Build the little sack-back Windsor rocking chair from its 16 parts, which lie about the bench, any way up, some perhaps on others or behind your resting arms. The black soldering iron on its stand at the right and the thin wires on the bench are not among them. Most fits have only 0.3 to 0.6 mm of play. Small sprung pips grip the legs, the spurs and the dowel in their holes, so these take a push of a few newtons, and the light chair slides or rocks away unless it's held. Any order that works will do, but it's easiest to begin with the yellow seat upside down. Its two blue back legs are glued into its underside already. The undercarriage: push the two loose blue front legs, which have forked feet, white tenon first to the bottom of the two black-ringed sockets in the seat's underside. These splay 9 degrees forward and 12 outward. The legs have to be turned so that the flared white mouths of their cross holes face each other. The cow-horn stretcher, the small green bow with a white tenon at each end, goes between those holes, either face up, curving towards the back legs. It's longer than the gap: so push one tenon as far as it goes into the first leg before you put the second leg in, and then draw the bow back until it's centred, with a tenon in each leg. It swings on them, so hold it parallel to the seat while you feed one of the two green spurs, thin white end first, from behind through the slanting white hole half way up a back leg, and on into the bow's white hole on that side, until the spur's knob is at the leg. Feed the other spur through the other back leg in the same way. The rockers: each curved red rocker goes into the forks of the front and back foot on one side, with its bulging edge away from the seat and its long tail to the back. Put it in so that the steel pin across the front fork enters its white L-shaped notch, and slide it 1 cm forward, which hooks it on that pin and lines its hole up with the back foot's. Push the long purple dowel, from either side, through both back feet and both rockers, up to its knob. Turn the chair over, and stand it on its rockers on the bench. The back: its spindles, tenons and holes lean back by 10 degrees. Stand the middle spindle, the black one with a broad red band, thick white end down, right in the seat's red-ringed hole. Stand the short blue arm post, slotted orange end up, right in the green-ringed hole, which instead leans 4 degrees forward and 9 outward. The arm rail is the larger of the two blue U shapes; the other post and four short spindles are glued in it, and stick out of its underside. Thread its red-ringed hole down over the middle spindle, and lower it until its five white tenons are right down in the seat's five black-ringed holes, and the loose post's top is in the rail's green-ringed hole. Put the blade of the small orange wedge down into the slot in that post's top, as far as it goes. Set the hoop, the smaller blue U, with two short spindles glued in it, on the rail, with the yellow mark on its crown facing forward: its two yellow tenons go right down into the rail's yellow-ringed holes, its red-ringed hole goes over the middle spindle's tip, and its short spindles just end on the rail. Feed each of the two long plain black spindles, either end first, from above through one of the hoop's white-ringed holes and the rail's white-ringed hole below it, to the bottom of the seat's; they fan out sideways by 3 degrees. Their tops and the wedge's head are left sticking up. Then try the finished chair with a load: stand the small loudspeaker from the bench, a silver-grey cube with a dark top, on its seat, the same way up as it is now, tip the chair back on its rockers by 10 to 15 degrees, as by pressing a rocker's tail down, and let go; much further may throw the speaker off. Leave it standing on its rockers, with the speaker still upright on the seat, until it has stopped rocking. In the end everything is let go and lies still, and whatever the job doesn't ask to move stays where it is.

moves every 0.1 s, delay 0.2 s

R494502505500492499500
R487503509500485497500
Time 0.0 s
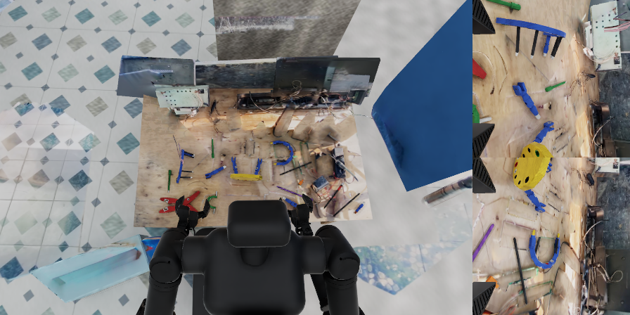C572 R568842314486558580599500517108e588755193 L451845313512558581599502485108e436759191

R487503513500482496500e540505524
R485504513500482497500e540505527
R485504513500481496490
R484504512500481497490
R486503513501482497478
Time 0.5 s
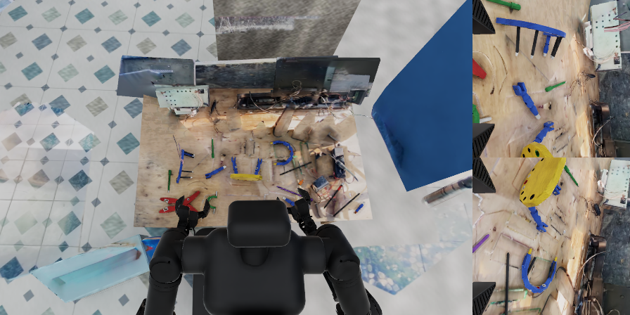C572 R561845319466560572589496546107e600757201 L451845313512558581599502485108e436759191

R487504513501482496482
R486503513500482496477
R486503514500482496484
R486503514501482497486
R487504514501482497492
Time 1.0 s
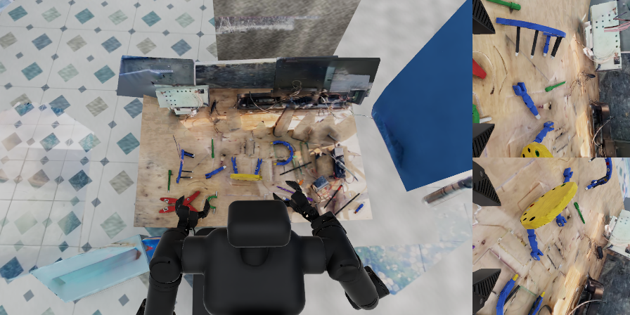C572 R553847324447562558569492572077e609760215 L451845313512558581599502485108e436759191

R487504514500482496495
R487503515500482496500
R487502515501482497500
R487503515501482497500
R488503514501484497500
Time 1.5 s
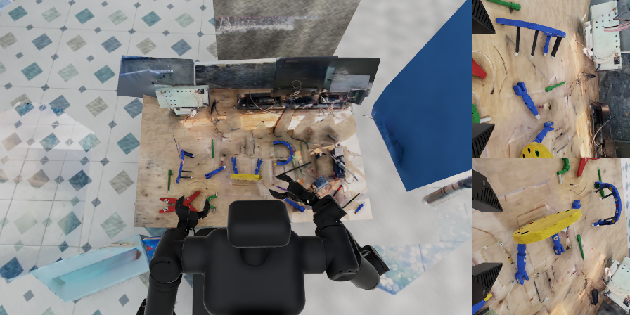C572 R546849329435566537541489591069e613763232 L451845313512558581599502485108e436759191

R490501513501487497500
R493502510500489497500
R496501507501494499500
R496500506501495499500
R495502503500493499500
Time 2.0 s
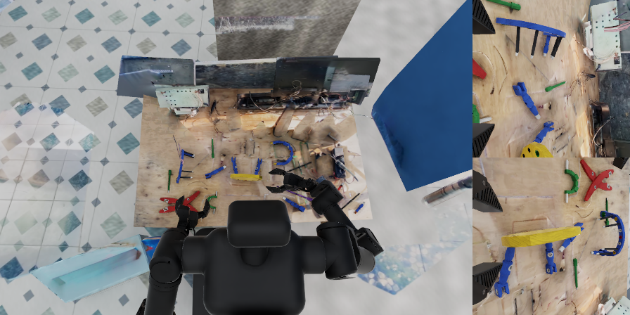C572 R542850334431568523520487597069e612765246 L451845313512558581599502485108e436759191

R493500506500493499500
R494501506500493498500
R493501506500493499500
R496500505500496500500
R498500503
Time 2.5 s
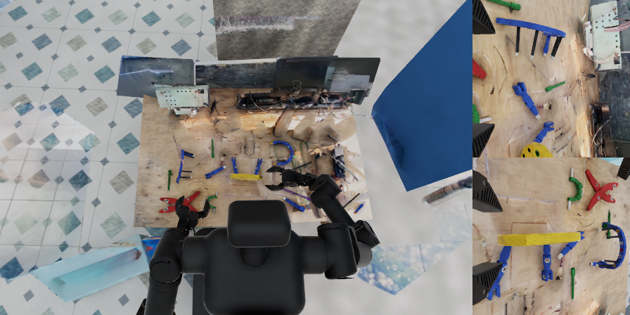C572 R539851336430570514508488599069e611766252 L451845313512558581599502485108e436759191

hold
hold
hold
hold
R491508501500499500471
R484515503500499500471
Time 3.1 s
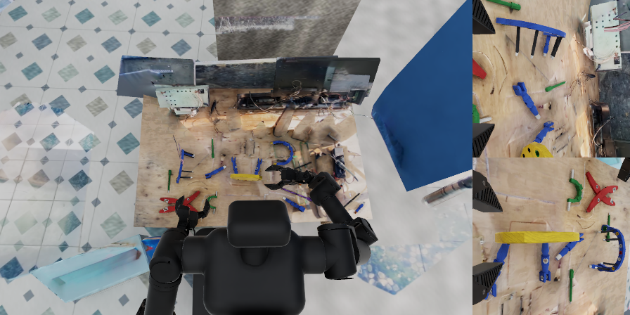C572 R539851337430570514507488599069e609767255 L451845313512558581599502485108e436759191

R483513503500500500478
R487510503500500500485
R489509503500500500490
R491508503500500500494
R493506502
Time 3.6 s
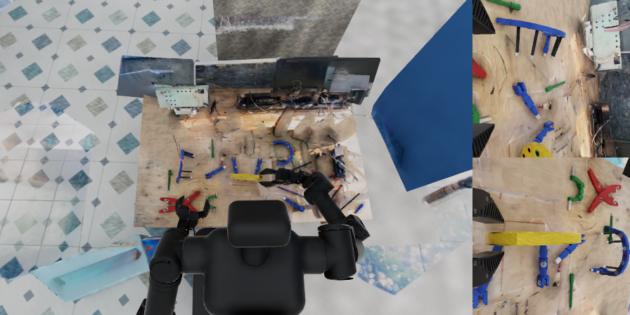C572 R532858338430570512506488599035e604769258 L451845313512558581599502485108e436759191

R495505502
R495505502
R495505502
R495505501
R495504501
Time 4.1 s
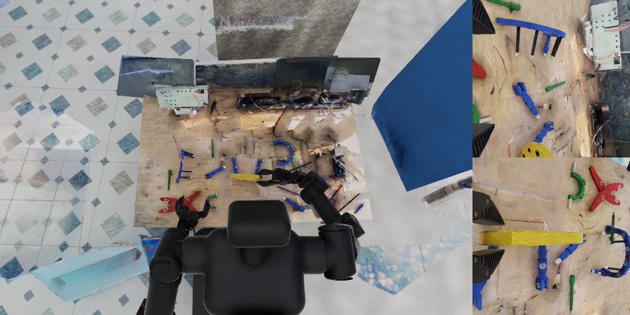C572 R529861338430570512506488599033e600770260 L451845313512558581599502485108e436759191

R497502501501500500475
R498500501501500500475
R500500501500500500482
R500500500500500500491
R500501500500500500491
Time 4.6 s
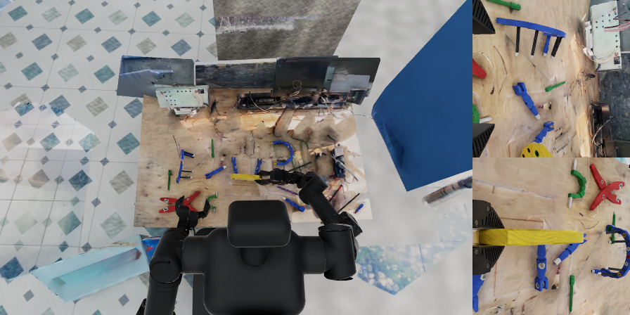C572 R528862339430570513506487599018e599770260 L451845313512558581599502485108e436759191

R500501500500500500491
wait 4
R500489500 L509488515497502493500
R500478500 L518476530494504486500
R500465503503498499490 L520463543495505484495e473512525
R500458506506497497490 L520464542495505484495e472515532
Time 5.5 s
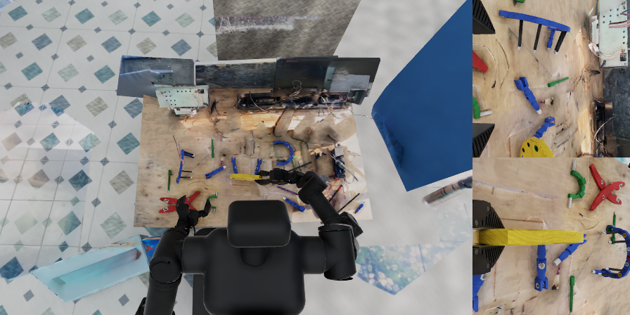C572 R528859338431571512505488599018e601770259 L456842317520561576598490482108e434761194

R499467508509495495490 L517468537496505487483
R499480508510494494490 L514473532497504488485
R499488507509494494490 L511476529497504490489
R498487509509494494490 L511477528497504490476
R499486511510494494490 L513476529497503489480
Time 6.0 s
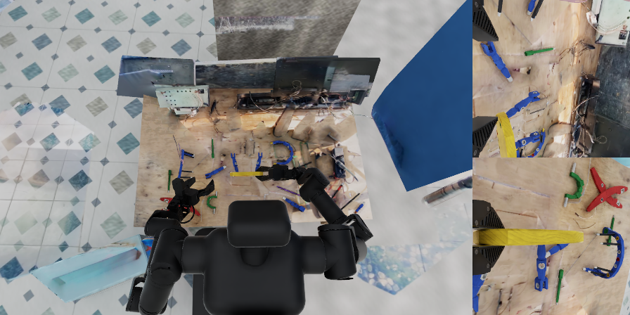C572 R528847341437576516496476597018e607767257 L465829333542561567590463478091e426768209

R499486511510494494490 L511478528496503490484
R499487510510494494490 L511478528496503490482
R498486510510494494490 L511477529496503489487
R498487509509494494490 L511479528496503489491
R498486509509494494490 L511479529496503489494
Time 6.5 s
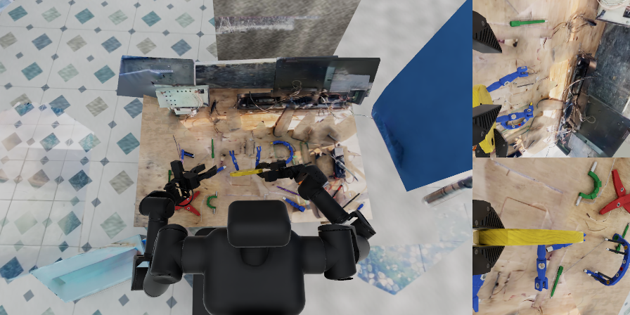C572 R528842345445580523482462591018e609766259 L473817346558557558579443476064e426774227

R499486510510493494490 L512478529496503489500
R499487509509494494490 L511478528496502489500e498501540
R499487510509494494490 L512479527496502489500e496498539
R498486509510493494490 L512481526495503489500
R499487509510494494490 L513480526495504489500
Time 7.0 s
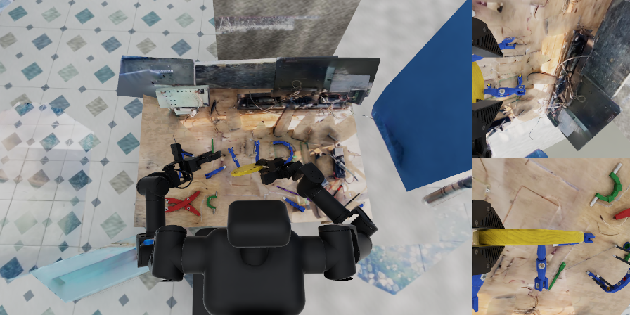C572 R528838349452582530467451581018e611764261 L480807359572548550564427478059e427776248

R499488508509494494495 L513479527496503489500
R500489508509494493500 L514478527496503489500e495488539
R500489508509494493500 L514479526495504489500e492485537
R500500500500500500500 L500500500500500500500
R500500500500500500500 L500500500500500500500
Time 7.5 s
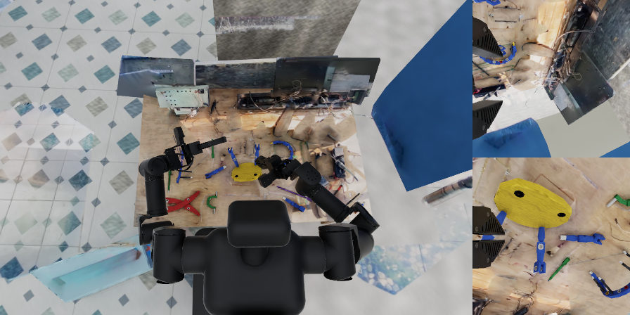C572 R527832354458582539453444568006e612763263 L487796372583536542547414481059e427774264

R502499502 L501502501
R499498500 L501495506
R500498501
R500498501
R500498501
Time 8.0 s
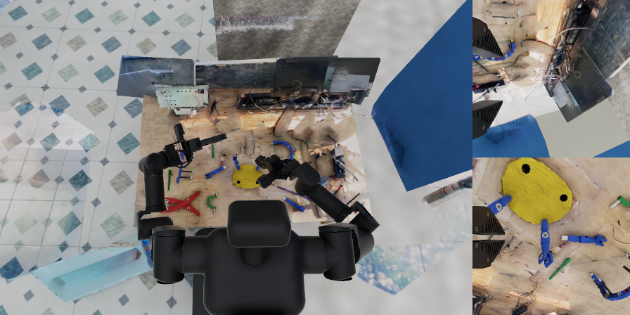C572 R527832354458582539453444568006e612762263 L487796372583536542547414481059e425772267

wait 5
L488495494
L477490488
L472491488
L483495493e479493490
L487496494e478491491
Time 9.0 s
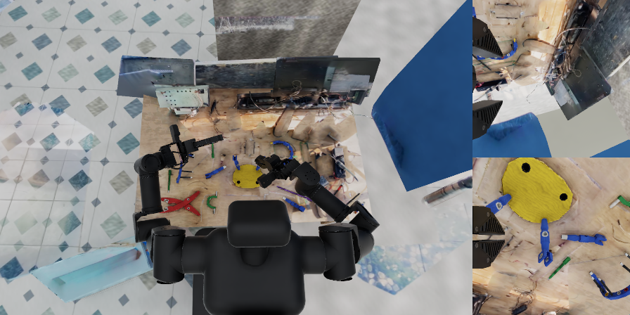C572 R527832354458582539453444568006e612762263 L481793368584536541546413481059e422771265

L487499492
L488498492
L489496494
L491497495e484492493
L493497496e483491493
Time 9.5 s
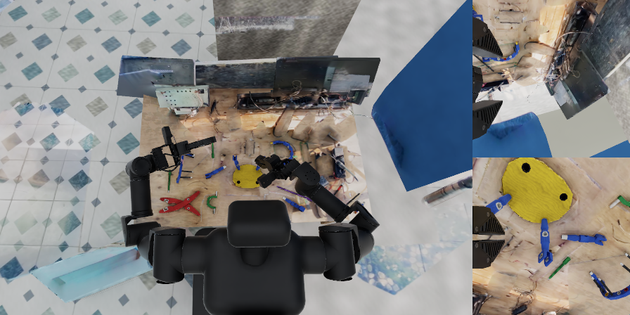C572 R527832354458582539453444568006e612762263 L475791365584536541546413482059e414768262

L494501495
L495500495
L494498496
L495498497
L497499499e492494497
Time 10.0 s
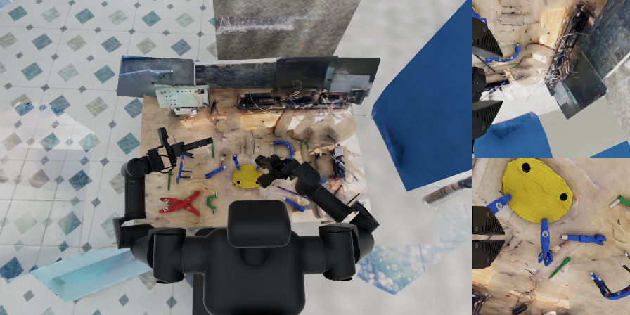C572 R527832354458582539453444568006e612762263 L472789364584536541547413482059e410765260

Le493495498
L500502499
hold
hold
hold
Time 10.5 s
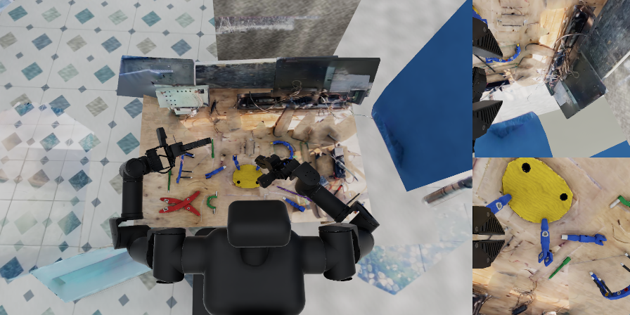C572 R527832354458582539453444568006e612762263 L471789364584536541546413482059e408764259

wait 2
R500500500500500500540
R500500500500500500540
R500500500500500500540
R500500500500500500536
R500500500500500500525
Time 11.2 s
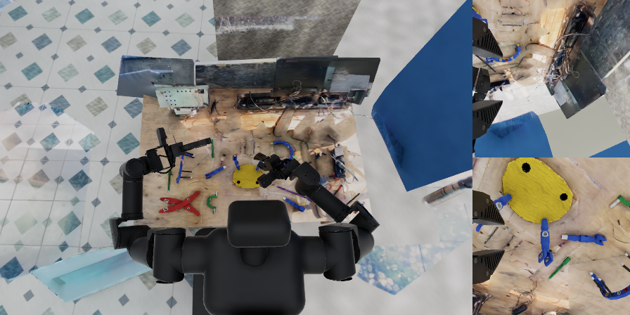C572 R527832354458582539453444568045e612762263 L471789363584536541546413481059e408764259

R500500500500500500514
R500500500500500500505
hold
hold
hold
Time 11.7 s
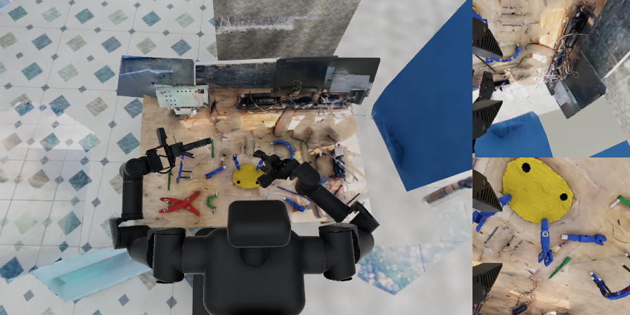C572 R527832354458582539453444568069e611763265 L471789363584536541546413481059e408764259

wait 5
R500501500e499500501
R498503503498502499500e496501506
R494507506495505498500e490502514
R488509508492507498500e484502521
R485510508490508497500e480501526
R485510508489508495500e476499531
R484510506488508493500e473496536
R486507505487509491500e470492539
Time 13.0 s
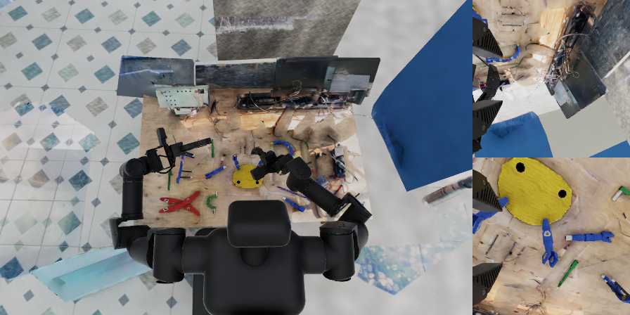C572 R524837358469590531460458582069e604762275 L471789363584536541546413481059e408764259

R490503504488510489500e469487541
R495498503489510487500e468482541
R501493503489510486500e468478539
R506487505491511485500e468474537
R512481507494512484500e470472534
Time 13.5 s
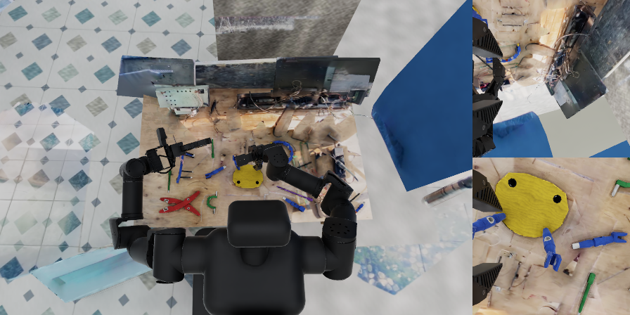C572 R522839358492599511473487595069e590755294 L471789363584536541546413481059e408764259

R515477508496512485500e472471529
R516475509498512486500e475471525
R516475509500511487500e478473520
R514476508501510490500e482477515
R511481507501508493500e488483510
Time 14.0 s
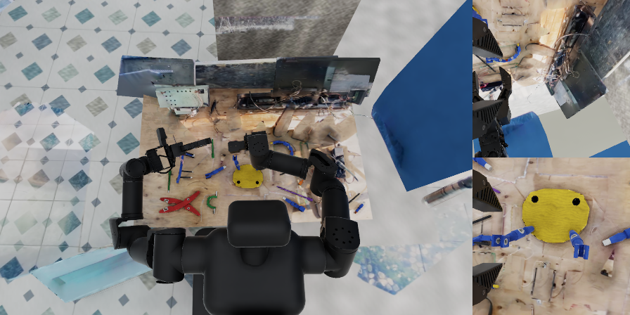C572 R531828360519598501494501600069e578743307 L471789363584536541546413481059e408764259

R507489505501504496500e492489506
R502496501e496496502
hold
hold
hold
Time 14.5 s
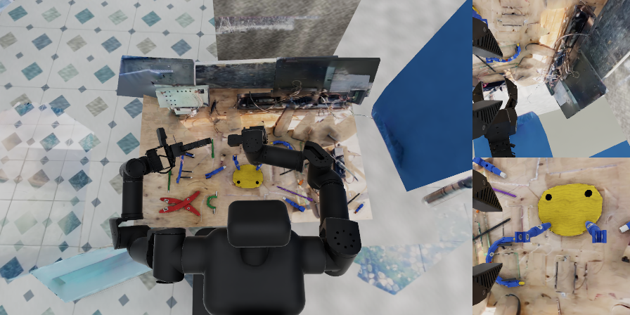C572 R534823362525597500502500600069e573737311 L471789363584536541546413481058e408764259

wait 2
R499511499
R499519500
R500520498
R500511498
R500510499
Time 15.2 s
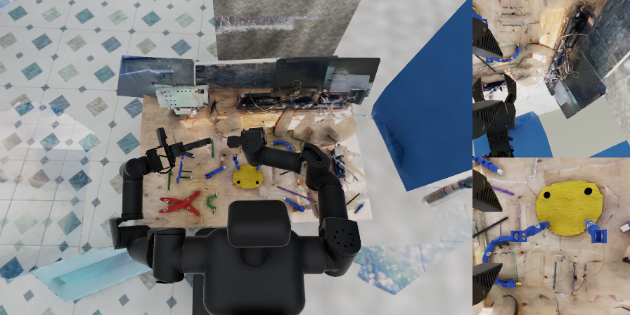C572 R534828362526597500501499600069e572740310 L471789363584536541546413481058e408764259

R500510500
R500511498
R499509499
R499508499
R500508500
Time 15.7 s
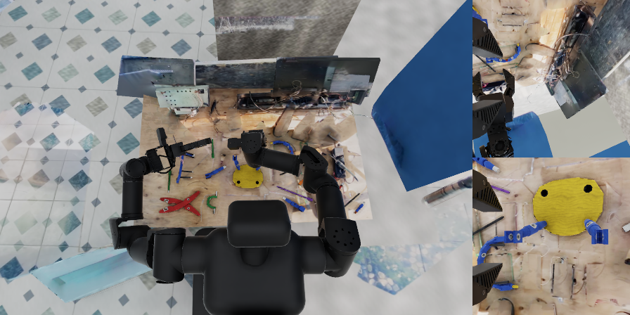C572 R534833362526597500501499600069e571742309 L471789363584536541546413481058e408764259

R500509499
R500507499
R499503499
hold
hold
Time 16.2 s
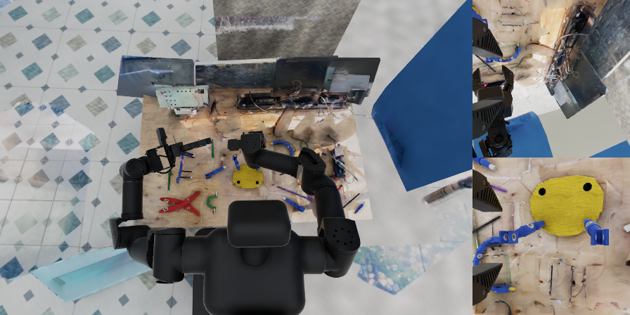C572 R534835362526597500501500600069e569744307 L471789363584536541546413481058e408764259

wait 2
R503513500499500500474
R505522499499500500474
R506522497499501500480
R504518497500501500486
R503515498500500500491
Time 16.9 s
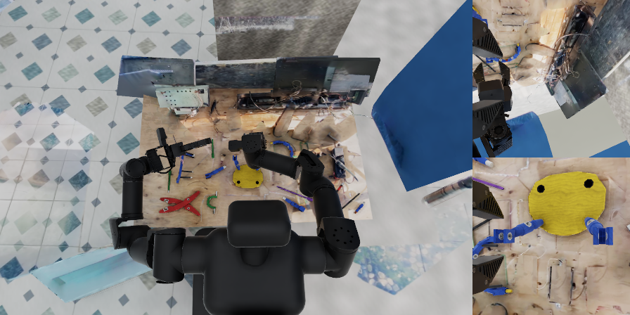C572 R535842362526597499502500600046e568746306 L471789363584536541546413481058e408764259

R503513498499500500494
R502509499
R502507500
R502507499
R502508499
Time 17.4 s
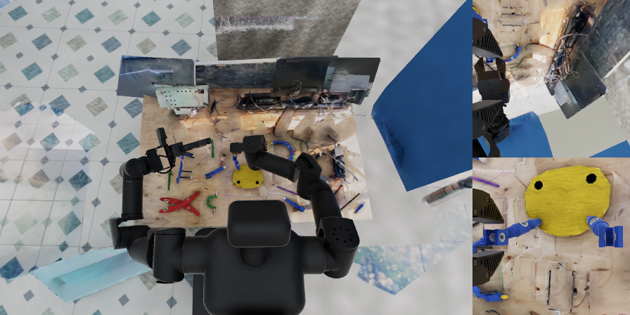C572 R536847362526597499502500600038e566748304 L471789363584536541546413481058e408764259

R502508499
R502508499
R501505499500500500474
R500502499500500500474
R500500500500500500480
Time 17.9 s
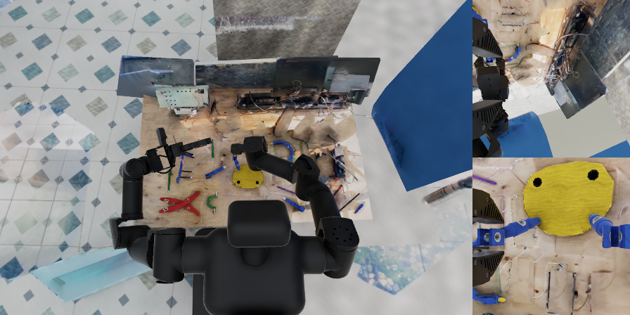C572 R537851362526597499502500600031e565749303 L471789363584536541546413481058e408764259

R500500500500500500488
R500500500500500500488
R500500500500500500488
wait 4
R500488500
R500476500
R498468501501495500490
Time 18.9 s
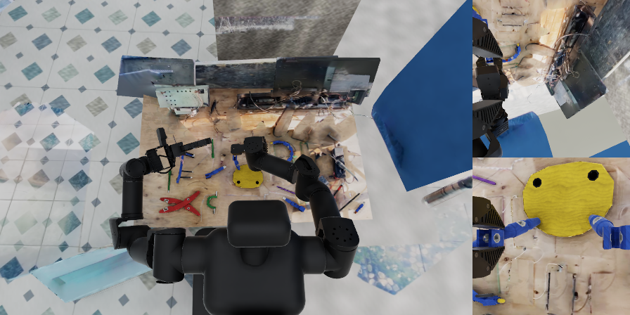C572 R537850361525597498502501600023e567748304 L471789363584536541546413481058e408764259

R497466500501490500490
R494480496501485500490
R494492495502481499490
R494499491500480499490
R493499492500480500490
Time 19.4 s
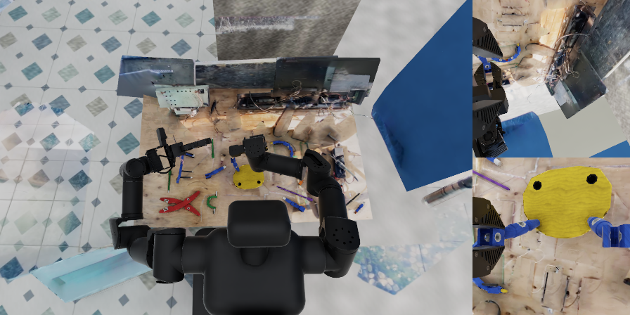C572 R534839359525597504482500598023e576744307 L471789363584536541546413481058e408764259

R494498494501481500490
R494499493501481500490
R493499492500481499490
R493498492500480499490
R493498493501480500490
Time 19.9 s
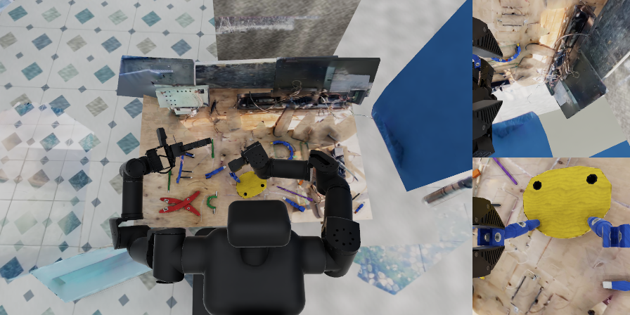C572 R529839354522597512449501586023e583742307 L471789363584536541546413481058e408764259

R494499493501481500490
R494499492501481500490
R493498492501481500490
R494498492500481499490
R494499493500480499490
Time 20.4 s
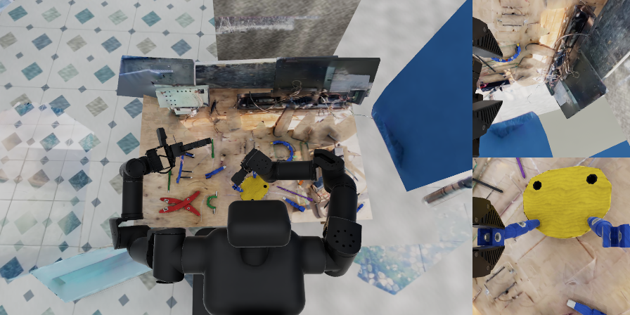C572 R524839349515597520422500562023e588739308 L471789363584536541546413481058e408764259

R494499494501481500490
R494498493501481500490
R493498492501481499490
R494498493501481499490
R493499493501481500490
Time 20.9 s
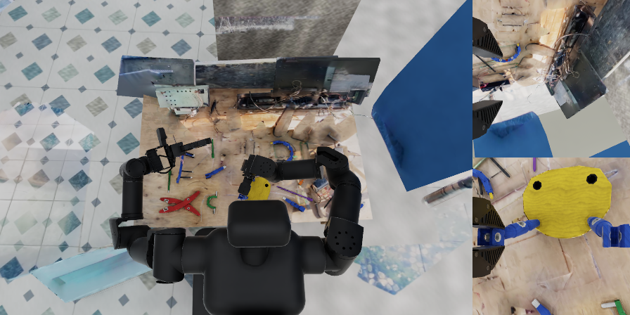C572 R519839344508597524405500530023e590734310 L471789363584536541546413481058e408764259

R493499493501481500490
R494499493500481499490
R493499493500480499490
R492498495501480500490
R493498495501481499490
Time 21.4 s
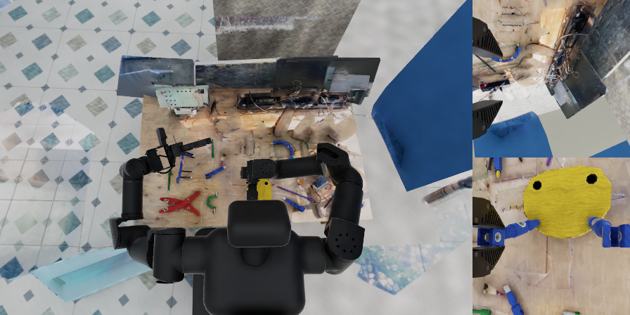C572 R514840338498597525400499494023e590730312 L471789363584536541546413481058e408764259

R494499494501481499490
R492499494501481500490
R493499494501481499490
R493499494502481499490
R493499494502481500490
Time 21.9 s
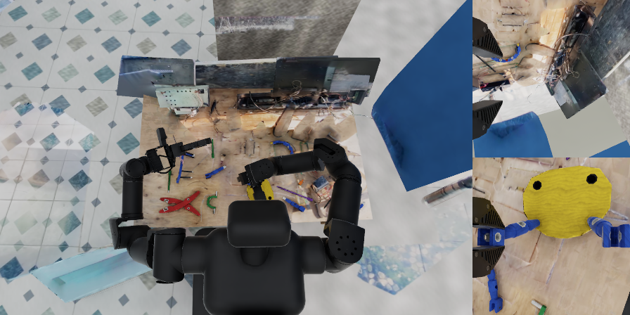C572 R510840333489597523408499460023e586725315 L471789363584536541546413481058e408764259

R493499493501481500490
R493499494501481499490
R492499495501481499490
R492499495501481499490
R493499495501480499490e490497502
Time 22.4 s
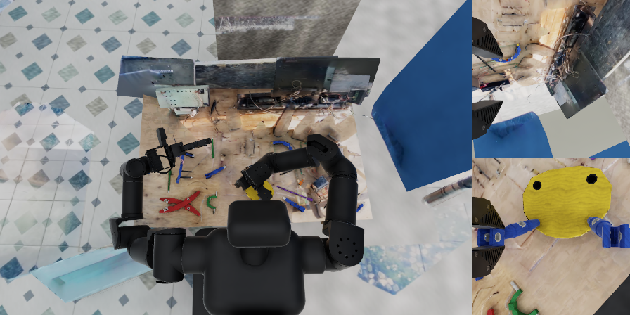C572 R505840328481597518428499430023e580721317 L471789363584536541546413481058e408764259

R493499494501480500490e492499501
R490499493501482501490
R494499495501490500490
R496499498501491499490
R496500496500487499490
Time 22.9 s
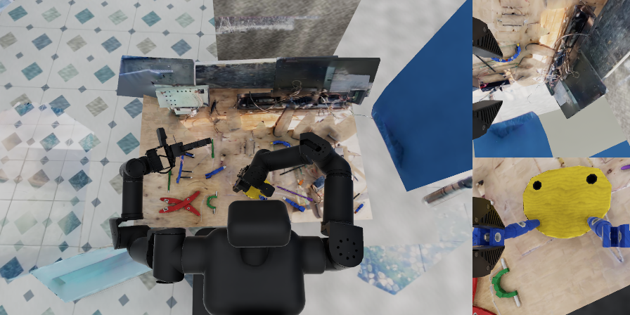C572 R501840324476596512453500412023e575719318 L471789363584536541546413481058e408764259

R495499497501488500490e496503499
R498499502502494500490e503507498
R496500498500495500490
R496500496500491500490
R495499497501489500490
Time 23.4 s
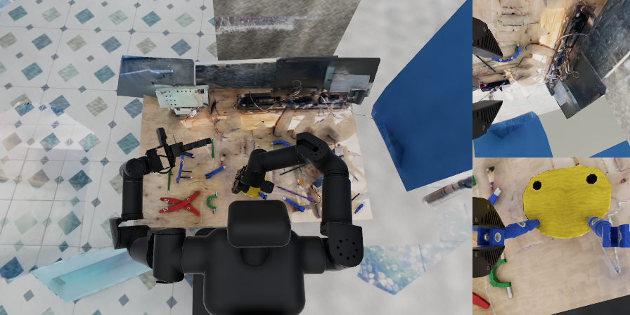C572 R499840321475597508469500405023e572719318 L471789363584536541546413481058e408764259

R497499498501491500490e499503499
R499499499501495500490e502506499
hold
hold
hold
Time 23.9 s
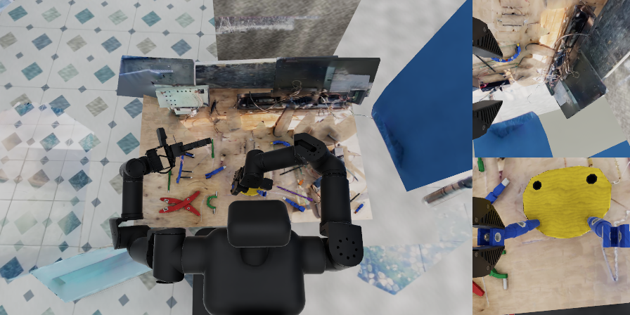C572 R497840320474596506481500402023e571720318 L471789363584536541546413481058e408764259

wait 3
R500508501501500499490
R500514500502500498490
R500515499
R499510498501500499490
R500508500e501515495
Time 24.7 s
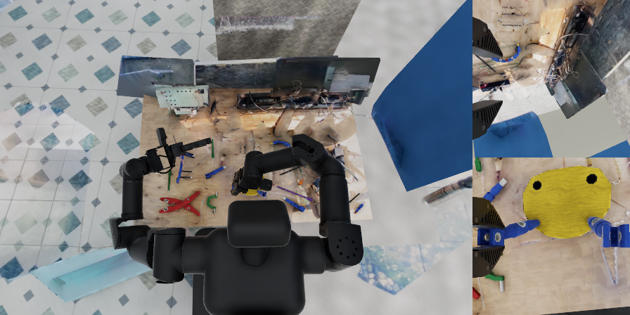C572 R497844320476597507481502402023e570723317 L471789363584536541546413481058e408764259

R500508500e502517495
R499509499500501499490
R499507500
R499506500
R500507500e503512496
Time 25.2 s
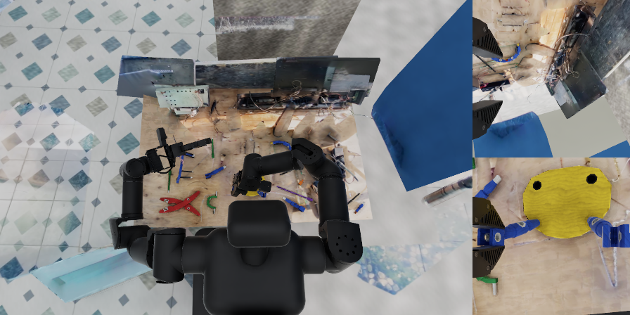C572 R497848320477597508481504402023e570728315 L471789363584536541546413481058e408764259

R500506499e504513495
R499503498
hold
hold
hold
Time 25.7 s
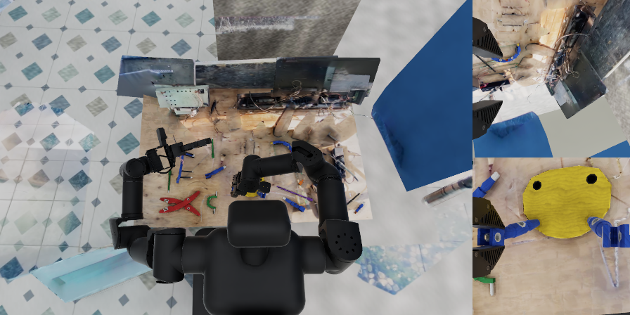C572 R497849320477597508481504402023e570731314 L471789363584536541546413481058e408764259

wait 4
R500500500500500500514 L503511490498502501500
R500500500500500500512 L507522480497504502500
R500500500500500500509 L510528475496505503500
L507518484497503502500
R502493499e508504498 L506517484497503501500
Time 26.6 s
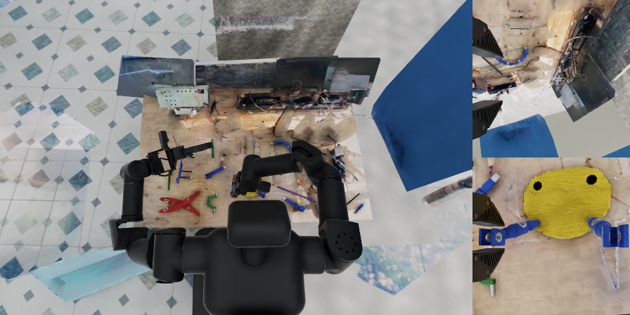C572 R497849320477597508481504402033e570731314 L473796357584540537548414482058e407764257

R503487499e511502499 L507523479497505502500e493496493
R501484497 L509528475496505503500e493496493
R501489497 L506518484497503502500
R505484499 L507518483497503501500
R509477498500501501500 L507523480497504502500
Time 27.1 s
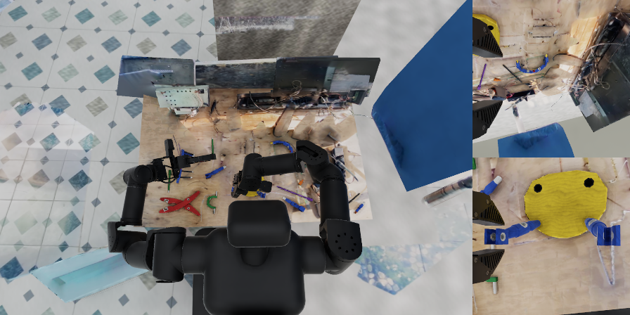C572 R498845320477597508481504402033e574730314 L476806348585544529550415484058e405764254

R509473498 L509528475496505503500
R506482499 L506517484497504502500
R515491498502501503500 L506516484497504501500
R527495495502503506500 L507523481497504502500
R536497492501504506500 L509528477496504503500
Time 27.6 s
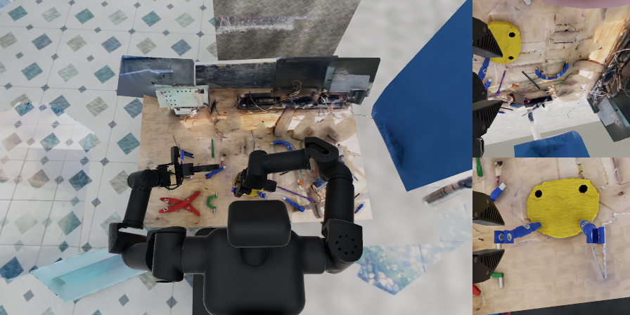C572 R503835319475596510479505402033e583726314 L479816339585548521552416484058e406764252

R523500492500503503500 L506518484497503501500
R522501491501502504506 L506517484497503501500
R527500491502503507506 L507523480497504502500
R539502488500504506505 L509527476496505502500
R524501490500503503500 L506518484497503502500
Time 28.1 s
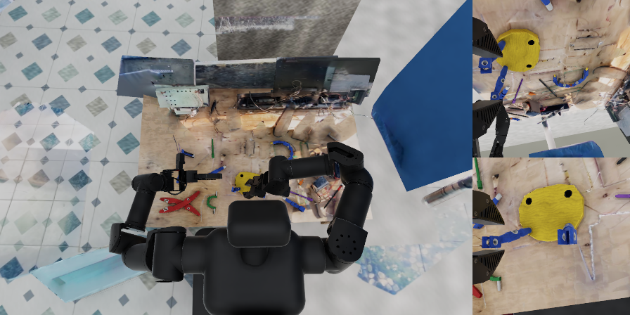C572 R517834317466593516473507404037e602725308 L482828329584553512554417485058e406765251

R523501492500503504515 L506517485497503502500
R527500491501503507515 L508523480496504502500
R539502489501505506511 L510527476496504502500
R523501489500503503500 L506516486498503501500
R523501490500503504514 L503505494
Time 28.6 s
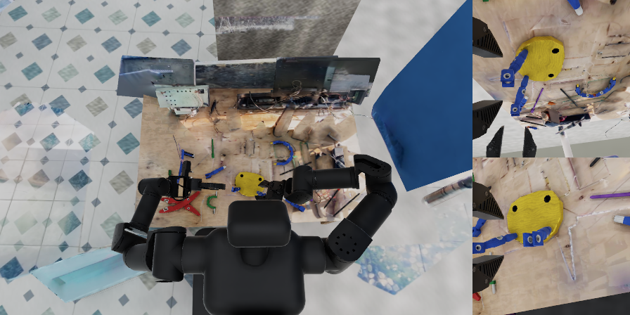C572 R531834314458588521467506406052e621723295 L486839319582557503556419486058e408766250

R528499491501503507513
R540503488500505506510
R537502488501505506508
R537502488501505506505
R537502487500505506500
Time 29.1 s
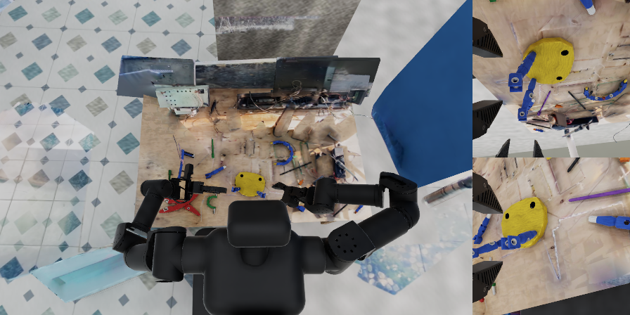C572 R546834311451583527461506408066e635719277 L486841317582557501556418486058e408767250

R538508490501505506500
R537513491501505506500
R537516489500504505500
R533521489500504505500
R531526490501504505500
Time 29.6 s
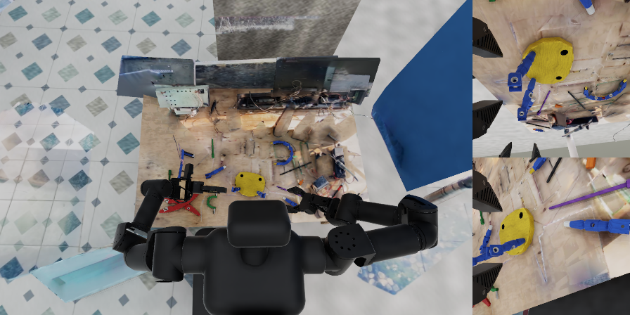C572 R563837307443575533454504411069e642717263 L486841317582557502556418486058e408767250

R529529489500503504500
R526530489500502503500
R524531491500502503500
R521530490500502503500
R514521491
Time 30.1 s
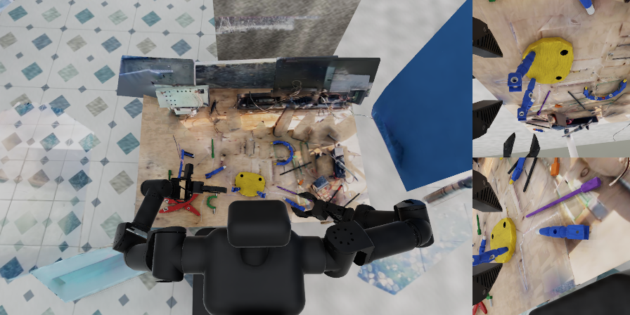C572 R576849304438569538449502414069e640723264 L486841317582557502556418486058e408767250

R511518491499501501500
R510515496500502503500
R510515495
R508513495500501501500
R505510497
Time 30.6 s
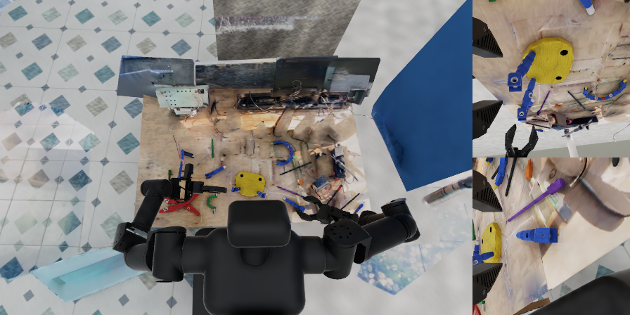C572 R583858302437566540447501415069e635733267 L486841317582557502556418486058e408767250

R504508496
R503506498500500502500
R503506499
R503508497
R503506497
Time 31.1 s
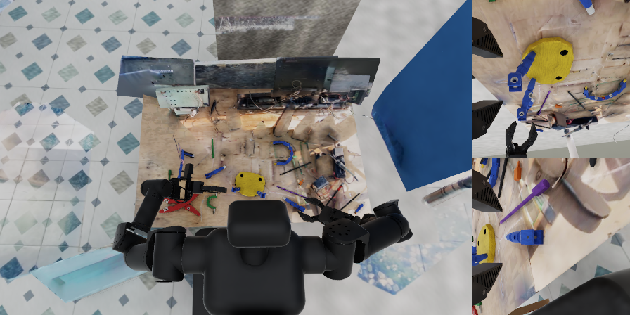C572 R586862301436565541446500416069e633738267 L486841317582557502556418486058e408767250

R501503498
hold
hold
hold
hold
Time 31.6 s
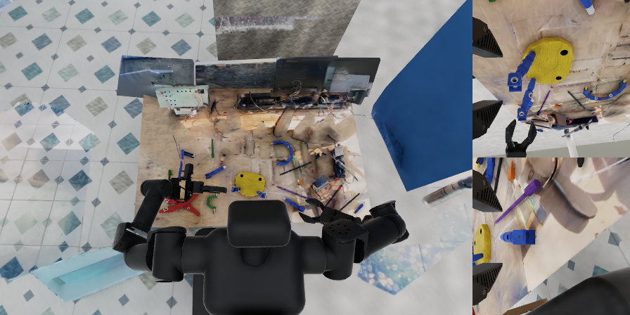C572 R586863301436565541446500416069e631741266 L486841317582557502556418486058e408767250

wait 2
R492508505500501501476
R486515509500501501476
R487512506500500500482
R491510504500500500483
R493510505500500500488
R490509505500499500492
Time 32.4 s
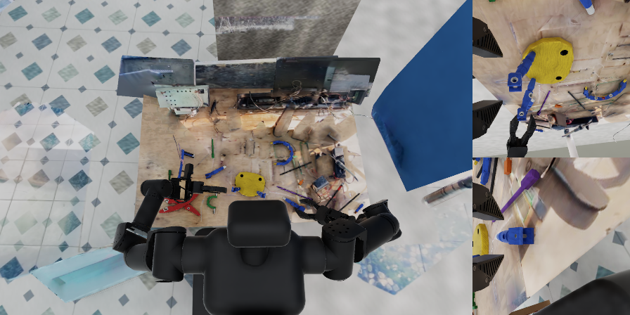C572 R582868304436564542445500417044e627746268 L486841317582557502556418486058e408767250

R495505503
R496504502
R497505502
R495506503
R496506503
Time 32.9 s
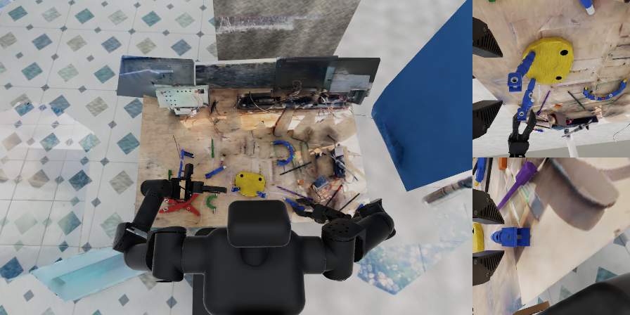C572 R579871306435564542446500416037e625749268 L486841317582557502556418486058e408767250

R497504501
R498504501
R498504502
R498503501500500500474
R500501500500500500474
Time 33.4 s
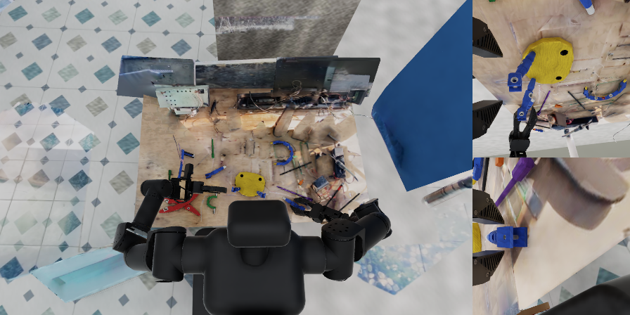C572 R577873307435564542446500416037e623751269 L486841317582557502556418486058e408767250

R500500499500500500480
R500500500500500500489
R500500500500500500489
R500500500500500500489
hold
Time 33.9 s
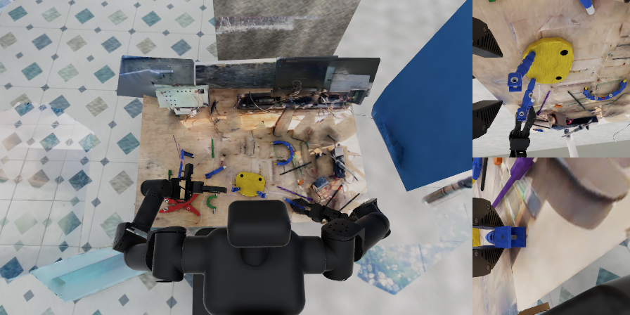C572 R577873307435564542446500416022e624749269 L486841317582557502556418486058e408767250

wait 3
R500489500
R500477500
R501466504497503501490
R498460507494506502490
R494467510491509503490
R492477512488511504490
R490482511487512505490
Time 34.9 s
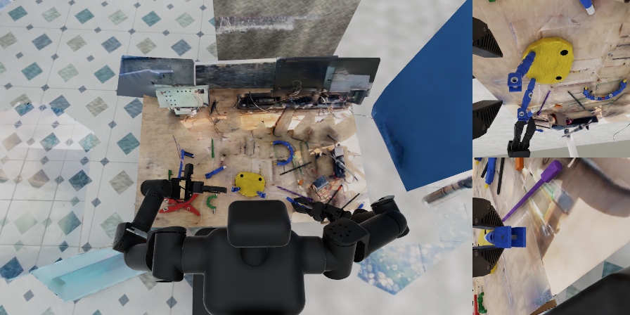C572 R576859308437567541439491421022e632736270 L486841317582557502556418486058e408767250

R491482511487512505490
R490483511487512505490
R490483512487512504490
R490484511487512504490
R490484512488512505490
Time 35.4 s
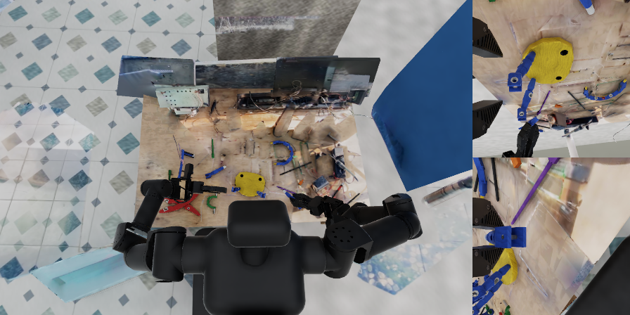C572 R572852311440572536425467442022e637727269 L486841317582557502556418486058e408767250

R490486512488511505490
R491488511487511505490
R491489512487512505490
R491490511487512504490
R490492511487511504490
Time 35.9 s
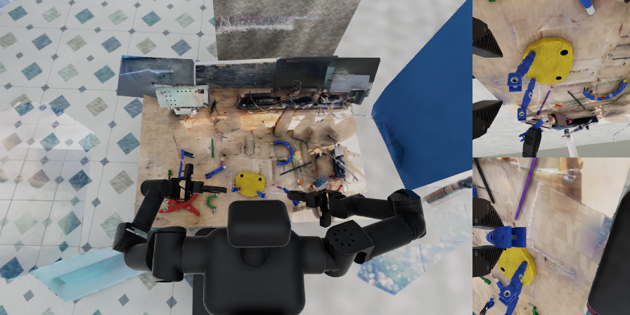C572 R567847316441575531419449471022e638723270 L486841317582557502556418486058e408767250

R490493511488511505490
R491495511488511504490
R492497510487511503490
R491497511487512504490
R491497511487512504490
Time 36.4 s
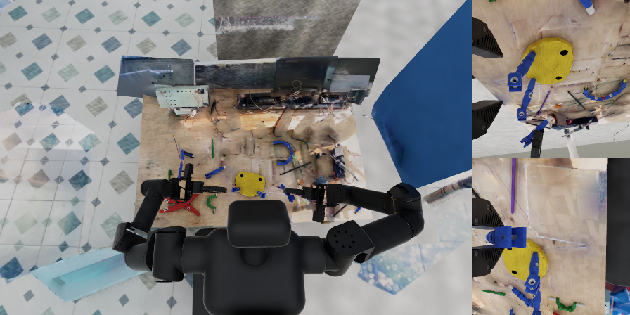C572 R563844320441577524421439503022e636722274 L486841317582557502556418486058e408767250

R492498510487511504490
R491498511487511504490
R492500511487511504490
R491500510487511504490
R492501509487512504490
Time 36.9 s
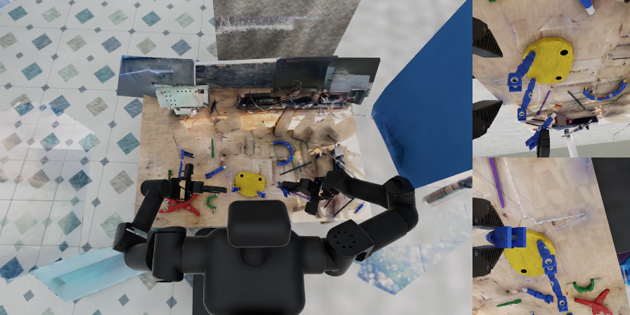C572 R558844324439577518431437536022e633724279 L486841317582557502556418486058e408767250

R492501508486511504490
R493502507486511504490
R492502509487512504490
R492503506486511504490
R491503506486511504490
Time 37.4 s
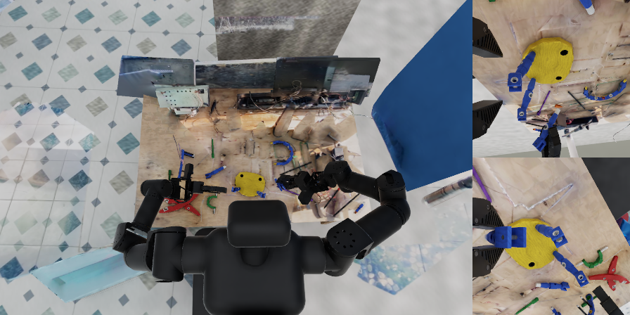C572 R554844329436576513448445565022e629728284 L486841317582557502556418486058e408767250

R492504508487511504490
R491504507487511504490
R492505507486512504490
R491505506486512505490
R492506506486511504490
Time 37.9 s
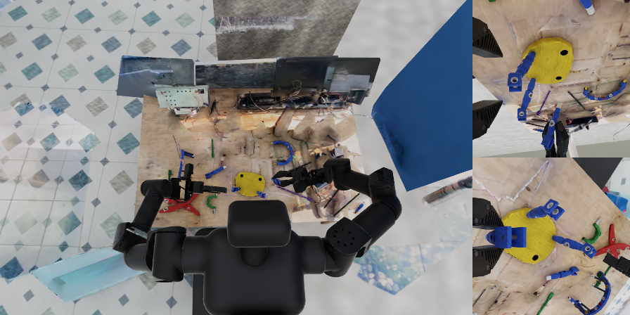C572 R549845333432573508469461587022e624733287 L486841317582557502556418486058e408767250

R491506506486511504490
R490506507487511504490
R491507506487511504490
R492508507486512504490
R492508507486512504490
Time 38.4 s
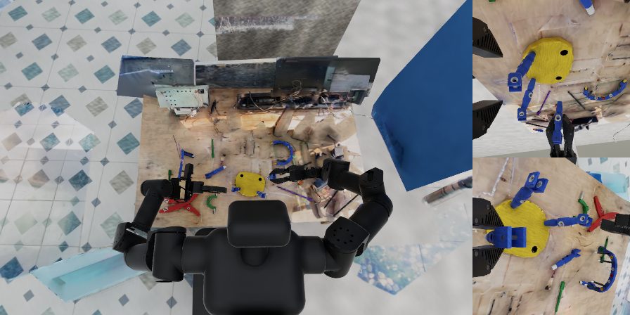C572 R545848337427569505491483598022e619739289 L486841317582557502556418486058e408767250

R494505503492506503490
R495504503494505502490
R495504505492508503490
R494504504491507503490
R497504501495504501490
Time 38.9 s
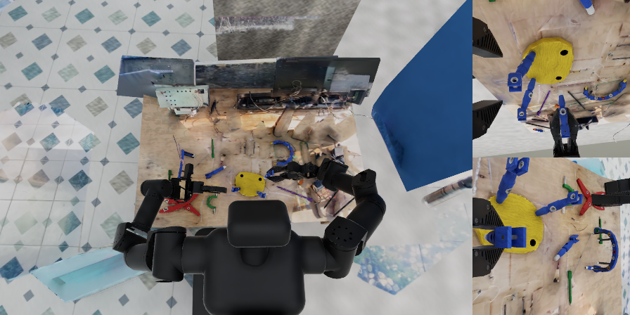C572 R542850341424565505508501600022e615743289 L486841317582557502556418486058e408767250

R497503503496504501490
R495503503494505502490
R494504504493506502490
R495503504493506502490
R498501502496503501490
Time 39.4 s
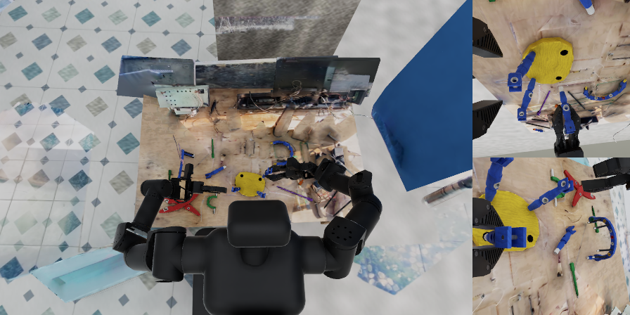C572 R540852342422563505517513598022e613745289 L486841317582557502556418486058e408767250

R499501500
hold
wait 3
R499503499501499501490
R499506499
R499506498
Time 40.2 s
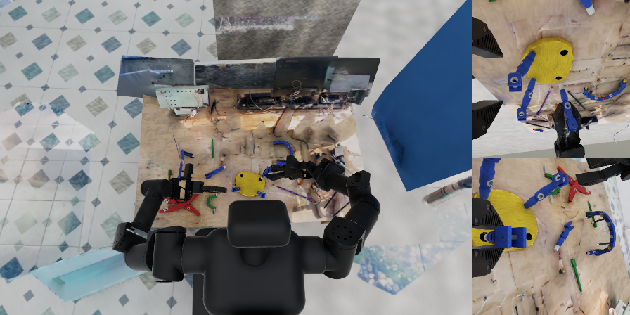C572 R539853343422562505519516597022e612747289 L486841317582557502556418486058e408767250

R499505499
R498505499501500500490
R498506499
R498506499
R499504499
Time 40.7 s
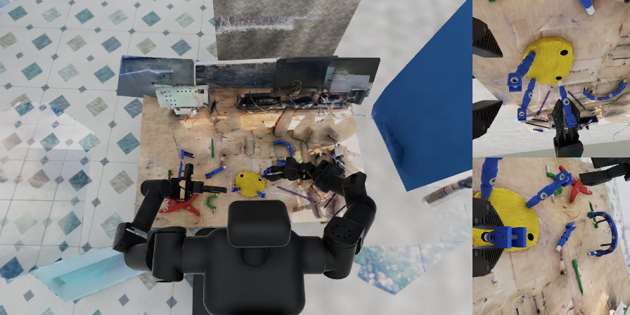C572 R539856342422562505519515597022e609749289 L486841317582557502556418486058e408767250

hold
hold
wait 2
R499501500
R499503500
R499505499
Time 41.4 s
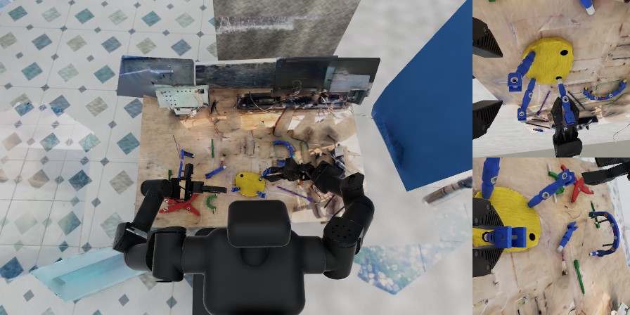C572 R538857342422562505519515597022e608751288 L486841317582557502556418486058e408767250

R499506499501500500490
R498507498502501500490
R499507498502501501490
R499507498
R499508499501501500490
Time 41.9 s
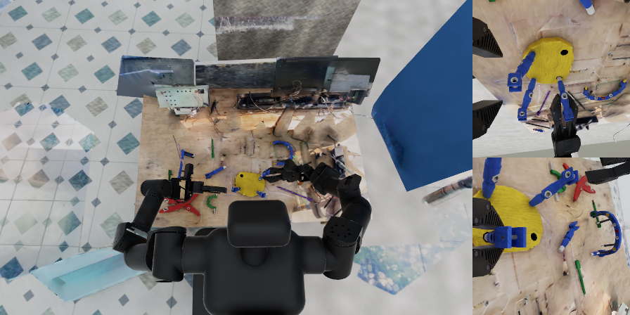C572 R538860341421561507519513597022e605753287 L486841317582557502556418486058e408767250

R499505499
R500502499
hold
hold
R501501500500500500514 L496506501502498508500
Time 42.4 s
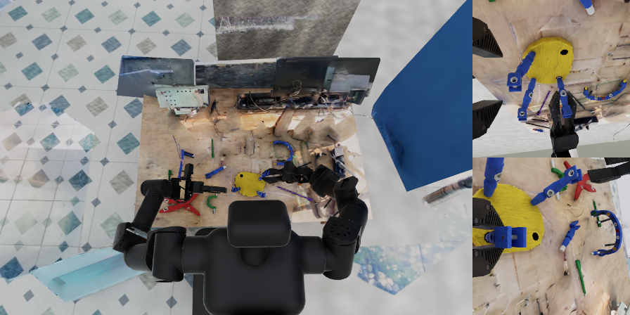C572 R537862341421561508520512597022e604755286 L486841317582557502556418486058e409767250

R501501500500500500512 L493512501504497515500
R509494499500500500509 L495511499505497516500
R517486499 L495511498505496516500
R528481501 L496509498505497515500
R530479500 L497508499504497513500
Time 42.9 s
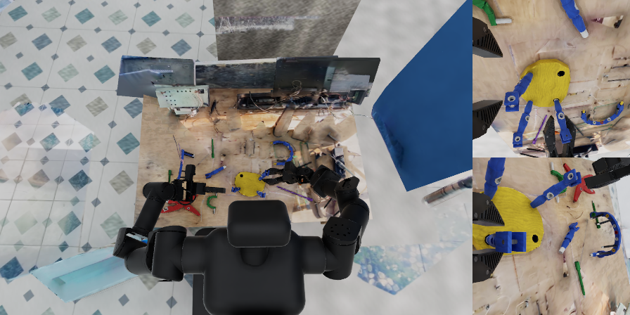C572 R540859340421560508519513597032e607753286 L482847318565575511576436484058e410768245

R525482499 L498506500503498510500
R513491500 L496508499504498512500
R504497500 L493511500505497516500
L496511498505497516500
L497511498505497516500
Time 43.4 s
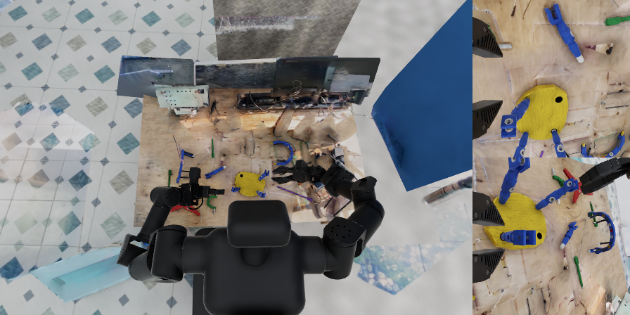C572 R549853340421561509520512597032e616747285 L479852319543588520590460485058e414771238

L500506498503498509500
L501505498502499507500
L494508500503498511500
L500507498503498509500
L501504498502499505500
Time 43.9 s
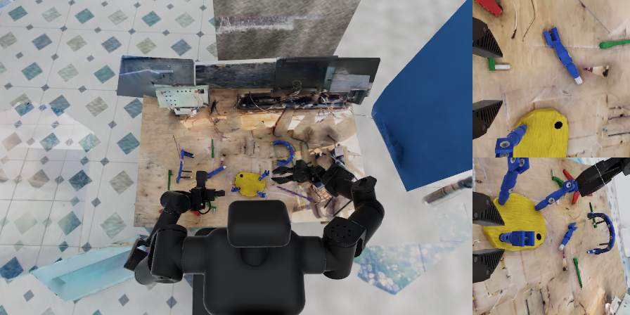C572 R549853340421561508520512597032e616747285 L476857319521594528598482487058e420773234

L500504498501499505500
L497505499502499508500
L499506499502499508500
L499506498502498508500
L500504498502499504500
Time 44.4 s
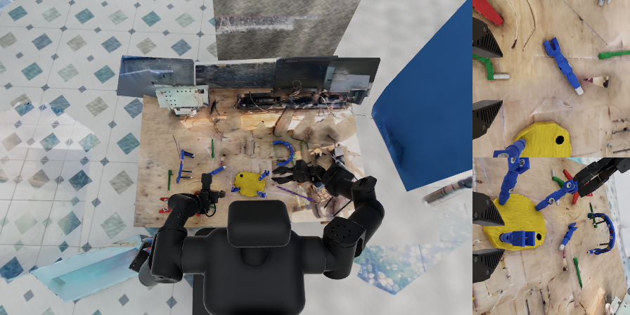C572 R549853340421561508520512597032e616747285 L474859320507594533599496489058e423775232

L502503497
L499501498
hold
hold
L500512503499500501474
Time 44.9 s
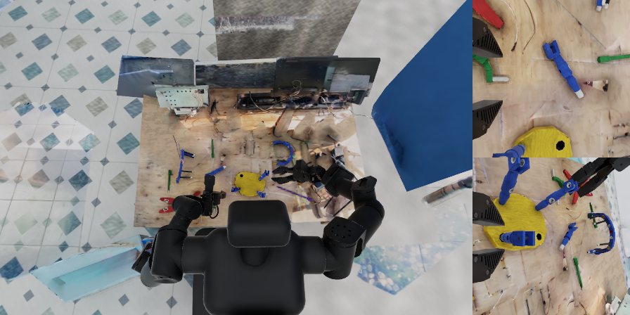C572 R549853340421561508520512597032e616747285 L474860319504594535599500490058e425776232

L501521506499500501474
L501516506500500500480
L500513505500500500482
L500513505500500500488
L501512504500500500492
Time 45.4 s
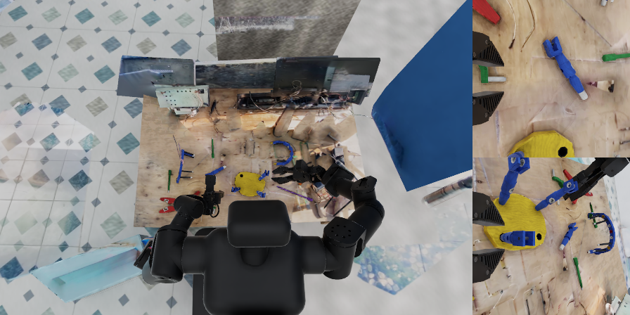C572 R549853340421561508520512597032e616747285 L474867321503594534599500490031e427777234

L501507503
L501506503
L500506504
L501507503
L501507503
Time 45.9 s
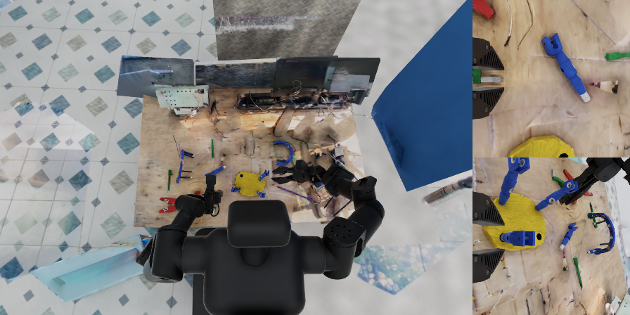C572 R549853340421561508520512597032e616747285 L474872323503594534599500490024e428777236

L501505502
L500504502
L500504503
L500502502500500500477
L501500502500500500477
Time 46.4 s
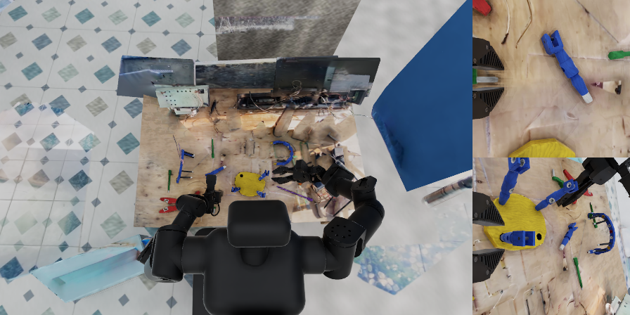C572 R549853340421561508520512597032e616747285 L474874323503594534599500490024e429777238

L501500501500500500485
L500500501500500500494
L500500500500500500494
L500500500500500500494
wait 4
R499486501504499499500 L500493500
R497471503508498499500 L500486500
R496460505509498500500 L500483501
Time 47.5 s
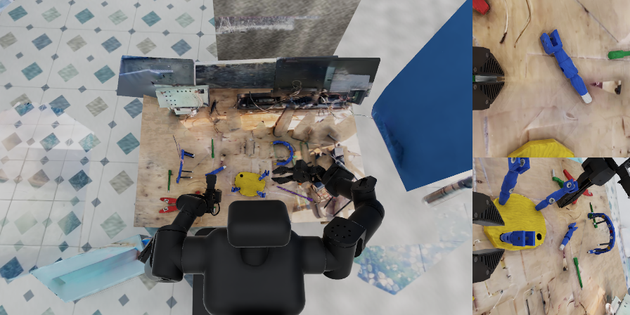C572 R549852339422562509519510598032e618744284 L475874324503594534599500490007e428777238

R496472503506499500500 L500488500
R495463504509498500500 L502475502501502498494
R493449503513497499500 L505460504502505496494
R493437507516497499500 L508454512505509493494
R493436507516496499500 L512457514506512490494
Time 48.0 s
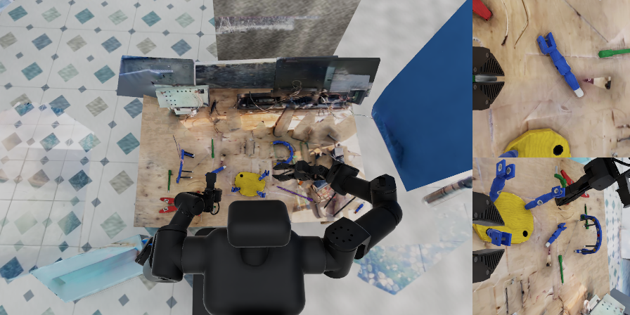C572 R548832341423562517515492599032e629732280 L476862324507594534599497486007e425776238

R492437507517496499500 L513459516506514489494
R492436508518497499500 L513459517506514490494
R492437507518496499500 L513459516506514490494
R492439508519496499500 L514459516506514489494
R492444509520496499500 L513459516507513489494
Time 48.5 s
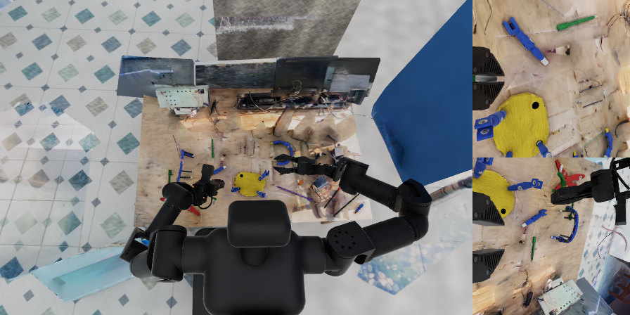C572 R545802344424558529507463592032e639717270 L484841331535586537590480461007e412770243

R491449507520495499500 L514460516507513490494
R492457507519496498506 L514461515506514490494
R492462507519496498506 L514459516506514489494
R492471505518496499507 L511463515506512491494
R493479505517496499500 L510467514506511492494
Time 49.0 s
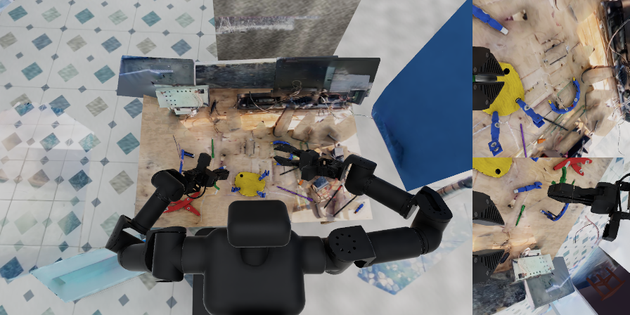C572 R542779348424549543498433574036e643711263 L492820338561572532571468438007e403762251

R495487502511497499500 L508476510504508494494
R494490503511497499505 L507476511504508494494
R493492504515496499500 L511471511504511492494
R493495502512497499500 L507476511504508493494
R494500501511497499500 L507476511504508493494
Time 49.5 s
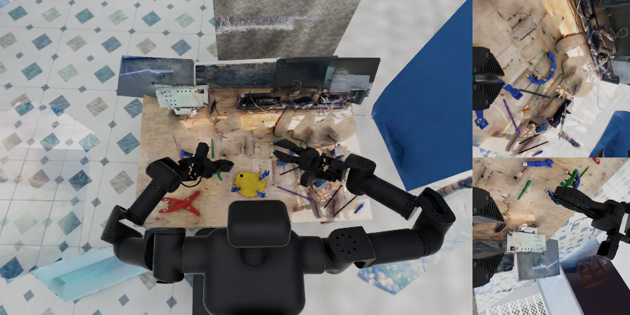C572 R540772351423539550492415552043e643710262 L498804342576560524553464423007e401758259

R493500502513496499500 L510472510504511492494
R494502501510497499500 L508475511504508494494
R494502501511497499506 L509476511504508494494
R494501502514497498506 L511471511504510492494
R495502501510497499500 L508475511504508493494
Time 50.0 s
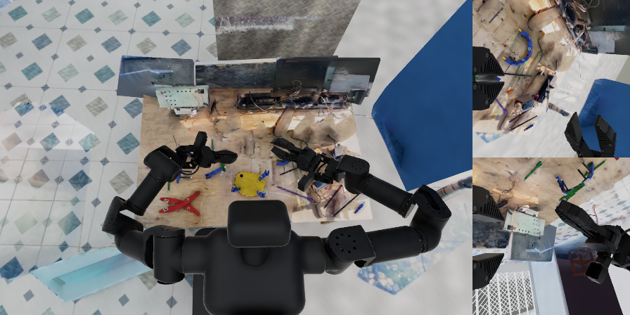C572 R538771353421529554487406532045e642712265 L503792347587548514534463414007e403756268

R494502501510497499500 L508475511504508493494
R493502503514497498500 L511471511504510492494
R493502501510497499500 L509475511504508493494
R494502501510497499500 L508476511504508493494
R494501503514496499500 L510472511504510492494
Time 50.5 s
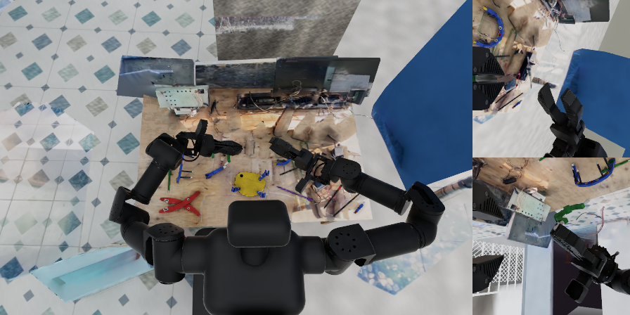C572 R536771354419520556482402510049e641714268 L508778352594535502514466407007e408755278

R494502501511497499500 L509475510504508494494
R495502501510497498500 L509475511504508493494
R493501502513496498500 L510471511504510492494e524497524
R494502502511497499500 L509476510503508494494
R494503501511497499500 L508473511504508493494
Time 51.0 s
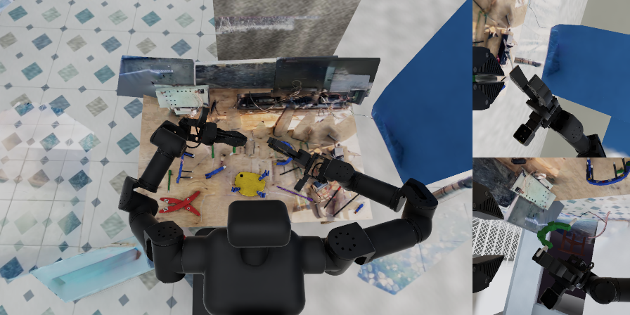C572 R534771357417510554478404484049e639716272 L513764355596522486492471405007e416754288

R494502502513497499500 L509471512504510492494
R494502501510498499500 L509475511503508493494
R494502501512497498500 L504489507502503497494
R493501503517495498500 L500498503
R492502504518495498500
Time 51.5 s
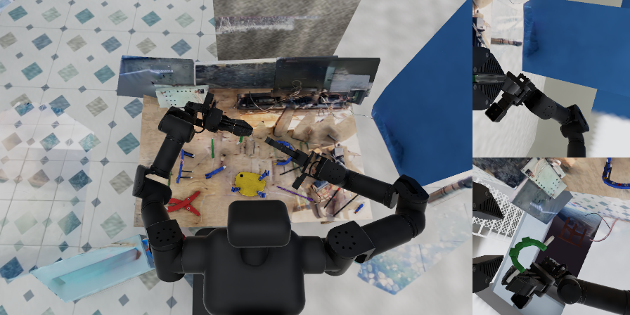C572 R532770358414500552477411462049e636720277 L517753360596512474477478405007e426750298

R492503503517496498500
R492503503517496498500
R492503503518496498500
R492503504518495498500
R492503503518495498500
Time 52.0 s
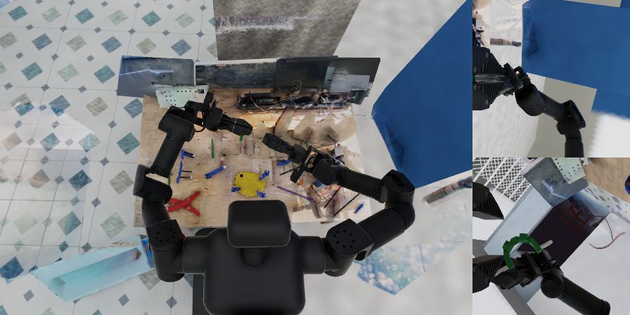C572 R529770361410488543477431432049e630726283 L517753360596512474477478405007e427750298

R492502505518496498500
R491501504518496498500
R494501502510498499500
R495501502509498499500
R494501503514496498500
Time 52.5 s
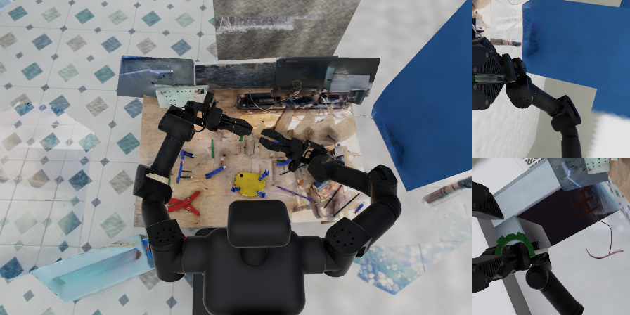C572 R526770363407481532479455413049e623732289 L517753360596512474477478405007e427750298

R494500503511497499500
R494501503511498499500
R494501502515496498500
R494501503511497499500
R497501502504499500500
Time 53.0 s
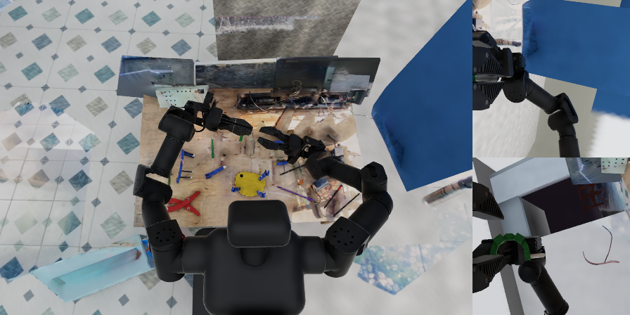C572 R524770364405478521484478404049e618735292 L517753360596512474477478405007e427750298

R498501499
R498500499
R498500499
R498500499
hold
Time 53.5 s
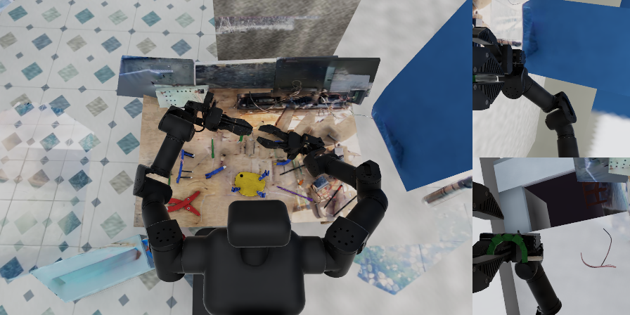C572 R523771365405478520484482403049e615737294 L517753360596512474477478405007e427750298

hold
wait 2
R489496502500500500489
R480494504500500500489
R479492502501499501491
R483494502501499501492
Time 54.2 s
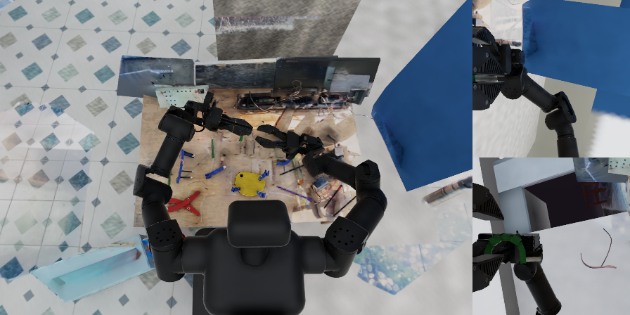C572 R519770366405478520484481403042e614737295 L517753360596512474477478405007e427750298

R486495503500499500495
R488495504
R492495503
R493497501
R493497501
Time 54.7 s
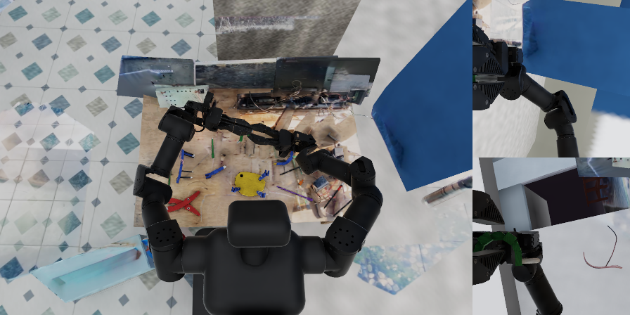C572 R513768367404477519485481403035e611737297 L517753360596512474477478405007e427750298

R491497501
R491496501
R492496501
R495497501
R498498500501500500473
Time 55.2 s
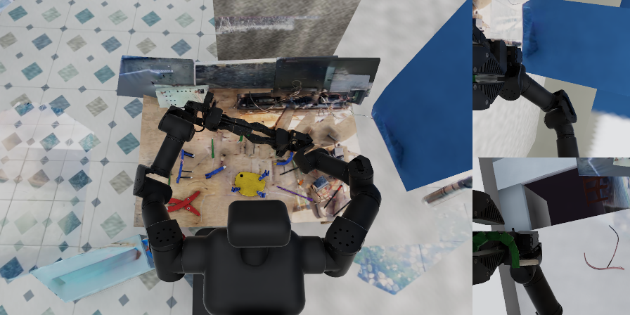C572 R509767368404477519485482403035e610737298 L517753360596512474477478405007e427750298

R499499500501500500473
R500499501500500500481
R500499501500500500492
R500499500500500500492
R500499500500500500492
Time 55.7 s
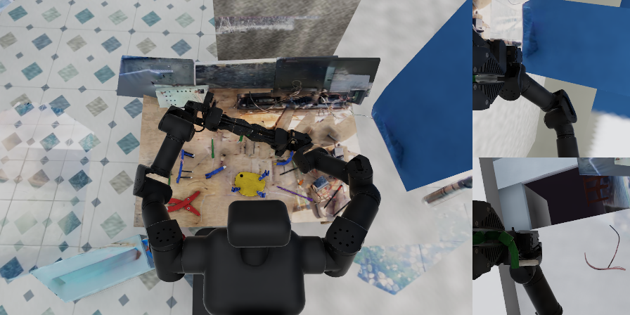C572 R509767368404477519485482403017e609737299 L517752360596512474477478405007e427750298

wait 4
L500501500500500500516
L500501500500500500516
L500501500500500500513
L500500500500500500506
hold
hold
hold
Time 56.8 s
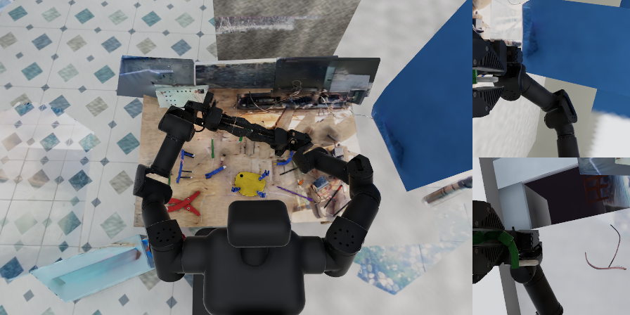C572 R508767367404477518486482403017e610737298 L517753360596512474477478405021e426750298

hold
R506505499498502500490 L486498503
R512510497495503501490 L471497507
R511510495495502501490 L473496509
R505513494492504501490 L477506506498497502500
R501516494487507501490 L474517502496496504500
R500515492489505501490 L479516501496496504500
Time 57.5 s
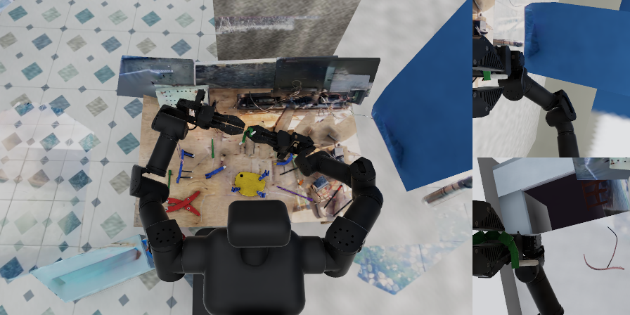C572 R512769367406477525480475405017e612737296 L507753362596513475478477405021e423748297

R500515492490505501490 L488519493496496507506
R500517494487508501490 L492526486495494511506
R500515492489505501490 L494522487495495509500
R500516491488505501490 L493509478498498511514
R501519494485509501490 L488503471499497516513
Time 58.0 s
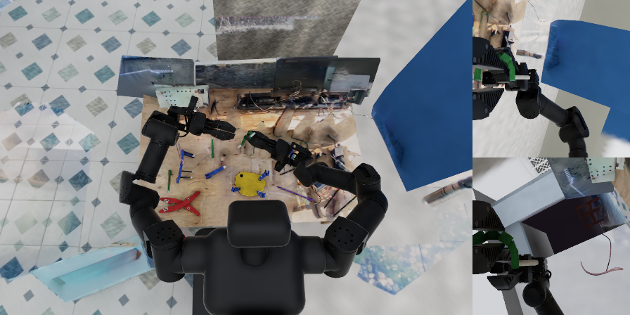C572 R512777364410482540471456415017e617738292 L499765359595525482492467406026e413748290

R500520490485508502490 L487507468503499516513
R499518490487506502490 L491515467505503513507
R500515493489506501490 L492518472504503511500
R500514494490505501490 L494523477504503509500
R500514493489505502490 L496528479505503507500
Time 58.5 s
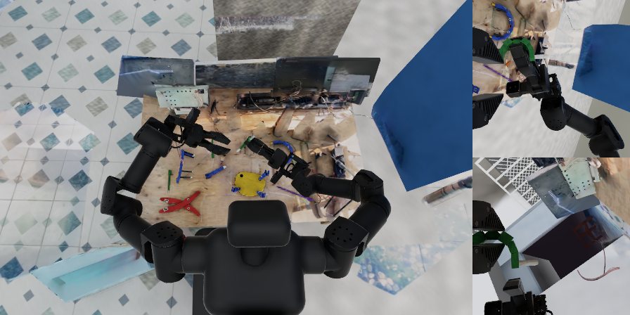C572 R513786363418491556461437433017e619740288 L493770346586549485501470404041e402745281

R500514494489506501490 L497532479504504506500
R499509494493504501490 L498521486502503504500
R500509495493504501490 L499522488503502503500
R501513496491505501490 L499529488505503503500
R499513494490505502490 L499535484503504503500
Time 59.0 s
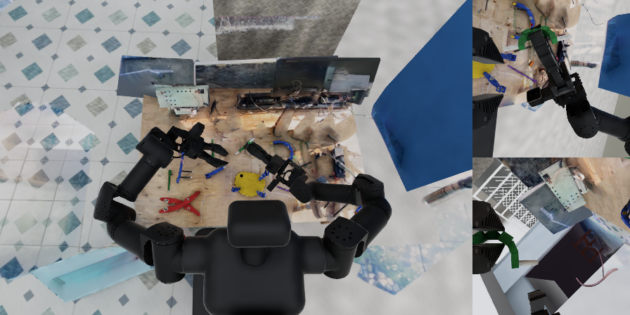C572 R513792361423499564457427447017e620741286 L491783339580558486499479402042e398745276

R499509495493504501490 L500523489502502502500
R499508495493504501490 L499524491502502502500
R500510496491505501490 L499530491503503502500
R500512495490506501490 L499536488503503502500
R500507496493504501490 L500524491502502501500
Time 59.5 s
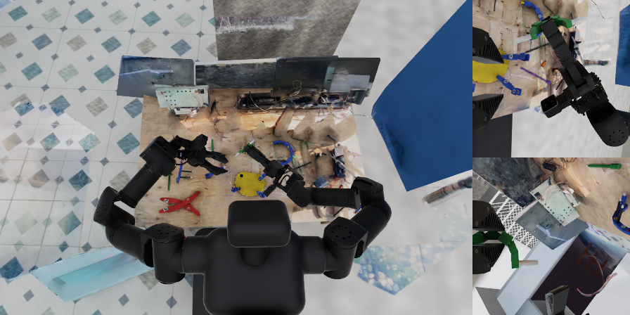C572 R513798359429509570454419463017e620743284 L491798333576563486494485401042e397748272

R499508495493504502490 L500524491502502501500
R500511496491506501490 L500530492503503502500
R498513494490506501490 L501537488502503502500
R496507495493503502490 L501524492
R497507496493503502490 L500524492502502501500
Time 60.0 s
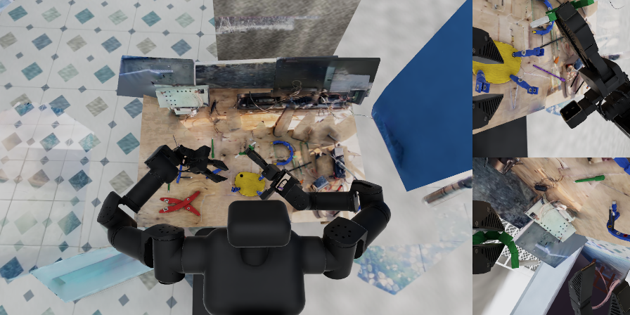C572 R514803357436519575452414481017e620744283 L490813329574566486490491401042e399751269

R499511496491505501490 L500530493504503502500
R498512494490506502490 L500536488503503502500
R497507495493504502490 L500524492
R497507495493504501490 L500524492502502501500
R499510495491505501490 L500530492504503502500
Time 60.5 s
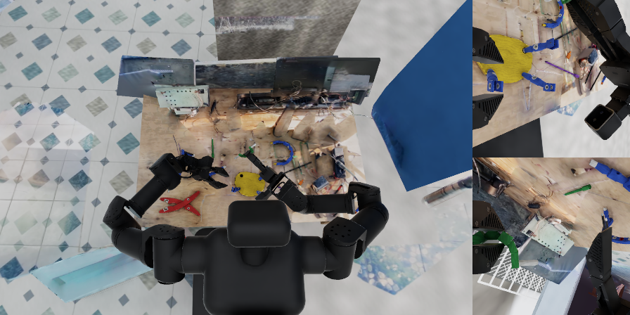C572 R514808356442528576453412497017e619746282 L490827325572568486486495401042e402756267

R497512494490505502490 L500536488503504502500
R498508496494504501490 L500524492
R497510495491506502490 L500510497
R498517493486508502490
R497518491484509503490e491506503
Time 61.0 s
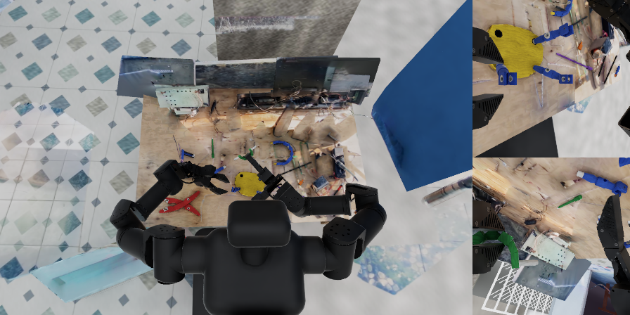C572 R515815354449540576455412516017e617748282 L490839322569571487481500402042e405759267

R498518492484509502490
R496517492484509502490
R496516494485510503490
R496518492485509503490
R497519491484509502490
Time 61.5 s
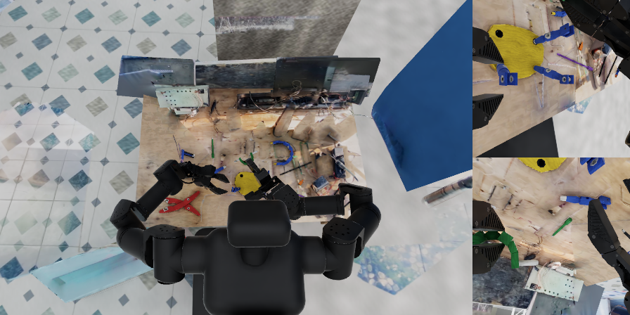C572 R515826350461560569464420549017e613752282 L490839322570571487481500402042e405759267

R498519493484510502490
R497518494484510502490
R499519494484510502490
R499519494485510502490
R499520493485510502490
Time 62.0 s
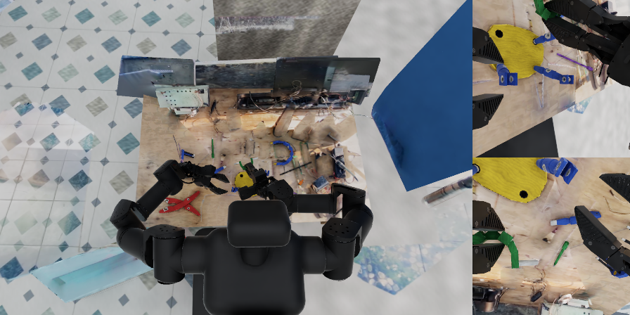C572 R514836346469578555478438576017e607756282 L490839322570571487481500402042e405759267

R498520493484510502490
R499520494484510502490
R499519495484510502490
R500520494484510502490
R500519494485510502490
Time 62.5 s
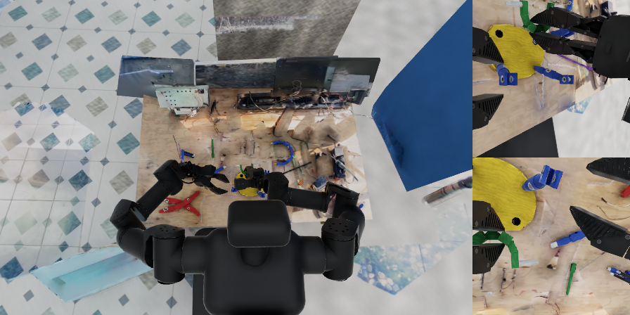C572 R514847341474590534495463593017e600760282 L490839322570571487481500402042e405759267

R500512497491506501490
R499510497492506501490
R499513494490507501490
R499512496490506501490
R499507498494503500490
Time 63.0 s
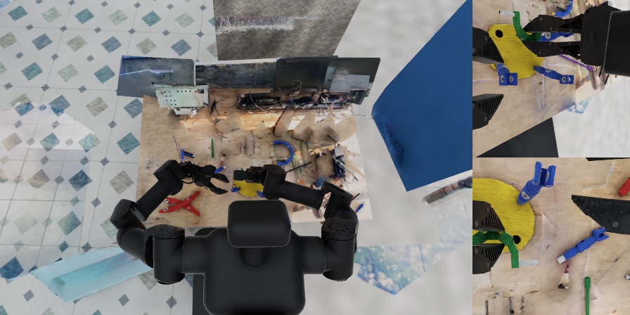C572 R514854339475595519508483598017e595763283 L490839322570571487481500402042e405759267

R499505499496503500490
R498505498495503501490
R499507498494504501490
R499507498494504501490
R498506498495503501490
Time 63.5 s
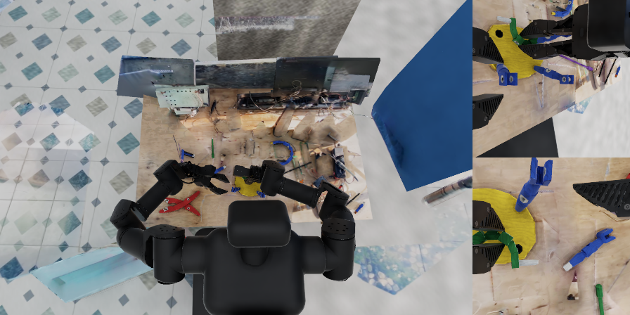C572 R515858337475596510514494599017e591763284 L490839322570571487481500402042e405759267

R498506499496503501490
R498503500497502501490
hold
hold
R498499500
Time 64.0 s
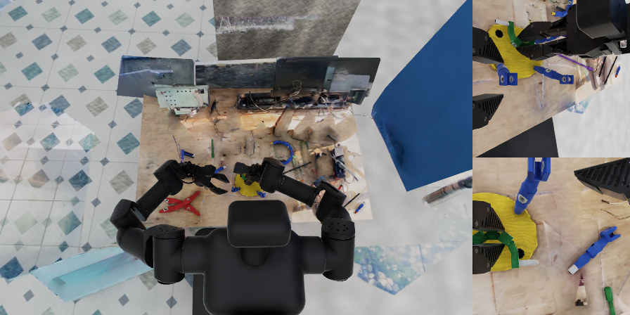C572 R515861336475597504518501598017e589764284 L490839322570571487481500402042e405759267

R498499500
R498499500
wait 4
L508508498500500500495
L515514497500500500495
L515513496
L511512497
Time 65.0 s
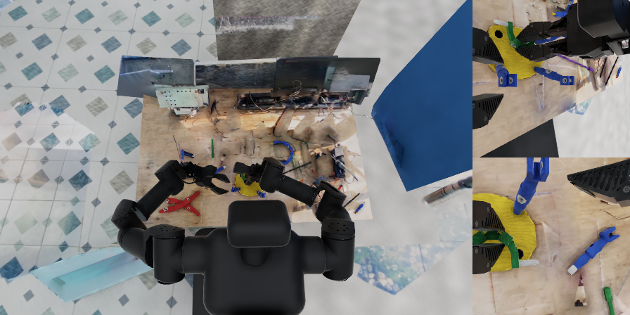C572 R514861336474597504518501598017e588764284 L494842321570571487481500402039e407760267

L509511498
L509509498
L506506499
L505505499
L504505499
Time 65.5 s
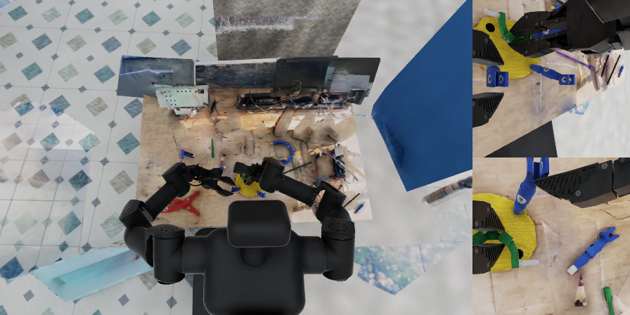C572 R514861336474597504518501598017e588764284 L498846320570571487481500402038e411764268

L505505499
L505505499
L505505499
L502503500500500500473
L500501500500500500473
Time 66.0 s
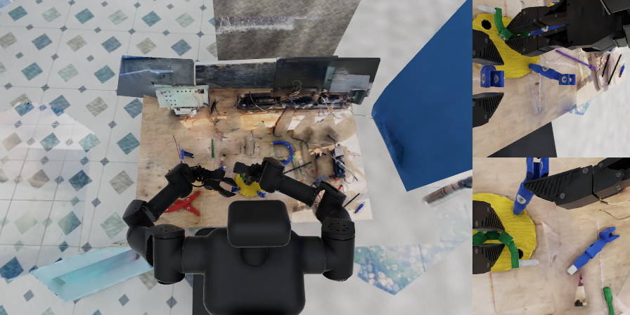C572 R514861336474597504518501598017e588764284 L501849320570571487481500402038e413765268

L500500501500500500480
L500500500500500500488
L500500500500500500488
L500500500500500500488
hold
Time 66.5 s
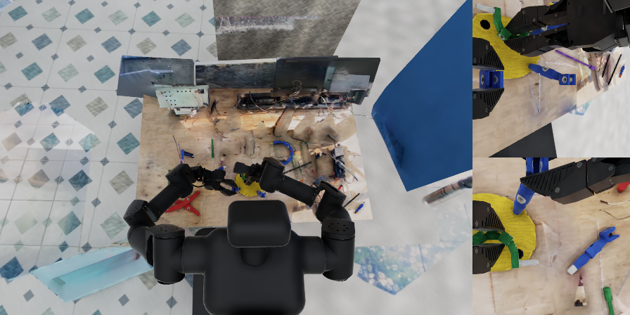C572 R514861336474597504518501598017e589764284 L501849320570570487481500402024e414765269

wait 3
R504499500500500499490
R508499499501499499490
R510500498
R511502498
R510502497
R510502497
R510502497
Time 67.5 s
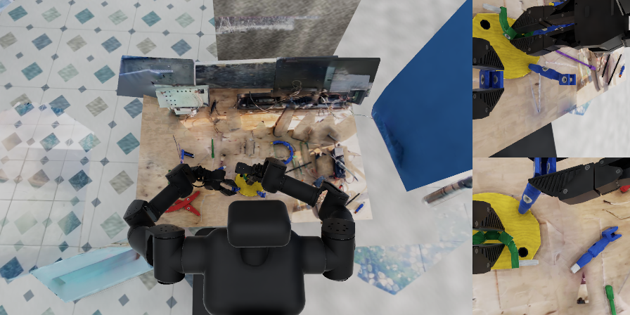C572 R517860336475597505518499598017e591763284 L501849320570570487481500402024e414765269

R510503497
R512503497
R514503497
R515504498
R516504499
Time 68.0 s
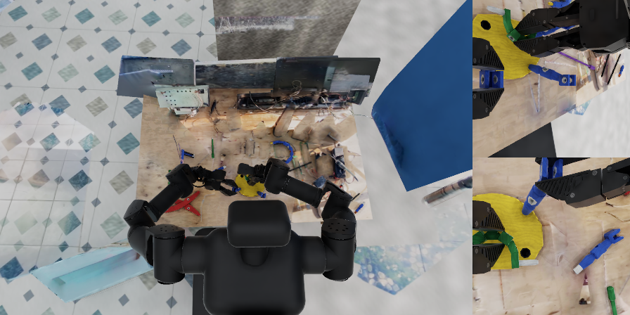C572 R519859335473596505517500599017e594763283 L502849320570570487481500402024e414765269

R514504499
R513505500499502497490 L498501500
R512505501500502497490 L498501500
R511505501
R511504502
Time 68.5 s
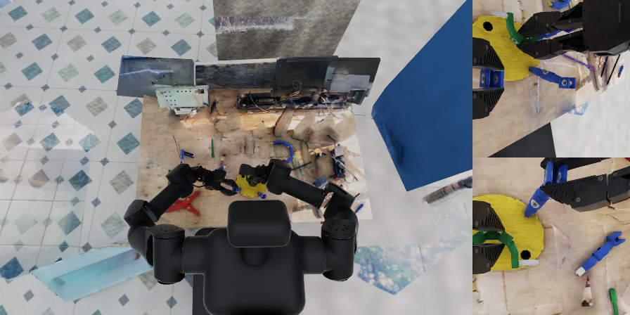C572 R520859334473596504516500599017e595763282 L502849320570570487481500402024e414765269

R511504502
R510504501
R510504501
R510504502
R510504502
R510504502
R510504502
R510504501
R510504501
R510504502
R510504502
R505504503
R501504504
R497503504
R493502503
R491501502
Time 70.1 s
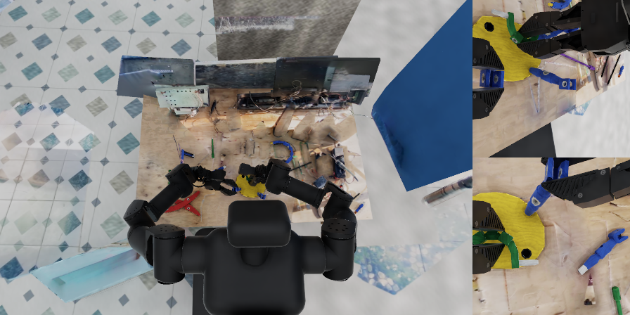C572 R520860335475597505518500598017e594763283 L501849320570570487481500402024e414765269

R489500501
R490500502
R491500502
R491500501
R491499501
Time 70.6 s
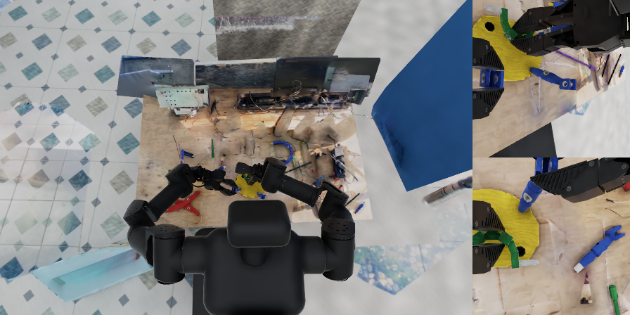C572 R517860337476597505519500598017e590763284 L501849320570570487481500402024e414765269

R493499500
R496500500
R498501500
R498500500
R497499499
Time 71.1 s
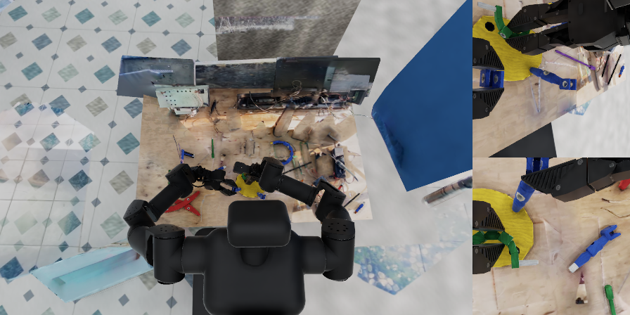C572 R515860337476597505519500598017e588764285 L501849320570570487481500402024e414765269

R497499499
R497500500
hold
hold
hold
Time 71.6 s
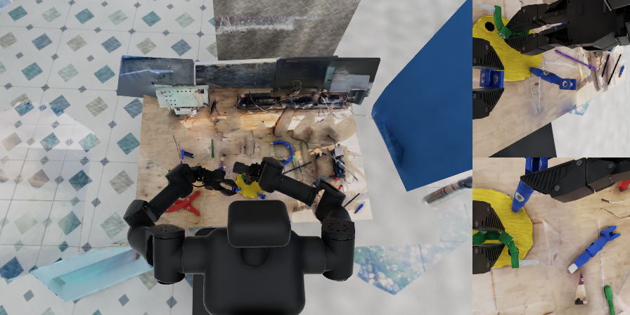C572 R514860337476597505518500598017e588764285 L501849320570570487481500402024e414765269

hold
R503500498499502500490
R505500495499505499490
R503500495499504500490
R503500494499503500490
R505500495
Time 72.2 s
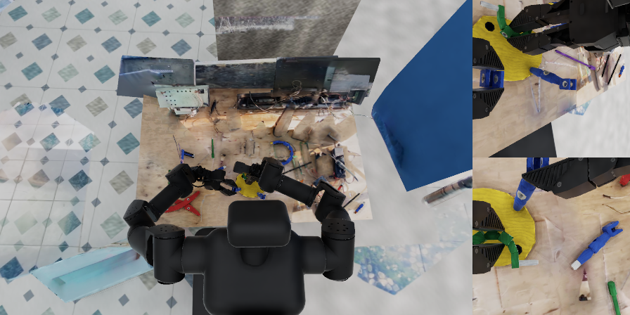C572 R516860336477597506522500598017e588764284 L501849320570570487481500402024e414765269

R506501495
R507501496
R504500497
R502501498
R501501498
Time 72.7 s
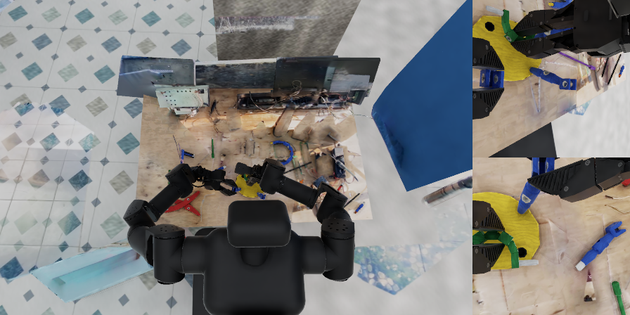C572 R518860335477597506523500597017e590765283 L501849320570570487481500402024e414765269

R501501498
R501501498
R501501498
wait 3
R501500500500501500490
R502500499499502500490
R504500498
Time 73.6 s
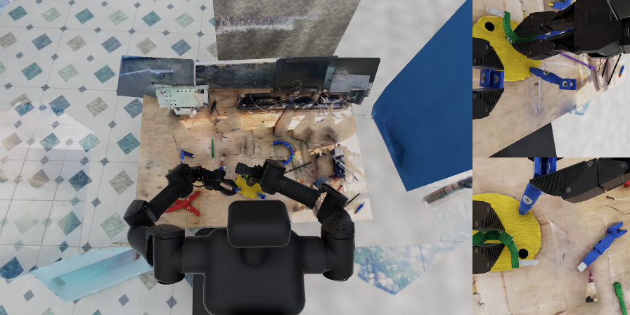C572 R518860335477597506524500597017e590765282 L501849320570570487481500402024e414765269

R505500498
R507500498
R506500498
R506500498
R507500498
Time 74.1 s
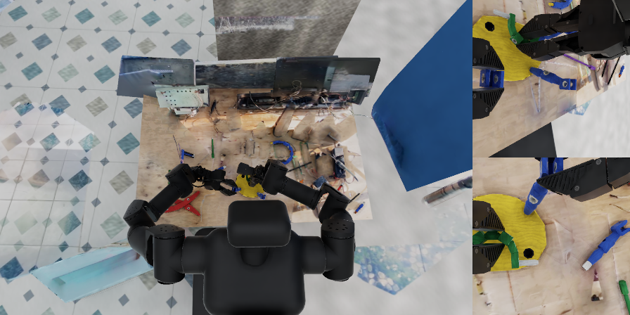C572 R520860334477597505525501597017e592765281 L501849320570570487481500402024e414765269

R508500498
R506500498
R506500498
R506500498
R503500499
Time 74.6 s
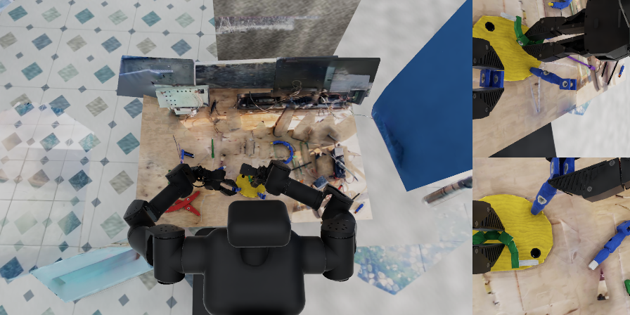C572 R524860333477597505526501597017e595764280 L501849320570570487481500402024e414765269

hold
hold
hold
L500500500500500500514
L500500500500500500512
L501499499500500500509
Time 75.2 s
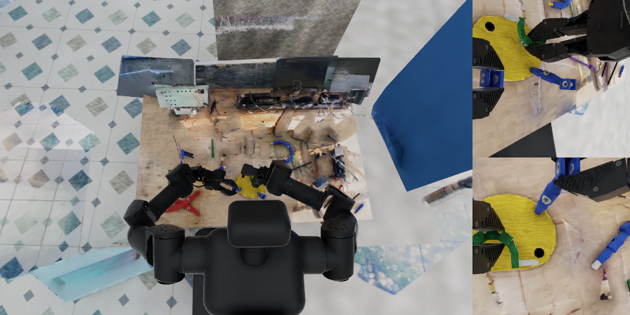C572 R525860333477597505525501597017e596764280 L501849320570571487482500402025e414765269

L503498499
L502498499
L502498500
L502499500
L494492501
L486484502
L474478506
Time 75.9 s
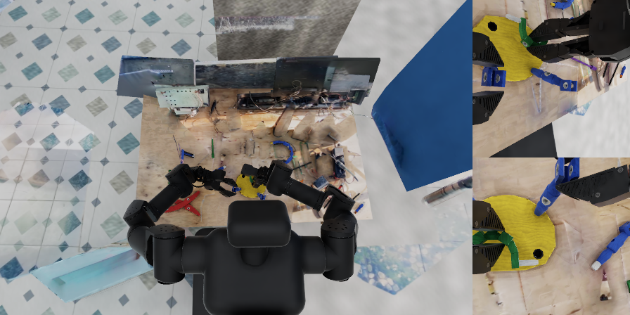C572 R525860333477597505525501597017e596764280 L500848320570571487481500402034e412764268

L469475508500498501500
L468491514500494503506
L471507516500491505506
L472514515499490506505
L472515516499490506528
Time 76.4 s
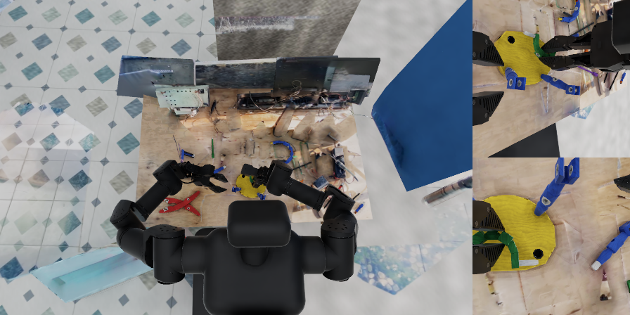C572 R525860333477597505525501597017e596764280 L486843325567573492489500401037e405759266

L472517517499489506527
L472518516499489506521
L471518516499489506512
L471518517499489506506
L474516515499490505500
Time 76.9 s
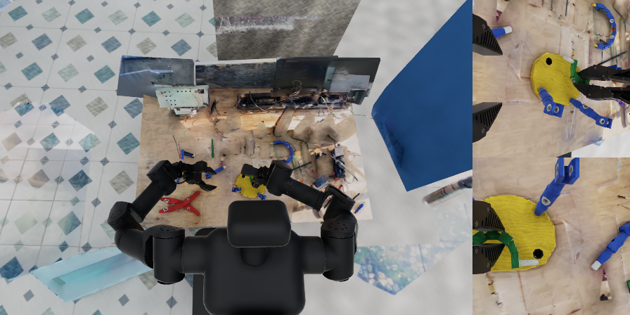C572 R525860333477597505525501597017e596764280 L472851334559580503507498400066e403758266

L485510510499494503500
L487508509500495503500
L487508510500494503500
L486508509500495503500
L489506507500496502500
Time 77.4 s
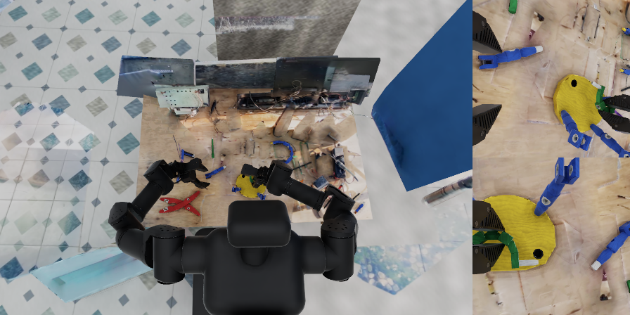C572 R525860333477597505525501597017e596764280 L463857339553584510520498402069e404759266

L491504507500496502500
L493504506500497502500
L494503506500498501500
L493503505500498501500
L493503505500497501500
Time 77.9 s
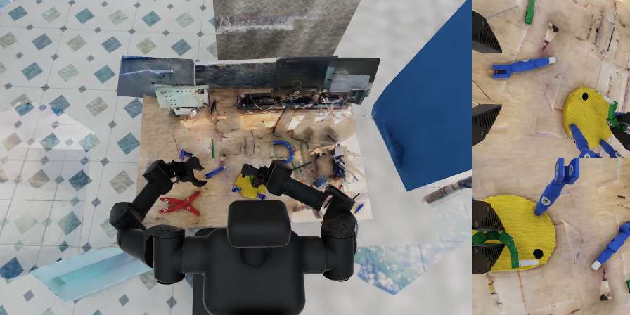C572 R525860333477597505525501597017e596764280 L459860342550586512525499403069e405759267

L494503505500497501500
L497502503
L499500502
L499499502
L499499502
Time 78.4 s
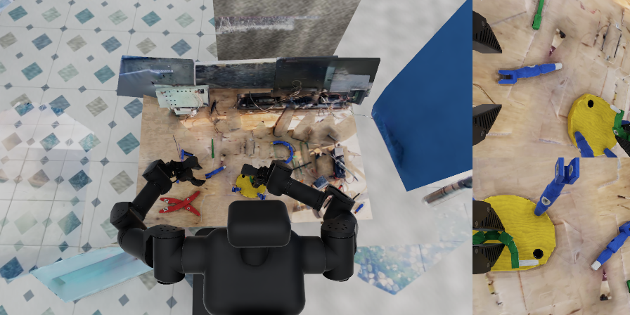C572 R525860333477597505525501597017e596764280 L457861343548587513528499404069e405759267

L499499502
L499499502
hold
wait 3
L506510502500500500477
L511519504500500500477
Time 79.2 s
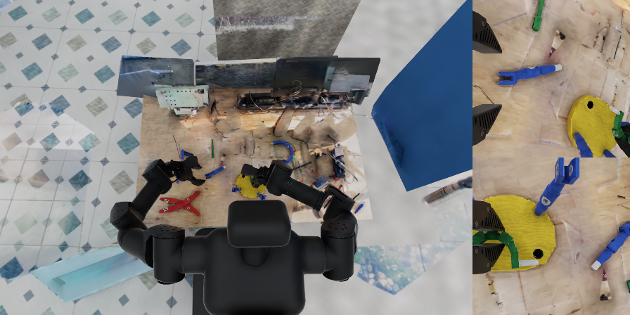C572 R525860333477597505525501597017e596764280 L457861344548587514528499404069e406760268

L510515502500501500482
L506512502500501501484
L505512502500500501490
L508512501500500500493
L503508500
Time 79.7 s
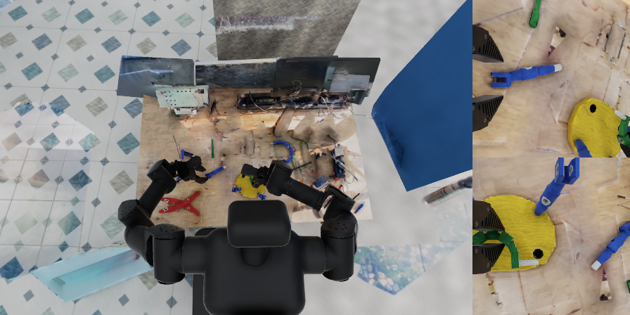C572 R525860333477597505525501597017e596764280 L461868345548587514529499404040e412763270

L503506501
L503507501
L505507501
L503507500
L502505500
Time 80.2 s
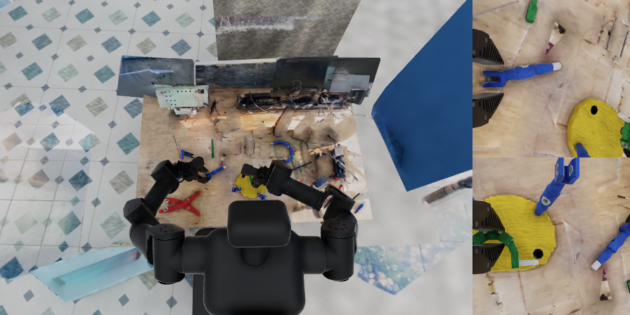C572 R525860333477597505525501597017e596764280 L463872346548587514529499404039e416765272

L502504500
L503504501
L502503500500501500473
L501502500500501500473
L500501499500500500479
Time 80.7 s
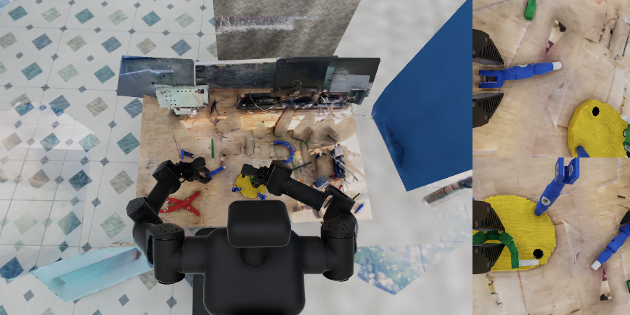C572 R525860333477597505525501597017e596764280 L464874346548587514529499404033e418765274

L501500499500500500489
L501500499500501500489
L500501499500501500489
hold
hold
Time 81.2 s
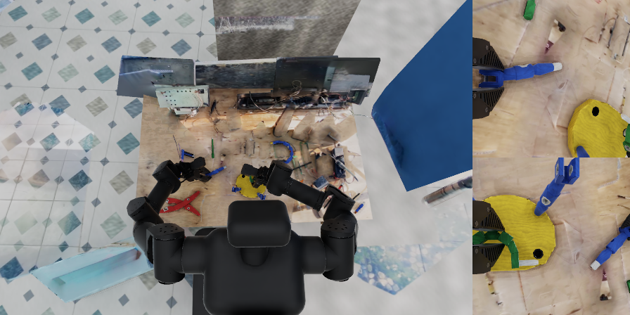C572 R525860333477597505525501597017e596764280 L464874346548586513528499404023e417765273

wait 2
L500488499
L500477499
L500463501503503501490
L499457501505506503490
L496462501507510506490
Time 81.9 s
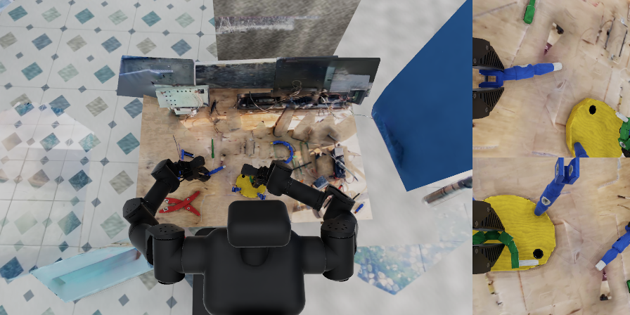C572 R525860333477597505525501597017e596764280 L463866346547587514527501404023e412762271

L494471500509514508490
L493475500509515509490
L492475501510514509490
L494476502510514509490
L495479501509514509490
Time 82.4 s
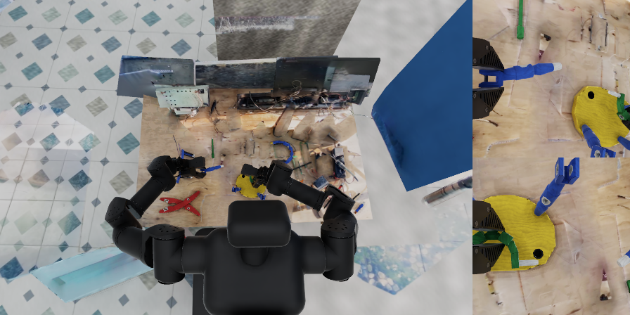C572 R525860333477597505525501597017e596764280 L458851347537591518504518402023e401754268

L498482501509514509490
L499485501509514509490
L502488500509515509490
L503490500509515509490
L505494500509514509490
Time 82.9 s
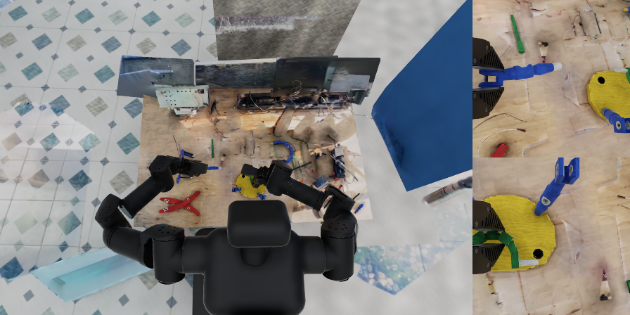C572 R525860333477597505525501597017e596764280 L456843348526593527474533409023e396748267

L507497500509514509490
L510498500509514508490
L510498500509514509490
L512499500509514509490
L515499500508514509490
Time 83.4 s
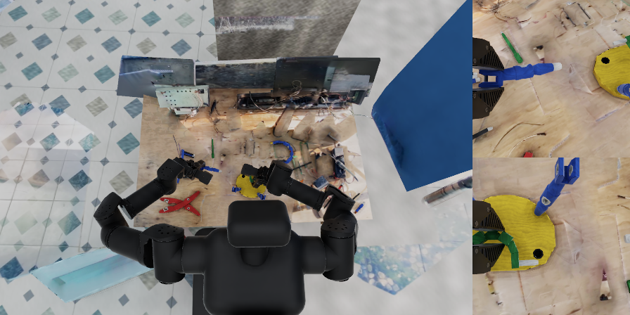C572 R525860333477597505525501597017e596764280 L458841349517591538446541426023e395747268

L516499500508514509490
L517499500509514509490e506508500
L518500499509514509490e507509500
L520501498508514508490
L521501499508514509490
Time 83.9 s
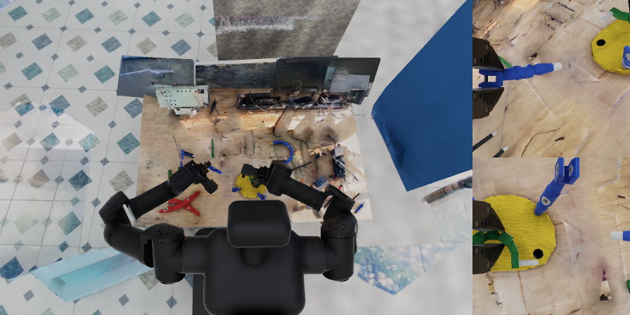C572 R525860333477597505525501597017e596764280 L465841350513585550423541451023e398750270

L522500500508514509490
L525500500508514509490
L526500501509514509490
L528500501509514509490
L528501500508513510490
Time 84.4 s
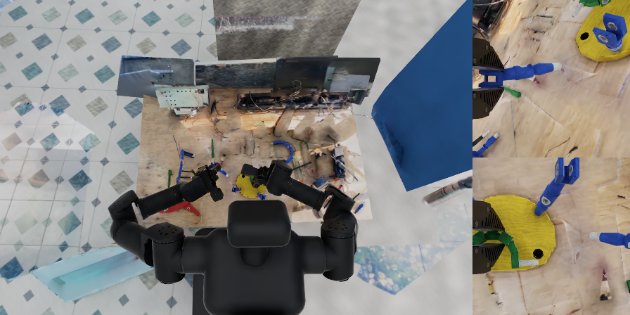C572 R525860333477597505525501597017e596764280 L477841351514578561407532480023e403754273

L531501501508513510490
L533501502509514510490
L531501502508513509490
L526501501506510507490
L520500501505508506490e513508503
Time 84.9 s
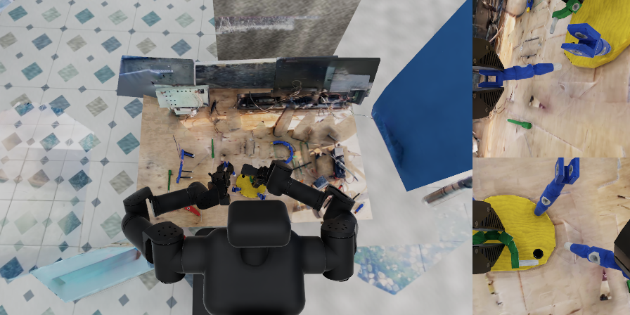C572 R525860333477597505525501597017e596764280 L493841351517570570402516508023e412759277

L510501500503505504490e507506500
L508502500502503502490
L509501501503504503490
L511500500502504503490
L508500501502503503490
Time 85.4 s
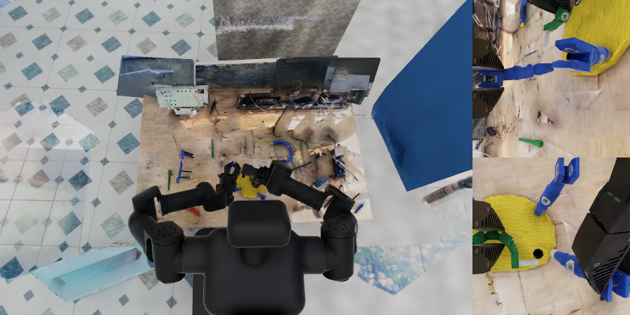C572 R525860333477597505525501597017e596764280 L501841351520566573402508519023e417761279

L507500502502503502490
L506501500502503502490
L506500501502503503490
L507500501502503503490
L504499502
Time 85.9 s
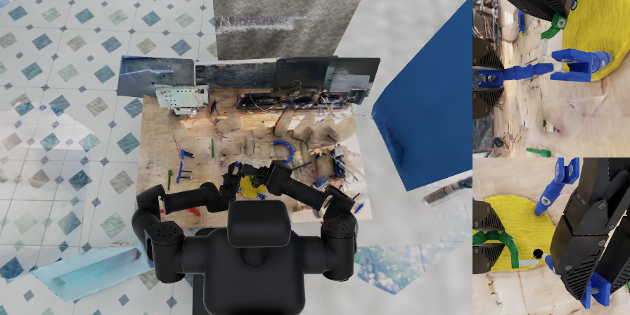C572 R525860333477597505525501597017e596764280 L505841351521564574403503525023e420762281

hold
hold
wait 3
L500504499499499500490
L501507498498499499490
L501506497
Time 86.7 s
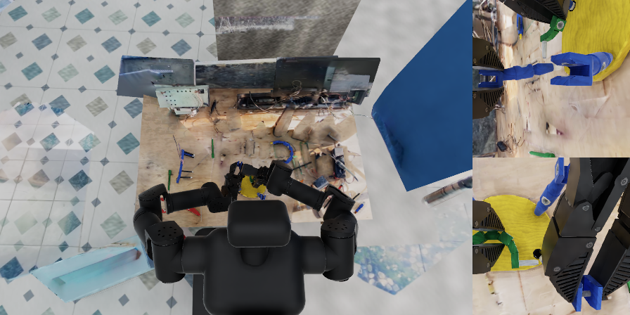C572 R525860333477597505525501597017e596764280 L506841352521563575404501526023e421763281

L501505498
L501506498
L501507497
L501507497
L502505497
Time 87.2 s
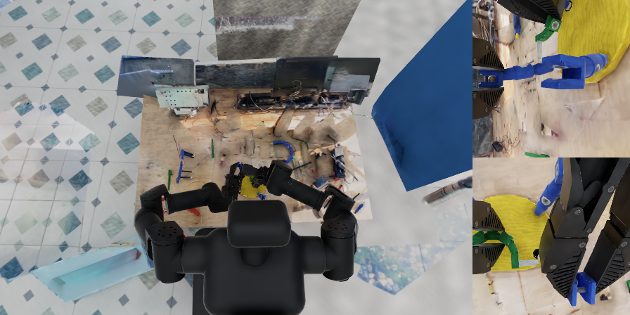C572 R525860333477597505525501597017e596764280 L506844351521564574403503525023e422763281

L501502498
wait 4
L501501498
L502501498
L502503498
L502504499
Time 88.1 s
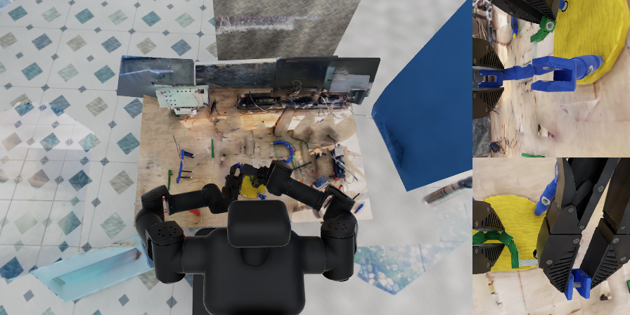C572 R525860333477597505526501597017e596764280 L507845350521564574403503526023e423764280

L501506498
L501506498
L501507498
L501509496
L501508496
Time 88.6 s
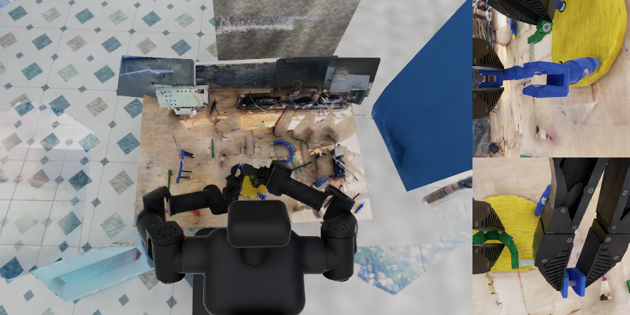C572 R525860333477597505525501597017e596764280 L507847350521564574403503525023e424765280

L501508496501500500490
L501505497
L500504497
L500502499
L500502499
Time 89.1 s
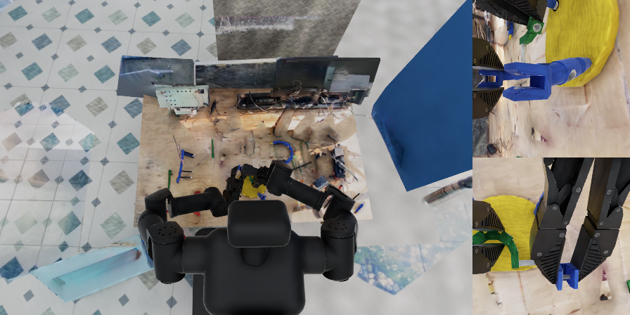C572 R525860333477597505525501597017e596764280 L508849349521563575403503525023e425766279

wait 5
R499499500501501499490
R498499501
R497499501500501500490
R496499502
R495500502
R493500502
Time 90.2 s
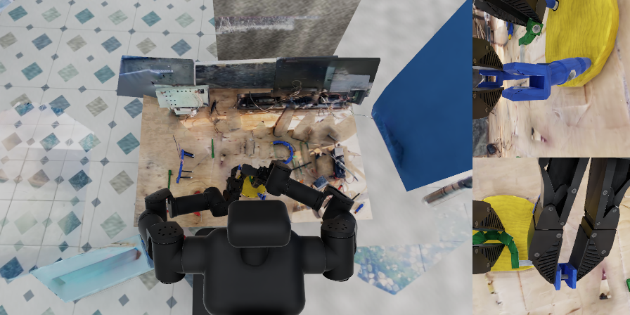C572 R524860333478597506527500596017e594765280 L508849349521563575403503525023e425766279

R494500503
R495500502
R496501501
R498501501
hold
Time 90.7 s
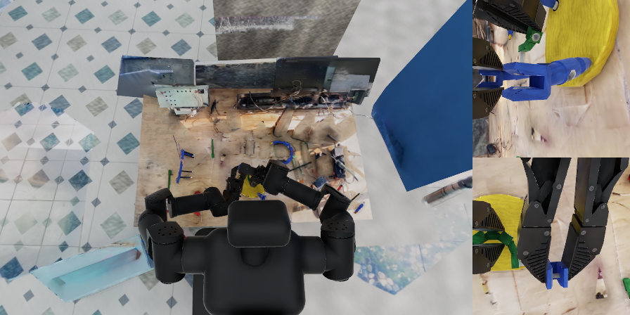C572 R522860334478597506527501596017e592765281 L508849349521563575403503525023e425766279

hold
hold
L500501499499500500514
L500501499499500500512
L498493492500500500509
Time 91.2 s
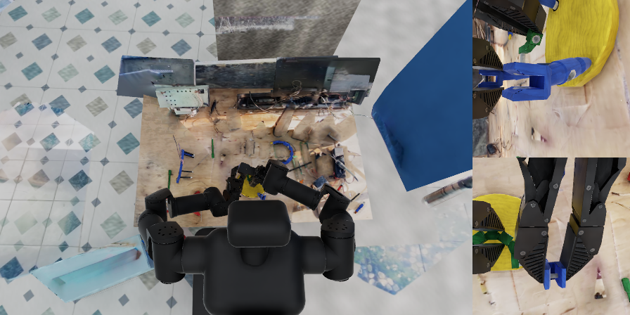C572 R521860334478597506527500596017e592765281 L508849349521563575403503525024e424766279

L496485485
L492480479500499500500
L489476477
L493481483
L486490502498497500507
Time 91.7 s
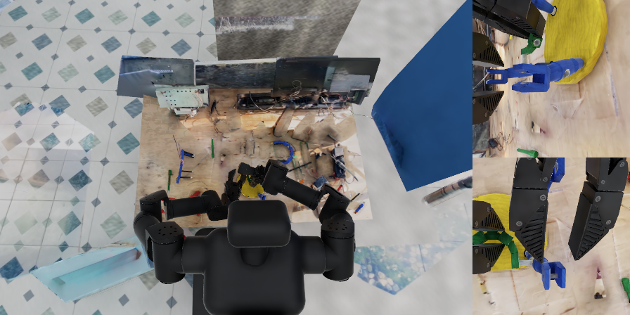C572 R521860334478597506527500596017e592765281 L504843341520564575403502524033e419764277

L476495517496494501507
L470493526497493501506
L472494527497493501524
L471496526497493501523
L471496527498493501517
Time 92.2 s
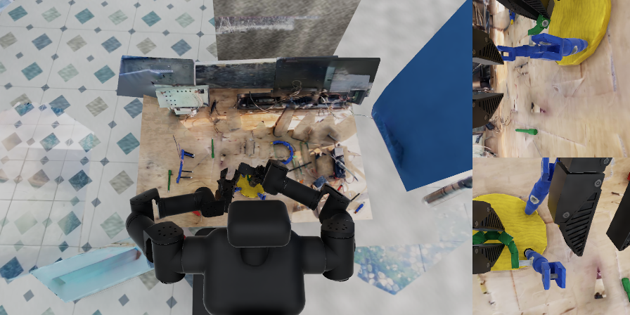C572 R521860334478597506527500596017e592765281 L493841346513569571401502516045e414760278

L470500527497493501509
L471504527497493501500
L472504526498493501500e501499503
L477514520498494501500e506504501
L482524516498495501500
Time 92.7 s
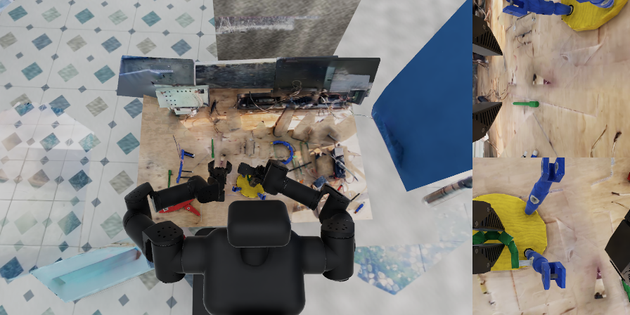C572 R521860334478597506527500596017e592765281 L479843358503574568400501504063e413758280

L484527512498496501500
L489515509499497500500
L492512506499497500500
L494513507
L493514506499498500500
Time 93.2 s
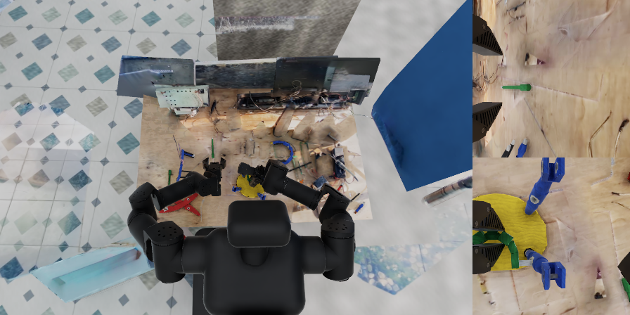C572 R521860334478597506527500596017e592765281 L473854364499575566400500498064e416760281

L493511505
L495508504
L496506504
L496505504500499501500
L497505504
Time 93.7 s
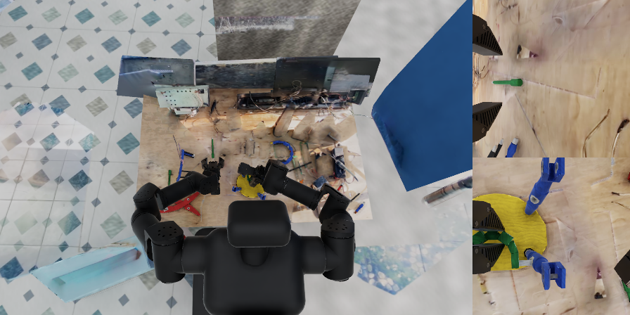C572 R521860334478597506527500596017e592765281 L470860366498576565400500496064e419761282

L497505504500499500500
L497504504
L498501503
hold
L500498501
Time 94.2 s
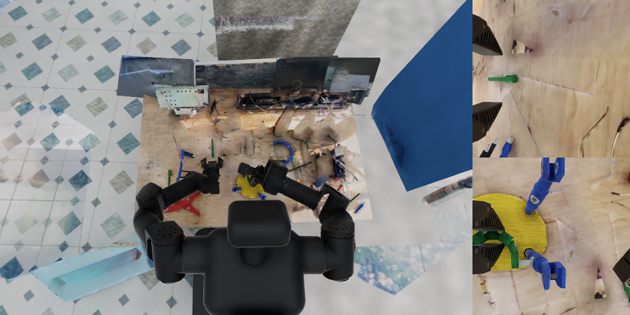C572 R521860334478597506527500596017e592765281 L469863367497577564400500495064e421762282

L500498501
L500498502
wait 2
L499508509500500500474
L499516515500500500474
L497512512500499501480
L496510509500499501483
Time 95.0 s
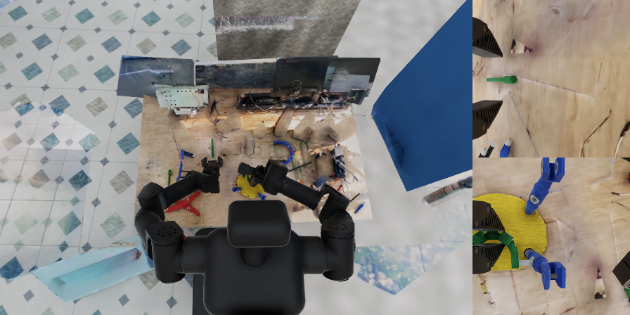C572 R521860334478597506527500596017e592765281 L470866370497577564400501495045e424763283

L498510510500500500488
L498510510500500500492
L497506506
L498504505
L499505506
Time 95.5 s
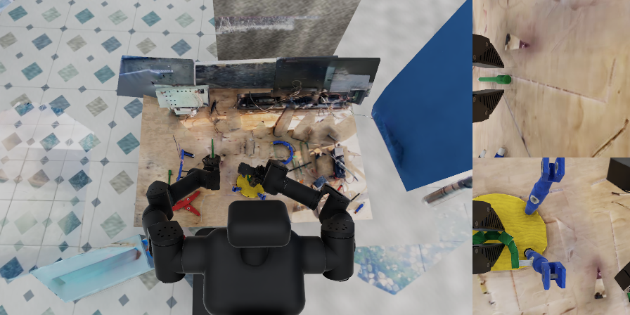C572 R521860334478597506527500596017e592765281 L469870373497577564400500494029e430764285

L499505506
L498505505
L499504504
L499503504
L499503504
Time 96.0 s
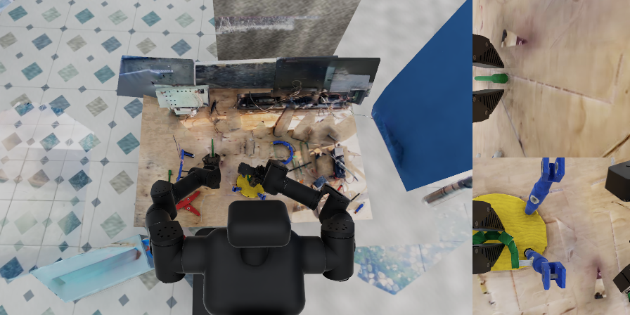C572 R521860334478597506527500596017e592765281 L469873376497577564400500494029e434764286

L499502503500500501477
L500500502500500501477
L500499501500500500483
L499500501500500500494
L500500501500501500494
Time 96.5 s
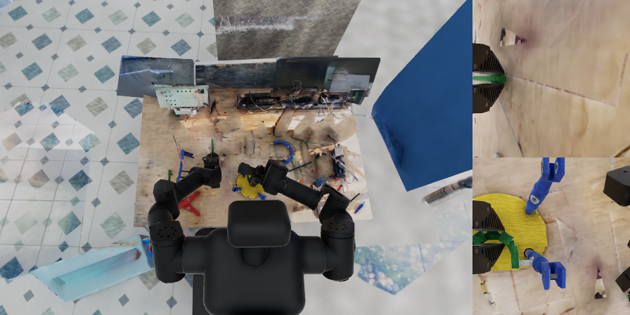C572 R521860334478597506527500596017e592765281 L469873377496577564400500494013e435765287

L500500500500501500494
hold
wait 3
L500489500
L500478500
L502469493501501499490
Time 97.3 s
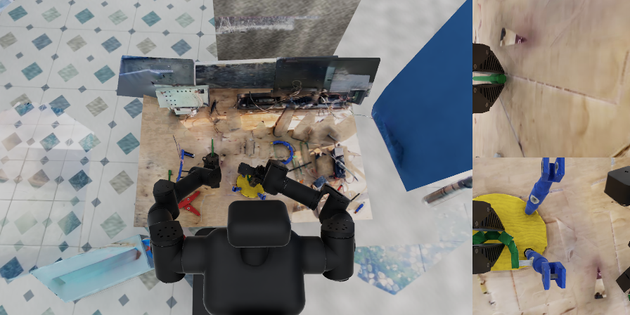C572 R521860334478597506527500596017e592765281 L468872376497577564400499495013e432764286

L505465484501503499490
L506478472500506499490
L508491465499507498490
L506498460499507499490
L504499476499504499490
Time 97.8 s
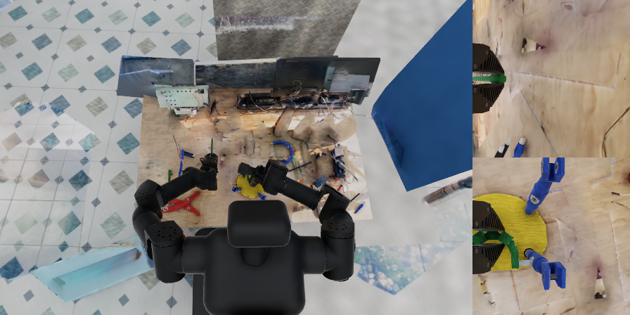C572 R521860334478597506527500596017e592765281 L469860367501577564400500502013e418760283

L505499475499505499490
L504497469500506499490
L503500460499507499490
L504500475499504500490
L504500476500505500490
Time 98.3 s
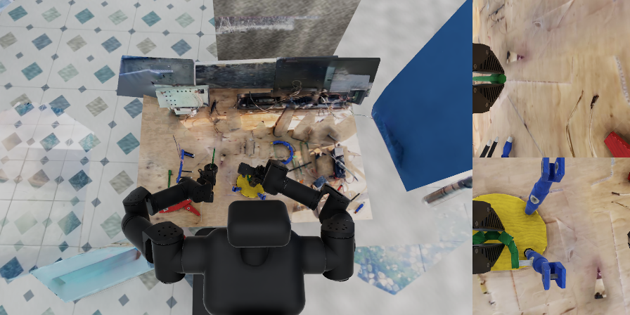C572 R521860334478597506527500596017e592765281 L470858352509577564401501512013e409757276

L505498469500508499490
L503501459498508499490
L504500475499505499490
L505500476500506499490
L504499469500508499490
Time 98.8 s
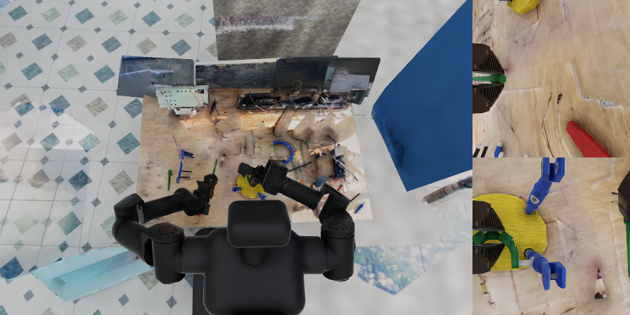C572 R521860334478597506527500596017e592765281 L471858338516577562403502523013e402755270

L504502459498510499490
L504501475499506499490e493498486
L503501476499507499490e493498486
L505500469500510499490
L503502463499511499490
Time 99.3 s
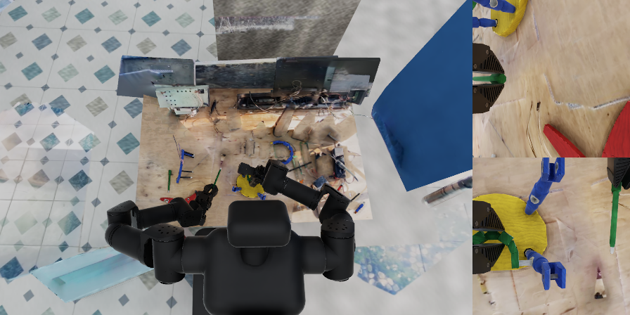C572 R521860334478597506527500596017e592765281 L473857325526576559407503537013e397752264

L505502465498512498490
L503501472499511499490
L503500477500509500490
L503501481499507500490
L503501485499508499490
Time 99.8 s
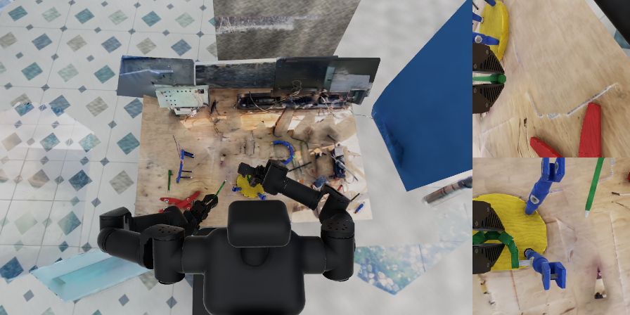C572 R521860334478597506527500596017e592765281 L474857310538576553416504555014e393748260

L502500488500509499490
L501500491500508500490
L502500492500507500490
L502500494500505499490
L502500494499509499490
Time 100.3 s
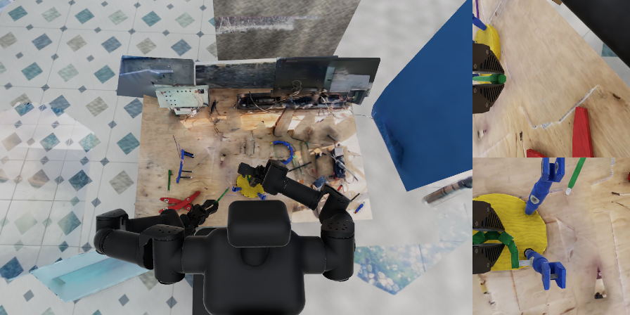C572 R521860334478597506527500596017e592765281 L475858304546576546425505566014e391746259

L503500494499513499490
L500500498500510500490
L498501500500504500490
L498501500
hold
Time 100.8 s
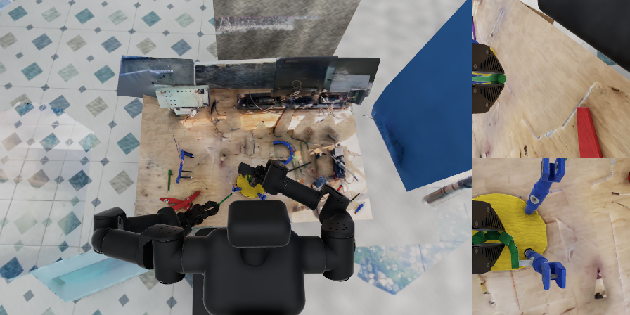C572 R521860334478597506527500596017e592765281 L477857302554576537437507577014e390744259

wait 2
L501501503501501500508
L504501505
L504500504
L504500504
L504500504
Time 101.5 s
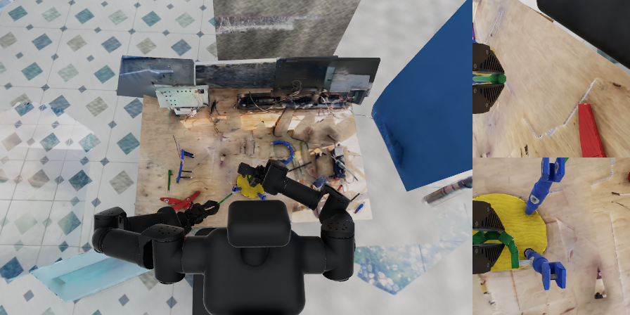C572 R521860334478597506527500596017e592765281 L478858303554575537438506578014e390744260

L504500503
L501500502
hold
hold
L501500502
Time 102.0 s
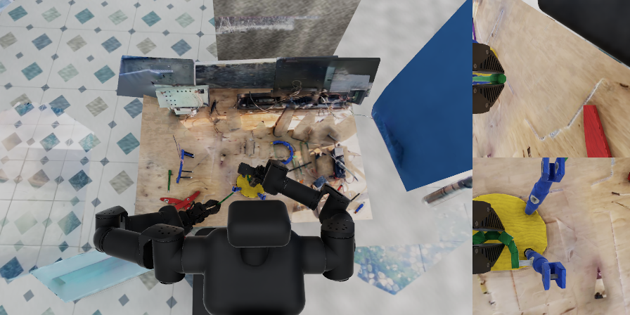C572 R521860334478597506527500596017e592765281 L479858303554575537438506578014e391745261

L502500502
L503499503
L504500504
L506500505
L506500506
L506499506
L506499506
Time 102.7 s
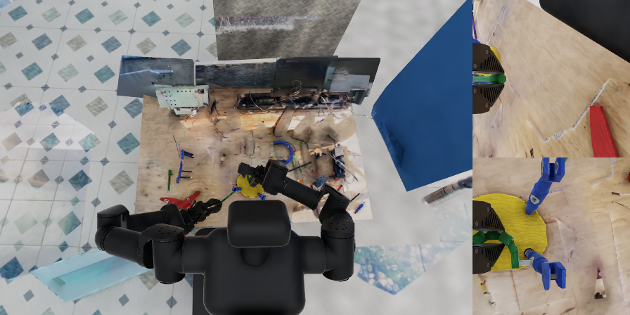C572 R521860334478597506527500596017e592765281 L481858305554575537438507578014e392746262

L507499506
L506500506
L506500506
L506500506
L504499504
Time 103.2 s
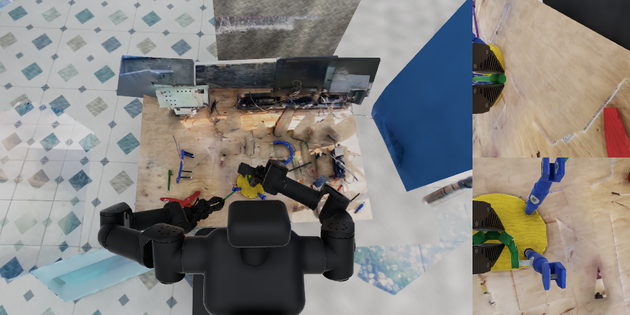C572 R521860334478597506527500596017e592765281 L484858308554575537438507578014e394748264

L504500503
L505500504
L505499504
L505499504
L506500505
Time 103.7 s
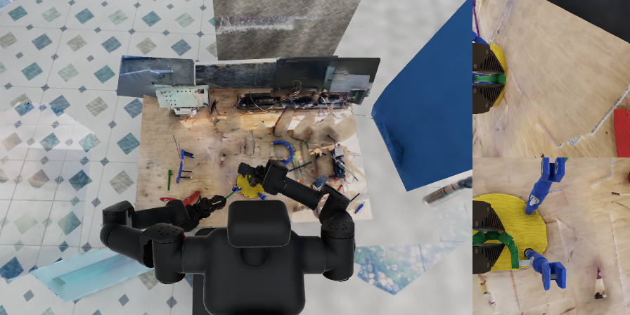C572 R521860334478597506527500596017e592765281 L486858309554575537438506578014e395749265

L504500504
L502499502
hold
hold
hold
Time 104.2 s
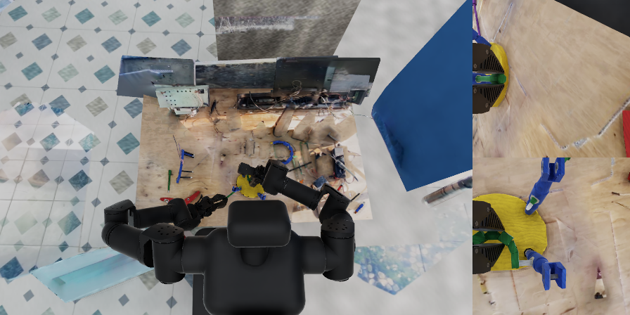C572 R521860334478597506527500596017e592765281 L487858310554575537437506578014e396750266

L503499503
L505499504
L506499505
L506500506
L507500506
L507500506
L506500506
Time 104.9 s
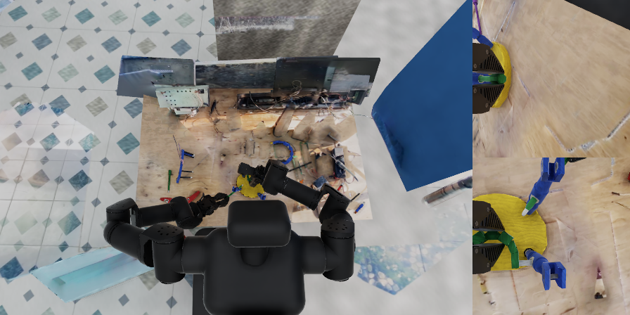C572 R521860334478597506527500596017e592765281 L490858313554575537438506578014e398751267

L506500506
L506499506
L506499505
L504500504
L504500504
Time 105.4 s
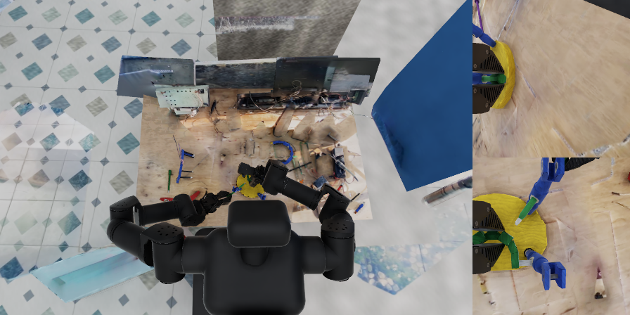C572 R521860334478597506527500596017e592765281 L493858315554576537438506578014e400752269

L505500505
L504500504
L501500502
hold
hold
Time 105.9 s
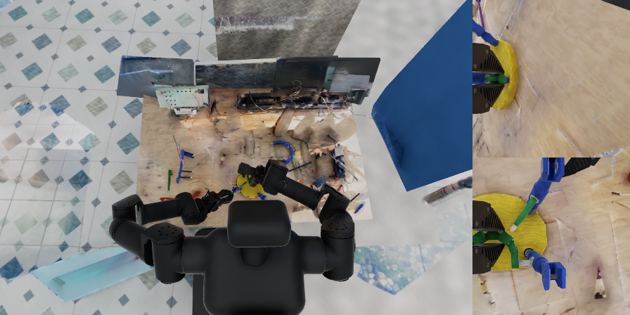C572 R521860334478597506527500596017e592765281 L495858316554575537438506578014e401753270

hold
L502499502500500500490
L504498503
L506498504
L506499505
L506499505
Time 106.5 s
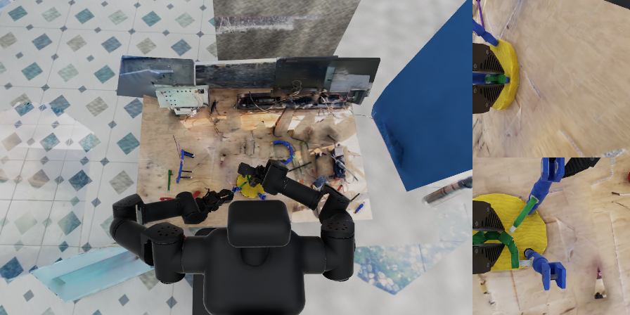C572 R521860334478597506527500596017e592765281 L496858317554576537438506578014e402754271

L506499505
L506499505
L506499505
L504499503
L503499502
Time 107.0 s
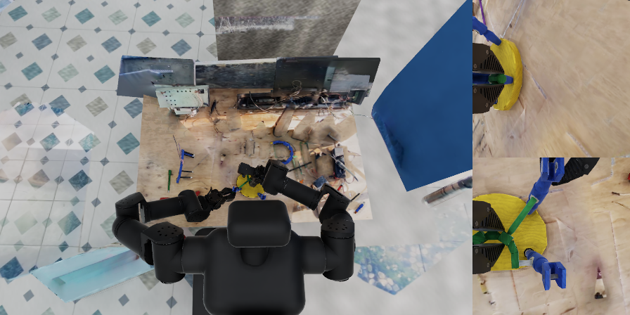C572 R522860334478597506527500596017e592765281 L498858319554576537438507578014e403755272

L502499502
L502499502
L502498502
L502498502
L502499502
L502499501
L502499501
L502498501
L501498501
L501499501
L502499501
R499500499500500500514 L501499501501499499514
R499500499500500500512 L501499501501499499512
R499500499500500500509 L501499500500500500509
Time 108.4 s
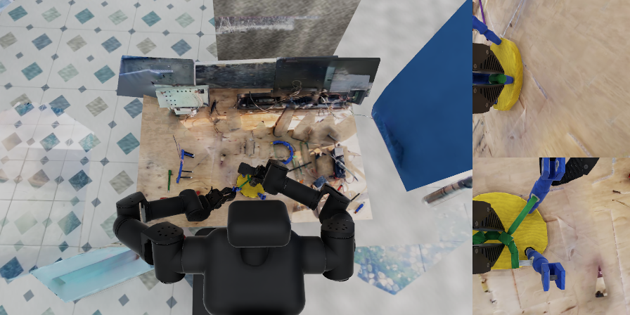C572 R522860335478597506527500596018e592765281 L499858320554575537437506577015e404755273

R501500501 L499502496
R502501502 L499501498
R502500502 L499501499
L499501498
R504490500 L493492494
R506479499 L487483490
R508465500 L478473488499499500500
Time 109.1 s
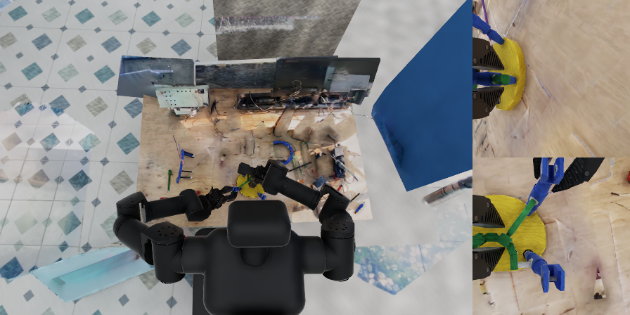C572 R521859334478597506527500596027e593764281 L498856319554575538437507577023e402753272

R510456501 L472466487498498501500
R506471504 L468472497496495503500
R501490504 L470480506495492503500
R501499501 L469484511495491504500
L480490507497495502500
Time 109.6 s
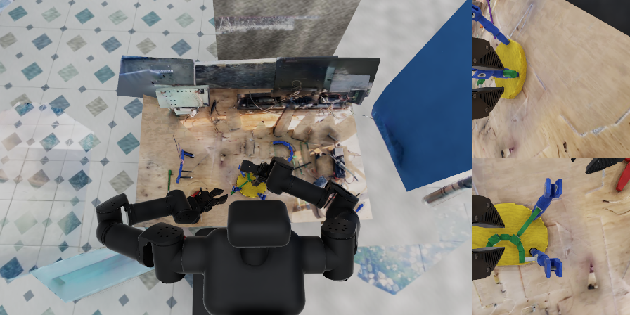C572 R524846333478597506527500596027e598762282 L484844315549579537431509572023e392743268

L480490508497495502508
L471491507493492504508
L465489512494490505506
L465490513494490505517
L463494511493490505516
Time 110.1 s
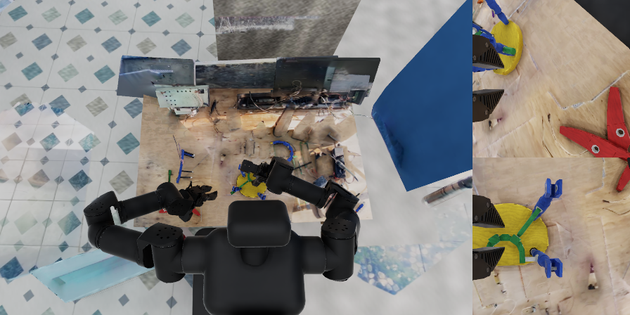C572 R524846333478597506527500596027e598762282 L470839318538586534421512560030e388736267

L464494513494491504512
L464497512494491505515
L463498512493490505512
L464498512493490505509
L463500513494490505505
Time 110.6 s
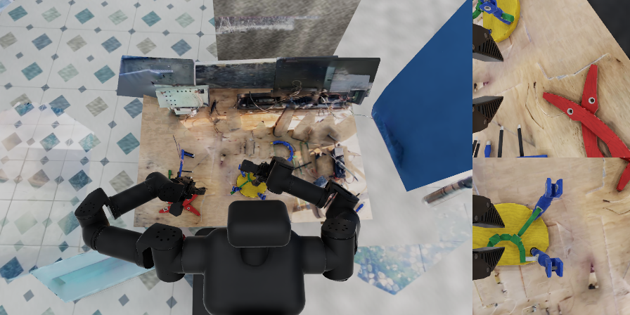C572 R524846333478597506527500596027e598762282 L452837322526593526411513544053e386731267

L463502512494490505500e502503503
L464503510493490505500e503505504
L467509509493490504500
L467515509493491504500
L467517508493491504500
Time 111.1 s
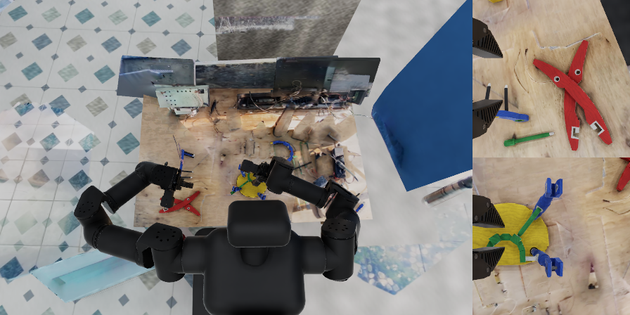C572 R524846333478597506527500596027e598762282 L434839327514598517404509526057e387731270

L478510506496493503500
L480514505496494503500
L477521505495494503500
L473524505495493503500
L480517504496494503500
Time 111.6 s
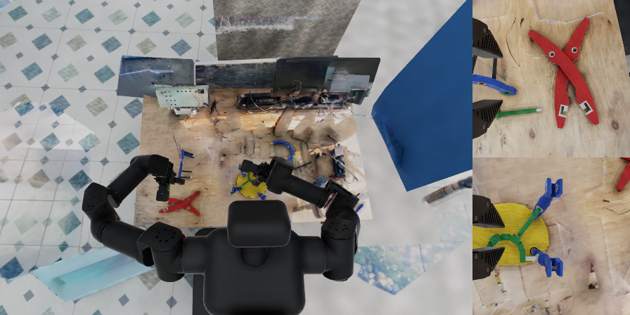C572 R524846333478597506527500596027e598762282 L422848331506599509401505513057e391735275

L483514503496495502500
L485514503497496502500
L485513503498497502500
Re501496504 L490510502498497501500
Re502496504 L490508502498497502500
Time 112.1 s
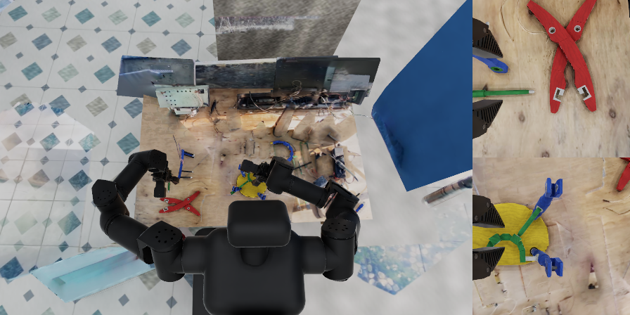C572 R524846333478597506527500596027e598761282 L414856332502600504400502505057e397739280

R501500502 L492507501
L494506501498499501500
L494505501
L494504502499498501500
L493505501
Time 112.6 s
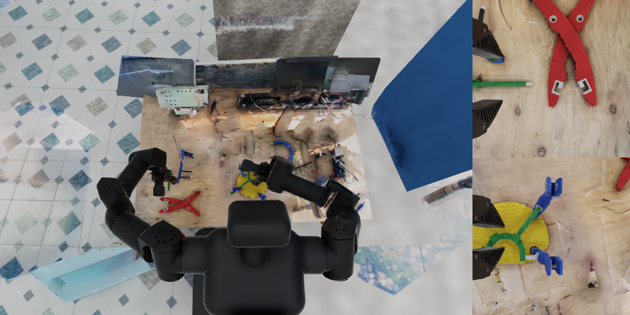C572 R524846333478597506527500596027e598761283 L411859333501600501400501502057e400741283

L496504501
L497501500
hold
hold
hold
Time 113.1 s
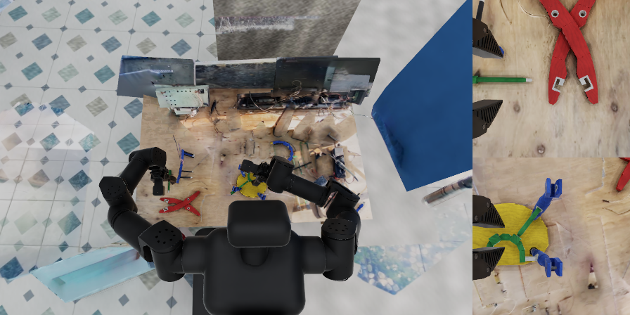C572 R524846333478597506527500596027e598761283 L409861333500600500400500500057e402742285

L499512501500500500475
L499522502499500500475
L500518499499500500481
L498514499500500501483
L497514499500500501488
L500515498499500500492
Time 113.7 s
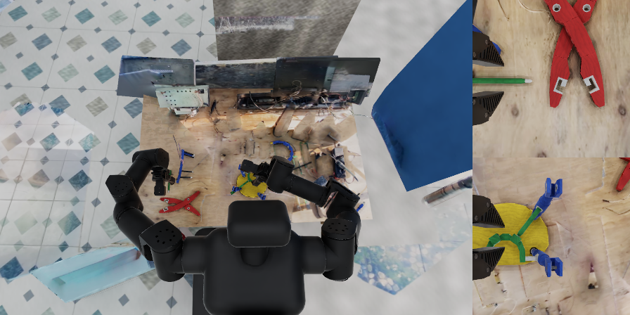C572 R524846333478597506527500596027e598761283 L408867335500600501400500500031e407745288

L499509498
L499507498
L499508499
L500509498
L499508498
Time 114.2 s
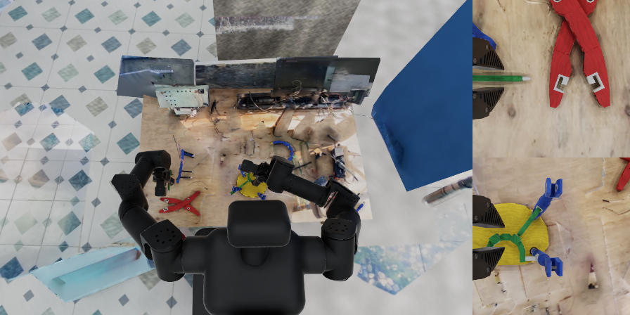C572 R524846333478597506527500596027e598761283 L409872334500600500400500500024e410747289

L499506498
L500506498
L500506499
L500504498500500500476
L499502498500500500476
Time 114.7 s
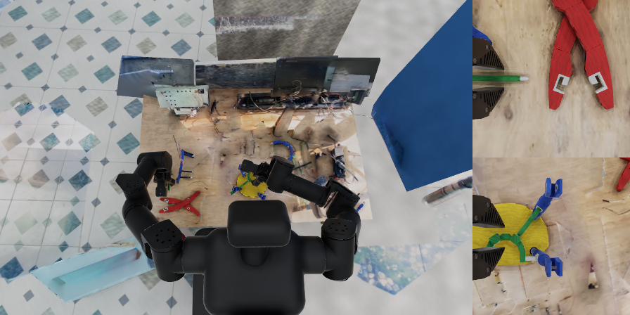C572 R524846333478597506527500596027e598761283 L409875334500600500400500500024e413749290

L499501498500500500484
L501501499500500500493
L500501499500500500493
L501501499500500500493
hold
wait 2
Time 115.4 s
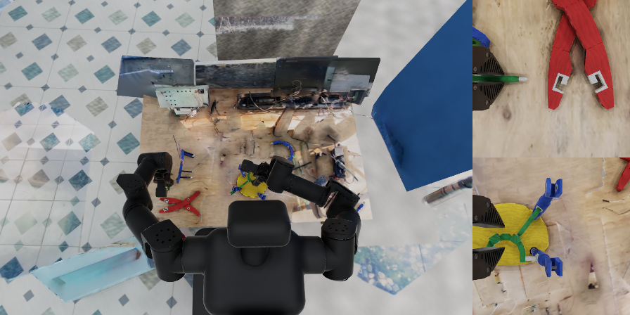C572 R524846333478597506527500596027e600759284 L408876334499600500400499500008e412748289

hold
R503485514504493502500 L500489499
R505470527507487505500 L500478499
R509463537509485506500 L503464503501501499493
R509464537508484506500 L509456507502503499493
R510465537508484505500 L518451512503506499493
R511466539509485505500 L526450515504509499493
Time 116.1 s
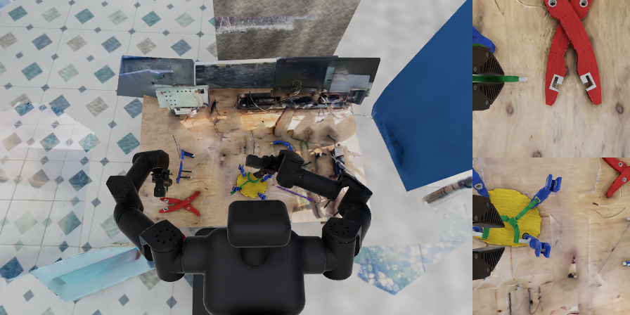C572 R526833345467594509506492600027e609751287 L409863333499600500400499501008e404744286

R511473533507487504509 L526457515505509499493
R510480529506490503509 L520464512505507499493
R508483527505490503506 L518467509504506499493
R506490517503494502500 L511478507502504500493
R507491520503495502513 L512479508502505500493
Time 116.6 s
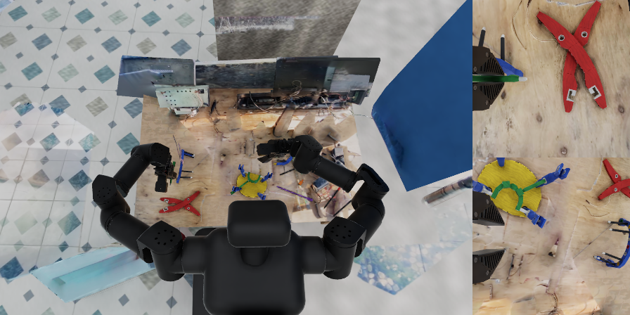C572 R529820360457590511483480596034e616741291 L420843338501600506401500514008e396736283

R504489523504491503513 L516474509503506500493
R507487531506490503509 L520468512504507499493
R503491520504494503500 L512479508503505499493
R499484518504493503500 L519476511504507500493
R493473519506486505500 L530466514506511500493
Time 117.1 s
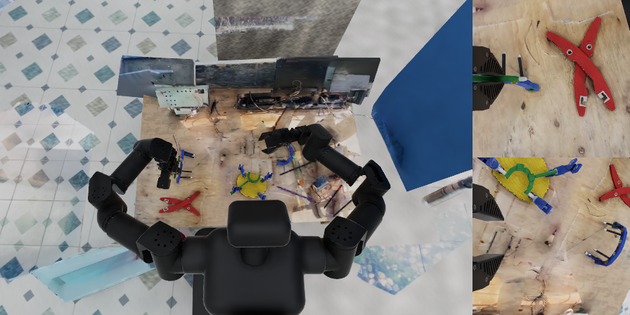C572 R533815371451587511472472592046e615738294 L428832341503599510403500523008e395733284

R491468517507487506500 L538470519507513499493
R490472508506490505500 L534481517507512499493
R487475500505489504500 L532486514506511499493
R491485501503494502500 L532491515506511499493
R496495502 L534495516506512500493
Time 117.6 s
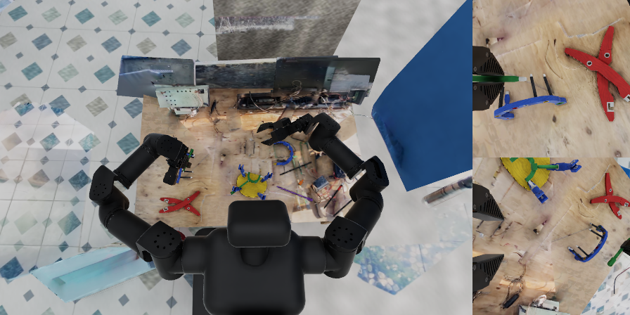C572 R528802375442581507455461580046e613735297 L444821347507598519409498541008e398732288

L533498514505512500493
L532498514506512499493
L532498514506512499493
L533498513505511500493
L533498514506511500493
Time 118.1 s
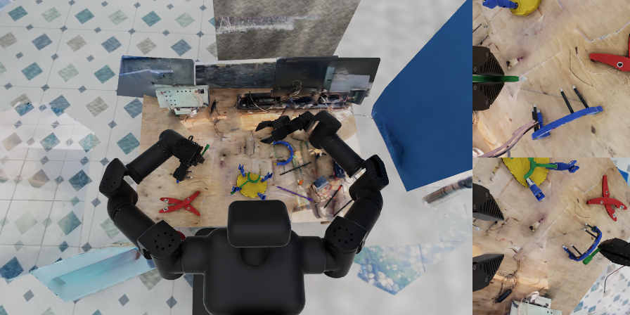C572 R528801375442581508455460580046e612735298 L461821355513595527420494559008e405733293

L532498515506511500493
L531498513505511499493
L532498514506511499493
L532498515506511500493
L533498513505512500493
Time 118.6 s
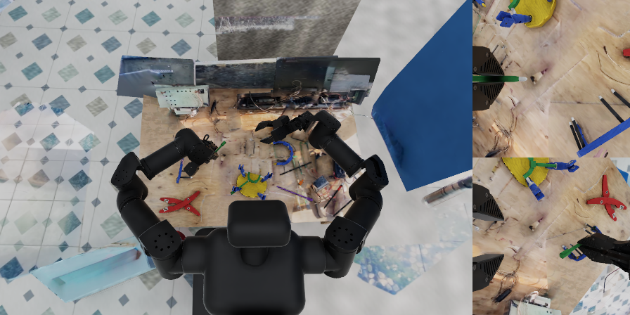C572 R527801375442581508455460579046e612735298 L477821362520592534433488573008e413735299

L531498514506511500493
L530499515506511500493
L529499513505510500493
L516498509504506500493
L513498508503505500493
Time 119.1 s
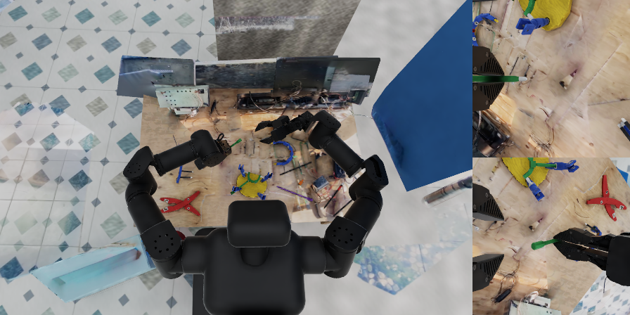C572 R527801375442581508455460579046e612735298 L495820368529588537449481584008e420735304

L513499508503505500493
L515498508503505500493
L510499507502504500493
L508498507502503500493
L505498506502502501492
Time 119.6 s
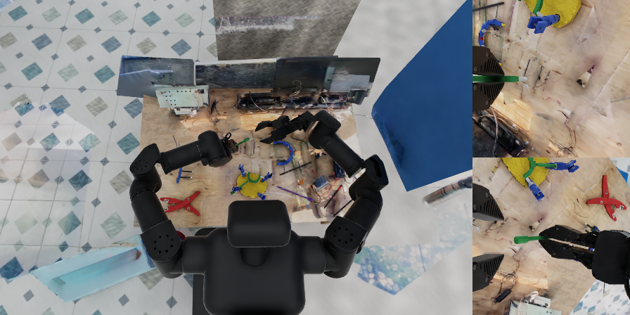C572 R527801375442581508455460579046e612735298 L502820370533587538457479588008e424734306

L506498505502502500492
L506498505502502500492
L505499505502502501492
L505498505
L502498504
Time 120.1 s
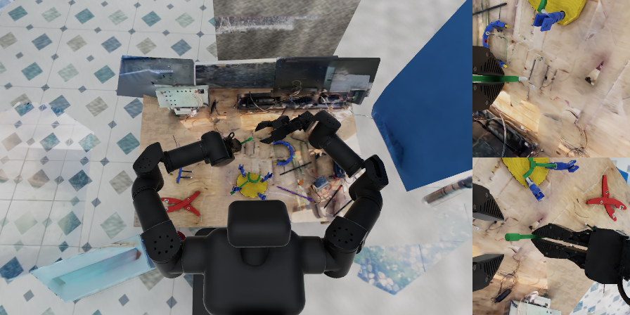C572 R527801375442581508455460579046e612735298 L506820371534586539460476589008e426734307

L500498504
L499499503
L499499503
L499498503
L499498502
L499499502
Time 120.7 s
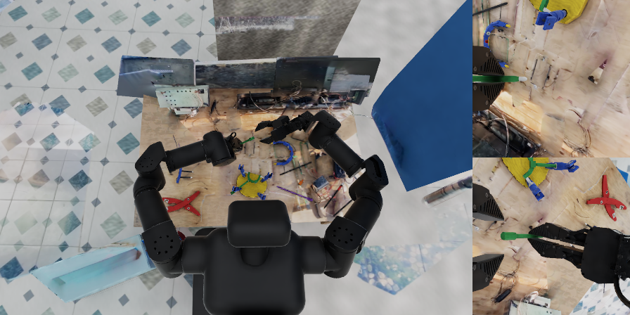C572 R527801375442581508455460579046e612735298 L507820372534586539461476589008e427734308

hold
hold
hold
hold
R493510501500499500489
R487518502500499501489
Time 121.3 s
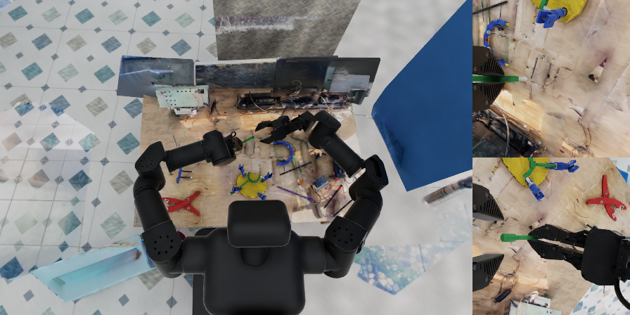C572 R527801375442581508455460579046e611735298 L506820373534585539461475589008e427733308

R488519501499499501491
R492517500499499500492
R493514501499500500494
R493512500
R496509500
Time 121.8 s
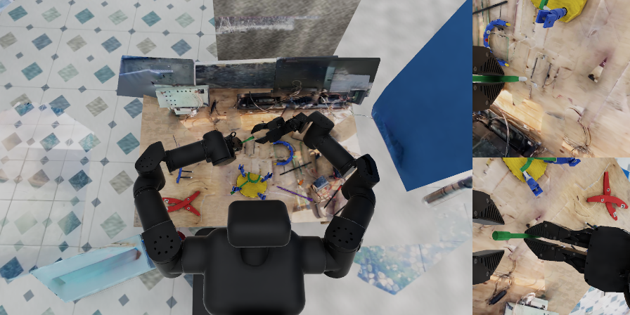C572 R521808377440580507454459579033e606738300 L506820373534586539461475589008e427733308

R497507500
R497508500
R496508499
R496508499
R497508499
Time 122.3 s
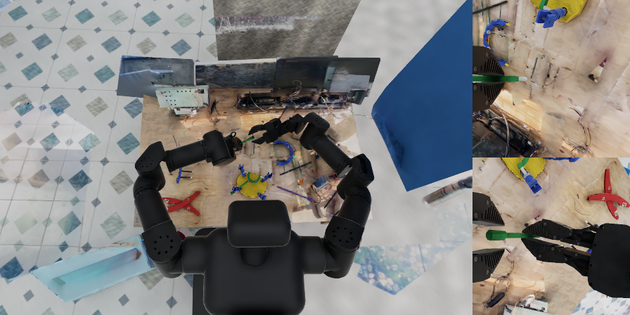C572 R519811377440580507454459579031e603740301 L506820373534586539461475589008e427733308

R498506499
R500503499500500500475
R501501500500500500475
R501501499500499500483
R501501500500499500493
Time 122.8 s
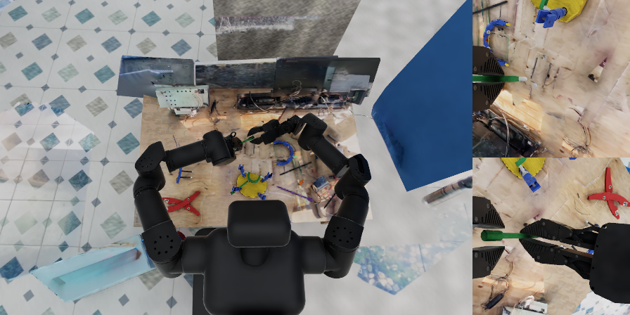C572 R518813377440580507455459579014e601740302 L506820373534585539461475588008e427733308

R501501500500500499493
R501500500500500499493
hold
hold
hold
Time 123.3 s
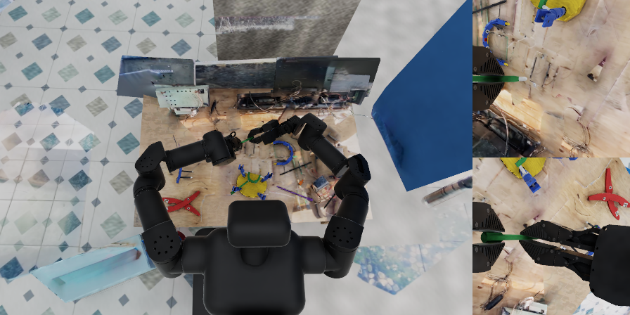C572 R518813377440580506454459579014e601740302 L506820373534586539461475588008e427733308

hold
L500500499500501499516
L500500499500501499516
L500500500500500500514
L499500501500500501506
hold
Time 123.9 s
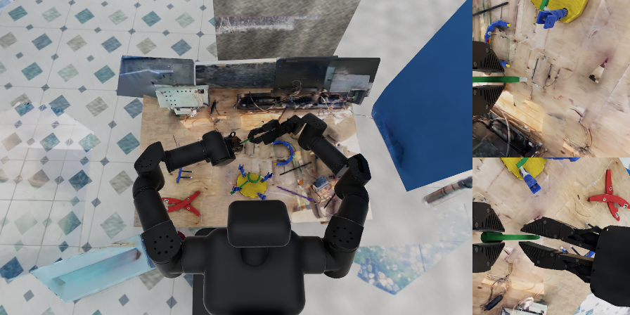C572 R518813377441580506454459579014e601740302 L507820372535585539461475589021e427733308

hold
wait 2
L495487494
L490474488
L490466487
L490466487
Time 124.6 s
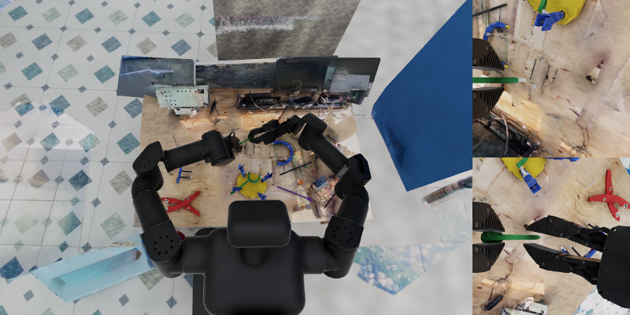C572 R518813377441580506454460579014e601740302 L504816370534586538461476589023e425732308

L495480493
L500492499
L502499499
hold
hold
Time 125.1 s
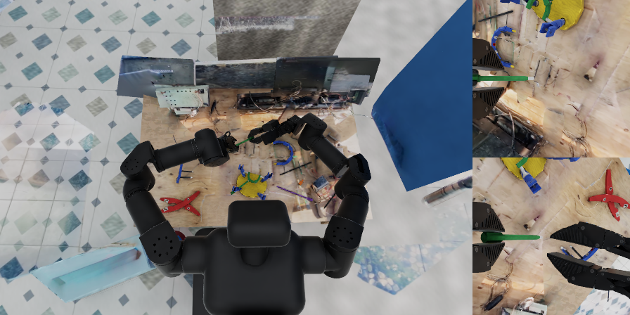C572 R518813377441580506454460579014e601740302 L501807367534586539461475589023e420729306

L500503494496493498500
L499506490492486497500
L499509490491484497500
L499509490491484497500
L498509489491484497500
L498509490491484497500
L498509490490483497500
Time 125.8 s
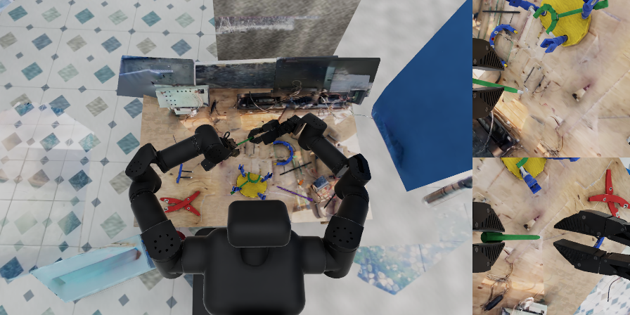C572 R518813377441580506454460579014e601740302 L500810361528590534437490577023e423735305

L498509490490483497500
L498510490491484497500
L498510489491484497500
L498510489491483497507
L497509489491483497507
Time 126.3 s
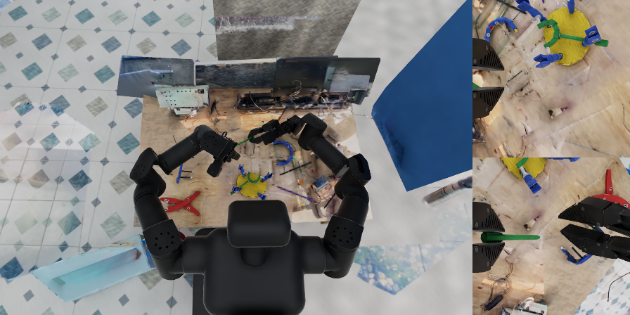C572 R518813377441580506454460579014e601740302 L499814355524594526417506555023e425741303

L497510488490484497508
L497510489490484497505
L497510489491483497507
L497510489491483497505
L498509487490484497507
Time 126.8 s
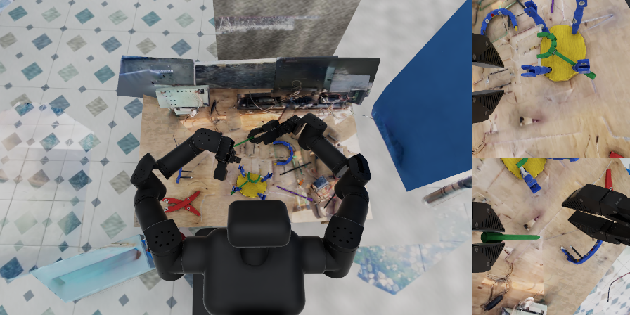C572 R518813377441580506454460579014e601740302 L498818350522596517405517526032e424745300

L498509488490484497505
L497509488491484497505
L497509488491483497500
L499509487491484497500
L499509487490484497500
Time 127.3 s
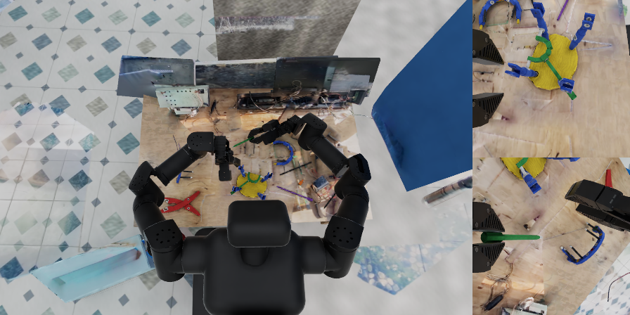C572 R518813377441580506454460579014e601740302 L497822344524597507403524493039e421750295

L498509487490484497500
L498508488491484497500
L499508487491484497500
L499508487491484497500
L498509487490484497500
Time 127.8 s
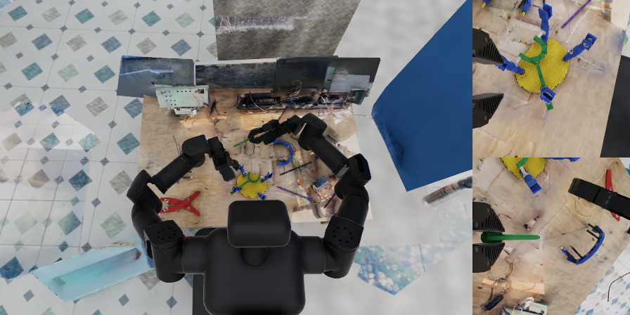C572 R518813377441580506454460579014e601740302 L496826338528596499412525461040e418755288

L498509487490484497500
L498509487491484497500
L499508487491484497500
L499508487490484497500
L499508487490484497500e499511481
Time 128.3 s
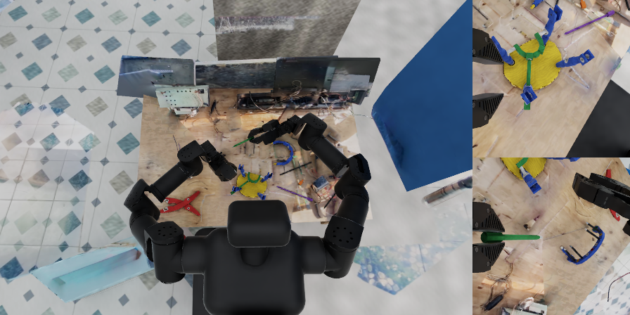C572 R518813377441580506454460579014e601740302 L495830332534594491429520433040e416759281

L498508487491483497500e499511480
L500508487491483497500
L499507488491485497500
L499506490493488497500
L499505492494490498500
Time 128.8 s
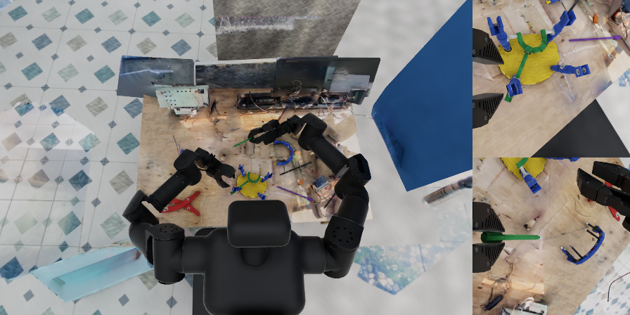C572 R518813377441580506454460579014e601740302 L495834327542590487453509412040e414764273

L500503495497495499500
L500503496497495499500
L500503495496492499500
L499504493495491499500
L500504493495492498500
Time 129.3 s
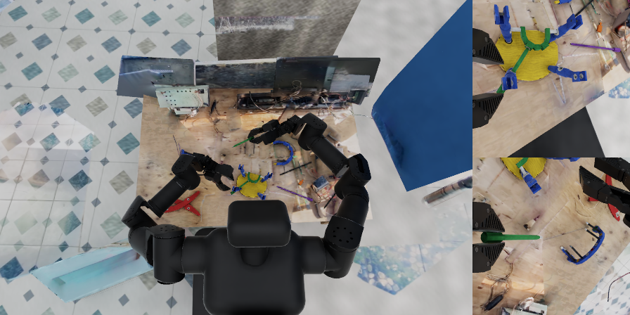C572 R518813377441580506454460579014e601740302 L494836324546588486466503406040e414765268

L499503496497496499500
L499501498
hold
hold
hold
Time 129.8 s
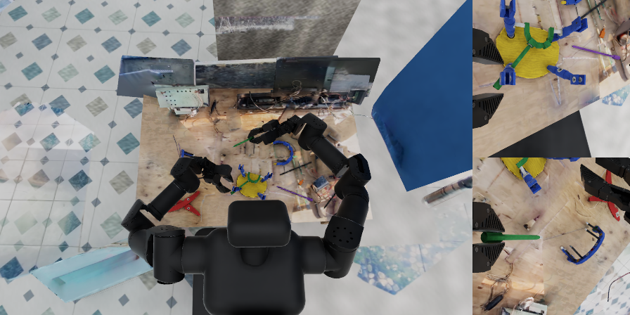C572 R518813377441580506454460579014e603739301 L494837322548587486472499404040e413766266

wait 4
R508491500
R515481499
R526467502
R531459502
R535456504
R535456503
R535456504
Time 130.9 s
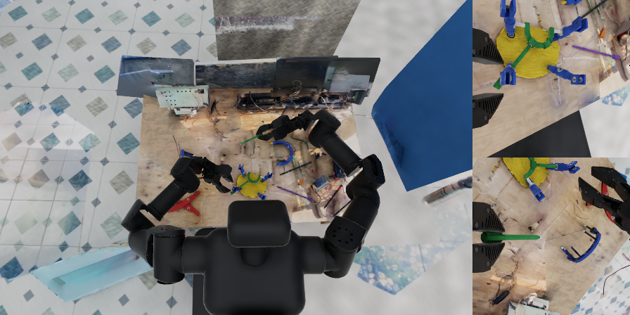C572 R531798376441580506454460579014e612734298 L494837322548587486472499404040e413766266

R535455504
R534456503
R534456503
R534456503
R535455503
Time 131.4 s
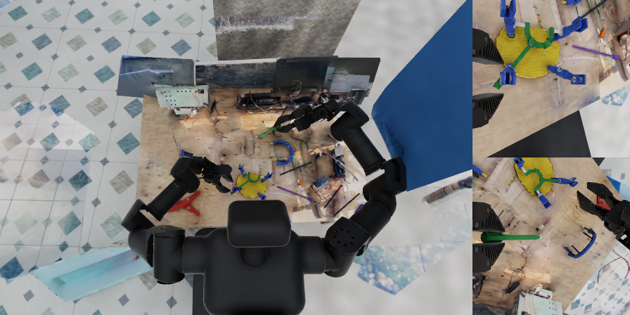C572 R549777376441580505454460579014e622725294 L494837322548587486472499404040e413766266

R521473503
R507490503
hold
hold
R497502499e499502500
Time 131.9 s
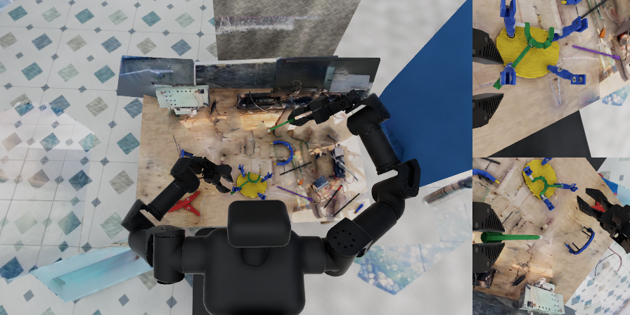C572 R558765377441580507454459579014e625721292 L494837322548587486472499404040e413766266

R493505497499499502490e498505500
R486510493497499504490e497510500
R479515489496499506490e496515498
R473519485495499508490e495519497
R468522480493499510490e494524495
R465525477492500512490e492528493
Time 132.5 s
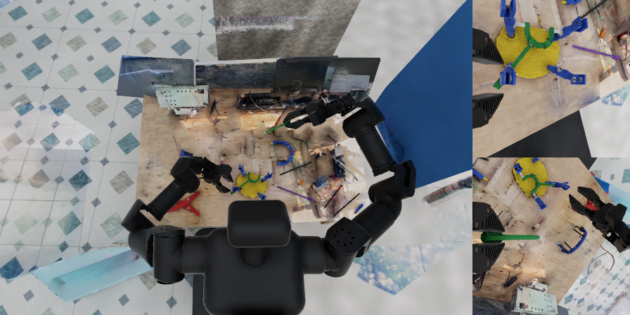C572 R550770374434575503456459580014e624726291 L494837322548587486472499404040e413766266

R462526474491501513490e491531490
R461527470490501514490e490534486
R461526468489502516490e489537482
R464526466487504517490e489538477
R467525465486506517490e489539471
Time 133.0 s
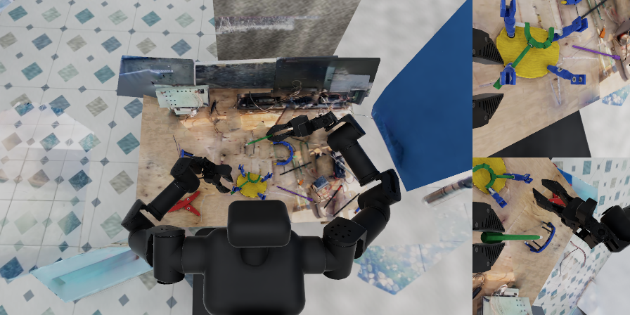C572 R532782362418557495468462587014e619741285 L494837322548587486472499404040e413766266

R471524466485508518490e489539465
R476523466484511518490e488537459
R483523467484513517490e489534452
R490524468483514516490e488530448
R498526471482516515490e488525444
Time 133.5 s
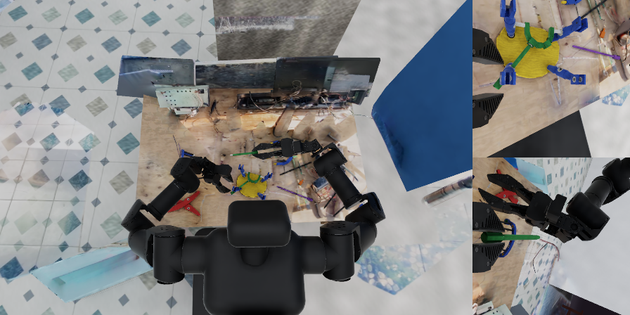C572 R518792347404527500493479597014e613758268 L494837322548587486472499404040e413766266

R506527472481518514490e488520440
R515530472481520512490e489513436
R522533471481521510490e489507434
R529536469480521508490e489500434
R536538466480522506490e489493435
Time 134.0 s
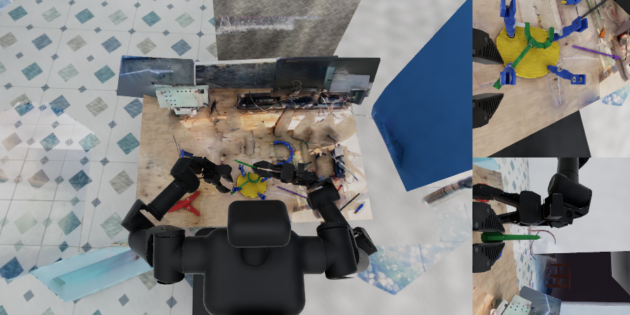C572 R522806334404508527528511595014e607767239 L494837322548587486472499404040e413766266

R542539463481522503490e490487437
R545539459482521501490e490482440
R548536457483520500490e489478445
R549534454483519499490e490475449
R550531453484518497490e491472455
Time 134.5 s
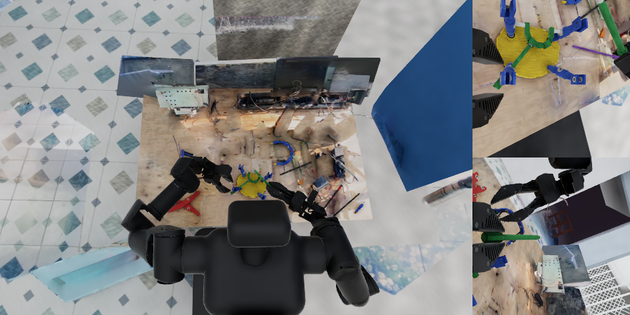C572 R543824316420516558559541570014e601761210 L494837322548587486472499404040e413766266

R548527453486516496490e491471460
R544523454487514496490e492472466
R540518457488512496490e493474471
R535513462490510496490e494476476
R529509469493508496490e495480482
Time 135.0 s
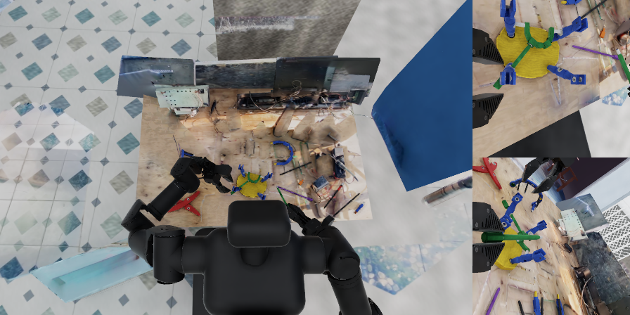C572 R565837293439536571576551540014e597749191 L494837322548587486472499404040e413766266

R520507476495506497490e496486487
R512503486497504499490e497491492
R505501494e498496496
R502500499
hold
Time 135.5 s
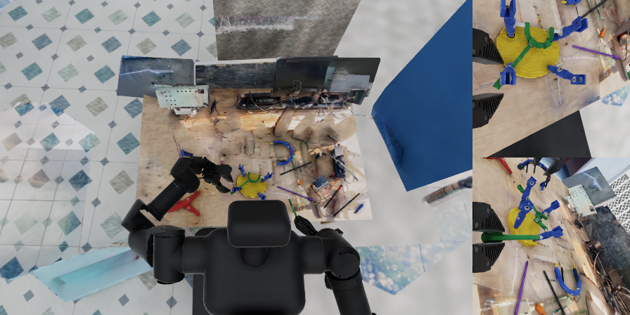C572 R574840284447544573581550529014e595742185 L494837322548587486472499404040e413766266

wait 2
R501502499501500495490e497498497
R502503498504500485490e491497494
R500500499508500479490e486495491
R496497499507500485490e487496493
R496498498503500495490e494498496
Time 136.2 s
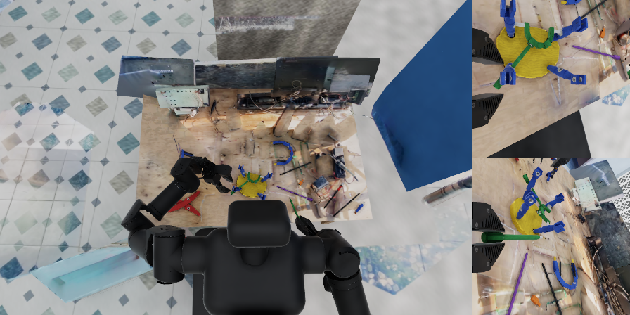C572 R576841284456549576590531531014e593742184 L494837322548587486472499404040e413766266

R499499498
hold
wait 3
R499501499498500504490e504500501
R498502499495501514490e514501506
R498500499493501521490e521502510
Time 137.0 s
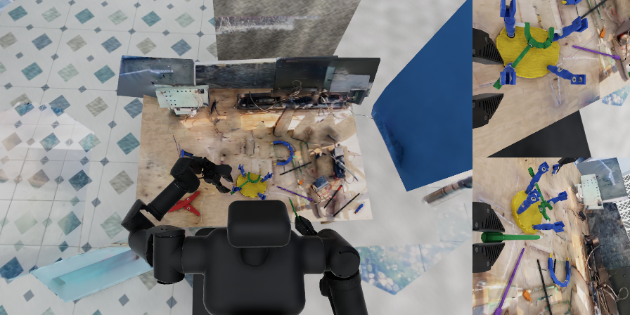C572 R575840283458548577590529531014e592741183 L494837322548587486472499404040e413766266

R498499500495500517490e518502509
R499499501498500507490e509501505
hold
hold
hold
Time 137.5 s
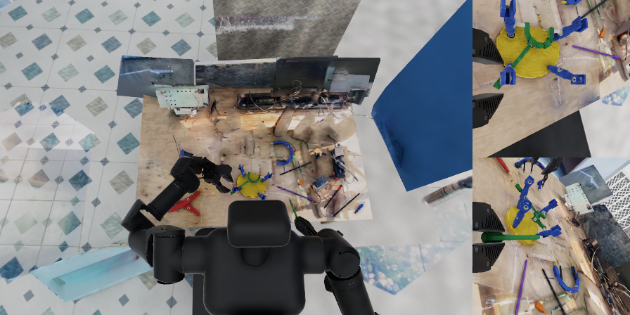C572 R574840283449543574582550527014e597742185 L494837322548587486472499404040e413766266

hold
R500500501e498502500
R500500502e492503498
R500500502e489504498
R501499502e493503499
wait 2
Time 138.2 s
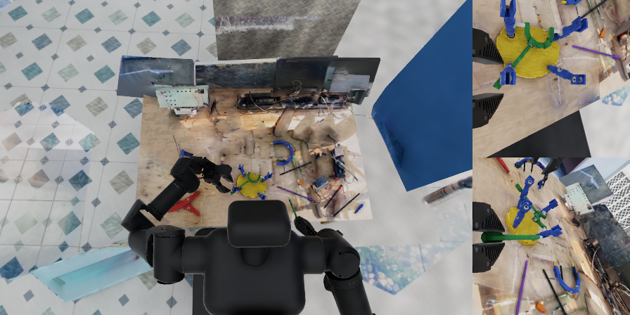C572 R574840283449543574582551527014e595742185 L494837322548587486472499404040e413766266

hold
hold
hold
hold
hold
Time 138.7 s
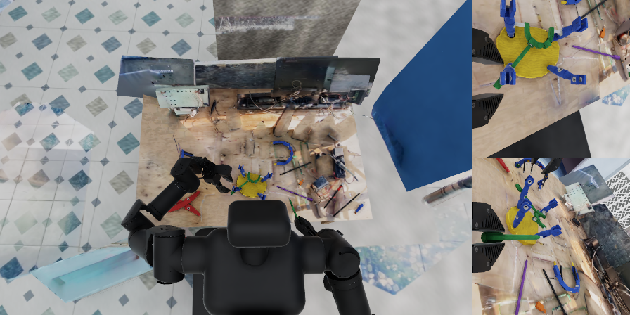C572 R574840283449543574582551527014e595743185 L494837322548587486472499404040e413766266

hold
R496505500e500503502
R487515500500500498490e499509506
R473528498500501497490e497516510
R461534496500501497490e496521515
R452534493500500497490e495523517
R449528491501498497490e495522518
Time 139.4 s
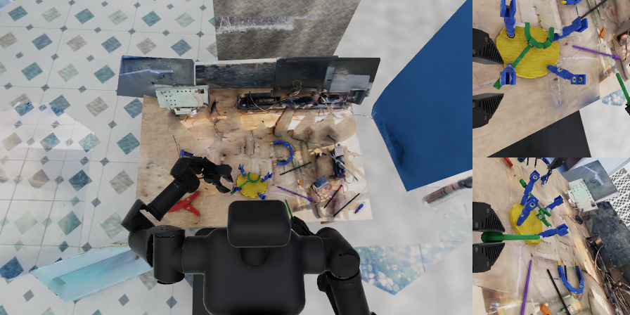C572 R565849283452545576585546526014e593748188 L494837322548587486472499404040e413766266

R452522489502497497490e496520518
R463515490502497497490e497516515
R476508492501497498490e499509509
R490503496e500503504
R499502498
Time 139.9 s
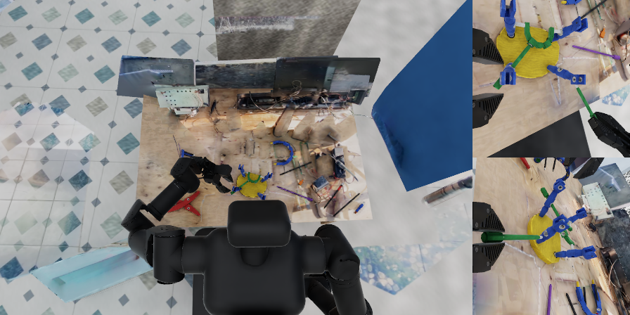C572 R545858280453545576586541530014e591756195 L494837322548587486472499404040e413766266

R501501499
hold
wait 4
R499501502 L506510499
R498501504 L511518498
R498501505 L511518497
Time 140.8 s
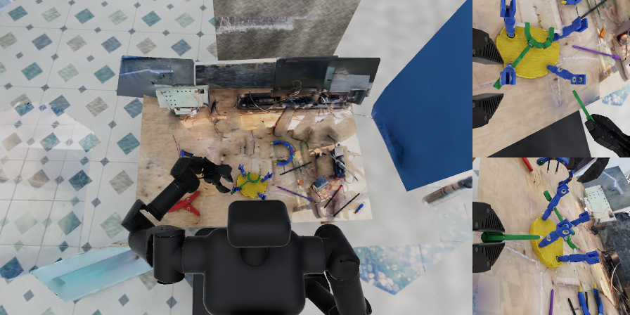C572 R545859280452545575586541530014e591757196 L495838323548587486473500404040e414766266

R498501505499501501490 L508515498500501500495
R497501506e508502507 L506513499501501500495
R497500506e509503508 L506511499
R497500504 L504508500
L504507499
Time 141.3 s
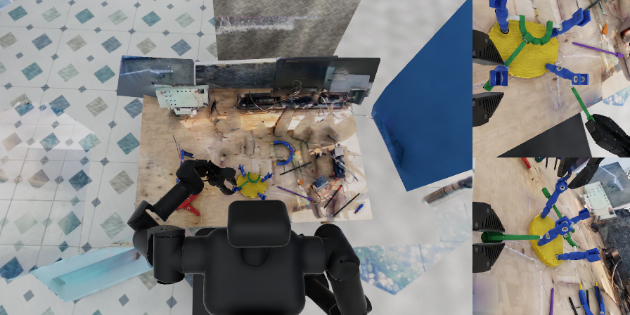C572 R544859282453546575586541529014e592758198 L499846321548587486472500404036e418769266

L503507500
L504506500
L504506500
Re506500504 L504506500
Re506500503 L502504500500500500475
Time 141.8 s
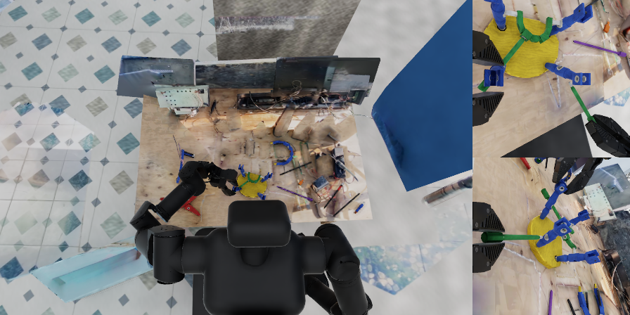C572 R544860283453546575586541529014e594758199 L501849320548586486472500404036e420770266

L500502501500500500475
L500500502500500500481
L500500501500500500488
L501501500500500500488
L501501500500500500488
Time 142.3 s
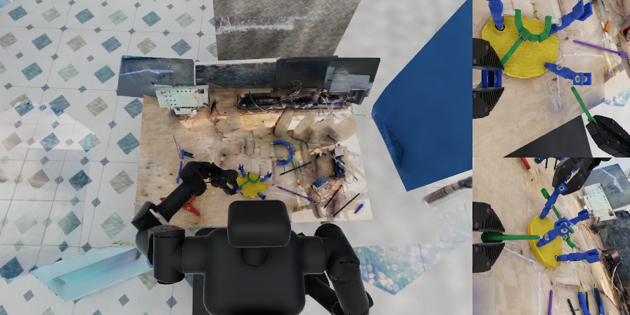C572 R544860283453546575586541529014e595759200 L501850320548586486472500404023e421770267

hold
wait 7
R499499503500499499508
R499499506
R498498506
R497499506
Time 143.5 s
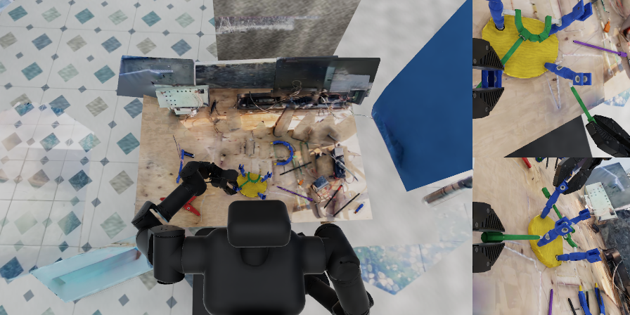C572 R544860283453546575586541529015e595759200 L501850321548586486472500404023e421770267

R497500506
R498499505
R498499502
hold
hold
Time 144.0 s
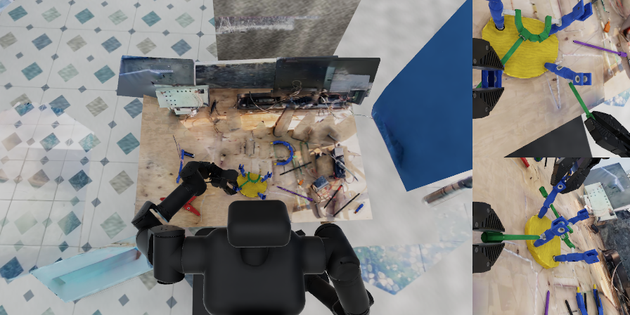C572 R543860286453546575586541529015e596759201 L501850321548586486472500404023e421770267

R498500501
R497500501500499501500
R497499503
R497500505
R497500507
R497499508
R497499508
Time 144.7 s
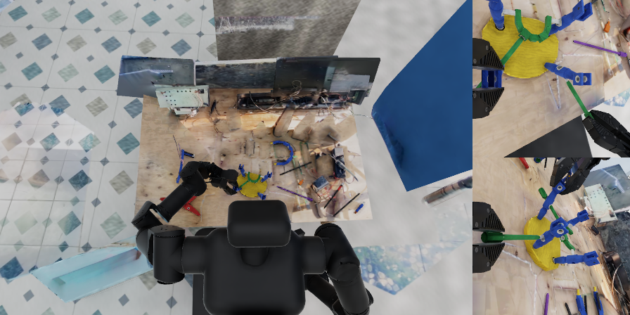C572 R542860287452546575586541530015e596760202 L501850321548586486472500404023e421770267

R497499508
R497499508
R497499508
R497499508
R497499508
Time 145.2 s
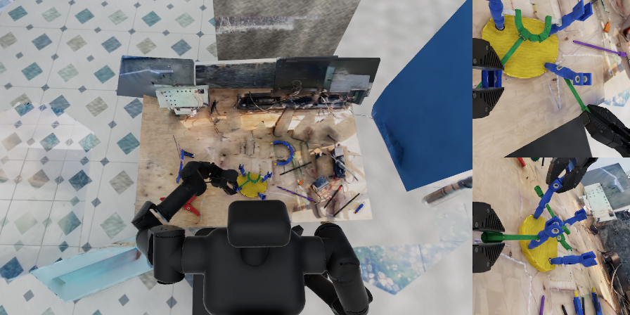C572 R541860291452546575586541530015e596761203 L501850321548586486472500404023e421770267

R498499505
R498499505
R497499507e503503506
R498499506e503502506
R498499506
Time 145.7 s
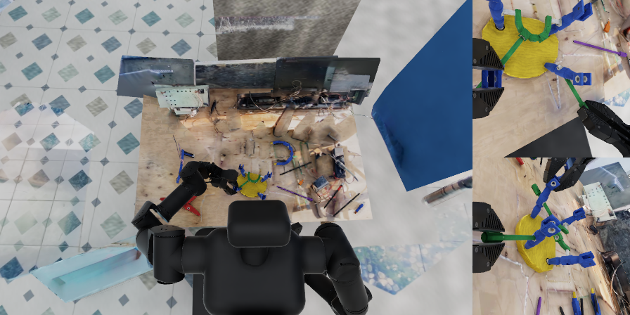C572 R540860294452546575586541530015e596761204 L501850321548586486472500404023e421770267

R497499507
R498499506
R499499503
hold
hold
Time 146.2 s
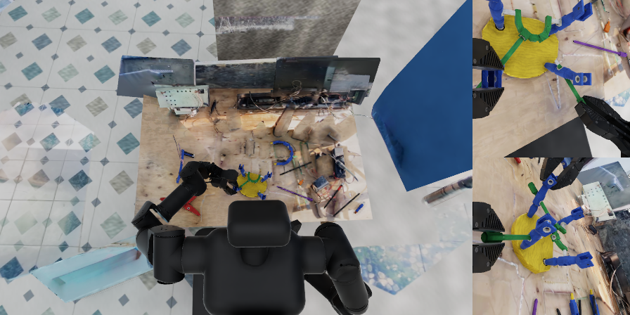C572 R540860296452546575586541530015e596762206 L501850321548586486472500404023e421770267

hold
R499499503
R498498506
R497498507
R497498508
R497499509
R496499509
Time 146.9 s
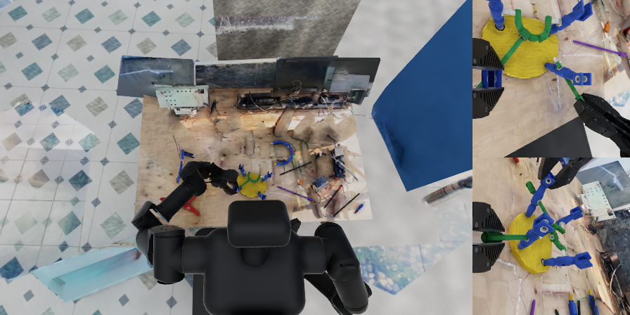C572 R539859298452546574586541530015e596763207 L501850321548586486472500404023e421770267

R496499509
R496499509
R497499509
R497499508
R497499506
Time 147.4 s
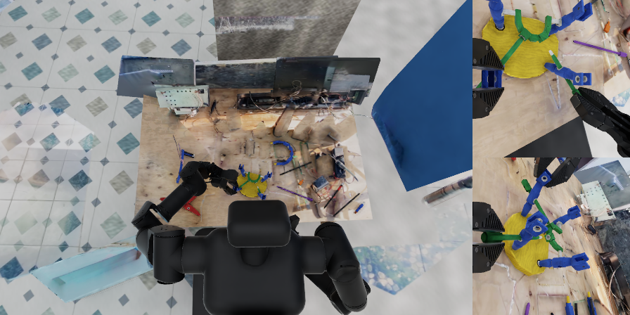C572 R538859302452546574586541531015e596764209 L501850321548586486472500404023e421770267

R497499506
R497499507
R497499506
R498499504
R499499502
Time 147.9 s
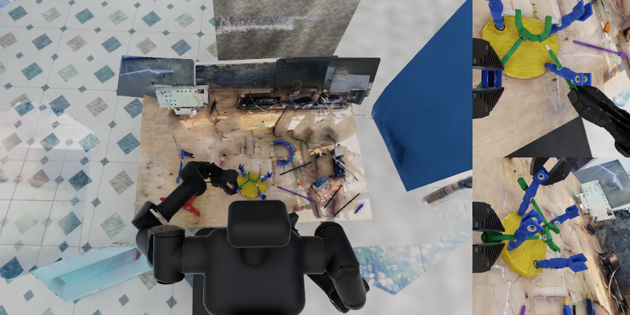C572 R537859305452546574586541531015e596765210 L501850321548586486472500404023e421770267

hold
hold
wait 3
R499498503501501500490
R498498505
R498498506501500500493
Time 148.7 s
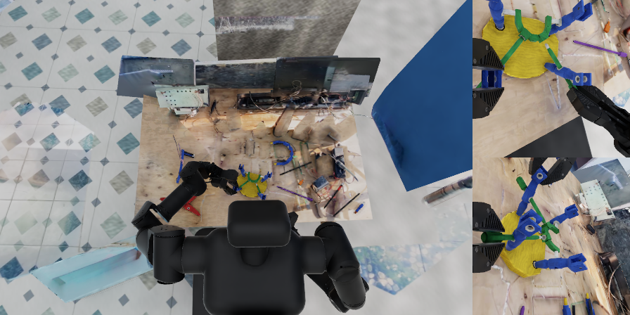C572 R536859305452546575586541530014e595765210 L501850321548586486472500404023e421770267

R498498508501500500493
R497498508501500500493
R497498508
R497498508
R497498508
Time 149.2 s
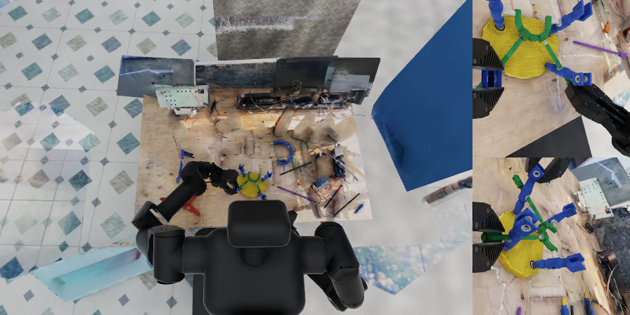C572 R536859308453546575586541529014e595766211 L501850321548586486472500404023e421770267

R498498505
R499498503
R499498502
R499498502
R499498502
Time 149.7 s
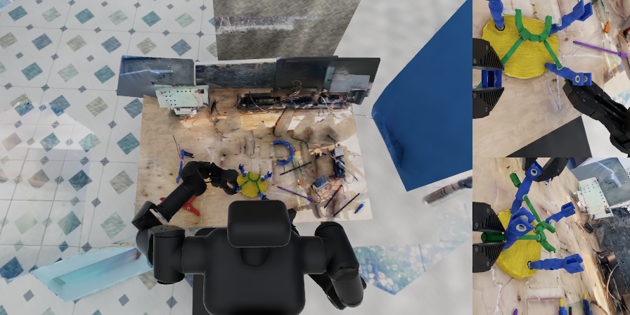C572 R535859310453546575586541529014e594767212 L501850321548586486472500404023e421770267

R499498502
R499499501
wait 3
R500499500500500500514 L499500500500500500514
R500499500500500500512 L499500500500500500512
R500500499500500500509 L500500500500500500509
R501504497
R502505497
R502503497
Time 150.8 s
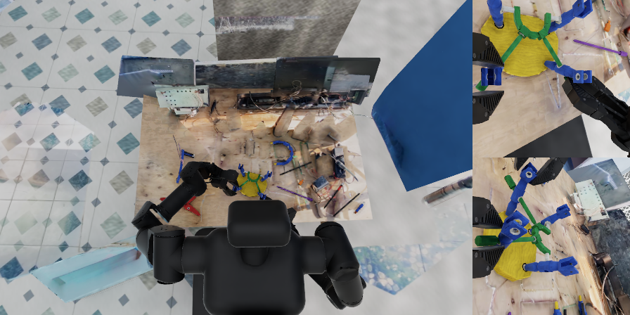C572 R535858311452544576586541530024e594767212 L501850320548586485472500404033e421770267

R501502498
R506497490 L494489502
R512491482 L489480504
R518487475 L483474504
R520485473 L479473502501501500500
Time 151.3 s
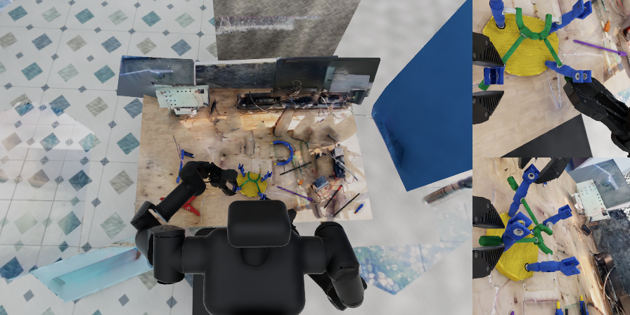C572 R536857307452545576586541530024e596765210 L499846321548587485472499404033e418769266

R516488476 L481478501
R509495487 L480494494501503501500
R504498497 L474508486502505502500
R502499501 L470513483502506503500
R502500501 L481508489501504502500
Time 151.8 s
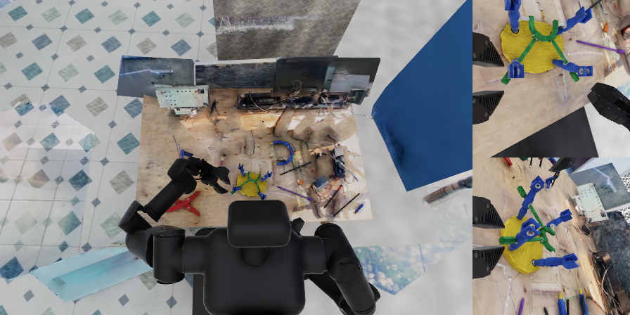C572 R541852299452545575586541530024e601759204 L487840319546588485467501405033e410764264

R502500500 L482509491501503501525
R502500500 L475512487501504502525
L468515483501505503519
L481509489501503502507
L480510489501503502514
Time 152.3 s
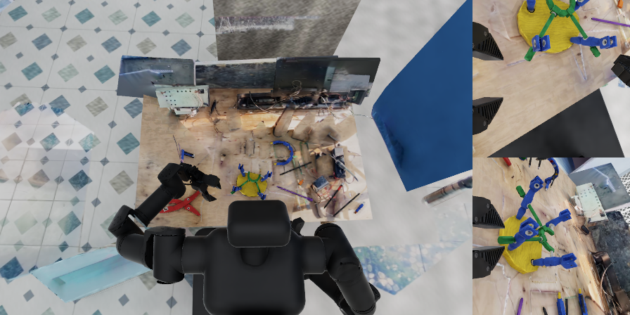C572 R541852299452545576586541530024e601759204 L475845313542590484459503409056e403760260

L476512487502505502513
L468516483501505503510
L481510488501503502500
L480510488501503502500
L476512486501505501500
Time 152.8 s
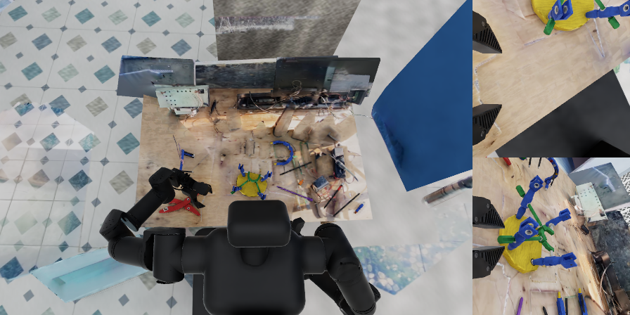C572 R542852299452545576586541530024e601758204 L463851307537592484454503412069e398756257

L470515484501505503500
L480510489501503502500
L485508490500503501500
L485508491501503501500
L485508492501502502500
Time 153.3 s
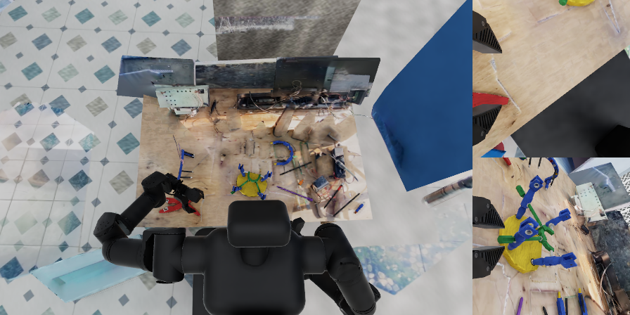C572 R542852299452545576586541530024e601758204 L453856302534593483447504415069e395752255

L488506492500502501500
L491505494500502501500
L491504495
L494503495500501500500
L493504495500502501500
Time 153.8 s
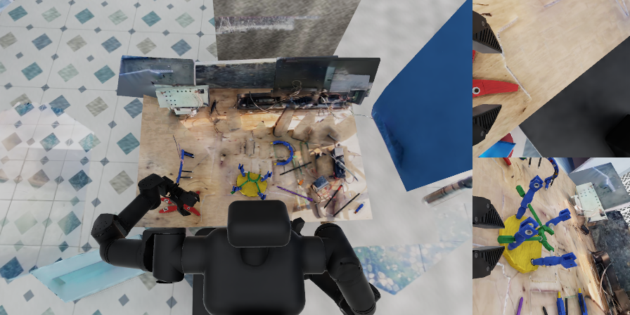C572 R542852299452545576586541530024e601758204 L447859299531594484444504417069e393751254

L493504496
L494503497
L495502498
L498501498
hold
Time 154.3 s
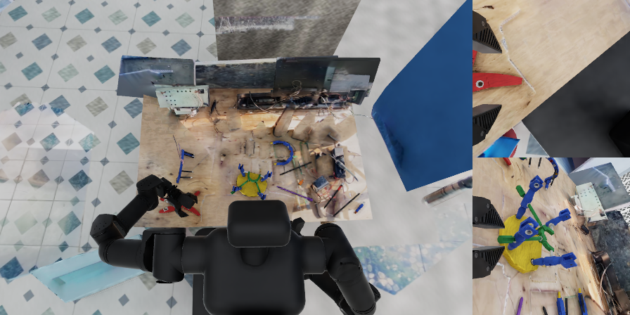C572 R542852299452545576586541530024e601758204 L444860298530594483443504418069e393751254

hold
hold
L504512498501501500477
L507521497500500500477
L507516496499500500482
L503512499500500500484
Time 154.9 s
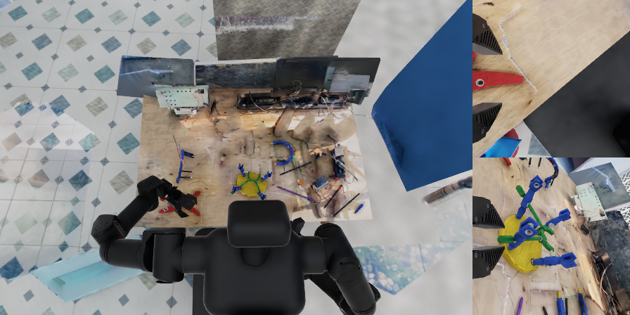C572 R542852299452545576586541530024e601758204 L445864296530594483442504418053e394752254

L504513500500500500489
L505513499500499500492
L503507500
L501506500
L502507499
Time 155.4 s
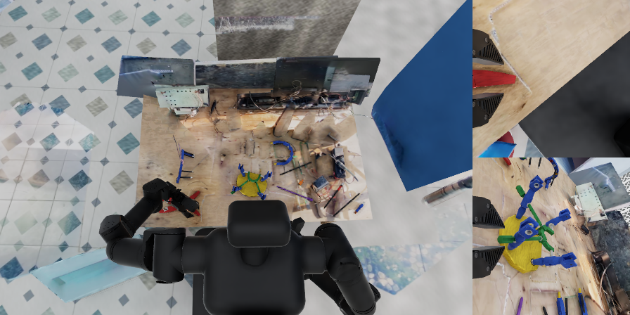C572 R542852299452545576586541530024e601758204 L447870296530594483443504418038e398756255

L503507499
L502506500
L502505501
L502504501
L502504501
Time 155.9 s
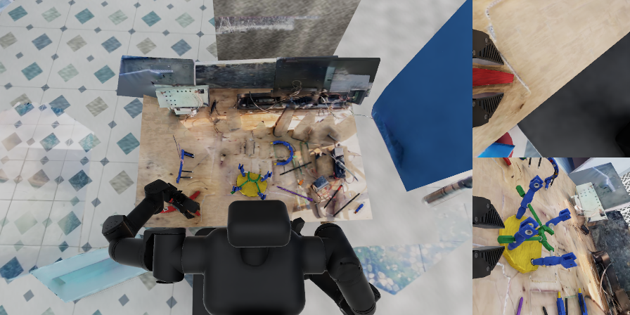C572 R542852299452545576586541530024e601758204 L448873295530594483443503418038e400758255

L501503501500501500473
L501501501500501500473
L501500502500500500480
L500500501500500500490
L500499501500500500490
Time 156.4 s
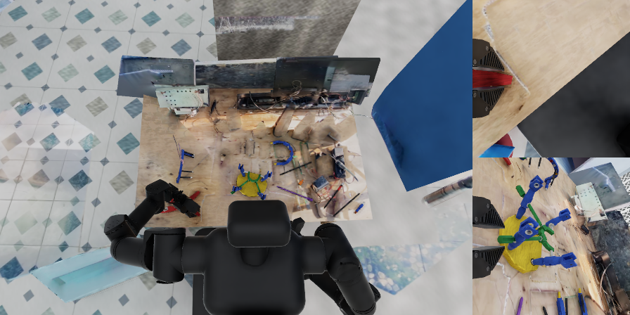C572 R542852299452545576586541530024e604758205 L448875295530594483442504418022e400758255

L500500501500500500490
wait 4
R494484504497495506500 L500488500
R488469508494490512500 L500477500
R486460513494487513500 L503463502502501498490
R485461512494487513500 L507455502504503497490
R484463514494487513506 L512449506508507494490
R483465517494487513506 L518447508511509490490
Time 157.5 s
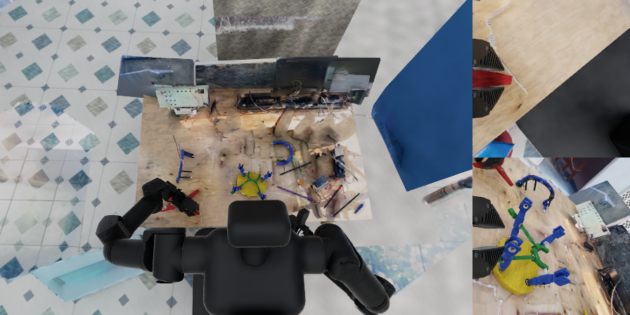C572 R537839302434542562571560537024e614753211 L449861296531594485441506419022e394752253

R484473519496489512516 L517455508510509490490
R486480519497491510513 L514463506508508492490
R487485518496492509509 L513466506508507493490
R484488523496491509519 L514467508509508493490
R480490529496490510517 L516468508510509491490
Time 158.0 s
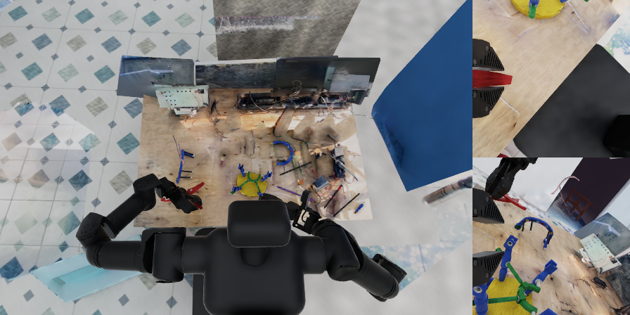C572 R529827309416530544549577541040e622753224 L456839300544590495433529431022e386739251

R484491526497493508512 L512476506508506493490
R485489527497494508508 L508483507507505495490
R482488527496492509505 L511484506508507494490
R482485534497492509500 L511484507508507493490
R483484535497493509500 L511488508508506493490e502506500
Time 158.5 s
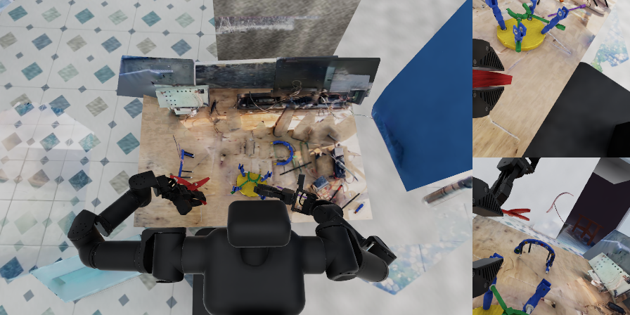C572 R521822321406519529530587540059e618760240 L463828304556583502431547446022e384735252

R484484534497493508500 L510493508508506494490
R484484534497493508500 L511495506507506494490
R488487526498496505500 L506496505504504496490
R488487525498496505500 L506497506505504495490
R487487526497494507500 L509499508507505494490
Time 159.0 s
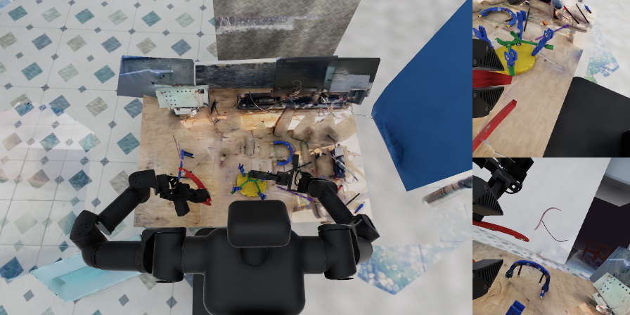C572 R514815336402507517513592537060e610765260 L468823307565576505432561459022e385737252

R485483534497494507500 L511500508507506494490
R489488525498496504500 L507499506505504496490
R494494512 L509498508507505494490
R497500501 L514499510511509491490
R498500498 L517499512512510489490
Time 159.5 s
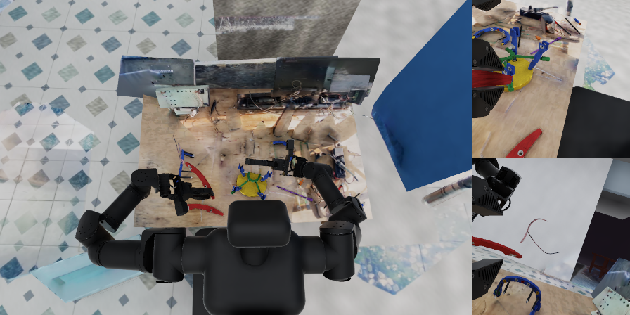C572 R510810347400499510502594534060e602764274 L473823310573568507436572475022e388743254

R498499499 L517498513512509489490
R498499499 L517498513512509490490
R498499499 L517498512512509490490
R498499499 L517497513512509489490
L517498512511510489490
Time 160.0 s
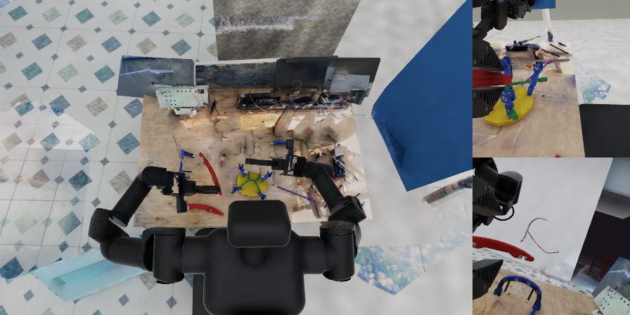C572 R510810347400499510502594533060e602764274 L483823315586550505450586504022e395751259

L518499511511510490490
L518499511512509490490
L517498511512509490490
L517499510511510490490
L516500510511509491490
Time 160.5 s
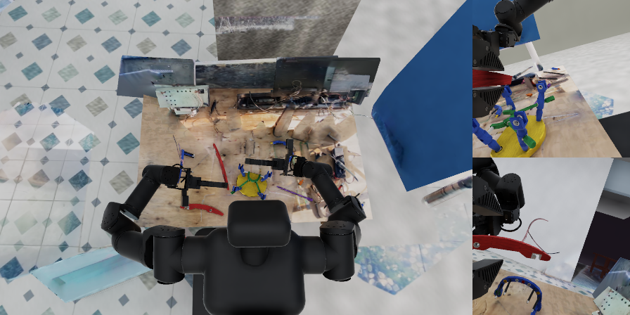C572 R510810347400499509502594533060e602764274 L492822321595531497471591530022e402756266

L514500508509507492490
L510500506507506494490
L505501504504503497490
L504501503503502497490
L505500503504503497490
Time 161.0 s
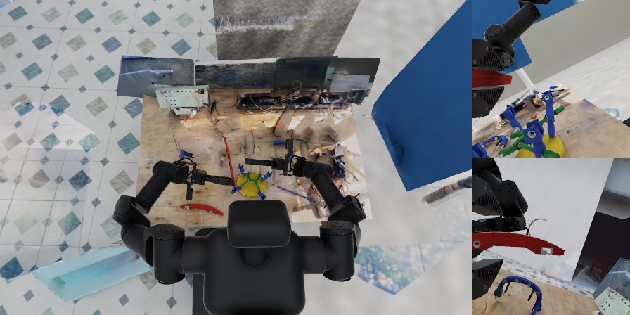C572 R510810347400499509502594533060e602764274 L498821324597520489487588546021e409759272

L507500504504504497490
L506500504504504496490
L506500504504503496490
L504501503503502497490
L502500502
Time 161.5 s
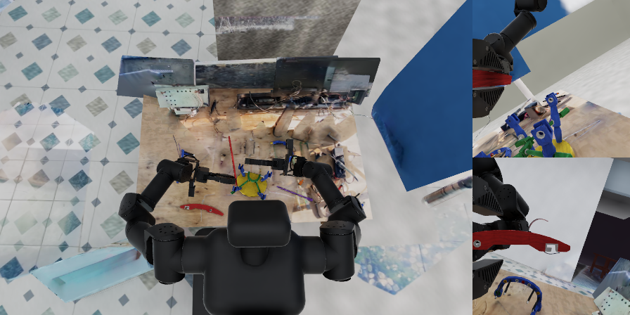C572 R510810347400499509502594533060e602764274 L501821326598514484497585553021e412761275

hold
hold
hold
hold
R488500501500500500485
R479499502500500500485
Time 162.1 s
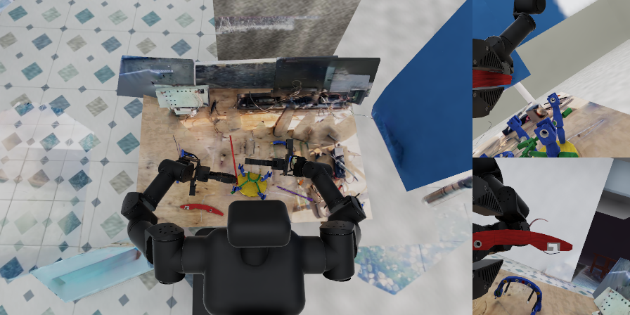C572 R510810347400499509502594533060e601765274 L502821327598513484498584554021e413761276

R480498502500500500489
R485499503501500500492
R486499502501500500495
R488499502
R493500502
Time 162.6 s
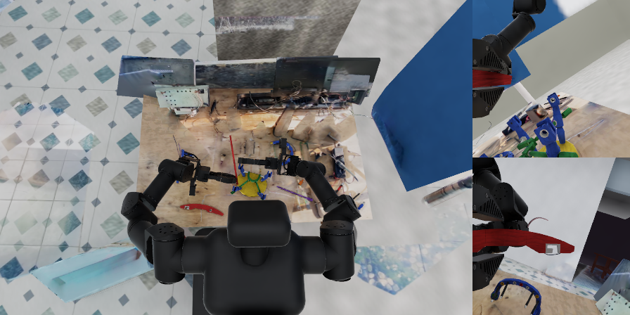C572 R500810347400499509502594534044e597766276 L502821326598513484498584554021e413761276

R494500502
R494501502
R493500501
R493500502
R494500502
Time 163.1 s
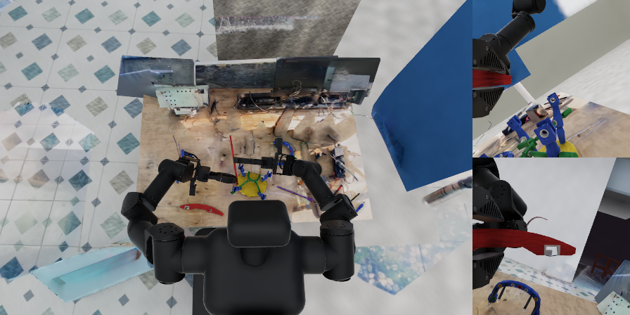C572 R497810348400499509502594534043e595766276 L502821326598513484498584554021e413761276

R497501501500501500471
R500501501500501500471
R501501500499500500479
R501500501500500501489
R501500501500501501489
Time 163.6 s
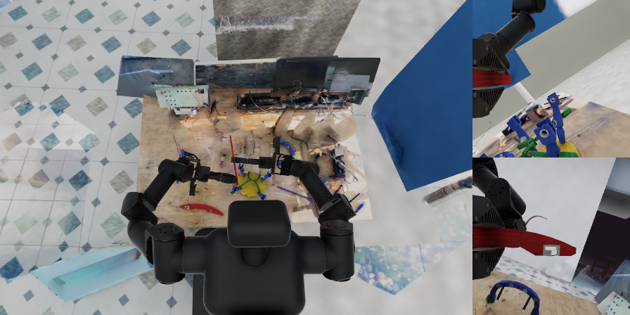C572 R495810348400500509503594534026e593767276 L502821326598513484498584554021e413761276

R500500501500501500489
hold
hold
hold
hold
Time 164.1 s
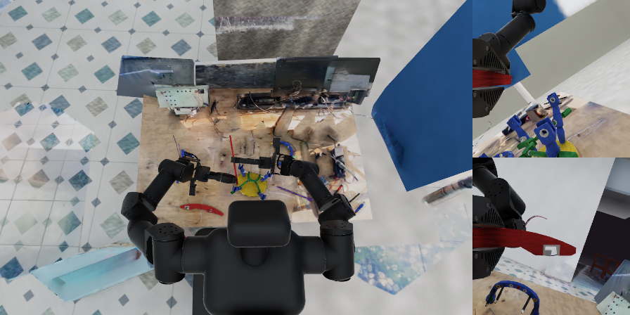C572 R495810348400499509503594534026e593767276 L501822326598513484498584554021e413761276

L500500500500500500516
L500500500500500500516
L500500500500500500513
L500500500500500500505
hold
hold
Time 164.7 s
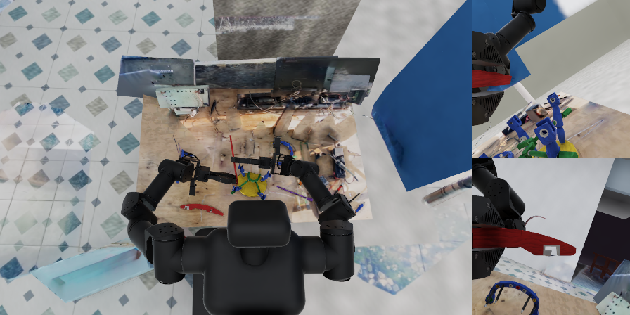C572 R495810348400499510503594534026e594767276 L501822326598513484498584554035e413761276

hold
R512503496499501500490 L486498502
R523506493498503501490 L471496504
R521508493498503500490 L472499505
R520511488496504501490 L481501504498498502500
R523514485495507502490 L484500502496497503500
R529521480493509501490 L481500503495497503500
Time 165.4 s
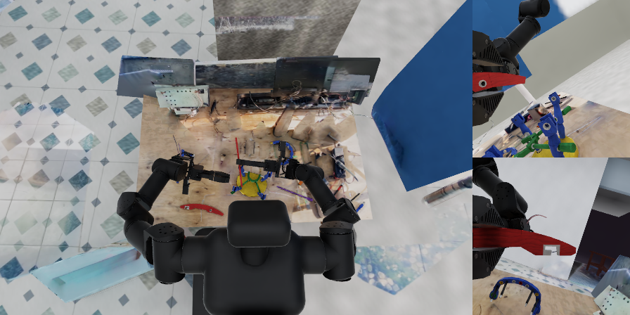C572 R502811345401497514502595531026e598767270 L493820328598513484498585553035e410758276

R520515484495506500490 L487499503497498502500
R519515485495505501490 L495501502495496503500
R523514485495507502490 L500503500492494504500
R528520480494509501490 L501503498491494504500
R520515484495506501490 L500502498494496503500
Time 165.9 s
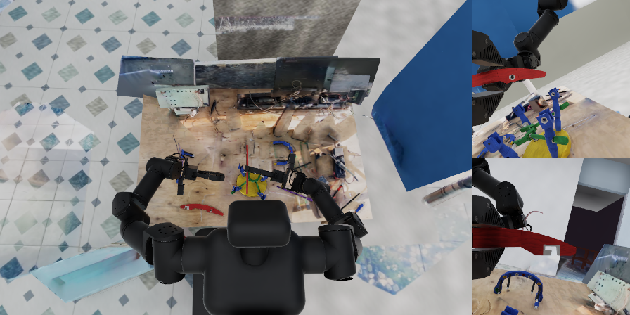C572 R514819338404497527503598521026e604769258 L488821329598518490489589544035e407757275

R519515484495505501490 L500502498494496503500
R524515485495507501490 L501503498492495504500
R528520480493509501490 L501503498492495505500
R519513484495506501490 L501502499494496503500
R519513484496505501490 L501502498494496503500
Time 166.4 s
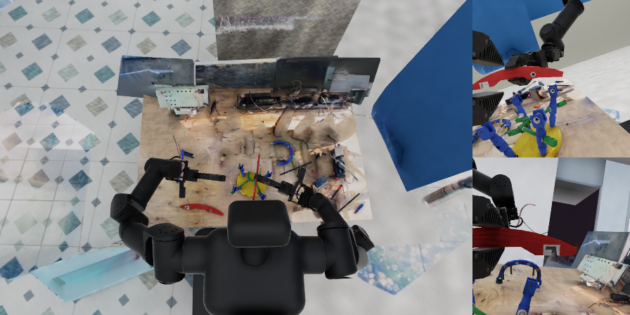C572 R525827330409498541503599512026e607768246 L488822329597524496478593530035e406757273

R524514485495507502490 L501504498492495504500
R528520480493509501490 L501502498491494504500
R520515485495506500490 L501502499494496503500
R509507492 L501503498492495504500
R503501499 L503505498487491506500
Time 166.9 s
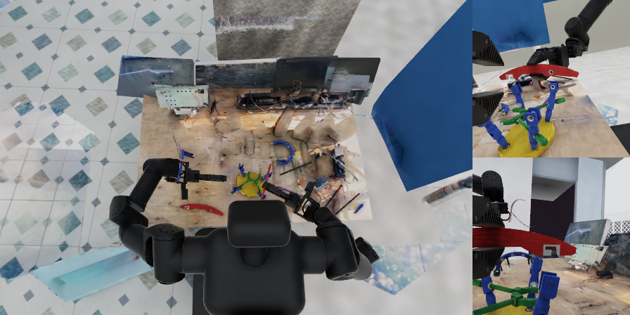C572 R536834322414500551502600503026e609767237 L489824328595531501470594516035e406757272

L502506498486490507500
L501506497486490507500
L501506498486490507505
L501507497486490507505
L501507497486490507505
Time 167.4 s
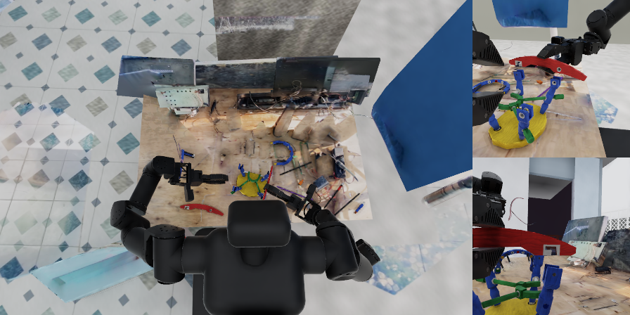C572 R536834322414500551501600503026e609767236 L490826328589544507457589487036e407760268

L502507496485491508500
L502507496486491508500
L503507495486491507500
L503507494486491507500
L503507494486491507500
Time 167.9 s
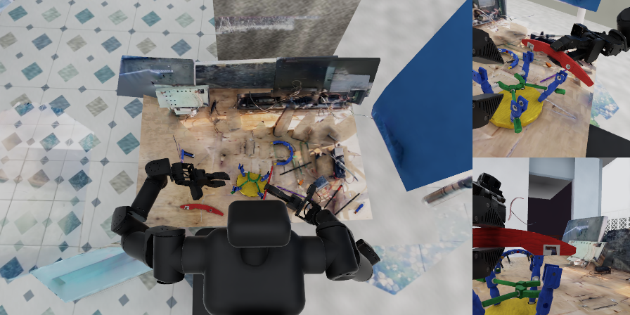C572 R536834322414500551501600503026e609767236 L491829327580559510450575456041e407762263

L503506494486491507500
L503505495486491507500
L504505495486490507500
L505505495486490507500
L505504495486491507500
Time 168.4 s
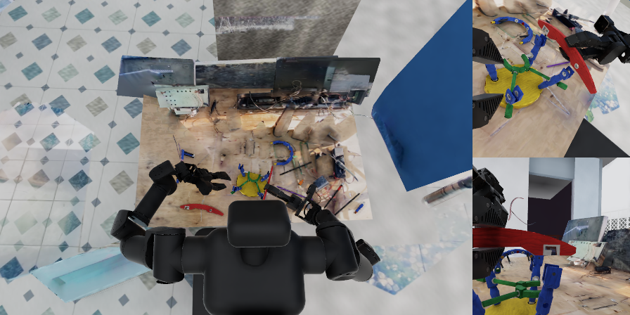C572 R536834322414500551501600503026e609767236 L491832326569572506451552430041e407764259

L505503497486491507500
L505504497486491507500
L505504497486491507500
L505503498486490507500
L505502498487490507500
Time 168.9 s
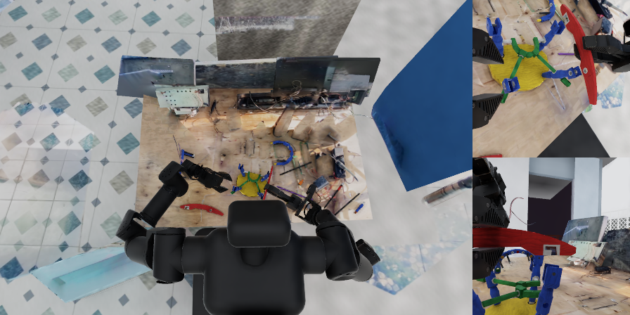C572 R536834321414500551501600503026e609767236 L492835324557582497459524412041e411767259

L504503498487491507500
L504504498486491507500
L503502499492495504500
hold
hold
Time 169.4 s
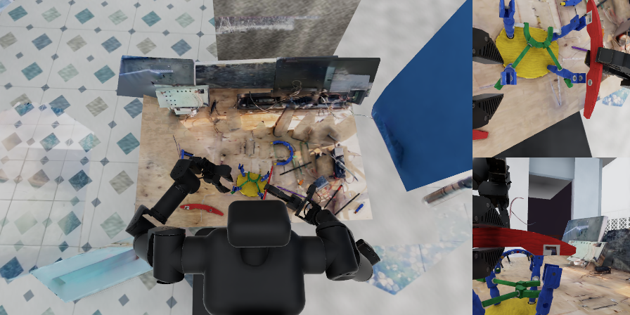C572 R536834321414500551501600503026e609767236 L495837323548587486472500404041e418770262

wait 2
L505511499500500500496
L510519498
L510518496
L508514497
L507512499
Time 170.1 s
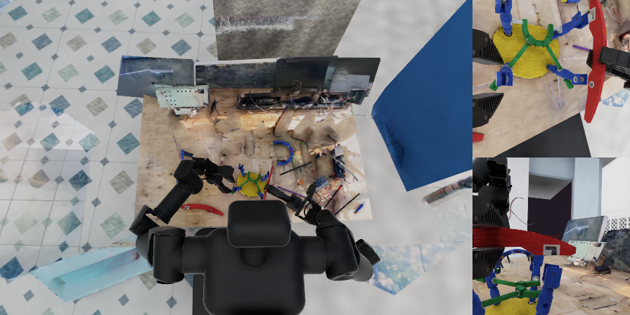C572 R536834321414500551501600503026e609767236 L497842322548587486472499404038e420771263

L507510498
L504507499
L504506499
L504506500
L505506499
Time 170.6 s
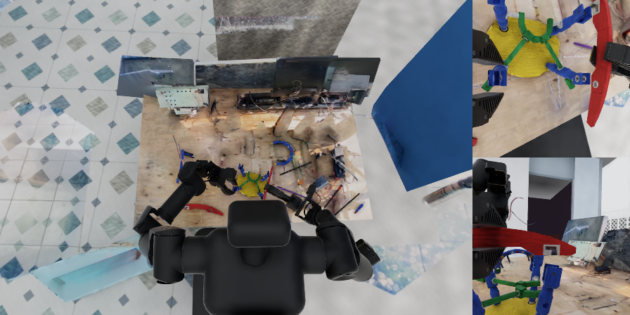C572 R536834321414500551501600503026e609767236 L499847321548587486473499404038e423772263

L504506499
L504506499
L503504500501500500473
L502501500501500500473
L501500499500500500479
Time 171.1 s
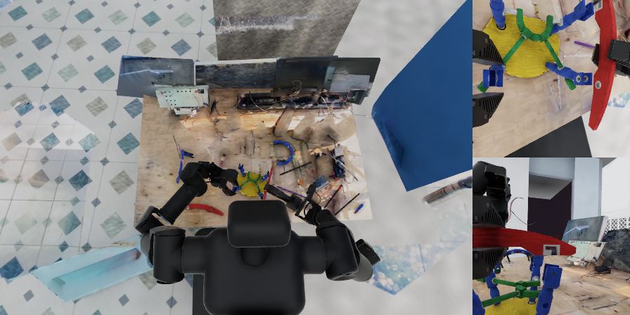C572 R536834321414500551501600503026e609767236 L501850321548587486473500404032e424773263

L501500499500500500489
L501500499500500500488
L501500499500500500488
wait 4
R498505500500499499490
R497511500499499497490
R497512501
R497511501
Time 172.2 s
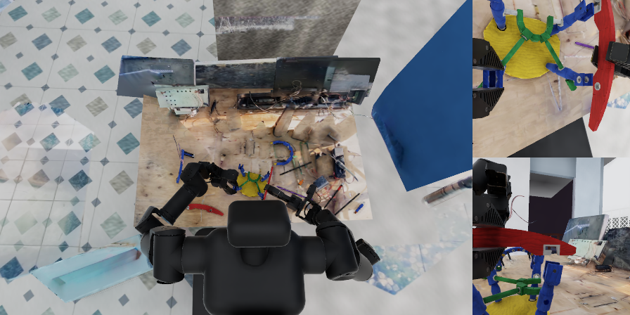C572 R536837321414502550504600502026e609767237 L501850321548587487473500404023e424773263

R497511501
R498513501
R499509500
R500507500
R499507501
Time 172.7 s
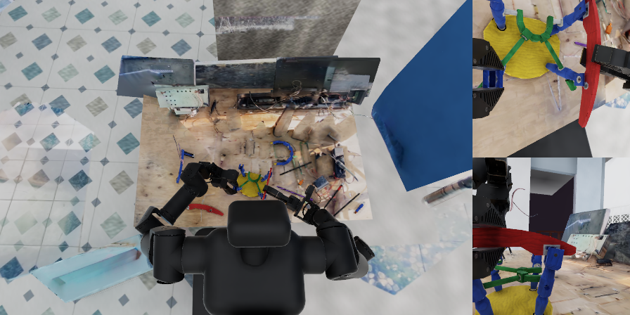C572 R536842321414503550504600502026e606769240 L501850321548587487473500404023e424773263

R499507501
R499503501
R499501502
R500501504
R501501505
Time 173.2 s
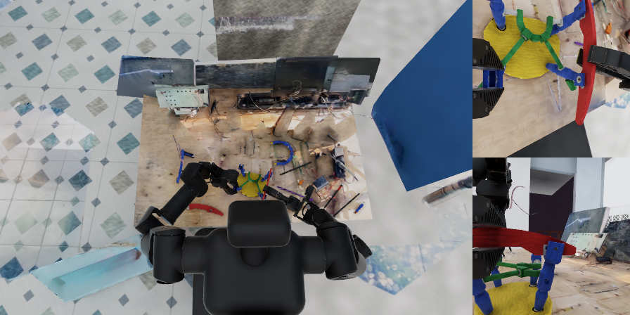C572 R536843322414502550504600502026e605770241 L501850321548587487473500404023e424773263

R501501506
R501501507
R500501505
R499501502
hold
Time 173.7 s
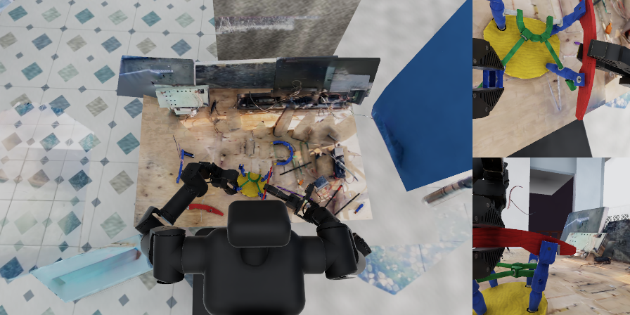C572 R537843324414502550504600502026e604770243 L501850321548587487473500404023e424773263

hold
R499501500500500500514 L500500500500500500514
R499501500500500500512 L500500500500500500512
R500500500500500500509 L500500500500500500509
hold
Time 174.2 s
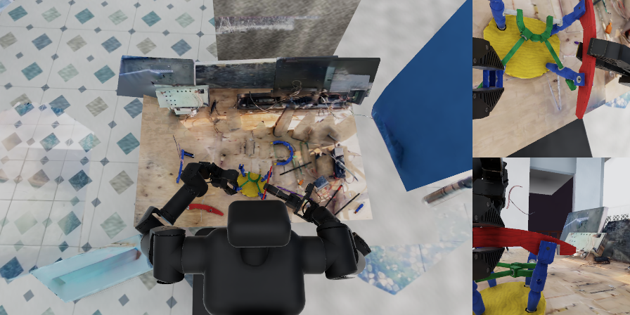C572 R536844324414503550504600502034e604770243 L501850321548587486473500404030e424773263

hold
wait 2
R510499494 L495490502
R521499488 L489480503
R526496483499498498500 L485472508501499499500
R524491481499496497500 L483470510502499499500
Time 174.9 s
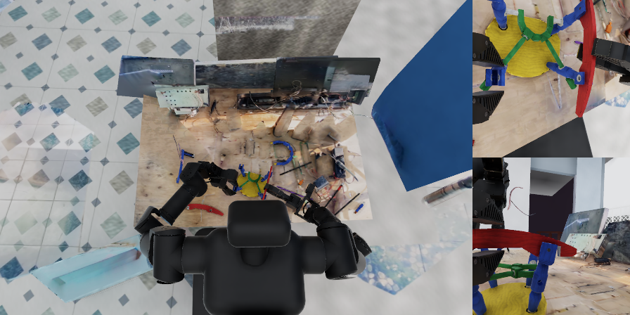C572 R540843322413502550503600502036e607769242 L499846321547587486473500404033e422772263

R520489484500496498500 L485474511
R503484488499493497500 L486482519505498497500
R488476491499490495500 L485487528508496496500
R483469494501489494500 L480489531509495496500
R489479495501493496500 L488493519505497497500
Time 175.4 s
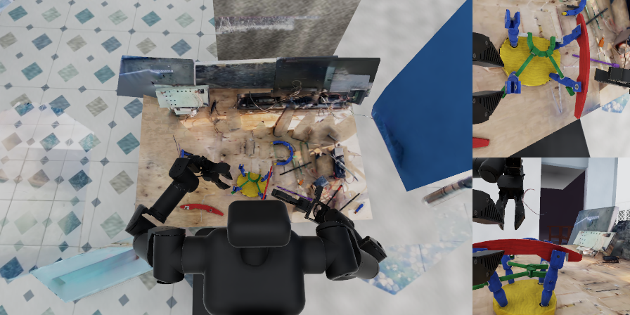C572 R543836315409508540510600502036e616762239 L491835330551586494476508403033e416769263

R489480495500492497500 L487495520505497498500
R485479493499490495500 L486492527508496496500
R483472496501489494500 L481490533509495496500
R488480498502493496500 L487494522506497497500
R489483498502493496506 L487493522506497497500
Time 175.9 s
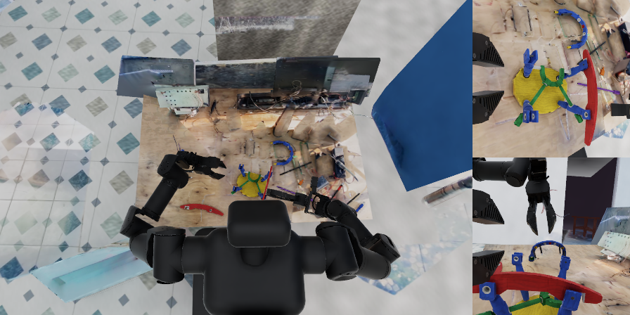C572 R535825312405517524518598503036e623756240 L484831343557582509483522404033e413767263

R485483495501491494506 L485491528507496496500
R482477497503489494500 L481490533509495496500
R489484499503493497500 L487493522506496498500
R485484497504491495507 L494498508
R477483492504486490507 L499499502
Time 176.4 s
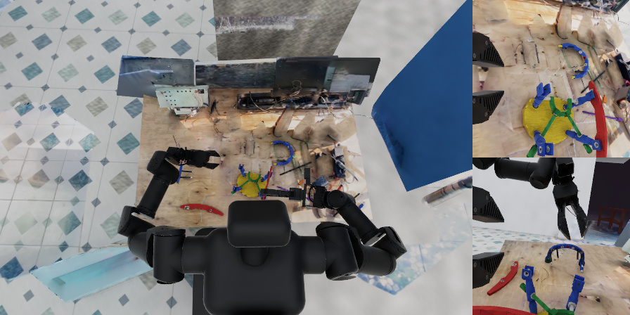C572 R528816311404524512525596510042e626753245 L477827355560577522491534406033e411765264

R471479494507484490514
R472484495509485490511
R471489494509485491514
R471490494510486491510
R472495495511487490510
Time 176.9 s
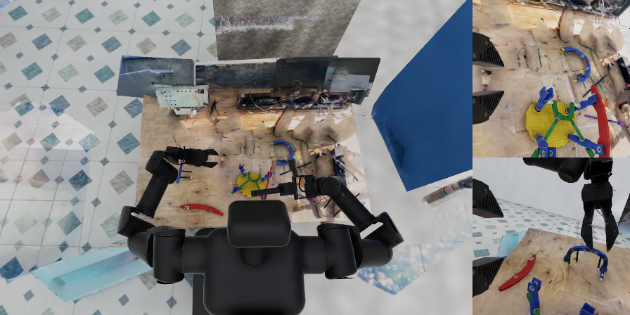C572 R516810307410543491539588528058e623754255 L477827355560577522491534406033e411765264

R472497494512486491507
R472500494512487491506
R472502494513488491500
R473508493514488492500
R473512493514488492500
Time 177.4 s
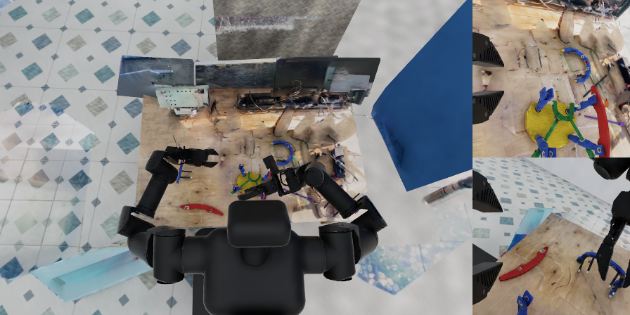C572 R503811304424562483546571554069e613760267 L477827356560577522491534406033e411765264

R474518492514489492500
R473521492514489493500
R484514493508493496500
R486516494507495497500
R485526497511494495500e488502507
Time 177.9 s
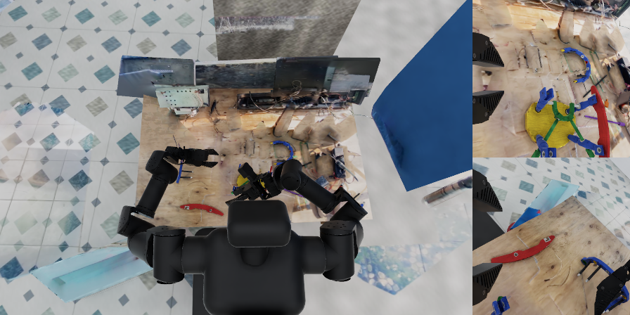C572 R491820301435575486542550576070e601764275 L477827356560577522491534406033e411765264

R482524491509493496500e486503507
R486527493509494496500
R485531495510495496500
R484533492510494496500
R490520493505496497500
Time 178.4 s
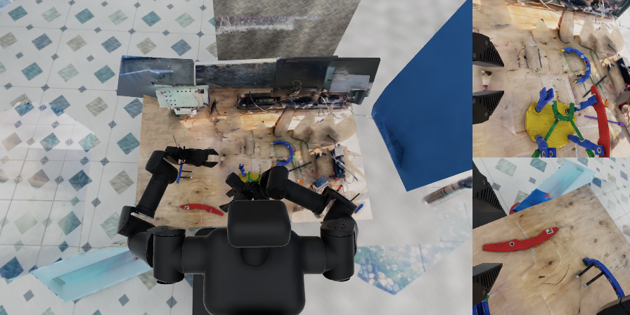C572 R484834301443582496538530587070e595766277 L477827356560577522491534406033e411765264

R491521494505496497500
R488529498509495497500
R487533492509494497500
R491525493506496497500
R493521495505497498500
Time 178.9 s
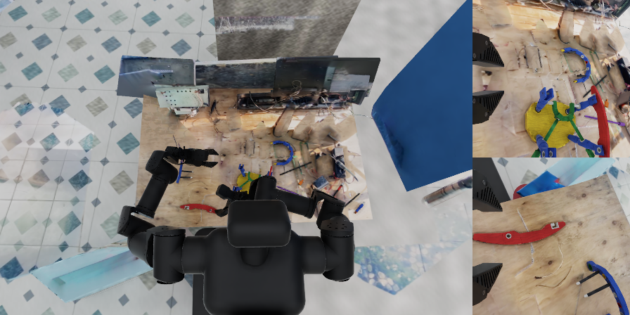C572 R478847299447585504532515594070e588768277 L477827356560577522491534406033e411765264

R492519499506498498500
R494518497504498498500
R494514497503498498500
R497512497503498498500
R496509498503498499500
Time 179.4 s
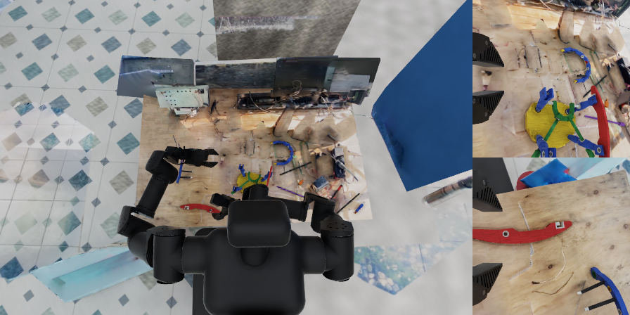C572 R474856298450586509528506596070e582770276 L477827356560577522491534406033e411765264

R497508499
R498508500502499499500
R498508500
R497508499502499499500
R498505499
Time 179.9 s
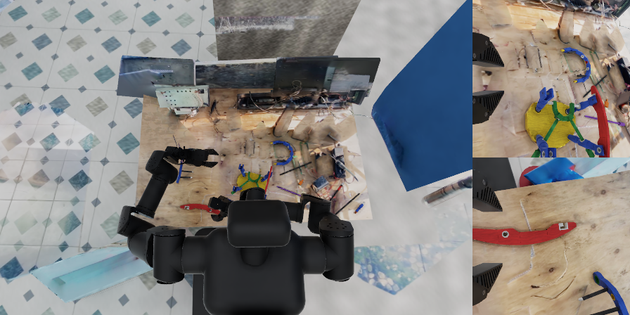C572 R472860297451586512526502597070e580771276 L477827356560577522491534406033e411765264

R499502499
hold
hold
hold
R494511501501500500482
R488519502501500500482
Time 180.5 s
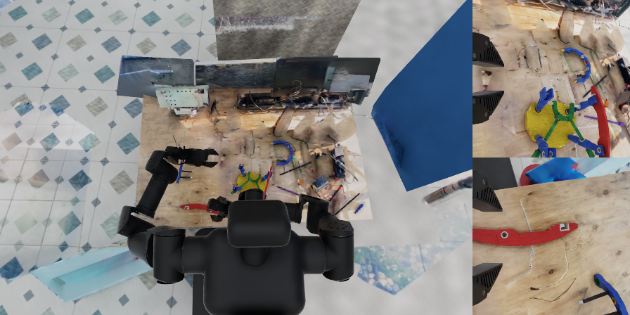C572 R472861297451587512525501597070e577771275 L477827356560577522491534406033e411765264

R492516499500500500486
R494513499500500500488
R494514499499500500492
R493513498499499500494
R497508499
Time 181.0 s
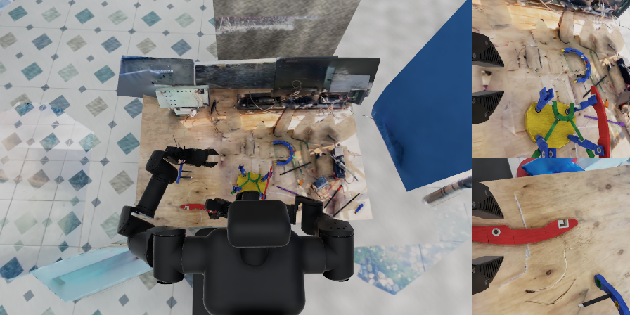C572 R467868299451586514526499597048e572772275 L477827356560577522491534406033e411765264

R498506499
R497507500
R496507500
R497507500
R498505499
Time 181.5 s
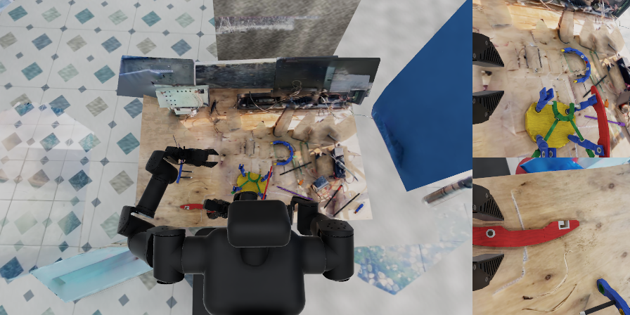C572 R465872299451586513525499597046e569772274 L477827356560577522491534406033e411765264

R498505499
R498505499
R499504498500500499474
R500502498500500499474
R500501498500500500480
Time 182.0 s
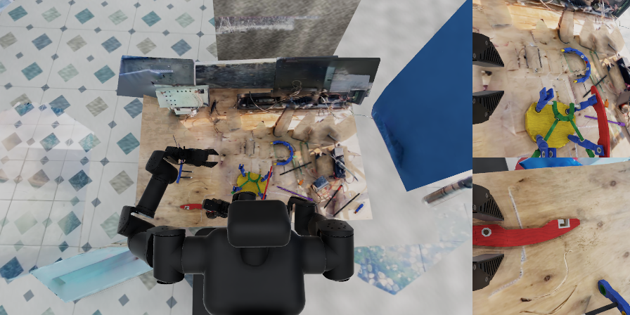C572 R464874300451586513525499597039e566772274 L477827356560577522491534406033e411765264

R501502498500500500490
R501502498500500500490
R501501499500500500490
hold
hold
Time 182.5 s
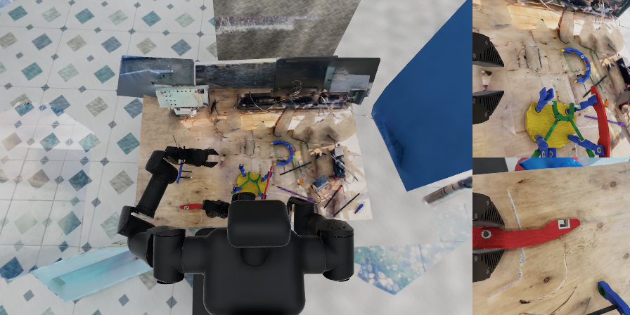C572 R464874299451586513525499597031e566772274 L477827356560577522491534406033e412765266

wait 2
R501494500 L510491508496499500500
R501487500 L519482515491497501500
R499481501 L526476519491496500500
R497484504 L518483513495498500500
R500473509502500500490 L522479517492497501510
R504459513504499500490 L531472524486494502510
R506451527509497501490 L540461531486494502508
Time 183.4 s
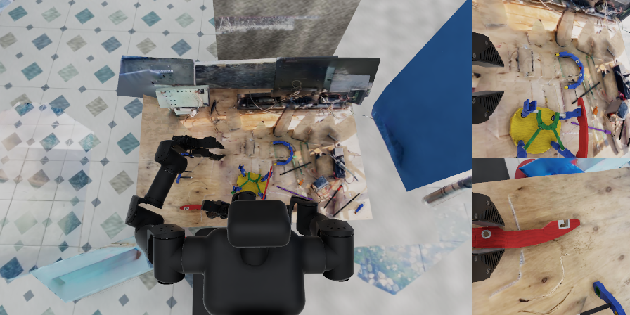C572 R466867298453587513524499597031e570771276 L486819362557581512498517401035e421764277

R512453536513496500490 L537463531486494502500
R513460535513497499490 L522478519493497501500
R510466529511497500490 L506493507
R509469525509497500490 L497503499
R506480518506498500490 L499502499
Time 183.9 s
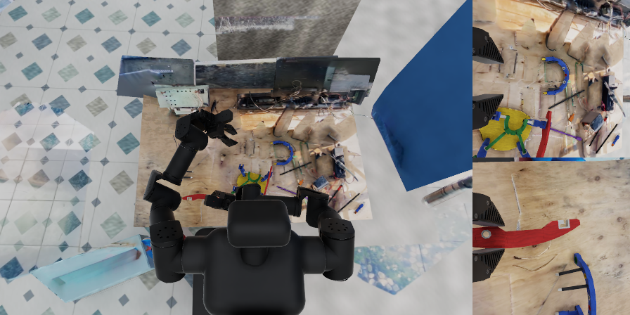C572 R471847311452584526519481596031e579767283 L500806373556583503505500400042e434758294

R505479518507498500490
R509475522509497499490 Le496496502
R511470527511497499490 Le495496502
R506480518507498500490
R507481517507498499490
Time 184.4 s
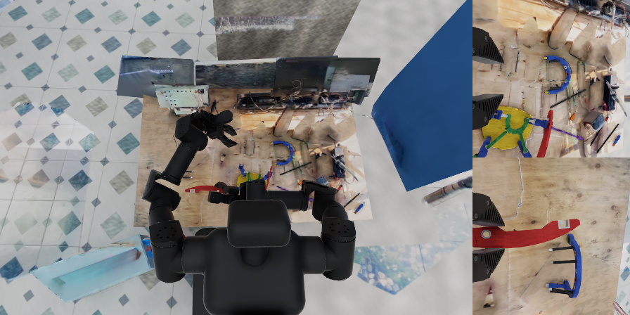C572 R477836321453581535514468594031e584762288 L500806373555584502505499400042e433758294

R510476522509497498490
R512471528512496499490
R507481518508497500490
R508484517507497499490
R511479523510496498490
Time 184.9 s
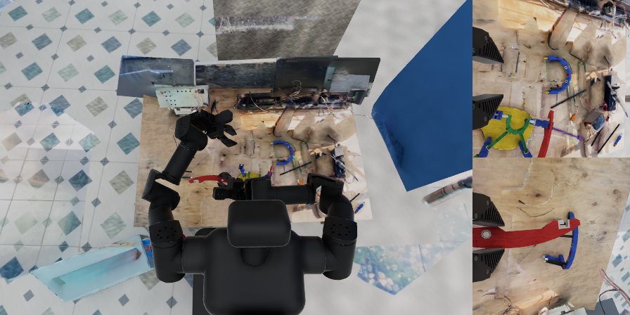C572 R482827330453577544509455589031e590756293 L500806373555583502505500400042e433757294

R514476528513496498490
R515479527513496497490
R516482528514495496490
R512485523511496497490
R514488523512496496490
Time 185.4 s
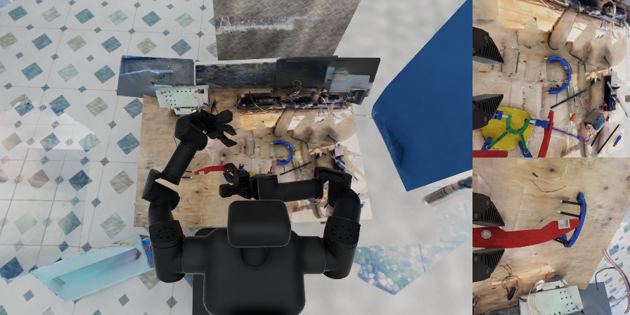C572 R489818342454569556500437578031e596749298 L500806373555583502505500400042e433757294

R516488527515494495490
R512492519510496497490
R514495519511497496490e508493501 Le496496502
R516495524515495495490e508492501 Le496496502
R521501525516495493490
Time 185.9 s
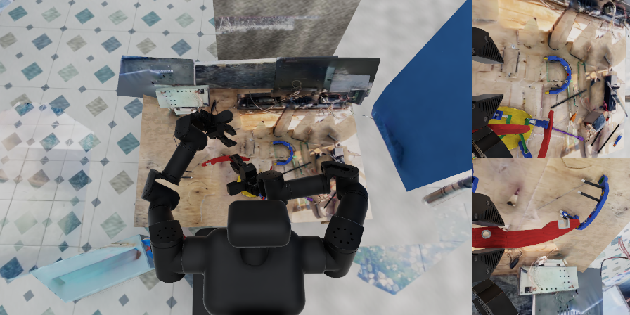C572 R496814352454559566490422562031e601742301 L500806373556583502505499400042e432757294

R521501526517495492490
R518501522516494492490
R518501521516494492490
R518499520516495492490
R517498517515495492490
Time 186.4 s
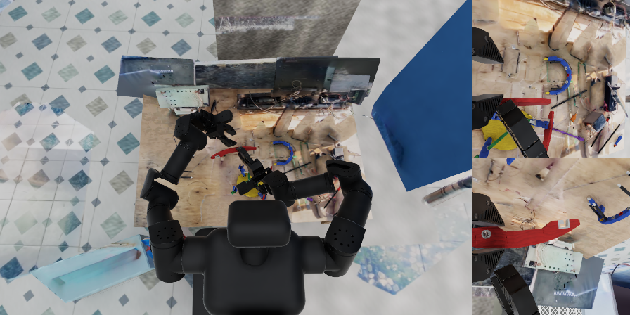C572 R506815363453545576473411536031e603739302 L500806373555583502505500400042e432756295

R509497510509497495490
R507496509509497495490
R505492510511496495490
R508495509510497495490
R503495506506498497490
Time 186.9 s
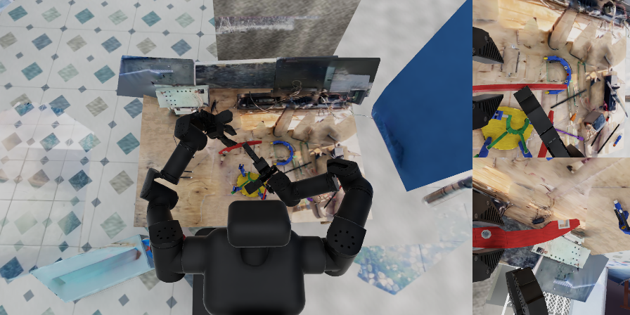C572 R513814369453534581461409515031e603737303 L500806373555583502505500400042e431756295

R502496505505499497490
R502493506506498497490
R503494506506498497490
R504494507507498497490
R504494506507498497490
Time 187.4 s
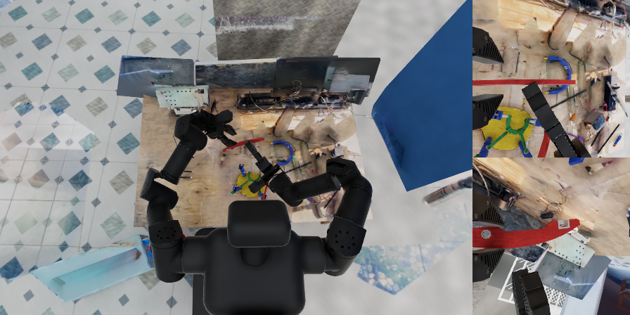C572 R515813371452529583455411505031e602737303 L500806373555583502505500400042e431756295

R502496504504498498490
R499496503
R498496502
R498496502
R498496502
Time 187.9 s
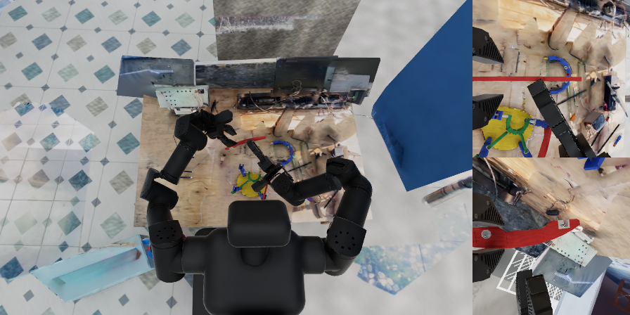C572 R517812372451526583452412499031e602736304 L500806373555583502505500400042e431756295

R498496502
R498498501
hold
hold
hold
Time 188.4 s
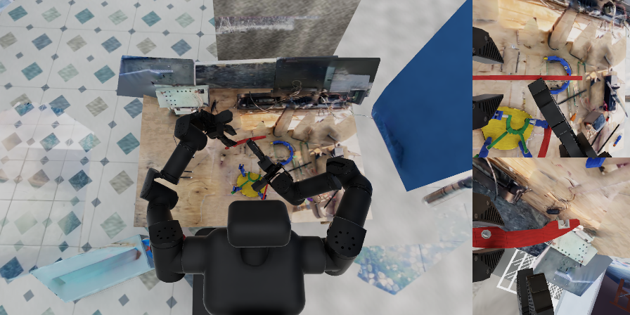C572 R517812372451525583452412499031e602736304 L500806373555583502505500400042e432756295

hold
L507510501500500499486
L512518502500500499486
L512519500499500499489
L509516499499500500491
L508514499499500500494
L508513499
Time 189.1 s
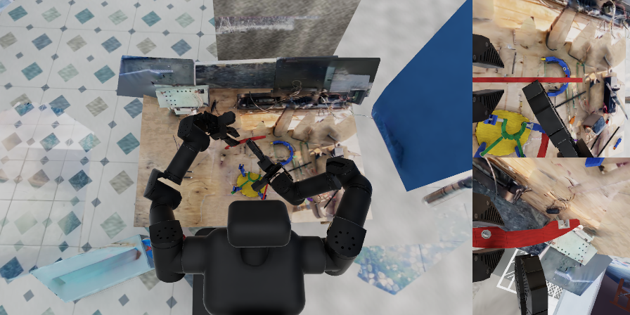C572 R517812373451525583452412498030e602736304 L504812374556583503505500400028e435757295

L505510499
L503508499
L503508499
L504508499
L505508499e500497503
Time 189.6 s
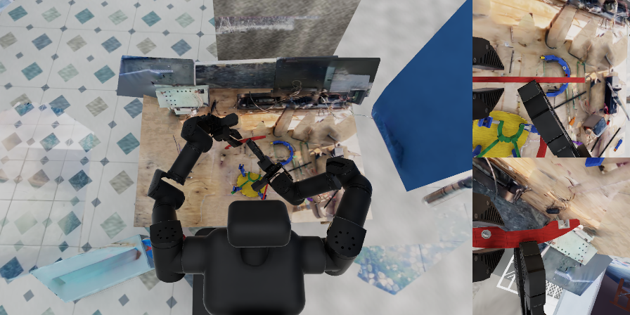C572 R517812373451525583452412498030e602736304 L507816374556583502505500400025e438758296

L504509499e499497503
L500506500
L500502499500500500475
L500500500500500500475
L500501500500500500484
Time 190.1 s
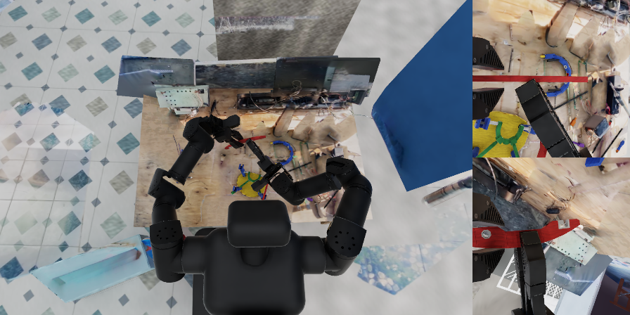C572 R517812373451525583452412498030e602736304 L509819374556583502505499400017e438757296

L500501499500500500493
L500501499500500500493
L500501500500500500493
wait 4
R500500500500500500516
R500500500500500500516
R500500500500500500513
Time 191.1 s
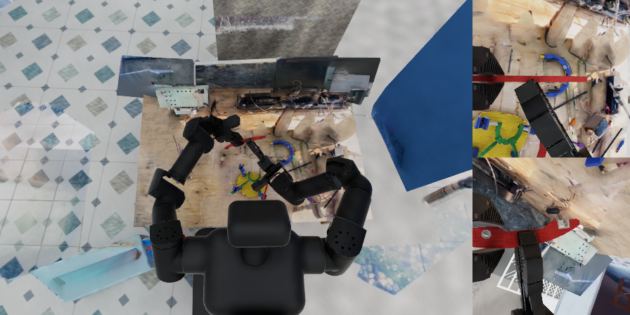C572 R517812373451525583452412498032e602736304 L509819374556583502505500400008e438757296

R500500500500500500505
hold
hold
hold
hold
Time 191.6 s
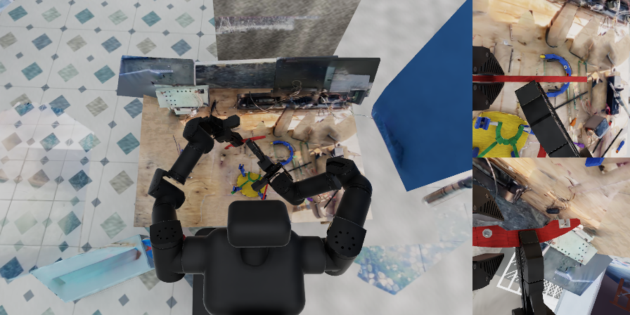C572 R517812373451525583452412498045e603736303 L509819374556583502505499400008e438757296

R506497490
R511494482
R514496481
R509498490
R507498492
R508497491
R508499490
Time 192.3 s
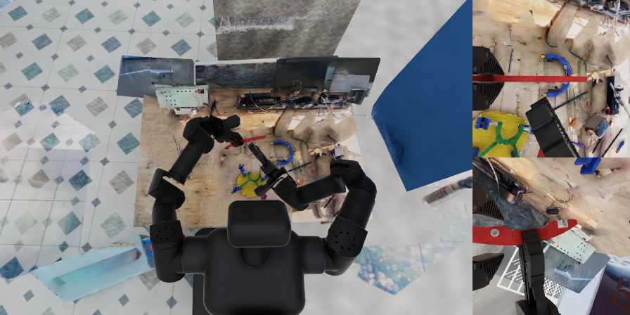C572 R520809366451525583452412498045e606735302 L509819374556583502505499400008e438757296

R507499492
R506499493
R506499494
R506498494
R506498494
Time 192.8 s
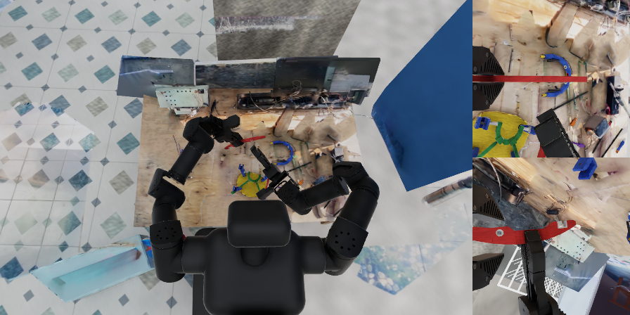C572 R522808362451525583452412498045e608734301 L509819374556583502505499400008e438757296

R505499496
R503500499
R502500500
R502500500
R502500500
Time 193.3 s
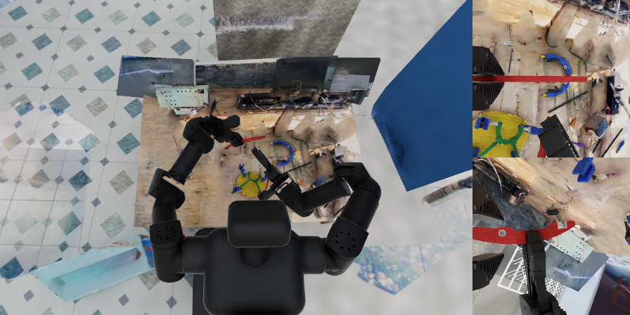C572 R523808360451525583452412498045e610734300 L509819374556583502505499400008e438757296

R502500500
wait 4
R511501496495505503500
R521501492489510506500
R524502489486512507500
R523501489486511507500
R522501488486511508500
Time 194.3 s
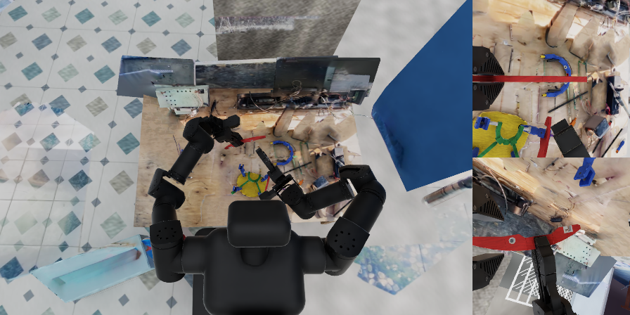C572 R531808358458532585459410514045e615733296 L509819374556583502505499400008e438757296

R522500489486512508500
R519500489486512508500
R518500489487512508500
R517500489488512508500
R516500489488512508500
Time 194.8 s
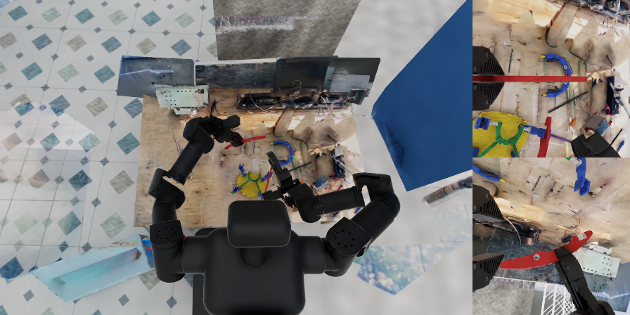C572 R542808352471548583477413543045e625732287 L509819374556583502505499400008e438757296

R515499490488513508500
R514499490489513508500
R511499491490513509500
R510500490490514509500
R509499491490514509500
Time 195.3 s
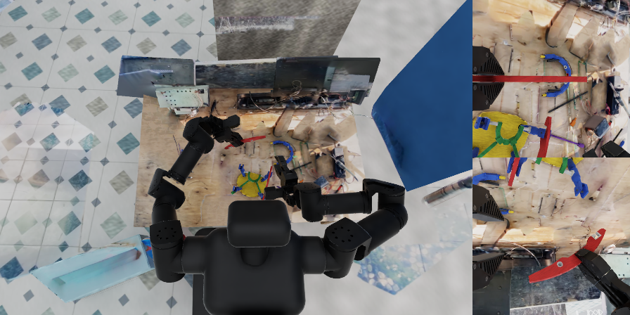C572 R550809346481562576502423563045e630732279 L509819374556583502505499400008e438757296

R507499491490514509500
R507499492491514508500
R504499492491514508500
R502499492491515508500
R503500493491516508500
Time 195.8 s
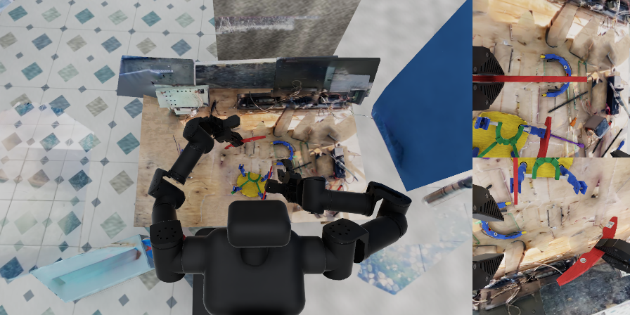C572 R554809340490573568530438572045e630737275 L509819374556583502505499400008e438757296

R502500492491516508500
R502501492491515507500
R501501493491515507500
R501501493491516506500
R500501492491517506500
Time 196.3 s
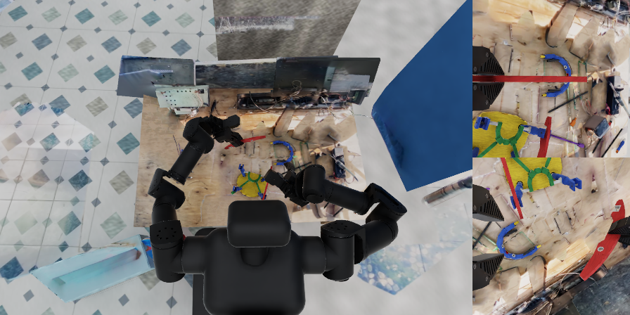C572 R555809335497582557557455569045e626744273 L509819374556583502505499400008e438757296

R498502492491516507500e496500506
R498503492490516506500e498497508
R500503493491516504500
R496504492491516505500
R494506490490516505500
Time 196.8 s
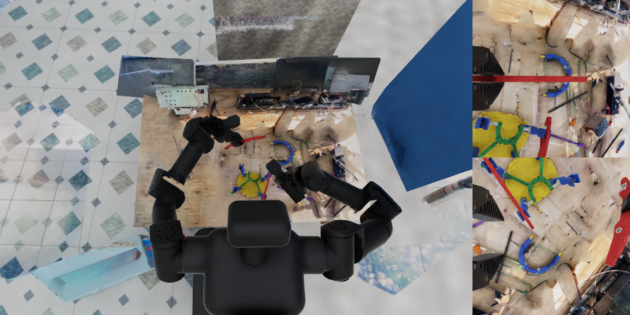C572 R555810331503590543579472554045e624746275 L509819374556583502505499400008e438757296

R494509490490516505500e497497509
R492511490489515504500e498495510
R494511491489515503500
R491512492490515503500
R490515490489515503500
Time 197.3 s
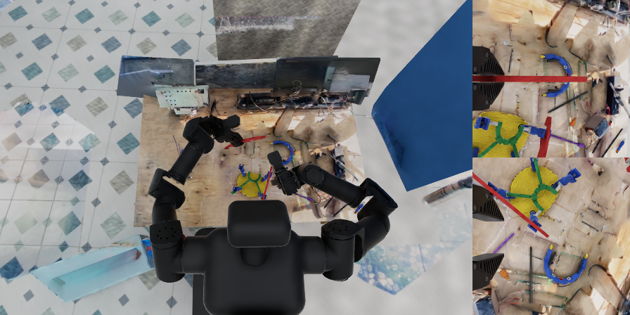C572 R552814326505597524594487533045e621746278 L509819374556583502505499400008e438757296

R488518488488515504500e494499510
R488520488488515503500e494496512
R490519491489515501500
R487520490488515502500
R485521489487514503500e488503509
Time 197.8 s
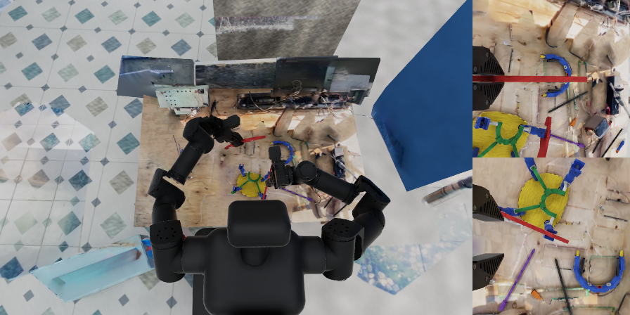C572 R546822321503600503600497507045e617748282 L509819374556583502505499400008e438757296

R487521489488513502500e491499511
R490516494491511501500
R491513495493509501500
R494508497496505501500
R494507495496504501500e499493508
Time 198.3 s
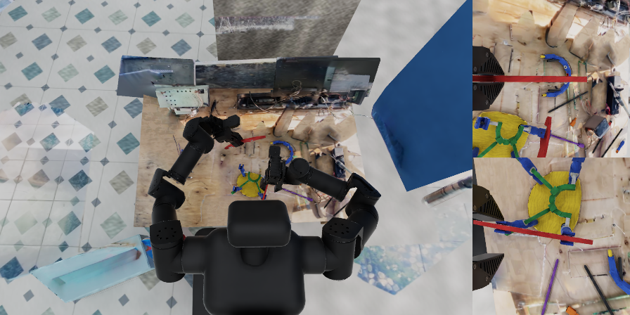C572 R541831317498599485599500486045e612750285 L509819374556583502505499400008e438757296

R494507495495505501500e499491511
R498507499496505500500
R498507499497505500500
R495506497497504501500
R494506495496504501500e498495507
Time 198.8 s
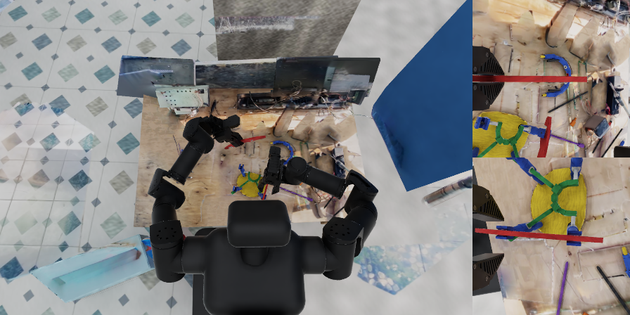C572 R539834315495598479598500478045e611749288 L509819374556583502505499400008e438757296

R495506496496504501500e498493509
R499503500
hold
hold
hold
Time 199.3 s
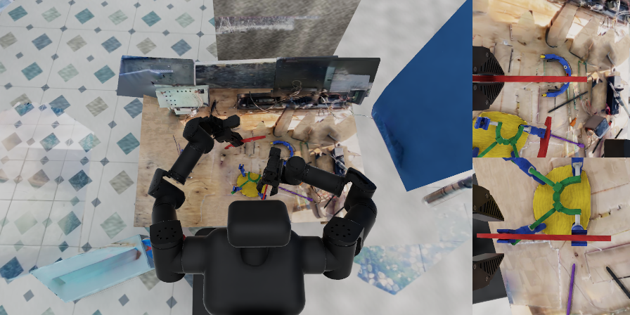C572 R537836314493597475597500474045e610748290 L509819374556583502505499400008e437757296

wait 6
L492494497500503500493
L484488495501505501493
L475491492504510503493
L474497487505516504493
L471502485505517505493
L471502486505516505493
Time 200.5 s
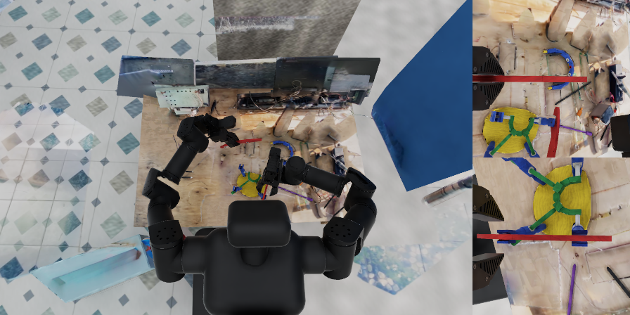C572 R537836314493597475596500474045e610748290 L501815370554584497489504401008e431755295

L474502486505516505493
L478500486506517504493
L480500486506517504493
L481501486505516505493
L485501486505516505493
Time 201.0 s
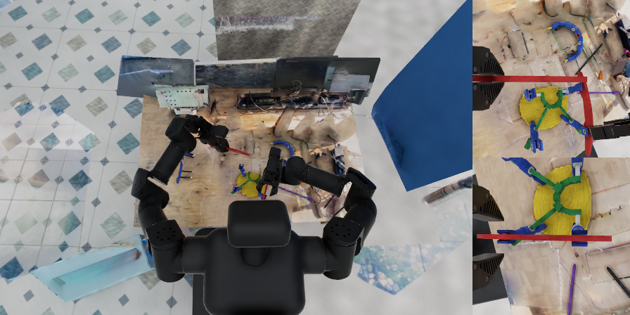C572 R537836314493597475596500474045e610748290 L488816362545589491459512410008e424752295

L488501487505517505493
L491501486505517505493
L492501487505517504493
L494501486505517504493
L496500487506516505493
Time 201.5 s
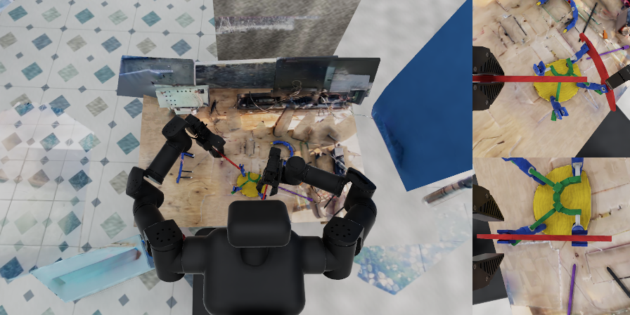C572 R537836314493597475596500474045e610748290 L483816355534593487432515429008e420749295

L499500486506517505493e494492503
L501500486505517504493e495491504
L503500486505517504493
L504501487505517505493
L507504486505517505493
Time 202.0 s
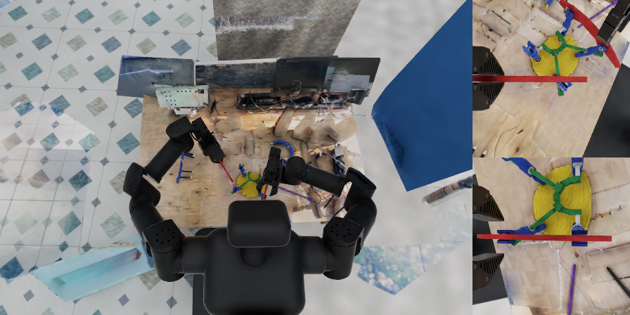C572 R537836314493597475596500474045e610748290 L482816348523597488412515455008e419747296

L511506486505517504493
L514510486505518504493
L516513487505518504493e509498507
L520517486505517504493e513500508
L520520486506517505493
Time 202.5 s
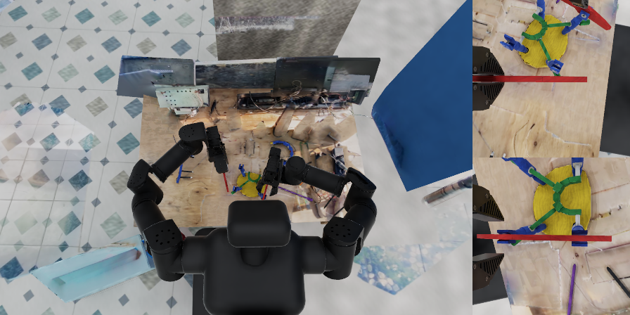C572 R537836314493597475596500474045e610748290 L488820341512599492402511486008e423747298

L523522486504516504493
L520521487503513503493
L515518490503510503493
L507511494501506501493
L507509494500505501493
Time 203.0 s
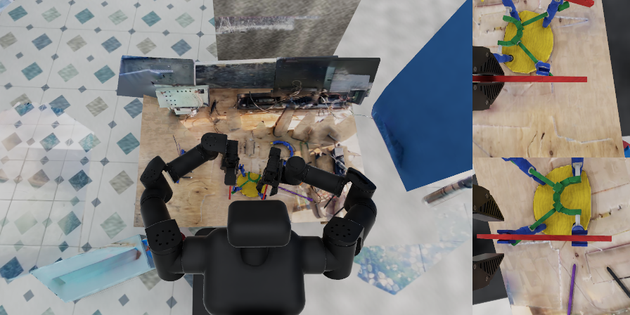C572 R537836314493597475596500474045e610748290 L497830336504600500401504512008e431749301

L505510496501505502493
L508509495501505501493
L505508496501503501493
L505507496501503501493
L505507496500503501493
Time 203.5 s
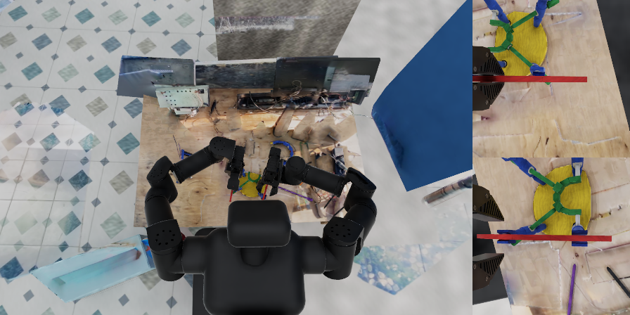C572 R537836314493597475596500474045e610748290 L501833334502600502402502521008e435750301

L504507496500503501493
L503507497501503501493
L503505497
L502503497
L500502498
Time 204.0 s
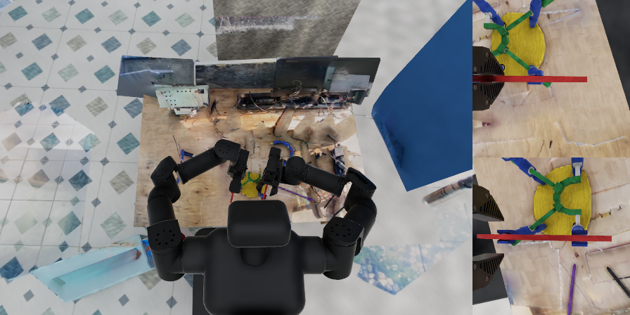C572 R537836314493597475596500474045e610748290 L503836333501600504403500526008e437751301

L499502499
L499502499
L499502499
L499502499
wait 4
R499511497500500500493
R498521495501500500493
R499521492500500499494
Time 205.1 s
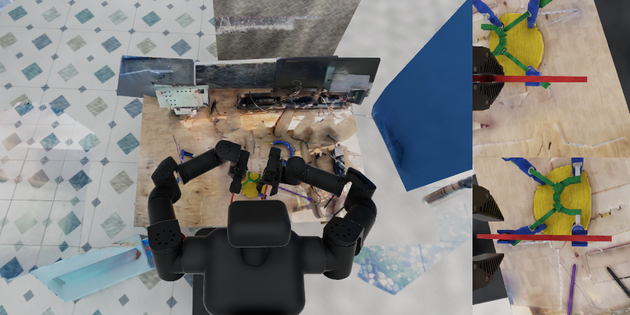C572 R536837314492597475596501473044e609748290 L503836332501600503403500526008e438751301

R499517492
R499514495
R500513495e498499503
R500510496e499497504
R501507498
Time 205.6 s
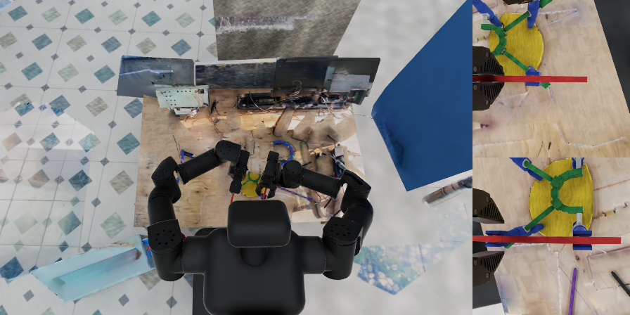C572 R535846311493597475596500473038e607750289 L503836332501600503403500526008e438751301

R500506499
R500507498
R500508497
R500508496
R501505497500500500473
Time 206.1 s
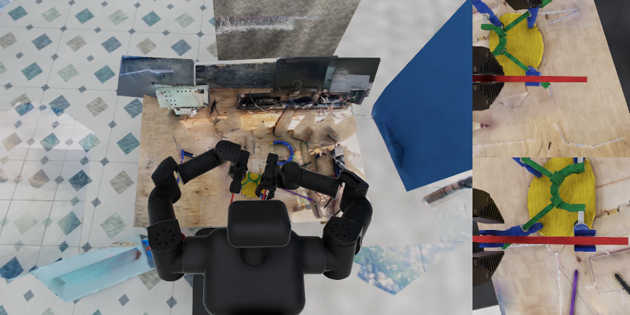C572 R535849311493597476596500473038e606750290 L503836332501600503403500526008e438751301

R501503498500500500473
R501501498500500500481
R501501499500500500489
R501501499500499500489
R501501499500499500489
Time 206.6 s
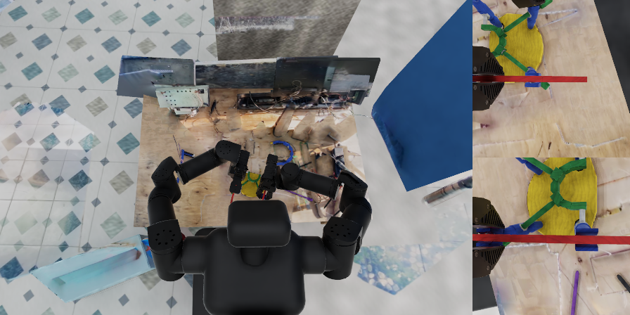C572 R535850310493597476596500473023e606751290 L503836332501600503403500526008e438751301

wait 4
L500505500501501501493
L499510500
L500512498
L500512499
L500512499
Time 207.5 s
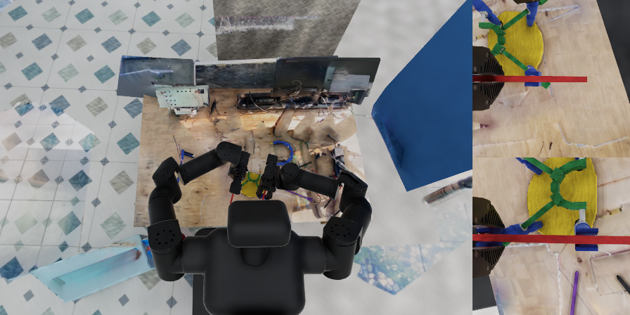C572 R535850310493597476596500474023e606751290 L503840333500600504404499526008e439752301

L500511499
L500507499
L500506499
L500507500
L500505500
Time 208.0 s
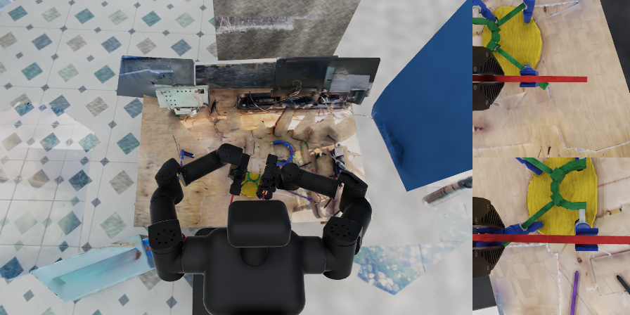C572 R535850310493597476596500474023e606751290 L503844333500600504404499526008e440753300

hold
L500500501
L501500503
L501500505
L501500506
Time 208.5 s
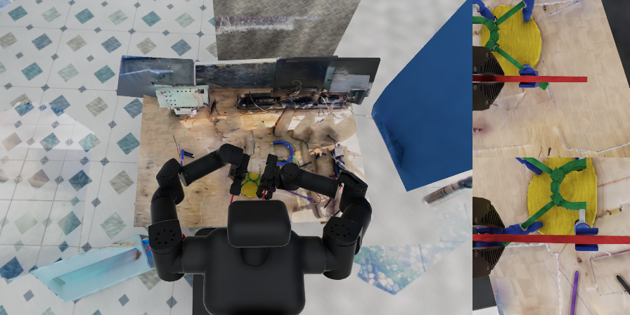C572 R535850311493597476596500474023e606751290 L503845333500600504404499527008e441753301

L501500507
L501500505
L500500503
hold
hold
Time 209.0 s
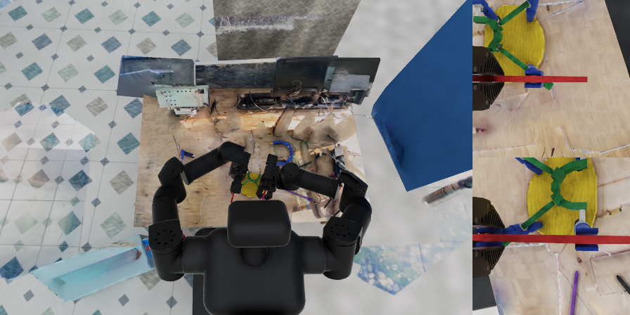C572 R535850311493597476596500474023e606751290 L504845335500600504404499527008e443752302

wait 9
R500501499499500500514 L500500502501500500514
R500501499499500500512 L500500502501500500512
R500500499500500500509 L500500501501500500510
hold
hold
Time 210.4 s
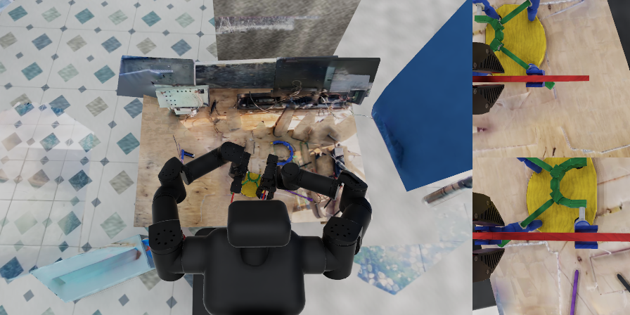C572 R535851310493597475596500473033e606751290 L504846335500600505404499527018e443752302

hold
hold
R501488504 L500489499
R502477506 L500478499
R505465508501498500500 L502464500
R509458507502495501500 L502455501
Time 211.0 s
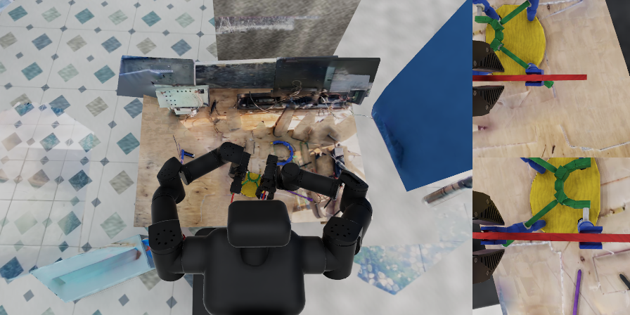C572 R536847310493596475597500474033e608749289 L503842334500600504404498527019e441752302

R516473494503489502500 L503471503
R523491482504484502500 L502491503
R516499483502489501500
R516500484501488501500
R521500480503483501500e516486495
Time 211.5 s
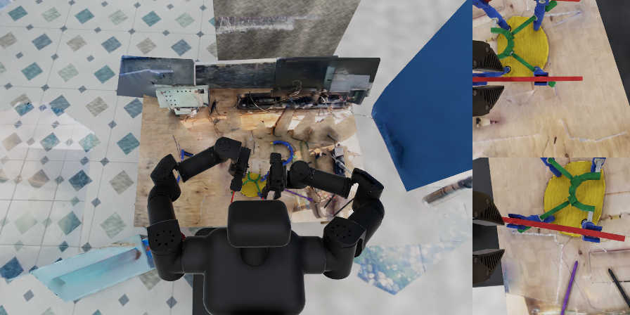C572 R543836306496597478600502491033e617743288 L504831334500600505404499527019e438749302

R528500481503482501508e519483494
R527498485503481502508
R527499491504481501514
R525499493504481501510
R525499498503481502512
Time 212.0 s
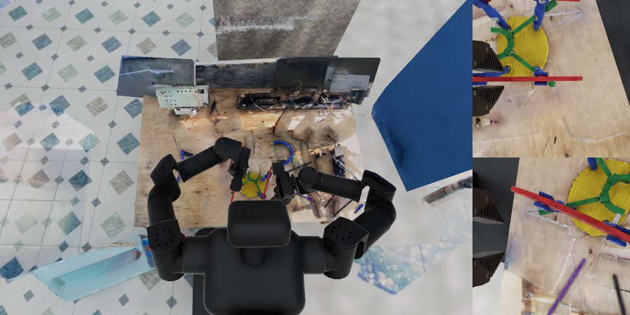C572 R555836298500598482597505525042e624737284 L504831334500600505404499527019e438749302

R525499501503482502508
R526499505504482501507
R525498506504481501500
R525501511504481501500
R524505514504482501500
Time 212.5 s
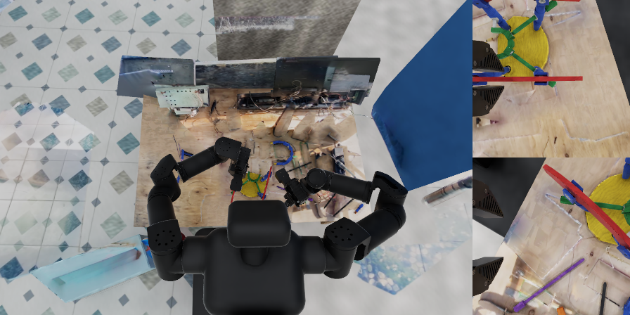C572 R568837297501599489582505557055e629731282 L504831335500600505404499527019e438749302

R523512518503483501500
R521517520503484502500
R516514516503489501500
R515517513502491500500
R514523516502489500500 Le499496503
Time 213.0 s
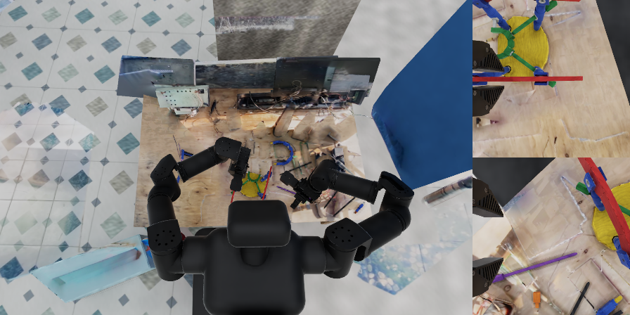C572 R578843306501600495562503579056e631729281 L504831335500600505404499527019e438749303

R515524517502489500500 Le499495503
R509516511501493500500
R508514509501495500500
R506514511501494501500
R508513509500495500500
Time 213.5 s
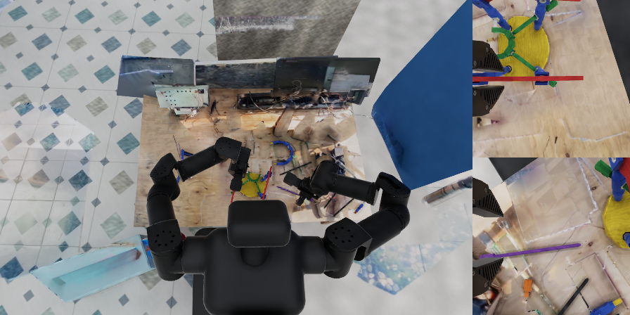C572 R584853313500600498548501588056e630730281 L504831335500600505404499527019e437748303

R506510508501496500500e498506499
R504508507501497500500e499506498
R502508503500498500500
R502507505500498500500
R502506504500497501500
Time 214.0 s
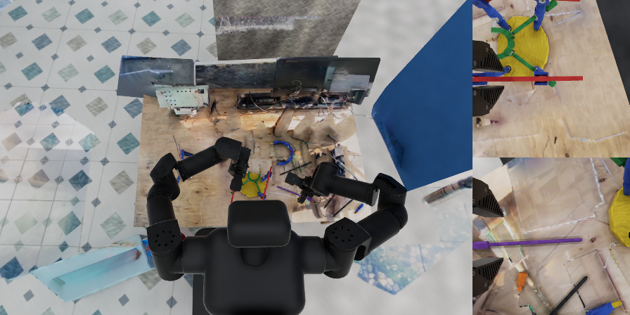C572 R587858316500600500542500591056e629731281 L504831335500600505404499527019e437748303

R503506504
R504505504501498500500
R502503504
hold
hold
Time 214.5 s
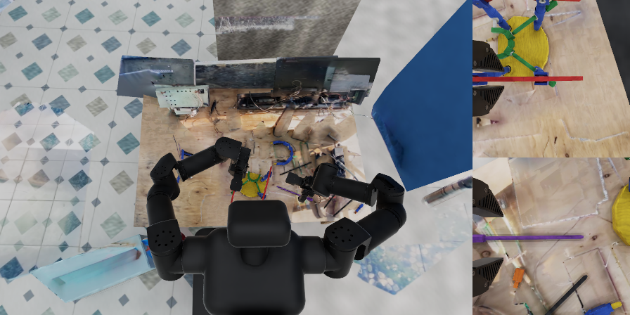C572 R588861318500600500538500592056e628732282 L504831335500600505404499527019e437748303

hold
hold
R500512501500500500475
R500521501500500500475
R501518496499500500481
R501516496499500500483
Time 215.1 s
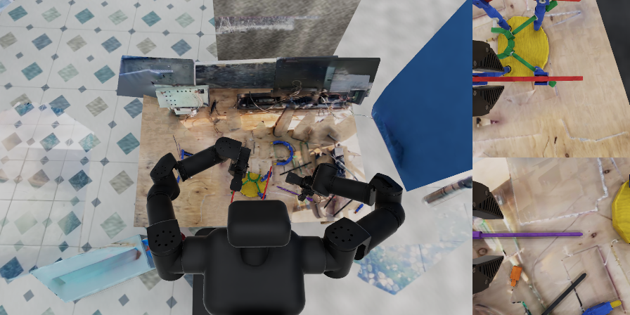C572 R588865319499600501538499592038e627734282 L504831335500600505404499527019e437748303

R501515498500500500488
R500514497499500499492
R501509497
R500507498
R501508498
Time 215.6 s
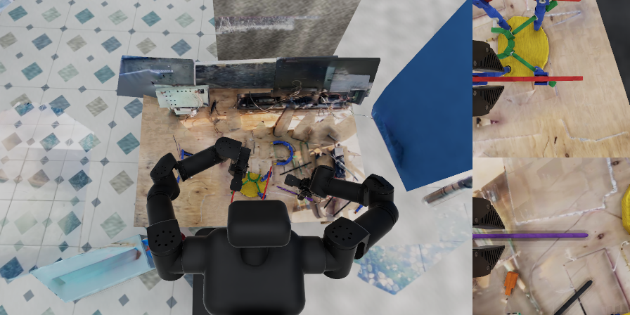C572 R588871319500600500538500592022e624738283 L504831335500600505404499527019e437748303

R500509497
R500508498
R500506498
R500506498
R500506498
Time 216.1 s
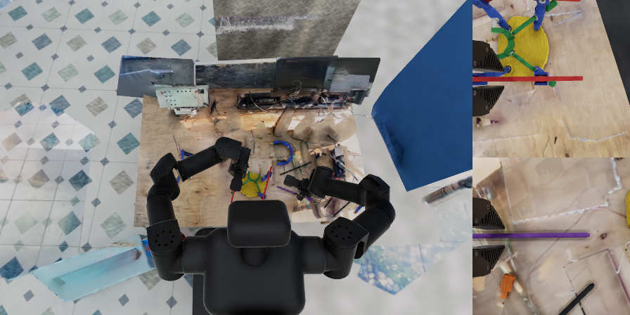C572 R588875319500600500538500592022e622740284 L504831335500600505404499527019e437748303

R501504497500500500478
R500502498500500500478
R501501498500500500487
R501501498500500500495
R501501498500500500495
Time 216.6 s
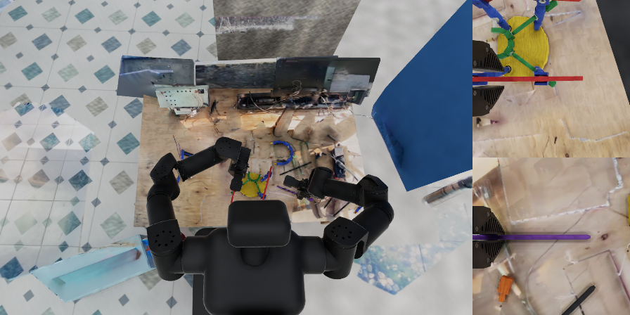C572 R588876319500600500538500592006e623740283 L504831335500600505404499527019e436748303

R501501498500500500495
R501500499
R501500499
R501501499
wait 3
R501488499 L499482502496495496500
R501477499 L498465504491489491500
R496461505501500503495 L496457510492487490500
R491451509502500507495 L496459509492487490500
R484446514504501513495 L497461508491488490500
R478445517504502517495 L496463509491487491500
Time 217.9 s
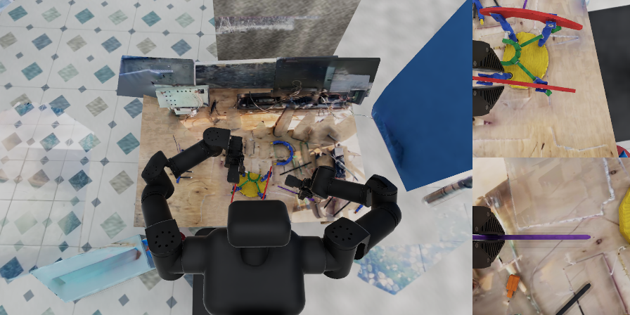C572 R587863318495600500537501593006e629733280 L503815335514599492402515509019e430744303

R476445518505502519495 L495467509491487491500
R476445519506502519495 L495469507491487490500
R482453515504501516495 L495477507493489492507e484490498
R485461513503501513495 L496484506494491494507e488491499
R486465512503501512495 L497487504494492495505
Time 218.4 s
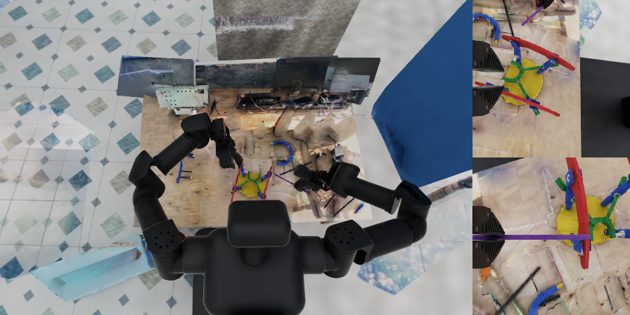C572 R575837325464593508538507592006e639720270 L502798338534592480407532483020e423741302

R490476509503501508495 L497492503496495496500
R491476509503501507495 L498493503497495496505
R486470509502501511495 L498493503495493494505
R485465512503501512495 L497492504494492494500
R492476509502501507495 L497496503496494496500
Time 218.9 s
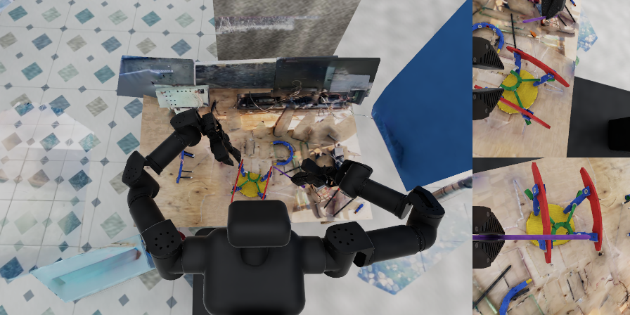C572 R568823329448584512538510592006e642715264 L501792340545586477412538470027e418739301

R490476509502501508495 L498498502496494496507
R485469510503500511495 L498499502494493495507
R485466511504501512495 L497499503493492494506
R491477508502501508495 L498500503495494496500
R490477507502501508495 L498502503496494496507
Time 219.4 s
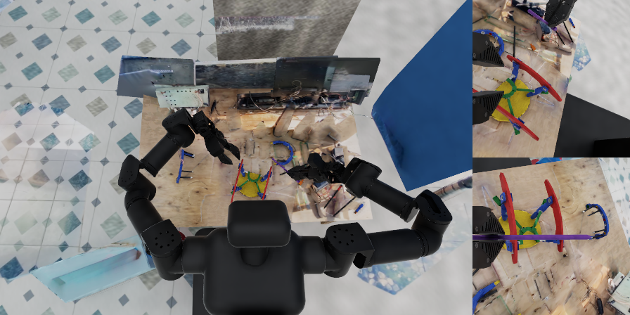C572 R561809333434573517537512592007e643712261 L500790341556579475421542456034e416740299

R485470510503501511495 L499501503495493494506
R484467511503501512495 L496502503493492494505
R490478508502500507495 L497502502495495496500
R490478507502500507495 L497502503496494496505
R484471509503501511495 L498501503494493494505
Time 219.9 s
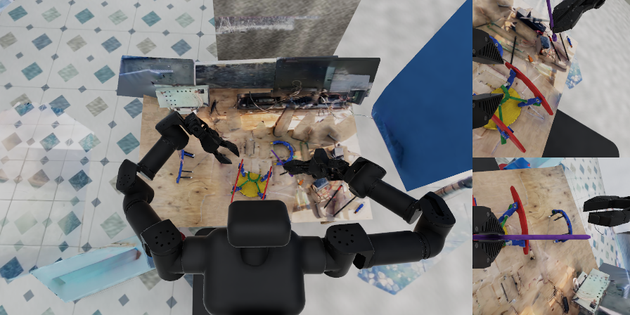C572 R555797336423561520536515592007e644711259 L499790343565572475430544444041e414742296

R482468510503501512495 L496502503493492494500
R489480506502501508495 L498502502496494497500
R486481506502501508495 L497502502496494497500
R479476506502501511495 L499500502495493494500
R475473506502500512495 L497502503493492493500
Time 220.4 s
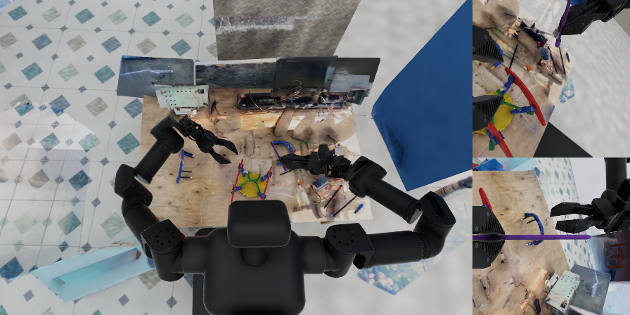C572 R547784340414545524535517592007e643711260 L499790344574563477441544432045e412744293

R484484503501500507495 L497503502495495496500
R481487503502500508495 L497503502496495497505
R472483504502500511495 L498500503495493495505
R467484504502500512495 L496501503493492494500
R479490503501500508495e495517506 L498502501495495496500
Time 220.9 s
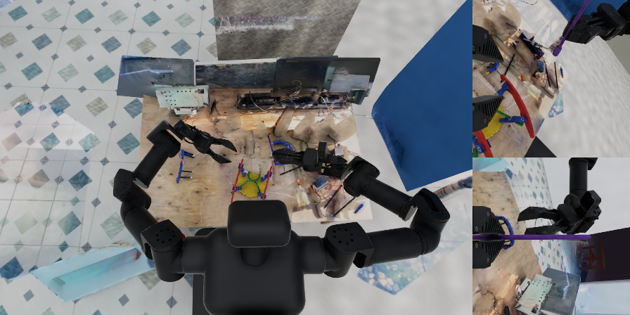C572 R536774343408528526532519593007e642715264 L498790346582554481454542422048e410746290

R478497505501500509495e491524509 L497503502495494496500
R471497510502501512495 L498501504494492493500
R467499508502501513495 L496502503494492494500
R470504513502501513495 L496502503493492494500
R471510517502500513495 L497501503493491493500
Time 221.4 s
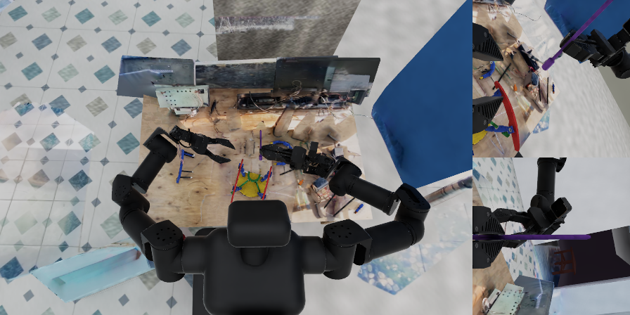C572 R522769347404507529529520593007e635728271 L497789348589543487469538413049e408748286

R472511518502500512495 L497503503493491494500
R477509522502501511495 L497503502493493494500
R482505523502501511495 L498501502495494494500
R485504521502501509495 L498502502496494496500
R488504518501501507495 L498501501496495497500
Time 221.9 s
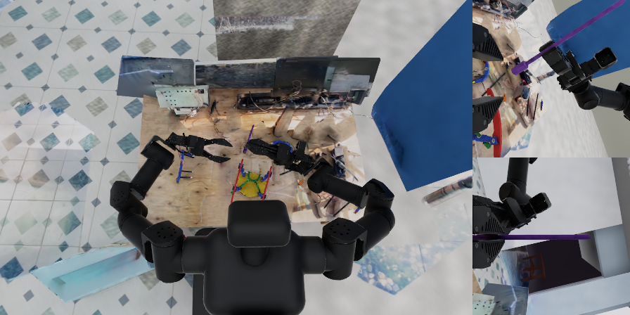C572 R510773357405486529525521594006e621745280 L496789350595531496486530406049e407751282

R491502515501501506495 L499501500497497497500
R495500509501500503495 L498501502494493494500
R498499503 L497501505491489491500
R500498502 L496503503490488491500
R500498502 L496502503490488490500
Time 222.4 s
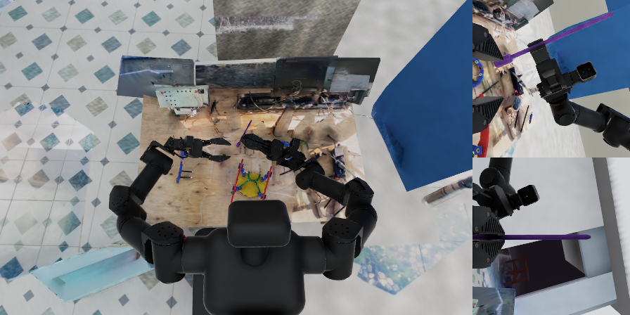C572 R506775362407478529524522595006e611752284 L495789352597522506501521402049e405753278

R500498502 L496502503490488490500
R500498502 L496503503490488490500
R500498502 L496502503490488490500
L496502503489488490500
L499502500494494495500
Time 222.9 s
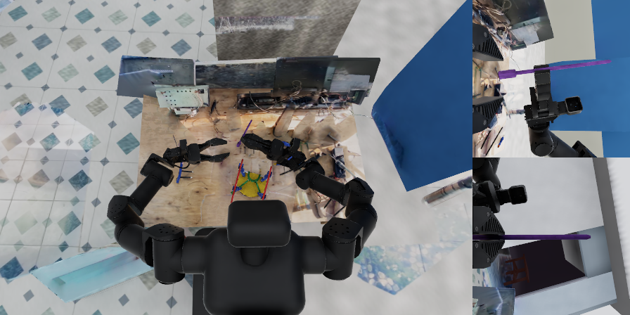C572 R506775362407478529524522595006e611752284 L493788356596506526526500403049e403756270

L501502497
hold
hold
hold
hold
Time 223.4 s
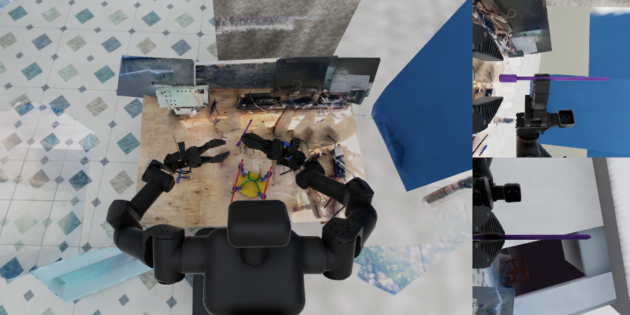C572 R506774362407478529524522595007e611752284 L492789356595504531531493405049e403757268

L511502504500500499485
L520503507500499499485
L519502507500500499489
L514501506500500500492
L513501506500500500495
L512500504
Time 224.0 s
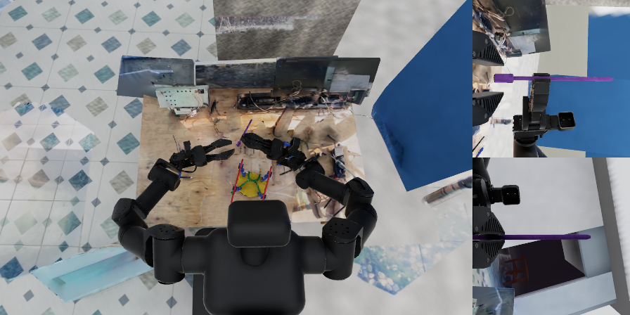C572 R506774362407478529524522595007e611752284 L499790358595503532532493405035e407759269

L508501503
L506501503
L506501503
L507500503
L507501503
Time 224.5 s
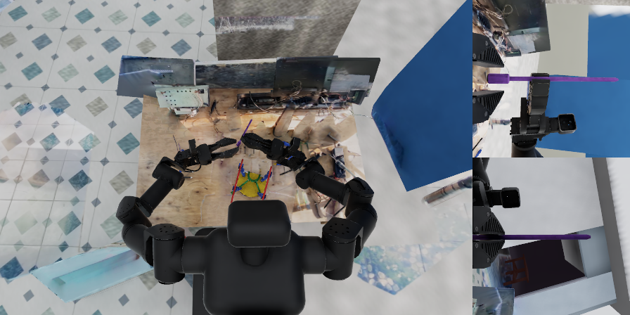C572 R506774362407478529524522595007e611752284 L504790360595502531531493405032e409761271

L507501503
L504501502500500500475
L502500501500500500475
L500500500500500500481
L500500500500500500493
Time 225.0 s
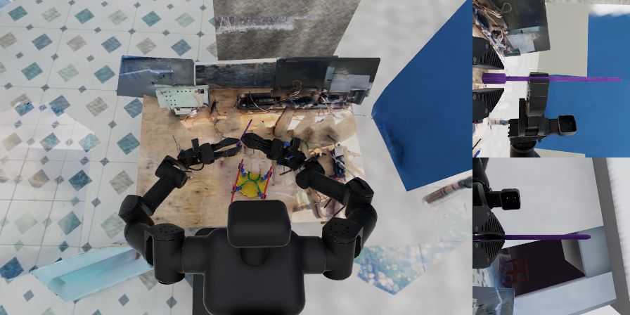C572 R506774362407478529524522595007e611752284 L506790360595502531532493405014e411761272

L501500500500500500493
L501500500500500500493
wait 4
R500500499500500500516
R500500499500500500516
R500500500500500500513
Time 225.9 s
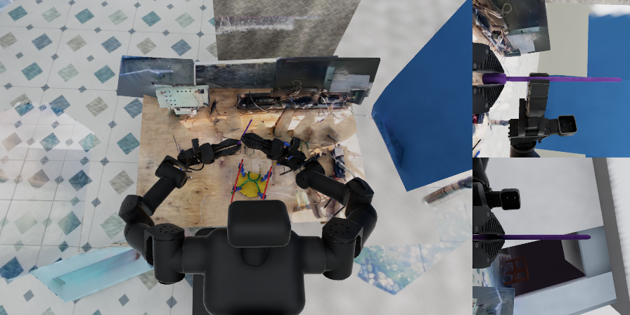C572 R506774362407478529524522595008e611752284 L506790360595502532532493405014e411761272

R500500500500500500505
hold
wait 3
R514504496 L490499495501500501490
R528507491 L479499490502500503490
R527509493 L480501492
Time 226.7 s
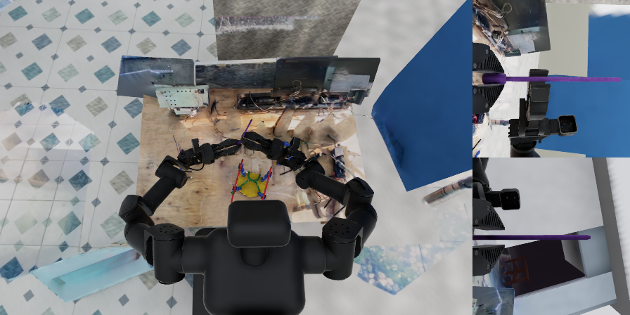C572 R507774361407477528523521595020e612751283 L506789360595503531531494405014e409760271

R527507492501502498500 L480499490503500506490
R531505490503503497500 L475497485505500510490
R531507491503503496500 L474497487505500511490
R529506489507504493500 L477499487506501512490
R532503487511506490500 L475501487508501514490
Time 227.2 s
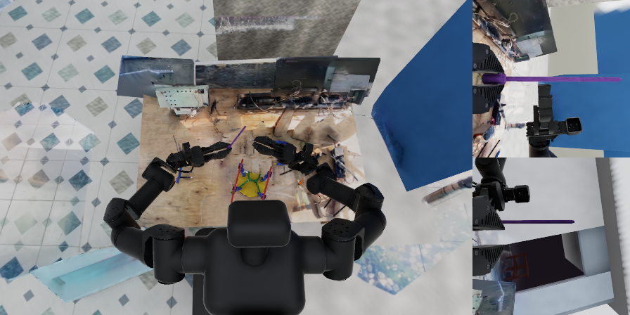C572 R523777357407480531528517595020e620748278 L493789355594513532532505405014e399753267

R524503490506504492500 L482501491505500509490
R523504489506504492500 L483503492505500509490
R528502486511506490500 L479509489507501514490
R523504491507504493500 L483506493505500510490
R521504490506504492500 L485508492505500509490
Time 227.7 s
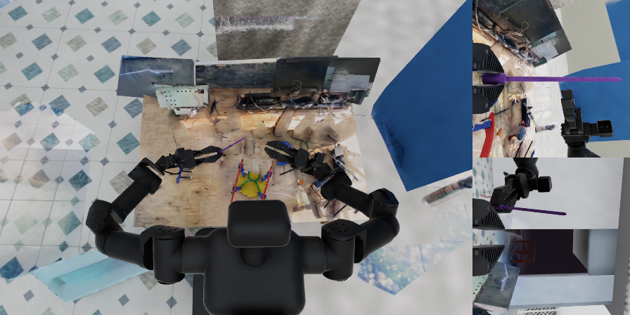C572 R536777352408489537538494592020e628742271 L482791350589530534528524407014e390742262

R525502487511506489500 L479514490507501514490
R529502485512507488509 L475521490507500516490
R525502485512507488509 L477526490508500516490
R515501490507504493506 L487519491504501509490e497496492
R512501492506503494509 L488519493503500508490e498499493
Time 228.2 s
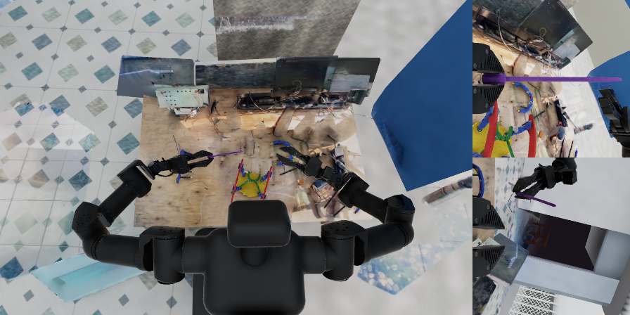C572 R547778345411499546544470585026e635734265 L471799346580545539519543412014e385734258

R512501489509505491507 L484526494506500512490
R513501491507505492505 L485524493504500510490
R510500490507504493508 L487524493504500509490
R509501489509505492507 L485531493505500511490
R509501490508504492505 L485530492505500510490
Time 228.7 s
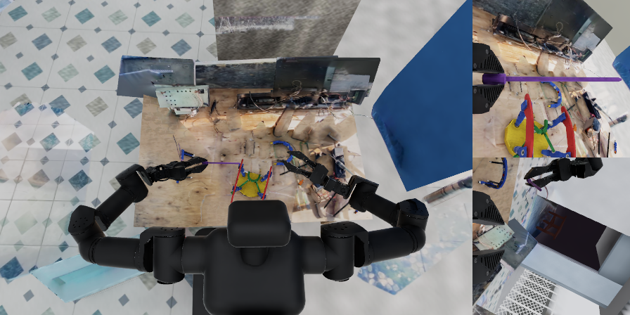C572 R553778341415503553545453576036e640726260 L465810344571555544510554416014e384733256

R508501490507504492506 L485531492505500510490
R507501490508505492505 L484534493504500511490
R506501488508504492500 L485534493504500511490
R505501488508504492500 L485533493505500511490
R504501489508505492500 L485535492505500511490
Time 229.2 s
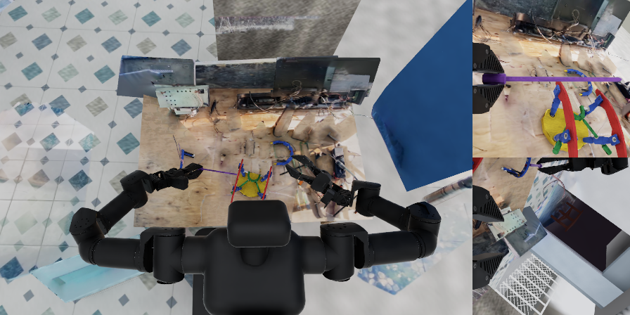C572 R557778336421507560543435563044e643718256 L457826342560562550498564423014e384734254

R503501488507505492500 L485535492504500511490
R501504487507504492500 L485535491504500510490
R500506487508504492500 L485535492505499510490
R500507487508505492500 L484536491505499511490
R498518484509506490500 L491522493502500506490
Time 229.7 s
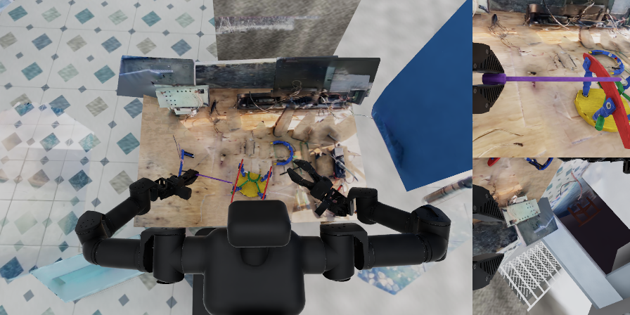C572 R558779331428508569537420548044e644713253 L449843340547567558485570431014e385738253

R495529482511506488500 L497508495
R492534483508505491500 L498501499
R491535485506504494500 Le501503496
R492537487506504494500 Le501503496
R495526491503503496500 L499501499
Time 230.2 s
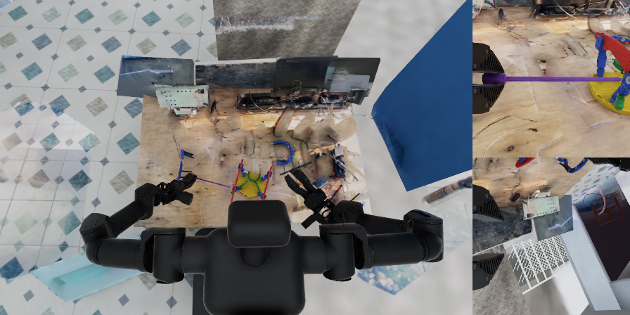C572 R556791325436507577525408529044e643719253 L447848338544568559481571432014e387741252

R494526492503502496500e493525493
R494532493505503494500e489532492
R494538490504504495500
R495526492503502497500
R495527492503502497500
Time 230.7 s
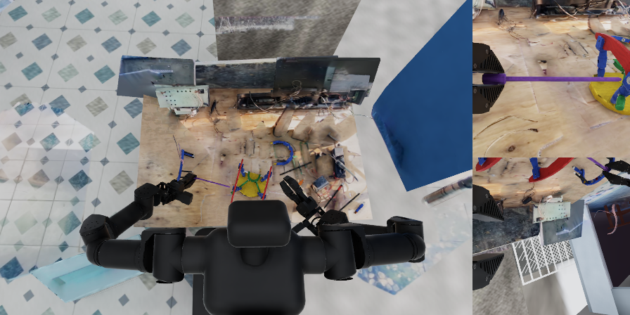C572 R553806322441505581518403519044e638734251 L447848338543568559481571432014e387741252

R494532493504503495500
R492538490504503495500
R495526493502502497500
R495527493502502497500
R494532493504502495500
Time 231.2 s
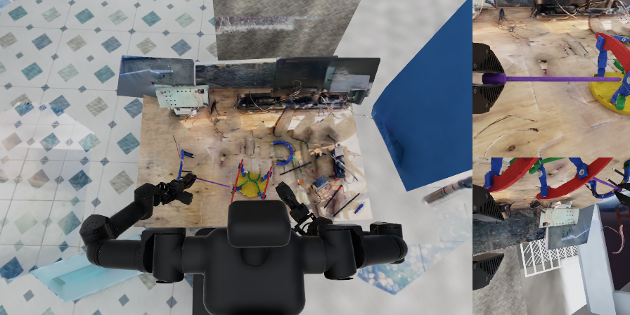C572 R550820319445503584512401512044e630748250 L447848338543568559481571432014e387741251

R491536490504502495500
R494526493503502497500
R495522494502501497500
R497521495502501497500
R496520494502501497500
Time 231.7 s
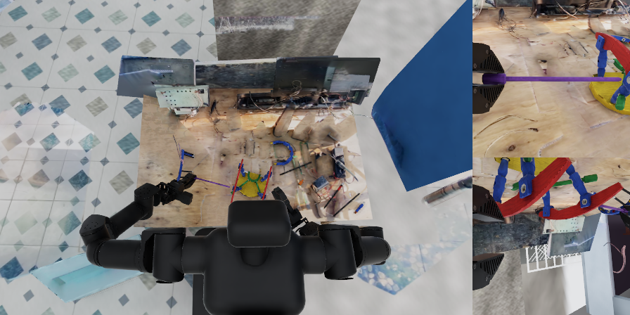C572 R547833317449501586506400504044e620759248 L447848338543568559481571432014e387741251

R497516495
R497513495501501498500
R498511496e489508493
R498510496
R500509498501501499500
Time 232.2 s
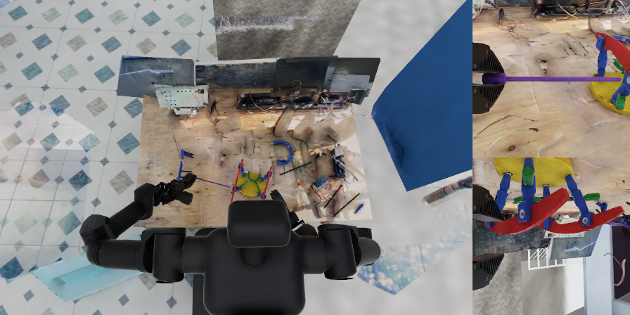C572 R545840316450500586502400501044e613764247 L447848338543568559481571432014e387741251

R499508498
R498508497501501499500
R499506497
R500503498
R501502499
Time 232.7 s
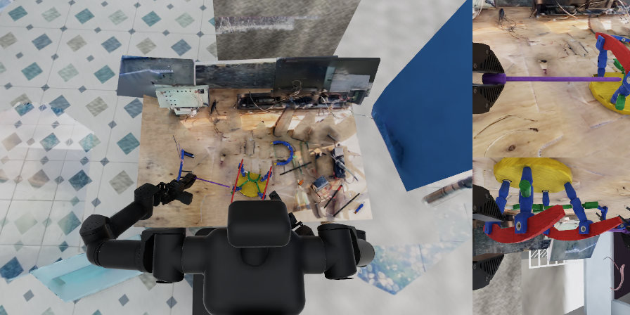C572 R545843315451499587501400500044e609767246 L447848338543568559481571432014e387741251

hold
hold
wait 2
R494500510
R489500518
R489498519
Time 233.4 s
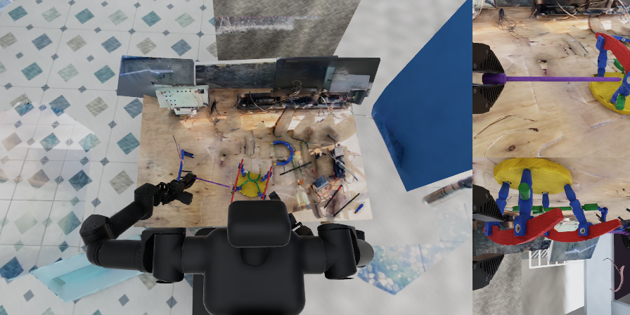C572 R544844316451500587501400500044e608768246 L447848338543568559481571432014e387741251

R491498516500500499495
R492500514500500499495
R492498513
R494499509
R496499508
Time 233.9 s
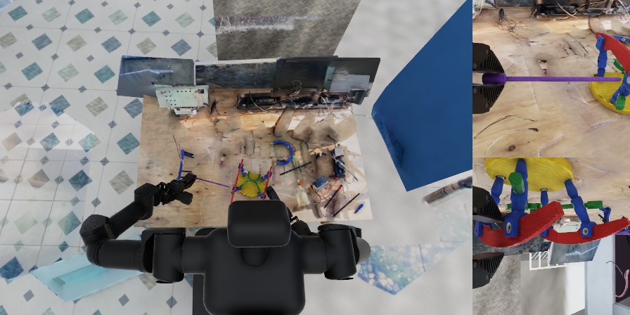C572 R540844323451500587500400500041e606769249 L447848338543568559481571432014e387741251

R496499508
R496499508
R496499508
R496500508
R497499506500500500474
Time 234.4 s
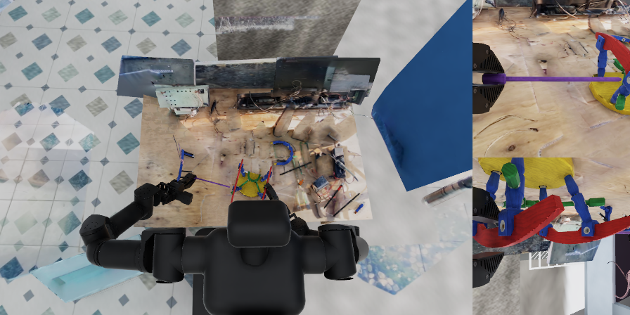C572 R538844326451500587500400500040e605769251 L447848338543568559481571432014e387741251

R499499503500500500474
R499499502500500500481
R500500502500500500489
R500500501500500500489
R500500501500500500490
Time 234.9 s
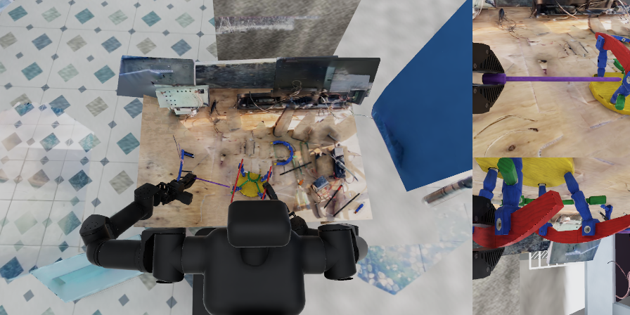C572 R537843328451500587500400500026e604770251 L447848338543568559481571432014e387742251

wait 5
L504501499
L508501498499501500490
L511500498
L510499499
L510499499
L511499497
L514500495
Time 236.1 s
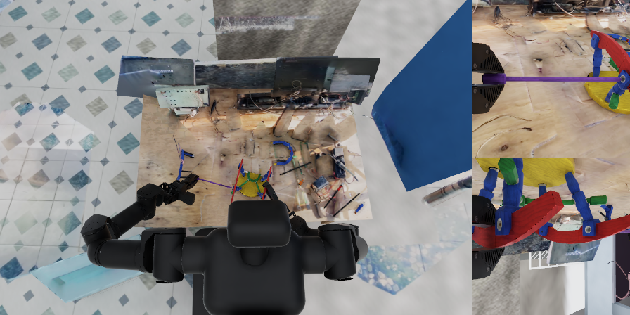C572 R537843328451500587500400500026e604770252 L451848337544569558480570432014e388743251

L516500495
L516500495
L516499495
L516499495
L516500495
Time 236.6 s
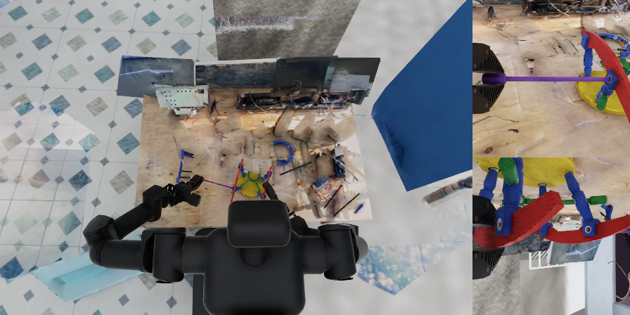C572 R537843328451500587500400500026e604770252 L458848335544569558480570432014e389745251

L516500495
L516500495
L516499495
L515499495
L515500495
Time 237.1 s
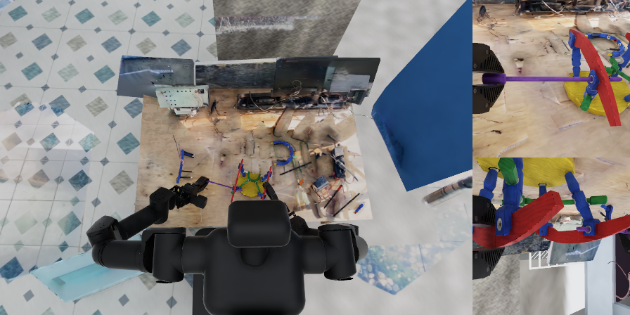C572 R537843328451500587500400500026e604770252 L465848333544569558480570432014e390747250

L516500495
L516500495
L516500495
L515500495
L515499495
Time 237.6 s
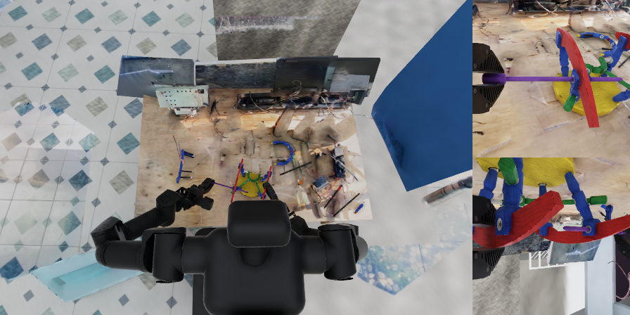C572 R537843328451500587500400500026e604770252 L472848331544569558480570432014e392750250

L515499495
L516500495
L510500496
L509500497
L509500497
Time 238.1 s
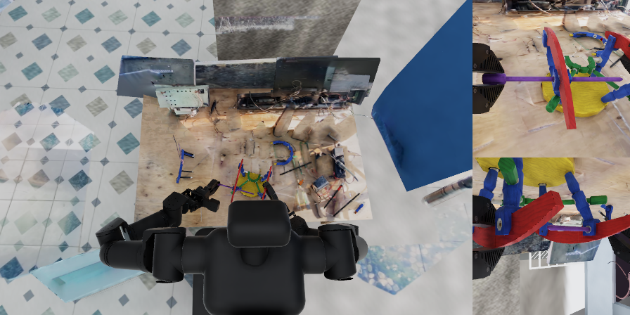C572 R537843328451500587500400500026e604770252 L479848329544569558480570432014e394753249

L510499496
L506499497
L507500497
L508500497
L509500497
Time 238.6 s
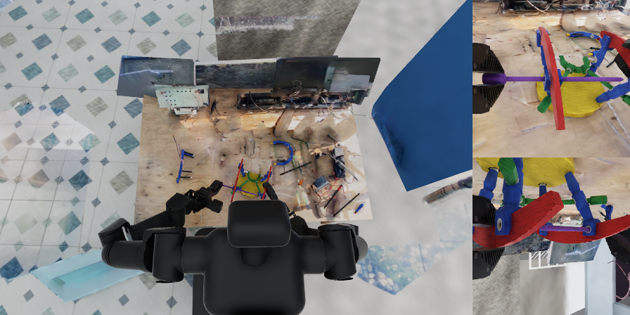C572 R537843328451500587500400500026e604770252 L482848328544569558480570432014e396755249

L508499497
L505499498
L502500499
L502500499e502502496
L502500499
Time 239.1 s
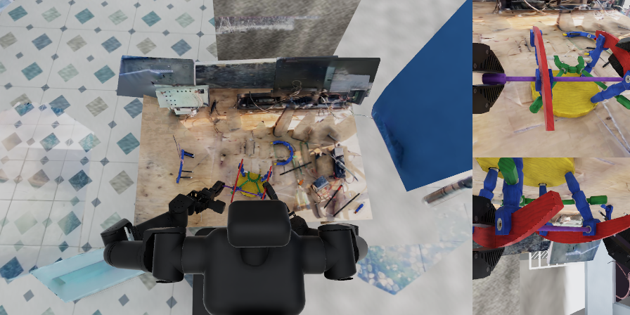C572 R537843328451500587500400500026e604770252 L484848328544569558480570432014e397756249

hold
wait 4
R500500499 L502500499
R500500498 L504500498501499500490
L505499498
L506500497500499501490
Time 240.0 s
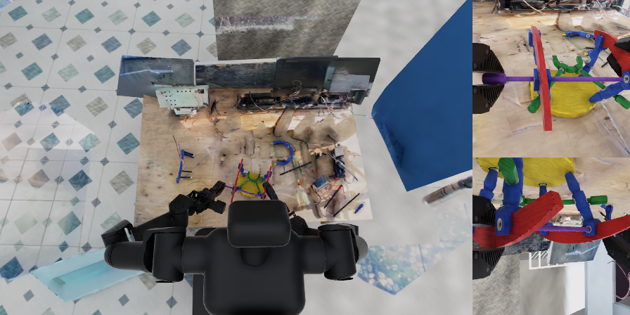C572 R537843328451500587500400500026e604770252 L485848327544568559481571432014e398757248

L507500498
L508500497
L507500498
L508500497
L510500496
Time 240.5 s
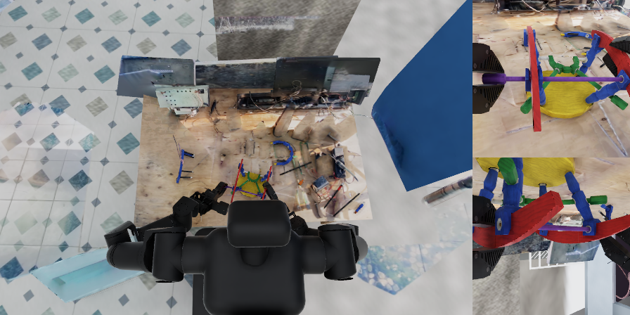C572 R537843328451500587500400500026e604770251 L488848327542569559481571432014e399759248

L510500496
L507500497
L507500496
L509500496
L509500496
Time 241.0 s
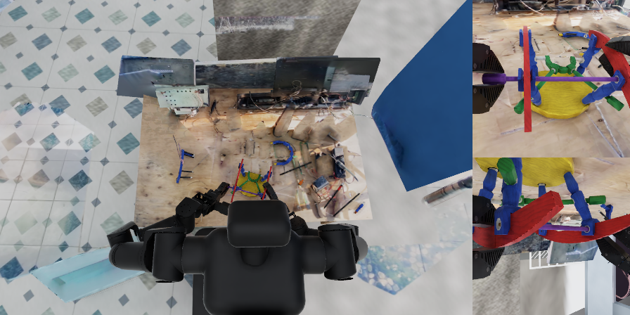C572 R537843327451499587500400500026e604770251 L490848326541569560481571432014e401761247

L509500495
L508500496
L506500497
L504500497
L502500498
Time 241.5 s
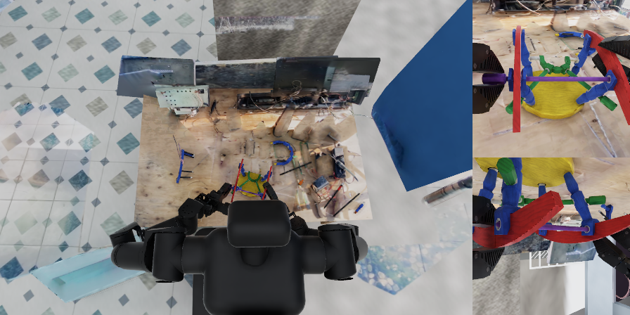C572 R537843327451500587500400500026e604770251 L493848325542569559481571432014e402762247

L502500498
L502500498
L502500498
L502500498
L502500498
L502500498
L502500499
L501500499
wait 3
L500500500500499500514
L500500500500499500512
L500501500500500500509
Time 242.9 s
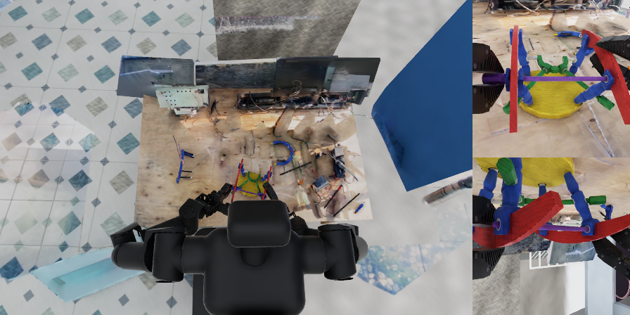C572 R537843327451500587500400500026e604770251 L494848325542569559481571432015e403762247

L498500502
L498500503
L499500502
L499500502
L489496501
L480492499
R500491500 L471488498
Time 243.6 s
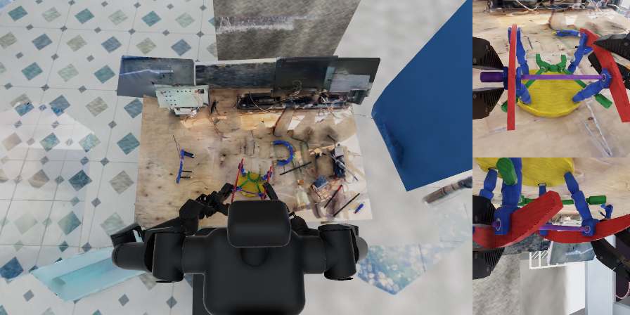C572 R537843327451500587500400500026e605769251 L493848324543569559481570432024e401760247

R500482500 L470484497499499498500
R501481500 L477487499
R502475509498501497490 L495485507498497494500
R501465519494501494490 L510480513495494487500
R501463528492502493490 L513476520495493486508
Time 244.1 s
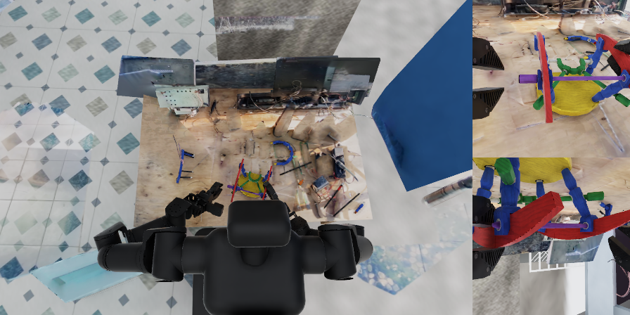C572 R537839328452506587497400505026e611765251 L483841324544569558486569429024e393752246

R501468534492503492490 L514477520495494486508
R499475524496502495490 L510485514497497491506
R499475525496501495490 L507487515497496492516
R500477530491502492490 L512483516495494488515
R501475526497502495490 L508486514498496492511
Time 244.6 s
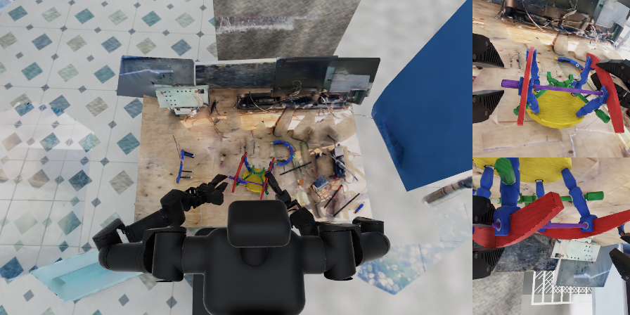C572 R538831339457530585483405525026e622756256 L490832331554563556508562422034e394753247

R499473527497502495490 L507487514497496492511
R500479531491502491490 L512483516495494488509
R499475528497502495490 L508486514497496492506
R498473531498502495490e499496513 L507487513497496492500
R500479532492502491490 L511484516495495489500e511512499
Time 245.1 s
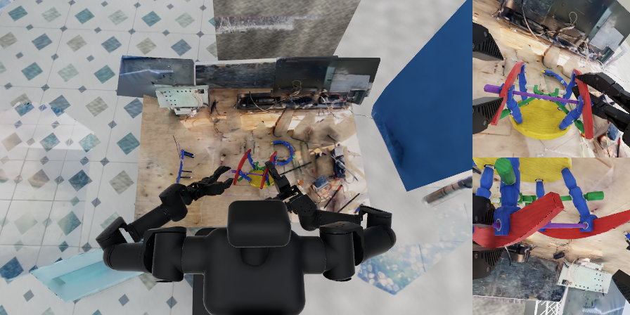C572 R539823351466547581472413539026e625750263 L496824337560557556525553419051e397756248

R497474531497502495490 L509487513497496492500e510510498
R495472535498502496490 L507488512497495492500
R496479535493502493490 L510486513495495489500
R496476536496502494490 L508488513496496491500
R495475539497502495490 L508488513496496492500
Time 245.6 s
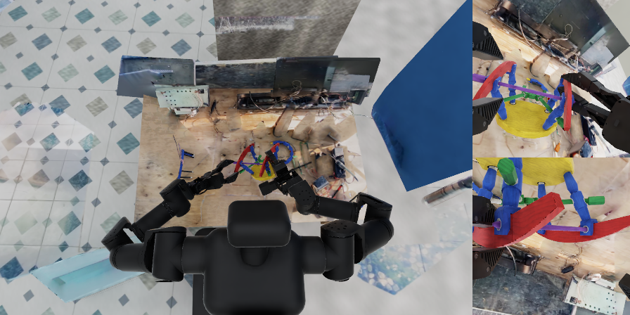C572 R540819362477567571461427556026e622748273 L502817343566550556540540417051e401761248

R493480539494502493490 L510485514496495490500
R493478539495502494490 L509486514497495491500
R487474537495503494490 L503494508498497496500
R483476535493503492490 L499499503
R481476530496502494490 L498500501
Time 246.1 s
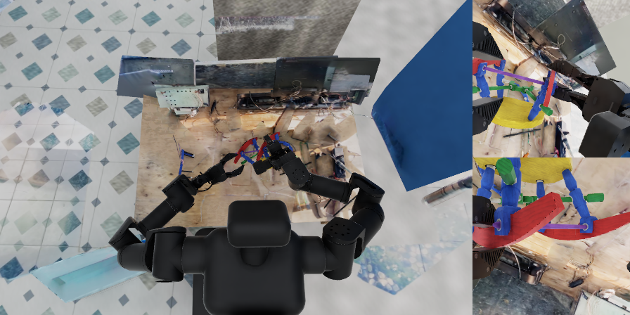C572 R538813376490580560454443568026e613746288 L507811349569545558550528418051e405764249

R478477524496502494490
R473479519493502493490
R469477519494501494490
R481482516499501497490e475494514
R486488509499501498490e480497508
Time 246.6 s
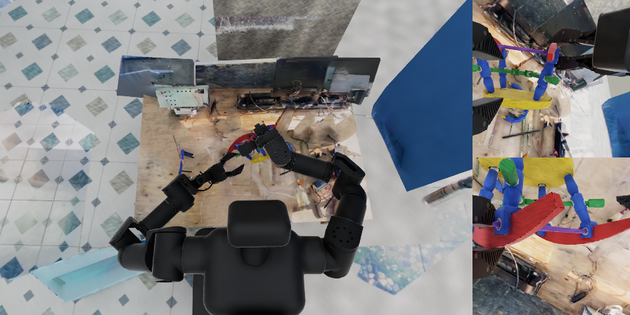C572 R526805385502588547450461577026e596742303 L506811349568545558550528418051e405764249

R486491505497502497490
R481488506498501498490
R484488507500501499490
R489492505500501499490
R491493505500500499490
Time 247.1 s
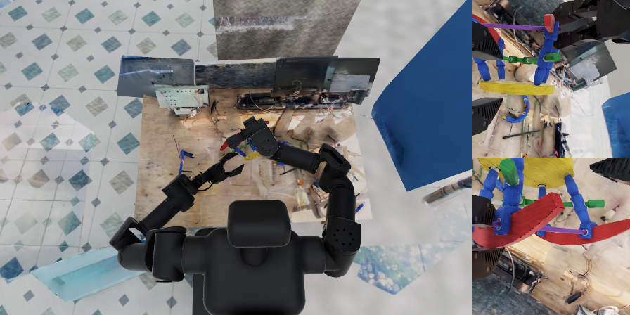C572 R519802387508590542449467580026e585739309 L506811349568545558550528418051e405764249

R492492505500500499490
R493493505500501499490
R492493505500501499490
R492493504499501499490
R494494504
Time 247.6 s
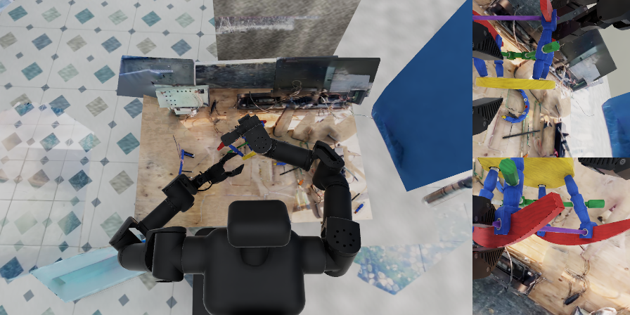C572 R516800387511591539449471581026e579737311 L506811349568545558550528418051e405764249

R497495505
R499496504
R499496504
R499496504
R499496504
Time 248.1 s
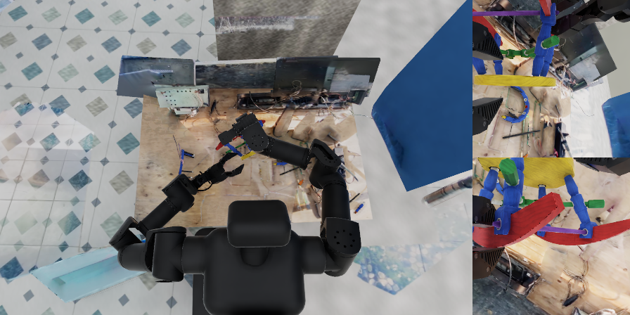C572 R515799388512592538449473581026e577736312 L506811349568545558550528418051e405764249

R499497503
R499498502
hold
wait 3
L507506509501502500487
L512511516501503499487
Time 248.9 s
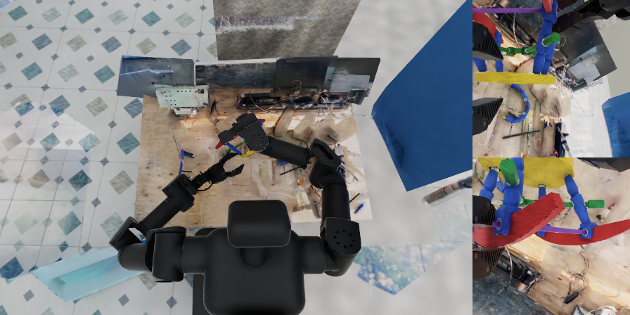C572 R514799388511591539449472581026e577736312 L506811349568545558550528418051e407765250

L510511515501502500489
L508510512501502501491
L509508509501502500494
L508507508
L506506505
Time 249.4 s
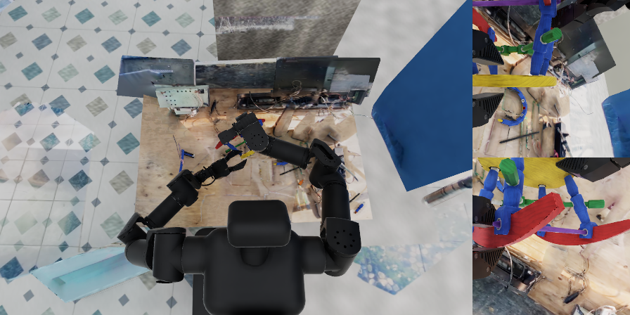C572 R514799388511591539449472581026e577736312 L511815355571543556547530417036e412768255

L505504504
L505504504
L506504504
L506504503
L506504503
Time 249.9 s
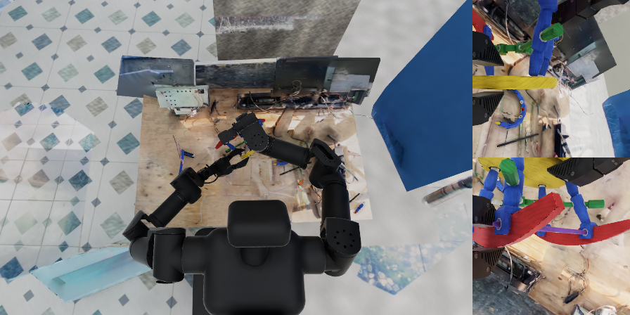C572 R514799388511591539449472581026e577736312 L514817358571543556547530417035e415770257

L504503502
L502501501500500500473
L501501500500500500473
L501501499500500500480
R501502498 L499501500500500500491
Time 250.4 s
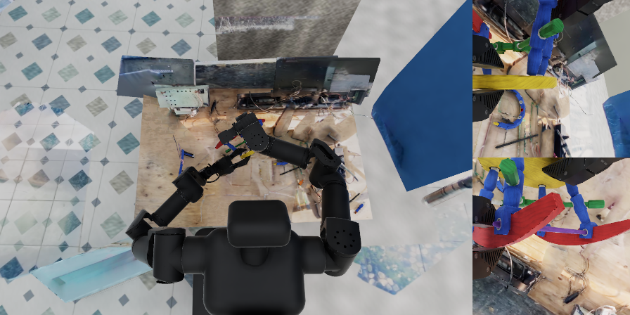C572 R514798389511591540449471581026e577736312 L516818358571543556547530417018e417770258

R501502498 L499501501500500500491
R501502498 L500500501500500500491
L499501501
L499501501
hold
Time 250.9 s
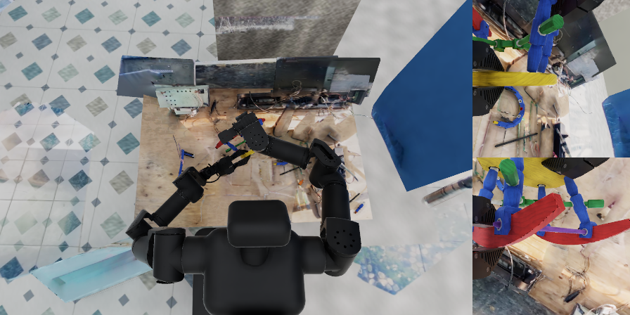C572 R514798389511591539449471581026e577736312 L516818358571543556547529417018e417770258

hold
hold
hold
hold
hold
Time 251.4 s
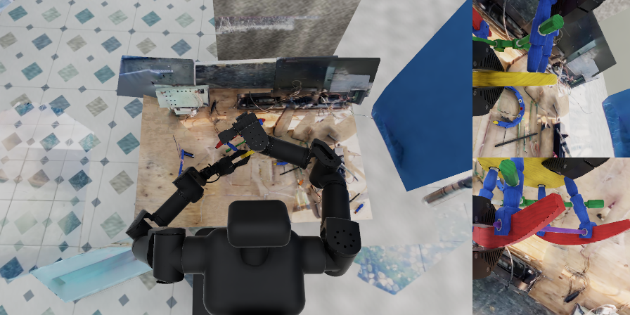C572 R515798389511591539449471581026e577736312 L516818358571543555547529417018e417770258

R500500500500500500516
R500500500500500500516
R500500500500500500512 L501498500
R500500501500500500505 L504493499
L504494499
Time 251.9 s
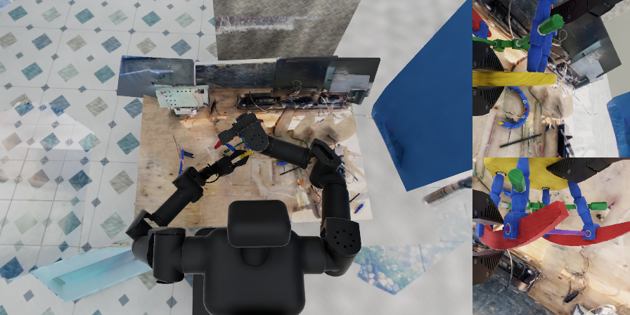C572 R514798388511591539449471581039e577736312 L514820359570545556547529417018e417770258

L502496499
L501498499
hold
R499491496500500500517
R498482492500500500517
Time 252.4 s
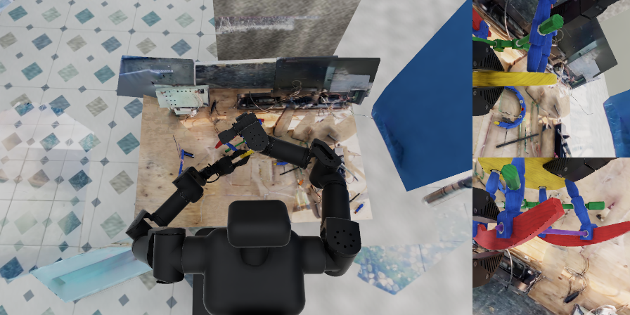C572 R515799388511591539449471581040e577735312 L515818359571543556547530417018e417770258

R496471490501500500515
R497466489501500500508
R497474492e506481507
R497474492e506478508 L496498496498499498490
R498468490 L491496491496499496490
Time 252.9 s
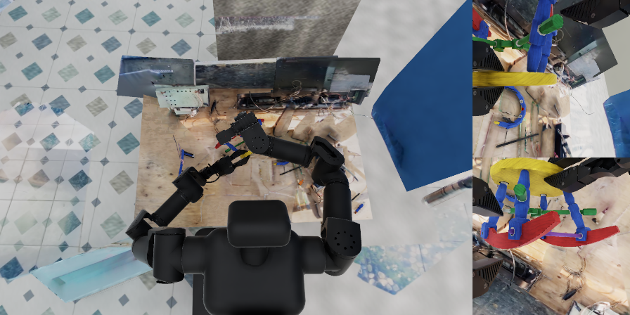C572 R513787383511592538450472582059e579731314 L515818359571544556547529417018e416770258

R497472492 L491498492496499497490
R499487497 L494502493492498494490
R501497500e503484504 L497504493488497489490
Re503482505 L496508494486496488490
R503495503 L496509494486495488490
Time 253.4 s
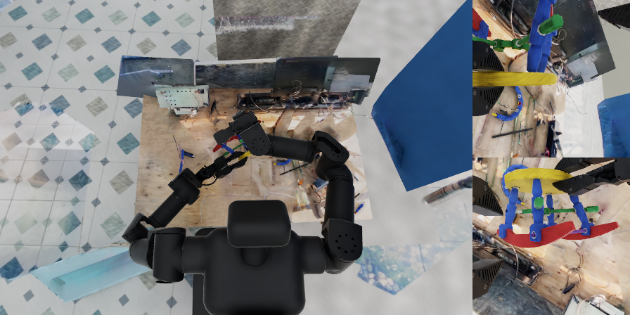C572 R511779379510592538450472582059e580724316 L512817355574542552552513416018e415770254

R501497501 L496509494486495488490
L496509493486496488490
Re502488503 L496509493486496488490
Re502485503 L496509493486496487490
R502497502 L496509492486496487490
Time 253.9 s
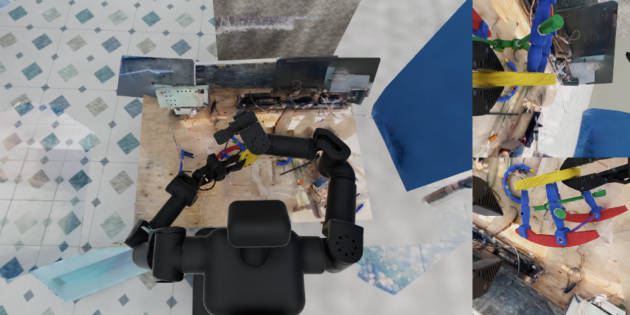C572 R511779379511592538449472582059e580720317 L511820352579537549558480421018e417772251

L496509493486496488490
L496508493486496488490
L497508492486496487490
Re501487502 L497509492485496487490
Re501487502 L497509492485496487490
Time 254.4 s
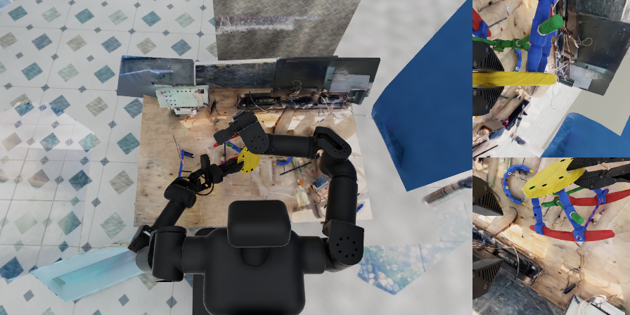C572 R512778379511591539449471581059e580717318 L509823349583530547555448435018e420774247

R501498502 L497507492486496487490
L498507491486497487490
L498508491486497487490
L497508492486496487490
L497507492486496487490
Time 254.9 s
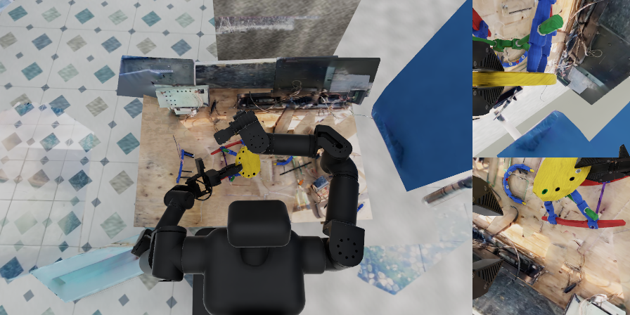C572 R512778380511591539449471581059e580714318 L507826345586523546544422456018e423776244

Re500490501 L498507491486497487490
Re500490501 L498507492486497487490
R500497500 L498507492486496486490e511504495
L499504494491498492490e509503495
L499503494492498493490
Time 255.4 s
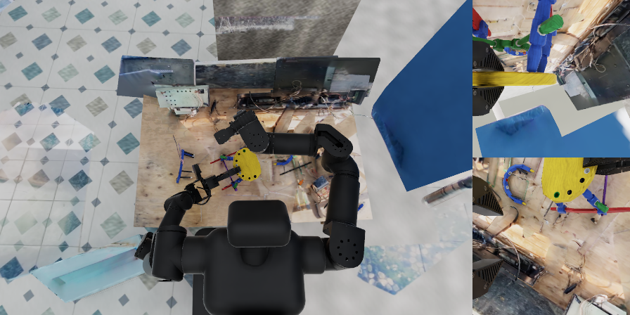C572 R512778380511591539449471581059e580712318 L505829342587515548527406480018e426777243

L498502495491497490490
L500504493491498490490
L500504493491498491490
L499503494490497489490
L499503493491498491490
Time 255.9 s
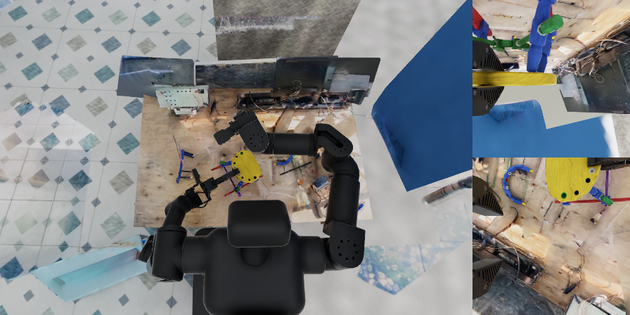C572 R512778380511591539449471581059e580712318 L504831341586511550515401496018e429778241

L501502495495500495490
L501500498
L502498499
L503497498
L503497498
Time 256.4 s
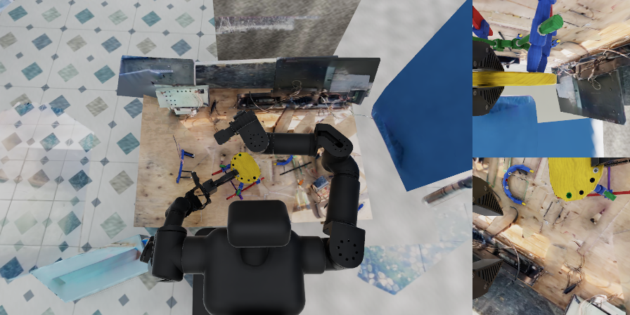C572 R512778380511591539449471581059e580712318 L503833339585509551508400504018e430778241

L503497498
L502498499
hold
hold
hold
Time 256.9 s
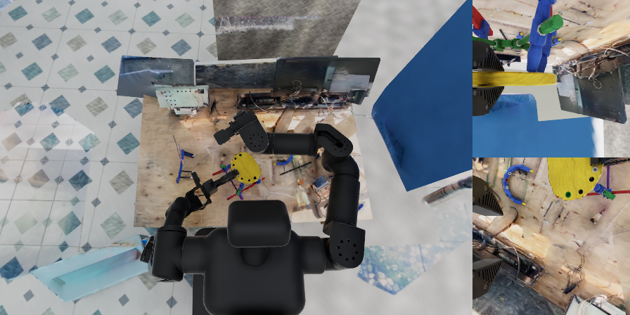C572 R512778380511591539449471581059e580712318 L504832339586508551507400504018e431778242

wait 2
L500507500
L500513500
L500515500
L500510501500500500490
L500508501
L500509500
L500509500
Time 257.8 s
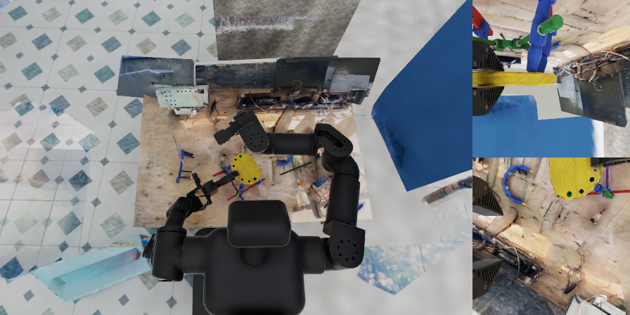C572 R512778380511591539449471581059e580712318 L504837339586507551506400504018e432779245

L500507500
L499506501
L499508500
L500506500
L500503500
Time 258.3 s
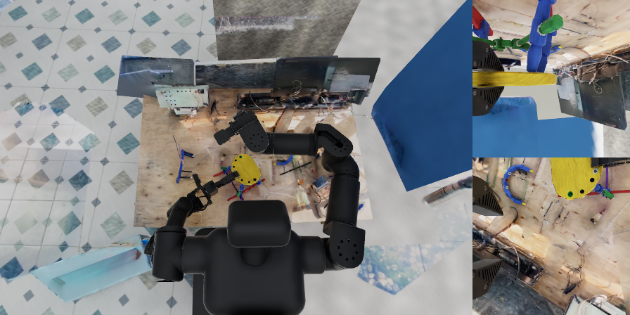C572 R512778380511591539449471581059e580712318 L504840339586507551506400504018e433779247

Le496499504
Le496499504
L500502499
hold
hold
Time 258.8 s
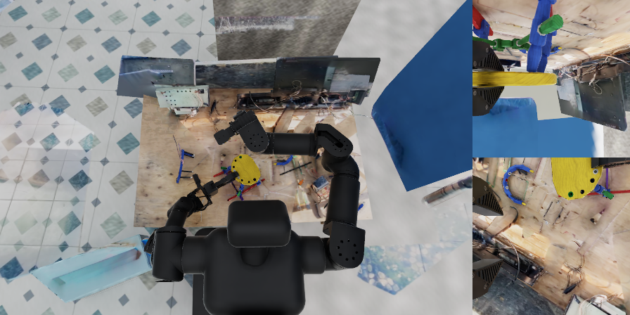C572 R512778380511591539449471581059e580712318 L504841339586507550506400504018e433779248

hold
hold
hold
hold
R508512495498495499500 L500500500501500500514
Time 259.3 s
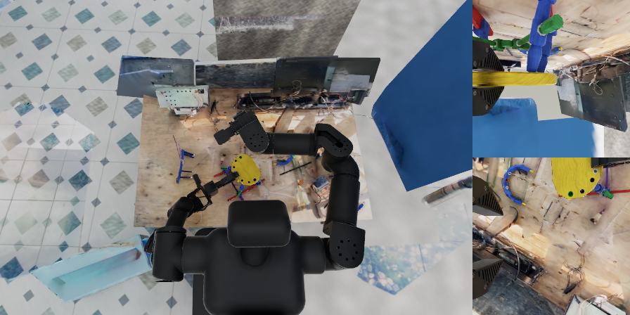C572 R512778380511591539449471581059e582712318 L504841339586507551506400504018e433779248

R516523490495491499500 L500500500501500500512
R525531487492491498500 L500501500500500500509
R517521491495495498500 L500502499
R519517492496495498500 L495502495
R524519489494491498500 L490501492
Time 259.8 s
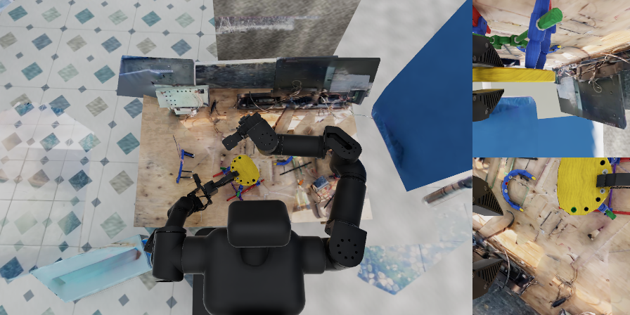C572 R518786376509594534440478577059e590714316 L504841340586507551506400503028e432779248

R533523488493491498500 L486500490
R522516492496495499500 L491500493
R525510492496496499500 L488500490
R530506490496494499500 L482499485
R539506492496495499500 L477500482
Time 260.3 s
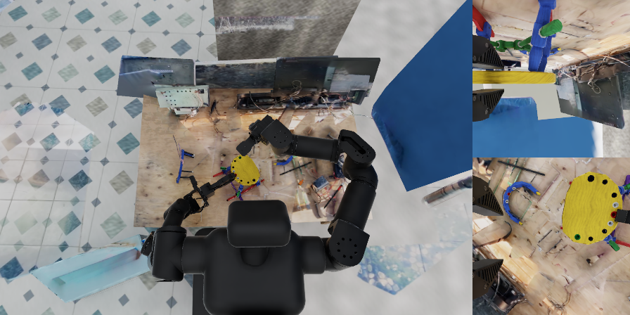C572 R528794370506596527429486569059e601715312 L499840336586506551506400503028e429778245

R526503494497496499500 L486500488
R527501495498498499500 L495502483504498503500
R531500492498497500500 L500503476507496505500
R539500492497497499500 L502507468506496506500
R527500495 L502504478504498504500
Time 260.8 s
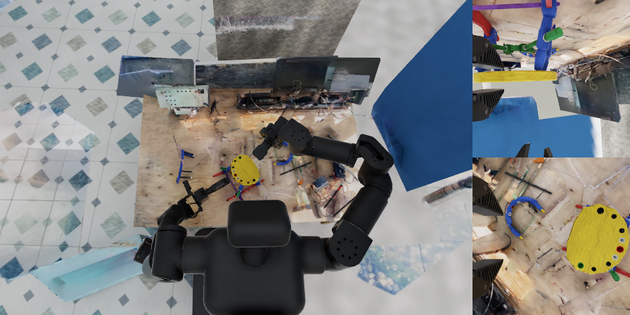C572 R544796366506597522423490564059e613713305 L492841328584507554510401498028e426776237

R526502495499499500500 L503503479504498503500
R531505490498498500500 L504504476507496505500
R538506489497499500500 L507507469507496506500
R525503493 L506504477504498504500
R525505493499500500500e515504484 L505503479504497504500
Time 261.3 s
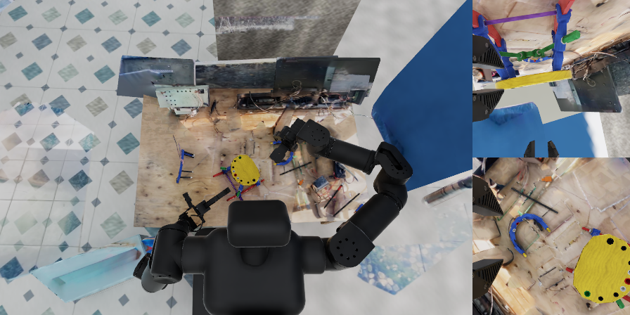C572 R559797361505598518421493560059e623712297 L493843316580508560520403487028e428775224

R530508489498499500500e517504480 L504504476507496505500
R537511487 L507506469507496505500
R525507492498500500500 L504506478504497504500
R524510490 L502504489
R529514488498500500500 L500502497
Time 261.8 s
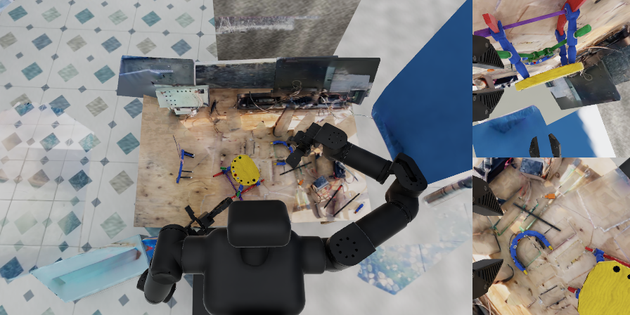C572 R572800357504599516420494560059e631712288 L496844306575507566528406479028e432773215

R536517485497500500500 L500501498
R525512490
R525514490498501499500 Le494499503
R527518488 Le494499503
R533521485498502500500 L502501499
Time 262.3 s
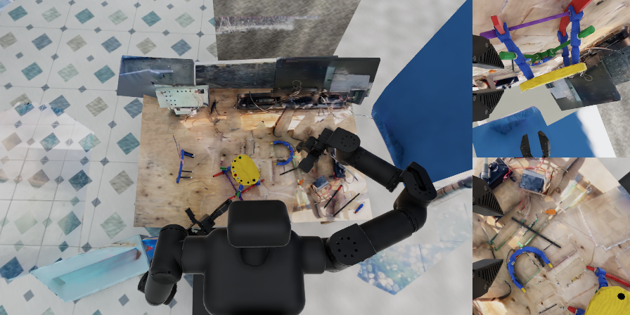C572 R583806351503599513419494559059e636712280 L495844305575507566528406479028e432773214

R523515488 L501500500
R523516489498501499500
R525521487498500500500
R531525484497501500500
R523517488497502499500
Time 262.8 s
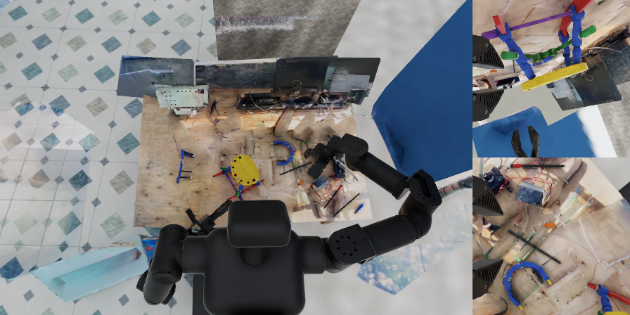C572 R594814346502599511420495559059e638712275 L496845305575508566528406479028e432773215

R522518489
R524522487499501500500
R529527482497502500500
R521519487
R520519488
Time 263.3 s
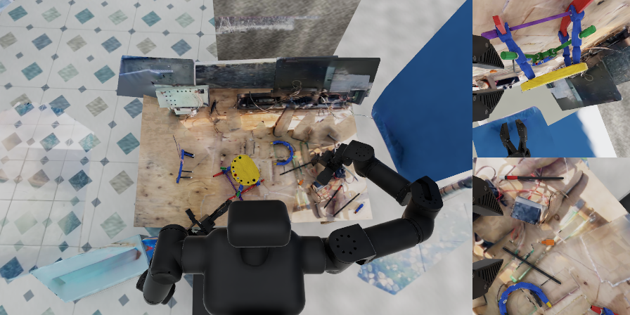C572 R605825340501600508421496561059e640713272 L496845305575508566528406479028e431773215

R523523487498501500500
R528528482497502499500 Le495500503
R521519487 Le495500503
R518520487
R521524487498501500500
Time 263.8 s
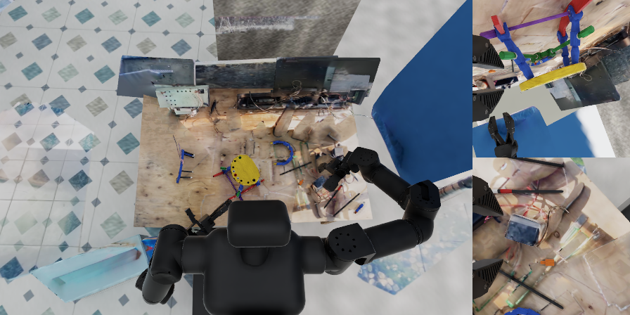C572 R615835334502600506422498563059e640715271 L495844305575508566528406479028e430773215

R526528482497501500500
R518520487
R519520487498501499500e498511499
R520524486498501500500
R523527483497502500500
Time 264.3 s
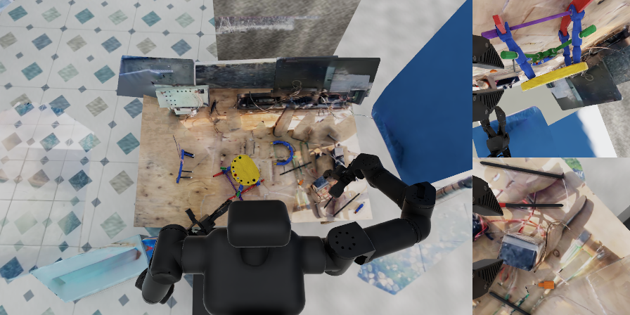C572 R623845329500600504423498563059e639718271 L496844305575508565528406479028e430773215

R518519487
R516516489
R514515490
R514515489498501500500
R511512491
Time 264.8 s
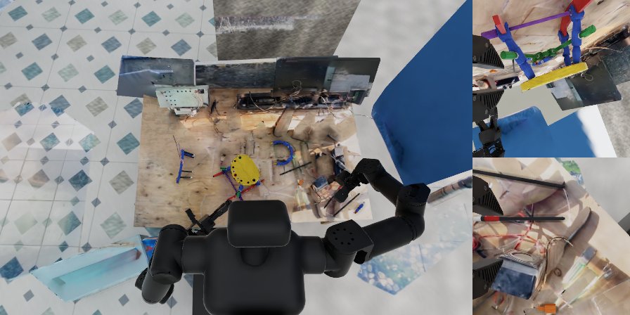C572 R631855324500600503424498565059e637723273 L496844305575508566528406479028e430773216

R510510493
R508508493
R507507493
R507506494
R506506494
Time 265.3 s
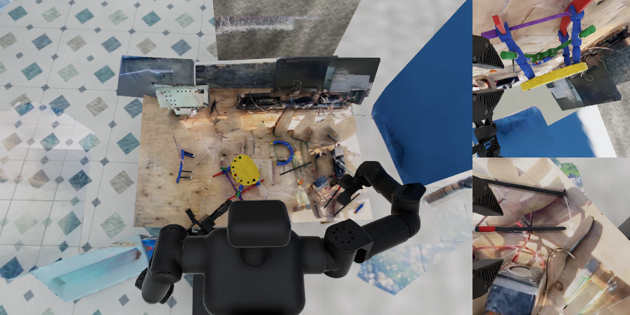C572 R635859322499600502424498566059e636725274 L496844305575508566528406479028e430773216

R507506494498500499500
R505505494
R503503497
R502502497
R502501497
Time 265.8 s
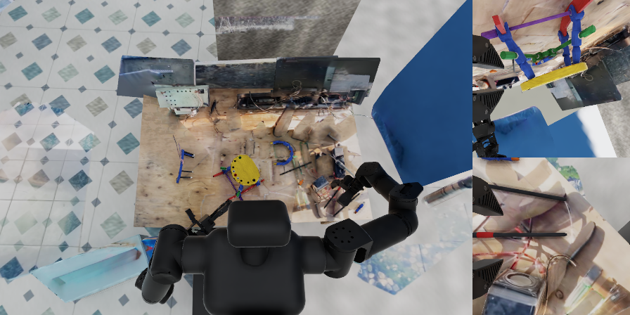C572 R636861321500600501424500565059e635727275 L496844305575508566528406479028e430773216

R502501497
R502501497
R501500498
hold
hold
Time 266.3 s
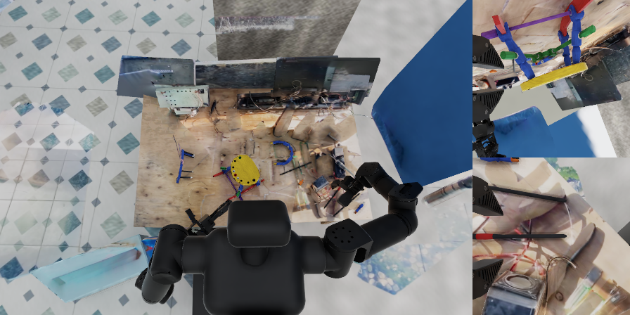C572 R637861320500600500424500565059e634727275 L496844305575508566528406479028e430773216

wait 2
R501512499500500500471
R501522499500500500471
R499518497499500500478
R500515498499500500482
R501514500500500500488
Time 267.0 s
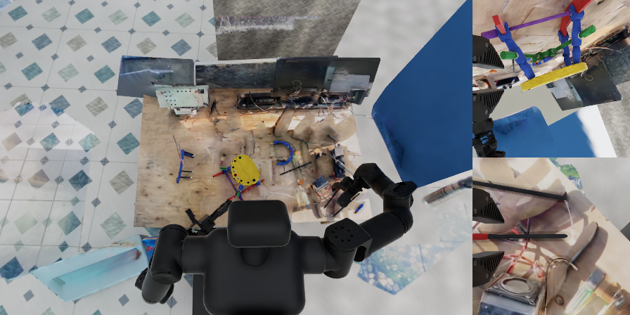C572 R637867320500600500424500565033e632731277 L496844305575508566528406479028e430773216

R499514499500500500492
R500509499
R500507499
R499507500
R499508500
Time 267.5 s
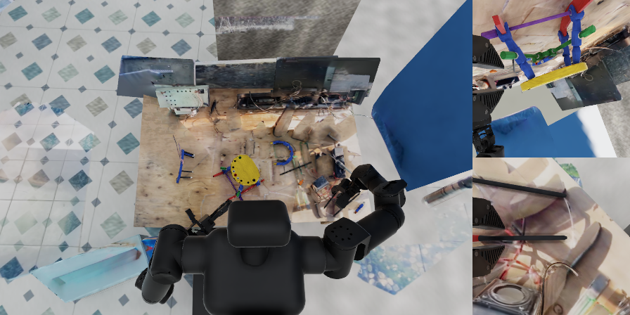C572 R637872319500600500425500566022e628736280 L496844305575508566528406479028e430773216

R499508500
R499506500
R499505500
R499505501
R499504501500500500478
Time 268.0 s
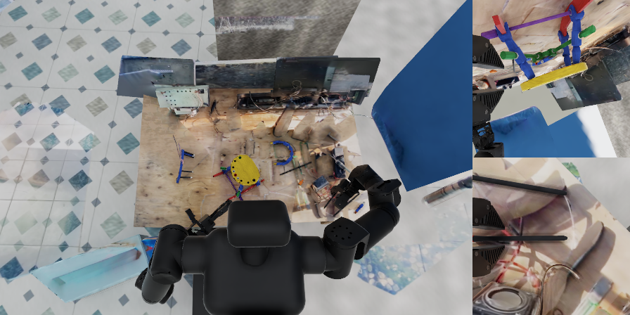C572 R637875319500600500425500566022e625739281 L496844305575508566528406479028e430773216

R499502500500500500478
R499500500500500500487
R499500500500500500495
R499500501500500500495
R499500501500500500495
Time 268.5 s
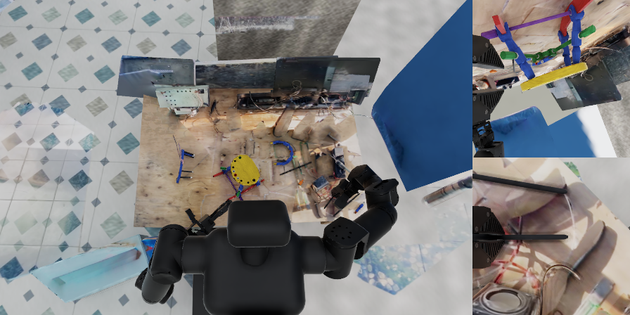C572 R637876319500600500425500566006e625738281 L496844305575508566528406479028e430773216

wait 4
R500489500
R500477500
R498462504501501502495
R492453506501502503495
R481448508501504507495
R472448509501506510495
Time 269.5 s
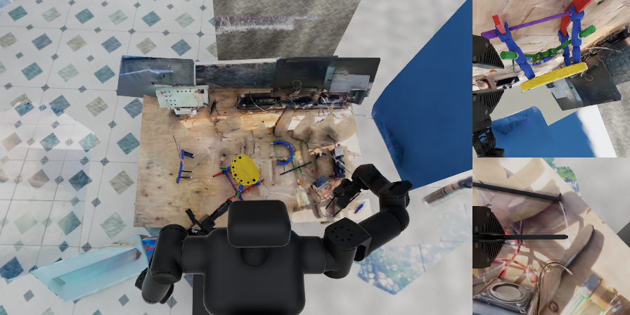C572 R635864318499600498425500566006e633729276 L496844305575508566528406479028e430773216

R470448509500507510495
R470449508500506510495
R470449508500506510495
R470449507500506510495
R468450508500507511495
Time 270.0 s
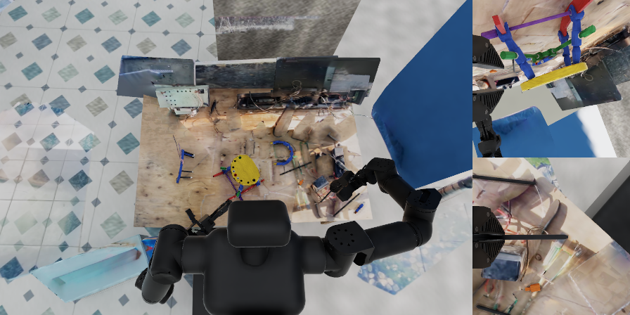C572 R620838320481598497434489575006e641716266 L496844305575508566528406479028e430773216

R466452507500507512495
R463456507500508513495
R461458507499509513495
R464469506499508512495
R467478506500507511495
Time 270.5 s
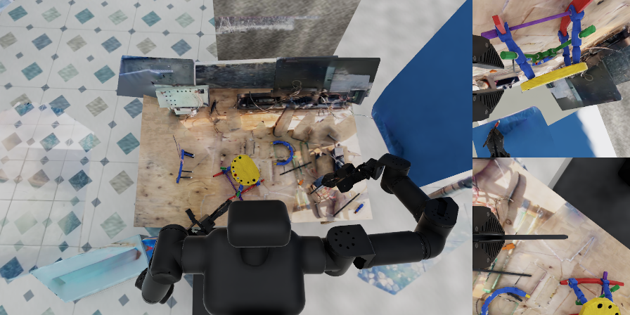C572 R600815323459591499450478584007e644710258 L496844305575508566528406479028e430773216

R469483505499507510495
R468488504499507510495
R466493504499507511495
R469497501498506510495
R468499501498506510495
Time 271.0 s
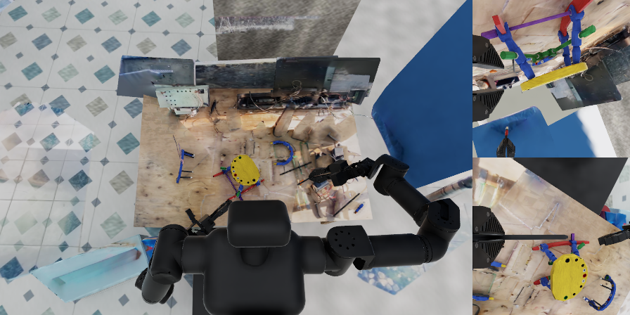C572 R583807327442581505467470589006e644709257 L496844305575508566528406479028e430773216

R466499502498507511495
R468500500498506510495
R468501500498506510495
R465501502498507511495
R468502501498506510495
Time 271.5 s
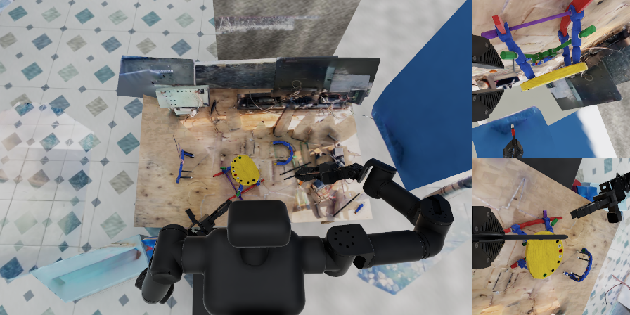C572 R566805329428569511484467593006e643712260 L496844305575508566528406479028e430773216

R468503500498506511495
R466502501498507512495e494519506
R469503500498506510495e494519505
R469504501498506510495
R466504502498507511495
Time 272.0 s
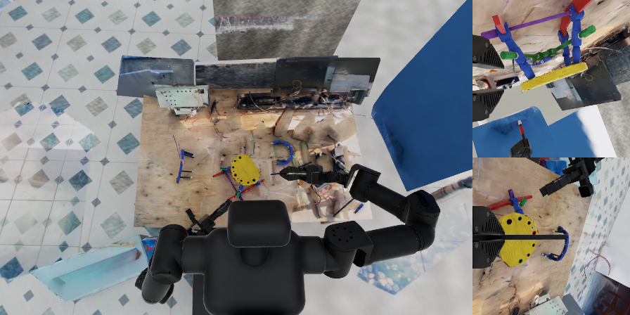C572 R549806331418553520502468595006e640719265 L496844305575508566528406479028e430773216

R468503502498506510495
R469505500497506510495
R467505503498507512495
R468506501498506511495
R469508501498506510495
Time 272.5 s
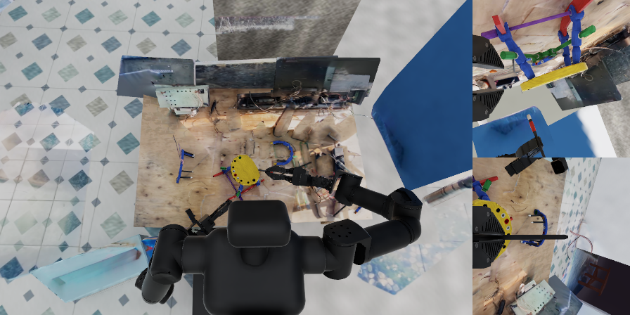C572 R532806333411536529520472594006e635730270 L496844305575508566528406479028e430773216

R467508502498507511495
R468508501497506510495
R468508502498506510495e477533499
R469507505499507511495e474535497
R471508502498507510495
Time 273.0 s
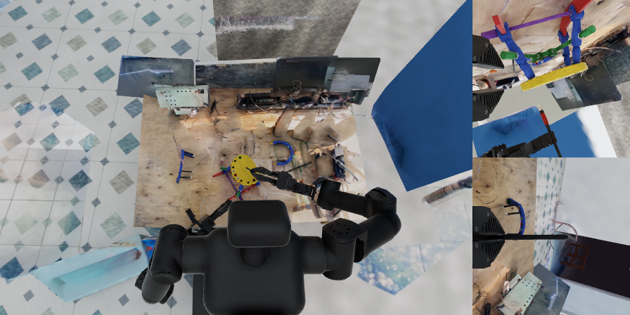C572 R515810335410520538535480592006e625744274 L496844305575508566528406479028e430773216

R483506501498504505495
R486504502499503505495
R487503505500504505495
R485504502499504505495
R489503502499503504495
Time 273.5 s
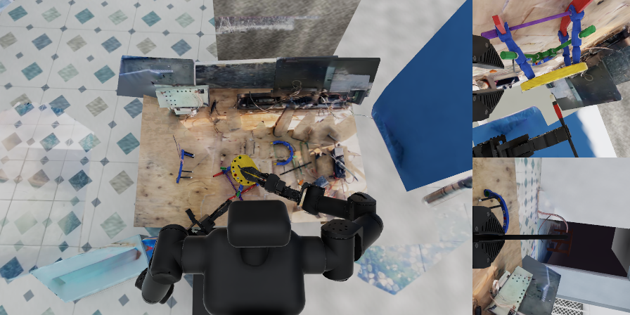C572 R504812336411510545544487589007e615756273 L496844305575508566528406479028e430773216

R492503502500503503495
R494502503500503503495
R494502502
R494502502500502502495
R494501503500502503495
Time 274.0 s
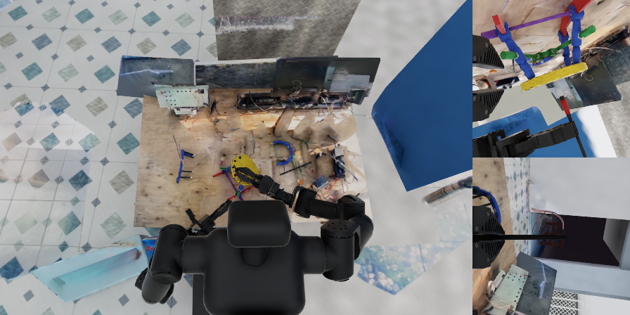C572 R499813336413505548548491587007e608761273 L496844305575508566528406479028e430773216

R495502501
R499501502
R501500502
R501500502
R501500502
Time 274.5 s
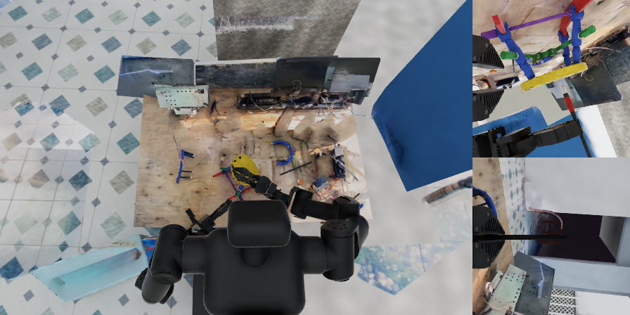C572 R497814337413503550549492587007e605763273 L496844305575508566528406479028e430773216

R501500501
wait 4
R501503500
R501506500
R500507499
R500507499
R500507500
R500505500
hold
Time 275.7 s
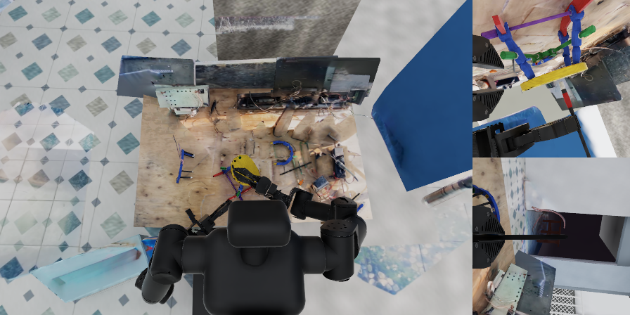C572 R498817337413503550550492586007e603764272 L496844305575508566528406479028e430773216

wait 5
R499500500
R498501499500499499494
R499504500
R500506500
R501507501
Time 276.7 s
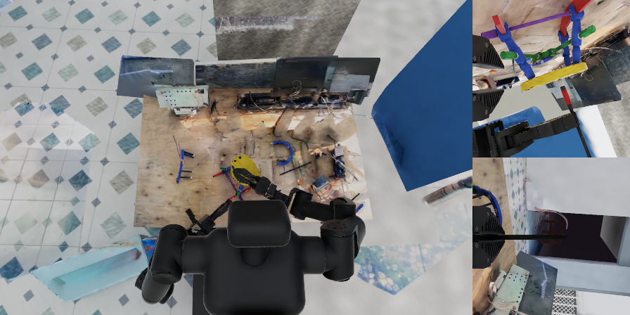C572 R497818337413503549549492587007e602765272 L496844305575508566528406479028e430773216

R501508501
R501508501
R501508501
R500505501
hold
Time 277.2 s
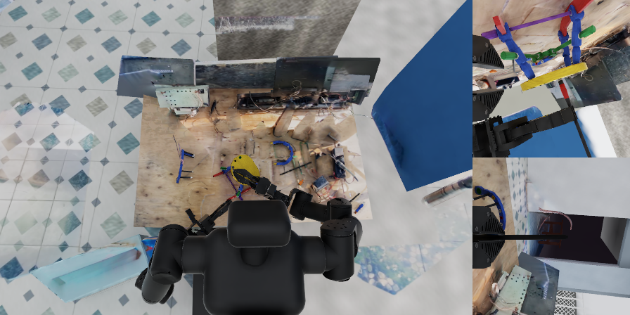C572 R498821337413503549548491587007e599767272 L496844305575508566528406479028e430773216

hold
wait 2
R501501500500501500514 L496498514498505503500
R501501500500501500512 L493495528496510507500
R500501499500500500509 L492489533498510507500
R506495496 L494488532498510506500
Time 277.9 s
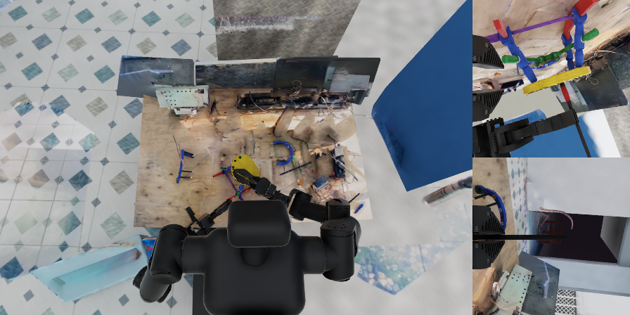C572 R498822337413503550549492587014e599767271 L494845309579515560532407481028e425772220

R513491492 L494491533496512506500
R515492492 L493490533498510506500
R520491488500499498500 L493489533498510506500
R527489485 L494491532496512507500
R528490487500499498500 L492490533497510506500
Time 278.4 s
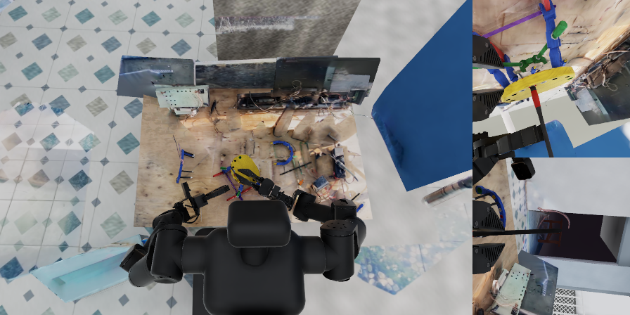C572 R503818334413504549549491587017e606763270 L491842324586528542538410480028e414770235

R529497489501497495500 L496494519499505503500
R532505490501496491500 L500499505
R536509493501495489500 L501502498
R521503495501497494500 L501501498
R522504497501497493500 L500501499
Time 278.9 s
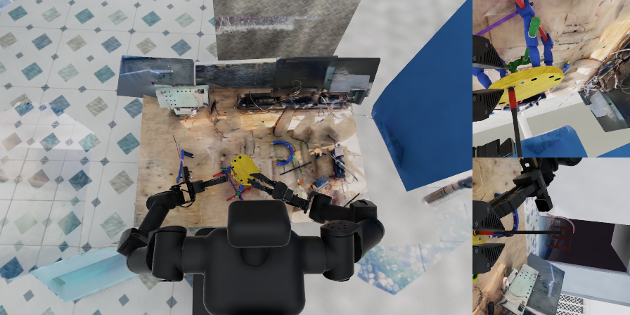C572 R519819328411514544542485589017e619754268 L489839333588533534542412478028e411769246

R527507493501495491500
R537510495502495488500
R522506496501497493500
R522504496501497493500
R528508493501495491500
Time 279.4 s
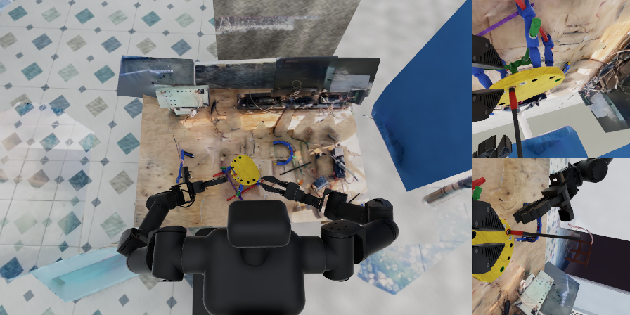C572 R532822326412526539534478591017e628745267 L489839333588534534542412479028e411769246

R537510495501495489500e515482491
R523506497501497493500e509490493
R523504497501497493511
R528507493501495491511
R536509495502495489508
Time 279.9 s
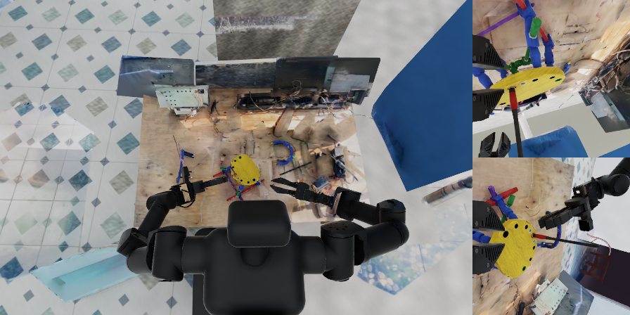C572 R544826322413539532522473594019e633739265 L489839333588534534542412479028e411769246

R522506497501497493500
R523506497501497493512
R530508494501496490512
R538510494502495488509
R522505496501497493500
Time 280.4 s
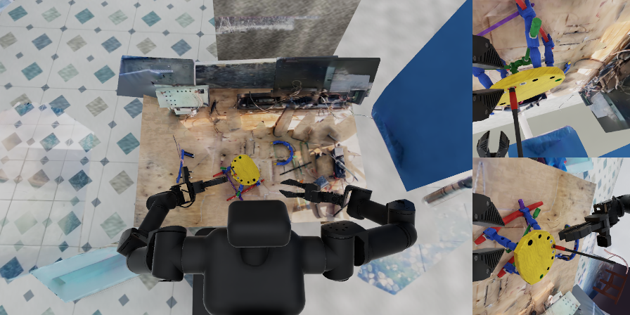C572 R559831319419553526510469595035e637733263 L489839333588534534542412479028e411769246

R522505497501497493513
R529508494501495491512
R536509495502495489509
R523506498501497493500
R522505497501497493510
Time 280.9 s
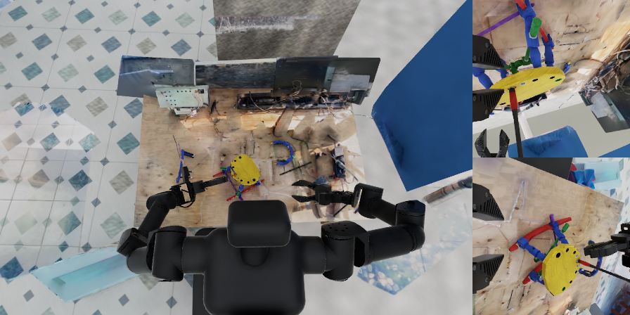C572 R573835316427565521497467594049e639727261 L489839333588534534542412479028e411769246

R529508495501496490509
R537509495501495489507
R521504498501497494500
R522504498502497493505
R529507495502495490505
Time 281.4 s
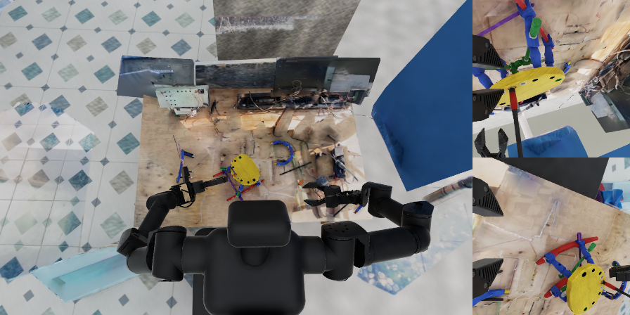C572 R587839313436575517486467594058e641723260 L489839333588534534542412479028e411769246

R536508496502495489500
R522504499501497494500
R523505498501497493500
R529507496502495490500
R536508495502495489500
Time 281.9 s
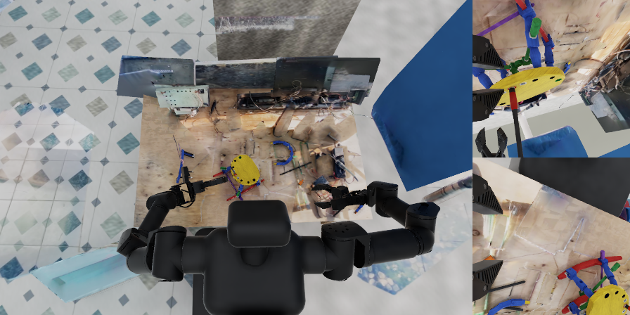C572 R599843310446583513474469591063e642720259 L489839333588534534542412479028e411769246

R521504498501497494500
R522505498501497493500
R530507496501496490500
R536508495501495489500
R521504497501497494500
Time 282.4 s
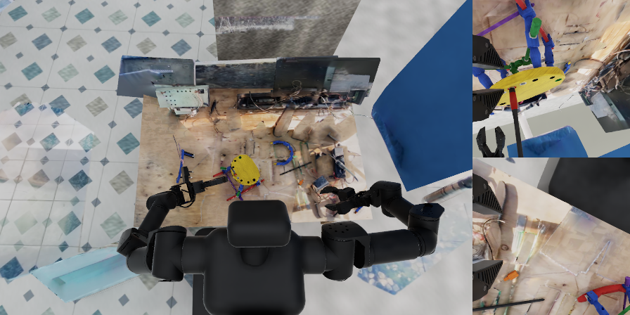C572 R614847307460591511462473588063e643718258 L489839333588534534542412479028e411769246

R522505497501497493500
R530508495502495490500
R535508494502495489500
R521505495501497494500
R521506494500497494500
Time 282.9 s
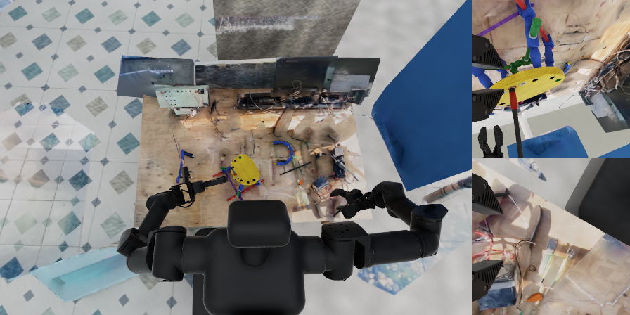C572 R629851305475596510450478584063e643717257 L489839333588534534542412479028e411769246

R530509492500496490500
R535510491501495489500
R520506493500496494500
R522506493500497493500
R530509493501495490500
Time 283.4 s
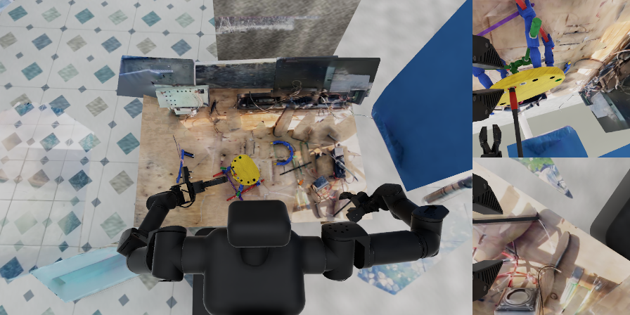C572 R642855302488599510443485580063e643717257 L489839333588534534542412479028e411769246

R531510490501495490500
R520507492500497494500
R515506493500497495500
R516506495500497495500
R515505494500498495500
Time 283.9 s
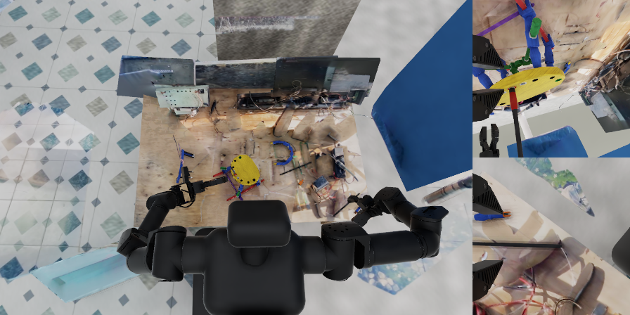C572 R655858300502599512435493576063e643717256 L489839333588534534542412479028e411769246

R512504496500498496500
R509504495500498497500
R507504496
R506503495500499498500
R506503496500498497500
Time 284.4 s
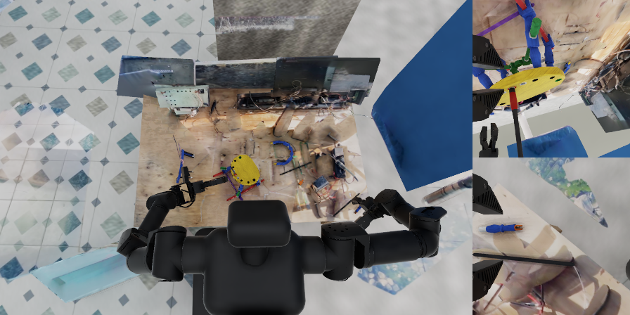C572 R661860299509599512433497574063e643718256 L489839333588534534542412479028e411769246

R505503495
R506503495499499498500
R504502497
R500502498
R499501498
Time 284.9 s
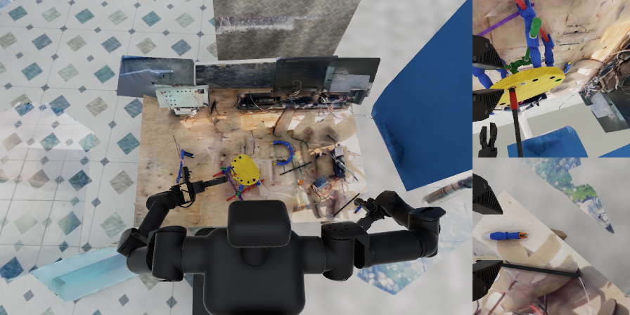C572 R664861298513598513432499573063e643719256 L489839333588534534542412479028e411769246

R499501498
R500501498
R499501498
R499501498
hold
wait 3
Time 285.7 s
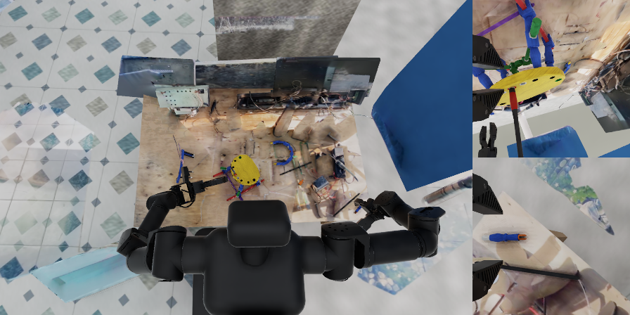C572 R665861297513598512432500573063e642720257 L489839333588534534542412479028e411769246

R501512501500499501475
R502521502500499501475
R503517500499500500481
R503514500500500499483
R504513502500500499488
R502513501499500500492
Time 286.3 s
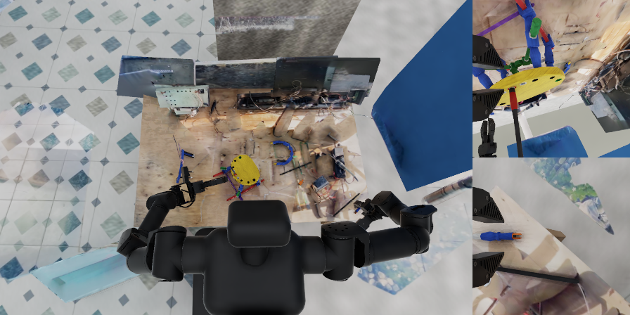C572 R665868298512598513431499572037e640726259 L489839333588534534542412479028e411769246

R502507501
R502506501
R502507501
R501508500
R502507500
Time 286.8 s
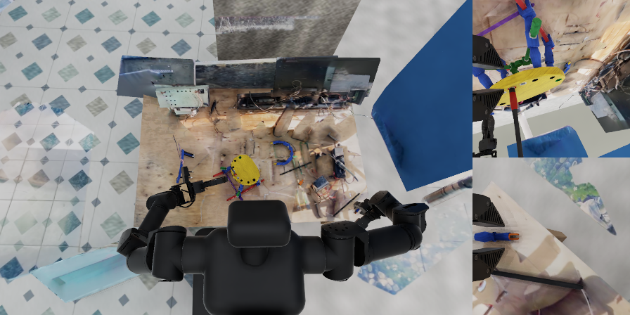C572 R666873299512599512431500572029e638731262 L489839333588534534542412479028e411769246

R502505500
R502504500
R501504500
R501503500500500500477
R501501500500500500477
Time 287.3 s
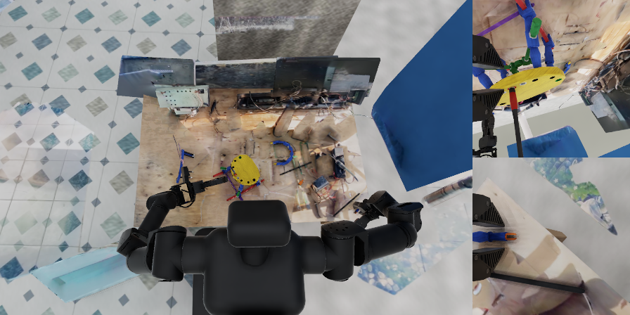C572 R666875299512599512431500572029e636734263 L489839333588534534542412479028e411769246

R501500499500500500485
R501500499500500500493
R501499500500500500493
R501499500500500500493
hold
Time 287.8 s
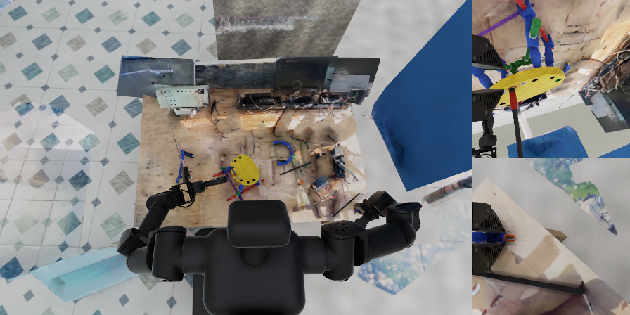C572 R666876299512599512431500572014e636733263 L489839333588534534542412479028e411769246

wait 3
R500488500
R500477500
R497463505501502501490
R489455509501503503490
R477453515501505507490
R467455519501508510490
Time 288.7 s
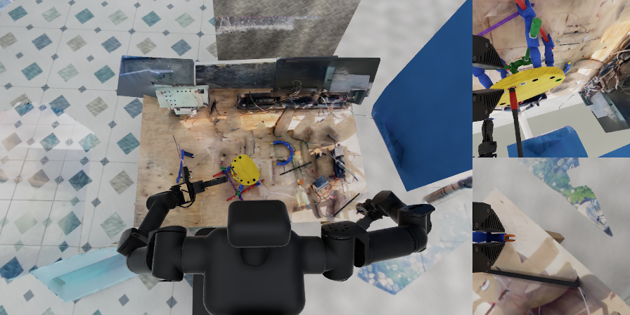C572 R664863298511599510432500573014e641723259 L489839333588534534542412479028e411769246

R463456521501508510490
R463456520500508510490
R462456520500508511490
R462456521501508511490
R461458520501509511490
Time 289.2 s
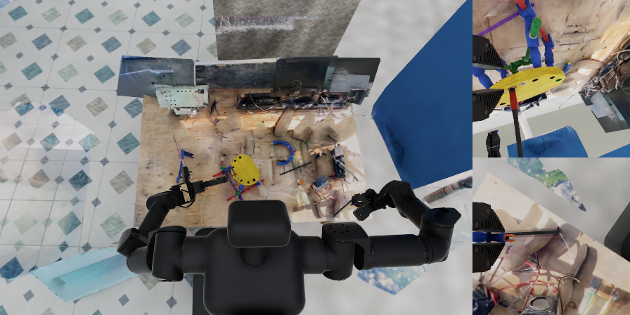C572 R646841305493599508445489583014e645708252 L489839333588534534542412479028e411769246

R459460520500509511490
R456464521500510512490
R455467523501511513490
R460476519500509511490
R466483516500507509490
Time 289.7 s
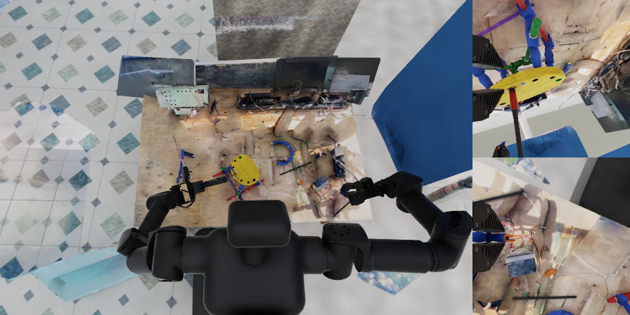C572 R624822315474596511465480591014e645701248 L489839333588534534542412479028e411769246

R467486515500507509490
R478491510500504506490
R477495510500504507490
R470495513499507509490
R464495515499508510490
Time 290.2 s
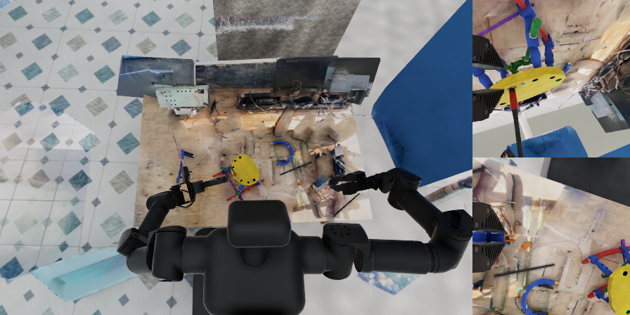C572 R611816321462591514479476595014e645701249 L489839333588534533542412479028e411769246

R476497509500504506490
R477499509500504506490
R470499513499507508490
R463498513499507510490
R477499508500504506490
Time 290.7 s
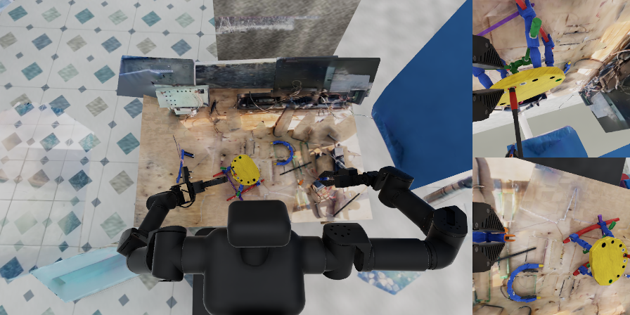C572 R597815328451585519494475597014e645704251 L489839333588534533542412479028e411769246

R478500508499504506490
R470500512499507509490
R463500513499508510490
R477501505499504506490
R477501505499504506490
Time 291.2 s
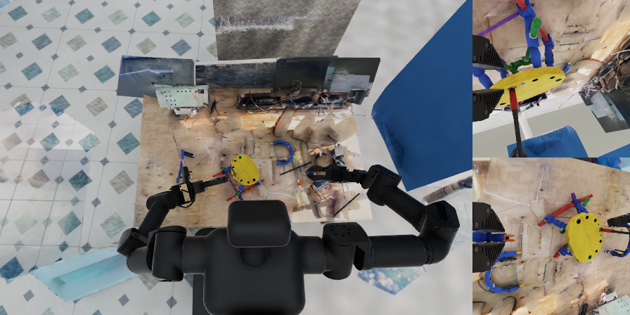C572 R582815334442577525509476597014e644709255 L489839333588534533542412479028e411769246

R471501511499507509490
R463501511498507510490
R477502505499504506490
R477501506499504506490
R470502510498507508490
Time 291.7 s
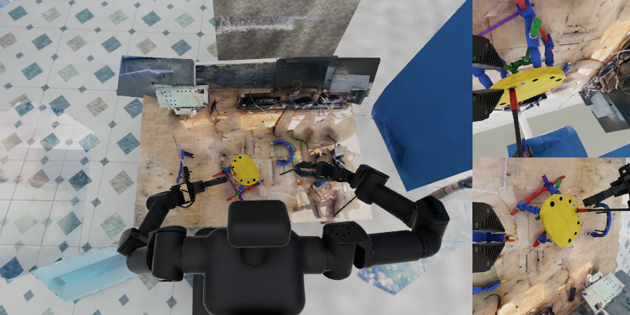C572 R570814339435570530521478595014e643715259 L489839333588534533542412479028e411769246

R464503512499507510490
R477502505499504506490e495517503
R479504505498504506490e495518502
R471503511499507509490
R463504512499508510490
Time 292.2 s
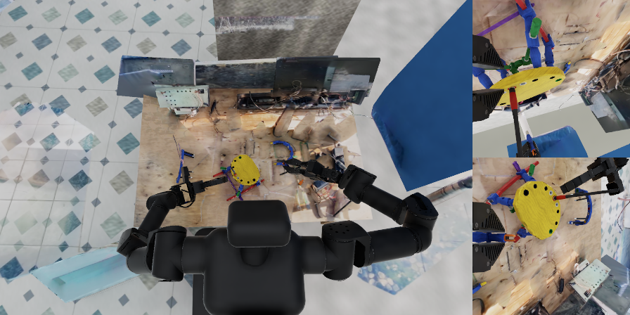C572 R558815344430561537534483593014e640723263 L489839333588534533542412479028e411769246

R478502507499504506490
R478502507499504506490
R473503513499507509490
R463503511499507511490
R478504507499505506490
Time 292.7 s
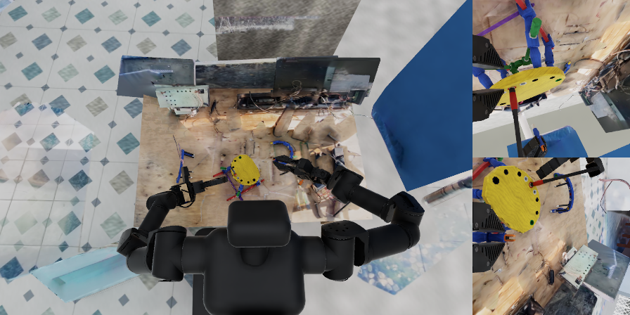C572 R543816350426551544546490588014e636732266 L489839333588534533542412479028e411769246

R478504507499505506490
R473504513499507508490
R464505512498507510490
R478503508499504507490
R478504508499505507490
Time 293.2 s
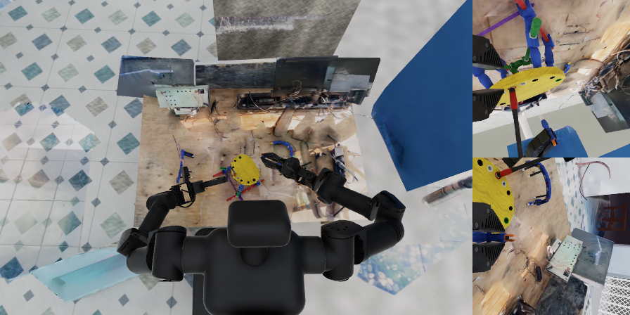C572 R529818356426541552557498582014e628744270 L489839333588534533542412479028e411769246

R473506513499507508490
R465506510499507509490
R478504508499505506490e480521497
R483504506499504505490e482518496
R485504508499505505490
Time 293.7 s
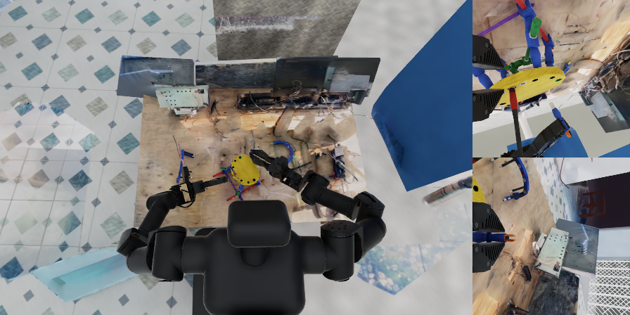C572 R517820361426532559564506577014e617754272 L489839333588534533542412479028e411769246

R483503506499504505490
R486502506499503504490
R490502505499502504490
R492501504500502503490
R493502503500502502490
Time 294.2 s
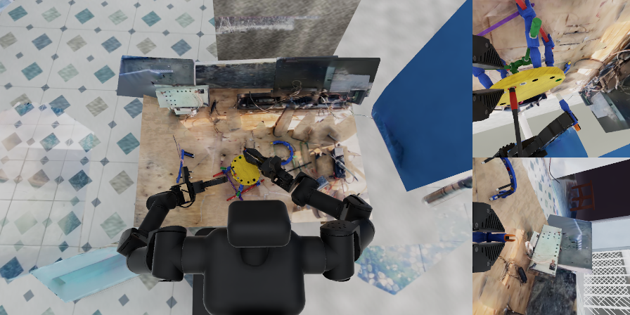C572 R510822364427527563568512573014e610761271 L489839333588534533542412479028e411769246

R492501503500502502490
R493501503499502502490
R493501503499502502490
R496501503
R498501501
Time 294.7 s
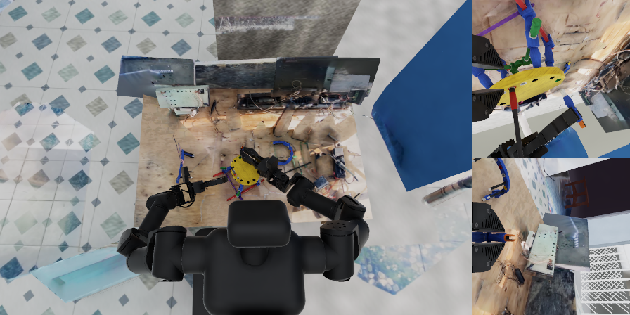C572 R507822365429525565570514570014e606763272 L489839333588534533542412479028e411769246

hold
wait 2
R500502500500500501490
R499506500
R499508499501500501490
R498507498
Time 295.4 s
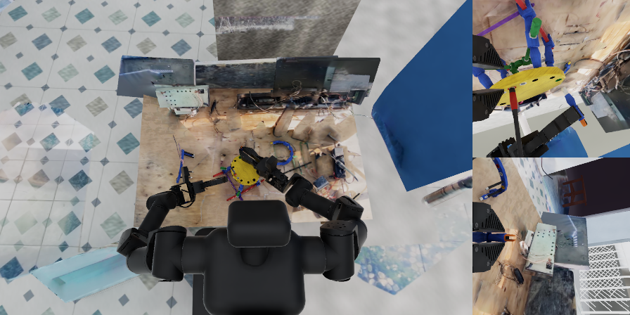C572 R506824366429524566570515570014e604764271 L489839333588534533542412479028e411769246

R499508497
R499505498
R499502499
hold
hold
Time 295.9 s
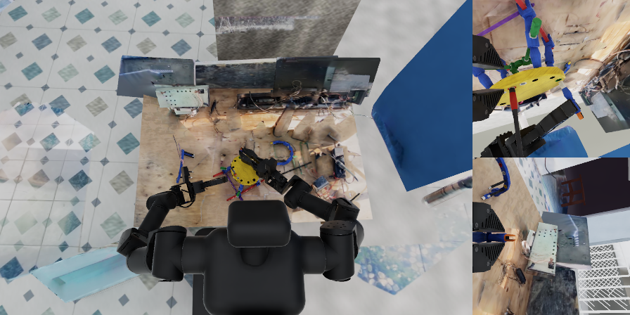C572 R506826365429523566570515570014e601766271 L489839333588534533542412479028e411769246

hold
R498500499
R498500498
R499502498
R499504498
R499506498
R499506498
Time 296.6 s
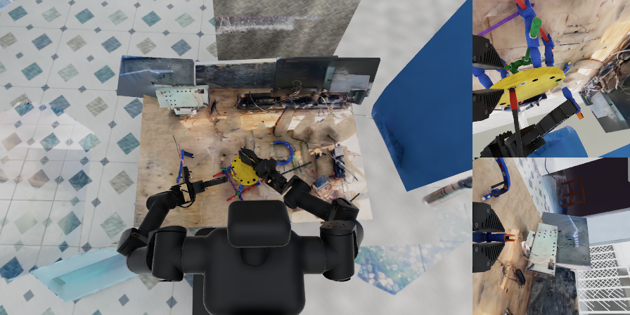C572 R506827365429523566570515570014e601766271 L489839333588534533542412479028e411769246

R500507497
R500509497
R501511496
R501514496
R502513496
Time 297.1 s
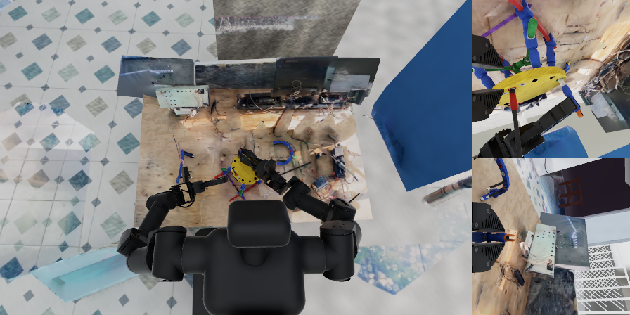C572 R505827365428521567570515570014e599767271 L489839333588534533542412479028e411769246

R500504497
R500503498
R500503498
R500503498
R500503498
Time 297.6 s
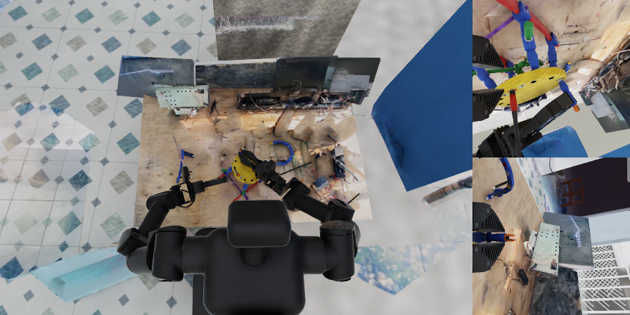C572 R505830364429523566570515570014e598768270 L489839333588534533542412479028e411769246

R500502498
R500502498
R500502498
R500502498
R500502499
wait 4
R500501499500498499490
R500501499500497499490
R501501501500497499490
R501502501500496500490
R501502502500496500490
R502502502500497499490
R501501501500497499490
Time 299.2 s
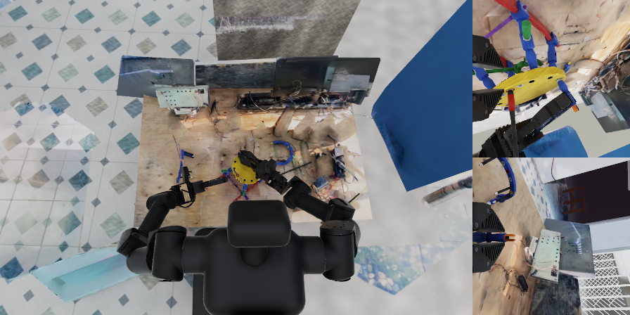C572 R505830364425522562565515574014e598767271 L489839333588534533542412479028e411769246

R501500502500497500490
R502500503501497500490
R501500503501497500490
R501500502500496499490
R501500502500496499490
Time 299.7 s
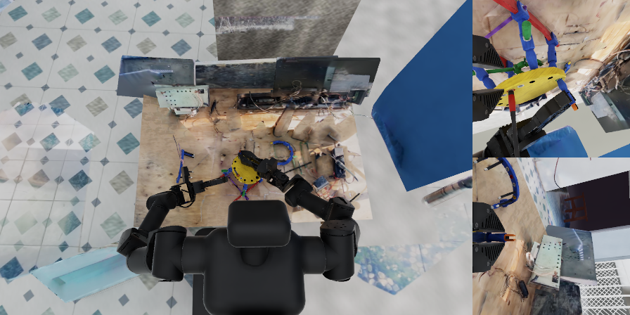C572 R505831363421522557561515578014e598767273 L489839333588534533542412479028e411769246

R501500503
R502500503
hold
hold
hold
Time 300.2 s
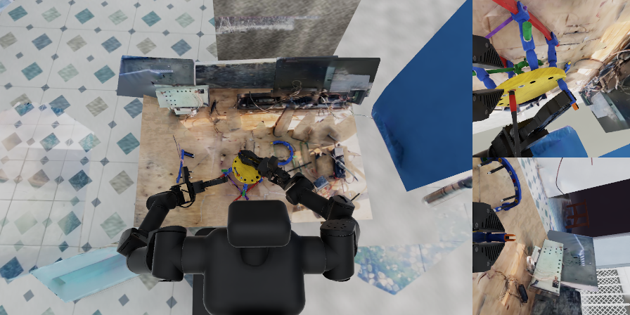C572 R505831364419523554558514580014e598766274 L489839333588534533542412479028e410768245

R500500501500500500514 L490500503499499507500
R500500501500500500512 L480501505498498515500
R509497495500500500509 L476497507499499517500
R517488491 L478497506499499517500
R526488485 L480497506499499515507
R527486480 L483497504499500513507
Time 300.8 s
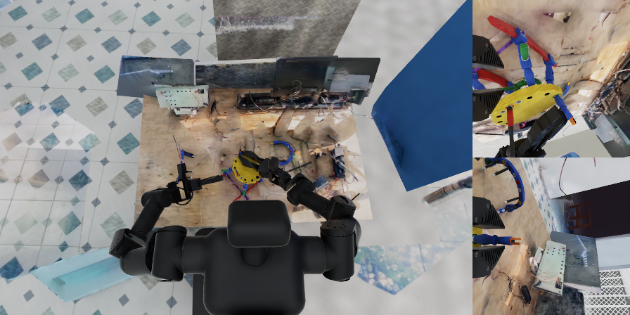C572 R508831361419524554558514580024e601765272 L480841336576555535563424482028e405765245

R522487482 L486498503499500511506
R514486478500502500500 L487497504499499510511
R508482472500503499500 L486498505499499510510
R505481466500501499500 L485498505499500511507
R502487479 L491497504500500507500
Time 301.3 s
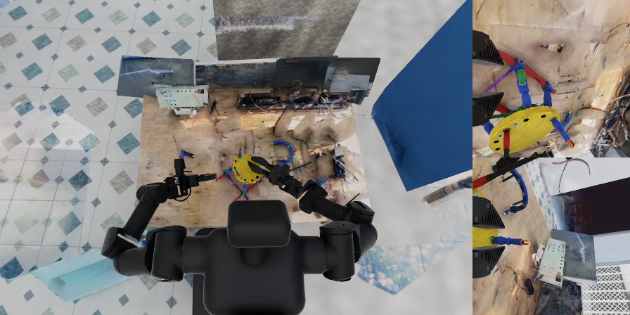C572 R518826350421526556560514578024e615759266 L471841338562571534578440485041e401761245

R502487479500501500500 L492496504500500506512
R503482474500502499500 L487499503499499509511
R504481466499501498500 L485498506500499511509
R502486479 L492497504500500507500
R502486479500501500500e511490488 L492497504500500506507
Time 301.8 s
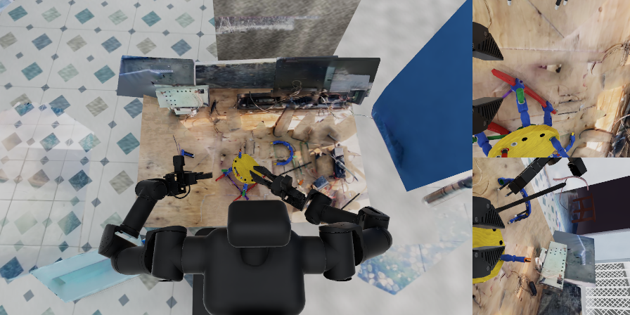C572 R520820336424529558563512577024e625752259 L464841339548581534588454487053e400759247

R504483474500502499500e514487485 L486499505499499510507
R504481468499502499500 L485498506499499511505
R502485481 L493497505500500506500
R502485479500501500500 L493497504500500506500
R504483473500502499500 L488499503499499510500
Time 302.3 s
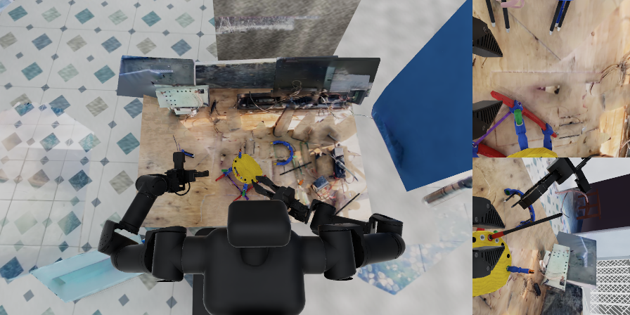C572 R521815323426532559565512575024e631745254 L458840342535587534594467488059e399759249

R503482467499501499500 L487498505499499511500
R502487479 L494498503499500506500
R500493493 L489498505499500509500
R500495501 L480499506498499515500
R499495502 L478498508498499516500
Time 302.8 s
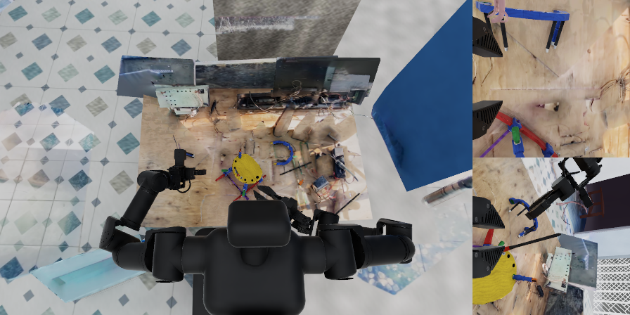C572 R523810312427535559566511574024e635740251 L451840343518593532598485490059e401760253

R499495502 L478498508499499516500
R499495502 L480499507499499515500e513508513
R499495502 L485499505498499513500e512508512
R499496502 L487499506499499510500
R500498501 L493499504500500505500
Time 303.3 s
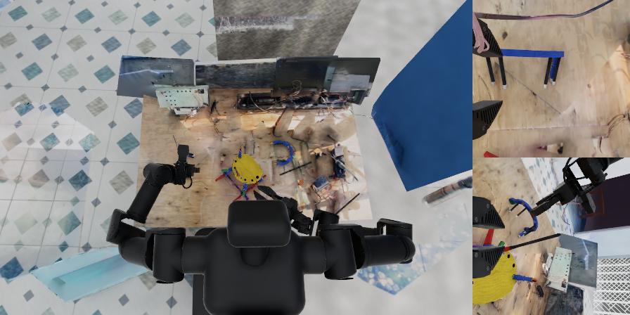C572 R523809312427534560566511574024e635740251 L439840347489595530599514493059e405762259

R500498501 L494500502499500505500
L492500502499499506500
L494500502499499505500
L494501501499500505500
L494500502499500505500
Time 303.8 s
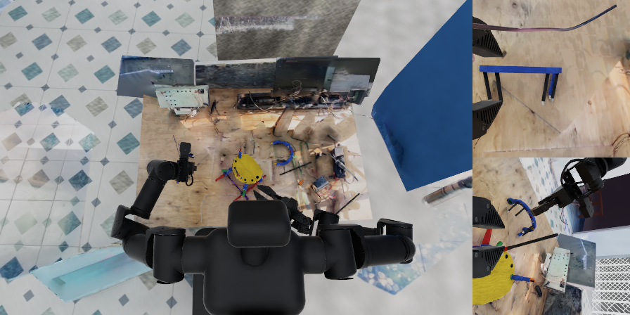C572 R523809312427534560566511574024e635740251 L435839348478593529597525494059e407763263

L493500502499500505500
L495500502500500503500e497496505
Le496496503
hold
hold
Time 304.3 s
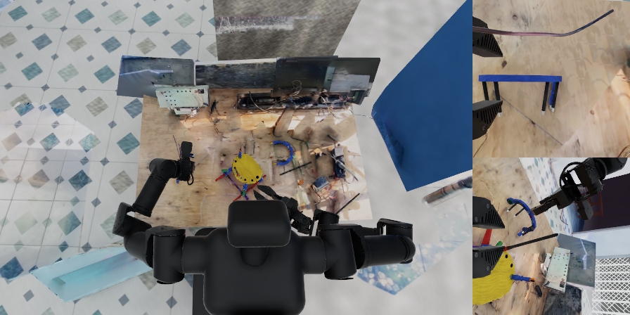C572 R523809312427534560566511574024e635740251 L432840349472592528595531493059e408763265

hold
hold
L497511504500500500474
L495519506500500500474
L494519504499500500479
L495516504499500500485
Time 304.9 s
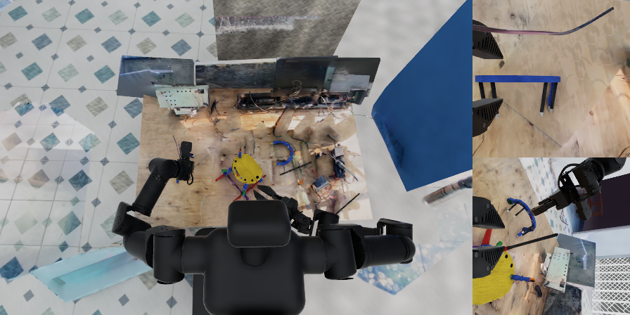C572 R523809312427534560566511574024e635740251 L431843351472592528595531493041e408762266

L494513504500500501491
L496511502500500500494
L497508501
L496506502
L497507502
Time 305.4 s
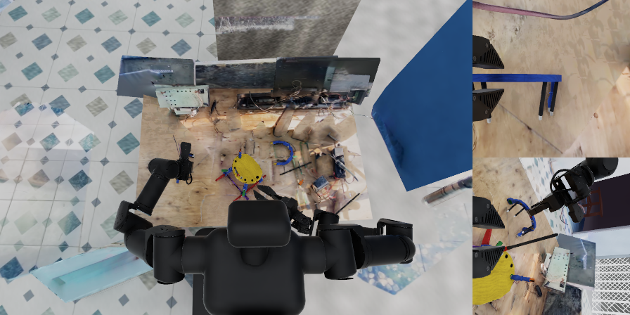C572 R523809312427534560566511574024e635740251 L429850352473592528595530493027e409762267

L497507502
L498507501
L497507502
L498505501500500501473
L499501500500500501473
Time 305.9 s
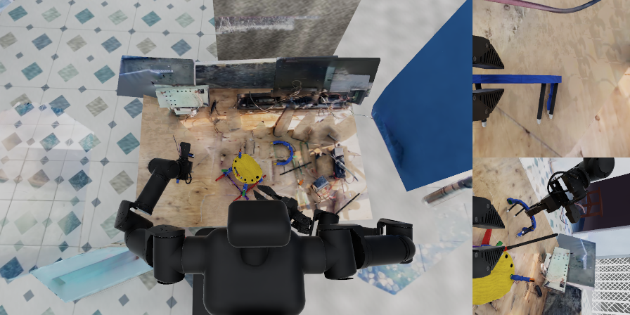C572 R523809312427534560566511574024e635740251 L428853353473592528595530493027e409762268

L500500500500500500482
L499500500500500500489
L499500500500500500489
L499500500500499500489
hold
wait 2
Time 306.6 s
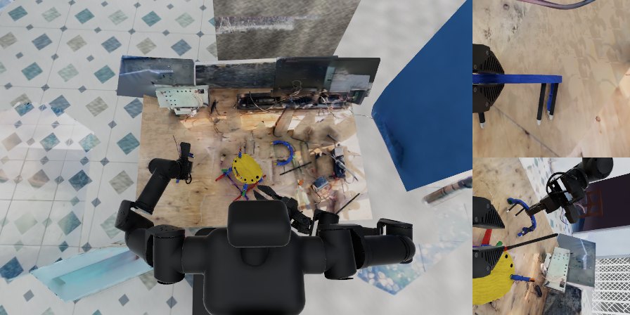C572 R523809312427534560566511574024e635740251 L428853354472592528595531493012e409762268

hold
L501489500
L500477500
L505462503503504501490
L509453503505506502490
L521452504508511502490
L527455505510515503490
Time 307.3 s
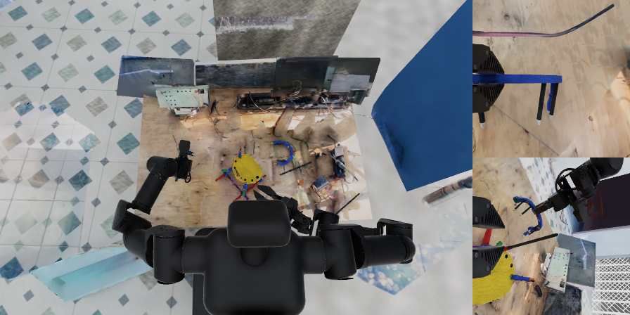C572 R523809312427534560566511574024e635740251 L430839353472591531594532491012e407760267

L531456504511517504490
L531456504511517504490
L530457503511516504490
L530458504511516504490
L530459504512517504490e486482505
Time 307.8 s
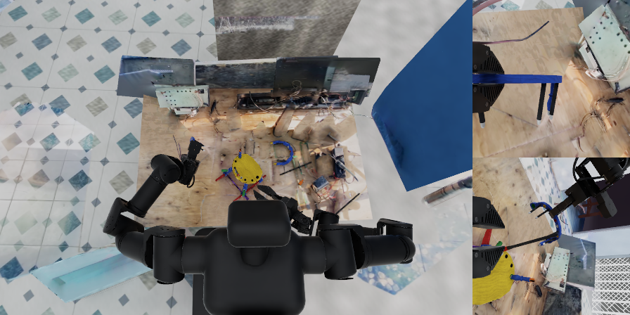C572 R523809312427534560566511574024e635740251 L444817355479581554587541472012e401756265

L530460503512517504490e485480506
L529463502511517504490
L529465502511516504490
L527470501511516504490
L527474500511517504490
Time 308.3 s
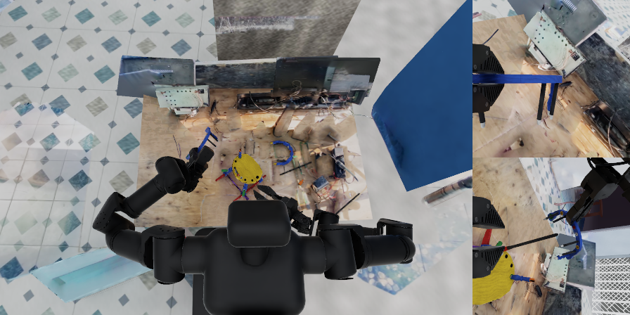C572 R523809312427534560566511574024e635740251 L459798357493567574574553458012e395749266

L525479498511516504490
L525483497511516503490
L523488495510517504490
L521492494510516504490
L520496494510516504490
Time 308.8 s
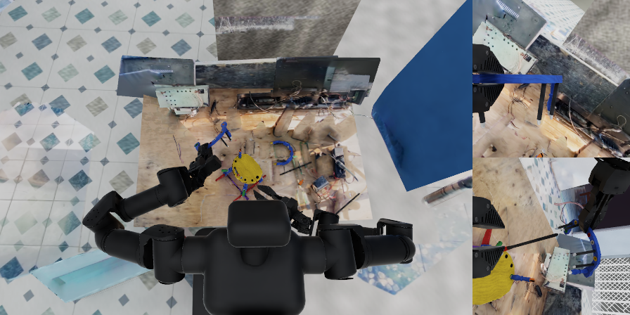C572 R523809312427534560566511574024e635740251 L471787357513550585556567452012e390741265

L519499493510516504490
L517500492509516504490
L515502493509515504490
L514502494510515504490
L513504492510515504490
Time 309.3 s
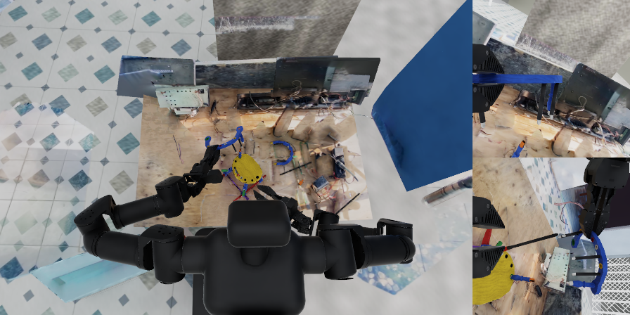C572 R523809312427534560566511574024e635740251 L482784355536534587537580453012e385734261

L511505492510515504490
L511506493510515505490
L509507493510515505490
L509506492510515504490
L508507492510514504490
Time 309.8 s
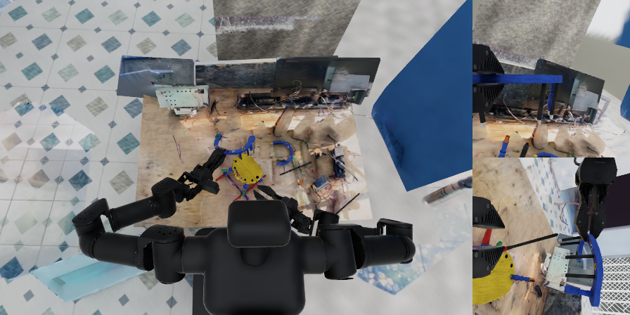C572 R523809312427534560566511574024e635740251 L490785350559520578519591462012e384732260

L508507492511515504490
L508507492511515504490
L506507493510514504490
L507506492510513504490
L505505494509511503490
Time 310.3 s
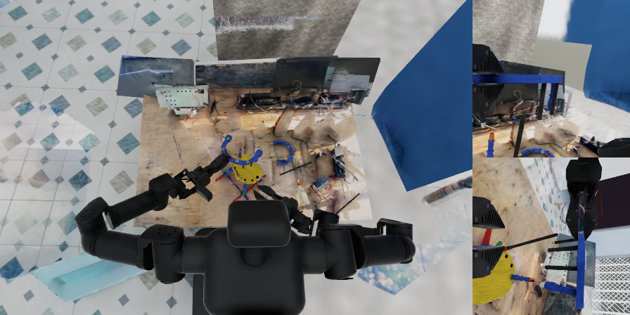C572 R523809312427534560566511574024e635740251 L495788344578511561504597477012e385734262

L504504495506509502490
L501503498503505502490
L502502498504504501490
L504502496505506501490
L504503496505507502490
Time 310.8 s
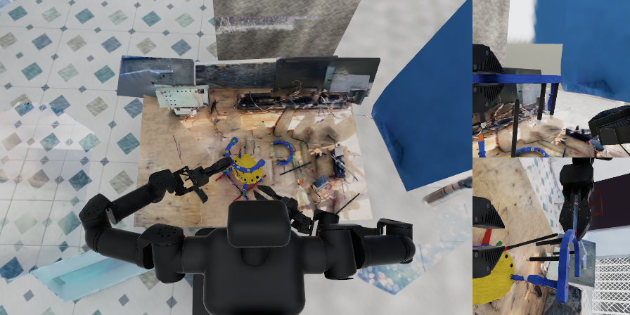C572 R523809312427534560566511574024e635740251 L497790341586508550497599488012e387736265

L503502497505507502490
L502501497504505501490
L500501500502502501490
L500500500
hold
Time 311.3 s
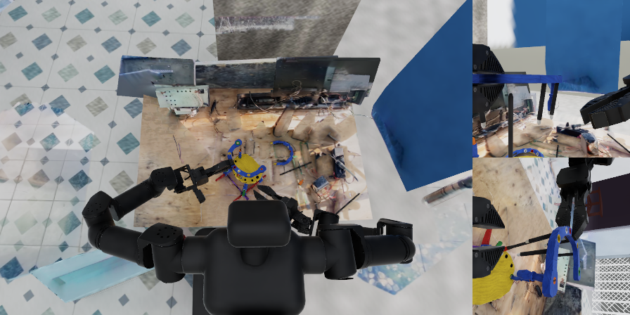C572 R523809312427534560566511574024e635740251 L498791339590507542494600495012e389737267

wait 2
L501503501500501499490
L502507502
L501509502
L500508501
L500508501
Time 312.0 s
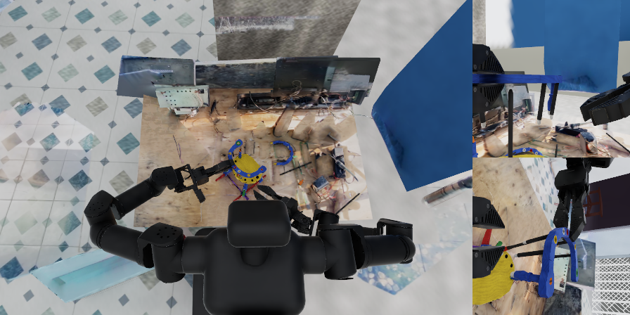C572 R523809312427534560566511574024e635740251 L499793339591507541495600495012e390738268

L500508500
L500508499
L500508499
L500505499
L500502500
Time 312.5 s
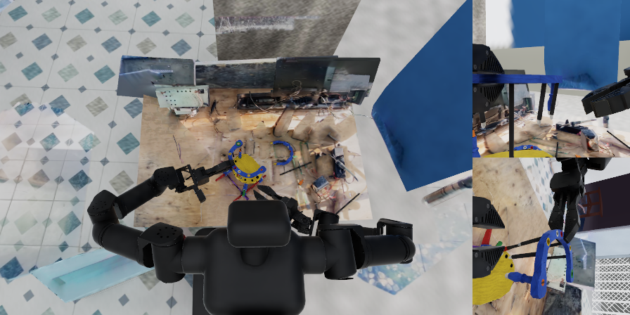C572 R523809312427534560566511574024e635740251 L499797340591507541495600495012e391740269

hold
hold
L501510501
L502518502
L502523501
L501523502
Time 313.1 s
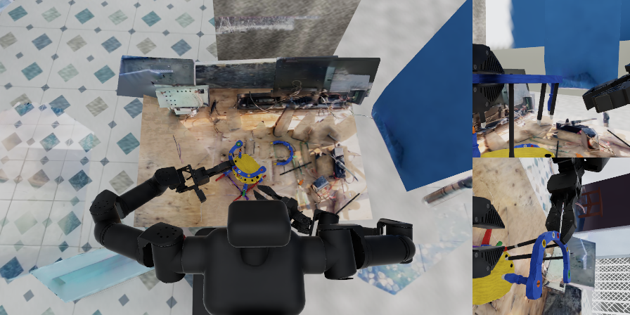C572 R523809312427534560566511574024e635740251 L499800340591506541495600496012e393742270

L501523502
L501523502
L501514501
L501512501
L501513501
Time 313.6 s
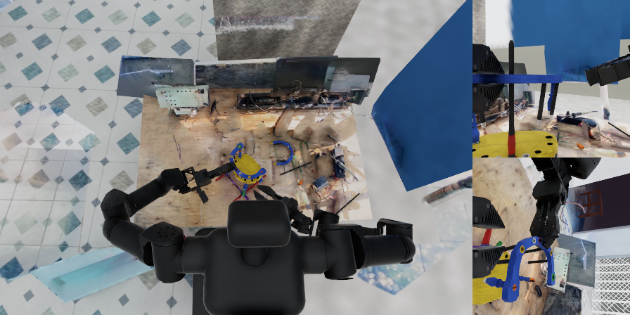C572 R523809312427534560566511574024e635740251 L500810341591507541495600495012e397747273

L501514500
L500509500
L500508501
L500508500
L501508500
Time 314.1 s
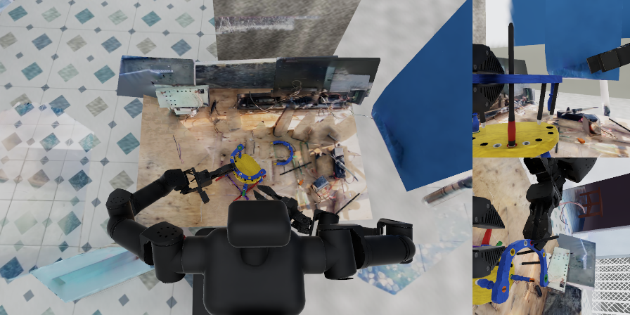C572 R523809312427534560566511574024e635740251 L501815342591507541495600495012e400750274

L501508500
L501508500
L500508500
L500505500
L500502499
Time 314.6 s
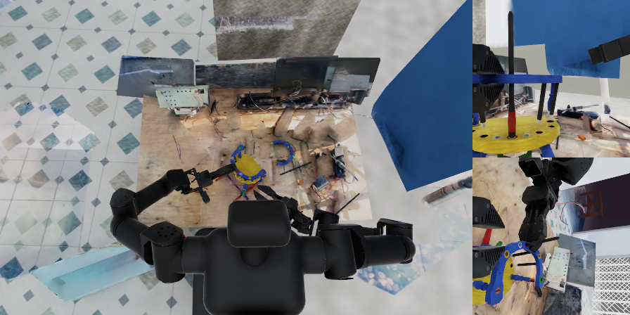C572 R523809312427534560566511574024e635740251 L501819343591507541495600495012e402751275

hold
hold
L500503499
L501506499
L501507499
L500506500
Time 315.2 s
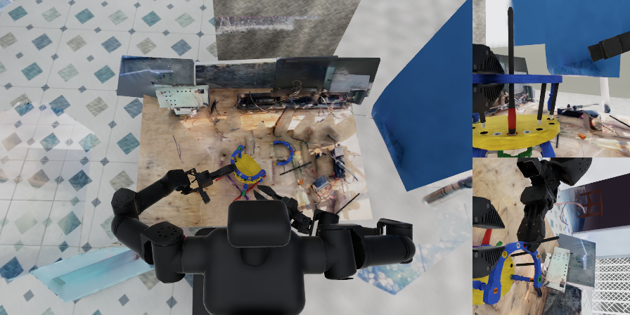C572 R523809312427534560566511574024e635740251 L501820343591507541495600495012e403752275

L499506500
L500506500
L500505500
L500505500
L500504500
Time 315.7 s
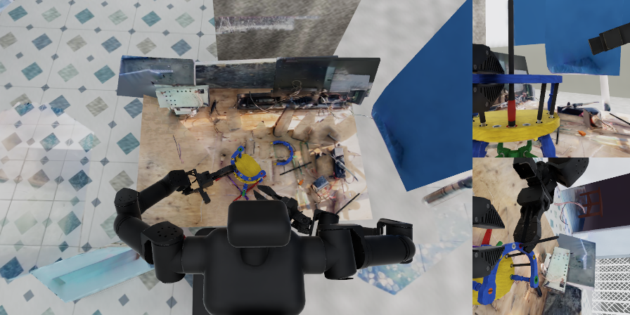C572 R523809312427534560566511574024e635740251 L501822343591507541495600495012e405754276

L500502499
hold
hold
R509508504501495494500 L500501499499500500514
R519515507502489489500 L500501499499500500512
R525516512503487487500 L490500495500500500510
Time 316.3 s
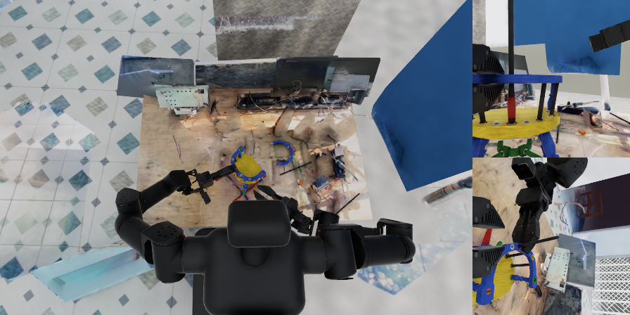C572 R524810312426536557564509576024e636738251 L502823343591507541495600495013e405754276

R525518513503487486500 L480499490
R523516513503488487500 L471499486
R521513512503489489500 L470498484
R516510510502491492500 L475499487
R518512510503490490500 L489500493
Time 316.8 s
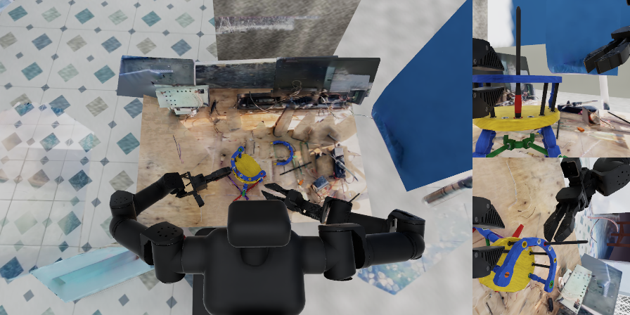C572 R535819315424551541544495590024e639730255 L491822338591506541495600495022e401751273

R522516511503488488500 L498499498
R525517514503487487500
R525517514504487486500
R525516514504487487500
R524516513503487487500
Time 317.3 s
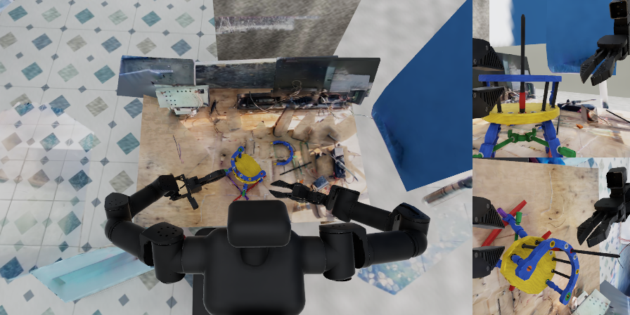C572 R545827319429566526520484597024e640728258 L488822336591507541495600495022e398749271

R524517514503487487500
R522516514503487488500
R523517514503487487505
R522517513503487487505
R521516513503487488500
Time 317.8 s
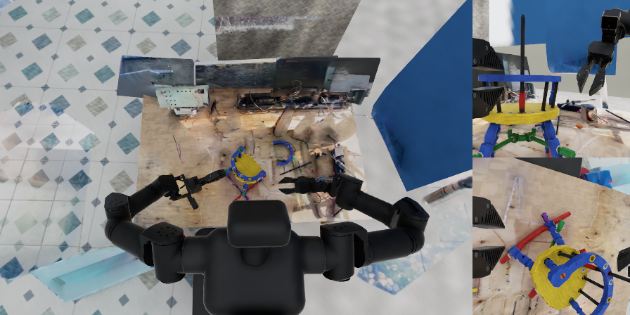C572 R558837323442581512490479597025e638729262 L488822336591507541495600495022e398749271

R521517512503487488500
R521517512503486488500
R521517511502486487500
R522517511502487487500
R520517511502487488500
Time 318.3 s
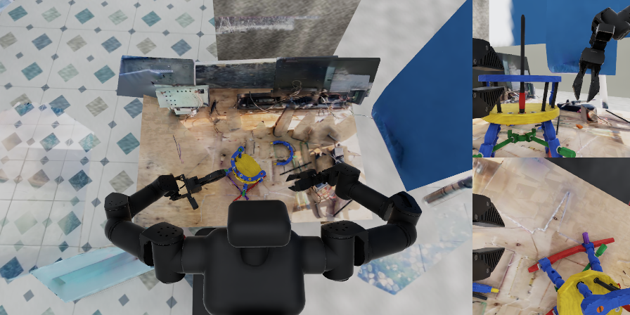C572 R571846328461592503461481590029e635733267 L488822336591507541495600495022e398749271

R521517510502486488500e489513509
R521517511503486488500e489513509
R511510507502493493500
R510509505501494494500
R513511506501491492500
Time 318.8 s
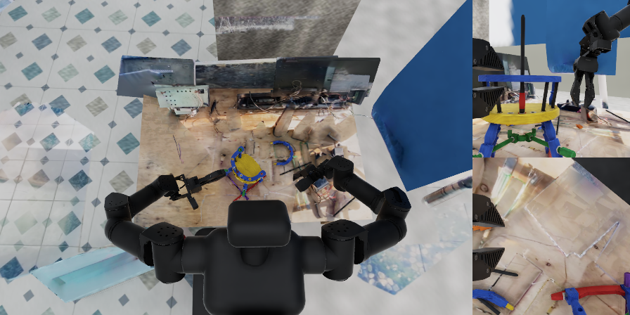C572 R581854332480598500439488579029e630738273 L488822336591507541495600495022e398749271

R512511506501491492500
R505506504501495496500
R505505503500497497500
R507506503500496496500
R506506503501495496500
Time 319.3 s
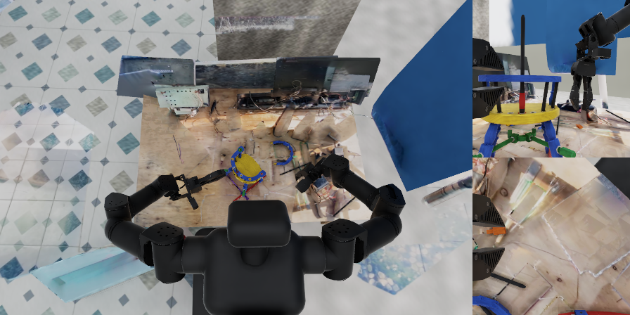C572 R587858334491600499430494571029e628740275 L488822336591507541495600495022e398749271

R505505502501496496500
R505505502500497497500
R504504503500497497500
R505504503500496497500
R502503501500497498500
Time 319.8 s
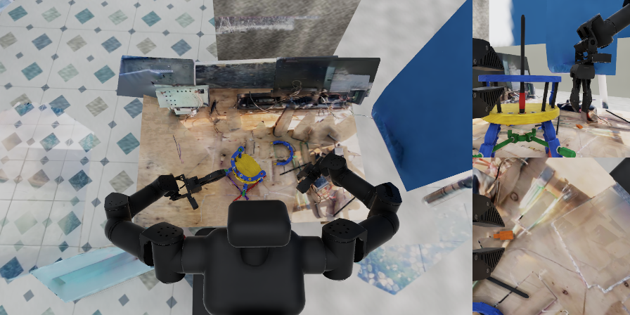C572 R590860335498600500425498566029e626741277 L488822336591507541495600495022e398749271

R501502501
hold
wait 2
R500512500500499500500
R500522500500498500500
R499518498
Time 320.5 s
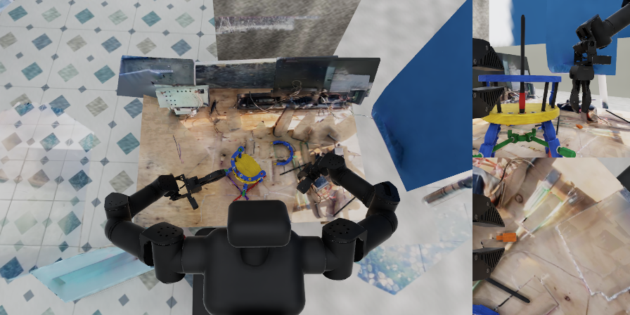C572 R591863336499600500423499564029e624742278 L488822336591507541495600495022e398749271

R499514499
R500515500
R500515498
R500509498
R499507498
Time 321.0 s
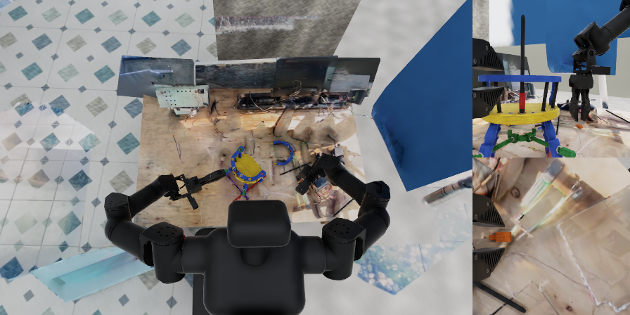C572 R591871336500600500422499563029e620746281 L488822336591507541495600495022e398749271

R499508498
R499508498
R500508498
R499507498
R499506498
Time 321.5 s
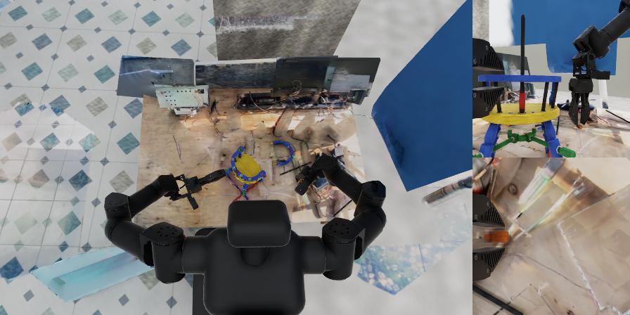C572 R591874336500600500422499563029e617748282 L488822336591507541495600495022e398749271

R499506498
R500504498500499500478
R499502498500499500478
R499501498500500500484
R499501498500500500492
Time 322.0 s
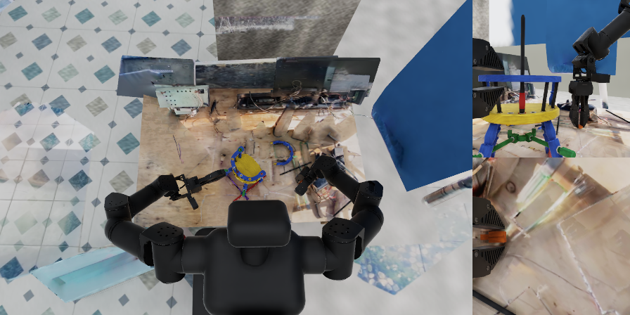C572 R591876336500600501422499563016e616749282 L488822336591507541495600495022e398749271

R499501498500500500492
R500501498499500500492
R500501498
hold
hold
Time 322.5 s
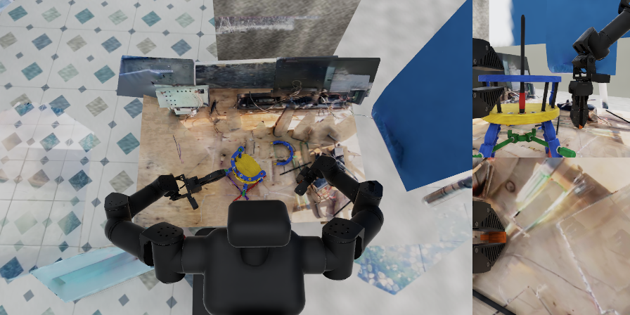C572 R591876336500600501422499563016e617748282 L488822336591507541495600495022e398749271

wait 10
R500489498
R500478498
R490470497501496500490
R480467493501493500490
R470479488501490501490
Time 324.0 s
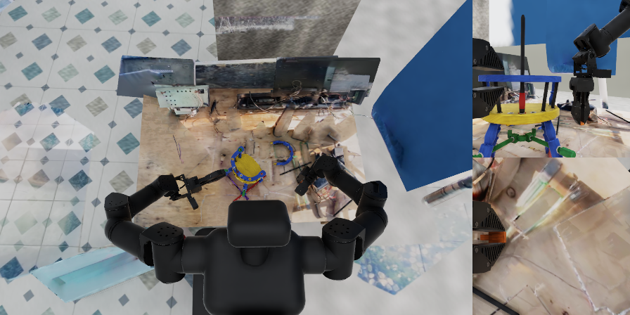C572 R590869334501600500421501561015e620746281 L488822336591507541495600495022e398749271

R468492487501488501490
R467499484500488500490
R476500488500492500490
R475500488500492501490
R472500486500490500490
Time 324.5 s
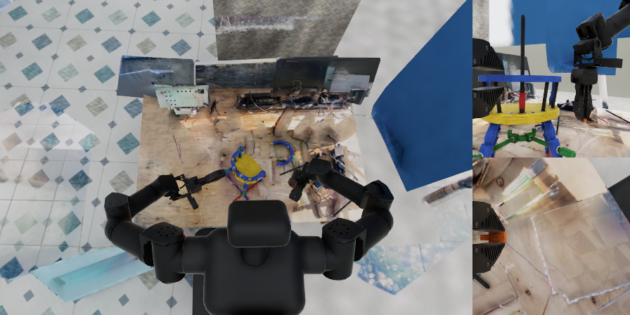C572 R575863328500600501411500545015e622745279 L488822336591507541495600495022e398749271

R464500483500488501490
R475500489500492501490
R477499489500492500490
R472499486500489499490
R462499483500488501490
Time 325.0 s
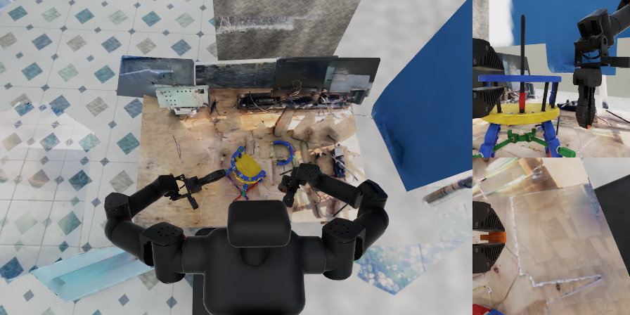C572 R564864322501600501405500531015e619748280 L488822336591507541495600495022e398749271

R475499491500492501490e490509500
R477499491500492500490e490510500
R471499488500490500490
R463499483500488501490
R476499489500492501490
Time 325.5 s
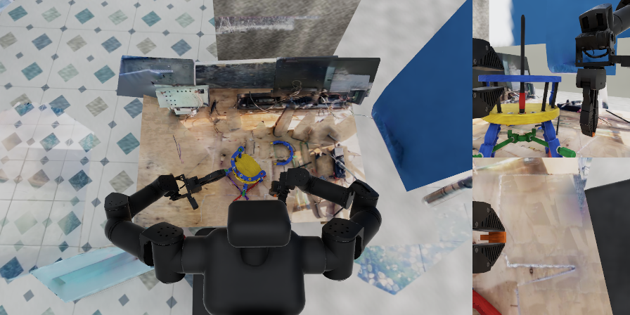C572 R549864315500600501401500513015e613752282 L488822336591507541495600495022e398749271

R476499490500492500490
R472499489501490500490
R464499485501488501490
R477499491500492500490
R476500491500492500490
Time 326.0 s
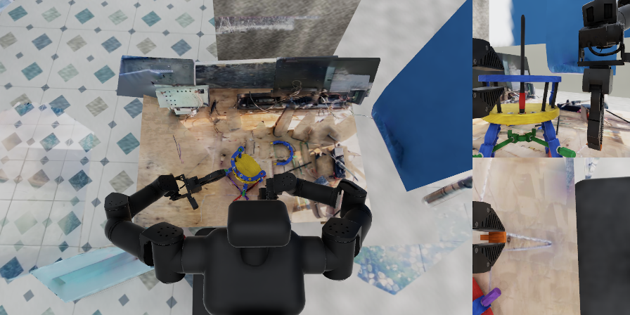C572 R535864308500600501400500495015e605756284 L488822336591507541495600495022e398749271

R473502489501490500490
R467502485500488500490
R478501491500492500490
R482500495501494500490
R484501495501494500490
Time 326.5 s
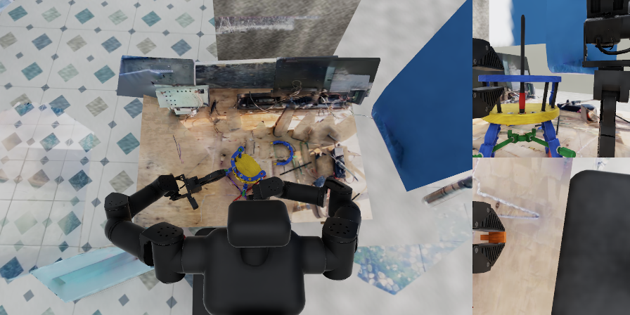C572 R521864302499600501402499479015e596759287 L488822336591507541495600495022e398749271

R482501493500494500490
R487501496500495500490
R490501498501496500490
R492501499501497500490
R492500498500497500490
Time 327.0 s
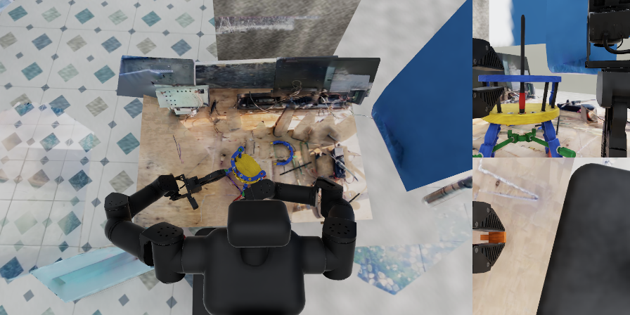C572 R514865299499600501404500470015e589761288 L488822336591507541495600495022e398749271

R493500499
R493500499501498500490e493504498
R493500499501497500490
R494500498
R497500501
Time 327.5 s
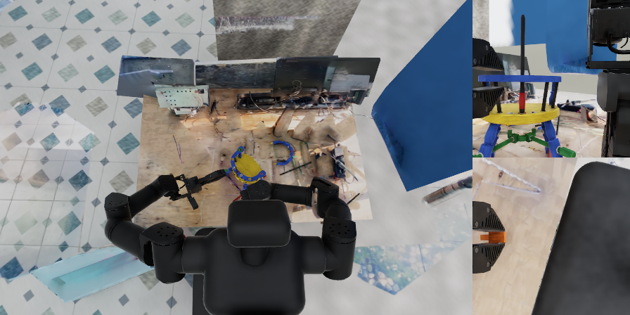C572 R511866297499600502406500466015e586762288 L488822336591507541495600495022e398749271

hold
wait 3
R500507500
R500513500502500501490
R501514498
R501510496501500501490
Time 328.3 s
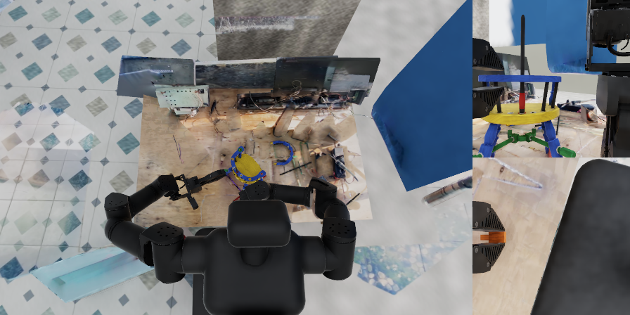C572 R510868298498600504406500465015e585762288 L488822336591507541495600495022e398749271

R500508499
R501508498
R501508499
R500506498
R500507499
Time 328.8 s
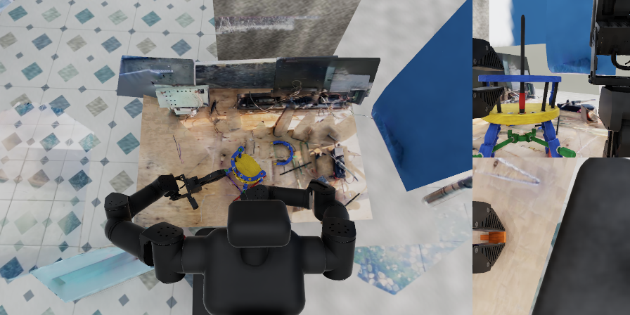C572 R510872298498600505406499465015e584763287 L488822336591507541495600495022e398749271

R500508499
R500506499
R500502498
R500501499
hold
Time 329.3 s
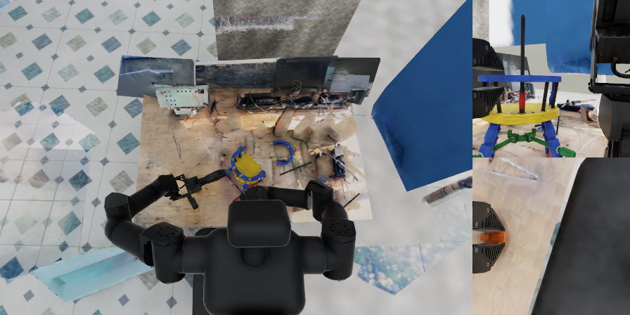C572 R510875298498600505406499465015e583764286 L488822336591507541495600495022e398749271

hold
R500500499501500500514
R500500499501500500512
R500500498500500500509
hold
hold
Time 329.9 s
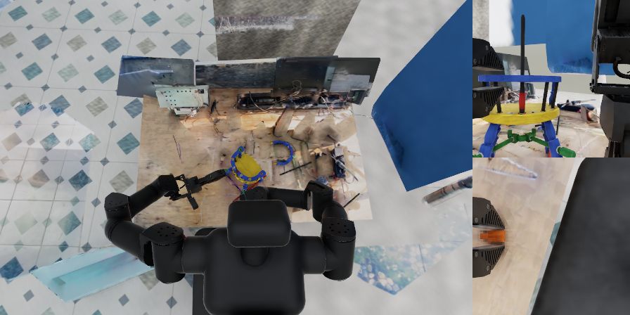C572 R510875297497600505406499465025e583764286 L488822336591507541495600495022e398749271

hold
hold
R501488500
R501476499
R499467501 L504506495498500506500
R498463504500500502500 L507511489495500511500
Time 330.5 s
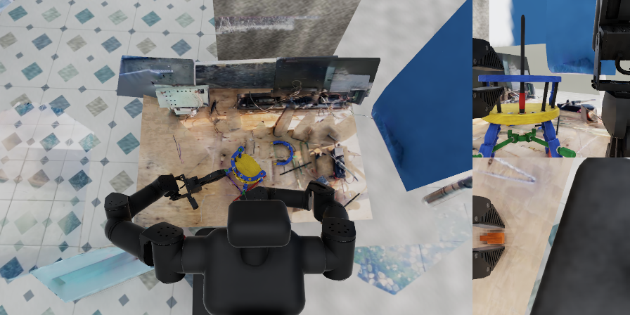C572 R511871296498600505406500465025e586763286 L488822336591507541495600495022e397748271

R498466505 L509508487495501510500
R500467509501500503500 L510508487496501509500
R500465512501500504500 L509509488496501509500
R501464515502500504500 L509509487495501509500
R500475512502500503500 L506506491497500506500
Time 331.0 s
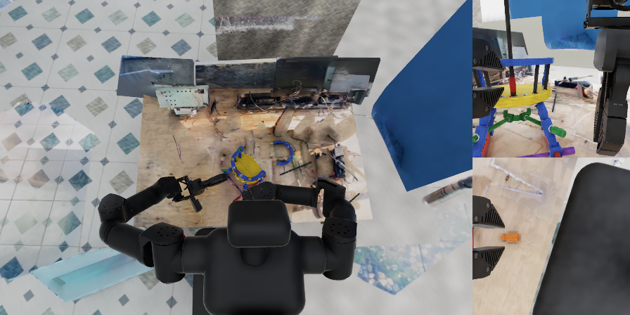C572 R511854298495600505406497466025e593759288 L491828331588528539475596488022e394745269

R500475511501500503500 L506504492497500506509
R501468513501500503500 L506509489496501510509
R501463517502501504500 L509509487496501510507
R500474512501501503500e510494500 L507505492497501506500
R500475512501500503500 L507505491497501506512
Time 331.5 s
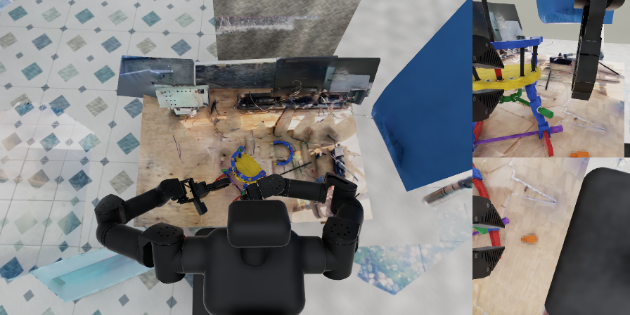C572 R512839303490599506406492466025e600755290 L494833326582545536459589482030e393744268

R500469512501500504500 L507509490496500509512
R502464515502501505500 L510508488496500509509
R501475513502501503500 L507505492497501506500
R501475513501500503500 L508505491497501506514
R500469514501500504500 L507509490496500509513
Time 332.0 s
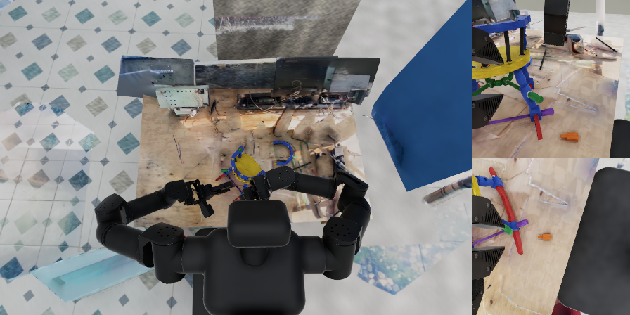C572 R513826308484598508406488467025e606750291 L497837321575558532447582477042e393744268

R502464520502501505500 L511508487495501509510
R501475514502500504500 L508505491497501506500
R502476517502500504500 L507505493498501506509
R502472519502501506500 L506509490496501509509
R503467526503502507500e511489500 L510508488496501510507e510512502
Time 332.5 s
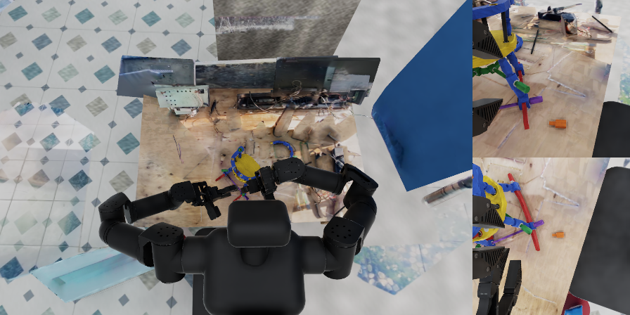C572 R514813314478597508407481467025e610744292 L499842317565571528435571473056e395747269

R502477517502500505500 L508505492497500506500e507510500
R502486522502501507500 L509505491497500506500
R504489530502501509500 L506510490496500510500
R509488540503503509500 L511509487495501510500
R506491527502502506500 L507505492497501506500
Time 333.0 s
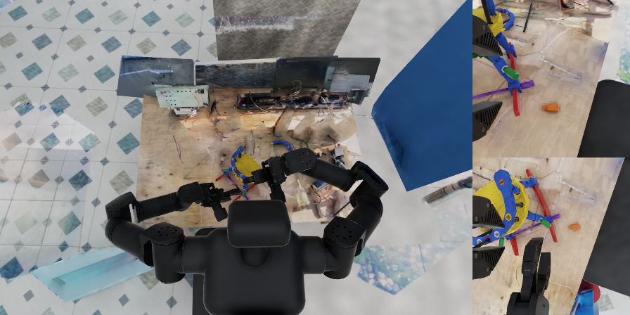C572 R515802325465593512410470467025e615740292 L502846312552583522424557469062e400751271

R506496527502502506500 L507505494498501505500
R504498533502501510500 L505509491497500509500
R509499540502503511500 L509510489496501510500
R508499528502502507500 L507507492497501507500
R507500526502502506500 L505507493497500507500
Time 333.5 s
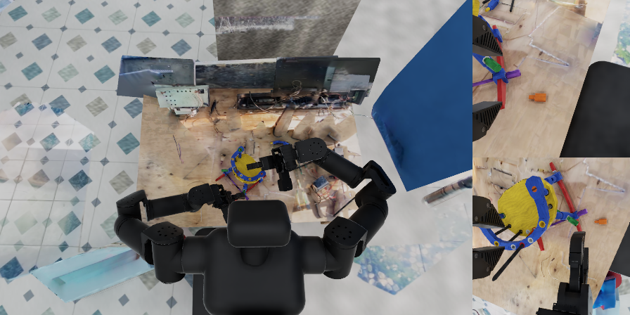C572 R518800341450585516416456468025e618737291 L505850306539591516415542467062e407756275

R505499532502501510500 L504510491496500509500
R508500538502502511500 L509510489496501510500
R506500526501502507500 L505507494498501507500
R504499525501502507500 L506507493497501507500
R503498532502501510500 L504510492496500510500
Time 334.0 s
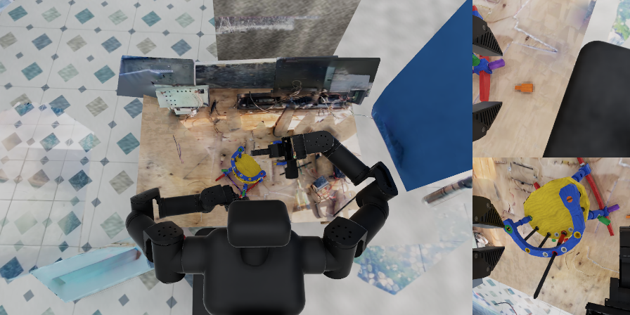C572 R522800355439577521422446469025e618737291 L509854302526596510410528466062e416761278

R507498537502502510500 L509509490496500509500
R504497527502502507500 L504508493497500507500
R503498522502501506500e491504505 L503507494498500506500
R501497521501501506500 L502506494498500506500
R502499519500502505500 L504505494498501505500
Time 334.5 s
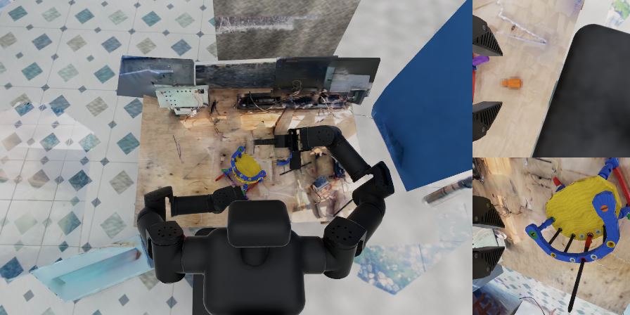C572 R524799369428565524431436468025e616737293 L510858298511599504407512465062e426765281

R501498515501501505500 L502505496498500505500
R501498513501500504500 L502504498499500504500e510505498
R501499511501500503500 L502503498499500503500e508505497
R500498509 L502503496
R500499509501501502500 L501503497499500502500
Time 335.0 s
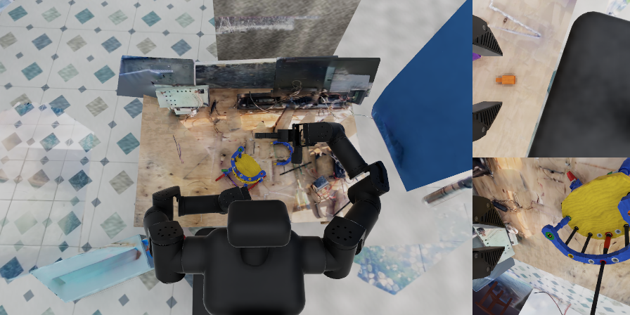C572 R525799376424559526435431468025e612738296 L512860296503600502406504466062e431767282

R499498509 L501503497
R500499508500500502500 L501503497499500502500
R499498506 L500503497
R500499503 L500502498
L500501498
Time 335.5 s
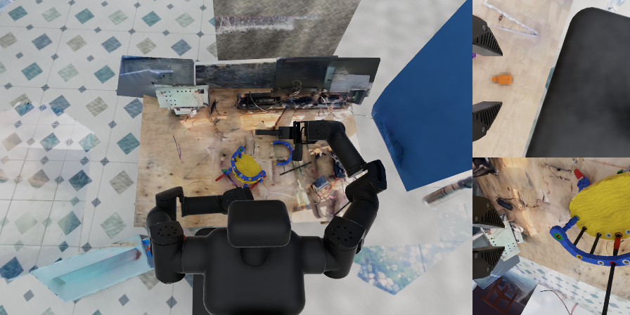C572 R526799379422557527437429468025e611738297 L512860295501600501406501466062e434768282

L500501498
L500501498
hold
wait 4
L500512500499500501477
L500521501499500501477
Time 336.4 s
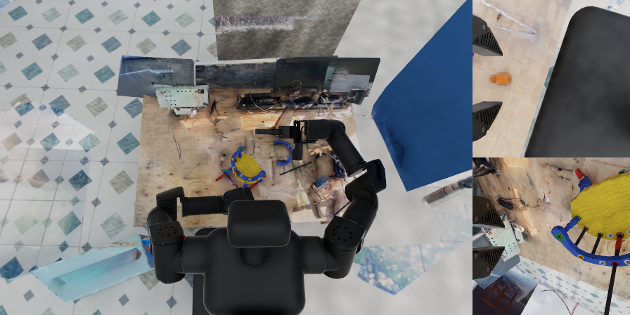C572 R526799380422557527437429468025e610737298 L512861294500600500406501466062e435768281

L498517500500500500482
L498514500500500500483
L499515500500500500488
L500514500500500500492
L500508499
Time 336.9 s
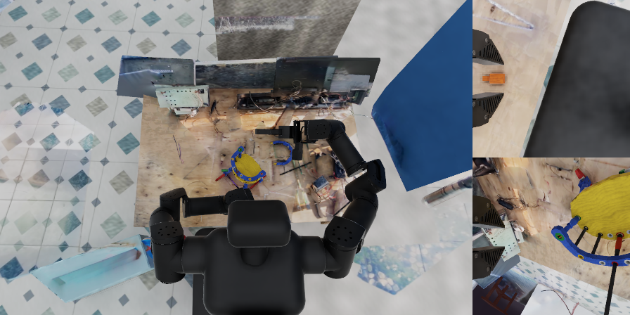C572 R526799380422557527437429468025e610737298 L512869295500600500406500465033e437769281

L500506499
L500507500
L500507500
L500507500
L501505499
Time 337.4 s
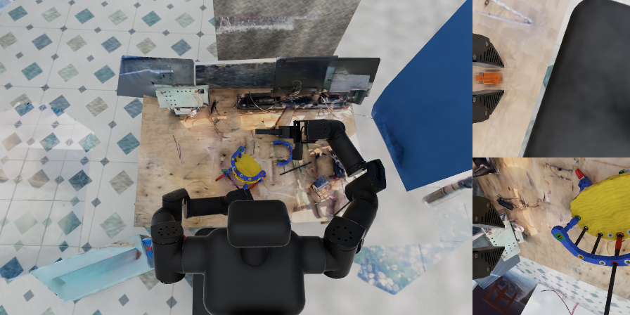C572 R526799380422557527437429468025e610737298 L512873295500600500406500465030e439770280

L500505499
L501505499
L500503499500500500476
L500501499500501500476
L500500500500501500483
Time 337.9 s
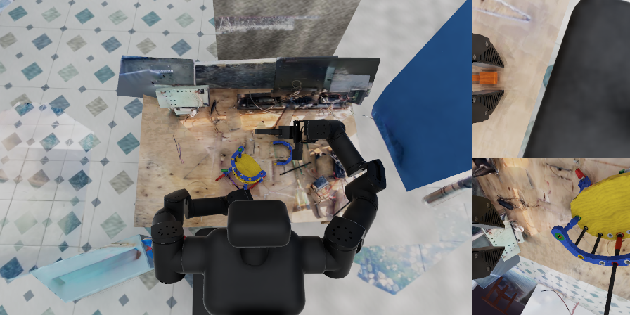C572 R526799380422557527437429468025e610737298 L512876295500600500406500465024e440770280

L501500500500500500492
L500500500500500500492
L500500501500500500492
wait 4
L500488500
L500477500
L500462503500499498490
L498453506500497496490
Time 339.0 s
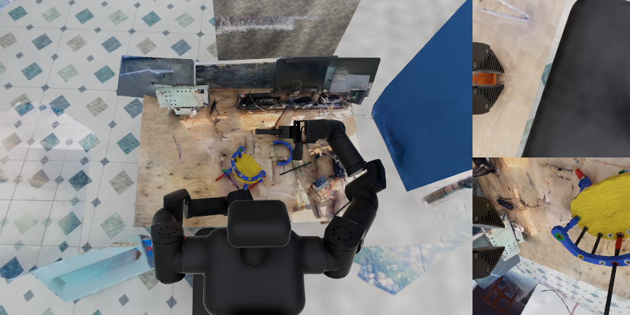C572 R526799380422557527437429468025e610737298 L511872294499600499406499466015e437769280

L493447511499494493490
L490445513498492491490
L486444517499490491490
L487444516499490490490
L486444516499490490490
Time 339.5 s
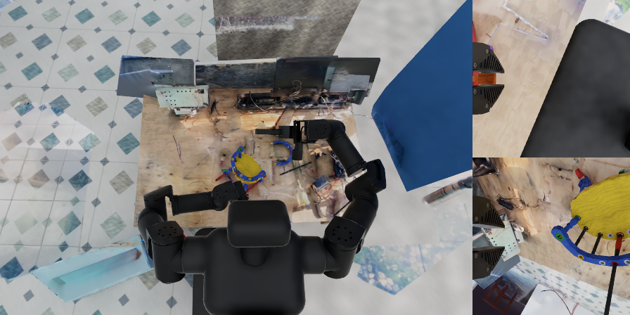C572 R526799380422557527437429468026e610737298 L506846299510599497411507455015e421763280

L485444517499490490490e468484487
L485444517499490490490e470484485
L485445516499489490490
L484447519499488489490
L484449520498487488490
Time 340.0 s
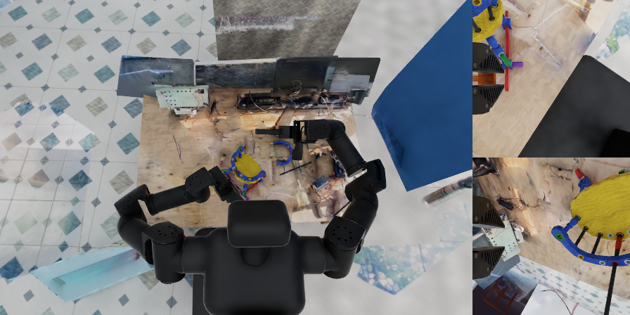C572 R526799380422557527437429468026e610737298 L498819307528596496424519438015e404753275

L483455522498486488490
L485461522499486488490
L486471522498486488490
L488478521498486488490
L489487521498486488490
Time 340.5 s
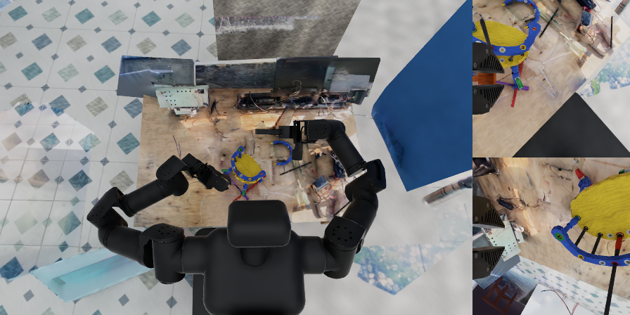C572 R526799380422557527437429468026e610737298 L491797317550587501448531420015e392742268

L490492520497486488490
L491497520496486489490
L493498521497486489490e497501487
L495500520497486488490e499504488
L496501519496486488490
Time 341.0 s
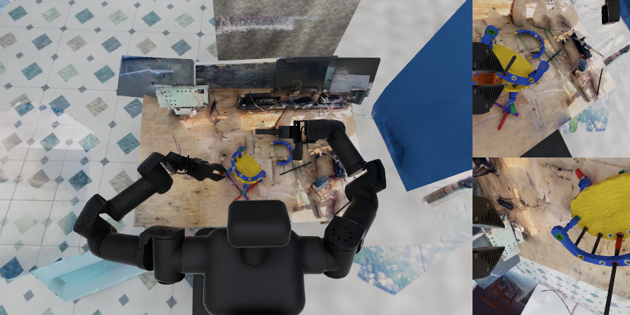C572 R526799380422557527437429468026e610737298 L488792329567574512478535409015e387738261

L497503519496486488490
L499503519497486488490
L501505519496486488490
L503506519496487487490
L505507519497487487490
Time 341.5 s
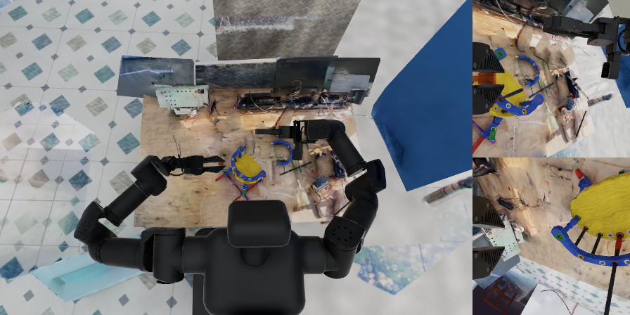C572 R526799380422557527437429468026e610737298 L487792340577558527510530405015e388742256

L505509519497486488490
L508511519496486488490
L510512519496486487490
L513514519496487487490
L514516519496487487490
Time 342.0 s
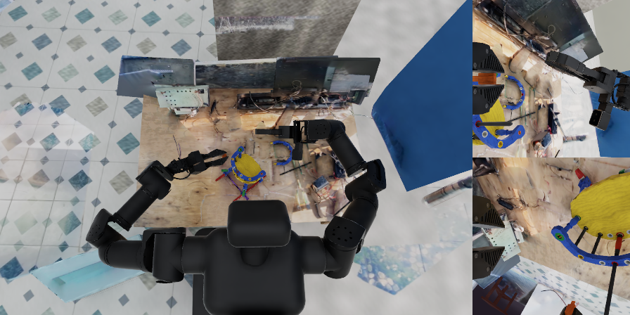C572 R526799380422557527437429468026e610737298 L491796351579541545540519410015e395752253

L517518519497486487490
L518520519496486488490
L518520516496488489490
L516516514497490490490e533524496
L513515511498492492490e529519496
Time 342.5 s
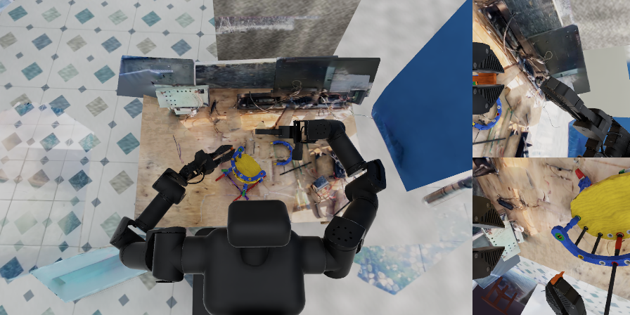C572 R526799380422557527437429468026e610737298 L500804362574527562564502423015e408766251

L506508507499495496490
L504507505499496497490
L506506506499496496490
L507507505499496496490
L505505505499497497490
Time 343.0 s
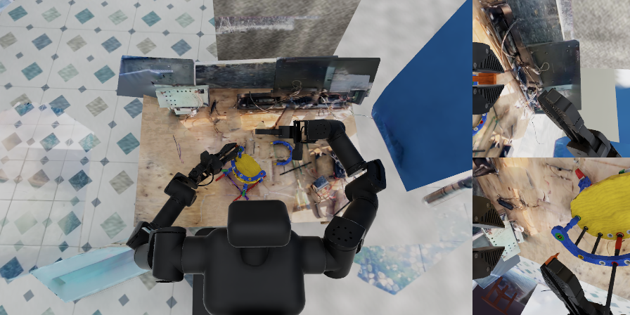C572 R526799380422557527437429468026e610737298 L504809366569522569571493430015e419773250

L505504504499497497490
L505503505500497497490
L505503504500497497490
L504504504499497498490
L503502502
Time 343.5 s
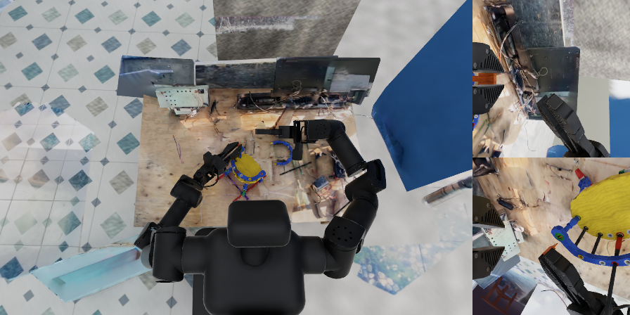C572 R526799380422557527437429468026e610737298 L506812369566519573575488435015e425776250

L502500500
hold
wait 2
L501500500501498500490
L501501500501496500490
L501503498500496500490
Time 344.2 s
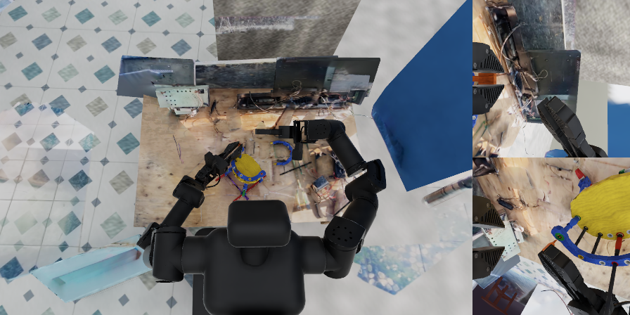C572 R526799380422557527437429468026e610737298 L507812370564519575577488437015e427777250

L500503498500495500490
L501501498500495500490
L501501498500495500490
L500501498500495500490
L501502498500495500490
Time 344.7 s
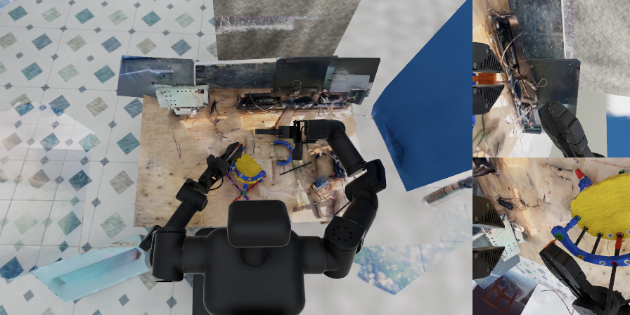C572 R526799380422557527437429468026e610737298 L507814369557519580582488444015e429778248

hold
hold
hold
hold
hold
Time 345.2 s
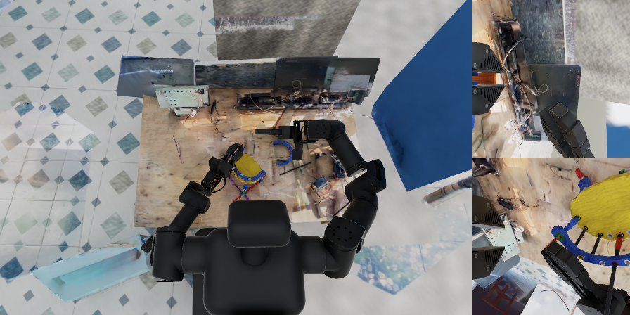C572 R526799380422557527437429468026e610737298 L507814369554519582584488448015e430778246

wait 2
L500500500501501500490
hold
L499502500499502501490
hold
L500498501501502500490
L500499500501503500490
hold
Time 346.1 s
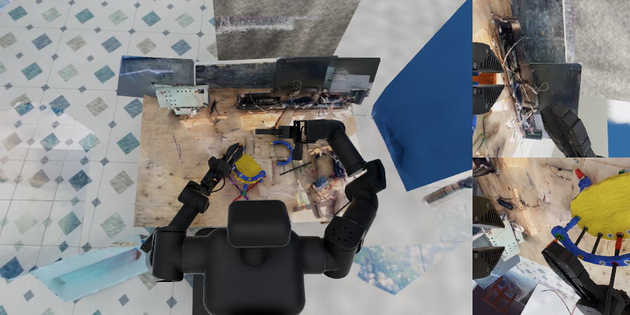C572 R526799380422557527437429468026e610737298 L507814368556519581583488445015e430778246

L499500500500502500490
L500501500500503500490
hold
L500502500
L501503499
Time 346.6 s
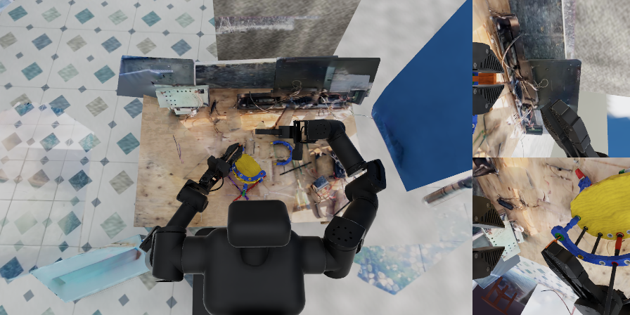C572 R526799380422557527437429468026e610737298 L507815369558519579581489443015e429778247

L501505498
L501506498
L501507498
L500509497
L500508497
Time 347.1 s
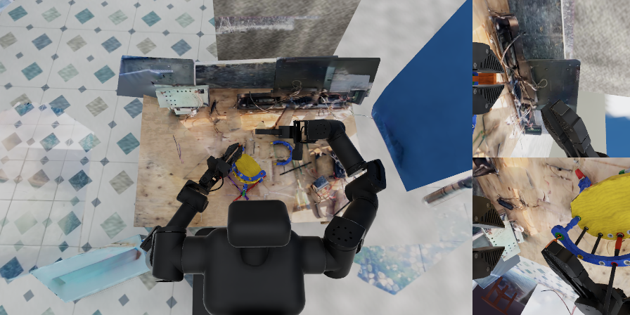C572 R526799380422557527437429468026e610737298 L507815369558518579581488443015e430778248

L500508497
L500508497
L500508497
L500508497
L500508497
L500507498
L500507498
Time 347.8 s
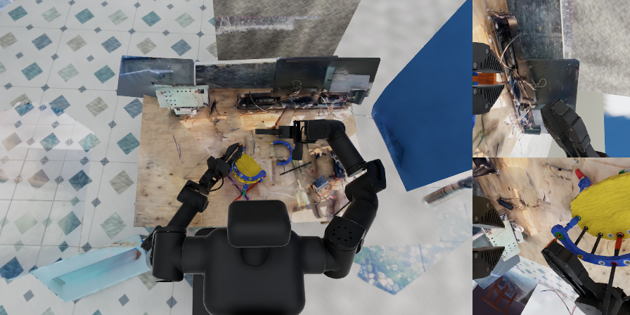C572 R526799380422557527437429468026e610737298 L507815369559517579581489443015e430778248

L500507498
L500507497
L500507497
L500507497
L500507497
L500507497
L500507497
L500507497
L500504498
L500501499
L500498499
L500496500
L500496500
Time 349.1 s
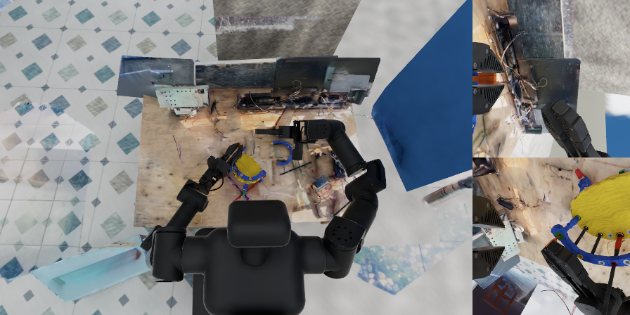C572 R526799380422557527437429468026e610737298 L507815369559519579581489442015e429778248

L500497500
L499497500
L499497500
L500497500
L500497500
L500497501
L500498501
L500498501
L500498501
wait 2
L500499501500499501490
L500499502499497501490
hold
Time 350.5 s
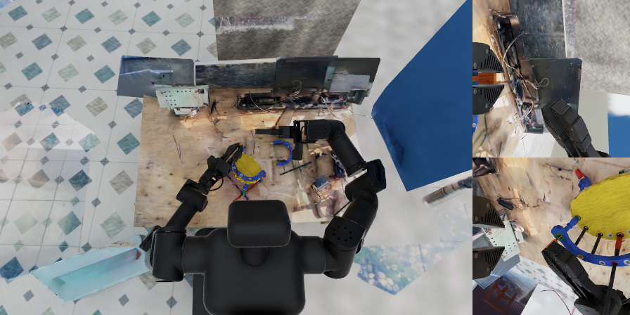C572 R526799380422557527437429468026e610737298 L507815369558520579581489443015e429778248

hold
hold
hold
L500501499
L500500498
hold
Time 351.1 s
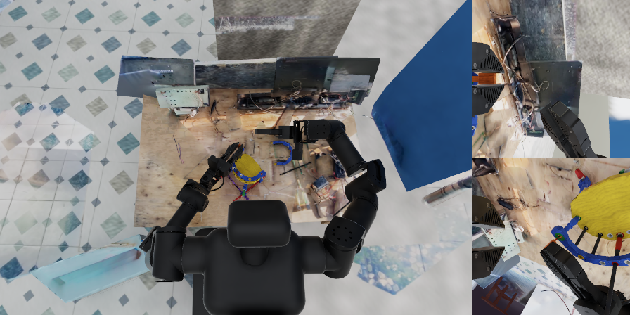C572 R526799380422557527437429468026e610737298 L507814369557521580582489444015e429778247

hold
hold
hold
hold
L499500501
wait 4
L500500500501500500490
L500501499
L500503499
L501504499
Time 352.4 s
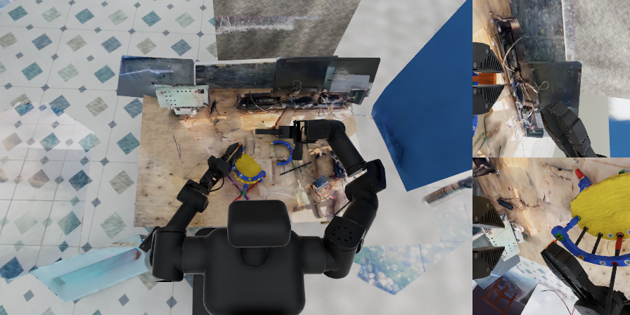C572 R526799380422557527437429468026e610737298 L506815369556520580583489445015e429778247

L501505498
L501506498
L501507497
L501509497
L501508497
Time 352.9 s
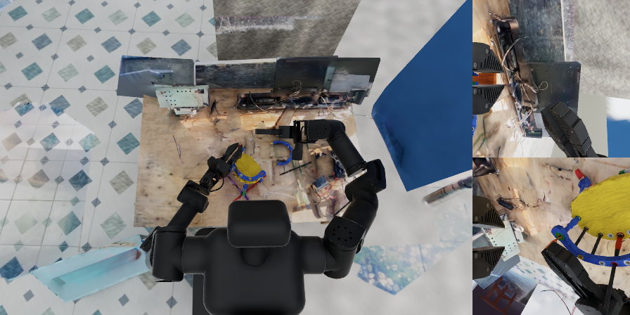C572 R526799380422557527437429468026e610737298 L506815369556519580583489445015e429778247

L501508497
L500508497
L500508497
L500508497
L500508497
L501507497
L501507497
L500507497
L500507497
L500507497
L500507497
L500507497
L500507497
L500507497
L500507497
L500504498
L500501499
L500499499
L500496500
L501496500
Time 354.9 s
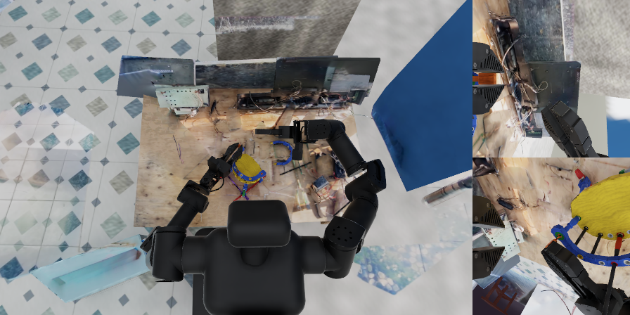C572 R526799380422557527437429468026e610737298 L507815369557519580582490444015e429778247

L501497500
L500497500
L500497500
L500497500
L500497500
L500497500
L500498500
L500498501
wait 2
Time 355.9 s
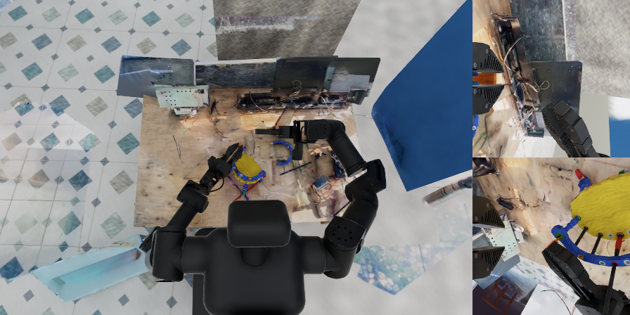C572 R526799380422557527437429468026e610737298 L507815368557520580582489444015e429778247

hold
L501499501500501500490
L501498501500503499490
hold
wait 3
L500500499
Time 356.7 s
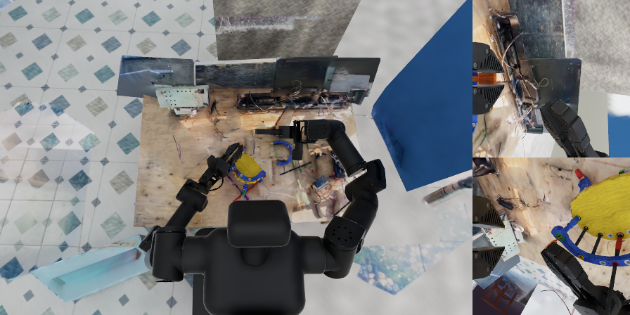C572 R526799380422557527437429468026e610737298 L507814368559520578581489442015e428777248

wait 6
L501500498
hold
hold
hold
hold
hold
L500500500500499501490
L499501500501498501490
hold
L500503500
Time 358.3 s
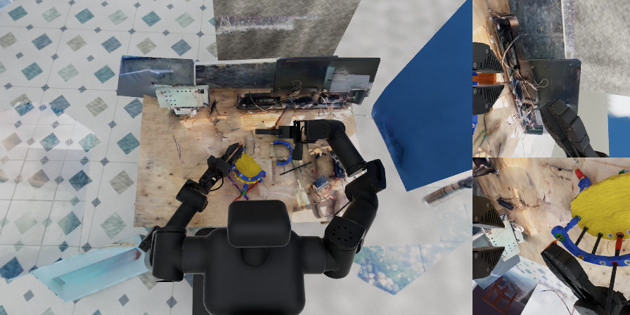C572 R526799380422557527437429468026e610737298 L507814368558519579582490443015e428777247

L499502500500498501490
L500503500
L501504499
L500505499
L499506499
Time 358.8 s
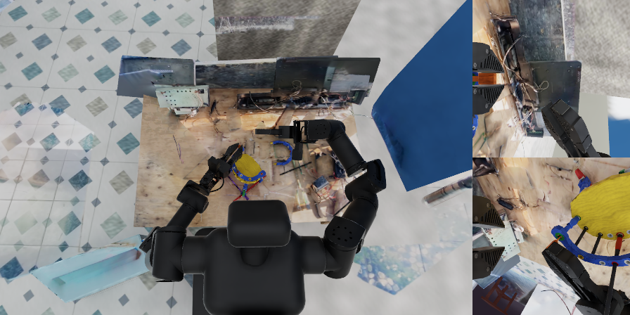C572 R526799380422557527437429468026e610737298 L507815368557520580582490444015e429778247

L499507498
L499508498
L500508498
L500508498
L499508498
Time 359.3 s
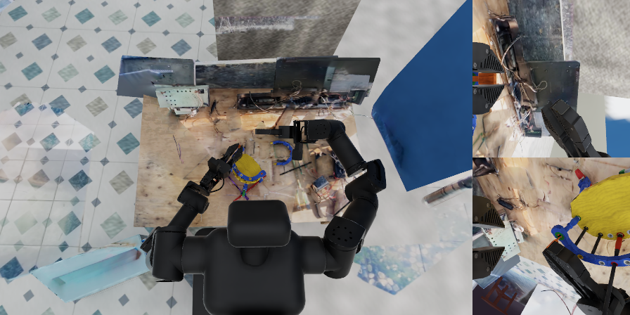C572 R526799380422557527437429468026e610737298 L507815368557518580582490444015e430778247

L499507498
L499507498
L499507498
L499507498
L500507498
L500507498
L499507498
L499507498
L499506498
L499507498
L499504499
L499501500
L499498500
L499496501
L499496501
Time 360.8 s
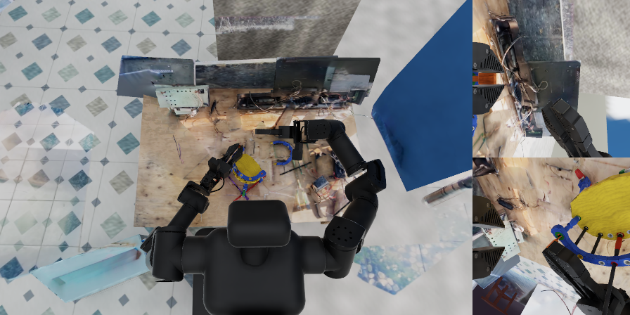C572 R526799380422557527437429468026e610737298 L507815368556519580582490444015e430778247

L499496501
L500497501
L500497501
L499497501
L499497501
L500497501
L500497501
L500498501
L500498500
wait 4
L500499501500500499490
L501499502
hold
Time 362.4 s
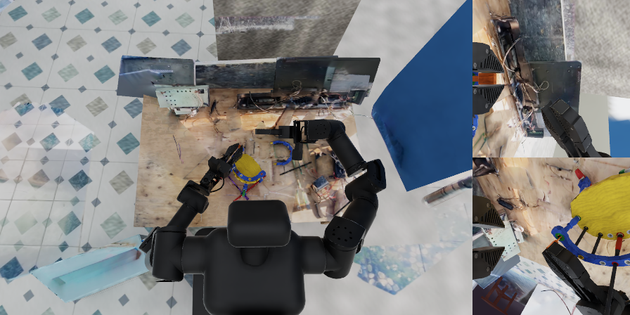C572 R526799380422557527437429468026e610737298 L507814368556520580583490445015e429778247

hold
hold
hold
hold
L501500501
hold
hold
hold
hold
hold
L501500500
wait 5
L500501500500499500490
L499501499500498500490
hold
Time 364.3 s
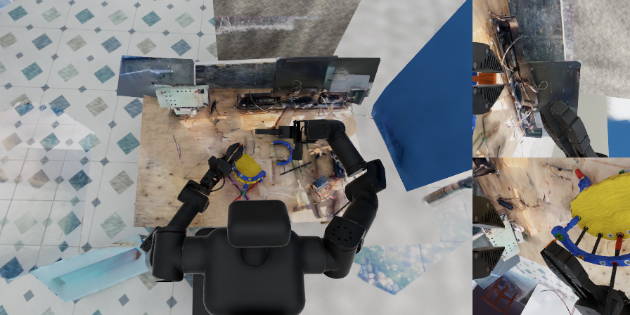C572 R526799380422557527437429468026e610737298 L507814369556519581583489445015e430778247

L500501499501499501490
L500501499
L500503498
L500504499
L500505499
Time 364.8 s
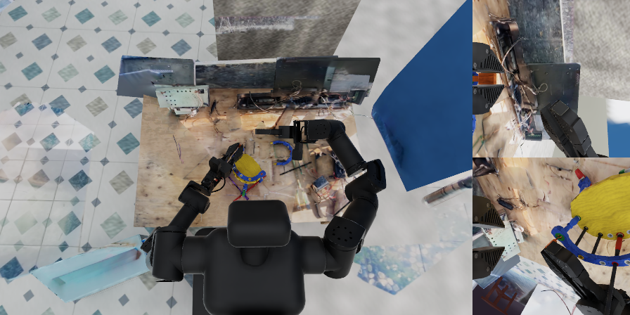C572 R526799380422557527437429468026e610737298 L507815369555519582584490446015e430778246

L500506498
L500507498
L500508498
L499508498
L499508497
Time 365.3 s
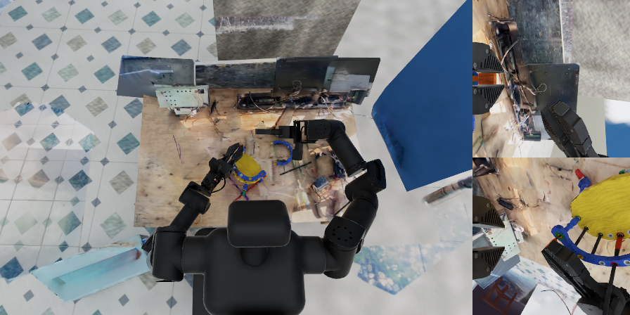C572 R526799380422557527437429468026e610737298 L507815369555518582584490446015e431778246

L499507497
L499507497
L499507497
L499507497
L499507498
L500507498
L500506498
L499506498
L499507498
L499507498
L499506498
L499503498
L500501499
L500498500
L500496500
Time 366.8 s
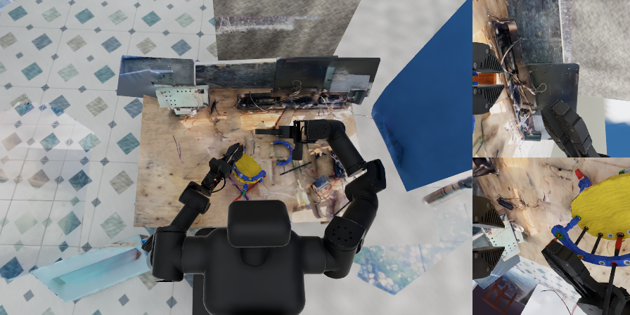C572 R526799380422557527437429468026e610737298 L507815369555518582584491446015e431778246

L499496500
L499497501
L500495502
L500494502
L500494502
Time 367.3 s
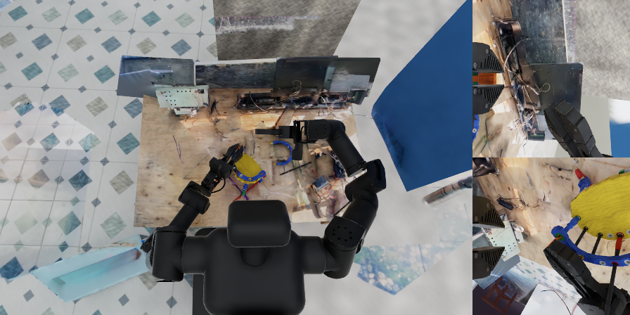C572 R526799380422557527437429468026e610737298 L507816368555520581584491446015e430778246

L500494502
L500495502
L500496502
L500498501
hold
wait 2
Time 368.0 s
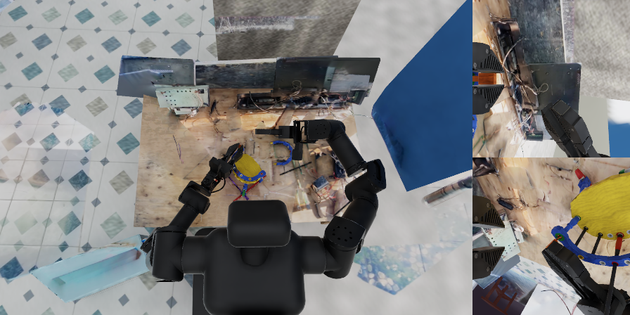C572 R526799380422557527437429468026e610737298 L507815368554520582584491446015e430778246

hold
L500499500499499500490
L499498500
hold
L499502499
L500503499
L500503499
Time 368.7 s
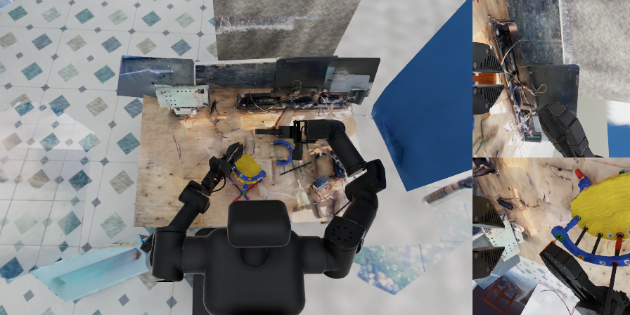C572 R526799380422557527437429468026e610737298 L507814369554520582584490447015e430778246

L500502499
hold
hold
hold
hold
L500500499
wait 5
L501500500
L502500499
hold
hold
hold
hold
L500500500
L499501500500499499490
L499502500
L498503500500498500490
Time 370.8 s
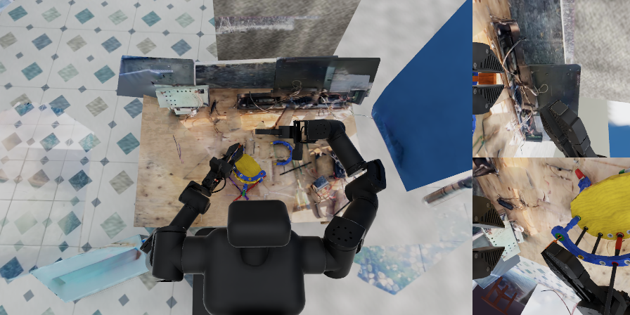C572 R526799380422557527437429468026e610737298 L507814368554520582584490447015e430778246

L498504500
L499504499
L499505499
L499505499
L500505499
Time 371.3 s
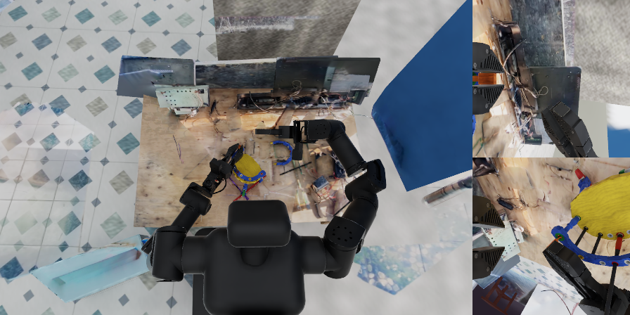C572 R526799380422557527437429468026e610737298 L507815368552520583585490449015e431778245

L500505499
L500503500
hold
hold
hold
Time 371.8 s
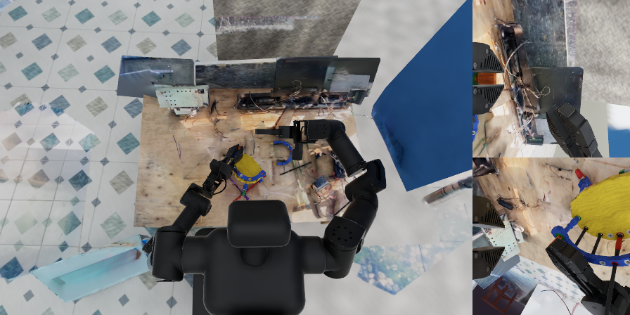C572 R526799380422557527437429468026e610738297 L507817368552520583585490449015e432779245

R505506499496506504500 L500500500500500500514
R510511499491512508500 L500500500500500500512
R517519498489514509500 L497493497500500500510
R518519499489515508500 L494485493
R517519498489515508500 L489477488
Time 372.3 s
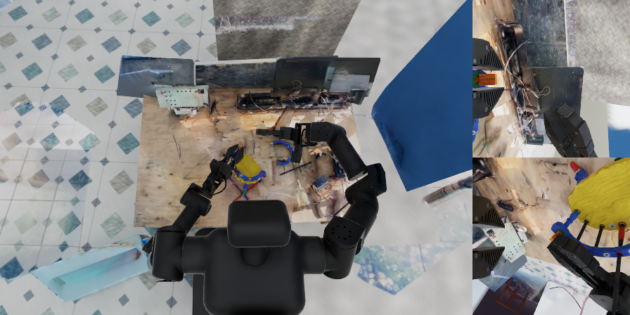C572 R528801380420551532442421483026e612741294 L507816367552520583585490449025e430778244

R516518498489514509500 L488472485
R516518498489513508500 L480474487
R516517499490513507500 L474477491
R512512498493509505500 L478486495
R511512497493508504505 L477488497
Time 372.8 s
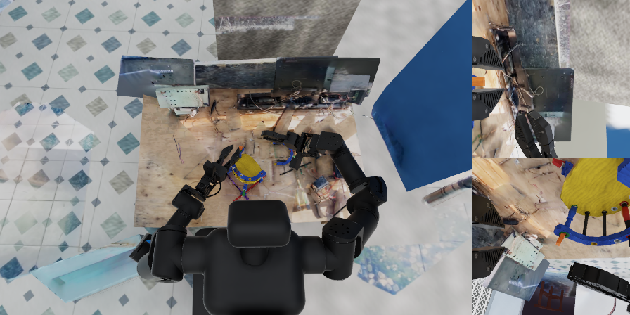C572 R534809380422546542455412512026e614747286 L498804362552520583585490449026e420774238

R512511500492510506505 L470490497
R511512499493509505500 L470491499
R513515498492511506506 L485495499
R514515498490513508505 L497499499
R515518496489514508508
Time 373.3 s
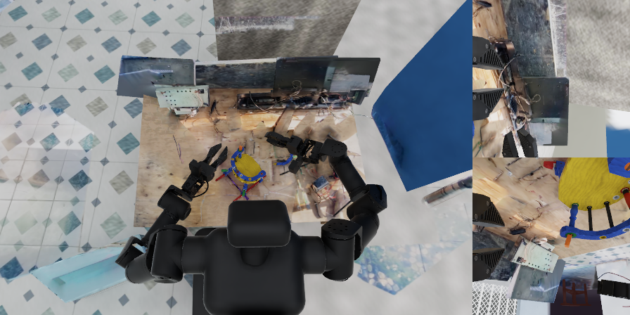C572 R539813380425543550468410529031e615751280 L486800361552520583586490449026e412769235

R515517497489514508506
R514517496489514508510
R514517497489514509508
R512517496489513509512
R513517496489514508509
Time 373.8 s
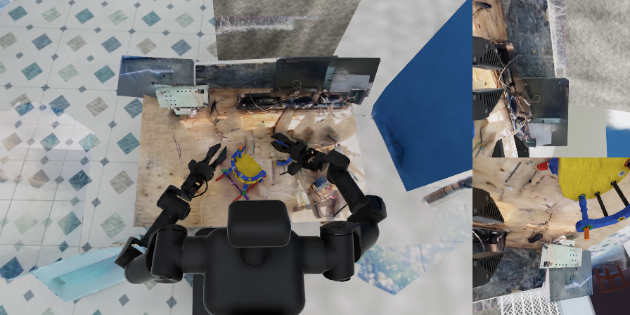C572 R547821379432542560493415552043e616756271 L486800361552520583585490449026e411769235

R513516497489514509510
R512516496489513509507
R514517497490514509508
R513516497490514509506
R512516496489514509506
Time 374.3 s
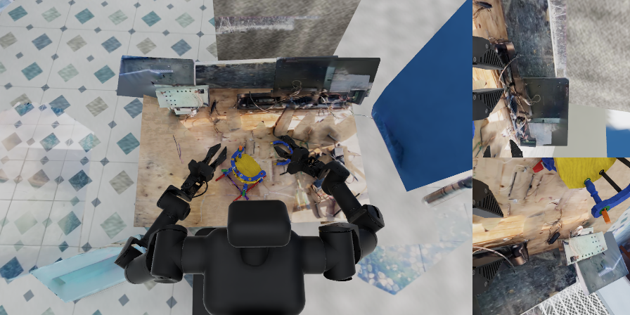C572 R554829379441544568521427565056e614760264 L486800361552520583585490449026e411769235

R512515497489513509500
R512515497489513509500
R513515497489514509500
R512515497490514509500
R512515497490514509500
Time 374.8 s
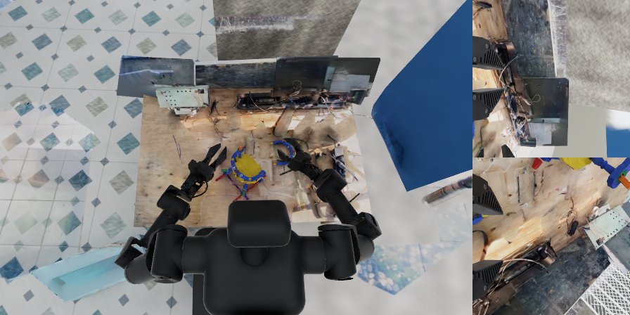C572 R561836378452549573550446568062e612764258 L486800361552520583585490449026e411769235

R513515497489514509500
R513514498490514509500
R512514498490513509500
R512514498489513509500
R513514499489514509500
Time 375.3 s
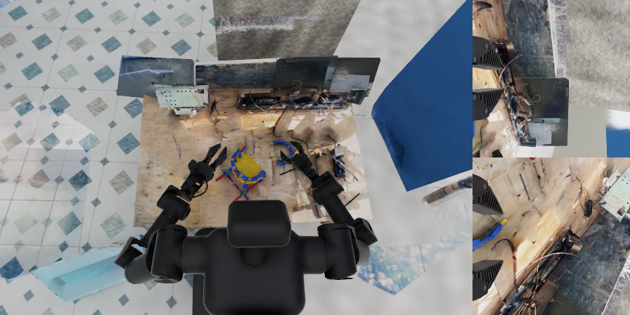C572 R568845377462555574573469561062e609767254 L486800361552520583585490449026e411769235

R513513499490514509500
R513514498490514509500
R514514499490514508500
R513513499490514508500
R513512500490514509500
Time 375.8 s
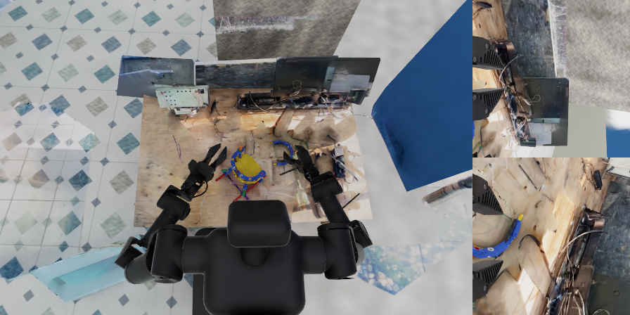C572 R575852376471564571590493543062e605769253 L486800361552520583585490449026e411769235

R509506502495509506500
R509506502495508504500
R509509500493509505500
R509507501494508505500
R506503502497505503500
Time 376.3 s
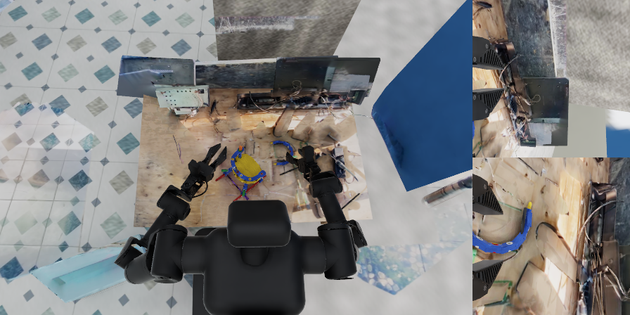C572 R579858375476571567596509526062e601771254 L486800361552520583585490449026e411769235

R505503501498504503500
R505505500497505503500
R506506500496506503500
R505504501496506504500
R506504501496506504500
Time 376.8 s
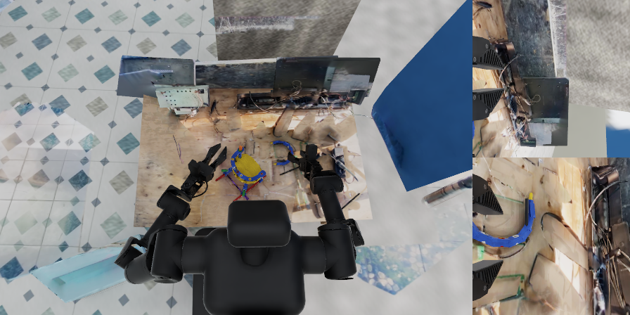C572 R582860375478573564597516516062e599771256 L486800361552520583585490449026e411769235

R505503501497504502500
R502501501
hold
hold
hold
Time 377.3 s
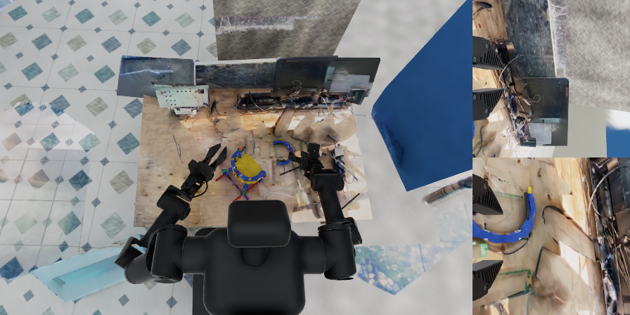C572 R583861375478575563598520510062e597771259 L486800361552520583585490449026e411769235

R498509507500500501475
R496517513500499501475
R495513511500499501481
R495509510500500500483
R496510510500500500488
R494510509500499500492
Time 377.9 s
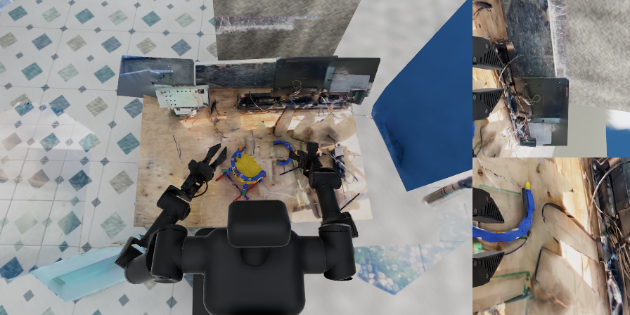C572 R583867379478575563597521510036e594771265 L487800361552520583585490449026e411769235

R497505506
R497504505
R498505505
R497505504
R497505505
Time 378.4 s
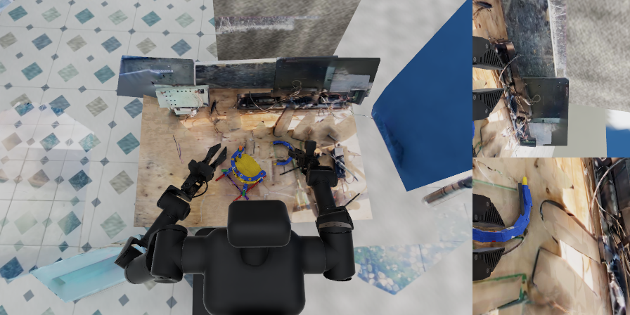C572 R581871382477575562597521510028e591770271 L487800361552520583585490449026e411769235

R497504504
R497503503
R498503503
R498502502500499500478e501496507
R499500501500499500478e503497504
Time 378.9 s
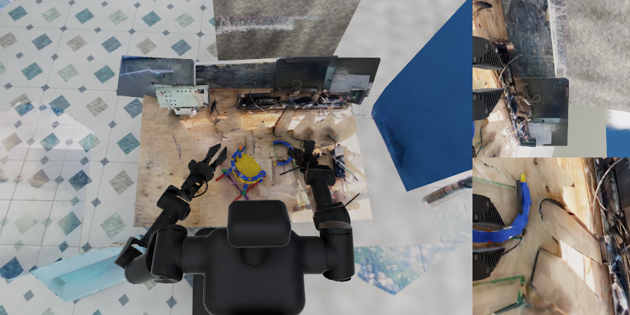C572 R581873384477575562597521510028e589769275 L487800361552520583585490449026e411769235

R502500501500499499485
R502500500500500500491
R502500500500500500491
R501500500500500500491
hold
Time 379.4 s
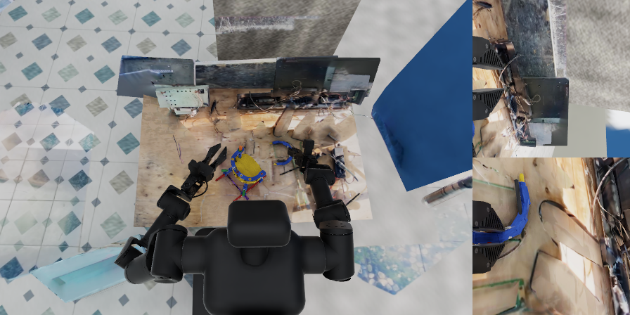C572 R580873384476575562597521511016e590768275 L487800361552520583585490449026e410768237

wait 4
R500488500 L509494499501507504500
R500477500 L517487497501514508500
R499467499503498497490 L518483499502514510500
R497465495505497494490 L518484500502513510500
R496475494504497496490 L514490500502510507500
R493483491506495493490 L513489500502511507508
R492484488509493488490 L518492498501514510508
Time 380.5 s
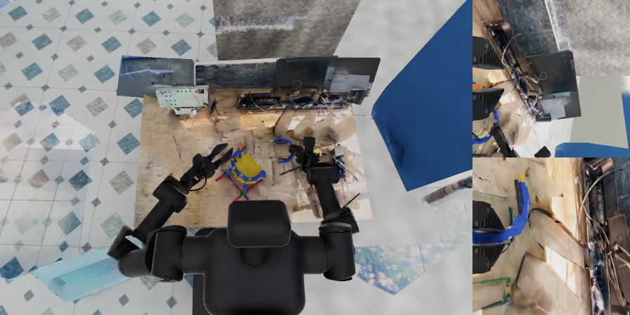C572 R579859384478573565598516515016e597770265 L495794359566527570572502431026e405764245

R486485484510491486490 L519488500503515511515
R487486484509490486490 L520490499503515510512
R487485485509490487490 L520494499502515510516
R488483486510491486490 L520496500502515511511
R486484485510491486490 L519499501502515511510
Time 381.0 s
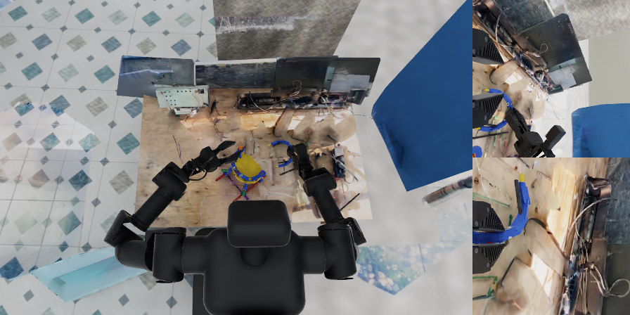C572 R575850378486566574595488529016e602770254 L506791356577538551549515414044e403761257

R485484485510491487490 L519500501502515511506
R487484485510491487490 L519503501502515511500
R487485485510491487490 L519504501502515510500
R487485485510491486490 L519511500502515510500
R487484485510491486490 L518515501502515511500
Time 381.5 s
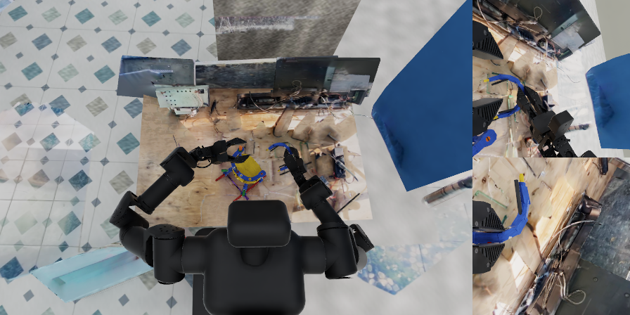C572 R570841372490554583582458538016e607768247 L516793355580553529518524405053e408758273

R487483485510491487490 L519521500501515511500
R487484486510491487490 L519525501502515511500
R487484486510491487490 L518529500502515511500
R487484486510491487490 L518530500501514511500
R492491490505495492490 L510519502501508506500
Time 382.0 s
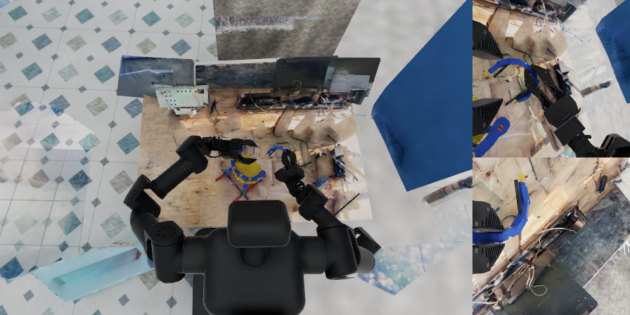C572 R564832366488540591562431539016e612765243 L526804353574567508485528405053e418757286

R492491490505495492490 L502506503
R490484489509493488490 L496502504
R487484486510492487490 L498500503
R487484486510491487490 L498500503
R488483486510491486490 L498500502
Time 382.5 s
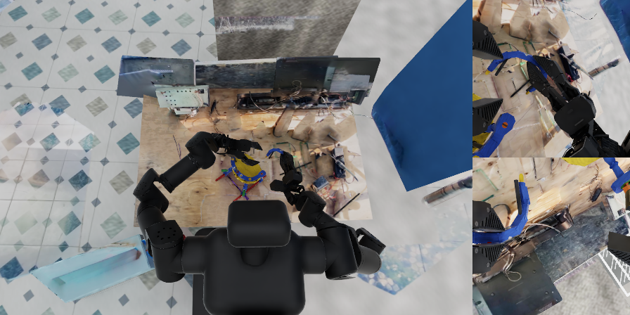C572 R559825361484530594541415534016e616762242 L529809352571570503477527407053e424756291

R489483486510492486490 L498500501
R487483486510491487490
R487484486510491487490
R489483487510492487490
R488482487510492487490
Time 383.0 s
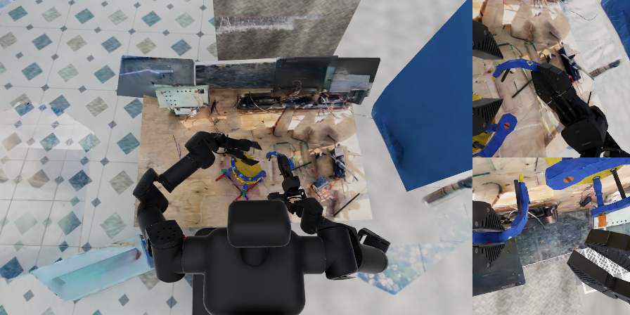C572 R554817354475518595512403521016e620759242 L529809353571571504477528407053e424756291

R492488493506495492490
R493490494505495494490
R493487493507495492490
R493488493506495492490
R494493496503497496490
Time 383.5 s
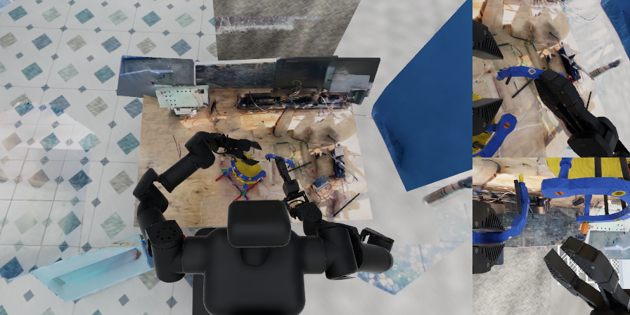C572 R550810350468511594492401509016e623756242 L529809353571571504477528407053e424756291

R496493497504498496490
R496492496504497496490
R496493496503497496490
R496492497504497496490
R495492497504497496490
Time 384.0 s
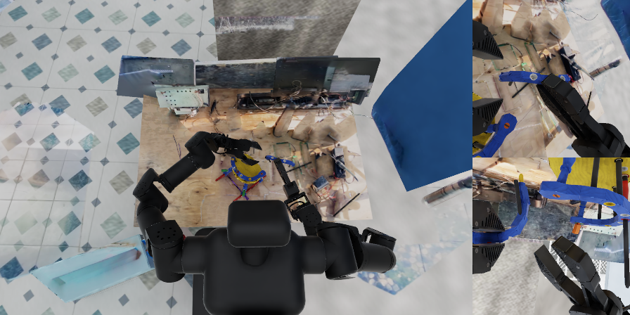C572 R548808347463509593483401502016e625755243 L529809353571571504477528407053e424756291

R496493497504497496490
R497494498503499498490
R499496500
R499497500
R498498500
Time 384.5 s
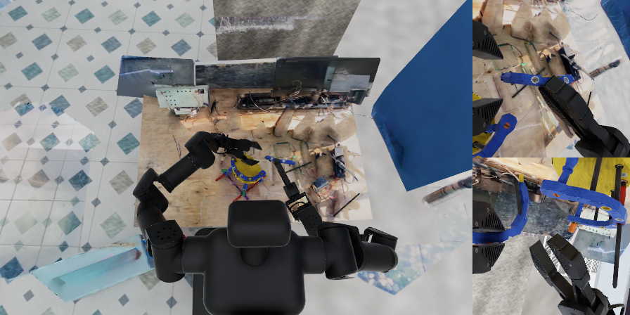C572 R547806346461506592478403497016e626754243 L529809353571571504477528407053e424756291

R498498500
R498498500
R499498500
hold
hold
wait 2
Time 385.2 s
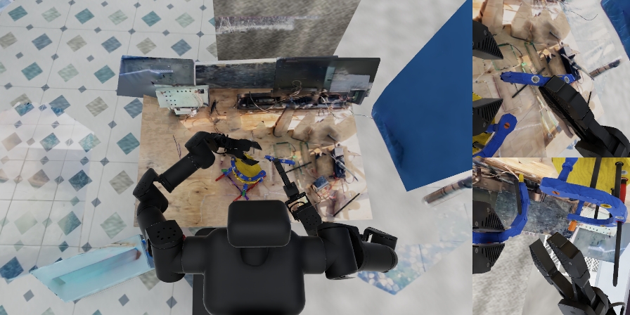C572 R546805346461506592478402497016e626754243 L529809353571571504477528407053e425756291

L509509502500500499487
L517516503501500498487
L516516500501501498489
L511515499500501499491
L510513500499500500494
L509511499
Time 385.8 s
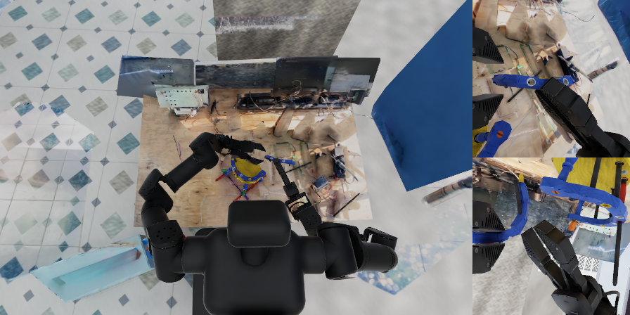C572 R546805346461506592478402497016e626754243 L534814354572569505477530407040e429758292

L507508499
L505507500
L506507500
L506507499
L506506499
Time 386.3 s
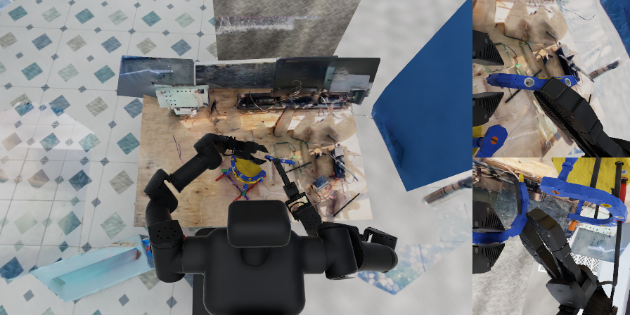C572 R546805346461506592478402497016e626754243 L538817355572569504478529407037e433759293

L505506500
L503504499
L501502499500500500472
L501501499500500500472
L501501499500501500480
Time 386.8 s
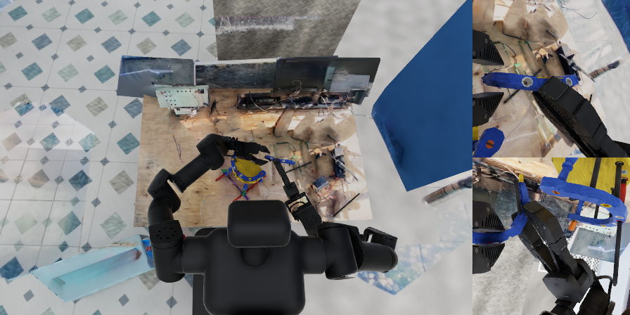C572 R546805346461506592478402497016e626754243 L540819355572569504478530407030e435759293

L501501499500500500490
L501501499500500500490
L501500499500500499490
hold
hold
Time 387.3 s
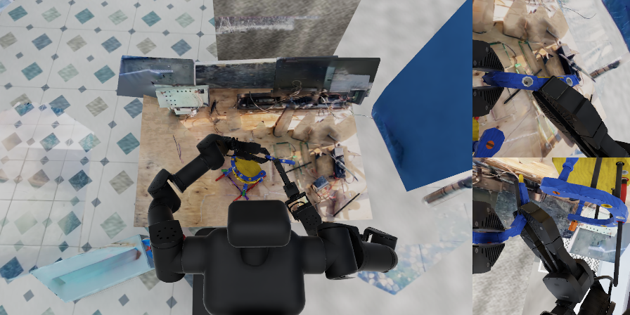C572 R546805346461506592478402497016e626754243 L540819355572569505477530407019e435759293

hold
hold
R499500500500499500516
R499500500500499500516
R500500500500500500513
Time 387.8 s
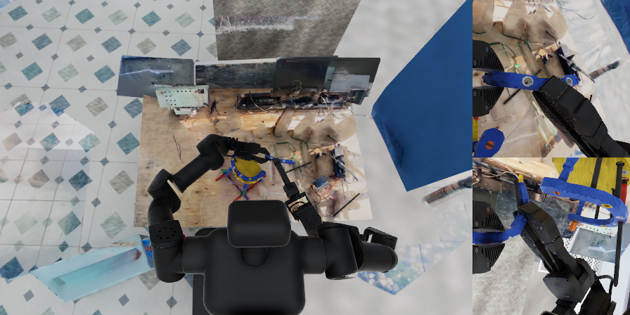C572 R546805346461506592478402497017e626754243 L540820354573569505478530407019e435759293

R502501501500501499506
hold
hold
hold
hold
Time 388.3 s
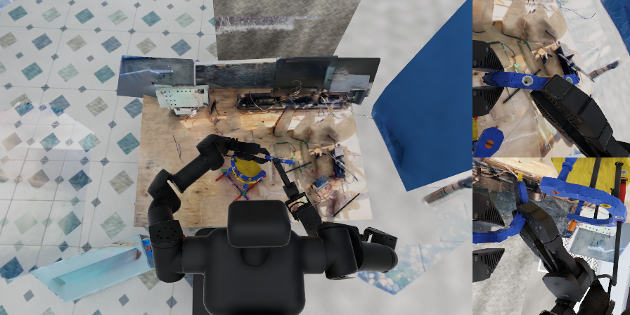C572 R546805346461506592478403497031e626753242 L540820354573568504478530407019e434759293

R507499487 L492489500500501501490
R513498473 L484479499500502501490
R513501469 L481469501502504501490
R511503474 L484465501502505502490
R510501476 L486463501502505502490
R507501484 L491476501502503501490
R503503493 L487479501502505501490
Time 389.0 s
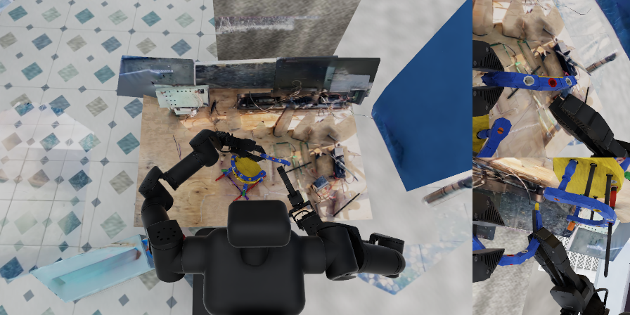C572 R551803334461505592478403496031e630749239 L532806353571571500470530409019e427755294

R501501498 L481475498501507503490
L478468501502507503490
L487478501502505501490
L480489500502507502490
L469494496502511504490
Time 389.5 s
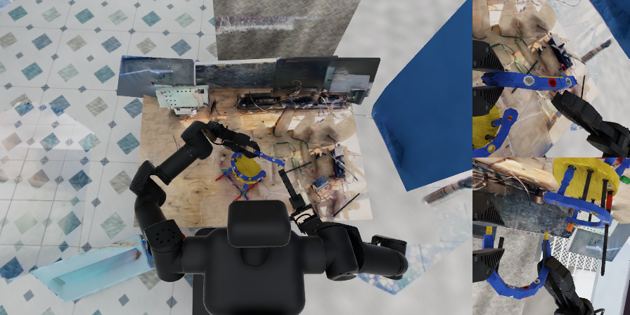C572 R552804333461506592478403497031e630747238 L525794353568573495460531414019e422749297

L468495500503510505490
L469501499503510505490
L467508498502512505490
L467510500502510505490
L474511500502507504490
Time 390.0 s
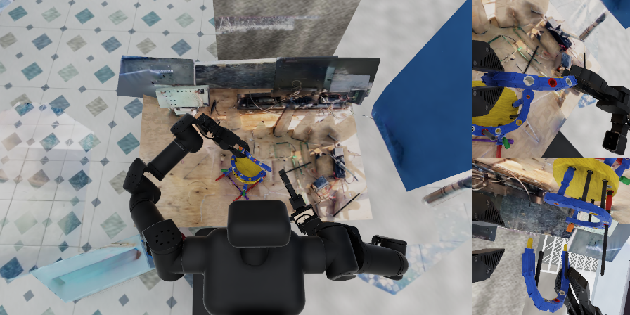C572 R552804332461506592478403497031e631747238 L509794350560578483440531426019e419745298

L480511499501506503490
L484511500501505502490e503503500
L487509501501504502490
L490507500
L492506500500502501490
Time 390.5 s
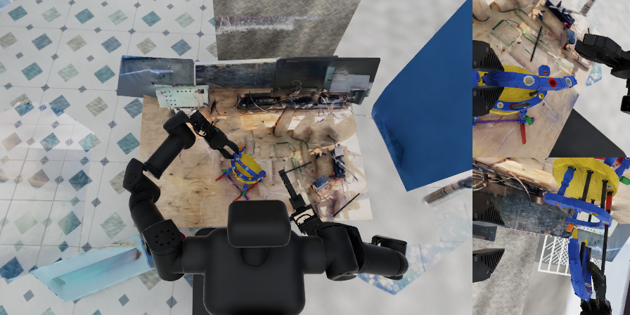C572 R552804332461506592478403497031e631747238 L500799349555581479430530435019e419744298

L492506499500502501490
L493506500500502502490
L493505500501502502490
L493504500501502501490
L494502500
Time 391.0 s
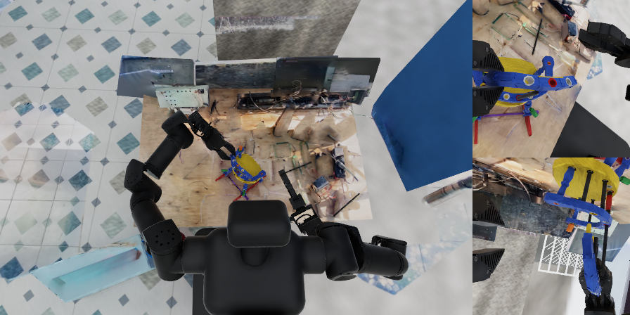C572 R552804332461506592478403497031e631747238 L497802349552582477427529438019e420744299

L496501501
L498500501
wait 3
L499502501499500498490
L498504502498500495490
L499506502498499496490
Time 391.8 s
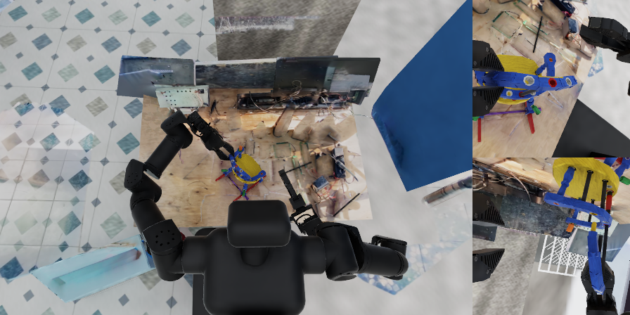C572 R552804332461506592478403497031e631747238 L495802349553582477427530439019e420744299

L500508501
L502505500
L501502500
hold
hold
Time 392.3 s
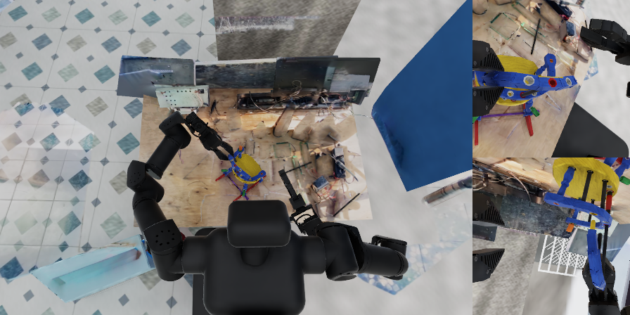C572 R552804332461506592478403497031e631747238 L495804350556579476428531437019e422745299

hold
L501502499500501499490
L501503499
L501503500499500499490
L501503500
L501504500
L501506499
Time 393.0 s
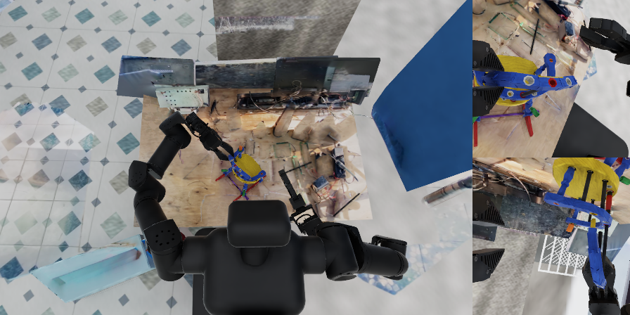C572 R552804332461506592478403497031e631747238 L495805350556579475428532438019e423745300

L501507499
L500507500
L501506500
L501506500
L500507500
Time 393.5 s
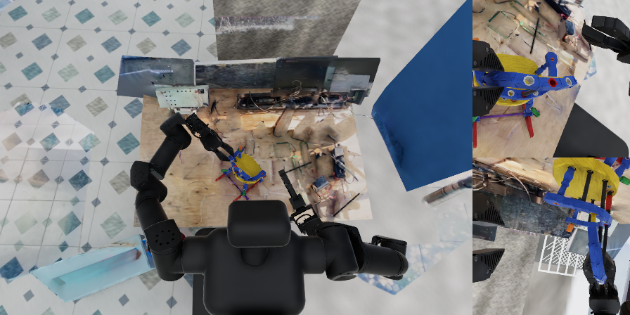C572 R552804332461506592478403497031e631747238 L496808350557578475428532438019e425746300

L500507500
L500507500
L501507500
L500504500
L499503499
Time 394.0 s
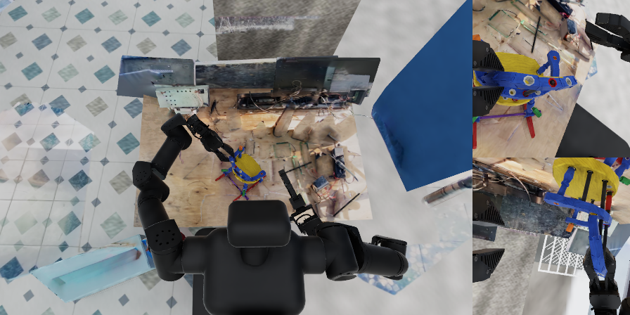C572 R552804332461506592478403497031e631747238 L496811350557578475428532438019e426747300

L499503499
L499503499
L499503499
L499503499
L499503499
L499503499
L499503499
L499503499
L499503499
L499503499
L499503499
R512508495494500497500 L499502500
R523517489489499495500 L499501500
R523516489490499495500 L499500500
R522516489489499495500 L499500500500500500514
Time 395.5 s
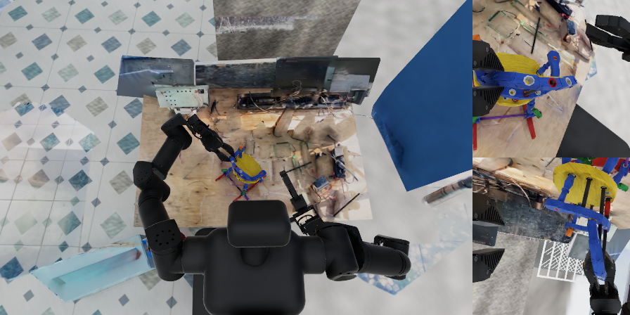C572 R557808330461515591475403505031e633743239 L496811350557578475428532438019e427747301

R524517488487499494500 L500500500500500500512
R522514490490499494500 L500500500500500500509
R521515489490499495505 L495493502
R525519487488500494505 L490487504
R522515489490500494500 L490485506
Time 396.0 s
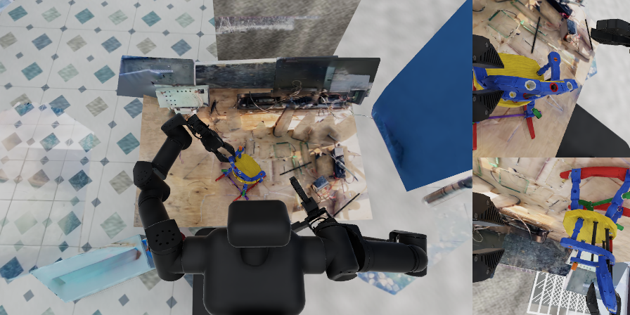C572 R568816324462536585466409524032e640729242 L495810350557578474428532438029e426746301

R521514489489499495508 L487480507
R524517487487499495508 L482475508
R523514491490499495506 L483476509
R522515490490499494510 L493487505
R526518488488499493509 L499495502
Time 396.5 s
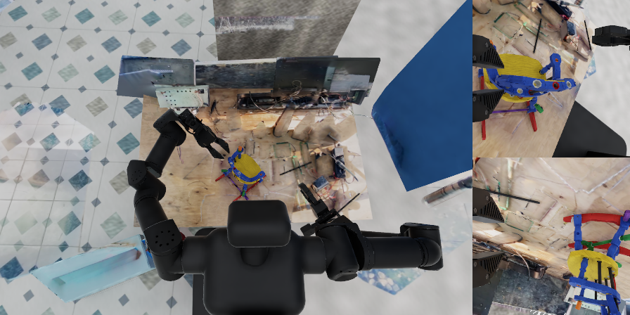C572 R580825318466556575458419541042e644718248 L488801353557578474428531438029e423743301

R522515491490500495506 L501498501
R523515492490500495507 L501498501e497493503
R526517490489499494506 L500498501e497492503
R525513493491499494500 L497499500
R524514493490500494500
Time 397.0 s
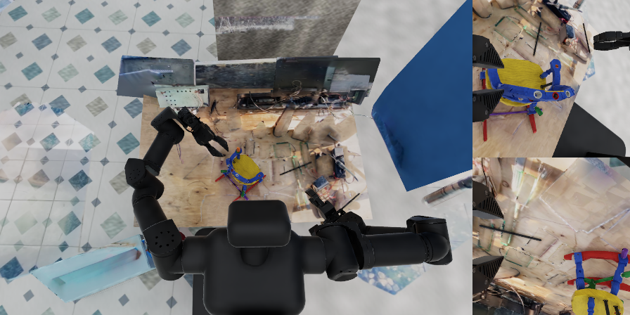C572 R592834310472574561450435557053e645710251 L487800354557578475428532438029e422741302

R527517491488500494500
R524514494491499495500
R525514494491499494500
R527517490489500494500
R524513494491500495500
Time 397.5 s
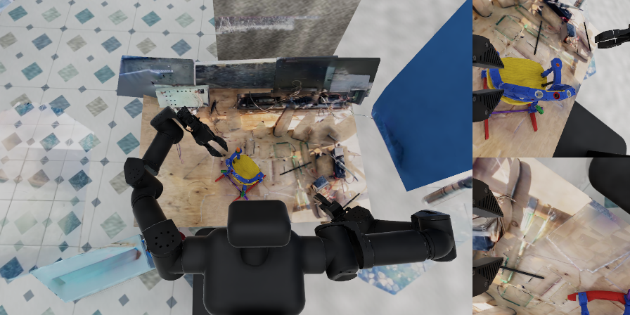C572 R604843304479587544444453568055e645707253 L487800354557578475428532438029e422741302

R524514494490500495500
R526517492489500494500 Le499494503
R523514495491500495500 Le498493503
R522515494491500495500 L498501500
R524516493490500494500
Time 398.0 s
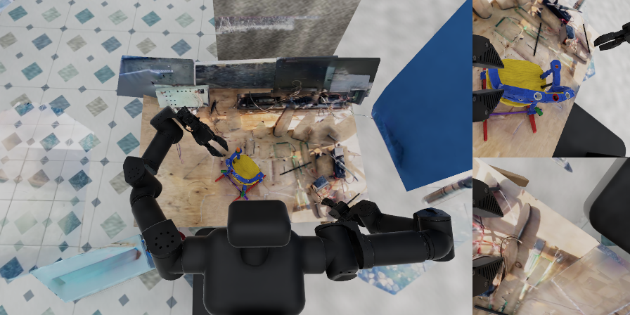C572 R617851297488596525440473575055e645709253 L487800354557578475428532438029e421740302

R522514494491500495500
R512507500496500498500
R510506501497500498500
R510508498495500498500
R510507499496500498500
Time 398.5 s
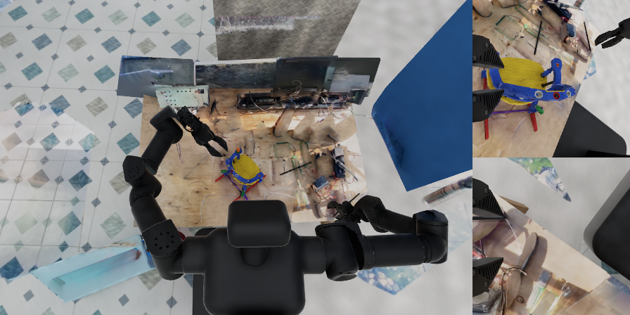C572 R626857293495599511439489578055e644714252 L487800354557578475428532438029e421739302

R509505501497500498500
R507505500497500498500
R506504501
R505504500498500499500
R506504500497500499500
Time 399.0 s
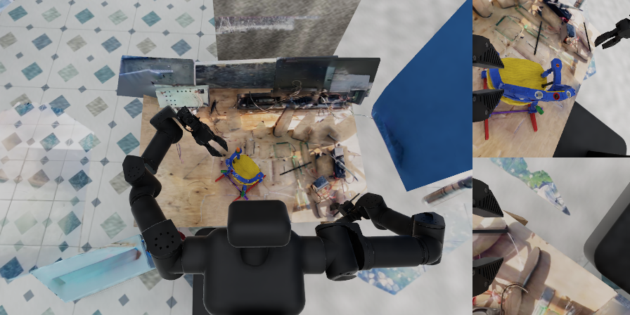C572 R630860291498600504438496579055e644718251 L487800354557578475428532438029e421739303

R505504501498500499500
R504502502
R500501502
R499500502
hold
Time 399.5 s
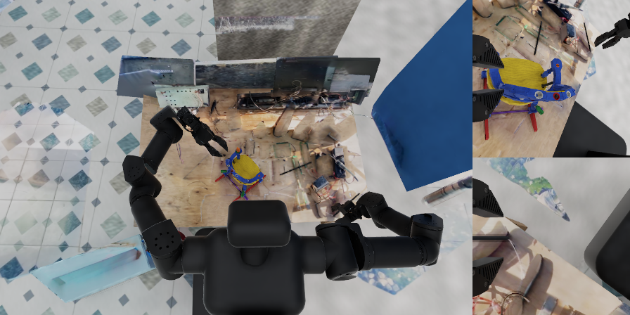C572 R632861290500600500438499579055e643720251 L487800354557578475428532438029e421739303

hold
hold
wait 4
R500512500500500500475
R501522500500500500475
R500518500500500500482
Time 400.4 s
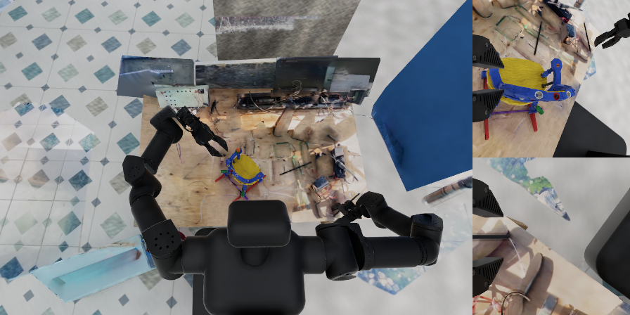C572 R632863291500600501438499578050e643722250 L487800354557578475428532438029e421739303

R500514501500500500483
R501514500500500500488
R500514498499501500492
R500508499
R500506500
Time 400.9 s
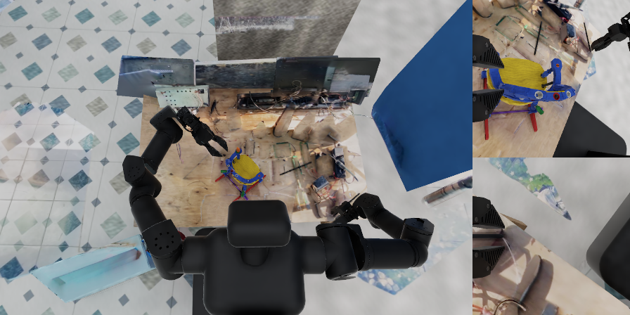C572 R632871291500600500438500579022e640731249 L487800354557578475428532438029e421739303

R501507499
R500508498
R500508498
R500506499
R500505499
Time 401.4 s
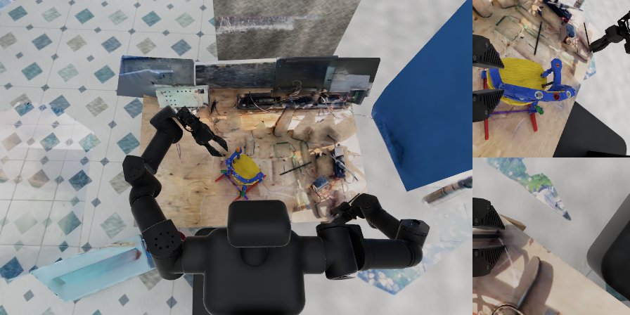C572 R632875291500600500438500579022e638735249 L487800354557578475428532438029e421739303

R500505499
R500503499500500500478
R500501499500500500478
R500501499500500500487
R500501499500500500495
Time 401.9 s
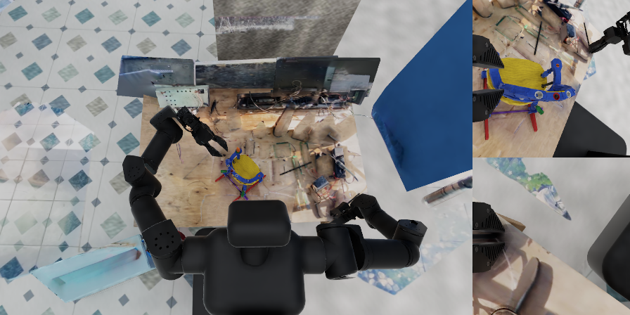C572 R632876291500600500438500579006e638736249 L487800354557578475428532438029e421739303

R500501499500500500495
R500500499500500500495
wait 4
R500489500
R500477499
R497462501500500501495
R492454503500501503495
R481451507499502507495
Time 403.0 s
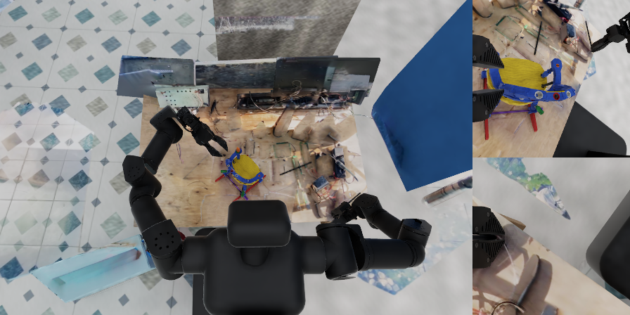C572 R631868291499600501439499579006e640728250 L487800354557578475428532438029e421739303

R473452509498503509495
R469452513499503510495
R468452513499504510495
R468452513499504510495
R468451514499503511495
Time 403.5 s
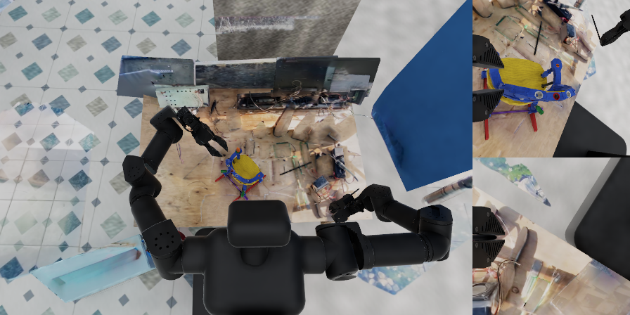C572 R618844296482598499447491584006e644706255 L487800354557578475428532438029e421739303

R469451514499503510495
R469452514499504510495
R468452513499504511495
R469452513500504510495
R468452514500504510495e491469505
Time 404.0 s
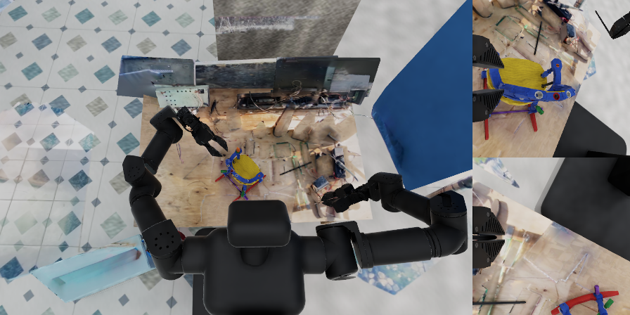C572 R600819303463593499456483588006e643689259 L487800354557578475428532438029e421739303

R467452513499504510495
R468452513499504510495
R467452513499504511495
R468452514499504511495
R467452513500504511495
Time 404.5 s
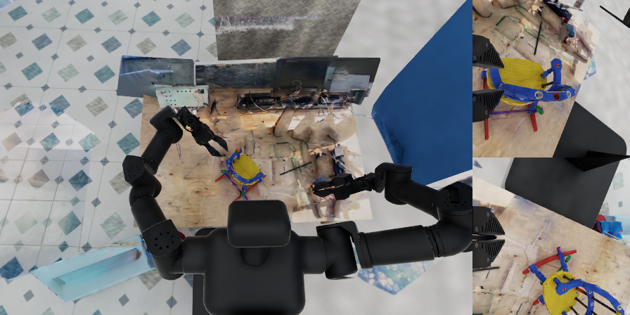C572 R584795310445584502469477592006e639676260 L487800354557578475428532438029e421739303

R466452513500504511495
R465453513499504511495
R464453513499504511495
R463453513499504512495
R462455513500504513495
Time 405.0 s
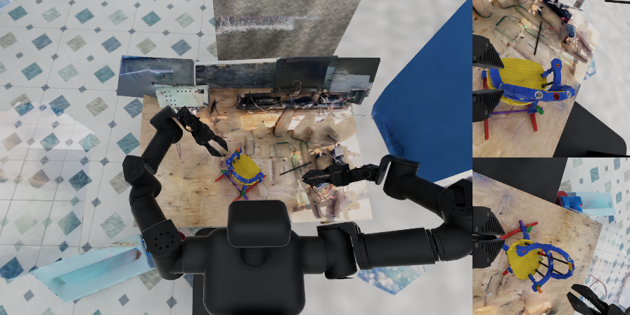C572 R566771317430571507484474595006e636668258 L487800354557578475428532438029e421739303

R461457513500505513495
R457460513499506515495
R455464513499506516495
R457475509498505515495
R461485505498504514495
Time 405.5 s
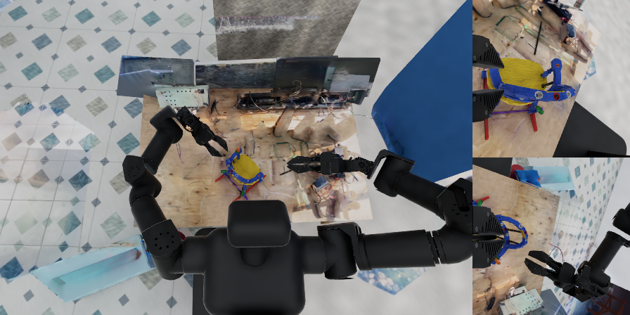C572 R546750326415550516502473596006e636669258 L487800354557578475428532438029e421739303

R467489504499504512495
R466495502498505512495
R463499500498505513495
R466501497498504513495
R467499496498504513495
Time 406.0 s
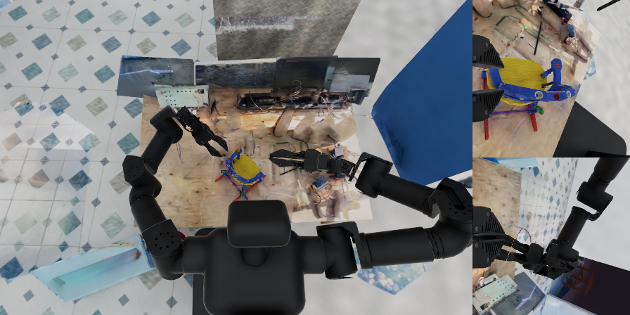C572 R528746329408531524517478596006e640688259 L487800354557578475428532438029e421739303

R467499495499504513495
R479494497500503510495
R480490500500504510495
R486495499500502505495
R484495495499502506495
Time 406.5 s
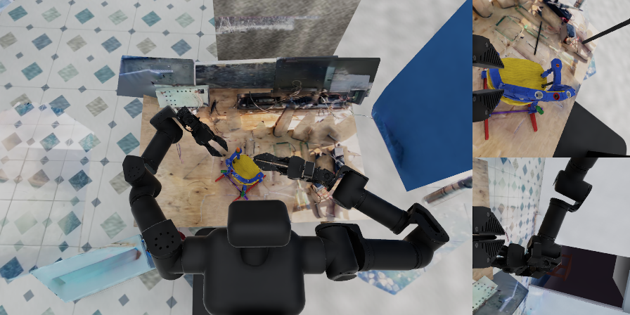C572 R515747328406516530527483595006e641726251 L487800354557578475428532438029e421739303

R483494496500503506495
R483495493499502506495
R486494495500501505495
R489496496500501504495
R491496497500501504495
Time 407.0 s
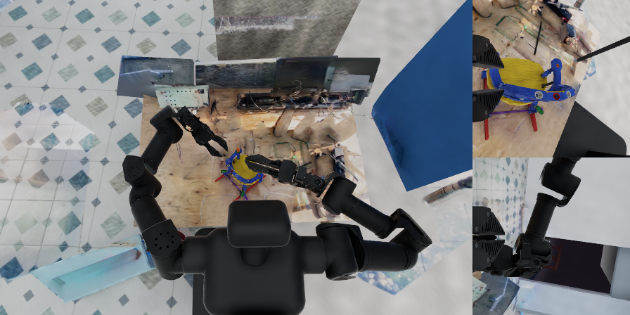C572 R508746326406508533532487594006e637738249 L487800354557578475428532438029e421739303

R492497497500501503495
R493497498500501503495
R493496498
R493497498500501503495
R496497499
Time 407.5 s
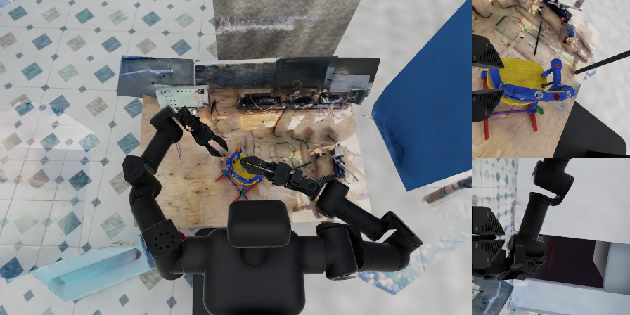C572 R504745325406503535535489593006e633743248 L487800354557578475428532438029e421739303

R498498499
hold
hold
R497500497501500499495
R494501493
R491501491502499499495
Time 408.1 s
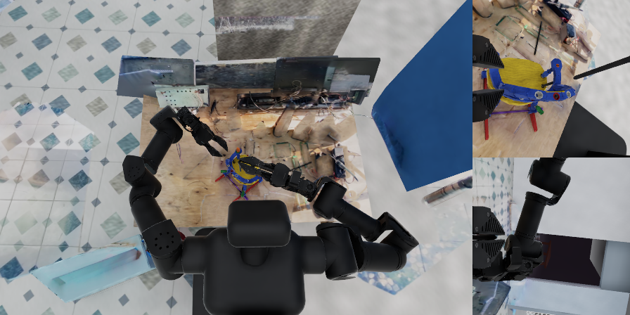C572 R502745325407502536536489593006e632746247 L487800354557578475428532438029e421739303

R491502491502499498495
R491501491502500499495
R491500491502500499495
R492501491501499499495
R493500493502499499495
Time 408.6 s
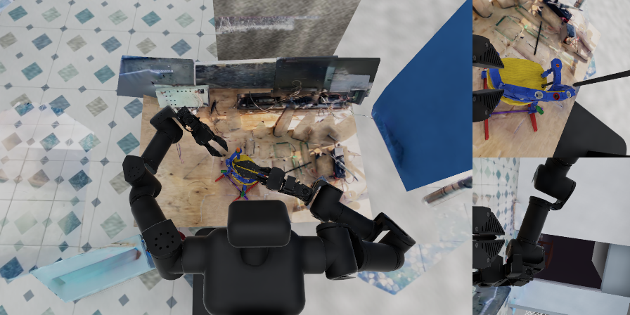C572 R498747321407504536535485592006e631747247 L487800354557578475428532438029e421739303

R495500495
R496502496
R497504497
R499506499
R501506501
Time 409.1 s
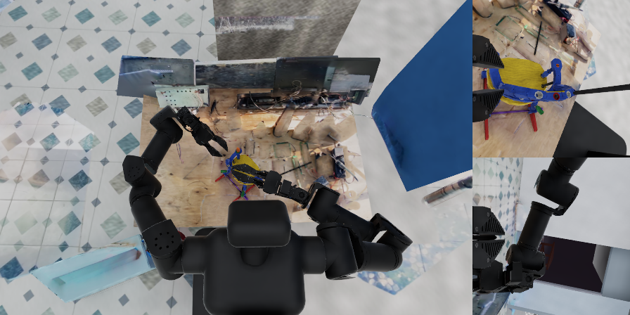C572 R496748318406504535534483592006e630749247 L487800354557578475428532438029e421739303

R500504500
R500502499
hold
hold
hold
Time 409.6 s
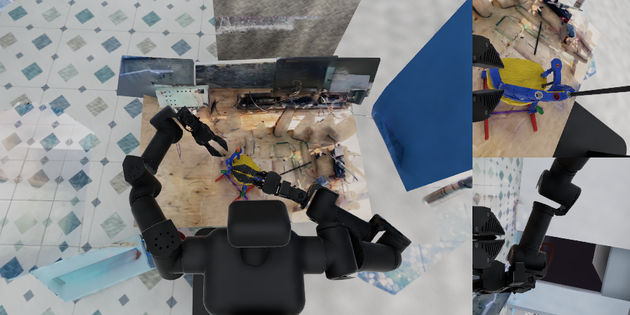C572 R496749318407504535534483592006e629749247 L487800354557578475428532438029e421739303

R500501500501500499495
R501502500
R501504500
R501506500
R501508500
R501507500
R500507500
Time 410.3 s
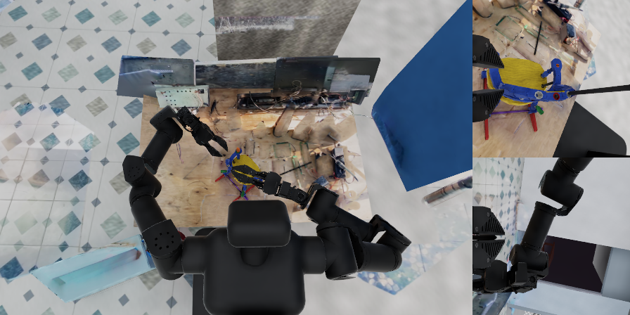C572 R496751318407504535534482592006e629749246 L487800354557578475428532438029e421739303

R500507500
R500505500
R500502500
hold
hold
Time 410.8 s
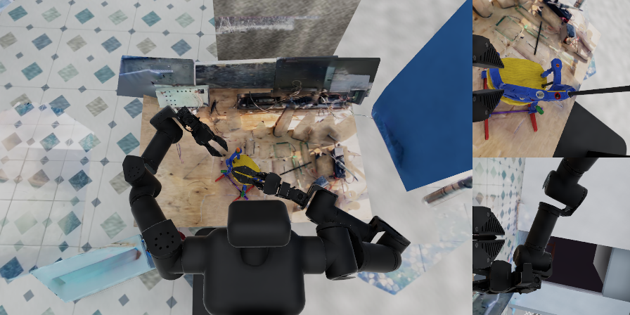C572 R496753318407504536534482592006e629750245 L487800354557578475428532438029e421739303

R501511502500500501495
R502521503
R503528504500500500495
R503526504
R503526504
R502523504500500501495
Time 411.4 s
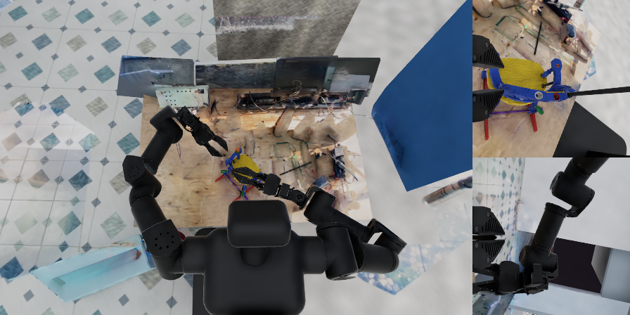C572 R497762320406503535534481592006e627753244 L487800354557578475428532438029e421739303

R501516503
R501513503
R501511502
R501511502
R501508502
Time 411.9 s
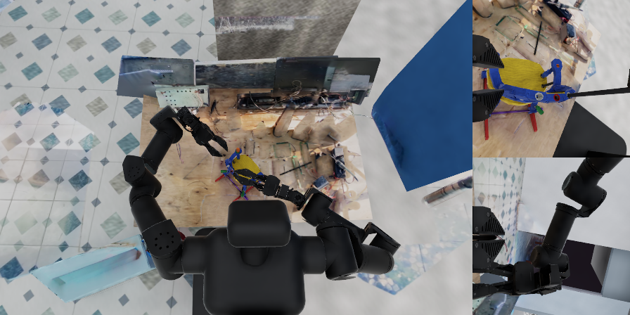C572 R498771321406502535534482592006e624756243 L487800354557578475428532438029e421739303

R501506503
R500505503
R500506502
R501507502
R501507502
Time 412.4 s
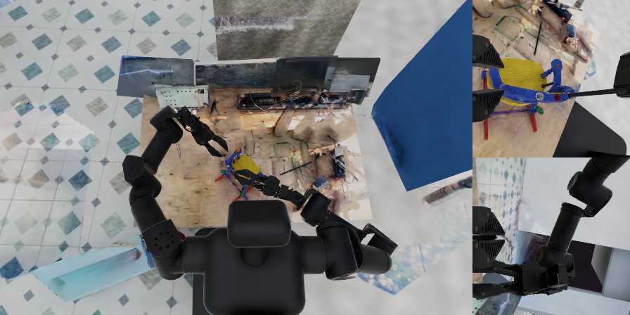C572 R498774321406502535534482592006e622757243 L487800354557578475428532438029e421739303

R501504502
hold
hold
hold
hold
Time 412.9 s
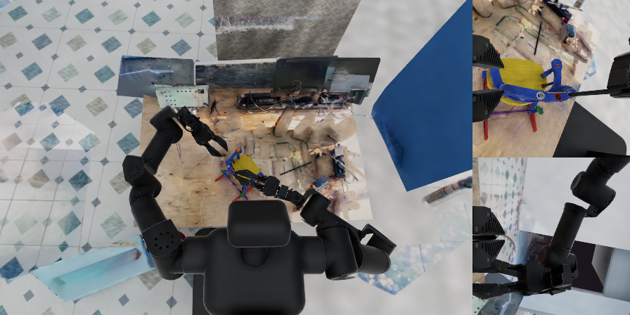C572 R499777322406502535534482592006e622758243 L487800354557578475428532438029e421739303

hold
hold
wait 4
R500510501
R501520503
R502526504
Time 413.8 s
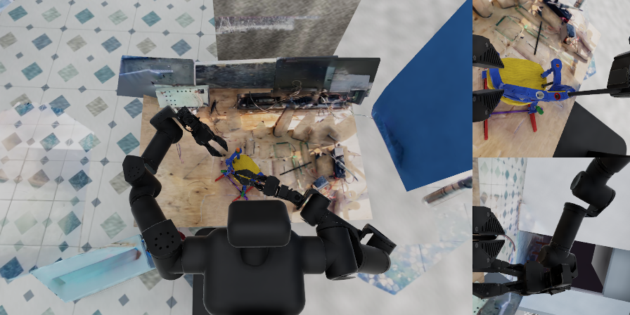C572 R499777322406502535534481592006e621758243 L487800354557578475428532438029e421739303

R502523504
R501516503
R501513502
R501512502
R501512502
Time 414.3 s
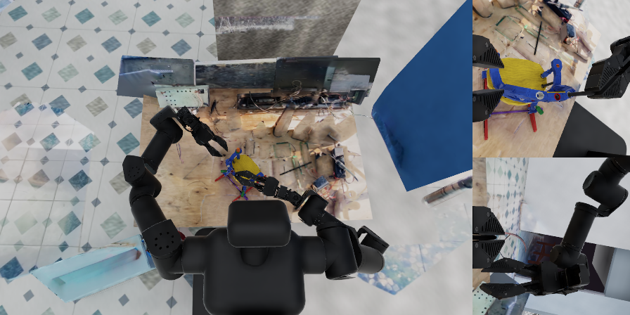C572 R500787323406502535534481592006e617762243 L487800354557578475428532438029e421739303

R501509501
R501508501
R500506501
R500506501
R501507500
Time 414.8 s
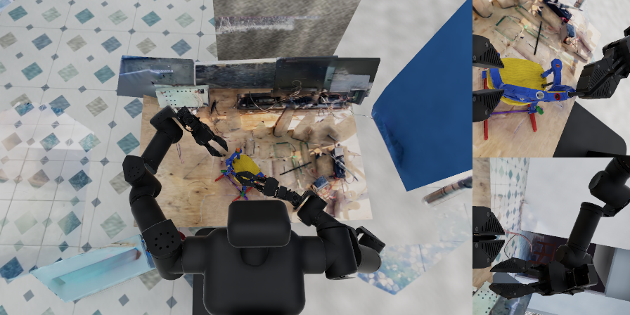C572 R500792324406502535534482592006e615763243 L487800354557578475428532438029e421739303

R501507500
R500504500
hold
hold
hold
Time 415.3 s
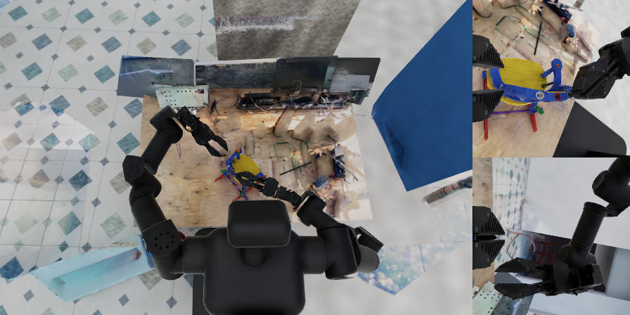C572 R500793324406502535534482592006e614764244 L487800354557578475428532438029e419739301

R500500500501500500514 L486498500503497494500
R500500500501500500512 L471497499506493489500
R500500500500501500509 L473500498503494492500
R509495497 L477499497504495492500
R518490493 L473497498506494488500
R517493496 L474500497504495492500
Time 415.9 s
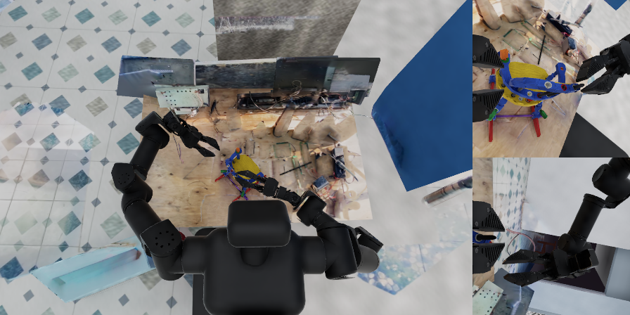C572 R501793324406502535534481592016e616762243 L478798354569571485439547436029e412740296

R521491498500500498500 L478501498503494493500
R529486499500499497500 L474498499505494490500
R529488500501499497500 L472501499504494491500
R524493508500497490519 L486502500502496496500
R524495517499496483519 L497502500
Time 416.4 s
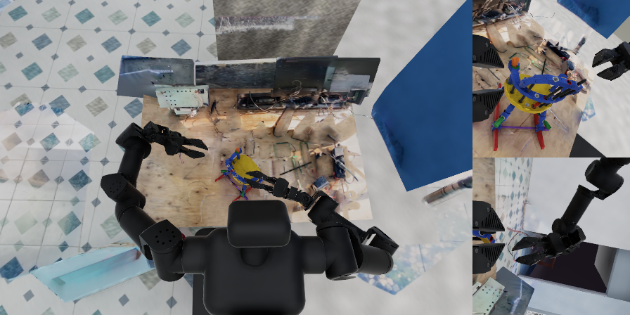C572 R513787323406505534533480592016e626753244 L464797354581558499455561435029e407742290

R526492521501495481529
R524495518501494482520 L501501499
R523501516500494481518
R523504516500495481510
R522507515501495481507
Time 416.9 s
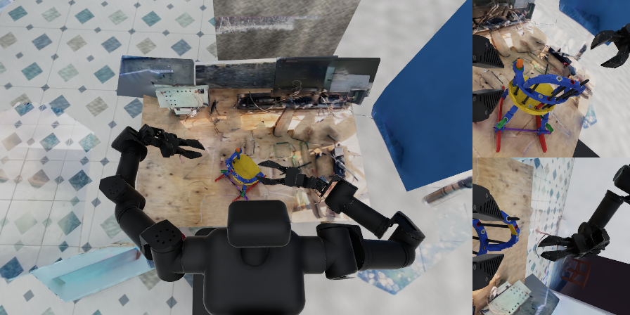C572 R525789329410536525516476596050e637737251 L463797354582558500456562435029e406743289

R522510515501495481500
R521515515501495482500
R521520514501495482500
R518525512500495483500
R516527512500496485500
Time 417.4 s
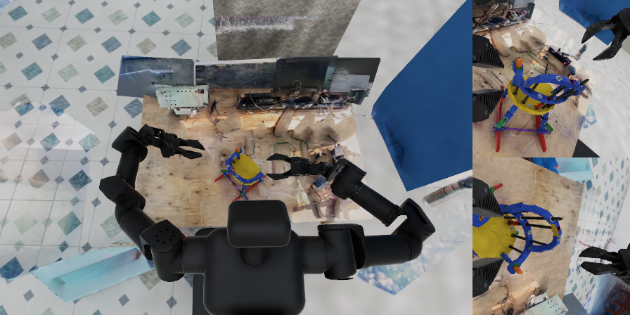C572 R537797335426566515498475597056e638732258 L463797354582558500456562435029e406743289

R510521510500498489500
R510523509500498490500
R512529508500496488500
R512530508499497488500
R510529508499497489500
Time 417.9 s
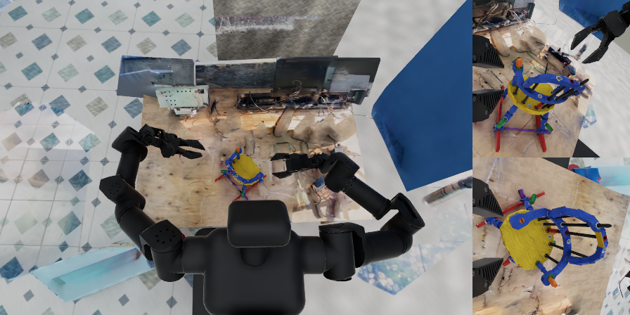C572 R545812339444582510485478597056e634737264 L463797354582558500456562435029e406743289

R511531508500497489500
R512533508500497488500
R507521505500498493500
R505520505500498493500
R511529506500497490500
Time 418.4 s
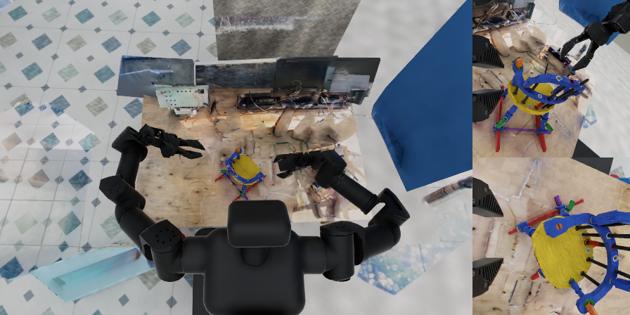C572 R550826342459591506477484596056e628744270 L463797354582558500456562435029e406743289

R510534505499497489500
R507523505499498492500e486512506
R506522505500498493500e485512506
R510529507500498490500
R511534504499497489500
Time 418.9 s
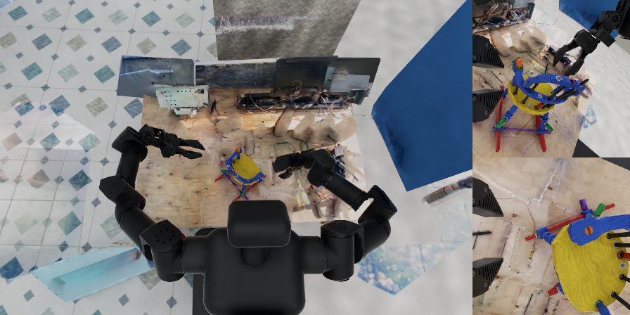C572 R555839345475597504470489595056e621749274 L463797354582558500456562435029e406743289

R506523505499498493500
R506519504499498494500
R506518505500498493500
R505517503500498494500
R504514503500499496500
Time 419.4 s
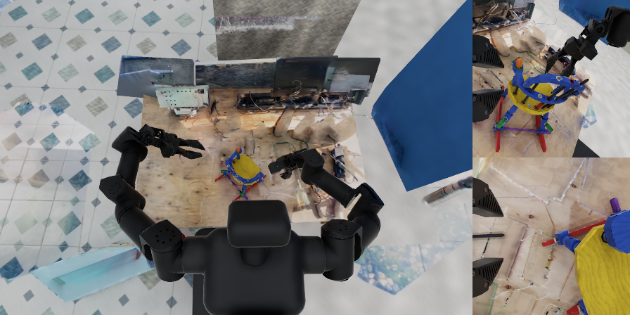C572 R560853346490600501465496593056e614753279 L463797354582558500456562435029e406743289

R504511503500499496500
R503509502500499497500
R502507502500499498500
R503507502501499498500
R502507502501499498500
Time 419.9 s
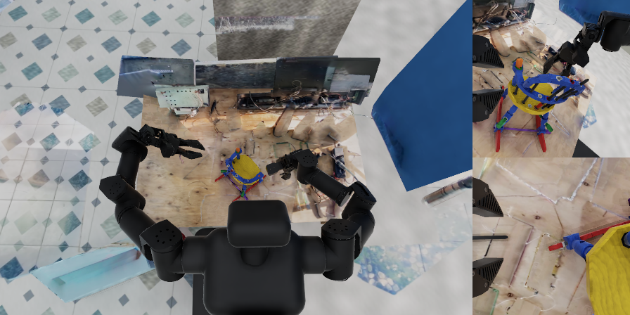C572 R562858347497600500463499593056e610755281 L463797354582558500456562435029e406743289

R502507502500499497500
R501505502
R500502502
hold
hold
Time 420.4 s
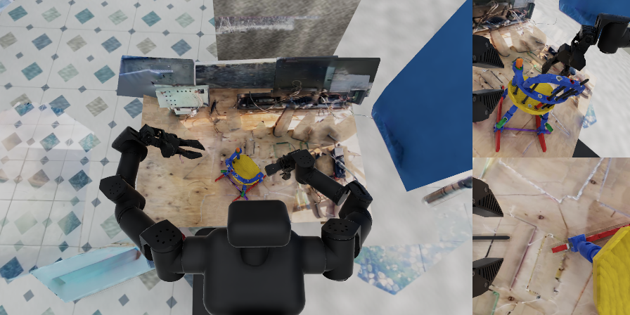C572 R563861347500600500462500593056e608756282 L463797354582558500456562435029e406743289

hold
hold
R500512501500500500474
R500521501500500500474
R500517498500500500481
R500514499500500500483
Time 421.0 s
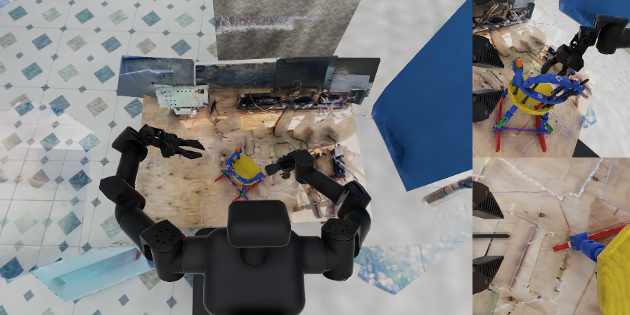C572 R563865348500600500462500592038e606757283 L463797354582558500456562435029e406743289

R501515499500500500488
R501515498499500500492
R500509498
R500507499
R499507500
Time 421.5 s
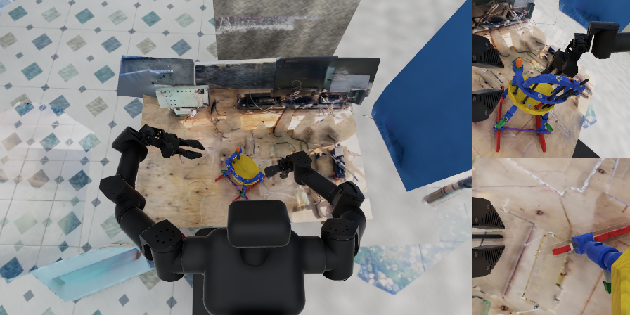C572 R563871347500600500462500592022e602759283 L463797354582558500456562435029e406743289

R500508500
R500507500
R500505500
R499505499
R499505499
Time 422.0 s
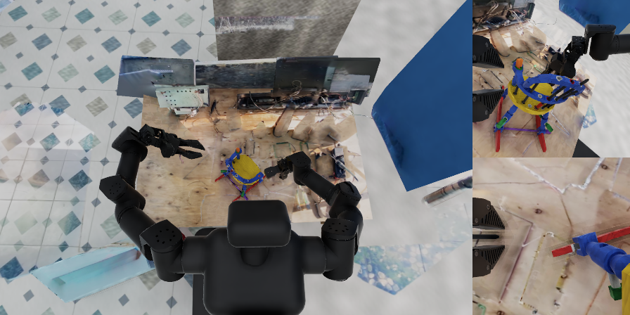C572 R563875348500600500462500592022e600759284 L463797354582558500456562435029e406743289

R500503499500500500478
R500501500500500500478
R500500500500500500487
R500500500500500500495
R500500500500500500495
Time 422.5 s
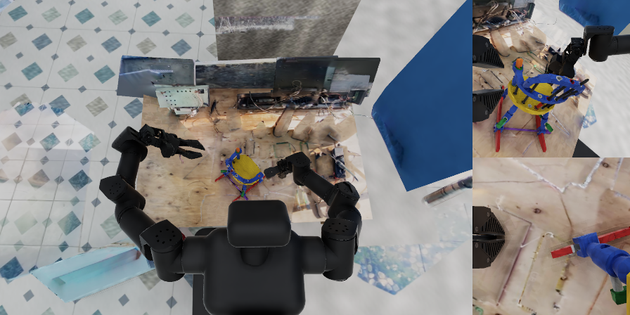C572 R563876347500600500462500592006e600759284 L463797354582558500456562435029e406743289

R500500500500500500495
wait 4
R500488500
R500476500
R497462500500500502495
R494453499499500503495
R486447500498500507495
R480445501497500510495
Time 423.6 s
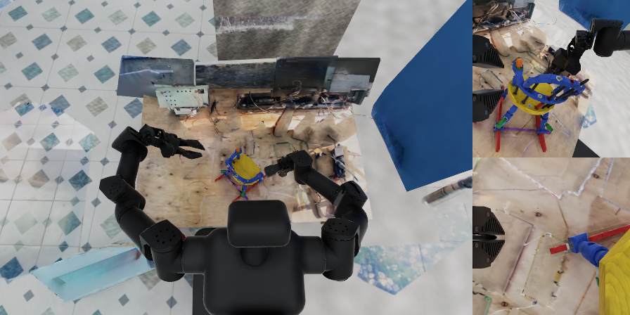C572 R561862347498600499461500592006e606756283 L463797354582558500456562435029e406743289

R479443503496500510495
R479443503496500510495
R478443503497500510495
R479444503497500510495
R478443502497500510495
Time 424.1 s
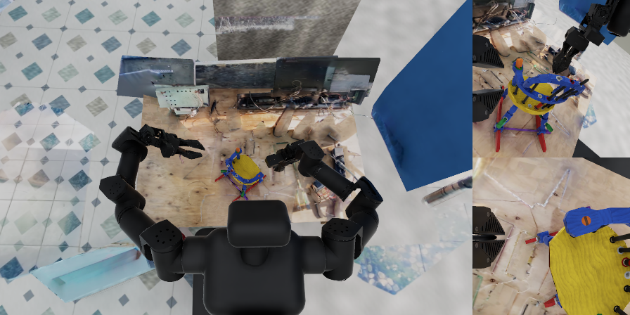C572 R549834346480598491461501592006e614750283 L463797354582558500456562435029e406743289

R479443503497500510495
R478443502497500510495
R479443502496500510495
R478443502496500510495
R477443503497500510495
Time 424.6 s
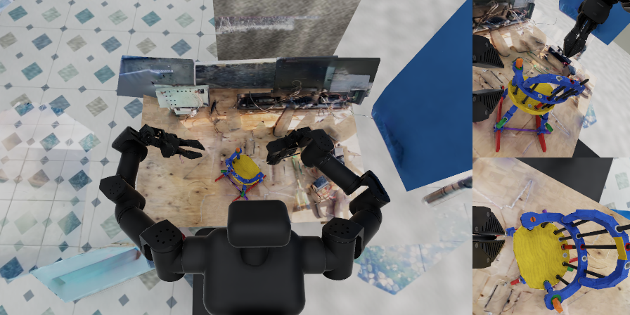C572 R538806345462591483460501592006e615745286 L463797354582558500456562435029e406743289

R475443501497500511495
R475443501496500511495
R475443501496499511495e497482517
R474443501496499512495e497480517
R476445503496500511495
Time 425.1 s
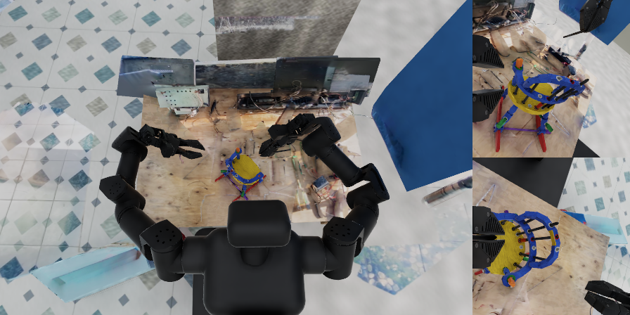C572 R524777345445580475459501591006e613742292 L463797354582558500456562435029e406743289

R474446502495500512495
R469450500494500515495
R466454500493500517495e487496511
R465470497493500517495e488502506
R468484495493500515495
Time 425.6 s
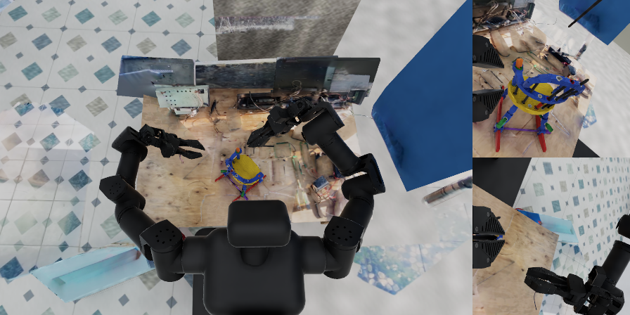C572 R509751345427560467459500591006e607739299 L463797354582558500456562435029e406743289

R478494493494499511495
R478501490495500510495
R473504486494500512495
R474507482494499512495
R480503485495499510495
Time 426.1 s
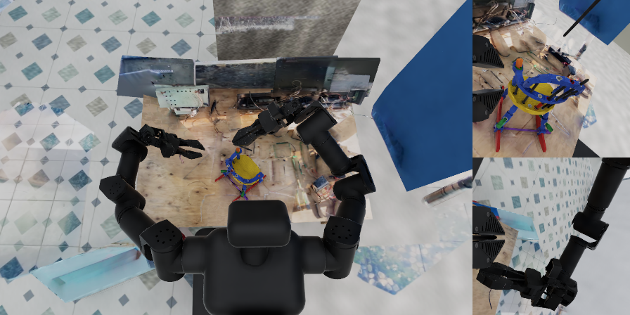C572 R495747341416539462459499591006e602744299 L463797354582558500456562435029e406743289

R485499486496500507495
R487497488497500506495
R490497490497499505495
R492498492498500504495
R493498494499500503495
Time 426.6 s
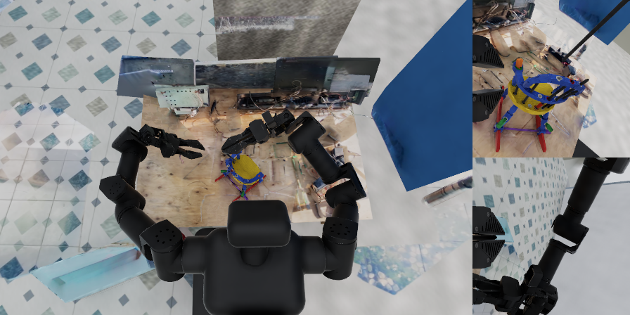C572 R487747335412526459458499591006e597752294 L463797354582558500456562435029e406743289

R494498494499500503495
R494498495498500503495
R495499494498500503495
R495499495
R497499496
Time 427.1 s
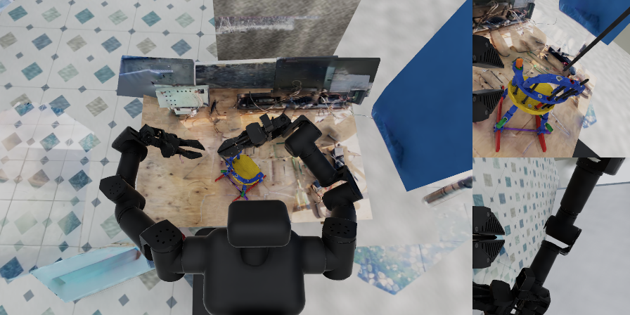C572 R483746332411521459458499591006e596754293 L463797354582558500456562435029e406743289

R499499498
hold
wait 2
R500504501499499501495
R500507504498499500495
R501510505
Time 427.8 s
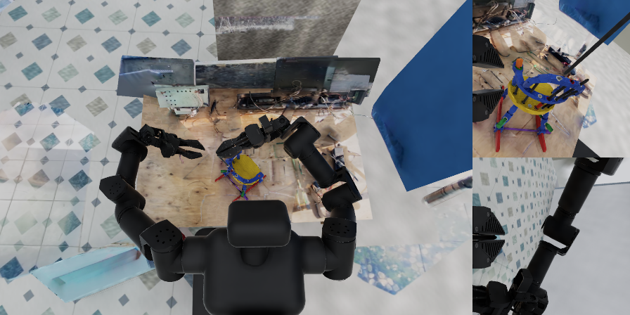C572 R482746332411519459458499591006e595755292 L463797354582558500456562435029e406743289

R501509503
R501508501
R501509500
R502509500
R502509500
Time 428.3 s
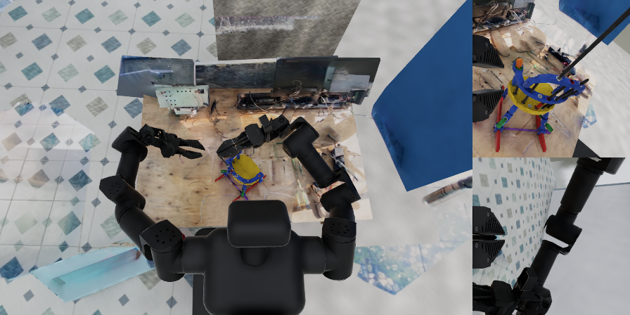C572 R483750333411519459458500591006e594756292 L463797354582558500456562435029e406743289

R502509500
R502509501
R501506501
R501504500
R500502499
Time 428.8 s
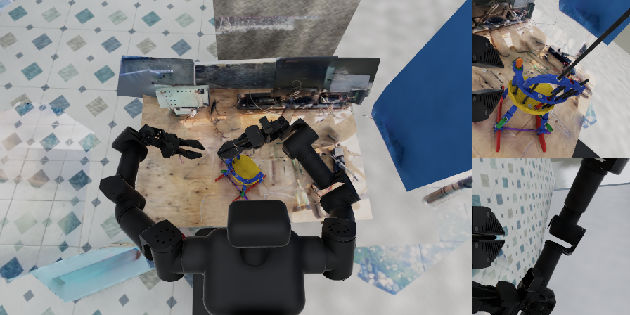C572 R483753333411519459458500591006e594757291 L463797354582558500456562435029e406743289

hold
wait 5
R502511501
R504521502
R505527502
R504526502
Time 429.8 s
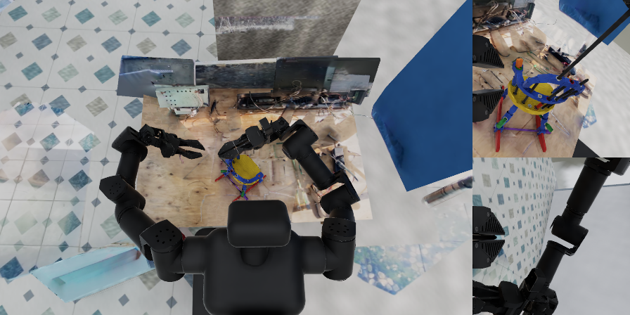C572 R484758334411519458458500591006e594758290 L463797354582558500456562435029e406743289

R504526502
R503523501
R502515501
R502512501
R502512501
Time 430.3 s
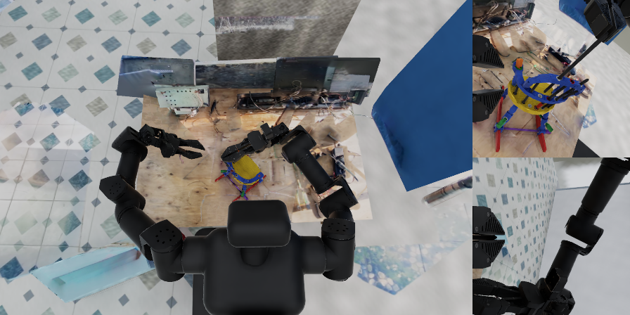C572 R486769334411519458458500591006e593760287 L463797354582558500456562435029e406743289

R501512500
R500507500
R501505500
R501506501
R501506501
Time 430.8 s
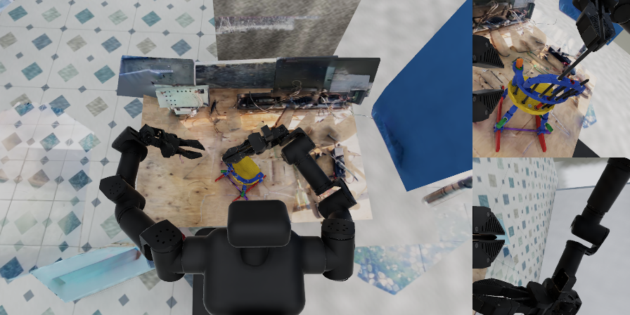C572 R487773335411519459458500591006e592761287 L463797354582558500456562435029e406743289

R500506500
R501507500
R501507500
R500504500
hold
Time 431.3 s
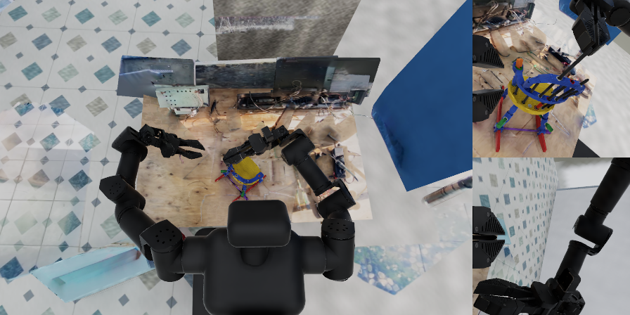C572 R488776335411519459458500591006e592761286 L463797354582558500456562435029e406743289

hold
hold
R502510501
R504520501
R504525502
R503523502
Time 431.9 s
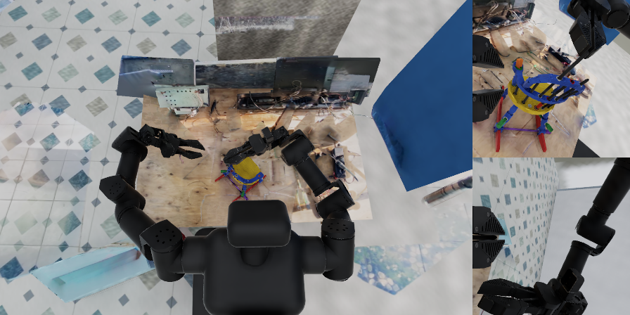C572 R489781335411519458458500591006e591762286 L463797354582558500456562435029e406743289

R502515501
R502512501
R502512501
R502511501e501497504
R501508501e503496505
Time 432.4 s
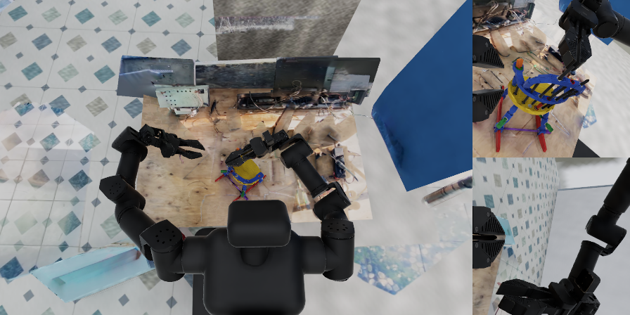C572 R490789336411519458458500591006e588763286 L463797354582558500456562435029e406743289

R503508502
R503506503
R502506502
R501507501
R501506501
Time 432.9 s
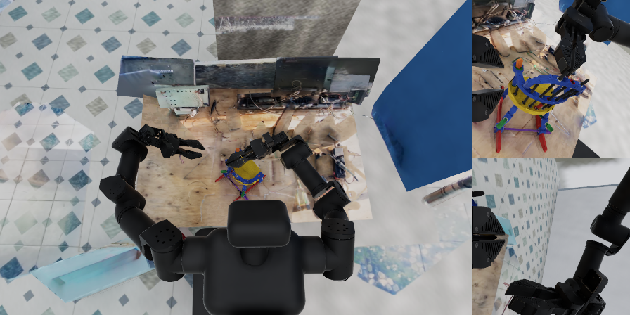C572 R490793336411519459458500591006e588762287 L463797354582558500456562435029e406743289

R501503501
Re504497503
Re504497503
R502501501
R501501502
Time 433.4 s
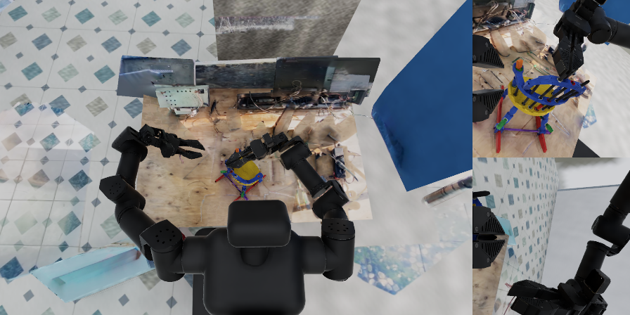C572 R490794336411519458457500590006e587762288 L463797354582558500456562435029e406742289

R501501502
R501501502
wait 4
R501501500500500500514 L510506504500501507500
R501501500500500500512 L520512508500501515500
R507491503500500500509 L528509510501502517500
R511480505 L528509510502503517500
R520475509501500500500 L525509509502503515500
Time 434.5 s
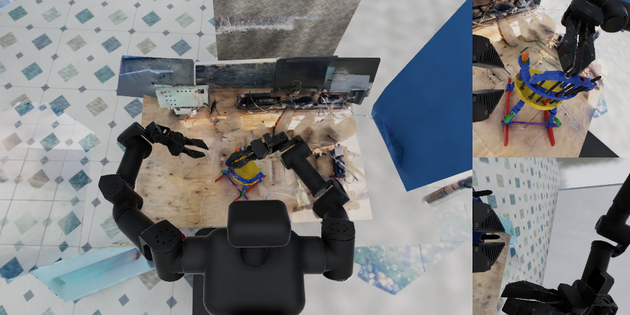C572 R492794336411520458458501591016e589761288 L469802357570572500446552434029e406741290

R525473510502500499500 L523508507501503513500
R521477509 L517506506500502510500
R522494504504499497500e520488503 L517505506501501509500
R527508500506498493500e523487501 L515507507501501511500
R532515499506499491500 L519507505500502511500
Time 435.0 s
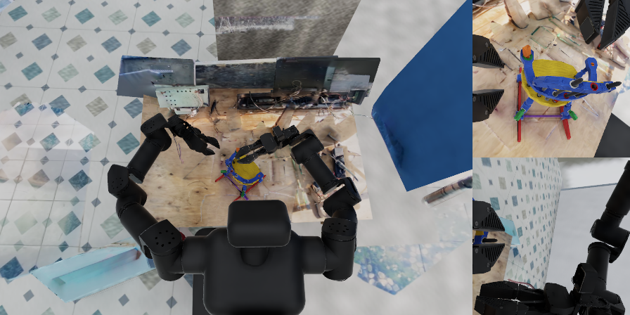C572 R503786340412523459458501591016e598757288 L478808361551586500433539437029e409739294

R519507499504499495500 L512503504500501507500
R518509498504499495500 L505500502
R524514496506498493500
R530517497506498491500
R518510497503499495500
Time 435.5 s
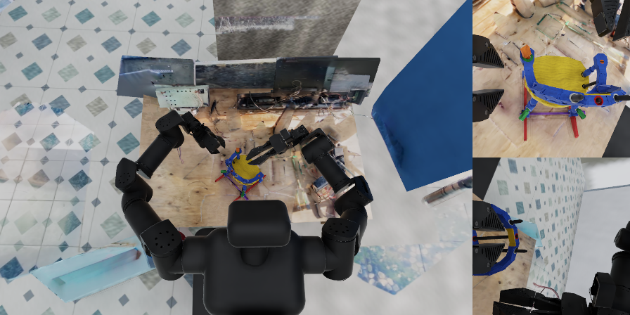C572 R517794339417540461457499590016e607753287 L483810362542591499429532438029e413739298

R518509497503499495515
R525514496505498493515e516489497
R530517497506498492511e518487496
R518509498504499495500
R517509498504499495521
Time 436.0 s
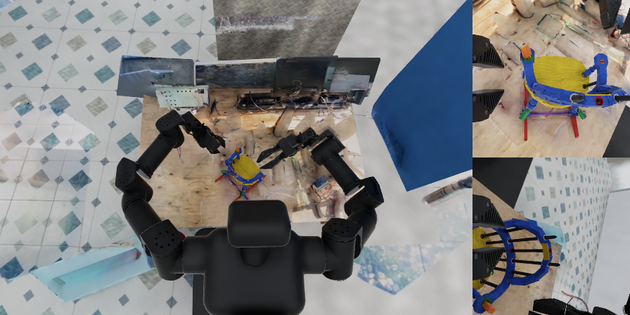C572 R530803338425554463455499589030e614749285 L483809362542591499429532438029e414739298

R524514497505498493520
R530517497505498491515
R517510498504499495506
R516509498504499495522
R524514496505498493520
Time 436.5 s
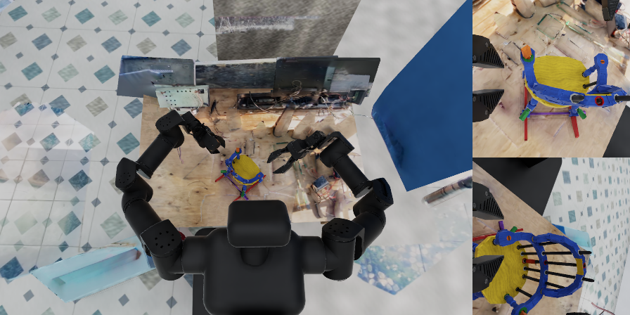C572 R542810338432565466454498589050e620745282 L483809362542591499429532438029e414739298

R529517496505498492515
R517511497503499495506
R517510497503499495513
R524514497505498493512
R529518496505498492509
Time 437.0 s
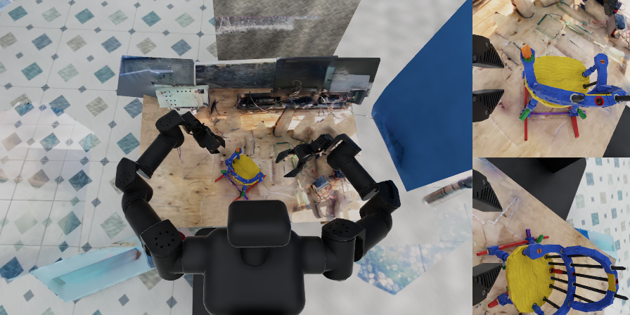C572 R554817337442576470452498588072e624742280 L483809362542591499429532438029e414739298

R516511497503499495500
R517511497503499495500
R523514497505498493500
R529518496505498492500
R516510496503499495500
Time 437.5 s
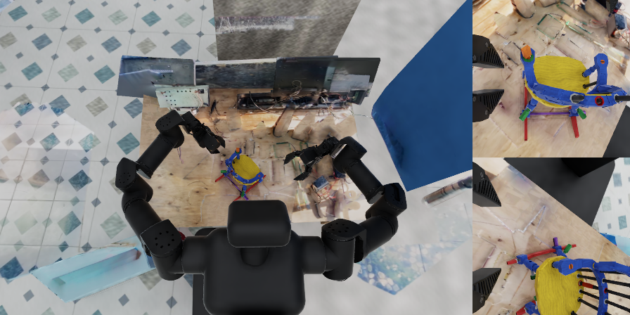C572 R568825336454586476450498587081e627740277 L483809362542591499429532438029e414739298

R517511496503499495500
R523515497505498493500
R529518496505499492500
R516511496503499495500
R516511496503499495500
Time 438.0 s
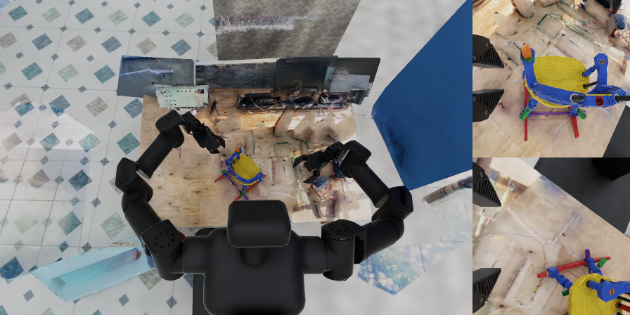C572 R582833335467593483449497586081e630737273 L483809362542591499429532438029e414739298

R522515498504498493500
R529518496504498491500
R517511497503499495500
R517511496503499495500
R523516497505499493500
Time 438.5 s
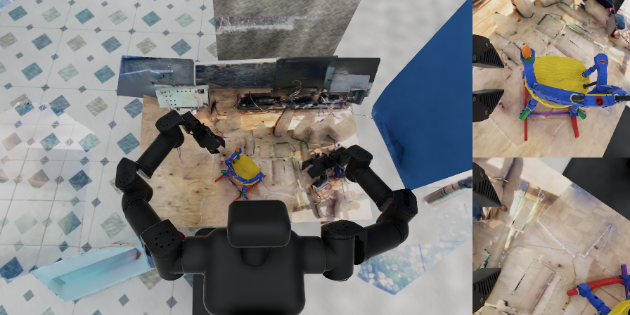C572 R594840334479597489447499585081e633735271 L483809362542591499429532438029e414739298

R526518495504499492500
R516512495502499495500
R511509497502499496500
R513509498503499496500
R511509497502499497500
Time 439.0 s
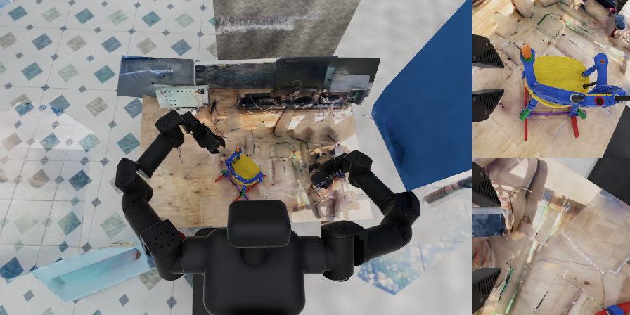C572 R605847333491600496446499584081e634734268 L483809362542591499429532438029e414739298

R508507497501499497500
R506506498501500498500
R504505498501500499500
R504504498501499498500
R504504498
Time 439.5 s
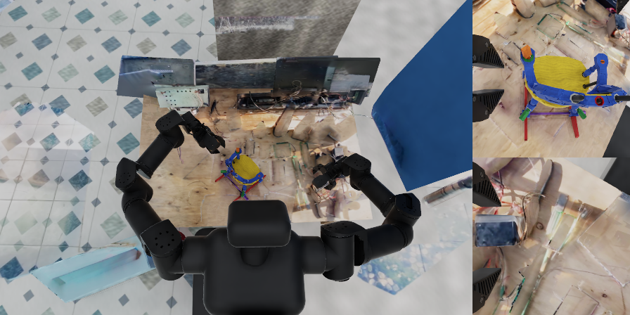C572 R610851333497600499445499584081e635734267 L483809362542591499429532438029e414739298

R502504498501499499500
R503504499
R501503498
R498501499
R496500499
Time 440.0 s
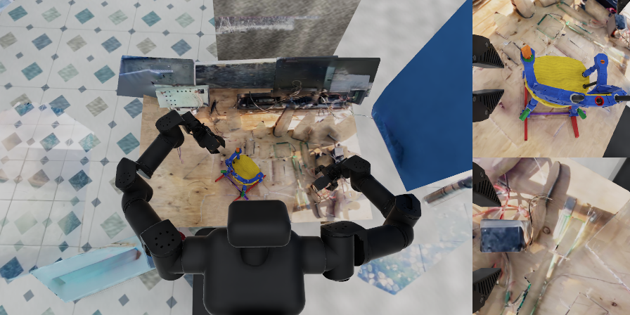C572 R614852332500600500445500583081e635734267 L483809362542591499429532438029e414739298

R496500499
R496500499
R496500499
R496500499
R497500500
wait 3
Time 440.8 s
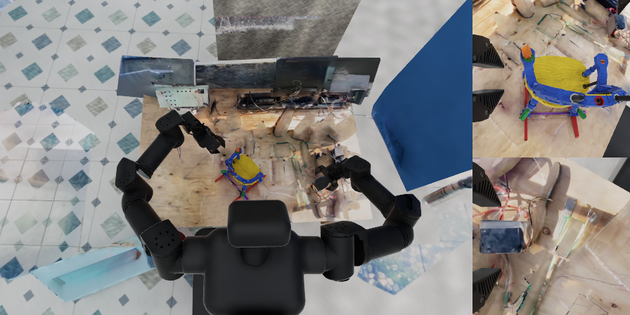C572 R613853332500600500444500583081e634735267 L483809362542591499429532438029e414739298

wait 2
R502512501500501499490
R504521501500501499490
R503521500500501500492
R504517500500500500494
R503514501
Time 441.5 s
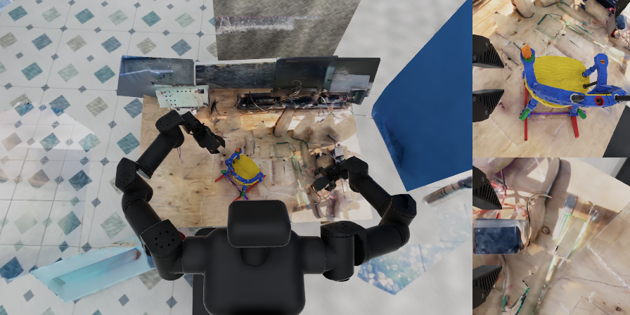C572 R614859332499600500446500584073e632738268 L483809362542591499429532438029e414739298

R502512501
R501509501
R501507501
R501507501
R501507501
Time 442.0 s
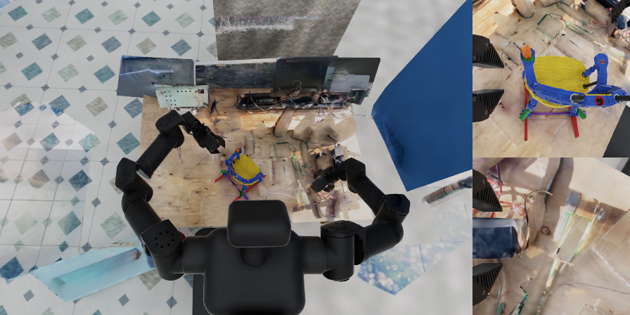C572 R614864332500600500445500584070e629742270 L483809362542591499429532438029e414739298

R501507500
R501507500
R501504501500500500473
R501501501500500500473
R501500501501500500480
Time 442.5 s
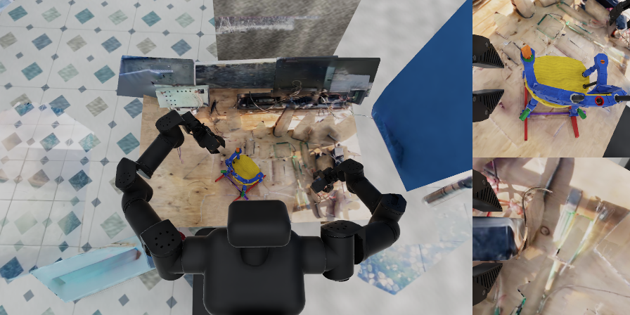C572 R614868332499600500445500584064e628743271 L483809362542591499429532438029e414739298

R501500501501500500487
R501500501500500499487
R501500500500500499487
hold
hold
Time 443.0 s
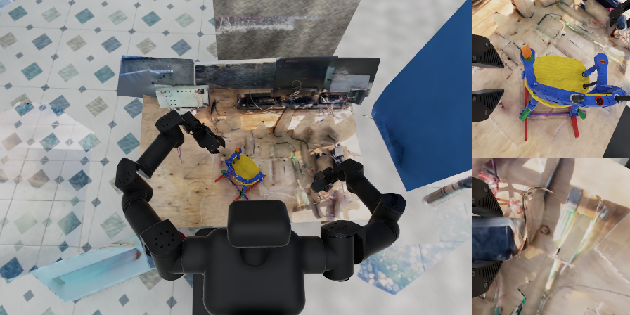C572 R614868332500600500445500584057e628743271 L483809362542591499429532438029e414739298

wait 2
R501489500
R501478500
R495466503500498500490
R488458505500495500490
R473460510501488501490
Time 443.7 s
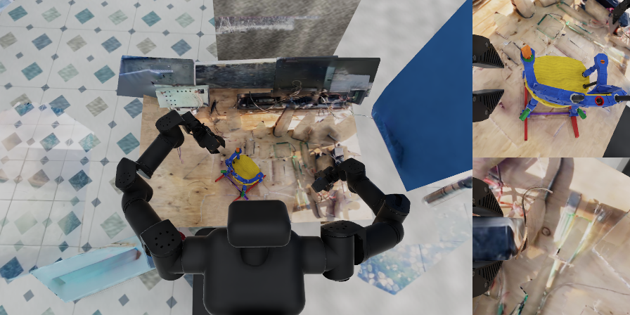C572 R614860332501600499444501583057e631740270 L483809362542591499429532438029e414739298

R464464516502483501490
R458466517501481501490
R457467518501481501490
R456467519501481501490
R457467518501482501490
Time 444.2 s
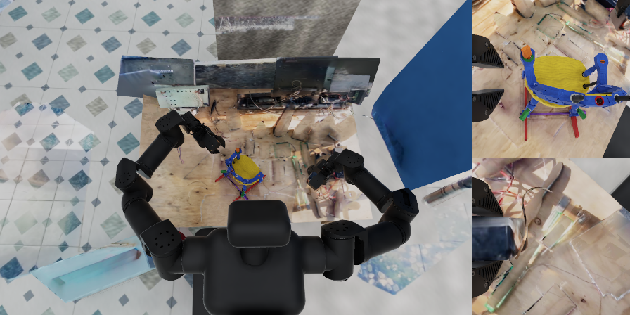C572 R598843337500600499423501564057e632735272 L483809362542591499429532438029e414739298

R457468518502482501490
R457468516502481501490
R457469516501481501490
R457469516501481501490
R457470516501481500490
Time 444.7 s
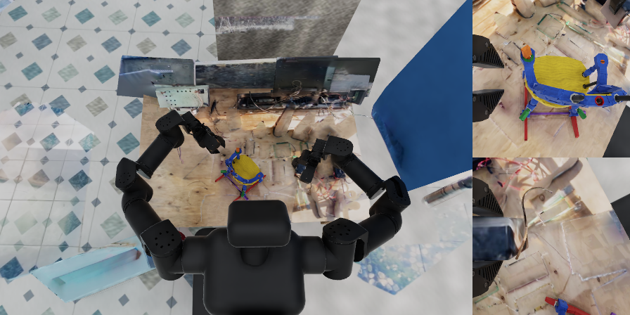C572 R578827344500600500406500535057e625736283 L483809362542591499429532438029e414739298

R458471516501481500490e472502529
R461475515501483501490
R466478514501485501490
R475483511501489500490
R473486510500488500490
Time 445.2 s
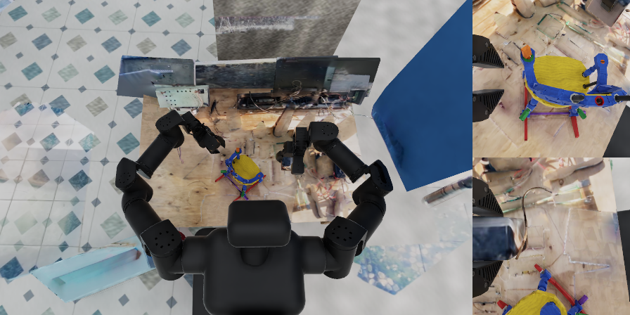C572 R559815350500600500400500503057e614736296 L483809362542591499429532438029e414739298

R469487510500484500490
R475489508501488501490e480486520
R475491506501488500490e479485519
R472493507500484499490
R477494505500489500490
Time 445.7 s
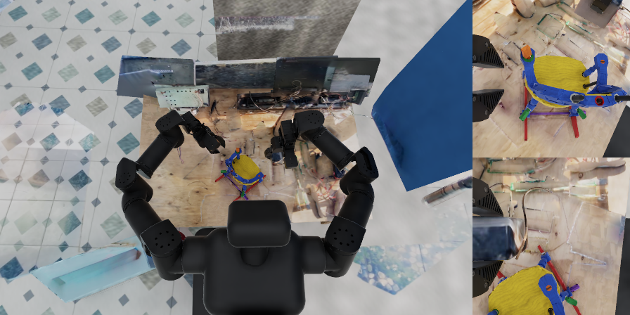C572 R547810353500600500402500481057e601733305 L483809362542591499429532438029e414739298

R477498502501490500490
R471501499501485500490
R474499498500489501490
R477499497500490500490
R476501495500488499490e476491508
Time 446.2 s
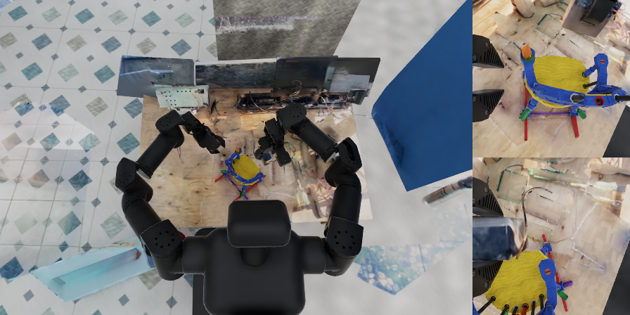C572 R533810353499600501409500459057e588730312 L483809362542591499429532438029e414739298

R471499492500488500490e476490508
R482498496501491499490
R486499495501493500490
R486498495500494500490
R488498495500495500490e492490504
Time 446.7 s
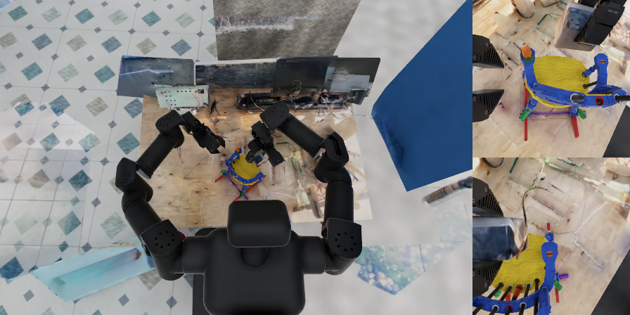C572 R523811351500600501417501444057e579727315 L483809362542591499429532438029e414739298

R490498497500496500490e495488504
R494498500501496499490
R493498499501496500490
R493499497501496500490
R492498497500497500490e496490503
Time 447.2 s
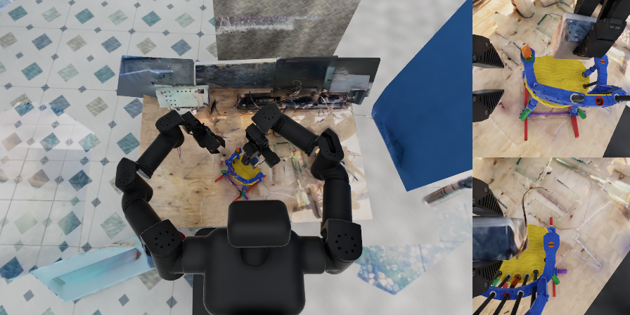C572 R519811349500600501422501438057e576725316 L483809362542591499429532438029e414739298

R493498498e497488504
R499497503
R500498502
R498499500
R498499501
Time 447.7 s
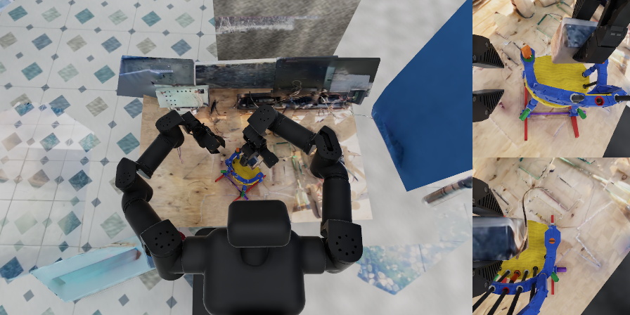C572 R517810348500600500423501436057e574722317 L483809362542591499429532438029e414739298

R499499501
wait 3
R497508498
R495517496
R493524493
R492526492
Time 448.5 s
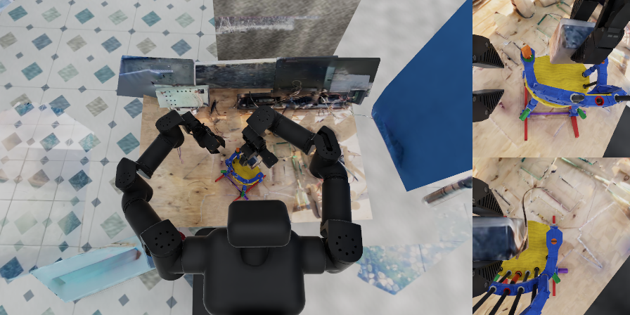C572 R516813348501600501424501436057e573723317 L483810362542591499429532438029e414739298

R492525492e494506498
R493522493e495503499
R499516497
R498513497
R498513496
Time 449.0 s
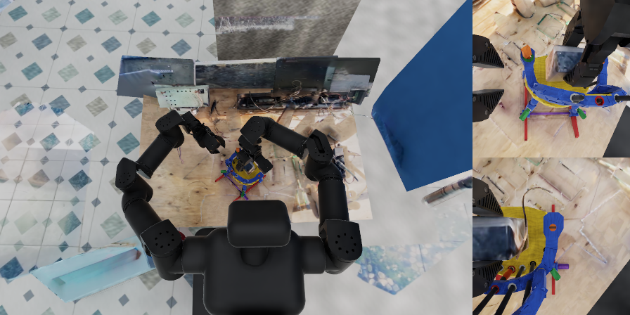C572 R512824345500600501423501436056e569727316 L483810362542591499429532438029e414739298

R499511496
R499508497
R500508498
R500509498e499498501
R500509499e499498501
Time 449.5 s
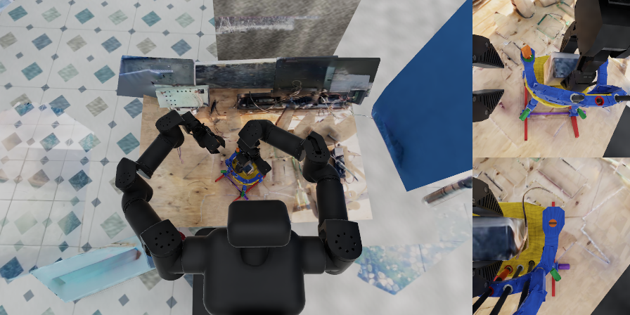C572 R512828345500600501423501436056e568729315 L483810362542591499429532438029e414739298

R502507501
R501504501
R501502499
R500502499
R500502499
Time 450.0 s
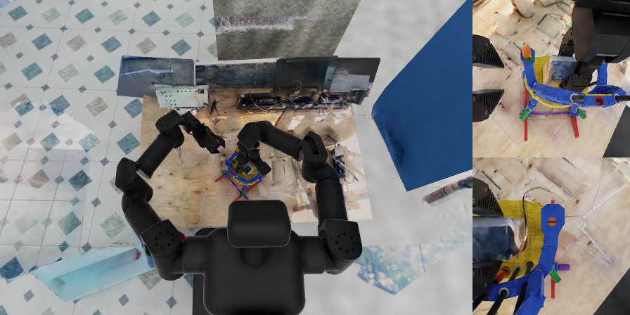C572 R512830345500600501423501436056e567729315 L483810362542591499429532438029e413740297

R500502499
R500502499
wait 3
R500500499500500500514 L498513493504499498500
R500500499500500500512 L496526487508498497500
R500500499500500501509 L494533480507498498500
R500492500 L498532479507499497483
R501484500 L498532480507499497483
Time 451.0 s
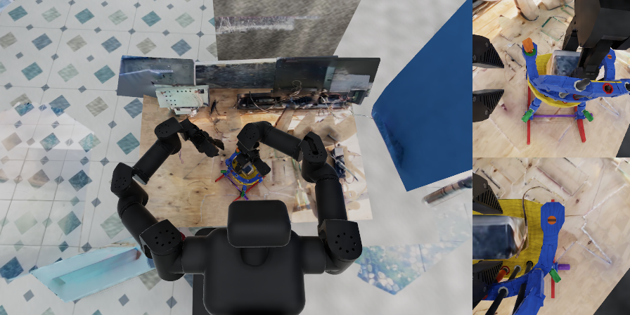C572 R511831344500600501424500436066e567728315 L482817359545589509432540439029e408742291

R500480501 L496532480507498497487
R500475503 L497532480507498497483
R500469502 L496534478507498498486
R500467503 L497532479507498497492
R504466504501500502500 L497532479507498497500
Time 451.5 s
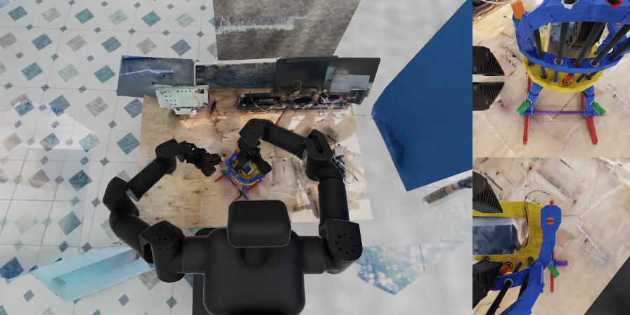C572 R512821343500600500423500436066e572725316 L480833352549584525436554444000e401746279

R508465505502500505500 L495534479507498498500
R509465506503500506500 L496533478506499497500
R512465505503500508500 L496532479506498497500e500513479
R514465506503501510500 L494532481507497498500e502514479
R517465507504501511500 L495532480507497497500
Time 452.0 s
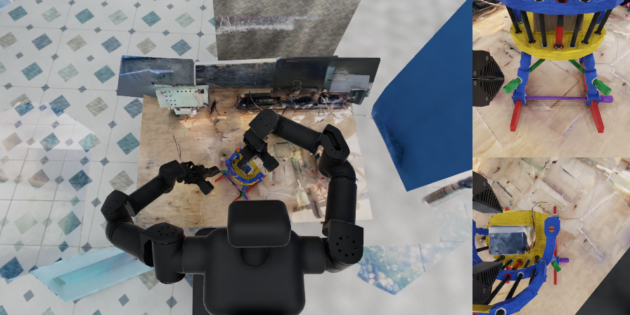C572 R515805344492600503424495436066e584719316 L478848344553576538442565451000e398750270

R511477505503500507500 L497521486503499498500
R511477504503501507500 L498511491
R513471504503500509500e534489488
R517469507503501510500e536488486
R512477505503501507500
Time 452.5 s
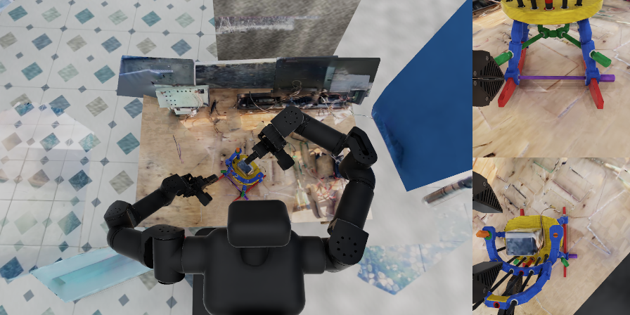C572 R522791346476597507424486436066e600715312 L477857339554572544445569454000e399754265

R510481504503501505500
R509482502502500505500
R509483503502500505500
R507486502502500504500
R506489501501500504500
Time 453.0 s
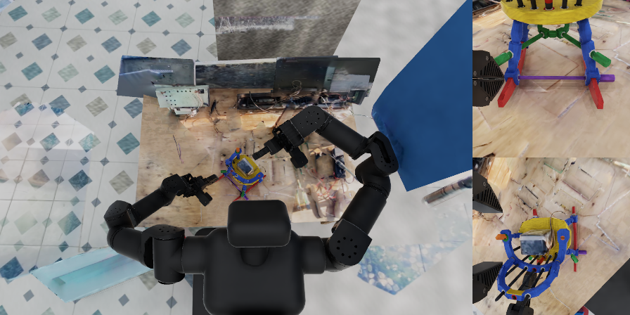C572 R527781348466593511425480436066e611713307 L477857339554572544445569454000e399754265

R505491501501500503500
R505493502
R504493500501500502500
R504492501501500503500e509492494
R505492501e509491494
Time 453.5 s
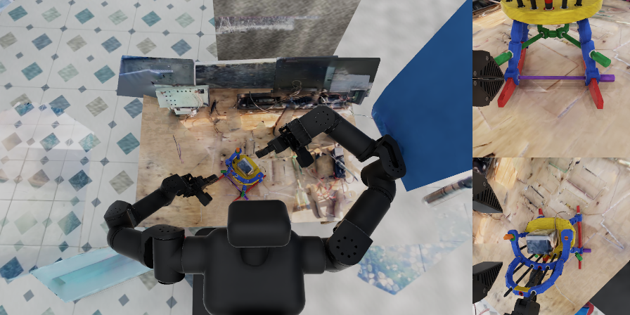C572 R529777348461591512426477436066e615712304 L477857339554572544445569454000e399754265

R504494502
R502497501
hold
hold
hold
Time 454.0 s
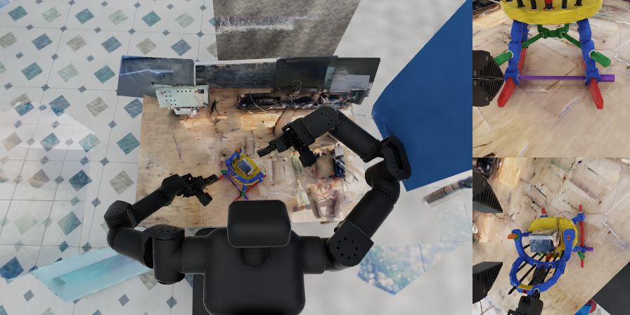C572 R530776348460591513427476436066e616710303 L477857339554572544445569454000e399754265

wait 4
L500507501
L500515501
L500517500
L499515500
L498510500
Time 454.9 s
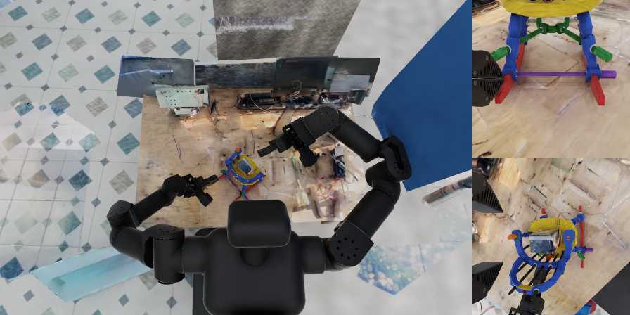C572 R530775349460591513427476436066e617710303 L477861339554572544445570454000e401756265

L498507500
L499505500
L499505500
L498506499
L498506499
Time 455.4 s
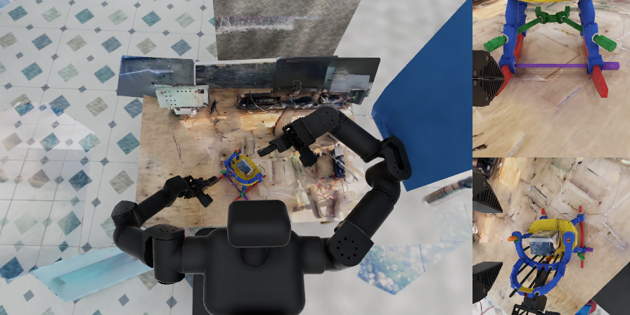C572 R530775349460591513427477436066e617710303 L476865339554572544445570454000e403758266

L498506499
L498506499
L498506499
L498506499
L498504499
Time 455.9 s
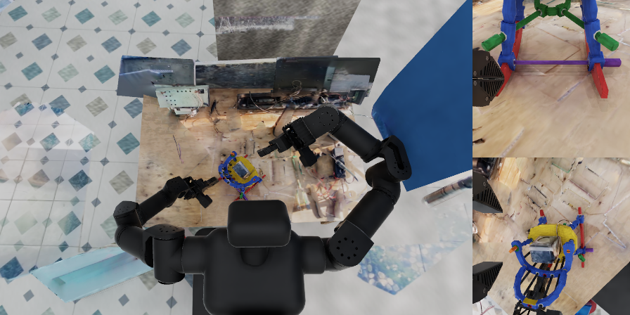C572 R530775349460591513427477436066e617710303 L476868338554572544445570454000e405759266

L499502499
hold
hold
hold
L487498490500500501514
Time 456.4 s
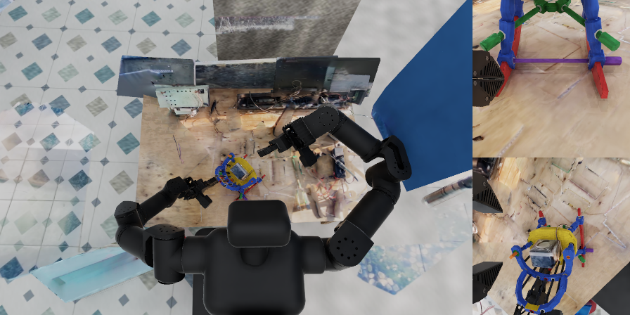C572 R530775349460591513427477436066e617710303 L476869338554572544445570454000e404759266

L476495481500500501506
L479497484
L483485490500500499510
L481472493500500499511
L475466495500500500524
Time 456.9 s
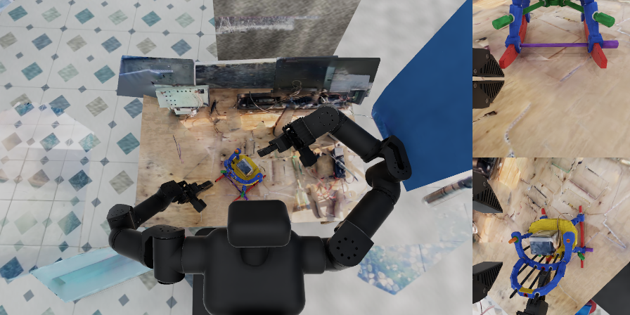C572 R530775349460591513427477436067e617710303 L468866332554572544444569454006e398753262

L480465496500500499519
L490479498500500499513
L499493499500500500505
L503498499
hold
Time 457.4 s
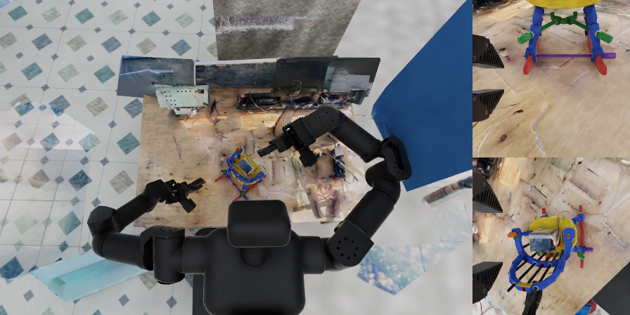C572 R530775349460591513427477436067e617710303 L459854331553572544444569454029e390744259

hold
hold
hold
hold
hold
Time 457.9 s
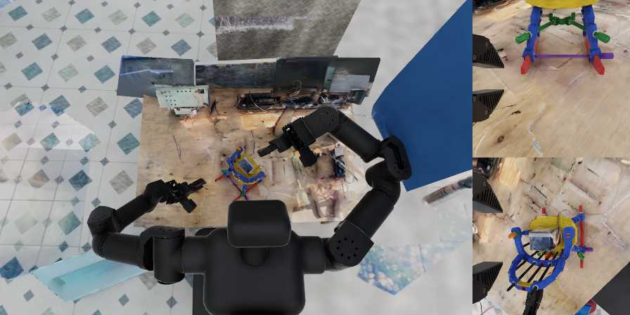C572 R530775349460591513427477436067e617710303 L459854331553572544444569454029e390744259

hold
hold
hold
hold
hold
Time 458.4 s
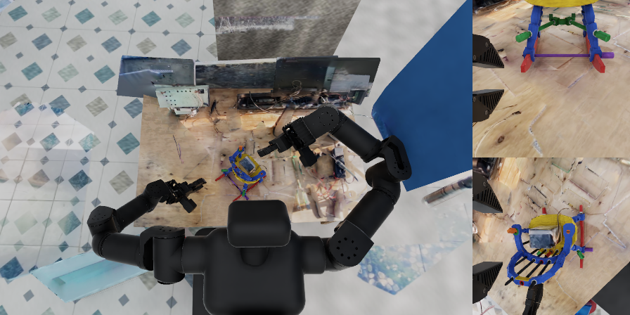C572 R530775348460591513427477436067e617710303 L459854331553572544444569454029e390744259

hold
hold
hold
hold
hold
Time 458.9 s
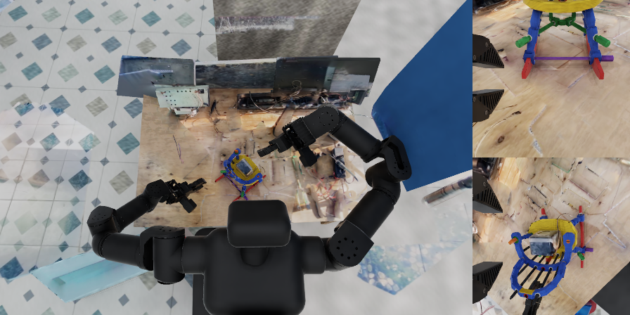C572 R530775349460591513427477436067e617710303 L459854331553572544444569454029e390744259

hold
hold
hold
hold
hold
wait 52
done
